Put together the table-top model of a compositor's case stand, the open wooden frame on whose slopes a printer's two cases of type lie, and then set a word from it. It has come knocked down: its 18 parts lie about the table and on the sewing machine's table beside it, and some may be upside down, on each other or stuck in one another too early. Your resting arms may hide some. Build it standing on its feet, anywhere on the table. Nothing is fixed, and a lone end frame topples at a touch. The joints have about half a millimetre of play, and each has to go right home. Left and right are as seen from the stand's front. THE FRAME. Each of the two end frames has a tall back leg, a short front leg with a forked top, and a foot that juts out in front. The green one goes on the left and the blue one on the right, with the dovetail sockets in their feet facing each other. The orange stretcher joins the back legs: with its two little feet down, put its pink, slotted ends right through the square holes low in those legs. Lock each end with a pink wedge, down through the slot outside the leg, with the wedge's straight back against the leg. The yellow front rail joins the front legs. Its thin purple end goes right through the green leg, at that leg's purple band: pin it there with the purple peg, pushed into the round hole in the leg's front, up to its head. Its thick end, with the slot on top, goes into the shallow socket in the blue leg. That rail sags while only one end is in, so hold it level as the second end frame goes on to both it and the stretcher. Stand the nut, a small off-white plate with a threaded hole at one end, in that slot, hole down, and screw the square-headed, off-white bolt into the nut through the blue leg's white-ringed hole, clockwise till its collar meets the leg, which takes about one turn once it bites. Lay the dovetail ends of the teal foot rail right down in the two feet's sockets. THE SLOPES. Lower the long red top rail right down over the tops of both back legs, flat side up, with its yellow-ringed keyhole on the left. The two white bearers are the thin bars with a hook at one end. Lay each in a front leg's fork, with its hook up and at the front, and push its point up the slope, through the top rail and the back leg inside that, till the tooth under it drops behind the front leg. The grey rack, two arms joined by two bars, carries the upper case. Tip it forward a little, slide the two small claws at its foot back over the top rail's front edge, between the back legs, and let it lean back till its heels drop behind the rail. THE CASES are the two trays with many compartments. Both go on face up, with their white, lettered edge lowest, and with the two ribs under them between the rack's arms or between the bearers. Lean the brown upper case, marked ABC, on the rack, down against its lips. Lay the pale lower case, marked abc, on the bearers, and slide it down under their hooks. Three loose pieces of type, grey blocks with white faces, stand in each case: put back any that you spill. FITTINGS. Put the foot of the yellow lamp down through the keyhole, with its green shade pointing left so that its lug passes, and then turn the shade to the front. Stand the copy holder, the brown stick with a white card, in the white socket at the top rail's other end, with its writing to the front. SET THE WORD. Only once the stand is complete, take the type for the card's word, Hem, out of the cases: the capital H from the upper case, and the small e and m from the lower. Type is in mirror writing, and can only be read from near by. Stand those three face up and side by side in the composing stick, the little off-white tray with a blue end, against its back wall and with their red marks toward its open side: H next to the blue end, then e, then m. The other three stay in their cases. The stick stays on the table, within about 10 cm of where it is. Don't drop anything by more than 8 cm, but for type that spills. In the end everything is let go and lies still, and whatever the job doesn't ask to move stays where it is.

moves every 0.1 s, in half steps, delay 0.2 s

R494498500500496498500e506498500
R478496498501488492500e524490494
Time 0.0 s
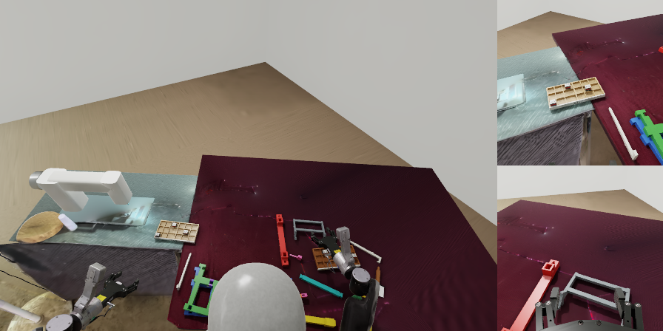C546 R589746381473530592596500528070e589767256 L396741329528558576593503464069e406708205

R455496493503474484500e547480489
R433504483502462478500e567468485
R418514470500452474500e583454484
R406532453496444470500e593438485
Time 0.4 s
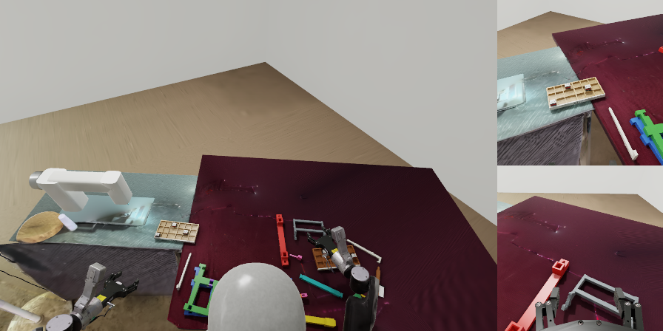C546 R580745379461531587589490544070e597763254 L396741329528558576593503464069e406708205

R405550433492438467500e599424489
R409566410486432467500e598412495
R422576391480432469500e590402503
R441582378478434472500e581396510
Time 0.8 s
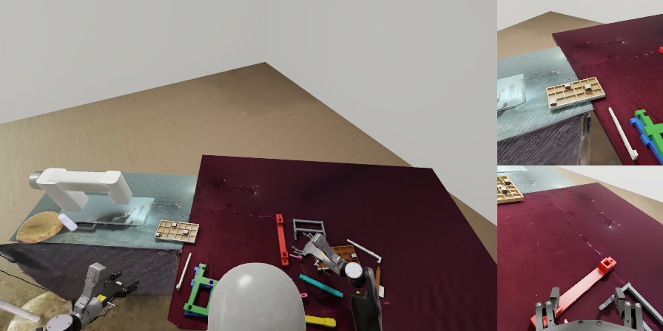C546 R559753365434545560557477579070e615749253 L396741329528558576593503464069e406708205

R462580370474436476500e569394515
R482574369472442478500e556400522
R499560380474450480500e542410525
R506546397477460484500e530424526
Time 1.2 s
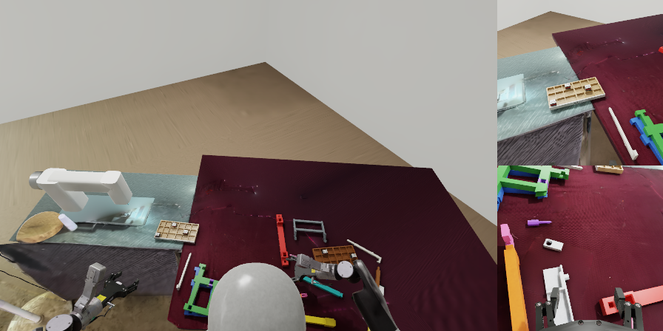C546 R549766343425562522516484597070e628732254 L396741329528558576593503464069e406708205

R511532425481472489500e520442523
R511520453487482493500e511466513
R507510481494492496500e504486506
hold
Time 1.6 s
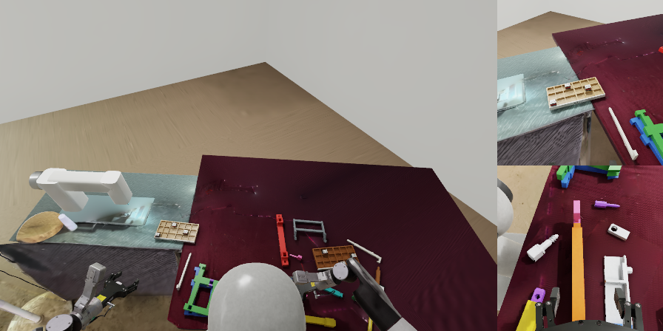C546 R550775323430570492488499599070e634718259 L396741329528558576593503464069e406708205

hold
hold
hold
R492508499500500500461
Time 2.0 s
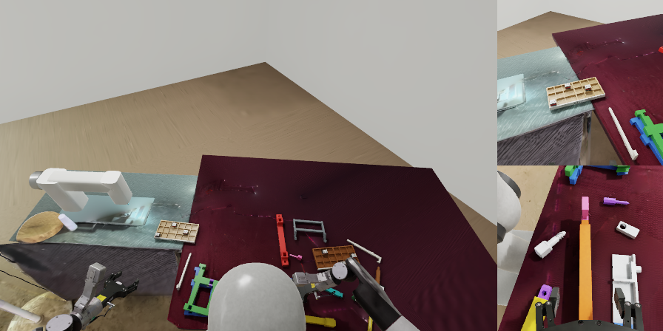C546 R550775322430571491487500599070e634716260 L396741329528558576593503464069e406708205

R484516497500500500461
R480520497502500500473e505478520
R480520497502500500491e503482518
R484518495
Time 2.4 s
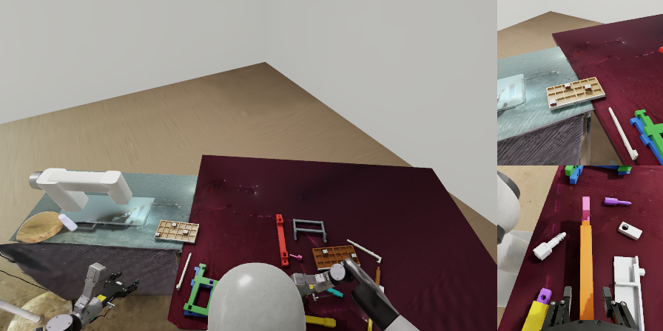C546 R547778322429570491488499599033e634716261 L396741329528558576593503464069e406708205

R484512499
R484508501
R488508499
R488508499e498502506
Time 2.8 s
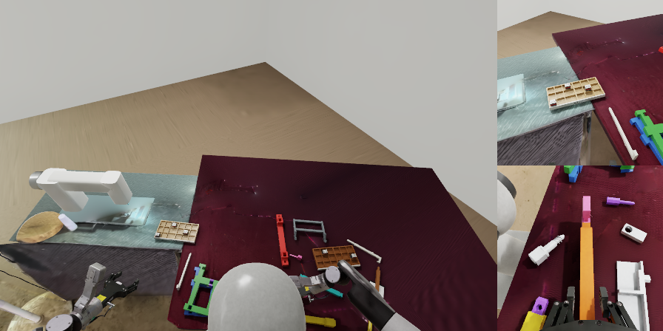C546 R545781322430571491487500599032e634716263 L396741329528558576593503464069e406708205

R492504499e501494508
R494504500
R490508501
R492506501
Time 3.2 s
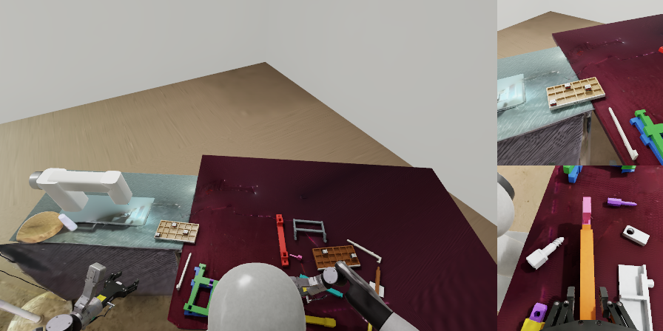C546 R543782321430571491487500599032e634718264 L396741329528558576593503464069e406708205

hold
hold
hold
hold
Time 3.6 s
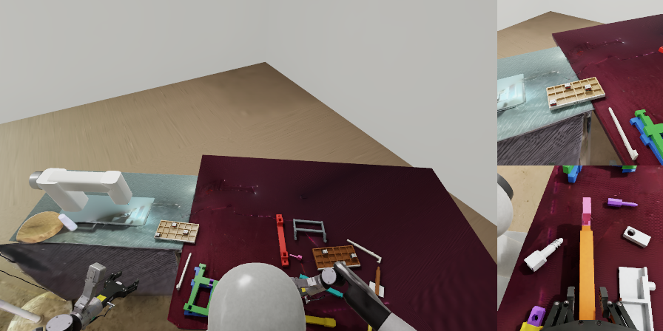C546 R542783321430571491487499599032e633719264 L396741329528558576593503464069e406708205

R500500500500500500468
R500500500500500500468
R500500500500500500481
R500500500500500500483
R500500500500500500483
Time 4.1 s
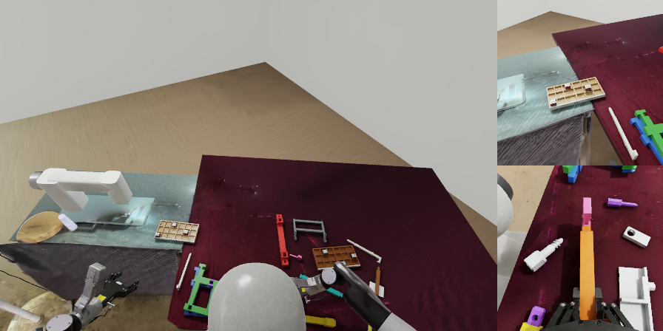C546 R542783321430571491487499599018e634719264 L396741329528558576593503464069e406708205

R500500500500500500483
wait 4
R500484500
R500468500
R499458508498500502490
R499454516494502504490
R483458539498502506490
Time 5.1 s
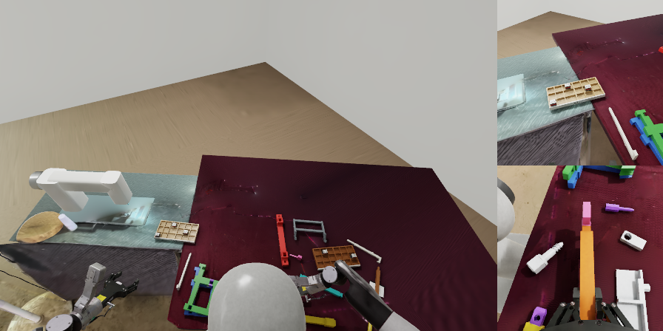C546 R542778321429570490487501599018e633719265 L396741329528558576593503464069e406708205

R470464556503502508490e481552538
R466466551505502512490e485536539
R470472552511502507490
R464478557510502505490
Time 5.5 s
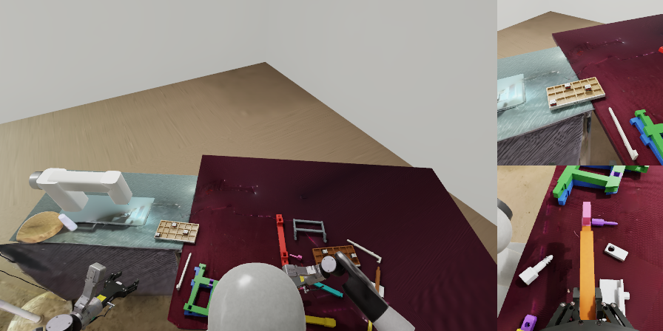C546 R539772328426567490488502599018e631725269 L396741329528558576593503464069e406708205

R458476561512504505490
R473482538508502503490e492504533
R475486540506502504490e492498533
R474488558510506501490
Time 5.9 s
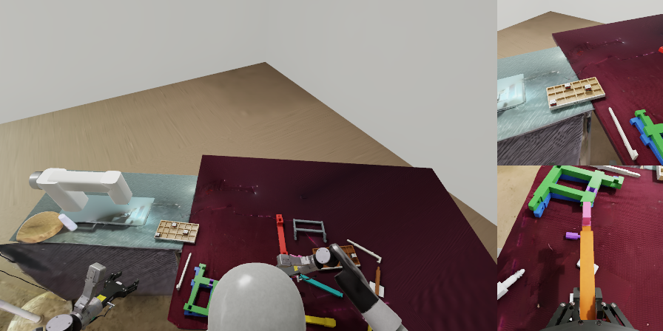C546 R531768339423564496491495599018e626732278 L396741329528558576593503464069e406708205

R463482567512508505490
R477486538506504504490
R477490538504504504490
R472492556506506504490e479506540
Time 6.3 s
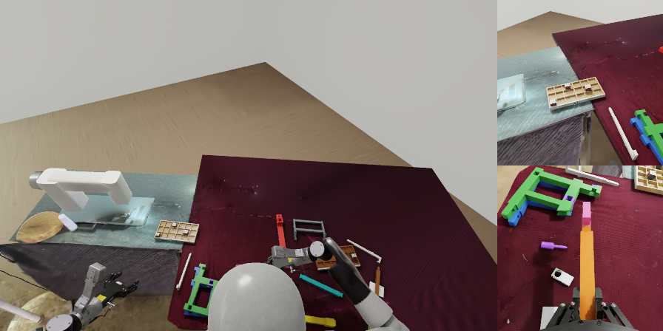C546 R526766350423563503495489599018e623735285 L396741329528558576593503464069e406708205

R463488565506508504490e473506548
R479490540504504502490
R475492538502504504490
R470496554502506502490
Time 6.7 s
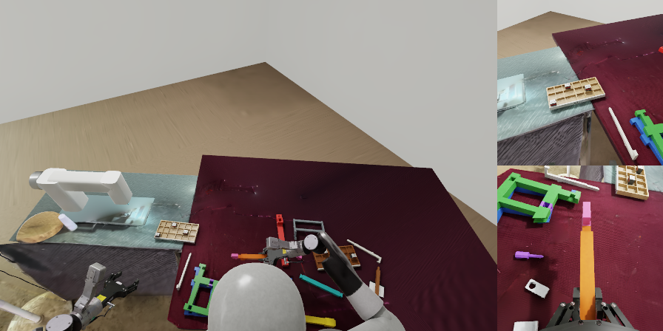C546 R522765359422562508499486599018e619736291 L396741329528558576593503464069e406708205

R461494565502506504490
R475492540
R475498538500504502490
R468504553498506500490e467496543
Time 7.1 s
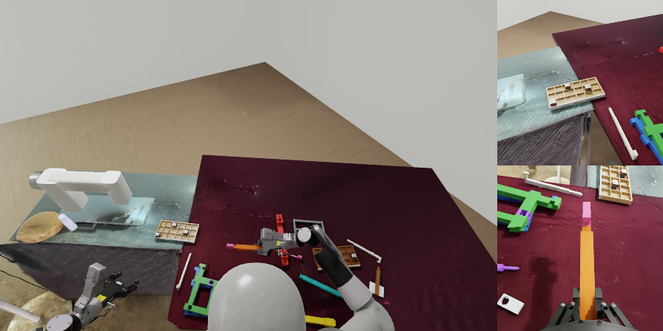C546 R516764369421561511503485599018e613739299 L396741329528558576593503464069e406708205

R456502559498506500490e458494551
R473496538
R470500534498502500490
R461510547496504498490
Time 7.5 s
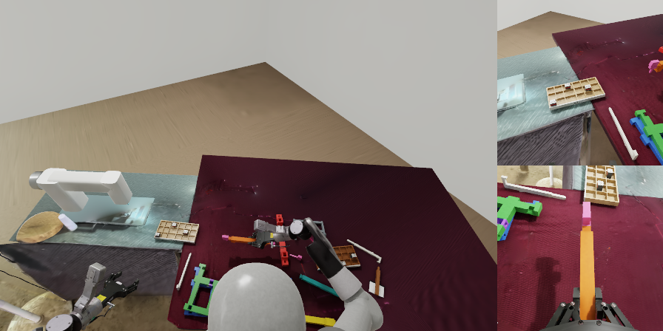C546 R509765379422561513507487599018e605739307 L396741329528558576593503464069e406708205

R450512552494504498490
R468504532
R468506530496502496490
R461516539491504493490
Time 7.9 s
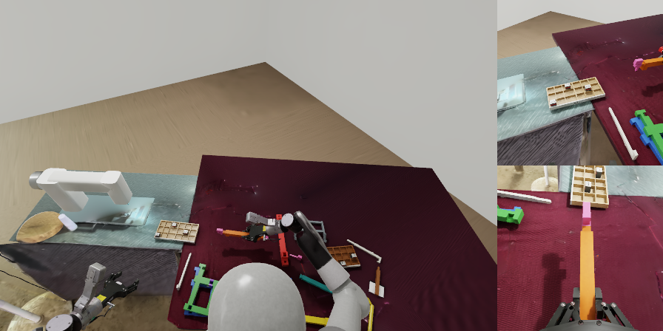C546 R503768387423562513509490599018e597738314 L396741329528558576593503464069e406708205

R453512538492502495490
R470504524
R475506518496500496490
R477512520494500494490
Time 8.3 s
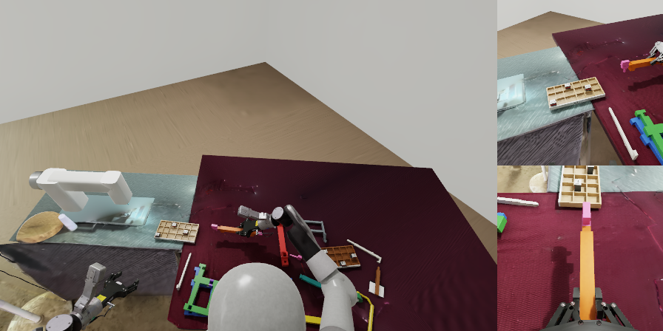C546 R496771394426566512511495599018e588736320 L396741329528558576593503464069e406708205

R475508518496500496490e472476522
R481504515498502496490e479478518
R487504513
R491500509498500498490
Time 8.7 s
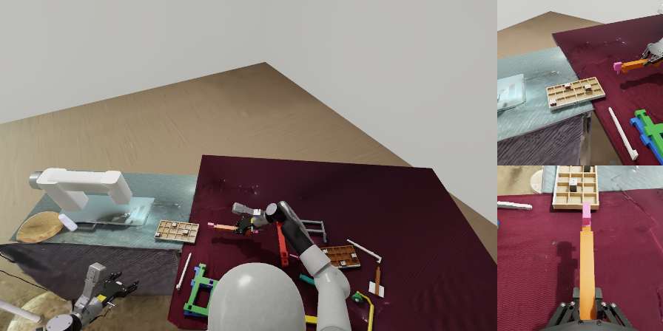C546 R491774398428569509512499599018e581732325 L396741329528558576593503464069e406708205

R494506504
R496508504
R496512502
R496514504500500498490
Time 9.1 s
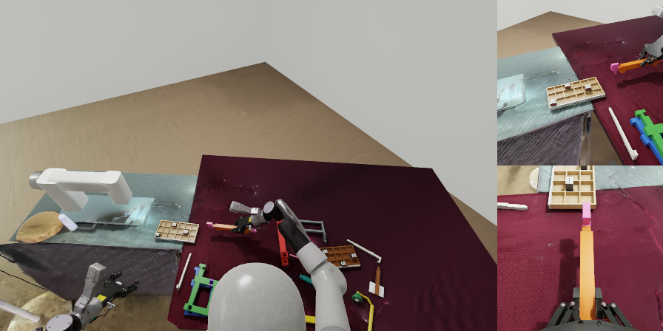C546 R490774399429570508512500599018e578731326 L396741329528558576593503464069e406708205

R496510502
R496502500
hold
hold
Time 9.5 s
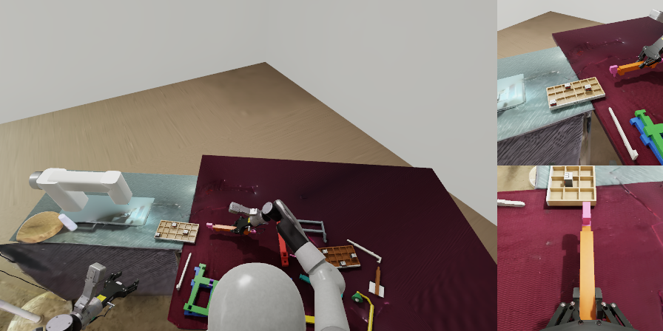C546 R489777399430571508512500599018e577731326 L396741329528558576593503464069e406708205

hold
R500508502
R500518502
R500522500
R500518498
R500514498
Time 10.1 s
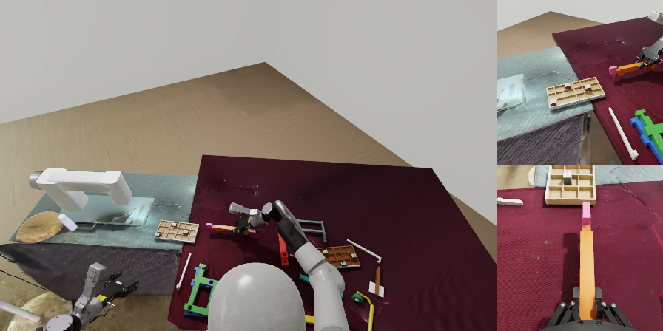C546 R489779400430571508512500599018e577732326 L396741329528558576593503464069e406708205

R500516500
R500514500
R500512498
R500510500
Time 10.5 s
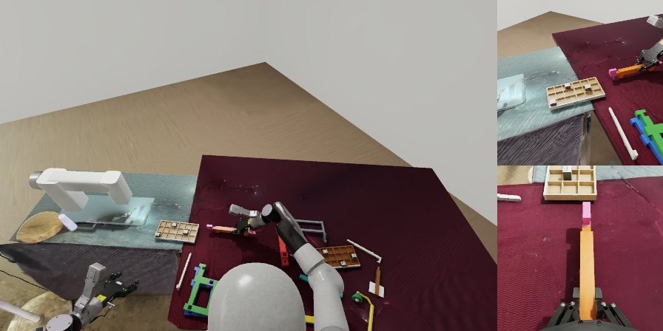C546 R489782400430571508512500599018e576733326 L396741329528558576593503464069e406708205

R500508500
hold
hold
hold
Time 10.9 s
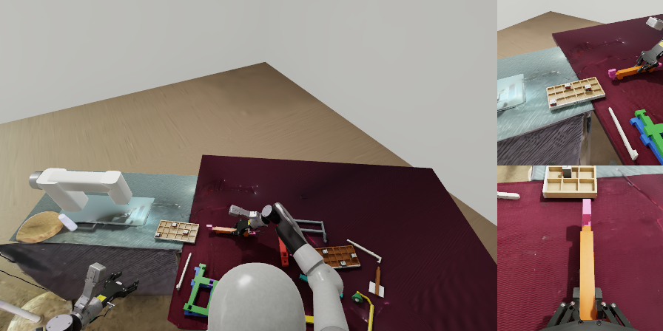C546 R489783400430571508512500599018e576733326 L396741329528558576593503464069e406709206

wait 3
L498500502e500502500
L494504506502500502500e498508502
L489508515506498504500e496516506
L486508525510498503500e495524510
L482510533510498505500e491532517
L481514542513498507500e488538521
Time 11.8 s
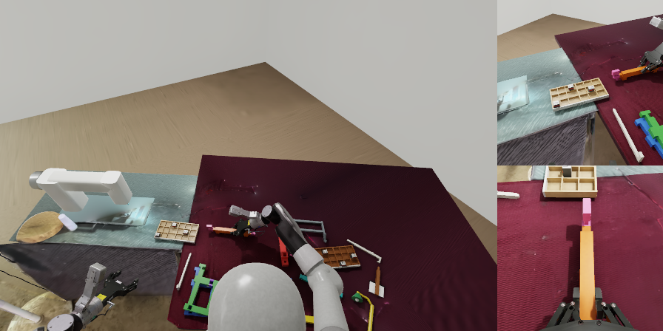C546 R489783399430571508512500599018e576733326 L394742332526556579593506465069e405712207

L482514549517498509500e488544525
L482514557519498509500e488548531
L487512565521500511500e485552537
L491512575521500512500e483552545
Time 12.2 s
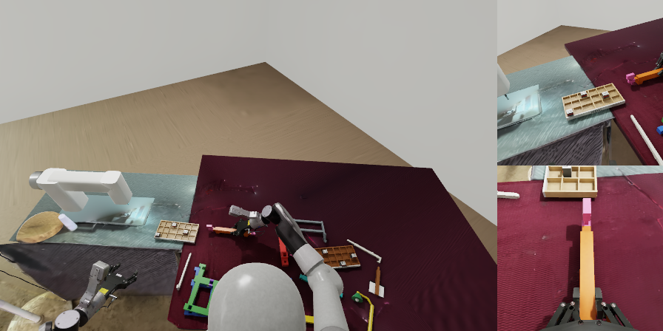C546 R489783399430571508512500599018e576733326 L390746342520549585593517468069e403720212

L498508582523502514500e482552551
L506500588525504516500e482552557
L513494593527504518500e483550565
L523486601528506522500e481544572
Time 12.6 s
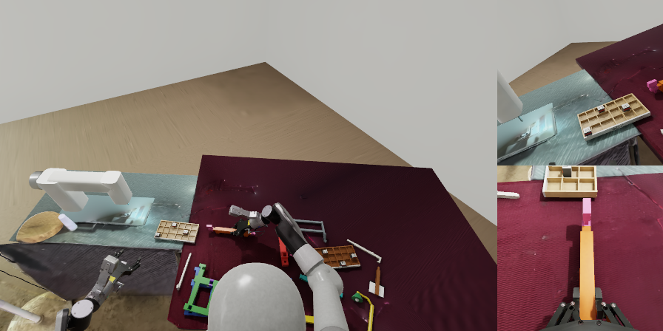C546 R489783399430571508512500599018e576733326 L388748356516538591591530471069e400729220

L536476602530510524500e480538578
L546464603532512526500e480532582
L554456600532512530500e480524584
L567444595534516532500e480516586
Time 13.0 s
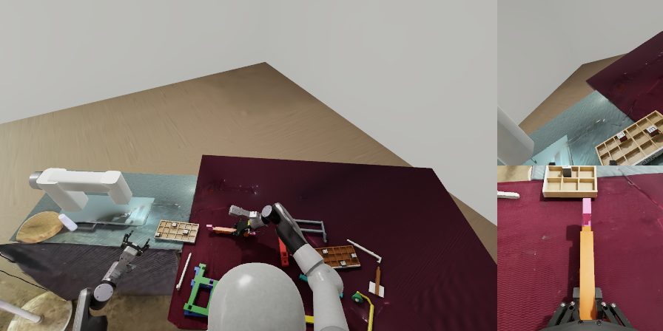C546 R489783399430571508512500599018e576733326 L394744379516519597581554476069e396738237

L577438587535518534500e482506586
L582434578537518535500e482498586
L587430568537520535500e482490584
L590430556537522537500e482482580
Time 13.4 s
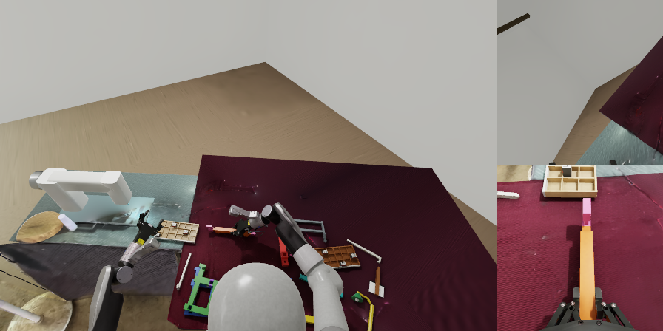C546 R489783399430571508512500599018e576733326 L409732397525498597561578485069e392740254

L591432541537524539500e483474575
L590442529535524540500e483466569
L584450520533524540500e485460563
L577460508529526540500e486456555
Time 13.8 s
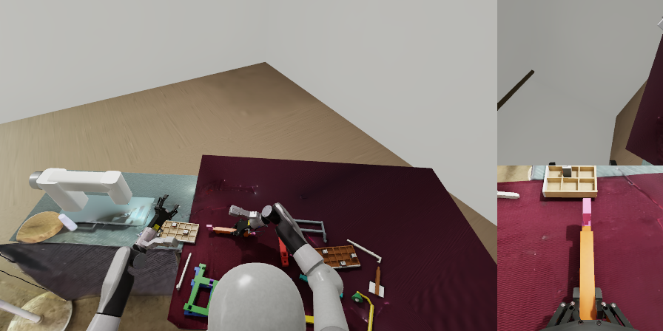C546 R489783399430571508512500599018e576733326 L426721405542484590538592498069e389736267

L566470499527526540500e486454549
L554482494525524540500e487452541
L539494491521522539500e488450533
L525502486517522537500e488450527
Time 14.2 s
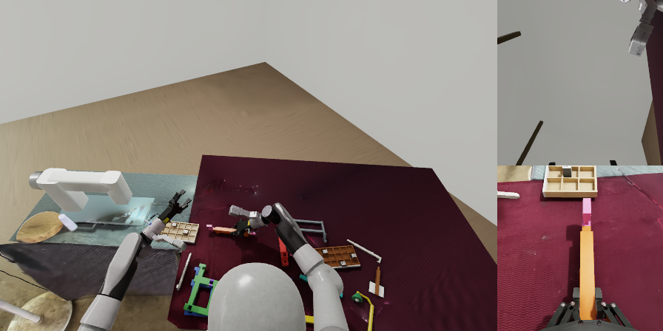C546 R489783399430571508512500599018e576733326 L444714405565483574508598516069e386726279

L511508483513520537500e489452519
L497514484508516533500e489454513
L487516483506514530500e491458509
L479520484504514530500e492462507
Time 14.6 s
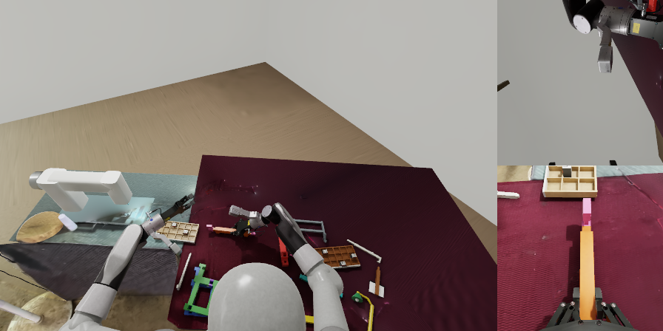C546 R489783399430571508512500599018e576733326 L448717402578494563488596525069e384718283

L473520484502512526500e492464503
L469518486500508522500e494468498
L467516486499506520500e494472494
L467512486499504516500e494478494
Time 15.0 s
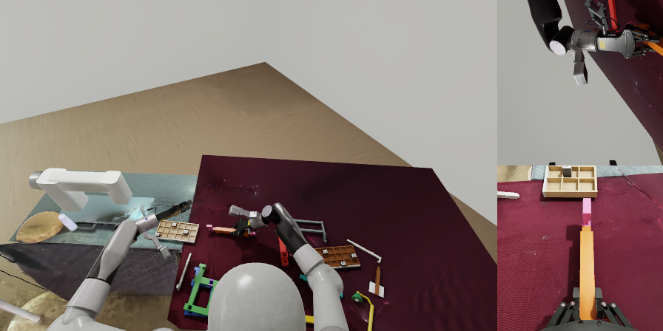C546 R489783399430571508512500599018e576733326 L445722398584509554472591529069e383711284

L469512488497502512500e496482494
L475510490497502510500e496486494
L481506493499502508500e498490496
L488502497e498494498
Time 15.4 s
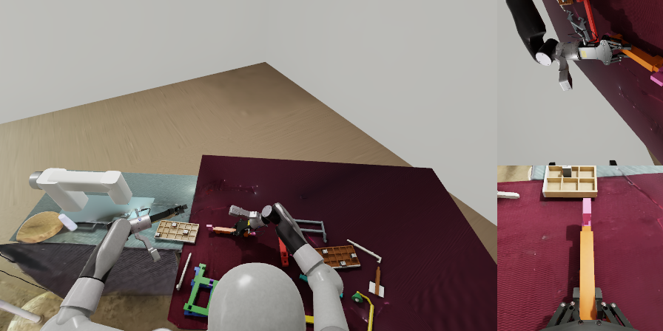C546 R489783399430571508512500599018e576733326 L438726395584520551462588529069e382706284

L492502499e500496498
L496502500
hold
hold
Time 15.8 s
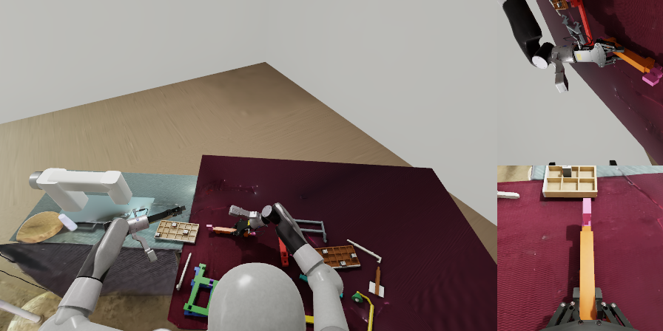C546 R489783399430571508512500599018e576733326 L437726394584521550461587529069e381705283

hold
L500504506e500500502
L507518518502500504500e505502516
L520538531507500508500e512506531
L533556544511504511500e519508547
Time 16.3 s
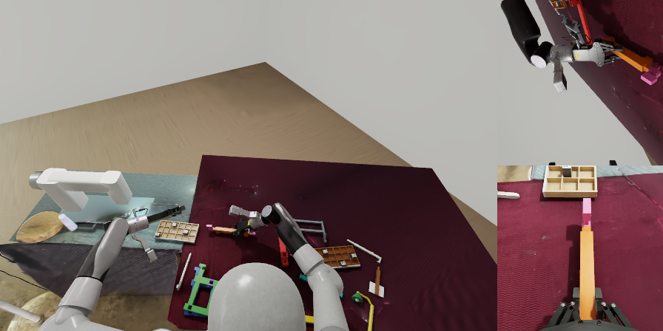C546 R489783399430571508512500599018e576733326 L437728396583522551459587529069e382705286

L546570549515508515500e529508564
L560578548520514521500e537504573
L571584541522522530500e546500579
L579584532527530536500e554492584
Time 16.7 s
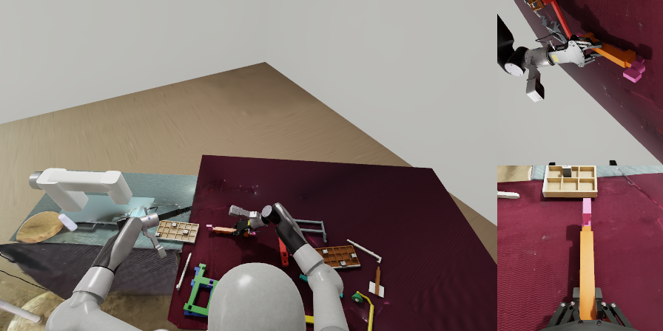C546 R489783399430571508512500599018e576733326 L445742405583526550451577541069e388706297

L582580518533540542500e562484584
L575578505536548550500e570476581
L562568493534556554500e576468575
L541558485532564558500e581462568
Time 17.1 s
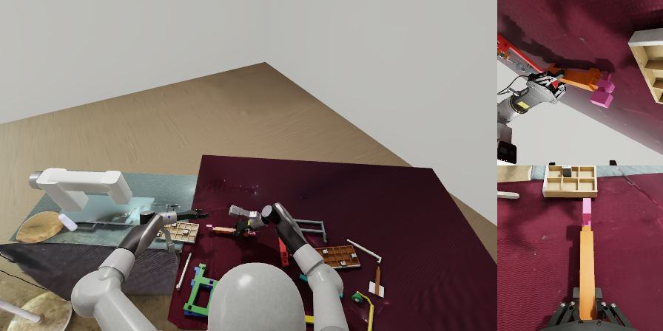C546 R489783399430571508512500599018e576733326 L458757409584539536447552567069e398704311

L517546483530566560500e583460560
L493532484526566560500e578458548
L473516490522562559500e575460539
L462500497518552553500e566462529
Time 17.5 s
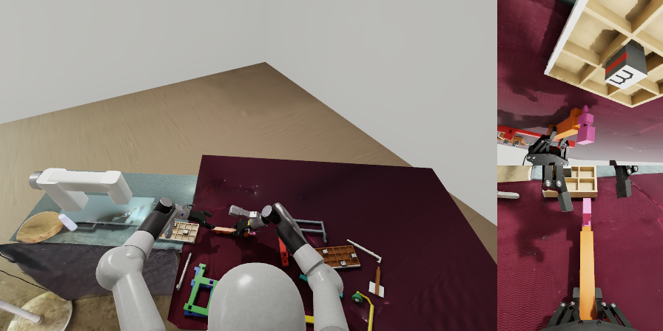C546 R489783399430571508512500599018e576733326 L464770405572568511472515595069e413697324

L458488501511542545500e556468520
L462484505509532535500e543478513
L478488506506518522500e525486508
L492494503501506508500e510496503
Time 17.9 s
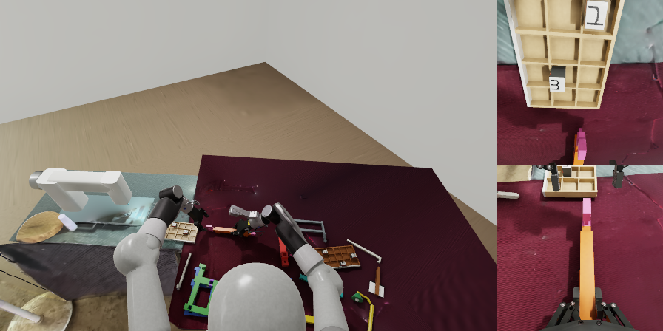C546 R489783399430571508512500599018e576733326 L455770404542590497509499600069e426690330

hold
L502502500
L504502498
L504502498
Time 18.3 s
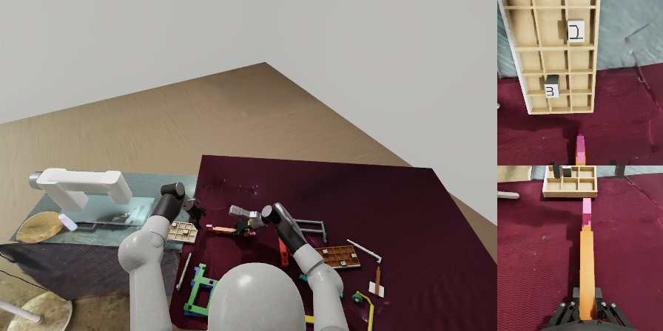C546 R489783399430571508512500599018e576733326 L453769404539592496511499599069e428689331

L504500500
hold
hold
hold
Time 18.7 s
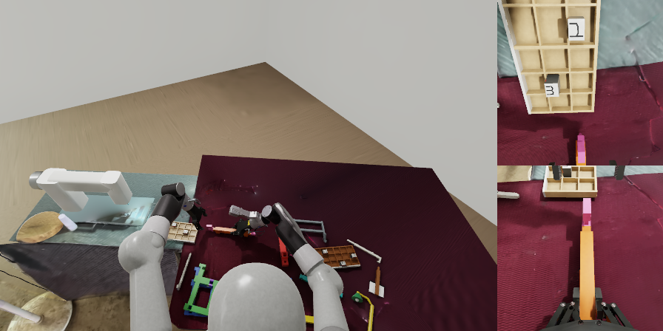C546 R489783399430571508512500599018e576733326 L454769404539592496512499599069e428689331

hold
L504510498500500500460
L508516497500500500460
L506518498500500502467
L506518498500500502487
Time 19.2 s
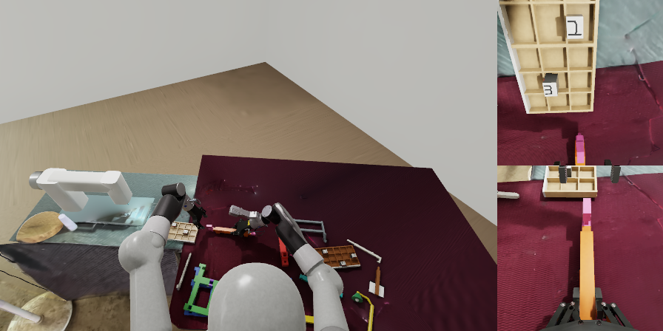C546 R489783399430571508512500599018e576733326 L455770404539592497512499599047e428689331

L506518498e492522499
L504516498e490526499
L508510499
L502510500
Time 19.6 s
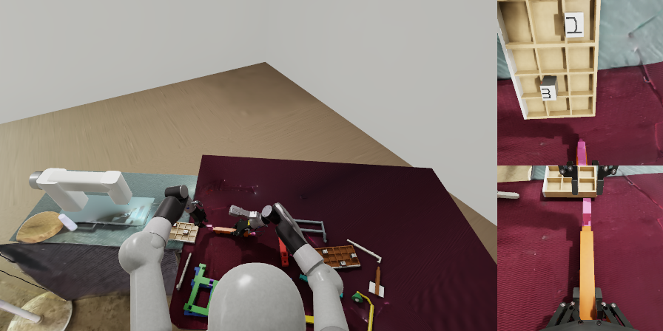C546 R489783399430571508512500599018e576733326 L456774404538593496513499599024e428691331

L500512500
L500510500
L502508500
L502506500
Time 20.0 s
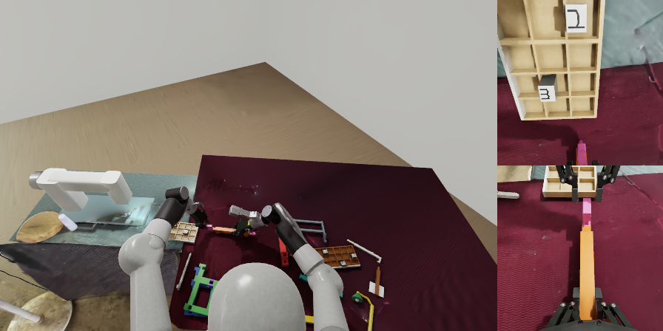C546 R489783399430571508512500599018e576733326 L457776404539592496512499599024e427694331

L502508498e498514500
L500508500e498516500
L504508500
L498508500
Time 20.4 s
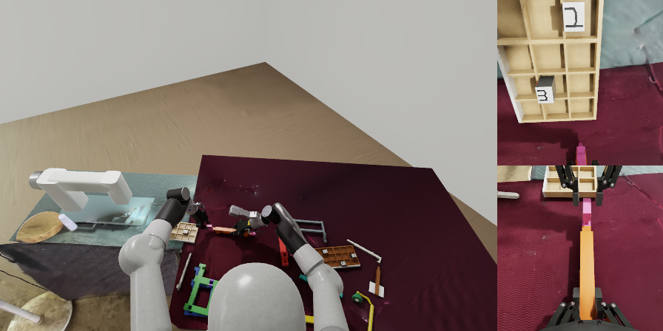C546 R489783399430571508512500599018e576733326 L458777404538592497512499599024e427695331

L500508500
L500506500
L500506500
L500506500
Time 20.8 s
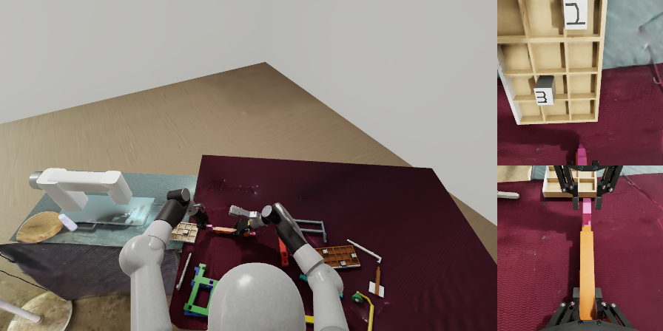C546 R489783399430571508512500599018e576733326 L458778404539592497512499599024e427696331

L502506500
L502506500
L502508500
L500506500
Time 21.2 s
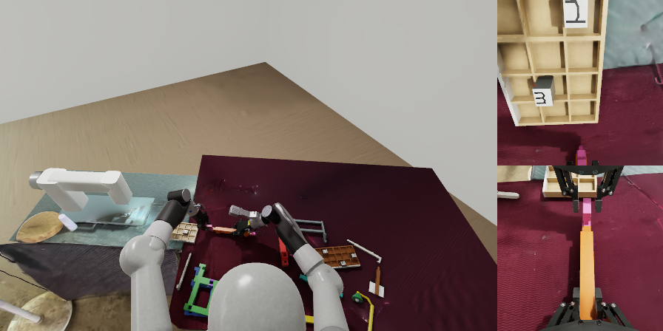C546 R489783399430571508512500599018e576733326 L459779404539592497512499599024e427696331

hold
hold
hold
L498500502500500500476
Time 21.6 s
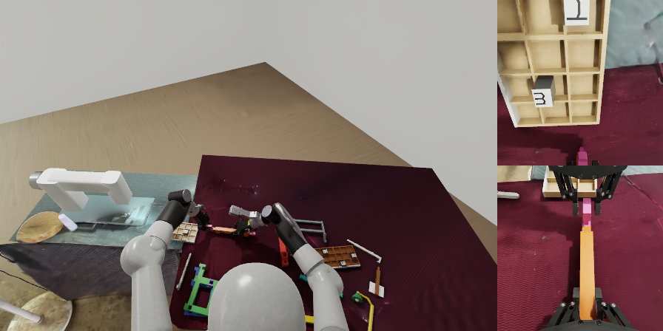C546 R489783399430571508512500599018e576733326 L459780403539592496512499599024e427697331

L498500500500500500476
L500500500500500500487
L500500500500500500491
L500500500500500500491
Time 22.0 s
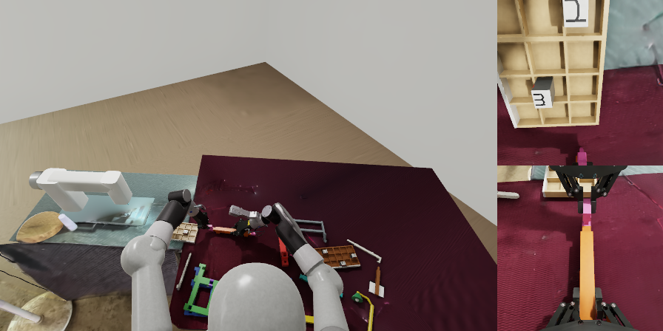C546 R489783400430571508512500599018e576733326 L459780403539592496512499599010e427697331

L498500500500500500491
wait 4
L500488500
L498476500
L496472500
L496472500
L498470500
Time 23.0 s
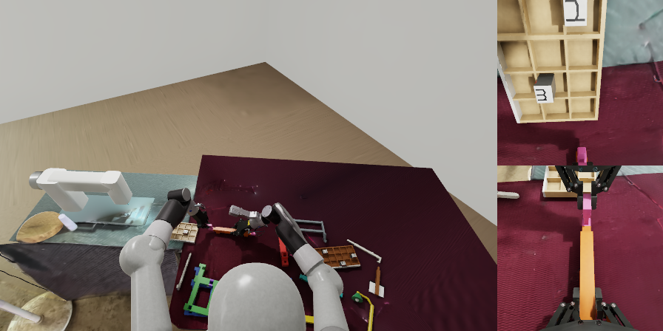C546 R489783400430571508512500599018e576733326 L458777403539592496512499599010e427695330

L498468500
L498470500
L498478500
L498478500500496494490
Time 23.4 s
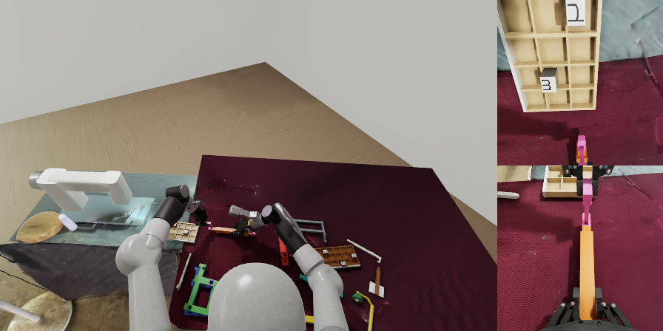C546 R489783400430571508512500599018e576733326 L458771403539592496512499599010e425692330

L498474500499492488490
L496476500499488480490
L498482498498484474490
L496486494496482470490
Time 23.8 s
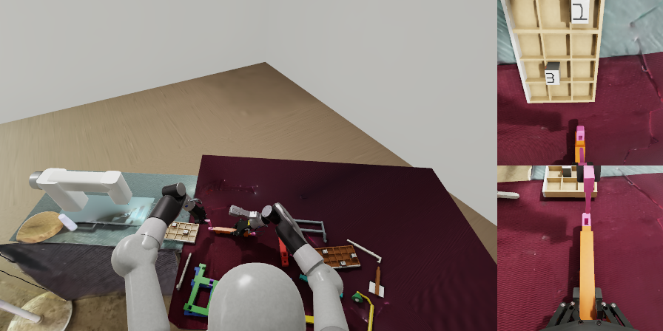C546 R489783400430571508512500599018e576733326 L458766404547589498507498600010e422691328

L498484494496482466490
L498480494498482466490
L497480492498482468490
L497476492496482466490
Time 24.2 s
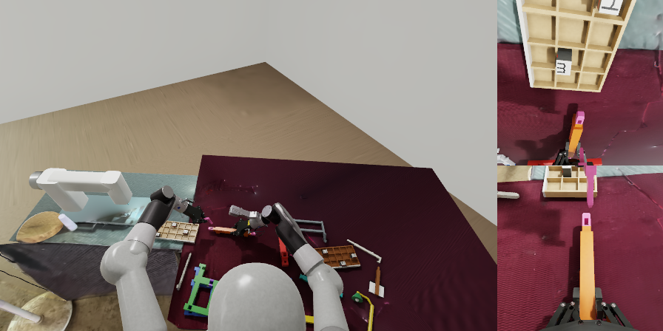C546 R489783400430571508512500599018e576733326 L457763403564577503495500600010e415693325

L499476492496482466490
L499476490496482468490e464506473
L499472488496484468490
L497484492497492482490
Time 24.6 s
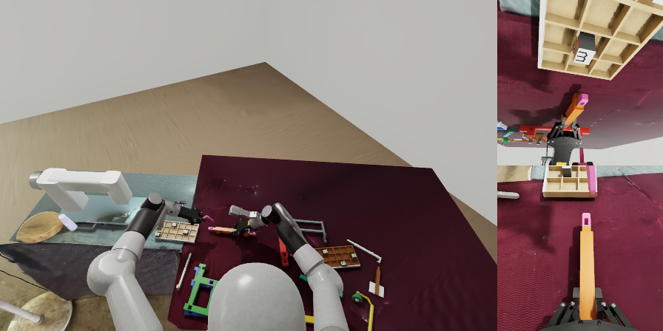C546 R489783400430571508512500599018e576733326 L458757402581557512481506598010e406696319

L500484494497492482490
L503474492496490472490
L497482490496490478490
L501484490497492480490
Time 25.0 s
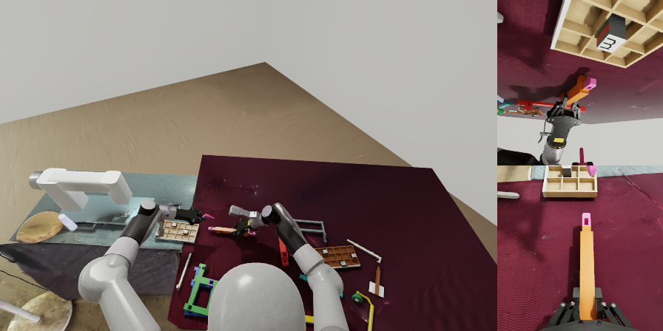C546 R489783400430571508512500599018e576733326 L458752401589542518475512596010e401698315

L505474490494490474490
L501480492494492478490
L499480490494492478490
L503474488494492474490
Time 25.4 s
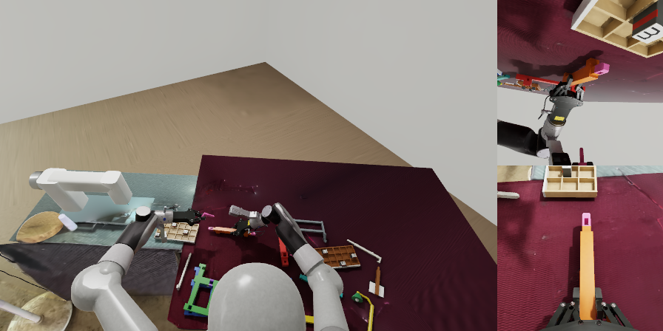C546 R489783400430571508512500599018e576733326 L458748399593530522472518594010e397700311

L501480488494492478490
L503478490494492478490
L505474488494492474490
L503478488494494478490
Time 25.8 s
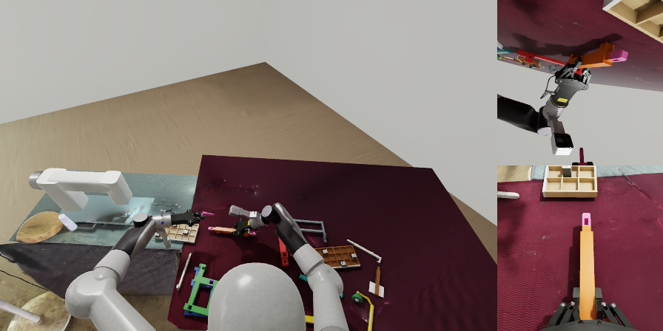C546 R489783400430571508512500599018e576733326 L458743397595516527470527592010e394702307

L503480488494494478490
L505474488492494475490
L505480486492494477490
L505478488492494477490
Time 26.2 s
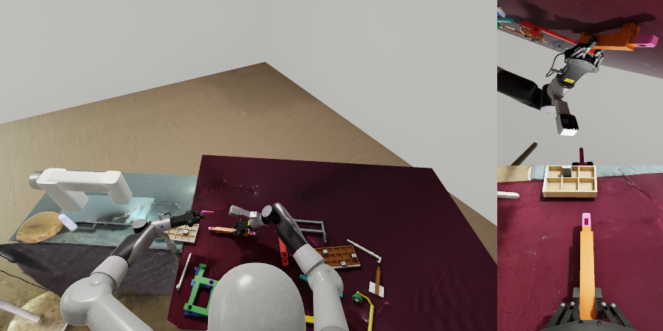C546 R489783400430571508512500599018e576733326 L459737395595500531471536589010e391704304

L505476486492494475490
L505480488492496478490
L505480488490496479490
L507474487490496473490
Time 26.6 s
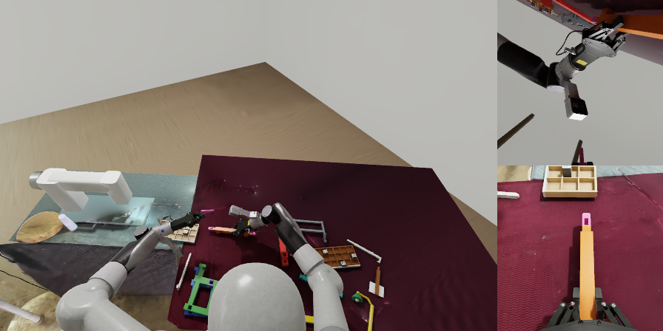C546 R489783400430571508512500599018e576733326 L460732393592484536475546585010e389706300

L505482488492498478490
L507484487490498477490
L507476487488496471490
L507486487491498481490
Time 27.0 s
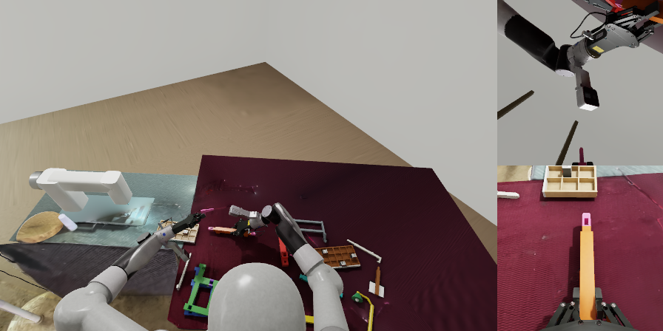C546 R489783400430571508512500599018e576733326 L461728391587472540480555581010e388708298

L505486490488498479490e495518484
L505478492486496469490e495522482
L509482487483496465490
L509486487482498467490
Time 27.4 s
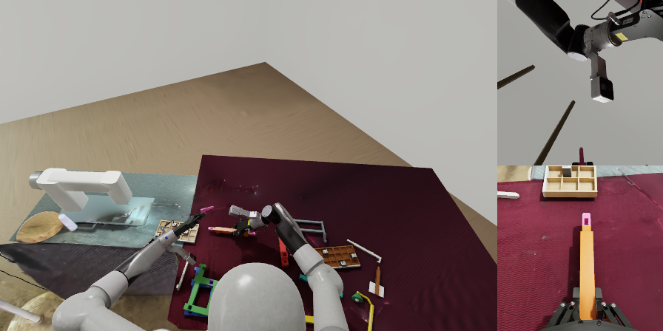C546 R489783400430571508512500599018e576733326 L462724389580460545489564576010e387710295

L507492491489500483490
L504498496
hold
hold
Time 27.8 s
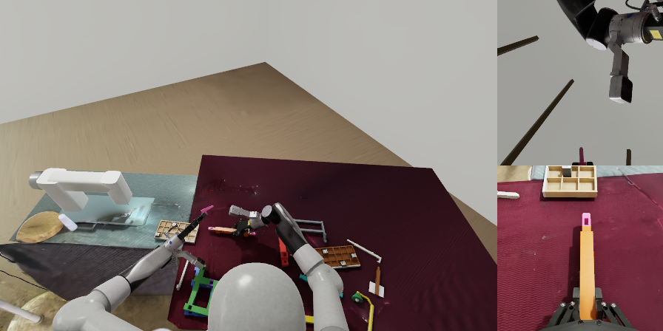C546 R489783400430571508512500599018e576733326 L463721388572452550500572569010e387713294

L504494498493498484490
L506490496484498471490
L514494493482500467490
L514496493482500467490
L514500495480500469490
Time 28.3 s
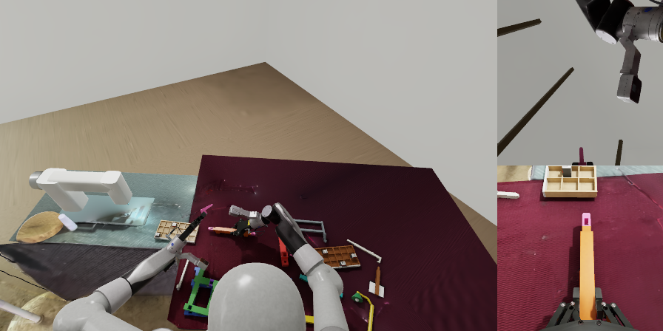C546 R489783400430571508512500599018e576733326 L463720388564446555509576564010e387714293

L512502497480498469490
L512506497480498469490
L512510497478500470490
L512512501478500470490e508530493
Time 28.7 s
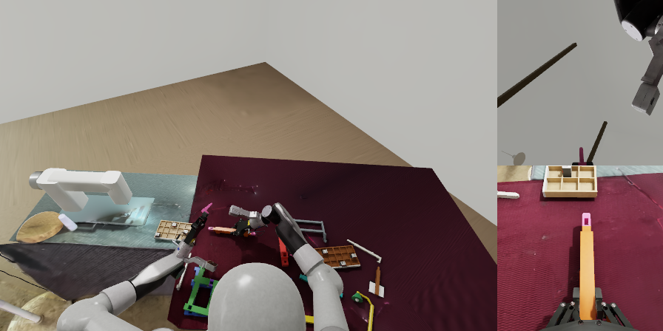C546 R489783400430571508512500599018e576733326 L464720387550442565526581552010e388718293

L512514501478500470490e510534493
L512522501476500470490
L514524501476500472490
L514524501478498472490
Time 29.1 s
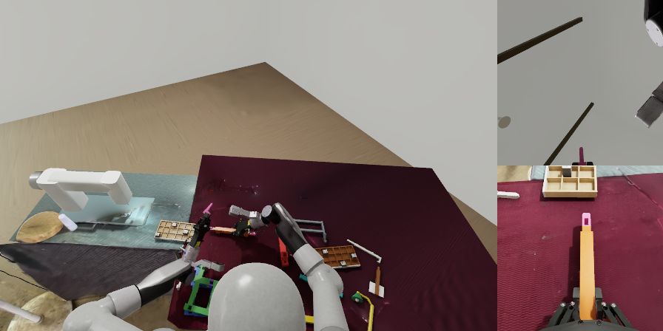C546 R489783400430571508512500599018e576733326 L466723388534445576546580537010e390724293

L514526501478498472490
L512518501487500483490
L510516499487500485490e509526491
L508522503482498479490e511532489
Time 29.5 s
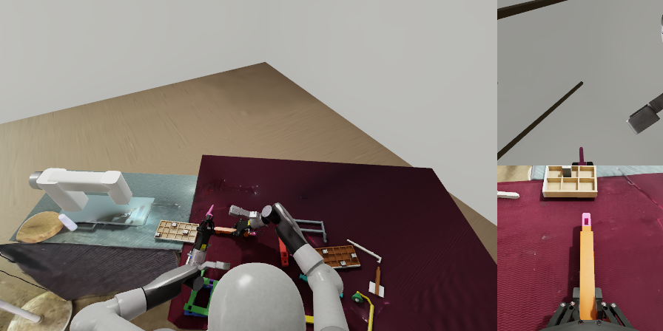C546 R489783400430571508512500599018e576733326 L468728389524451584560576527010e392728293

L510524499485500481490
L510524499485500483490
L510526501483498481490
L512524501485498481490
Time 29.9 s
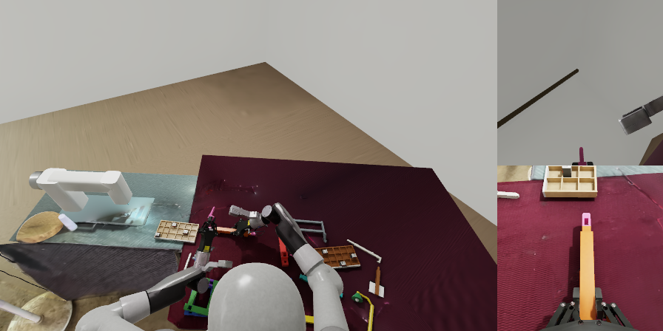C546 R489783400430571508512500599018e576733326 L469733390517459590569570519010e395733292

L512524501485500483490
L512526499485500483490e515530487
L514526499485500481490e517534485
L508522497489498487490
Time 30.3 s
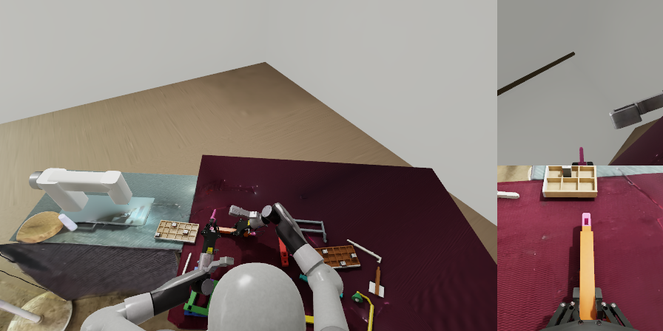C546 R489783400430571508512500599018e576733326 L470738390512468594577562512010e397737292

L510518497489498489490
L510524499487498485490
L512526499487500483490
L510522499489500487490
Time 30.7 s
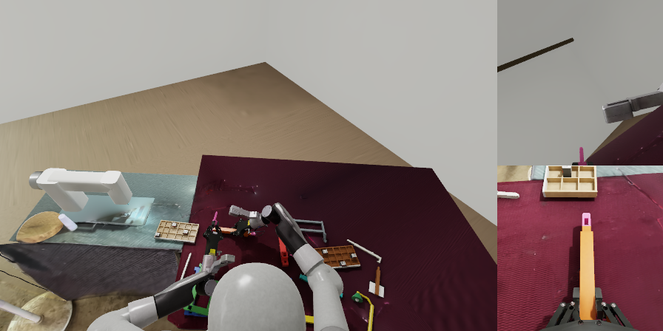C546 R489783400430571508512500599018e576733326 L472742390507475596582556508010e399741290

L512520499489498489490e515526485
L512524497487498487490e519530483
L512530495485498485490
L510526497487498487490
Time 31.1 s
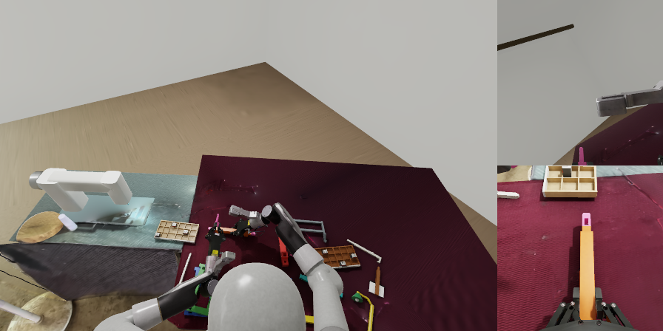C546 R489783400430571508512500599018e576733326 L474748390504484599588548504010e402745289

L512522497487500487490
L512524497487498485490
L514526497487498485490e521524486
L514528495487498487490e521524484
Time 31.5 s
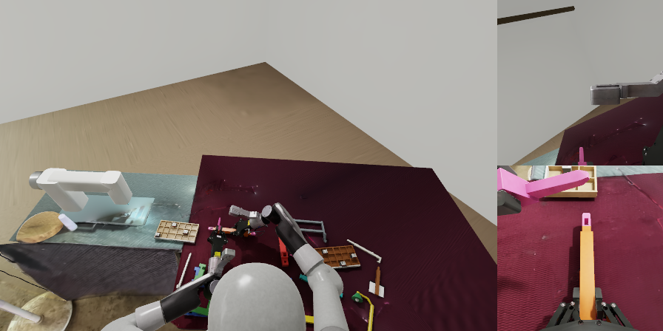C546 R489783400430571508512500599018e576733326 L475753390502493600592540501010e405748287

L512530495487498487490
L512528495487498487490
L512526495487498487490
L512526495487498487490
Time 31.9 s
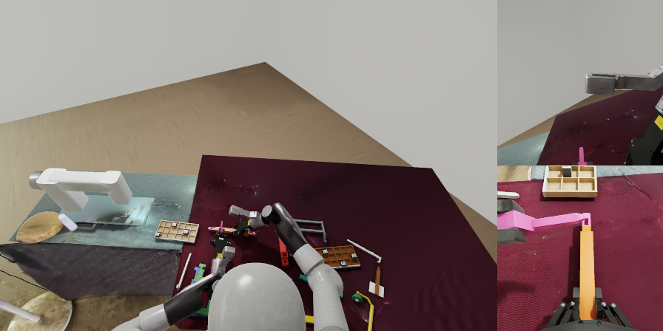C546 R489783400430571508512500599018e576733326 L477759389500502600595531499010e408752285

L508516497491498493490e517518487
L510516497491498493490e519520485
L512526493489498489490
L514528493487498487490
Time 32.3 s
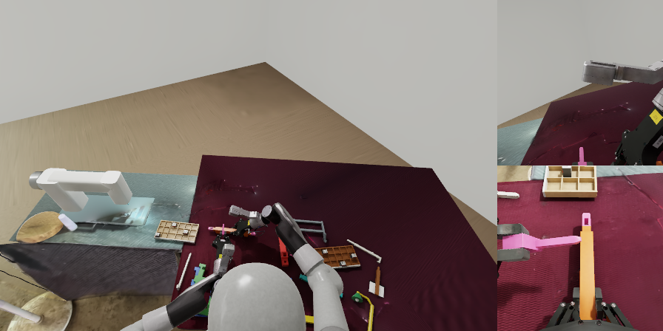C546 R489783400430571508512500599018e576733326 L479763388499510600597524499010e411755284

L512528493487498487490
L508518495491498491490
L508518495491498493490
L510522495489498491490e523518486
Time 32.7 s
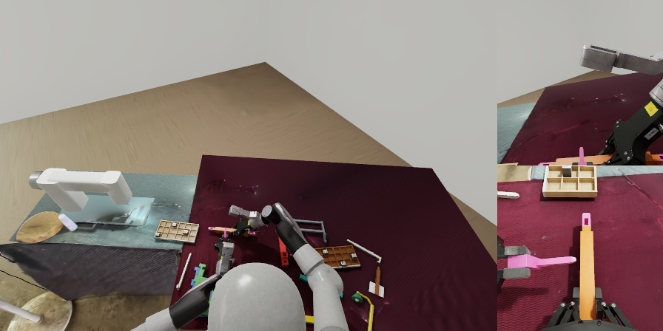C546 R489783400430571508512500599018e576733326 L481768387499518598599515498010e415757282

L512522495489498491490e525518482
L510522493491496491490
L510520495491498491490
L508514497494498494490
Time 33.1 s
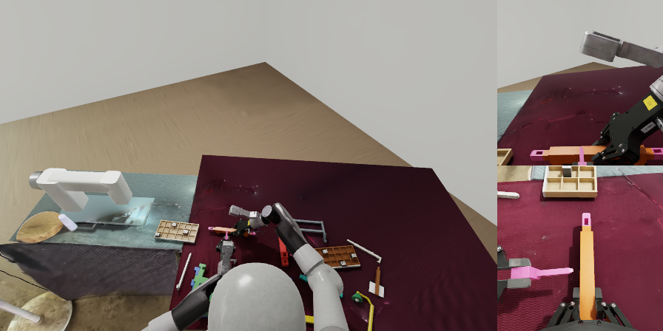C546 R489783400430571508512500599018e576733326 L483773386499526597600508499010e418760280

L506510498496498496490
L508514495494500494490
L506514496494500494490
L506510498496498494490
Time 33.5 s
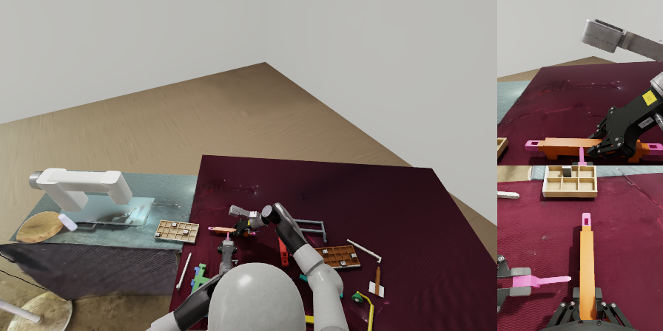C546 R489783400430571508512500599018e576733326 L484776385499530595600504500010e420761279

L506510498496498496490e517510487
L506510498496500496490e515510487
L506512496496500496490
L504508498
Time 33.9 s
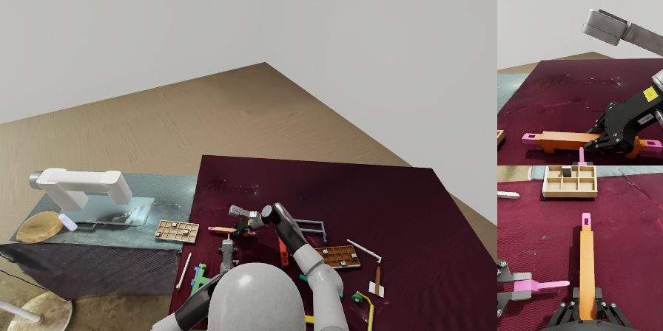C546 R489783400430571508512500599018e576733326 L485777384499533594600501500010e422762277

L502508498
L502508500
L502510500
L502508500
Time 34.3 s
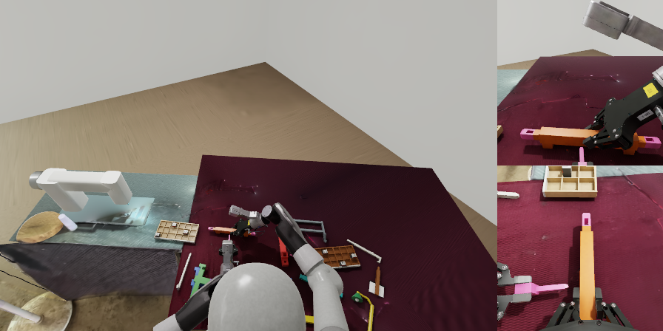C546 R489783400430571508512500599018e576733326 L486779384499534594600500501010e422763276

L502508498
L502508498
L502510500
L502510500e509506491
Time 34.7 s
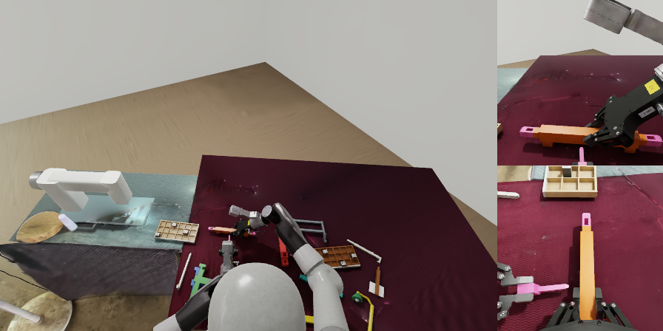C546 R489783400430571508512500599018e576733326 L486780384499534594600500501010e423763276

L502508500e509506491
L502510498
L502506500
hold
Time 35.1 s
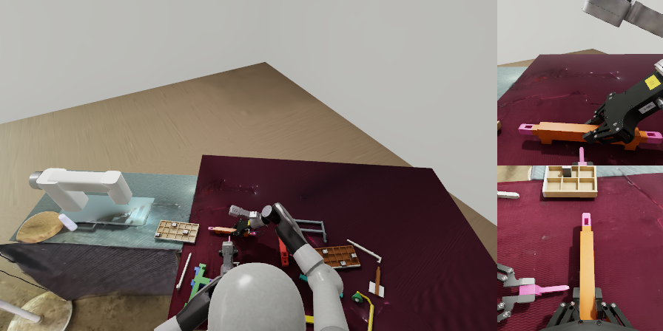C546 R489783400430571508512500599018e576733326 L486782384499534594600500501010e423764275

hold
hold
L502502500
L502506500498500498490
L502508500
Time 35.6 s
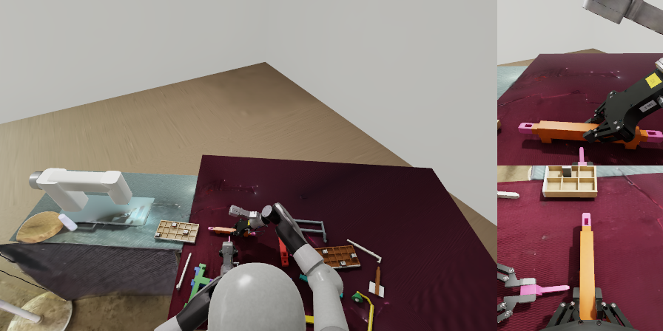C546 R489783400430571508512500599018e576733326 L486782384499534594600500501010e424764275

L500508500
L498508500
L498508500
L500508500
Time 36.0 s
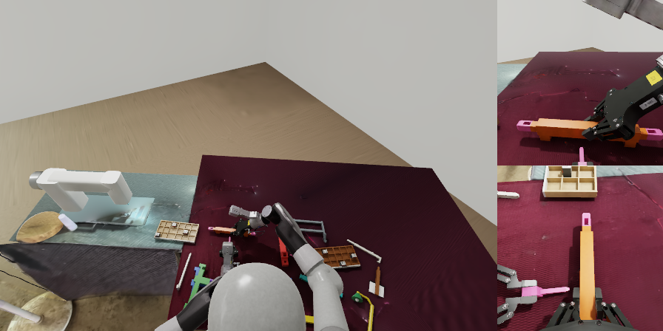C546 R489783400430571508512500599018e576733326 L486784384499535594600500501010e424764275

L500508500
L500504500
hold
hold
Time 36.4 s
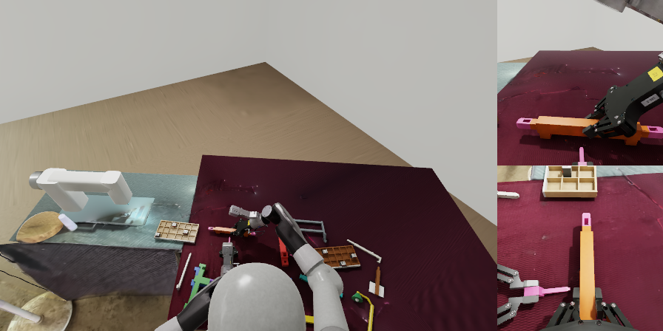C546 R489783400430571508512500599018e576733326 L486785384499535594600500501010e424764275

hold
L500500500500500500514
L500500500500500500514
L500500500500500500512
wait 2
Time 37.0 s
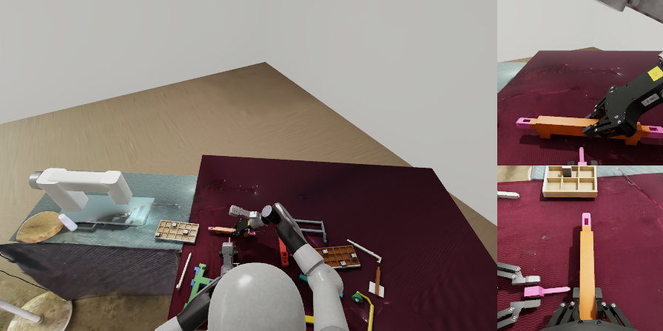C546 R489783400430571508512500599018e576733326 L486785384499535594600500501023e424764274

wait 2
L501498490
L501494482
L501492480
L499496486
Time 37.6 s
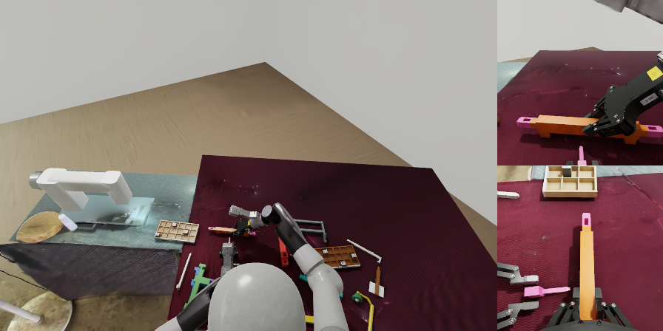C546 R489783400430571508512500599018e576733326 L486784383499535594600499501024e424764274

L499492486
L499484480
L498480478
L499484482
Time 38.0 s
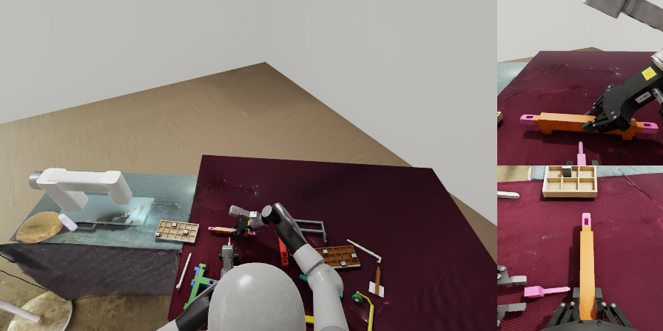C546 R489783400430571508512500599018e576733326 L486782379499535594600499501024e423764272

L499482482
L501480480
L501488486e507504481
L500496496e507504485
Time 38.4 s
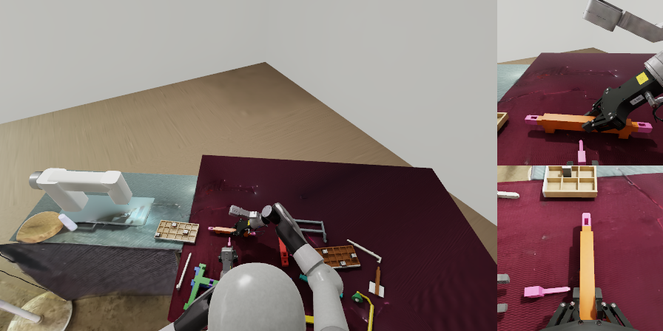C546 R489783400430571508512500599018e576733326 L486778375499535594600499501024e422764270

hold
hold
hold
hold
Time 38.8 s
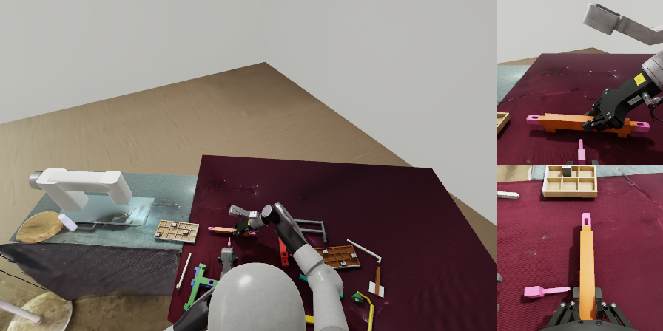C546 R489783400430571508512500599018e576733326 L486778375499535594600500501024e421764269

L479482512502498502500e490494507
L440446534507494508500e469484520
L429434541509492509500e464480527
L460460523506496506500e479488516
L488490507
hold
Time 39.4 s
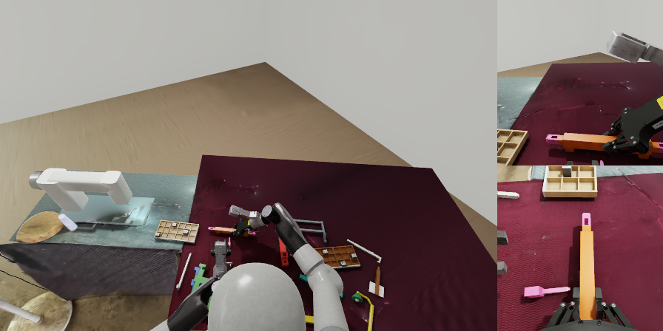C546 R489783400430571508512500599018e576733326 L477769380495531595600503504024e418762271

hold
hold
L451502522502490506500e484492505
L329498569509468515500e453470511
L185466605522442524500e417442516
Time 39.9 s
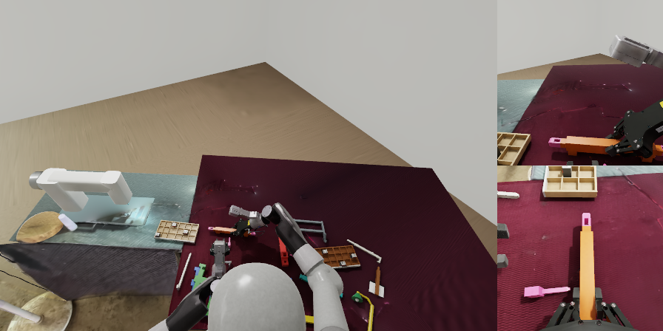C546 R489783400430571508512500599018e576733326 L474769381494531595600504505024e416760272

L274464569517458519500e443458512
L253424550522456520500e443450512
L198384540530446520500e432436509
L287406520521462516500e454454505
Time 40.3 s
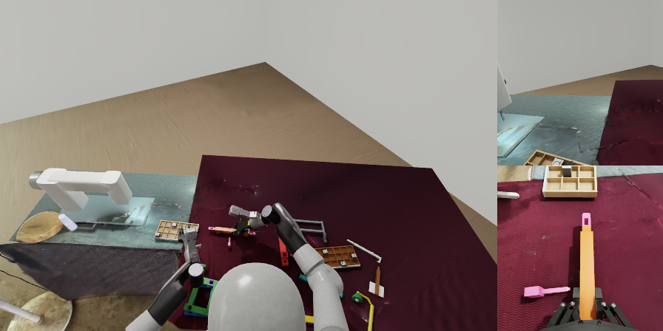C546 R489783400430571508512500599018e576733326 L428763396462517591592514536024e405753274

L392442502513480507500e478474502
L450474500506492502500e490488501
L474484500
hold
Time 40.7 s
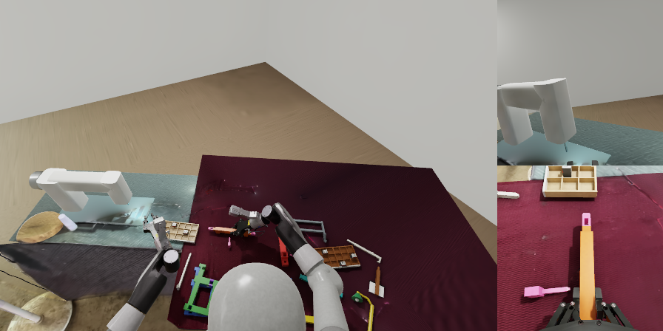C546 R489783400430571508512500599018e576733326 L391747400441502581580515558024e397745275

hold
hold
R500500500500500502514
R500500500500500502514
R502500500500500502511
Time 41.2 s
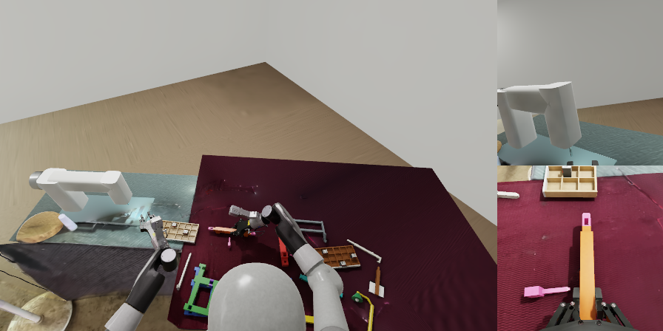C546 R489783399429570508511500599019e576733325 L389746400441501581580515558024e396744275

hold
hold
hold
hold
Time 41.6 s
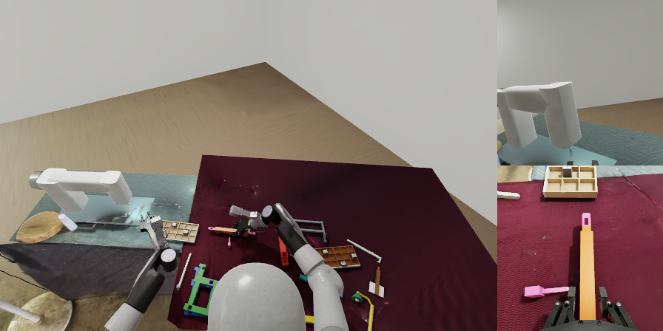C546 R489783399429570508512500599030e577733325 L389746400441501581580515558024e396744275

R512488499
R522478498
R528464498
R528454498
R524456500
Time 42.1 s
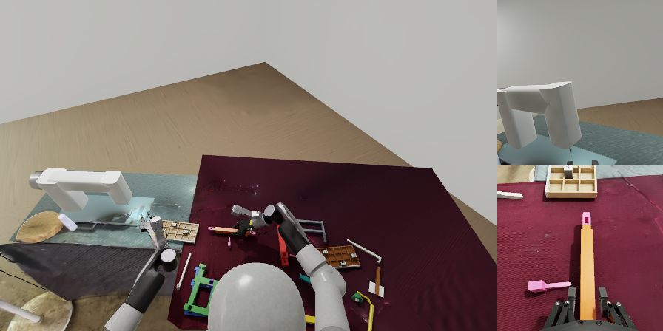C546 R493779399429570508511500599030e579733325 L389746400441501581580515558024e396744275

R520464501
R510480499
R504492500
R500500500
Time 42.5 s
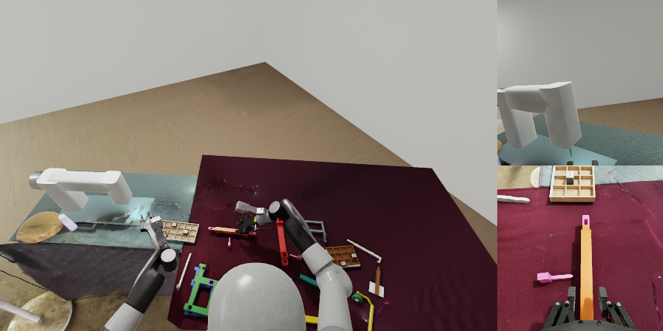C546 R496772399429570509512500599030e583731325 L389746400441501581580515558024e396744275

hold
hold
R483492489502494498500e494494504
R443470466508478497500e483480513
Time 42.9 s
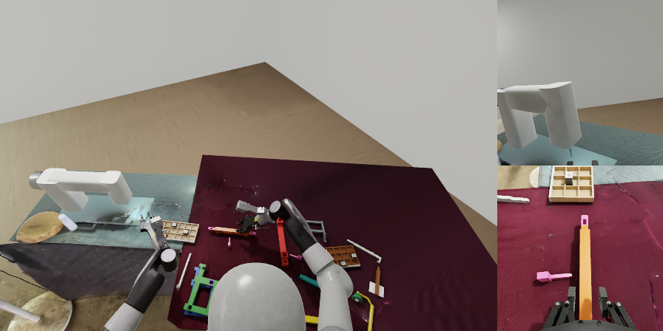C546 R497772399429570509512500599030e583730325 L389746400441501581580515558024e396744275

R393446430518456497500e466462527
R360434390526436494500e450444534
R355440350529422488500e440428534
R375460323533414482500e432414533
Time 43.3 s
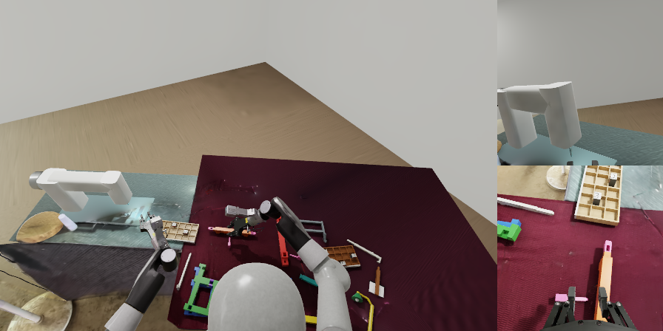C546 R482766388429571499489492599030e579725328 L389746400441501581580515558024e396744275

R412488310532412474500e430404525
R461518318530414466500e429400515
R504540341527420462500e430402505
R541552377523430458500e438410497
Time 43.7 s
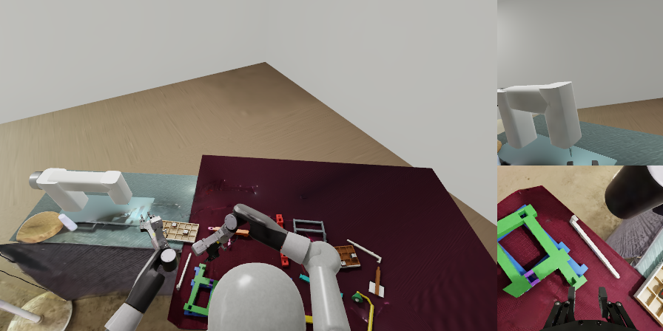C546 R460761351449583475432479571030e566708334 L389746400441501581580515558024e396744275

R560550413519444460500e445424490
R558540450516460469500e459442489
R542524477509476479500e475464492
R518508493503492492500e490484497
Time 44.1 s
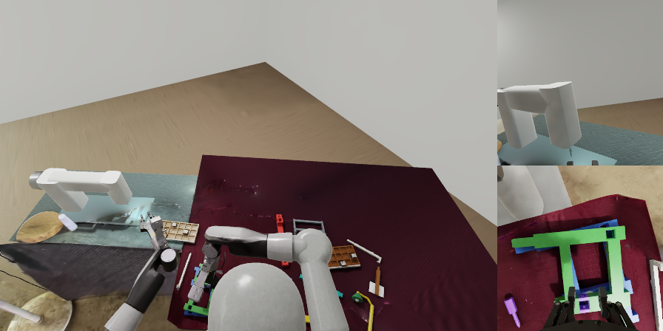C546 R468770327486595473405495530030e554692334 L389746400441501581580515558024e396744275

R504502500
hold
hold
hold
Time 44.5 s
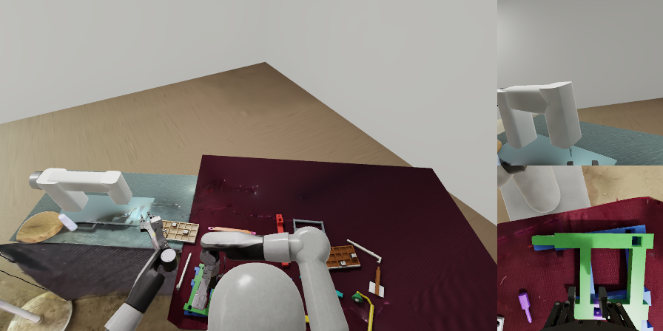C546 R472772325494596474403500523030e552688333 L389746400441501581580515558024e396744275

R500512500
R500524496
R499532492
R499532488e484496497
R499528490e484492495
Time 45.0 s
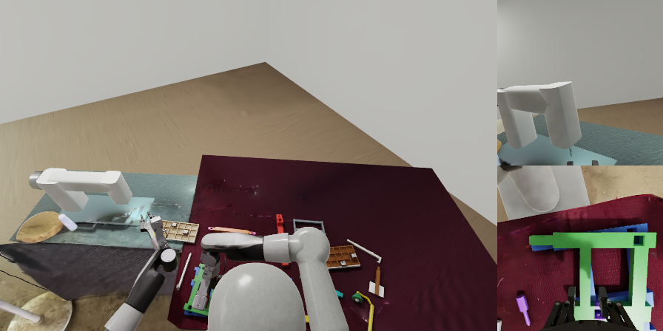C546 R472775325494597475403500524030e551689333 L389746400441501581580515558024e396744275

R502520496
R500516494
R498516494
R498516494
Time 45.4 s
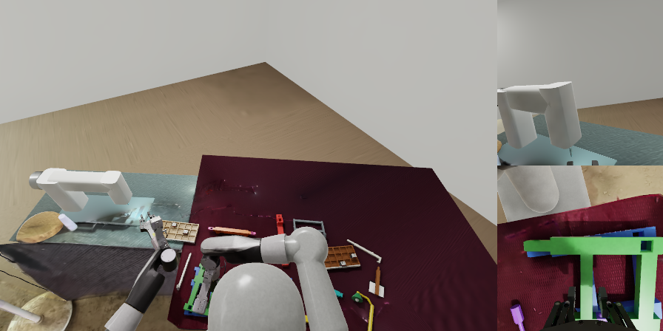C546 R471780323494597475403500524030e550689332 L389746400441501581580515558024e396744275

R498510496
R500510496
R498512496
R500510496
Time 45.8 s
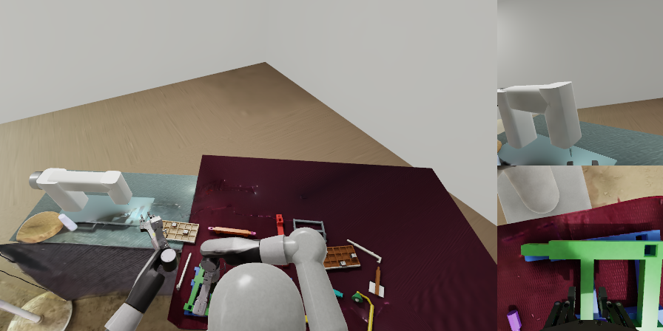C546 R471783323494597475403500523030e549690333 L389746400441501581580515558024e396744275

R500504498
hold
hold
hold
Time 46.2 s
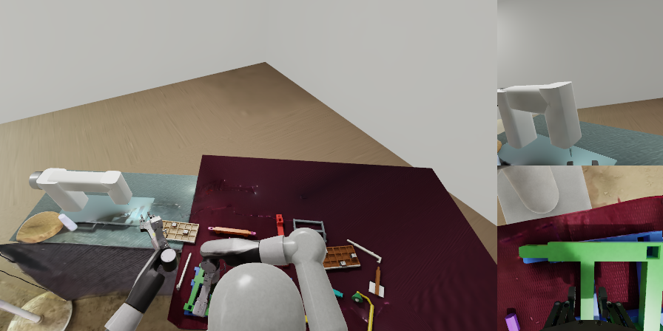C546 R471784322494596474403500523030e549691333 L389746400441501581580515558024e396744275

R500502498500500498470
R498502498500500498470
R500500500500500500482
R500500500500500500485
R500500500500500500485
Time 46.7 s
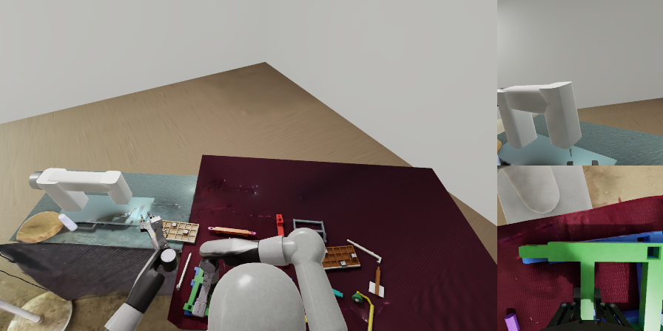C546 R471784322494597475403501523016e548691332 L389746400441501581580515558024e396744275

R500500500500500500485
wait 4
R500484500
R500468500
R498460502
R498462504
R500476502
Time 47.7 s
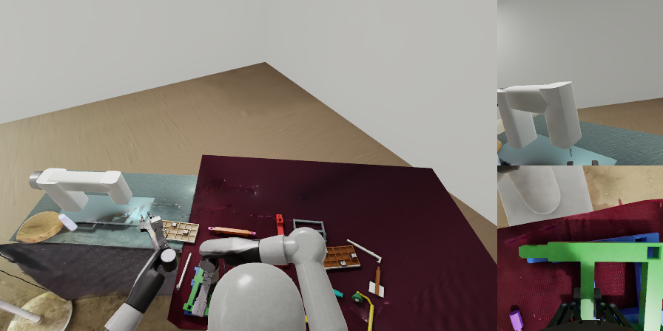C546 R471780322495596474403501523016e549689332 L389746400441501581580515558024e396744275

R500490502
hold
hold
hold
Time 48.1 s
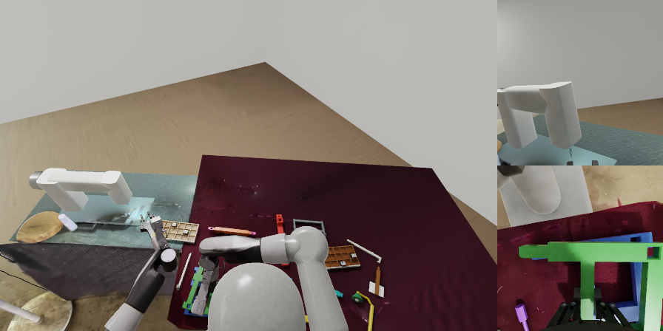C546 R471776322494597475403500523016e553689333 L389746400441501581580515558024e396744275

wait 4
R495480536490528505490e523512506
R503436618465590511490e579538516
R536408688441632516490e623560515
R556430668445610518490e609554506
R538474579475550510490e552528500
R509498513494508500490
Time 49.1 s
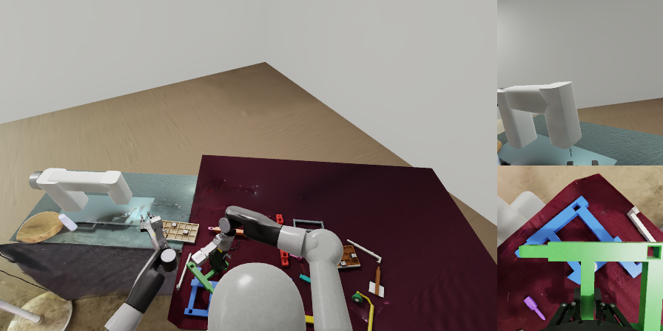C546 R476761351461583460442511581016e565694334 L389746400441501581580515558024e396744275

R496500496
R496502498
hold
hold
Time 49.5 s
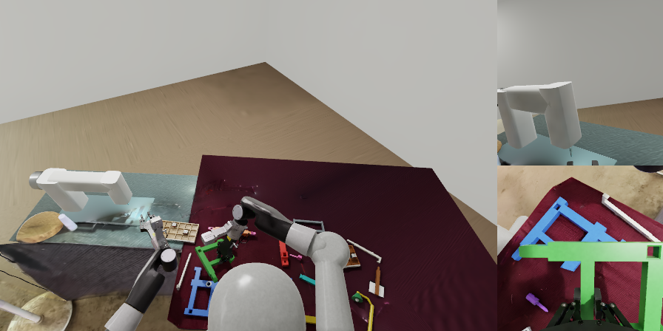C546 R478761352459582460446514583016e570697334 L389746400441501581580515558024e396744275

R488494503498504504490e500506500
R461470513487518515490e498516500
R430434529472536530490e496530500
R414406552459550541490e492544501
R419384576445560546490e490556499
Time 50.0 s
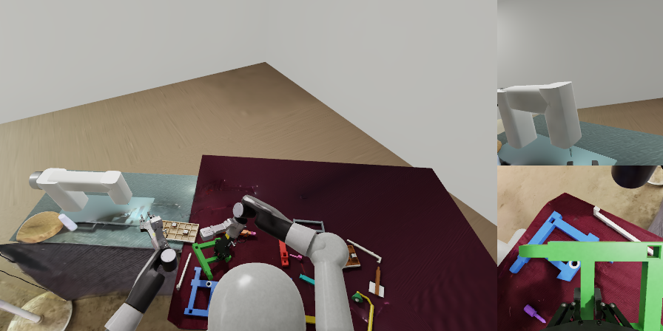C546 R469753355444572458455516588016e569700334 L389746400441501581580515558024e396744275

R443378600431564549490e488564495
R477384622422562552490e487568491
R514410635415558550490e487568489
R546438635413550550490e489566485
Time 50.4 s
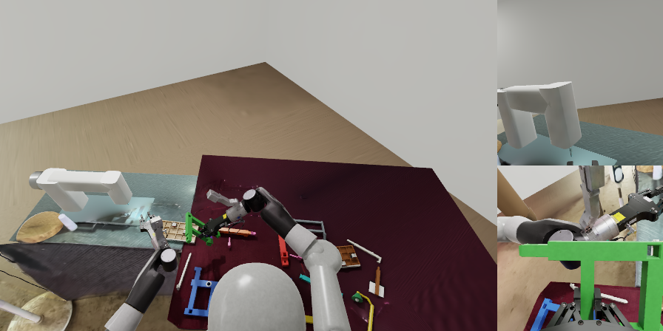C546 R457730372412533466482544588016e567710334 L389746400441501581580515558024e396744275

R567472623419540546490e489560485
R572498603431530539490e489550485
R562510574446520532490e489536487
R539510543467512520490e493522492
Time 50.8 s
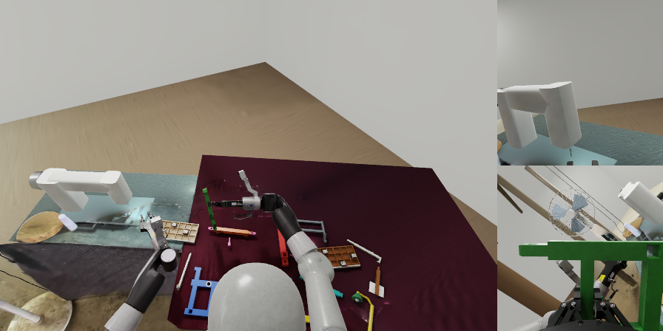C546 R467718398401487494485583554016e566722331 L389746400441501581580515558024e396744275

R513508515488504507490e496508496
hold
R498496498
R500496498
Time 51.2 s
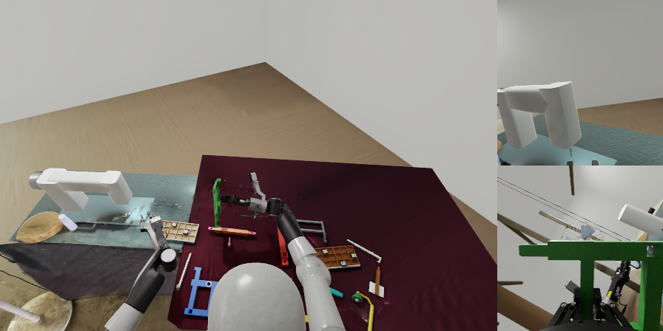C546 R474720406403475505479590538016e565726330 L389746400441501581580515558024e396744275

hold
hold
hold
hold
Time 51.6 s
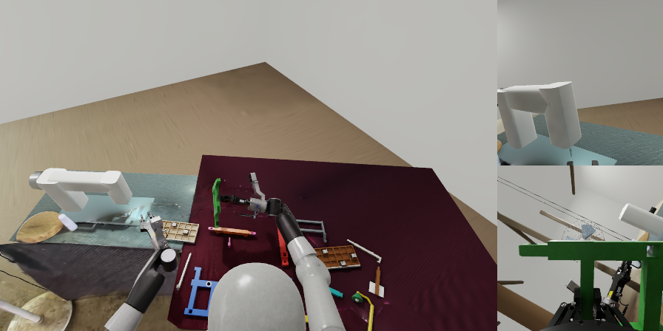C546 R474719406403475505478590538016e565726330 L389746400441501581580515558024e397745275

L540502499502506500500e508510501
L642502492510522497500e528530502
L756494469519540489500e552552500
L812468433526550478500e570564497
L796432402532548468500e578562492
L727414393529538464500e572550491
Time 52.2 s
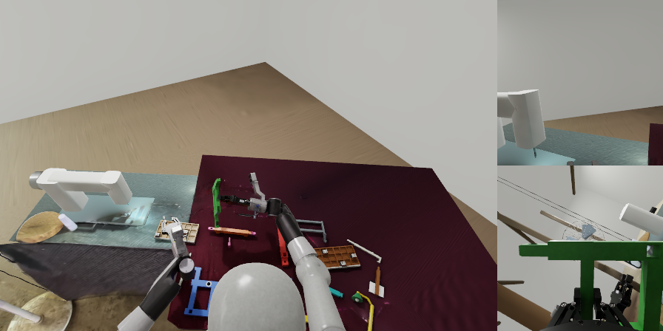C546 R474719406403475505478590538016e565726330 L424744395457493590590507543024e403751275

L633434422520524472500e548532492
L552472466507510487500e520512495
L512496493
hold
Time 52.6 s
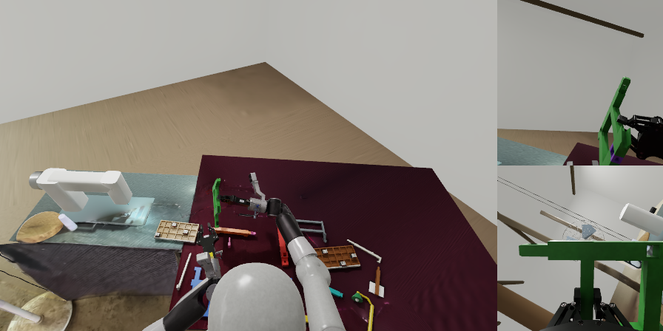C546 R474719406403475505478590538016e565726330 L463730378476483596596483521024e415760274

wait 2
L515510511497502510500e507502508
L547538535493502537500e524508524
L568558551488502555500e537510537
L559550542489502545500e533508534
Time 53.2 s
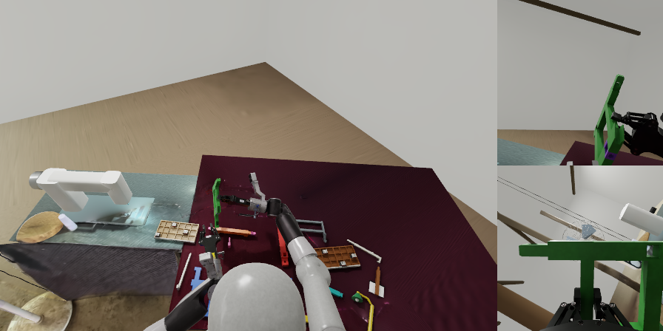C546 R474719406403475505478590538016e565726330 L468733381479483596598495521024e417761275

L528520520497500518500e515502517
L506504506
hold
hold
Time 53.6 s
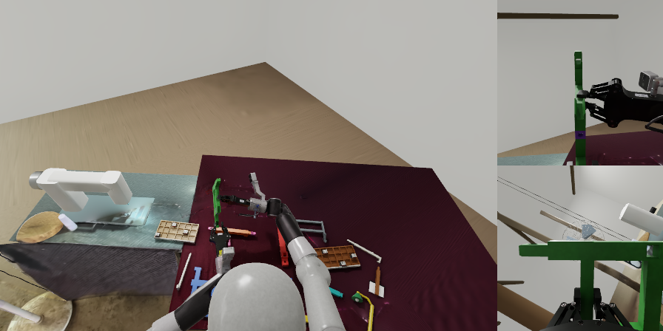C546 R474719406403475505478590538016e565726330 L475740386483484597597515520024e421762280

hold
L497496512500500500505
L496494522500500500505
L494494525
L494494523e514508495
L494494523e516510493
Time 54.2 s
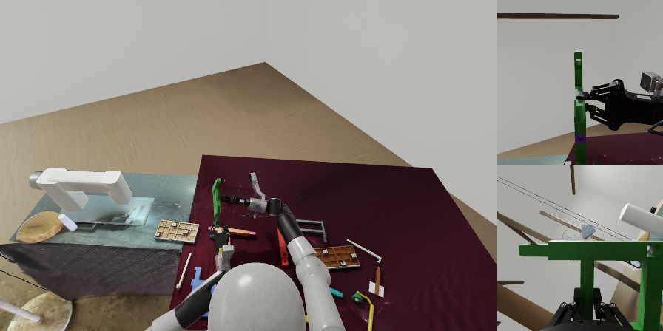C546 R474719406403475505478590538016e565726330 L474739389483484597597515520028e422762281

L493500519
L495498518
L495496518
L495496516
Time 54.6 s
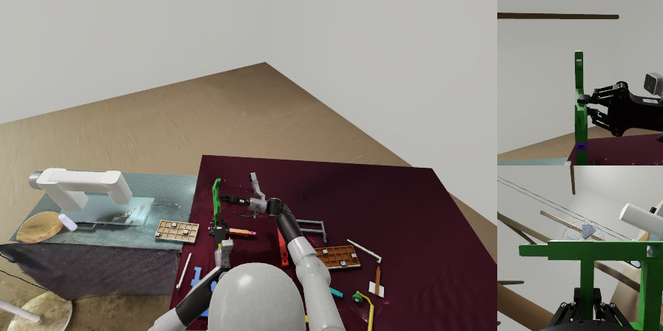C546 R474719406403475505478590538016e565726330 L474738393483484597597515520028e424762281

L497498512
L497498512
L497498512
L497498512e508504497
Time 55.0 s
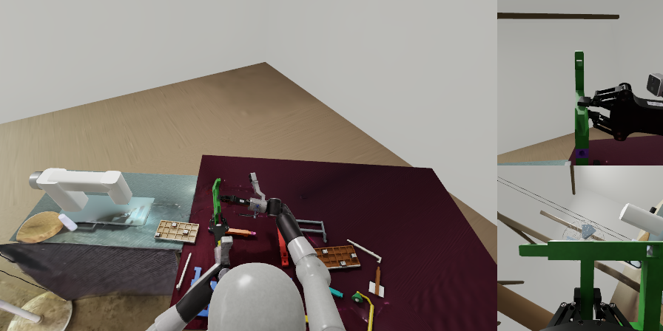C546 R474719406403475505478590538016e565726330 L473737396483484597597515520028e424762283

L499498510e508504497
L497502508
L497500508
L499498508
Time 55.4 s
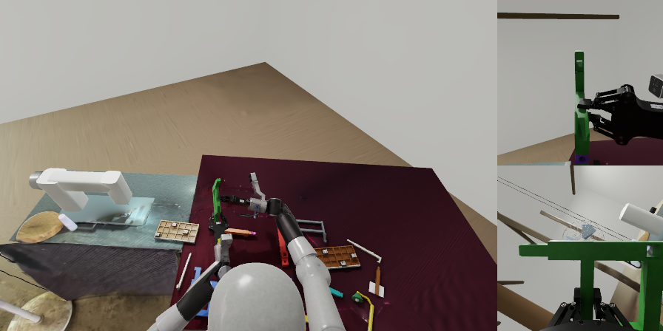C546 R474719406403475505478590538016e565726330 L473737398483484597597515520028e426762284

L499498508
L499500508
L497500508
L499500508
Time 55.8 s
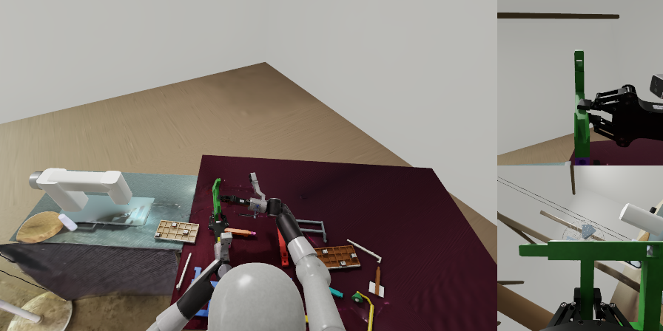C546 R474719406403475505478590538016e565726330 L472737399483484597597515520028e426762284

L499498508
L499498508
L497498508
L499498508
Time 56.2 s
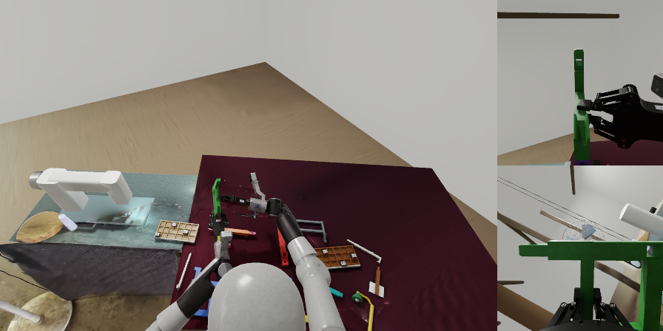C546 R474719406403475505478590538016e565726330 L472737401483484597597515520028e426762285

L498498506
hold
hold
hold
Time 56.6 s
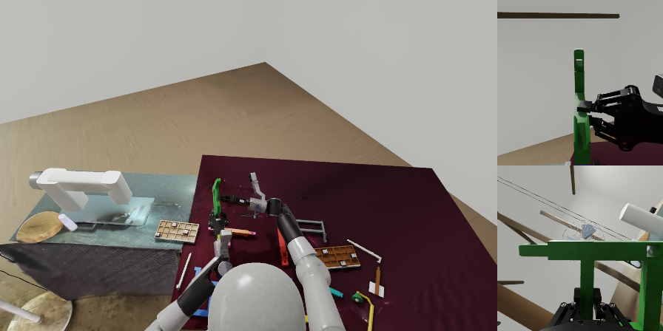C546 R474719406403475505478590538016e565726330 L472736402483484597597515520028e426762286

hold
L500500500500502500471
L500500500500502500471
L498500500500500500484
L500500500500500500485
L500500500500500500485
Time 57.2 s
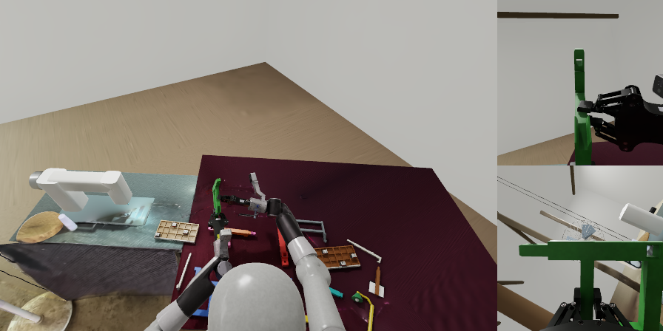C546 R474719406403475505478590538016e565726330 L472736402483484597597515519016e426762286

L500500500500500500485
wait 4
R500500500500500500514
R500500500500500500513
R500500500500500500511
hold
hold
hold
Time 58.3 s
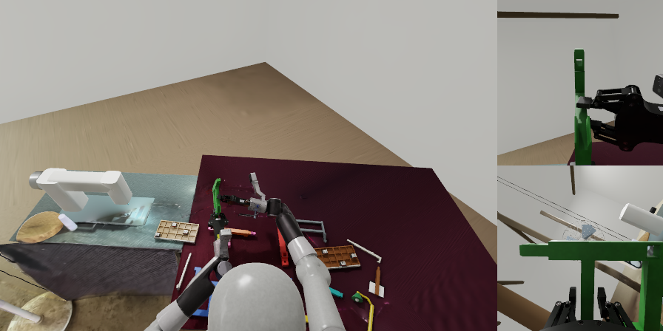C546 R474719406403475505478590538028e565726330 L472737402483484597597515519016e426762286

hold
R516504501
R532508500
R546520501502500498500
R550526502504502496500
R541534509511504487500
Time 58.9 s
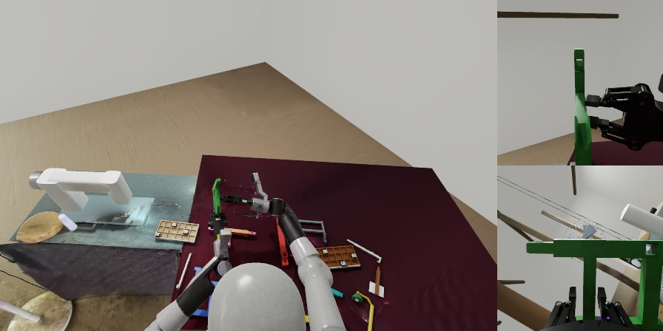C546 R479720406404474504478589539028e568727329 L472737402483484597597515519016e426762286

R531540510521506482500
R525540508526504478500
R526544504528502476500
R522542502528502474500
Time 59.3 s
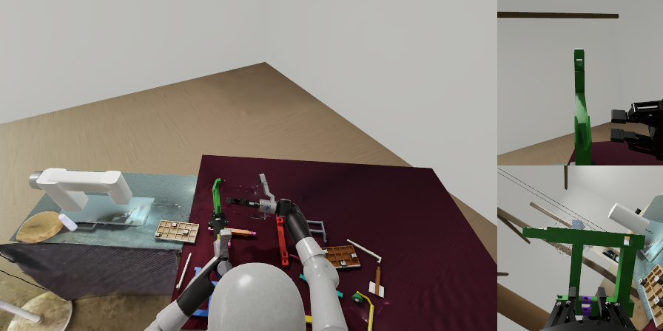C546 R486728407401485504489585551028e573726329 L472736402483484597597515519016e426762286

R520544499528502474500
R518544495530500476500
R518546495530498476500
R514546493528498476500
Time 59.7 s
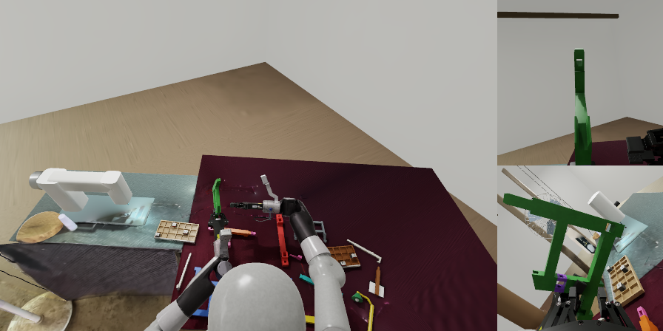C546 R489736407400500503502574567028e576724329 L472736402483484597597515519016e426762286

R511546491528498476500
R511552491530496476500
R511554491530496478500
R509554491530496478500
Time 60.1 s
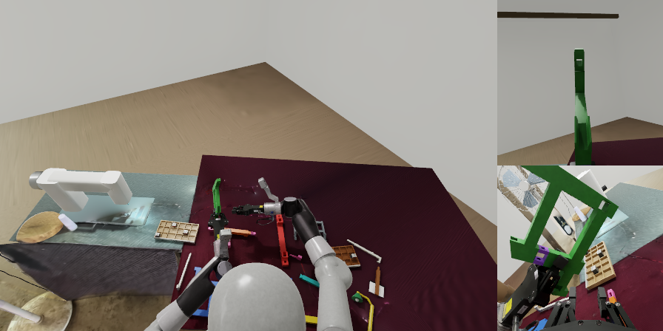C546 R492747405402519503513554583028e582724328 L472736402483484597597515519016e426762286

R511558489528496478500e528494494
R511562487528496478500e527496492
R513564487530494476500
R513560485529492480500
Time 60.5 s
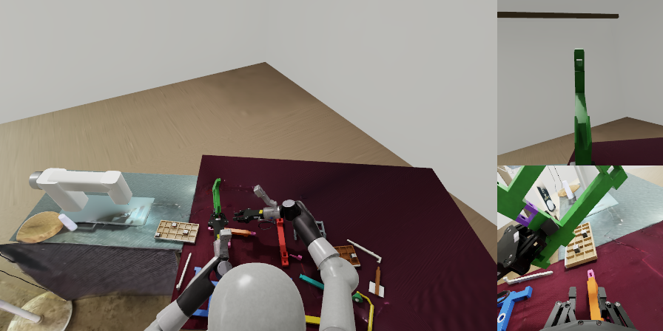C546 R493757403405531506517534593028e586724327 L472736402483484597597515519016e426762286

R511556485523494482500
R511546489515496487500
R509536491511496491500
R510532495509496491500
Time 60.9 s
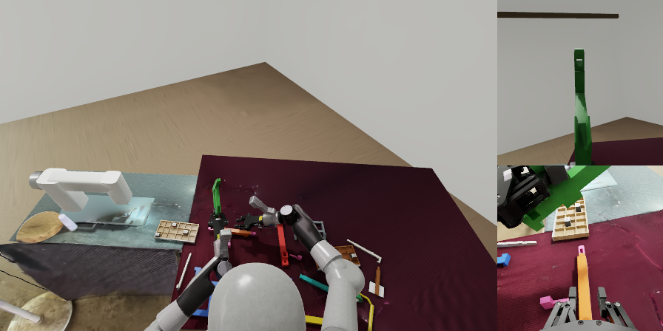C546 R495769400410543509515512598028e590724325 L472736402483484597597515519016e426762286

R508528493507496491500
R508522495508498493500
R506516498506500496500
R506516498504500496500
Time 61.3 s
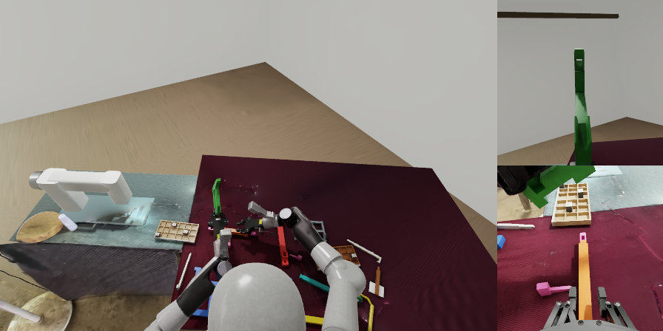C546 R496774399412547509513505599028e591725325 L472736402483484597597515519016e426762286

R506516498504498496500
R508516497504498496500
R508516497504498496500
R506514498
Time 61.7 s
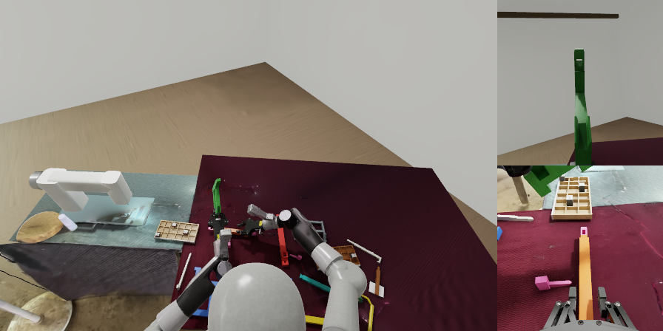C546 R497776399413549510512501599028e591725324 L472736402483484597597515519016e426762286

R502508500
R502504500
R502504502
R502504500
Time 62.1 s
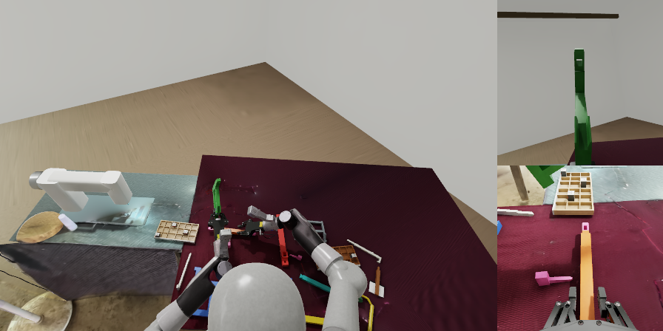C546 R498778398414550510511500599028e591725324 L472736402483484597597515519016e425761285

R502504500
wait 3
L490516497496502498490e489500491
L465562491486508495490e461496465
L434612475471512492490e427486431
L414638452463516491490e405470409
L415634430463520489490e394450399
L426614417465522489490e397432405
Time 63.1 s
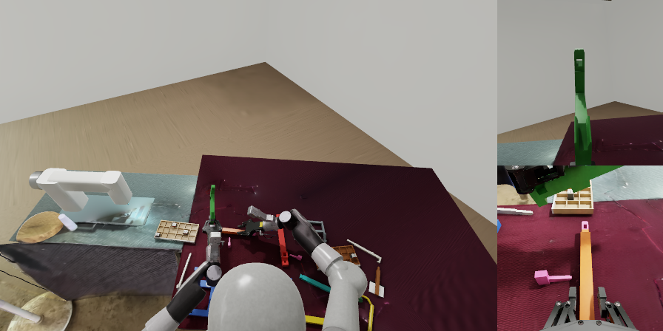C546 R498778398414550510512500599028e592725324 L462756398493502600599510507016e413757274

L446584418471522488490e412424422
L465552430477518492490e434430445
L483528455486512495490e460452469
L495508480496504498490e483480489
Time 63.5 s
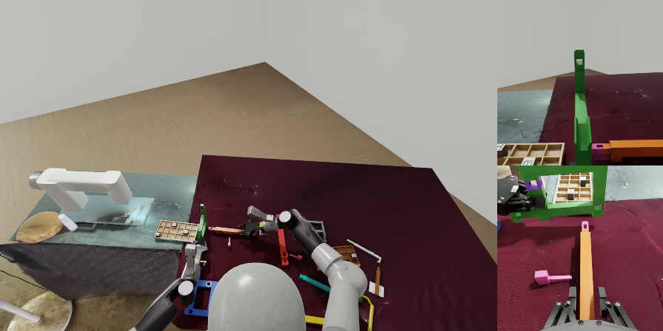C546 R498778398414550510512500599028e592725324 L451775382509524597600501490016e397747260

L498502494
hold
hold
hold
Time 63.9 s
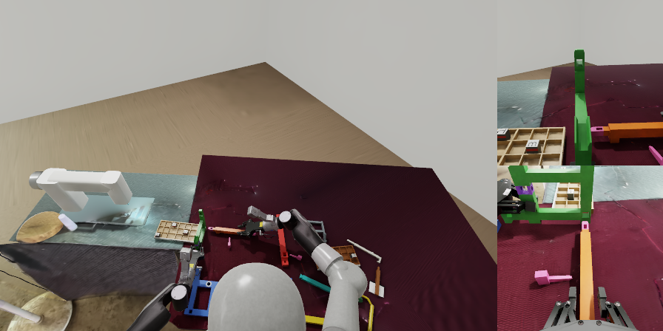C546 R498778398414550510512500599028e591725324 L450776380511526596599500488016e393742257

R488508503
R476514504
R476510500
R480508499
R482508503
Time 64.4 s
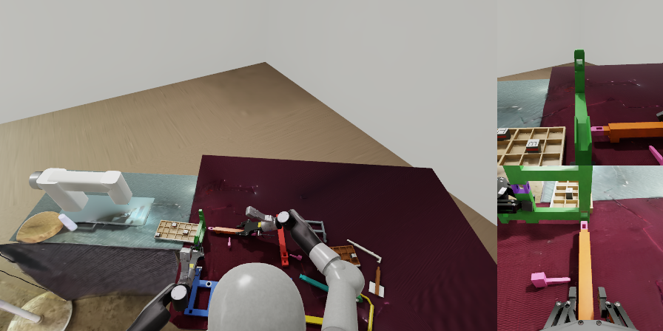C546 R495780399414550510512500599028e589726325 L450776379511526596599500488016e393742257

R480508499
R484506501
R486506501
R486506501
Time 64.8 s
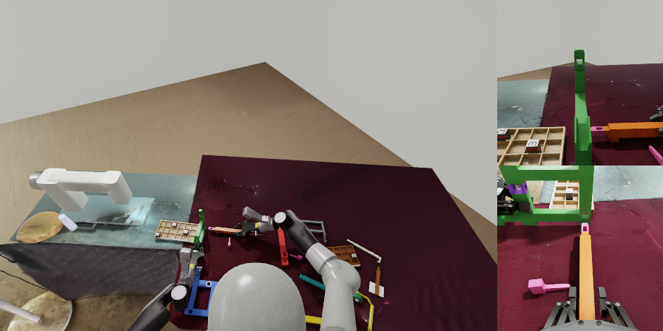C546 R492782399414550510512500599028e586727326 L450776379511526596599500488016e393742257

R486506499
R486506501
R490502501
R494500498
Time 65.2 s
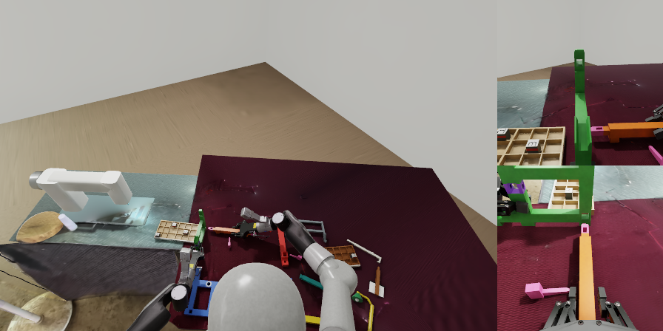C546 R490783400414550510512500599028e584727326 L450776379511526596599500488016e393742257

hold
hold
R498498500500500500472
R498498500500500500472
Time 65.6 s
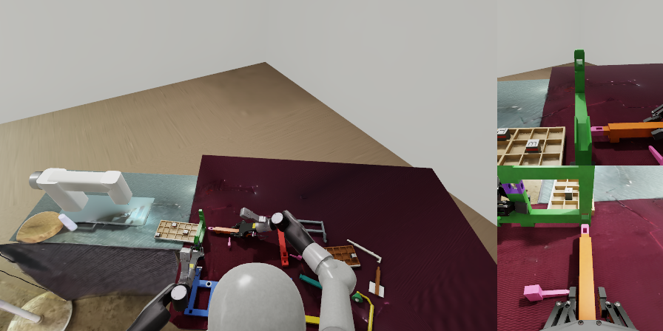C546 R490783400414550510512500599028e583728326 L450776379511526596599500488016e393742257

R498498500500500500483
R498500500500500500483
R498500500500500500483
hold
hold
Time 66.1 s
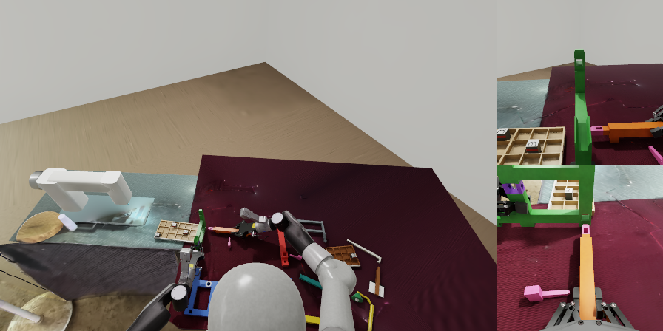C546 R489783399414550510512500599018e583728326 L450776379511526596599500488016e393742257

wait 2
L504504500
L506508498
L504508500
L502508502
L504506502
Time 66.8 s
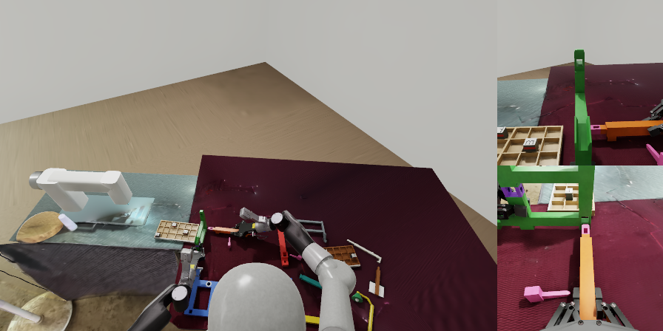C546 R489783399414550510512500599018e583728326 L451777379512526596599500488016e394743257

L504506502
L500504502
L500504502
hold
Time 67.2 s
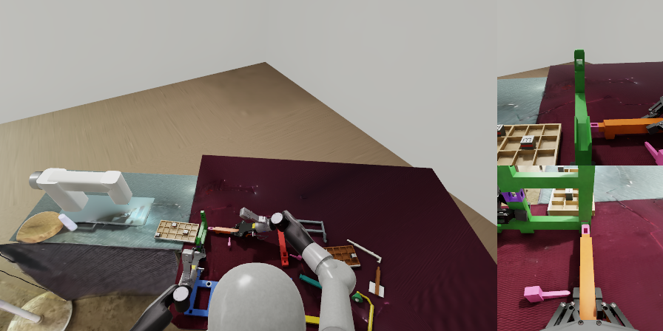C546 R489783399414550510512500599018e583728326 L452778379512526596599500488016e394744257

L502502502
L504500502
L506500500
L506502500
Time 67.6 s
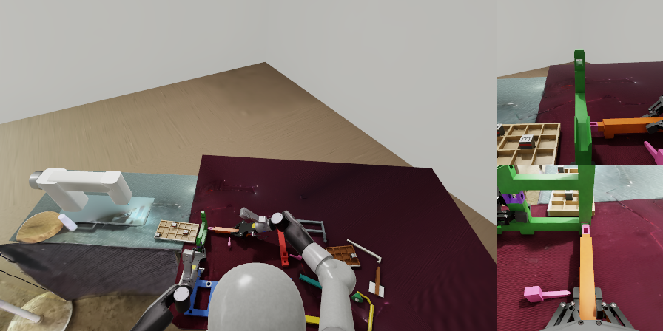C546 R489783400414550510512500599018e583728326 L453778379512526596599500488016e395744257

L506500502
L506500502
L506500500
L508500499
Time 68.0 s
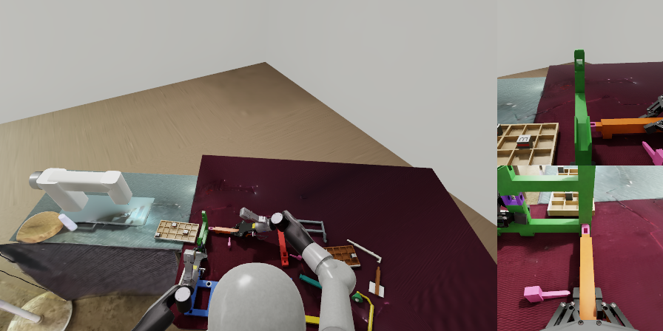C546 R489783400414550510512500599018e583728326 L453778379511526596599500488016e396745257

L508500499
L510500499
L510500499
L508500499
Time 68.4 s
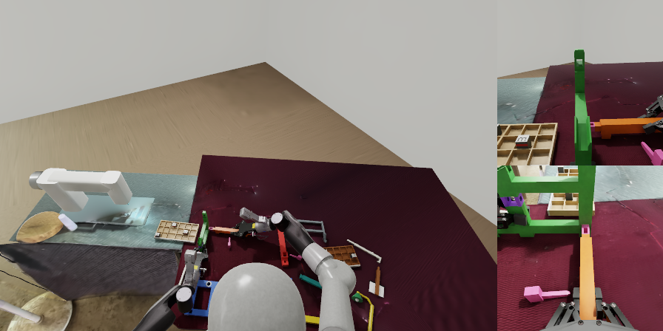C546 R489783400414550510512500599018e583728326 L454778379511526596599500489016e396746257

L508500499
L508500499
L508500499
L504500500
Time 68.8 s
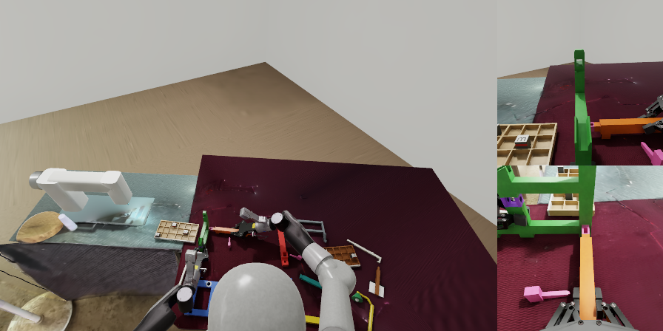C546 R489783400414550510512500599018e583728326 L455778379511526596599500489016e396746257

hold
hold
L504500500
L510500499
L512500499
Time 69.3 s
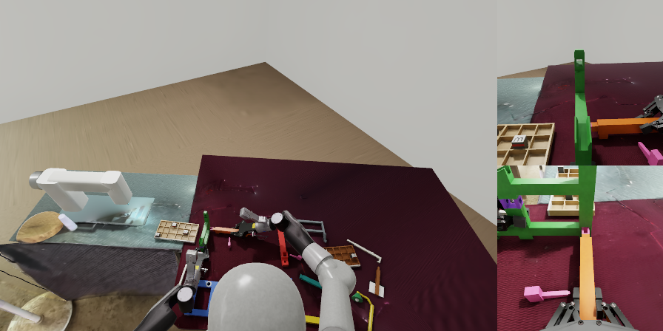C546 R489783400414550510512500599018e583728326 L456778379511526596599500488016e397747257

L510500499
L510500499
L510500499
L508500499
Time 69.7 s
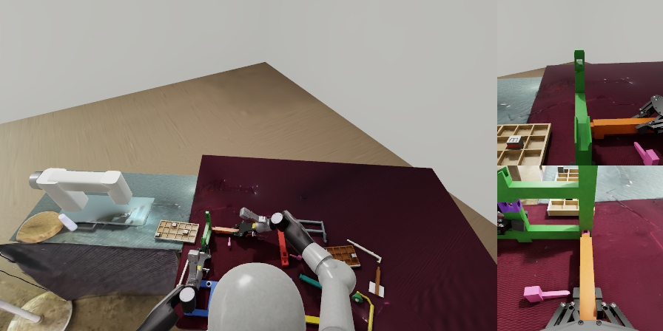C546 R489783400414550510512500599018e583728326 L458778378511526596599500488016e398748258

L506500500
L506500500
L506500500
L506500500
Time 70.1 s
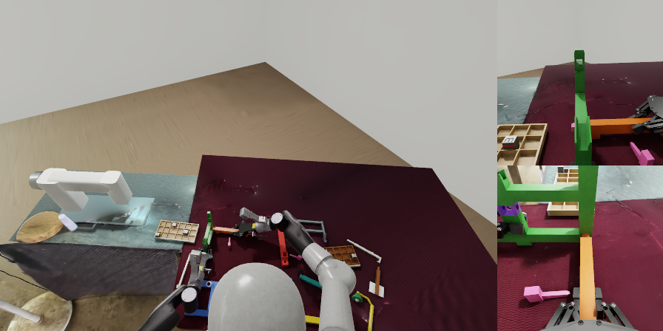C546 R489783400414550510512500599018e583728326 L460778378511526596599500488016e399749258

L506500500
hold
L504500500
L504500500
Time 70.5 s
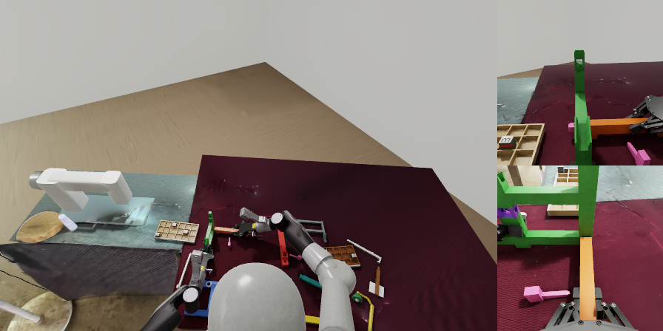C546 R489783400414550510512500599018e583728326 L461778378512526596599500488016e400750258

L506500500
L506500500
L508500499
L504500500
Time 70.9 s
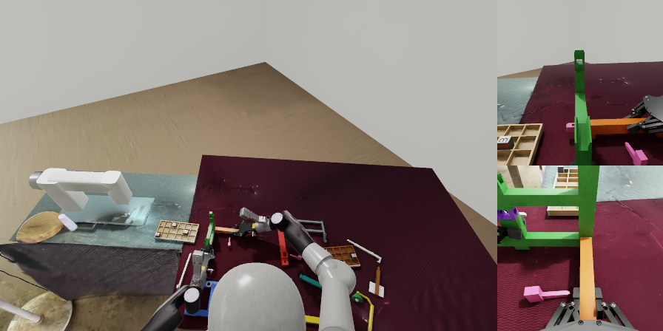C546 R489783400414550510512500599018e583728326 L462778378511526596599500488016e400750258

hold
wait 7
L502500500500500500514
L502500500500500500514
L498500500500500500511
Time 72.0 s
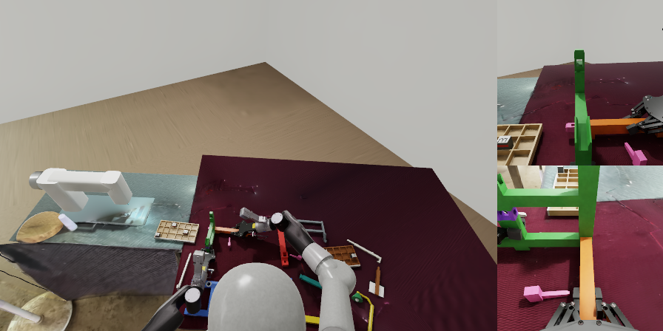C546 R489783400414550510512500599018e583728326 L463778378511526596599500488017e401751259

L494502500
L492502501
L494502500
L496502500
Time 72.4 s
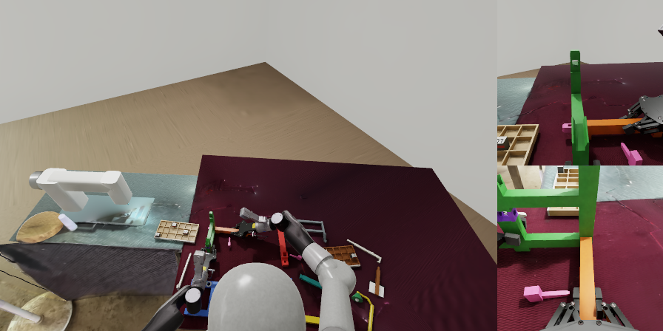C546 R489783400414550510512500599018e583728326 L463778378512525596599499488028e401751259

L495500488
L494496476
L498492474
L500486478
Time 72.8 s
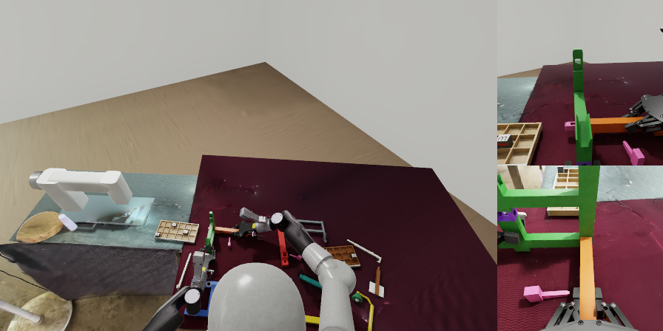C546 R489783400414550510512500599018e583728326 L462778376511526596599500488028e400750258

L498482478
L498480478
L498482478
L501488484
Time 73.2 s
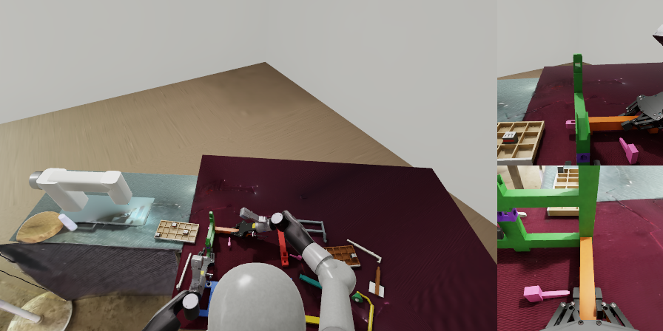C546 R489783400414550510512500599018e583728326 L462775372511525596599500488028e398747255

L503498484492498501495
L505502480484494499495
L519500483482496501500
L529500488484498501500
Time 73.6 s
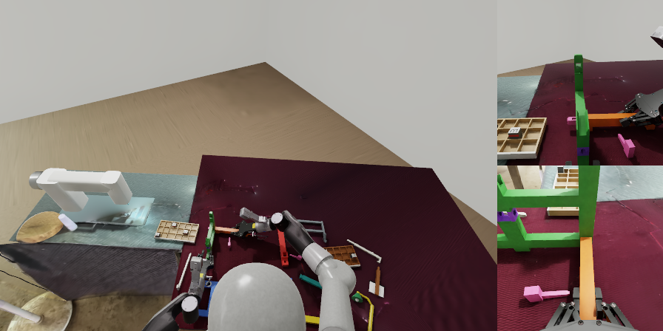C546 R489783400414550510512500599018e583728326 L461774368510530595600500490026e397746254

L533498490486500501500
L533500490486502501500
L524496494492502501500
L522494502
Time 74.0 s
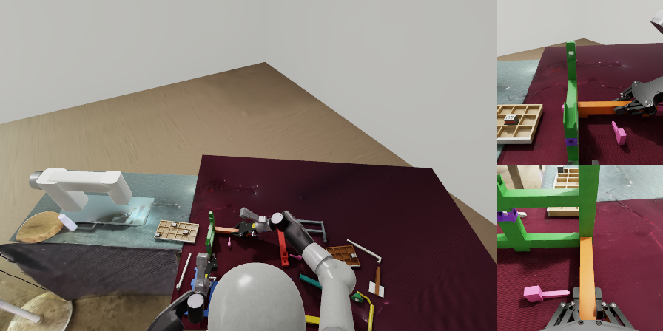C546 R489783400414550510512500599018e583728326 L466775365507542591600501492024e400750255

L529498506
L533500508
L531500508500500500500
L531500508
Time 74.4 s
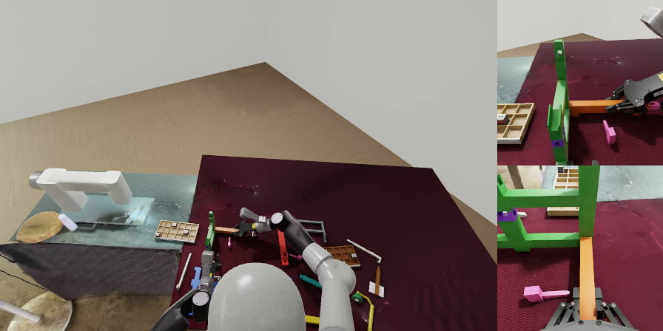C546 R489783400414550510512500599018e583728326 L470775365507544590600501491024e404754258

L531500508502500500500
L527500508
L525502506
L521502507502498500500
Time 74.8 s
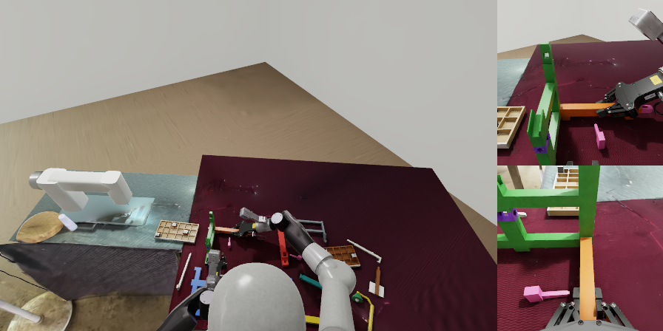C546 R489783400414550510512500599018e583728326 L477775367507543590600502492024e410758261

L519506507504496500500
L516508505
L516508503504498498500
L514504505504496498500
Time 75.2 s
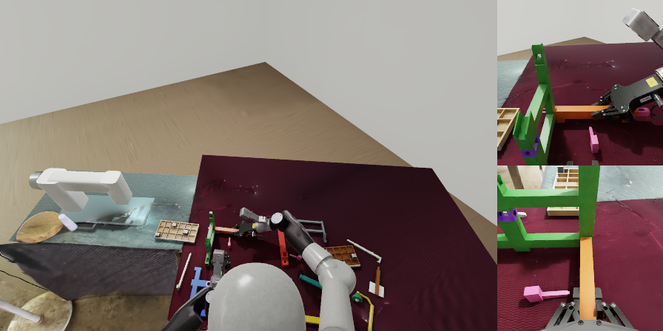C546 R489783400414550510512500599018e583728326 L479776368505541591600502494024e414760262

L514506503502496498500
L512502503
L510504503502498498500
L510502503
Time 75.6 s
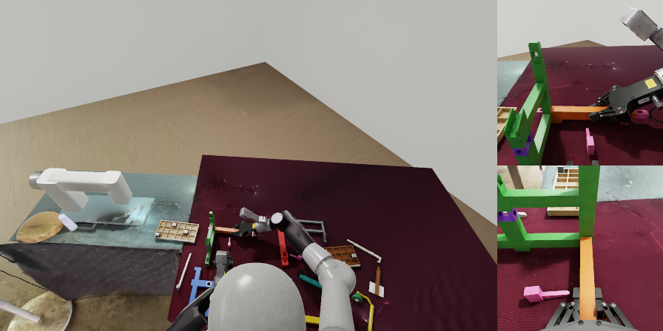C546 R489783400414550510512500599018e583728326 L482777369503539592600501496024e417762262

L510504501502500500500
L508502501504498500500
L508502501
L508502501
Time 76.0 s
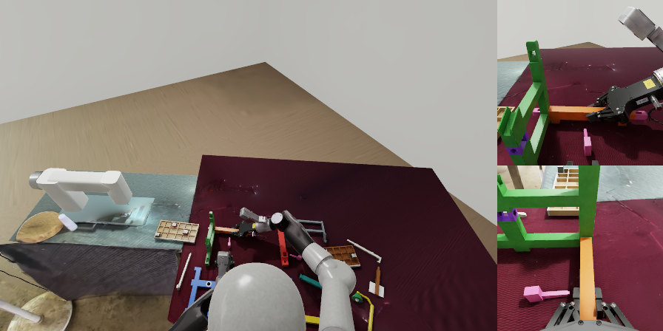C546 R489783400414550510512500599018e583728326 L483778369502538593600501498024e419763263

L508502501502500498500
L508502499
L510504499502498498500
L510504499e518508493
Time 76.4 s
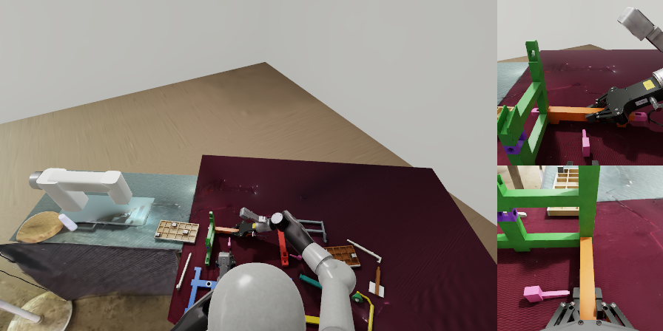C546 R489783400414550510512500599018e583728326 L484778370501537593600500499024e420763263

L510506497502498500500
L508508497
L510506499502498498500
L506502500
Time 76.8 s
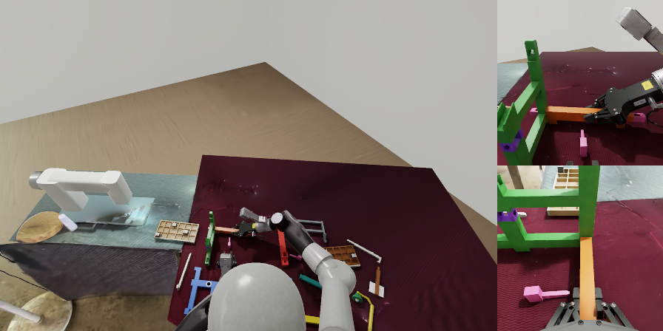C546 R489783400414550510512500599018e583728326 L485779370500535594600500500024e422764262

L504502498
hold
hold
L503504512
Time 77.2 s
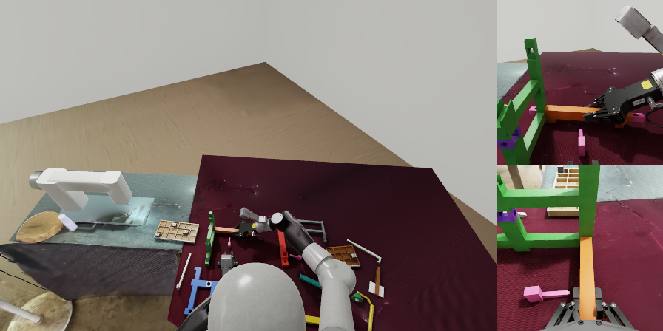C546 R489783400414550510512500599018e583728326 L486779370499534594600499501024e423765262

L502508522
L500506524
L500506522
L500506522
L500504522
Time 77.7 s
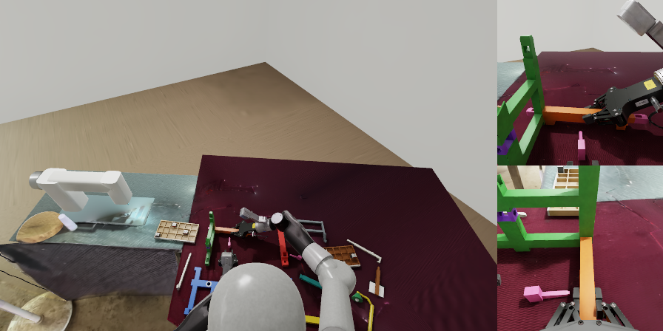C546 R489783400414550510512500599018e583728326 L486781373499534594600499501024e424765264

L501504520
L501504518
L501502516
L501502514
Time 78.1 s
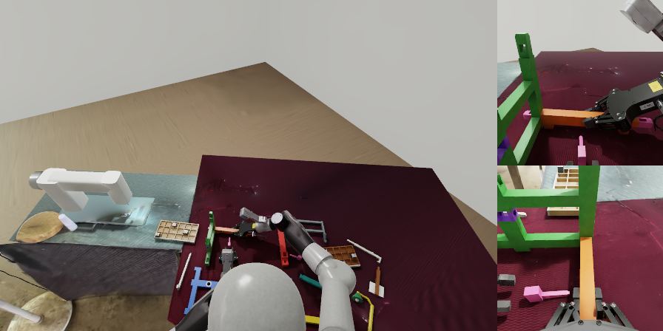C546 R489783400414550510512500599018e583728326 L486783377499534594600500501024e425765266

L501502512
L499502512
L501502512
L501502512
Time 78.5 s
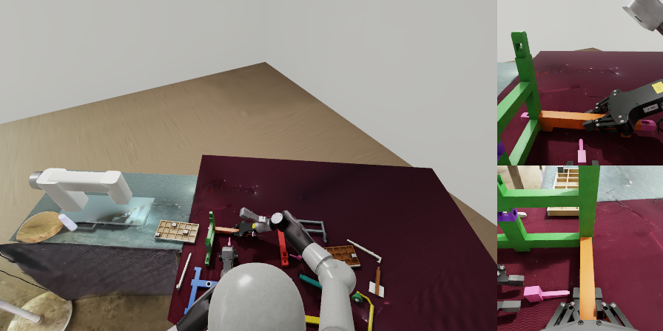C546 R489783400414550510512500599018e583728326 L486783379499534594600500501024e426766268

L501500510
L501500510
L501500508
L501500508
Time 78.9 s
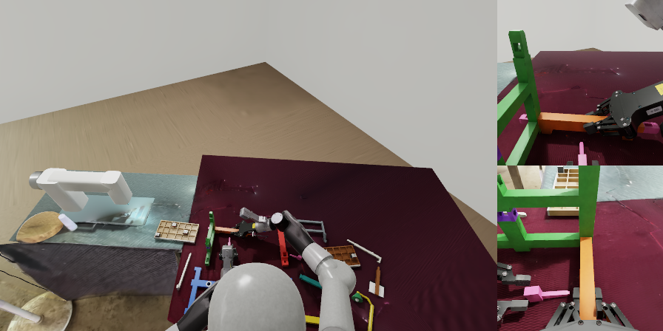C546 R489783400414550510512500599018e583728326 L486784381499534594600500501024e426766269

L501502508
L501502508
L501500508
L501500508
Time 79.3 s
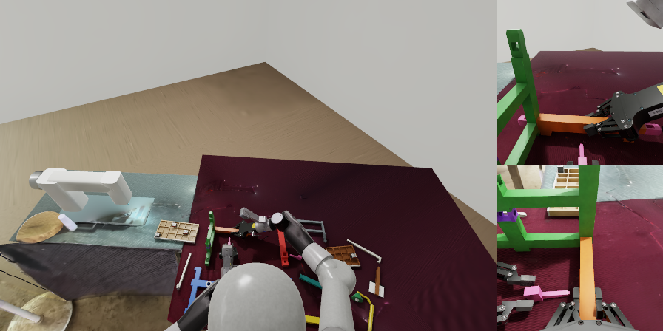C546 R489783400414550510512500599018e583728326 L486785383499534594600500501024e427766270

L501500508
L501500510
L503500510
L502500506
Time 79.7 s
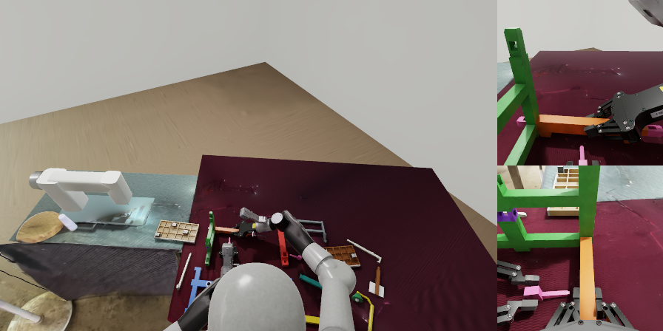C546 R489783400414550510512500599018e583728326 L486785384499534594600500501024e427766270

hold
hold
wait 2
L500500502500500500476
L500500500500500500476
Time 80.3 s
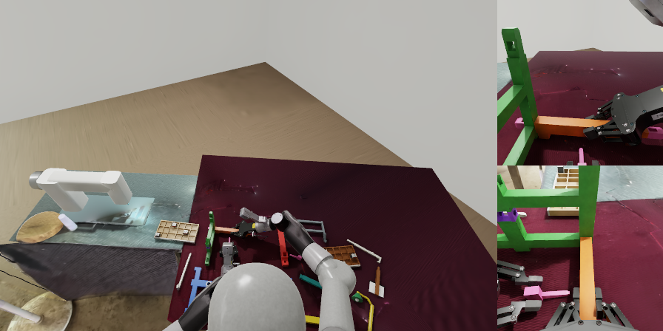C546 R489783400414550510512500599018e583728326 L486785385499534594600499501024e427766271

L500500500500500500488
L500500500500500500491
L500500500500500500491
L500500500500500500491
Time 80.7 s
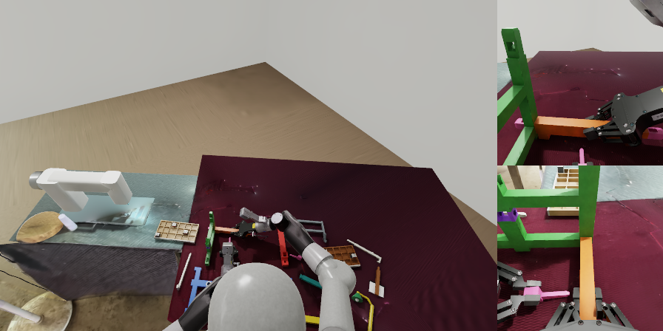C546 R489783400414550510512500599018e583728326 L486785385499534594600499501010e427766271

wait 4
L500488500
L500476500
L500468500
L500468500
L500470500
L500478502
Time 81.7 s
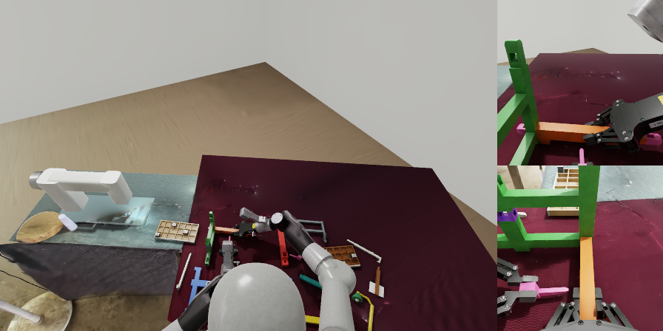C546 R489783400414550510512500599018e583728326 L486781385499534594600499501010e427766272

L500478502
L500472500
L500466500
L500478500
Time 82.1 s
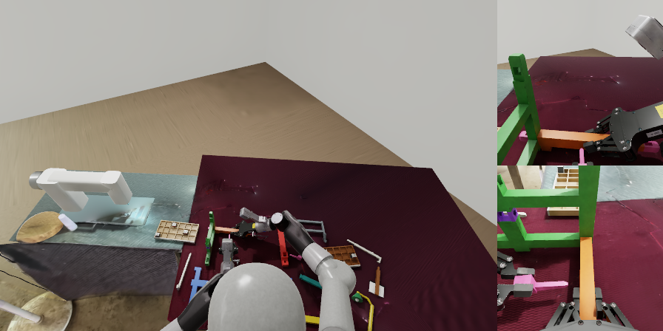C546 R489783400414550510512500599018e583728326 L486775385499534594600499501010e428766272

L500480500
L500478500
L500482502
L500492500
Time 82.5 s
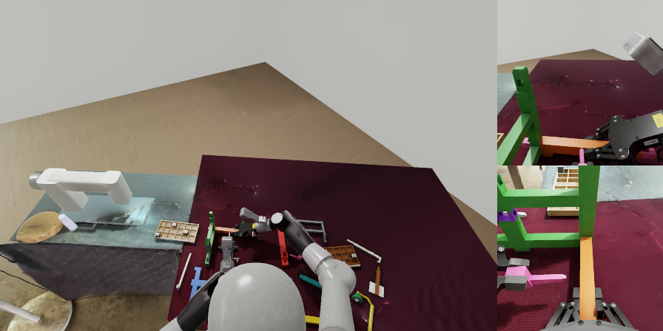C546 R489783400414550510512500599018e583728326 L486771385499534594600499501010e428766273

hold
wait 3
L500498502500502502490e498498504
L499488510505502508490e493496513
L498474522513504515490e488490525
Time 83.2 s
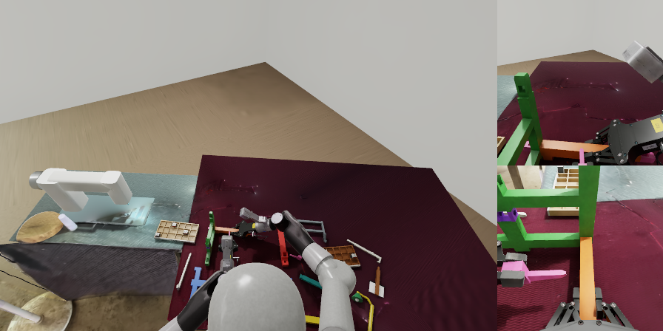C546 R489783400414550510512500599018e583728326 L486770385499534594600499501010e428765274

L496464532520506525490e481486536
L495452538526506532490e473478546
L495438544531508540490e470472554
L496426548536508548490e464464561
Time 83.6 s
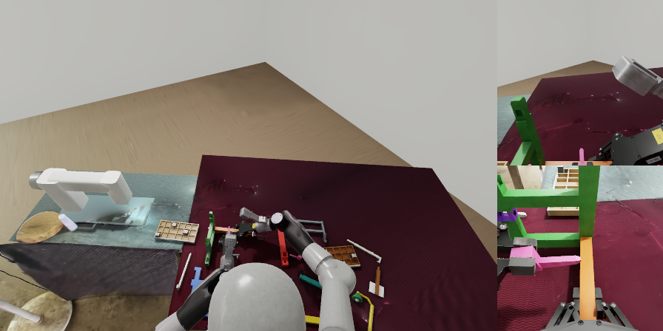C546 R489783400414550510512500599018e583728326 L485762391498521598599516499010e424762281

L492418551542508553490e461454565
L492410551544508559490e457444565
L488404549547506565490e455436564
L485398547551504570490e452426562
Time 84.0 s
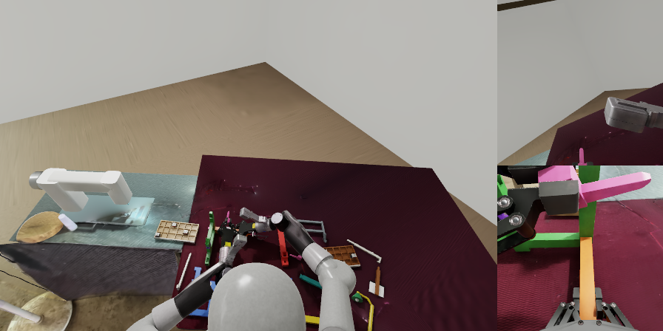C546 R489783400414550510512500599018e583728326 L485747399501495600589546501010e418755291

L479400544554500574490e452416556
L473402538552498576490e451410548
L467406537552496580490e450404536
L454412535552490582490e452402526
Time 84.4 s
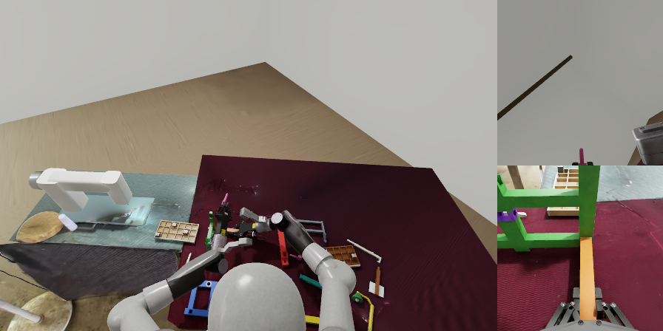C546 R489783400414550510512500599018e583728326 L482726408515462591555580524010e409740303

L440420534548486583490e453400513
L426426532544482583490e452400500
L408432533542478579490e455406487
L392436532540474577490e458412479
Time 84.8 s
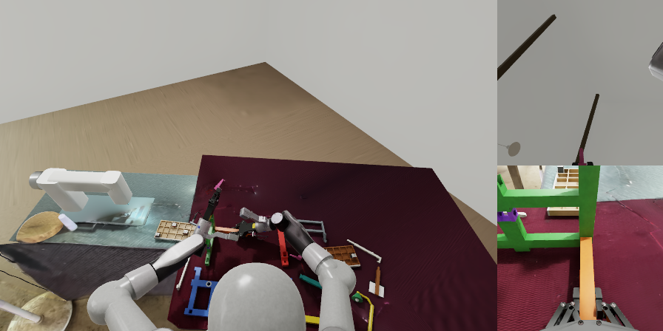C546 R489783400414550510512500599018e583728326 L472707414542447574494580560010e398718307

L378442529535472574490e462418469
L365446524529468570490e465428460
L357452519525466564490e467438454
L349454513522466559490e473448454
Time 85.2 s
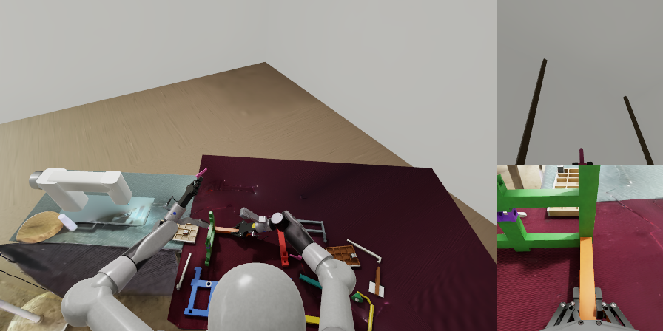C546 R489783400414550510512500599018e583728326 L450697419556457570445544571010e390702302

L348460507518466553490e477458454
L352462501513466545490e479468453
L361468494511468539490e481476455
L375474489508472533490e485482461
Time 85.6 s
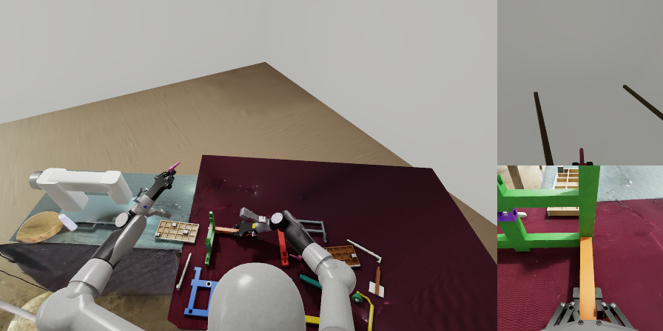C546 R489783400414550510512500599018e583728326 L421689421554469578419508559010e385693293

L389480488506476526490e490488467
L409486489505480520490e492492475
L433492491503486514490e495496480
L459494493503492508490e497498488
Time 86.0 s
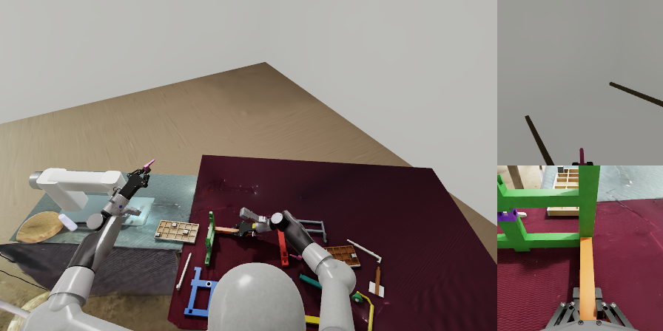C546 R489783400414550510512500599018e583728326 L402686419547475585412489546010e382690287

L480498495e498498494
L492500499
L494498500
L494498500
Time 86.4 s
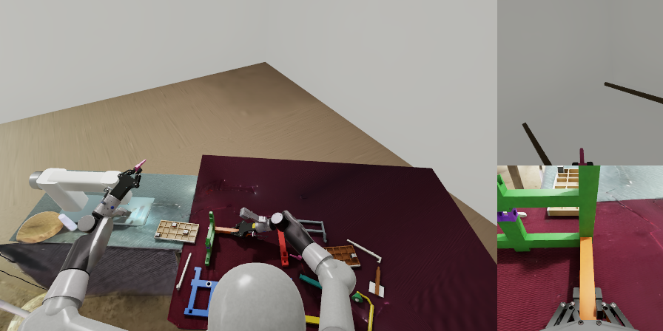C546 R489783400414550510512500599018e583728326 L395685418544477586411484542010e382689285

L496498500
L496498500
hold
L510510503496502504490e502498504
L547534515489512515490e508492522
L594570527480524530490e519486547
L633608530473534542490e533482568
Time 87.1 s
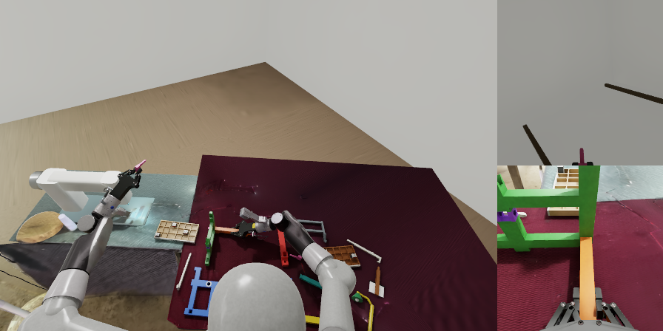C546 R489783400414550510512500599018e583728326 L398688419548481586413481545010e383688288

L654644523466544551490e546482585
L659668506458548559490e561484596
L650682489455550564490e573488597
L632680468455552565490e585494598
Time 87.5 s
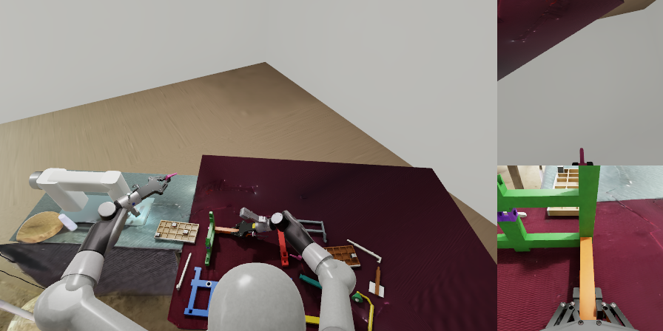C546 R489783400414550510512500599018e583728326 L428716423571524567441468574010e392685302

L609674454455550567490e595500591
L584654448457544565490e600506581
L562626447462538561490e599510567
L544598451468532553490e592512553
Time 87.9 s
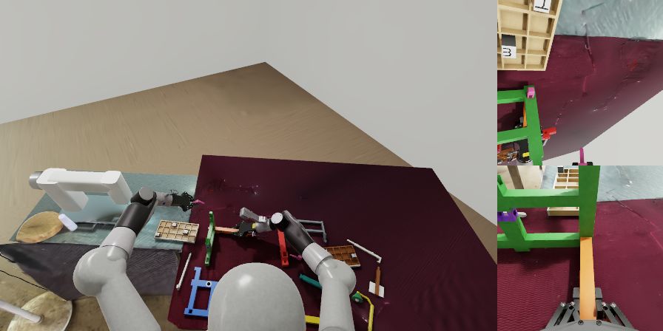C546 R489783400414550510512500599018e583728326 L450752413563574524486480597010e409685320

L531570460475524544491e579512540
L520548470482518533490e560510526
L513526483491510519491e537508513
L506512494497504508490e512502505
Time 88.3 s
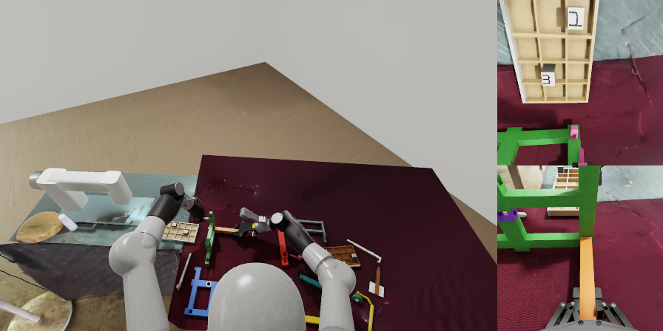C546 R489783400414550510512500599018e583728326 L457767404538593498509498600010e425686329

L500504498
hold
hold
hold
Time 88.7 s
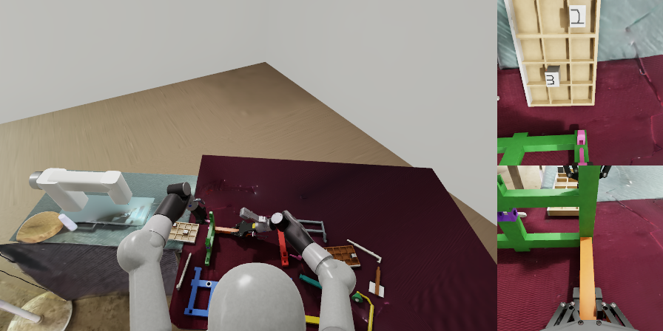C546 R489783400414550510512500599018e583728326 L457769404534594497511500599010e428687330

hold
L502504498
L502508500500500498490
L504510500
L502508500
L502506500e488516497
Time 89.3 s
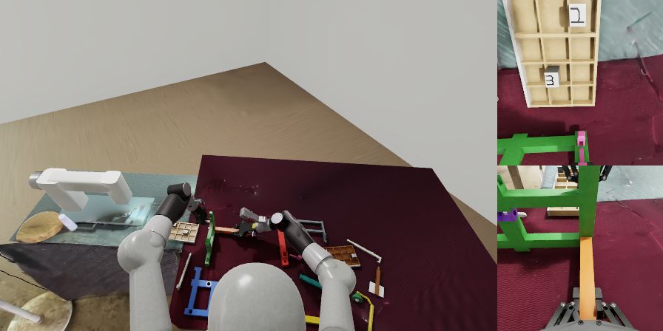C546 R489783400414550510512500599018e583728326 L458770403535594496511500599010e428688330

L502508500e488518497
L506506500
L502506500
L500506500
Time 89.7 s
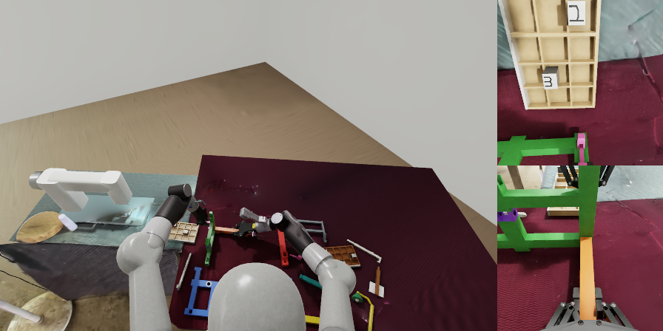C546 R489783400414550510512500599018e583728326 L458771404535594496511500599010e427690330

L500506500
L500508500
L500508500
L500506500
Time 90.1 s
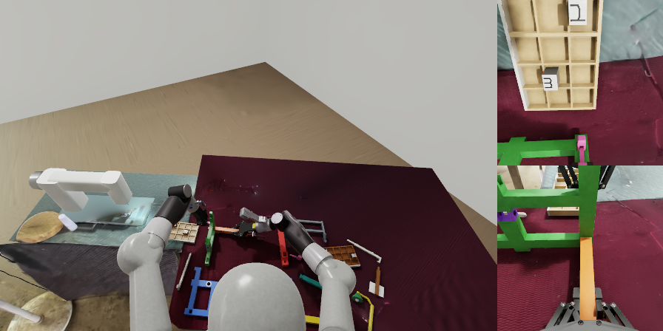C546 R489783400414550510512500599018e583728326 L458773403535594496511500599010e427691330

L500506500
L502508500
L502508500
L500504500
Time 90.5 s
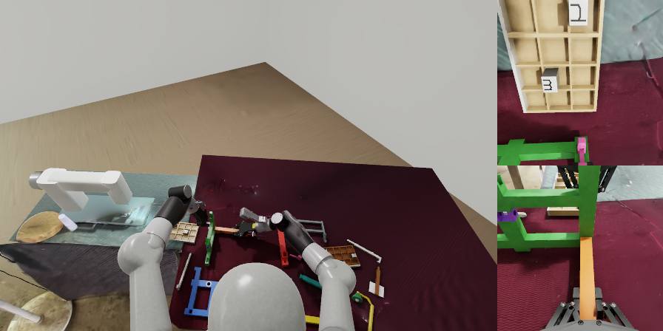C546 R489783400414550510512500599018e583728326 L458774403535594496511500599010e427692330

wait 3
L500504500
L500508500
L500510500
L500508500
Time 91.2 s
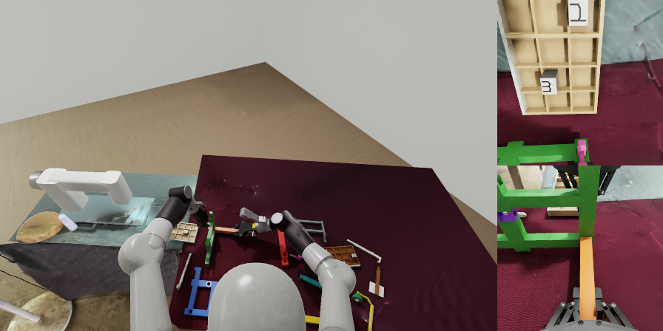C546 R489783400414550510512500599018e583728326 L458775403535594496511500599010e427693331

L500508500
L500508500
L500508500
L500508500
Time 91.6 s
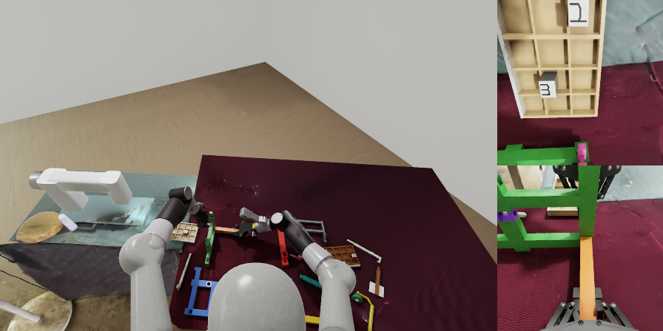C546 R489783400414550510512500599018e583728326 L458776404535594496511500599010e428693331

L500506500
L500506500
L500508500
L500508500
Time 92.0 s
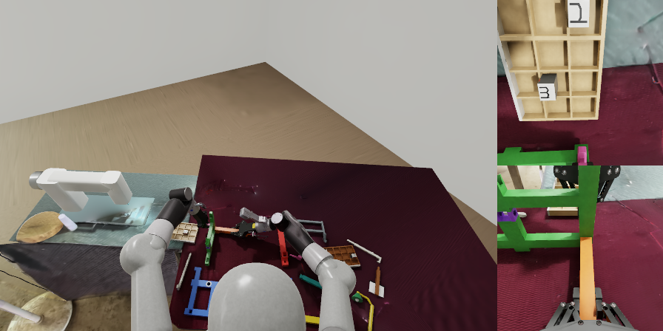C546 R489783400414550510512500599018e583728326 L458778404535594496511500599010e428694331

L500510500
L500510500
L500508498
L500508498
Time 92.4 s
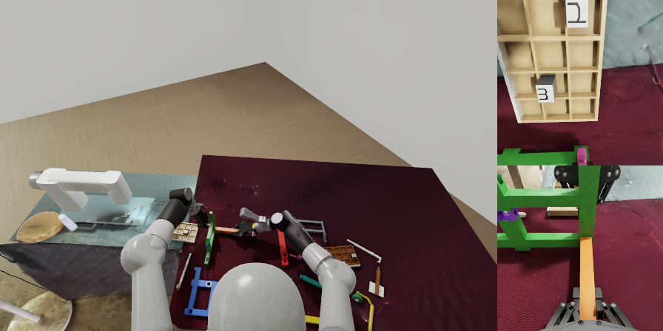C546 R489783400414550510512500599018e583728326 L458778404535594496511500599010e428695331

L500508498
L500508498
L500508498
L500506498
L500506498
L500506498
L500506498
L500506498
L500506498
L500506498
L500506498
L500504500
L500500500
L500500500500500500514
L500500500500500500514
L500500500500500500512
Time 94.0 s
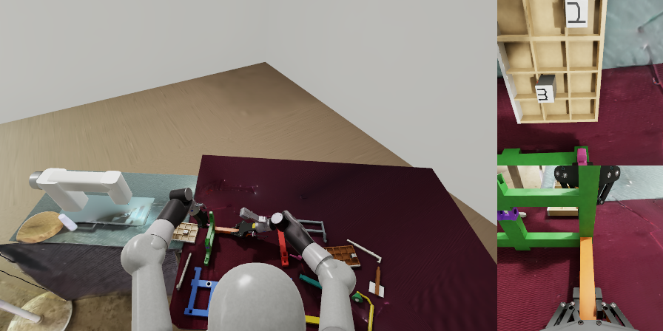C546 R489783400414550510512500599018e583728326 L458778404535594496511500599011e428695331

hold
hold
hold
hold
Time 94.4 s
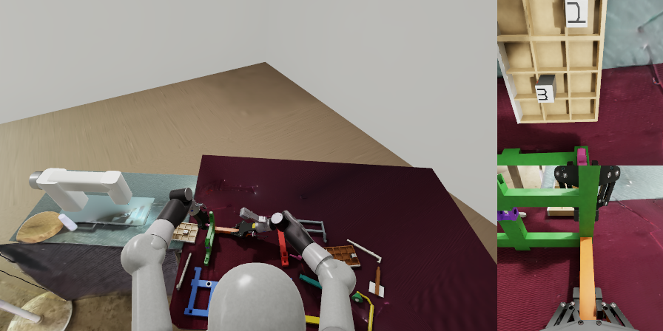C546 R489783400414550510512500599018e583728326 L458778404535594496511500599023e428695331

L496490500
L492478501
L490474503
L490474503
L490472501
L490468501
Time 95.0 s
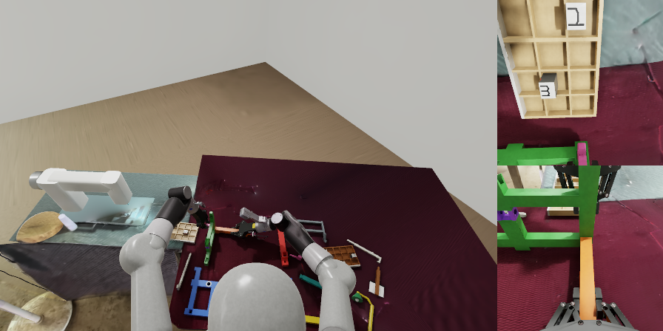C546 R489783400414550510512500599018e583728326 L457774404535594496512500599024e427693331

L492468501
L496480502
L496482502
L494474500
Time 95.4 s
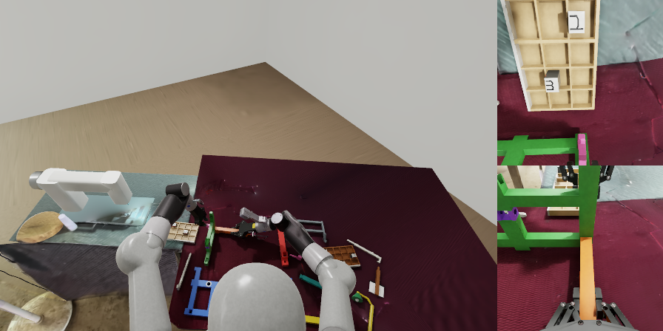C546 R489783400414550510512500599018e583728326 L456769404535594496512500599024e427690330

L494474502
L496488502
hold
hold
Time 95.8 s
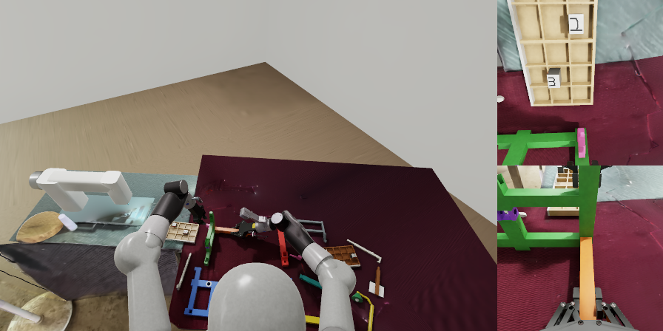C546 R489783400414550510512500599018e583728326 L455766404535594496512500599024e426688330

hold
hold
R500500500500500500514
R500500500500500500513
R500500500500500500511
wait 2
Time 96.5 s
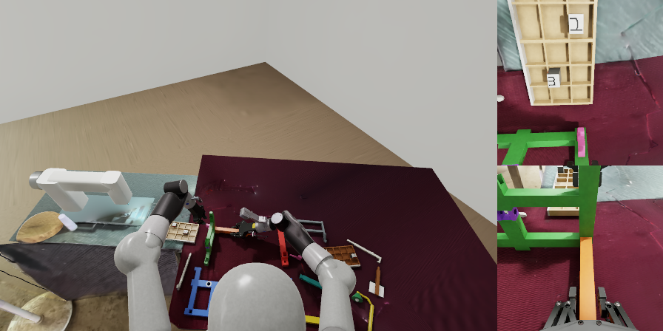C546 R489783400414550510512500599029e584727326 L455765404535594496511500599024e426688330

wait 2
R514492497
R528482496
R542466499
R542454499
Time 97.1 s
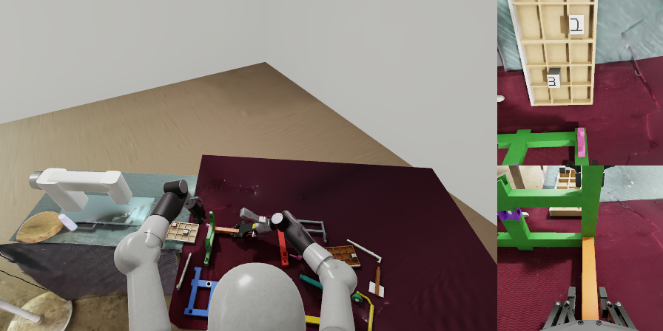C546 R491782399414550510512500599030e586726326 L455765404535594496511500599024e426688330

R530446502
R520444503
R510448501
R506458502
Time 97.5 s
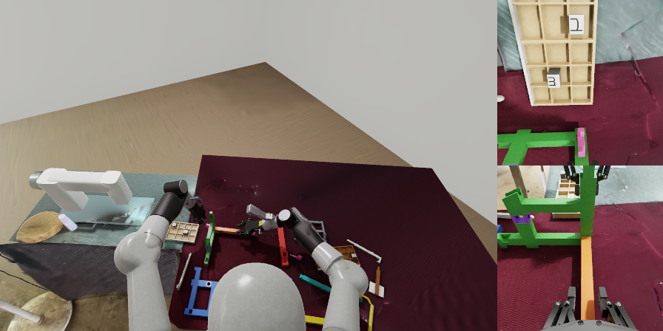C546 R497772398414550510512500599030e593723324 L455766404535594496511500599024e426688330

R502476502
R502492502
hold
hold
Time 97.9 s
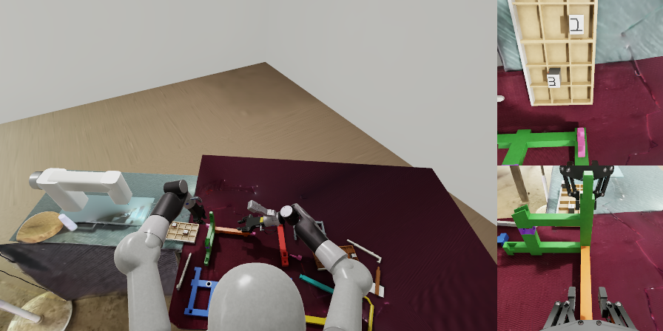C546 R498767398414550510512500599030e595721324 L455765404535594496511500599024e426688330

R508500499e504500498
R526502498500500502500e515502491
R552508496498502504500e531504482
R578514494498506506500e548504470
R599516489498508506500e561502459
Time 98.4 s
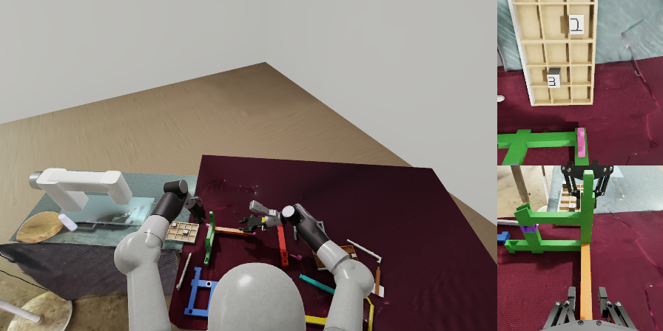C546 R501767398414549510512500599030e597721323 L455765404535594496511500599024e426688330

R621520479498508506500e570500447
R638518470498510506500e578498436
R652518461498510506500e581492424
R659510450500512506500e580484414
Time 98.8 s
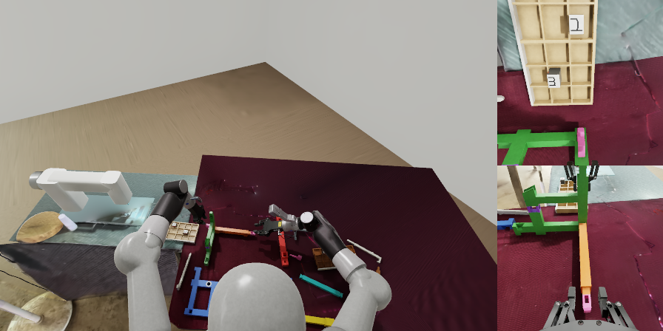C546 R522769395411544514516501599030e609721314 L455765404535594496511500599024e426688330

R664508438500512502500e577474404
R663500426502512502500e571464397
R660492416504512500500e562456391
R655488404504512496500e552446386
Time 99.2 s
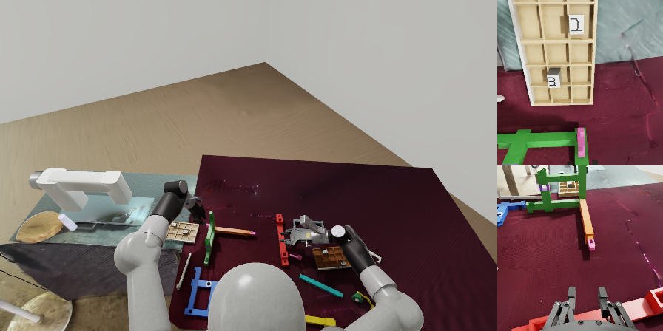C546 R557770382411540522524501597030e626715293 L455765404535594496511500599024e426688330

R643478401506512496500e540438389
R631470396506510494500e526432392
R617468395503508492500e515428399
R601460400505508490500e503428406
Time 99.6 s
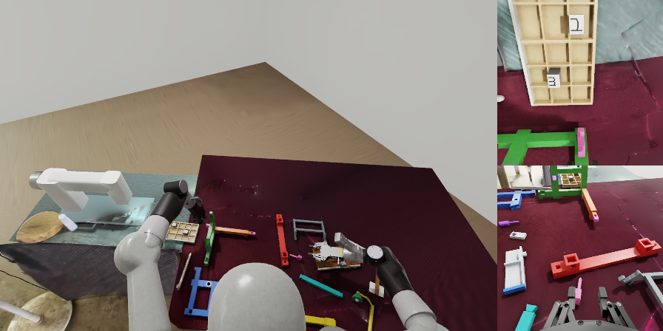C546 R583766364413540529530496595030e635705274 L455765404535594496511500599024e426688330

R585460405505506488500e494426414
R570460411503504488500e487428427
R556462422503504490500e481434437
R543466433503504490500e480442449
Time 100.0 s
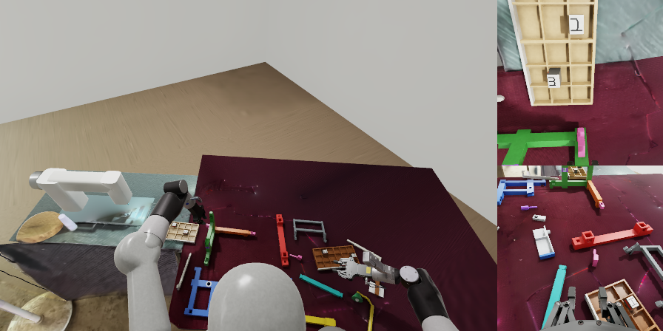C546 R602757344417545534533490594030e635691256 L455765404535594496511500599024e426688330

R532472445501502490500e481452459
R523478460502502494500e484466473
R512486479e491480485
R505498490e496492494
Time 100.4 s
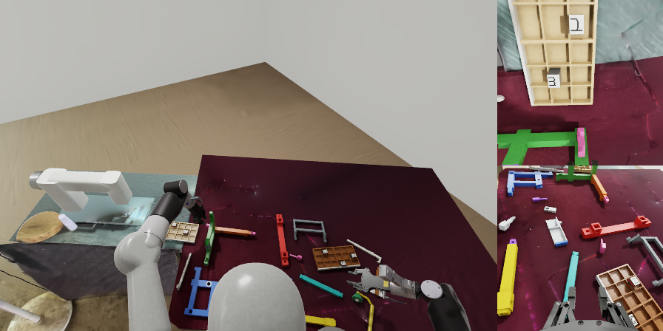C546 R610750332421549536534486593030e632681246 L455765404535594496511500599024e426688330

R500500496
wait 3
R493520486498498498500e500502500
R471564458490492497500e502508500
R442606424484486497500e506518500
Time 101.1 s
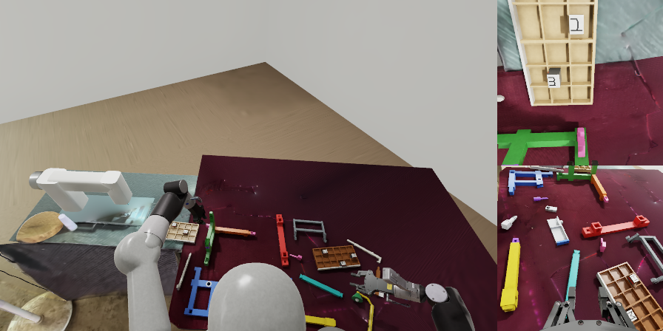C546 R611750330421550537534485593030e631679245 L455765404535594496511500599024e426688330

R416622398482480501500e506524500
R404608389484476505500e508526501
R408580400489478509500e506522504
R435542437495486508500e504516502
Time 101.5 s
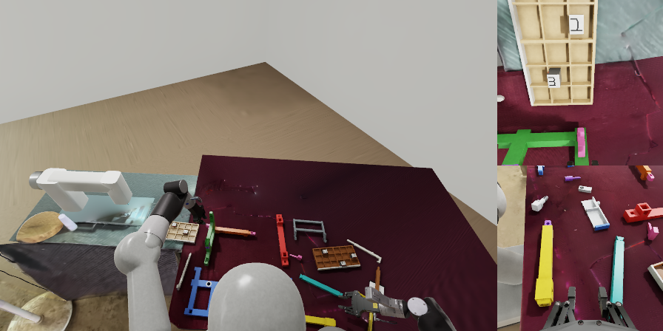C546 R596775309419555519520497598030e632682244 L455765404535594496511500599024e426688330

R472514476498494504500e502506500
R494502498
hold
hold
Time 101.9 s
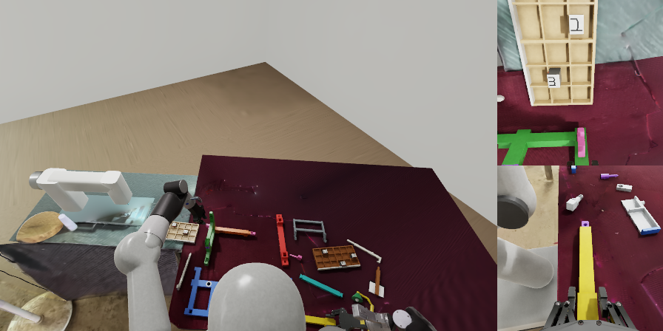C546 R588780301416552512514500599030e632684245 L455765404535594496511500599024e426688330

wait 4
R490506503500500500505
R480512503500500500505
R470516502
R470516502
R474512502
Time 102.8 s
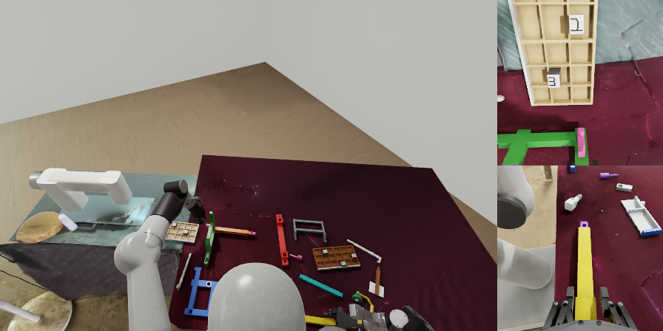C546 R586782302416553513514499599034e633685245 L455765404535594496511500599024e426688330

R480510501
R484508501
R486508499
R486508499
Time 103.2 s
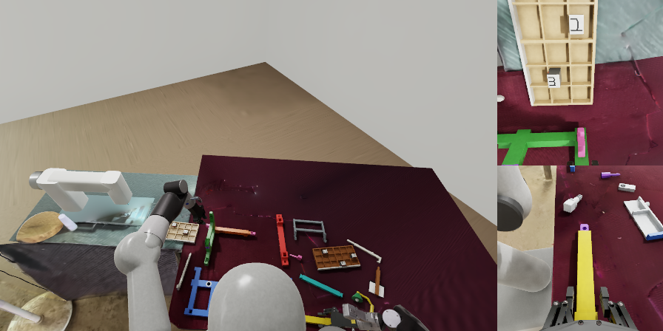C546 R581784302416552512514499599034e633687247 L455765404535594496511500599024e426688330

R490504499
R490504501
R490506501
R490504499
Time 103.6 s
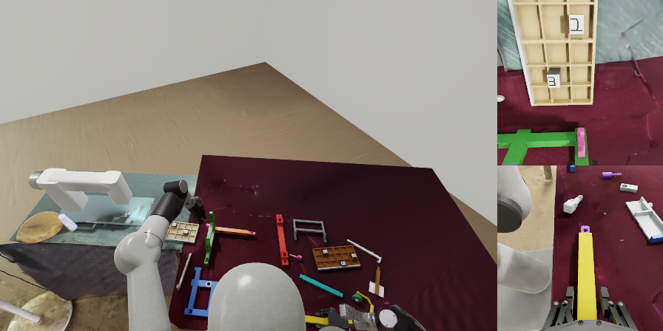C546 R579786303416552512514499599034e634687248 L455765404535594496511500599024e426688330

R496502498
hold
hold
hold
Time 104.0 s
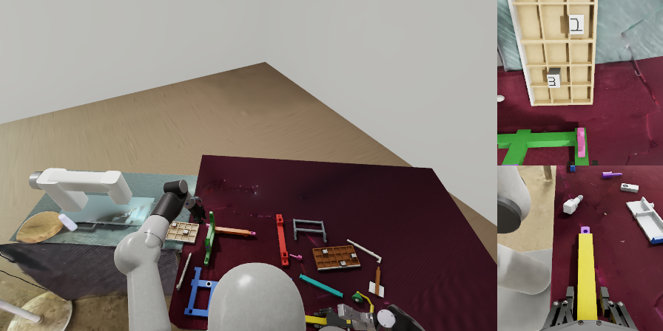C546 R578786303416552512514499599034e634688248 L455765404535594496511500599024e426688330

R500500500498500500466
R500500500498500500466
R500500500500500500478
R500500500500500500479
R500500500500500500478
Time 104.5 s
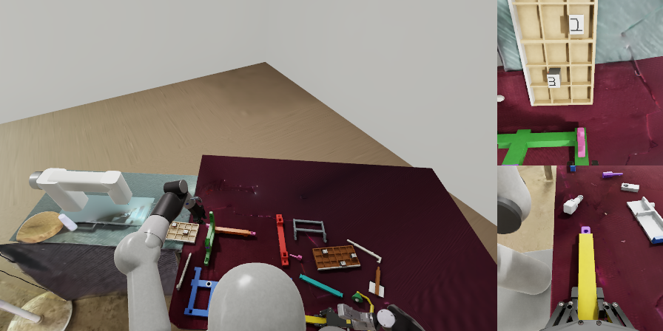C546 R578786302416552512514500599022e634687248 L455765404535594496511500599024e426688330

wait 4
R500484500
R500468500
R500462502
R500464502
R502480500
R502494500
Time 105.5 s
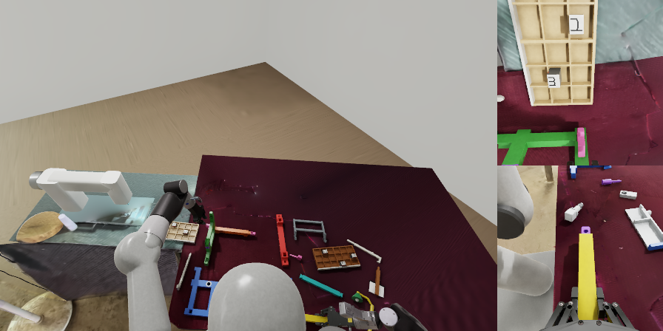C546 R578780302416552512514501599022e633685245 L455765404535594496511500599024e426688330

hold
hold
L496498498502494500505
L490498497504490498505
L483496489506484496500
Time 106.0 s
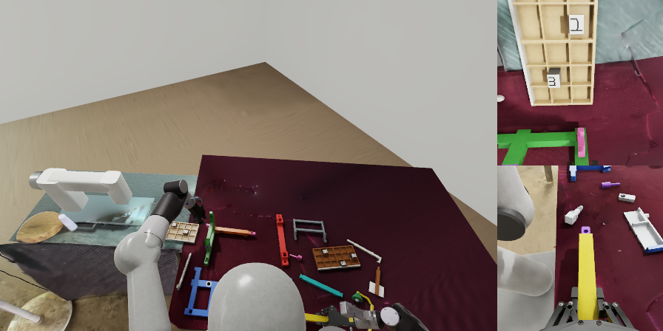C546 R578779302416552512514500599022e632684244 L455766404536593498509499600025e424687329

L483496485506478496500
L482494479505474492500
L486494477505470490500
L488494475503468490500
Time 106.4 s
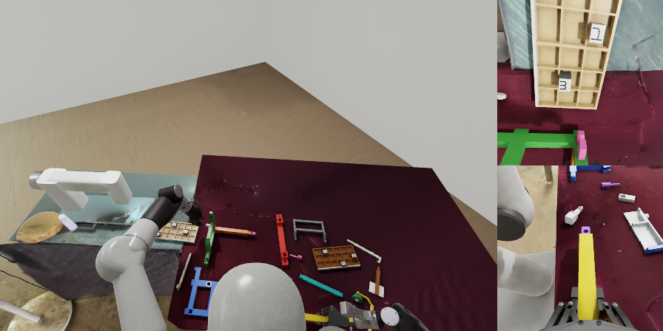C546 R578779302416552512514500599022e632684244 L452765402539592508493494600028e413683322

L494492476503468490500e436504451
L498490476503466490500e442510450
L500492478503466488500
L500490478501468490500
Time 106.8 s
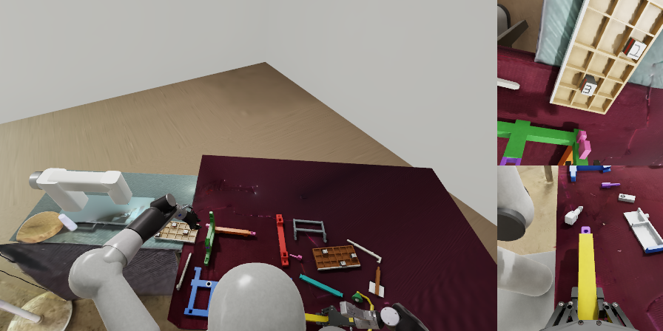C546 R578779302416552512514500599022e632684244 L450764398541589521467493594028e401682313

L499488480499466492500
L501486482497466492500
L501486482497466492500
L501486484496466494500
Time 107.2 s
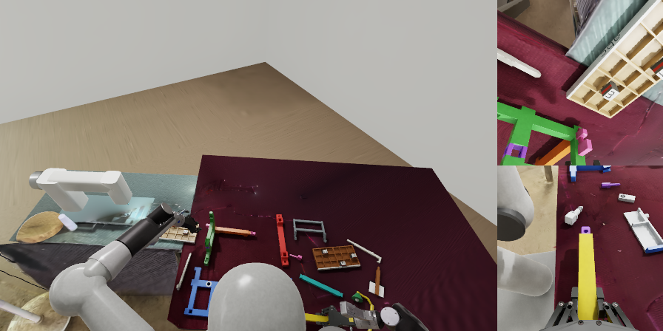C546 R578779302416552512514500599022e632684244 L449763394540586530446496584028e394683305

L501484484496468494500
L503482486494468494500
L503484484492466497500
L511480487492468497500
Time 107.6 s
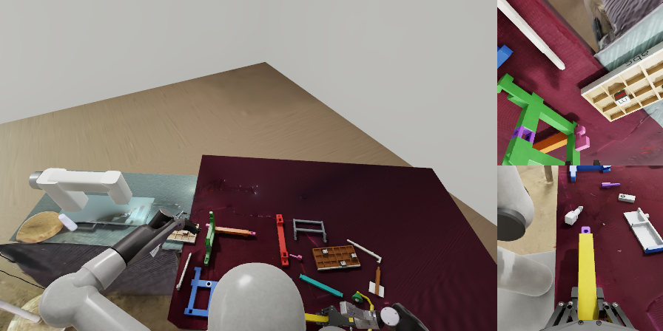C546 R578779302416552512514500599022e632684244 L448760391534586538423503564028e390685300

L517478489492468497500
L522482496496472498500
L530484500498480500500
L532486500498482500500
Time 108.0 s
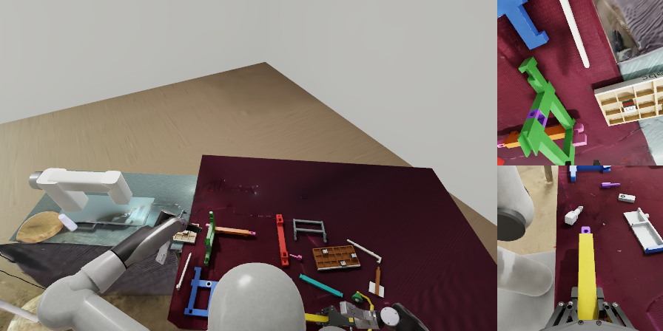C546 R578779302416552512514500599022e632684244 L450757389527588540411507545028e389685299

L526488500500488500500
L522494498502490502500
L522500496502488502500e513482511
L526504494502490504500
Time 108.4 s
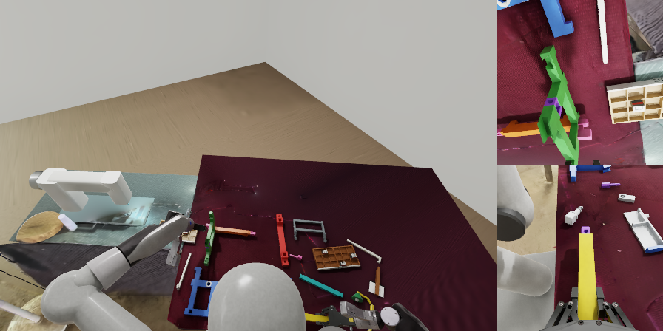C546 R578779302416552512514500599022e632684244 L455754389522588542406508533028e391683302

L520502495502490504500
L520502495502492502500
L514502497502494502500
L512504493502496502500
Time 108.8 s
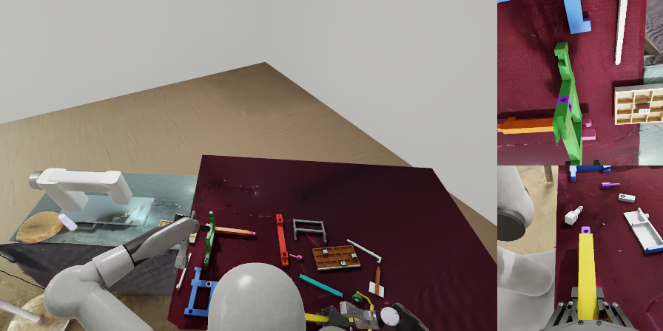C546 R578779302416552512514500599022e632684244 L458755388517588545403506524028e394681304

L509506489502494502500
L509506489500494502500
L509506489500496504500
L509506491
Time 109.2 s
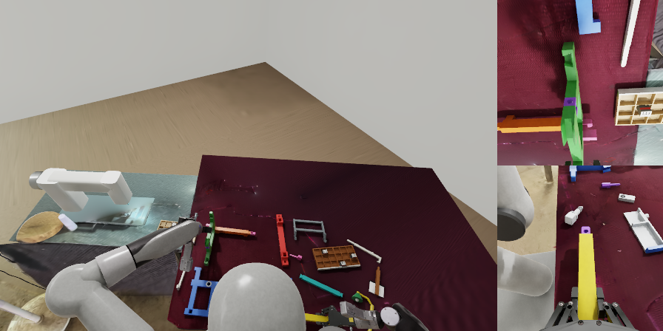C546 R578779302416552512514500599022e632684244 L460755387513587547402505519028e394680305

L509506491500498502500
L506504494500496502500
L507504491
L505506492502498502500
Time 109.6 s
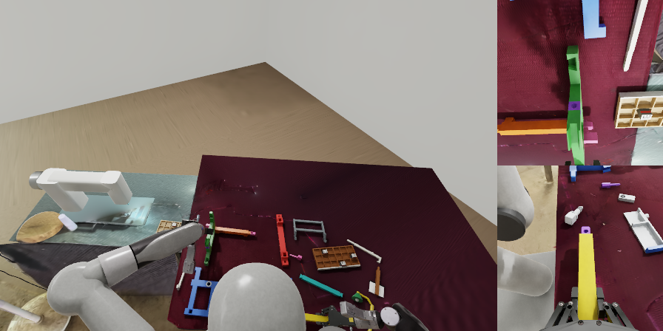C546 R578779302416552512514500599022e632684244 L461756386510587548401503516028e395680306

L506506494
L505506492500498502500
L503504492
L505504492500498500500
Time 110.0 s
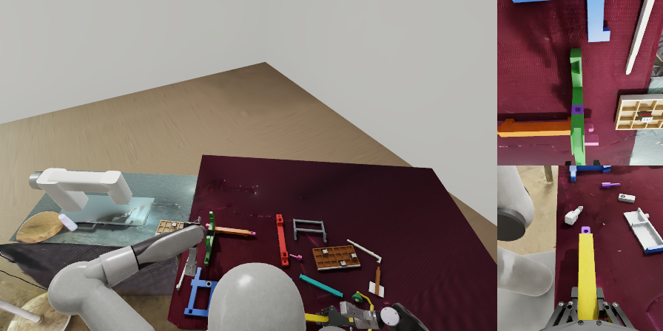C546 R578779302416552512514500599022e632684244 L462757385509587549401502514028e395680306

L503504492500496502500
L503506492
L505506492500498502500
L504504494
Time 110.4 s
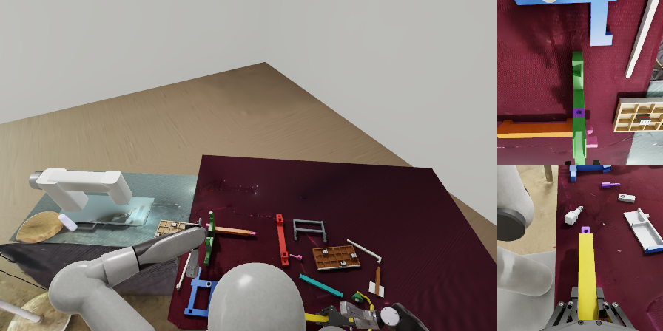C546 R578779302416552512514500599022e632684244 L462757383507587549401501512028e396680307

L504502496
hold
hold
hold
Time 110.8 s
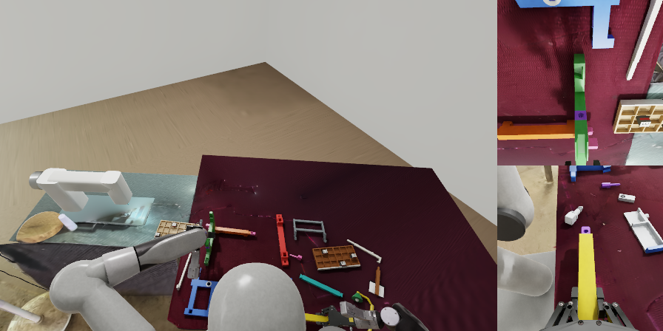C546 R578779302416552512514500599022e632685244 L462758383506587549401500511028e396680307

R480484528514494499490e502506502
R426440590548478500490e507526510
R362370644588460504490e514546523
R314300648619446505490e517556537
R304264595627442507490e515550545
R334282528611448508490e511538543
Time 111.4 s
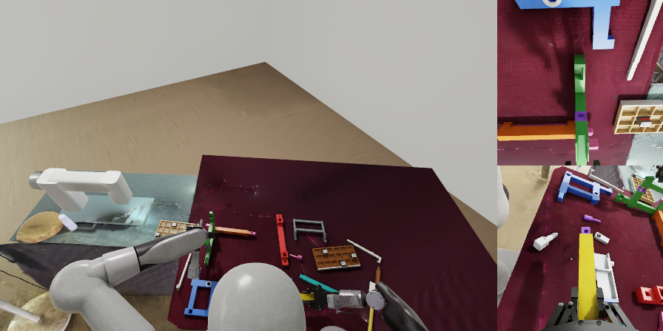C546 R559761323413546517495456590022e634690247 L462758383506587549401500511028e396680307

R395358490571466505490e506522530
R457440489528486502490e503508514
R490486499506496502490
hold
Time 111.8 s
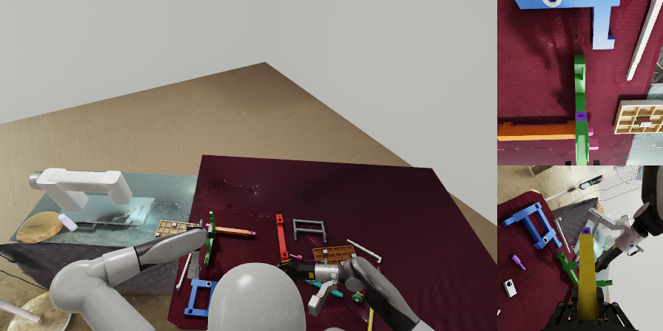C546 R531725329406531515477411540022e636697253 L462758383506587549401500511028e396680307

hold
hold
R499506508500502500490e500500506
R494522533498508500490e502504524
R491544565498516500490e504512550
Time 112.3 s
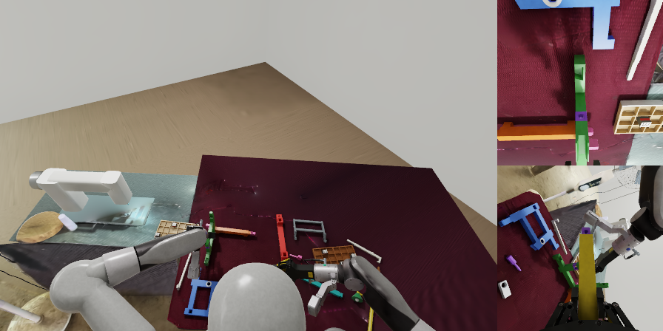C546 R530725330406531516477411539022e636697256 L462758383506587549401500511028e396680307

R482566588498520500490e501520574
R476584604502522500490e497532592
R464600609506524500490e490544603
R453610604512524501490e478560604
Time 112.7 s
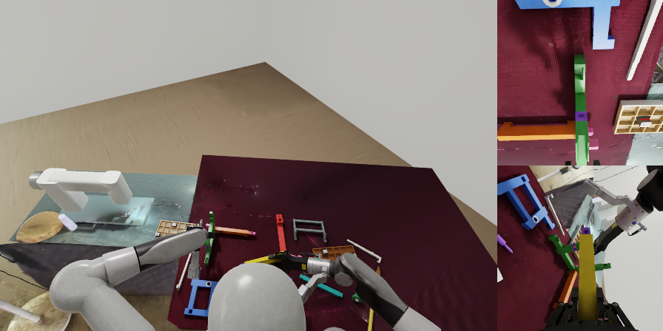C546 R528737349410531531483410541022e635702268 L462758383506587549401500511028e396680307

R440612589518520503490e467576601
R429608569522518504490e455586592
R419594544527514506490e447590576
R413574516529510508490e442588560
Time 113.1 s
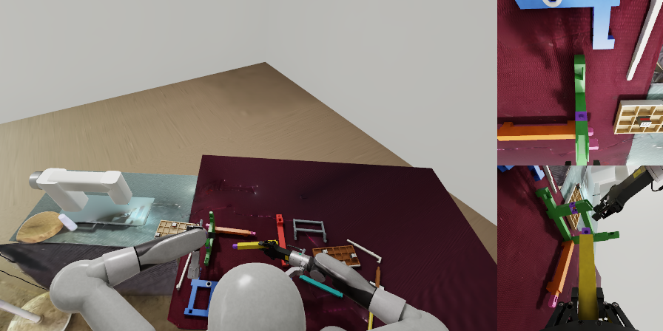C546 R518758371417523551491404528022e629715287 L462758383506587549401500511028e396680307

R413552496529506510490e441582544
R422536482527502510490e446570530
R440522478521502509490e457554517
R463514483510500505490e473534508
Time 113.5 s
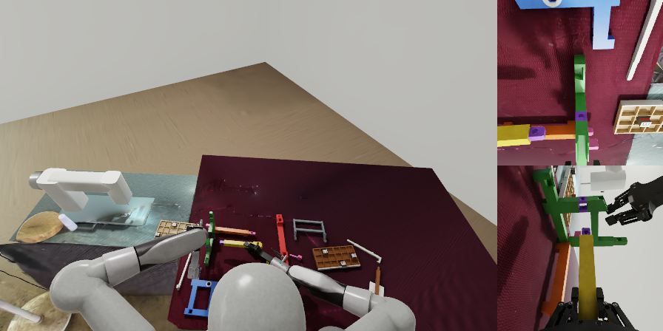C546 R502768373420505559498400505022e619730297 L462758383506587549401500511028e396680307

R483506491e488514503
hold
hold
hold
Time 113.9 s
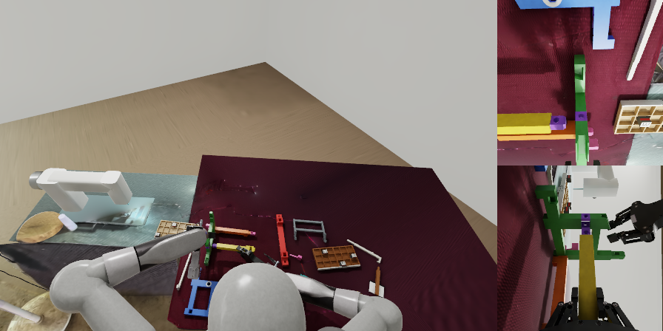C546 R497770370419500559500400500022e615735299 L462758383506587549401500511028e396680307

hold
L500508504
L501514508
L501516510
L501514508
L500512506
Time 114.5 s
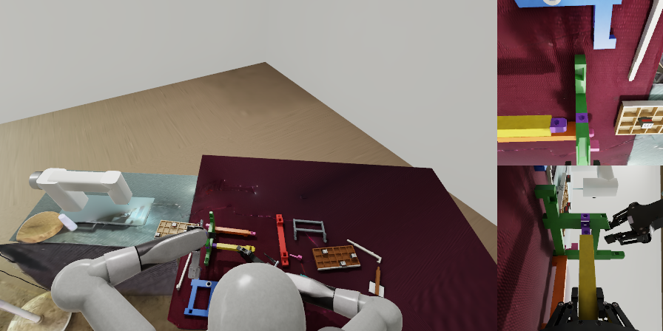C546 R497770370420500559500400500022e615735299 L463759384506587549401500511028e397680308

L498512506
L499510508
L499510508
L498510506
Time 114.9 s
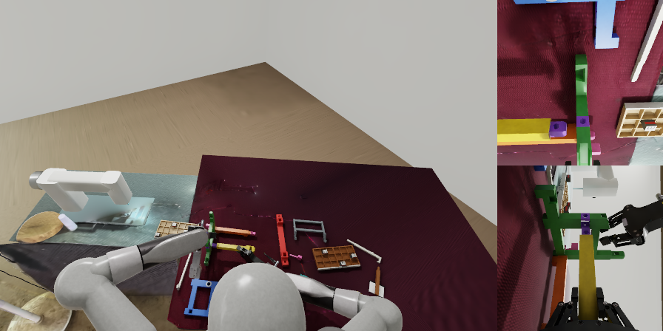C546 R497770370420500559500400500022e615735299 L463762385506587549401500511028e398681309

L498510504
L498508506
L500508506
L500508506
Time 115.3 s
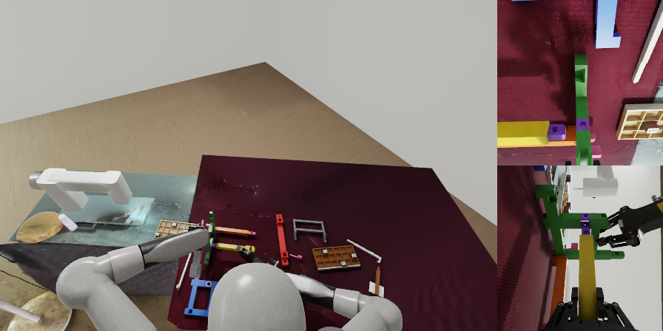C546 R497770370420500559500400500022e615735299 L463763386506587549401500511028e398682310

L498508504
L498506504
L498506504
L498508506
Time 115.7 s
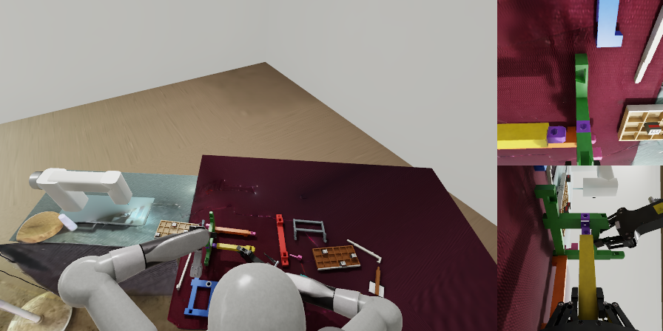C546 R497770370420500559500400500022e615735299 L463765386506587549401500511028e399682311

L498508506
L498508506
L498508506
L498506504
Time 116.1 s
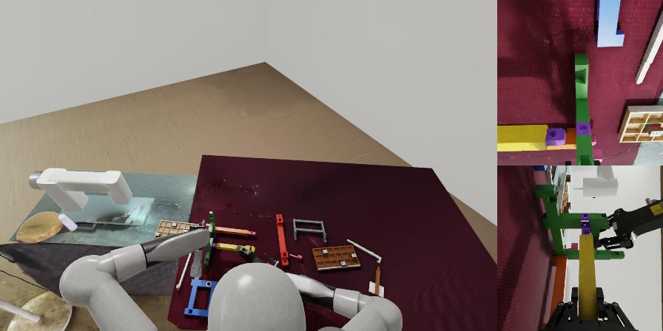C546 R497770370420500559500400500022e615735299 L463766387506587549401500511028e399682311

hold
hold
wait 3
L500500500500500500471
L500500500500500500471
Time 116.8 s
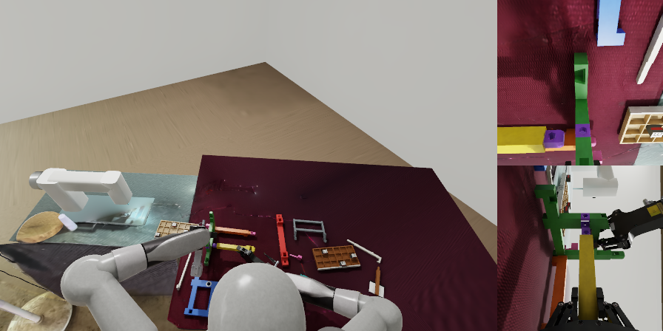C546 R497770370420500559500400500022e615735299 L463767388506587549401500511028e399683311

L500500500500500500484
L500500500500500500485
L500500500500500500485
L500500500500500500485
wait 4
R496500500
R492502499
R492502499
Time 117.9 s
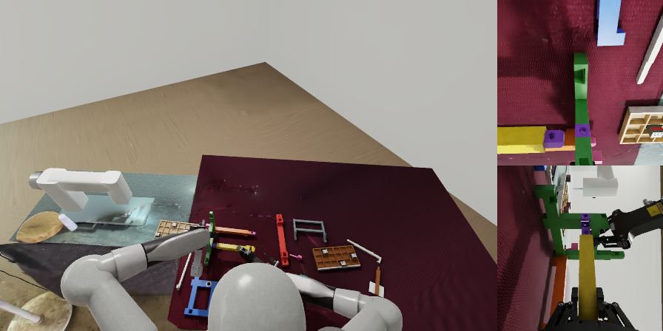C546 R497770370420500559500400500022e615735299 L463767388506587549401500511016e399683311

R492502499
R490502501
R486502501
R486502501
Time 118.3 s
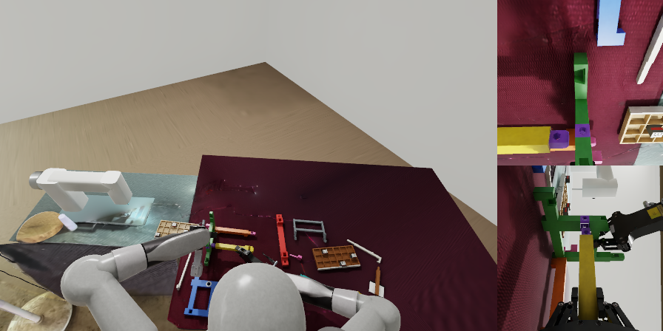C546 R495770370420500559500400500022e614736300 L463767388506587549401500511016e399683311

R486500501
R486500501
R486500503
R492500503
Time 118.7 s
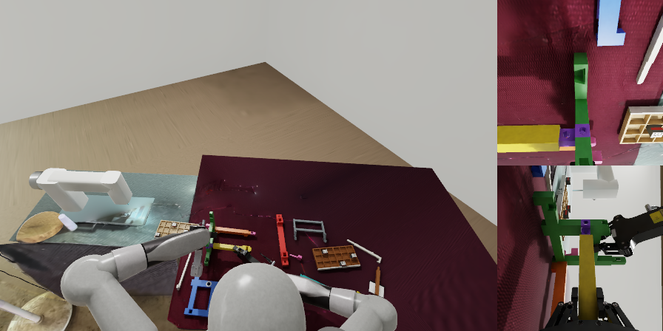C546 R492770371420500559500400500022e612737301 L463767388506587549401500511016e399683311

hold
hold
hold
R494500500
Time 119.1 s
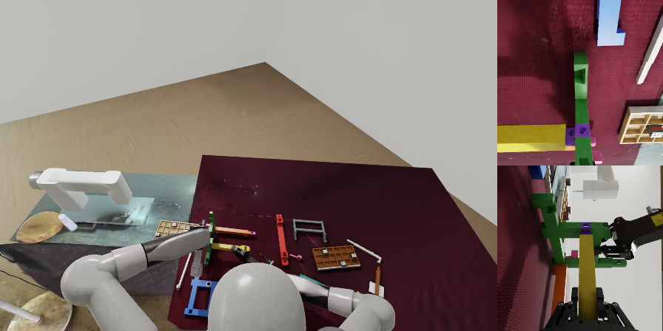C546 R491770371420500559500400500022e611738302 L463767388506587549401500511016e399683311

R490500501
R490500501
R488500501
R486500501
R490500501
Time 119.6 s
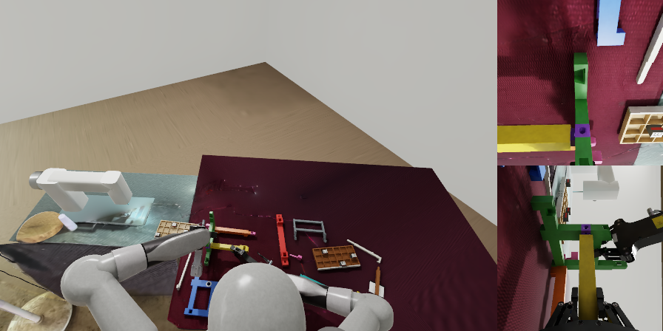C546 R489770371420500559500400500022e610738302 L463767388506587549401500511016e399683311

R496500500
hold
hold
hold
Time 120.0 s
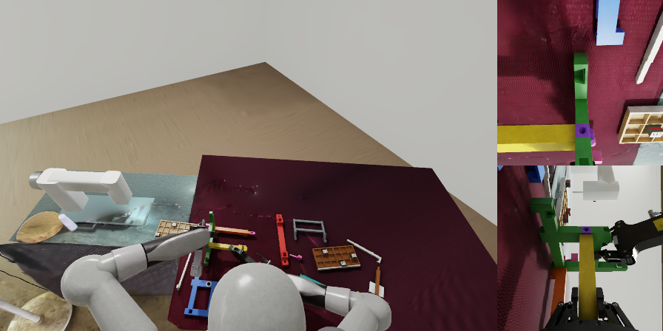C546 R488770371420500559500400500022e609739303 L463767388505587550401500511016e399683311

R498500500500498500527
R498500500500498500527
R498500498500500500522
R500502498500500500506
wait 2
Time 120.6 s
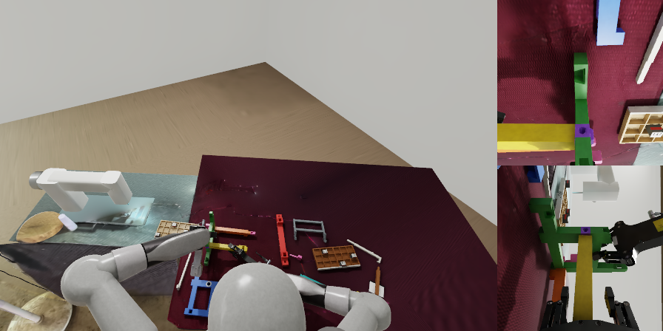C546 R488770371419500559500400500047e609739303 L463767388505587550401500511016e399683311

hold
R513504491
R527506482
R542506471
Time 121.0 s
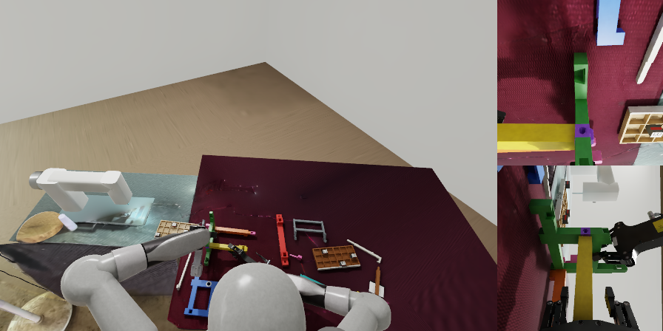C546 R489770371419499559500400500047e610738302 L463767388505587549401500511016e399683311

R550504464
R542500469496498496479
R530496474493498492479
R511488481489494485486
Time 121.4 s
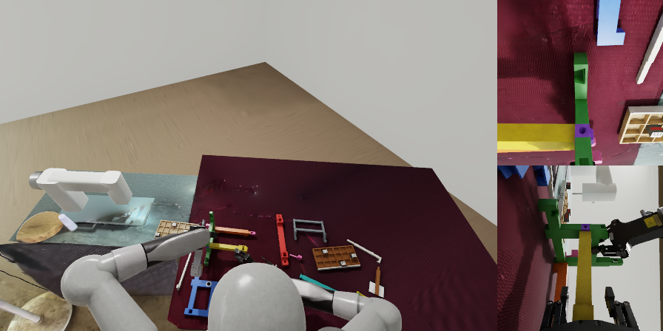C546 R497771364419501558499400501041e616735298 L463767388506587549401500511016e399683311

R499488484482490479500
R497480484482486475500
R499482484484486473500
R503484486486486473500
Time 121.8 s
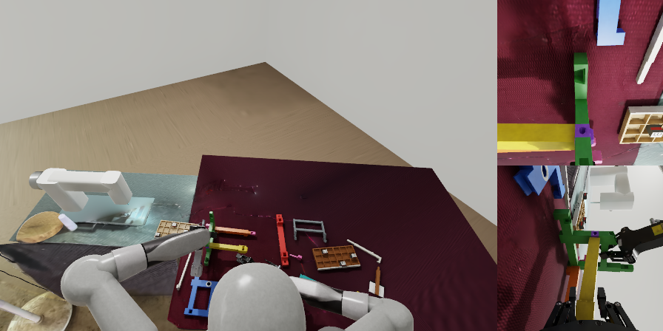C546 R497770359416521550483402514027e621728297 L463767388506587549401500511016e399683311

R505490484486486473500
R509492487488486471500
R511494489490486469500
R512492493492486471500
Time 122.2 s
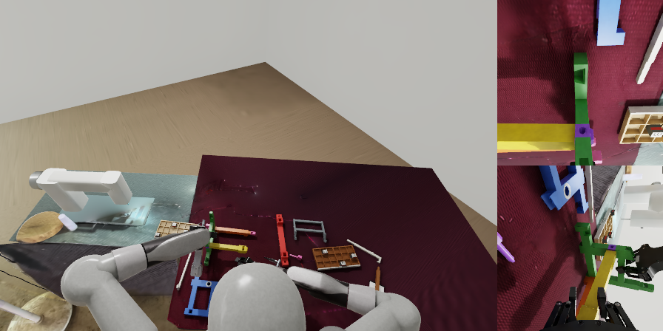C546 R498771354419545537461411523027e622721299 L463767388506587549401500511016e399683311

R508490493492484471500
R508490495492484469500
R506488500494484468500
R502488498496484468500
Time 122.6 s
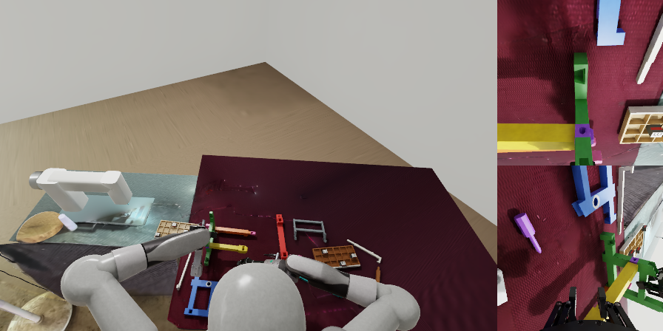C546 R501771352427564525441423524027e621716304 L463767388506587549401500511016e399683311

R498486498496484470500
R493488492496484468500
R491492491498484468500
R487496481498484468500
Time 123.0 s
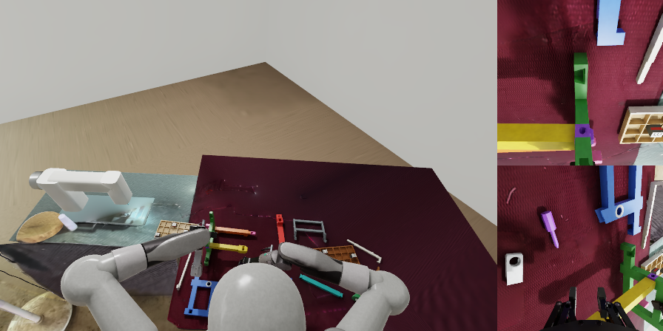C546 R502771350443581513422442520027e614711313 L463767388506587549401500511016e399683311

R488500475498486466500
R486504467498486466500
R487508461498486466500e425444546
R489512455498486468500e425436540
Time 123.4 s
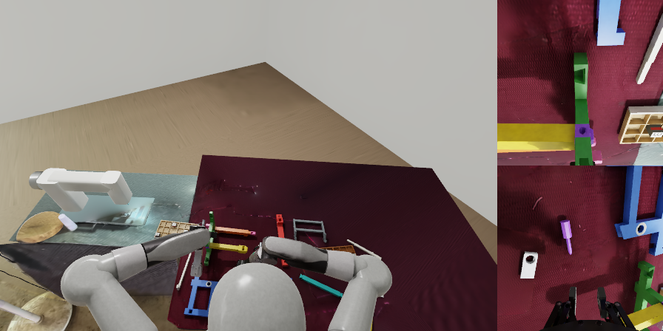C546 R501771344467594505406467512027e600705324 L463767388506587549401500511016e399683311

R495508464502488470500
R496508472500492478500
R496508474499494486500e457456511
R500508476499496488500e462448507
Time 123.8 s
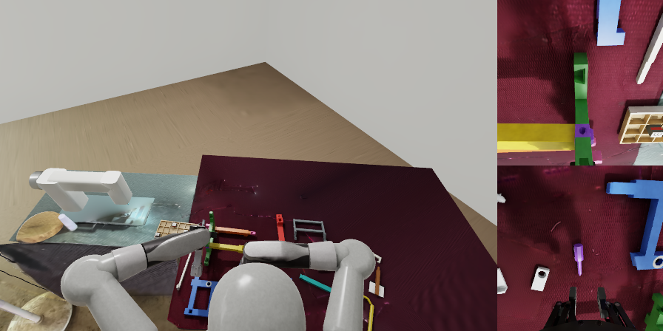C546 R500774336487599501401487504027e587696331 L463767388506587549401500511016e399683311

R503504488503496488500
R499504486501498490500
R501504490500498494500e474462500
R501502490500498494500e474450498
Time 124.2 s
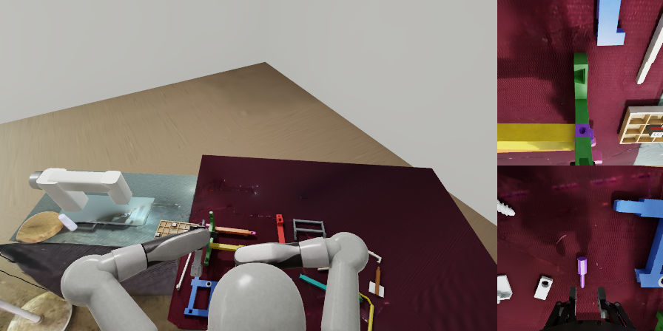C546 R500776332495600501400494502027e580689332 L463767388506587549401500511016e399683311

R504500496503498492500
R499502492502498494500
R503504490500498494500e473462494
R502502494e479464493
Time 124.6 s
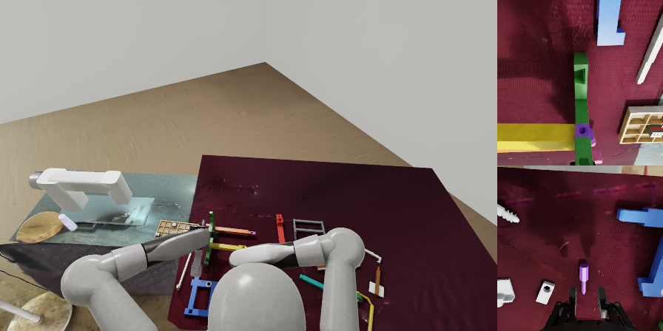C546 R500777329498600500400498501027e576684332 L463767388506587549401500511016e399683311

R502496506
hold
hold
R500512502
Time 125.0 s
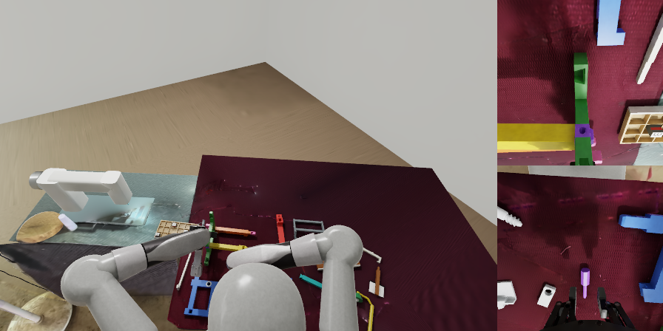C546 R500777328500600500400500500027e573681332 L463767388506587549401500511016e399683311

R500524502
R502532498
R502532498e486492499
R500528498e484486499
R502518504
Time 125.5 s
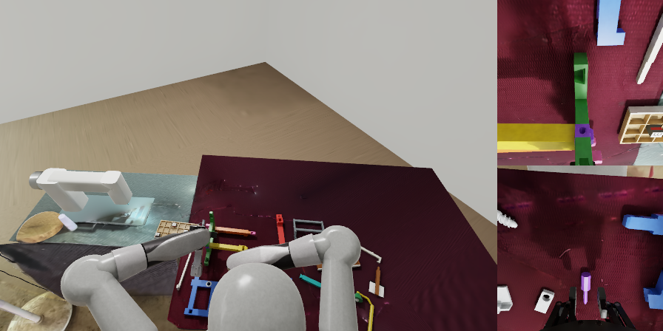C546 R500782328500600500400500500027e572682332 L463767388506587549401500511016e399683311

R500516502
R500516500
R500514498
R500510500
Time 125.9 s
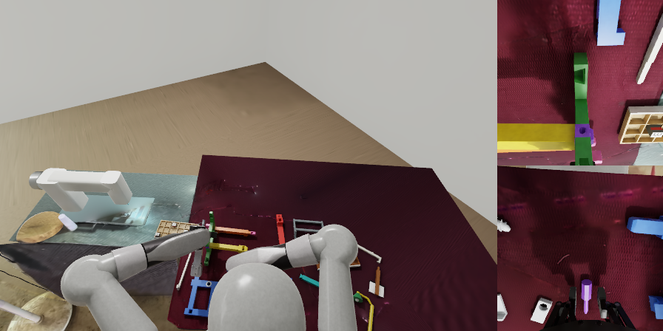C546 R500786329500600500400500500027e569681332 L463767388506587549401500511016e399683311

R500510500
R500512500
R500510500
R498504500
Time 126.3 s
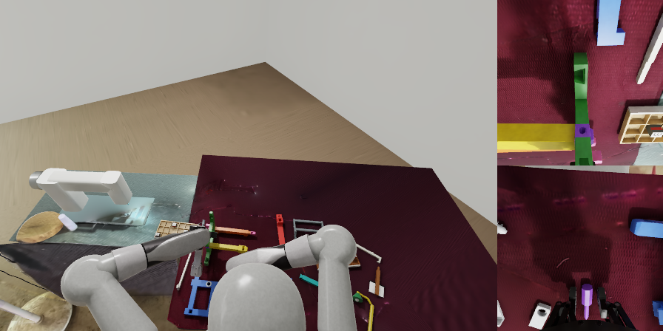C546 R500788329500600500400500500027e569683332 L463767388506587549401500511016e399683311

hold
hold
hold
R500500500500500502473
R500500500500500502473
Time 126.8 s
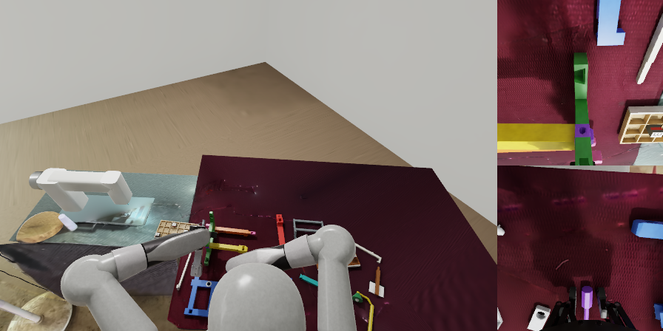C546 R500789329500600500400500500027e569683333 L463767388506587549401500511016e399683311

R502500500500500500485
R500500500500500500488
R500500500500500500488
R500500500500500500488
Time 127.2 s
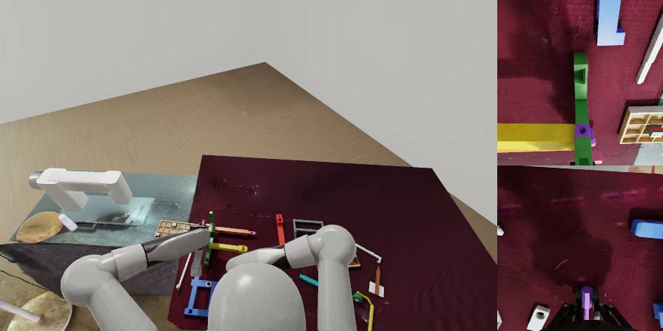C546 R500789329500600500400500500012e569683332 L463767388506587549401500511016e399683311

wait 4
R500484500
R500468500
R492456507500502506490
R487452511501502510490
R472456524501504518490
R457462537502508526490e530490494
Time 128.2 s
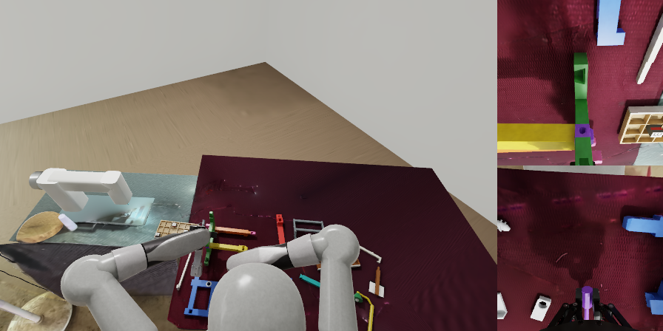C546 R499781329496600500400496501012e572680332 L463767388506587549401500511016e399683311

R451472548502508530490
R452476554502506532490
R467484541502506524490
R465494539502504522490
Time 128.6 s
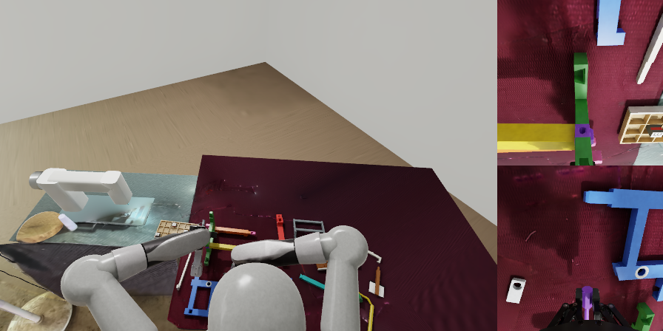C546 R490776337479598502402479505012e577680331 L463767388506587549401500511016e399683311

R451498546502502528490
R461500539500502522490
R458502533500502524490
R442500534502502530490
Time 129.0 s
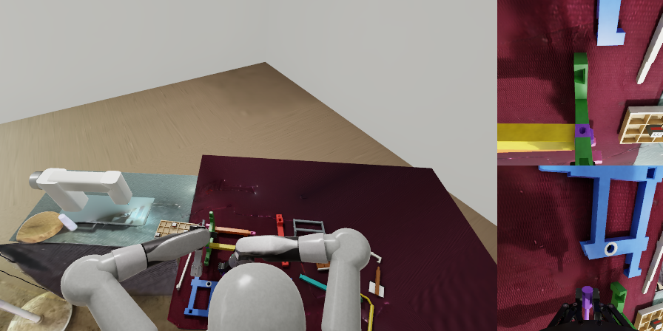C546 R481774345461592504408461506012e580684331 L463767388506587549401500511016e399683311

R460504525500502522490
R459498517499502520490
R453492515502502522490
R455494513501502520490
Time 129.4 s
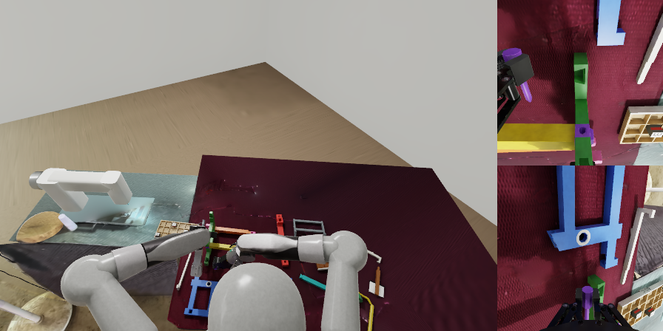C546 R472774352446584505417445507012e580690332 L463767388506587549401500511016e399683311

R474498506501502512490
R480494503501500510490
R476490504501500512490
R478490506501502510490
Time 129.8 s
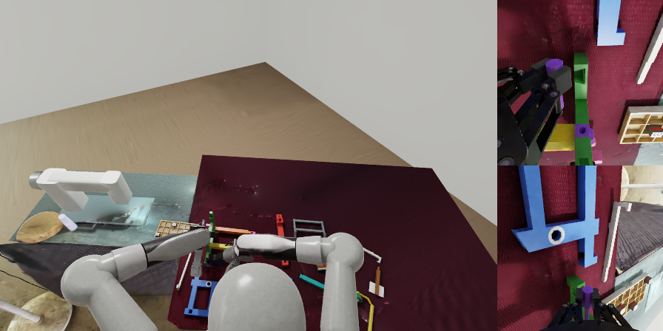C546 R464773354435576507424435508012e579695333 L463767388506587549401500511016e399683311

R482492503501502508490
R484492503500500506490
R490496507
R493496511500500504490
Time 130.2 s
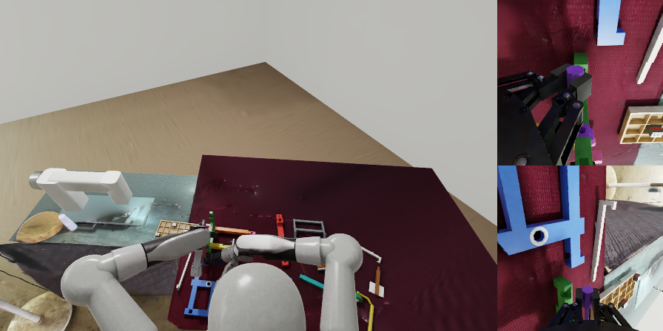C546 R461771355431572508428431508012e579696333 L463767388506587549401500511016e399683311

R495496512
R497498512
R496498506
hold
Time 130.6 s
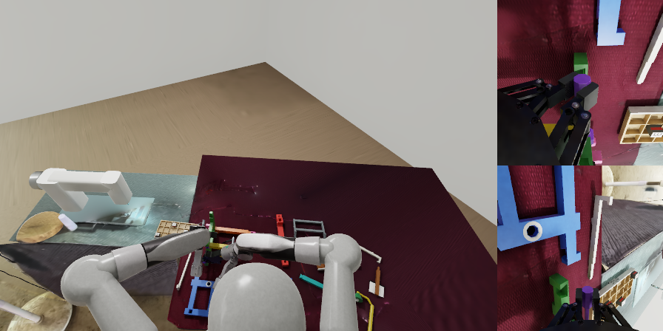C546 R460771358430571508429430509012e579697333 L463767388506587549401500511016e399683311

hold
hold
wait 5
R502498504502500502490
R504498506504502502490
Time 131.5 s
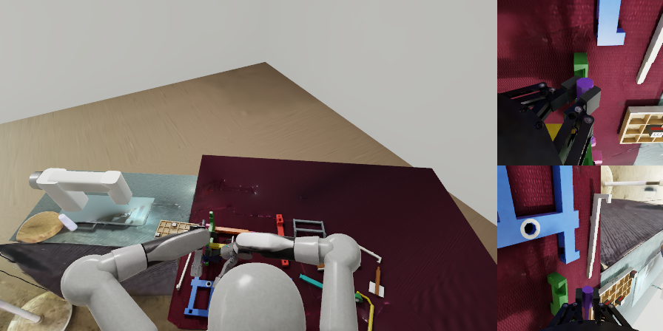C546 R460771358430571508429430508012e578697333 L463767388506587549401500511016e399683311

R507502508
R505502510
R505502514
R503502516
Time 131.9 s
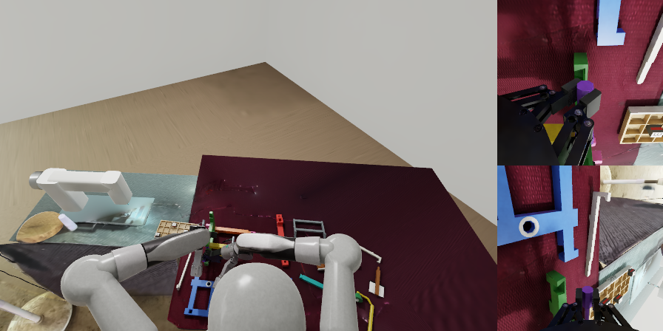C546 R460770359429570510430429507012e579697333 L463767388506587549401500511016e399683311

R503502516
R503502514
R503502514
R503500516
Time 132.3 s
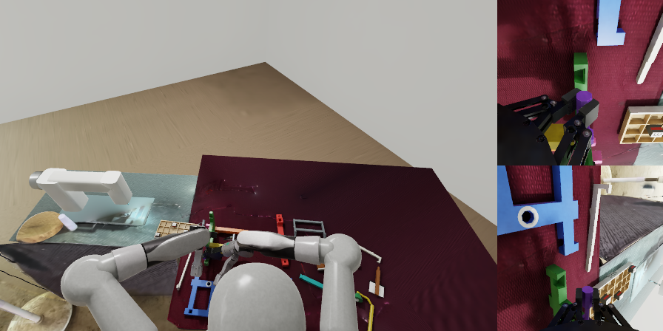C546 R460770361429570510430429507012e579697333 L463767388506587549401500511016e399683311

R501500512
R501498508
hold
hold
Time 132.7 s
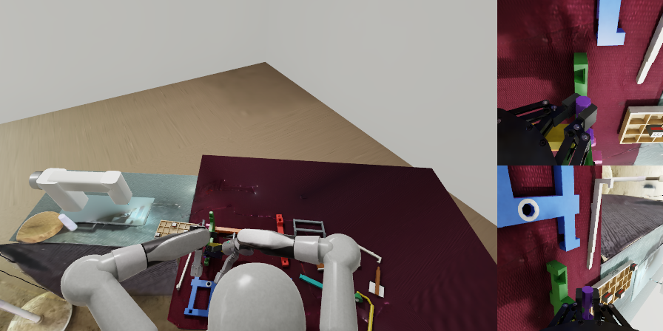C546 R460771363430570510430429508012e578697333 L463767388506587549401500511016e399683311

hold
R501498510
R503498516
R503498520
R501500520
R501500516
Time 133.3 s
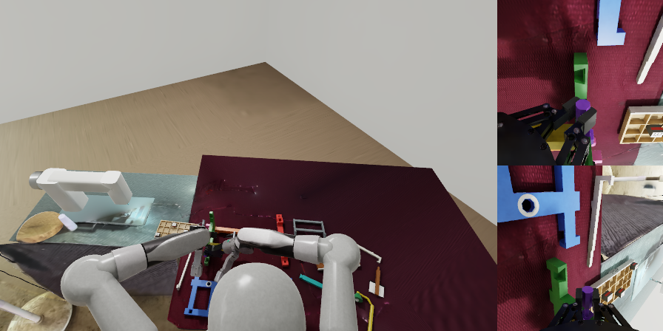C546 R461771365430570509430429507012e578697333 L463767388506587549401500511016e399683311

R501500512
R501498514
R501498514
R501500508
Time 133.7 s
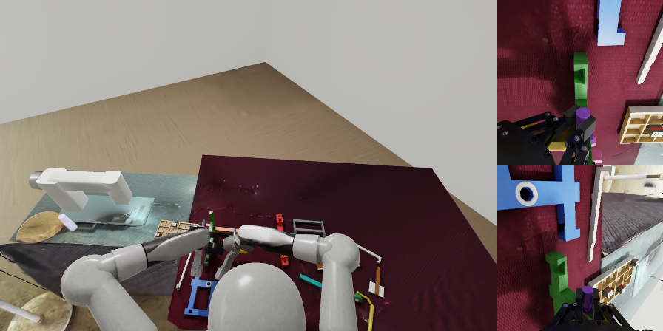C546 R461771367430570510430429507012e577697333 L463767388506587549401500511016e399683311

R500498506
R500498506
R500500504
R500500504
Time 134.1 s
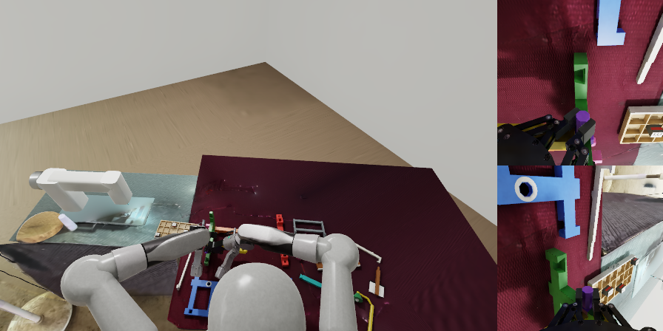C546 R461771368430570509430429507012e577697333 L463767388505587550401500511016e399683311

R500498504
R500498504
R500500504
R500500504
R502500504
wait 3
R500500500
hold
R500500498500500500514
R500500498500500500514
R500500498500498500512
R499502492
R499502490
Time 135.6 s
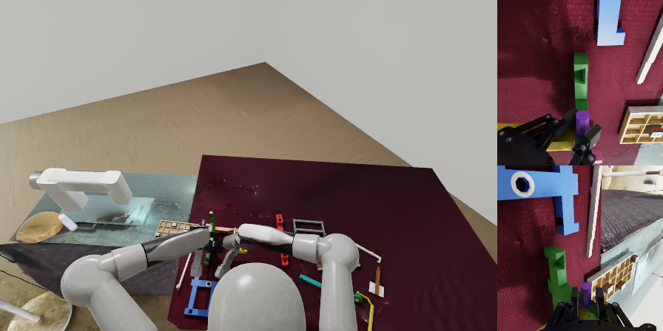C546 R461770369429570511430429508025e577698333 L463767388506587549401500511016e399683311

R497502492
R500502494
R512490493
R524476494
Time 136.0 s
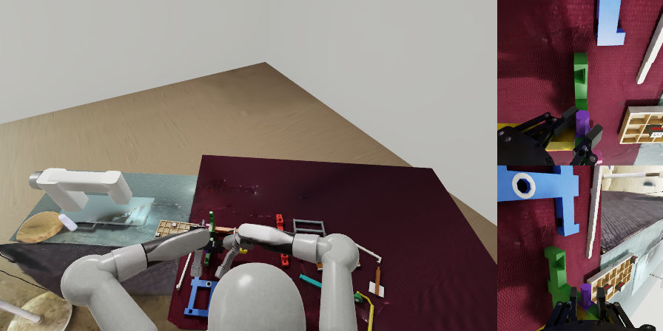C546 R461770369429570510430429507025e578697333 L463767388506587549401500511016e399683311

R538464497
R542456497
R537474485506494496506
R528494474514488493506
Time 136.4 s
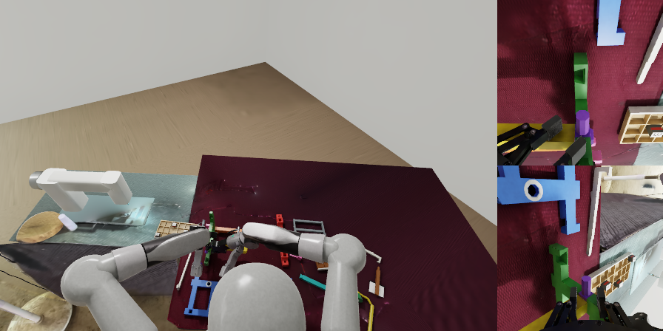C546 R466765367430570509430429507025e582694332 L463767388506587549401500511016e399683311

R527508460519480489500
R531510458523478488500
R531508458525474490500
R531506460525474490500
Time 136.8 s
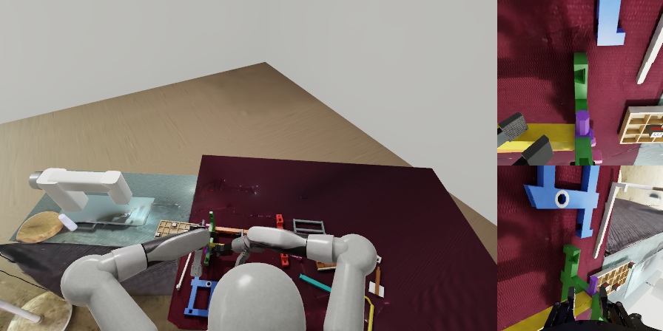C546 R473765360434574510425435488031e588689330 L463767388506587549401500511016e399683311

R529504464523474492500
R526502466524472494500
R526500470524472496500
R524498472522472496500
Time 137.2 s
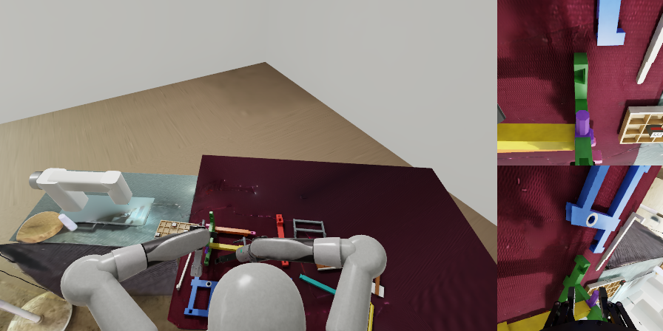C546 R479766352436576511427444461031e593686327 L463767388506587549401500511016e399683311

R522498476522472496500
R518496477522470498500
R516496479520470499500
R517496481520470499500
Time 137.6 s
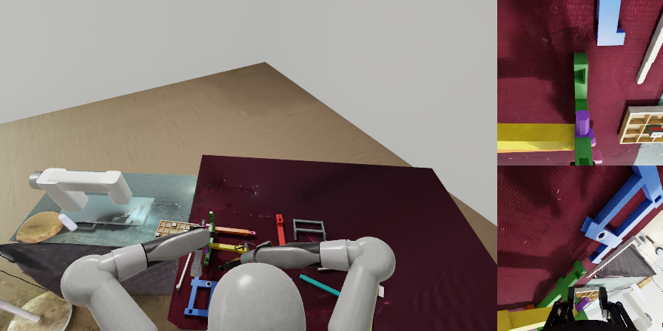C546 R482765347435575510436453439031e596683325 L463767388506587549401500511016e399683311

R517498483520468497500
R517500485518468497500
R517500489518470497500e514500493
R521502490518470495500
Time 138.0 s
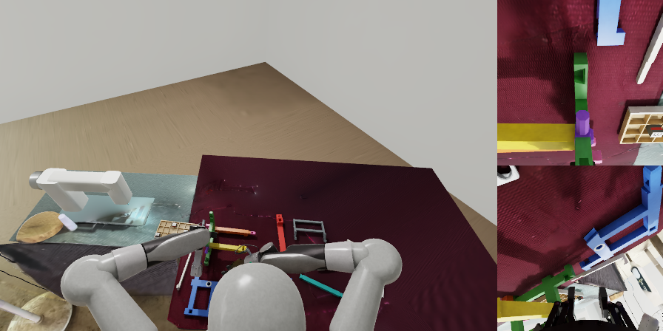C546 R486765343434575505455466417031e599682323 L463767388506587549401500511016e399683311

R519502491516468495500
R522504494516468493500
R524506500517470491500
R526508502517470491500
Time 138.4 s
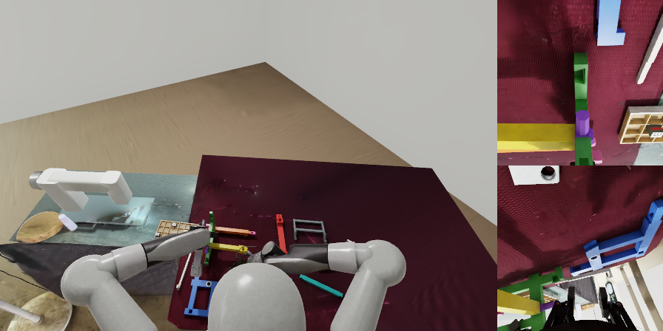C546 R490765340436577499476479405031e601680321 L463767388506587549401500511016e399683311

R526510504515468489500
R529510508515468487500
R529510510517468487500
R531510512517470487500
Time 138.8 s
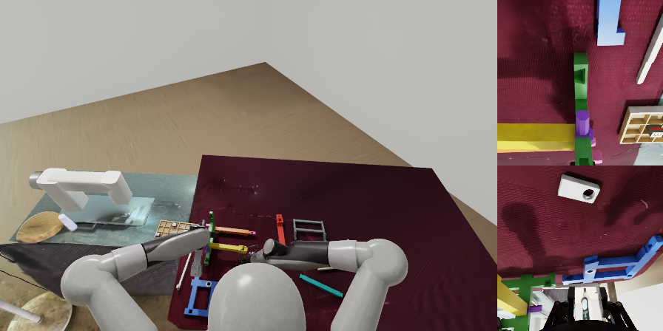C546 R495767341443582494496490401031e600677321 L463767388506587549401500511016e399683311

R531510512515470485500
R531510514515470485500
R531510516515470485500
R531512518513470483500e486494505
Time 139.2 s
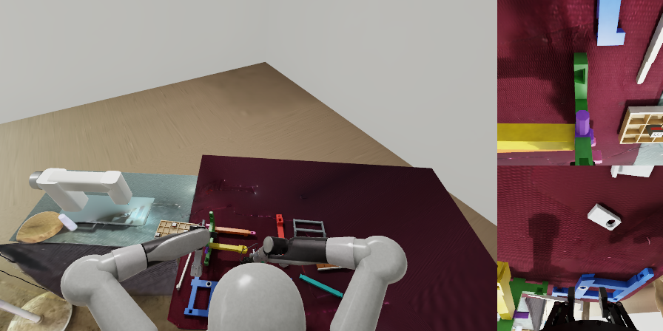C546 R502769342453588492519501402031e597673321 L463767388506587549401500511016e399683311

R529510518513468483500e486498507
R525510514513468485500
R525510512513468485500
R525508512511468485500
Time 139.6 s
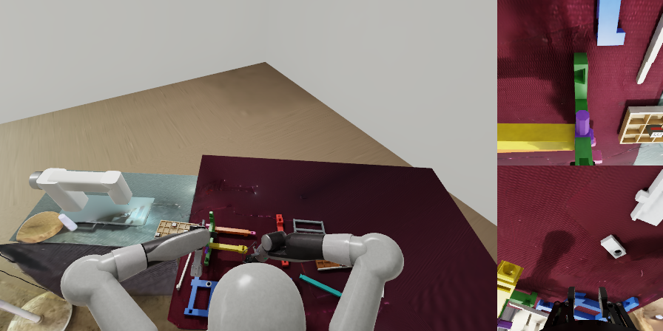C546 R508772346466594492543507410031e593670321 L463767388506587549401500511016e399683311

R523508508511468485500
R521508509511468483500
R518508503507466485500
R516508499507466487500
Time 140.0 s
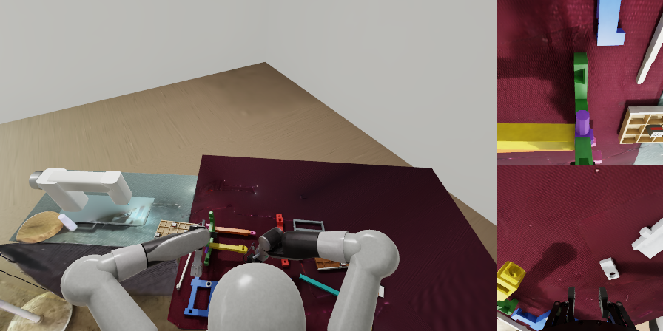C546 R514774348481598493566508426031e588667322 L463767388506587549401500511016e399683311

R514508493505466488500
R509506487503468488500
R506504494502482494500
R506504494500486496500e476482496
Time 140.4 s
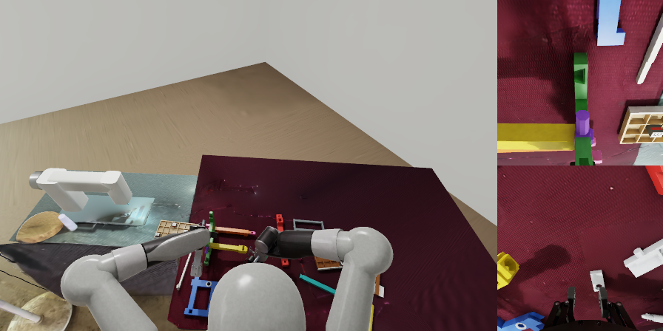C546 R517775347491599493583504445031e583664322 L463767388506587549401500511016e399683311

R507506489500484494500e471478494
R504504494502484494500
R501504492500486496500
R503504490500488498500
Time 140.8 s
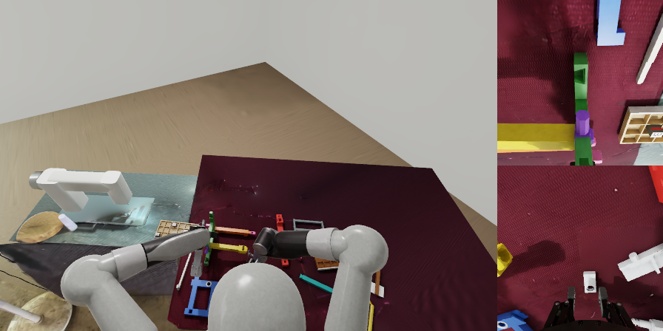C546 R518776345495600493589501454031e579662322 L463767388506587549401500511016e399683311

R504502494500494498500
Re488490497
Re490492497
hold
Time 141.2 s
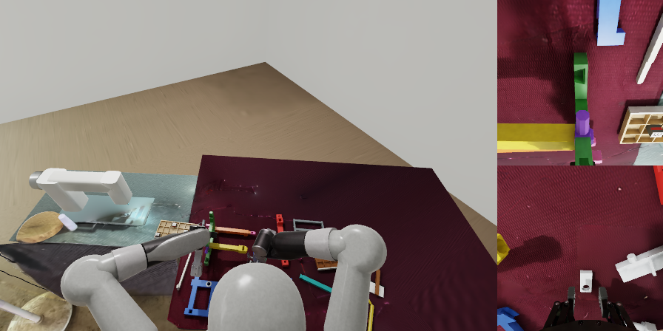C546 R518777343496600492591500459031e577661322 L463767388506587549401500511016e399683311

hold
hold
R498512500
R498524498
R500534496
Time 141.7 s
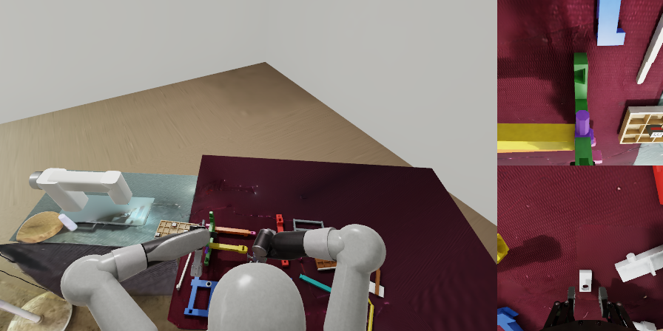C546 R518777344496600492591500459031e576661322 L463767388506587549401500511016e399683311

R500534496
R500530496
R500524496e482504505
R500518498e484500503
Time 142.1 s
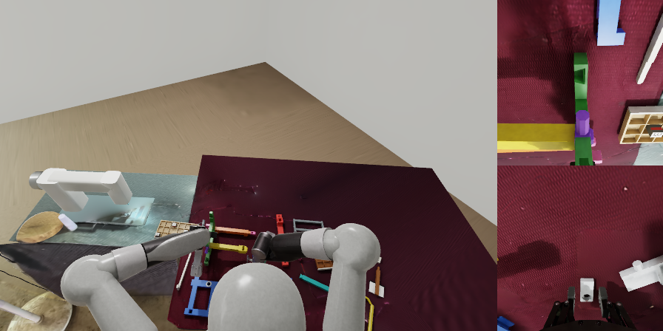C546 R518783343496600492591500459031e574663324 L463767388506587549401500511016e399683311

R500514498
R500514498
R500512498
R500510500
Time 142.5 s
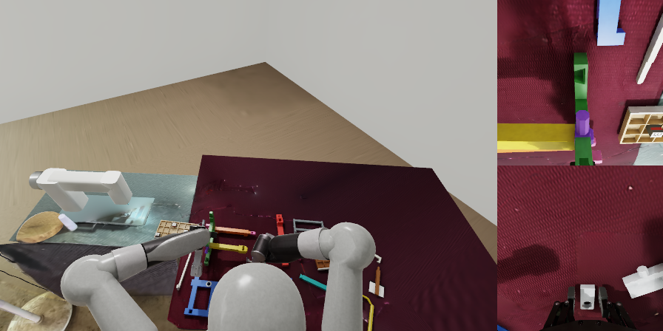C546 R518786343497600492591500459031e572664325 L463767388506587549401500511016e399683311

R500512500
R500510498
R500506498
hold
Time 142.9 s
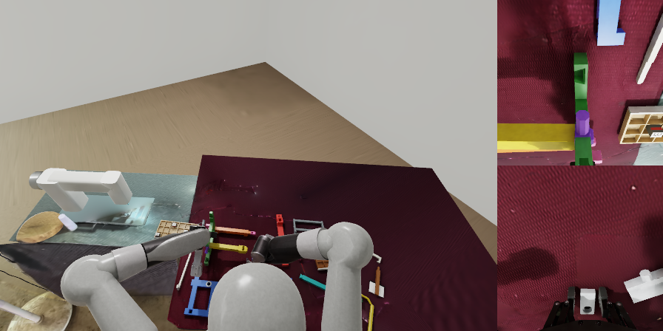C546 R518788343497600492591500459031e572665326 L463767388506587549401500511016e399683311

hold
hold
R500502500500500500469
R500500500500500500469
R500500500500500500481
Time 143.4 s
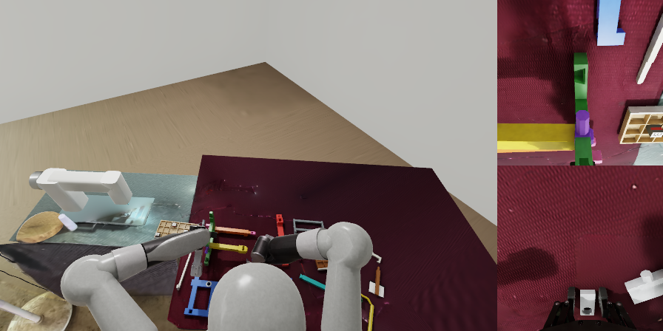C546 R518788343497600492591500459025e572666326 L463767388506587549401500511016e399683311

R500500500500500500482
R500500500500500500482
R500500500500500500482
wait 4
R500484500
R500466500
R500458502500504502490
R500460502500510502490
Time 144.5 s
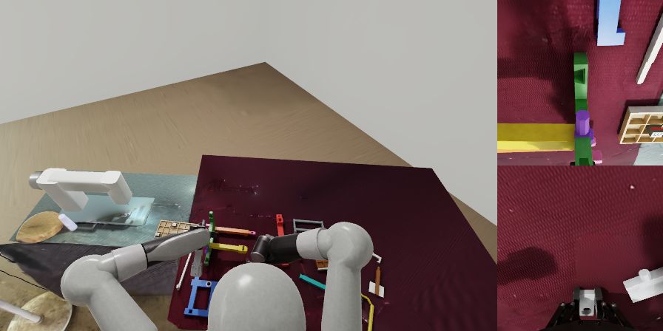C546 R518786343497600492591499459018e572664325 L463767388506587549401500511016e399683311

R502472502498520502490
R502482504498528504490
R504486502496532504490
R504484500496534506490
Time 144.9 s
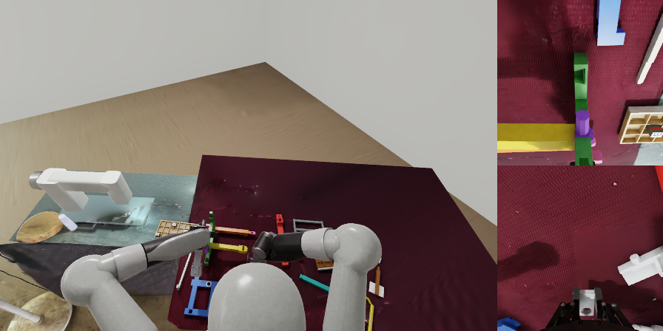C546 R518780343494599492584500446018e576661322 L463767388506587549401500511016e399683311

R502484500496536506490
R500484500494536506490e550520498
R498484500493536509490e556528500
R495486492491536511490
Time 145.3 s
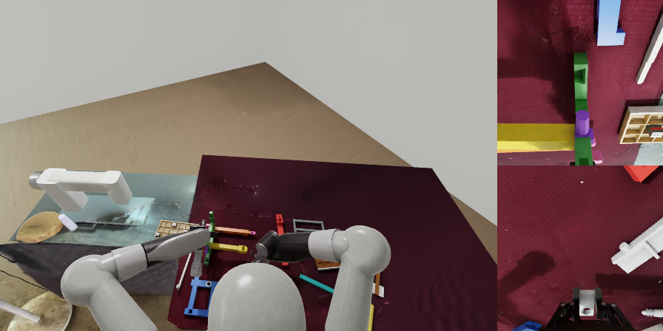C546 R519778344489599491570501428018e581661321 L463767388506587549401500511016e399683311

R496486494493536509490
R494484496493534509490
R494484496491534509490e550534496
R492484497491534509490e552542496
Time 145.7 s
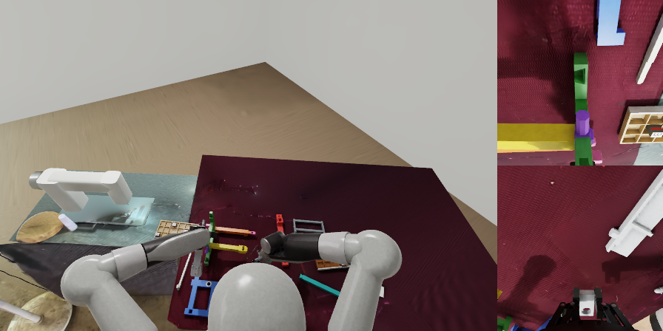C546 R518774343480597490545500411018e591666320 L463767388506587549401500511016e399683311

R489486491487534513490
R490484495489534513490
R492484497489536511490
R490484497489534509490
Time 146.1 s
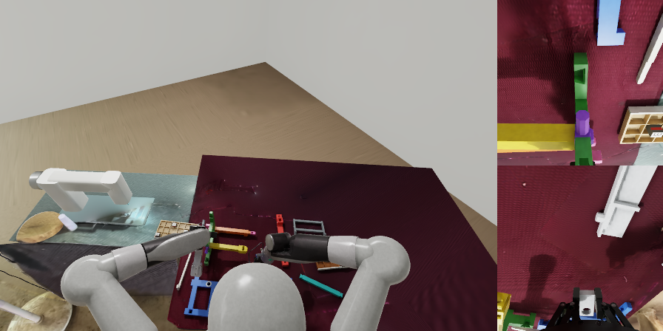C546 R517771343471595489521495402018e599672319 L463767388506587549401500511016e399683311

R488484497487532511490
R488484497487532511490
R490486499487534511490
R488484497485532511490
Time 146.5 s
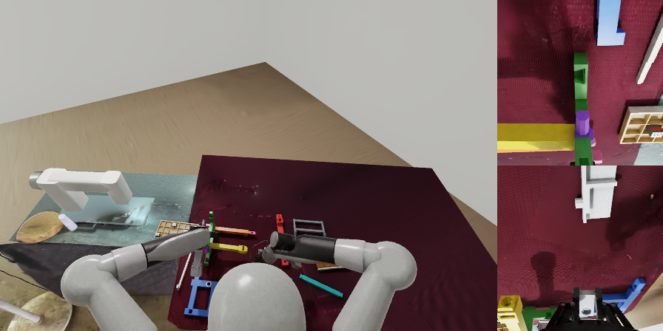C546 R514768342463592489499488401019e604675317 L463767388506587549401500511016e399683311

R490486497485532511490
R490486501485532509490
R490486499483532509490
R488486501483532511490
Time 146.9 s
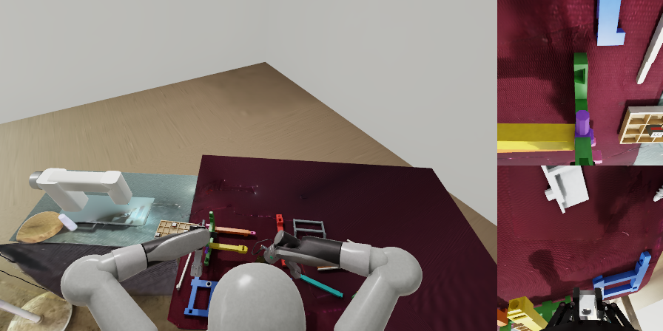C546 R512765342452587490474474407019e609679315 L463767388506587549401500511016e399683311

R492488501481530509490
R492488503481530509490
R492488505481530509490
R492488505481530509490
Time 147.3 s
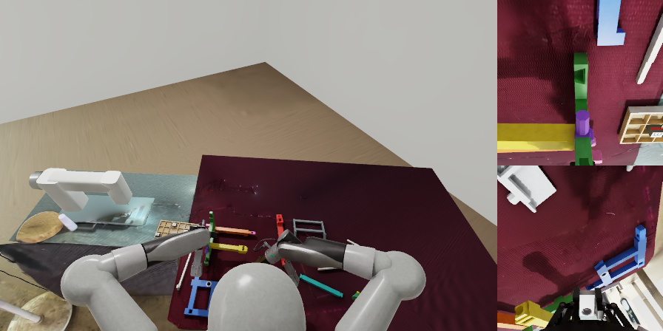C546 R510762342444582490455460420019e611681313 L463767388506587549401500511016e399683311

R492490505478528508490
R492492505477528508490
R494494506477528508490
R496494506477528508490
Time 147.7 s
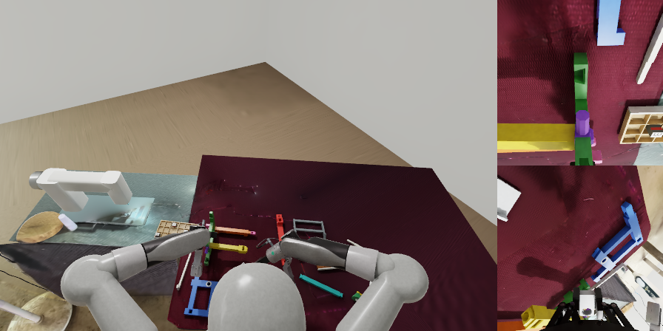C546 R507760342437577489443445439019e613682312 L463767388506587549401500511016e399683311

R498496506488516505490
R500498504
hold
hold
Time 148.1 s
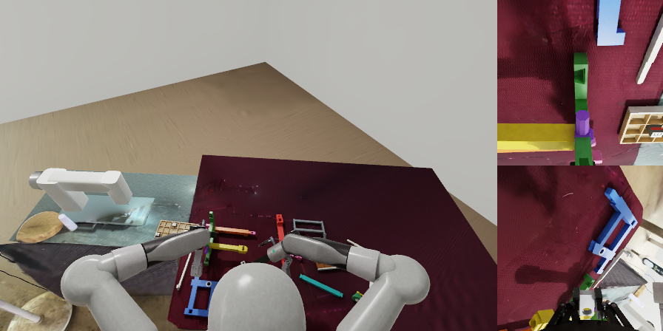C546 R507760343433574489439438452019e614682312 L463767388506587549401500511016e399683311

R498496504488512503490
R494494504476524506490
R496496506475526508490
R496496506475524508490
R497498508472524506490
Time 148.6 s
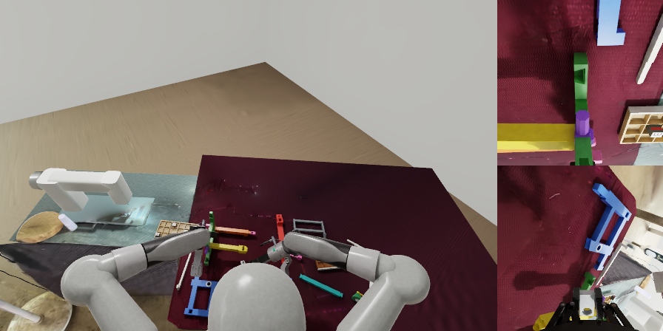C546 R506758343429570488436430469019e614682312 L463767388506587549401500511016e399683311

R496498506472524506490
R496498506472522506490
R496498506472522506490
R496498506470520506490
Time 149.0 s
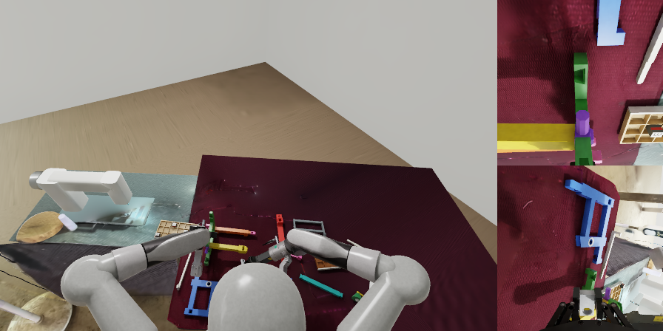C546 R505758344424564487436423493019e614683312 L463767388506587549401500511016e399683311

R494498506470520506490
R494498506470520506490e504520502
R496498506470518506490e506524502
R497496510469520508490
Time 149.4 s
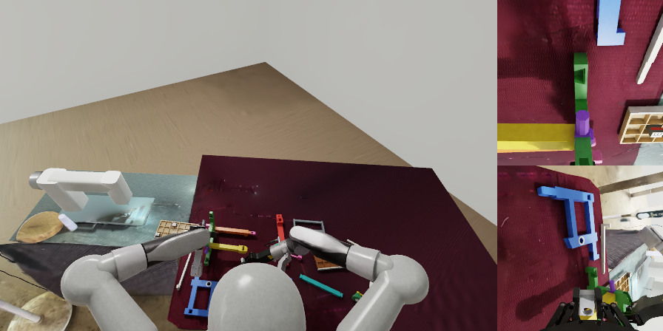C546 R504757345419556485442422523018e614684312 L463767388506587549401500511016e399683311

R495496510469520508490
R497498512471518508490
R497498512471518508490
R495498512469516508490
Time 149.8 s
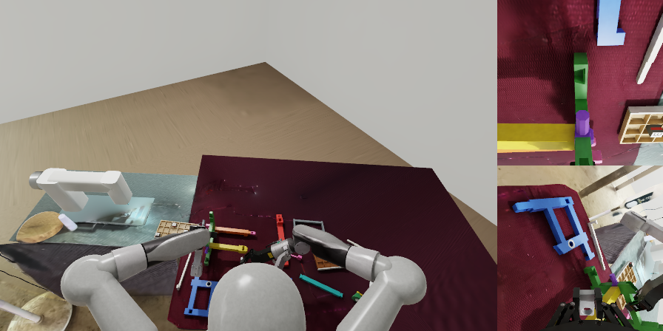C546 R503755347414548485451426546018e614687313 L463767388506587549401500511016e399683311

R495498514469516510490e502526504
R497498514469516510490e504528502
R499498518469518510490
R500498522469518510490
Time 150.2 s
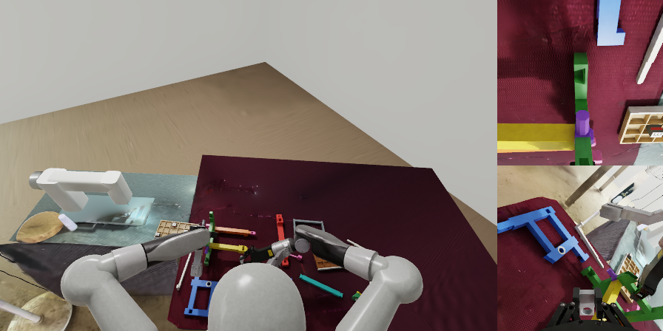C546 R501754350409539486462436567018e614690314 L463767388506587549401500511016e399683311

R500498522469518510490
R500500522469516510490
R500500524469516512490
R502502526471516512490e502528500
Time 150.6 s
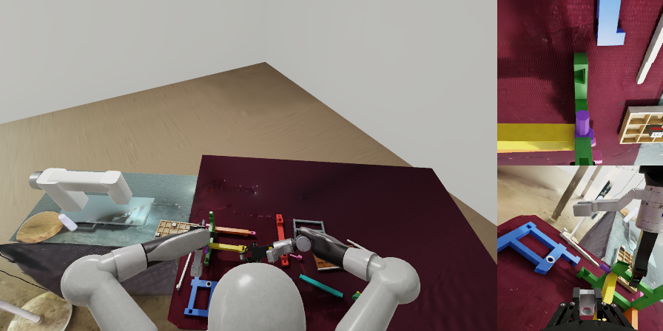C546 R501752355404527491479455587018e614694314 L463767388506587549401500511016e399683311

R502502528471516512490
R506500534469518514490
R506502534469518512490
R506506532473516512490
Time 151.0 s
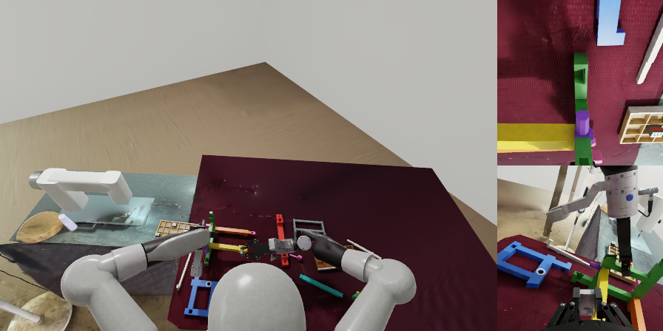C546 R502752360401517497492471596018e614698315 L463767388506587549401500511016e399683311

R506504528477514512490
R503504518484510507490
R503504516488506505490
R505502518488508507490
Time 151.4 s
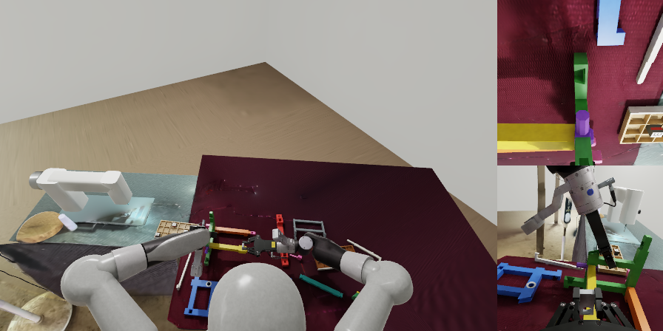C546 R503753367401509506506491599018e613703315 L463767388506587549401500511016e399683311

R505504516488508507490
R503502508494504502490
R500506504
R500508504498502502490
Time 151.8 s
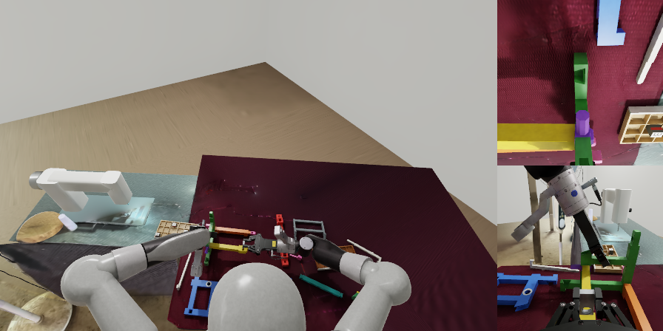C546 R504753369401505510510498599018e613704315 L463767388506587549401500511016e399683311

R500512504
R498512504
R498506502
hold
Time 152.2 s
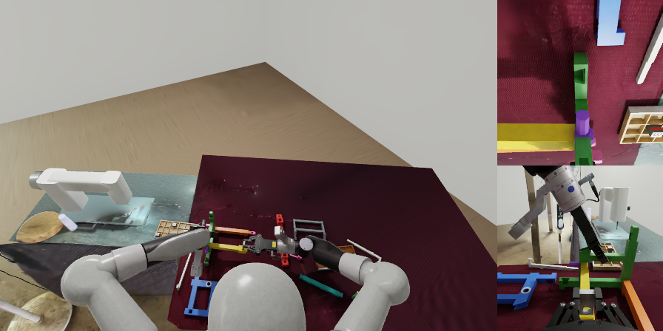C546 R504756370401505511511499599018e613705315 L463767388506587549401500511016e399683311

hold
hold
R500502500
R500506500
R500508500
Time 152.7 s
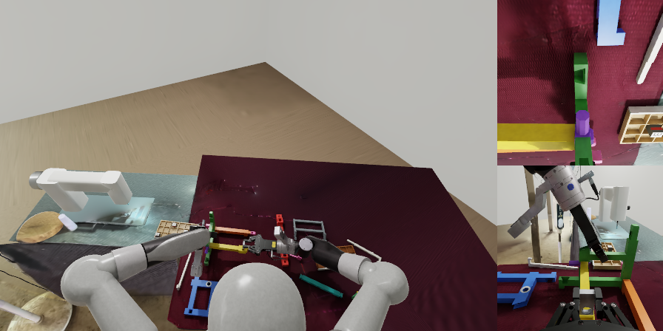C546 R504756370401505511511499599018e612706316 L463767388506587549401500511016e399683311

R498510500
R498512500
R500514498
R500516498
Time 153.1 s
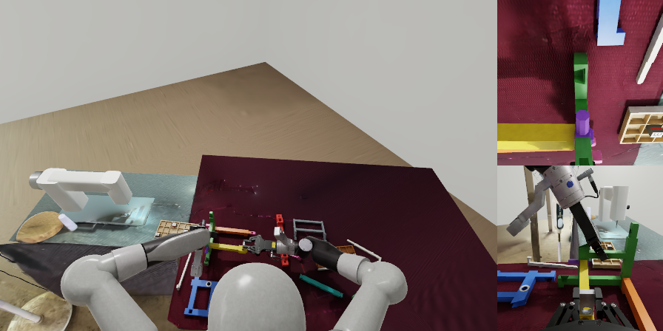C546 R504757370401505511511499599018e612707316 L463767388506587549401500511016e399683311

R500516498
R498516498
R498518498
R500520498
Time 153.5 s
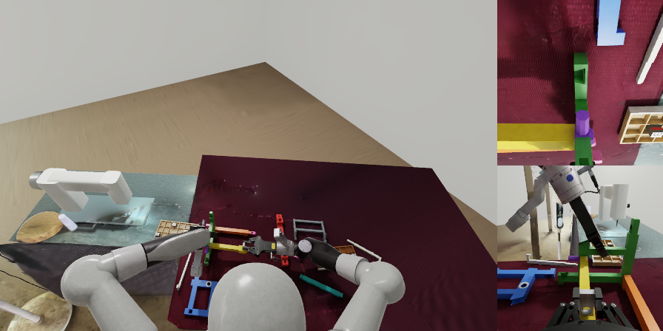C546 R504760370401504511511499599019e611709317 L463767388506587549401500511016e399683311

R500522498
R498520498
R498522496
R500526496496500496490
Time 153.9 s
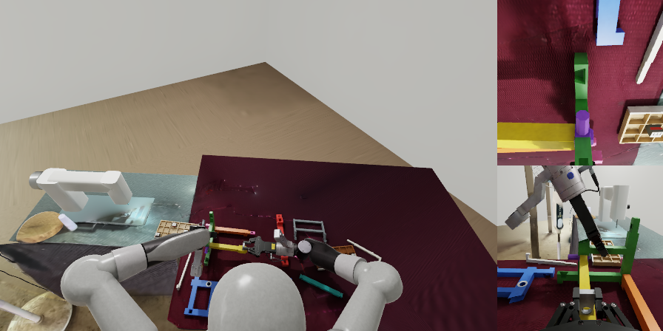C546 R504761371401503511511498599019e610710317 L463767388505587550401500511016e399683311

R500526496496500496490
R502524496496500494490
R502524496496500494490
R502524496496500494490
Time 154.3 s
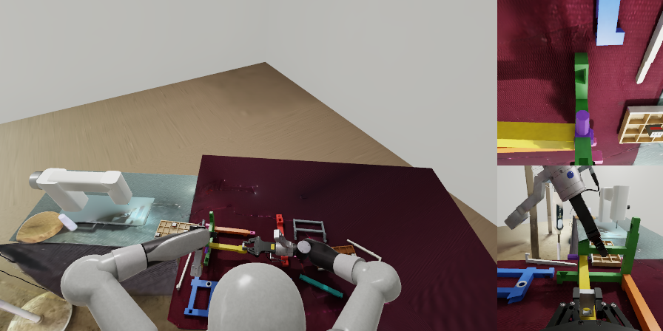C546 R503762371401502511511498599018e609710318 L463767388505587550401500511016e399683311

R504524496496500494490
R504524496496500494490
R504522496496500494490
R504522496496502494490
R504522496496502496490
R502514496
R502514496
R502512498
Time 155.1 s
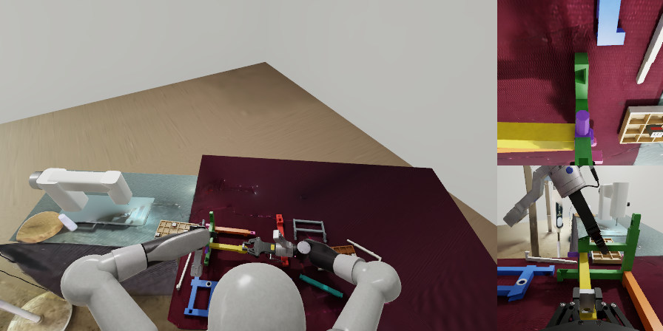C546 R503763370401503511511499599018e609711318 L463767388506587549401500511016e399683311

R502512498
R502512498
R502512498
R502512498
R502512498
R502512498
R502512498
R502512498
R502512498
R504508498498500504490
R506504498501500510490
R504510498500500506490
R500512500
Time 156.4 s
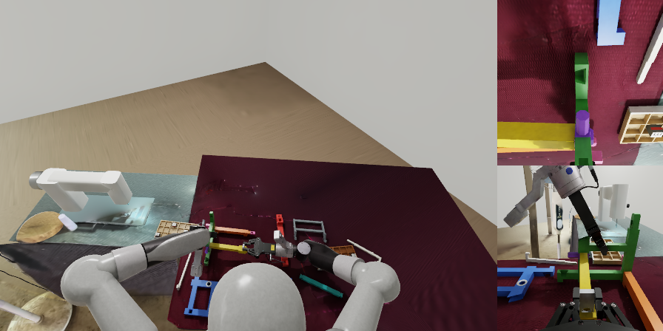C546 R504764370401501511511499599018e609712318 L463767388506587549401500511016e399683311

R500512502
R500508502
R500508500
R502508498
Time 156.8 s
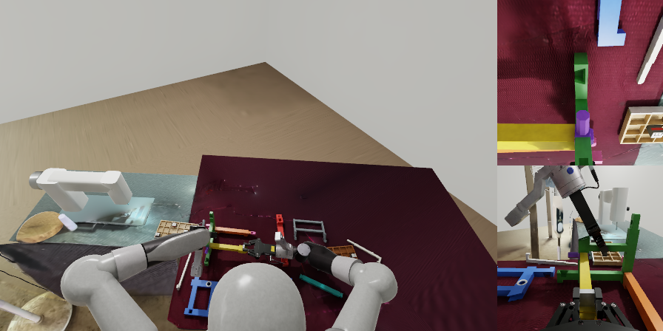C546 R504765370401499511511498599018e608714318 L463767388506587549401500511016e399683311

R502508498
R502510498
R502508498
R502508498
R502510498
R502508498
R502508498
R502510498
R502510498
R502508498
R502508498 L500500500502500500514
R502510498 L500500500502500500514
R502510498 L500500498500500500512
R502508498
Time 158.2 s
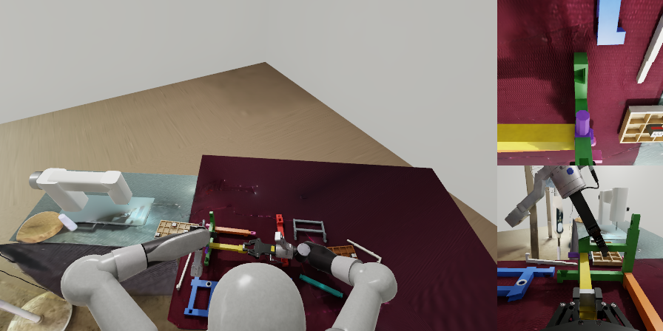C546 R504765370401499511511498599018e608714318 L463767388506586550401500511021e399683311

R502508498
R502508498
R502508498
R502508498 L500488494
R502508498 L499478488
R502508498 L499476490
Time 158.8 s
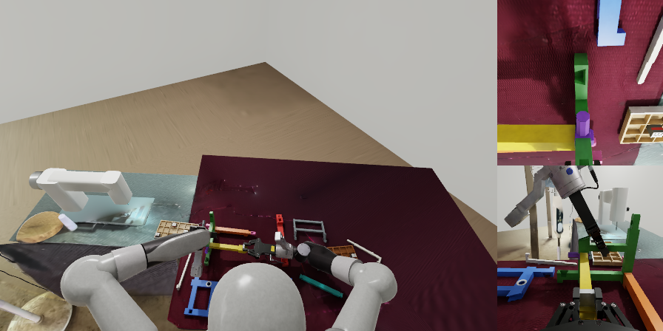C546 R504765370401499511511498599018e608714318 L463766387506587550401500511029e399683311

R502508498 L499474492
R502508498 L499472492
R502508498 L502470494
R502508498 L501470492
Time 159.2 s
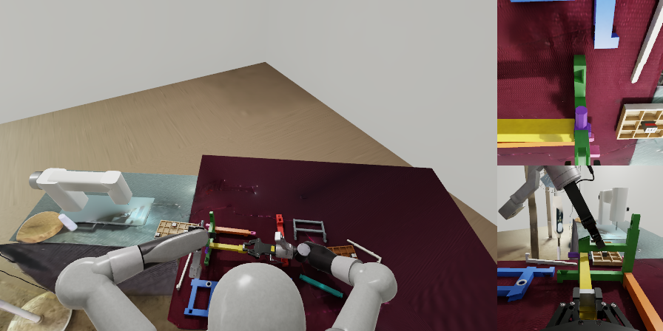C546 R504765370401499511511498599018e608714318 L463762385505587550401500511029e398681309

R502508498 L500480496
R502508498 L500480496
R502508498 L500474494
R502508498 L502476496
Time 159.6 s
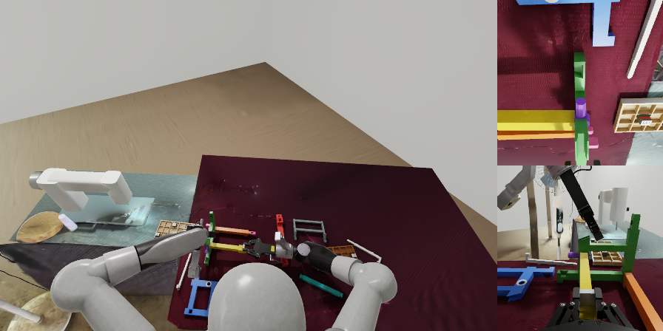C546 R504765370401499511511498599018e608714318 L462758383505587550401500511029e397679307

R502508498 L502488500
R502508498
R502508498
R502508498
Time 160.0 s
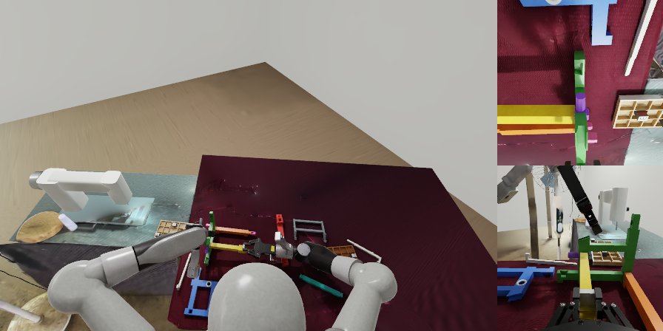C546 R504765370401499511511498599018e608714318 L462754383506587550401500511029e395679305

R502508498
R502508498
R502508498
R502508498
R502508498
R502508498
R502508498
R502508498
R502508498
R502508498 L447496520502482498500e487502483
R502508498 L325488551506442498500e460510449
R502508498 L229486552508410495500e442520420
R502508498 L269494521506426494500e453520429
R502508498 L392500502502466496500e479510465
R502508498 L476500500500492500500
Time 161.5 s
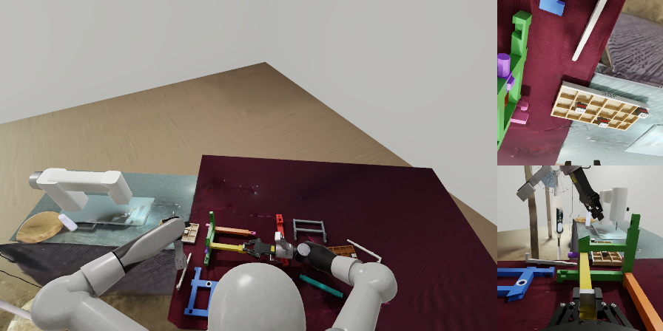C546 R504765370401499511511498599018e608714318 L421752390484585551406503465029e389681296

R502508498
R502508498
R502508498
R502508498
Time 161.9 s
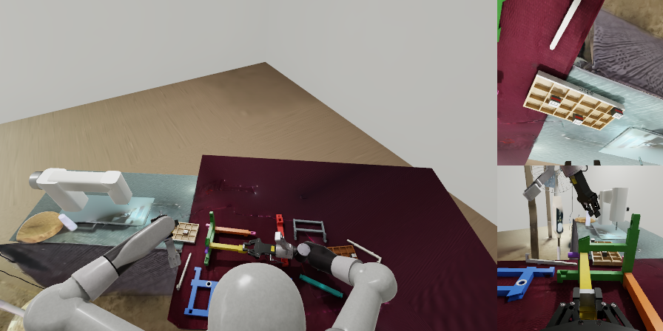C546 R504765370401499511511499599018e608714318 L418752390482585550408503461029e387681293

R502508498
R502508498
R502508498
R502508498
R502508498
R502508498
R502508498
R502508498
R500504500
R500498500500500500490
R500498500500500502514
R500498500500500502514
R500500500500500500512
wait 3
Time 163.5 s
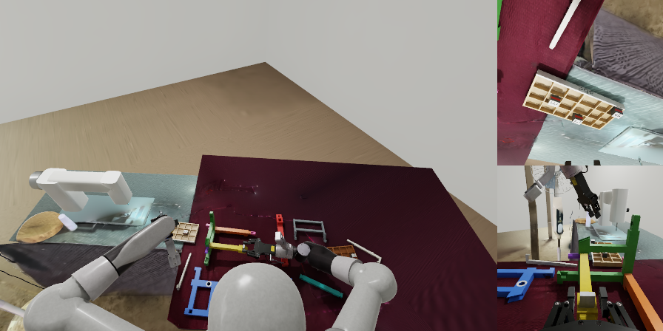C546 R504764370401498511511499599031e608714318 L418752390482585550408503461029e387681293

hold
R508486499
R514470499
R522454500
R524448496504498502500
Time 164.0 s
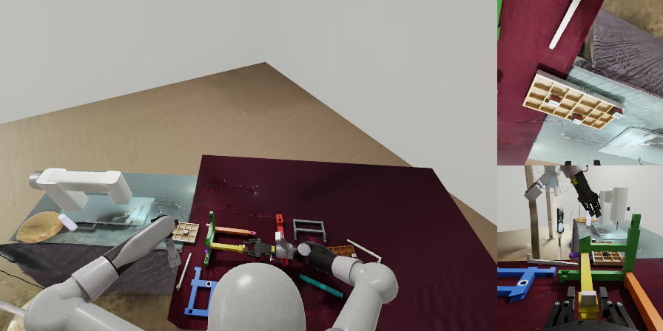C546 R505763370401499511511499599031e610712317 L418752390482585550408503461029e387681293

R511460485512492499500
R496474476520484497500
R486478467526478496500
R481480465528478496500
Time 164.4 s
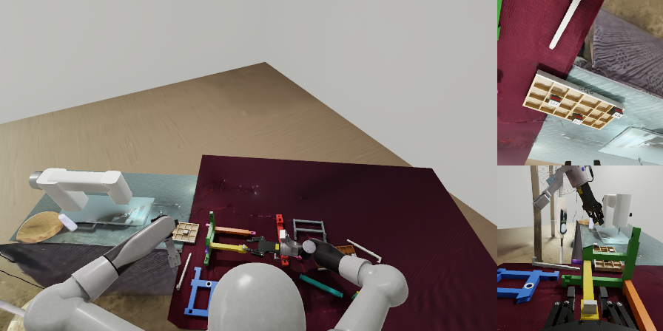C546 R507756366400500505505492600031e613708315 L418752390482585550408503461029e387681293

R479480465530476496500
R479480465530476496500
R478480470530476494500
R478480472530476494500
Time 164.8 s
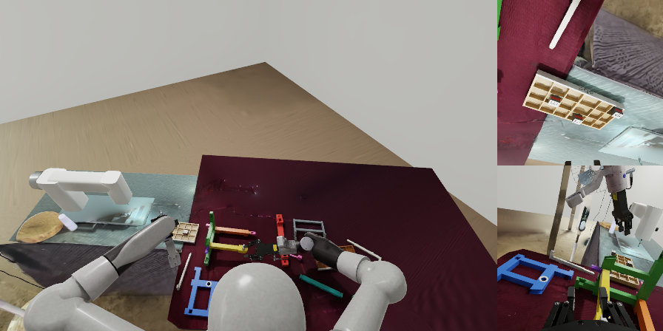C546 R504754360401505490489474596031e611706317 L418752390482585550408503461029e387681293

R474480472530476496500e489494509
R474484472528476496500e489496509
R474486474528478494500
R474486474530476494500
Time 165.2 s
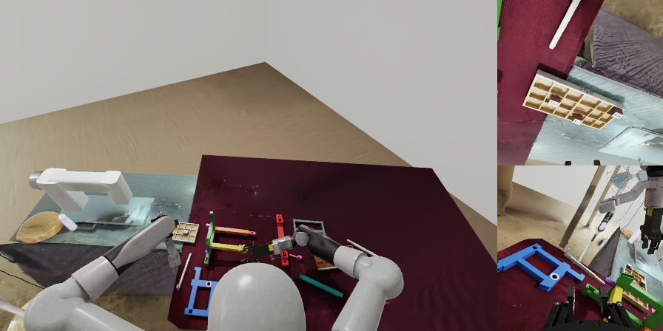C546 R500752353404514475471456585031e608703319 L418752390482585550408503461029e387681293

R472482474530476496500
R472488474530476494500
R472486474530476494500
R470486474528474496500e479496514
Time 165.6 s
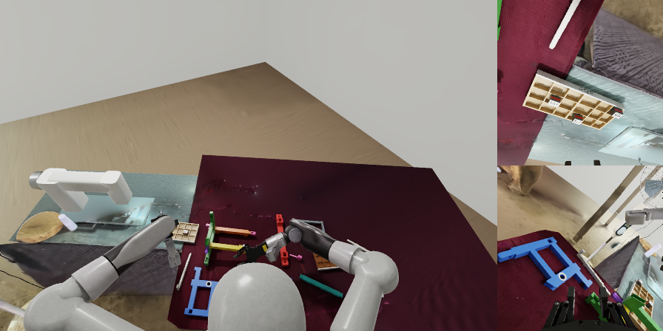C546 R495752347412528462453441566031e604700322 L418752390482585550408503461029e387681293

R470490472528474496500e479500514
R470496474528476494500
R472496472528476494500
R472494472528474496500
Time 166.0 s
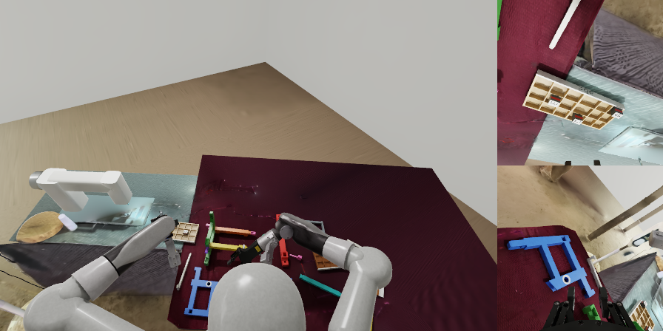C546 R490752342421541454440433543031e599698325 L418752390482585550408503461029e387681293

R472498472528474496500
R472500472528474494500
R474502470528474494500
R476506470528474496500e473500512
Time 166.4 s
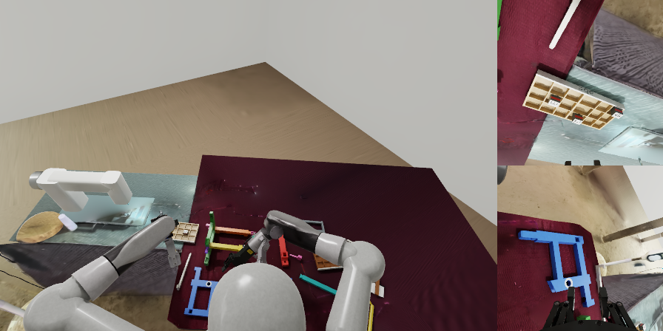C546 R485754337432555451431430517031e593696328 L418752390482585550408503461029e387681293

R476506470528474496500e473502510
R478510470526474494500
R480510469526472494500
R480512471526472496500
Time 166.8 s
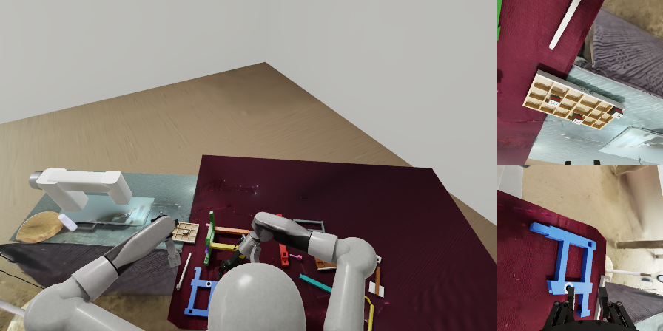C546 R481757331444568452427433490031e587695331 L418752390482585550408503461029e387681293

R482514469526472496500
R482514469526472496500
R484514471526470496500
R484516471526470496500
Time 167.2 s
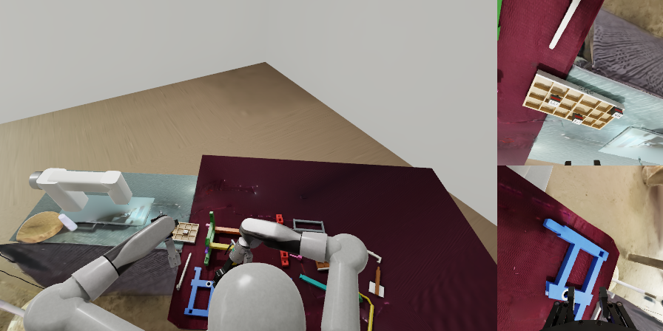C546 R478761327455578457428439466031e581694332 L418752390482585550408503461029e387681293

R486518471526472496500
R486518471524472498500
R486518475524470498500
R486518473524470498500
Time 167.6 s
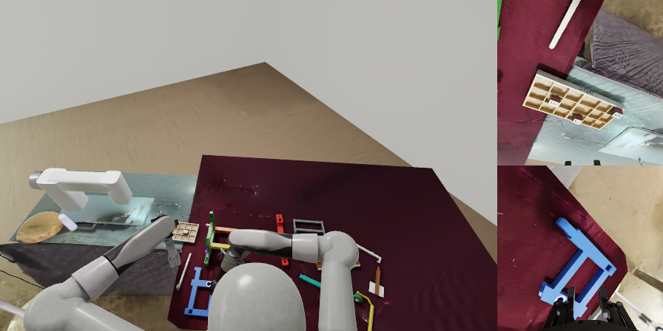C546 R476765322466587465435451442031e574693334 L418752390482585550408503461029e387681293

R486518471524470498500
R488518473524470498500
R486516473524470500500
R486516473524470500500
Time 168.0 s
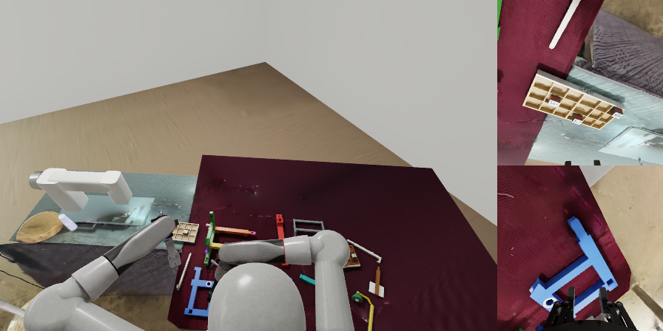C546 R473771318474594477451467419031e567694334 L418752390482585550408503461029e387681293

R484514473524470500500
R484512475522470502500
R491506481512482501500
R491504481510486501500e482486497
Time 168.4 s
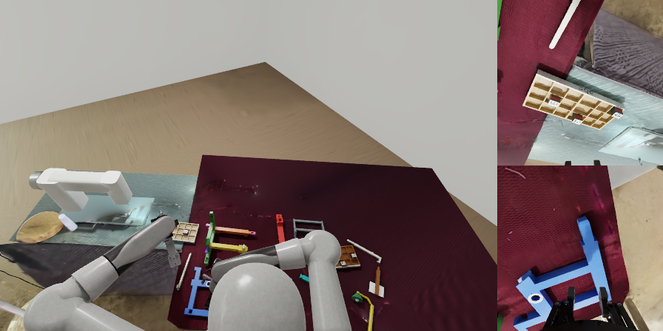C546 R470774315477597489467481408031e562695335 L418752390482585550408503461029e387681293

R487504487514482503500e478482498
R491504487514482501500
R493504486512486501500
R491502489512488503500
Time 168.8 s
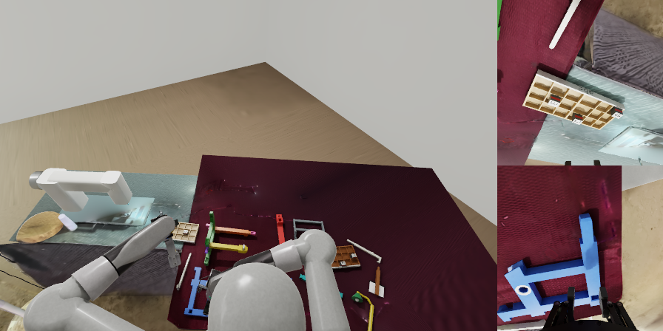C546 R468776311476597496480491403031e557694334 L418752390482585550408503461029e387681293

R491500489510488501500
R493500488508488501500
R491500491508488501500
R495500492504494502500
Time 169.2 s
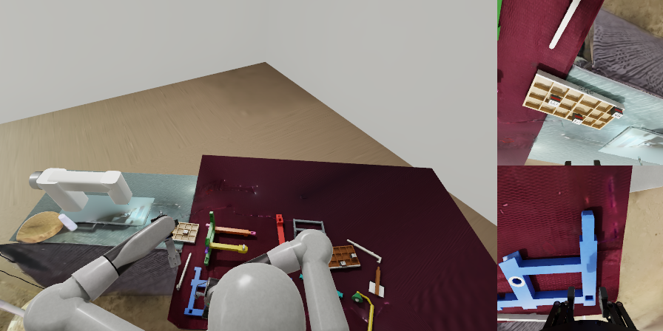C546 R466776310475597501487497401031e555694334 L418752390482585550408503461029e387681293

R499500492e496490498
Re498488498
R500496502
hold
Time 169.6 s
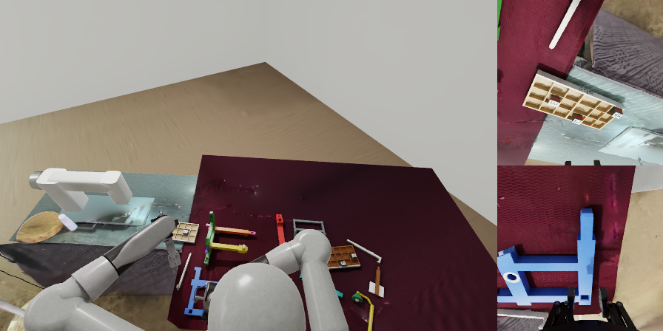C546 R466777309474597502490500400031e554694334 L418752390482585550408503461029e387681293

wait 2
R496510500
R494522500
R494532498
R494532496
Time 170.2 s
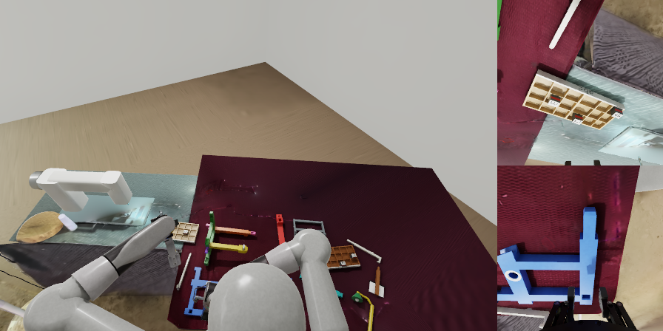C546 R465778309474597503491501400031e553694334 L418752390482585550408503461029e387681293

R494528496
R494522498
R496518500
R496516498
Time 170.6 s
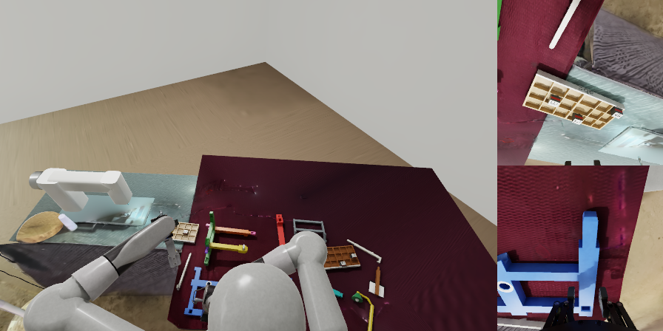C546 R464784309474597503491500400031e552698334 L418752390482585550408503461029e387681293

R496516498
R498510498
R498510500
R496512500
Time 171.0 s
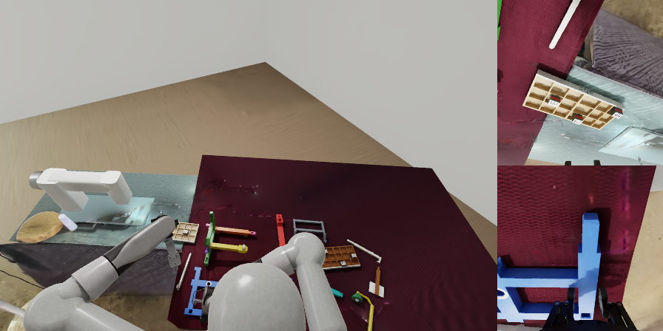C546 R463786309474597503491500400031e551700334 L418752390482585550408503461029e387681293

R498510500
R498504500
hold
hold
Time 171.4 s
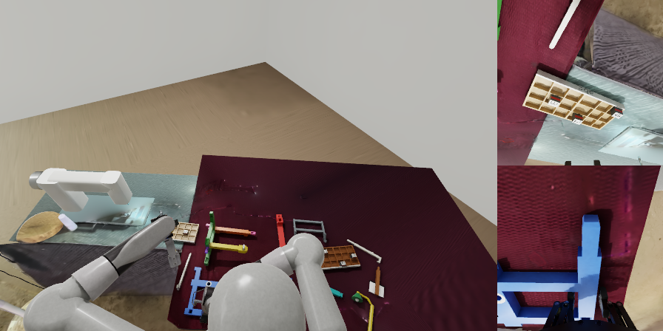C546 R463788309474597503491500400031e550701333 L418752390482585550408503461029e387681293

hold
R500502498500500500468
R500502500500500500468
R500500500500500500479
R500500500500500500478
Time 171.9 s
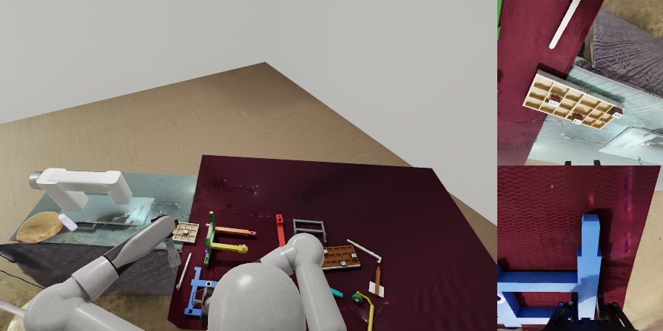C546 R463788309474597502491500400022e550701333 L418752390482585550408503461029e387681293

R500500500500500500478
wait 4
R500484500
R500468500
R498460504
R500462506
R500476504
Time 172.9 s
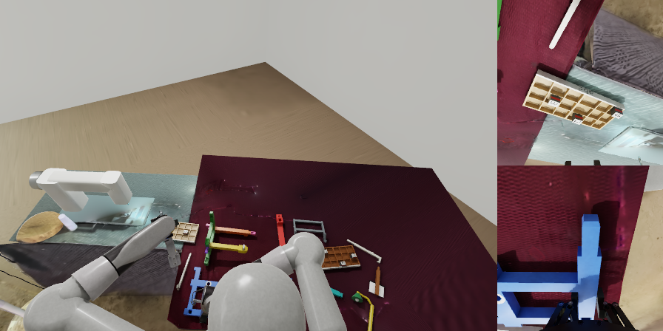C546 R463783308474597502491499400022e550698333 L418752390482585550408503461029e387681293

R500490504
R500498502
R500498502
R500498502
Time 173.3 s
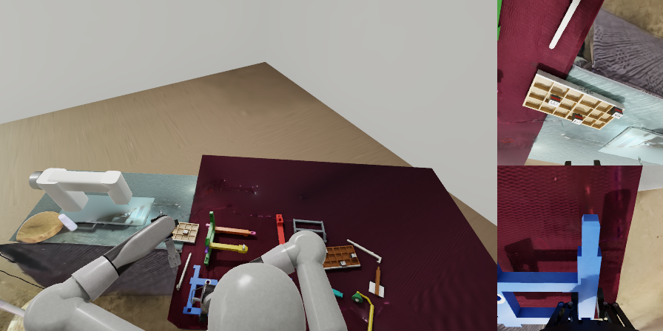C546 R463780309474597502491500400022e551696333 L418752390482585550408503461029e387681294

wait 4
L506500502502498498500e502500502
L525494506501492492500e507494512
L551490508501484484500e518486527
L569486511500476478500e527480538
L585486506496470474500e535476544
L594486499492466473500e542474549
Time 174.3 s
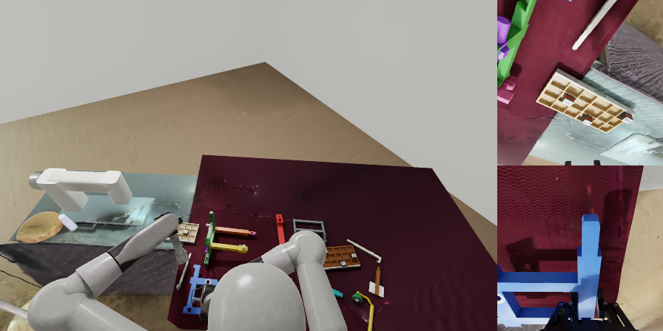C546 R463780309474597502491500400022e551696333 L427751391486586548414514450029e390679298

L601492487488464473500e548474551
L604496472484464475500e550476548
L601500460480464479500e551478544
L593502455479468484500e551482540
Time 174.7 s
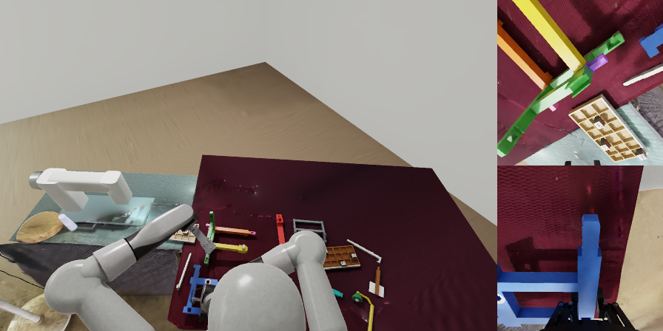C546 R463780309474597502491500400022e551696333 L445749389491592539433524429029e398674306

L581502454479474488500e545484533
L561502459483480491500e534490524
L536502475490488495500e521494512
L513502491496496498500e508498505
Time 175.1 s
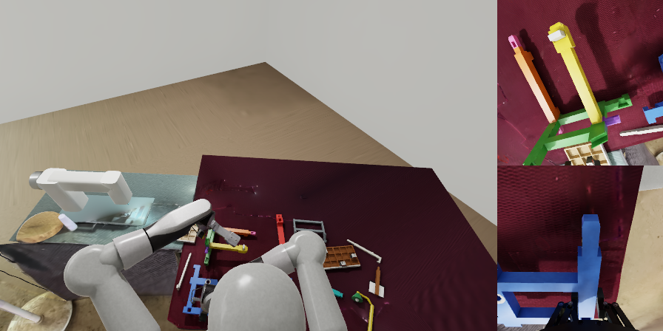C546 R463780309474597502491500400022e551696333 L463749379495597523454518413029e407671314

hold
hold
hold
hold
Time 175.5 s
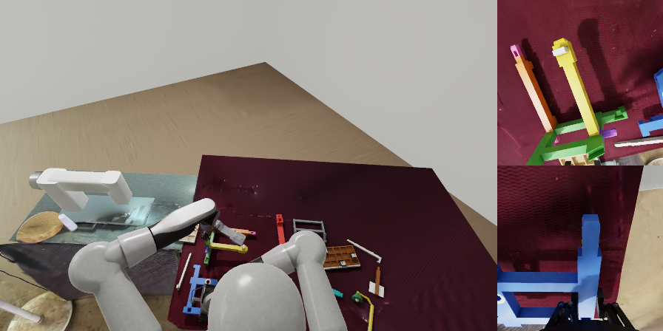C546 R463780309474597502491500400022e551696333 L466749377496598520458516411029e410670316

L510508499496494498500e509500507
L536526493490480495500e534502526
L561546487481466493500e561504542
L571556483478460496500e578508548
L565552481480464499500e575510543
L543536485488476503500e552510526
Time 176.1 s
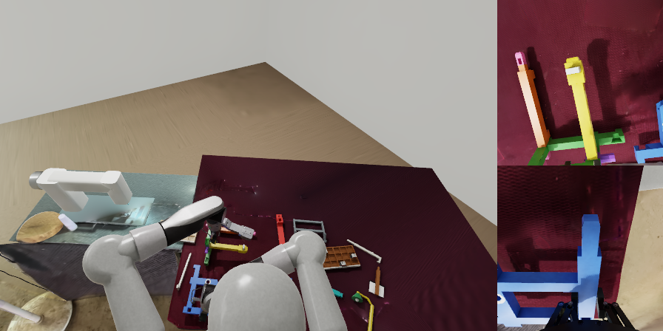C546 R463780309474597502491500400022e551696333 L477757375498600507480506402029e418671321

L518516495496490502500e523506510
L504504500
hold
hold
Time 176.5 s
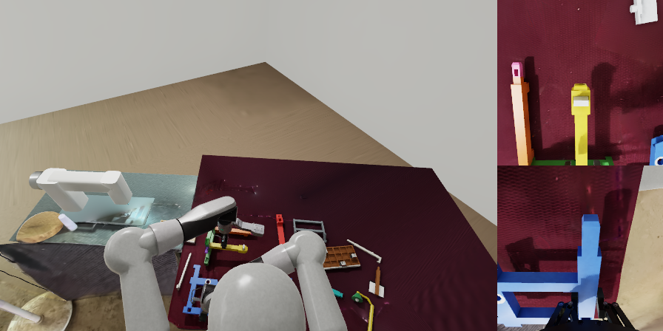C546 R463780309474597502491500400022e551696333 L482761373496600501491501400029e426672326

hold
R508492497496504498490
R514482493492506497490
R520470493488512497490
R527464490486516495490
R536452495484522495490
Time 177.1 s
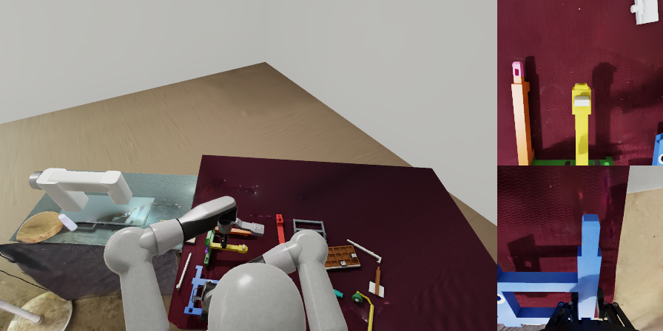C546 R466777307477597497486494401022e553693333 L482761373496600501491501400029e426672326

R544446497481526493490
R549444508481530493490
R549444512483532493490
R552446520485532493490
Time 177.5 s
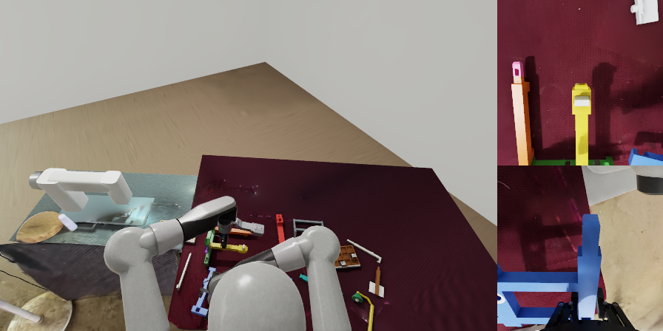C546 R475767304481597486467480408022e562684333 L482761373496600501491501400029e426672326

R552450524487532493490
R552454530487534493490
R552458530488536495490
R551462534490536495490
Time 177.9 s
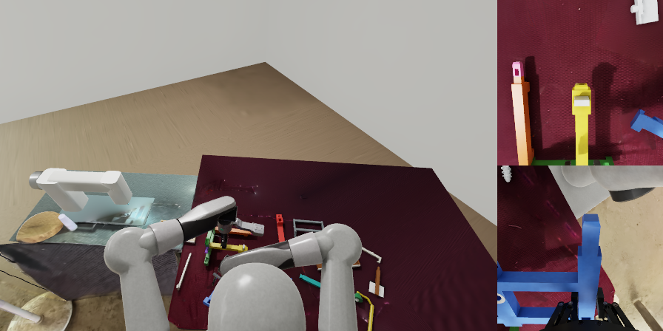C546 R486756307482596478446472421022e574674329 L482761373496600501491501400029e426672326

R551464534490536495490
R549466535490536495490
R549470535488536495490
R547474535488536497490
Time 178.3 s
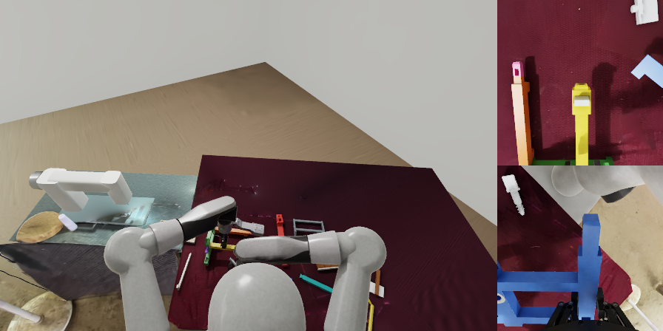C546 R496749313480594474426468441022e585668323 L482761373496600501491501400029e426672326

R547474537488538497490
R545476535488536499490
R543478537488536499490
R543482535486536499490
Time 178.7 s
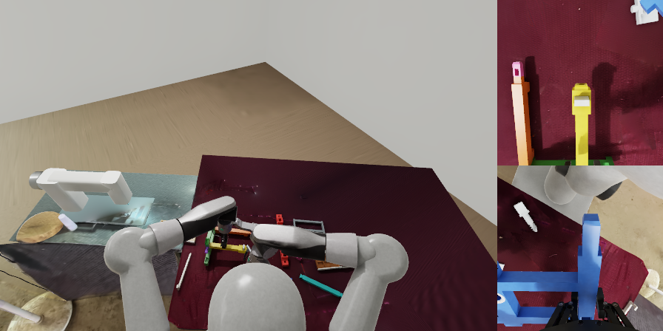C546 R506743319475592470413465465022e596666317 L482761373496600501491501400029e426672326

R543484533486536501490
R541486533484536501490e534486465
R541486533484536501490e526484466
R539488533486536501490
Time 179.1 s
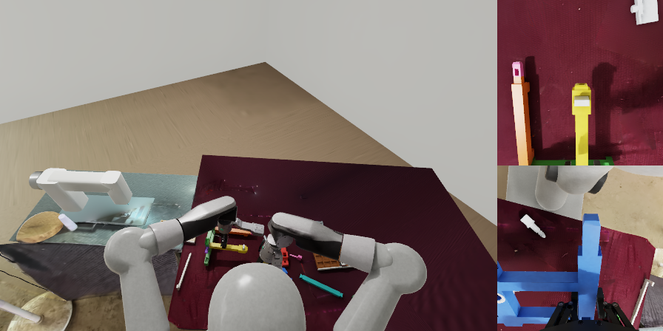C546 R513740324468589467408463489022e604666312 L482761373496600501491501400029e426672326

R539492533484536501490
R536496531482534503490
R536496531480534505490
R534498532480534505490e523512482
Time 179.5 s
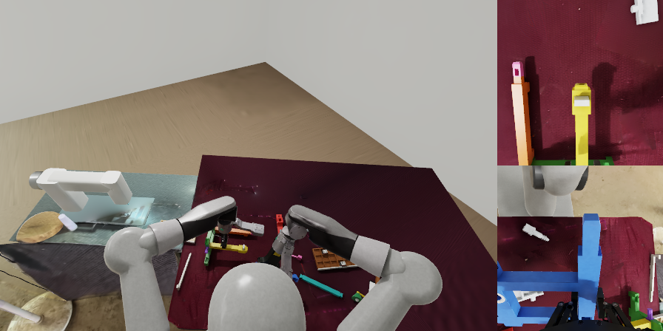C546 R522738331458584466409462520022e610665306 L482761373496600501491501400029e426672326

R535502534480534505490e521514486
R533504536480532505490
R531508536480532505490
R531512534478532506490
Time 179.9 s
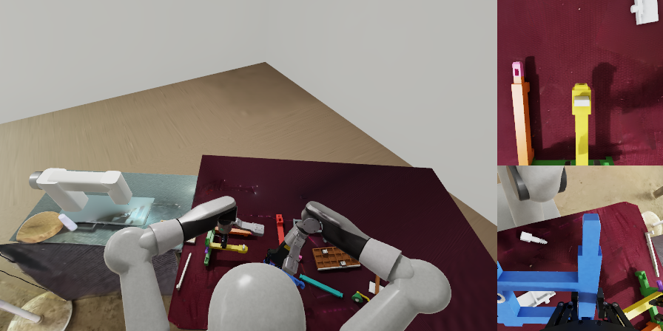C546 R529737337446577465419463545022e615669303 L482761373496600501491501400029e426672326

R533514534476532506490e524540494
R531518538476532506490e524544496
R527518540479532510490
R525522542479532510490
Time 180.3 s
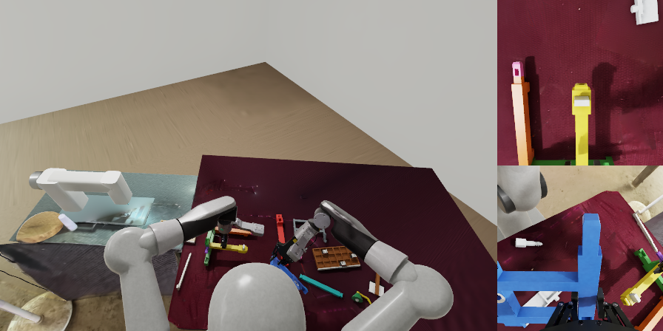C546 R535739344435569467433469568022e619675302 L482761373496600501491501400029e426672326

R525526544477532508490
R524530550478532508490
R522532553478532508490e507542510
R516536557479532510490e503546516
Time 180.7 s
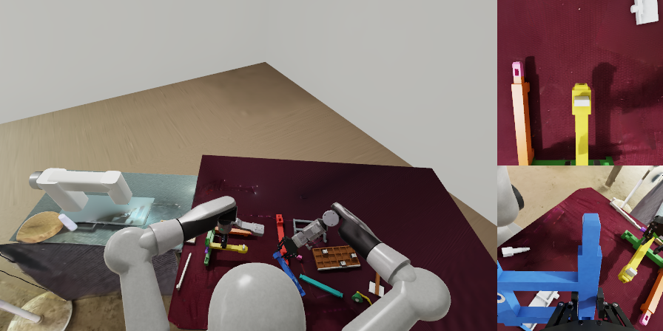C546 R539743354424559473452477585022e621681303 L482761373496600501491501400029e426672326

R512540559479532512490
R507530538486518505490
R499528538490516505490
R492532555489522509490
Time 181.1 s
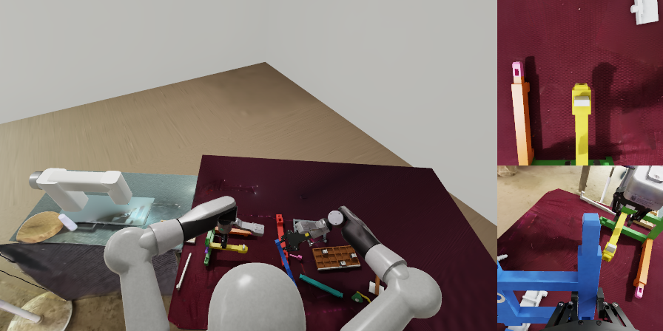C546 R542749364416551482471486595022e620688306 L482761373496600501491501400029e426672326

R495534546488518507490
R487534545491516509490e484536523
R478534556491520511490e480542528
R476540556489522511490
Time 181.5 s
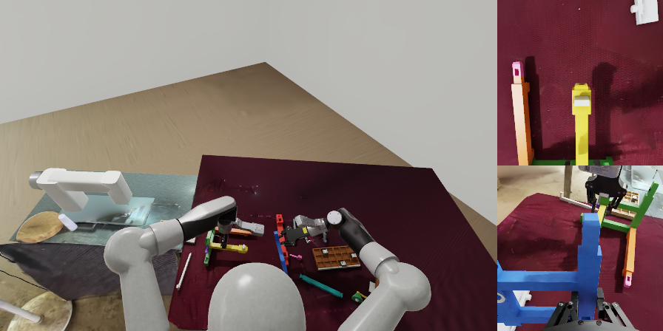C546 R541754375411544491485490598022e617693311 L482761373496600501491501400029e426672326

R468538553491518513490
R462536551493516513490
R461534545493514511490
R474522528496508506490
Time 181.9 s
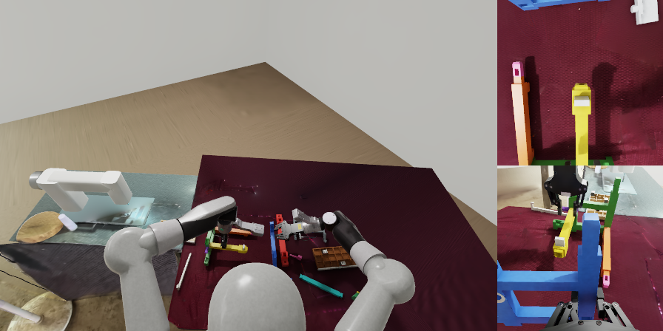C546 R535760387406535502501496600022e612700316 L482761373496600501491501400029e426672326

R475518520498506506490
R476514524499508508490
R475516518496506506490
R479512516496506506490
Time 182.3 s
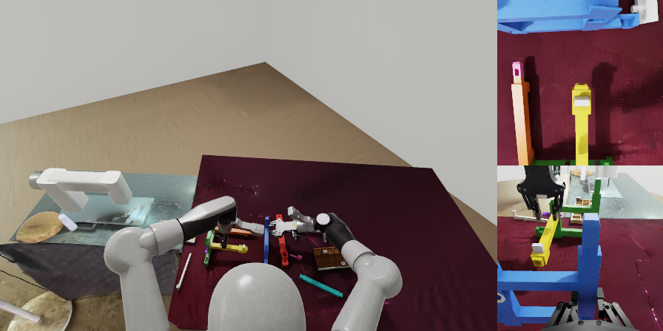C546 R530763392405531507506498600022e608704320 L482761373496600501491501400029e426672326

R483510513498504504490
R487512509
R486510507500502502490
R486510505
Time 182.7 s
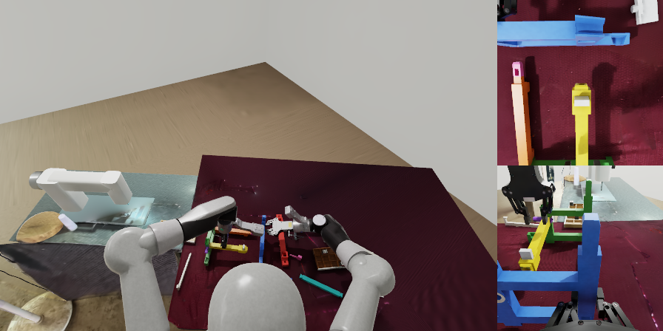C546 R526765395404528509509500600022e605708322 L482761373496600501491501400029e426672326

R488512503
R488510505500502502490
R492508503
R496506500
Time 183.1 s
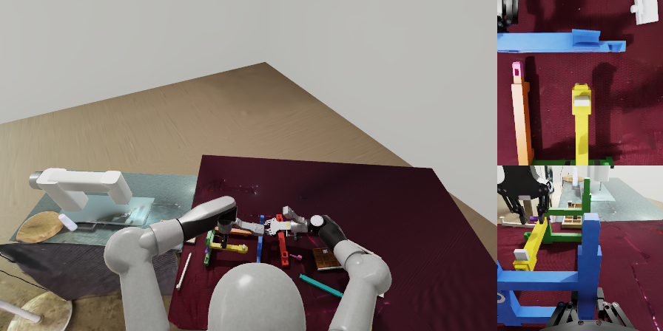C546 R525767396404527510510499599022e603709322 L482761373496600501491501400029e426672326

hold
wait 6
L500508500
L500514500
L500518498498502500500
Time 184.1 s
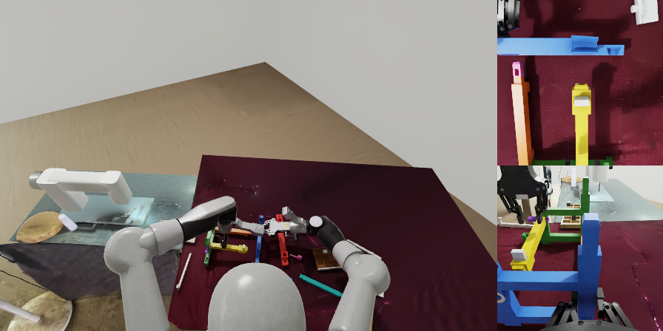C546 R524768396404526511511500599022e603710323 L482762373496600501491501400029e427672326

L498516498e512492501
L498512500e514486499
L498506504
L500508502
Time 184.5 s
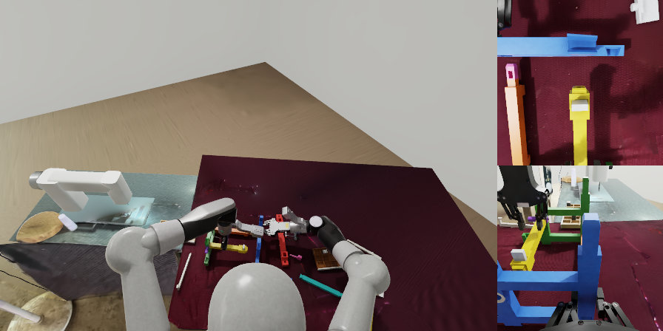C546 R524768396404526511511500599022e603710323 L482765373497600500490500400029e427672326

L500510500
L500512498
L500510500e510494501
L500508500e512490499
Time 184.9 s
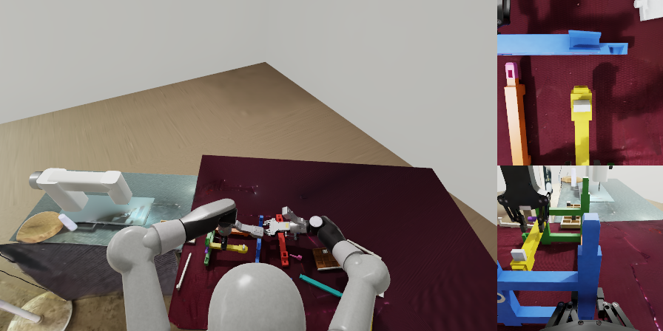C546 R524768396404526511511500599022e603710323 L482767373496600501490501401029e428672326

L498504502
L500506500
L500506500
L500508498
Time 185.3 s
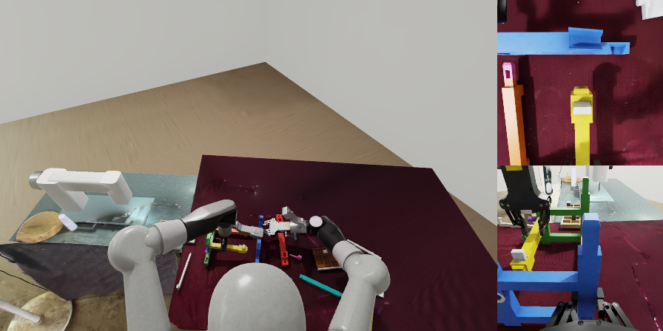C546 R524768396404526511511500599022e603710323 L482769373496600501490501401029e429672326

L500508500
L500508498
L500508500
L500508498
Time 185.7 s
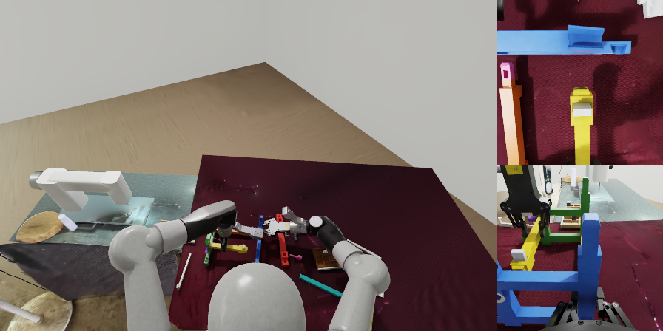C546 R524768396404526511511500599022e603710323 L482770373496600501490500401029e429672327

L500508500
L500504500
hold
hold
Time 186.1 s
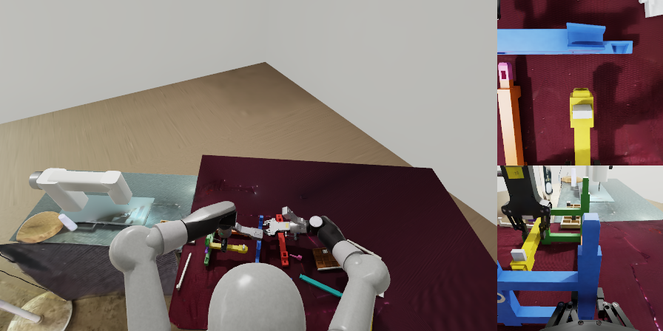C546 R524768396404526511511500599022e603710323 L482771373496600501490500401029e429673327

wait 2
L500500500500500500471
L500500500500500500471
L500500500500500500483
L500500500500500500483
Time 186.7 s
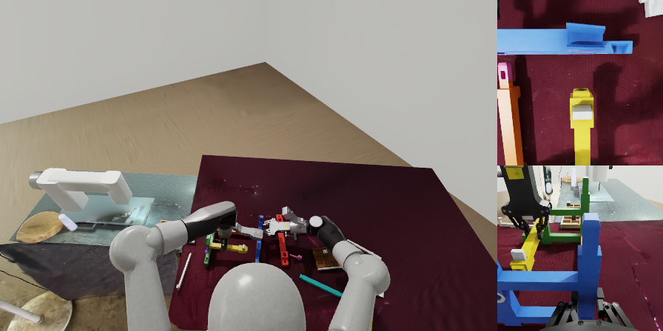C546 R524768396404526511511500599022e603710323 L482771373496600501490500401017e429673327

L500500500500500500483
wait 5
L500498500500500498490
L500498500500500496490
L500496498500502494490
L502496498
L500496498498500496490
hold
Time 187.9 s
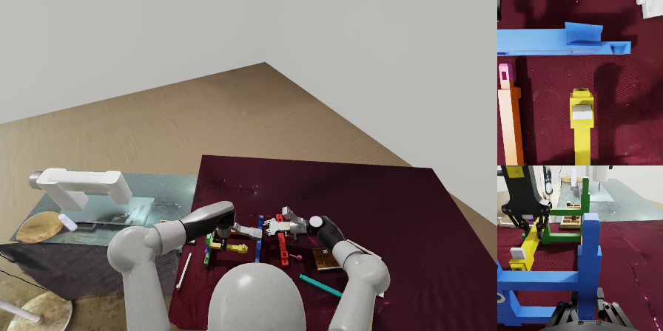C546 R524768396404526511511500599022e603710323 L482771373498600501489500401018e428673327

hold
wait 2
L502498500500500498490
L502498500500500496490
hold
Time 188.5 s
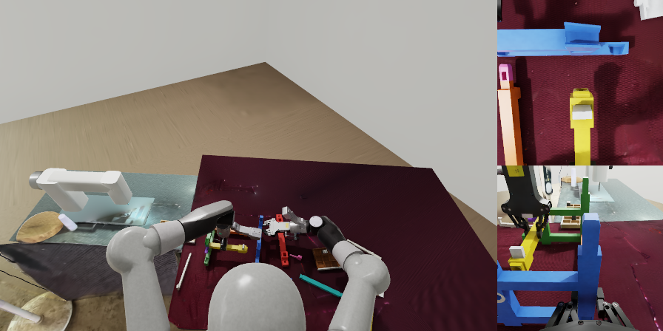C546 R524768396404526511511500599022e603710323 L482771373500600500489500401018e427673326

hold
hold
hold
hold
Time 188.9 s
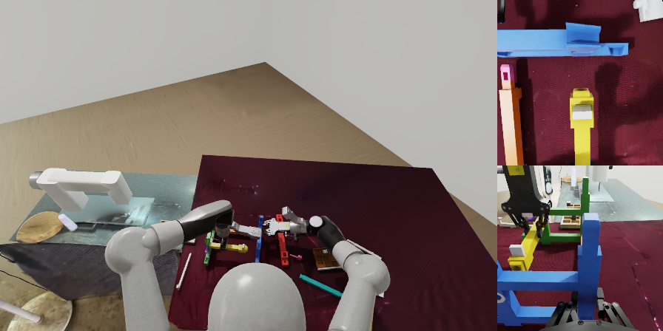C546 R524768396404526511511500599022e603710323 L482770373501600500489500401018e427673326

L500502498500502502490
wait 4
R496506500
R492514501
R490516501
R492512501
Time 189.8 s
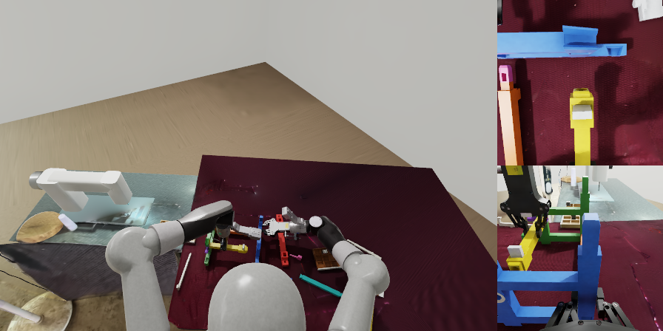C546 R523768396404526511511499599022e602711323 L482771373500600500489500401018e427673326

R494506500
R496504502
R496502502
R496502500
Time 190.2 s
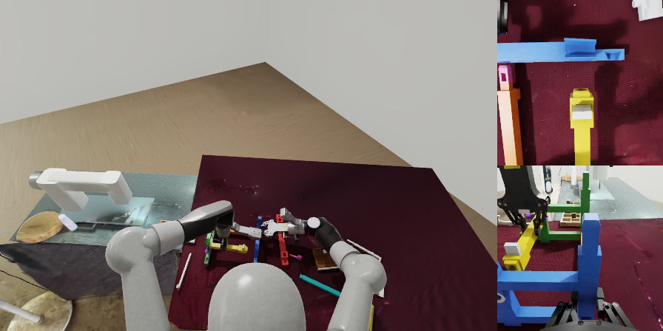C546 R522771396404526511511500599022e601712323 L482771373500600500488500401018e427673326

R494502498
R490502499
R490502499
R490502499
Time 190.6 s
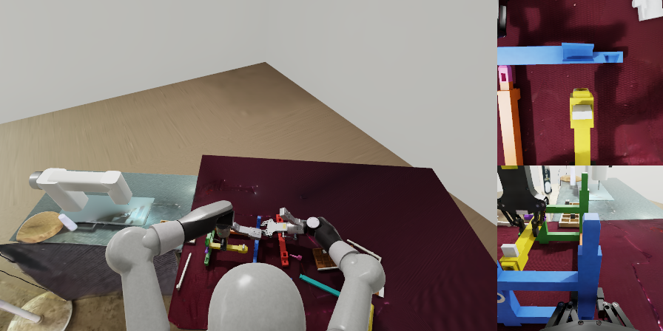C546 R521771397404526511511499599022e600712324 L482771373500600500488500401018e427673326

R490502499
R490502501
R494502498
hold
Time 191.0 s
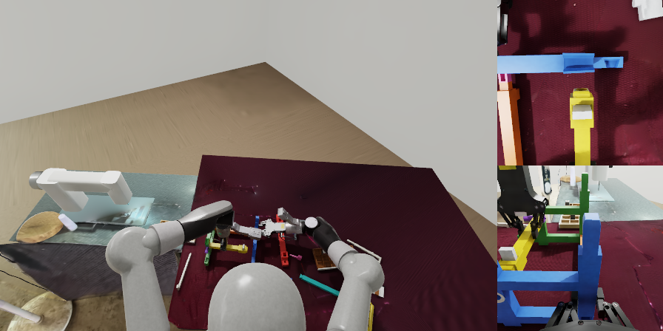C546 R519771397404526511511499599022e599712324 L482771373500600500488500401018e427673326

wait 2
R496502500
R490502501
R484500501
R484500501
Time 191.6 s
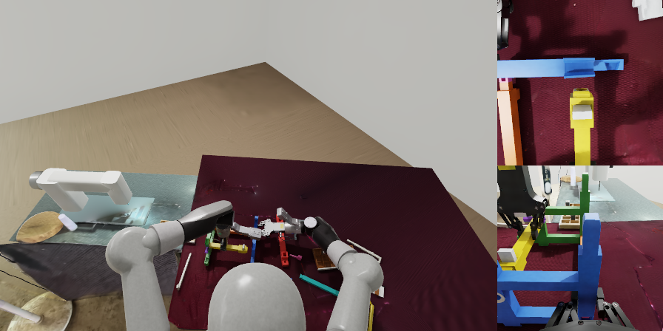C546 R518771397404526511511499599022e599712325 L482771373500600500488500401018e427673326

R484500499
R484502499
R486500501
R486500501
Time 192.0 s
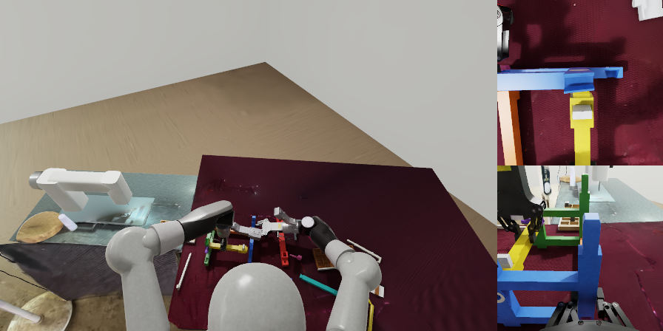C546 R515771397404526511511499599022e597712325 L482771373500600500488500401018e427673326

R492502501
R490502501
R488500501
R490500501
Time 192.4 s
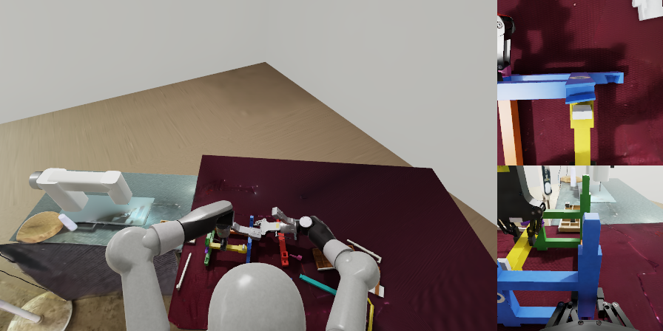C546 R513771397404526511511500599022e596712326 L482771373500600500488500401018e427673326

R490500501
R490500501
R492502501
R494502500498502500490
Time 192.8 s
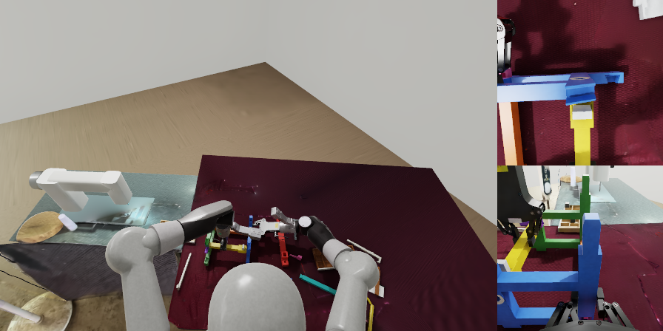C546 R512771397404526511511499599022e596712326 L482771373500600500488500401018e427673326

R494502500
R496500498
hold
hold
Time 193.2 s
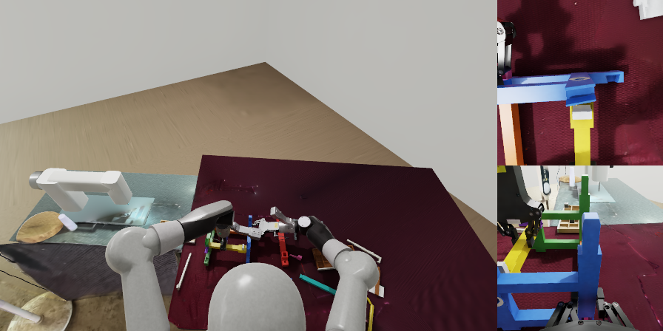C546 R511771398404526511512500599022e596712326 L482771373500600500489500401018e427673326

hold
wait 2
R498500500500504502490
R500500502500508504490
R498500500
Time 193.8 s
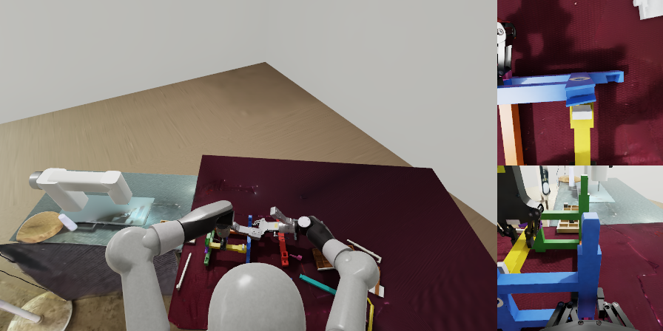C546 R511771398404526512513500599023e596712326 L482771373500600500489500401018e427673326

R496500500
R496500500
R496502500500502500490
hold
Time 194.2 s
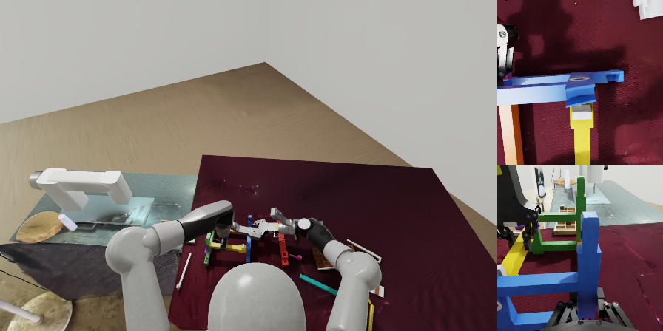C546 R511771398404525515515500599023e598712325 L482771373500600500489500401018e427673326

hold
hold
hold
R498502500500502502490
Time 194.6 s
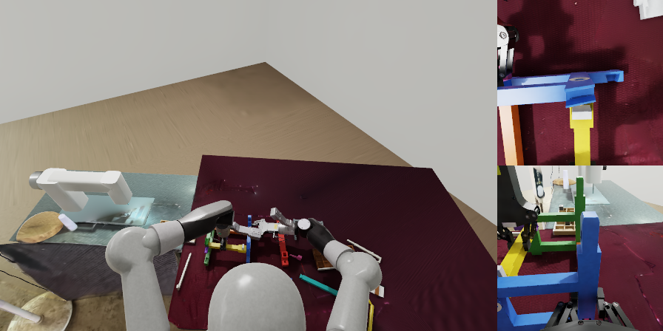C546 R511771398404525516516500599023e598712325 L482771373500600500489500401018e427673326

R500502500
R500502500500506504490
R498502500500508506490
hold
hold
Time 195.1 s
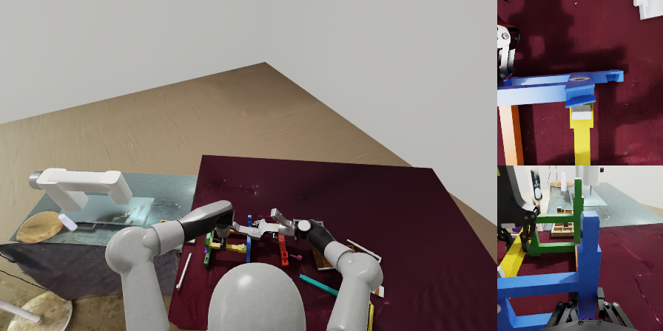C546 R511771398404523518519500598023e599712325 L482771373500600500489500401018e427673326

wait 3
L502500500
L502498500500498498490
hold
hold
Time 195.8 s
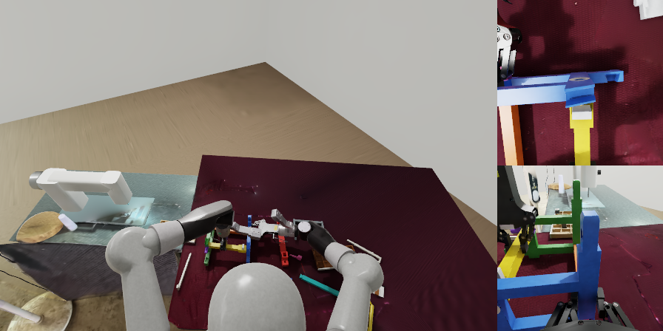C546 R511771398404521519520500598023e599713324 L482771373501600500489500401018e427673326

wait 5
L500500500500500500514
L500500500500500500514
L498500502500500500511
L494500506
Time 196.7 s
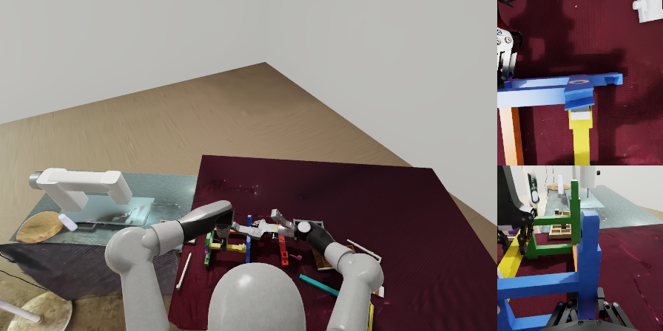C546 R511771398404521520520500598023e599713324 L482770372501600500489500401023e427673326

L494500506
L494500504
L496500502
hold
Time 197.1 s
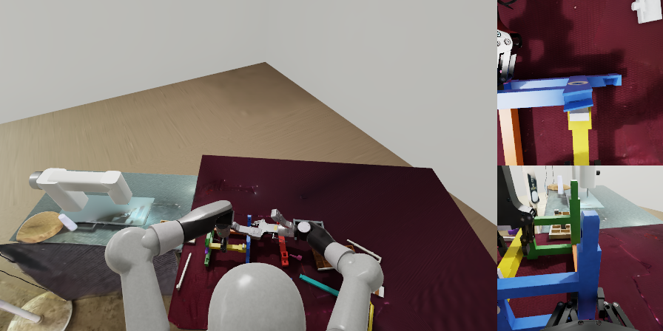C546 R511771398404521520520500598023e599713324 L482770373501600499489500401030e427673326

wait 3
R500500500
R498500502
R498500502500500500514
R498500500500500500512
R500498502500500500510
R502494504
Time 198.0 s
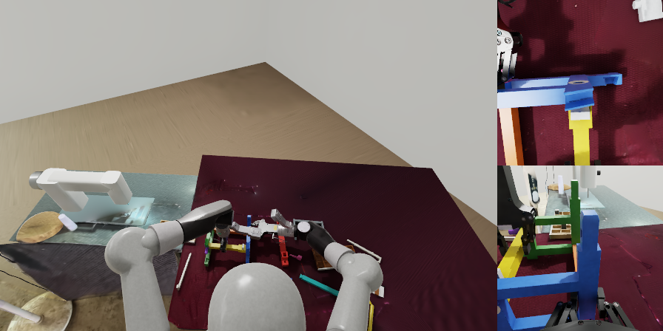C546 R510771398404521519520501598032e599713324 L482770373501600500489500401030e427673326

R502494506
R502494506
R502496504
R516494501
R532490496
R542478493
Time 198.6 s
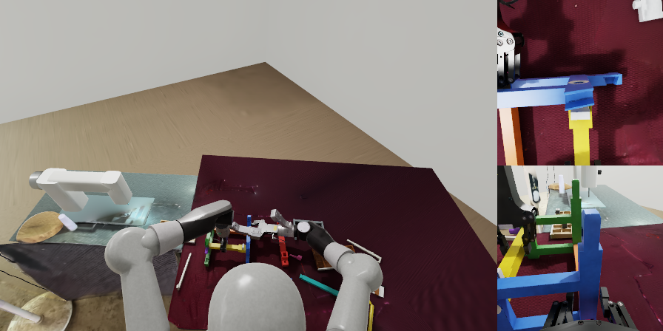C546 R511771398404521519520501598034e600712324 L482770373501600500489500401030e427673326

R545468491
R553478488498502498490
R561494485494504496490
R565506477492504495493
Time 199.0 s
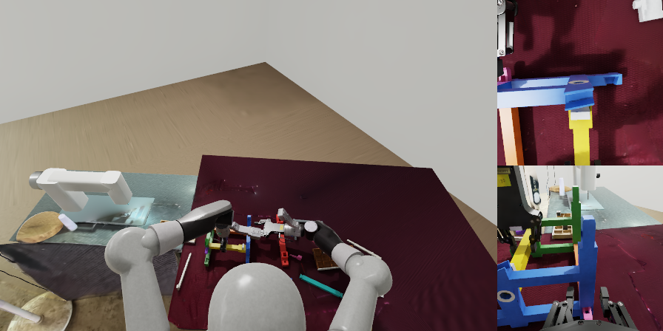C546 R520766396404521520520501598031e606709320 L482770373501600500489500401030e427673326

R568510475492504495500
R562510475492502495500
R562508473493502492500
R562502467495502490500
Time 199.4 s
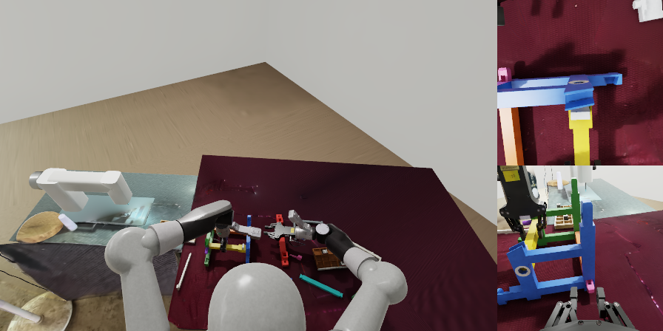C546 R533768391406526521523506597025e614706314 L482770373501600500489500401030e427673326

R568500467495504490500
R541498481498502494500e528496468
R538496477499502492500e529494462
R550494464501502490500
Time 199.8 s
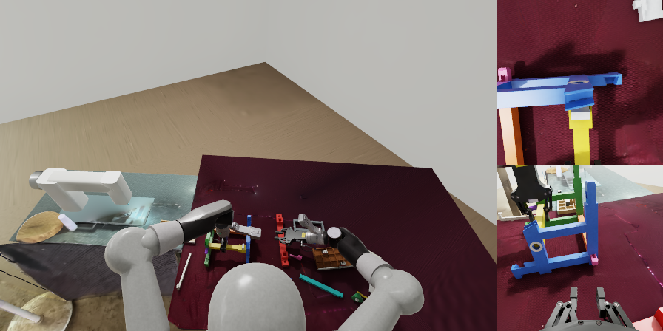C546 R544768386408533521525508597025e620702308 L482770373501600500489500401030e427673326

R566490465503504486500
R539492481501502492500
R539492481503504490500
R552500466505504484500
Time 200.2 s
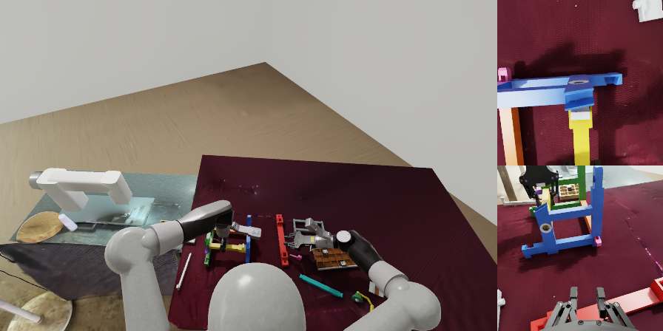C546 R554767380411540523527505596025e627700297 L482770373501600500489500401030e427673326

R566496465509506481500
R537496479505504490500
R535506481502508494500
R544522471499510490500
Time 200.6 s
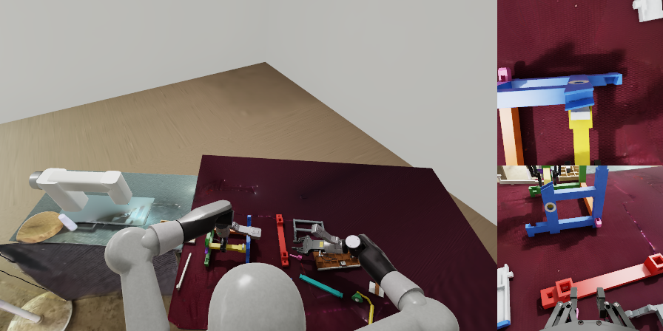C546 R563768374417549526529498596025e631698288 L482770373501600500489500401030e427673326

R550524468499510490500
R529512482500506494500
R521514486498506496500
R519518485498506498500
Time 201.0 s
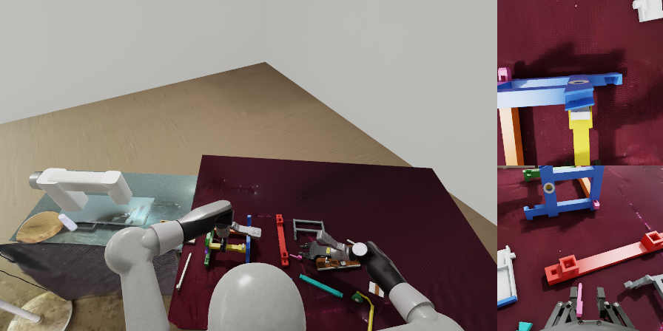C546 R571771369422554531534496594025e634699280 L482770373501600500489500401030e427673326

R521520482496506498500
R517518485
R513516489496502498500
R511514489
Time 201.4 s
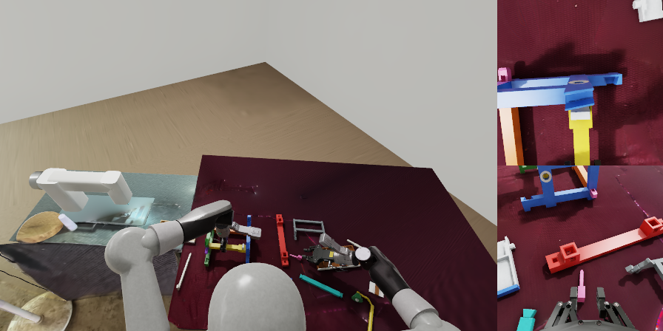C546 R575774367424556533538497593025e635699276 L482770373501600500489500401030e427673326

R509512489498504498500
R509512489
R507512489496502500500
R507512491
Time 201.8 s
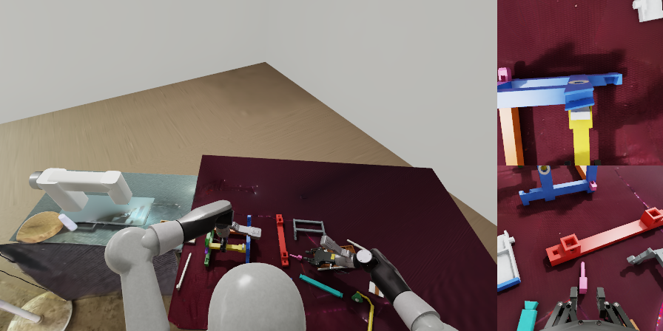C546 R577777365425557534540498592025e635700274 L482770373501600500489500401030e427673326

R506508494
R502504496
hold
hold
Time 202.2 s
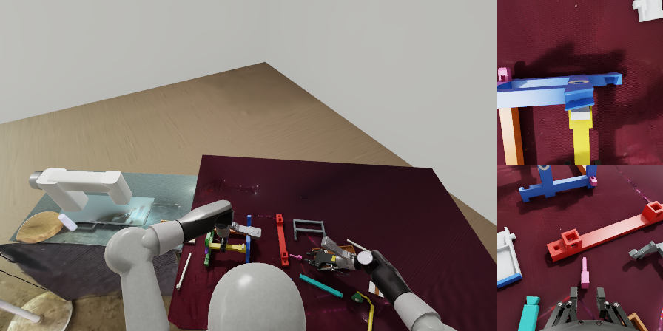C546 R578778364425557533540499592025e635700275 L482770373501600500489500401030e427673326

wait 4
R492508503
R482514507
R475518510
R475518510
R478518508
R482514507
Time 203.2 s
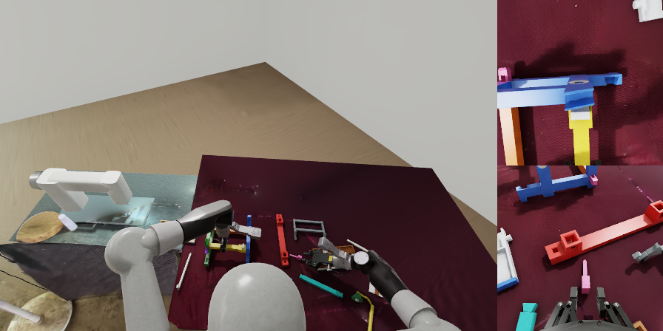C546 R574781366425557533540499591025e635700278 L482770373501600500489500401030e427673326

R484510505
R486508505
R486508505
R490506505e498510504
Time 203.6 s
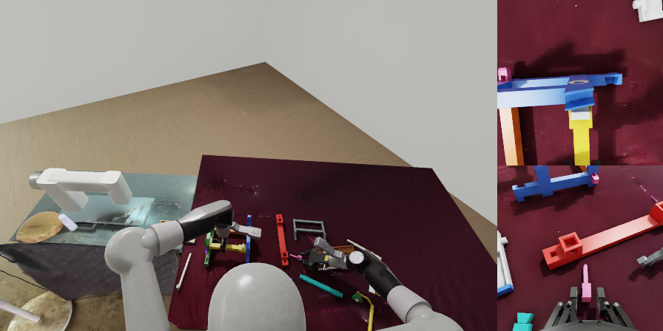C546 R572783367425557533540499591025e634700281 L482770373501600500489500401030e427673326

R490506505e500510502
R492510501
R494508500
R496502502
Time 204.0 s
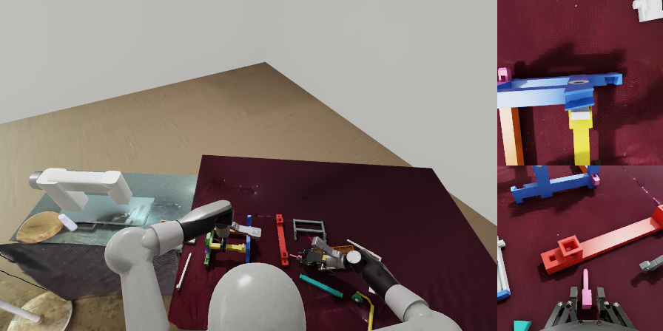C546 R570785367425557533540500592025e634701282 L482770373501600500489500401030e427673326

R496500504
R498498504
R498498502
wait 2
R498498502500500500475
R498498502500500500475
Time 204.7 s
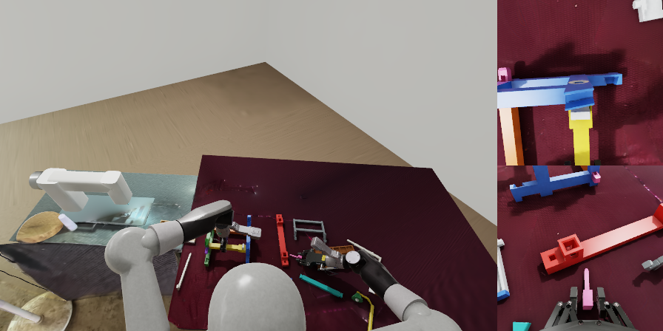C546 R570785367425558533540500592025e633701282 L482770373501600500489500401030e427673326

R498500500500500500487
R500500500500500500490
R500500500500500500490
R500500500500500500490
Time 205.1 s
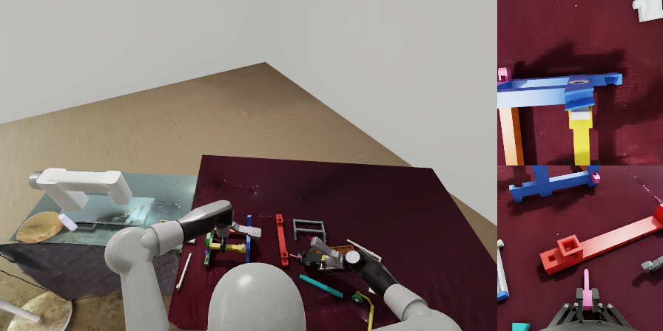C546 R569785368425558533540500592010e633701282 L482770373501600500489500401030e427673326

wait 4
R500484500
R500468500
R500456504506498500490
R498454506510496497490
R497460510516490495490
R495466514524486494490
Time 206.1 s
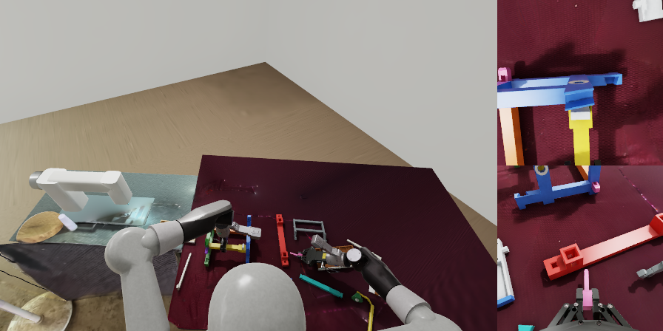C546 R569778368425558533539497592011e634700280 L482770373501600500489500401030e427673326

R491468517527484492490
R491468517529484490490
R491466517531482490490
R491468515531482490490
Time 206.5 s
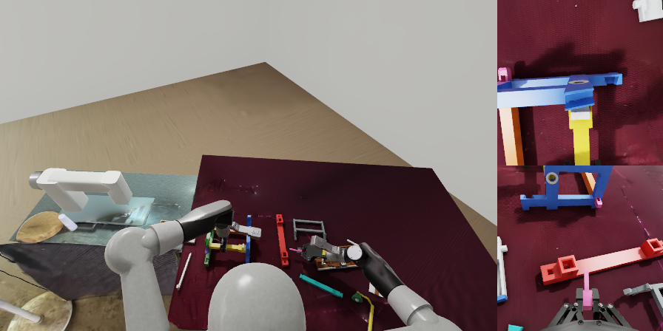C546 R567772371425556535526477594011e634700279 L482770373501600500489500401030e427673326

R491472515529482490490
R489474515529482490490
R489476515529482488490
R489476513529482486490
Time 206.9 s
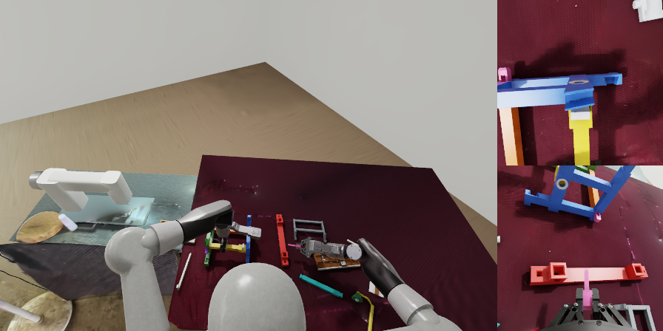C546 R565767373424554537513457589011e634699279 L482770373501600500489500401030e427673326

R487478513529480486490
R485480513527480488490
R487484513527480488490
R487486513527480486490
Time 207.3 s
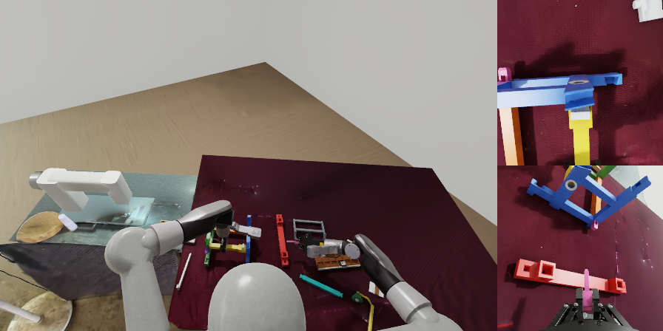C546 R563762376425554537493437577011e634698281 L482770373501600500489500401030e427673326

R487490513527480486490
R485490513527480486490
R485494511525480486490
R483496511525478486490
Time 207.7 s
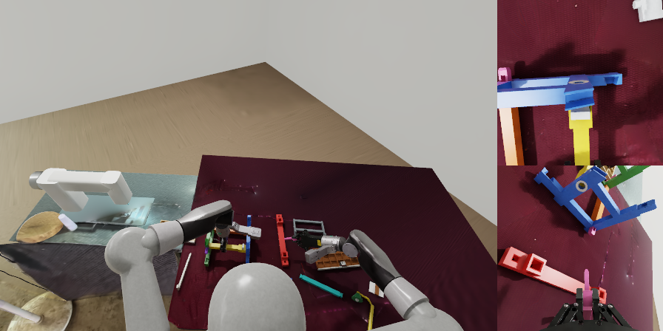C546 R560760379425555537475424560011e633698284 L482770373501600500489500401030e427673326

R485500513525478484490
R483502511525478484490
R483504511523476486490
R483508511521476486490
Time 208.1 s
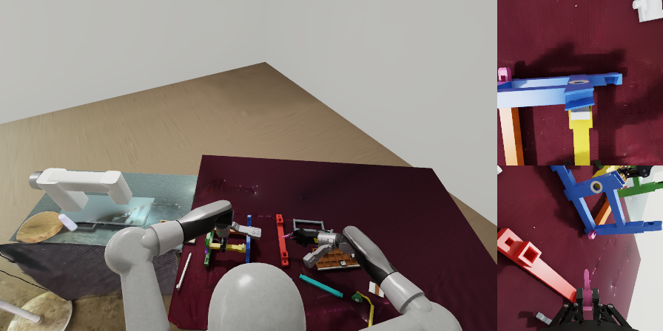C546 R557760381425556536459419542011e632697287 L482770373501600500489500401030e427673326

R481510511523476484490
R481510509523476486490
R481510509521476486490
R481512509519474487490
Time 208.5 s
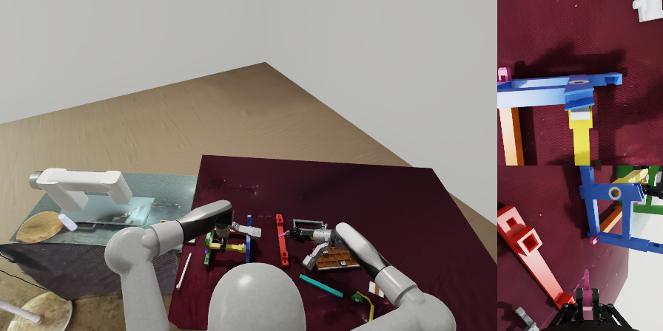C546 R554761384426558533444419519011e630697292 L482770373501600500489500401030e427673326

R477510510519474487490
R479510510519474487490
R477508508519472489490
R477510508519472489490
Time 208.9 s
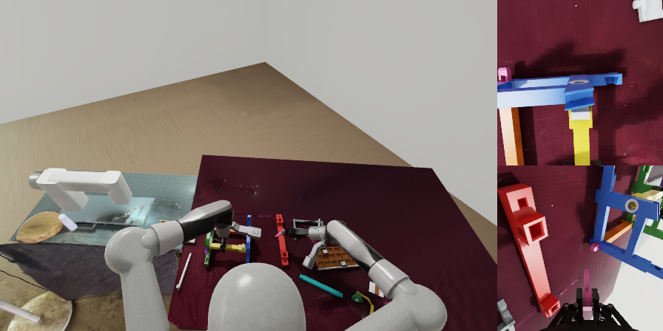C546 R550763386426562528435424494011e627697298 L482770373501600500489500401030e427673326

R474510506519472489490
R474510506517472489490
R474508506517472489490
R474508506519470489490
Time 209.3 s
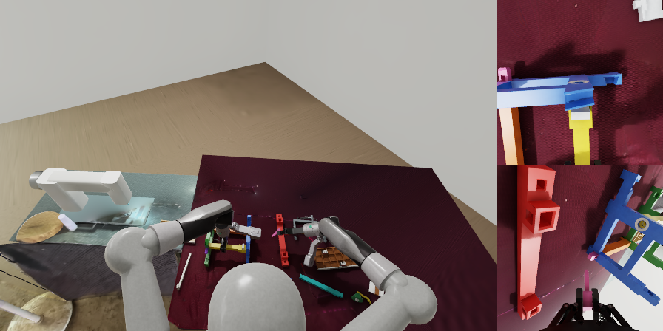C546 R544765387427565521432434466011e622697305 L482770373501600500489500401030e427673326

R474508506517470489490
R474508506517470489490
R474506506517470489490e476502526
R474506504517470489490e476502526
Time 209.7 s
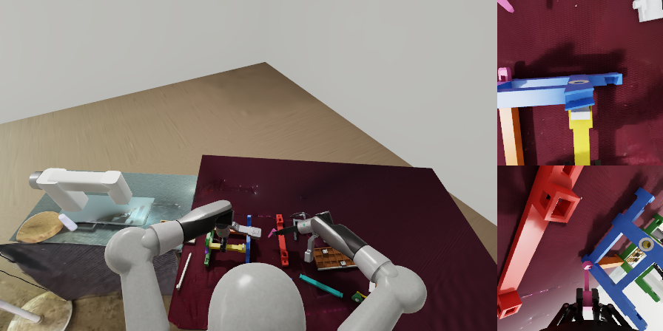C546 R539766388429569513438446443011e617696311 L482770373501600500489500401030e427673326

R470506504517470491490
R472506504517470491490
R473502508517472489490
R473502510517472489490
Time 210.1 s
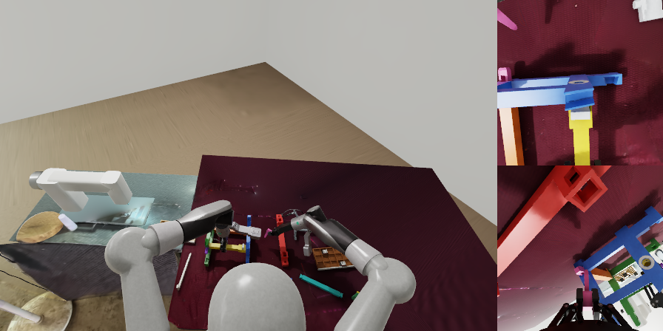C546 R533768389432573507449460424011e611695317 L482770373501600500489500401030e427673326

R471500510519470491490
R473502512519470491490
R471500514519470491490
R469498516521472490490
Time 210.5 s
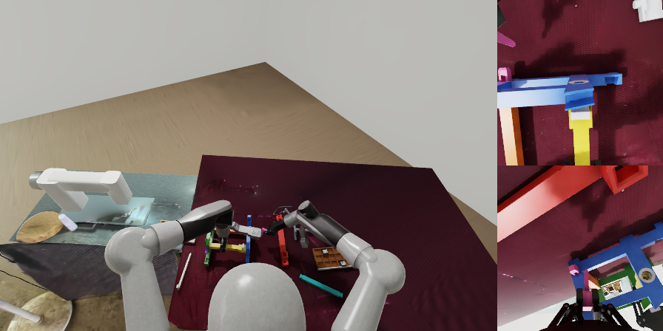C546 R528768391436577504463473411011e606694321 L482770373501600500489500401030e427673326

R469494518521474490490
R473494518518478493490
R481496513512486495490
R487498511510490495490
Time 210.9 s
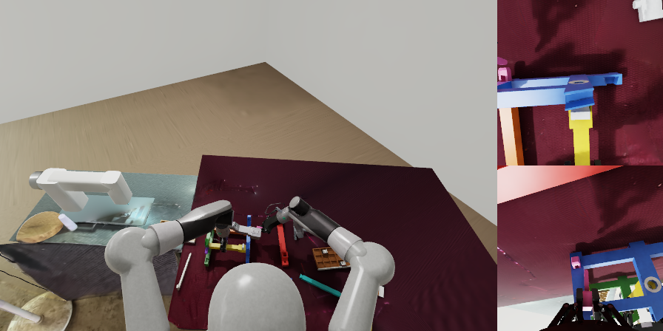C546 R522767394440580503481489403011e599692325 L482770373501600500489500401030e427673326

R489496511510490497490
R489496509508490497490
R492498507506494498490
R494504504
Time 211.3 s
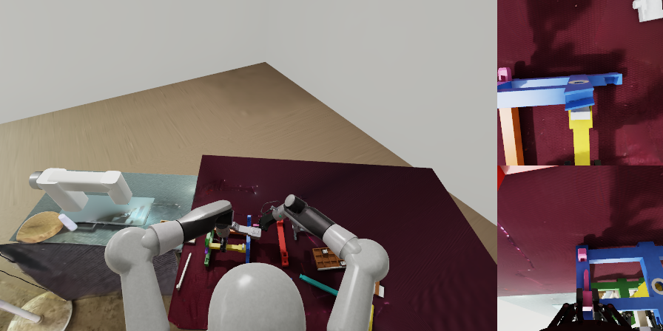C546 R519766397442582504489498401011e595691327 L482770373501600500489500401030e427673326

R496510504502498498490
R496516502
R498514500502498500490
R502510500
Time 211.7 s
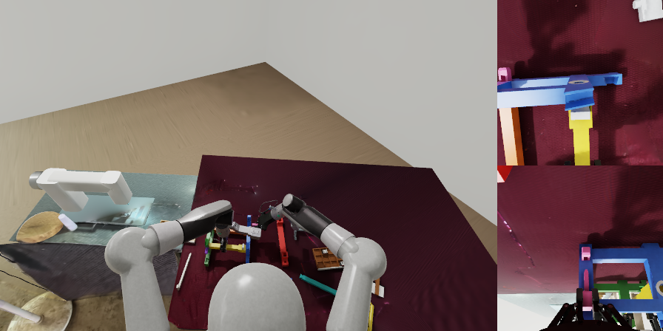C546 R517767397443582505491499400011e593691328 L482770373501600500489500401030e427673326

R502506500
R504504502
R504504502
hold
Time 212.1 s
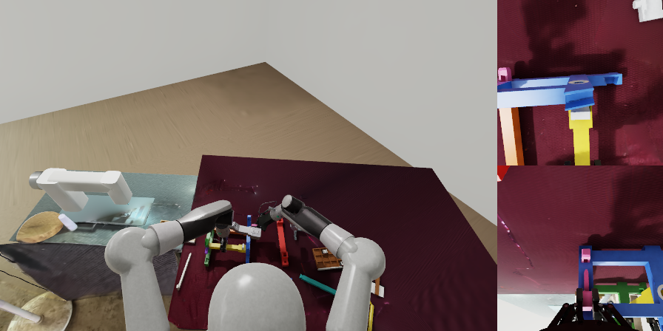C546 R517768397443582505492500400011e593691328 L482770373501600500489500401030e427673326

hold
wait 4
R498506500
R498510500
R496514498
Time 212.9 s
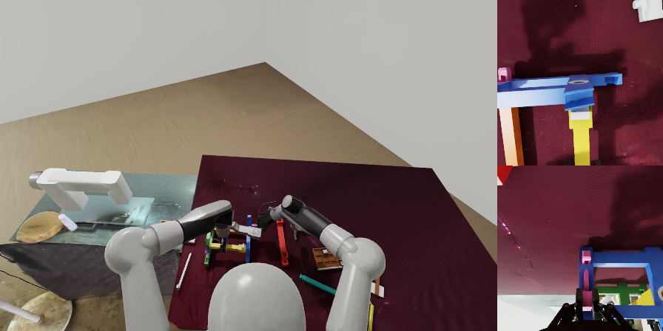C546 R518769398443582505492500400011e593692328 L482770373501600500489500401030e427673326

R494514498
R496508498
R496506500
R496508500
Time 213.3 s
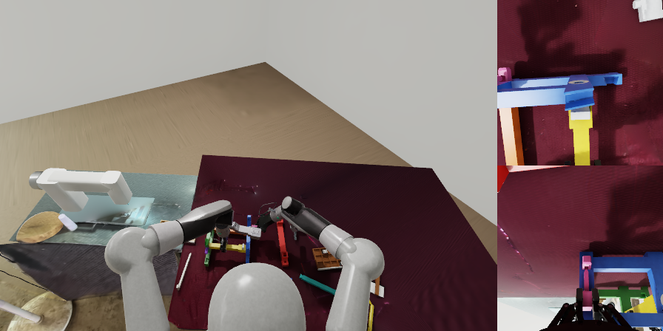C546 R518771398443582505492500400011e593693328 L482770373501600500489500401030e427673326

R496510498
R496510498
R496510498
R496510500
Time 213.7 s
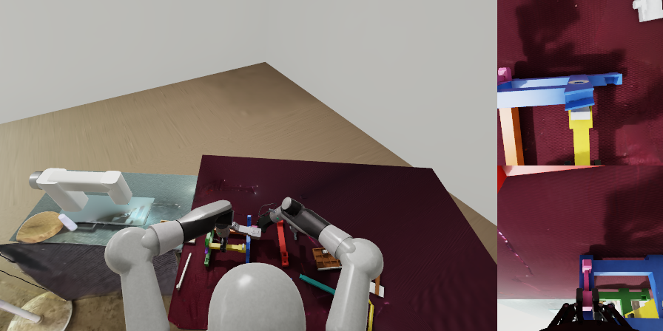C546 R517772398443582505492500400011e593694328 L482770373501600500489500401030e427673326

R496506500
hold
hold
hold
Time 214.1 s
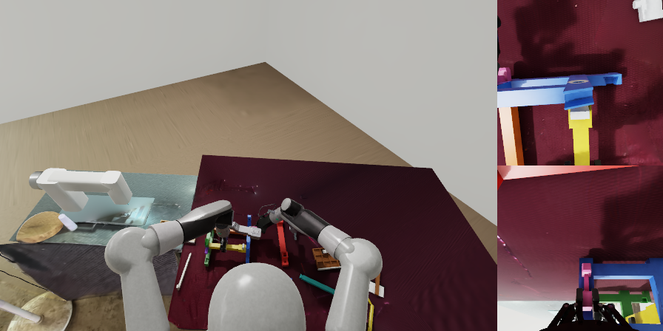C546 R517774398443582505492500400011e592695329 L482770373501600500489500401030e427673326

R498506500
R498512500
R498516500
R500514498
R500510498
R500510500
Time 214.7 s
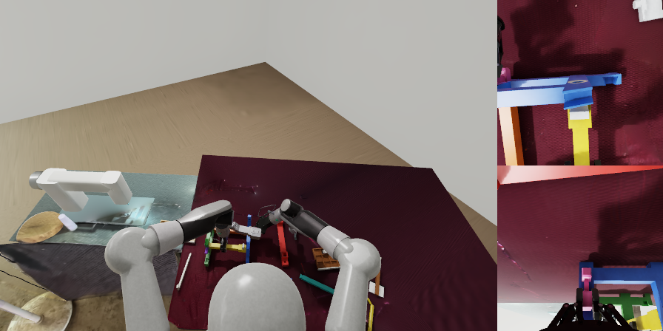C546 R517776398443582505492500400011e592696329 L482770373501600500489500401030e427673326

R498514500
R498512500
R500508498
R500506498
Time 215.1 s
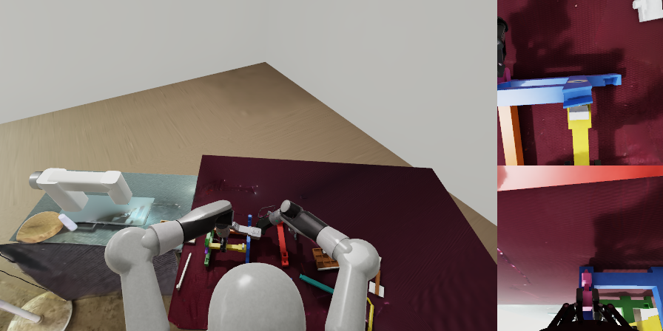C546 R517778398442582505492500400011e591696329 L482770373501600500489500401030e427673326

R500506498
R500506498
R500506498
R500506498
R500506498
R500506498
R500506498
R500506498
R500506498
R500506498
R500506498
R500506498 L500488500
R500506498 L500476500
R500506498 L500474502
R500506496 L502474500
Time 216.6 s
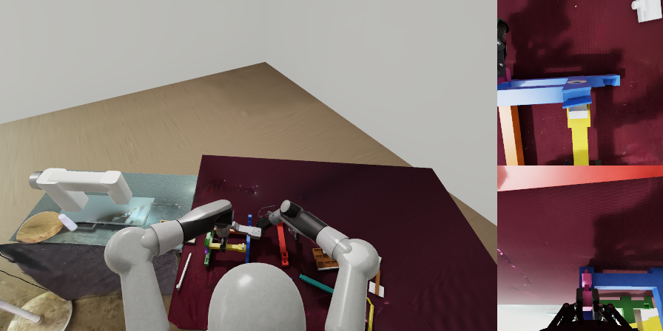C546 R517778398442582505492501400011e591697329 L482768373501600500489500401030e427672326

R500506496 L502472500
R500506498 L502470500
R500506498 L500470500
R500506496 L500480500e507478491
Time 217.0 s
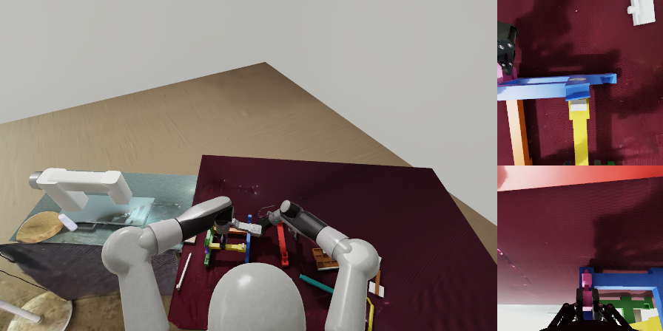C546 R517778398442582505492501400011e591697329 L482764373501600500489500401030e427669324

R500506496 L502480500e509476491
R500506498 L500474502
R500506498 L502478500
R500506496 L500490502
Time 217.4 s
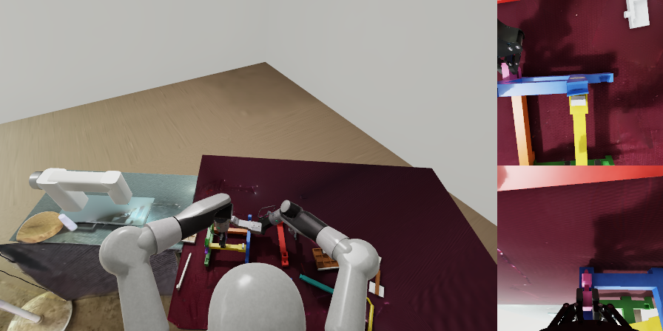C546 R517778398442582505492501400011e591697329 L482759373501600499490500401030e427666323

R500506496
R502506496
R502506496
R500506496
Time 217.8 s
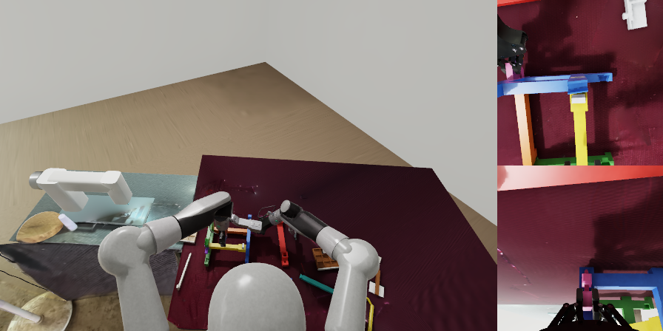C546 R517778398442582505492501400011e591697329 L482757373501600500489500401030e427664322

R500506496
R502506496
R502506496
R500506496
R500506496
R502506496
R502506496
R500506496
R500502498
R500498500
R500500500500500500514
R500500500500500500514
R500500500500500500511
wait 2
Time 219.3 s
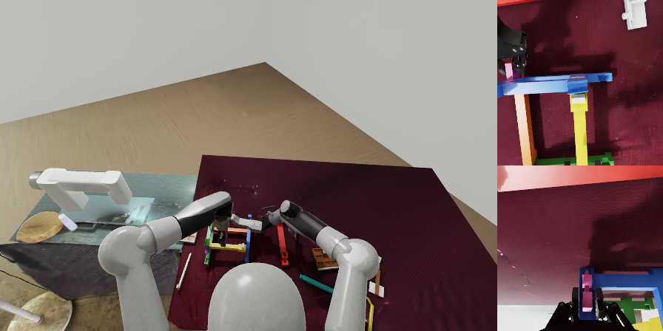C546 R517778398443582505492501400023e591697329 L482757373501600500489500401030e428664322

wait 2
R510484499
R518472497
R526456500
R526446500
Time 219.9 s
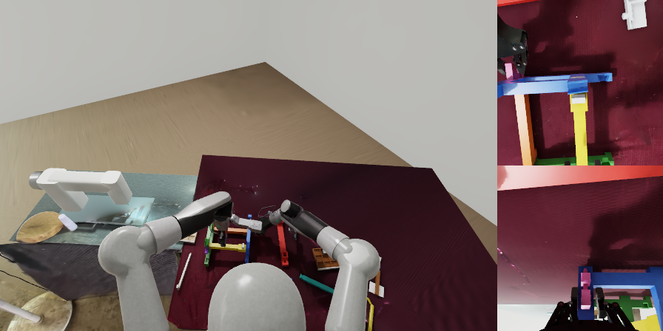C546 R518776398442582505492501400023e593695328 L482757373501600500489500401030e428664322

R522450500500506500518
R518460497500510498518
R514476493498520498512
R511486491496528498500
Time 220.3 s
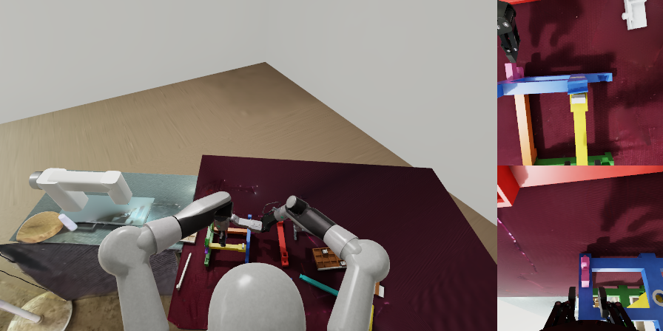C546 R522768397443582506489500401033e597691326 L482757373501600500489500401030e428664322

R515496485496532496500
R515498487496534496500
R517502487494534498500
R519504487494534496500
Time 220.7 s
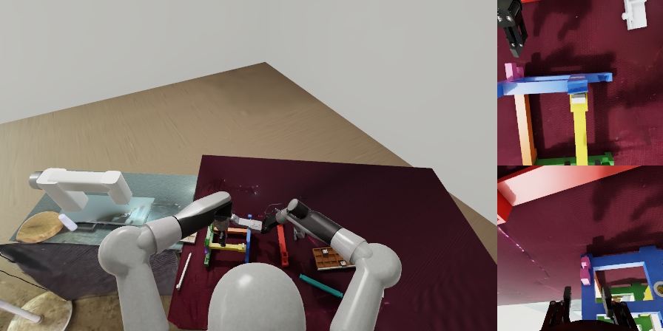C546 R526766395449584517465498406040e603689322 L482757373501600500489500401030e428664322

R523510486494534496500
R521512486494534496500
R525514484494534494500
R525514484494534494500
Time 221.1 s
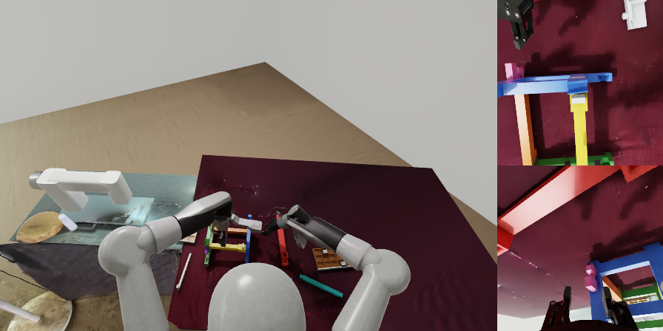C546 R530768394456586525444496417040e608690319 L482757373501600500489500401030e428664322

R527514484492534495500
R527516484491532493500
R527516484491532493500
R529514482490534495500e500486498
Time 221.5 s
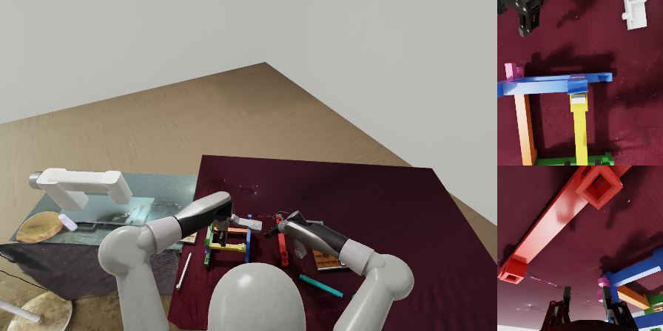C546 R536771391468589531424495435040e611693317 L482757373501600500489500401030e428664322

R529512484490534495500e498482500
R531508488491532491500
R527508484491532493500
R527508482491532493500
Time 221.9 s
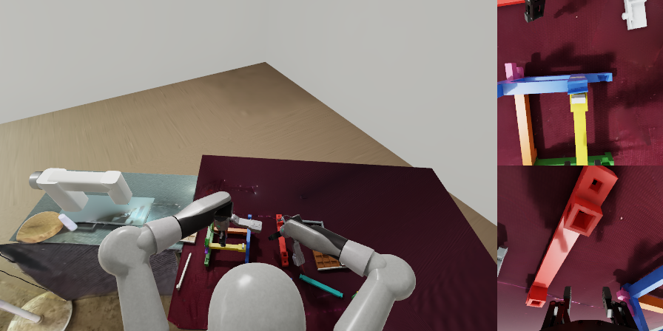C546 R542774388480593531410495457040e611692316 L482757373501600500489500401030e428664322

R515504489496518496500
R511502491498514496500
R517502489496520496500
R515502489496518496500
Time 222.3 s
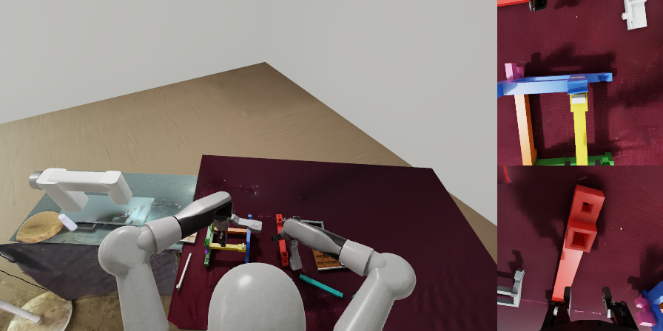C546 R547776385491595529403497478040e611690317 L482757373501600500489500401030e428664322

R513500491496516496500
R509500491498514498500
R510498493498512498500
R510500493498508498500
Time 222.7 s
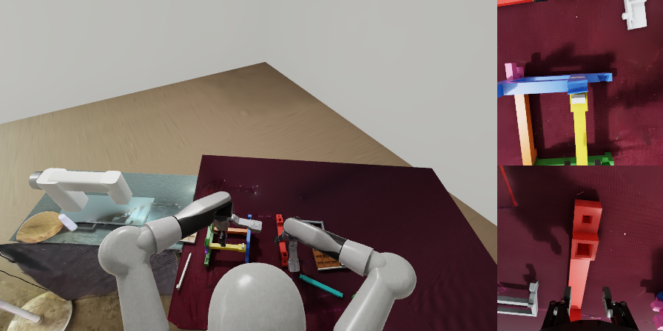C546 R550776383496596527401499489040e611690317 L482757373501600500489500401030e428664322

R510498495500508498500
R510500493500510498500
R506498496500506500500
hold
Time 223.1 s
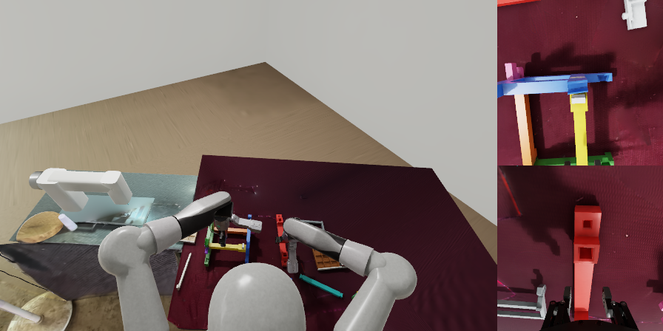C546 R552776381500597526400501497040e611690316 L482757373501600500489500401030e428664322

hold
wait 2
R500512504
R500524506
R500534506
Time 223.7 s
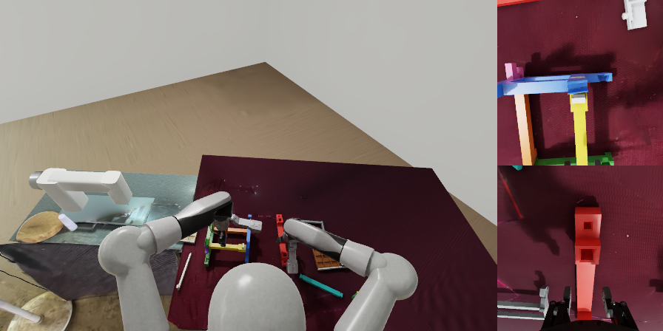C546 R553777382499596526400500498040e611690316 L482757373501600500489500401030e428664322

R498532506
R498528506
R498524504
R500520502
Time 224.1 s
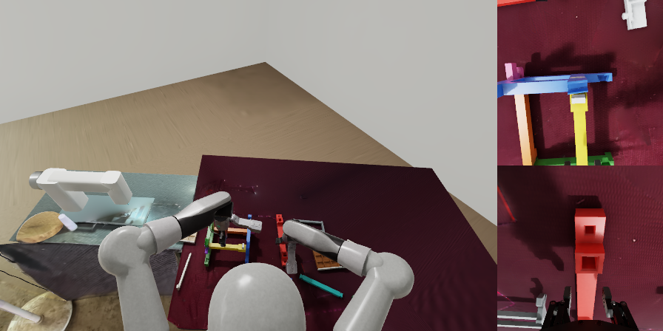C546 R553782383500597526400500498040e610692317 L482757373501600500489500401030e428664322

R500516502
R498516504
R498512502
R498512502
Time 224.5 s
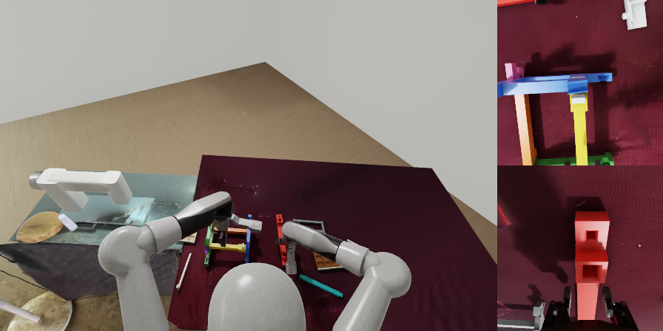C546 R553785384500597526400500498040e609693318 L482757373501600500489500401030e428664322

R498512504
R498510502
R498506500
hold
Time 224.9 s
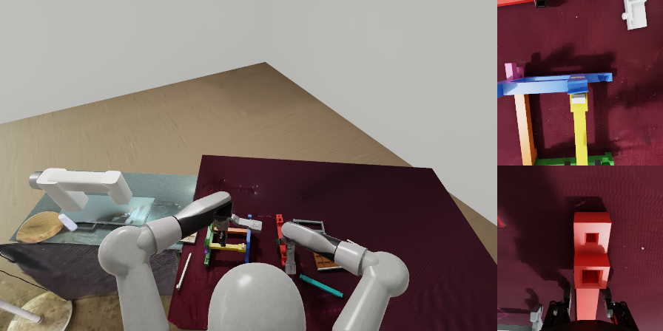C546 R553787384500597526400500498040e609694319 L482757373501600500489500401030e428664322

hold
hold
R500502500500500500460
R500502500500500500460
R500500500500500500472
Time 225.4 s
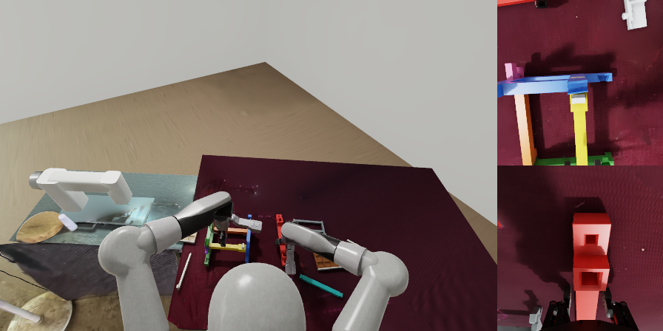C546 R553788384500597526400500498034e608694319 L482757373501600500489500401030e428664322

R500500500500500500473
R500500500500500500473
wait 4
R500484500
R500468500
R500458502
R500458504
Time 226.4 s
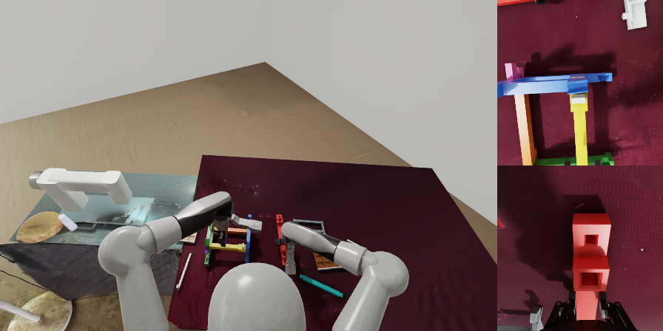C546 R553786384500597525400500498028e609694319 L482757373501600500489500401030e428664322

R500474504
R500488502
hold
hold
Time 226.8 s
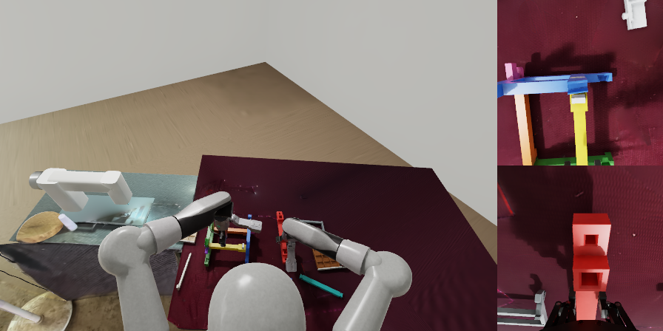C546 R552781384500597526400500498028e609691318 L482757373501600500489500401030e428664322

hold
hold
hold
hold
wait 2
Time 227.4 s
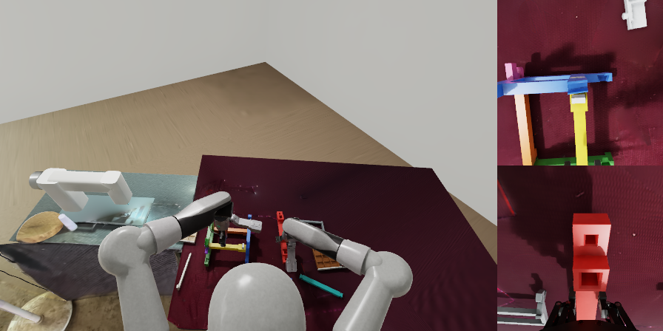C546 R553780384500597526400500498028e609691318 L482757373501600500489500401030e427664322

L498496498504500496493
L494492496507498489492
L490484495509498483495
L489480493512498479500
L495476490516498473500
L501474488518498471500
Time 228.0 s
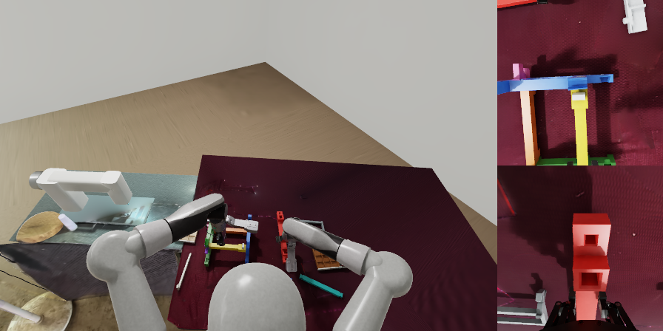C546 R553780384500597526400500498028e609691318 L480754373512599507490508401023e418665318

L499482492511500481500
L501482492509500481500
L506474494516500473500
L502482494511500479500
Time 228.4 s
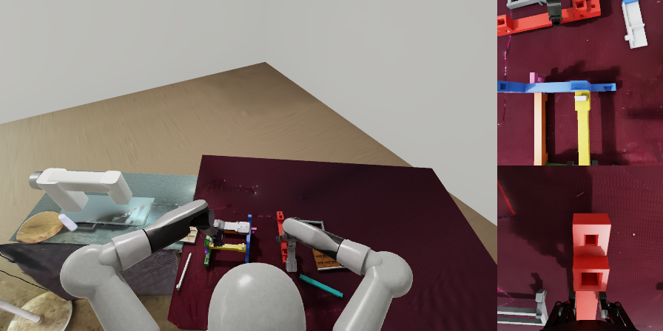C546 R553780384500597526400500498028e609691318 L481750371526595516493518402023e406668311

L500482494511500479500
L502474496518500471500
L492474495520498466500
L488478495520498468500
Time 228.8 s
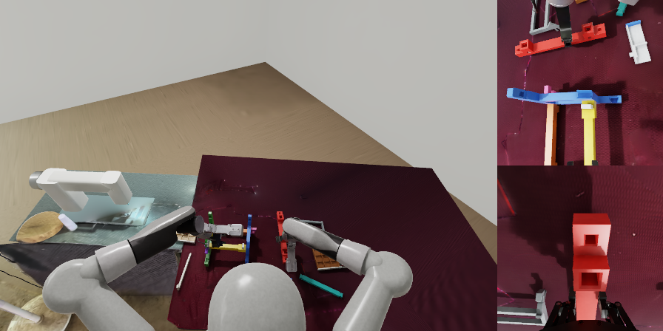C546 R553780384500597526400500498028e609691318 L482745371545585527497532405023e395674301

L482480495518498471500
L476484496518498471500
L480494497511496481500
L481494493511496483500
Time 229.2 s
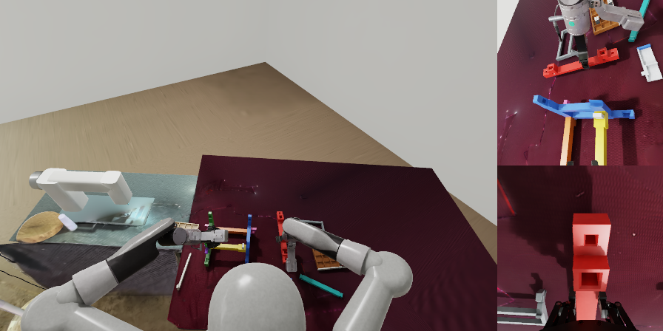C546 R553780384500597526400500498028e609691318 L480740370560570538505544410023e385682290

L483484493518498477500
L482490495513496481500
L488486495509496485500
L494476494513498485500
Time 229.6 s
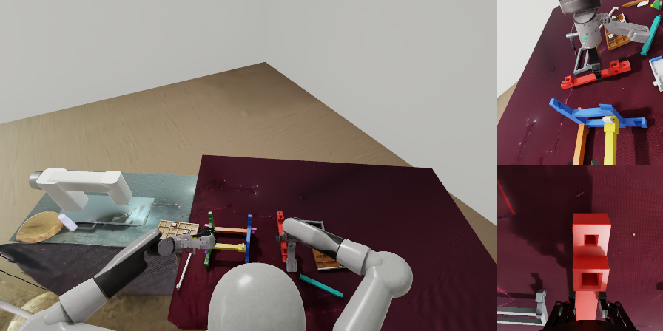C546 R553780384500597526400500498028e609691318 L475737370569555547515552416023e380690279

L492474495515498483500
L494484494509498489500
L496486494505496492500
L500476496507496489500
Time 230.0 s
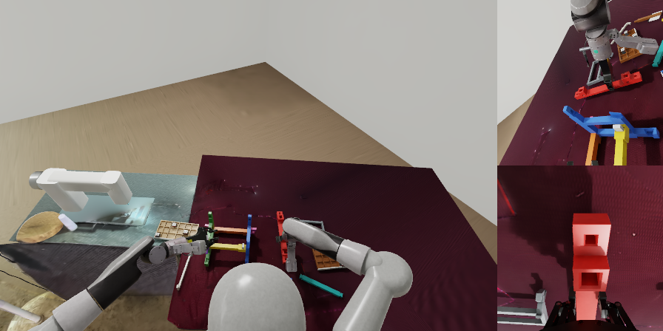C546 R553780384500597526400500498028e609691318 L475732369574544552521558421023e379693273

L500472496509498487500
L500484496505498492500
L498488496506498494500
L500482496506498494500
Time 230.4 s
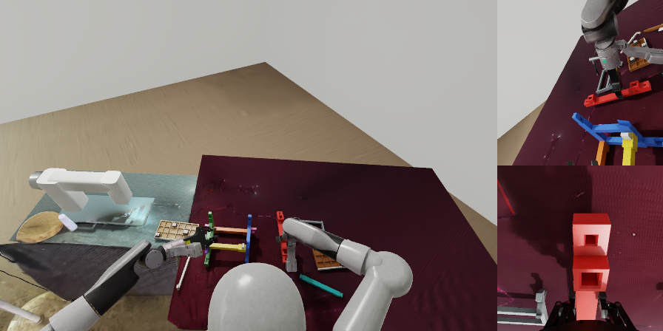C546 R553780384500597526400500498028e609691318 L474728369576535555527560425023e378695269

L500488498504498496500
L500494498
hold
hold
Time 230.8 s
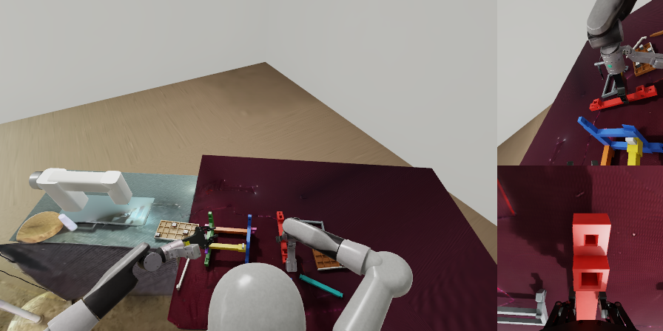C546 R553780384500597526400500498028e609691318 L474725368576531557530562427023e378696267

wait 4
R494498500497502508490e504504498
R476484504490512531490e517514487
R461458515484524561490e536528471
R462416533484532585490e551538454
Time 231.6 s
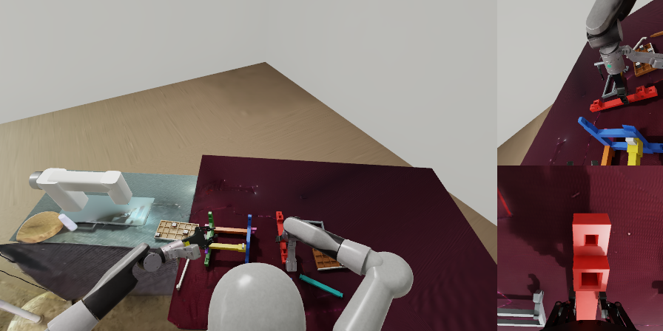C546 R551779384494597524400494500028e611692317 L474725368576531557530562427023e378696267

R488364557489538601490e558540442
R528314578500540608490e557538432
R580286584512542605490e553530428
R618286572519538593490e543522433
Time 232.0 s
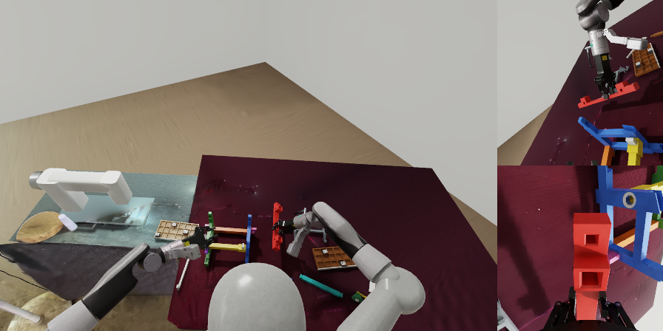C546 R544749394432569525436427524028e621699306 L474725368576531557530562427023e378696267

R626322547519530569490e532514445
R592392523515520541490e519508464
R541462507507510516490e509504483
R508498501
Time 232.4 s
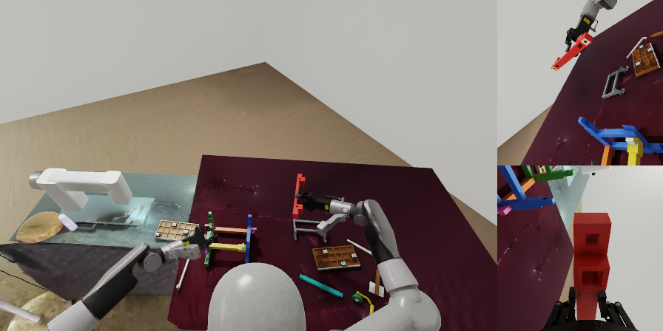C546 R563714404415525546484404522028e628702296 L474725368576531557530562427023e378696267

hold
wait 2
R484502499496498504490e496504506
R441506488493490517490e491512515
R386512472486480533490e484526527
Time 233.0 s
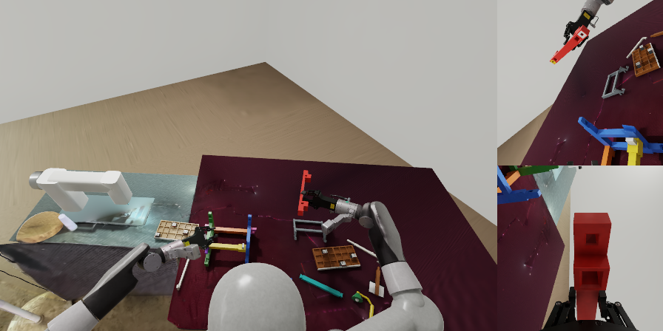C546 R566711404415520548489403521028e628703295 L474725368576531557530562427023e378696267

R344518457475472548490e475542536
R323518441464470561490e467558541
R320514429453470572490e461576537
R334510422442472580490e454590529
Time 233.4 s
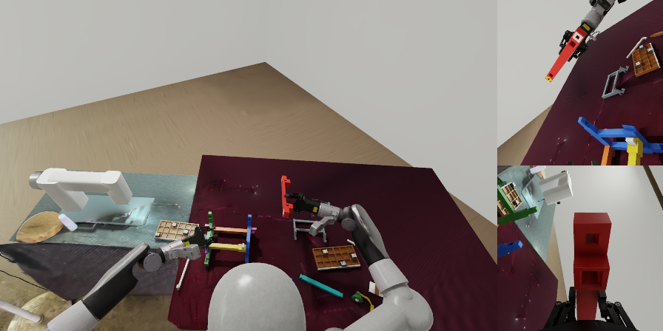C546 R542711398406499535513407533028e625710300 L474725368576531557530562427023e378696267

R354512428430476585490e447602518
R381518439420480584490e442610502
R408528451414484581490e441610486
R431538461413486577490e440606472
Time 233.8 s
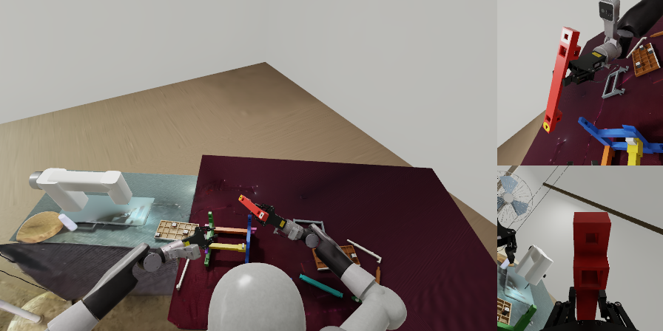C546 R511711385415456530550451572028e615727304 L474725368576531557530562427023e378696267

R444550468415488566490e441596460
R454556473422490556490e446582454
R464552475435492545490e455566455
R472542480450492534490e465548462
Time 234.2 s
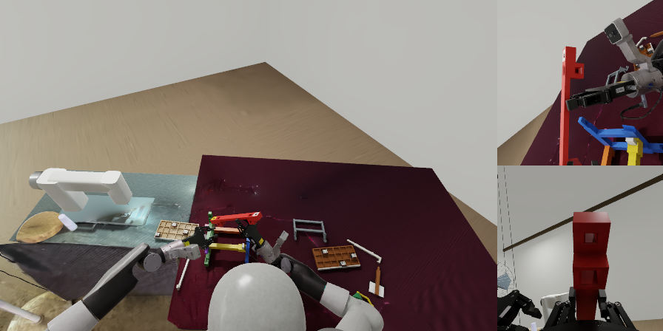C546 R497720379442445561547538579028e603748298 L474725368576531557530562427023e378696267

R483524485471496520490e478528476
R493510492488498507490e491512491
R498500496
hold
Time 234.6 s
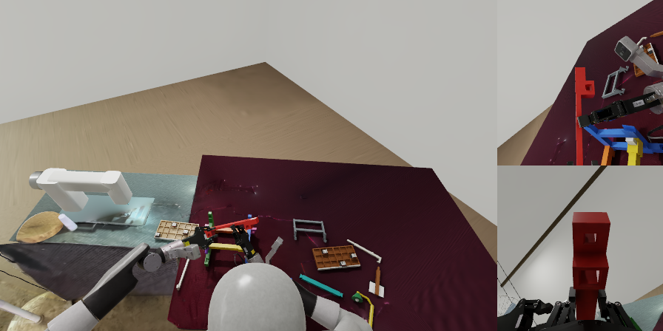C546 R493726376448453571537563568028e598756293 L474725368576531557530562427023e378696267

hold
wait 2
L509504507
L517506515
L519508515
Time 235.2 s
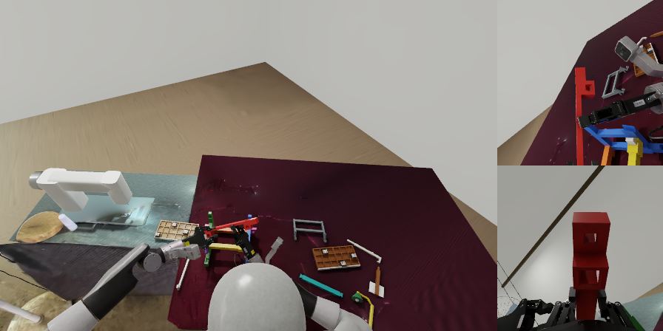C546 R493726376448453571537563568028e598756292 L475725368576531557530562427023e378696267

L517510513
L517510515
L517508513
L515508511
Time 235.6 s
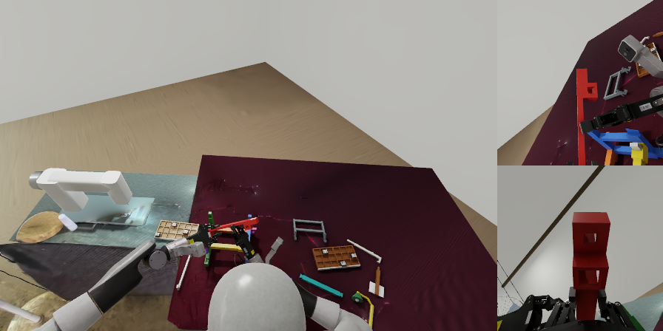C546 R493726376448453571537563569028e598756292 L479726372576530558530562428023e379694273

L513508511
L511508511
L509506509
L509506507
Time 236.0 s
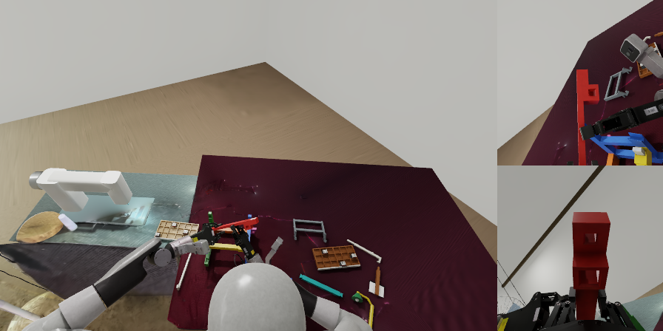C546 R493726376448453571537563569028e598756292 L481727374576531557530562427023e380692278

L509506507
L509506507
L506506506
L506504506
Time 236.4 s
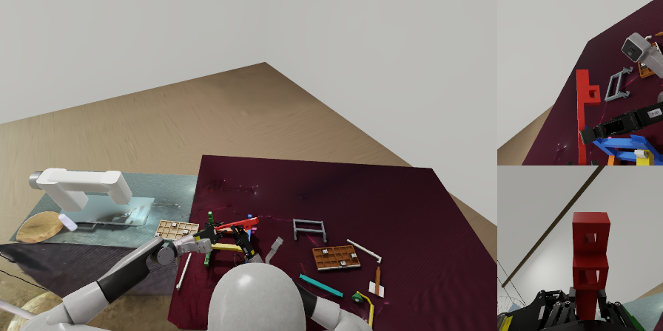C546 R493726376448453571537563569028e598756292 L483728375576531557530562427023e380691280

L506504506
L504504506
L504504506
L505504508
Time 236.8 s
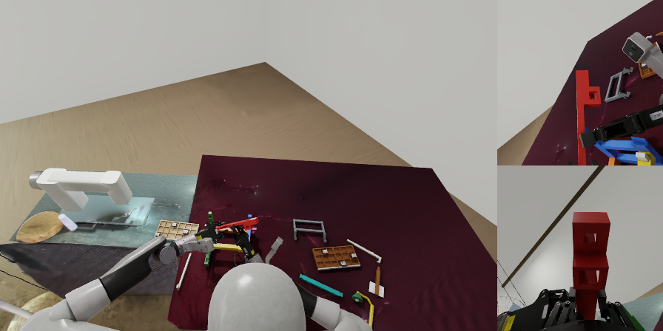C546 R493726376448453571537563569028e598756292 L484728376576531557530562427023e381690282

L504504506
L504504506
L506504506
L506504506
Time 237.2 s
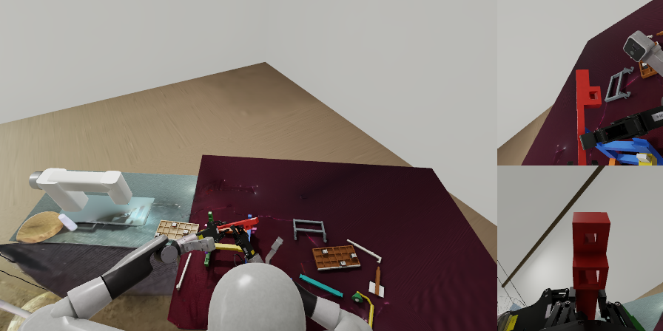C546 R493726376448453571537563569028e598756292 L485729377576531557530562427023e381690284

L504502506
L504502506
L504502506
L502502504
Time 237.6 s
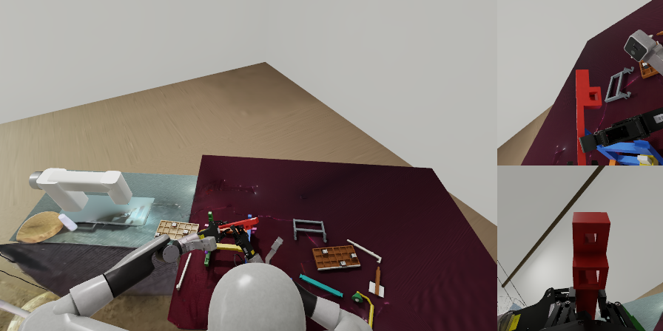C546 R493726376448453571537563569028e598756292 L486729377576531557530562427023e382689285

hold
hold
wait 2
L500500500500500500477
L500500500500500500477
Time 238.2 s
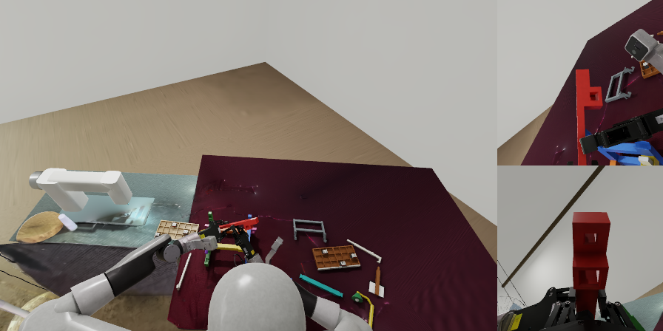C546 R493726376448453571537563569028e598756292 L487730378576531557530562427023e382689286

L500500500500500500488
L500500500500500500491
L500500500500500500491
L500500500500500500491
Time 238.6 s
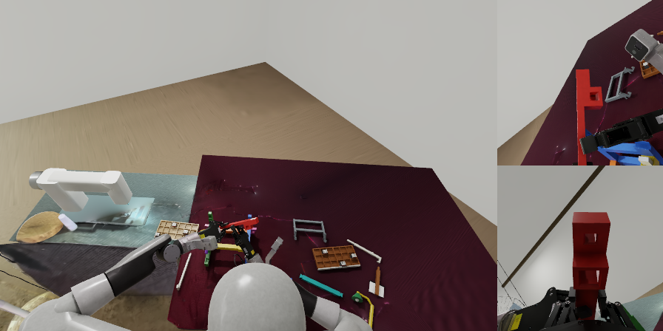C546 R493726376448453571537563569028e598756292 L487730378576531557530562427010e382689286

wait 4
R500500500500500500514
R500500500500500500514
R500500500500500500512
hold
hold
hold
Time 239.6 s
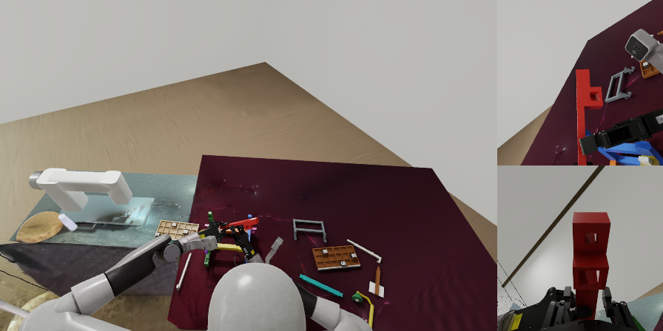C546 R493726376448453571537563569040e598756292 L487730378576531557530562427010e382689286

hold
R506506494
R511510485
R513514483
R511514483
R509512487
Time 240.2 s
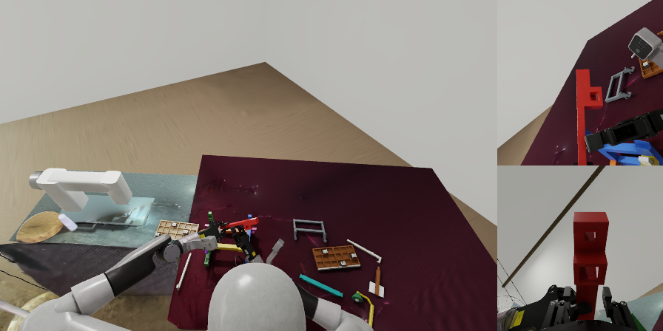C546 R495727374448453571536563569040e599756291 L487730378576531557530562427010e382689286

R509510489
R505506492
R505506492
R507506491
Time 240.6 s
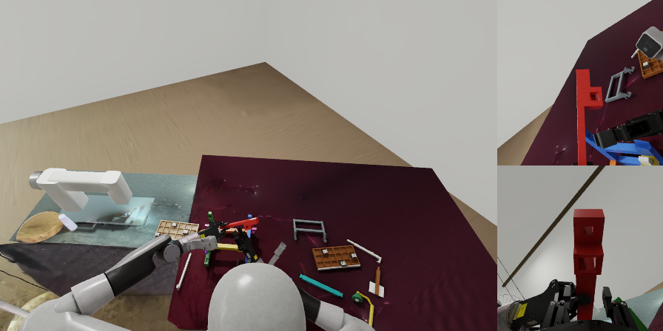C546 R496729371448453571537563569040e601756289 L487730378576531557530562427010e382689286

R507508491
R506506494
R502502496
hold
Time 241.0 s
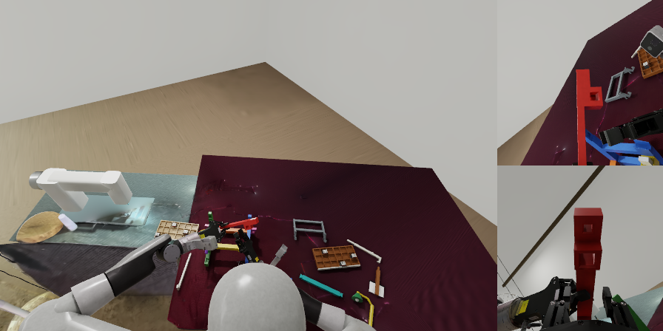C546 R498730370448453571537563569040e603755287 L487730378576531557530562427010e382689286

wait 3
R512510495501502488500e517494487
R533530488503506458500e555474460
R555546484503512434500e582452444
R555538486504512446500e569454453
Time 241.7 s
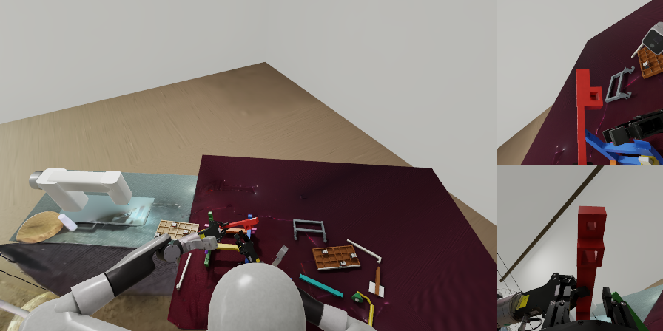C546 R500733368442460571546556569040e607753284 L487730378576531557530562427010e382689286

R529516492502506476500e530476478
R508506497
hold
hold
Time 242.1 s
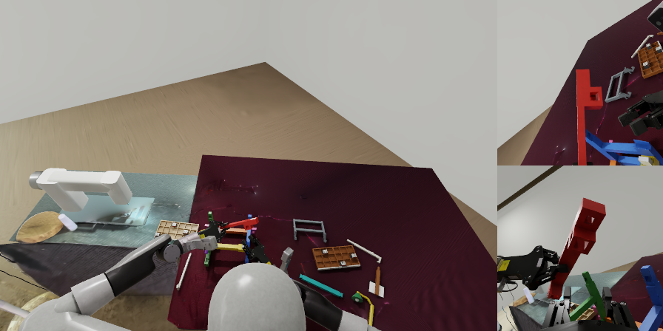C546 R507737366438473574562542567040e616748278 L487730378576531557530562427010e382689286

hold
R551528532499514492500e511490489
R648574581499540480500e532472470
R675584585498546476500e536466465
R595548541497522484500e519480481
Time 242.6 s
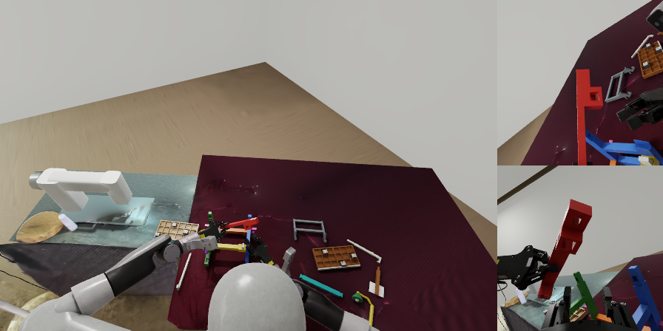C546 R515741371444475579569539561040e617746276 L487730378576531557530562427010e382689286

R523512508
hold
hold
hold
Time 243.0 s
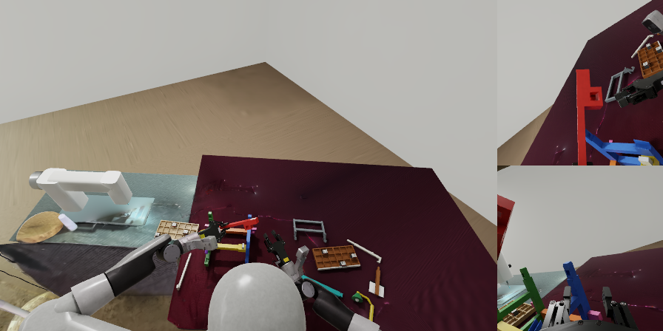C546 R532750379454481587580533550040e621743272 L487730378576531557530562427010e383689287

L499506510504498506491e502498506
L494520533516492521491e510494523
L490526557533486536491e519488543
L497512568547486541491e526486554
L507494564551488540491e530488556
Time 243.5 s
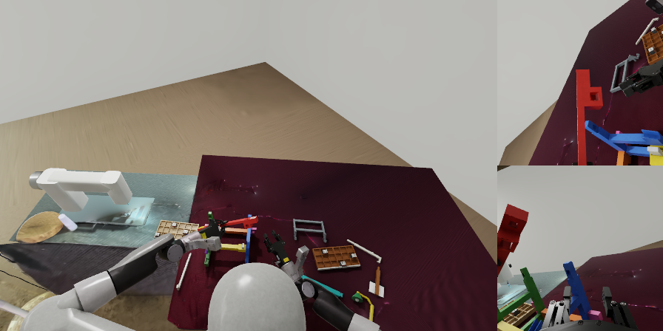C546 R532749379454481587580533550040e621743272 L485732385567533566524575439010e385688291

L515478547549494533491e528490548
L518476525533498518491e518494531
L509494507511500507491e509498513
hold
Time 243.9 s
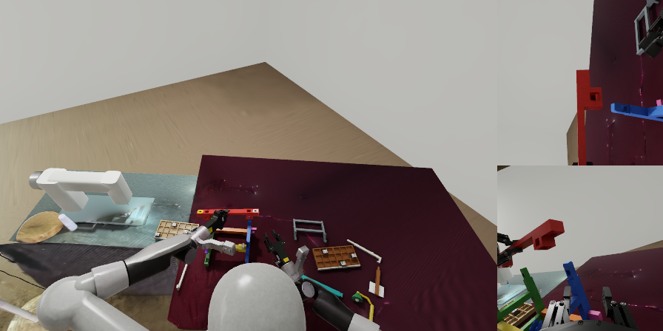C546 R532749379454481587580533550040e621743272 L486729395557523579509594467010e389686299

hold
hold
hold
L495504516512498503491e505510510
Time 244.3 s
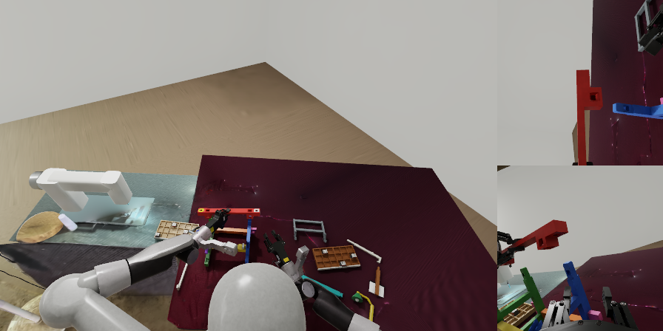C546 R532749379454481587580533550040e621743272 L487729396556522580507595469010e390687302

L493518539537498507491e516534533
L501538538549500510491e525554546
L509546515537502509491e523550538
L508532501512502505491e511526517
L502512500
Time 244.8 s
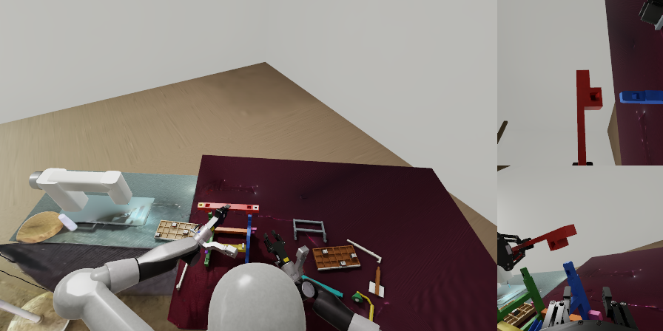C546 R532750379454481587580533550040e621743272 L487732402556500583501600499010e393692306

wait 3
L500504500
L500508498
L500510500
L502510500
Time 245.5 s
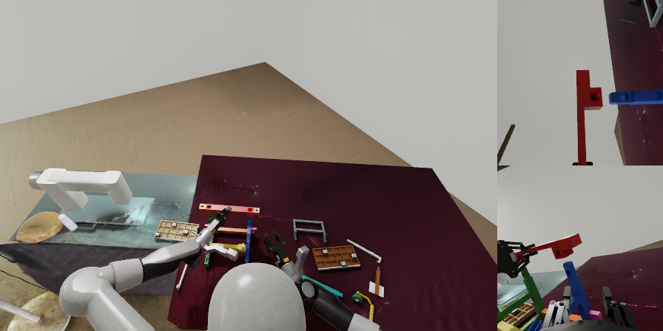C546 R532750379454481587580533550040e621743272 L487734402556500583500600499010e394695308

L500512500
L500512500
L500510500
L502510498
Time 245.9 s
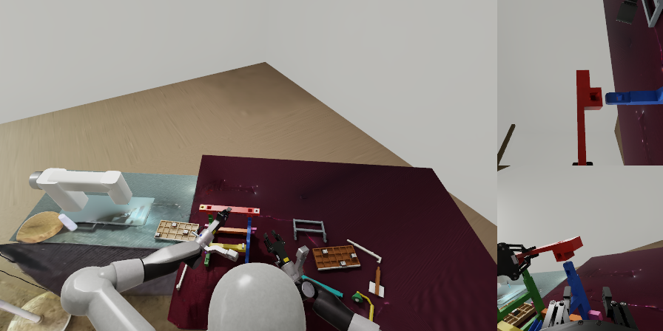C546 R532750379454481587580533550040e621743272 L487735402556500583500600500010e394696308

L500510498
L500510500
L500508500
L500508500
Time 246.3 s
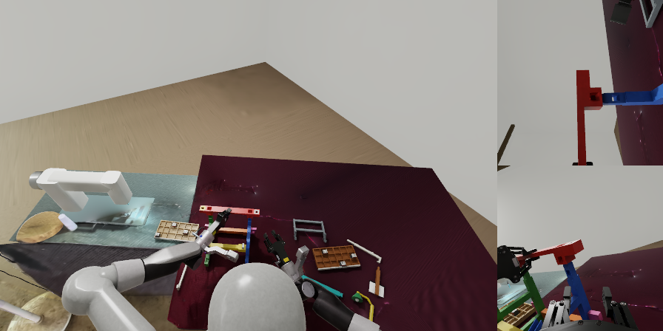C546 R532750379454481587580533550040e621743272 L487737402556500583500600499010e395696309

L500508500
L500510500
L500508500
L500508500
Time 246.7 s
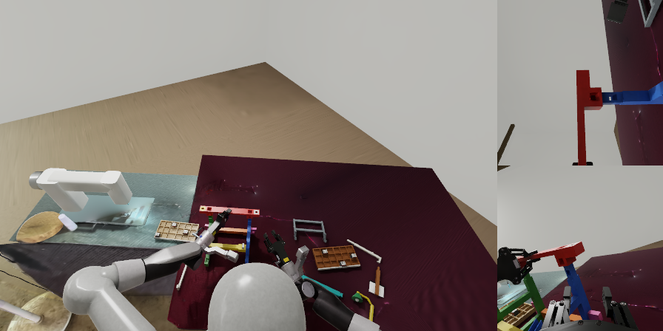C546 R532750379454481587580533550040e621743272 L487738402556500583500600500010e395697309

L500510500
L500512498
L500512498
L500506500
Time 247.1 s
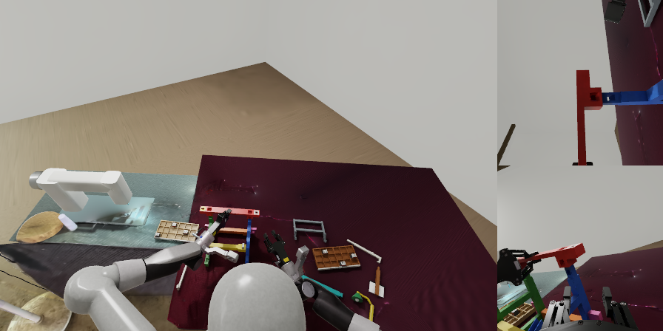C546 R532750379454481587580533550040e621743272 L487739402556500583500600500010e395697309

hold
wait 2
L500506500
L500510500
L500512500
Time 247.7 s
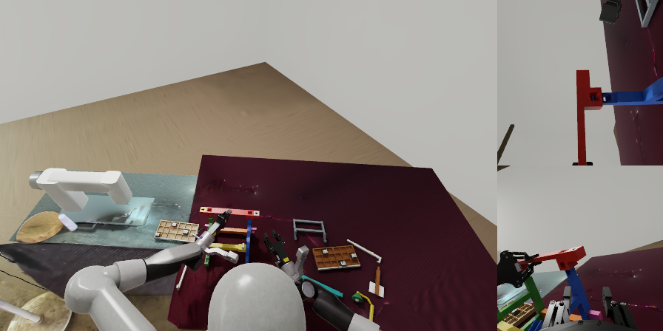C546 R532750379454481587580533550040e621743272 L487740402556500583500600500010e396698310

L500510500
L500508500
L500508500
L500508500
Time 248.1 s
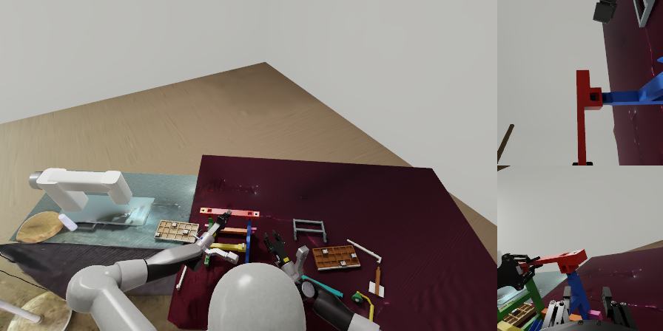C546 R532750379454481587580533550040e621743272 L487742402556500583500600499010e396699310

L500508500
L500508500
L500508500
L502506500
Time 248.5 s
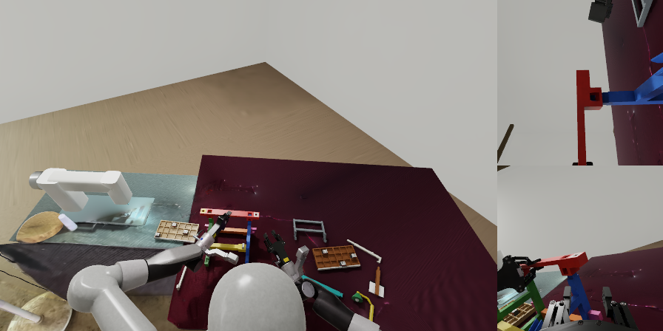C546 R532750379454481587580533550040e621743272 L487743402556500583500600500010e396699310

L502506498
L500508498
L500510500
L500510500
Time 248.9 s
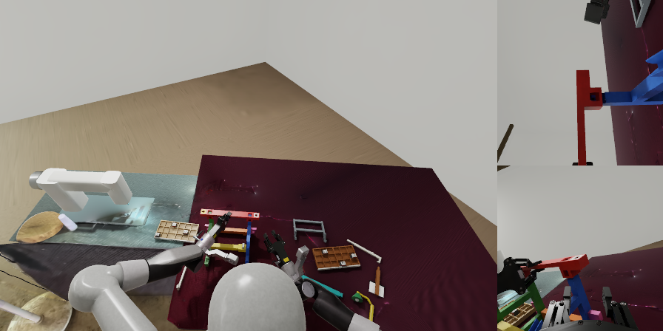C546 R532750379454481587580533550040e621743272 L487744402556500583500600499010e397700311

L502506500
hold
hold
hold
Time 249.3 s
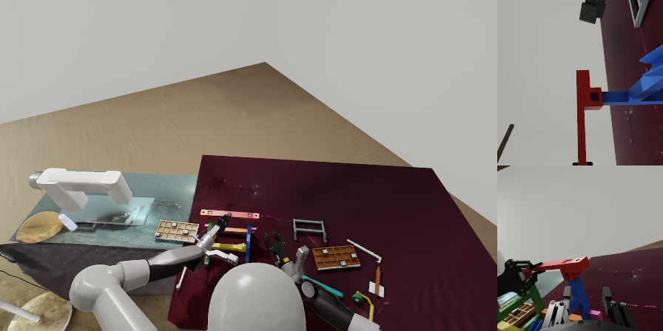C546 R532750379454481587580533550040e621743272 L488746402556500583500600500010e397701311

hold
L500502498500500500514
L500502498500500500514
L500502500500500500511
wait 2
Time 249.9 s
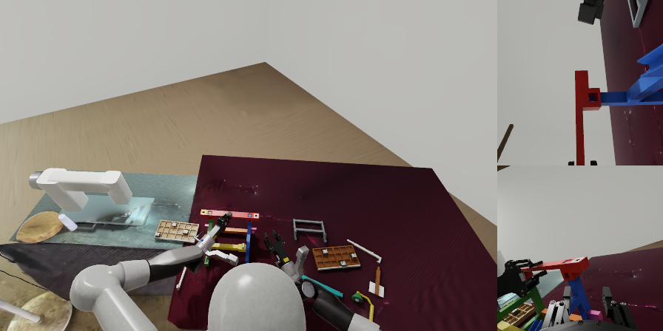C546 R532750379454481587580533550040e621743272 L488746402556500583500600500021e397701311

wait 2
L493498490
L486498479
L483500481
L485498483
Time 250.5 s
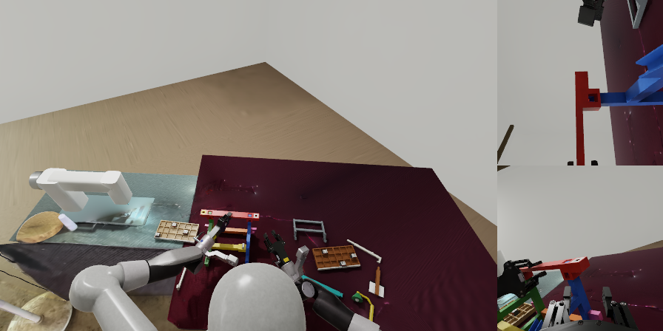C546 R532750379454481587580533550040e621743272 L487746400556500583500600500022e396701310

L485498481
L485498481
L485498483
L487498485
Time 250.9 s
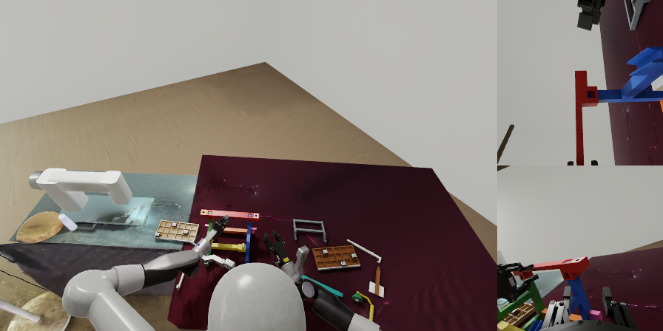C546 R532750379454481587580533550040e621743272 L484746396556500583500600500022e394700307

L489498491
L491488493
L493476490
L493470490
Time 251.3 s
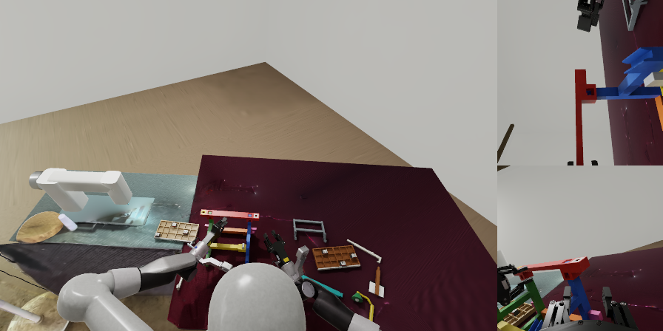C546 R532750379454481587580533550040e621743272 L482745394556500583500600500022e391699304

L494470496
L496468500
L498476500
L500488500
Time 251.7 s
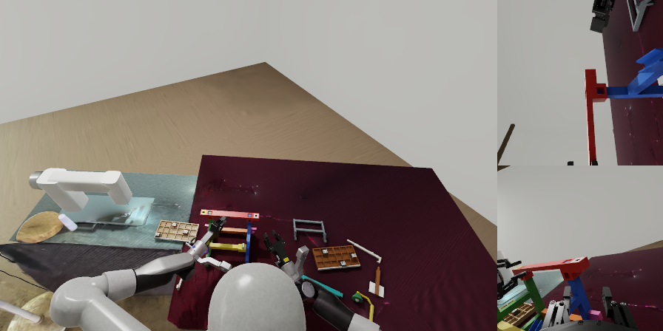C546 R532750379454481587580533550040e621743272 L481741392556501583500600499022e390697302

hold
Le496508494
Le496508494
hold
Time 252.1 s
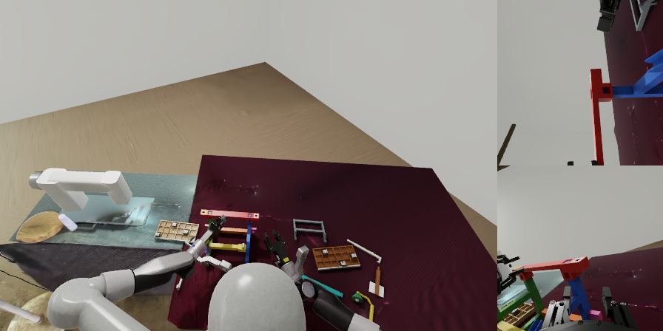C546 R532750379454481587580533550040e621743272 L482739393556500583500600500022e389697301

hold
L504496498502502500500e500502498
L516492493504506502500e502500502
L535484485508514505500e505498508
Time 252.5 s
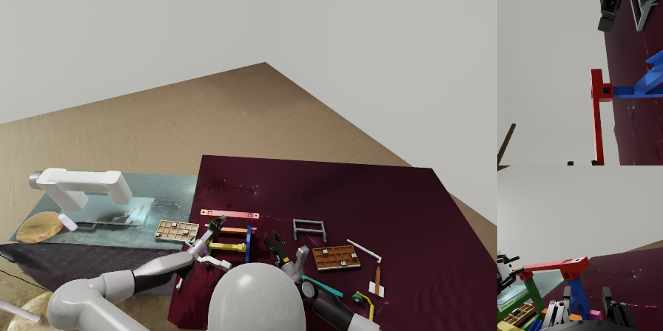C546 R532750379454481587580533550040e621743272 L481739392556500583500600500022e389697300

L556478476513520507500e509496513
L572474465517526509500e513494519
L585472452521532511500e516490523
L592472441523536514500e518488525
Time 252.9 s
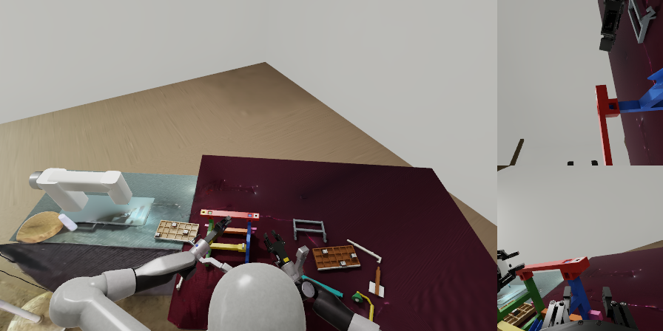C546 R532750379454481587580533550040e621743272 L492734388567496574495599510022e390696303

L599474429525540516500e520486527
L600478414529544518500e524484528
L599488402532548522500e526482530
L592496393534548524500e530480532
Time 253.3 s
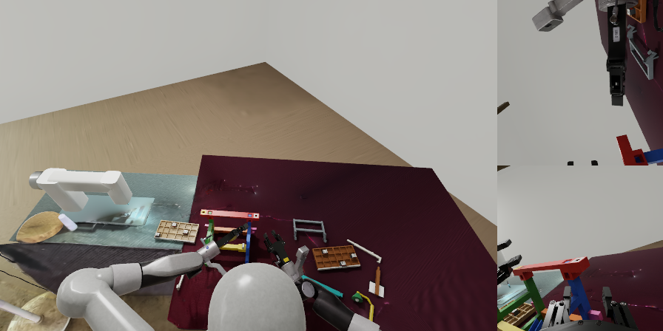C546 R532750379454481587580533550040e621743272 L509729375584492554490595528022e394694307

L586506385536550523500e532478532
L575520380536552525500e536476531
L561532379538552527500e536474529
L545542380542552529500e538474527
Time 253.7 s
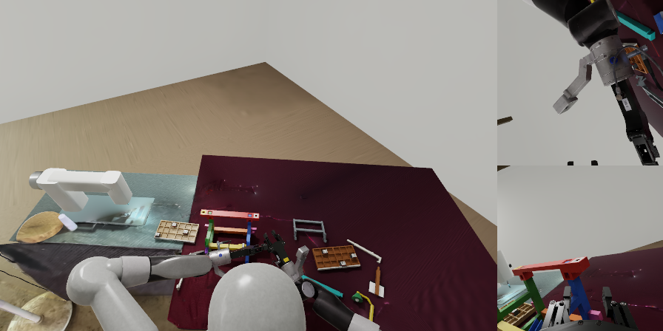C546 R532750379454481587580533550040e621743272 L529730349599501514491580559022e401689314

L532552387542550529500e540472525
L516560397542548529500e542472523
L503566408544548529500e542472521
L492570422544546527500e542472519
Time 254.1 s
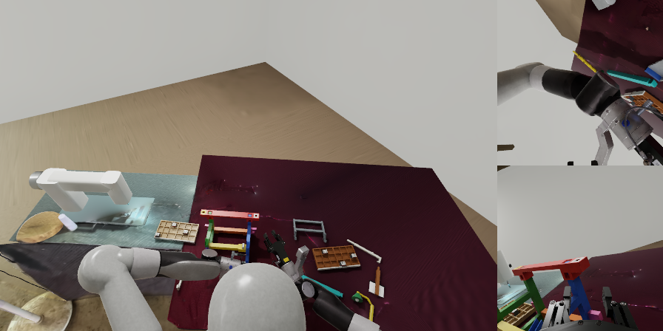C546 R532750379454481587580533550040e621743272 L535741325595523481503556583022e409683320

L483572437542544527500e541472517
L474570452542542527500e541472515
L471566466542540523500e539474511
L470560478540536521500e537476509
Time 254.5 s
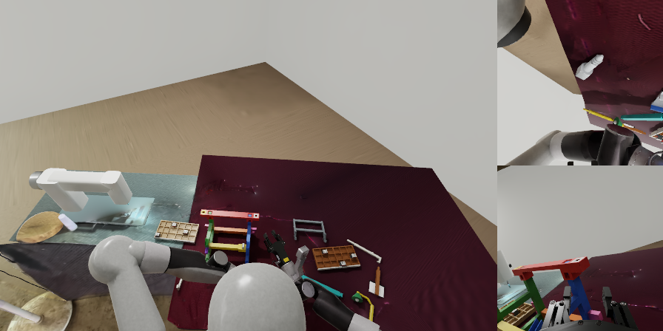C546 R532750379454481587580533550040e621743272 L531757311578551463524530592022e417677323

L469554490536532519500e535478507
L472546498533528518500e531480506
L476540504529526514500e528484504
L480532505525522510500e524486504
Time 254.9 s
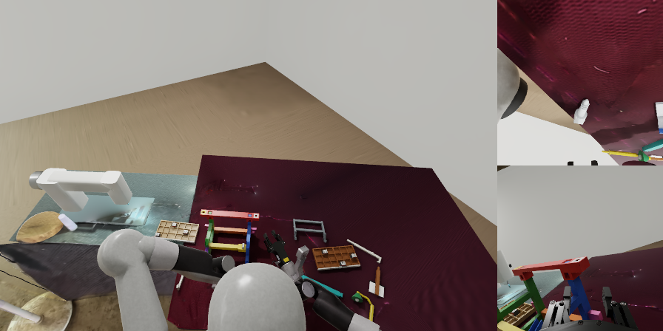C546 R532750379454481587580533550040e621743272 L524769308560571463543510590022e424672325

L485524509521516509500e518490503
L491516509515512507500e512494501
L496508504508508503500e508496501
L502502504e504498502
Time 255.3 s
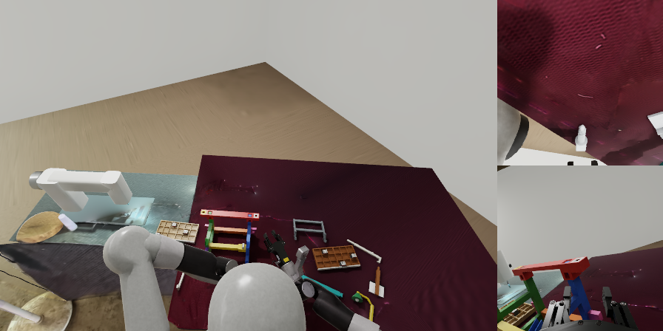C546 R532750379454481587580533550040e621743272 L520774309550580467554501584022e428669325

L504500504
L504500502
L504500502
hold
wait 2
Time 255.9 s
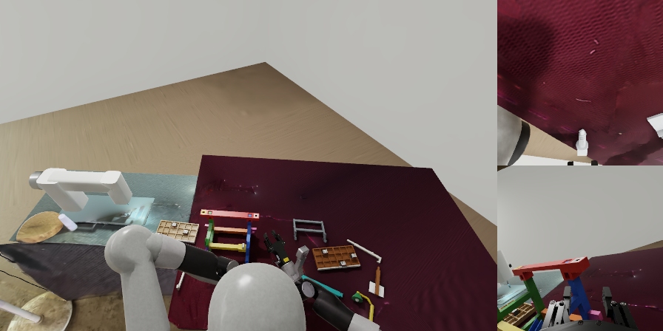C546 R532750379454481587580533550040e621743272 L520774310549581467555500583022e429669325

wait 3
L506510498
L512520493
L509520489
L509518491e495534510
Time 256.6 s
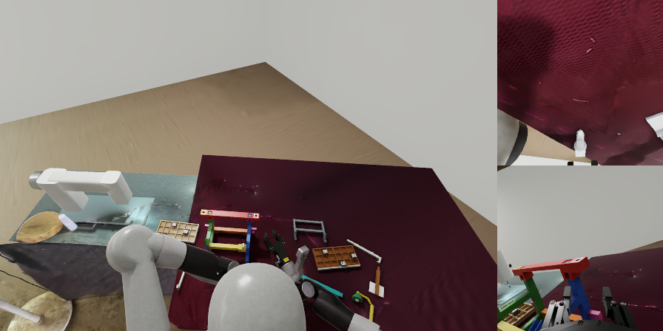C546 R532750379454481587580533550040e621743272 L522776309549581468555499583022e430671326

L510518493e491538511
L511514491
L510514493
L510514493
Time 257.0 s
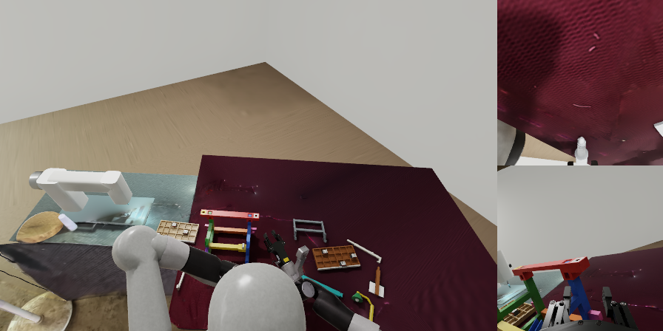C546 R532750379454481587580533550040e621743272 L523780308549581468556500583022e430676328

L508512493
L506510496e492526505
L504510496e490528505
L506508496
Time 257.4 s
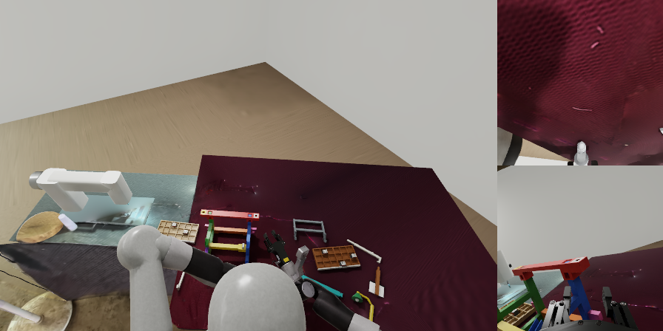C546 R532750379454481587580533550040e621743272 L525782307549581468556500583022e432678329

L506508498
L504508498
L504506496
L504506496
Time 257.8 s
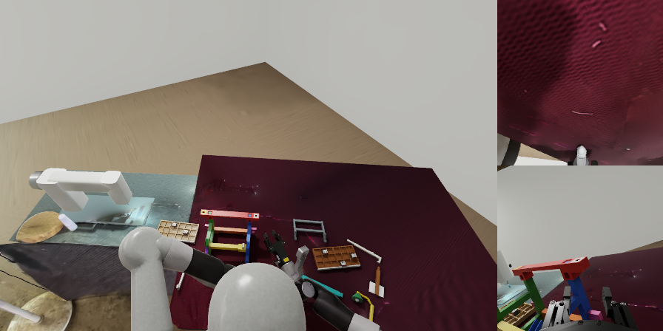C546 R532750379454481587580533550040e621743272 L526784306549581468555500583022e432682330

L504506498e494518502
L502506498e492520503
L502506498
L502506498
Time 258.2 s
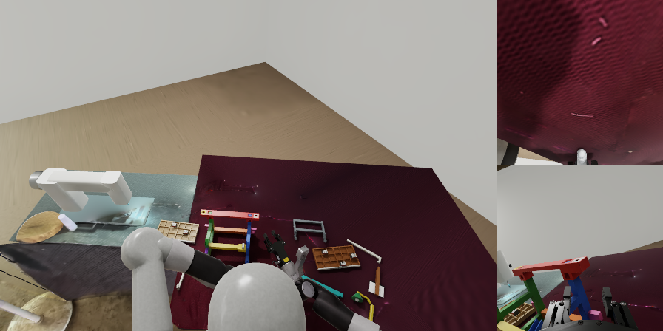C546 R532750379454481587580533550040e621743272 L527785306549581468556500583022e432684331

L504506498
L504506498
L502506498
L502506498
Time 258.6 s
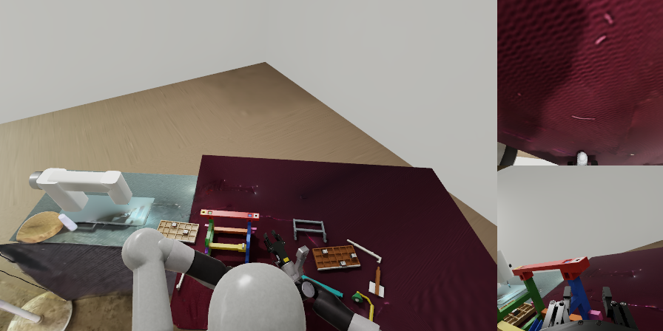C546 R532750379454481587580533550040e621743272 L528786305549581468556500583022e432686331

L502506498
L502506498
Le494510500
Le494510500
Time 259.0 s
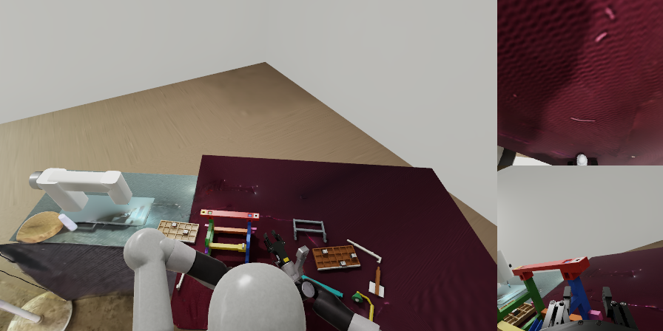C546 R532750379454481587580533550040e621743272 L529787305549581468556500583022e433687332

hold
hold
L498498502500498500477
L498498502500498500477
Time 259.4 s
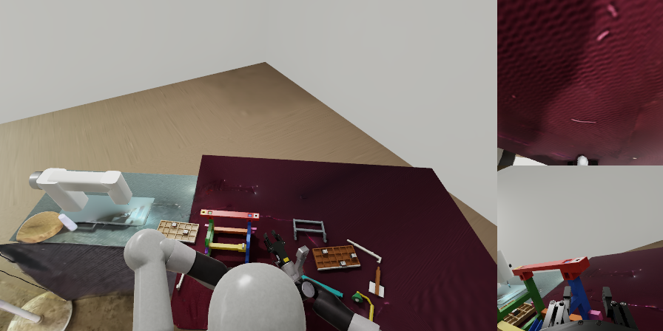C546 R532750379454481587580533550040e621743272 L529788304549581468556500583022e432688332

L498500498500500500489
L500500498500500500489
L500500498500500500489
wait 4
L500488500
L500476500
L500474502
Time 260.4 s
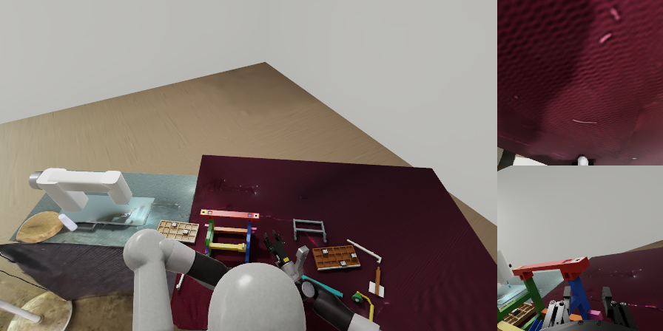C546 R532750379454481587580533550040e621743272 L528787304549581468555500583011e432688331

L500474502
L500470502
L500476502
L500490502
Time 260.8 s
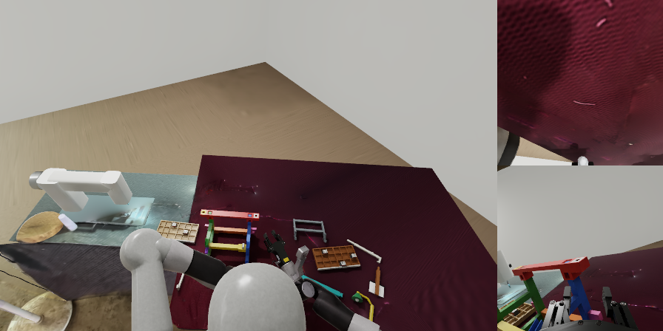C546 R532750379454481587580533550040e621743272 L528782304549581468555500583011e431685331

hold
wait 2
R500498500502500500500e498502500
R500492500508500495500e498502502
R498482498515500491500e500498506
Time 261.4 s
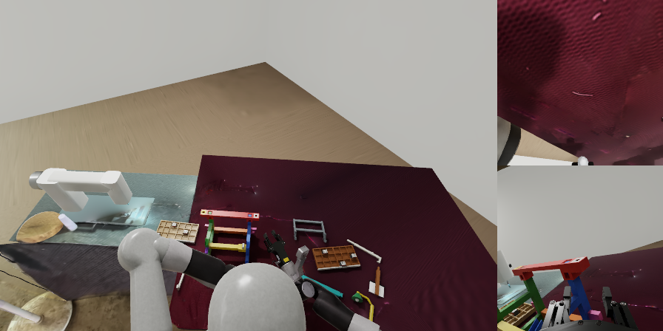C546 R532749379454481587580533550040e621743273 L528780305549581468555500583011e430684330

R496472498521500488500e501496510
R494466496527498484500e503494510
R494462494533496480500e503492512
R491460489538496475500e505490514
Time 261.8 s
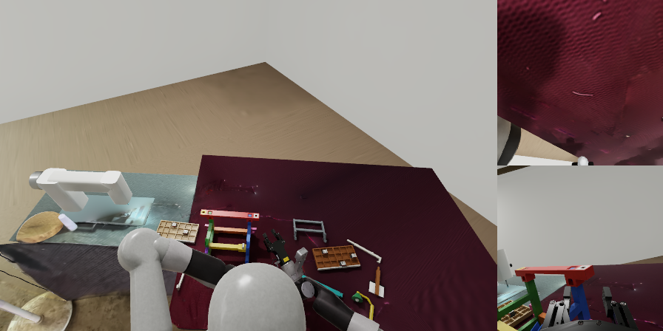C546 R531745378451473583582520554040e621742274 L528780305549581468555500583011e430683330

R485460483542494473500e505488516
R480464477542492471500e505488516
R476470472544490469500e505488516
R475478466546488469500e505486516
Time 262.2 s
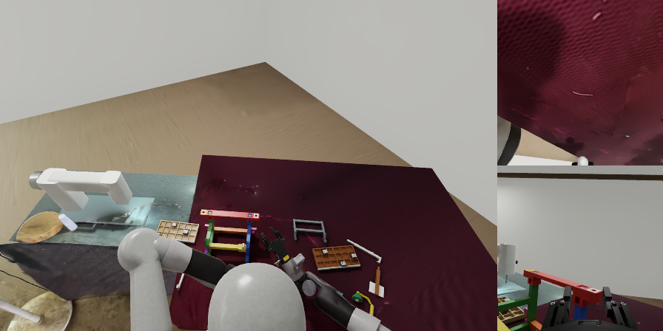C546 R528737375441461571580488559040e622740276 L528780305549581468555500583011e430683330

R473488462546486469500e505486518
R473500458546484467500e505486516
R475512456544484465500e505484516
R479522457542484465500e505484514
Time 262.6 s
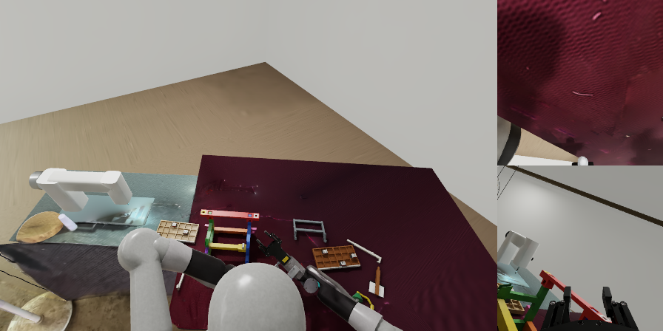C546 R521734365423457546563445555040e623737280 L528780305549581468555500583011e430683330

R481530459538482465500e505484514
R487540463534482467500e505486514
R494546466532484468500e505486512
R500546472528486470500e505486510
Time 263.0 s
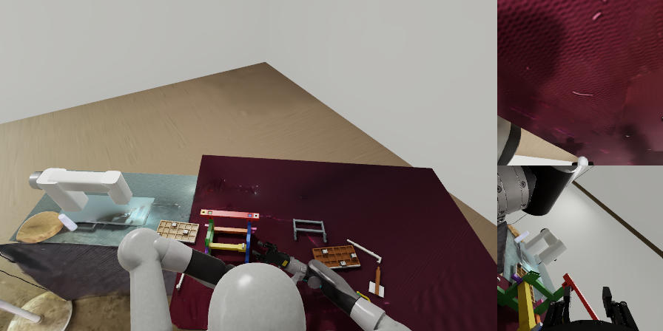C546 R516739356409467526542420544040e624735282 L528780305549581468555500583011e430683330

R504544476524486472500e503488508
R505542482520488476500e503490508
R507536487515490481500e501492508
R507526491509492485500e500494504
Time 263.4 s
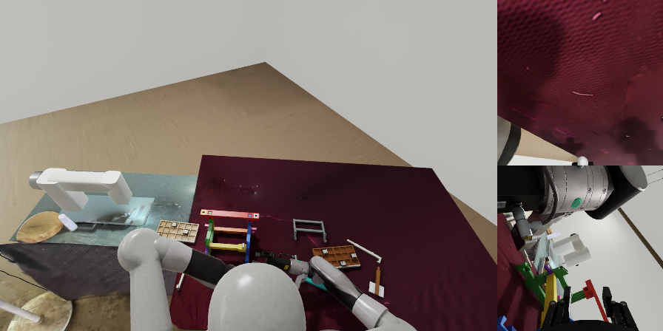C546 R516750349402484511519406530040e625732284 L528780305549581468555500583011e430683330

R506516496505496492500e500496502
R502504500e500498502
hold
hold
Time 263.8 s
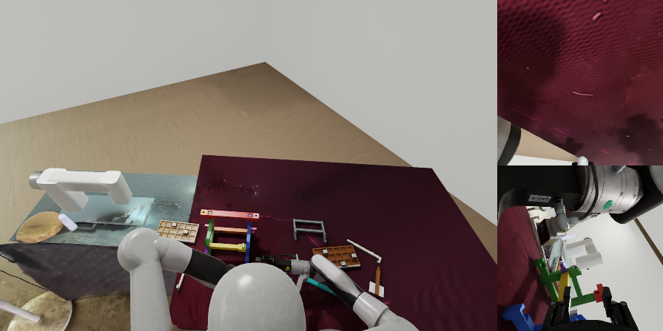C546 R517754348400492505509403524040e625731285 L528780305549581468555500583011e430683330

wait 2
L489490517502498502490e488492495
L459464563505492508490e452476477
L424430612509482511490e412462454
L400400638513472509490e389456430
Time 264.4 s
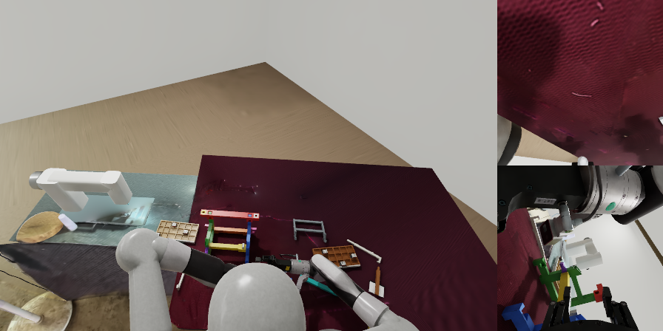C546 R517754348400492505509403524040e625731285 L526778307548582468554501584012e427682328

L389384622511470507490e388464416
L400392592506474504490e406478421
L436426557506482500490e442490444
L476470526504492500490e478496478
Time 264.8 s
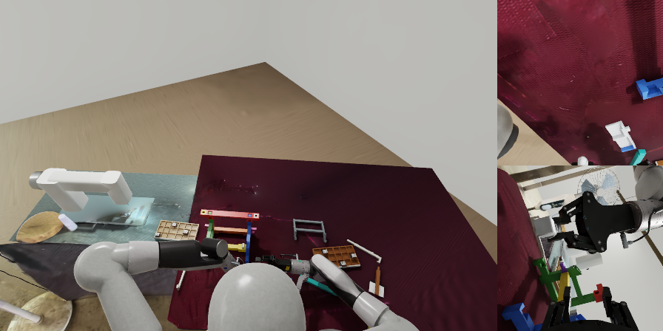C546 R517754348400492505509403524040e625731285 L503756332546587481538500593012e407675315

L494494506
L500502502
L500502500
hold
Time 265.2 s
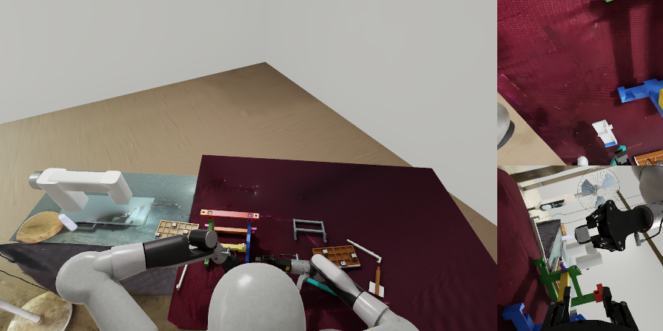C546 R517754348400492505509403524041e625731285 L499752335547587484534498594012e402674311

L499504512496494502490e509500507
L501510536485482511490e530498526
L504514558471468518490e554498546
L517510563467462520490e568502553
L524506552469466516490e566504547
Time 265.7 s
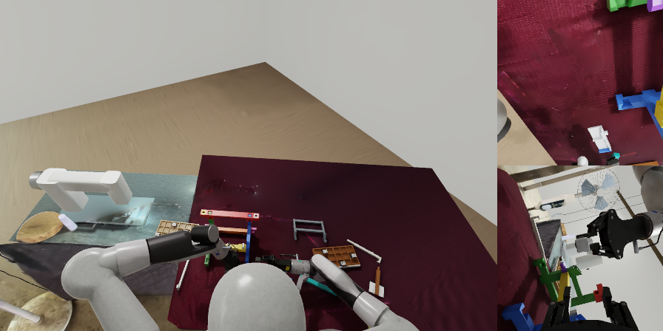C546 R517754348400492505509403524041e625731285 L499753340544588482525508597012e405674314

L522502532479478510490e548504531
L509504515492492505490e521502512
L504502502
hold
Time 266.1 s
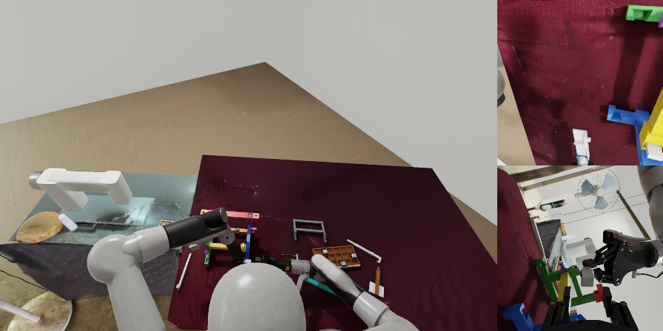C546 R517754348400492505509403524041e625731285 L503754349539588474503527596012e416674322

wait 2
R488498501498500500492
R476496502496500500492
R478494500498500502495
R482494499
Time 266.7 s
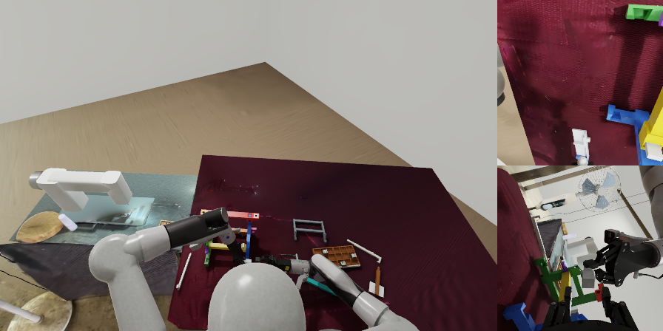C546 R516754348400493506509404526036e625731285 L503754349539588474503527596012e417674322

R482496499
R480496499
R482496499
R486496499
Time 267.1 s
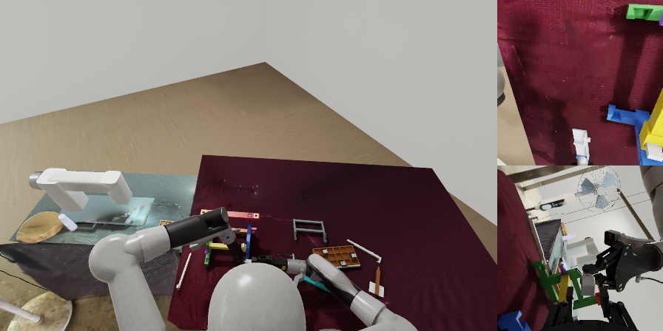C546 R512754348400492506509404526034e624732287 L503754349539588474503527596012e417674322

R486496501e497496512
R484496501e497496512
R488494501
R492496499
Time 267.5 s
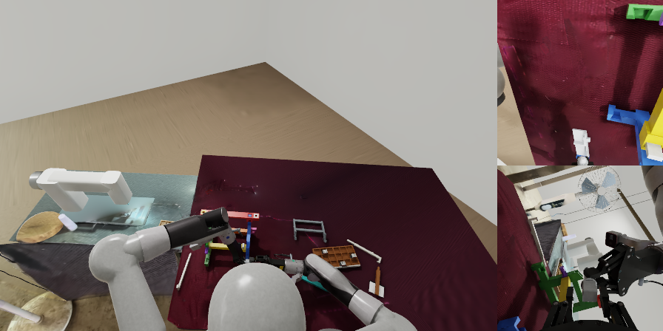C546 R510754349400492506509404526034e623732288 L503754349539588474503527596012e417674322

R496498498
R496496498
R496498500
R498498500
R498498500500500500466
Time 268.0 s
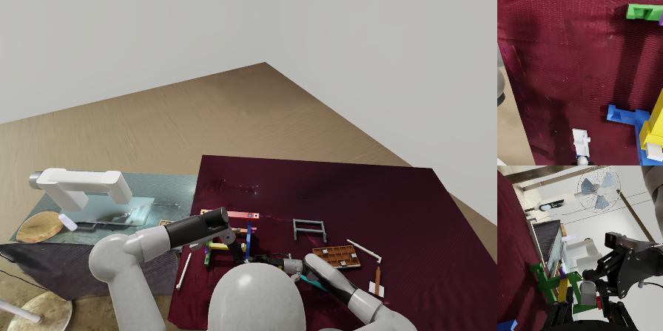C546 R509754348400492506509404526034e623732288 L503754349539588474503527596012e417674322

R500498500500500500466
R500500500500500500479
R500500500500500500483
R500500500500500500483
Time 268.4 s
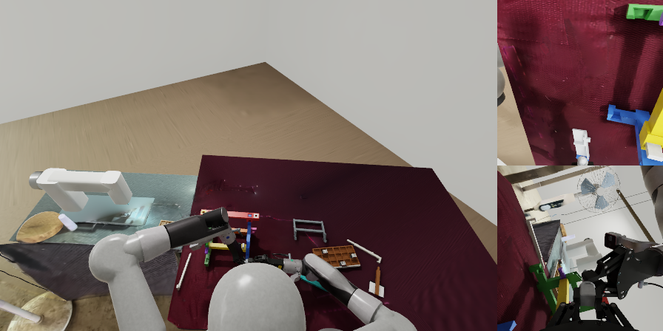C546 R509753348400492506509404526018e623732289 L503754349539588474503527596012e417674322

R500500500500500500483
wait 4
L500500500500500500520
L500500500500500500520
L500500500500500500516
hold
hold
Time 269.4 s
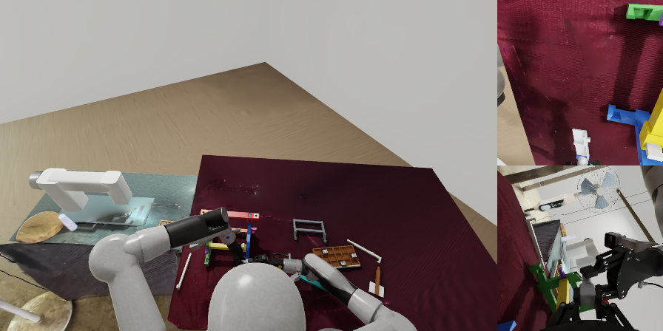C546 R509753348400492506509404526018e623732289 L503754349539588474503527596029e417674322

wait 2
L494492502
L490482507
L487476513
L487474513
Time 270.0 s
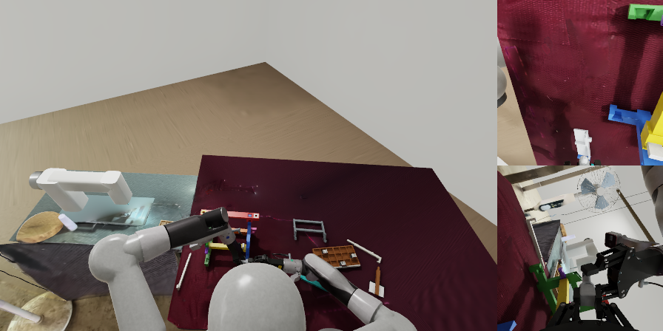C546 R509753348400492506509404526018e623732289 L502752349539588473504528596030e417673322

L489476511
L489480511
L489480511
L493488509
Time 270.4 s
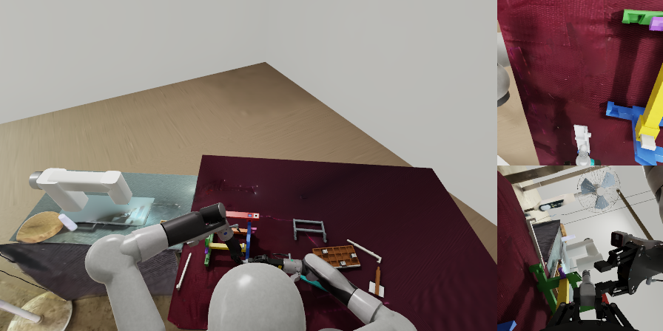C546 R509753348400492506509404526018e623732289 L501748350539588473504528596030e416671320

L496494506
L498498502
hold
hold
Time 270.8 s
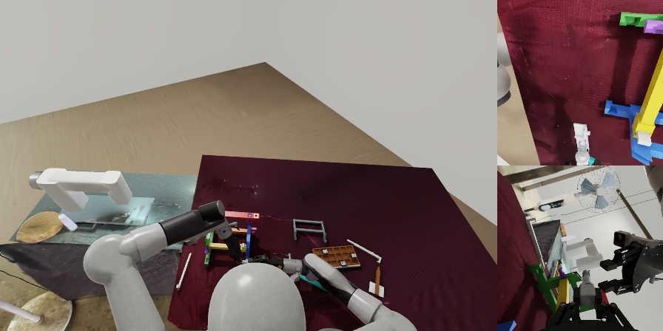C546 R509753348400492506509404526018e623732289 L500746351539588473503528596030e416670320

hold
L488494531508496499500e495492492
L468480581524488498500e489480483
L463472593528486498500e486478479
L477482548514492499500e493488488
L495496510
hold
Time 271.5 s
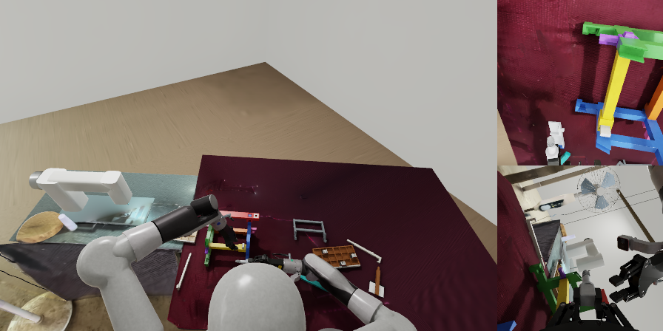C546 R509753348400492506509404526018e623732289 L495743364541590488497515599030e414668317

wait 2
L493542519509506509500e517504513
L484614549524518526500e549512535
L483630547524522530500e559516540
L493570517509514515500e534510522
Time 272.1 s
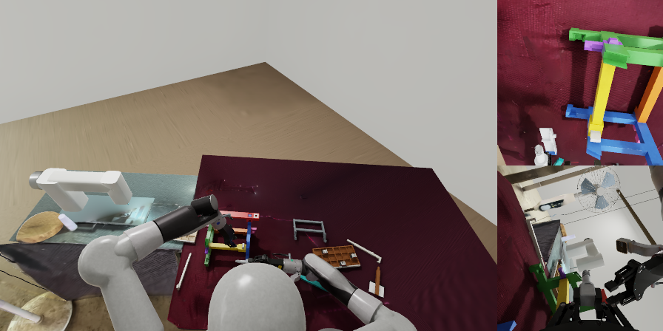C546 R509753348400492506509404526018e623732289 L493749369536593494499507600030e416667318

L498516502
hold
hold
hold
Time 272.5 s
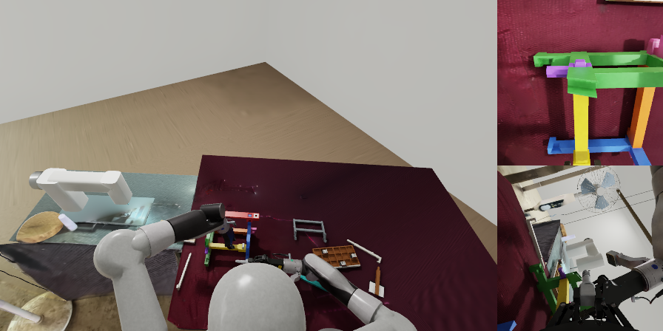C546 R509753348400492506509404526018e623733289 L491762373527596498507500600030e422669323

R506510506500498500490
R513522509502496502490
R531522518506498504490
R550516522508498503490
R560514532512502501490
R561512536514504499490
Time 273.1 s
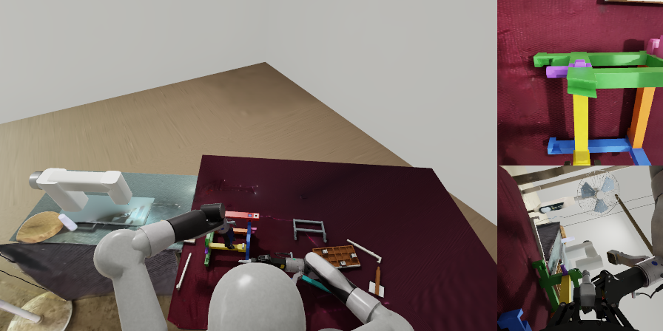C546 R514757350401490503510403523018e622734289 L491762373527596498507500600030e422669323

R550510530510502499490e503488510
R537520539512504495490e496490522
R527528546515504489490
R519524545514506493490
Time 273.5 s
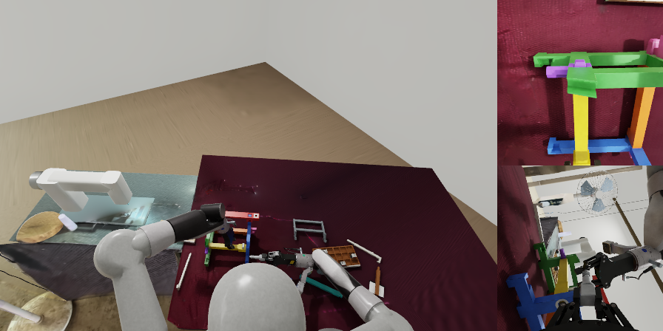C546 R526760358400492503509401512018e621734291 L491762373527596498507500600030e422669323

R510510525506504498490
R501512520504502496490e495492518
R498518522506502496490e492490525
R496518522506502496490
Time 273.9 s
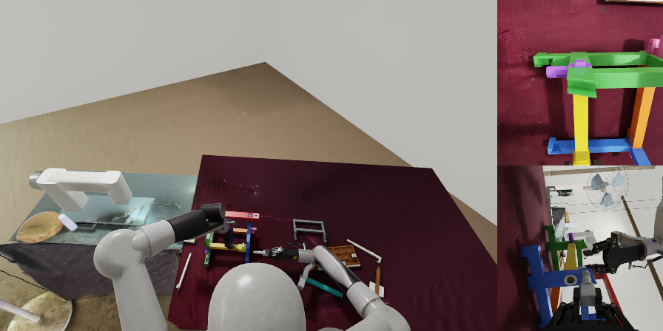C546 R528764363400495505505400506018e619734294 L491762373527596498507500600030e422669323

R495514516506502496490
R497510512
R497510510502500498490
R495510510
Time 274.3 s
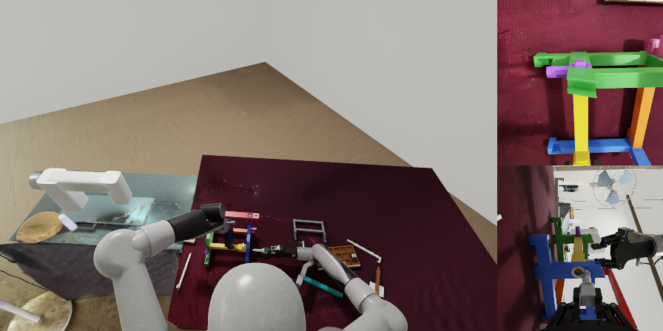C546 R528767367400498506502400502018e618733297 L491762373527596498507500600030e422669323

R495508510502500498490e495490516
R495510508504502498490e497486516
R499506508
R500502504
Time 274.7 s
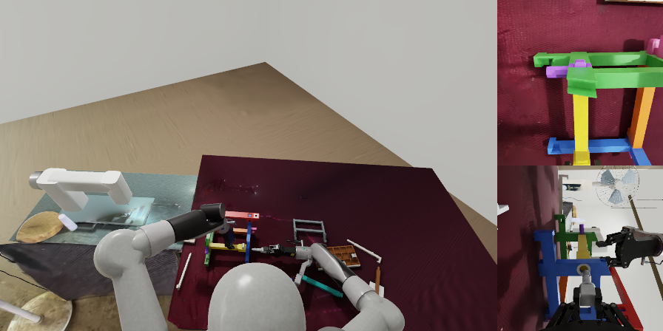C546 R526769369400500507500400500018e616733299 L491762373527596498507500600030e422669323

hold
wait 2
L502508500
L504516500
L506518500
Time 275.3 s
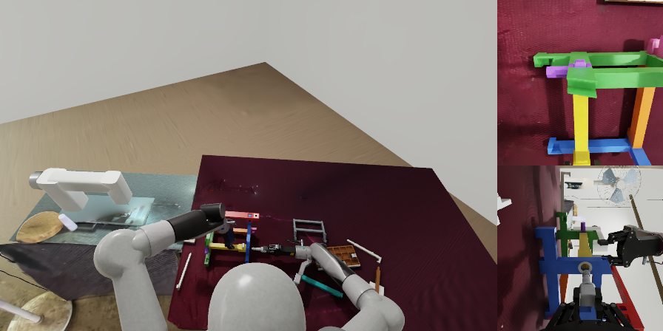C546 R527770370400500507500400500018e616732300 L492762373527596498507500600030e423670323

L504514500
L504510500
L504510500
L504510500
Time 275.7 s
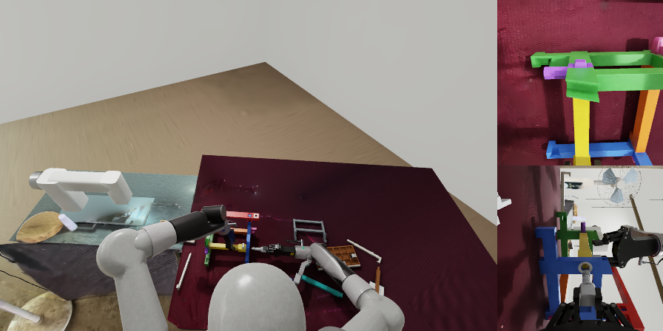C546 R527770370400500507500400500018e616732300 L492765373526596498507500600030e423671324

L504510500
L502510500
L502508500
L502508500
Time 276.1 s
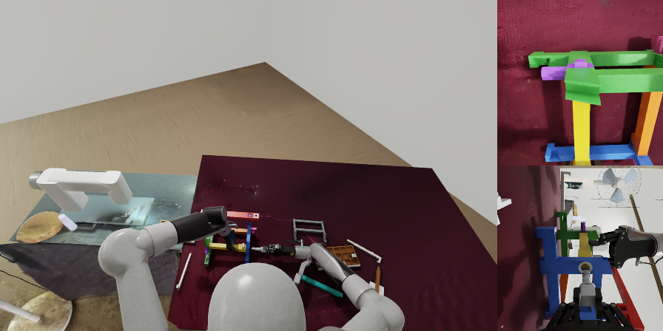C546 R527770370400500507500400500018e616732300 L493767373526596498507500600030e424672324

L504508500e496512504
L504506500e496514502
L502506500
L500506500
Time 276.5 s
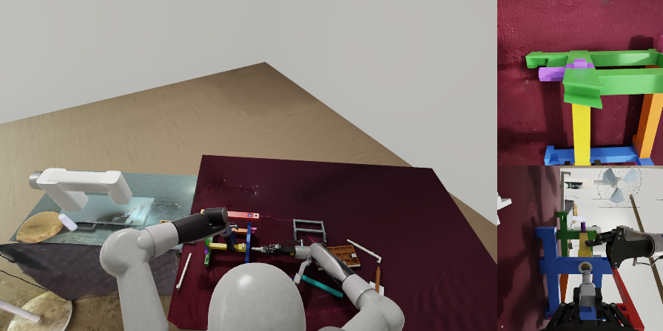C546 R527770370400500507500400500018e616732300 L494769372526596498508500600030e424674325

L500504502
L500504502
L502506502
L502506500
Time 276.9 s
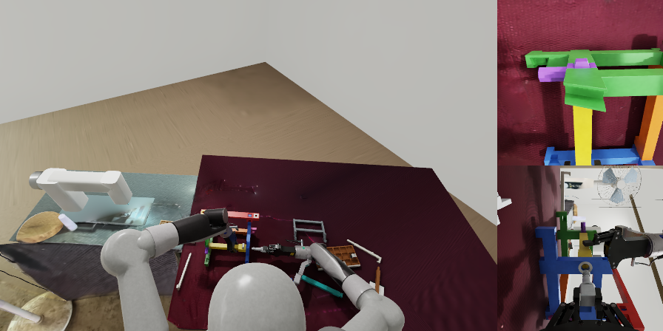C546 R527770370400500507500400500018e616732300 L494770372526596498508500600030e424675325

L502506500
L502504500
hold
hold
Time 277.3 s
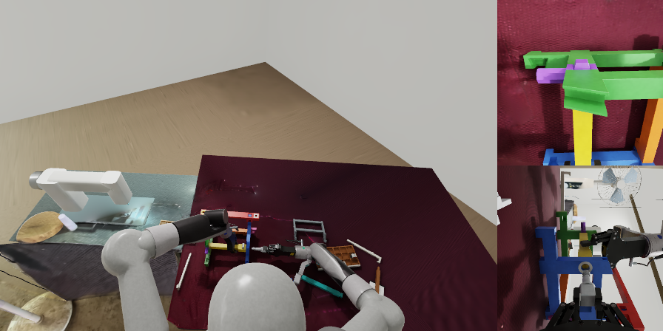C546 R527770370400500507500400500018e616732300 L494771372526596498507500600030e424675326

hold
hold
L500500500500500500469
L500500500500500500469
L500500500500500500482
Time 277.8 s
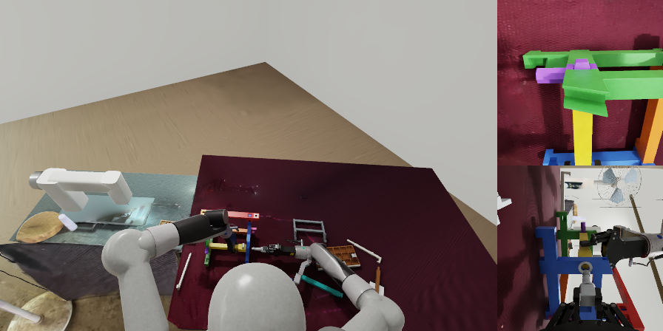C546 R527770370400500507500400500018e616732300 L494771372526596498507500600018e424676326

L500500500500500500483
L500500500500500500483
L500500500500500500483
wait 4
R496500500
R494502500
R492500501
R490500501
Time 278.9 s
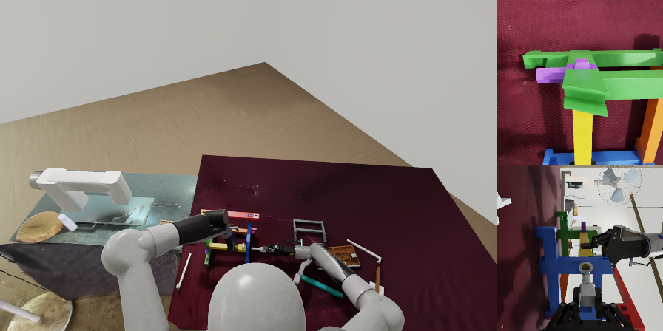C546 R526770370400500507500400500018e616732300 L494771372526596498507500600018e424676326

R488500501
R484498499e499490510
R482498499e499490510
R484498499
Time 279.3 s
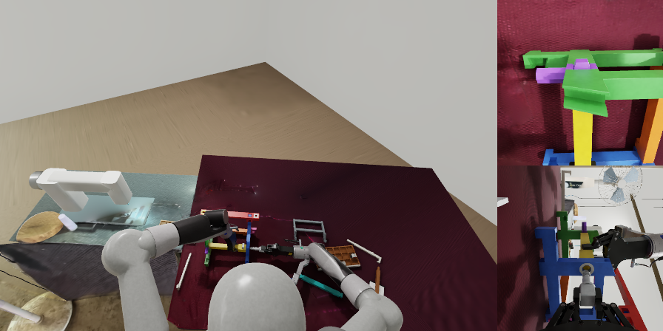C546 R524770370400500508500400500018e615733301 L494771372526596498507500600017e424676326

R484498499
R482498499
R478498500
R474498498 L504500498
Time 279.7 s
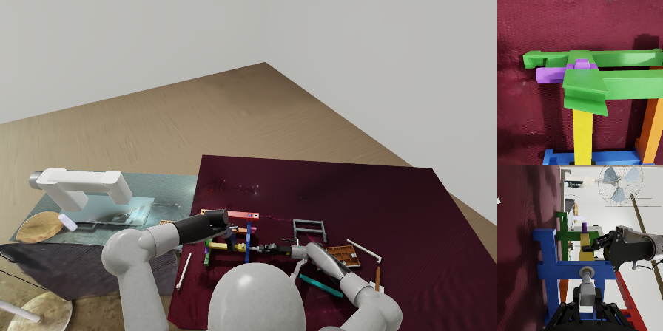C546 R522770371400500508500400500018e615732302 L494771373526597498507500600018e424676326

R474498496 L506500496
R471498494 L510500493
R475498494 L509500491
R486500497e499492508 L506500494
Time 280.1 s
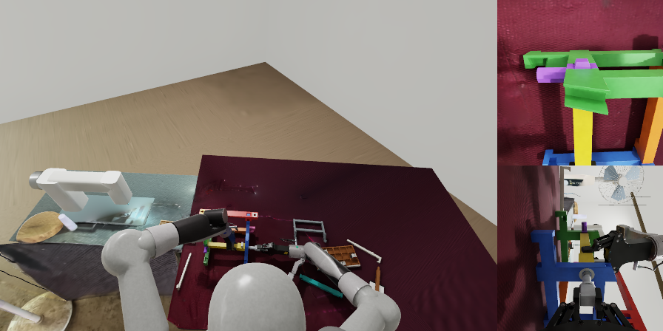C546 R518770371400500508500400500018e614732303 L493771373526597499507500600018e424676326

R486500497e499490508 L504500496
R490498497
R494498496
hold
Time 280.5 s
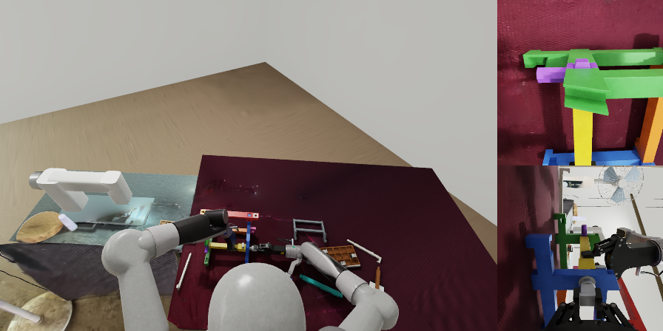C546 R516770371400500508500400500018e613732305 L494771373526596498507500600018e424676326

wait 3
R498500498466500502490
R498500498432500505490
R498498498426498505490
R496498498426498505490
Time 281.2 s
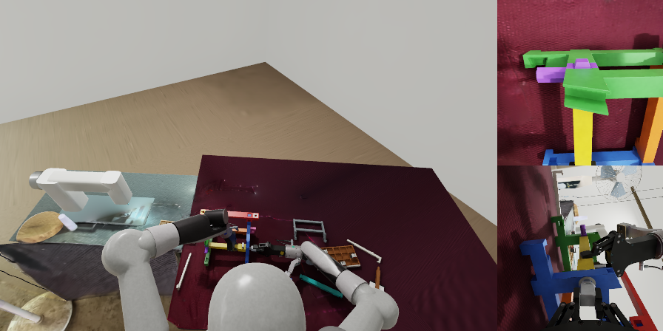C546 R515770371400500508501402519018e613731305 L494771373526596498507500600018e424676326

R496498498422498506490
R496498498418498506490e487442543
R496498498410498507490e483444543
R496498498402498507490e486456533
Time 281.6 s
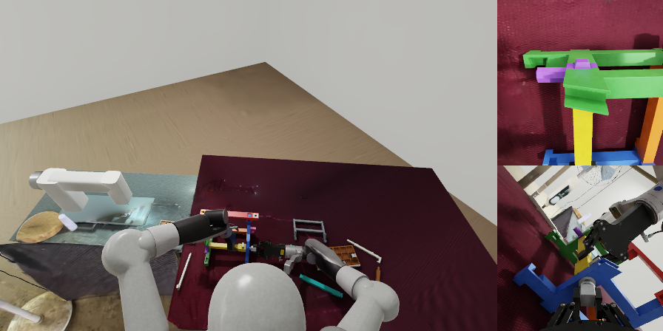C546 R515770371400500509506423564018e612726309 L494771373526596498507500600018e424676326

R496498498394498508490e491470521
R496498498386498508490e495482510
R496496496380498511490e498492504
R498494494381498513490
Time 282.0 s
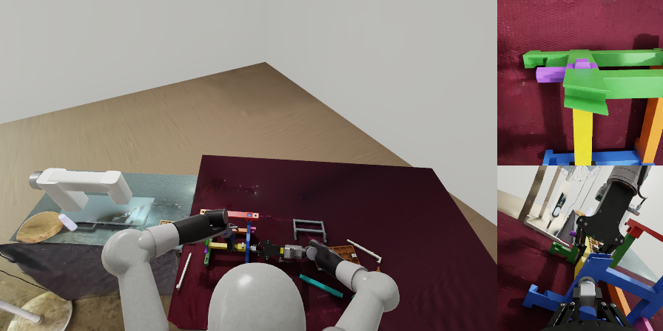C546 R515770371400501509508461592018e611720313 L494771373526596498507500600018e424676326

R498494494395500512490 L504500496
R498496498420500508490 L504500498
R498496500426500507490
R496496500426500507490
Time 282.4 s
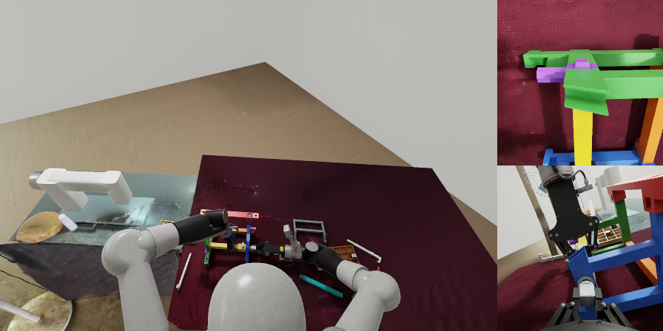C546 R515771371400501508508538592018e611719313 L494771373526596498507500600018e424676326

R496496502458500503490
R498496502492500501490
R498496502e502508496
R498496502
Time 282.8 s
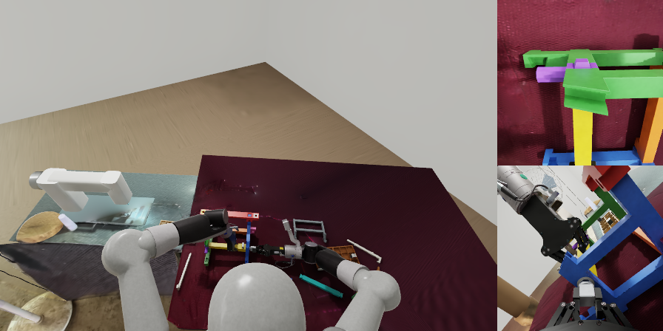C546 R515771370400501507506571570018e612719313 L494771373526596498507500600018e424676326

R498496502
R498496502
R498496502
R498498502
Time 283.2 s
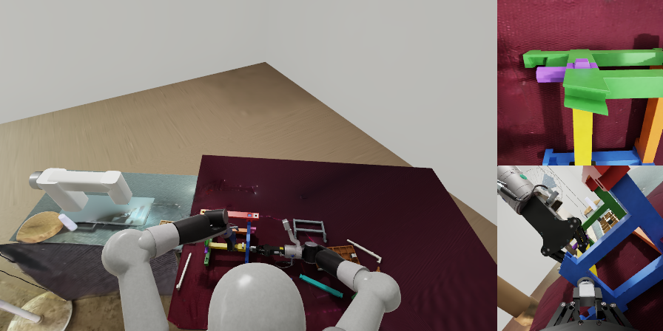C546 R515771370400501507506571570018e612719313 L494771373526596498507500600018e424676326

R498498502
R498498502
R498498502
R498498502
R498498502
R498498502502500500517
R498498502502500500517
R498498502500500500514
R504504500
R504504500
R502504500
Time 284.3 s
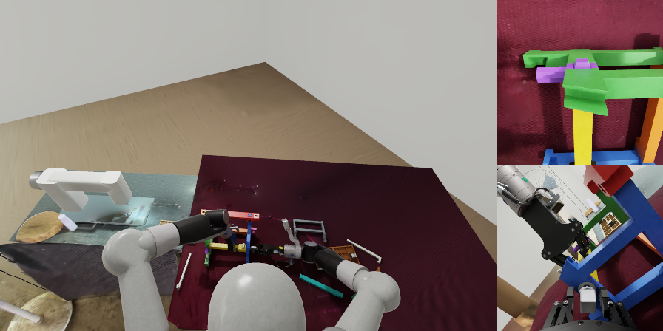C546 R514770371400500507505571571033e612719313 L494771372527596498507500600018e424676326

R502504500
R506502500
R510500499
R508500499546500497500
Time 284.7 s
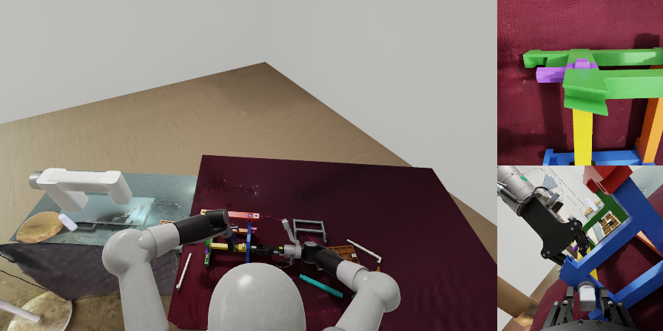C546 R514770371400501507506571570033e612720313 L494771372527596498507500600018e424676326

R502500500590498495500
R500498502600500495500
R498500500600500493500
R498498498600498493500
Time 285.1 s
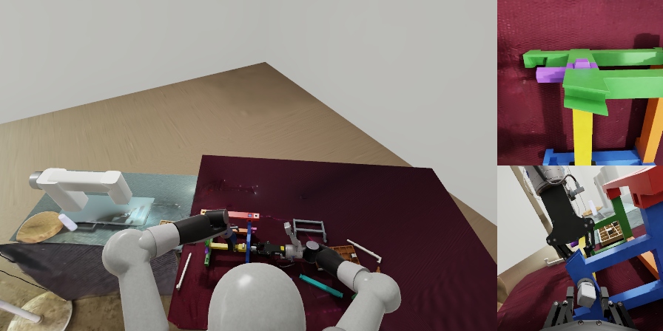C546 R515770371400500507507533594033e612720312 L494771372527596498507500600018e424676326

R498498500600498495500e498516496
R498496500602498495500e501526486
R498498500604500496500
R502496498570500499500
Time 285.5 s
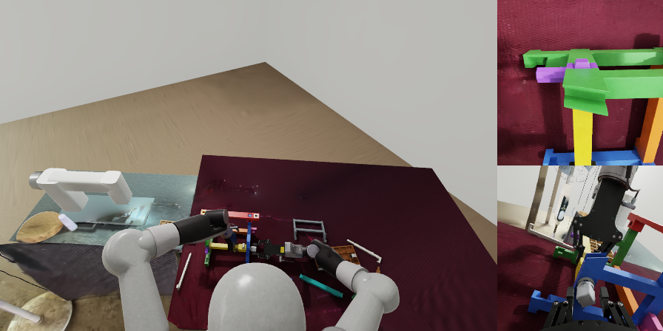C546 R515770371400501507506460592033e611722312 L494771372527596498507500600018e424676326

R502494496540500501500e505522484
R502496498514500501500
hold
R500498498500500502466
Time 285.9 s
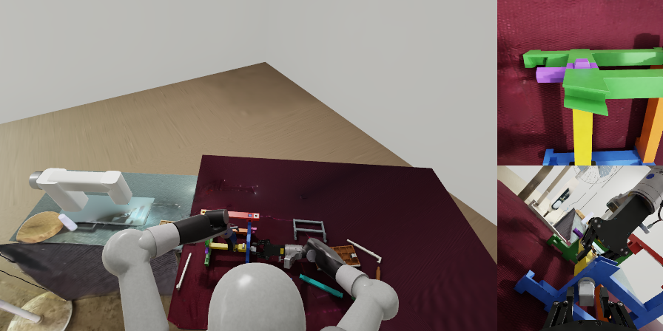C546 R515770371400501507505429570033e612726309 L494771372527596498507500600018e424676326

R500498498500500502466
R500500498500500500479
R500500498500498500483
R500500498500498500483
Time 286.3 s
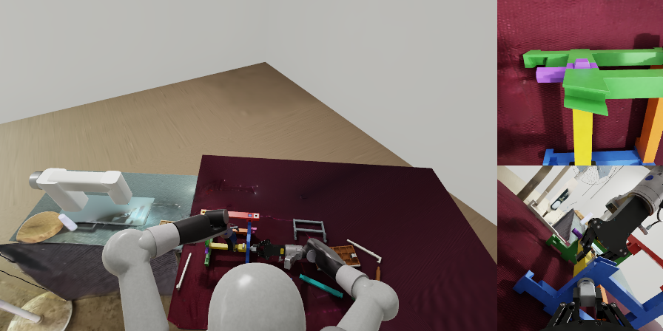C546 R515770371400500508505429570018e612726309 L494771372527596498507500600018e424676326

R498500498500500500483
R498500498466500502490
R498500498432500505490
R498500500420498504490
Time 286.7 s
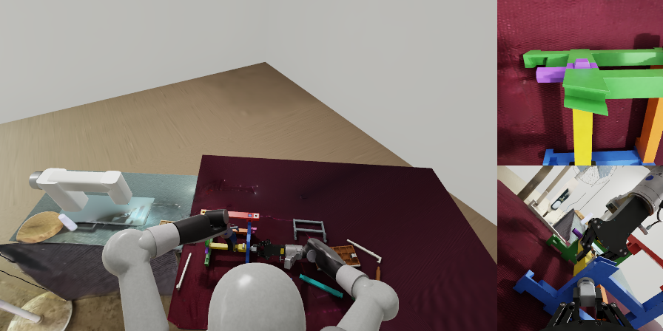C546 R515770371400500508506432573018e612726310 L494771372526596498507500600018e424676326

R498498500414498506490
R498498498412498506490
R498498498416498506490
R500498500422500506490e507508489
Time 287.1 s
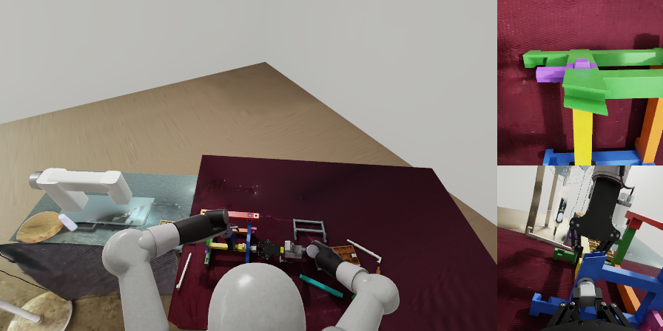C546 R515770371400500507507490599018e612722312 L494771373526596498507500600018e424676326

R500498500424500506490e507508489
R502498500424502508490
R500498500426500505490
R500498500426500505490
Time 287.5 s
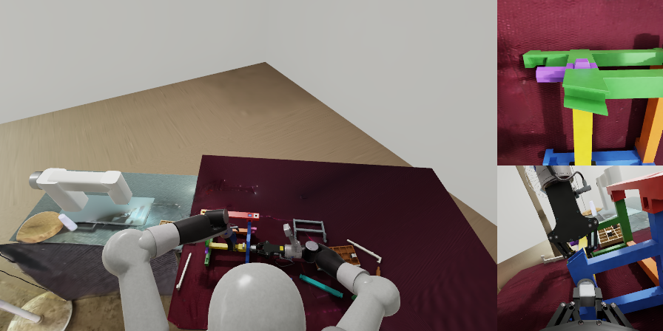C546 R515770371400500507507541591018e612723311 L494771373526596498507500600018e424676326

R500498502424500506490
R500498502424500506490
R500498502426500505490
R500498502460500503490e502506496
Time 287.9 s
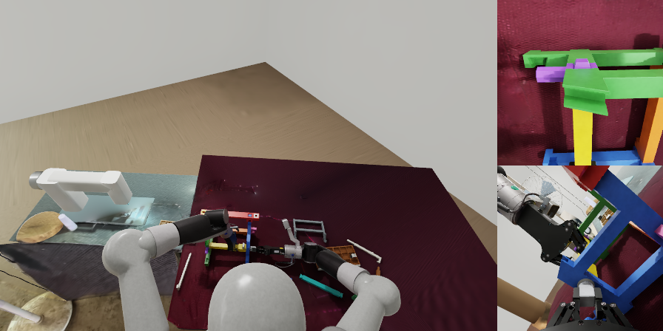C546 R514770370400500507504585553018e612722311 L494771373526596498507500600018e424676326

R500498504492500501490e504508494
hold
hold
hold
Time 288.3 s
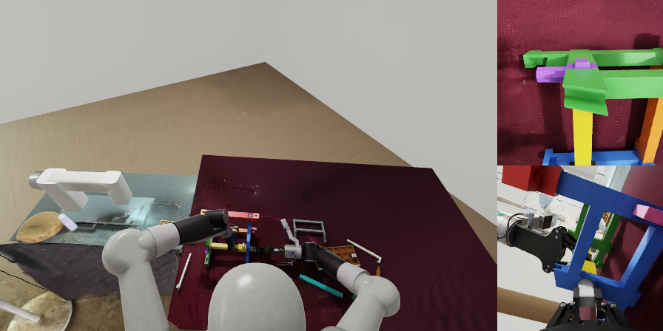C546 R514770370400500506502595531018e612723311 L494771373526596498507500600018e424676326

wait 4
R502498500488502501490
R502498500476502502490
R502500500486500501490
hold
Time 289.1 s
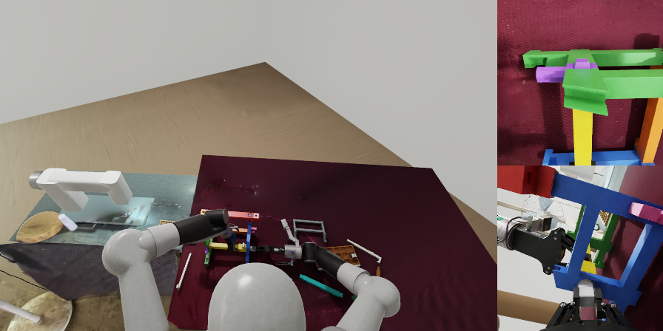C546 R514770370400500507502598522018e612723311 L494771373527596498507500600018e424676326

R502500500500500500517
R502500500500500500517
R502500500500500500514
hold
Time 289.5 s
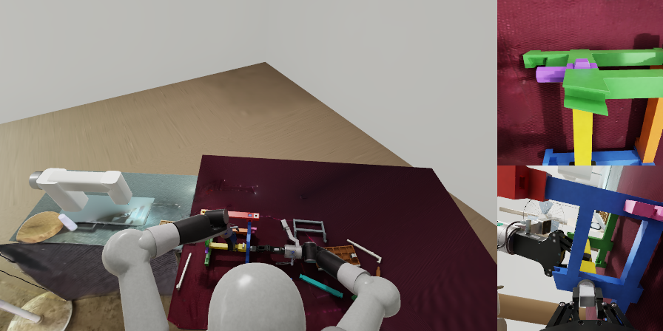C546 R515770371400500507501598521030e613723311 L494771373526596498507500600018e424676326

hold
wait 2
R500500500546500497500
R500500500590500493500
R498498498600500495500
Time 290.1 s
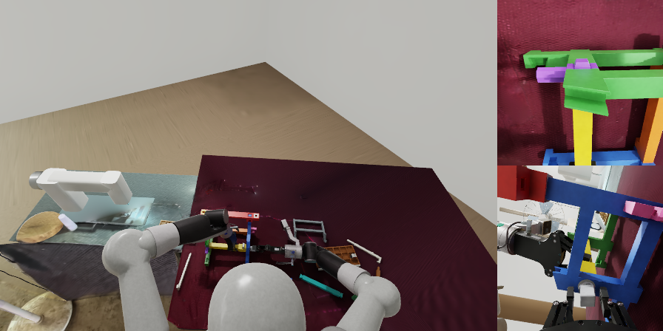C546 R515770371400501507503594535033e613723310 L494771373526596498507500600018e424676326

R498500496602498493500
R498500498602498493500
R500498500600500495500e499518490
R498500500600500495500e499520490
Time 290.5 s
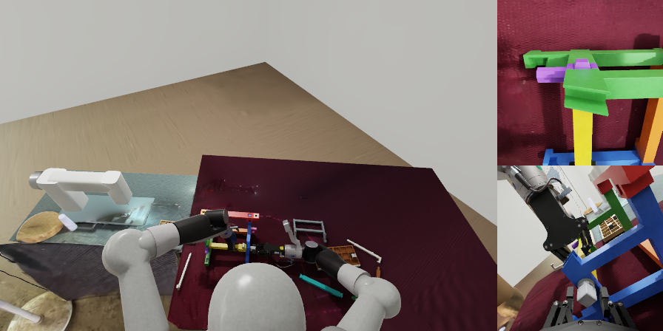C546 R515770371400501507506549587033e613724310 L494771373526596498507500600018e424676326

R500500502600502495500
R498500502600502495500
R498498498600498495500
R498498498600498495500
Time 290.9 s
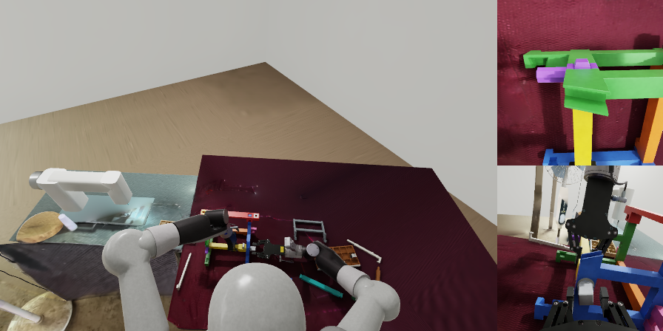C546 R515770371400501507507473596033e613726308 L494771373526596498507500600018e424676326

R498496500606500496500e495562462
R498494498620498495500e488586447
R500496496636498494500e484590441
R504496496656498495500e486576447
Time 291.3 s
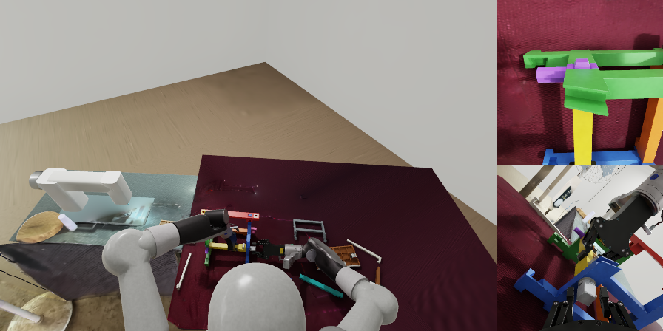C546 R514770371400502507502420560033e612731306 L494771373526596498507500600018e424676326

R506494494674496491500e491560455
R507492487648494493500e493546462
R506488475620488495500e494536470
R506486467588486500500e496526478
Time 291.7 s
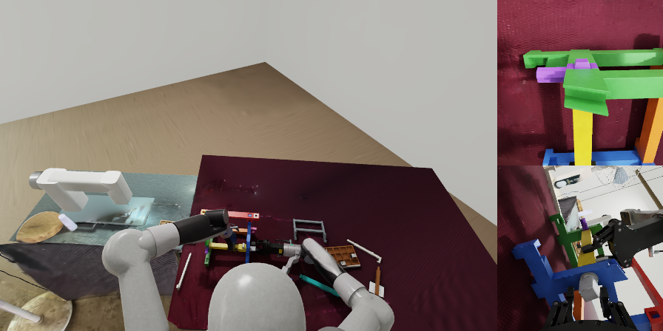C546 R514771374401504512499403522033e611737302 L494771373526596498507500600018e424676326

R502488470554488500500e497518484
R499494482520494503500
R498496496
hold
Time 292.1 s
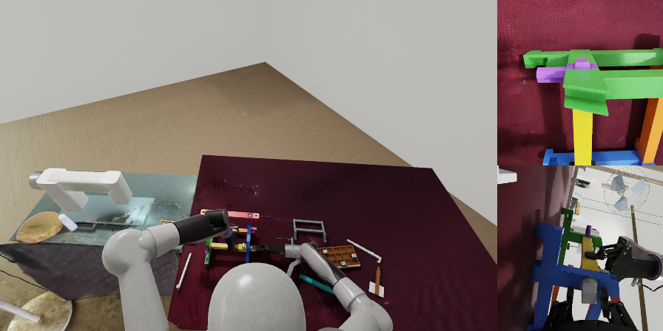C546 R515770371400501507498403478033e611741299 L494771373526596498507500600018e424676326

hold
R496498498
R496498498
hold
hold
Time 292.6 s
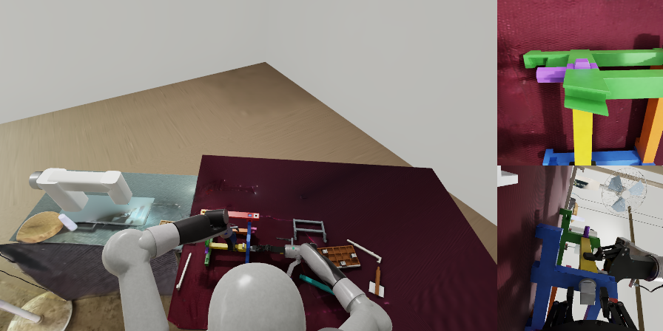C546 R515770371400500507498403478033e611741299 L494771373526596498507500600018e424676326

hold
R500498500500500500466
R500500500500500500467
R500500500500500500479
R500500500500500500483
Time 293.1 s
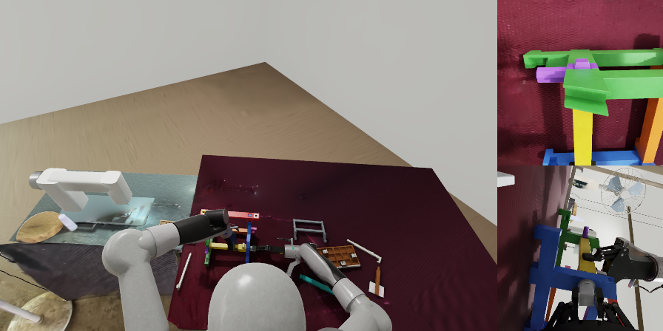C546 R515770371400500507498403478020e610741299 L494771373526596498507500600018e424676326

R502502500500500498483
R502502500500500500483
R500500500462500503490
R500500500426500505490
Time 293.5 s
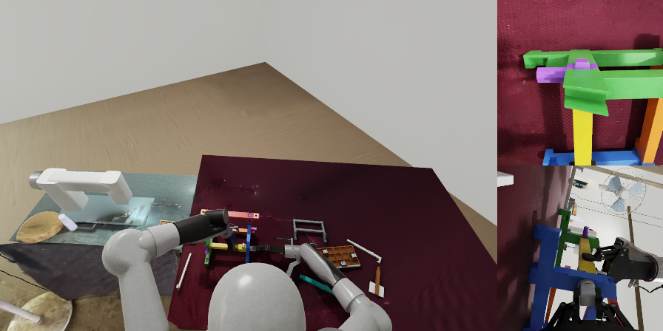C546 R515770371400500507498403478018e610741299 L494771373526596498507500600018e424676326

R500500500418500506490
R500500500418498506490e512458529
R502500500410498505490e515434545
R502500500400498505490e514424551
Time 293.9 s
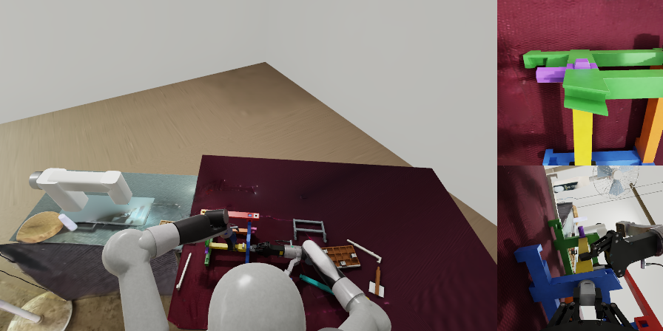C546 R514770371400499508503405531018e610740301 L494771373526596498507500600018e424676326

R504500500390498506490e510424547
R504500500378498507490e505434542
R504500498366498508490e504444534
R506498496356496511490e504458524
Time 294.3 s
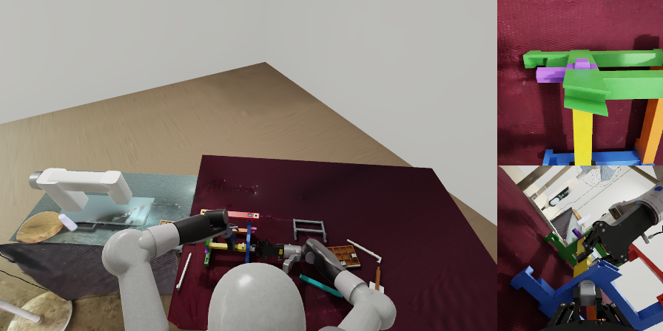C546 R514770371400500508506428569018e612732306 L494771373526596498507500600018e424676326

R505498492351496513490e505468514 L504500496
R507496489347496515490e505478508 L503500492
R507494487351496515490e506486502 L505500490
R507494487365498514490 L505500490
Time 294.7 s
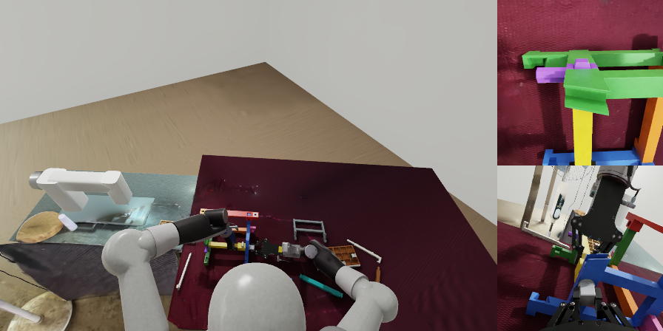C546 R513770372400502509509488599018e612727308 L493771374526597499506499600018e424676326

R505496492393498512490 L503500492
R504498498414500508490
R502500502416500506490
R500500502416500504481
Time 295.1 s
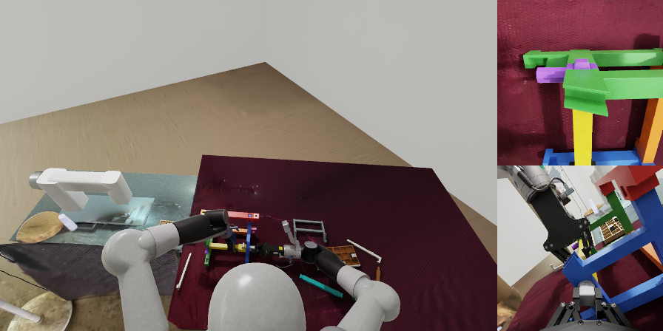C546 R514770370400500507505568573020e613726309 L494771372527596498507500600018e424676326

R500500502454500501479
R500500502492500499477
R500500502500500500478
R500500502500502500478
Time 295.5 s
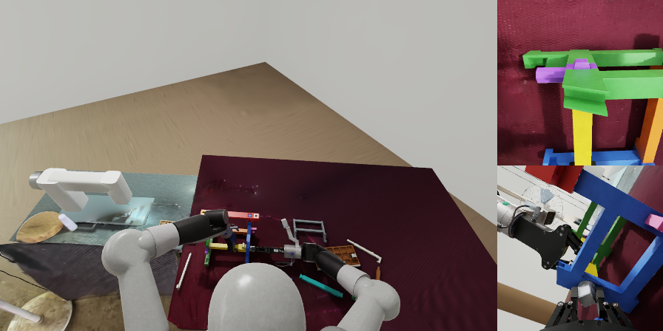C546 R514770370400500507503590544023e613725309 L494771372527596498507500600017e424676326

R500500502500502500516
R502500502500500500516
R502500502500500500513
hold
hold
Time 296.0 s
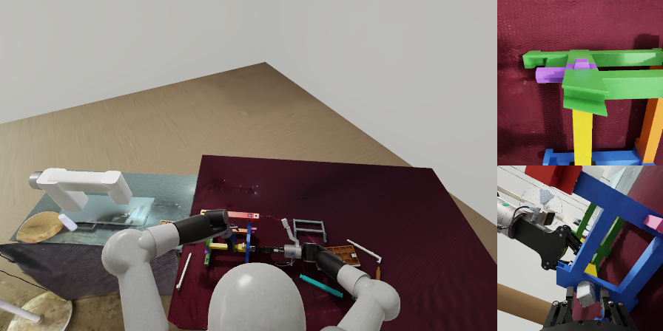C546 R514770371400500507503590544037e613725309 L494771372526596498507500600017e424676326

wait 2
R508500499500500494500 L500500500500498500514
R516500499499500490500 L500500500500498500514
R526494500499500488500 L496490500500500500512
R526492500499500488500 L494480500
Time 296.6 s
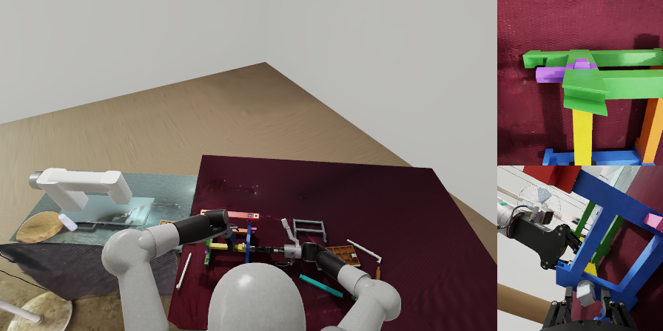C546 R515770370400503507506590543037e614724308 L494771372527596498507500600028e424675326

R526490500501500490500 L492476505
R518494499502500494500 L494484502
R512496501500502496500 L494486502
R508496499 L496484500
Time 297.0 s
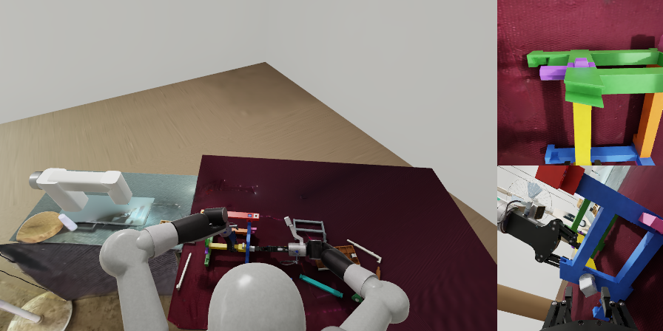C546 R519768370401510507512589543037e617720307 L493768372527596498508500600031e423674325

R508494499500500498500 L496482502
R508494499 L496484502
R508496501500500496500 L496486500
R508496501 L496488500
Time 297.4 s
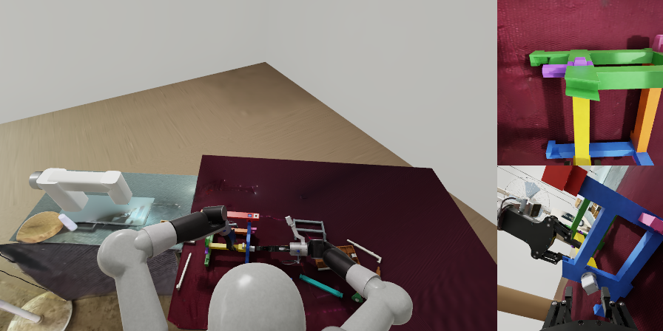C546 R520767370401512507513589543037e619719306 L493765372527596498508500600031e423672324

R508496499 L496488500
R506498500 L496490502
R506498500 L496490502
R504498500500500498500 L496492502
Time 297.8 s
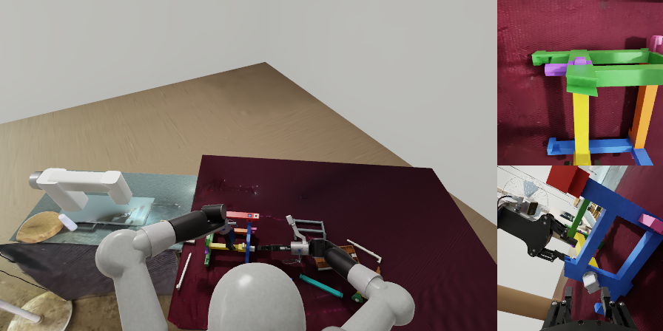C546 R521767370401513507515589543037e619718305 L493763372527596498508500600031e422671323

R504498500 L496492502
L496492502
L498492502
L498492502
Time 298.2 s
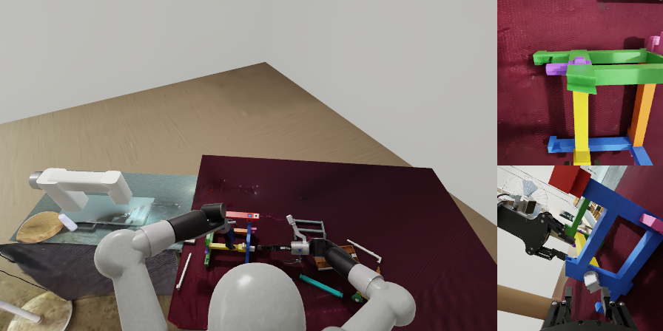C546 R521766370401514507515589543037e620718305 L492761372527596498508500600031e422670323

L496492502
L496492502
L496492502
L496492502
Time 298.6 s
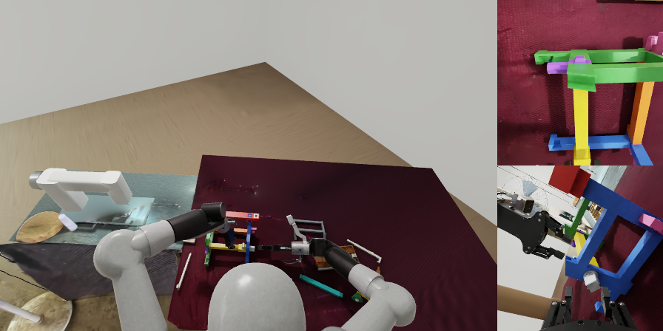C546 R522766370401514507515589543037e620718305 L492760372527596498508500600031e422670323

L496492502
L496492502
L498494502
hold
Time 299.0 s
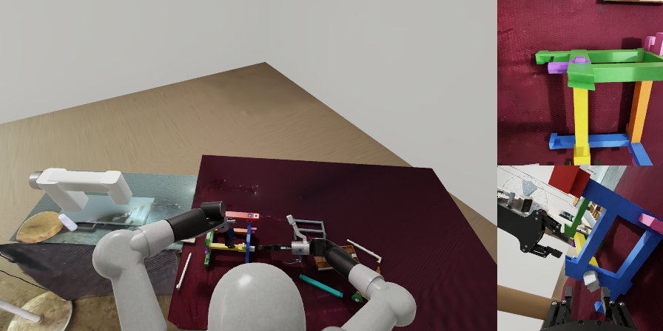C546 R522766370401514507515589543037e620718305 L492759372527596498508500600031e422669322

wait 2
L487486513502494496500e485500493
L459450545505484480500e450504476
L420408580507472461500e414510452
L379382597515462453500e393518432
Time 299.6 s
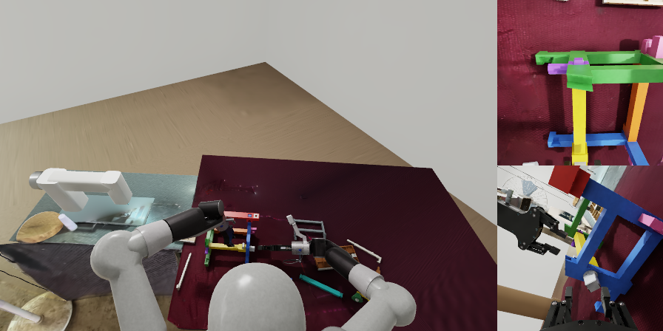C546 R522766370401514507515589543037e620717305 L490756374530595499505499600031e418669320

L354378589519460453500e394526420
L360396562517468459500e414528426
L400432535512478473500e448520448
L457472513505490490500e478510478
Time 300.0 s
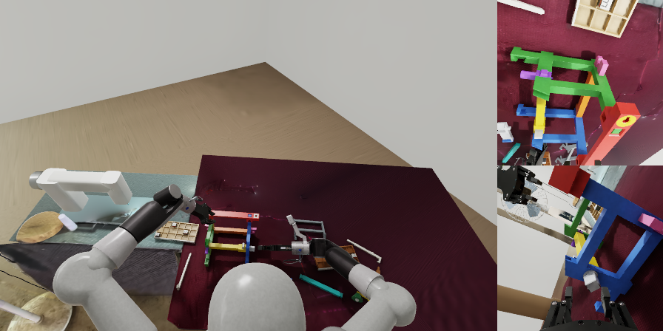C546 R522766370401514507515589543037e620717305 L466733391556581518480492598031e400672308

L492494503
hold
hold
hold
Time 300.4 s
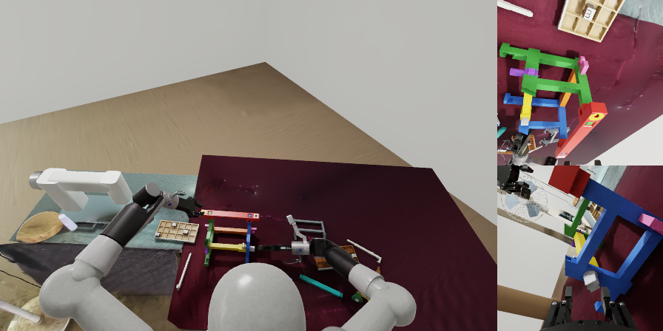C546 R522766370401514507515589543037e620718305 L457727394561575525473490596031e395675303

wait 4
R506502496502500498500e506500494
R523504484506500496500e518502475
R546504471512502493500e533502451
R567508459517502487500e545496429
R587508450524502478500e550486410
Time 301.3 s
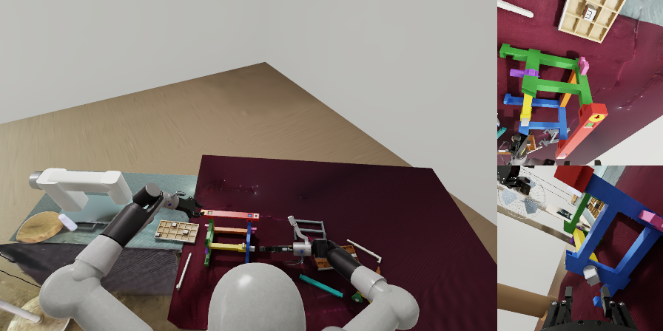C546 R526767367402517507518586548037e624717299 L457727394561575525473490596031e395675303

R598508445530500470500e549472398
R608510442531498460500e543456397
R608508442533494453500e535440401
R604506446530490448500e524430412
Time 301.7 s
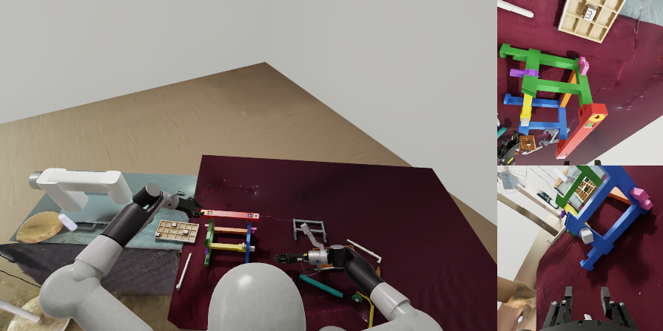C546 R545769356408537511535567565037e632711281 L457727394561575525473490596031e395675303

R595502451528488448500e513426427
R579494462525486454500e506432441
R560492474517488463500e499444460
R532502476506492477500e499460480
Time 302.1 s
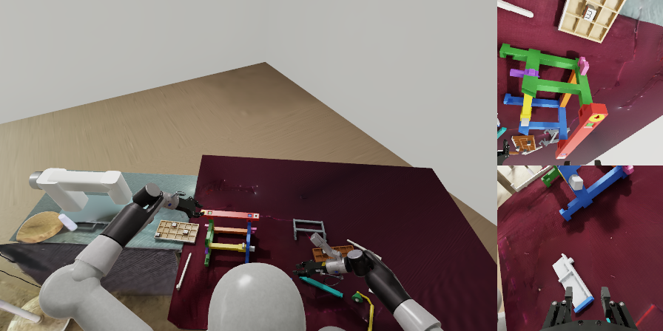C546 R565769346427566516548534581037e636699266 L457727394561575525473490596031e395675303

R513508483501496492500e500482494
R502504494
hold
hold
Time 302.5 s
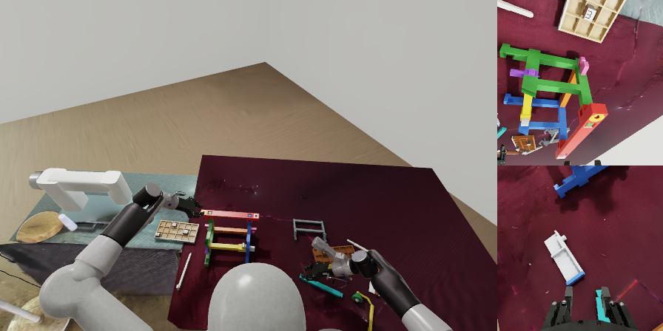C546 R570769343433572515548527583037e636693262 L457727394561575525473490596031e395675303

hold
R514508493499498490500e500492496
R549524478500494470500e497470488
R587534461500490446500e491442483
R607532454501486434500e485426487
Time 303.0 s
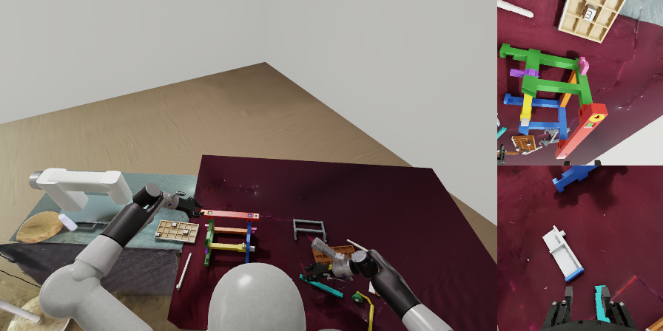C546 R574771342440579514549521585037e635689261 L457727394561575525473490596031e395675303

R596518463502482440500e482428495
R562508475499486460500e486450503
R525504486499494484500e494478502
R506504494
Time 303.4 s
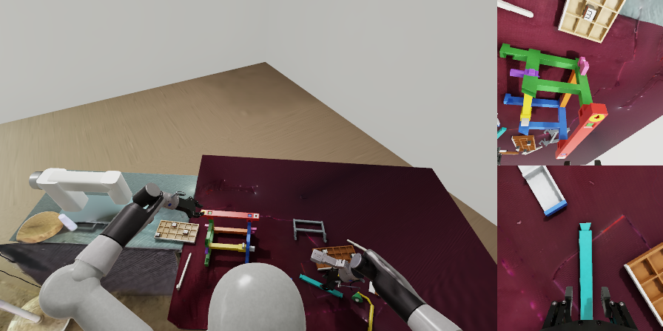C546 R593776335475596512544500590037e633679260 L457727394561575525473490596031e395675303

hold
hold
hold
R496510502500500500492
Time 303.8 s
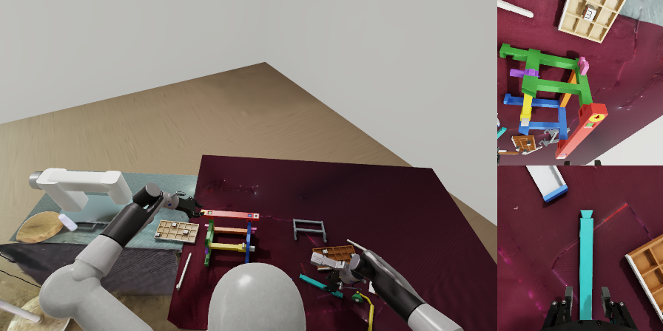C546 R594776334477597511543500590037e633678260 L457727394561575525473490596031e395675303

R494522504500500500492
R490532503498500500494
R490532503
R490528501
R494522500
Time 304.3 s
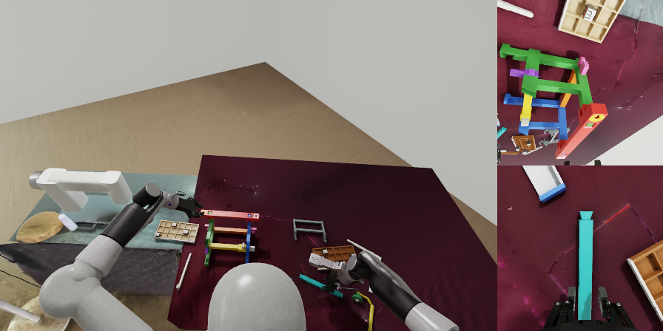C546 R593780335477597511543500590030e634681262 L457727394561575525473490596031e395675303

R496518500
R496516500
R496516500
R498510502
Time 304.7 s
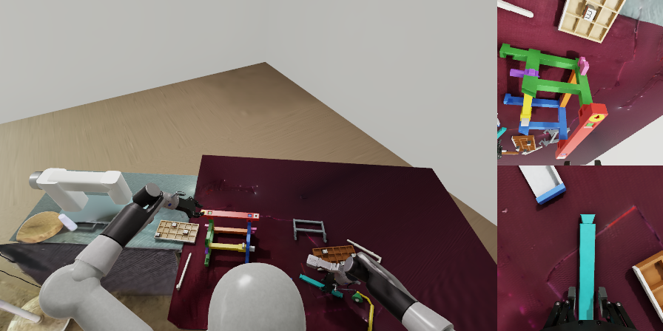C546 R591785336477597511543500590030e635685263 L457727394561575525473490596031e395675303

R498510502
R498512500
R496510498
R500506500
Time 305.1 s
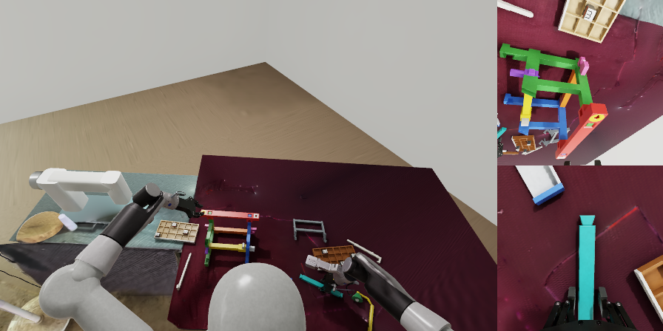C546 R591787336477597511543500590030e635687264 L457727394561575525473490596031e395675303

hold
hold
hold
R500502498500500500470
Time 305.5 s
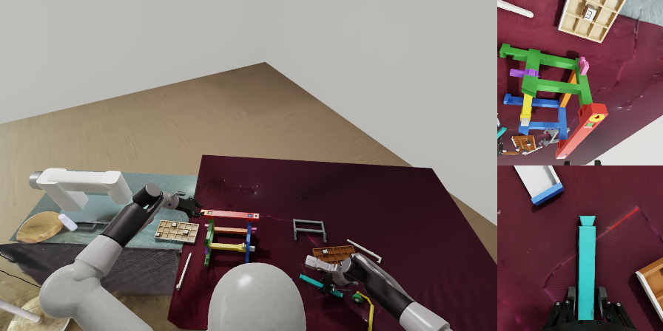C546 R591787336477597511543500590030e635688264 L457727394561575525473490596031e395675303

R500500498500500500470
R500500498500500500481
R500500500500500500481
R498500500500500500481
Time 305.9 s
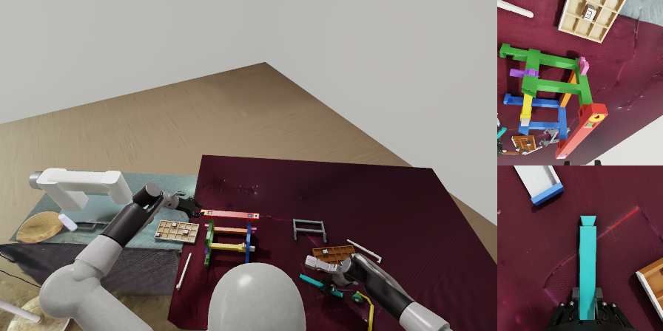C546 R591787336477597511543500590020e635687264 L457727394561575525473490596031e395675303

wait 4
R500484500
R500466500
R494452506502504502490
R483446509504506506490
R455446517509512513490
R434446523511516519490
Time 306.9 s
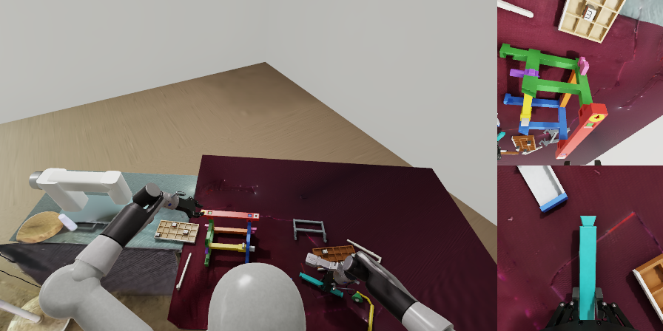C546 R588779336474596512545501589020e635684262 L457727394561575525473490596031e395675303

R429458517505510520490
R433468515503504516490
R429474515503502516490
R453482510501500512490
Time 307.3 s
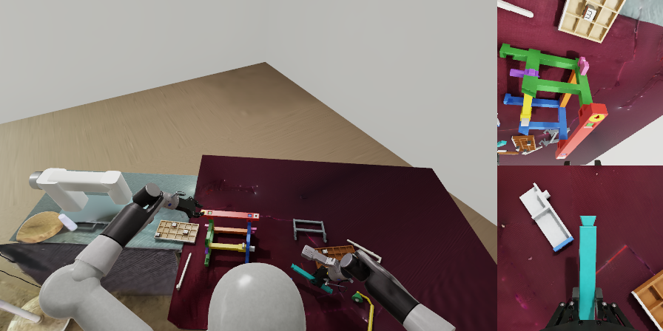C546 R576772339465592518552504585020e635685261 L457727394561575525473490596031e395675303

R453484510499496510490
R441482510499494510490
R425480512499494514490
R448486508499496510490
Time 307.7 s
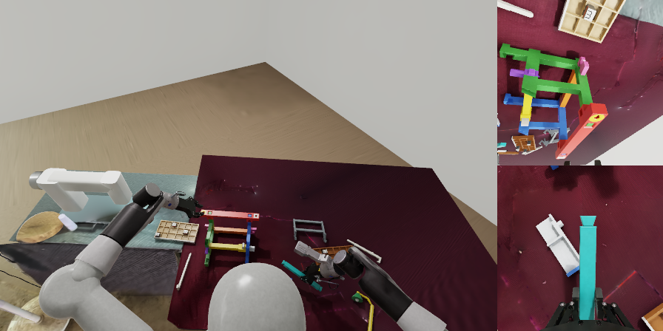C546 R565768341458589517551508585020e636694265 L457727394561575525473490596031e395675303

R446486508499492508490
R438486509496488506490
R419480510497484510490
R447484510498490506490
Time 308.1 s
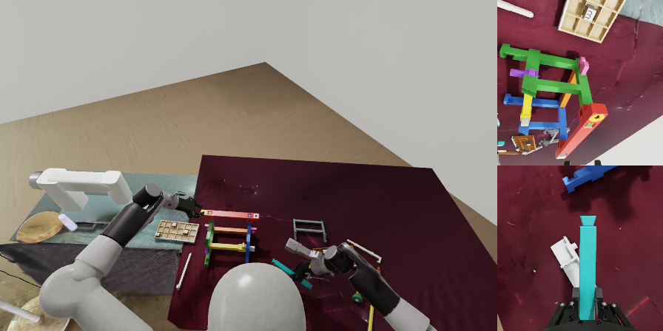C546 R552766342452587511545514588020e634711274 L457727394561575525473490596031e395675303

R447486510498490502490
R438490507498484498490e475500574
R422484508498480500490e474474586
R455486513502488498490
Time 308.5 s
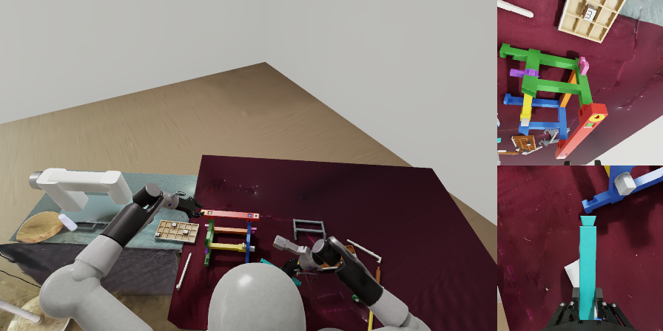C546 R539765342449586503536518591020e629719286 L457727394561575525473490596031e395675303

R455488513502488494490
R440498508497484492490
R431492511501478490490
R455492509502486494490
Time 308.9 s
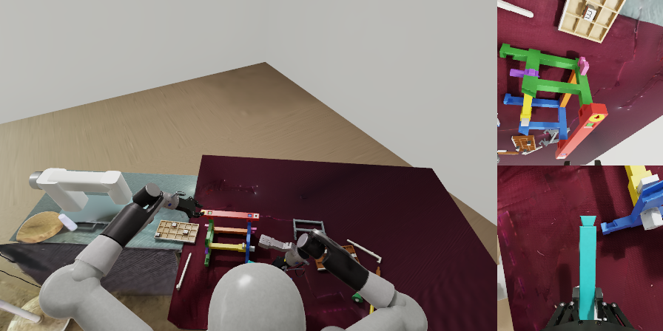C546 R529764342451587497529519594020e625714298 L457727394561575525473490596031e395675303

R455498509503488490490
R441508510503484486490e437446571
R429506511505478484490
R457502511503488490490
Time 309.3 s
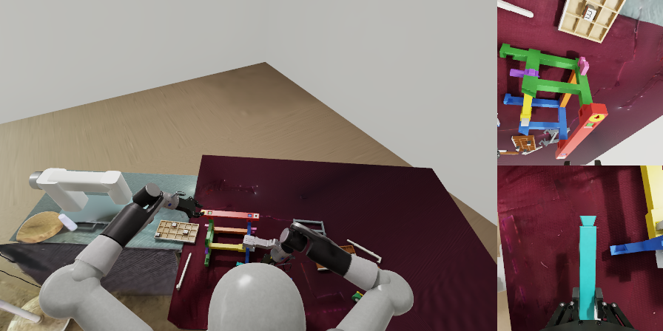C546 R516765344459591491517517597020e614706314 L457727394561575525473490596031e395675303

R457508511505492490490
R447518520509490485490e425460548
R433518519509486483490
R455510515507490489490
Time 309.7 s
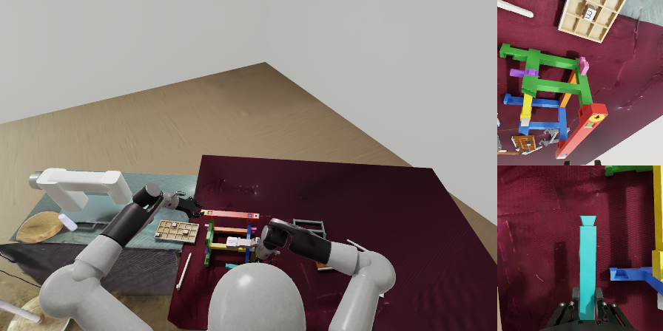C546 R505767346469595491510513599020e600700324 L457727394561575525473490596031e395675303

R459512521510494493490
R452518534512498493490e433474521
R448520530511496491490e425468520
R468510526510496493490
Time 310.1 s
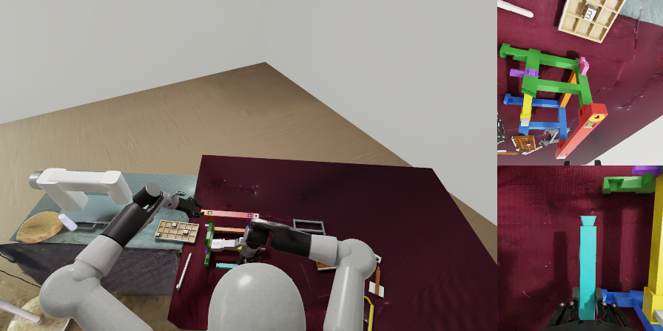C546 R495771350475597495507506600020e587696331 L457727394561575525473490596031e395675303

R474506522508500497490
R476506526508502499490
R475506520506502500490e468474502
R481506517506502500490e472464500
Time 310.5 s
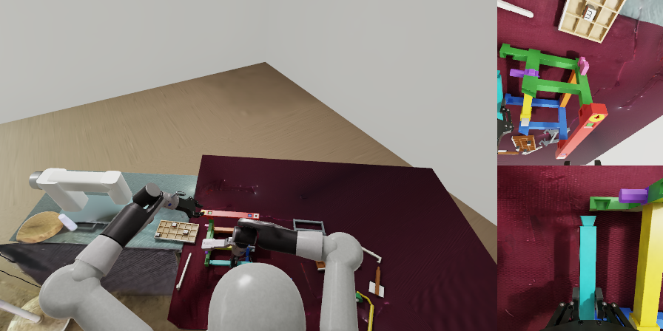C546 R490773355479598501506500600020e578693333 L457727394561575525473490596031e395675303

R490500523508500497490
R491500515
R493504509504500502490
R494508506e488474497
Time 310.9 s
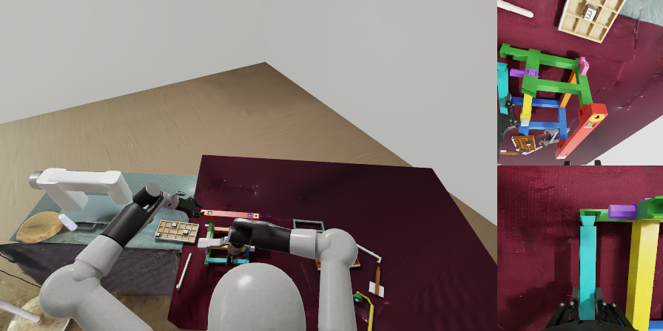C546 R486774358479598505506497600020e572688333 L457727394561575525473490596031e395675303

R496512504e484466495
R501508516
R499506510
R498502504
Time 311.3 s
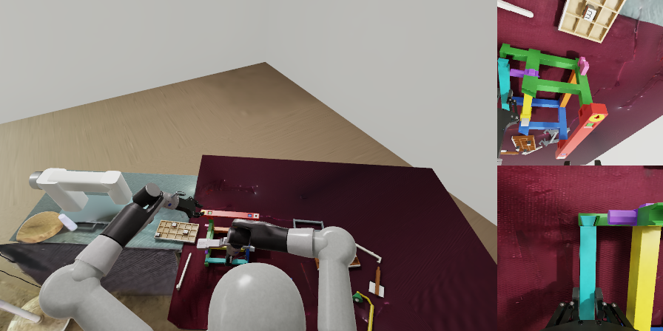C546 R485776359478597506506496600020e570686333 L457727394561575525473490596031e395675303

Re494488498
Re496488498
R500496506
hold
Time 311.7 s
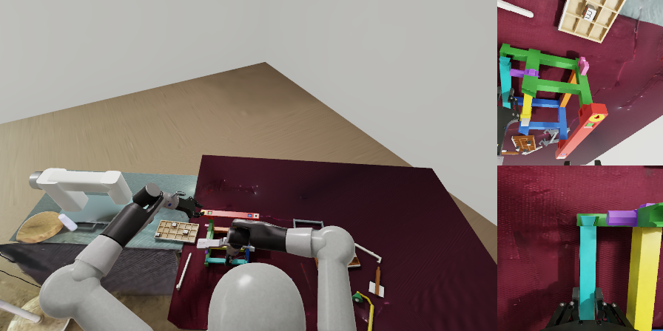C546 R485777359478597506506496600020e569685333 L457727394561575525473490596031e395675303

hold
hold
R502506500
R502510500500502500490
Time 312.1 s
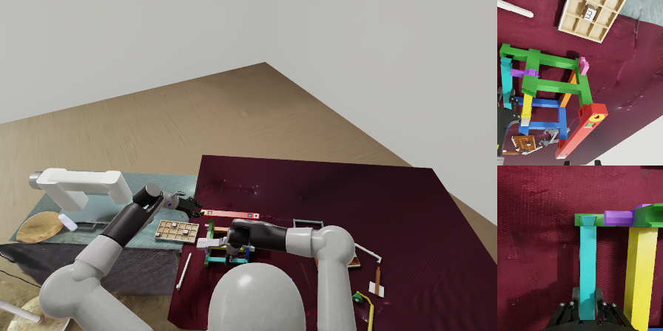C546 R485777360478597506506495600020e569685333 L457727394561575525473490596031e395675303

R502514500
R502514498496500498490e486488499
R500514498e484484497
R500508502
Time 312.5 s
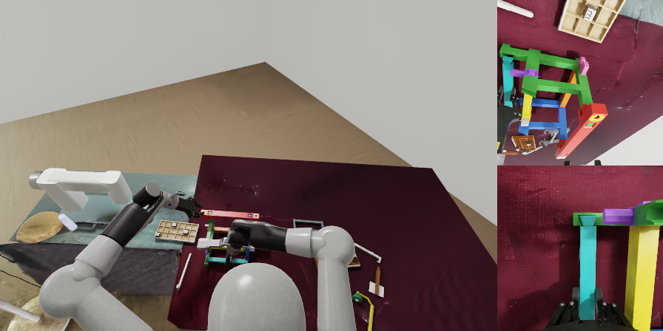C546 R485779360478597506507496600020e569685333 L457727394561575525473490596031e395675303

R498506500
R496504500
R498506500500500506490
R500508500501500510490
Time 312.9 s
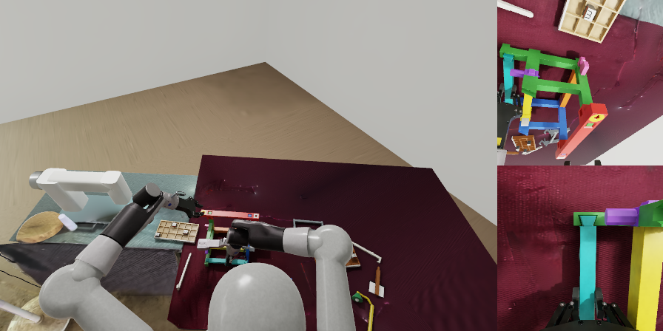C546 R485780360479598505507496600020e567684333 L457727394561575525473490596031e395675303

R504508498e510496499
R504506498e500492498
R504508498504500498490
R504512498506500498490
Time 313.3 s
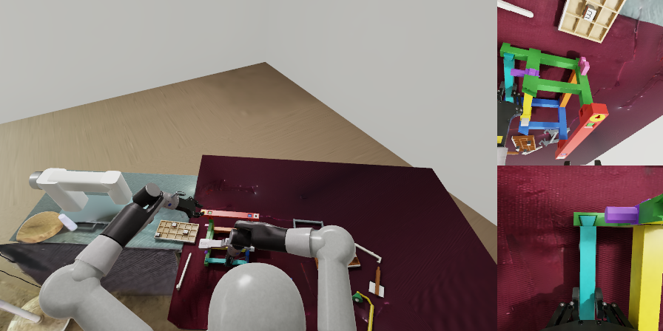C546 R484781360474596506507496600020e569684333 L457727394561575525473490596031e395675303

R504510498
R504508498
R504506498
R504506498
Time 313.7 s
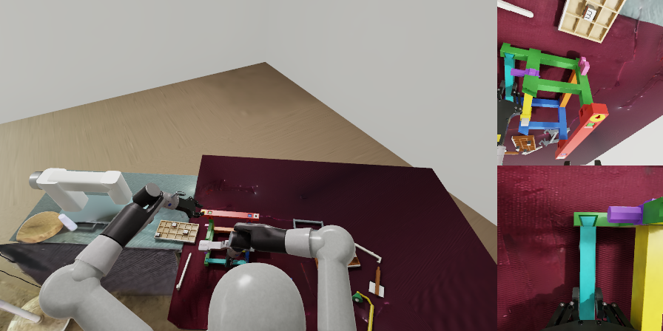C546 R484782360475596508507493600020e569684333 L457727394561575525473490596031e395675303

R504506498
R504506498
R504506498
R504506498
R504506498
R504506498
R504506498
R504506498
R504506498
R502504498500500504490
R500502498501502510490
R502506498501502508490
R502512498
R502510498
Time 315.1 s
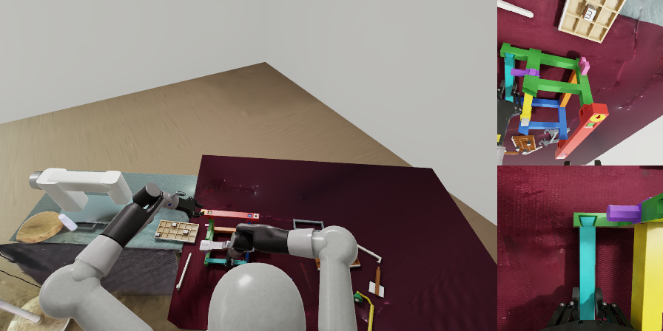C546 R484782360471595509508493599020e571685333 L457727394561575525473490596031e395675303

R502510498
R502510498
R502510498
R502510498
R502510498
R502510498
R502510498
R502510498
R502510498
R502510498
R502510498
R502510498
R502506500
R500500500
R500500500500500500514
R500502500500500500505
hold
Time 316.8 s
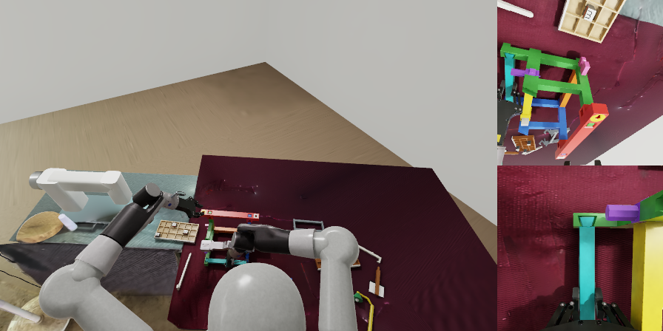C546 R484782360470595509508493599020e572685333 L457727394561575525473490596031e395675303

hold
hold
hold
hold
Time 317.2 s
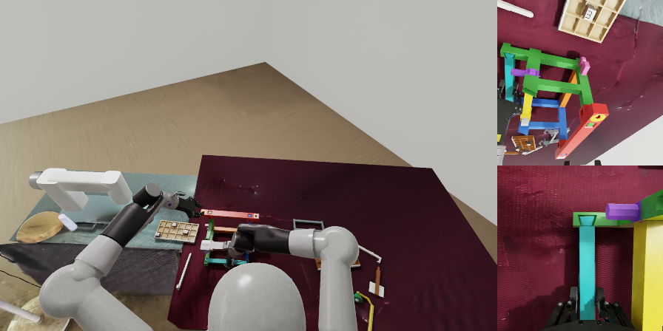C546 R484782360471595509508493599025e572685333 L457727394561575525473490596031e395675303

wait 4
R504486500
R508472497
R510466499
R510468499
R508480499500500500475
R504492500500500500475
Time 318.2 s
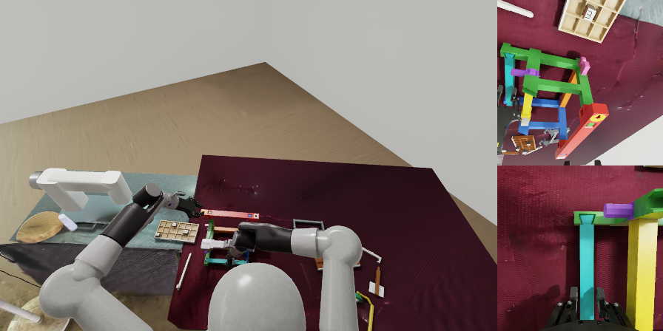C546 R486777360471595509508493599025e574682332 L457727394561575525473490596031e395675303

R502498500500500500487
hold
hold
hold
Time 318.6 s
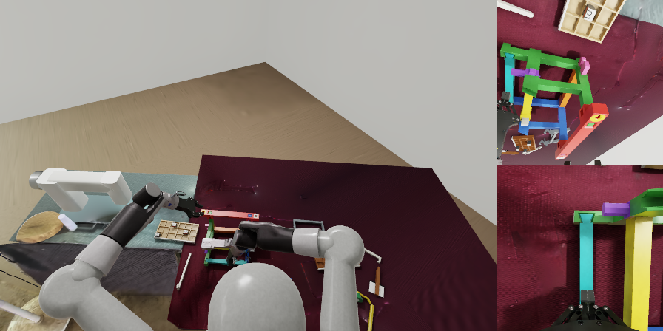C546 R486776360470595509508493599000e575681331 L457727394561575525473490596031e395675303

R510502501506502498500
R520504501510502493500
R528506500510500493500
R530506504512500493500
R534508503513502491500e506480494
R532506500513500491500e502478494
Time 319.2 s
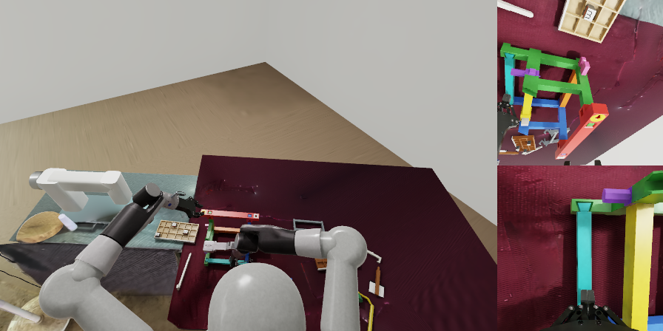C546 R490777360474595516508486599000e576680331 L457727394561575525473490596031e395675303

R528504504513500491500
R524506502510500493500
R520506501508500495500
R514506501506500498500
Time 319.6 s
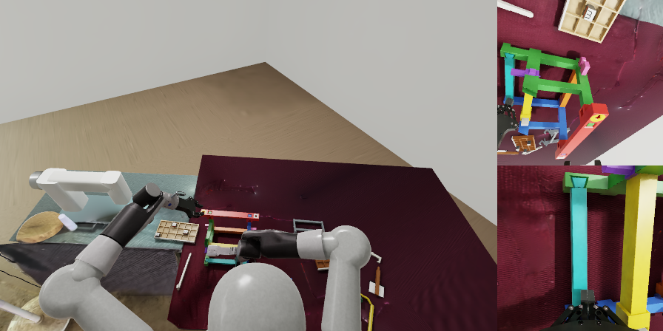C546 R497778361481595526507475597000e578678330 L457727394561575525473490596031e395675303

R510510499504500498500e492486497
R506512500e488488499
R502510500
R500512500
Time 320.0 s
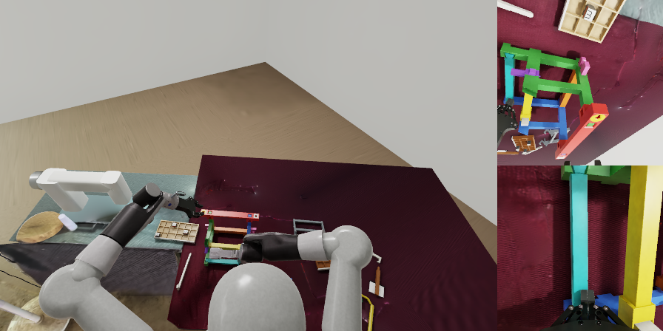C546 R499780361482594529507472596000e578677330 L457727394561575525473490596031e395675303

R500516498
R500516498
R500514498
R502514498
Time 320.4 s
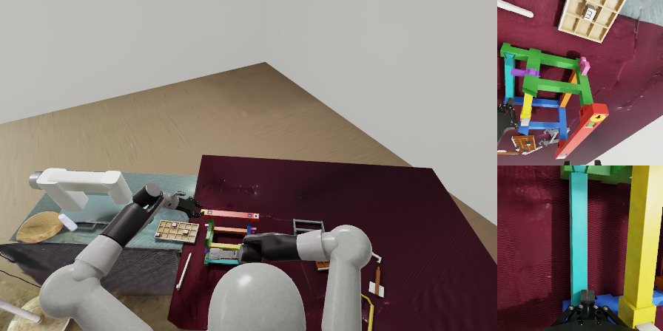C546 R499780361482594529507471596000e577676330 L457727394561575525473490596031e395675303

R502514498
R502514498
R502514498
R502514498
R502514498
R502514498
R502514498
R502514498
R502514498
R502514498
R502512496
R502510496
R502508494
R502506494
R502506494
R501506492
R501506492e492490499
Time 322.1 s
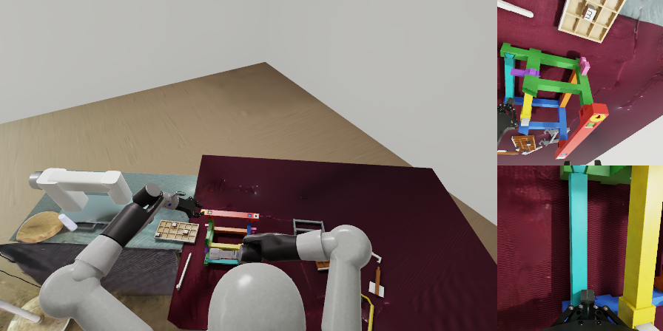C546 R499780361482594530507471595000e577676330 L457727394561575525473490596031e395675303

R501504492e492488499
R501504492
R501506492
R501506492
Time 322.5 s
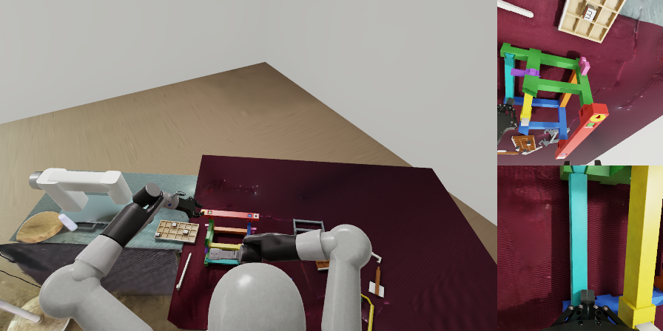C546 R499780361482594530507471595000e576675329 L457727394561575525473490596031e395675303

R502506494
R502506494
R502504494
R502504494
R502504494
R502504494
R502504494
R502504494
R502504496
R502504496
R502504496
R502504496
R502504496
R504504498
R506504498
R508504497
R508504497
R510504497
R510506497
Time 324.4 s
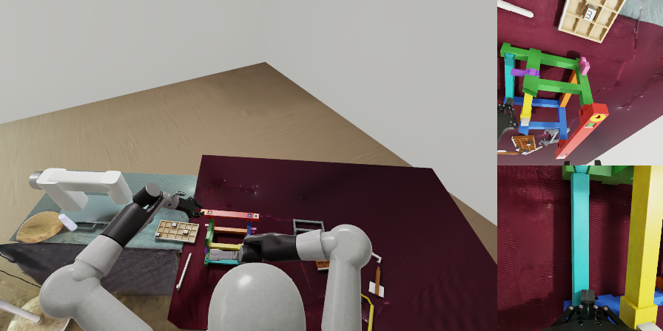C546 R499780361481594530507471596000e577675329 L457727394561575525473490596031e395675303

R510506499
R508508499
R510508499
R510508499
R510508499
R510508499
R510508499
R510508499
R510508499
R510508499
R510508499
R510508499
R510508499
R510508499
R510508499
R510508499
R506498500
R504488500500500500500
R514482497504500500526
R522476498508500501526
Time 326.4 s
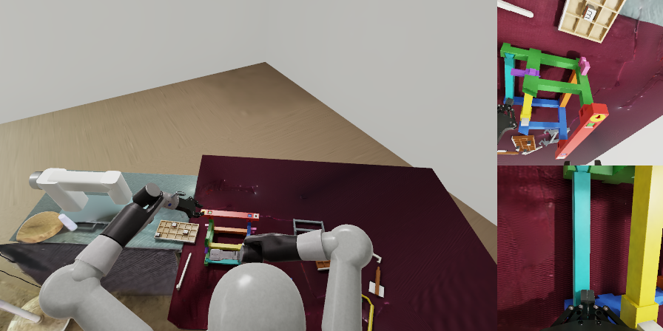C546 R500780359482594528506472596000e578674328 L457727394561575525473490596031e395675303

R534474494512500501520
R539476491512502499505
R528482494508502499500
R522482498508500501500
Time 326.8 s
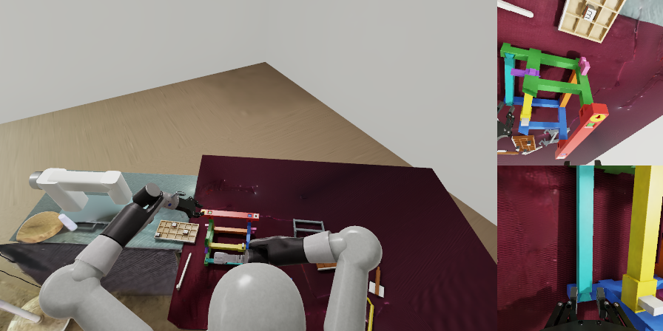C546 R506776357482592534506467594025e583672326 L457727394561575525473490596031e395675303

R522484496508500501500
R520484499508502501500
R516486501506502500500
R512488503506500500500
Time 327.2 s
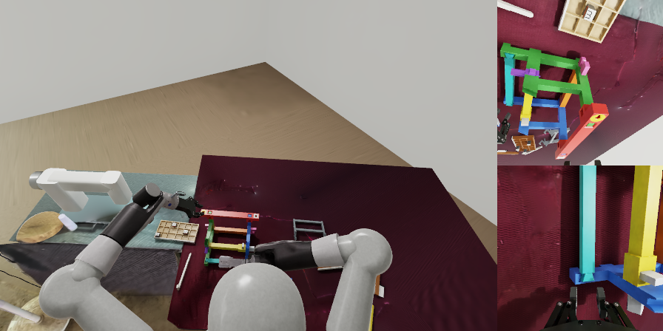C546 R510774355482591537506463593025e587670324 L457727394561575525473490596031e395675303

R510488503
R510490501506500502500
R510488503506500502500
R510488501
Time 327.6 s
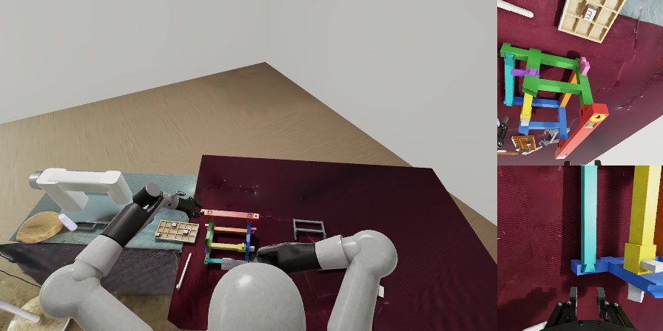C546 R513773354482590540506460592025e590669322 L457727394561575525473490596031e395675303

R506490506
R501494508
R499494508
R499494508
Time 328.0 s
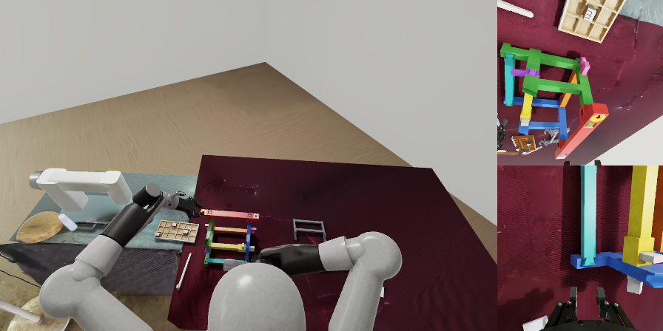C546 R514772353482590541506460591025e592669321 L457727394561575525473490596031e395675303

R499494508
R499494508
R498496506
R498496504
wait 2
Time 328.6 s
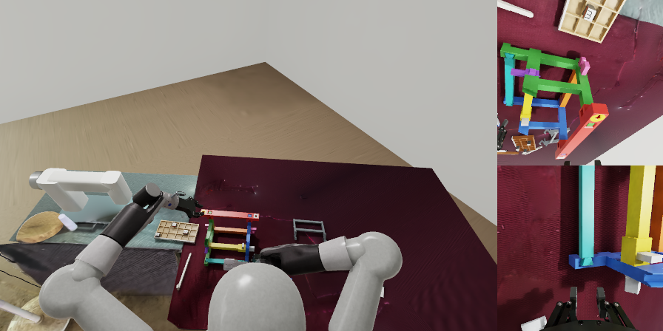C546 R514772354482589541506459591025e592669322 L457727394561575525473490596031e395675303

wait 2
R488502501496502498500
R474504504490502499500
R456510503482500499500
R446514504476500498500
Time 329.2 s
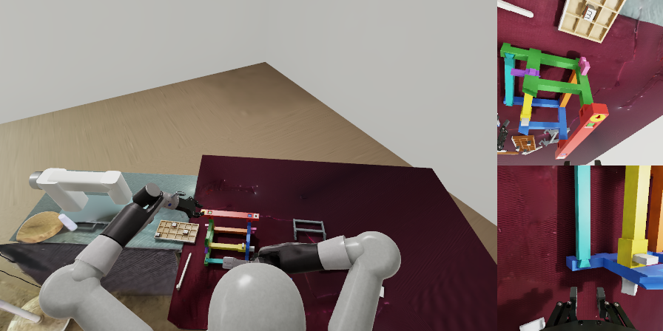C546 R512772355482591539507462592025e589669323 L457727394561575525473490596031e395675303

R438516507474500498500
R439516511474500498500
R445516514478502498500e427506517
R453516513482502497500e435506513
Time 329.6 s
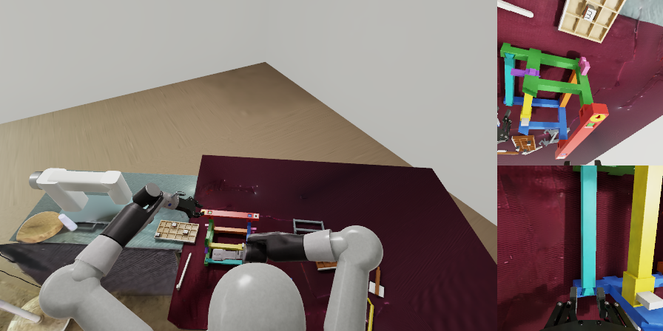C546 R502774356483596523507478597025e580670326 L457727394561575525473490596031e395675303

R469514508486500497500
R477514508490500499500
R480514505490500499500
R484512501492500499500
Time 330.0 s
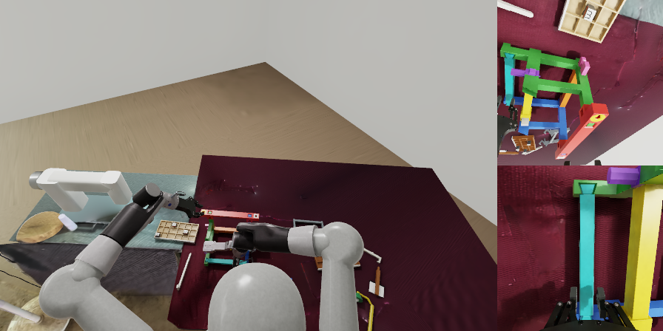C546 R493776359484598511508490599025e568672329 L457727394561575525473490596031e395675303

R492516499
R498518496
R498518496
R498516498
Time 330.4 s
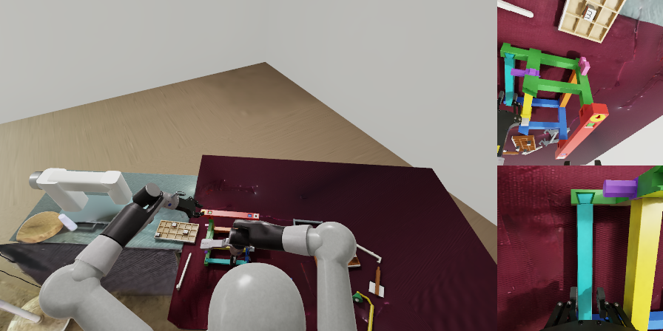C546 R491779360485599508509494599025e565674330 L457727394561575525473490596031e395675303

R498518498
R498518498
R498514496
R500508496
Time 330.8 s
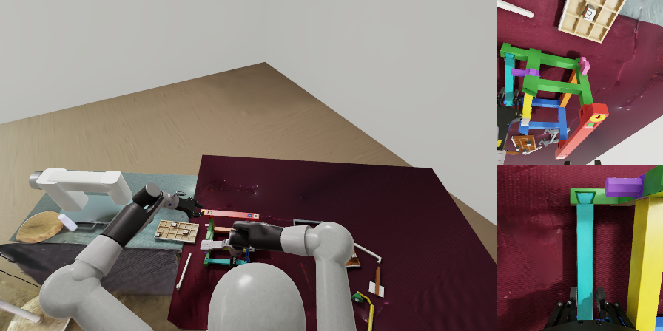C546 R490781360485599508509494599025e564676331 L457727394561575525473490596031e395675303

R500504498
R500504498
R500502496
R500502496
R500502496
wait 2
R500502498500500500475
R500500498500500500474
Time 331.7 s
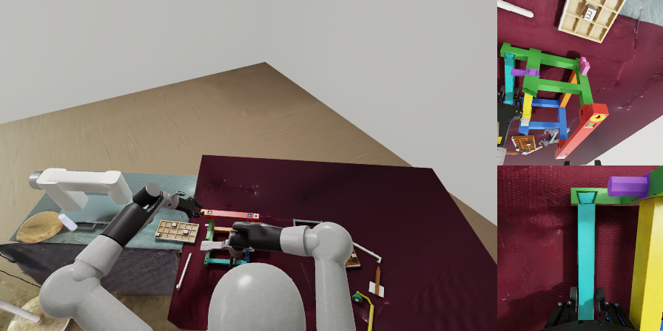C546 R490782360485599507508494599025e564676331 L457727394561575525473490596031e395675303

R500500500500500500481
R500500500500500500481
R500500500500500500481
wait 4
R500498500
hold
R502498500
R504498500
R504498502
hold
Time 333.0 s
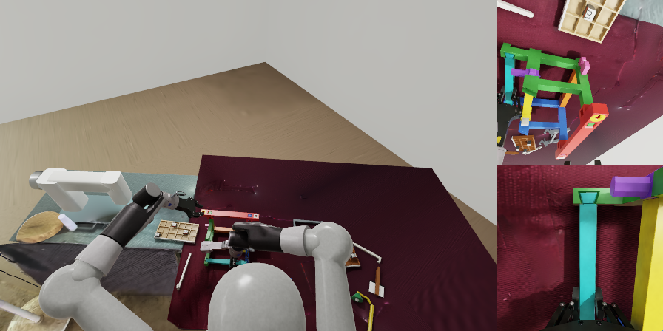C546 R491782360485599507508494599020e564676331 L457727394561575525473490596031e395675303

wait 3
R502500502
R502502502
hold
R502504502502500502490
R502504502
hold
R502504500500500502490e512512503
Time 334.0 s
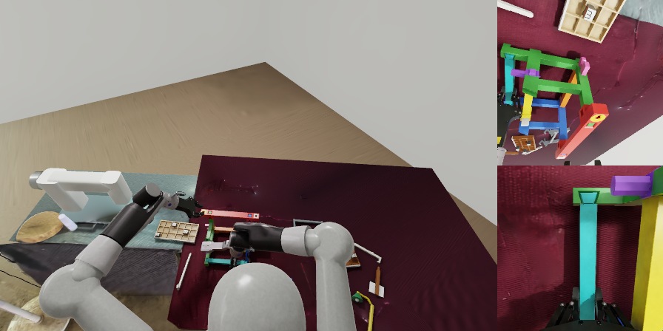C546 R491782360484598508508493599019e565677331 L457727394561575525473490596031e395675303

R502504500e514514505
R500504498498500504490
hold
hold
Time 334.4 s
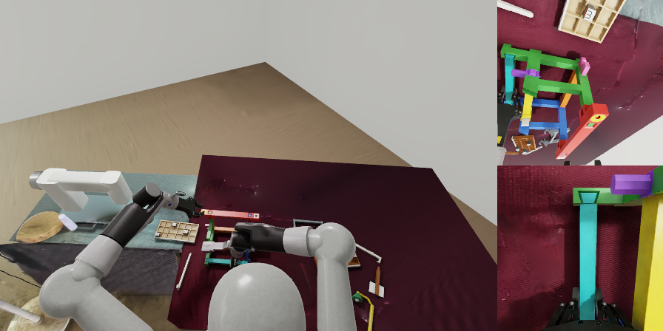C546 R491783360483598508508494599019e566678331 L457727394561575525473490596031e395675303

hold
hold
hold
hold
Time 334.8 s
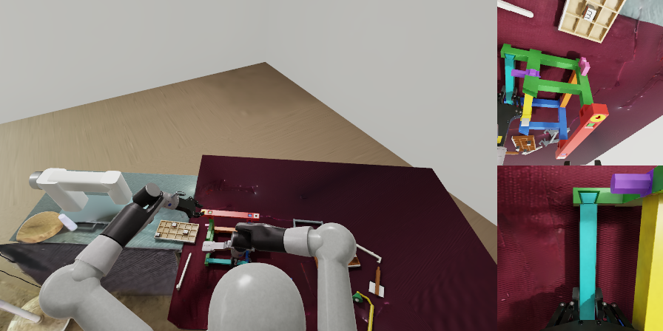C546 R491783360482598508508494599019e567678331 L457727394561575525473490596031e395675303

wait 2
R500502500
R500504500
R500504498500500502490
R500506498
R500506498
R500506498
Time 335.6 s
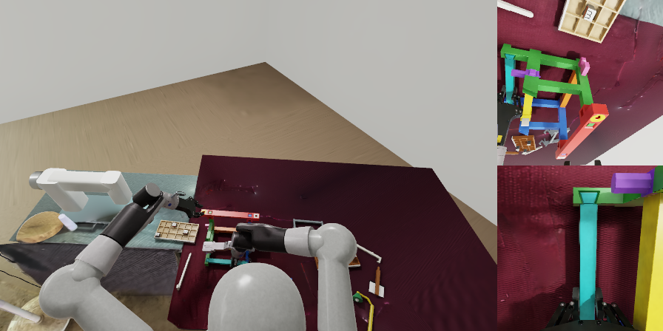C546 R491783360481598508508494599019e568679331 L457727394561575525473490596031e395675303

R502506498
R502504498
R500504498
R500504498
R502504498
R502504498
R500504498
R500504498
R502504498
R502504498
R500504498
R500504498
R502504498
R500502500
R500500502
R500500500500500500514
R500500500500500500510
R500500500500500500508
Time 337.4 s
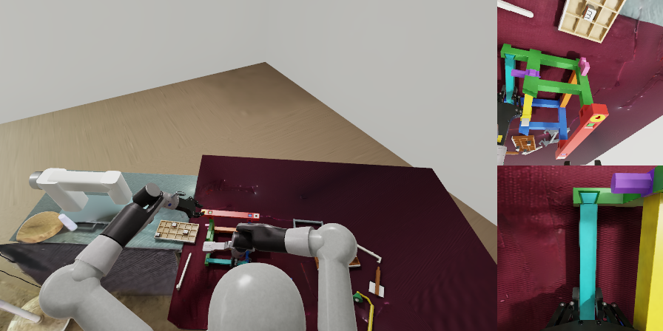C546 R491783360481598508508494599020e568679331 L457727394561575525473490596031e395675303

hold
hold
hold
R504484500
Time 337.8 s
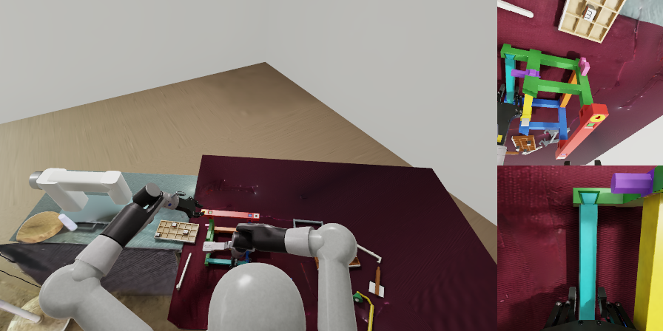C546 R491783360481598508508494599028e568678331 L457727394561575525473490596031e395675303

R506466498
R506446502
R504436502
R500434502500500506512
R494434502499498512512
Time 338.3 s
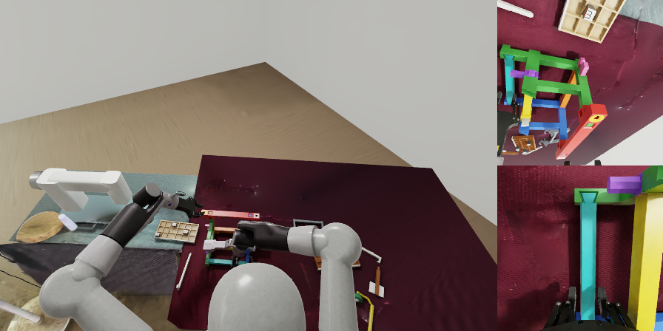C546 R493777359482598507508495600028e570675330 L457727394561575525473490596031e395675303

R489424511496498522508
R485414519494496531500
R493404541497498534500
R498398556499500538500
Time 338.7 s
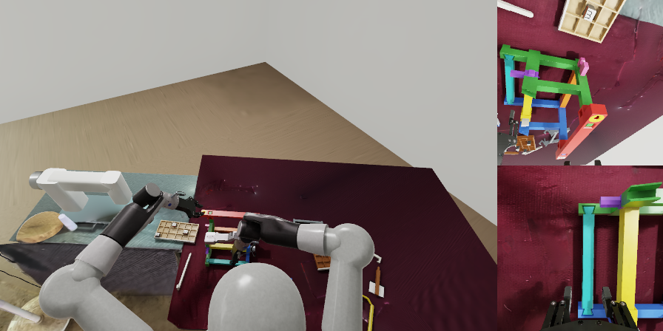C546 R491763359470595502506499600039e577670327 L457727394561575525473490596031e395675303

R508408578503504540500
R515422591503506538500e552532496
R518450585502506532500e538542503
R516472575502506530500
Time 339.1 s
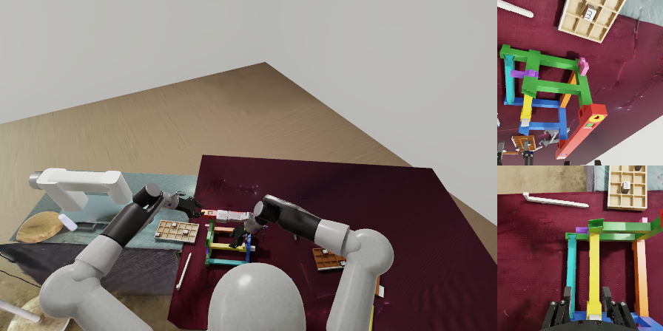C546 R492742373443582501506502600040e589671324 L457727394561575525473490596031e395675303

R515480565502506526500
R519490565502504526500
R518498557504502526500
R520506549501504520500
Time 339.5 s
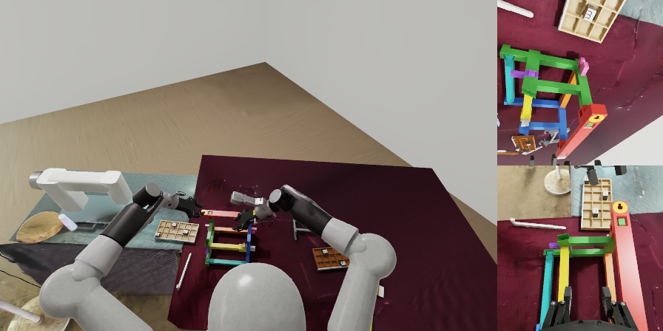C546 R494738385429571504508502600040e593678325 L457727394561575525473490596031e395675303

R512502529501502512500
R510504523503500512500
R510504523503500514500
R516510523501502510500
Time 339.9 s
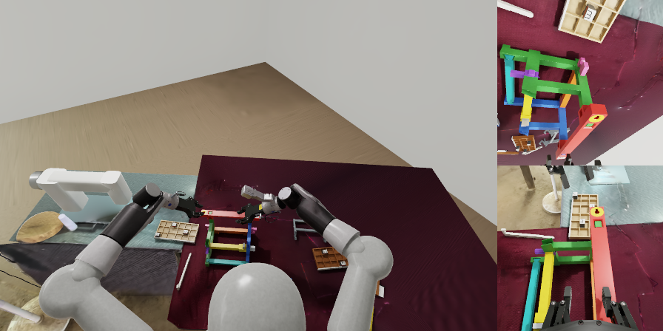C546 R497739394421561506509502600040e595684326 L457727394561575525473490596031e395675303

R511506517503500510500
R507502514503500508500
R507504512500500506500
R507502510502500506500
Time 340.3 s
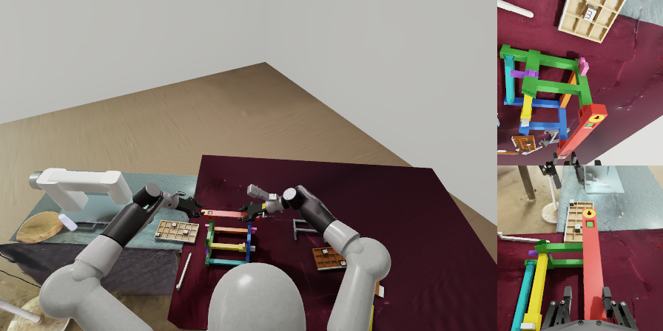C546 R499741397417555506508501600040e595688327 L457727394561575525473490596031e395675303

R505504510503500508500
R507504510503500508500
R505502508
R502496504
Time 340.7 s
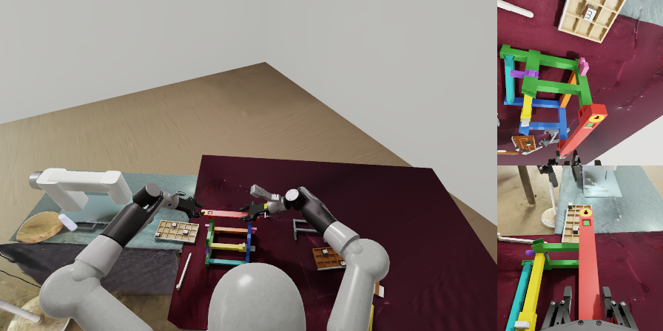C546 R501742399414551507508500600040e595690327 L457727394561575525473490596031e395675303

R498494502
R498494502
R498494502
R498494502
hold
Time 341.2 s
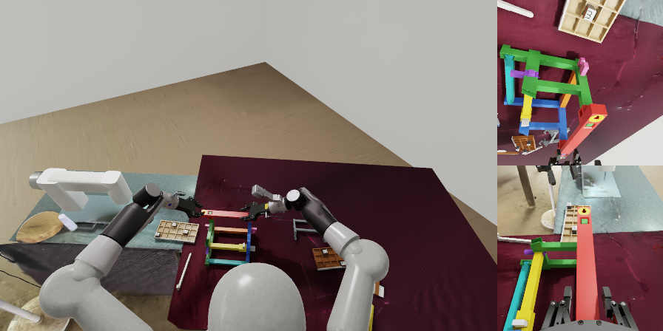C546 R501742400414550507508500600040e596691327 L457727394561575525473490596031e395675303

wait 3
L500500500500498498500e498502496
L500504502500488494500e491504489
L498514502497474488500e480508477
L494524496493466486500e474514468
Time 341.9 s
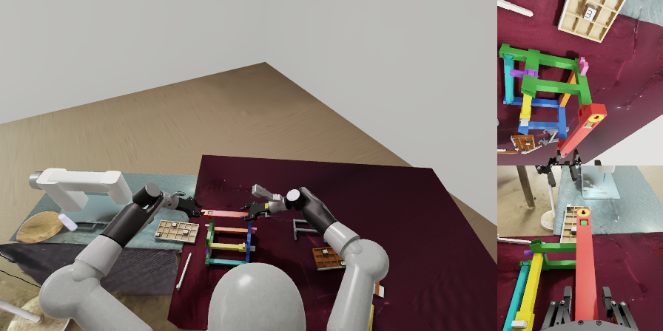C546 R501742400414550507508500600040e596691327 L457727395562574528469491595031e393676301

L485534487489462489500e471516464
L482542475485460493500e471518460
L479550465484462495500e473518460
L481548459484470497500e477518464
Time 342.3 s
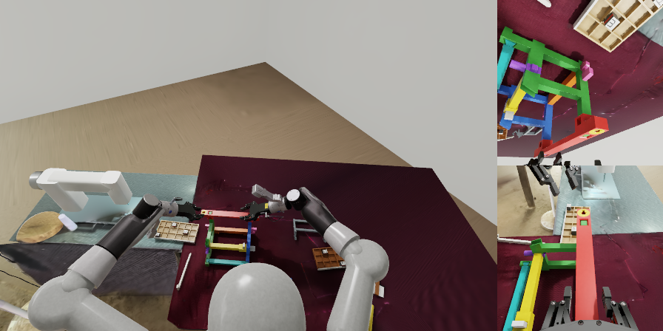C546 R501742400414550507508500600040e596691327 L455734393557572540443500582031e389678295

L481542461486478499500e484516471
L490526473490488501500e491510483
L497510488496496500500e495504492
hold
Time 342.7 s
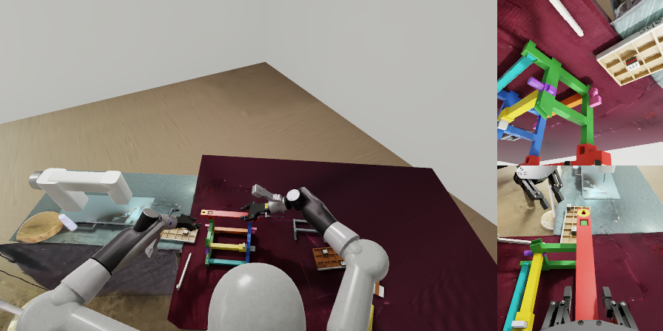C546 R501742400414550507508500600040e596691327 L451743386551575542430509570031e385681289

hold
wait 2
L500502500e500500500
L500506500498494500500e500500500
L500510502498488500500e500502500
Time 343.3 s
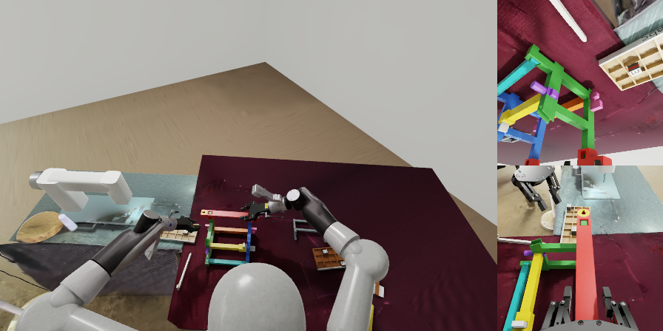C546 R501742400414550507508500600040e596691327 L451743386551575542429509570031e385682289

L500516500496486500500e498504500
L496524498494482500500e498504500
L494532494492478501500e498504498
L491540485488476503500e498504498
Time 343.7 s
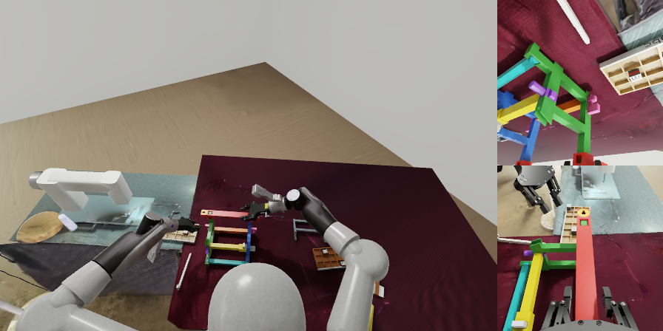C546 R501742400414550507508500600040e596691327 L451745387546576546422510561031e384682288

L486546477486476505500e498506498
L482550469485476509500e498506498
L479554459481474511500e498506498
L478554449479476512500e498506498
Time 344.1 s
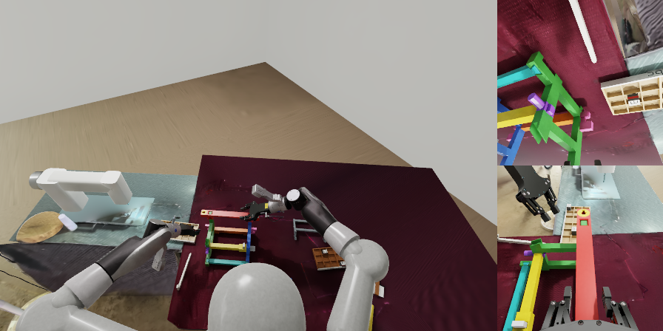C546 R501742400414550507508500600040e595691327 L447754383534582547411512544031e384683288

L478554441477480514500e498506498
L475550436477482514500e498504498
L477544435479486516500e498504498
L475538438479488516500e498504498
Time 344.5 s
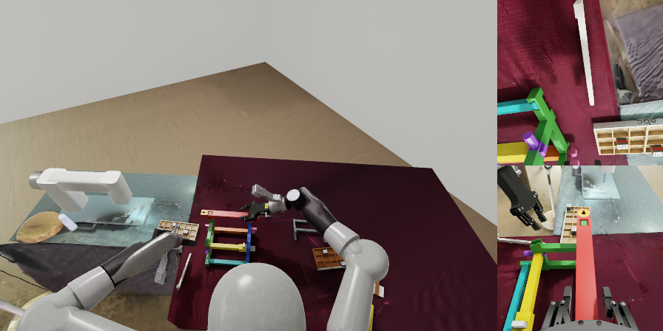C546 R501742400414550507508500600040e595691327 L443764373520590539404509528031e384684288

L480532441481492513500e498504500
L482524451485494511500e498504498
L489516461489496509500e500502498
L494510476492498505500e500500500
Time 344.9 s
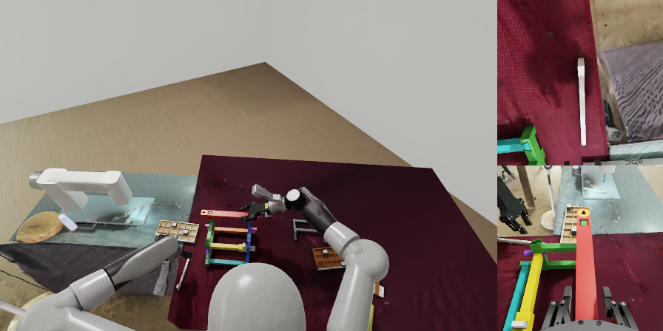C546 R501742400414550507508500600040e595691327 L437772360506597525402501518031e384685288

L497504490e500500500
hold
hold
hold
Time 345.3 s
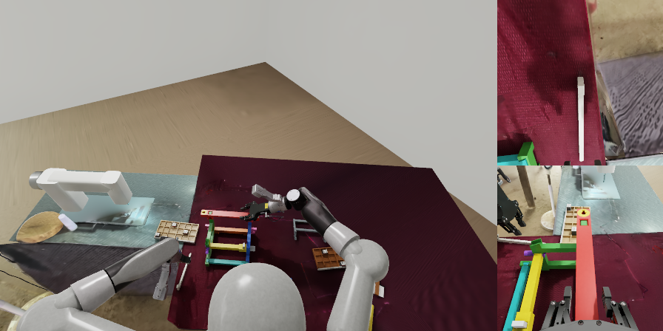C546 R501742400414550507508500600040e595691327 L437773357504597522401500517031e384685288

hold
L500512502500500500490
L500524506500500500490
L500526506500500500493
L500524504
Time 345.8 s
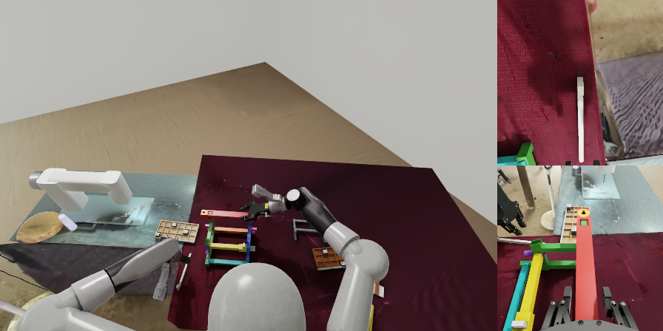C546 R501742400414550507508500600040e595691327 L437775358504597522401500517022e384685288

L500522504
L502522504
L502520506e503516510
L500518504e501518510
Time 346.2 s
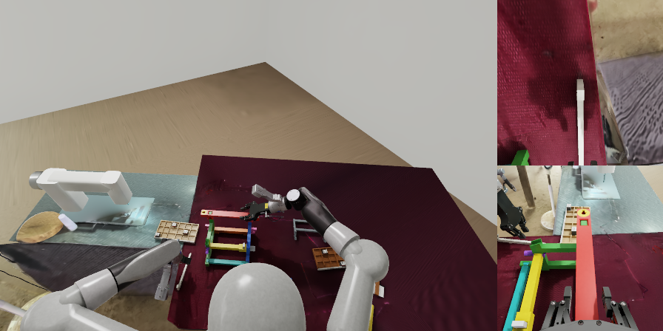C546 R501742400414550507508500600040e595691327 L437779358504597522401500517021e384687290

L500518502
L500514504
L502510504
L502510504
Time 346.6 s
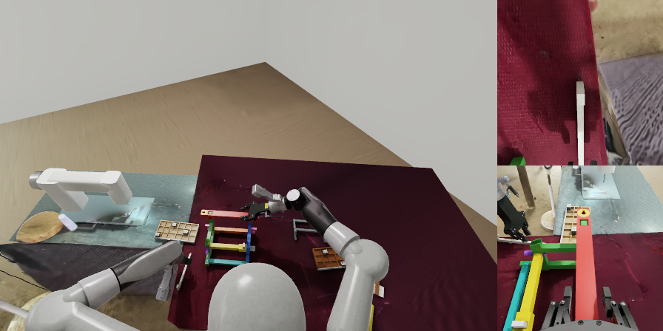C546 R501742400414550507508500600040e595691327 L437783359504597522401500517021e385688291

L502510504
L500510504
L500510504
L502510502
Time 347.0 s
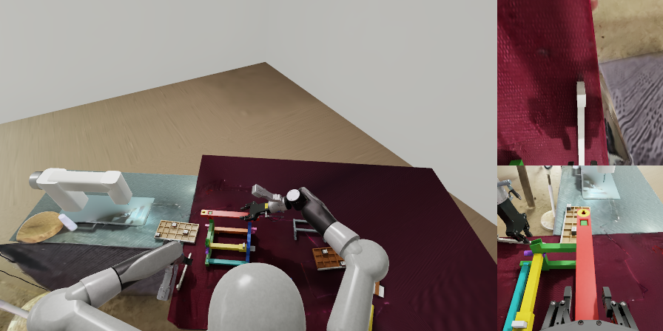C546 R501742400414550507508500600040e595691327 L437784360504597522401500517021e385689292

L502510502
L502508502
L500508502
L500508504
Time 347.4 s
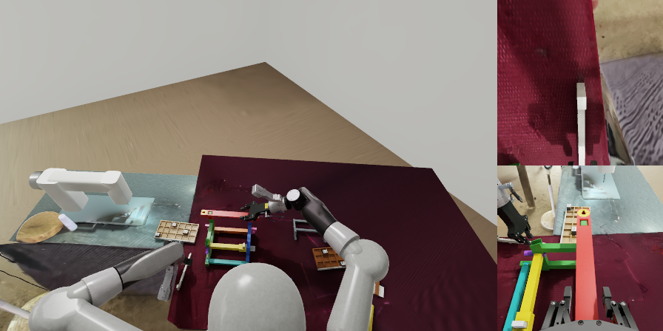C546 R501742400414550507508500600040e595691327 L437786360504597522401500517021e385689293

L500508504
L502508502
L502508502
L502508502
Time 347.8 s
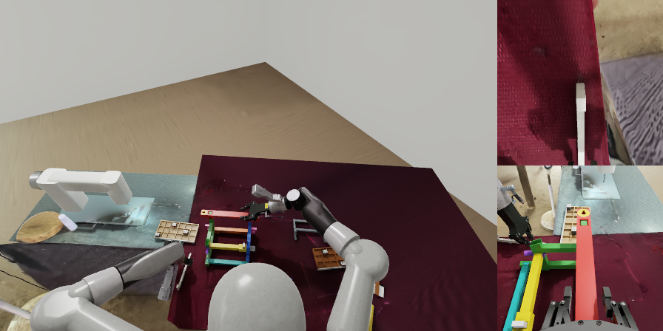C546 R501742400414550507508500600040e595691327 L437787360504597522401500517021e386689294

L500508504
L500506502
L502504502
hold
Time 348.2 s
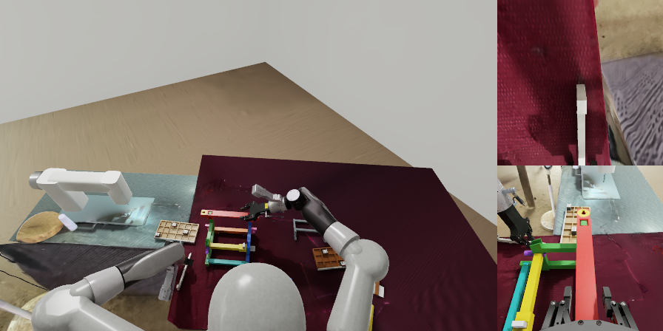C546 R501742400414550507508500600040e595691327 L437788360504597522401500517021e386690295

hold
hold
L500500502500500502479
L500500500500500502479
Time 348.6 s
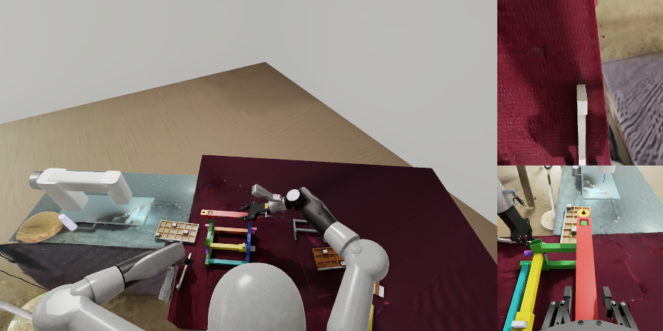C546 R501742400414550507508500600040e595691327 L437789361504597522401500517021e386690295

L500500500500500500490
L500500500500500500494
L500500500500500500494
L500500500500500500494
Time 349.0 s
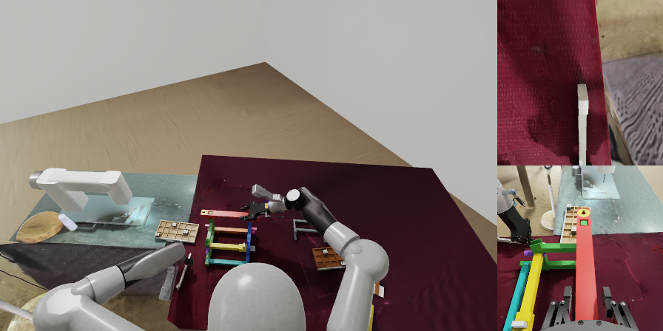C546 R501742400414550507508500600040e595691327 L437789361504597522401500517007e386690295

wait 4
L500488500
L500476500
L502472502
L502472502
L502470500
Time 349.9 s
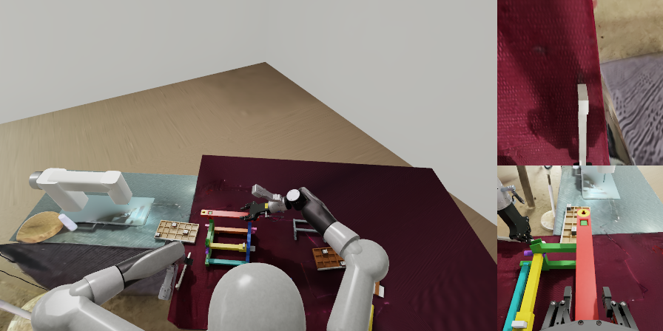C546 R501742400414550507508500600040e595691327 L437785361503597522401500517007e386689294

L502476502
L502488502
L500496500
hold
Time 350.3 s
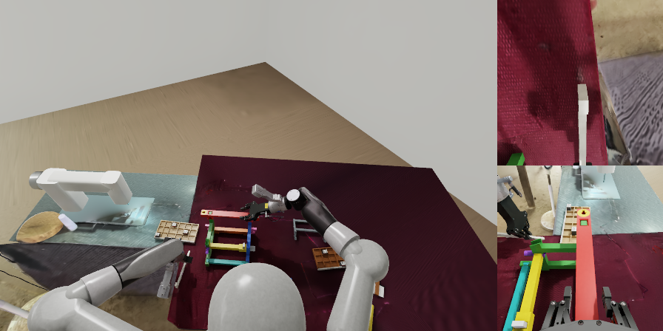C546 R501742400414550507508500600040e595691327 L437782361503597522401500517007e385688293

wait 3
L522462528514500499493e502494504
L568378583540498497493e509480509
L600310605560498494494e513470517
L588334574550500494494e511472513
L542422525522500496494e507486508
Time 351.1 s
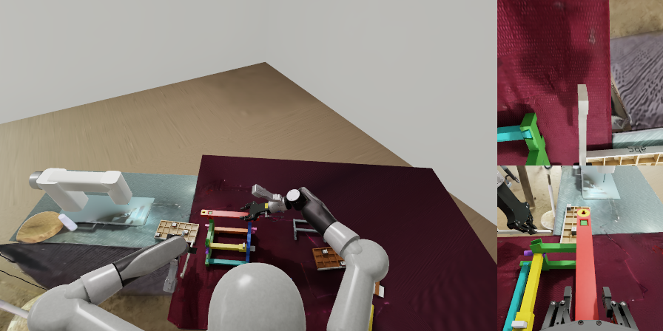C546 R501742400414550507508500600040e595691327 L445765371504591540401498515007e386686294

L512484503
hold
hold
hold
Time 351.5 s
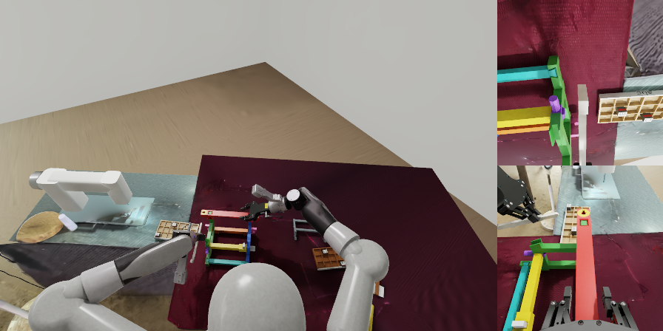C546 R501742400414550507508500600040e595691327 L453750378506584554401498514007e388683296

L517504515502496500494e512504523
L553510536506488496493e532518560
L567516533505486492494e539524567
L541516511500494496494e523516536
L512508501
hold
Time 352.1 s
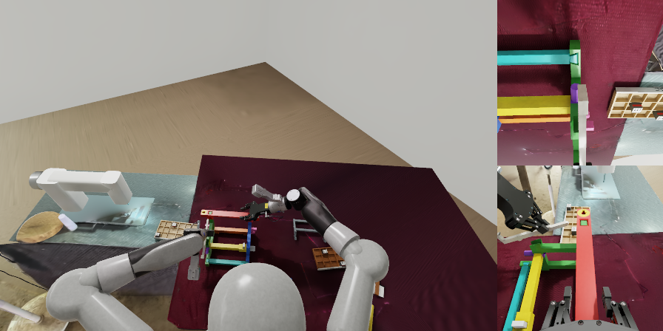C546 R501742400414550507508500600040e595691327 L462752383504582557400500506007e392686304

hold
hold
R488508501
R476514500500498500500
R480514497
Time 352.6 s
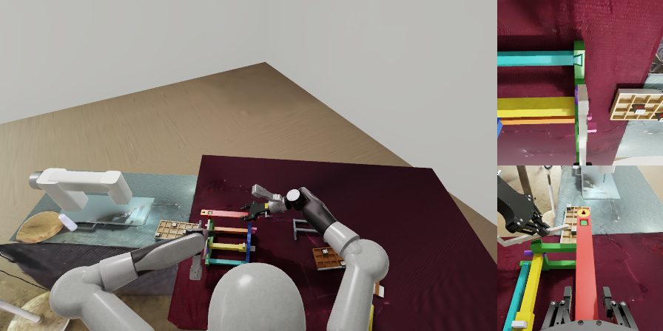C546 R501742400414550507508500600040e595692327 L462752383504582557400500506007e393686305

R484512501
R484510503
R482510499
R486508501
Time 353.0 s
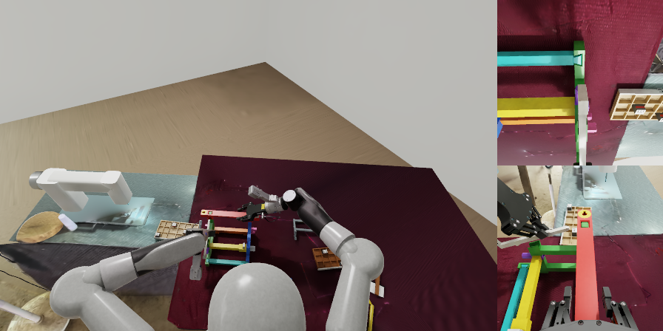C546 R497744400414550506507500600040e593693328 L462752383504582557400500506007e393686305

R488508501
R488508501
R488508501
R490508501
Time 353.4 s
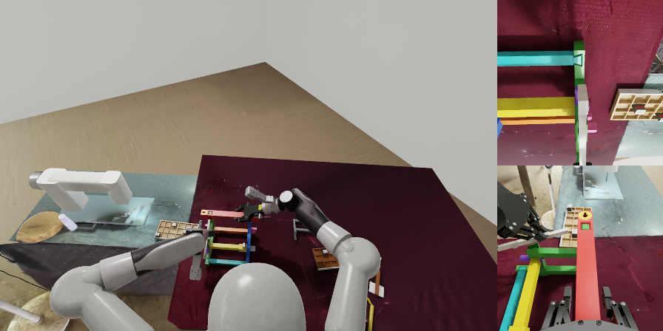C546 R494746400414550506507500600040e591693329 L462752383504582557400500506007e393686305

R494504500
hold
hold
hold
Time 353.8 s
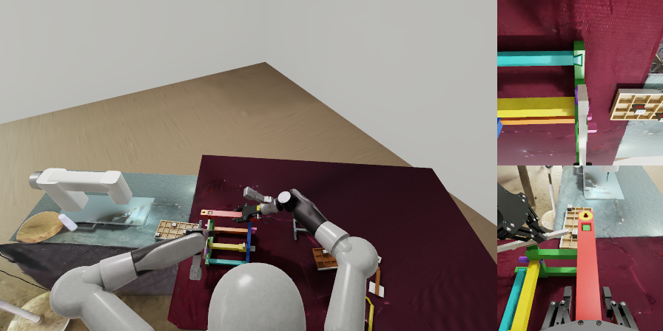C546 R493747400414550506507500600040e589694330 L462752383504582557400500506007e393686305

R500502502500500500460
R500502502500500500460
R500500500500500500473
R500500500500500500472
R500500500500500500472
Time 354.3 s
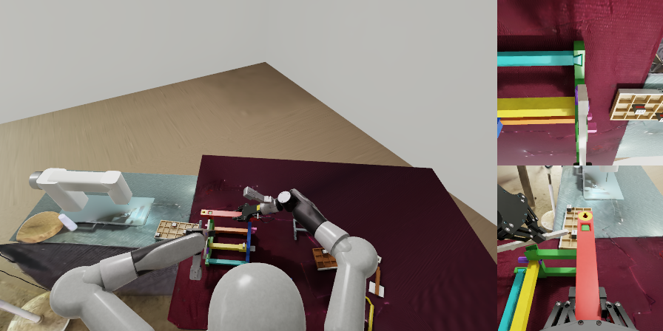C546 R493747400414550506507500600028e589694330 L462752383504582557400500506007e393686305

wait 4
L500508504
L501514508
L500512506
L500510504
L500508506502500500493
L500510506
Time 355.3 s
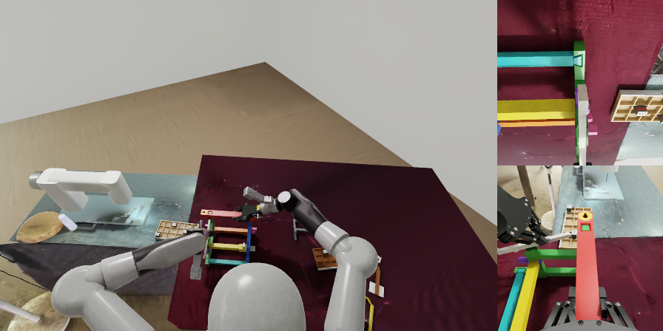C546 R493747400414550506507500600028e589694330 L463754384504582557400500506007e394687306

L500510504e504488504
L500506504e504486502
L498500504
L500500506
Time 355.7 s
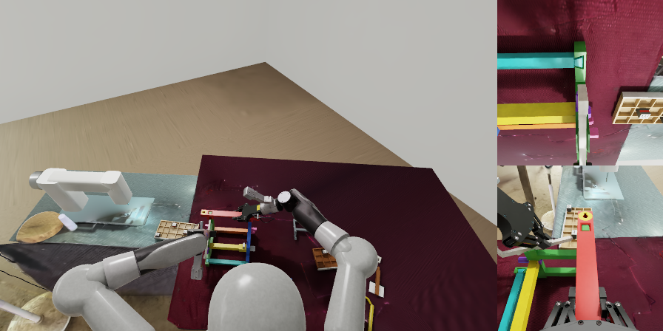C546 R493747400414550506507500600028e589694330 L463756385504582557400500507007e394686307

L500498506
L501496508
L501496510
L501496508
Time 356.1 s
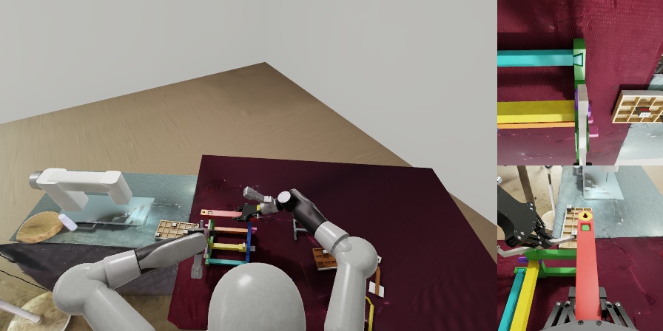C546 R493747400414550506507500600028e589694330 L463756386504582557400500506007e395686307

L500496506
L501494508
L501494508e506486504
L501494508e506484502
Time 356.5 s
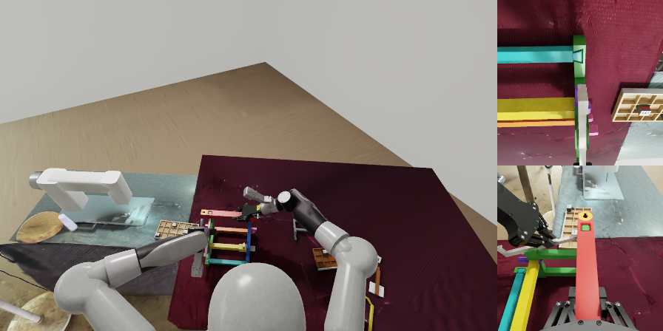C546 R493747400414550506507500600028e589694330 L463755387504582557400500506007e395685308

L501494508
L501496508
L500498506
L500498504
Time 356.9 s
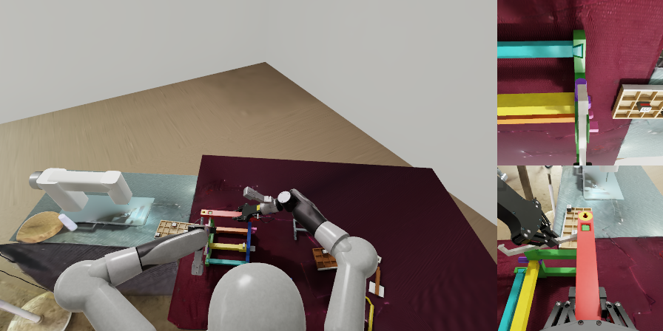C546 R493747400414550506507500600028e589694330 L463754389504582557400500506007e396683308

L500498506
L501496508
L500498504
L500496506
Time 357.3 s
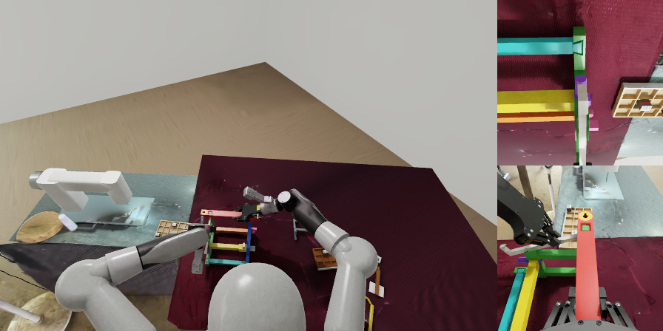C546 R493747400414550506507500600028e589694330 L463754390504582557400500506007e397683309

L501496508
L501496508
L500496504
hold
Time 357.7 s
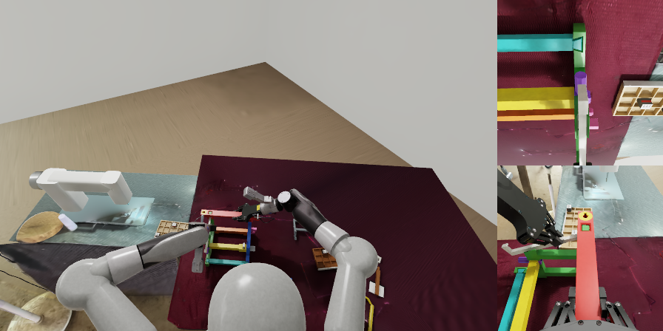C546 R493747400414550506507500600028e589694330 L463754391504582557400500506007e397683309

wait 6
L500498506
L501496510
L501496510
L501496508
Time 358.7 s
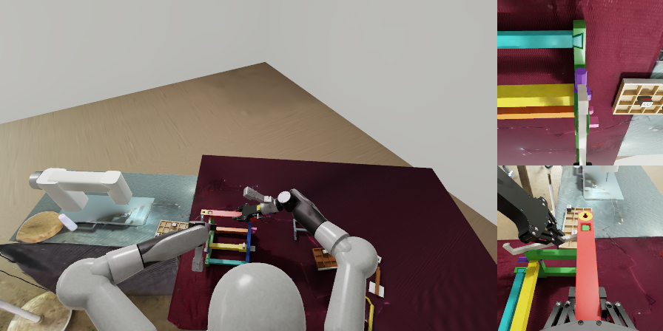C546 R493747400414550506507500600028e589694330 L463753392504582557400500506007e397683309

L501498508
L501498508
L501498508
L500498504
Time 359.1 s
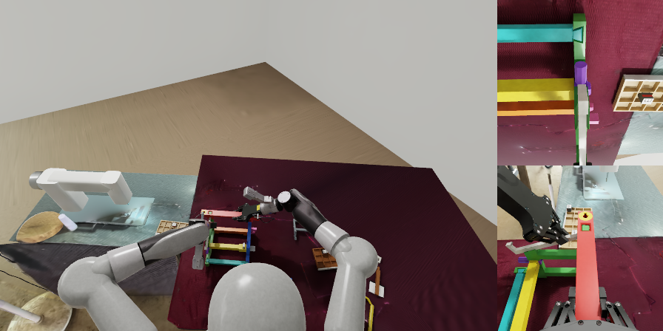C546 R493747400414550506507500600028e589694330 L463753394504582557400500506007e398682310

L500498504
L500498506
L501498508
L500498506
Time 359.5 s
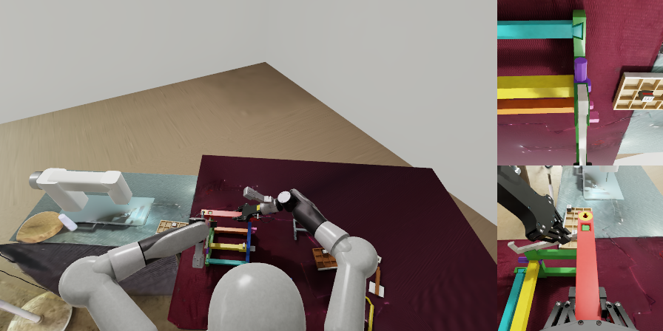C546 R493747400414550506507500600028e589694330 L463752395504582557400500506007e399682311

L500498504
L500498504
L500498504
L500500504504500500493
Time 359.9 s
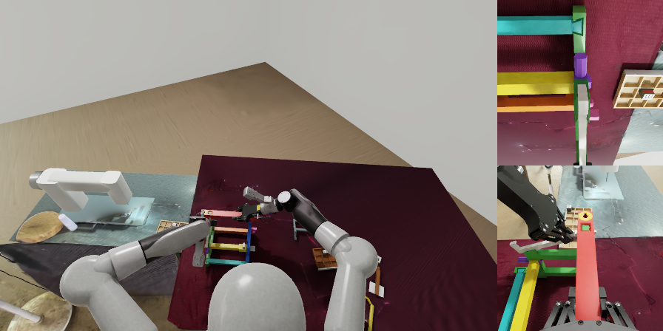C546 R493747400414550506507500600028e589694330 L463752396504582557400500506007e399682311

L500502502508500499493
L500504498
L500506494
L500504496
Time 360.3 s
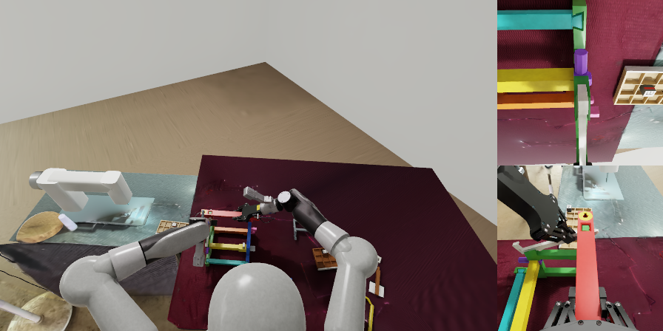C546 R493747400414550506507500600028e589694330 L463752396504580560400500507007e399683311

L500504498
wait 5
R500502500500500500514 L500502498500500500514
R500502500500500500513 L500502498500500500514
R500500500500500500512 L500500500500500500512
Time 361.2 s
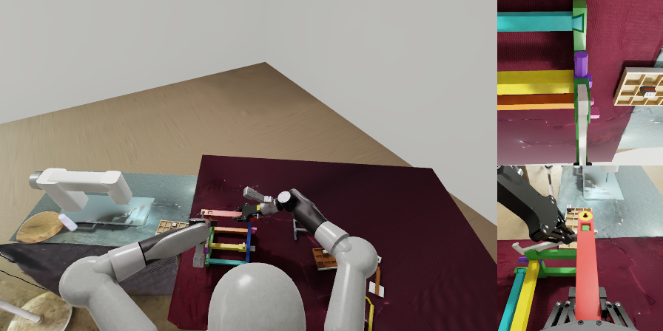C546 R493747400414550506507500600028e589694330 L463752396504580560400500506008e399683311

hold
hold
hold
hold
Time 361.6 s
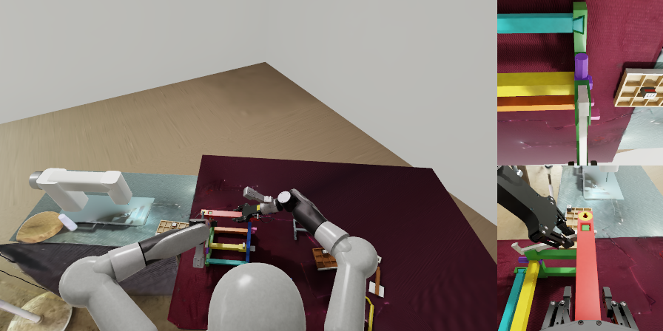C546 R493747400414550506507500600040e590694330 L463752396504580560400500507021e398683310

R510496499 L500490494
R516490499 L499482488
R520488499 L501480486
R514492499 L499486490
R516488499 L499482490
R518482497 L501476488
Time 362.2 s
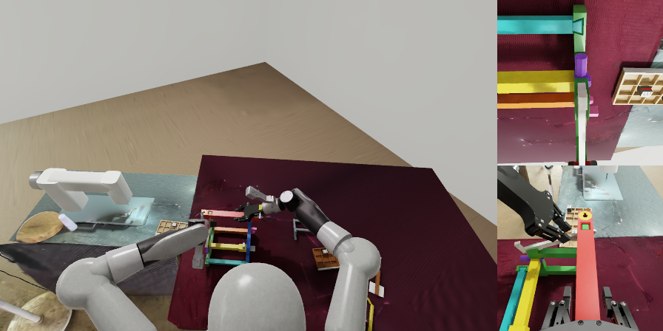C546 R495745400413550506507500600040e591693329 L463750394504580560400500506021e397682309

R520476499 L501472488
R518478499 L501472488
R518476501 L501472488
R518476499 L501472488
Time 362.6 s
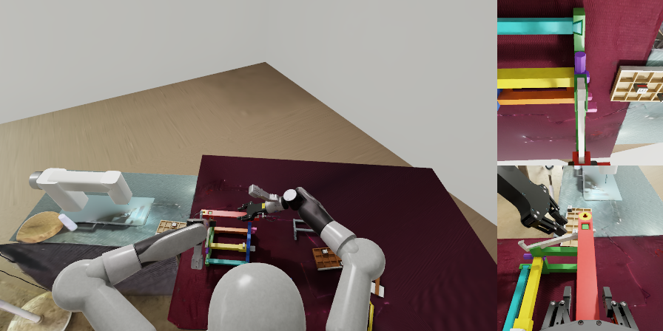C546 R499741400414550506507500600040e594691328 L463745392504580560400500506021e396680307

R514482499 L499480492
R506490500 L500490496
L502496498e502488498
Le504488500
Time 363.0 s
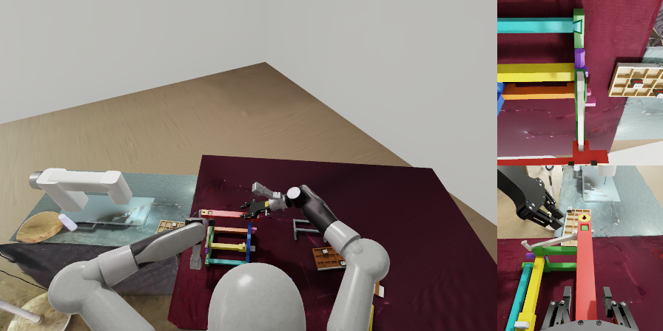C546 R501738400414550507507499600040e595690327 L463741390504580561400500506021e396679306

hold
hold
hold
hold
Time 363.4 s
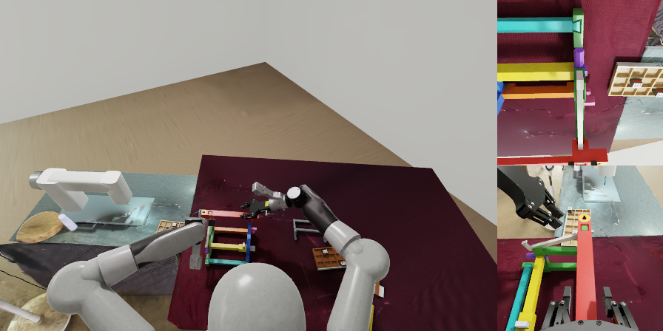C546 R501738400414550506507500600040e596688326 L463740390504580560400500506021e396678306

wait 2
R547484515513494489500e508480493
R641452538538484467500e520444476
R672438548541486461500e526434470
R597456531522496478500e515464481
R521488509506500496500
hold
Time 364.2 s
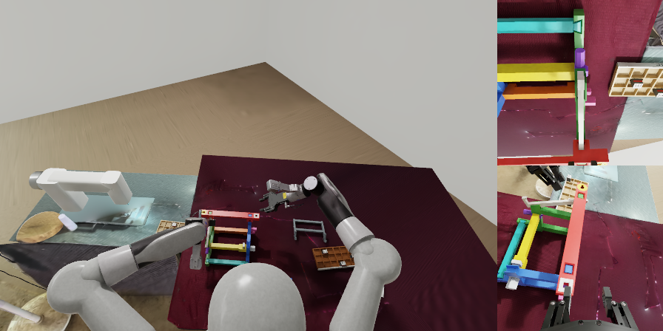C546 R526730405425565511496478598040e599681323 L463740390504580560400500506021e396678306

hold
hold
R551534514497510490500e508506497
R691610538486534467500e529520488
R865688529469562438500e550536476
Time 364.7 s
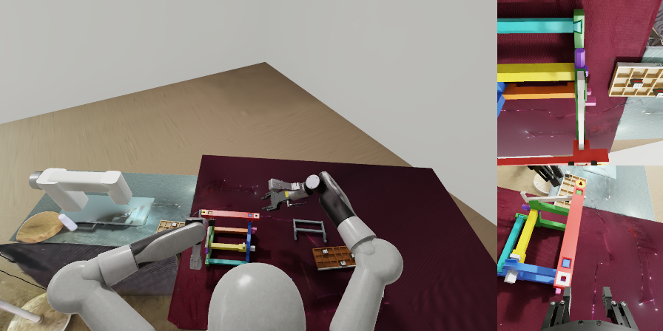C546 R527731406426566511496479598040e600681322 L463740390504580560400500506021e396678306

R763628507477544458500e537526481
R805622451472550452500e542530475
R713582456479534463500e527518484
R799592398469550454500e542530471
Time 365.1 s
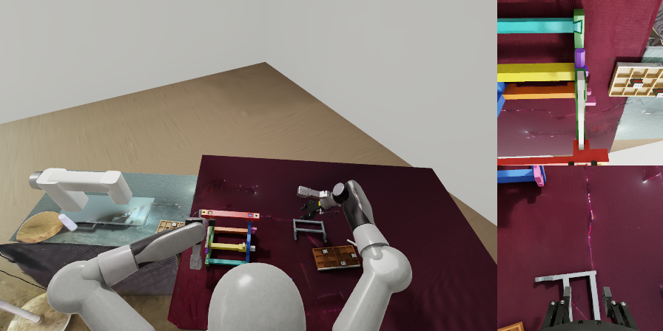C546 R589761408462591517525492596040e608687318 L463740390504580560400500506021e396678306

R693554426478530468500e521518484
R726550385473540464500e530522476
R685530392475532466500e523516480
R613518432487520481500e517512485
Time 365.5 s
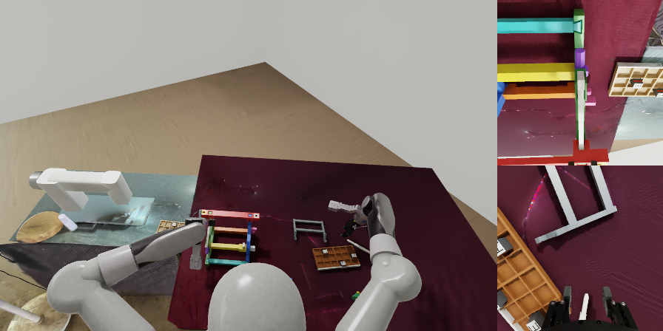C546 R637774390492599506550499587040e614691314 L463740390504580560400500506021e396678306

R519502487
hold
hold
hold
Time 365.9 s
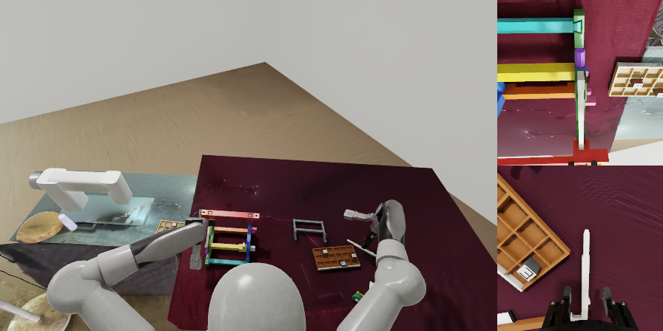C546 R651777381500600500557500582040e616692312 L463740390504580560400500506021e396678306

R498512500500500500483
R498524500500500500483
R498534500500500500489
R500532500
R500528500
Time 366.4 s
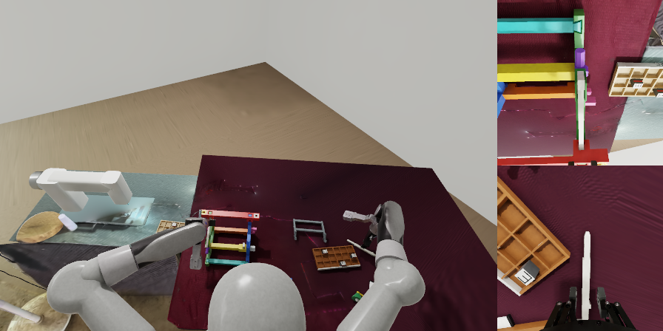C546 R651780381500600500557500582026e616694312 L463740390504580560400500506021e396678306

R500522500e502530500
R500518500e504528498
R498518498
R502516498
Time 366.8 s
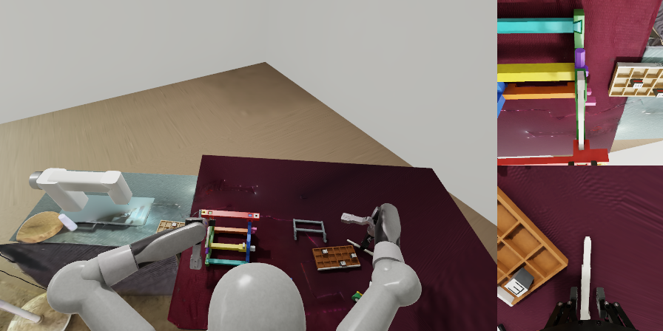C546 R651784381501600500557499582025e616697313 L463740390504580560400500506021e396678306

R502510500
R500510502
R500512502
R500510500
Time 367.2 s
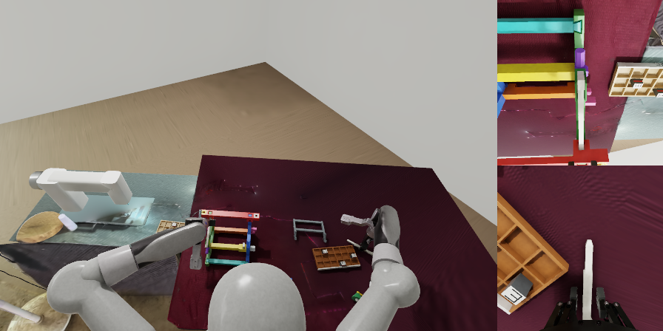C546 R651787381500600500557500582025e616699313 L463740390504580560400500506021e396678306

R500504500
hold
hold
hold
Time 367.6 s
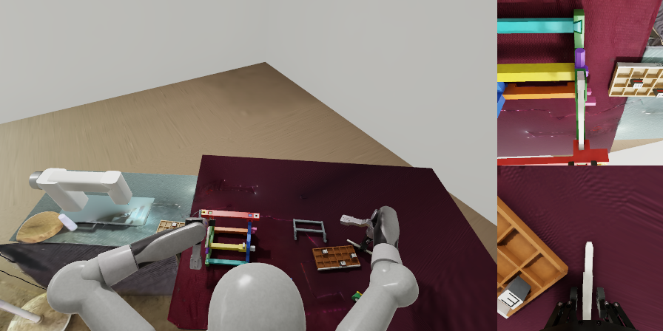C546 R651788381500600500557500582025e616700313 L463740390504580560400500506021e396678306

R500502500500500500475
R500500500500500500475
R500500500500500500487
R500500500500500500490
R500500500500500500490
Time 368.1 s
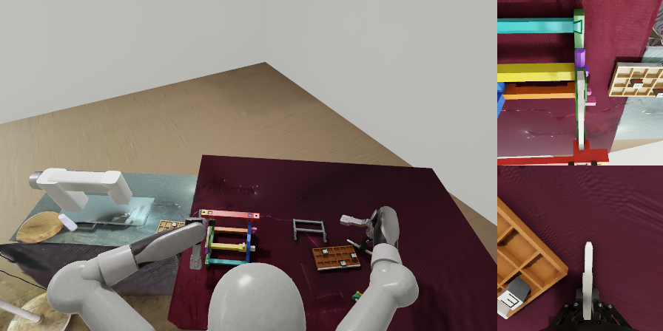C546 R651789381500600500557500582011e616700313 L463740390504580560400500506021e396678306

R500500500500500500490
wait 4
R500484500
R500468500
R504460500
R504462500
R502478500
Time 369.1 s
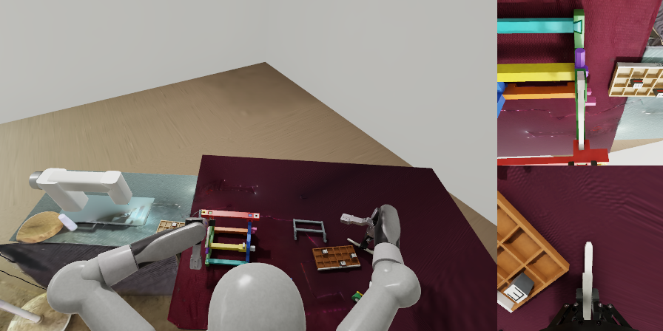C546 R650785381500600500557500582011e616698312 L463740390504580560400500506021e396678306

R502492498
R504500496
R504500498
hold
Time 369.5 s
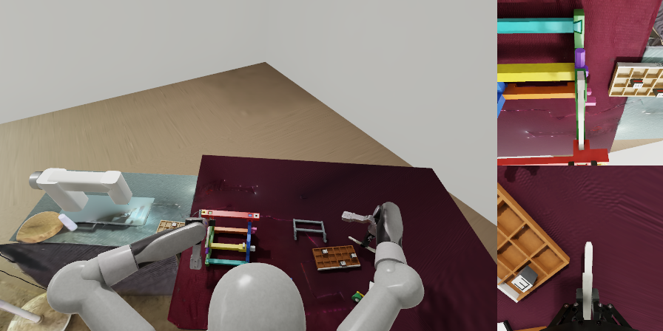C546 R651781381500600501557499582011e617696312 L463740390504580560400500506021e396678306

hold
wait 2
L504502498498496496500e502502504
L514506495489486489500e507508512
L523510490480476479500e512518521
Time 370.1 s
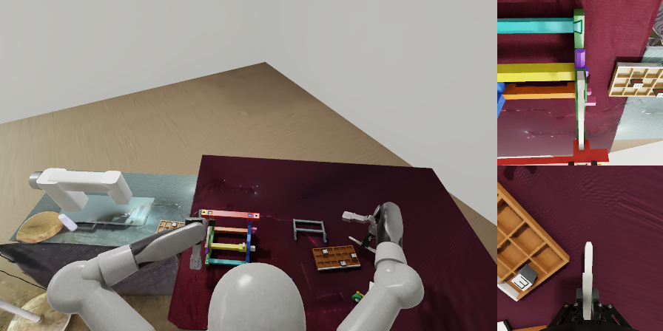C546 R651781381500600500557500582011e617696312 L463741390504580560400501506021e396678306

L535514483474470472500e514524525
L538516473470470472500e516526525
L536514471472474476500e514524523
L525508480481484485500e509518515
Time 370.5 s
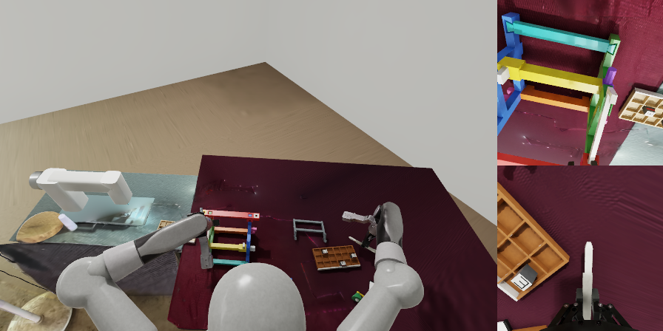C546 R651781381500600500557500582011e617696312 L470743385509589545403518483021e399681310

L510504493492494495500e505508508
hold
hold
hold
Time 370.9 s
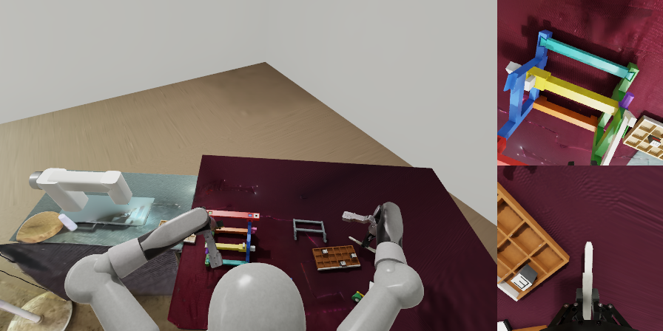C546 R651781381500600500557500582011e617696312 L473744382512592538406523475021e400684313

hold
L502504500496496496500e500504500
L507516491487488487500e498514502
L515532483476476474500e494528500
L518544479463464463500e492542501
L520548476455454457500e492550499
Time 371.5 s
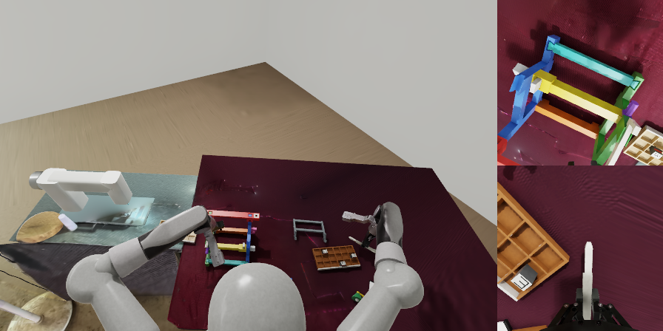C546 R651781381500600500557500582011e617696312 L475747381517593532410528467021e400686313

L520548478448446454500e490556495
L517546481444444452500e489560491
L511542485442442454500e489560487
L505536490443444460500e489556485
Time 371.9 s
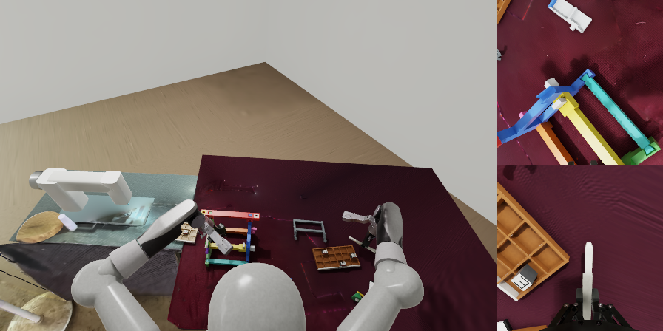C546 R651781381500600500557500582011e617696312 L481756375541591509439535428021e399696313

L500530494447448466500e491550485
L494526498454456471500e493542484
L490520501464468479500e493530486
L490512503479480489500e495518490
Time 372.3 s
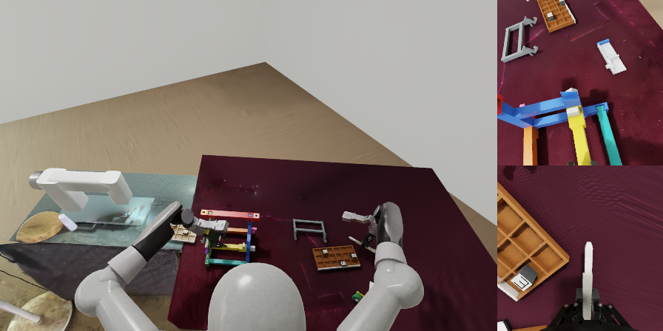C546 R651781381500600500557500582011e617696312 L483762373567574495485507401021e397707310

L494506502494492496500e498508494
L496500500
hold
hold
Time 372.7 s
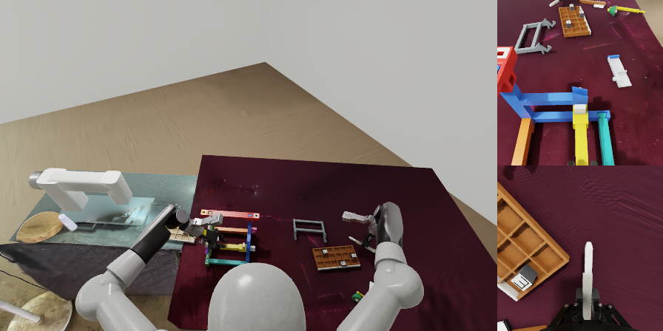C546 R651781381500600500557500582011e617696312 L482764373571570495493499400021e396710309

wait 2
R479490512502500504490e496494502
R417464546507498514490e491474509
R339422580514496525490e481448513
R278382589514494533490e473422510
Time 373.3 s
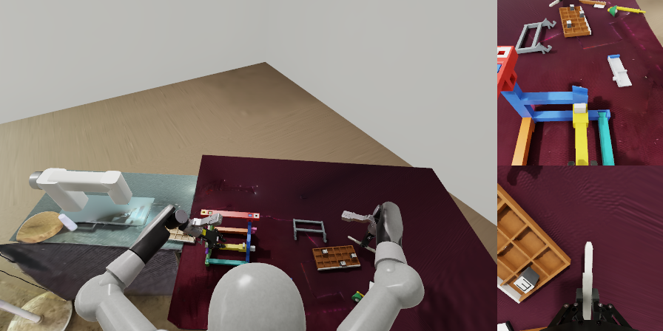C546 R644779384496600502558501582011e615692312 L481763373571570495493499400021e396710308

R254350564513492535490e468406502
R247336525506490532490e467396492
R272340483498490526490e466398480
R310362454493492521490e468408474
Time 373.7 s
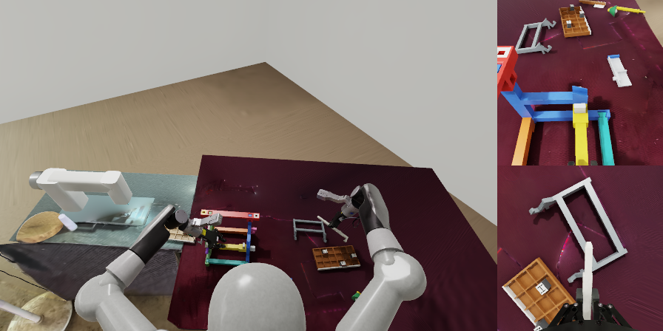C546 R601756396473596508554509583011e611680313 L481763373571570495493499400021e396710308

R366398444493494511490e476426472
R425440457496496504490e486454477
R471474482e495482488
R498494496
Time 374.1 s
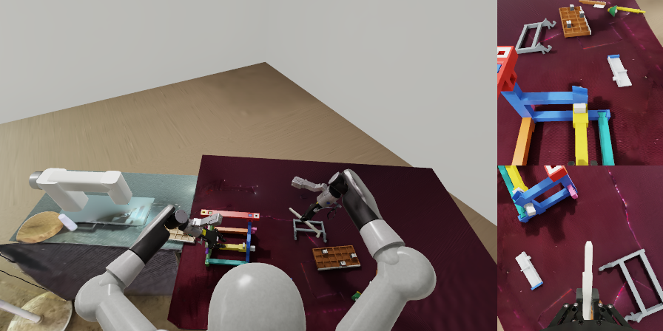C546 R564731386460592501548520585011e605663309 L481763373571570495493499400021e396710308

hold
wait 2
R492504499498500502490e500504502
R467520492495498512490e503516510
R435542485488496525490e505532520
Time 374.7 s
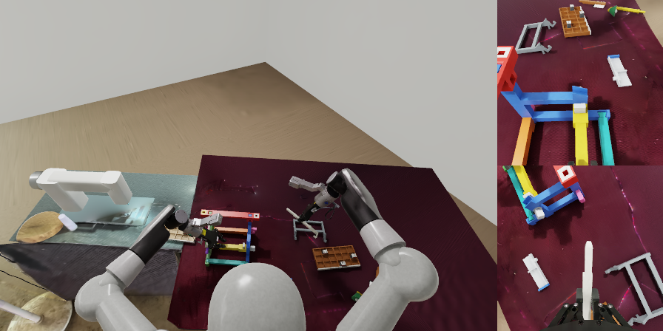C546 R564730386460592501548520585011e605663309 L481763373571570495493499400021e396710308

R410560475483496535490e508548527
R391568466479498544490e510562531
R382566457474502550490e512574529
R380558455470506554490e514584527
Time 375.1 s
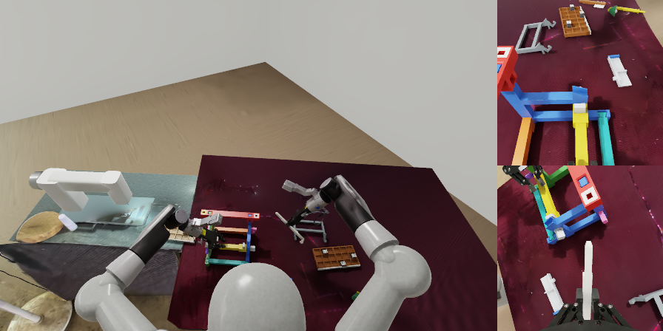C546 R548738383442581493540537584011e606669312 L481763373571570495493499400021e396710308

R389548458468512556490e514592523
R399538465464518557490e515594515
R418530474462524555490e515592507
R435524485463528549490e516588497
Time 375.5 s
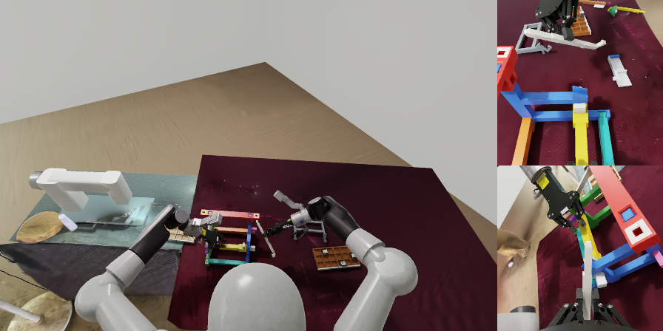C546 R521747374411543484522570568011e609688317 L481763373571570495493499400021e396710308

R456522495463530543490e515580491
R472518502467528537490e513570487
R484522505472524526490e511558485
R492518507477518520490e507542487
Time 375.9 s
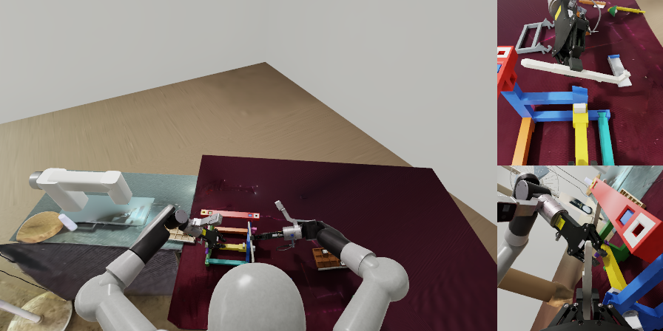C546 R510750374401512496509588547011e611702317 L481763373571570495493499400021e396710308

R498512504485512511490e503526492
R500506502494504504490e504510496
hold
hold
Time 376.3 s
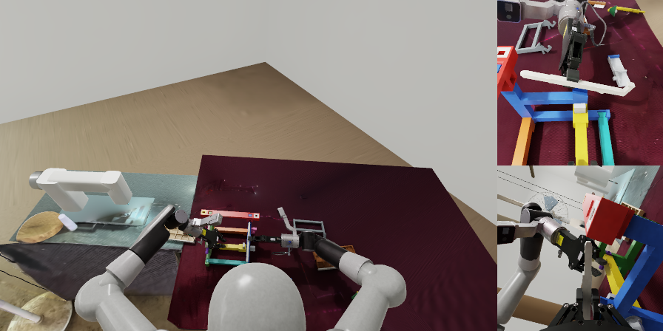C546 R509753375400500506502594534011e613710315 L481763373571570495493499400021e396710308

hold
hold
L506506500500500500510
L512512499500500500510
L514514499498500500506
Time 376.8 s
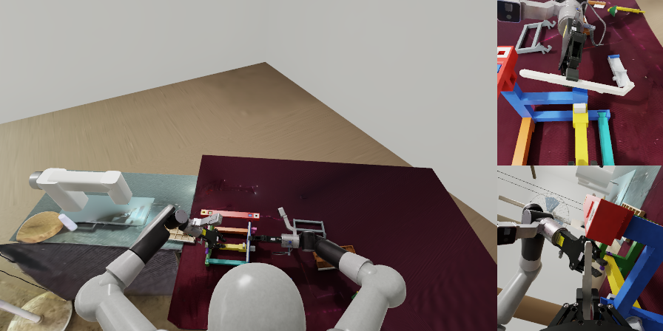C546 R509753375400500506502594534011e613710315 L481764373571570495494499400023e396710308

L514514497
L510512499
L508510499e505488508
L508510499e505484508
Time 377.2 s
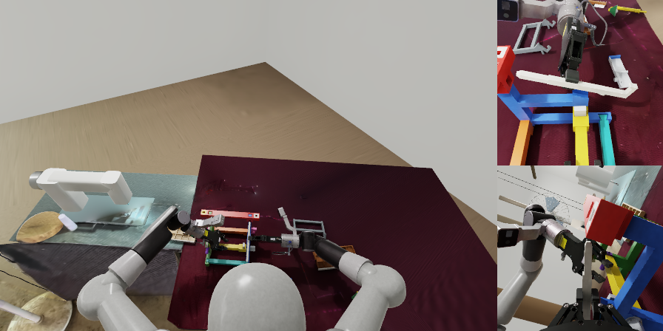C546 R509752375400500506502594534011e612710315 L484765373571570495493499400030e397711309

L506508502
L508508501
L508508501
L506508500
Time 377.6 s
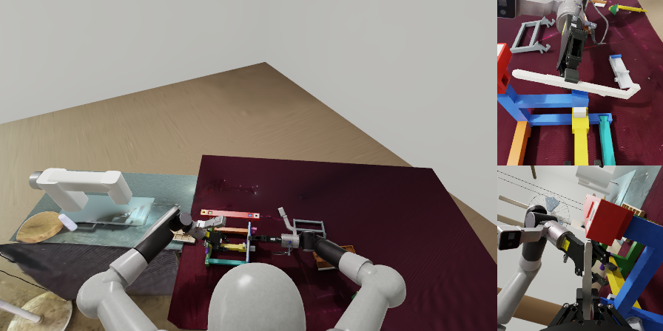C546 R509752375400500506502594534011e612710315 L485767373571570495494499400030e397709310

L506508500
L506508500
L506508500
L506508500e505488508
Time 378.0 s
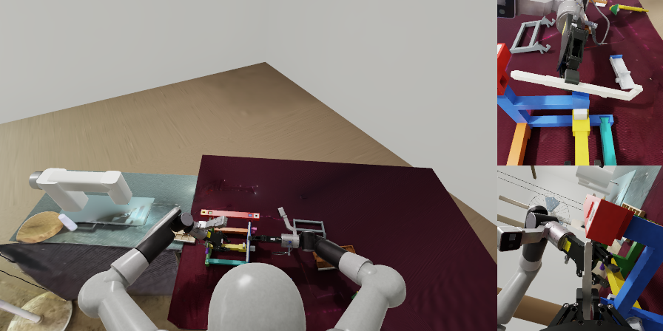C546 R509752375400500506502594534011e612710315 L486768373571570495494499400030e398710310

L506508502e505488508
L504504502
L506504502
L506506500
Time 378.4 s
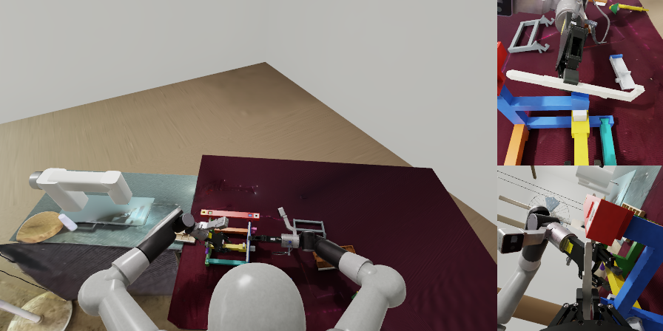C546 R509752375400500506502594534011e612710315 L488770373571570495494499400030e398709311

L506508500
L504506500
L502504500
hold
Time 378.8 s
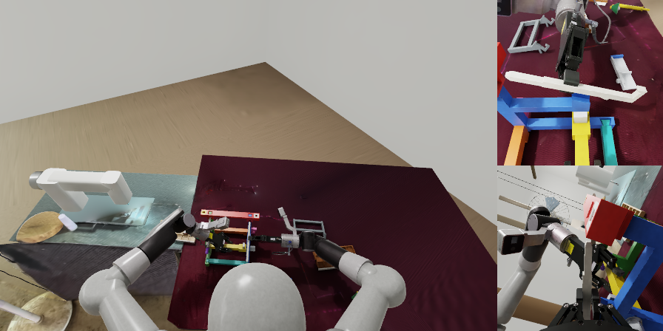C546 R509752375400500506502594534011e612710315 L488770372571570494493499400030e399709312

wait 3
L500502500500500500469
L500500500500500500469
L500500500500502500482
L500500500500502500483
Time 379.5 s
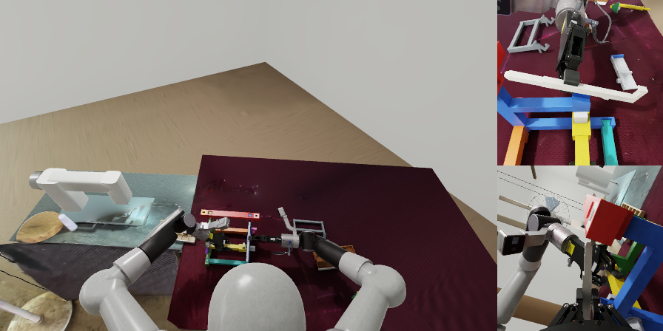C546 R509752375400500506502594534011e612710315 L489771373571570495494499400017e399709312

L500500500500500502483
hold
hold
hold
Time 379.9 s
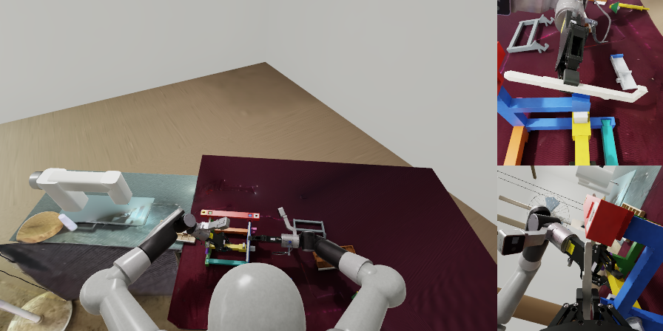C546 R509752375400500506502594534011e612710315 L489770373571570494493499400017e399709312

hold
R500504506
R501508514
R501506510
R500504504
R500504502
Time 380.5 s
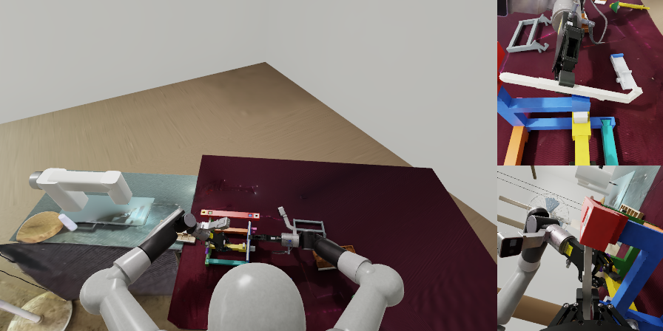C546 R509753376400500506502594534011e611711316 L489770373571571494493499400017e399709312

R500506502
R500508502e502514496
R500510502e502516494
R502514502
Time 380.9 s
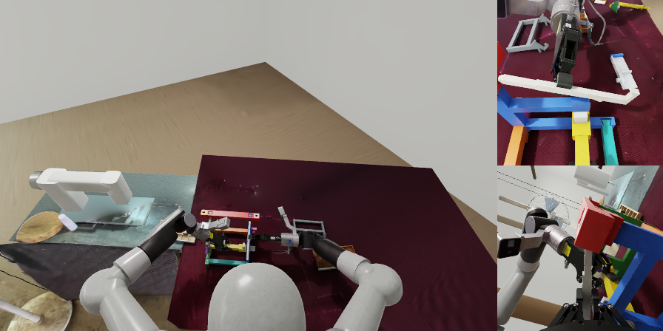C546 R509754377400500506502594534011e611712316 L489770373571571494493499400017e399709312

R502514502
R500508502
R500506502
R500502504
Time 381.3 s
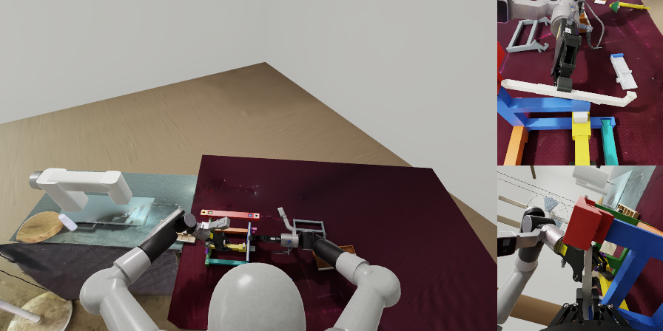C546 R509756377400500506502594534011e610714316 L489770373571571494493499400018e399709312

R500500504
R501496508
R501494512
R501492516
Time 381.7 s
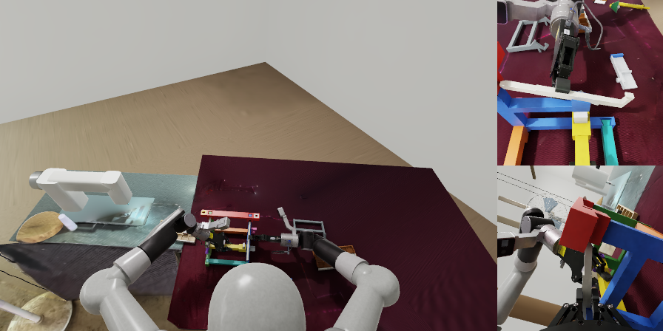C546 R509757378400500506502594534011e610714316 L489770373571571494493499400017e399709312

R499492516
R499494510
R501494510
R501494512
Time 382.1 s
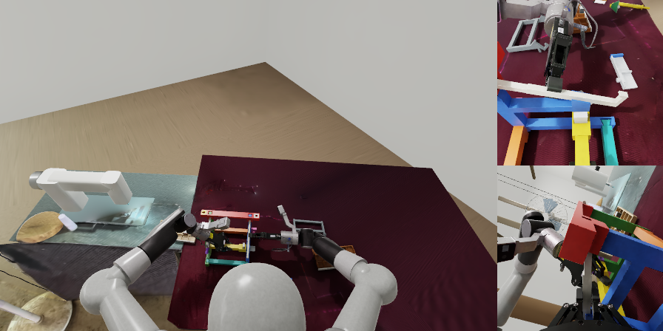C546 R509756380400500506502594534011e608714317 L489771373571571494493499400018e399709312

R501494514e498508498
R501494514e498508498
R501498508
hold
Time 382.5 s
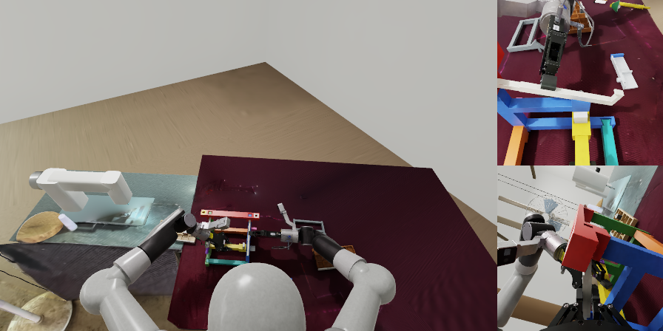C546 R510755382400500506502594534011e608715318 L489771373570571494493499400018e399709312

hold
hold
R500498506
R501496512
R501494516
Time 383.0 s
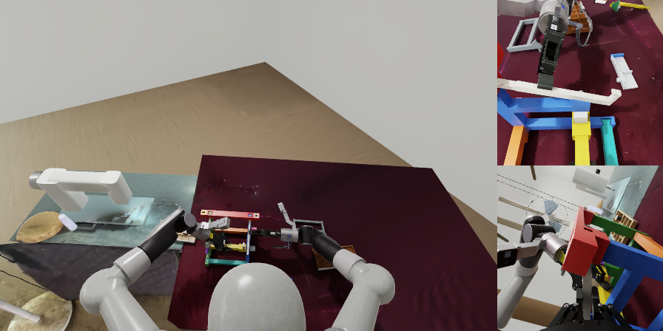C546 R510755383400500506502594534011e607715318 L488771373570571494493499400018e399709312

R501492516
R501494510
R501496512
R501494514
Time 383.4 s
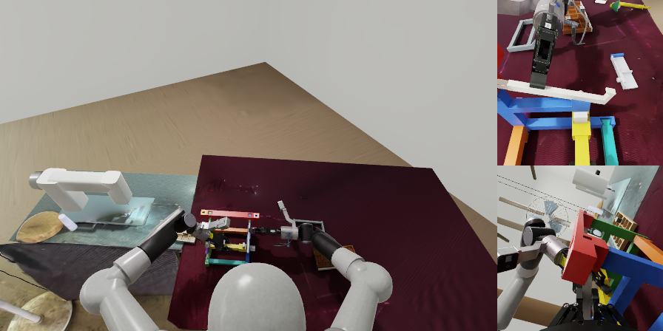C546 R510754385400500506502594534011e606715319 L488770373570571494493499400018e399709312

R501496512
R501496510
R500498506
R500500504504502500490
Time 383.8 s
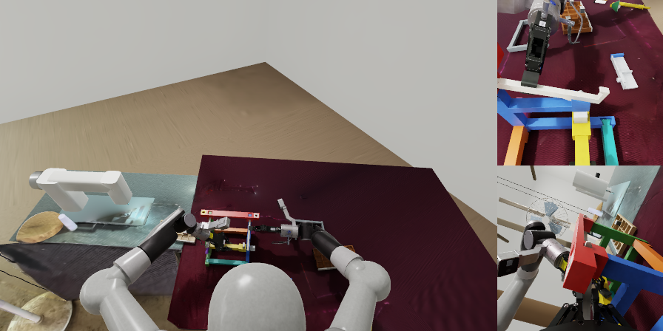C546 R510753387400500506502594534011e605715320 L488770373570571494493499400018e399709312

R500502502508500499490
hold
R500502498
hold
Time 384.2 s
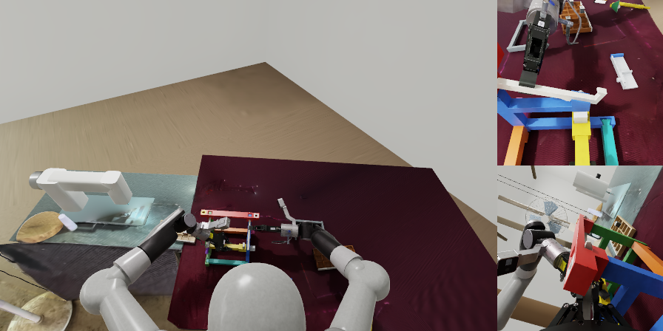C546 R510753388400500506502593536011e604715320 L488770373570571494493499400018e399709312

hold
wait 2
R500502500500502500514 L502500500500500498514
R500500500500502500514 L502500500500500498514
R500500500500500500511 L500500500500500500512
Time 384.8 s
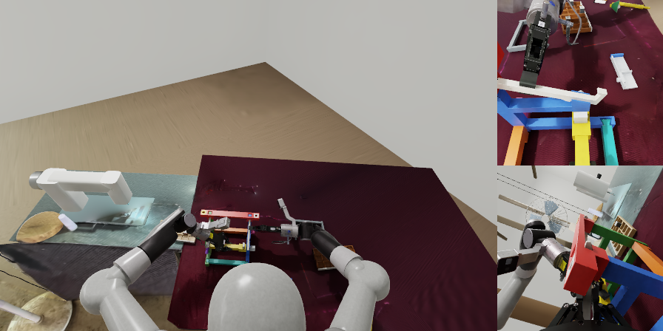C546 R510753388400500507502593537012e604715320 L489771373571570494493499400019e399709312

L500498504
L500498504
hold
hold
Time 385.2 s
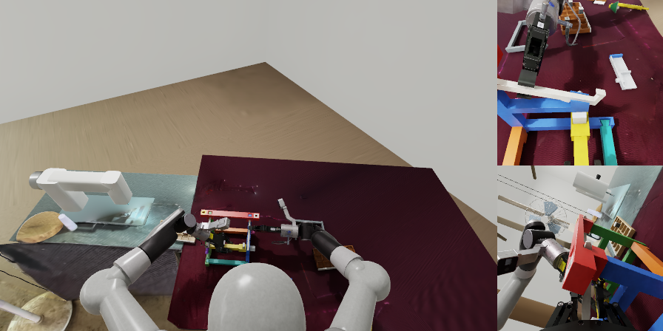C546 R510753388400500507502593537023e605715320 L489771372571570494493498400031e399709312

R508498499 L492492503
R516500499 L486486503
R522500500 L482484503
R518500501 L486488503
R516500501 L490486501
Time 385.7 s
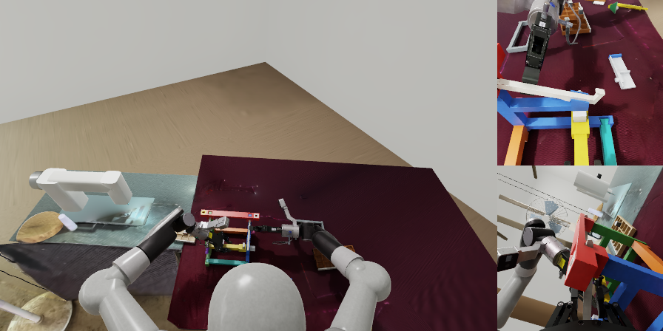C546 R512753387400499506502593537023e605715320 L487769373571571494493498400031e398708311

R516500501 L492484501
R516502501 L492484501
R516500501 L492486501
R516500501 L492486501e496482498
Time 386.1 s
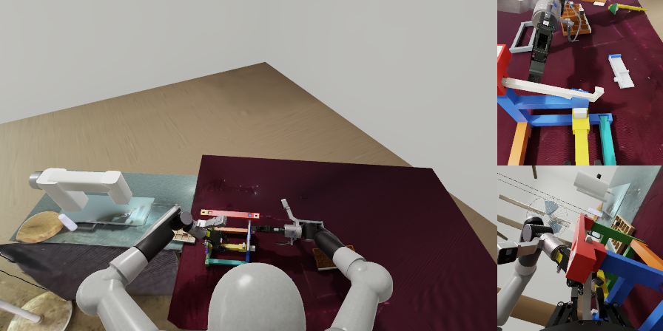C546 R514753387400499506502593537023e606715319 L485767373571571494493499400031e397707311

R514500501 L494488500e496480498
R512502501 L494490500
R512500501 L496490500
R512500501 L496492498
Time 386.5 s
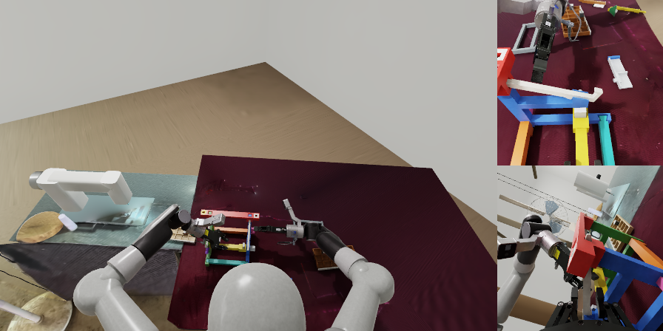C546 R516753387400499506502593537023e607715318 L484764373571571494493499400031e397704311

R510500501e505510492 L496494498
R508502501e505512492 L496494498
R510502503 L496492498
R510502501 L496492498
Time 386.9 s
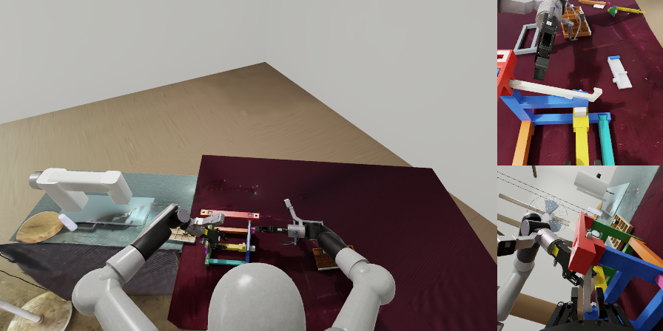C546 R518753387400500506502593537023e608715318 L483763373571571494493499400031e396704310

R510500501 L498492500e498482498
R510500501 L498492500e498482500
R510500501 L494492500
R510502501 L496492500
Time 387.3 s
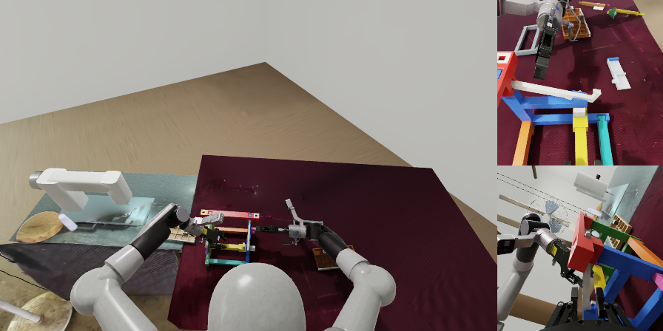C546 R519753387400500506502593537023e608716317 L482762373571571494493498400031e396702310

R510502501 L496492498
R510502501 L496492498
R508502499 L498494498
R506502500
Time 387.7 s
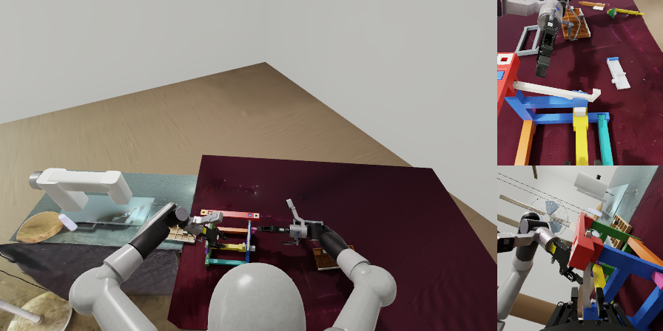C546 R520753387400499506502593537023e609716317 L482760373571571494493499400031e396701310

R504502500e504508494
Re504510496
R504502502
R504502502
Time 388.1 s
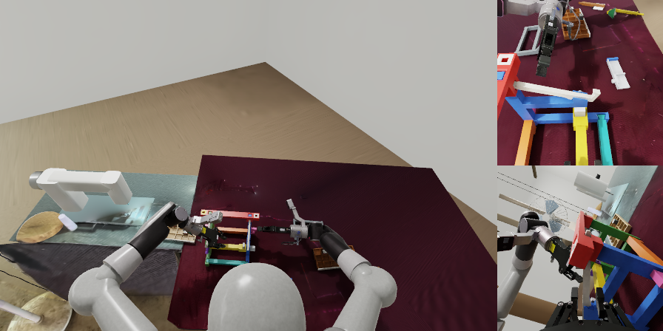C546 R520753387400500506502593537023e609716316 L482760373571571494493499400031e396701310

hold
hold
hold
hold
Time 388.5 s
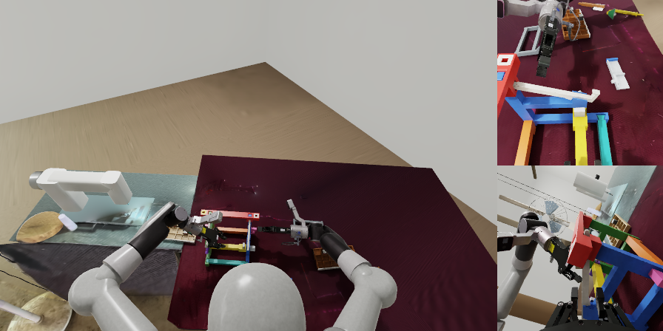C546 R521753387400500507502593537023e609717316 L482760373571570494493499400031e396701310

hold
R500504500500500496500e502496500
R500512502501498482500e504482502
R506522506505498466500e508462503
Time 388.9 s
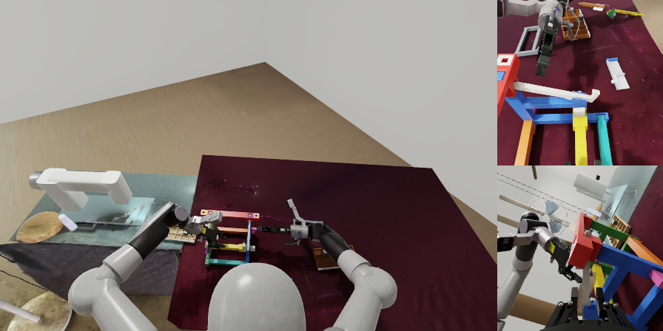C546 R521754387400501507503593537023e610715316 L482760373571570494493499400031e396701310

R519528513508500451500e512444501
R541534517510500439500e516432499
R566532521513502433500e516424493
R590526527517506431500e519420487
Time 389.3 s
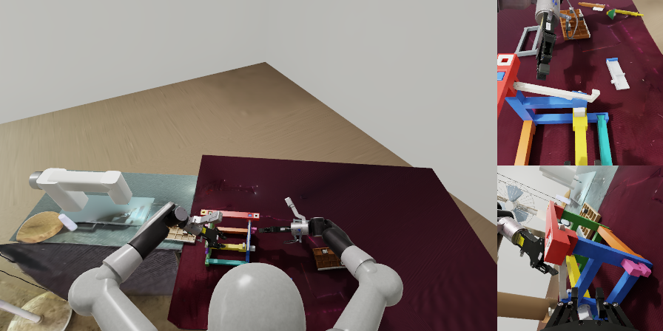C546 R524761388405529507529587539023e611708316 L482760373571570494493499400031e396701310

R612516530519508428500e520422478
R625502531519510432500e518428475
R624490529520510440500e516438473
R616482524516510449500e514450473
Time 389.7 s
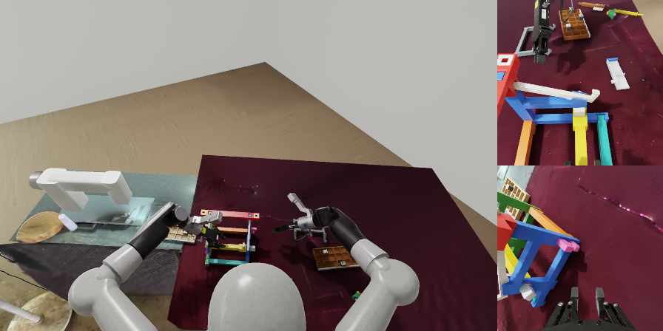C546 R545768394433572516570556545023e615694313 L482760373571570494493499400031e396701310

R589478515511508461500e510462477
R553482510508504477500e507478485
R520490503503502492500e504490494
R506498500
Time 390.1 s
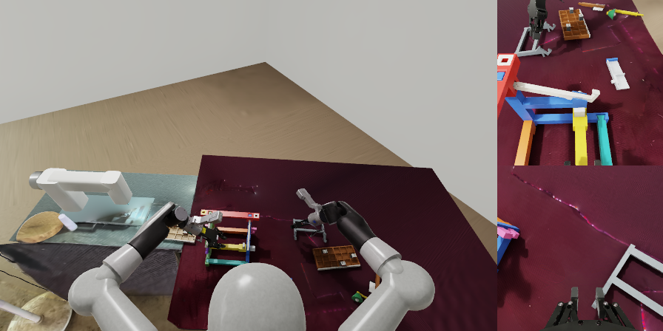C546 R566766398461588528587525544023e617685309 L482760373571570494493499400031e396701310

hold
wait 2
R510504505502504498500e500500500
R535512517502514494500e500500500
R568522527501528488500e500502500
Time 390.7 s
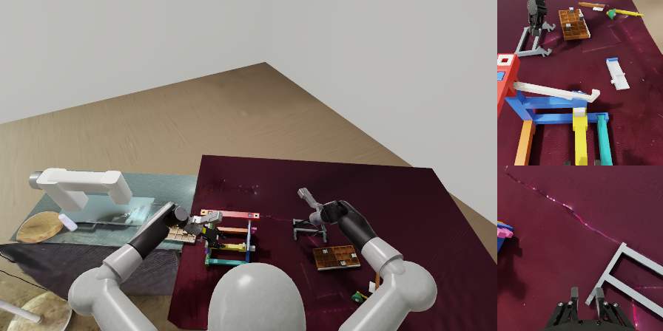C546 R568766398464588529588522543023e618684308 L482760373571570494493499400031e396701310

R601530531499540484500e500504500
R618536523497546482500e500506502
R627536515497546480500e500506502
R618532501495542480500e500504502
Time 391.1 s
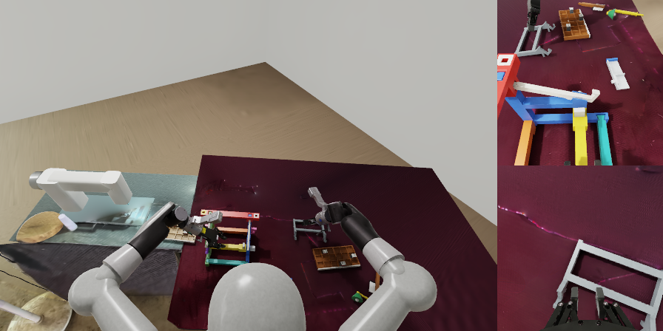C546 R588771404483592536598512516023e618684308 L482760373571570494493499400031e396701310

R596524495495534482500e500504502
R560514494495520488500e500504502
R522506496498508496500e500502500
hold
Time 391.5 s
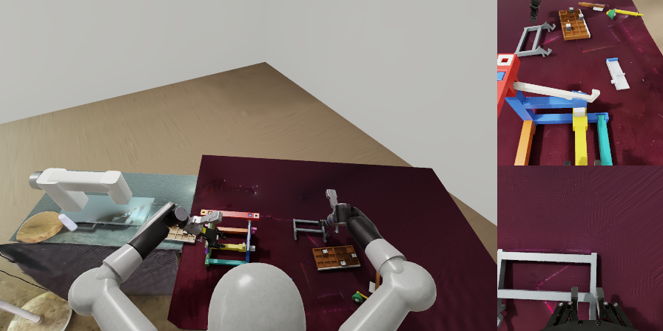C546 R607776404502594535600501493023e618685308 L482760373571570494493499400031e396701310

hold
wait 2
R498512504
R499524508
R501530510
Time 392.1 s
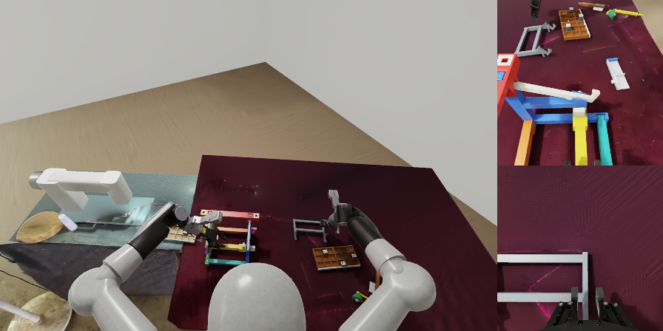C546 R608776404503594535600500491023e618686309 L482760373571570494493499400031e396701310

R501530510e501536508
R501526510e504538504
R500528504
R502522502
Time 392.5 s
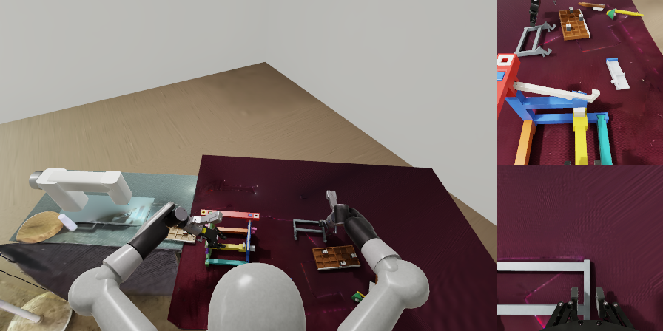C546 R608782407503594535600500491023e616690311 L482760373571570494493499400031e396701310

R498514506
R500512506
R500508504
R500508504
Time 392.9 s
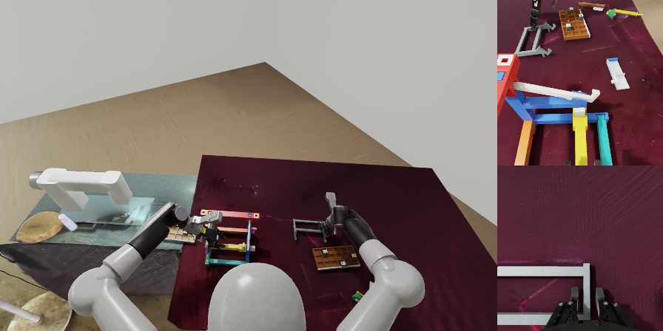C546 R608786407503594534600500491023e616693312 L482760373571570494493499400031e396701310

R500510506
R498508504
hold
hold
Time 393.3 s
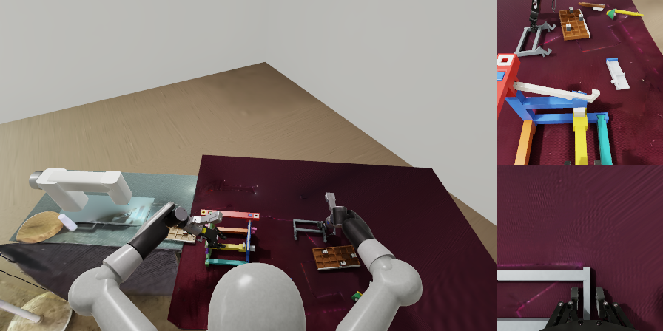C546 R608787408503594534600500491023e615694313 L482760373571570494493499400031e396701310

hold
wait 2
R500500500502498500477
R500500500502498500477
R502500498500500500488
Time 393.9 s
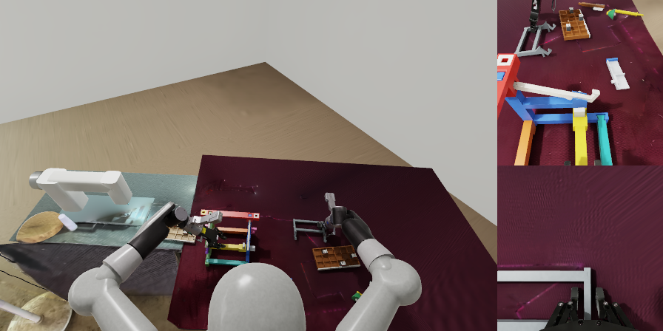C546 R608787408503594535600500492012e615694313 L482760373571570494493499400031e396701310

R502500500500500500493
R502500500500500500493
R500500500500500500493
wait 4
R500484500
R500468500
R500460502
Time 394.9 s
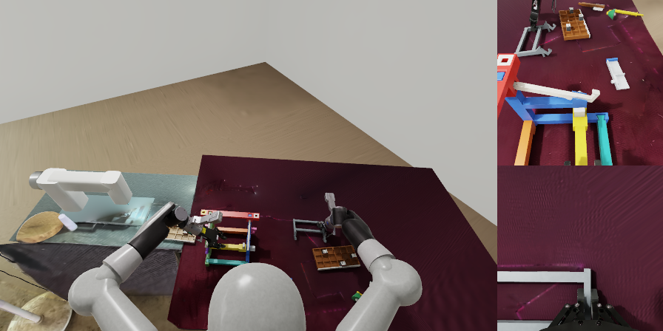C546 R608787408503594535600500492008e615693313 L482760373571570494493499400031e396701310

R500460504
R498476502
R498490502
hold
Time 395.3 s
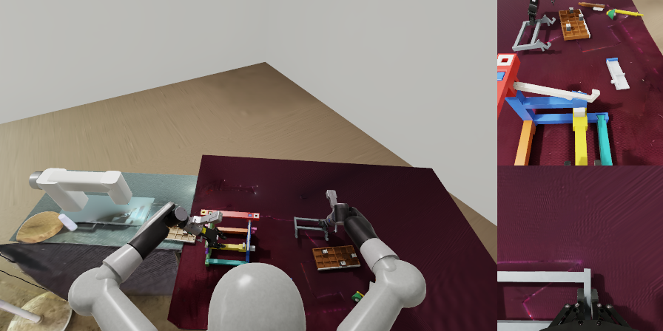C546 R608780408503594535600500491008e616691312 L482760373571570494493499400031e396701310

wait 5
L512498497508502495500e496508494
L541490489525508480500e484528479
L572472473541514463500e475548462
L585440454550514450500e470556446
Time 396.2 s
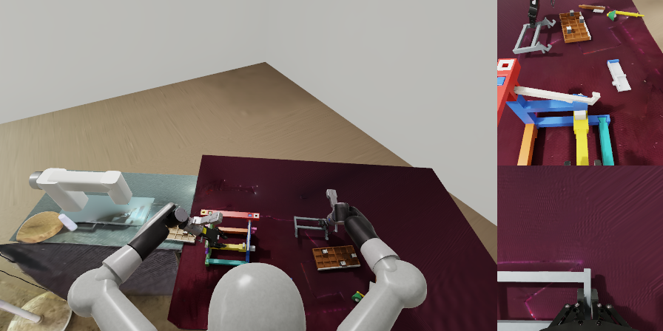C546 R608780408503594535600500491008e616691311 L484759373573568497492505400031e395702308

L576412442550512446500e469552438
L554406440543508453500e474538444
L529436454526506470500e483522461
L510476477509502489500e493508484
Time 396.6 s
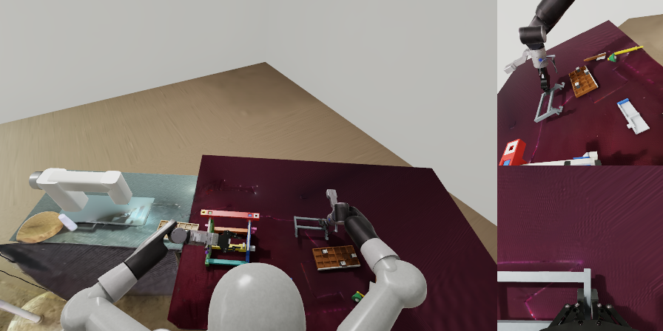C546 R608780408503594535600500491008e616691311 L501741364594533511493548412031e389712298

L502498496
hold
hold
hold
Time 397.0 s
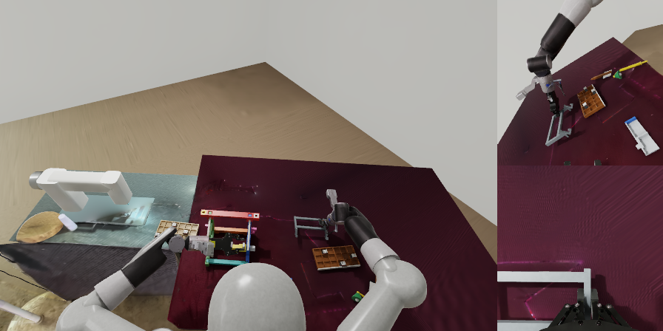C546 R608780408503594535600500491008e616691311 L503737361595528511495551414031e388714295

L516498495501502492500e504510504
L551486480504506472500e517536511
L585466462506508447500e533570516
L590448447503506432500e545592511
L570438445496504424500e550598498
L539440455491500430500e547588489
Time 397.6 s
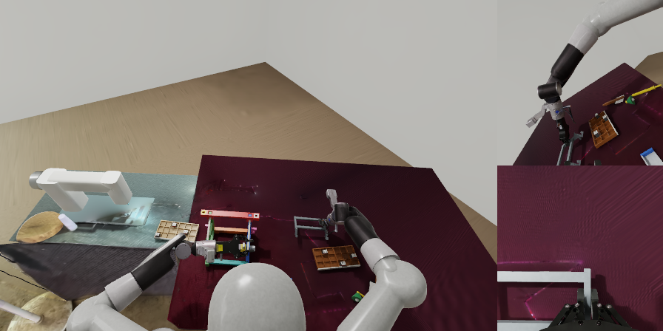C546 R608780408503594535600500491008e616691311 L514731356600500509507555417031e392723296

L516464475491498455500e531558486
L505488490495498482500e514526493
hold
hold
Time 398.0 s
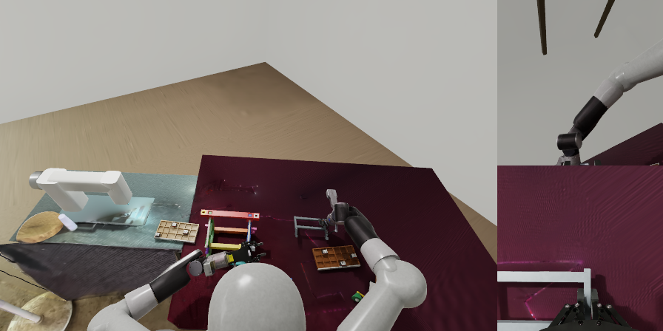C546 R608780408503594535600500491008e616691311 L521721348591461510529545415031e399737295

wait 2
R488496497499500510492e506504494
R459480487500500534492e522510476
R434452477504498560492e541518453
R430414471509498574492e551524436
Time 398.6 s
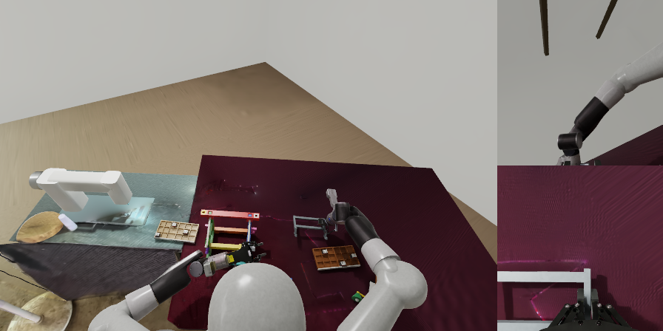C546 R605779408496594535599507492008e618691310 L521721348591461510529544415031e399738294

R448382470514498575492e549524430
R470378472515498563492e539520437
R493416480509500537492e523512458
R497468490503500514492e509506483
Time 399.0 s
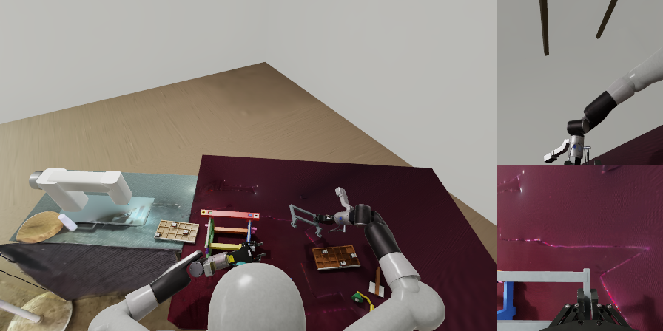C546 R591755402447573542580560498008e627695298 L522721348591461510529544415031e399738294

R498496496
R500504496
hold
hold
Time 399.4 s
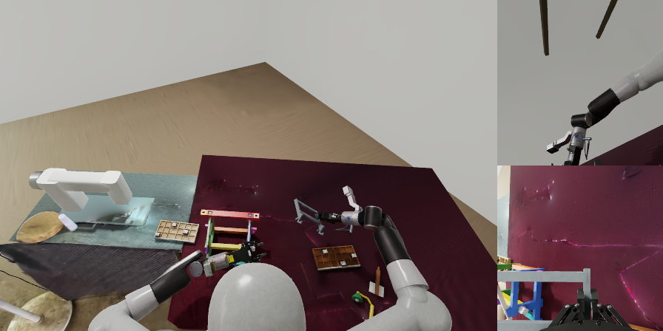C546 R591751401442569543577564499008e629697294 L522721348591461510529544415031e399738294

hold
R488502499500498504492e498502502
R456504497503492510492e497510508
R415508494503484520492e493520515
R377510485504478530492e489530521
R352510473505474538492e488540521
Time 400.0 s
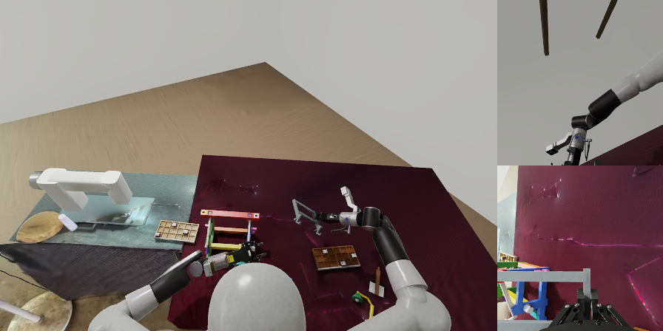C546 R585751400437565542573569503008e629698295 L522721348591461510529544415031e399738294

R336504456505470546492e485550519
R333494440504470554492e485560517
R342480425504470558492e483566511
R361466416505472562492e482572503
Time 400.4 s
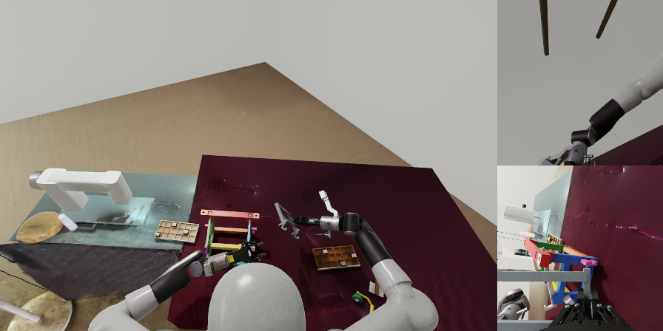C546 R554749394413539531546587519008e626707298 L522721348591461510529544415031e399738294

R389452410503476566492e484574495
R419448410501480564492e483572487
R448446418502484560492e485566481
R471448428504488554492e484560479
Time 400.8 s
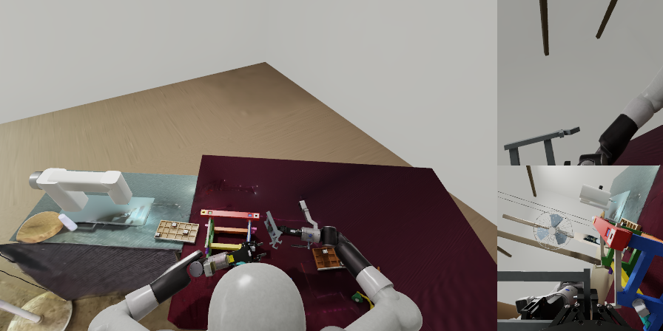C546 R528738377401493514498596529008e623720299 L522721348591461510529544415031e399738294

R488458441501492544492e488550479
R499470456500496534492e491536481
R502484474499498520492e495522488
R499496490499498508492e498510496
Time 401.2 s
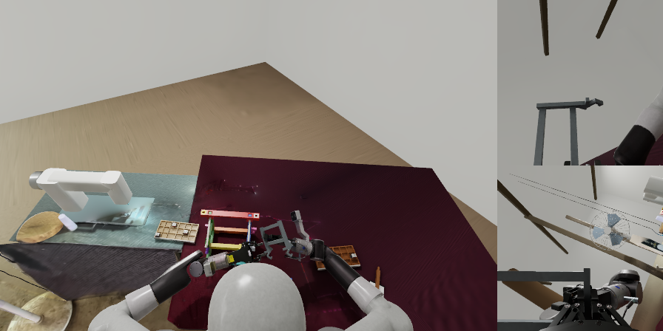C546 R523726363411455505459586530008e620731295 L522721348591461510529544415031e399738294

hold
hold
hold
hold
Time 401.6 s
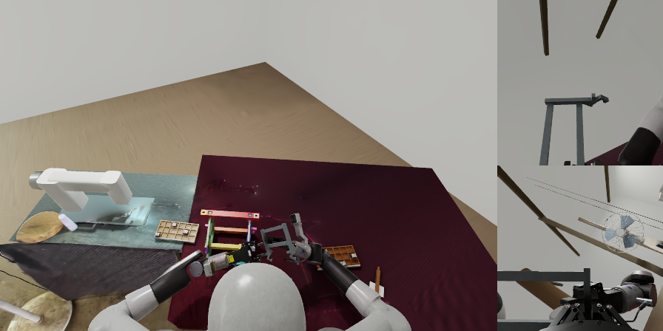C546 R523725362412452505456585530008e620733294 L522721348591461510529544415031e400738295

L510494501500502500494
L522490502500502500494
L522488504
L520492505
L518492505
L518492503
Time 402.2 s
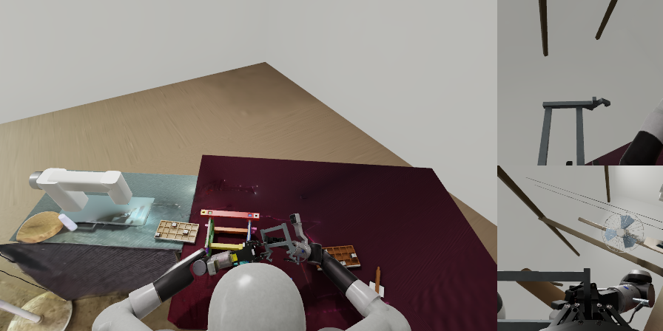C546 R523725362412452505456585530008e620733294 L525719349591460509528544415025e402739297

L516492503
L516494503500500502500
L514494501
L512494499
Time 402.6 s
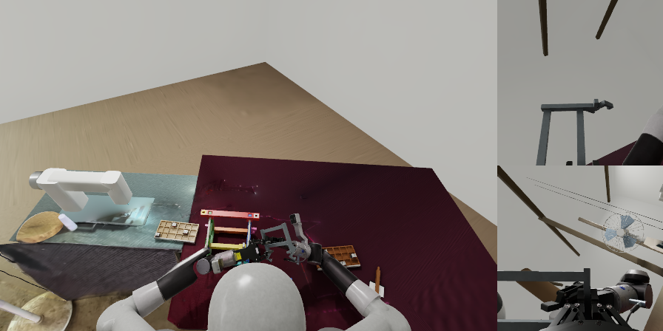C546 R523725362412452505456585530008e620733294 L529717350592461510528544415025e404740299

L512494499
L510496501
L510496501
L508498501
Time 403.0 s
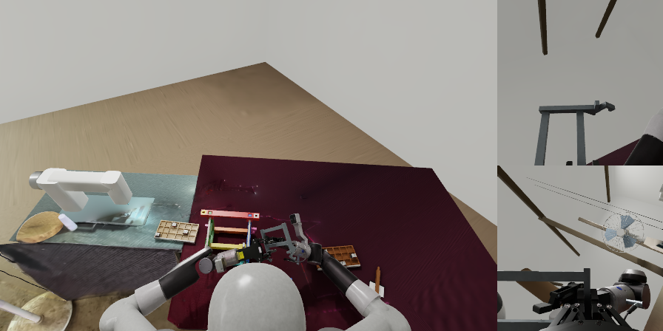C546 R523725362412452505456585530008e620733294 L532716349592461510528545415025e405740300

L508498501
L508498503
L506498504
L506500504
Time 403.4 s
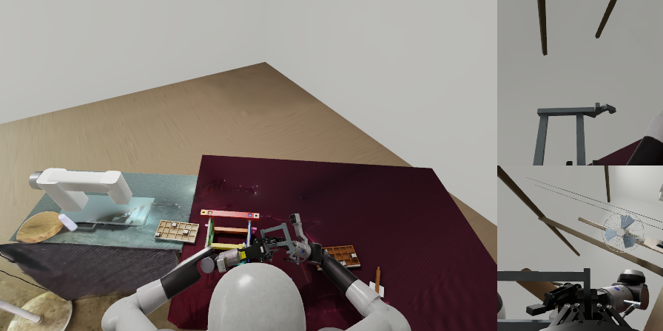C546 R523725362412452505456585530008e620733294 L533715350592461509528545415025e406740301

L506500502
L506500502
L506498502
L506498502
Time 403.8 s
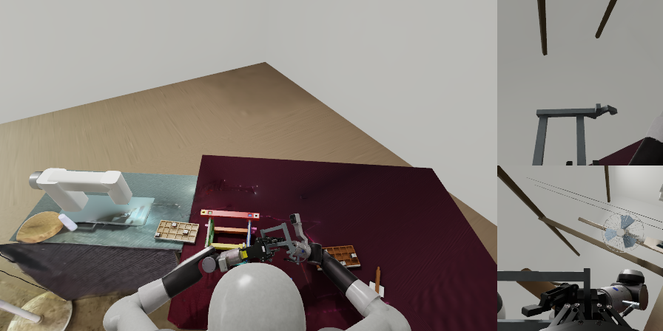C546 R523725362412452505456585530008e620733294 L534714350592461510528545415025e407740302

L506500504
L508500503
L508500501
L504500502
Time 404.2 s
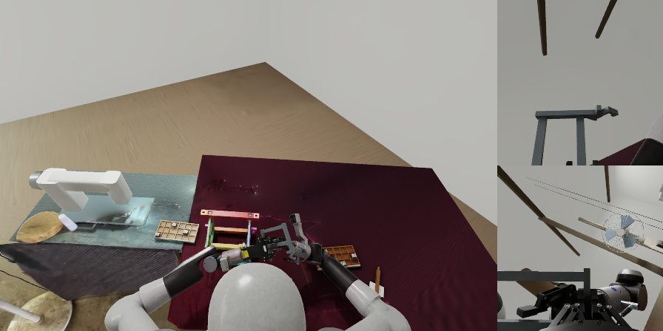C546 R523725362412452505456585530008e620733294 L536714350592461509528545415025e408741302

hold
hold
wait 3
L500500500500500500475
L500500500500500500475
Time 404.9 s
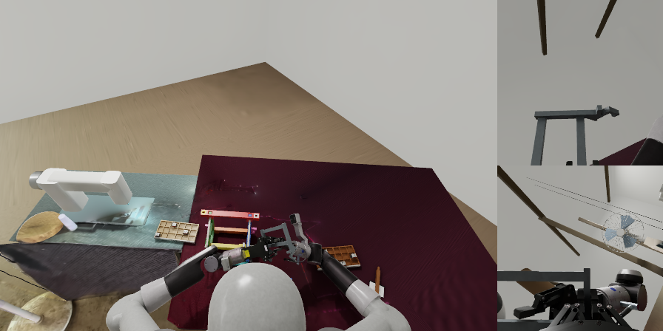C546 R523725362412452505456585530008e620733294 L536714350592461510528545415025e409741303

L500500500500500500487
L500500500500500500489
L500500500500500500489
L500500500500500500489
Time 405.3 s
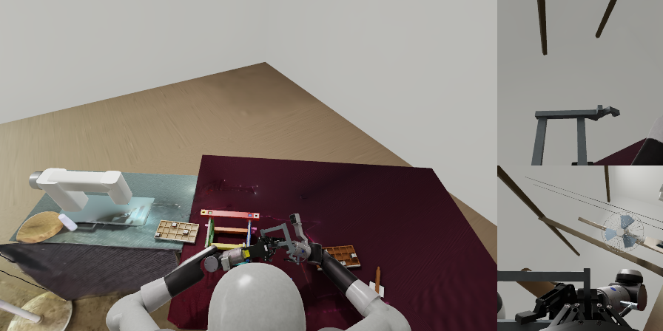C546 R523725362412452505456585530008e620733294 L536714350592461510528545415012e409741303

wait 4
R500500500500500500514
R500500500500500500513
R500500500500500500511
hold
hold
hold
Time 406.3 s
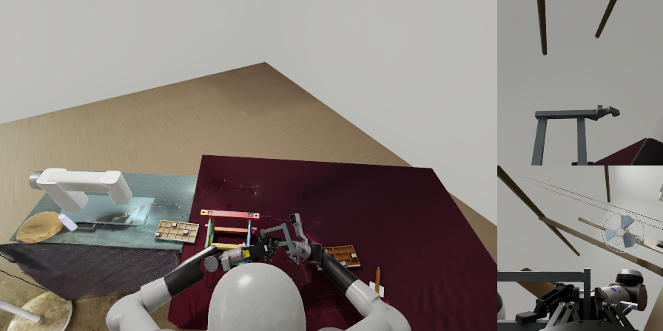C546 R523725362412452505456585530020e620733294 L536714350592461510528545415012e409741303

hold
R510506499
R518510499
R522516500
R522516500
R518514501
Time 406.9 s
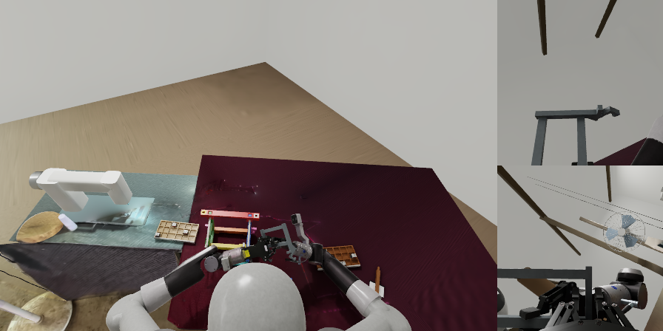C546 R525726361413452504455584530020e620733293 L536714350592461510528545415012e409741303

R514512499
R510510499
R510510499e499512488
R512510499e499514486
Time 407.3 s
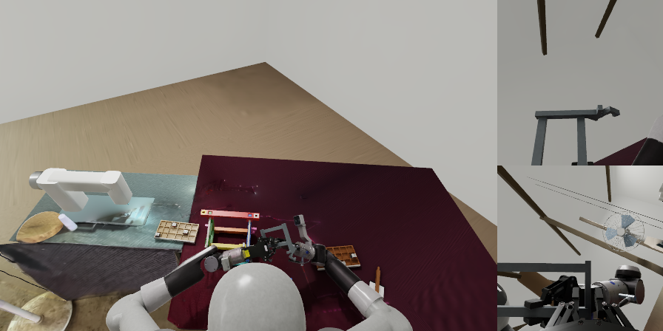C546 R528728361413452504455584530020e621733293 L536714350592461510528545415012e409741303

R512510501
R508508501
R504504500
hold
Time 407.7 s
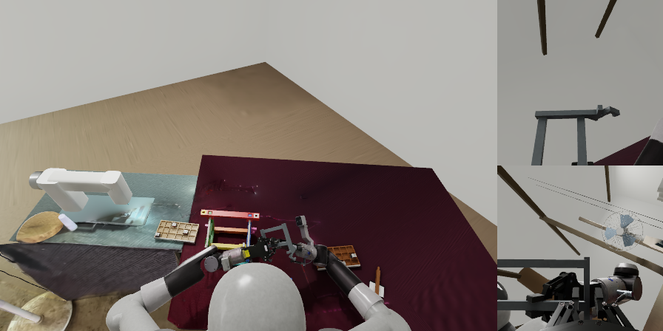C546 R530729361412452505455584530020e620735291 L536714350592461510528545415012e409741303

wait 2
L491502491511504509490e486486501
L468508468538510531490e454450501
L433524455566512557490e419408490
L395544464582512576490e404380471
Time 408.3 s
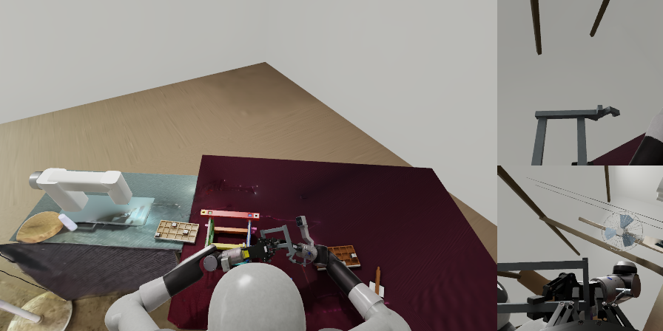C546 R531729361412452505455585530020e620735291 L535715348594467504522552418012e406737302

L367558488580506582490e410378450
L364550510566500573490e429400441
L403528513540496549490e459436455
L458504507515498519490e482474479
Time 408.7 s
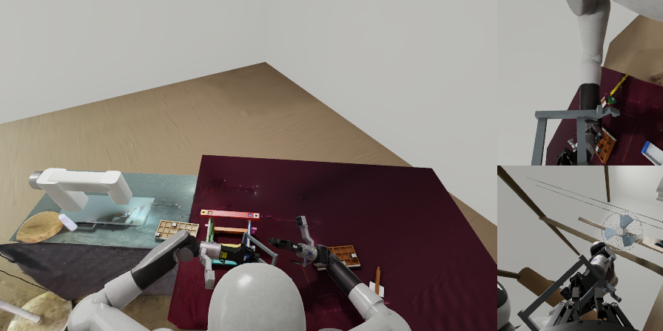C546 R531729361412452505456585530020e620735291 L514726342597523493476587457012e390718297

L492500501
hold
hold
hold
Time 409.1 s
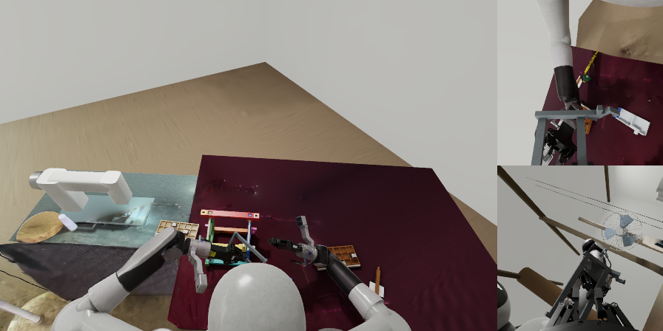C546 R531729361412452505456585530020e620735291 L505729343593538497464587467012e387712293

L497500536502490500490e504506504
L487500629506464500490e518526521
L464502725506436496490e535550538
L435506761499422490490e545566541
L417518731493424488490e547566533
L434520645493450490490e534546520
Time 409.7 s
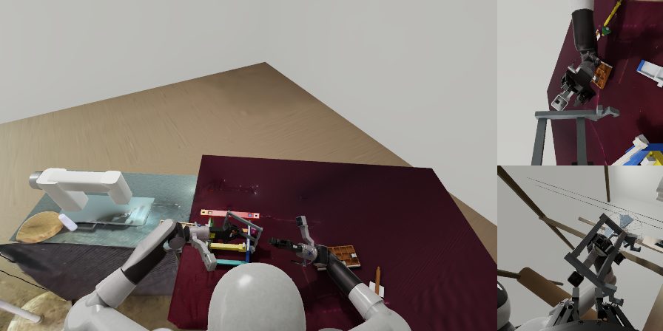C546 R531729361412452505456585530020e620735291 L497729384586535537481589458012e391718298

L472510556498480494490e515520507
L495502510
hold
hold
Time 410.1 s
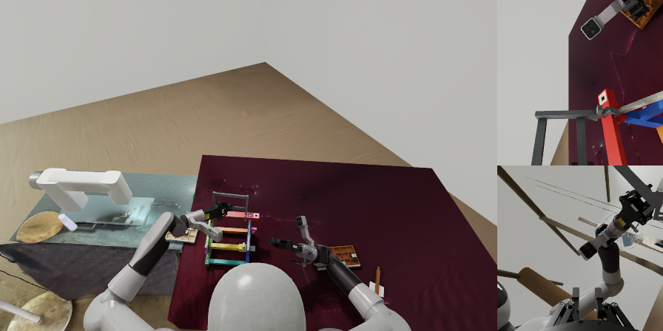C546 R531729361412452505456585530020e620735291 L488732403577533554495588453012e396725301

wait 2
L498508500
L498514502
L500518500
L500512500
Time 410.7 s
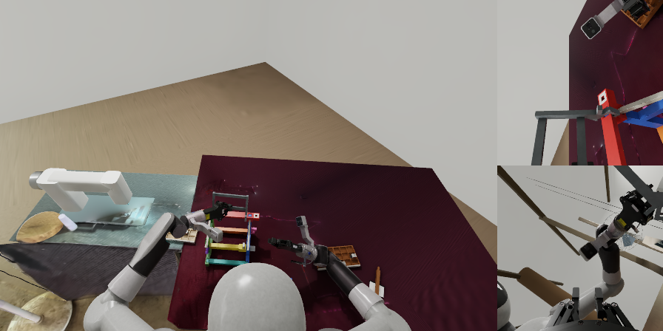C546 R531729361412452505456585530020e620735291 L488732402577533554495588454012e396726301

L502512498
L502512500
L502516500
L502514500
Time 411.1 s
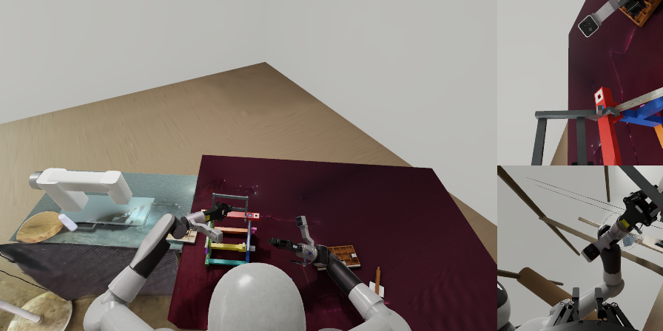C546 R531729361412452505456585530020e620735291 L488735403577533555495588454012e396726301

L502510498
L502506500
L502506500
L502504502
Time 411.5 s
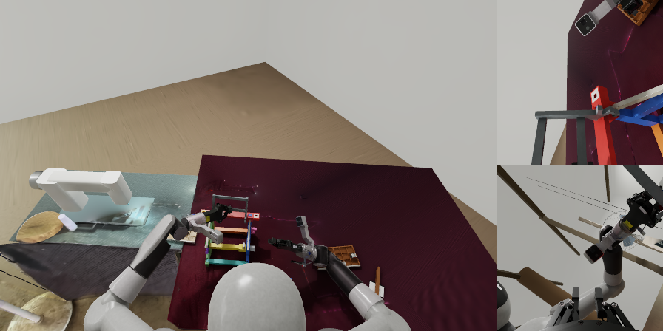C546 R531729361412452505456585530020e620735291 L488737403577533554495588454012e396727300

L502504504
L502502506
L502502506
L502502504
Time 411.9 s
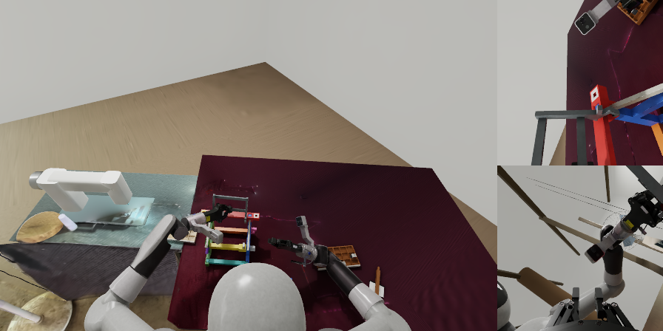C546 R531729361412452505456585530020e620735291 L488737403577533555495588453012e396727301

L502502502
L498502502
L496502500
L496502504498498500490
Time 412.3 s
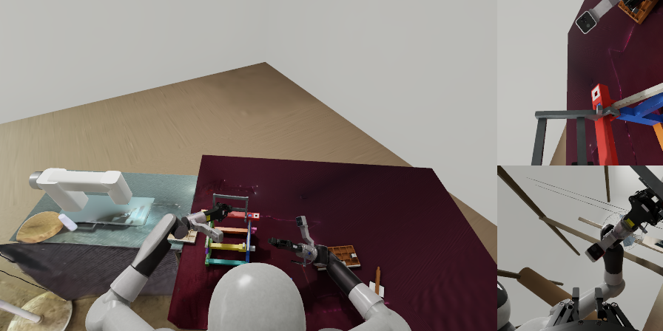C546 R531729361412452505456585530020e620735291 L488737404577533554495588454012e397727301

L497502508498494500490
L497502510498492500490
L498502506500494502490
L500500504
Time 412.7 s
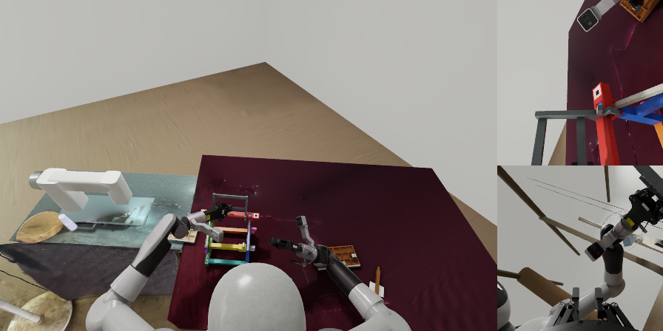C546 R531729361412452505456585530020e620735291 L488737405576533557497588453012e397727301

L502500506
L502500506
hold
hold
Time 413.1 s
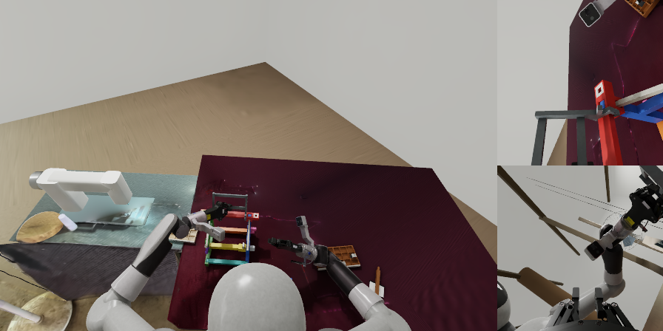C546 R531729361412452505456585530020e620735291 L488737406575533558497588453012e397727302

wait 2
L500502502494500500490
L500504504488500501490
L500502506486500501490
L498502506486500501490
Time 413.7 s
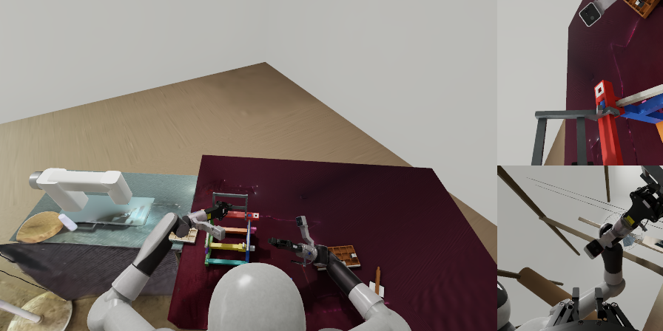C546 R531729361412452505456585530020e620735291 L488737406575535557497587450012e398727303

L500502506486500501490
L500502506486500499490
L500502504486500499490
L500504504486498501490
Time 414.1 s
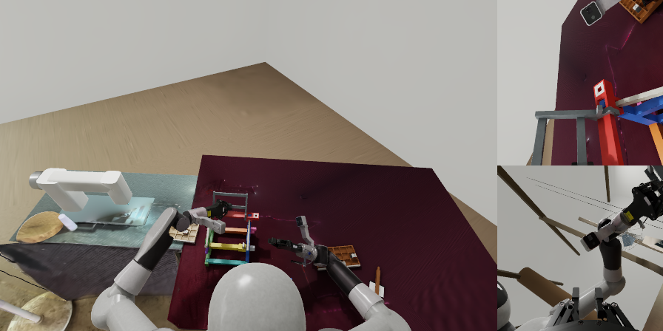C546 R531729361412452505456585530020e620735291 L488738407574542552496581441012e400726306

L500502504492500501490
hold
hold
hold
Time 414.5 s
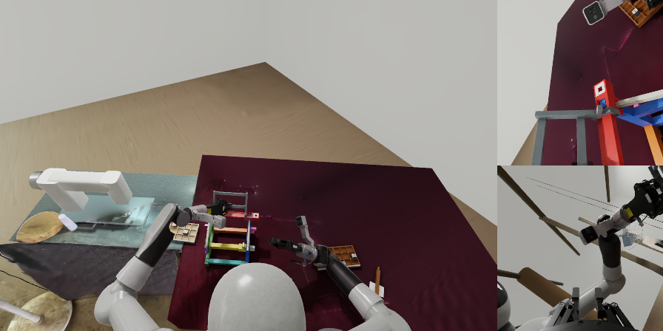C546 R531729361412452505456585530020e620735291 L488739408574546549496576435012e401725308

hold
L500500500500500500514
L500500500500500500514
L500500500500500500511
hold
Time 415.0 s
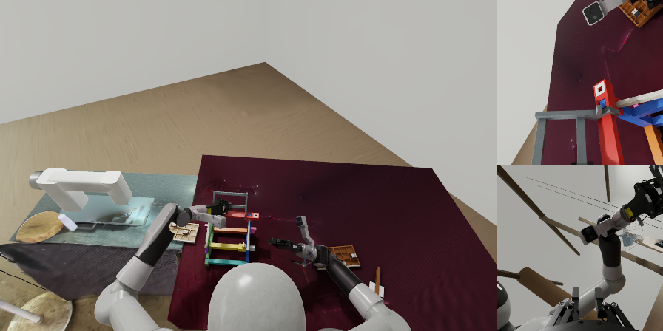C546 R531729361412452505456585530020e620735291 L488739408574546549496576435018e401725308

hold
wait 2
L491494493
L483488487
L481490489
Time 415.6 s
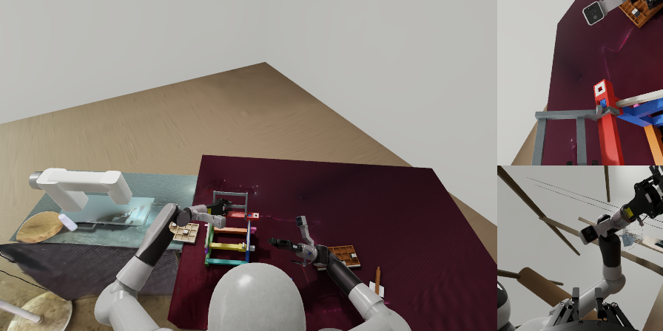C546 R531729361412452505456585530020e620735291 L488738408574546549496576435024e401725308

L481490489
L481490485
L479488488
L481490487
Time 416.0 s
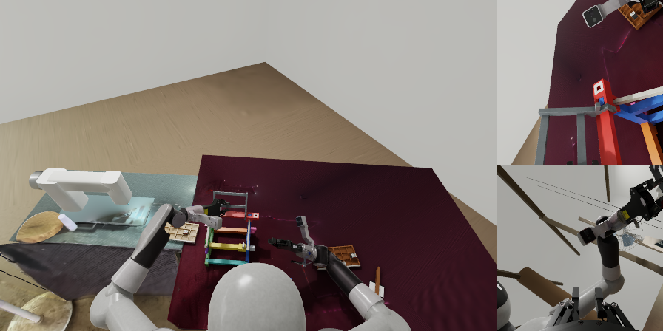C546 R531729361412452505456585530020e620735291 L484736406574546549496576435024e398724306

L483492489
L491496493
L494488494
L494476494
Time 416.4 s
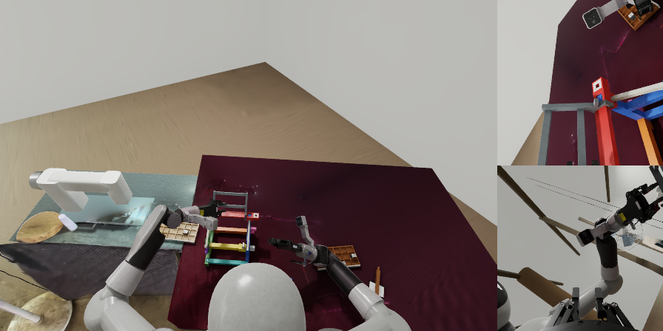C546 R531729361412452505456585530020e620735291 L481734404574546549496576435024e396722303

L492468497
L494474496
L496476498
L498472500
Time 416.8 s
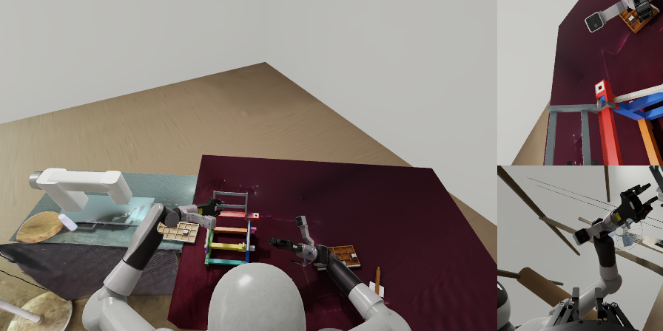C546 R531729361412452505456585530020e620735291 L480730403574546549496576435024e395721303

L500478500
L500488500
hold
hold
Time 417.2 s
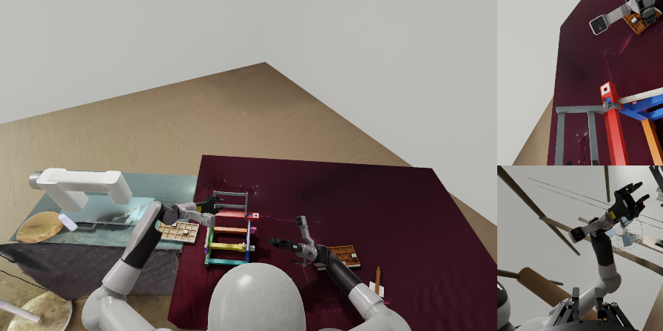C546 R531729361412452505456585530020e620735291 L479726403574546549496576435024e395719304

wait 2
L500498500504502506500e498494500
L492498501515506517500e492480501
L480498501529512534500e484460497
L464498503538518549500e477444494
L448500500542522559500e475434488
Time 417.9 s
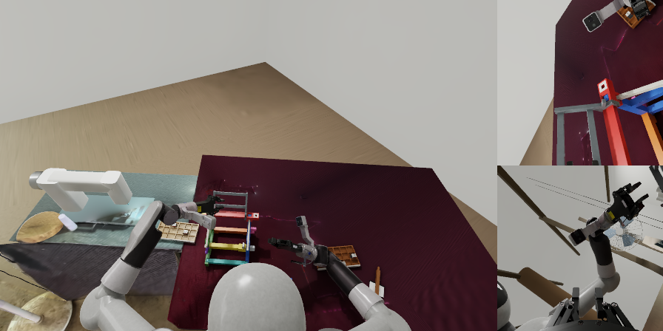C546 R531729361412452505456585530020e620735291 L479726403572548550486580442024e394716303

L428504497541524567500e472430478
L409510493535524570500e474430470
L399512487529524566500e473438464
L392516482521520561500e477448460
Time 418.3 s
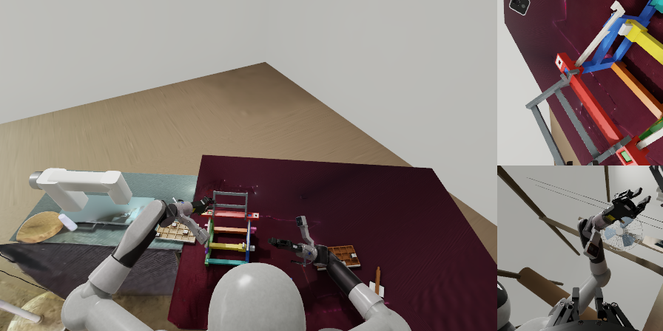C546 R531729361412452505456585530020e620735291 L467728402556562555442577472024e389704300

L400516481512516551500e481460463
L418512482507510540500e486472469
L449506488504506522500e491484481
L481502493501502508500e495494490
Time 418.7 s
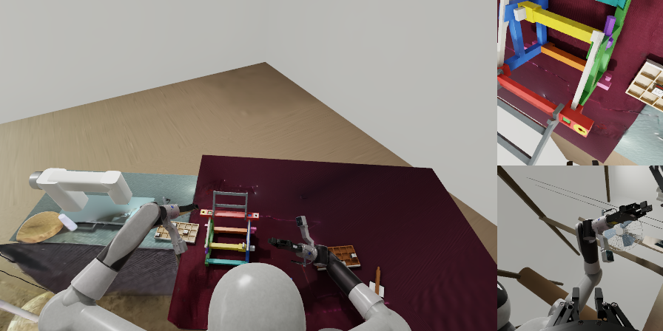C546 R531729361412452505456585530020e620735291 L446731399535574558413548492024e385694294

L494502498
hold
hold
hold
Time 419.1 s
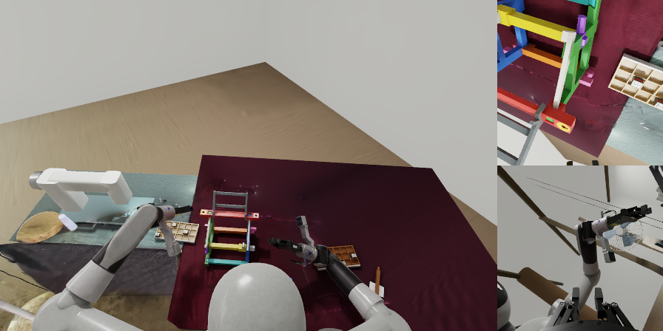C546 R531729361412452505456585530020e620735291 L442732398531576558410542493024e384693292

L496514504498502502500e502500504
L491546513495508510500e509496517
L479586518489516521500e519490535
L463618515480522530500e528484548
L440632504475522536500e534480554
L423624494471520540500e536478552
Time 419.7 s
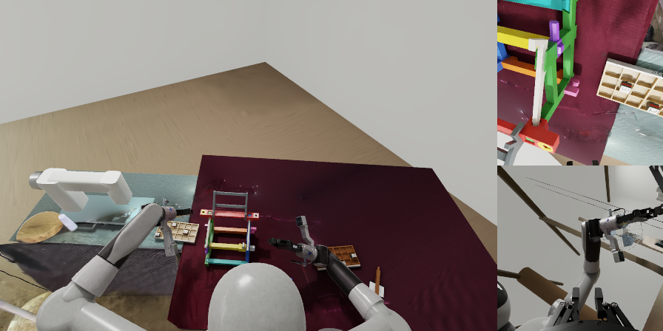C546 R531729361412452505456585530020e620735291 L439745400528582551405532500024e387691296

L410602483471518540500e535478546
L416570482476512534500e531482536
L441536486486506521500e520488521
L476512496495502508500e509494509
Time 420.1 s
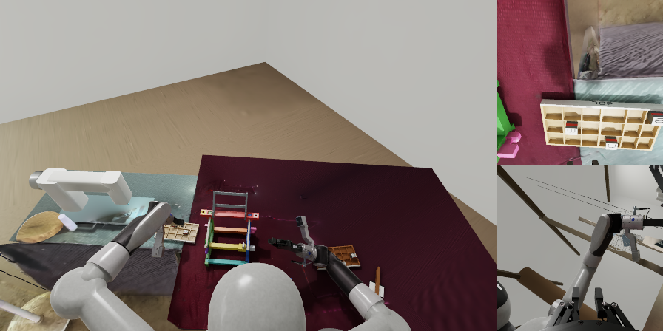C546 R531729361412452505456585530020e620735291 L421770397507596528401504511024e394687306

L494502498
hold
hold
hold
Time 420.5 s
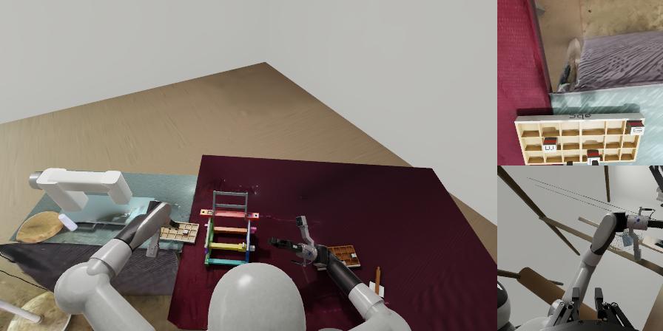C546 R531729361412452505456585530020e621734291 L418771397503596526401500512024e395686308

R500502500506502496500e502496500
R498508500515504487500e506484504
R498514500530506474500e513470507
R502520500546508465500e519458509
R512522505557510458500e523448506
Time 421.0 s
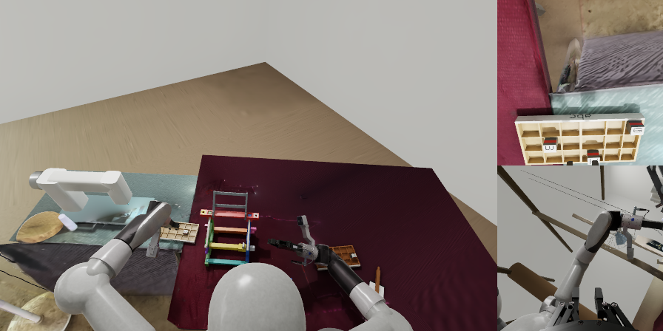C546 R530732361408461502465585541020e622731291 L418771397503596526401500512024e395686308

R525526506567508453500e524440502
R541528511573508451500e526436496
R557526514577504452500e525436488
R569522517577500452500e523438482
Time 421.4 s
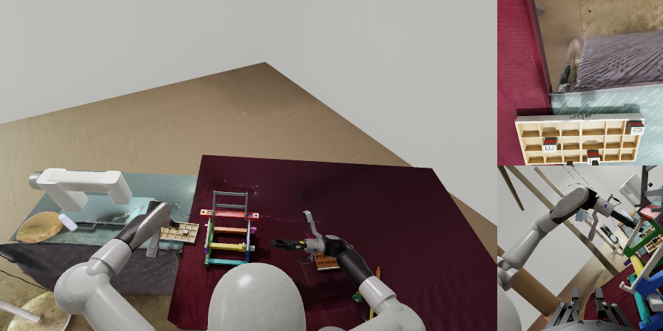C546 R535740361400495497495562578020e627720291 L418771397503597526401500512024e395686308

R577516516571498455500e522444476
R581512514565496459500e520450470
R577508510555494464500e516460471
R567504507544492469500e512470473
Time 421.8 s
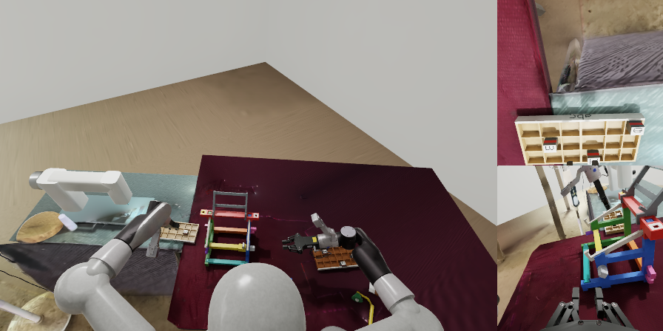C546 R550746364405530502506512599020e631710288 L418771397503597526401500512024e395686308

R552502502532494478500e509478479
R530498502519496487500e505488486
R512498501508498495500e502496494
hold
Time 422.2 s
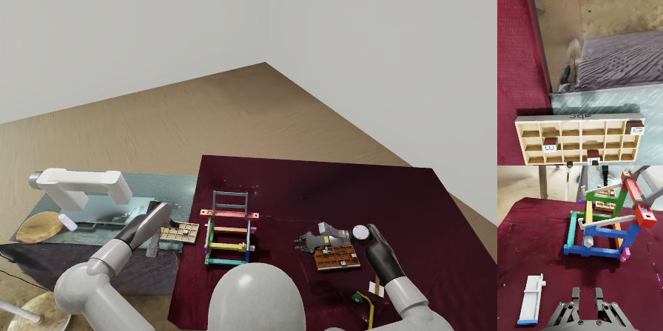C546 R561747365411545507502488599020e633704283 L418771397503597526401500512024e395686308

hold
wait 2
R502500502502500498500e500498500
R504506504504500496500e500498500
R509514507507500491500e500498500
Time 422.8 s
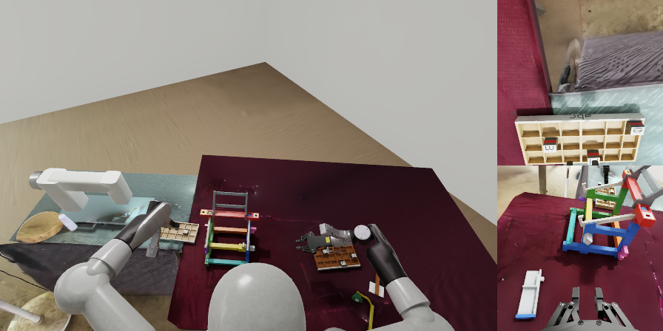C546 R561747365411545507501486599020e633704283 L418771397503597526401500512024e395686308

R513524509513498485500e500496500
R517528513517498481500e500494500
R521530516518496479500e500492500
R525532518522494474500e500492500
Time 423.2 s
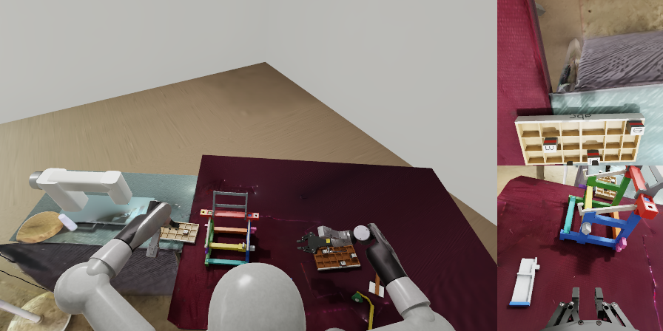C546 R564752367416553511498478598020e633703283 L418771397503597526401500512024e395686308

R528532522526492472500e500492498
R530530520530490472500e502490498
R536528521530488470500e502488496
R540524521532484468500e502488498
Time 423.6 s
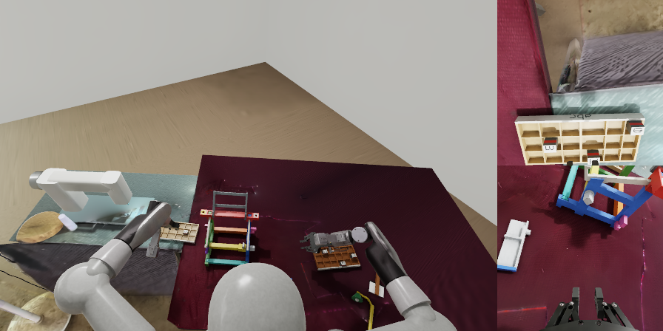C546 R571760371428567518486461591020e633702283 L418771397503597526401500512024e395686308

R538520523534482467500e500488498
R538516521532480468500e502488498
R540512519530476466500e500488498
R537510517530474466500e500488496
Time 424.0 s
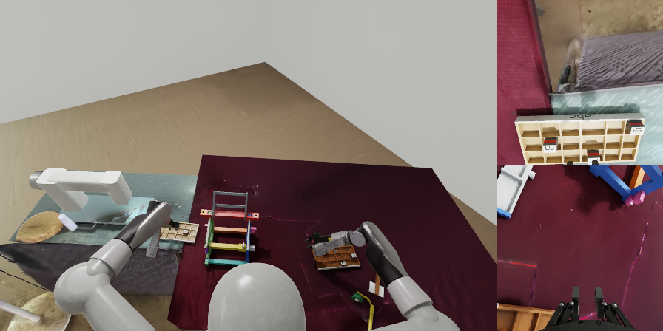C546 R580765375443578526463448577020e633699282 L418771397503597526401500512024e395686308

R535508513528470468500e502488496
R535506507526468468500e502488494
R534506503522468468500e501488492
R534506500520468468500e501490492
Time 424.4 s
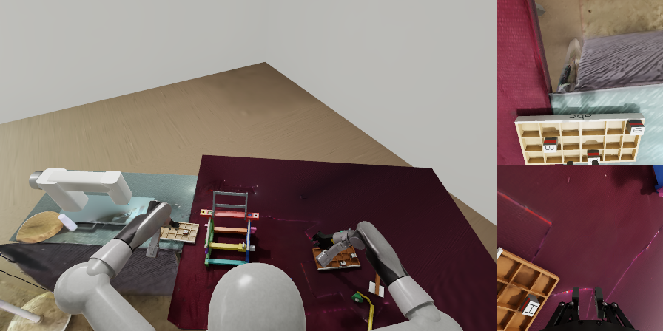C546 R588768378458585532435447554020e634697281 L418771397503597526401500512024e395686308

R534506496516468471500e501490492
R533506490512468471500e501490492
R535506489510468471500e502490494
R535504485506470473500e502492494
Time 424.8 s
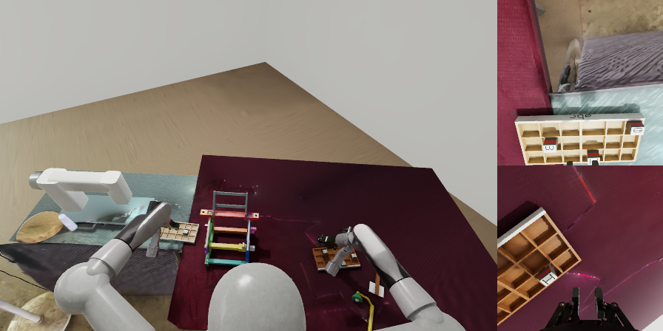C546 R595770377469589534415458533020e634695280 L418771397503597526401500512024e395686308

R537506483504472474500e502494494
R535506483502474474500e502494494
R535506481498476476500e500494494
R533504482499480480500e500494494
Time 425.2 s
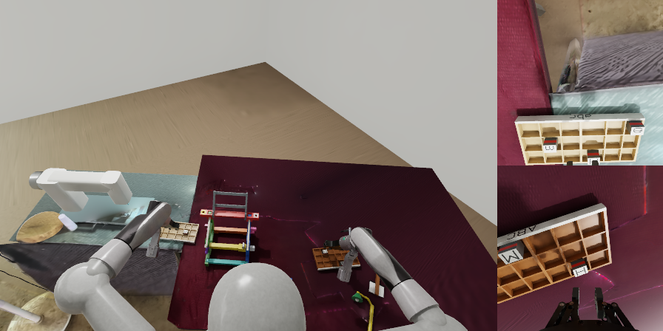C546 R603772374481593531403477511020e634694279 L418771397503597526401500512024e395686308

R531504484499484482500e502494494
R529500486497486482500e500496496
R525500488497488484500e500498498
R517502491497490490500e500498496
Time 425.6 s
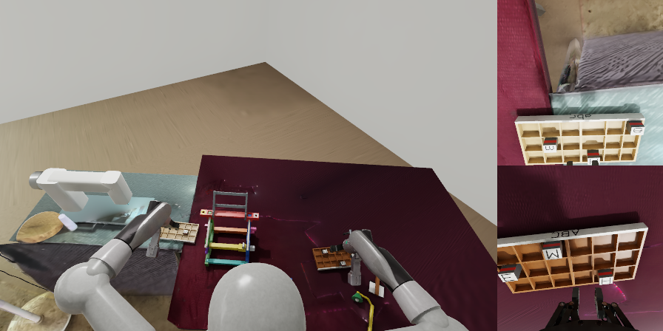C546 R611774370492596528400493498020e634692277 L418771397503597526401500512024e395686308

R511500491498492494500e500498496
R508500495500496496500e500498498
Re500500498
hold
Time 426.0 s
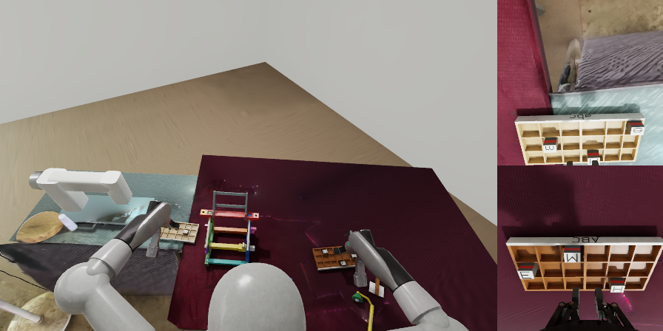C546 R615774368497597525400500491020e634692277 L418771397503597526401500512024e395686308

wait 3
R500512496500500500494
R500524494500500500494
R501534492498500500495
R501534492
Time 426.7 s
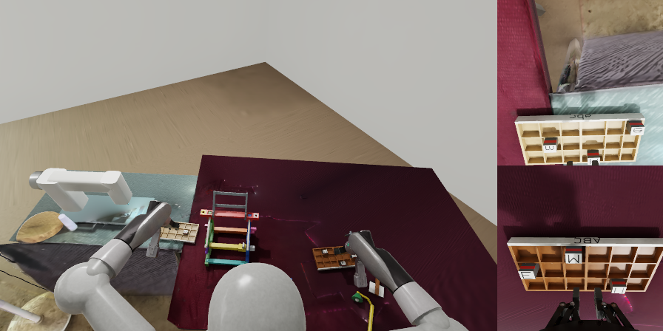C546 R615776367498596526400500491016e634693277 L418771397503597526401500512024e395686308

R502528494e502518500
R500522500e500518502
R502526496
R502520500
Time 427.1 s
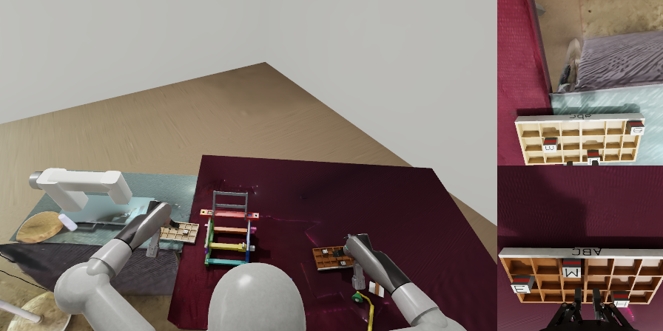C546 R615781367498597526400500491014e634694277 L418771397503597526401500512024e395686308

R500514504
R500510502
R500510502
R500512504
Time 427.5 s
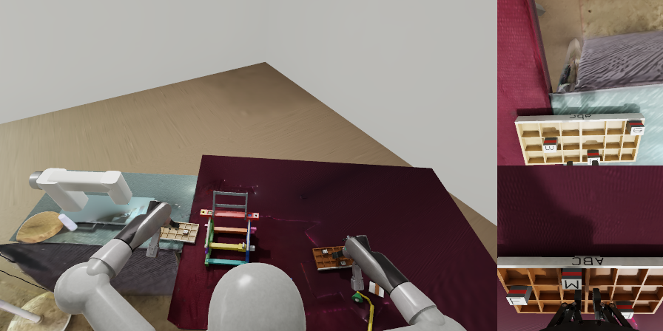C546 R615784367498597526400500491014e634695278 L418771397503597526401500512024e395686308

R500510502
R500504500
Re502508498
Re502510498
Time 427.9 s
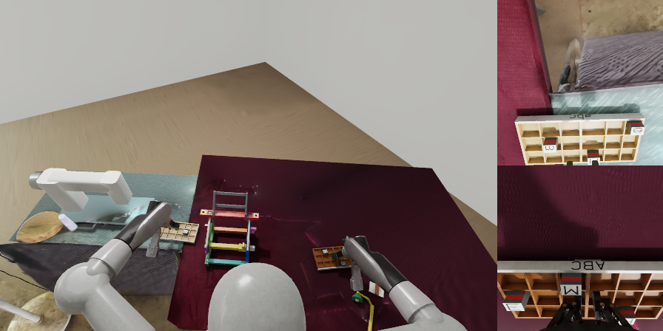C546 R615786368498597525400500491014e634695279 L418771397503597526401500512024e395686308

R502506496
R504504496
R502498502
R500498502502500500485
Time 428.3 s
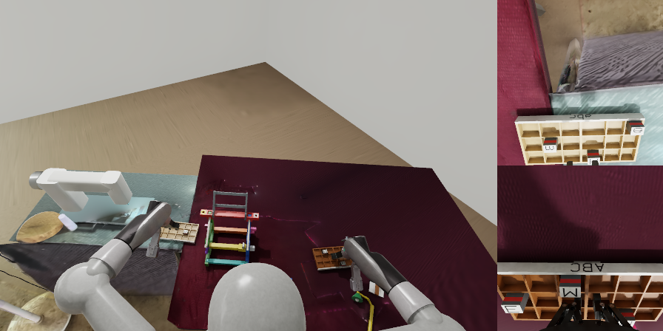C546 R615786367498597525400500491014e634696279 L418771397503597526401500512024e395686308

R500500500500500500485
R500500500500500500494
hold
hold
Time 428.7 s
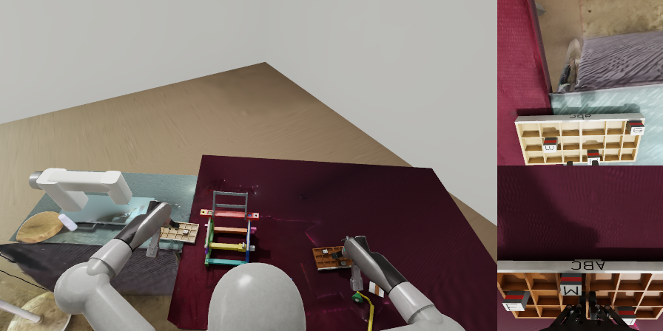C546 R615786368498597526400500491004e634696279 L418771397503597526401500512024e395686308

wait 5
R500492500
R500482500
R498472502
R498466504
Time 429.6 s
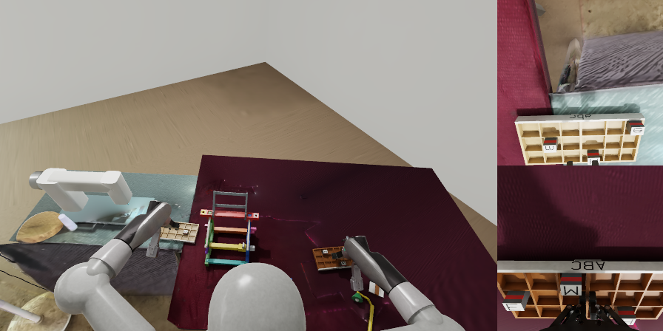C546 R615785367498597525400500491004e634696279 L418771397503597526401500512024e395686308

R498470504
R498474504
R498486502
R500492504
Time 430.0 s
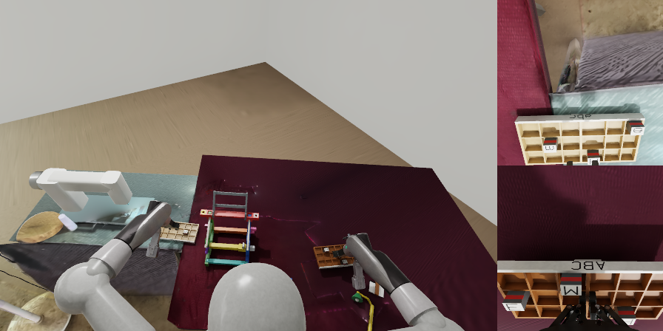C546 R615780367498597525400500491004e635696277 L418771397503597526401500512024e395686308

hold
hold
R491490515504500500497e498496506
R467468547512496499497e494488523
R430438585524490498497e487474545
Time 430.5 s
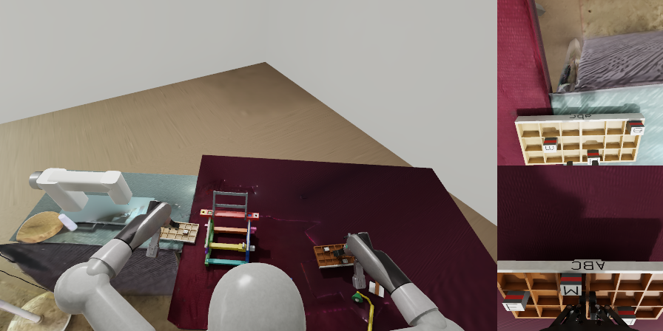C546 R615778368498597526400500491004e634695279 L418771397503597526401500512024e395686308

R388406615534486500497e477462564
R353380627538484501497e466450577
R323360623542482501497e452438586
R299348605542484503497e438428585
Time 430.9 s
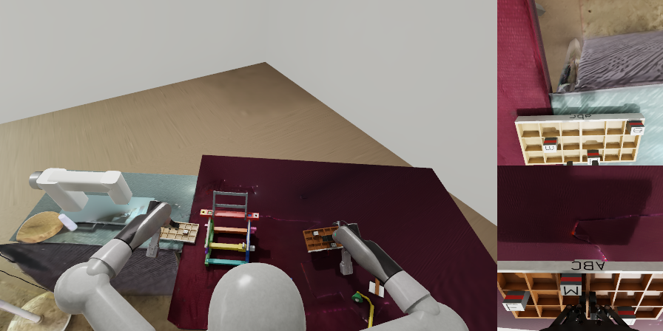C546 R594761389495589546401503485004e629688289 L418771397503597526401500512024e395686308

R283348576540484505497e426422582
R277356544536486503497e413418573
R282376510530488504497e404420561
R298398483524490504497e401424547
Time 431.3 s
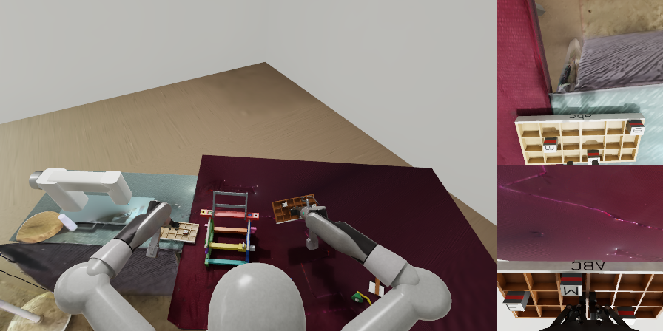C546 R558735406488574567402504478004e618676303 L418771397503597526401500512024e395686308

R325424463518494503497e404432533
R352446453514496501497e409440523
R384466450510498499497e423452512
R419480460508498499497e440466506
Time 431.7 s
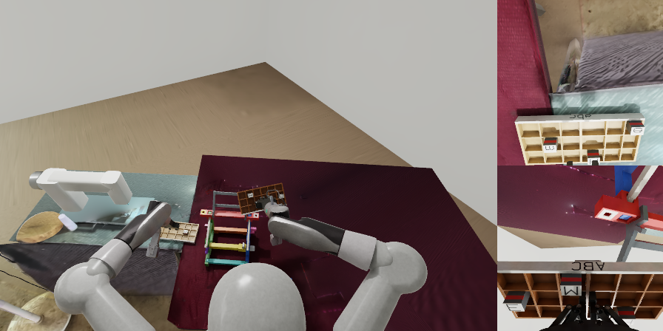C546 R520716402483562577403504476004e599662312 L418771397503597526401500512024e395686308

R452490473e464480503
R483496489e484492501
R496496498
hold
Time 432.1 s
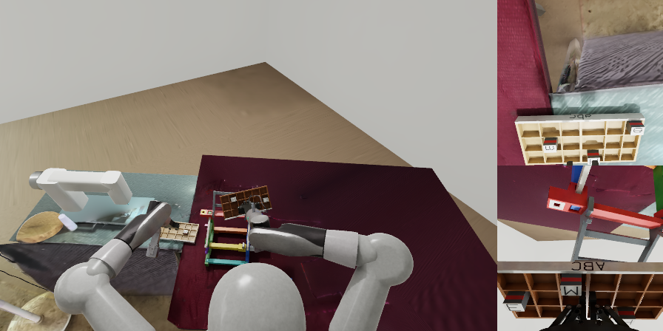C546 R505712395482559579403505475004e589655314 L418771397503597526401500512024e395686308

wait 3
R495502510502506500497e483500509
R478510532510516499497e446508528
R451528546516526501497e405520547
R429548539516530505497e376536553
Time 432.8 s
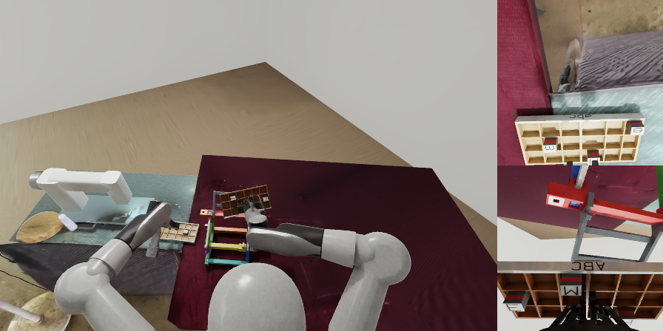C546 R504712398487555582402506481004e582657316 L418771397503597526401500512024e395686308

R419558520515530507497e369548546
R426558501511524507497e384548533
R445544490506514506497e423536516
R475522494e468518506
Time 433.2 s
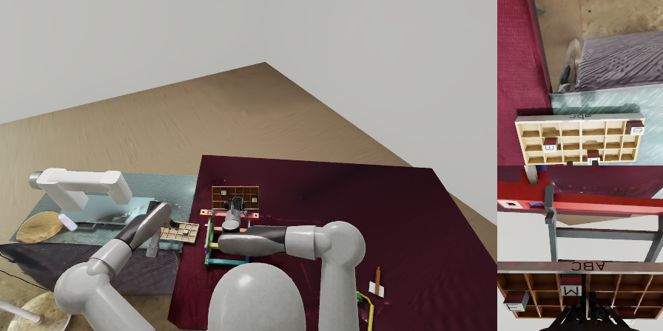C546 R490720404504545589400501504004e562662324 L418771397503597526401500512024e395686308

R494508498
hold
hold
hold
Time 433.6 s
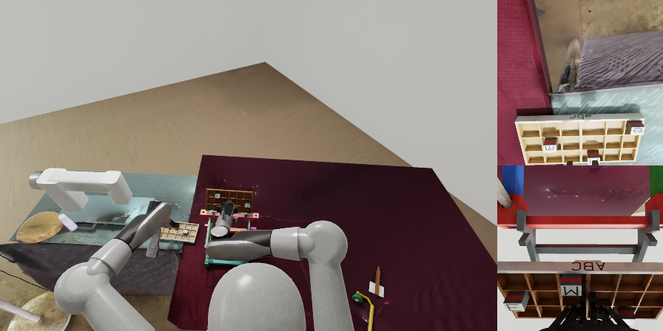C546 R487723403506544590400500507004e555666326 L418771397503597526401500512024e395686308

R500508506
R501514510
R503516512
R501516514
R501514512e490494495
R501512508e490492495
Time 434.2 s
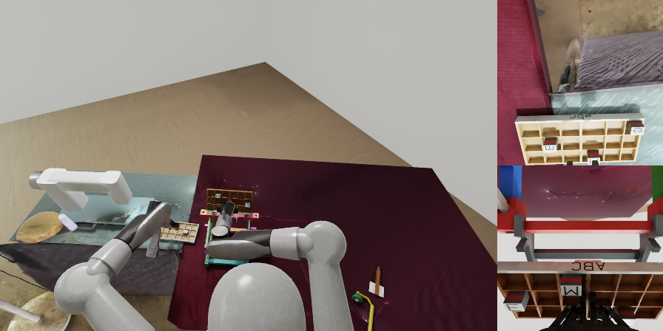C546 R487725405506544590400500507004e555667326 L418771397503597526401500512024e395686308

R501504510
R501508510
R501510508
R501510508
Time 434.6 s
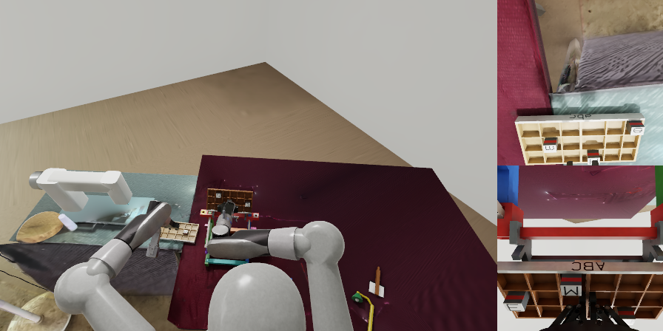C546 R487727407506544590400500507004e553667326 L418771397503597526401500512024e395686308

R500508506
R500506504
R500506500
R500510498
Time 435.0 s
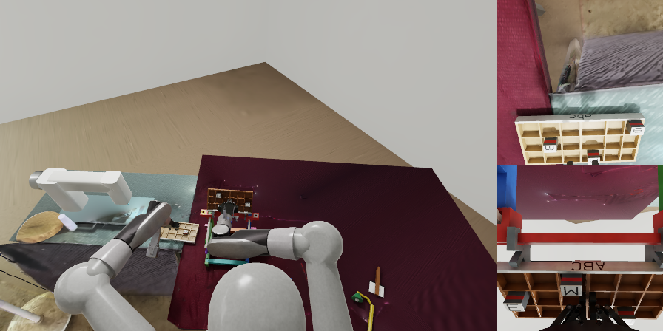C546 R488729408506544590400500507004e553668326 L418771397503597526401500512024e395686308

R500508496
R500504498
hold
hold
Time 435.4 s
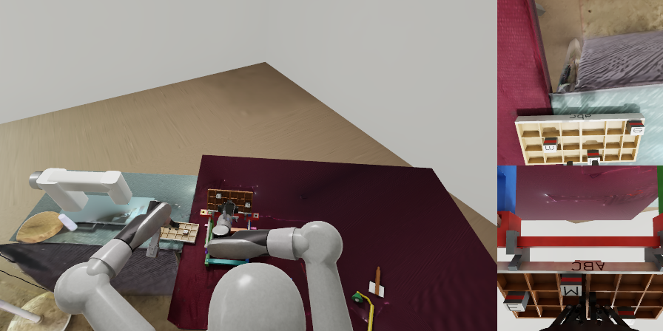C546 R487729408506544590400500507004e553668327 L418771397503597526401500512024e395686308

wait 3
R502502500500498498514
R500502500500498498511
R502500500500500500508
hold
hold
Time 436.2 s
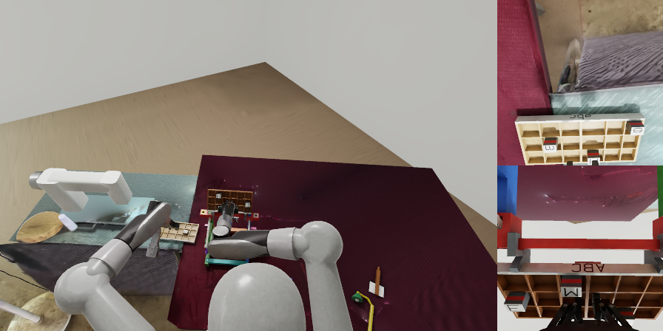C546 R487730407506544590400500506014e553668326 L418771397503597526401500512024e395686308

hold
R499494488
R498488474
R496474466
R497462464
R498462472
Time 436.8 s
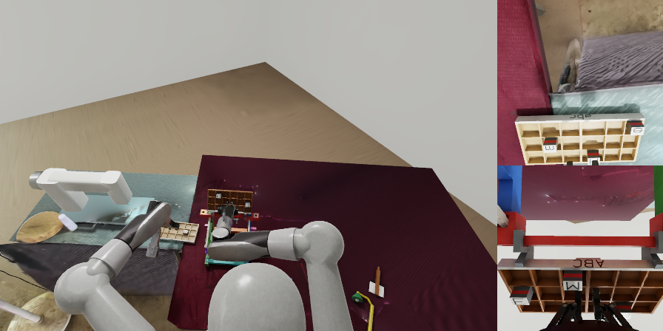C546 R487728404506544590400501506014e553666326 L418771397503597526401500512024e395686308

R498470478e496466478
R499486488e493476484
R496490498
hold
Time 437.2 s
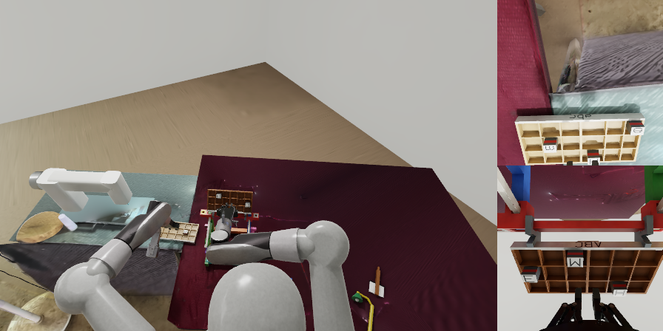C546 R487721399506544590400500507014e554661323 L418771397503597526401500512024e395686308

hold
R500502498496498500500e506502502
R506506496488494501500e531508510
R517510491480490503500e563516517
R529510486475484508500e594526519
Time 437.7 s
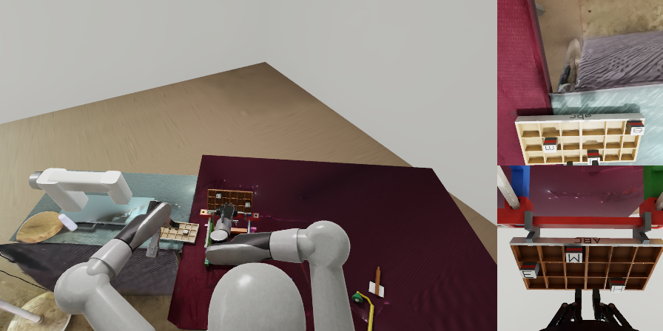C546 R487722398504547588400501504014e558661323 L418771397503597526401500512024e395686308

R541500483471480510500e617536515
R555488484473478512500e631546506
R567476485479478514500e636554494
R581470484483478513500e635560478
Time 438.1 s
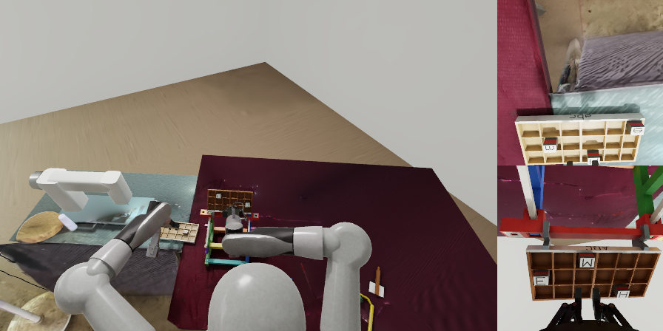C546 R493722395491561579400496492014e574666325 L418771397503597526401500512024e395686308

R591466485489480511500e626560465
R597466487496486506500e609556458
R589470487500490504500e589548455
R571480489500492502500e565538461
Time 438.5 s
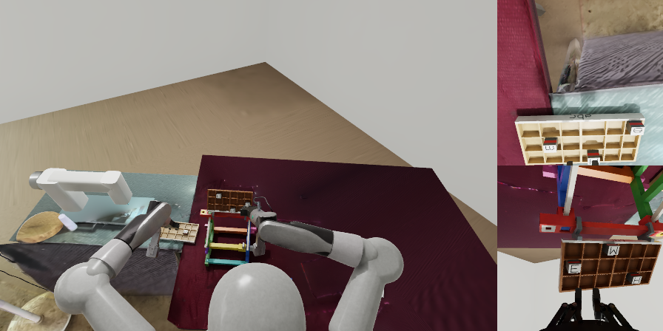C546 R509716391475567570404489476014e600677321 L418771397503597526401500512024e395686308

R548488492e540524473
R520496497e517510487
R504500498
hold
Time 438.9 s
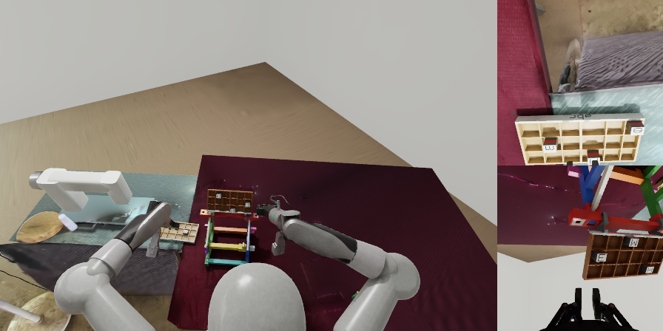C546 R521712390471566569405488472014e612684314 L418771397503597526401500512024e395686308

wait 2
R510508503498500502500e508508495
R542524519494504506500e523526484
R587552538489512509500e540546469
R636584546483520511500e554562450
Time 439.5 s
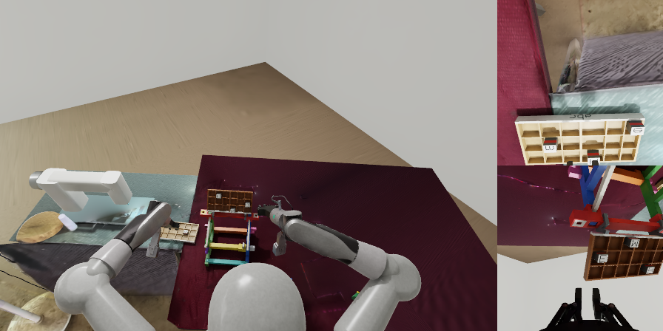C546 R524714391470567568405485472014e615687311 L418771397503597526401500512024e395686308

R679618539477526512500e565570429
R724648518471532508500e567568405
R761670483466536504500e564554385
R784676437464538499500e557534369
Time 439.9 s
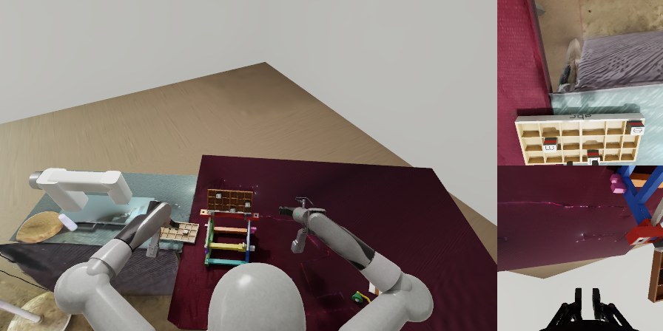C546 R552731398473573563404476487014e624697301 L418771397503597526401500512024e395686308

R677606447478524496500e530514420
R675594421477524494500e522498418
R723604371469528490500e520480394
R677576399475524490500e514482423
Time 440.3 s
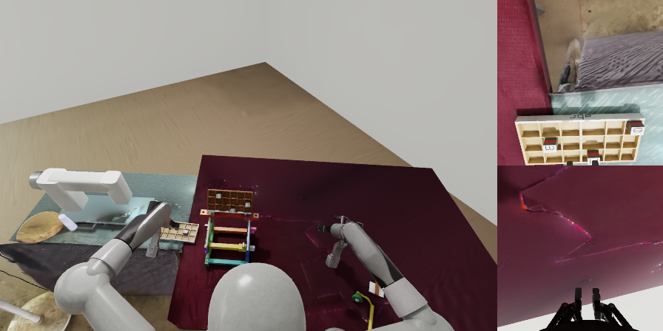C546 R597759389486584552403477511014e634703281 L418771397503597526401500512024e395686308

R648548391477520490500e505474433
R670544355471522486500e500458424
R688532334469528482500e496444422
R632514364475518488500e492450446
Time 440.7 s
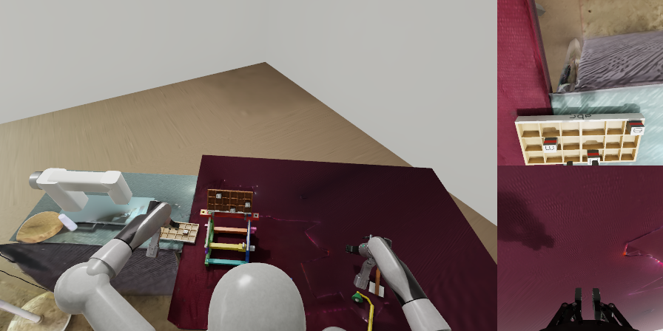C546 R639774361501594534406490532014e636697263 L418771397503597526401500512024e395686308

R578502416485510493500e494470470
R532498468494506496500e497488490
R508500493
hold
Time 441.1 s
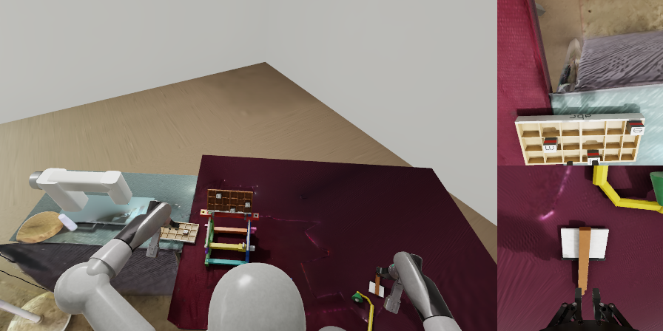C546 R657776342509597522409500541014e635690254 L418771397503597526401500512024e395686308

hold
hold
hold
L500512504500500500489
L501522508500500500489
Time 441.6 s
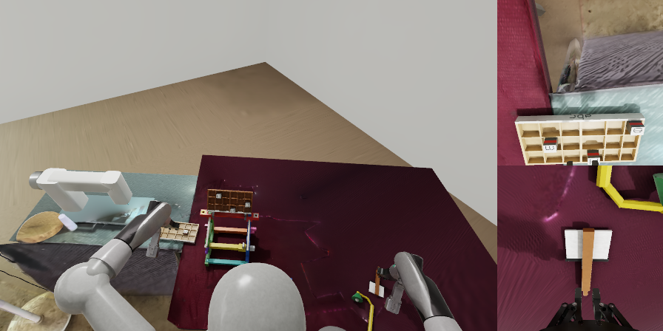C546 R657776342510597521409500542014e635690254 L418771397503597526401500512024e395686308

L500524506498500500493
L498524506
L498524506e513494513
L498524504e513492511
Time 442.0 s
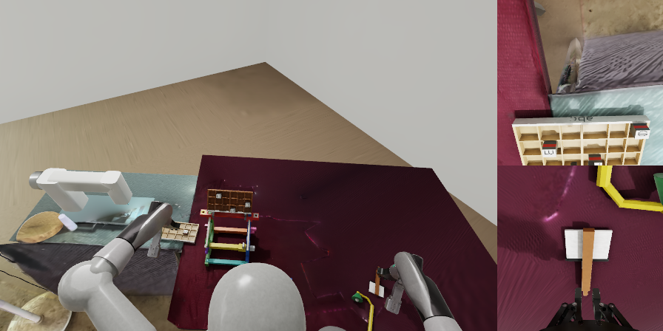C546 R657776342510597521409500542014e635690254 L418775398504597526401500512014e397687310

L496516506
L498514506
L498518504
L498514502
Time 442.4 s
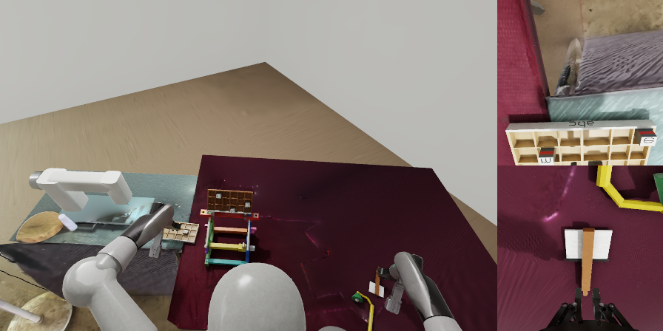C546 R657776342510597521409500542014e635690254 L418779399504597525401500512014e399687312

L498512502
L498512502
L498514502
L498512502
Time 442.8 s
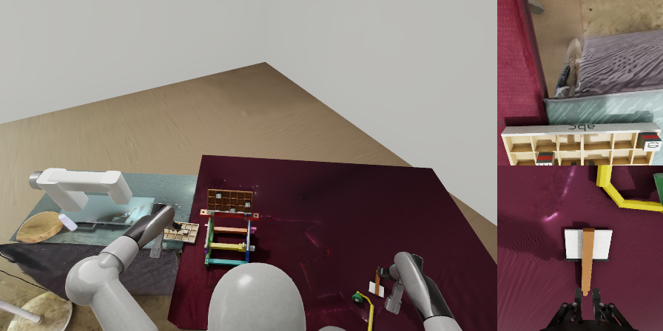C546 R657776342510597521409500542014e635690254 L418781400504597525401500512014e399688313

L498510502
L498508502
L498508502
L498510502
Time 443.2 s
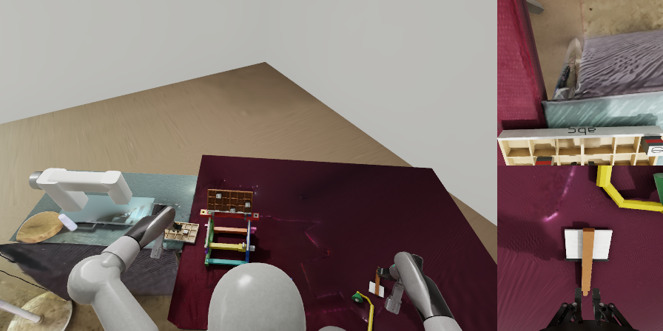C546 R657776342510597521409500542014e635690254 L418783400503597525401500512014e400689314

L498510502
L498508502
L498508502
L498508502
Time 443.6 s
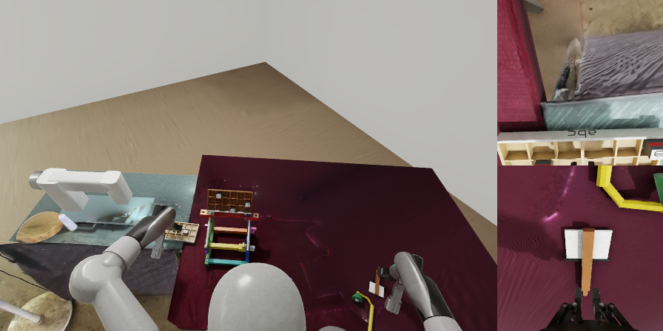C546 R657776342510597521409500542014e635690254 L418785400503597525401500512014e400690314

L498510502
L498510502
L498508500
L498506500
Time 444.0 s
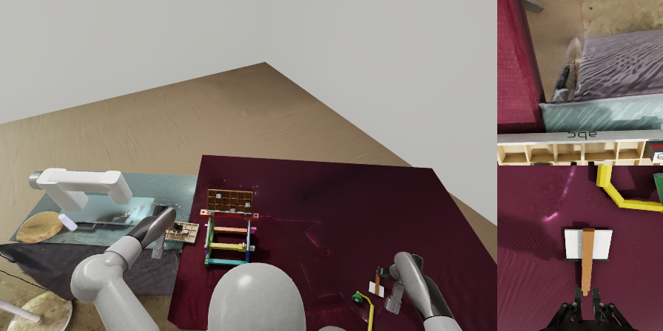C546 R657776342510597521409500542014e635690254 L418786401504597525401500512014e401690315

L498504502
hold
hold
hold
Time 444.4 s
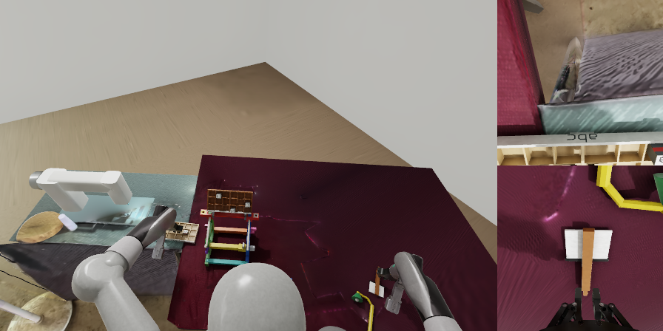C546 R657776342510597521409500542014e635690254 L418787401503597525401500512014e401691315

L498502500500500500486
L500500500500500500486
L500500500500500500495
hold
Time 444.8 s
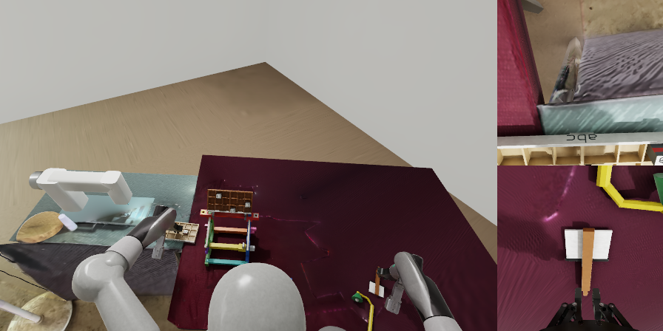C546 R657776342510597521409500542014e635690254 L418787401503597525401500512003e401691315

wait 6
L500490500
L500480500
L500472500
L498470500
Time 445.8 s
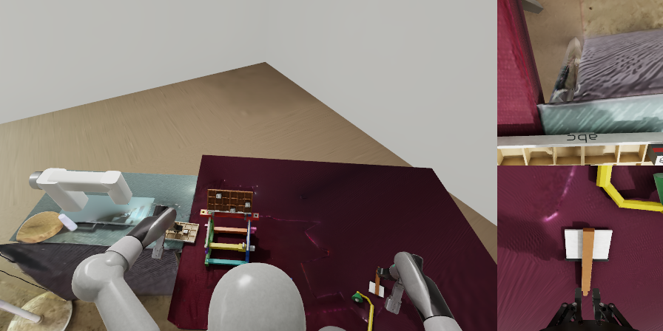C546 R657776342510597521409500542014e635690254 L418786401503597525401500512004e401690315

L500480500
L500482500
L500480500
L500484502
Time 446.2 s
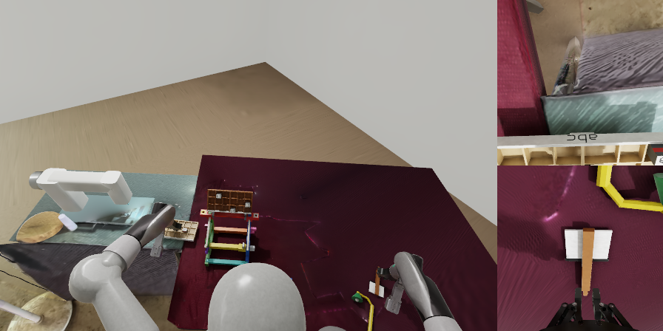C546 R657776342510597521409500542014e635690254 L418781401503597525401500512004e401688314

L500494500
hold
hold
hold
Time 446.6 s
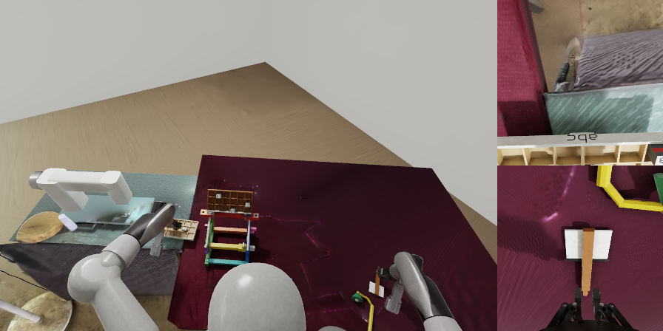C546 R657776342510597521409500542014e635690254 L418780401503597525401500512004e400687313

L500490496e496496494
L503470488502498498497e487486483
L508446475504496498497e473474466
L513426461504496498497e466466452
L522412444504500496497e461464439
L527406432504502496497e459468429
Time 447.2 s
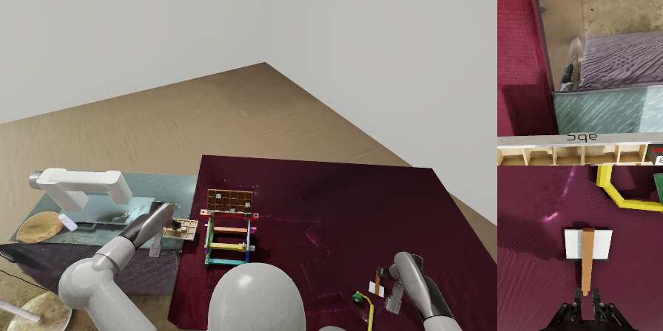C546 R657776342510597521409500542014e635690254 L420770396504596526400501509004e395683307

L530408424504504496497e458478423
L534414417506508496497e462488423
L536424419506510498497e467496428
L533440427506512500497e476502440
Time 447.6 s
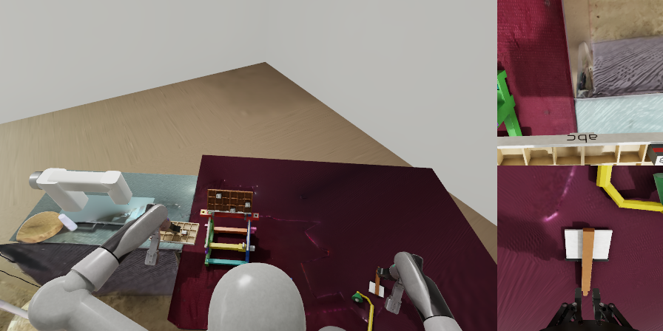C546 R657776342510597521409500542014e635690254 L426754382507596528401504512004e389679295

L526456444506510500497e483506455
L513474465502506500497e490506473
L505490488e497502490
L502496498
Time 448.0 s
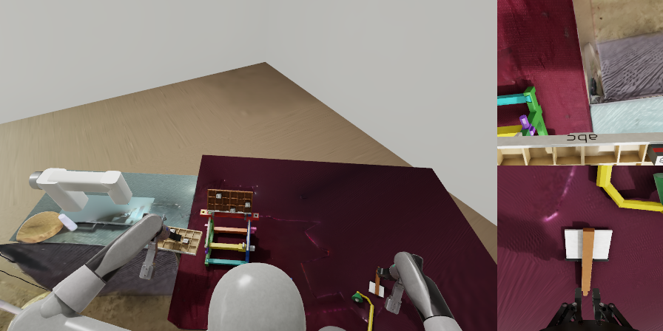C546 R657776342510597521409500542014e635690254 L432743368509595530402504519004e384679284

hold
hold
hold
hold
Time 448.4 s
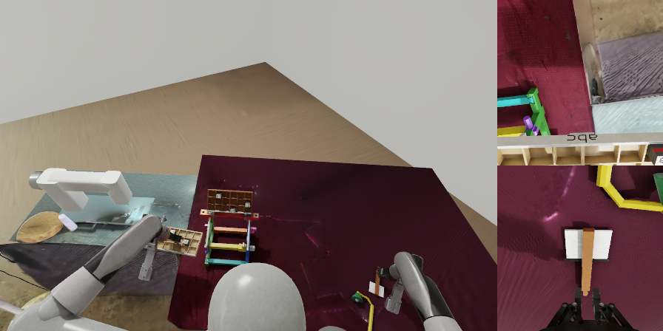C546 R657776342510597521409500542014e635690254 L432743367509595530402504519004e384678283

L506500504e502498502
L525496510504500500497e507486514
L550492520508498499497e518472525
L570492525508498499497e529460538
L588492528508498499497e540450547
L598494527510498499497e550442550
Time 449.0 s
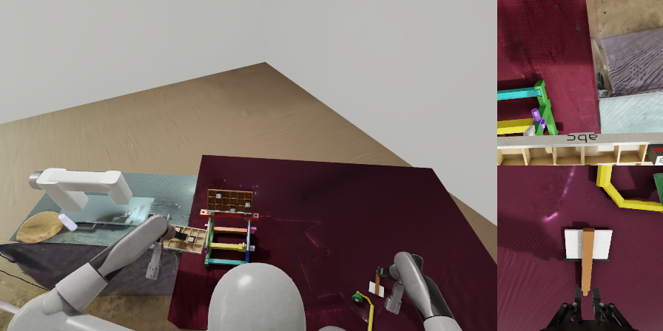C546 R657776342510597521409500542014e635690254 L441741371510593534402504517004e387673288

L604500522512498499497e560438552
L604504518514496501497e570438551
L599508515514494503497e578440548
L591514511514496503497e583444544
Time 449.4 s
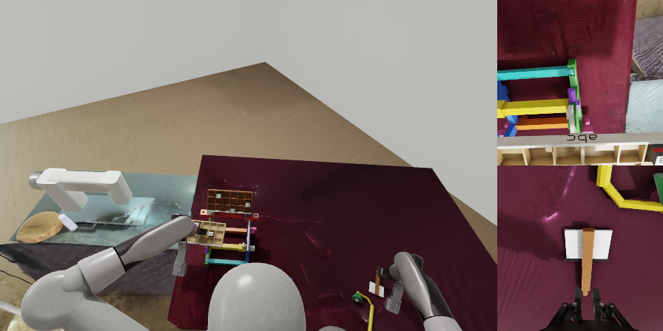C546 R657776342510597521409500542014e635690254 L462741377510590543401505513004e399662297

L579516506516496503497e583450536
L564516503514494505497e580458528
L552516502512496505497e576466524
L540514503512498503497e563474517
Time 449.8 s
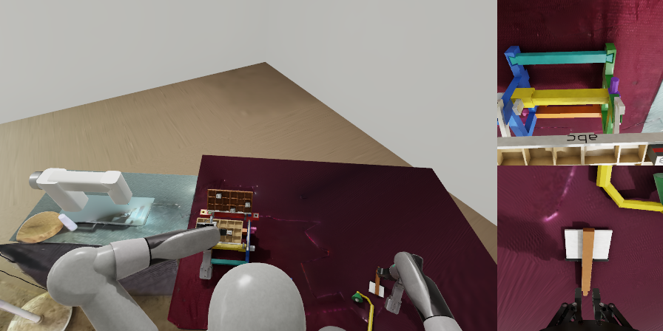C546 R657776342510597521409500542014e635690254 L477743379507585552400503509004e412653305

L526510500510498503497e549482510
L516506499506498504497e531490506
L506504500e514496503
hold
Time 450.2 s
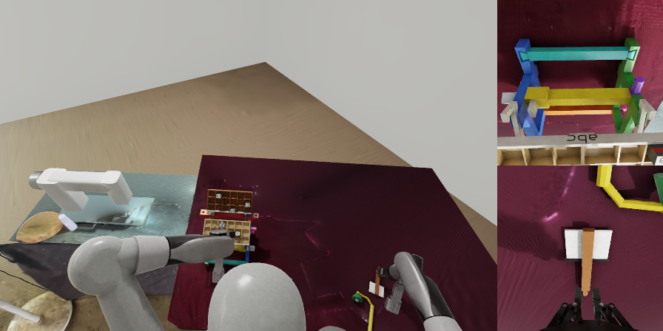C546 R657776342510597521409500542014e635690254 L484745379504581559400501506004e424648308

hold
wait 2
L502508504
L502516506
L500512506e477530518
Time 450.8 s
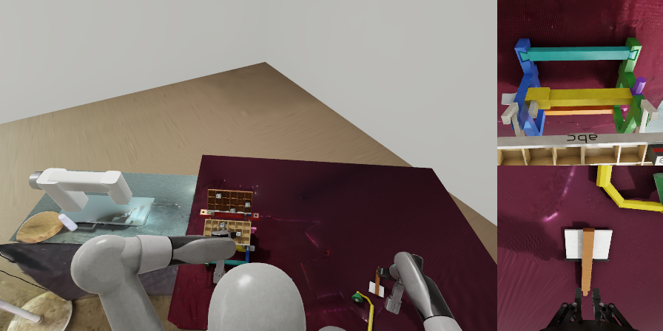C546 R657776342510597521409500542014e635690254 L485746379504580559400500506004e425648309

L500510506e471536520
L502516504
L500512504
L500508506
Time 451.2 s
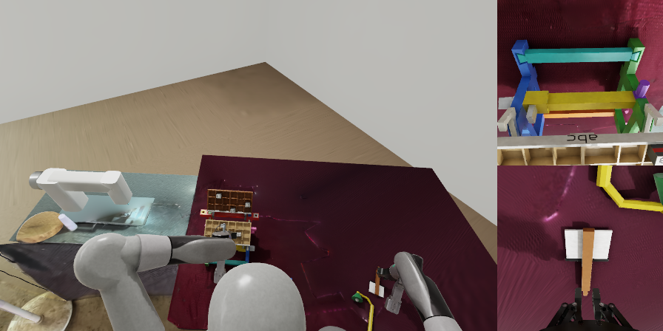C546 R657776342510597521409500542014e635690254 L485749380503580560400500506004e423653312

L501510508e481530513
L501512508e477534516
L500514504
L500506504
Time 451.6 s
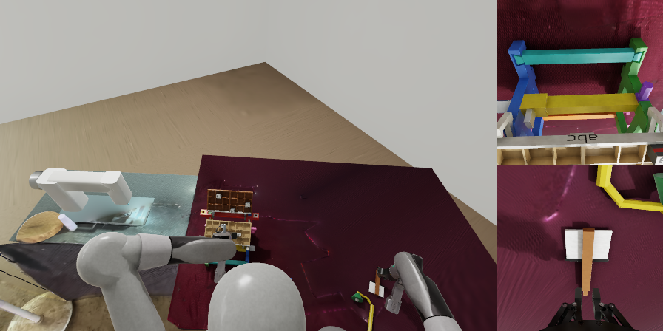C546 R657776342510597521409500542014e635690254 L485751381504580560400500506004e422656314

L498504504
L498504506e486520507
L498506506e484524507
L500506504
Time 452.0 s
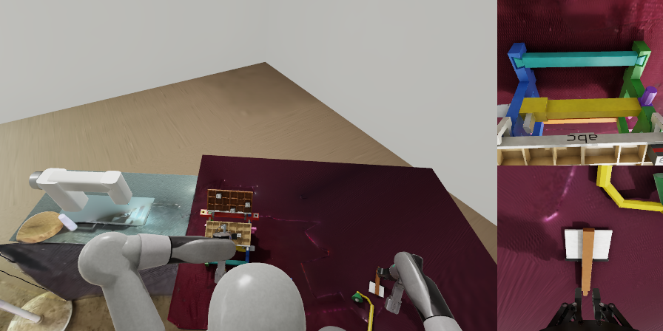C546 R657776342510597521409500542014e635690254 L485753381504580560400500506004e421659315

L500504504
L500502500
L500502498
L500502494e486514501
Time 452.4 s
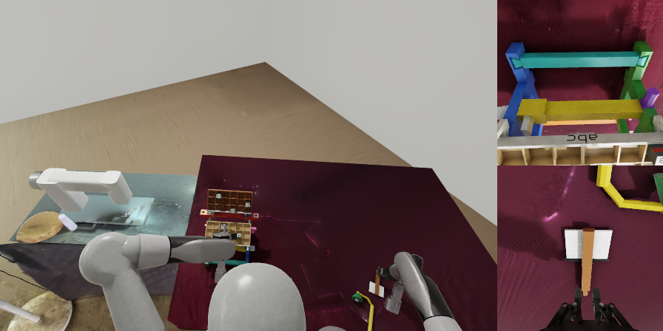C546 R657776342510597521409500542014e635690254 L485754382504580559400500506004e419662317

L499504492e484516501
L499506492
L500502494
L500502494
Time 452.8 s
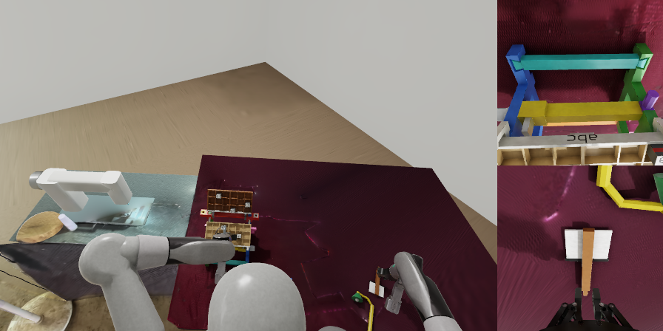C546 R657776342510597521409500542014e635690254 L485754381504580560400500506004e418663317

L500504494
L500504494
L500504494
L500502496
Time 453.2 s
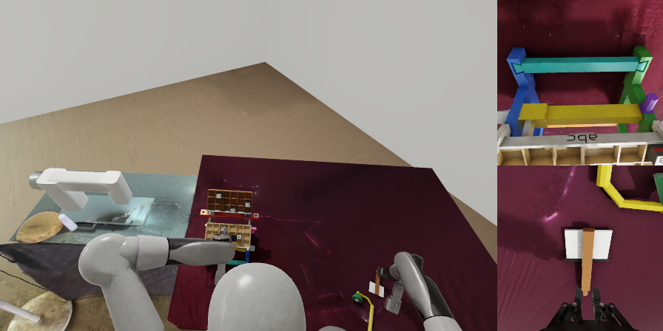C546 R657776342510597521409500542014e635690254 L485754380504580560400500506003e418663317

L498502496e490508499
Le490508499
hold
hold
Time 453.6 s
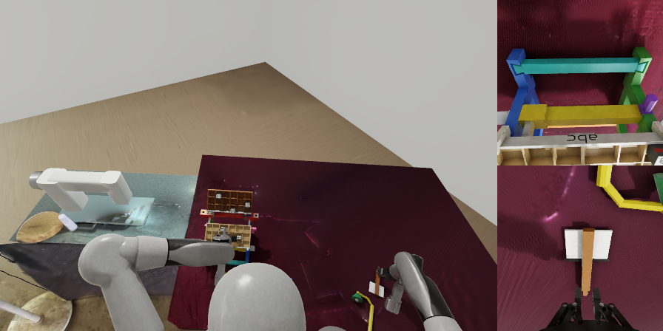C546 R657776342510597521409500542014e635690254 L485754379504580560400500506003e417664317

hold
L500500500
hold
L500500502500500500514
L500500502500500500511
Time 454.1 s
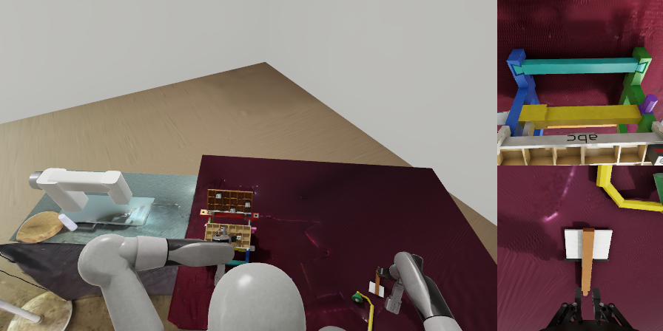C546 R657776342510597521409500542014e635690254 L485755379504580560400500506004e417664317

L500498502502500500508
hold
hold
hold
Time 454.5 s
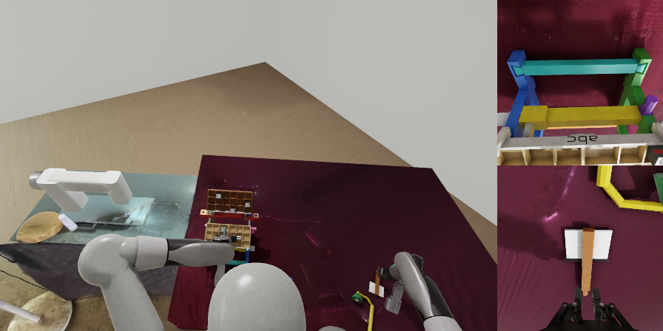C546 R657776342510597521409500542014e635690254 L485755379504580560400500506014e417664317

L500488494
L499480488
L501478488
L501476488
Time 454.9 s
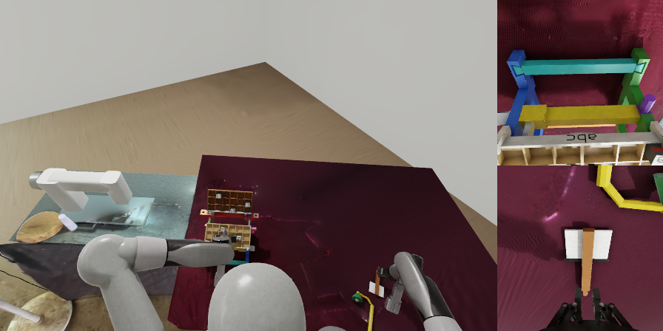C546 R657776342510597521409500542014e635690254 L485754378503580560400500506014e416664317

L499474488
L499470488
L499470488
L501470490
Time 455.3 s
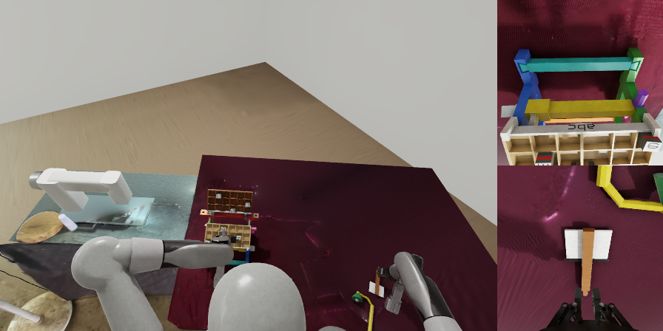C546 R657776342510597521409500542014e635690254 L485749376504580560400500506014e415662314

L501472490
L501480492e503478484
L502490496e505482490
L500496500
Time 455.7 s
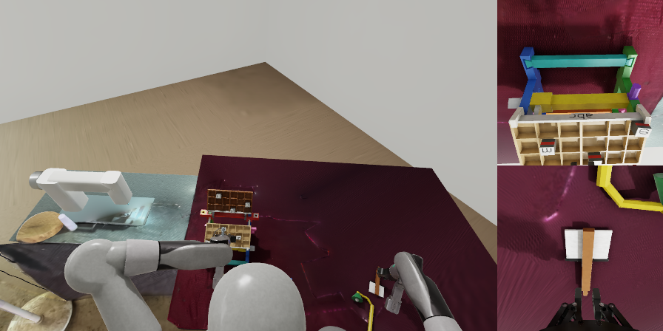C546 R657776342510597521409500542014e635690254 L485744374504580560400500506014e413660312

hold
hold
R500512504500500500508
R500524506500500500508
R500532506500500500506
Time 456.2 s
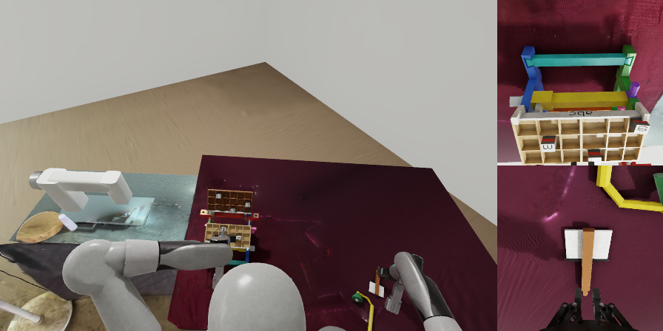C546 R658776342510597521409500542016e635691255 L485743373504580560400500506014e414658311

R502530506
R502528504
R502522504
R502518502
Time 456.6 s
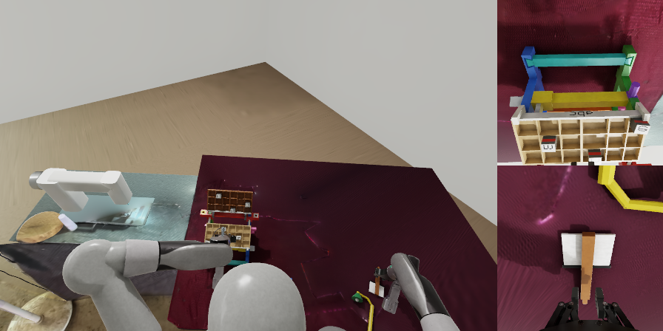C546 R658782344510597522409500541021e636692257 L485743373504580560400500506014e414658311

R502516502
R502514502
R500510502
R500510502
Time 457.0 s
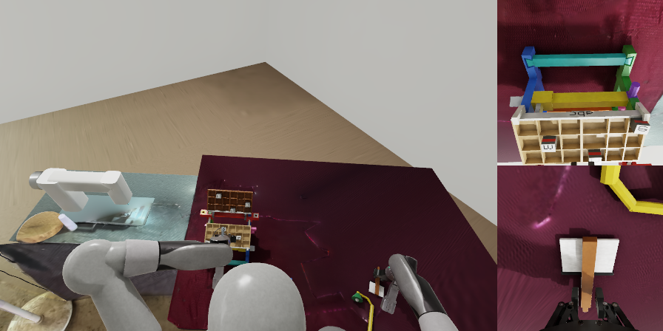C546 R658785344510597522409500541021e636693258 L485743373504580560400500506014e414658311

R502512502
R502510502
R500504500
hold
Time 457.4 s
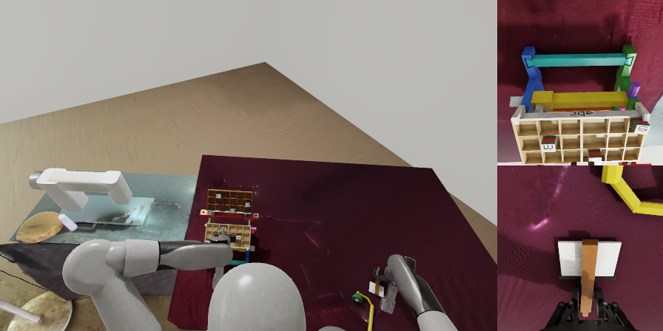C546 R658787345510597521409500541021e636694259 L485743373504580560400500506014e414658311

hold
hold
R500500500500502500478
R500500500500502500478
R500500500500500500487
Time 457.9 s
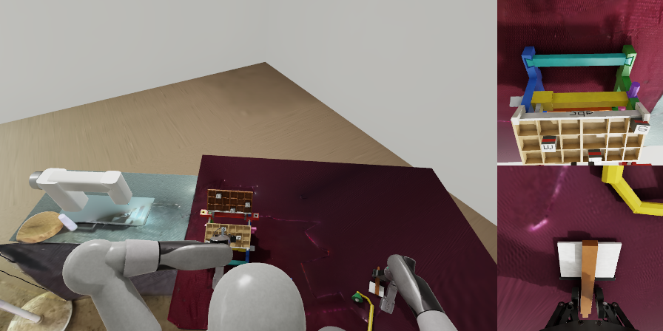C546 R658787345510597521409500542017e636694259 L485743373504580560400500506014e414658311

R500500500500500500487
R500500500500500500487
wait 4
R500484500
R500468500
R502460502
R502460502
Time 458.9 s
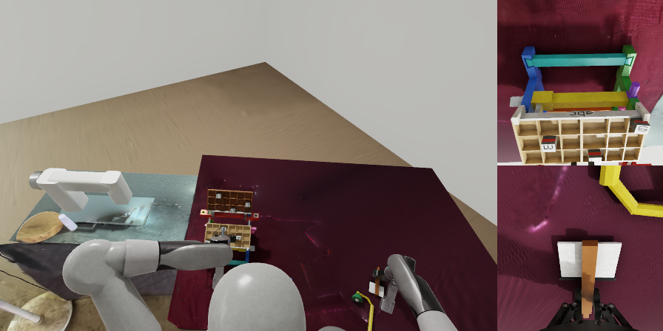C546 R658786344510597521409500542013e636694259 L485743373504580560400500506014e414658311

R502476502
R502490504
hold
hold
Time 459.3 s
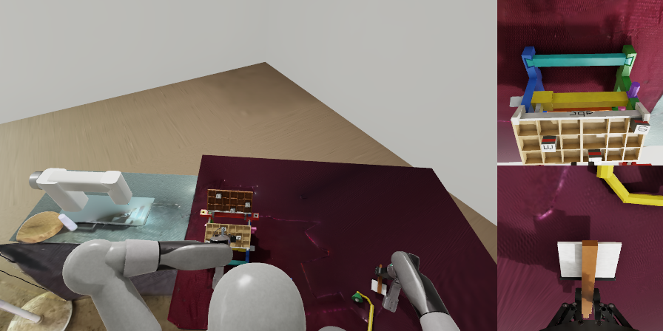C546 R658780344510597521409500542013e636693257 L485743373504580560400500506014e415657311

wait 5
L514490501498498498500e506498504
L550468502495496490500e527490510
L598444497495496482500e549484518
L631428482490496479500e566480521
L646426463486498475500e570482521
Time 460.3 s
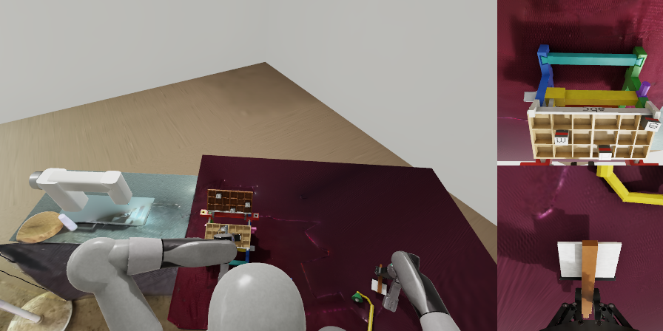C546 R658780345510597521409500542013e636693257 L495737372507582557400507503014e420656312

L631436454486500477500e561486516
L586460464489502487500e541492511
L535482487496502494500e516498505
L508496499
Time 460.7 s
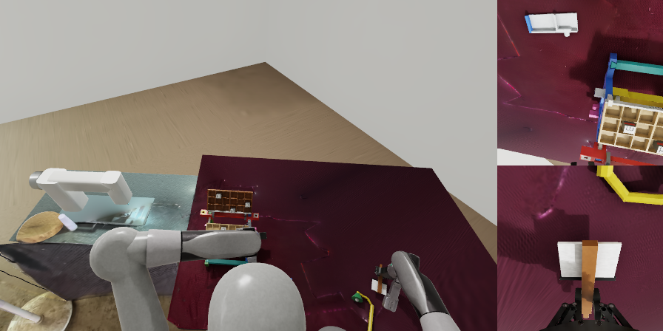C546 R658780345510597521409500542013e636693257 L520725364519585549402522500014e430653315

hold
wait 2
R480482530504496506490e501508510
R440444585517490517490e504522526
R427434598522488520490e502526530
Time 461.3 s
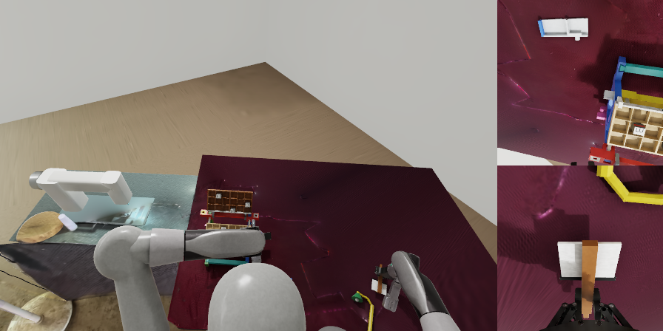C546 R658779345509597522409499542014e636693258 L521725364520585548403522501014e432653316

R462460555513492511490e501514518
R489490517
hold
hold
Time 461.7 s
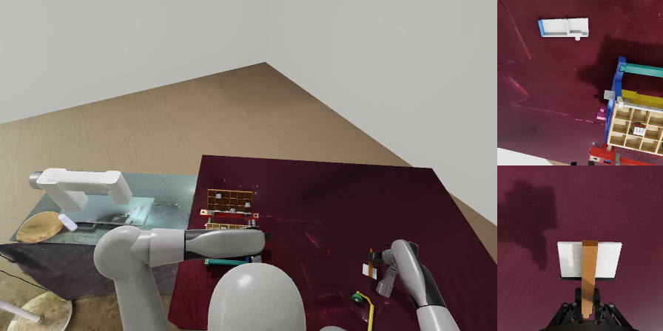C546 R648770358498595531407487535014e636696262 L521725364520585548403522501014e432653316

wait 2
R461506521505496510490e501506510
R363510570514486533490e501524536
R234500616525472564490e495544569
R309492580517478545490e496532552
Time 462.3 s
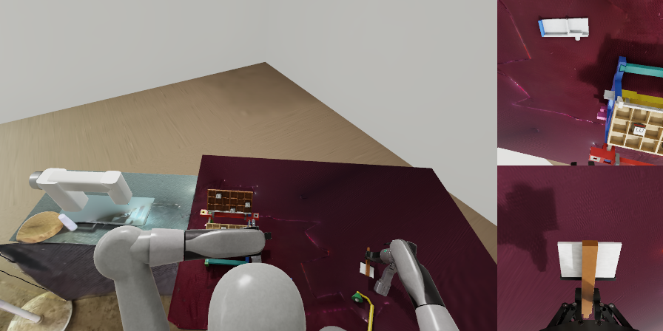C546 R637772364487593535408475531014e636699265 L521725364520585548403523501014e432653316

R268470569516474555490e489538565
R161418579524464586490e477550594
R253440544514470559490e481536572
R281414516510474555490e475530568
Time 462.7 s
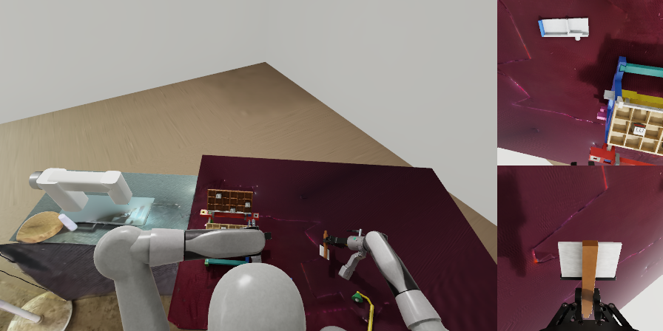C546 R589765381445572542424436510014e634705276 L521725364520585548403523501014e432653316

R238364507512472575490e464532581
R317410491508476548490e472522558
R383430485504484534490e477514542
R405432489502488532490e480512534
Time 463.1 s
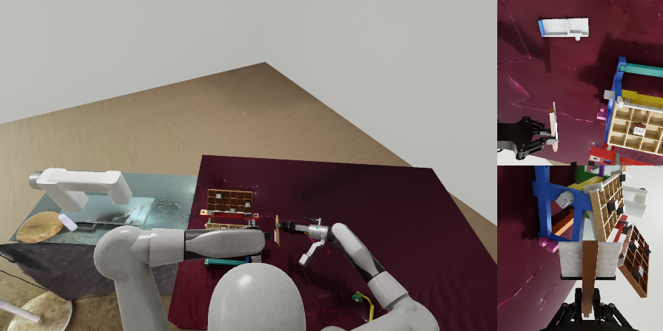C546 R536743385410532531464407491014e628713293 L521725364520585548403523501014e432653316

R439464486501490516490e486508521
R488494497
hold
hold
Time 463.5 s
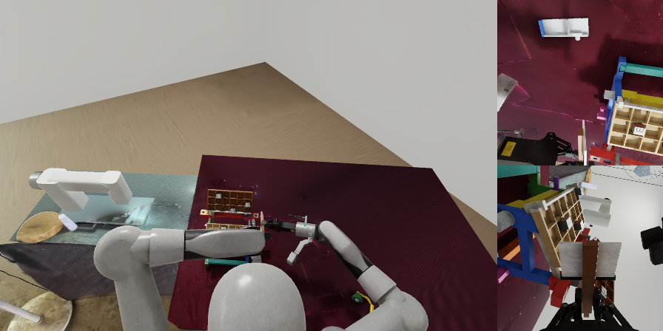C546 R524735384405519527477403488014e625714298 L521725364520585548403523501014e432653316

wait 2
L502510506500500500506
L503520512500500500506
L503522512
L503520512e516490497
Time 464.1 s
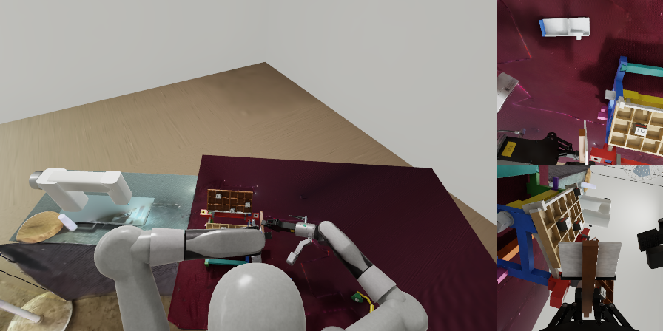C546 R524735383405519527478403488014e625714298 L521726365521585548403523501019e432653316

L503520512e518488497
L499518512
L501516510
L503516510
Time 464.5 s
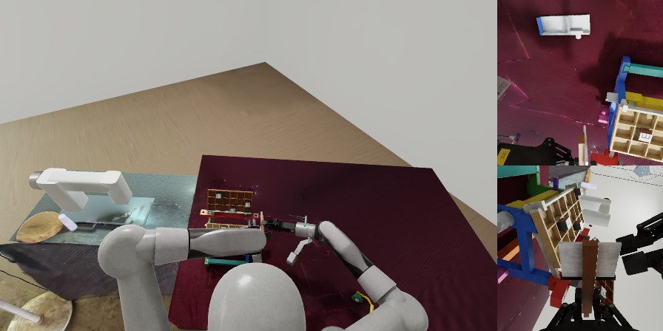C546 R524735383405519527478403488014e625714298 L522730367521585548403523501019e434653317

L503516510
L503512508
L500510506
L502512506
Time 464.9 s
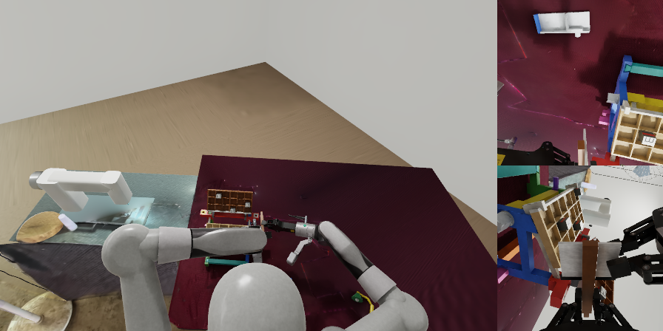C546 R524735383405519527478403488014e625714298 L522732369520585548403523501019e435654318

L502512506
L500510506
L500508506
L500508504
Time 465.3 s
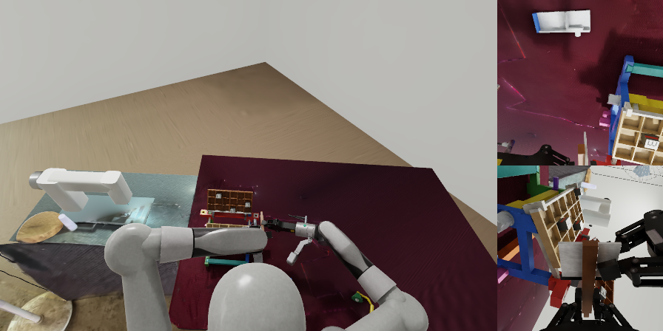C546 R524735383405519527478403488014e625714298 L523734370520585548403523501019e436655319

L502508504
L502508504
L500508504
L500508504
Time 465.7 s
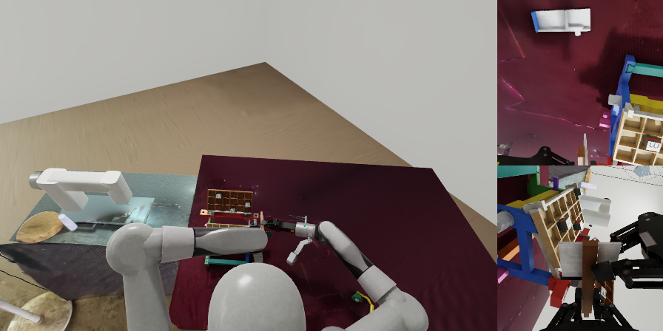C546 R524735383405519527478403488014e625714298 L523736371520585548403523501019e437655319

L500508504
L502508504
L502508506
L500508504
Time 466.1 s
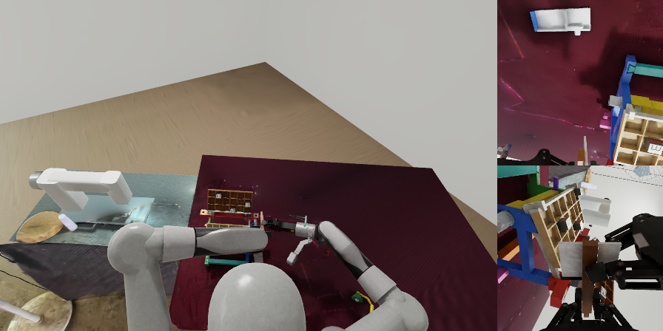C546 R524735383405519527478403488014e625714298 L523737371520585548403523501019e437656320

L500508504
L500506504
hold
hold
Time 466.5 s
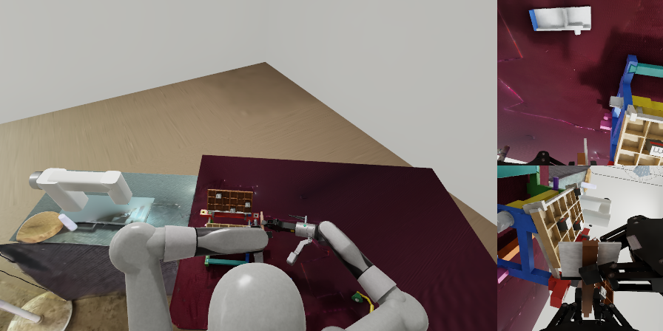C546 R524735383405519527478403488014e625714298 L523738372520585548403523501019e438656320

hold
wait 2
L500500500500500500480
L500500500500500500480
L500500500500500500489
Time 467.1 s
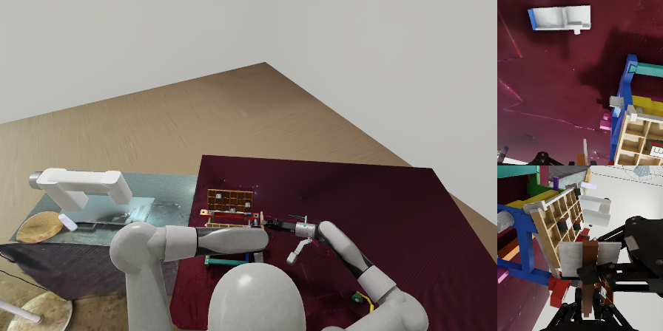C546 R524735383405519527478403488014e625714298 L523738372520585548403523501011e438657321

L500500500500500500489
L500500500500500500489
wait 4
R500500500500500500514
R500500500500500500509
R500500500500500500506
hold
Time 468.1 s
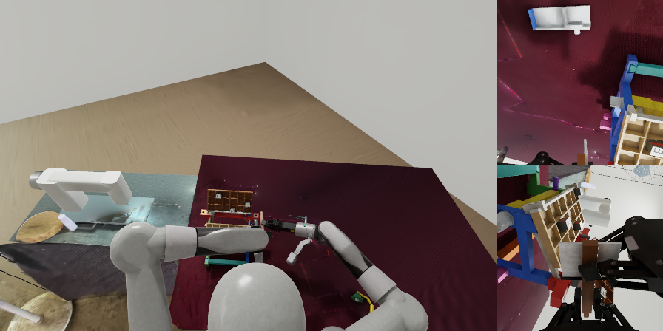C546 R524735383405519527478403488018e625714298 L523738372520585548403523501011e438657321

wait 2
R510498497
R520496495
R526496494
R522494494
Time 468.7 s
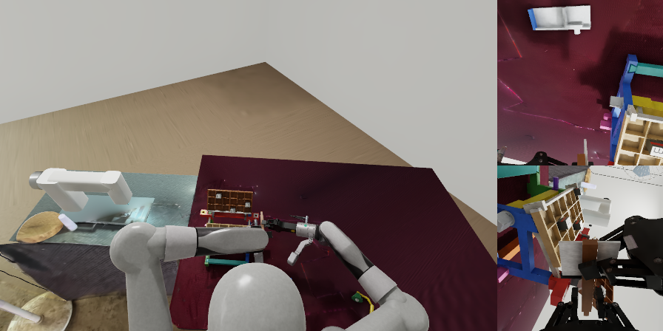C546 R526735383405519527478403488022e626714297 L523738372520585548403523501011e438657321

R518496495
R514496495
R510498497
R510496497
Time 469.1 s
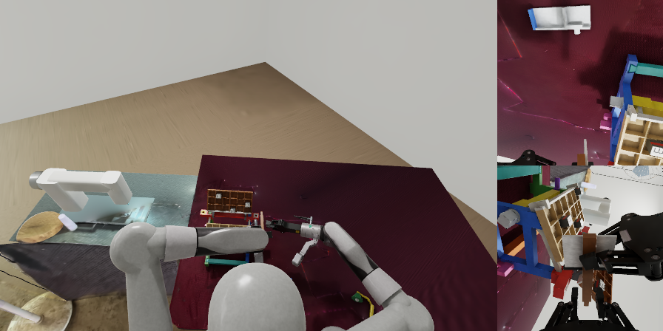C546 R529734382405519527477403488022e627713295 L523738372520585548403523501011e438657321

R512496495
R514496497
R510498497
R504498500
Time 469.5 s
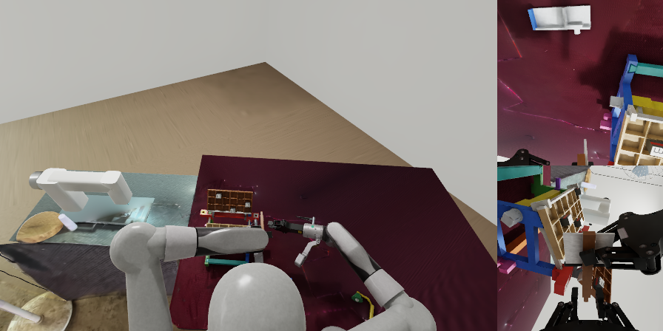C546 R531734381405519527477403488022e628712293 L523738372520585548403523501011e438657321

hold
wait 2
L498496498496496498490e498502500
L494488494485490493490e486508501
L487474491471482486490e470516504
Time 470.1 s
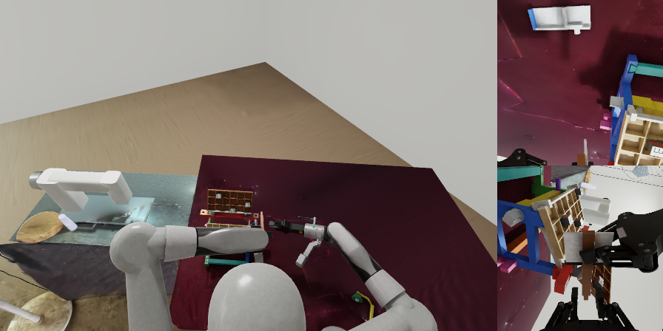C546 R532733381405519527478403488022e628712293 L523738372520586547403523499011e437657321

L485458487458478479490e458522505
L487440481450480472490e452528504
L489424481449484466490e448530502
L487414485453488463490e450530498
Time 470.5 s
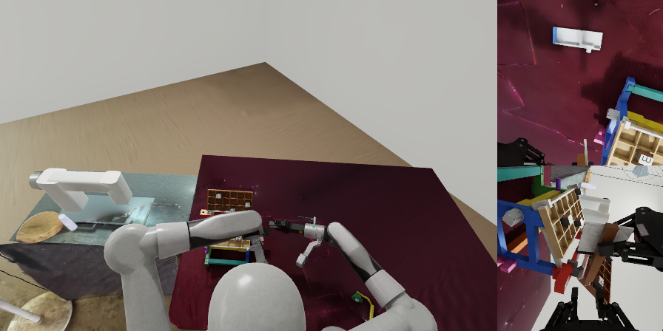C546 R532733381405519527477403488022e628712293 L521731367527593523408532478011e431661321

L485414487461494465490e456528497
L484426495474498472490e464524497
L488452499485498481490e478516498
L496480500493498490490e490506499
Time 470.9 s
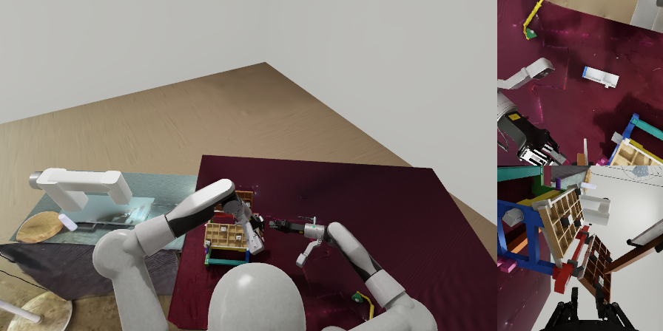C546 R532733381405519527477403488022e628712293 L518714364548588498418544463011e422666321

L498496500
hold
hold
hold
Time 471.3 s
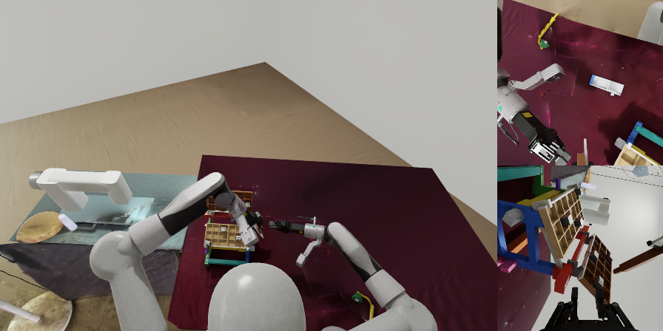C546 R532733381405519527477403488022e628712293 L518712364552586496420546461011e421668321

L502498506494496496490e502504504
L512496521479482488490e505518512
L521496543460466475490e512536521
L525498564443454466490e514552529
L519502589433446463490e518562531
L507510602431442461490e518568529
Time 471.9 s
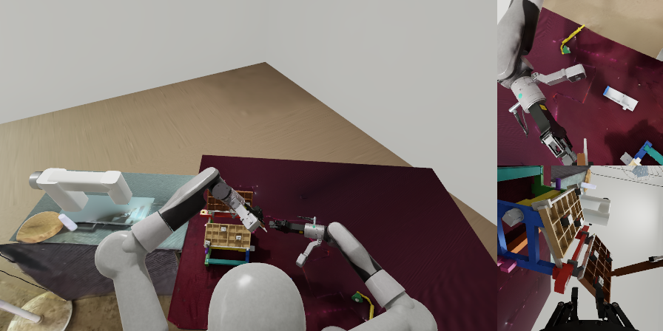C546 R532733381405519527477403488022e628712293 L521710370564576489436545438011e422672324

L492520607433444463490e516570523
L479526598439452466490e515566519
L480528580452462473490e513552513
L486520549471478484490e511532507
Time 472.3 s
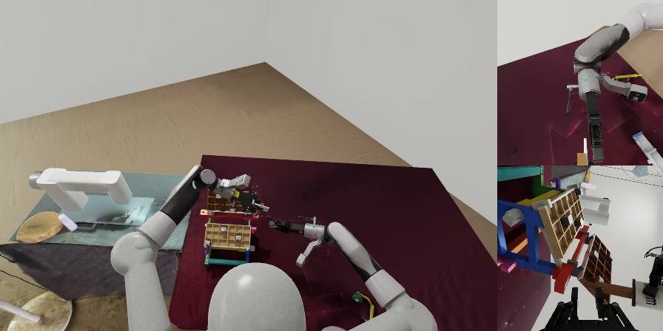C546 R532733381405519527477403488022e628712293 L521711390587547489479517404011e425685329

L495510516488492495490e506512504
hold
hold
hold
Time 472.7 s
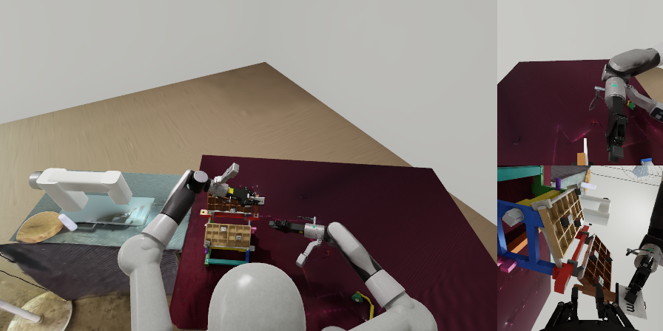C546 R532733381405519527477403488022e628712293 L518715399593537494494500400011e427691330

hold
L502504498
L500508500502500500490
L500510500
L498512500
L498514500
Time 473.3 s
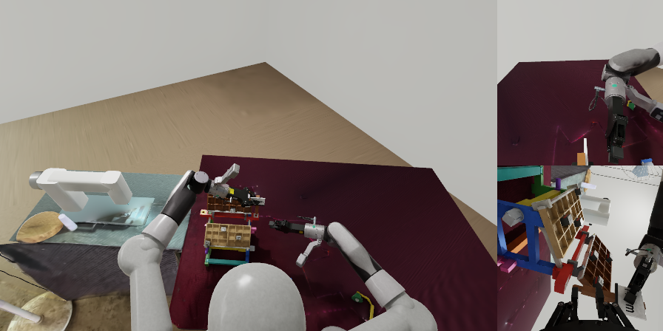C546 R532733381405519527477403488022e628712293 L519715399593537494494500400011e426692330

L498514500
L498512500
L498512500
L498512500
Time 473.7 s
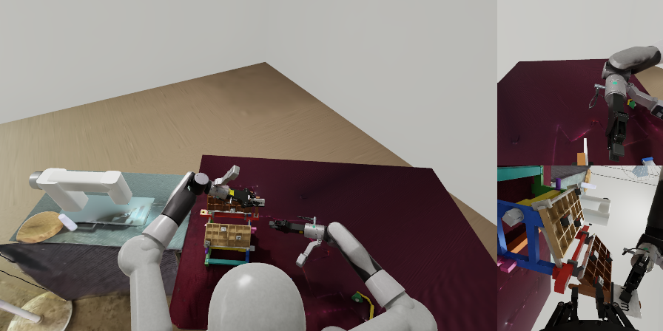C546 R532733381405519527477403488022e628712293 L519717399593537494494500400011e426693330

L498512500
L498510500
L500510500e504492500
L500510500e504492500
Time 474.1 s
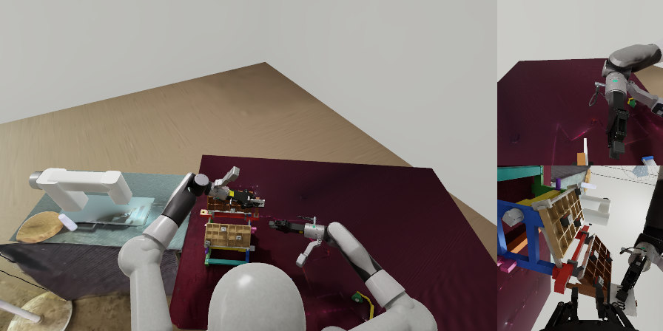C546 R532733381405519527477403488022e628712293 L519719399593537494494500400011e426693330

L500512498
L500510500
L500508500
L500508500
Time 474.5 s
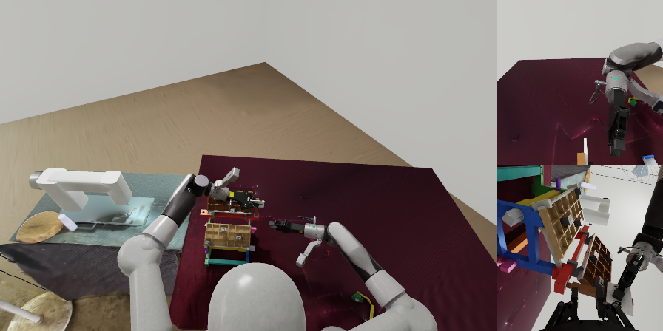C546 R532733381405519527477403488022e628712293 L519720399593537495494500400011e426692330

L500508500
L500510500
L500510500
L500510500
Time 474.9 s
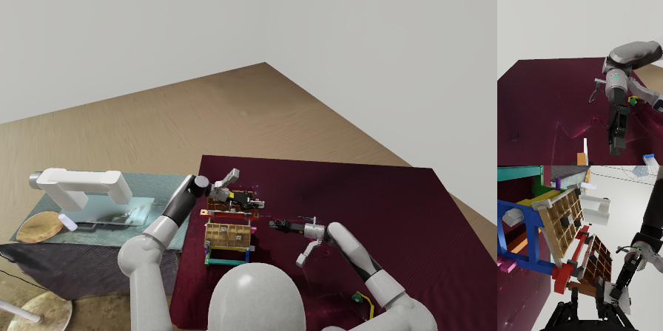C546 R532733381405519527477403488022e628712293 L519722399593537494494500400011e426693330

L500506500
hold
hold
hold
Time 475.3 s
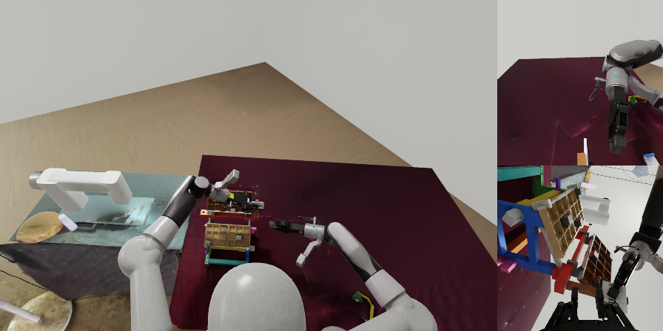C546 R532733381405519527477403488022e628712293 L519723399593537494494500400011e426693330

L500502500500500502514
L500502500500500502509
L500500500500500500507
hold
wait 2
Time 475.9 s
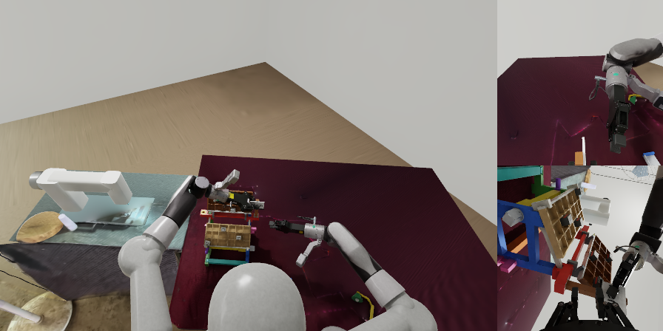C546 R532733381405519527477403488022e628712293 L519723399593537494494500400020e426693330

L490494501
L480490501
L482492503
L484486503
L480480501
L476476504
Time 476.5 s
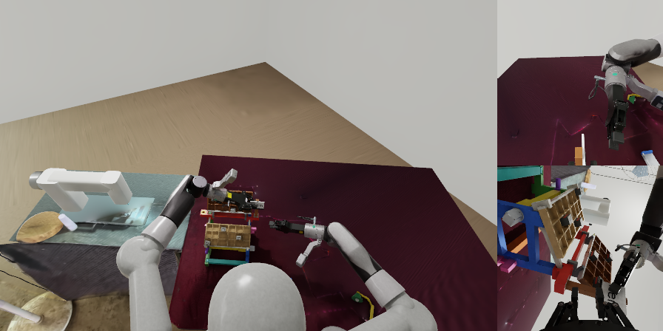C546 R532733381405519527477403488022e628712293 L516722399593537494494500400020e425693330

L484484503
L488482503
L486478501
L482472503
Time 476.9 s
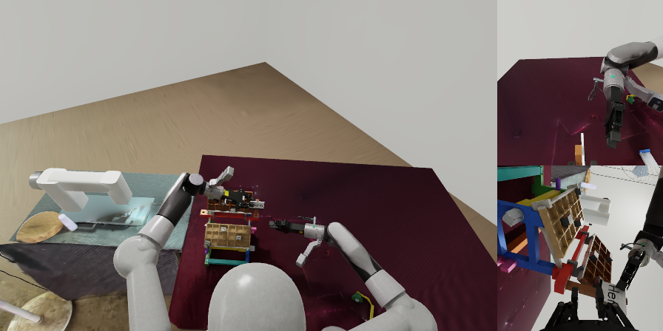C546 R532733381405519527477403488022e628712293 L513718399593537494493500400020e424691329

L486480503
L488482503
L486480503
L490484503e502484498
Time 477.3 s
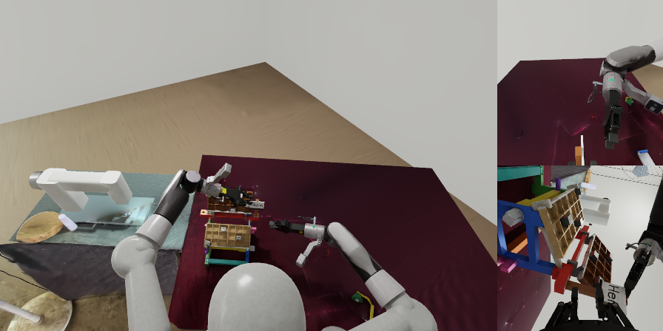C546 R532733381405519527477403488022e628712293 L511714399593537494493500400020e423690329

L496494502e502488500
L496502500
hold
hold
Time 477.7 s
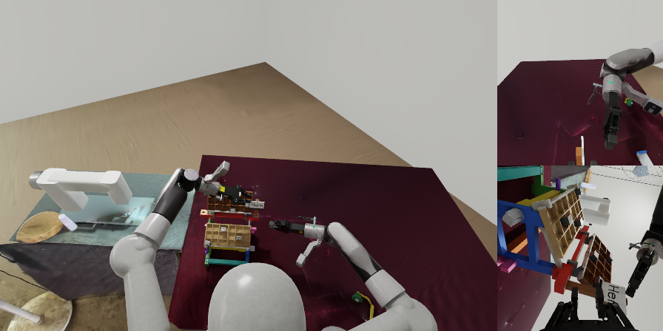C546 R532733381405519527477403488022e629712292 L509712400593537494494500400020e423688328

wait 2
R514510499500502498500e505500492
R556538494495508492500e514496469
R613576482491514483500e528486438
R662608462486520473500e534472413
R700622437479522463500e532456395
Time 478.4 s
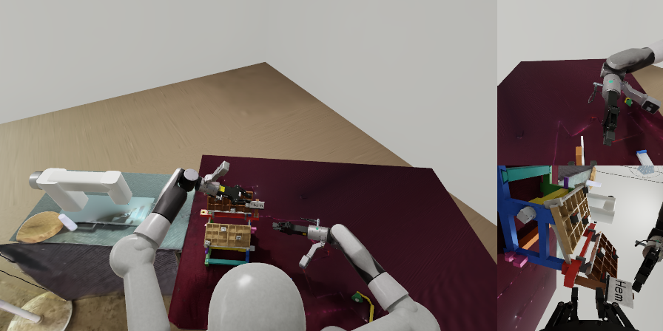C546 R540738380407523529473404490022e630711288 L509712399593537494494500400020e423687328

R724622405473522456500e526436388
R734606381468522450500e514414391
R732576361466520448500e499400402
R715548348464516448500e486386423
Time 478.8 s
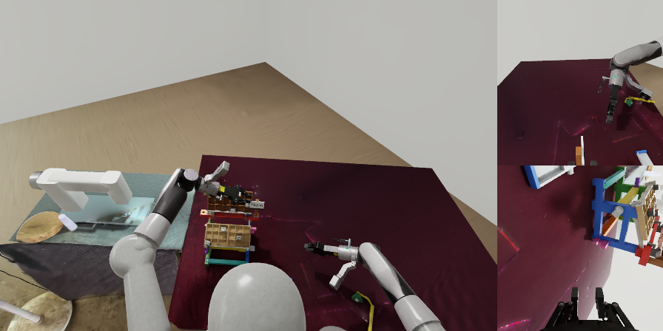C546 R580762365422552535447416510022e635701269 L509712399593537494494500400020e423687328

R689524348462512451500e474386444
R653498368467508456500e469400464
R613484399473504466500e472422480
R564486439484502479500e481452491
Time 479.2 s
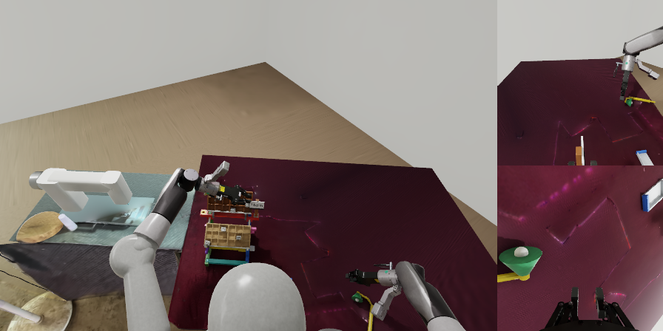C546 R625770333453585522422448535022e633680254 L509712399593537494494500400020e423687328

R526494476493502492500e492480497
R506498494
hold
hold
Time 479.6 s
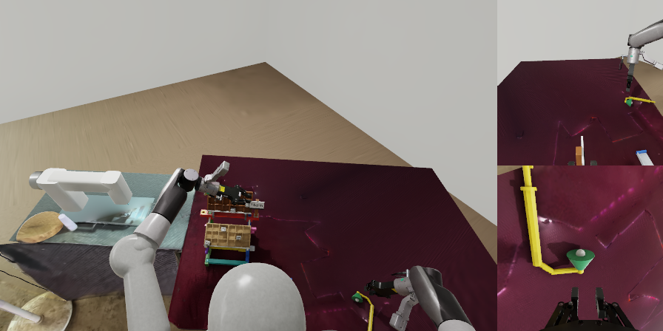C546 R633768325461590517418457539022e630672252 L509712399593537494494500400020e423687328

hold
R513522457487498491500e494488500
R535554377462494477500e486470501
R538554357458492475500e484466503
R518524420477496490500e490480503
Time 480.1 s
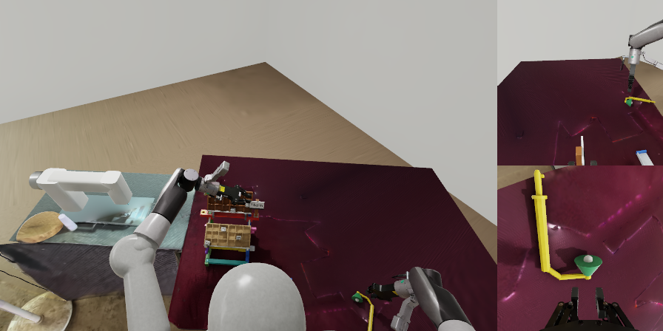C546 R635772318466593509416465541022e629670252 L509712399593537494494500400020e423687328

R505504482
hold
hold
hold
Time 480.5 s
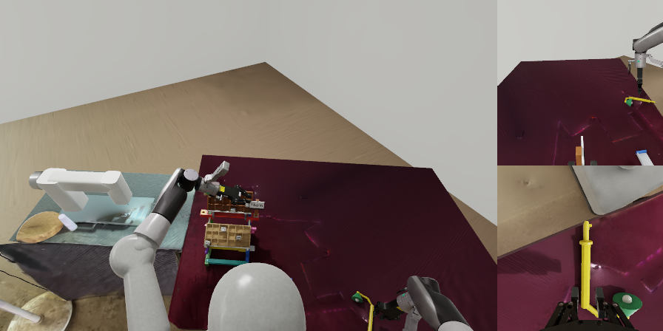C546 R639777304473596495413477543022e627666252 L509712399593537494494500400020e423687328

hold
R493508488500500494500
R484516477497500490500
R478520468495500488500
R478520468495500488500
R480516471495500488500
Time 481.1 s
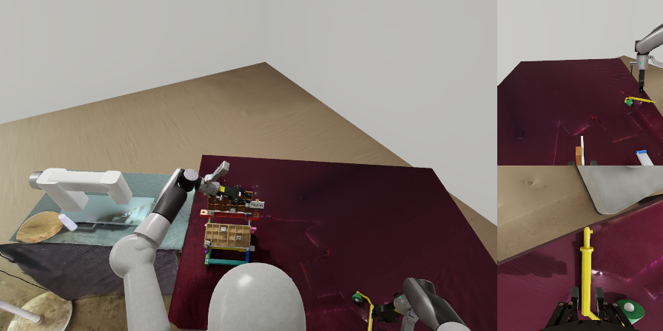C546 R636780301479598494411483543022e626664252 L509712399593537494494500400020e423687328

R489510483498500494500
R492512497
R496516498
R494518498
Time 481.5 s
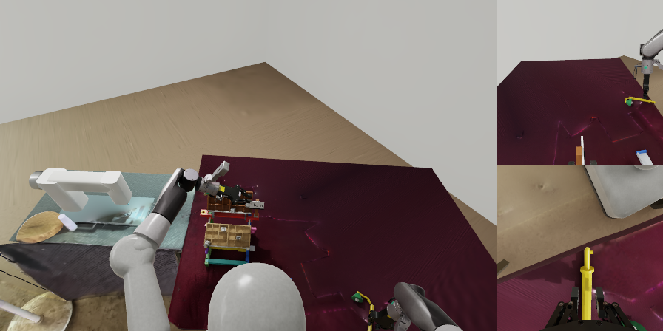C546 R634782298483598492411488544022e625662251 L509712399593537494494500400020e423687328

R494516496
R496516496
R496514498
R496514498e508516493
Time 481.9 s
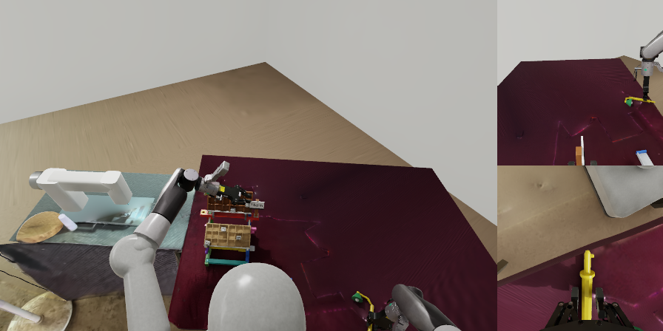C546 R633785297483598492411488544022e626664251 L509712399593537494494500400020e423687328

R498514498e507516491
R496508502
hold
hold
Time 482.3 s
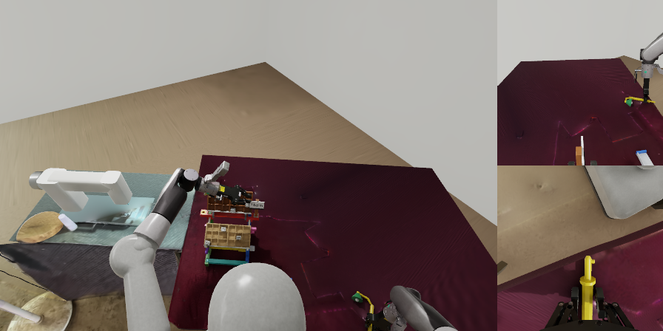C546 R632788297483598492411488544022e627666251 L509712399593537494494500400020e423687328

hold
R500500502500500498478
R500500500500500498478
R496500500500500500487
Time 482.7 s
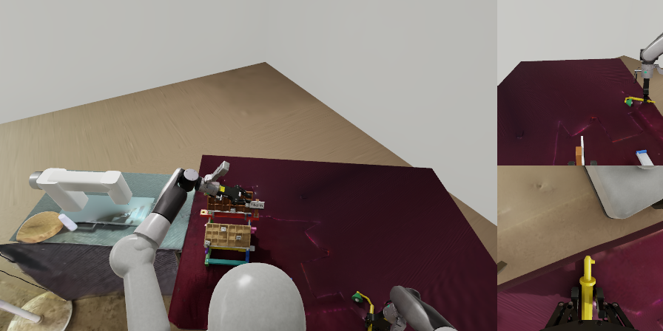C546 R633788297484598492411489544013e627666251 L509712399593537494494500400020e423687328

R498500500500500500487
R500500500500500500487
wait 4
R502492504
R505482508
R509474513
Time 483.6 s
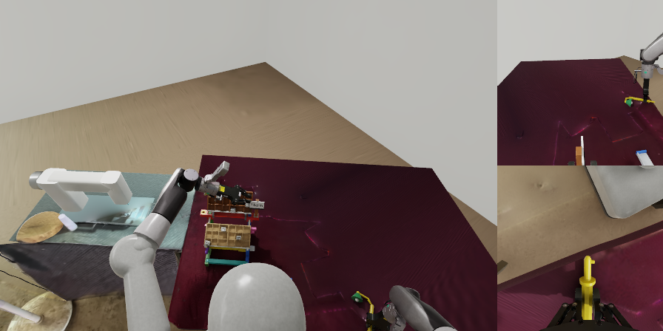C546 R632787297484598492411489544013e627665251 L509712399593537494494500400020e423687328

R511470515
R509474513
R507480512
R505488508
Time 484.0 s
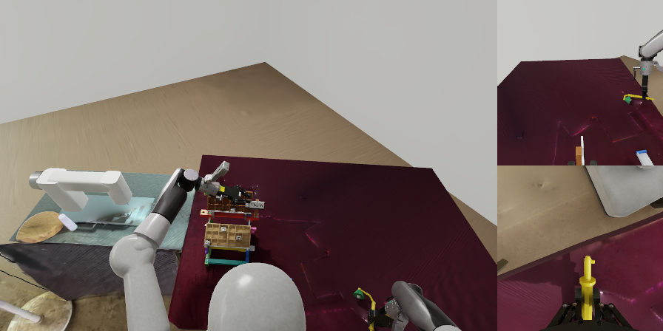C546 R633782300484598492411489544013e626664250 L509712399593537494494500400020e423687328

R504496502
hold
hold
L512492499502500502500e502492500
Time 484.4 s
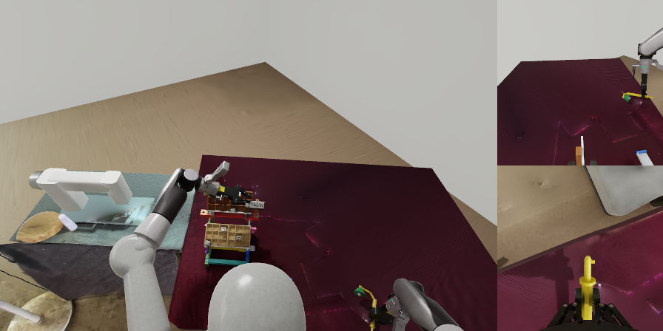C546 R634781301484598492411489543013e626664250 L509712399593537494494500400020e423686328

L538470495507494508500e498474494
L569444485515488515500e493452486
L578428470523488518500e488438479
L571430461530488520500e488438477
L553446460530490520500e488448477
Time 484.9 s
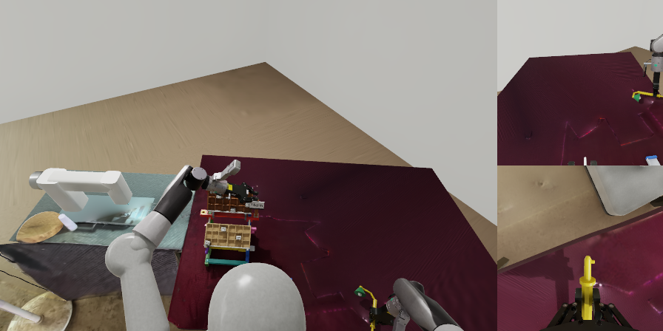C546 R634781300484598492411489544013e626664250 L521703398589546506502510401020e422680326

L530464470519494513500e493466482
L511484485508498505500e497486492
L500496498
hold
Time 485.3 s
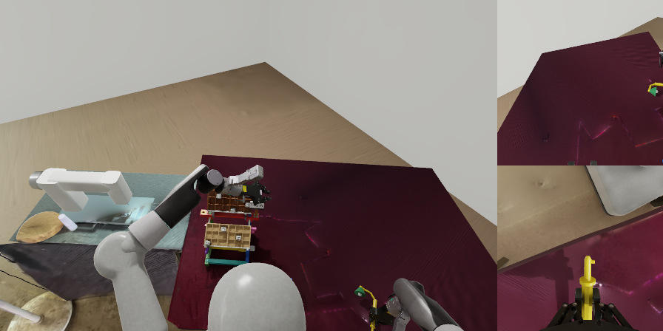C546 R634781300484598492411489544013e626664250 L528696392584552517505524403020e420672323

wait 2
L502502502e500504502
L512512505500498498500e504512506
L529528510502496494500e509522513
L545542509501496492500e513532519
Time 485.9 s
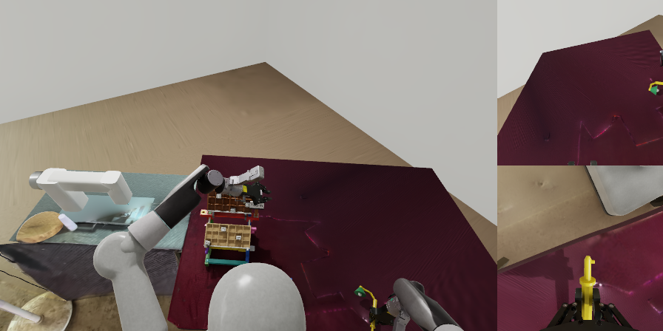C546 R634781300484598492411489544013e626664250 L528696392583552519506525403020e420673323

L557550506499494490500e518544523
L565554505501492486500e520554525
L570558503501492484500e522562524
L572560499499490482500e526570522
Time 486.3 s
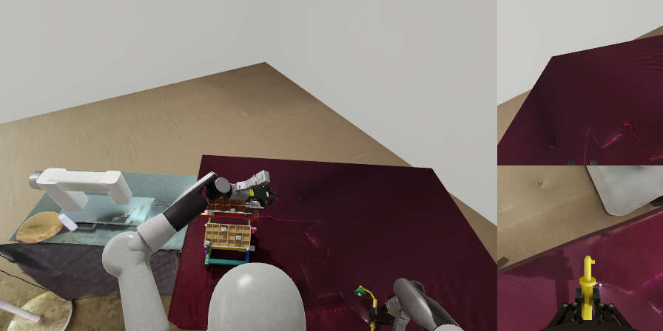C546 R634781300484598492411489544013e626664250 L539705396586544526515527405020e423681327

L574558495497486480500e528578520
L572556491496484478500e527582516
L565550489494482474500e529586510
L555546488492480475500e528586504
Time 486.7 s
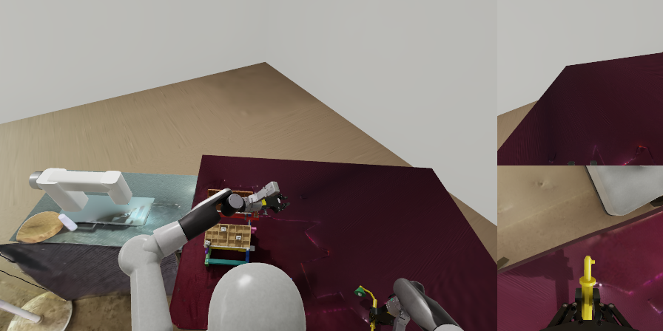C546 R634781300484598492411489544013e626664250 L550714398588534535528524407020e427694330

L545542487490478475500e528586498
L535536487488476475500e527584492
L525534488486476477500e527580488
L517532489486476479500e525572484
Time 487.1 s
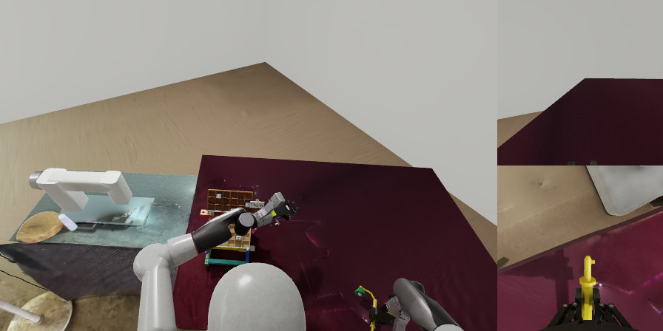C546 R634781300484598492411489544013e626664250 L560722398585519549548514413020e433711331

L509528489487478481500e523564482
L503526490487480485500e519554483
L499520492487484487500e517544483
L501514492491488491500e513532487
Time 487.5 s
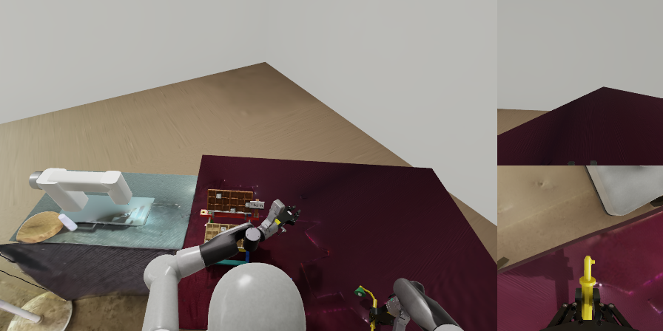C546 R634781300484598492411489544013e626664250 L561728397575513565565497424020e437725328

L500510494496492494500e507520491
L504504494e504508496
hold
L504498498
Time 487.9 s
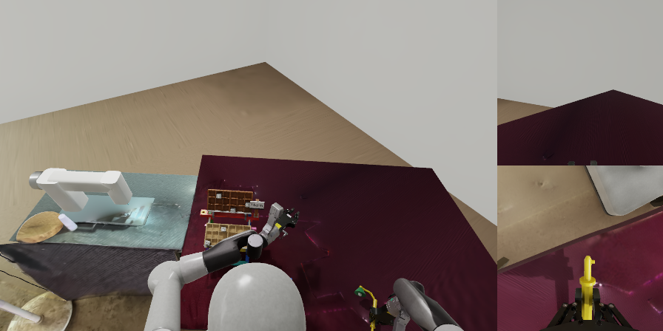C546 R634781300484598492411489544013e626664250 L561731397572513568570491429020e439730326

L504498498
hold
hold
hold
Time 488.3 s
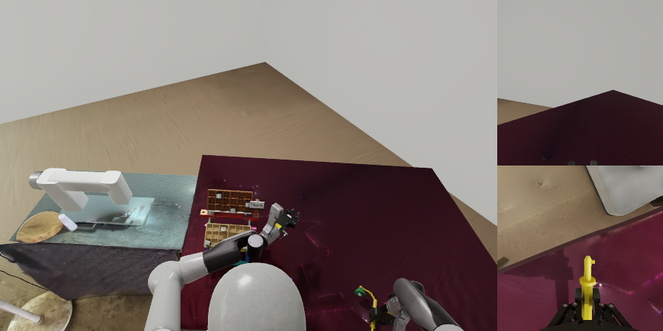C546 R634781300484598492411489544013e626664250 L561731396572512568570491429020e439730326

hold
R511490545512496493490e504510496
R536450662544488477490e513530487
R556368793585482460490e525556480
R531392704562490475490e517542487
R526318711574496474490e517548491
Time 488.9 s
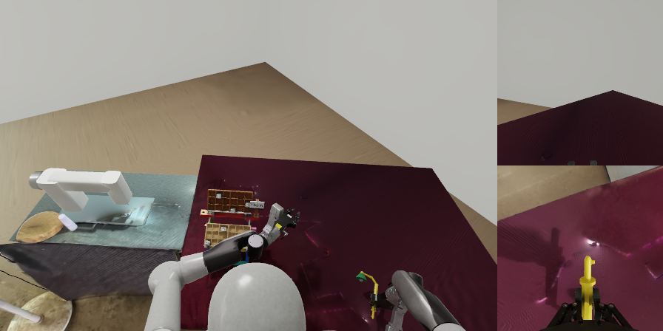C546 R642769331501598522406494534013e628669249 L561730396572512568569491429020e440730326

R544202749601506460490e522564496
R520274663573504479490e516544499
R511300591557506488490e510534503
R515318567551510488490e510530505
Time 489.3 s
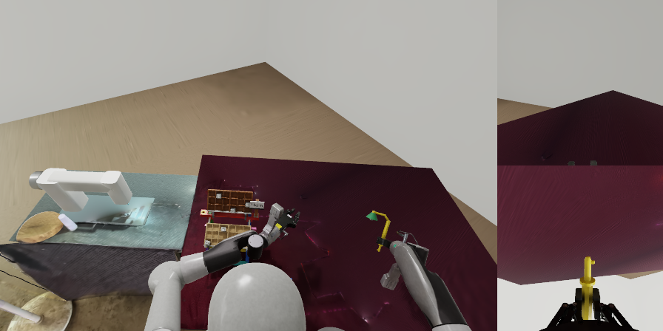C546 R649731368518574564405495532013e631678247 L561730396572512568569491429020e440730326

R503386536532504496490e506518502
R497478508506500500490
hold
hold
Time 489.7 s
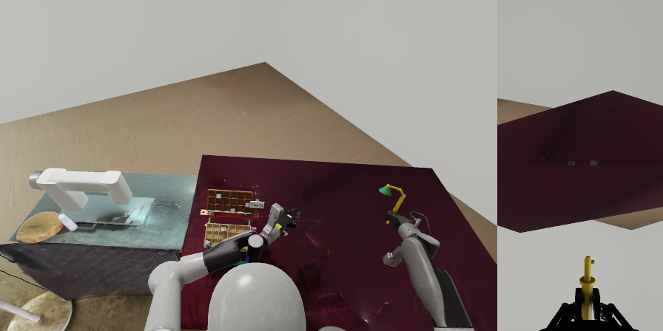C546 R651703378525554581406492535013e633683247 L561730396572512568569491429020e440730326

hold
R495512508e502506506
R482544527500498496490e510520521
R458588555499496492490e515542545
R419620576501490492490e519560567
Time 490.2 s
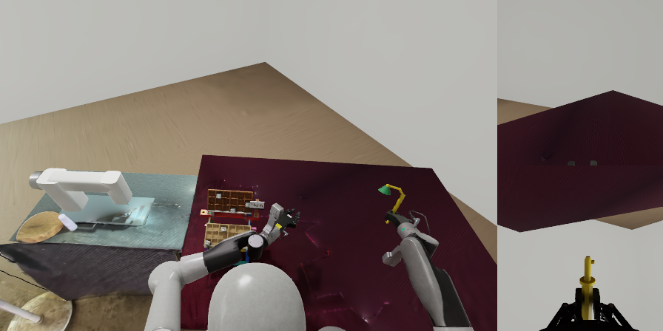C546 R651705380526553581407493535013e633684249 L561730396572512568569491429020e440730326

R374632585503484492490e514572583
R330626585507480491490e505580596
R289610578514474495490e496582603
R266584559520470501490e483578601
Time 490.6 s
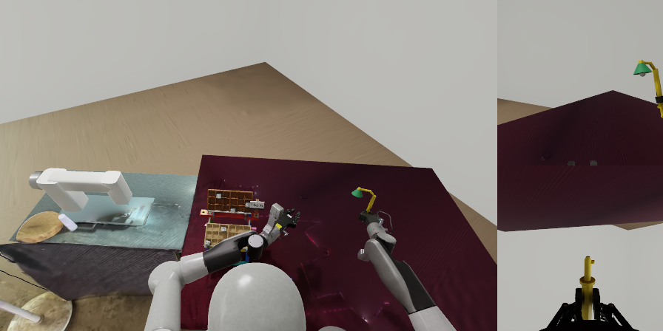C546 R630731397526547584404502528013e635698265 L561730396572512568569491429020e440730326

R266568531518470505490e475572592
R286546508517472507490e470560578
R327520497515478509490e472544562
R393510494509486507490e481524538
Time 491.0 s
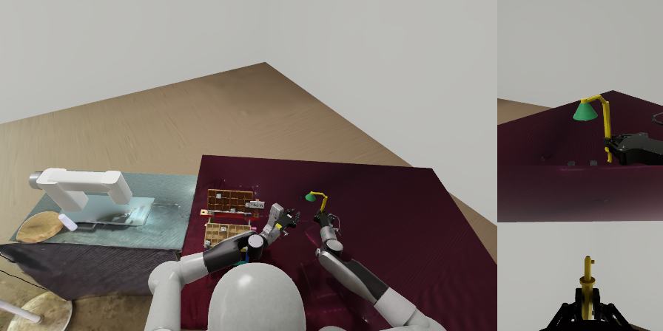C546 R585744405508533594400499509013e632711282 L561730396572512568569491429020e440730326

R456502497504494504490e491510515
R490498499
hold
hold
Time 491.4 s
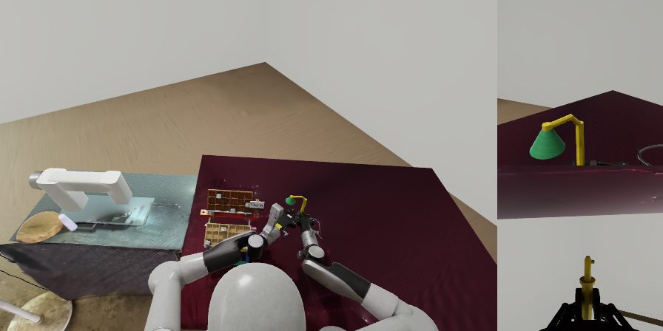C546 R572745405502530595400495503013e629716288 L561730396572512568569491429020e440730326

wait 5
L507502510500500500506
L515502517498500500506
L517500517
L517500515
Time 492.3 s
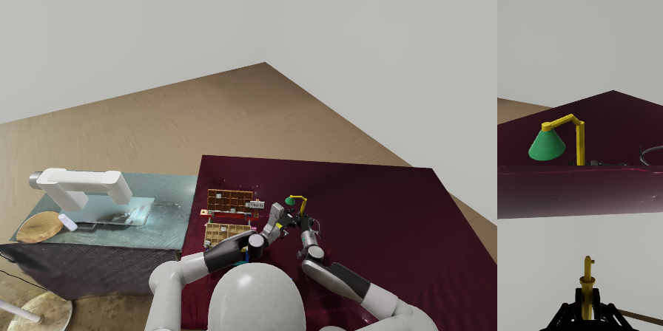C546 R571745404501530595400495503013e629716289 L562731398572513568570490429023e441730326

L515502517
L515500515
L515500513
L513500511
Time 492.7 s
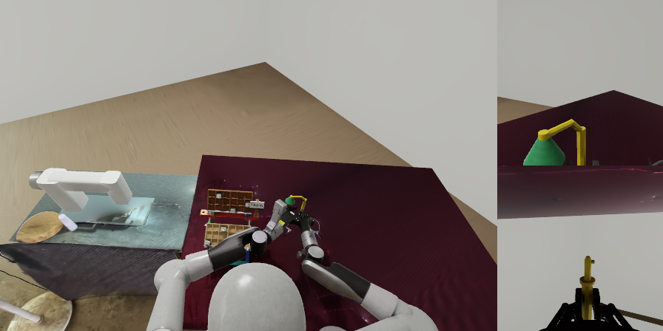C546 R571745404501530595400495503013e629716289 L565731401572513568570490429026e445729327

L513500511
L509500509
L509500507e507484508
L509500507e505484508
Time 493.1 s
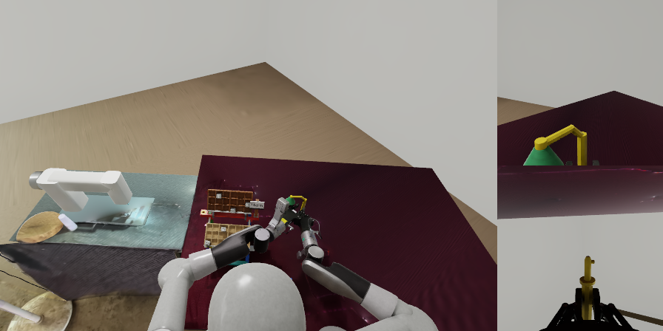C546 R571745404501530595400495503013e629716289 L568732404572513568570490429026e448728328

L509498507
L508500505
L506502506
L506502504
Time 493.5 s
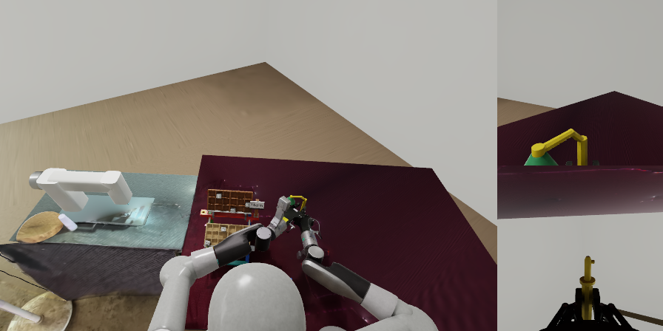C546 R571745404501530595400495503013e629716289 L569732405572513568570490429026e450727328

L506500504
L506500504
L506500506
L506500504
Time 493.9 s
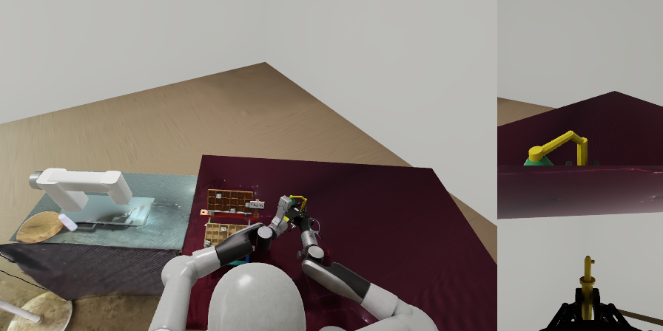C546 R571745404501530595400495503013e629716289 L570732406572513568570490429026e451726329

L506498504e502486506
L506500504e502484506
L504498506
L506500504
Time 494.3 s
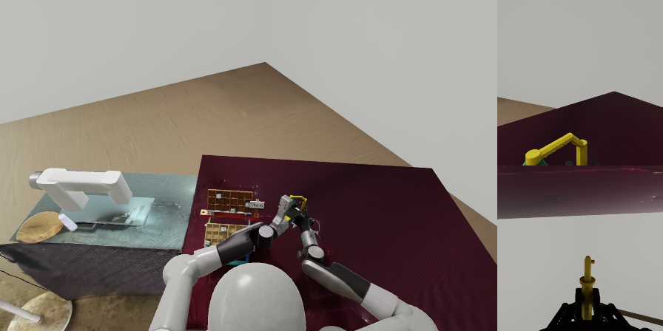C546 R571745404501530595400495503013e629716289 L572732407572513568570489429026e452725329

L506500504
L504500504
hold
hold
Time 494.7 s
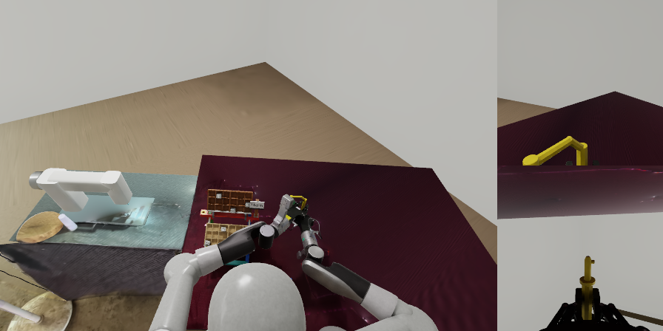C546 R571745404501530595400495503013e629716289 L573732408572513568570490429026e453724329

hold
hold
L502500500500502500474
L500500500500502500474
L498500500500500500486
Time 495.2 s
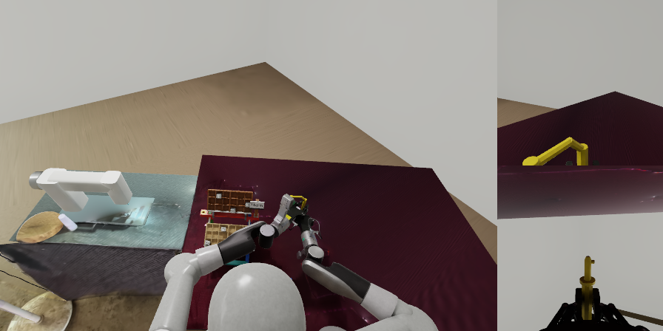C546 R571745404501530595400495503013e629716289 L573732408572513568569490428014e454724329

L500500498500500500488
L500500498500500500488
L500500500500502500488
hold
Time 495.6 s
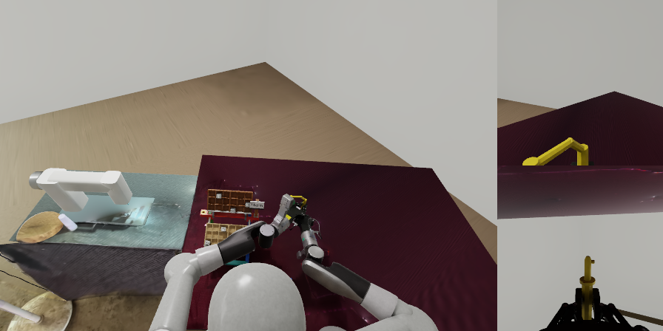C546 R571745404501530595400495503013e629716289 L573732408572513568569490429013e454724330

hold
hold
hold
R502500500500500500514
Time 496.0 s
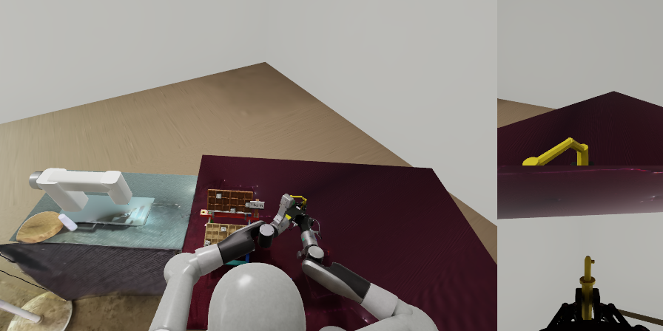C546 R571745404501530595400495503013e629716289 L573732408572513568569490428013e453724330

R502500500500500500514
R502500500500500500511
hold
hold
hold
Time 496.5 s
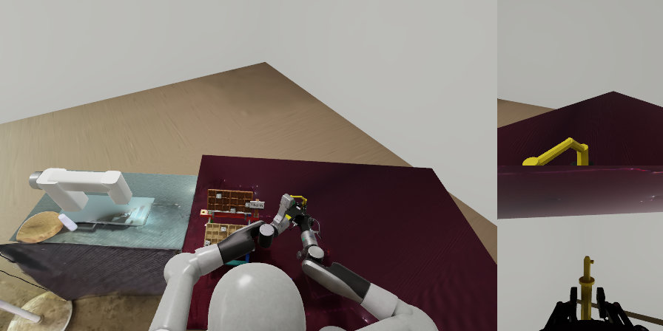C546 R571745404501530595400495503025e629716288 L573732408573513567569490428013e453724330

hold
R499498490
R499494480
R498492476
R500494478
R501496482
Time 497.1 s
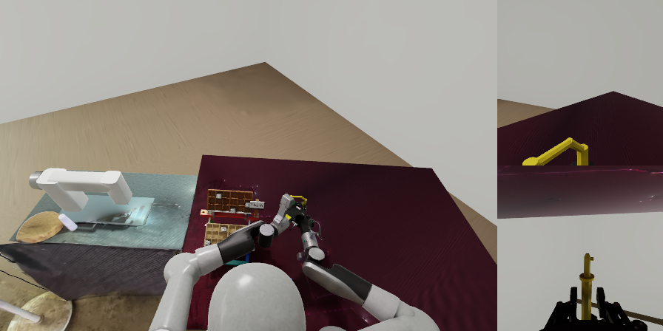C546 R571744401501530595400495503025e630715287 L573732408573513567569490428013e453724330

R501496484
R499496490
R499498490
R499496488
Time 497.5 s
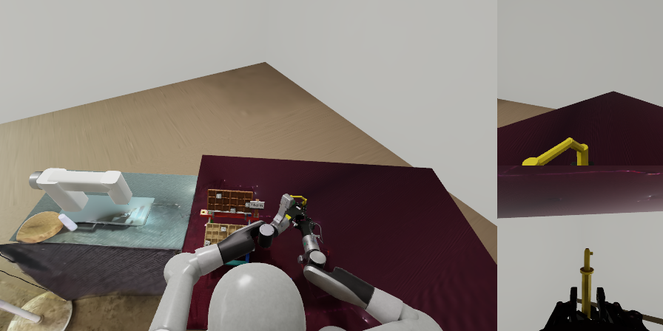C546 R571743399501530595400495503025e631714285 L573732408573513567569490428013e453724330

R499496486
R499498490
R500500494
hold
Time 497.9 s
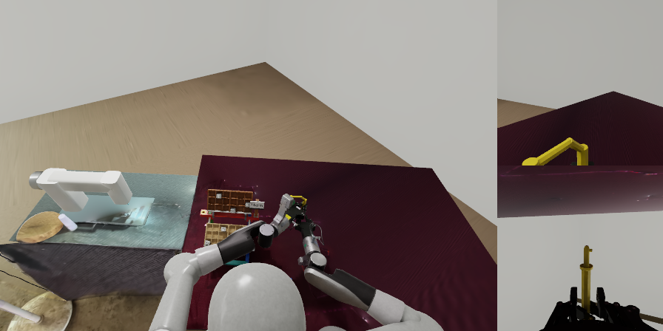C546 R571742397501530596400495503025e632713284 L573732408573513567569490428013e453723330

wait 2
L487470519502498502490e496484506
L455392564510494505490e483446517
L413292603519488507490e470404526
L387230603522486504490e462380525
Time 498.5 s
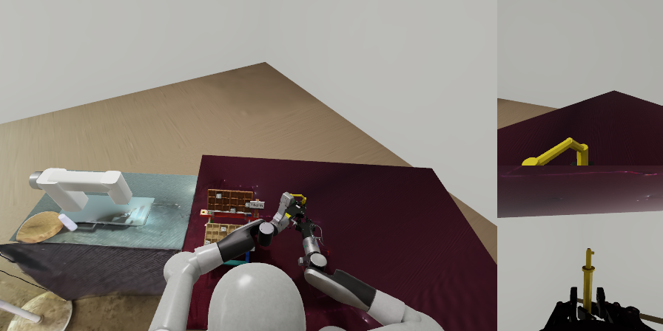C546 R571742396501530596400495503025e632713283 L570725413572514568570493428013e452717331

L395232566522490500490e463384513
L426312530514494499490e474420504
L469416508506498500490e490466501
L494482500
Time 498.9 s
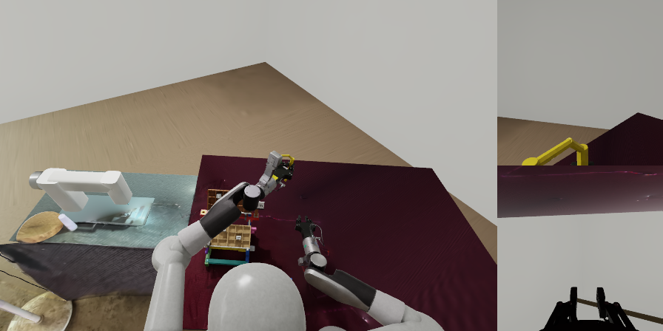C546 R571742396501530595400495503025e632713283 L551681427566507575574503433012e446701334

hold
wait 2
L488504505e492510499
L451510516500500496490e470530496
L396522530499500492490e439554490
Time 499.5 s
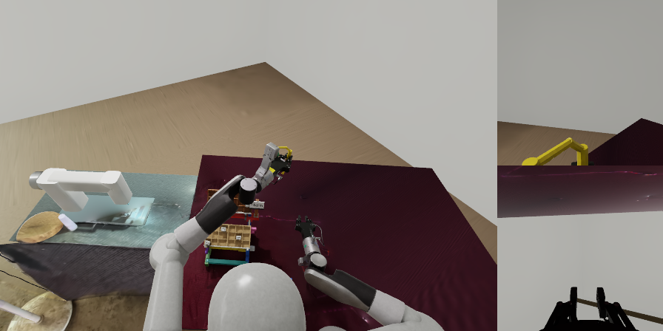C546 R571742396501530595400495503025e632713283 L548675428566506575575505434013e443699334

L338538540500498494490e412576478
L290554541500494498490e395588460
L256568532500490504490e387590442
L236580513501484512490e384584424
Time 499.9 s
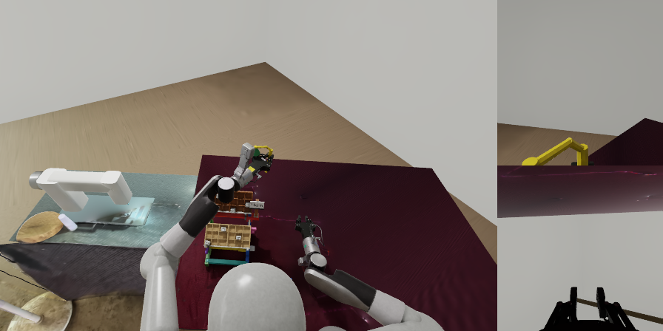C546 R571742396501530595400495503025e632713283 L525679433567503574574504433013e432709330

L237584491499480520490e389568410
L259580472498480526490e403550407
L295566461498482526490e421532414
L345548461496486522490e443518432
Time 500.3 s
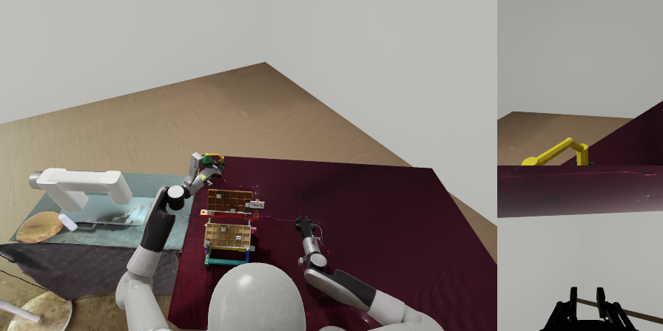C546 R571742396501530595400495503025e632713283 L467697433556512582581516443013e409724314

L408528473497492514490e467508458
L467510488e487502483
L496502496
hold
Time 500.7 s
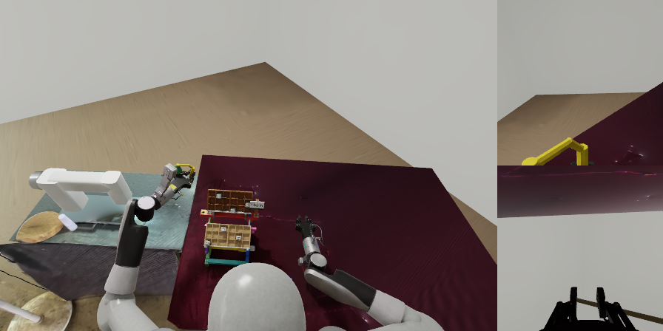C546 R571742396501530595400495503025e632713283 L445703428549519585582523448013e399728304

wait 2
L513508491500506496490e502506496
L536528469497522484490e505526486
L556548442496538470490e510548471
L554556422495544462490e513560459
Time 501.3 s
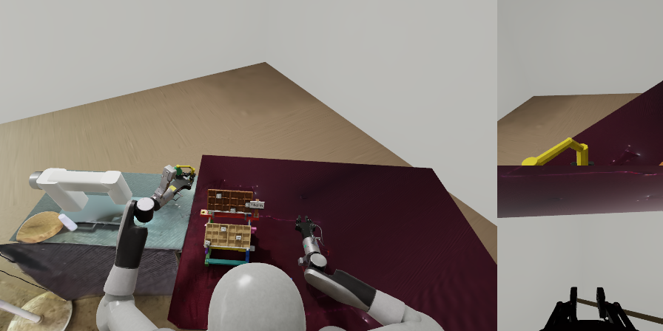C546 R571742396501530595400495503025e632713283 L449705425556517581579520441013e399731301

L538554411497540464490e512562451
L516540419502532468490e510552451
L504526446503520480490e508534467
L497514480499506492490e505514486
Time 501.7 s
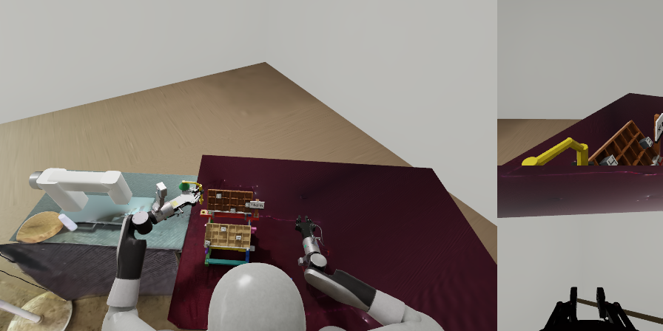C546 R571742396501530595400495503025e632713283 L458713409578501562562503422013e401739295

L500504498
hold
hold
hold
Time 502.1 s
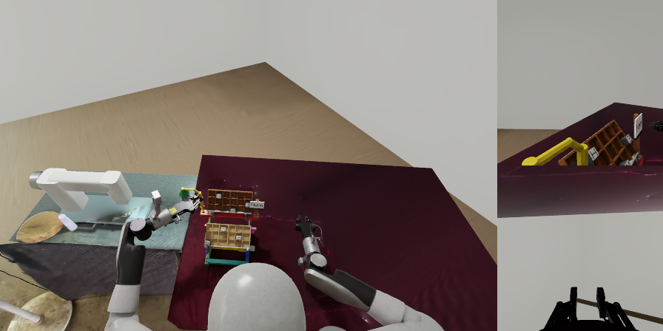C546 R571742396501530595400495503025e632713283 L458715404582496558558500418013e402743291

hold
L500504500500498500490
L500508500498494502490
L500508498
L500508498
L498508500
L498510500
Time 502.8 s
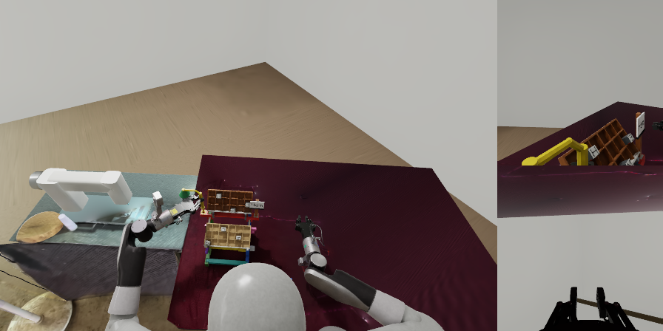C546 R571742396501530595400495503025e632713283 L458717404580497560560499420013e402744290

L500510500
L500510500
L500510500
L500510500
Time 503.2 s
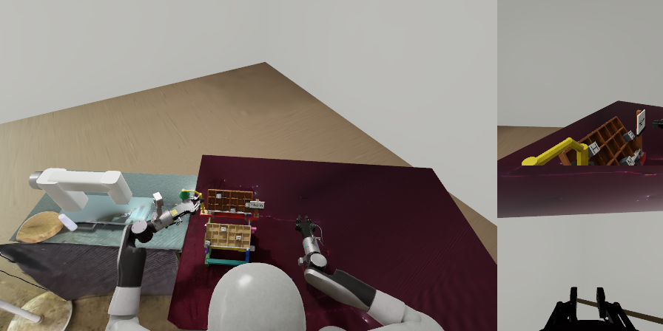C546 R571742396501530595400495503025e632713283 L458718404580497560560500420013e402744290

L502508500
L500508500
L500508500
L500510500
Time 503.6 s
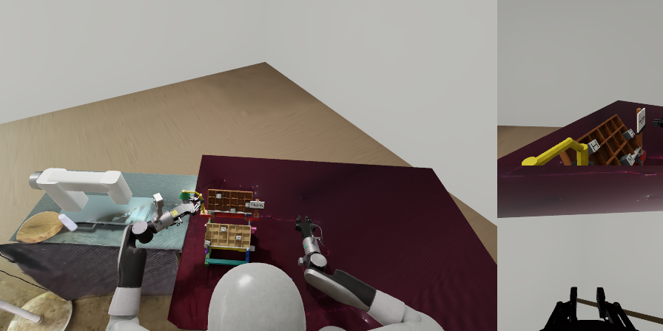C546 R571742396501530595400495503025e632713283 L458719404580497560560500420013e402744289

L500510500
L500508500
L500510500
L500512500
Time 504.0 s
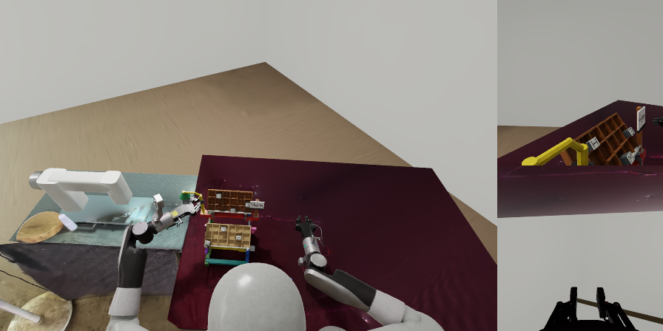C546 R571742396501530595400495503025e632713283 L458720404580497560560500420013e402745289

L500510500
L500504500
hold
hold
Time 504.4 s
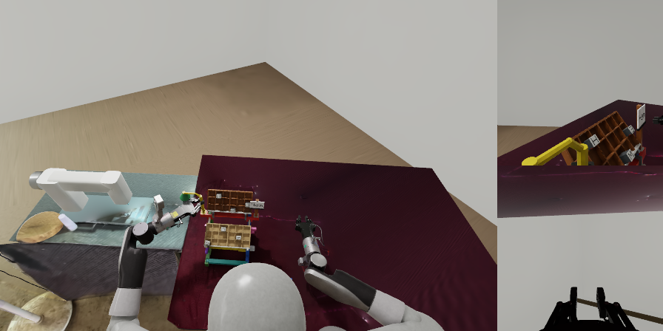C546 R571742396501530595400495503025e632713283 L458722404580497560560500420013e402745289

hold
L500506500
L500508500
L500510500
L500508500
L500508500
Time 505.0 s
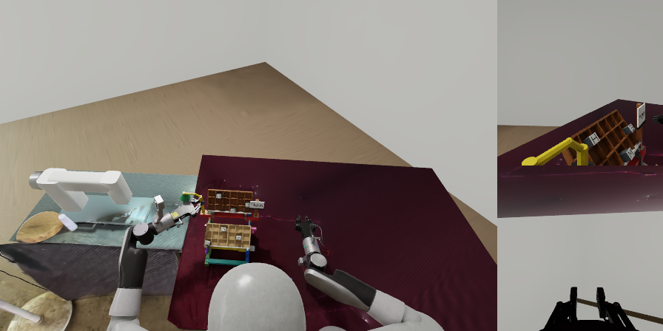C546 R571742396501530595400495503025e632713283 L458723404580497560560500420013e403745289

L500506500
L500506500
L500506500
L500508500
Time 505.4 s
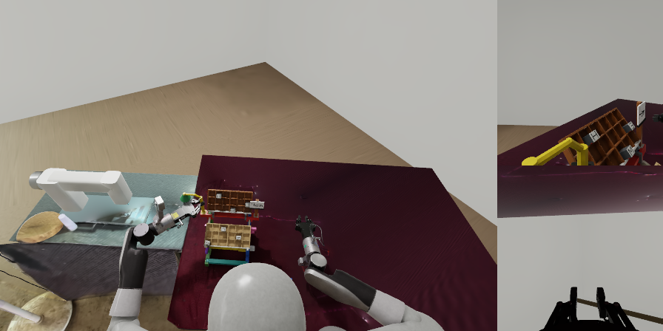C546 R571742396501530595400495503025e632713283 L458724404580497560560500420013e403746288

L500508500
L500508500
L500506500
hold
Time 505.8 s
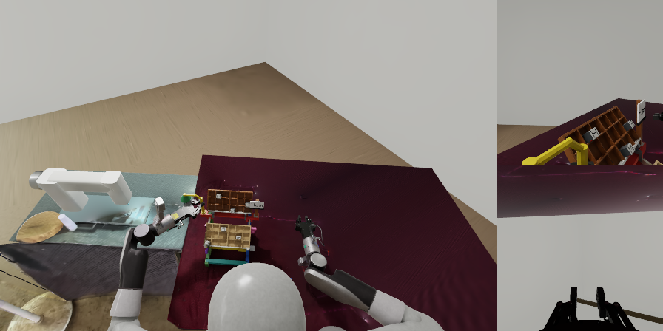C546 R571742396501530595400495503025e632713283 L458725404580497560560500420013e403746288

hold
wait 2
L500502502500486500490
L498502502500470500490
L500502498500466500490
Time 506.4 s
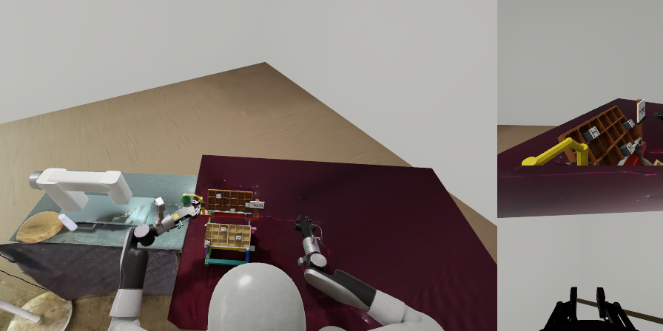C546 R571742396501530595400495503025e632713283 L458725405579497561561500421013e403747287

L500502496500466500490
L500502498500466500490
L500502498498466500490
L500502498498466500490
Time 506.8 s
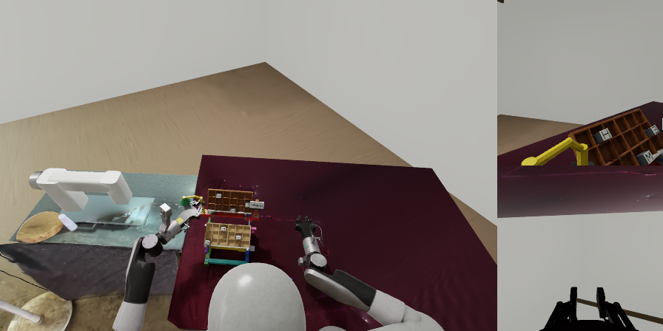C546 R571742396501530595400495503025e632713283 L457725405561497579579500439012e406752279

L500502496500466500490
L500502498500466498490
L500502498500466498490
L500502498498466500490
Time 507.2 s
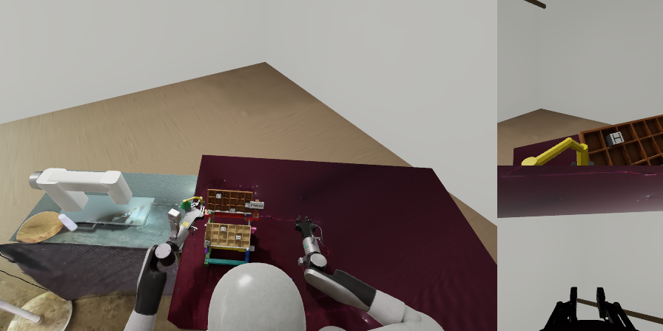C546 R571742396501530595400495503025e632713283 L457725405535497594594500465012e414759274

L500502498498466500490
L502500500500466500490
L502502500500466498490
L502502500498466498490
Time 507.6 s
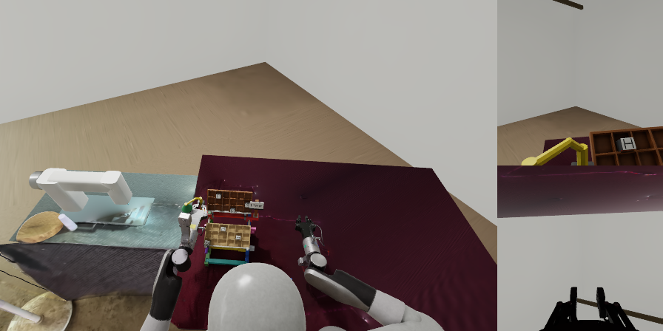C546 R571742396501530595400495503025e632713283 L456725405510497599600500490012e426764275

L502502500498468498490
L502502502498468500490
L502502502498466500490
L502502502500466498490
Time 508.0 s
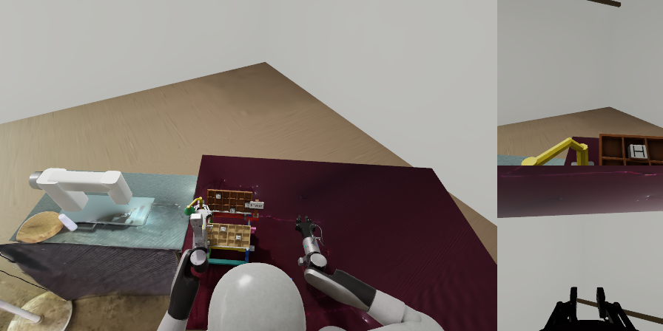C546 R571742396501530595400495503025e632713283 L455725405487497599599500513012e437767278

L502502502500466498490e545494535
L502502502498466498490e535488544
L504502502498468500490
L504502502500468500490
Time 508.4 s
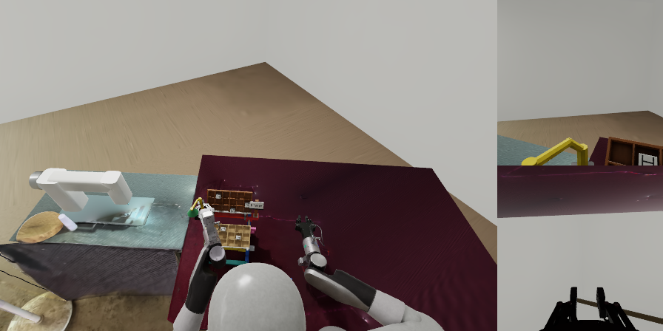C546 R571742396501530595400495503025e632713283 L455725405461497592592499539012e449767284

L502502502498466500490
L502502504498482500490e520484531
L504502504e493494515
hold
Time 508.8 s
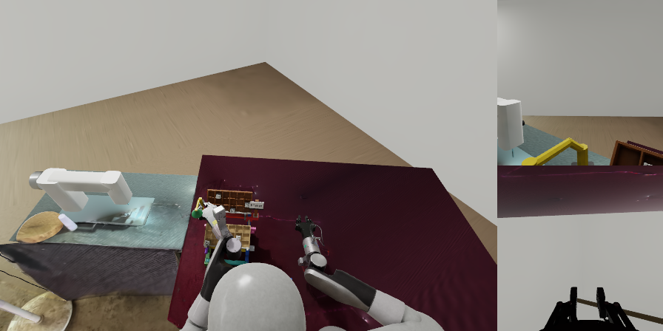C546 R571742396501530595400495503025e632713283 L455725405441497581581500559012e459764291

hold
hold
L500502502500500500514
L500502500500500500513
L498500500500500500510
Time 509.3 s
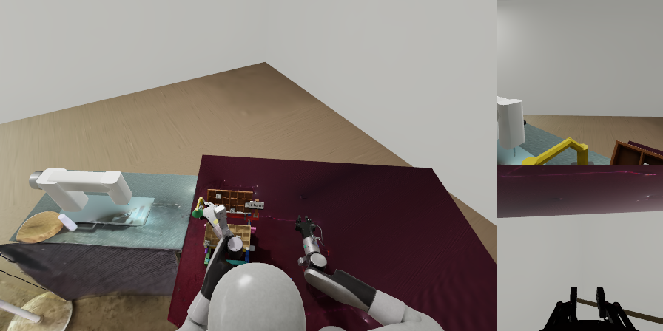C546 R571742396501530595400495503025e632713283 L455726405441497580580500559014e458763292

hold
hold
hold
hold
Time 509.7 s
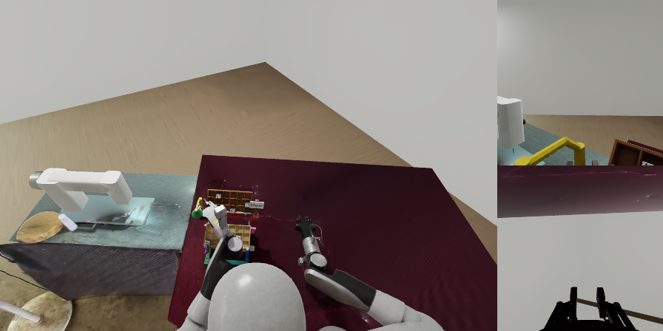C546 R571742396501530595400495503025e632713283 L455726405441497580580500559024e458763292

L503500492
L509500485
L515502485
L511502489
L509502489
L511500489
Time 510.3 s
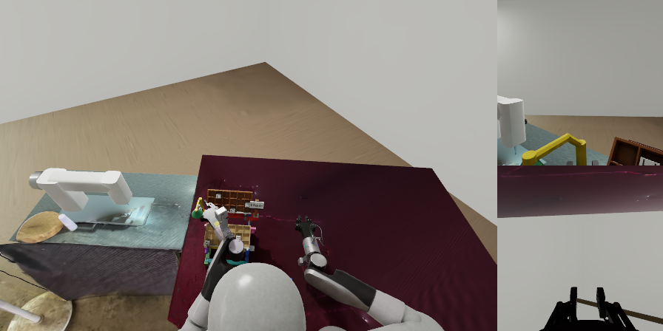C546 R571742396501530595400495503025e632713283 L456726403441497580580500560024e458764291

L511500489e498500500
L511500489e496500500
L507500491
L507500491
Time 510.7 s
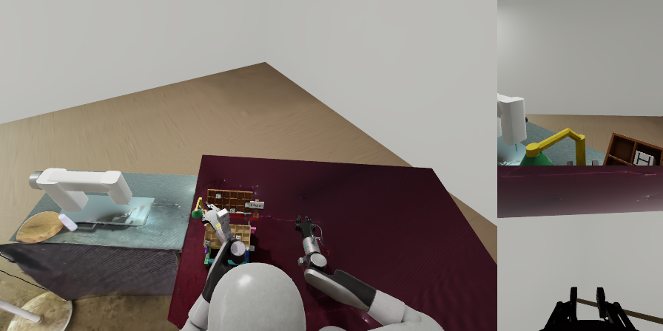C546 R571742396501530595400495503025e632713283 L458726401440497580580500560024e459764290

L507502491
L508502493
L508500493
L506500494
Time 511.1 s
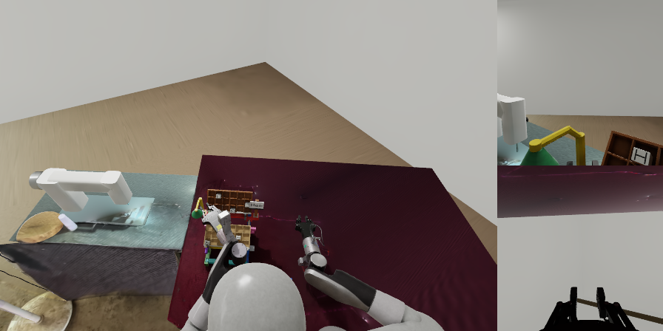C546 R571742396501530595400495503025e632713283 L459726399441497580580500559024e458764289

L506500494
L506500494
L508500493
L508502493
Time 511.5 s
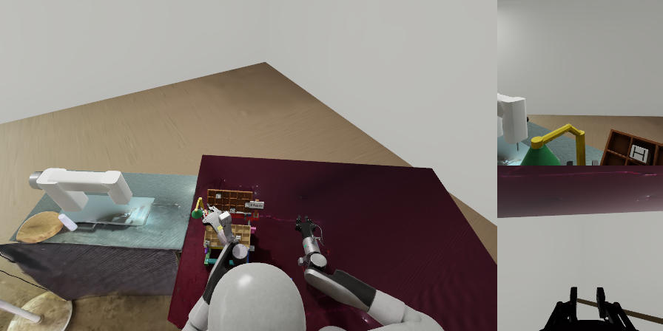C546 R571742396501530595400495503025e632713283 L460726398441497580580500559024e459764289

L508502493
L508500493
L508500493
L506500494
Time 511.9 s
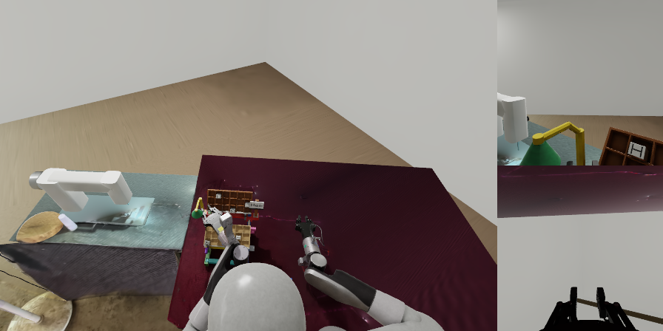C546 R571742396501530595400495503025e632713283 L461726397441497580580500559024e459765288

L504500496
hold
hold
hold
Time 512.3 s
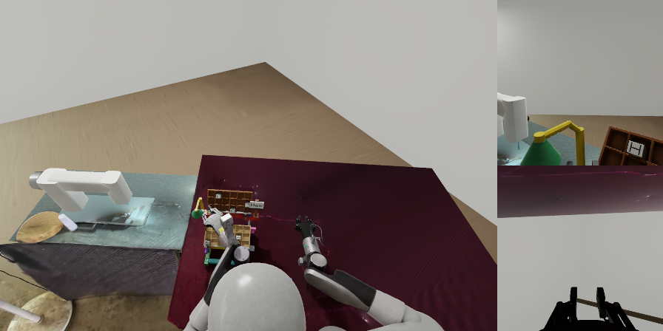C546 R571742396501530595400495503025e632713283 L461726396441497580580500559024e458765287

L498502496e496502498
L485510491502502500500e471506490
L471520484502506502500e436512481
L460526475502510506500e408512471
L457528465503514508500e387506460
L463534459500518506500e374496453
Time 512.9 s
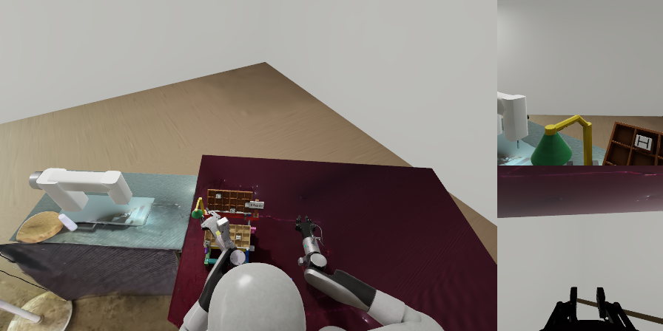C546 R571742396501530595400495503025e632713283 L457729393444496583583500556024e448766284

L470536452496522506500e372482449
L478536449494522506500e376470449
L486536449492522507500e388462454
L490532453490520505500e407458461
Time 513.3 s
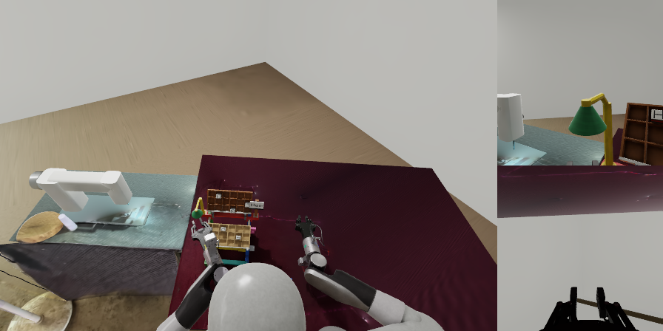C546 R571742396501530595400495503025e632713283 L451736385455495589589502545024e427764276

L495526462490516505500e432462471
L498516476492510503500e459476485
L499508490e484490495
hold
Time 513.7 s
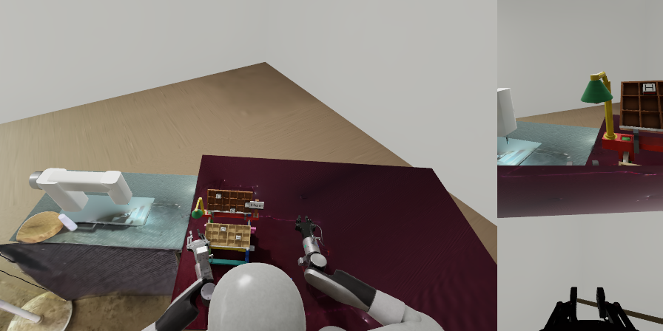C546 R571742396501530595400495503025e632713283 L450741376467500594594507533024e410757269

hold
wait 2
L490504499500498502500e494496494
L466514497501498508500e476484480
L433522491499498518500e451464459
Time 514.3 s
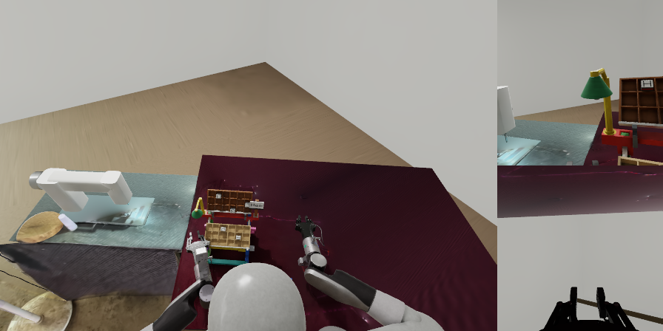C546 R571742396501530595400495503025e632713283 L450742376468501595595508532024e407755267

L410528483498498528500e432440447
L404522479497504536500e422418444
L414514480497512542500e420396450
L436500481497518544500e425380465
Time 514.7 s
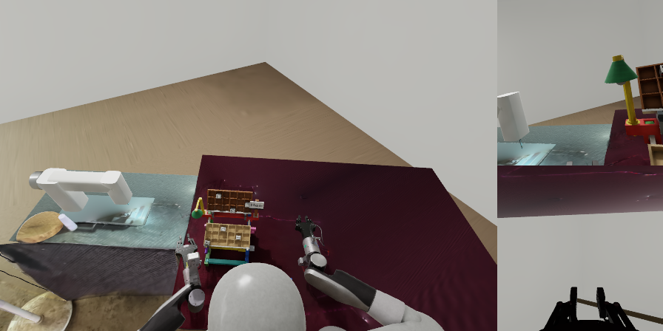C546 R571742396501530595400495503025e632713283 L436746373469497595593521531024e397746260

L467496486495528544500e435374485
L501492492495536542500e448374504
L528498494495538536500e463386521
L542504495492536531500e476406530
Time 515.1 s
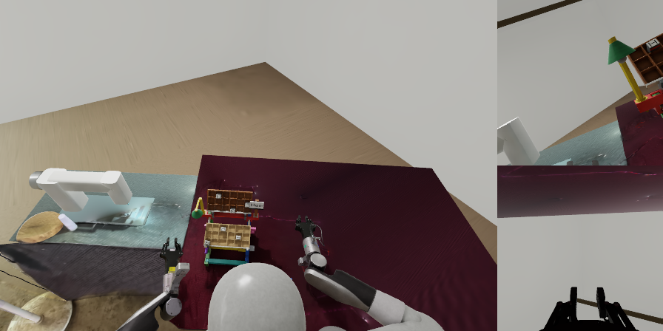C546 R571742396501530595400495503025e632713283 L427745370491491599585551512024e383721255

L540506495494530523500e486428529
L530504496497520512500e493458521
L512504497498508506500e499484510
hold
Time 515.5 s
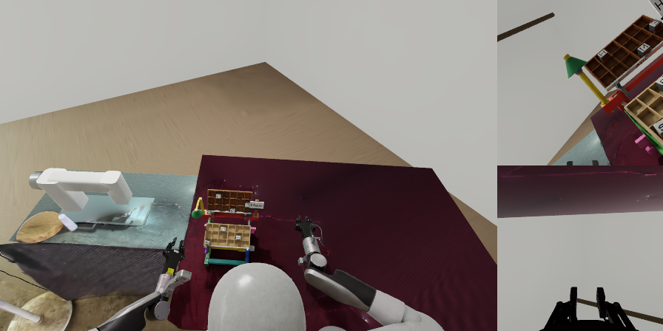C546 R571742396501530595400495503025e632713283 L435746369514495599576564493024e378706259

hold
hold
hold
R432478499502482502500e493506519
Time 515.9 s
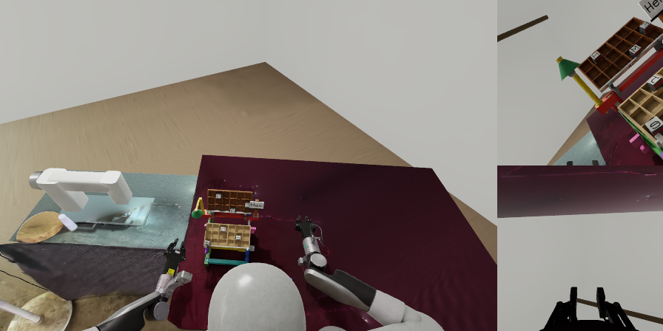C546 R571742396501530595400495503025e631713285 L435746369514496599576565492024e378704260

R284428476506440504500e474514562
R180384429514410503500e457512595
R297414443512444503500e469504564
R382444453510464499500e479498540
R438476472504480498500e489498521
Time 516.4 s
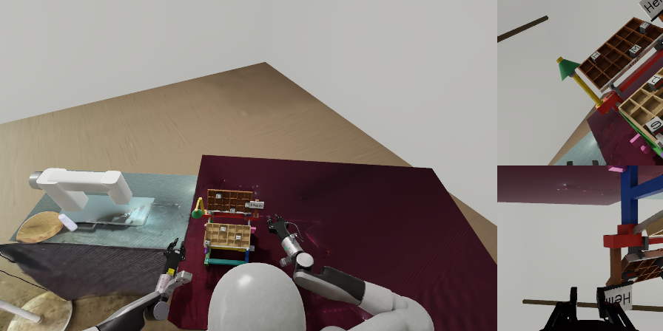C546 R531729388463525590407495464025e627715294 L435746369514495599576565492024e378704260

R473486488502492500500
hold
hold
hold
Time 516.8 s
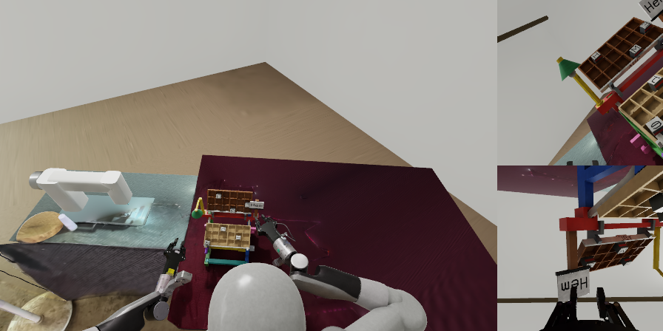C546 R520724384453523585412497453025e625714299 L435746369514495599576565492024e378704260

hold
R490498501500496498500e496500506
R464496507504488494500e486498525
R431490515507478487500e470490550
R399490517508470477500e451478572
R377488517512462469500e434464585
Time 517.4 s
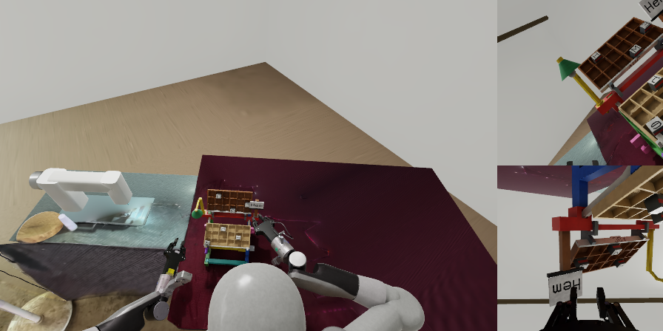C546 R515724384449524582415500447025e622713302 L435746369514495599576565492024e378704260

R365490514515456459500e418444590
R371498514516458449500e404422587
R383502515516462441500e391400576
R407502519517470433500e382384559
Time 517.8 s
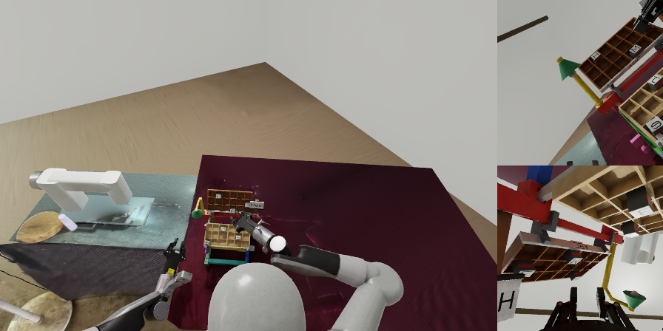C546 R490725387435535567437525426025e608705318 L435746369514495599576565492024e378704260

R438492529521480430500e378376535
R465478539521490430500e381376513
R489460547523500436500e385384492
R505442546524508444500e398398477
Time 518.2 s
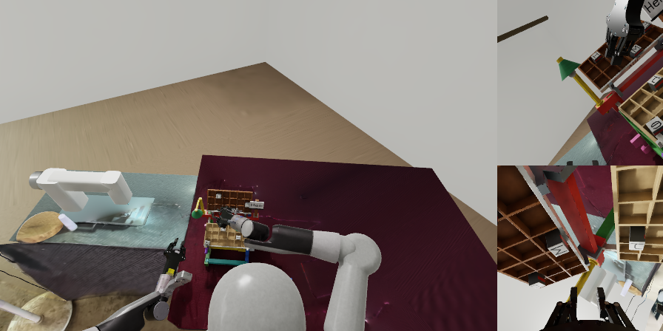C546 R475728392446560560473555421025e586683328 L435746369514495599576565492024e378704260

R515438539521512454500e416418470
R512442527518510469500e438442472
R507460516513506483500e462466481
R502482506506502494500e485486491
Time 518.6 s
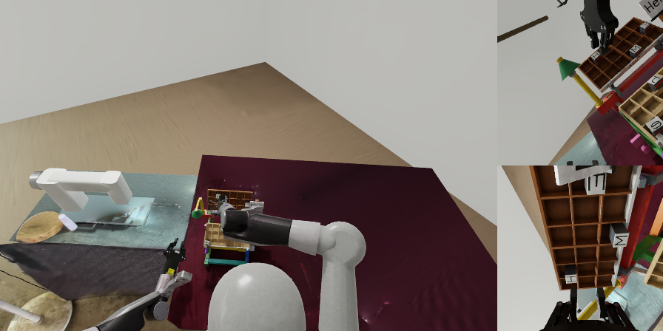C546 R477719400474566571493572430025e567665325 L435746369514495599576565492024e378704260

R500496502
hold
hold
hold
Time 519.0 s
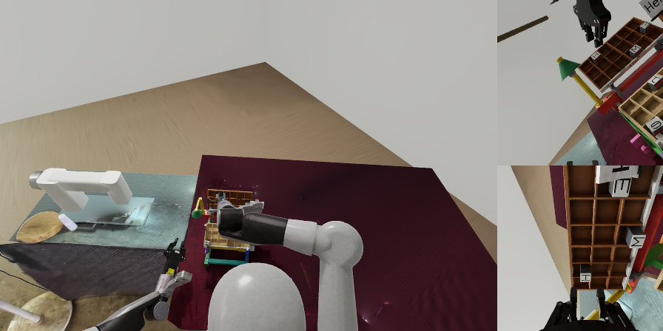C546 R477715401479565573495574433025e563661323 L435746369514495599576565492024e378704260

R497506508
R493514517
R492524523
R491524521
R493522519e480502499
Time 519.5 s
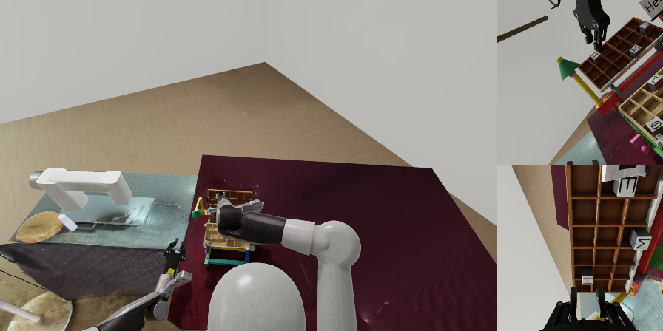C546 R477717405479564574496575434025e561662324 L435746369514495599576565492024e378704260

R493516515e482500499
R495508514
R495508510
R497512508
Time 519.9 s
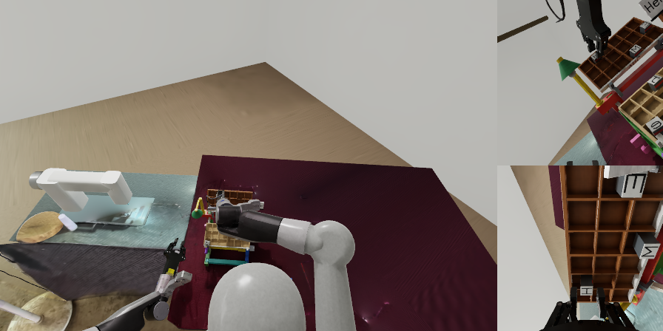C546 R476720408479564574495575434025e558663324 L435746369514495599576565492024e378704260

R496508506
R496510506
R495510508
R496508504
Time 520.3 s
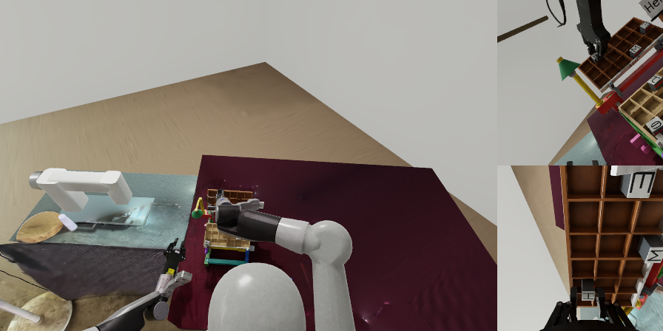C546 R475721409479564574496575434025e557664325 L435746369514495599576565492024e378704260

R498504500
hold
hold
hold
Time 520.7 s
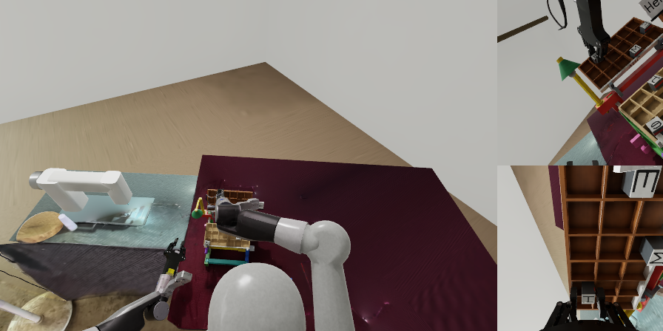C546 R475722410479564574496575433025e557664325 L435746369514495599576565492024e378704260

R498502500502500500475
R498502500502500500475
R500502498500500500485
R500500498500500500485
R500500500500500500485
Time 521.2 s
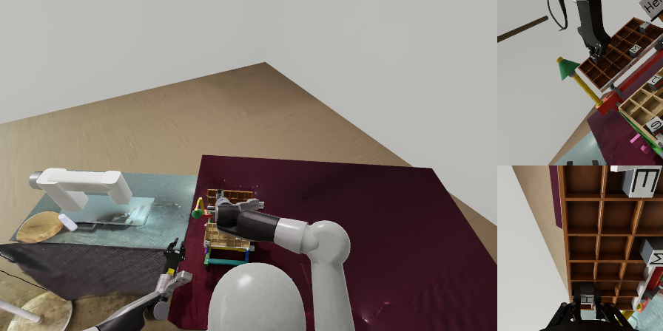C546 R475723410479564574496575434016e557665325 L435746369514495599576565492024e378704260

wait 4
R499494492
R499488486
R498480478
R498476476
R499476480
R501478486
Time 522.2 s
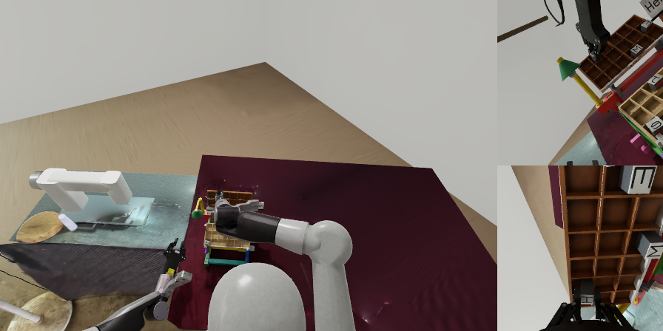C546 R474720406479565574496575433015e558663324 L435746369514495599576565492024e378704260

R502486494
R500492500
R502496504
R502496502
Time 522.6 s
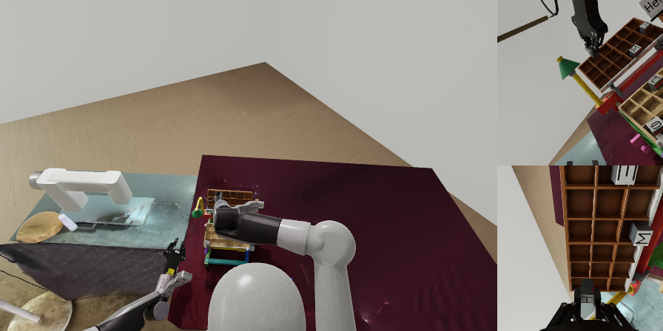C546 R474718404479564574496575434015e558661323 L435746369514495599576565492024e378704260

R502496502
R502496504
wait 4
R506500498498498500490e508498499
R519502487494490500490e536494497
R538504469490480499490e572490495
R557506452486472499490e601490487
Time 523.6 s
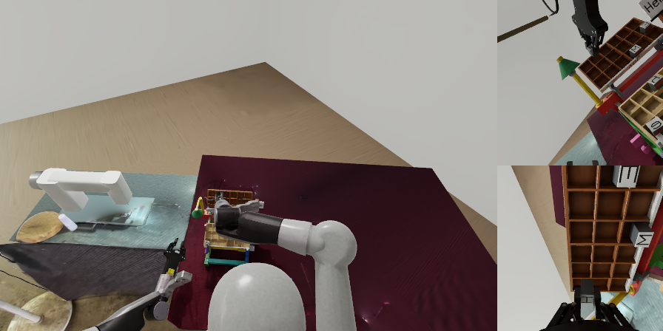C546 R476718403477566572498574432015e564661323 L435746369514495599576565492024e378704260

R567506433484466497490e617494477
R574508420486466495490e620500469
R570510417488468495490e608506464
R559510427490474495490e586508468
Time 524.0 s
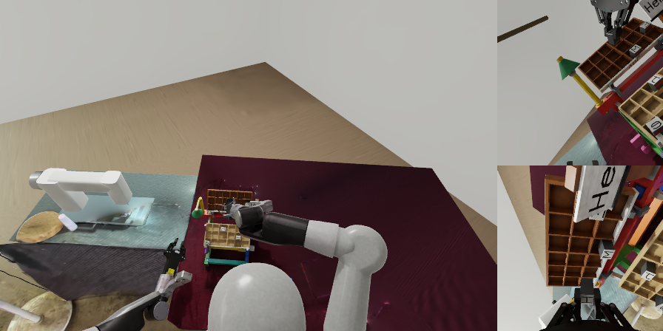C546 R486720392465573559515567427015e580660320 L435746369514495599576565492024e378704260

R539504453494484496490e553508478
R514500479498494498490e521504490
R502500494
hold
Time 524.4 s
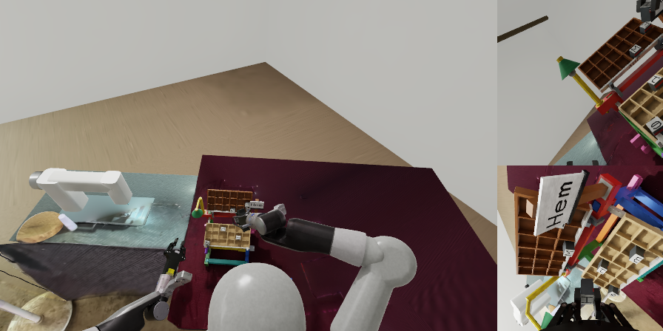C546 R497721379459577548529561426015e595661315 L435746369514495599576565492024e378704260

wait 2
R516516499498502498490e510506497
R564552497488508495490e533518492
R626602491473518490490e563534479
R670644467461524489490e584548466
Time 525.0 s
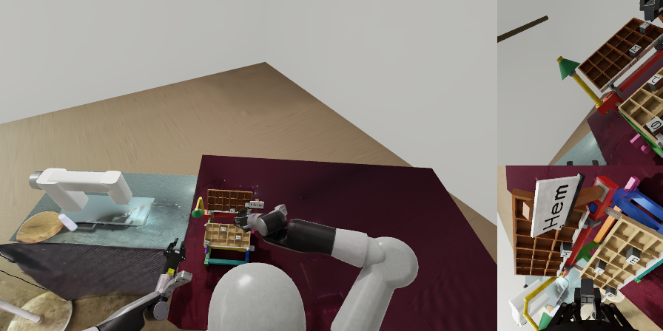C546 R502725379462580547528558424015e600663313 L435746369514495599576565492024e378704260

R683668428453526491490e595560453
R674672391447526494490e596568441
R646658361444524498490e584568436
R607630352448520502490e569562435
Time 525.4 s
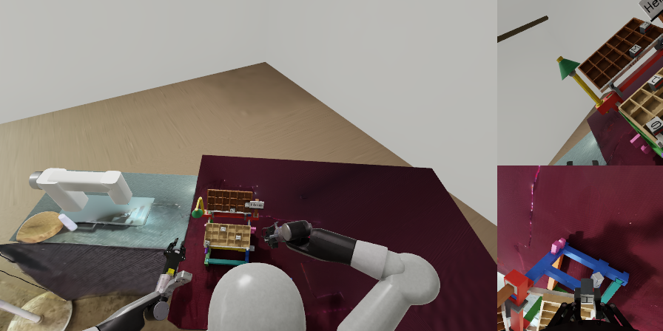C546 R538757366475594524517529406015e615673305 L435746369514495599576565492024e378704260

R569594371460514505490e550550444
R536554415474508504490e529530464
R511522465490504503490e511512485
R501506492
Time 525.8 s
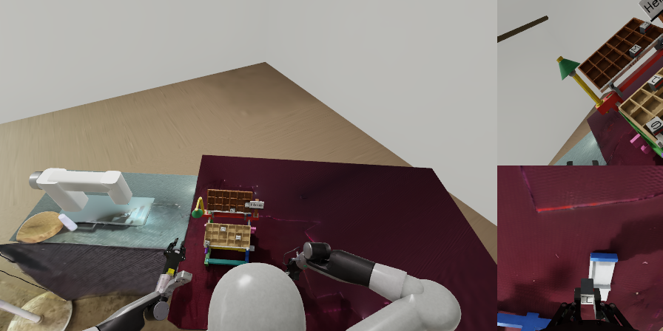C546 R554778341474597499506500400015e626683295 L435746369514495599576565492024e378704260

hold
hold
hold
hold
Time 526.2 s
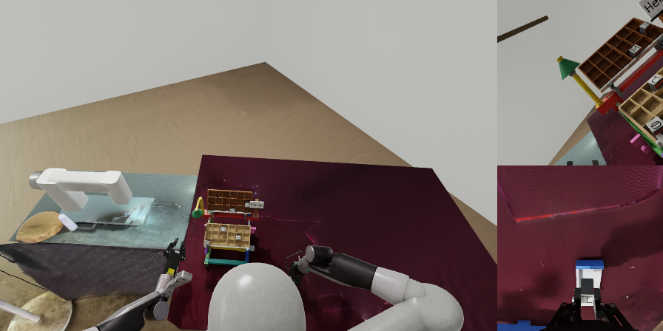C546 R554778340474597498506500400015e627684294 L435746369514495599576565492024e378704260

R500502500500500494490
R500506500501500488490
R498512500501498492490
R498516498
R500518498
R502518498
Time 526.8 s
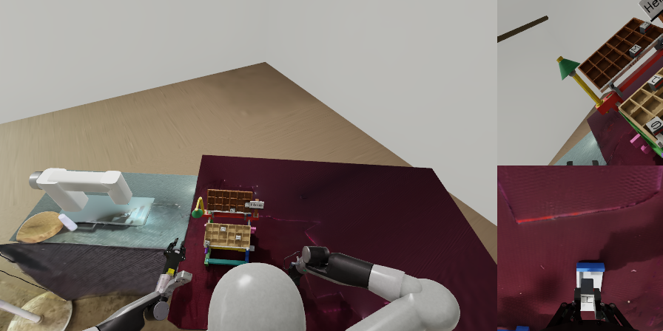C546 R554780340479598499506500400015e625683296 L435746369514495599576565492024e378704260

R502512500e502514502
R500508500e502514502
R500506498
R504504502
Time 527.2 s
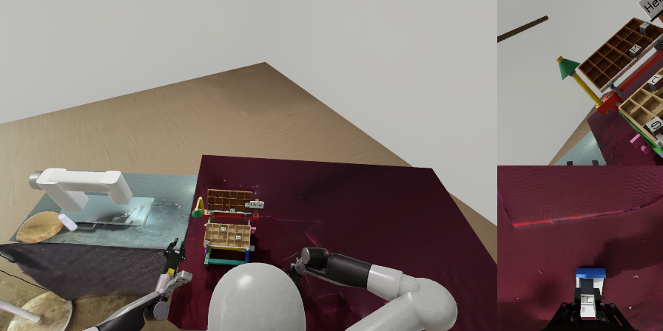C546 R554782340479598499506500400015e625684297 L435746369514495599576565492024e378704260

R504502506
R504502504
R504502502
R504504502
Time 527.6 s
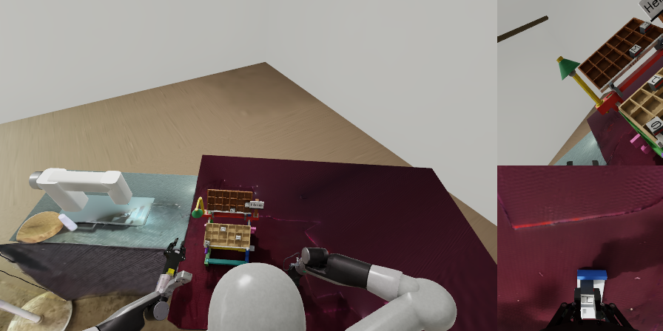C546 R554783340479598499506500400015e626685297 L435746369514495599576565492024e378704260

R504504504
R502504502
R502506502
R502504500
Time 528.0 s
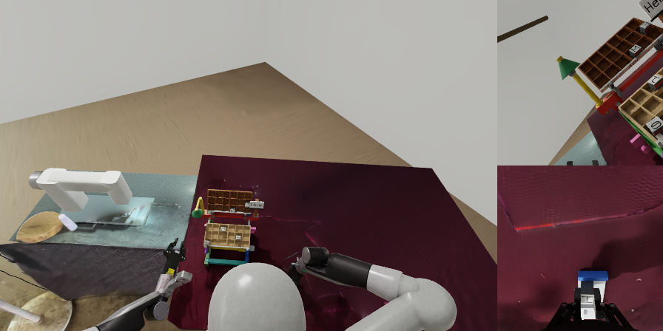C546 R555783341479598499506500400015e626685297 L435746369514495599576565492024e378704260

hold
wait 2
R500502500500500500514
R500502500500500500510
R500500500500500500508
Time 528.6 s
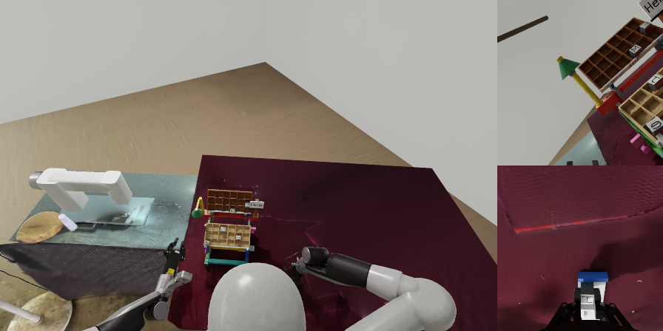C546 R555784341479598499506500400016e626685297 L435746369514495599576565492024e378704260

hold
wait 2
R504484502
R506468502
R508462503
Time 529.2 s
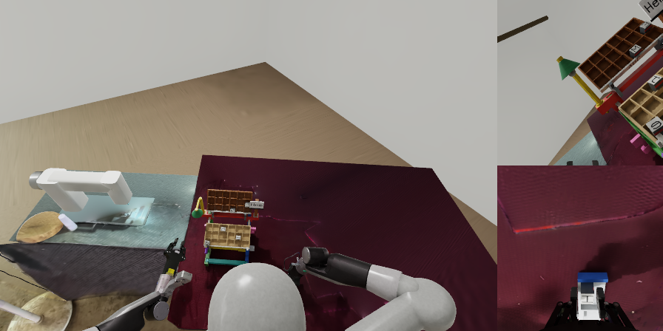C546 R555783340479598498506500400024e626685296 L435746369514495599576565492024e378704260

R508464501
R504478502
R500492502
hold
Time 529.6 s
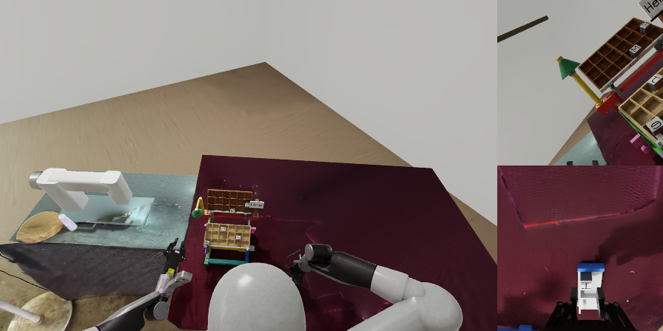C546 R557777341479598499506500400024e627684294 L435746369514495599576565492024e378704260

hold
R486492507502500502500e495496508
R452474528510498503500e482484525
R409452549519496507500e463470549
R371436548523494510500e445462564
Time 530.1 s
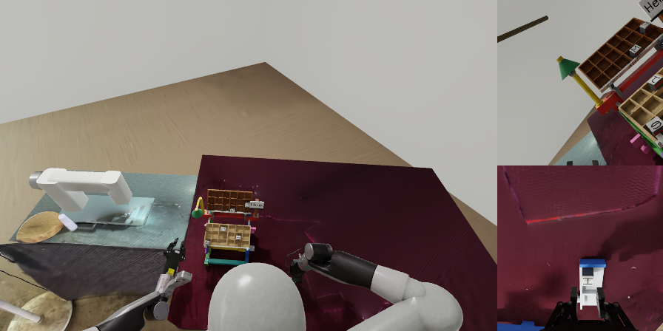C546 R553774343477597502506504400024e624682297 L435746369514495599576565492024e378704260

R350428537525490510500e431458569
R345432513523488510500e423462568
R355442493517488509500e424468560
R384458480512488505500e435476547
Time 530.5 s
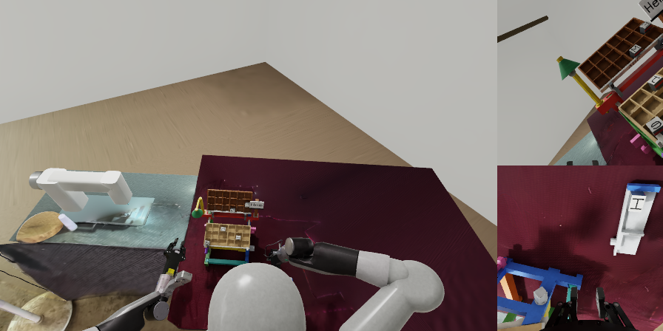C546 R528762351470594516508519402024e615675307 L435746369514495599576565492024e378704260

R427474483508492503500e456486527
R471492490e483496511
R494500496
hold
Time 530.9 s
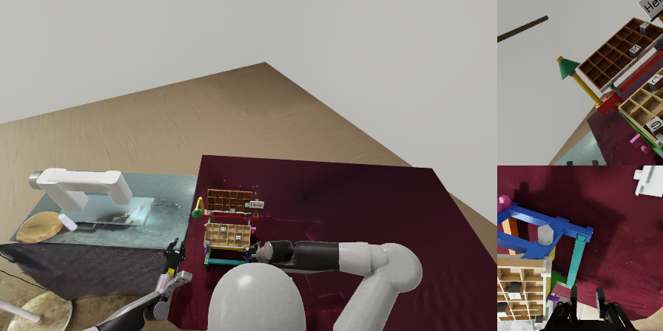C546 R508754349465591521512527404024e604671315 L435746369514495599576565492024e378704260

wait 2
R492498505e494498504
R475492520502506502500e477494514
R453484540504514504500e456490523
R434478553506518506500e434486533
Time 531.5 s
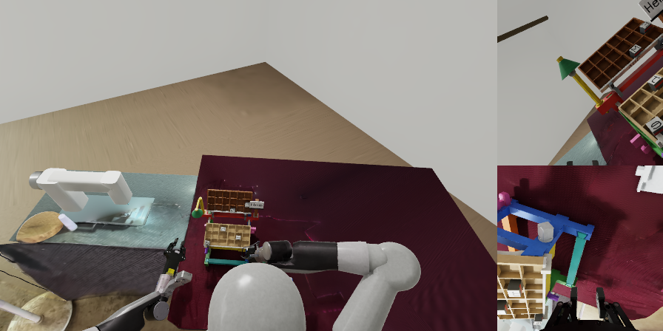C546 R506753350465591522512527404024e602671316 L435746369514495599576565492024e378704260

R416474556508520505500e416486536
R406474553508522503500e402488535
R401476541506520504500e396492530
R402478527506520502500e397496524
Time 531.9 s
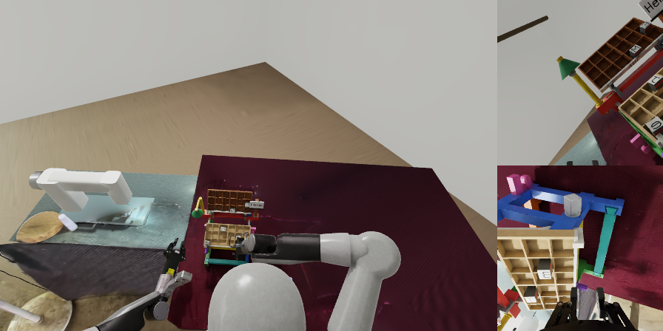C546 R489748362466588533494532406024e586668323 L435746369514495599576565492024e378704260

R409482515504518500500e401500515
R418488500502512500500e414502508
R440492496502510500500e436502503
R462498495e462502501
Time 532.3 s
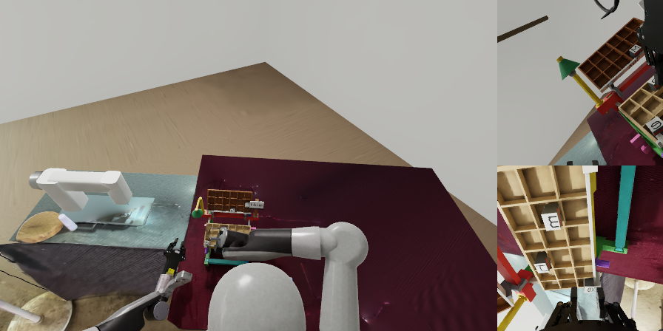C546 R473744366470587539482535408024e569667327 L435746369514495599576565492024e378704260

R484500499e484502501
hold
hold
hold
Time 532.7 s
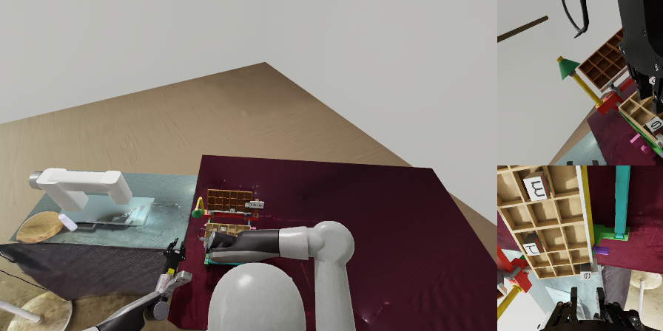C546 R467744365471587540479536409024e561668327 L435746369514495599576565492024e378704260

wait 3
R496510504
R493520509
R491530511
R491530511e482498497
R491526509e482494495
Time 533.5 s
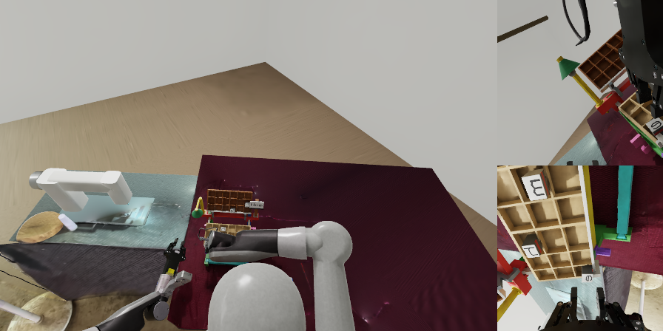C546 R466746367471587541479536409024e560669328 L435746369514495599576565492024e378704260

R495516510
R495514508
R496514504
R496514504
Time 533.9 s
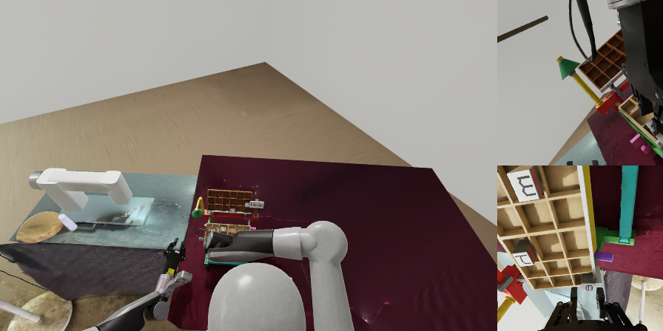C546 R464750369471587541479536409024e557669328 L435746369514495599576565492024e378704260

R496510504
R496510502
R496510504
R496508502
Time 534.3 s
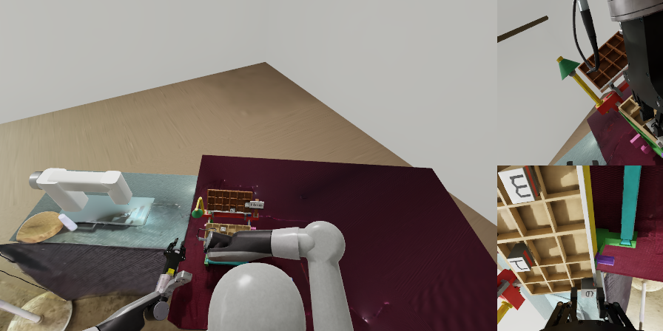C546 R463753370471587541479536409024e556671328 L435746369514495599576565492024e378704260

R498504500
hold
hold
hold
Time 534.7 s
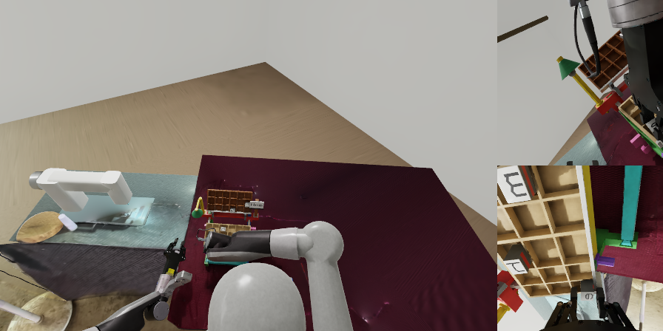C546 R463754370471587541479535409024e555671328 L435746369514495599576565492024e378704260

R500502500498500500476
R500502500498500500476
R500500500500500500485
R500500500500500500485
R500500500500500500485
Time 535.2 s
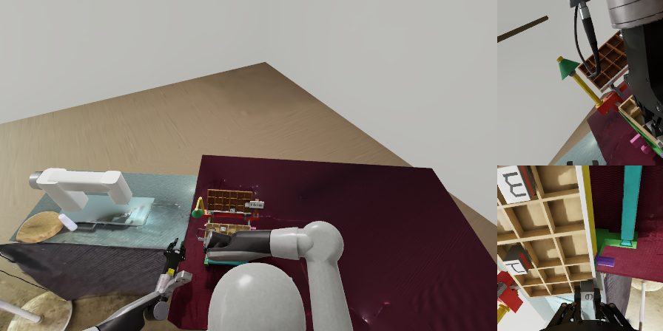C546 R463754370471587540479535409015e555671328 L435746369514495599576565492024e378704260

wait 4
R500486498
R500472494
R505458488500498500490
R511452481500496500490
R534468473498492496490
R554488466495486492490e545462483
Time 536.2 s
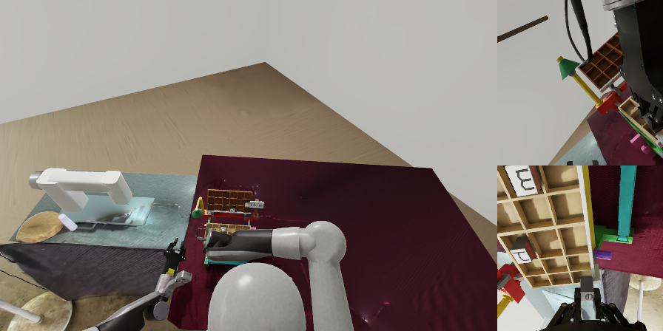C546 R464749368471587539480535408015e557668327 L435746369514495599576565492024e378704260

R547496479496490494490e535464481
R549498482496494494490
R558508472491492493490
R564512469489492493490
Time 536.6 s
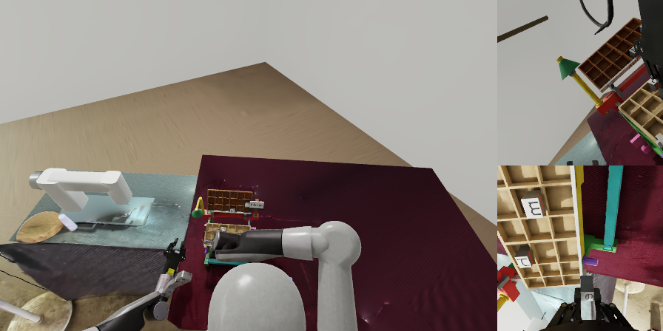C546 R472747361472590533489531406015e564662324 L435746369514495599576565492024e378704260

R564514471488494495490e543476481
R566518473488494495490e538474477
R567516479489494493490
R539508487494498496490
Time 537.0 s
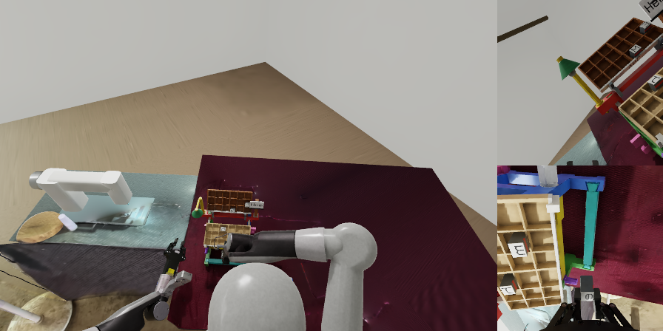C546 R486751353475594522497522403015e573659321 L435746369514495599576565492024e378704260

R537510487494500498490
R553516480488498497490e531488484
R565520479486498495490e537488479
R540508493494500496490
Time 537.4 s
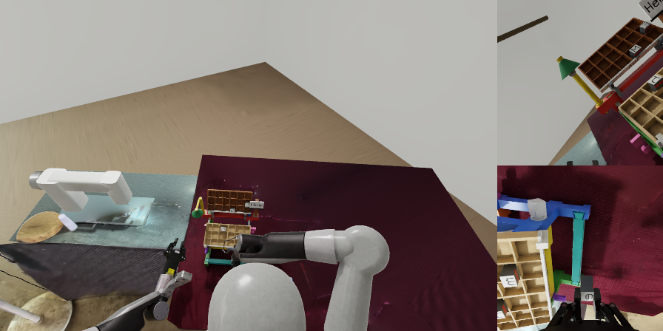C546 R496755349477596514500514401015e579658319 L435746369514495599576565492024e378704260

R539510489494502500490
R555518484490500501490
R569522481486500499490
R539510491492500501490
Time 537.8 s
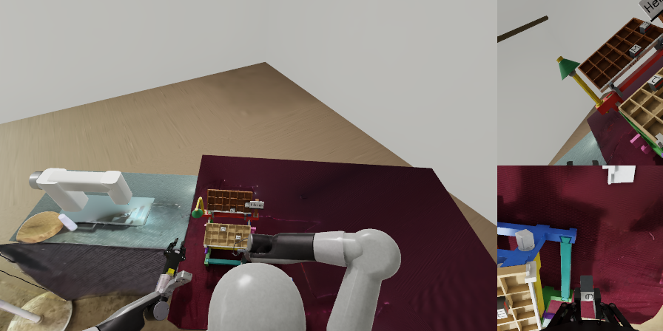C546 R507758346479597507501508400015e585657317 L435746369514495599576565492024e378704260

R540510493494502502490
R555516488492500503490
R567520487490502501490
R540510495494502500490
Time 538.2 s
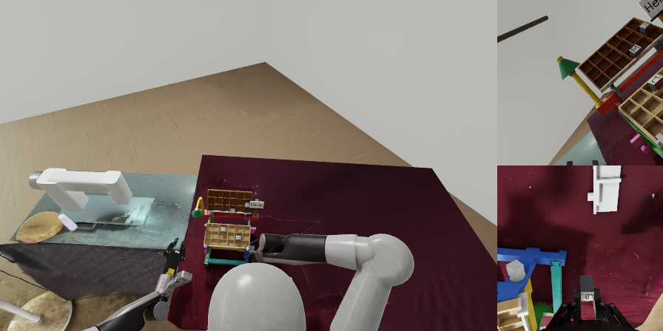C546 R515761344479598502501502400015e593659314 L435746369514495599576565492024e378704260

R540510497496500504490e551532488
R556516494496498506490e573546479
R565522487492502507490
R537512491496502504490
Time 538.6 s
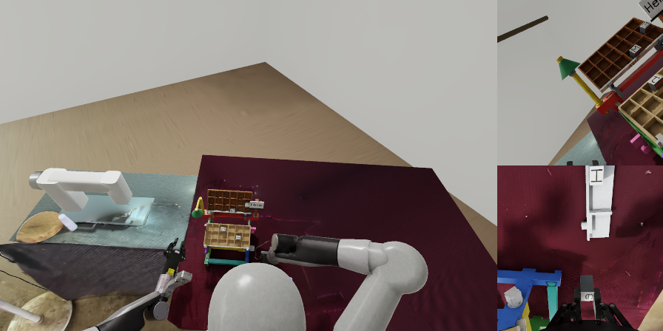C546 R528765342477597497502498400015e603663310 L435746369514495599576565492024e378704260

R540510497500500506490e552538472
R554514496501496508490e565550459
R554518492499500510490
R532512496
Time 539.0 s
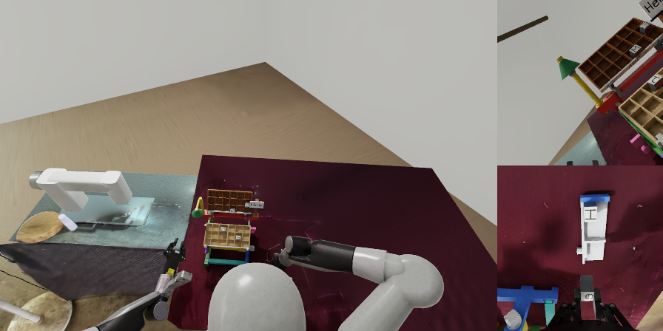C546 R538768341474596496504497400015e614670305 L435746369514495599576565492024e378704260

R526508496502500504490
R528508496502496506490e538546467
R528508496502498506490e540552465
R520508497
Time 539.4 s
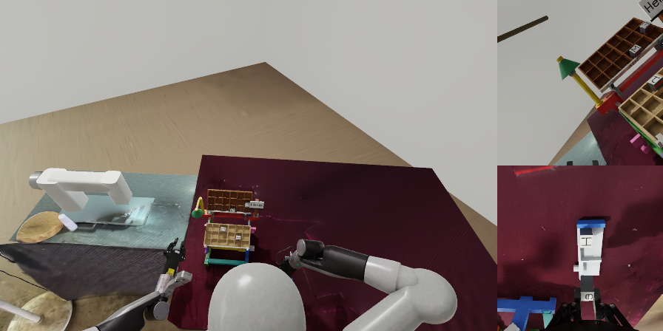C546 R545770340471596497506498400015e622676298 L435746369514495599576565492024e378704260

R516504497500498504490
R510502497
R504506502e509520491
R502510502e508522495
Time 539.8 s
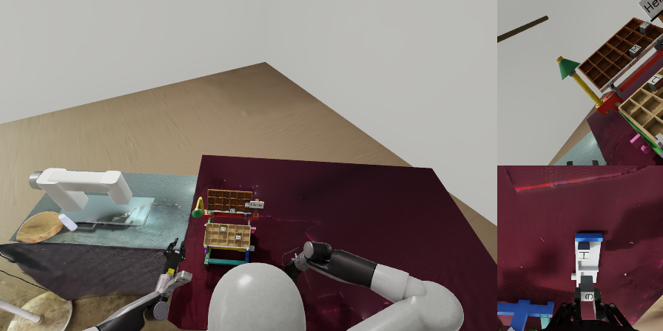C546 R548772339469595497507499400015e626682294 L435746369514495599576565492024e378704260

R502514498
R502512500
R502510504
R502506502
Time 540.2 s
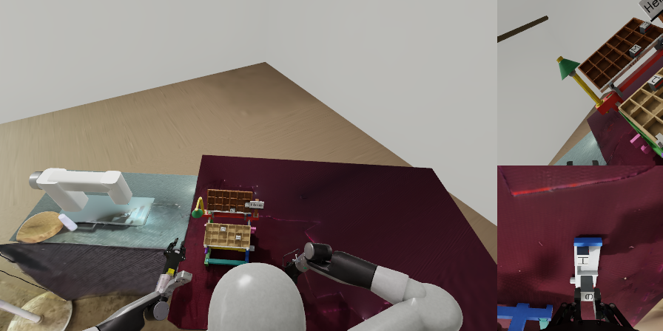C546 R549774339468595497507499400015e627684294 L435746369514495599576565492024e378704260

hold
hold
hold
R502504502502500498490
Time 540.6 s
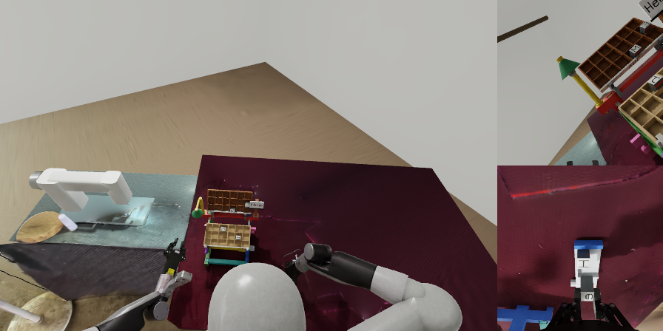C546 R549775339468595497507499400015e627685294 L435746369514495599576565492024e378704260

R502508502502500496490
R502514500
R500518500
R500520500
R500520500
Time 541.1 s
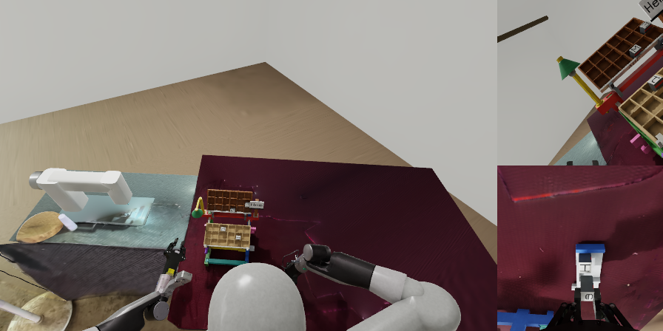C546 R549777340470595498507499400015e627685295 L435746369514495599576565492024e378704260

R500518500
R500516500
R500512500
R500508500
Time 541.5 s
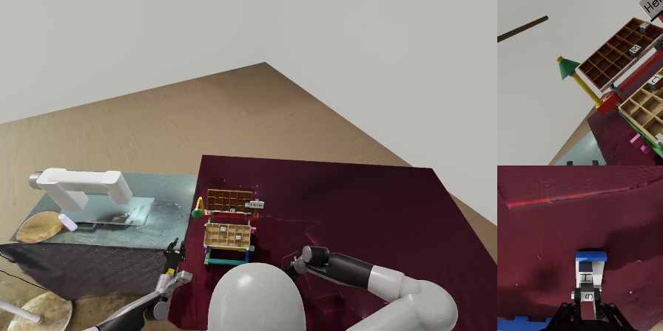C546 R549781340470595497507499400015e626686296 L435746369514495599576565492024e378704260

R500506500
R502504502
R504502504
R504500506
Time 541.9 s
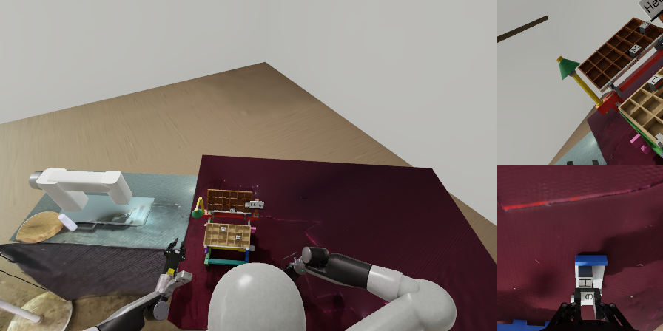C546 R549782340470595497507499400015e626686297 L435746369514495599576565492024e378704260

R502500504
R502502504
R502502504
R502502502
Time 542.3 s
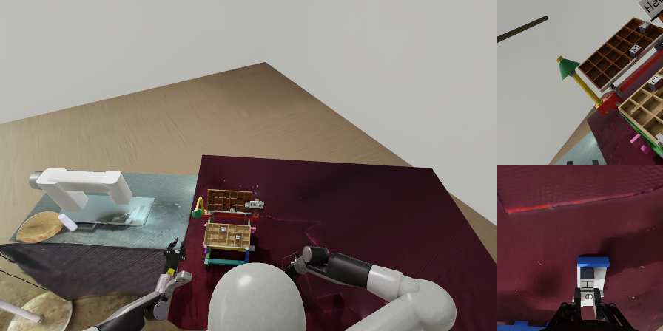C546 R550782340470595497507499400015e626686297 L435746369514495599576565492024e378704260

R502504502
hold
hold
hold
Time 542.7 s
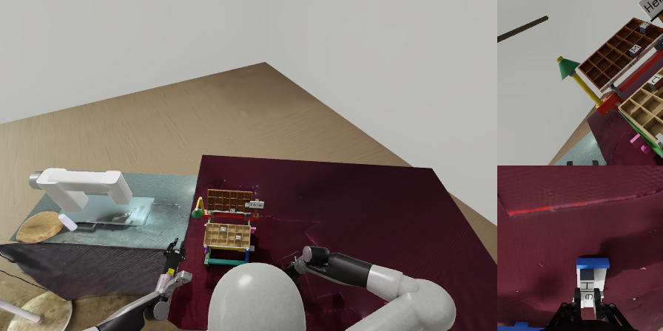C546 R550783341470595497507499400015e626686297 L435746369514495599576565492024e378704260

hold
R500500500500500498514
R500500500500500498510
R500498500500500500508
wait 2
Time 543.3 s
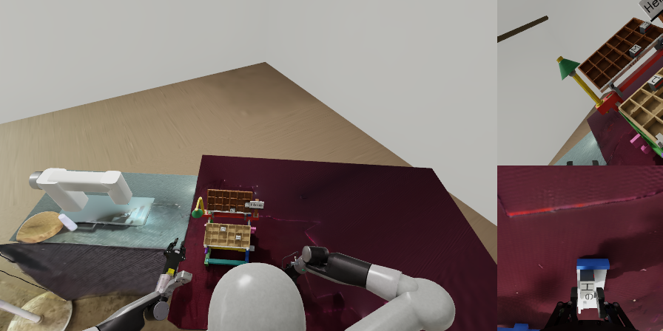C546 R550783341471596497507499400024e626686297 L435746369514495599576565492024e378704260

hold
R504484500
R508470499
R510464503
R510466505
R506480504
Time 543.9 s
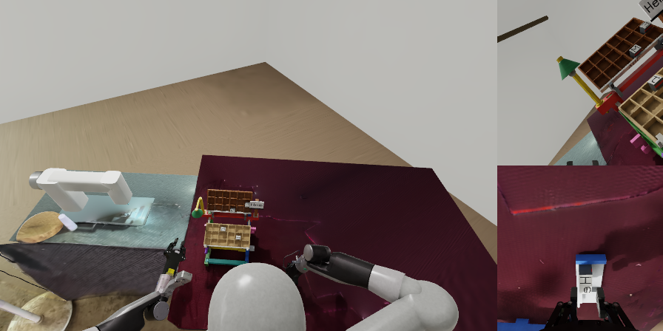C546 R551779340471595497507499400024e626685296 L435746369514495599576565492024e378704260

R502492502
hold
hold
hold
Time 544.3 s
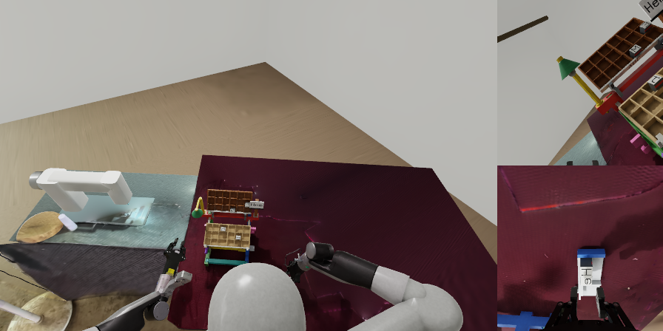C546 R552776341470595497507499400024e627684294 L435746369514495599576565492024e378704260

R493492513504500500500e494496506
R467472549512504499500e480482528
R433446591524510500500e458466555
R398422612530510502500e437454573
R370404608532508502500e418448580
R350398589532506504500e404448579
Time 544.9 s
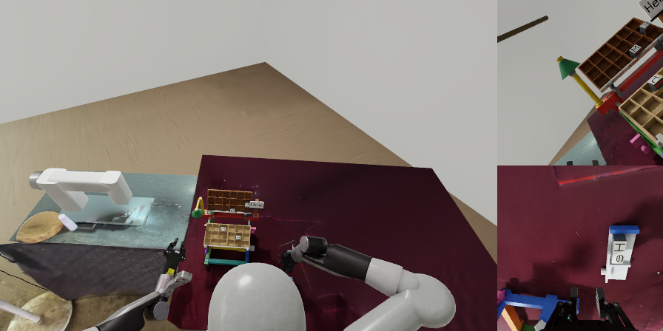C546 R540765357470594513499513401024e619679303 L435746369514495599576565492024e378704260

R344404558528504504500e399454568
R356418529522500502500e404462555
R380438507516498501500e419474540
R426464497508498501500e448486524
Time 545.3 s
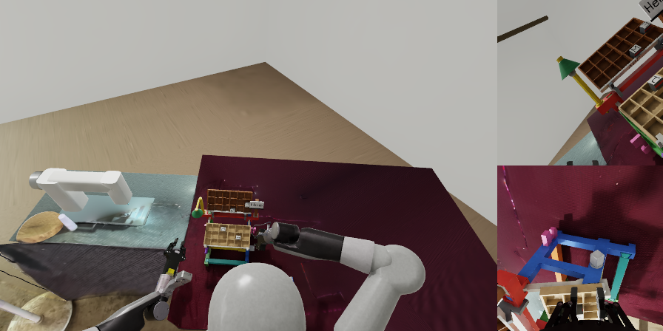C546 R514748370469589532493531405024e604671315 L435746369514495599576565492024e378704260

R468488496e479494510
R494498500
hold
hold
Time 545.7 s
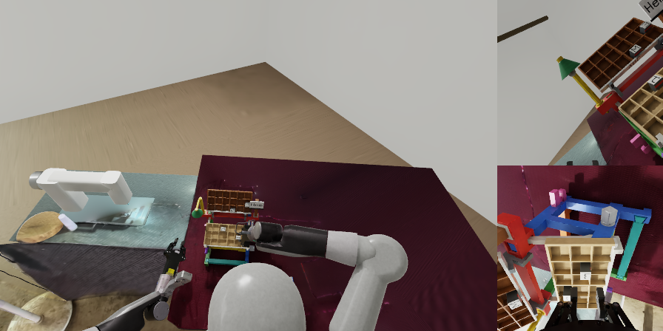C546 R501741370467587536494536407024e594668320 L435746369514495599576565492024e378704260

hold
R494512504
R491522511
R489532509
R489530511e478496508
R491526509e478492506
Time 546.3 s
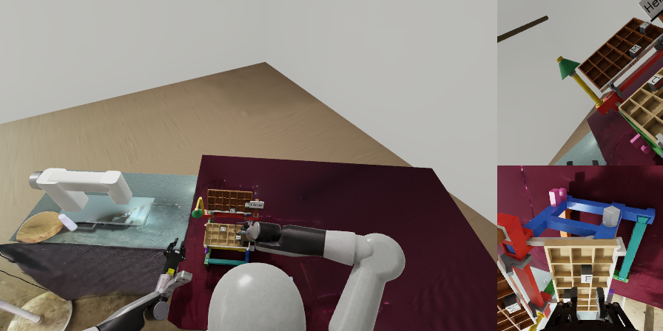C546 R500744372467587536494536407024e593668321 L435746369514495599576565492024e378704260

R495518508
R494516506
R494516504
R494514504
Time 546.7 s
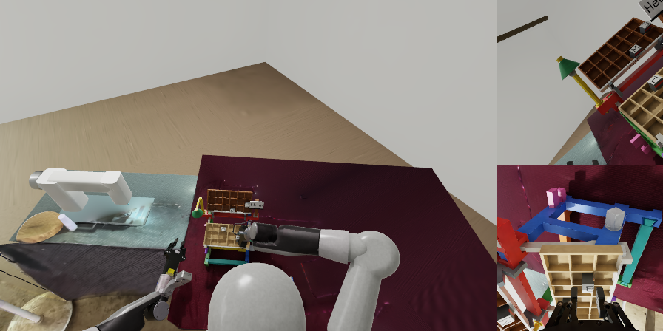C546 R498748374468587536494536407024e590668322 L435746369514495599576565492024e378704260

R496510502
R496510502e490494501
R496512504e488494501
R498508504
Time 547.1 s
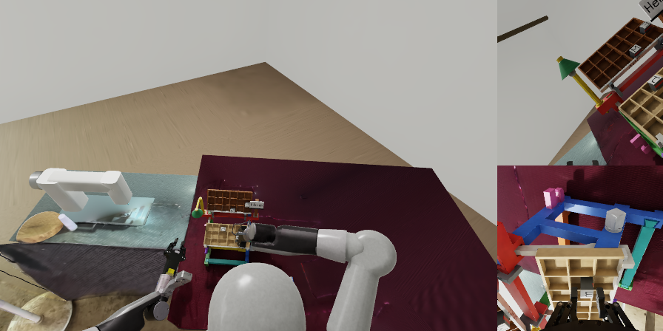C546 R497751374467587536494536407024e589669323 L435746369514495599576565492024e378704260

R498504502
hold
hold
hold
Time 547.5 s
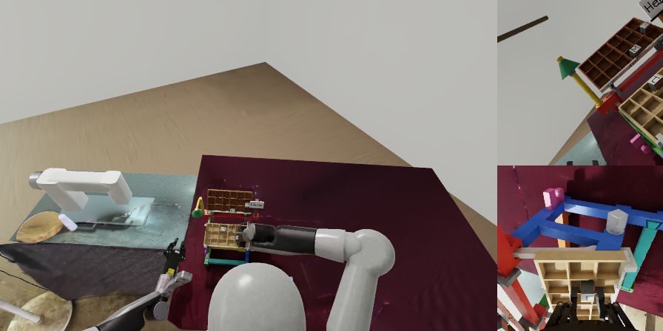C546 R497751375468587536494536407024e588668323 L435746369514495599576565492024e378704260

R500502500500500500476
R500500500500500500476
R500500500500500500485
R500500500500500500485
R500500500500500500485
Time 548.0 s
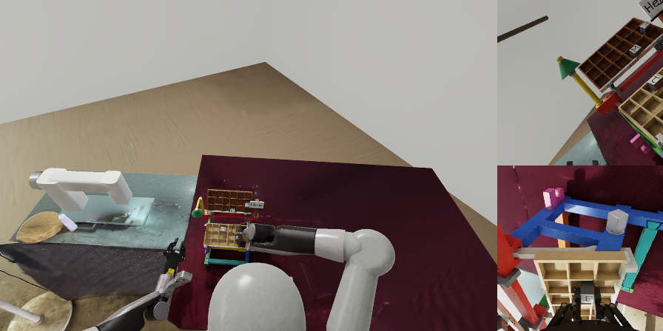C546 R497752375468587536494536407015e588668323 L435746369514495599576565492024e378704260

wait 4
R500484494
R499470486
R506458477498498500490
R516456473496498500490
R536468467492498501490
R549482456488496503490
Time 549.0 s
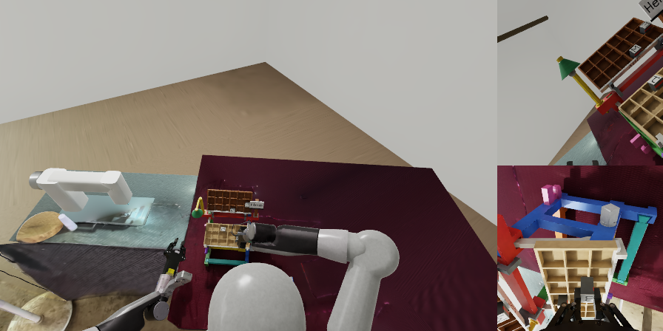C546 R498746371467588534495535406015e590666321 L435746369514495599576565492024e378704260

R548490464490496505490
R548504466493494509490
R551518460493492511490e565512459
R555524456491490511490e567518455
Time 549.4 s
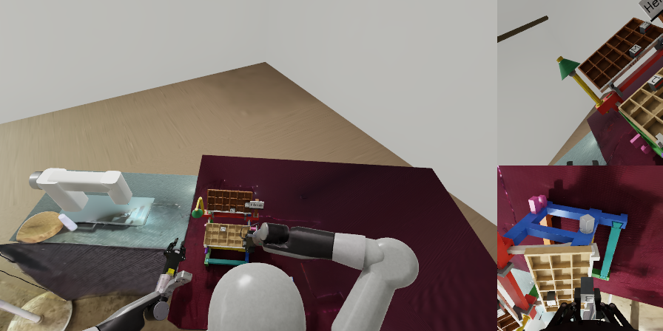C546 R506744363464589527498528404015e599664314 L435746369514495599576565492024e378704260

R536512475494494506490
R535524481494496504490
R540538475494494504490
R550548470492494505490
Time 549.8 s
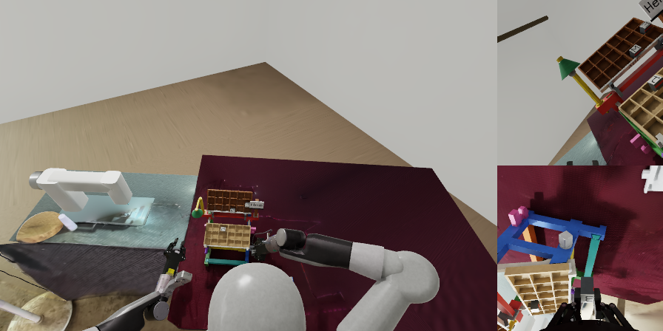C546 R514748356457588520502523403015e610668308 L435746369514495599576565492024e378704260

R533530480494496502490
R533530482494500498490
R542540477492498497490
R550548472490498495490
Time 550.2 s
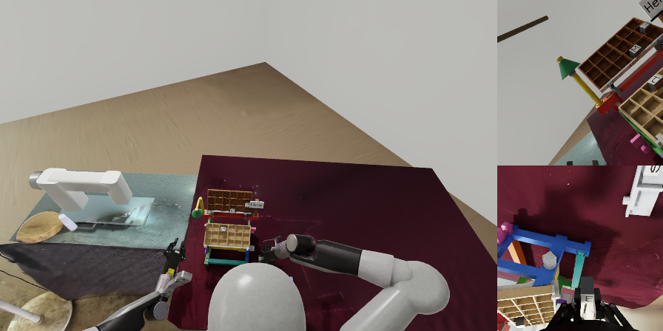C546 R523756351455588514506519402015e617673303 L435746369514495599576565492024e378704260

R533530482494498496490e523532488
R533526480492498497490e523536488
R542536475488500495490
R546538475487502493490
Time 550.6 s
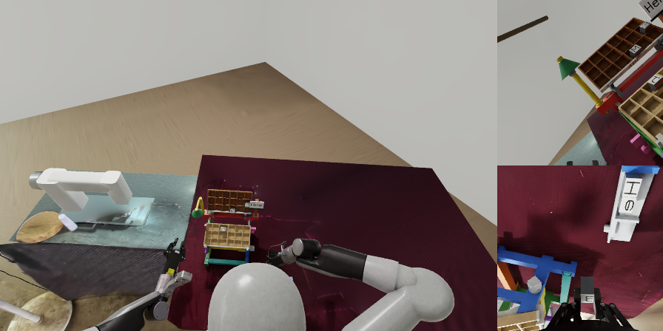C546 R531763347458590509508514401015e621676301 L435746369514495599576565492024e378704260

R531522484492502495490
R525516486494502494490
R529516488494500494490e513524489
R527514488494500494490e515526489
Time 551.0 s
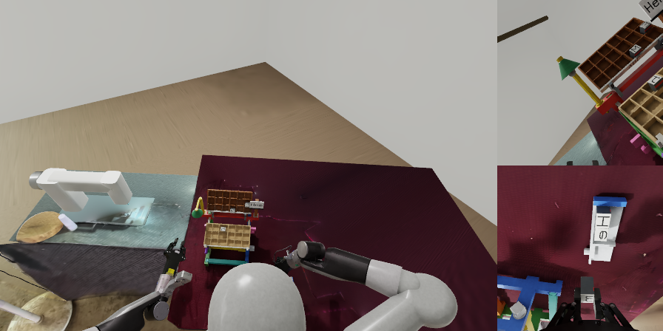C546 R538769343462593502508505400015e624680298 L435746369514495599576565492024e378704260

R519512489494504496490
R515510491
R512506493498500498490
R506508496
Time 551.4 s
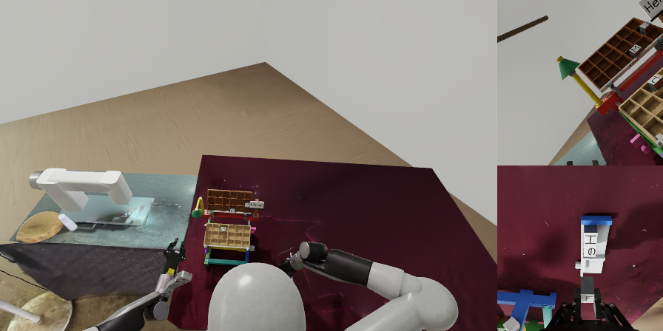C546 R543772341465594499508502400015e625683297 L435746369514495599576565492024e378704260

R502510500
R504514500
R504514498
R504512498498500500490
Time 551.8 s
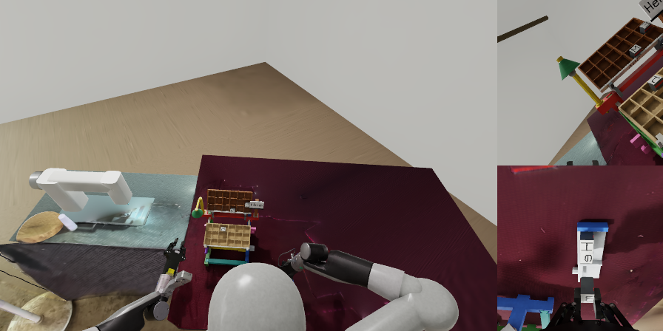C546 R544774340466594498508501400015e625683297 L435746369514495599576565492024e378704260

R502508500
hold
hold
hold
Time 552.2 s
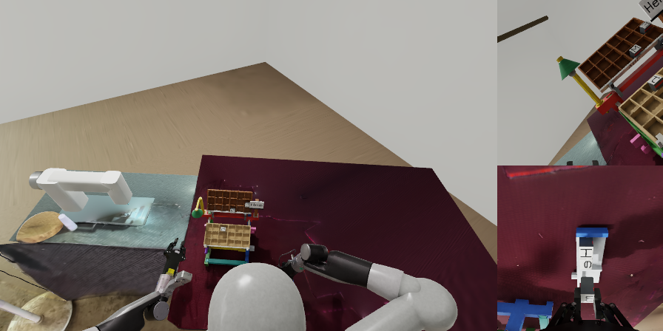C546 R544776340466594497508500400015e625684297 L435746369514495599576565492024e378704260

hold
R502502500500500498490
R502504500
R502512500
R502518502
R502512500
R502510500
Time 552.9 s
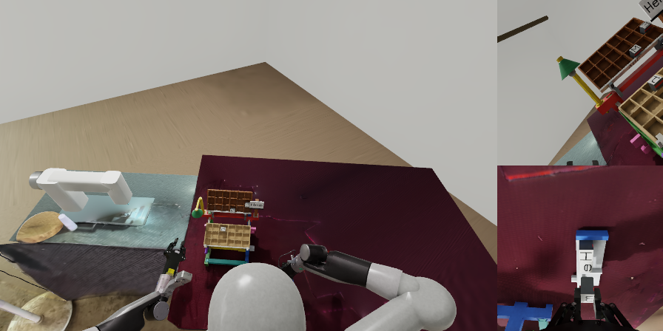C546 R544778340466594497508500400015e625684298 L435746369514495599576565492024e378704260

R500512502
R500512500
R500508500
R500506500e502512500
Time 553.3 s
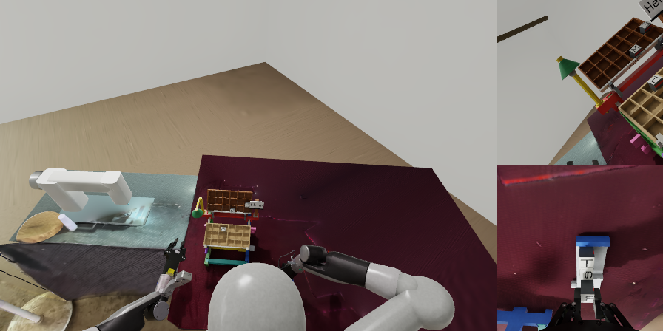C546 R545780340466594497508499400015e625685298 L435746369514495599576565492024e378704260

R502504502e504512498
R504502500
R506502502
R506502502
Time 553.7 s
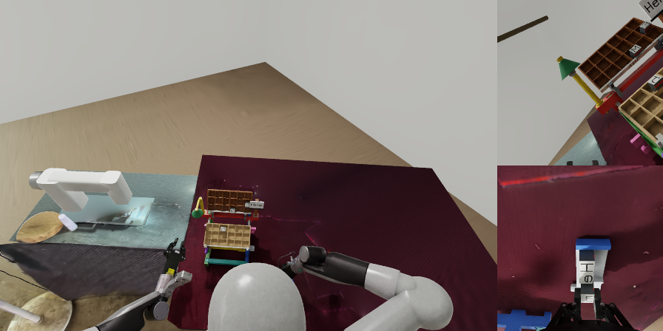C546 R545781340467594497508500400015e625686299 L435746369514495599576565492024e378704260

hold
hold
hold
hold
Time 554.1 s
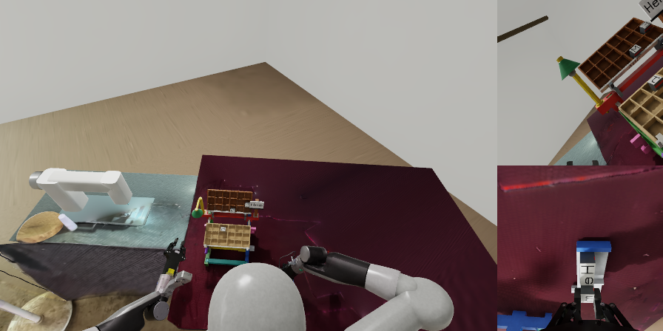C546 R545781340466594497508500400015e625687298 L435746369514495599576565492024e378704260

R500502500
R500504500
R500506500
R500506500
R498506500
R498508502
R498508504
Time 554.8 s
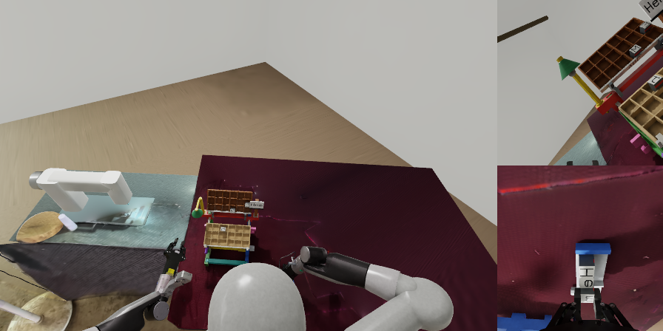C546 R546782340466594497508499400015e625687298 L435746369514495599576565492024e378704260

R498506504
R498504502
R498504502
hold
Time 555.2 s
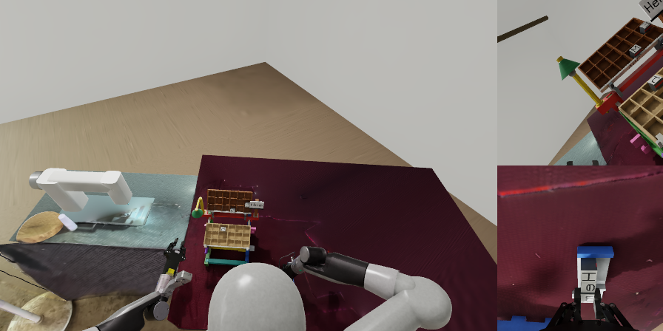C546 R546783340466594497508499400016e625687299 L435746369514495599576565492024e378704260

hold
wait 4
R500500500500500500514
R500500500500500500510
R500500500500500500508
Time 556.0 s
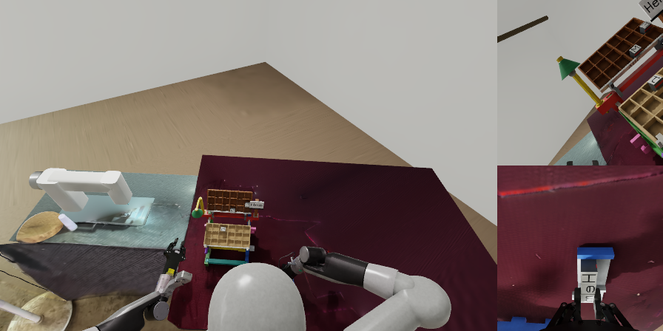C546 R545784341467594497508500400017e625687299 L435746369514495599576565492024e378704260

hold
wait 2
R504486500
R510470501
R514454503
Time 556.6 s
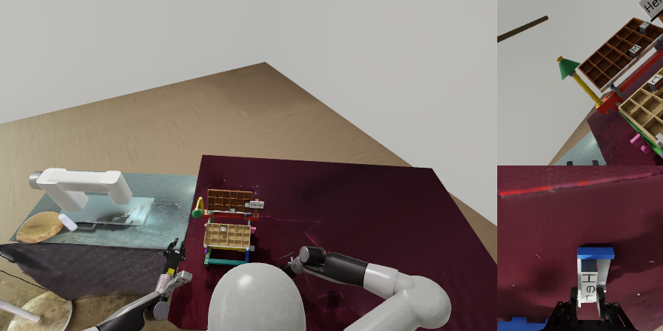C546 R545783341466594497508499400024e625687299 L435746369514495599576565492024e378704260

R512446503
R506442506
R502440506
R500450504
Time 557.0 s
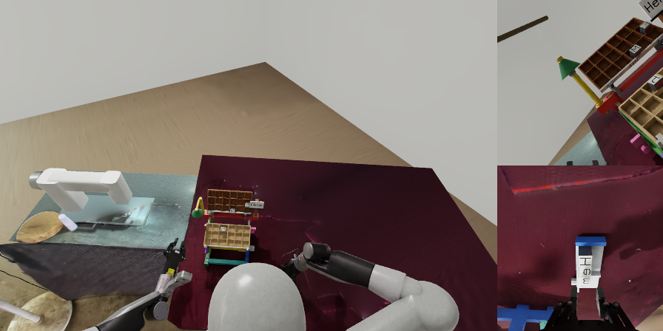C546 R548773340467594496508499400024e627685295 L435746369514495599576565492024e378704260

R498460502
R500478500
R500492500
hold
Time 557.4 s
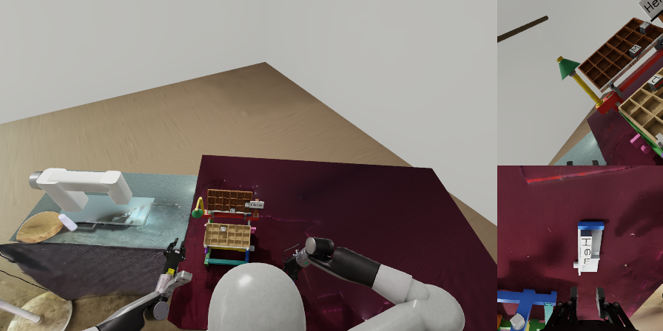C546 R548765341467594497508500400024e627683293 L435746369514495599576565492024e378704260

hold
hold
hold
hold
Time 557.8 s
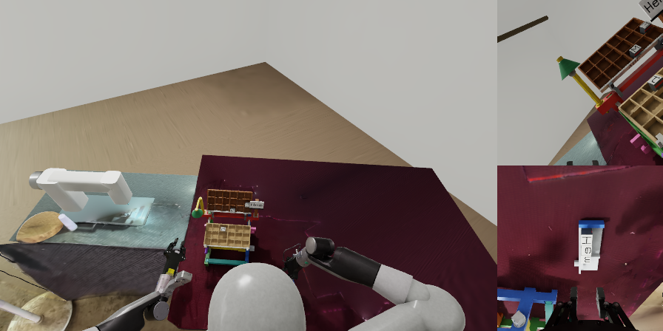C546 R548765341467594497508500400024e627683292 L435746369514495599576565492024e378704260

hold
hold
hold
hold
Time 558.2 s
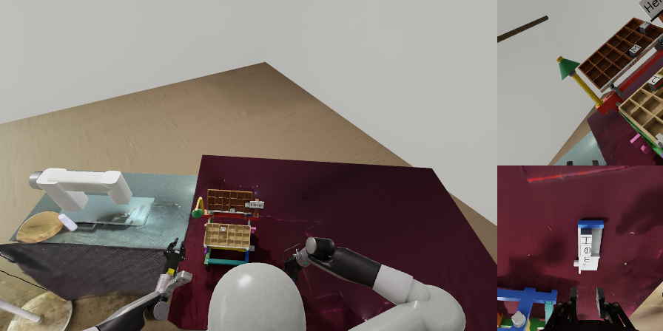C546 R548765341467594497508499400024e628683292 L435746369514495599576565492024e378704260

hold
hold
hold
hold
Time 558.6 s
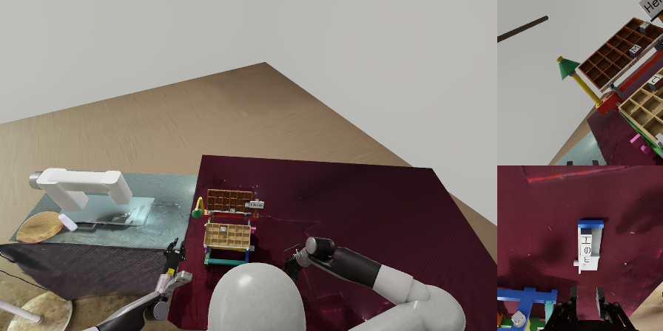C546 R548765341467594497508499400024e628683292 L435746369514495599576565492024e378704260

done
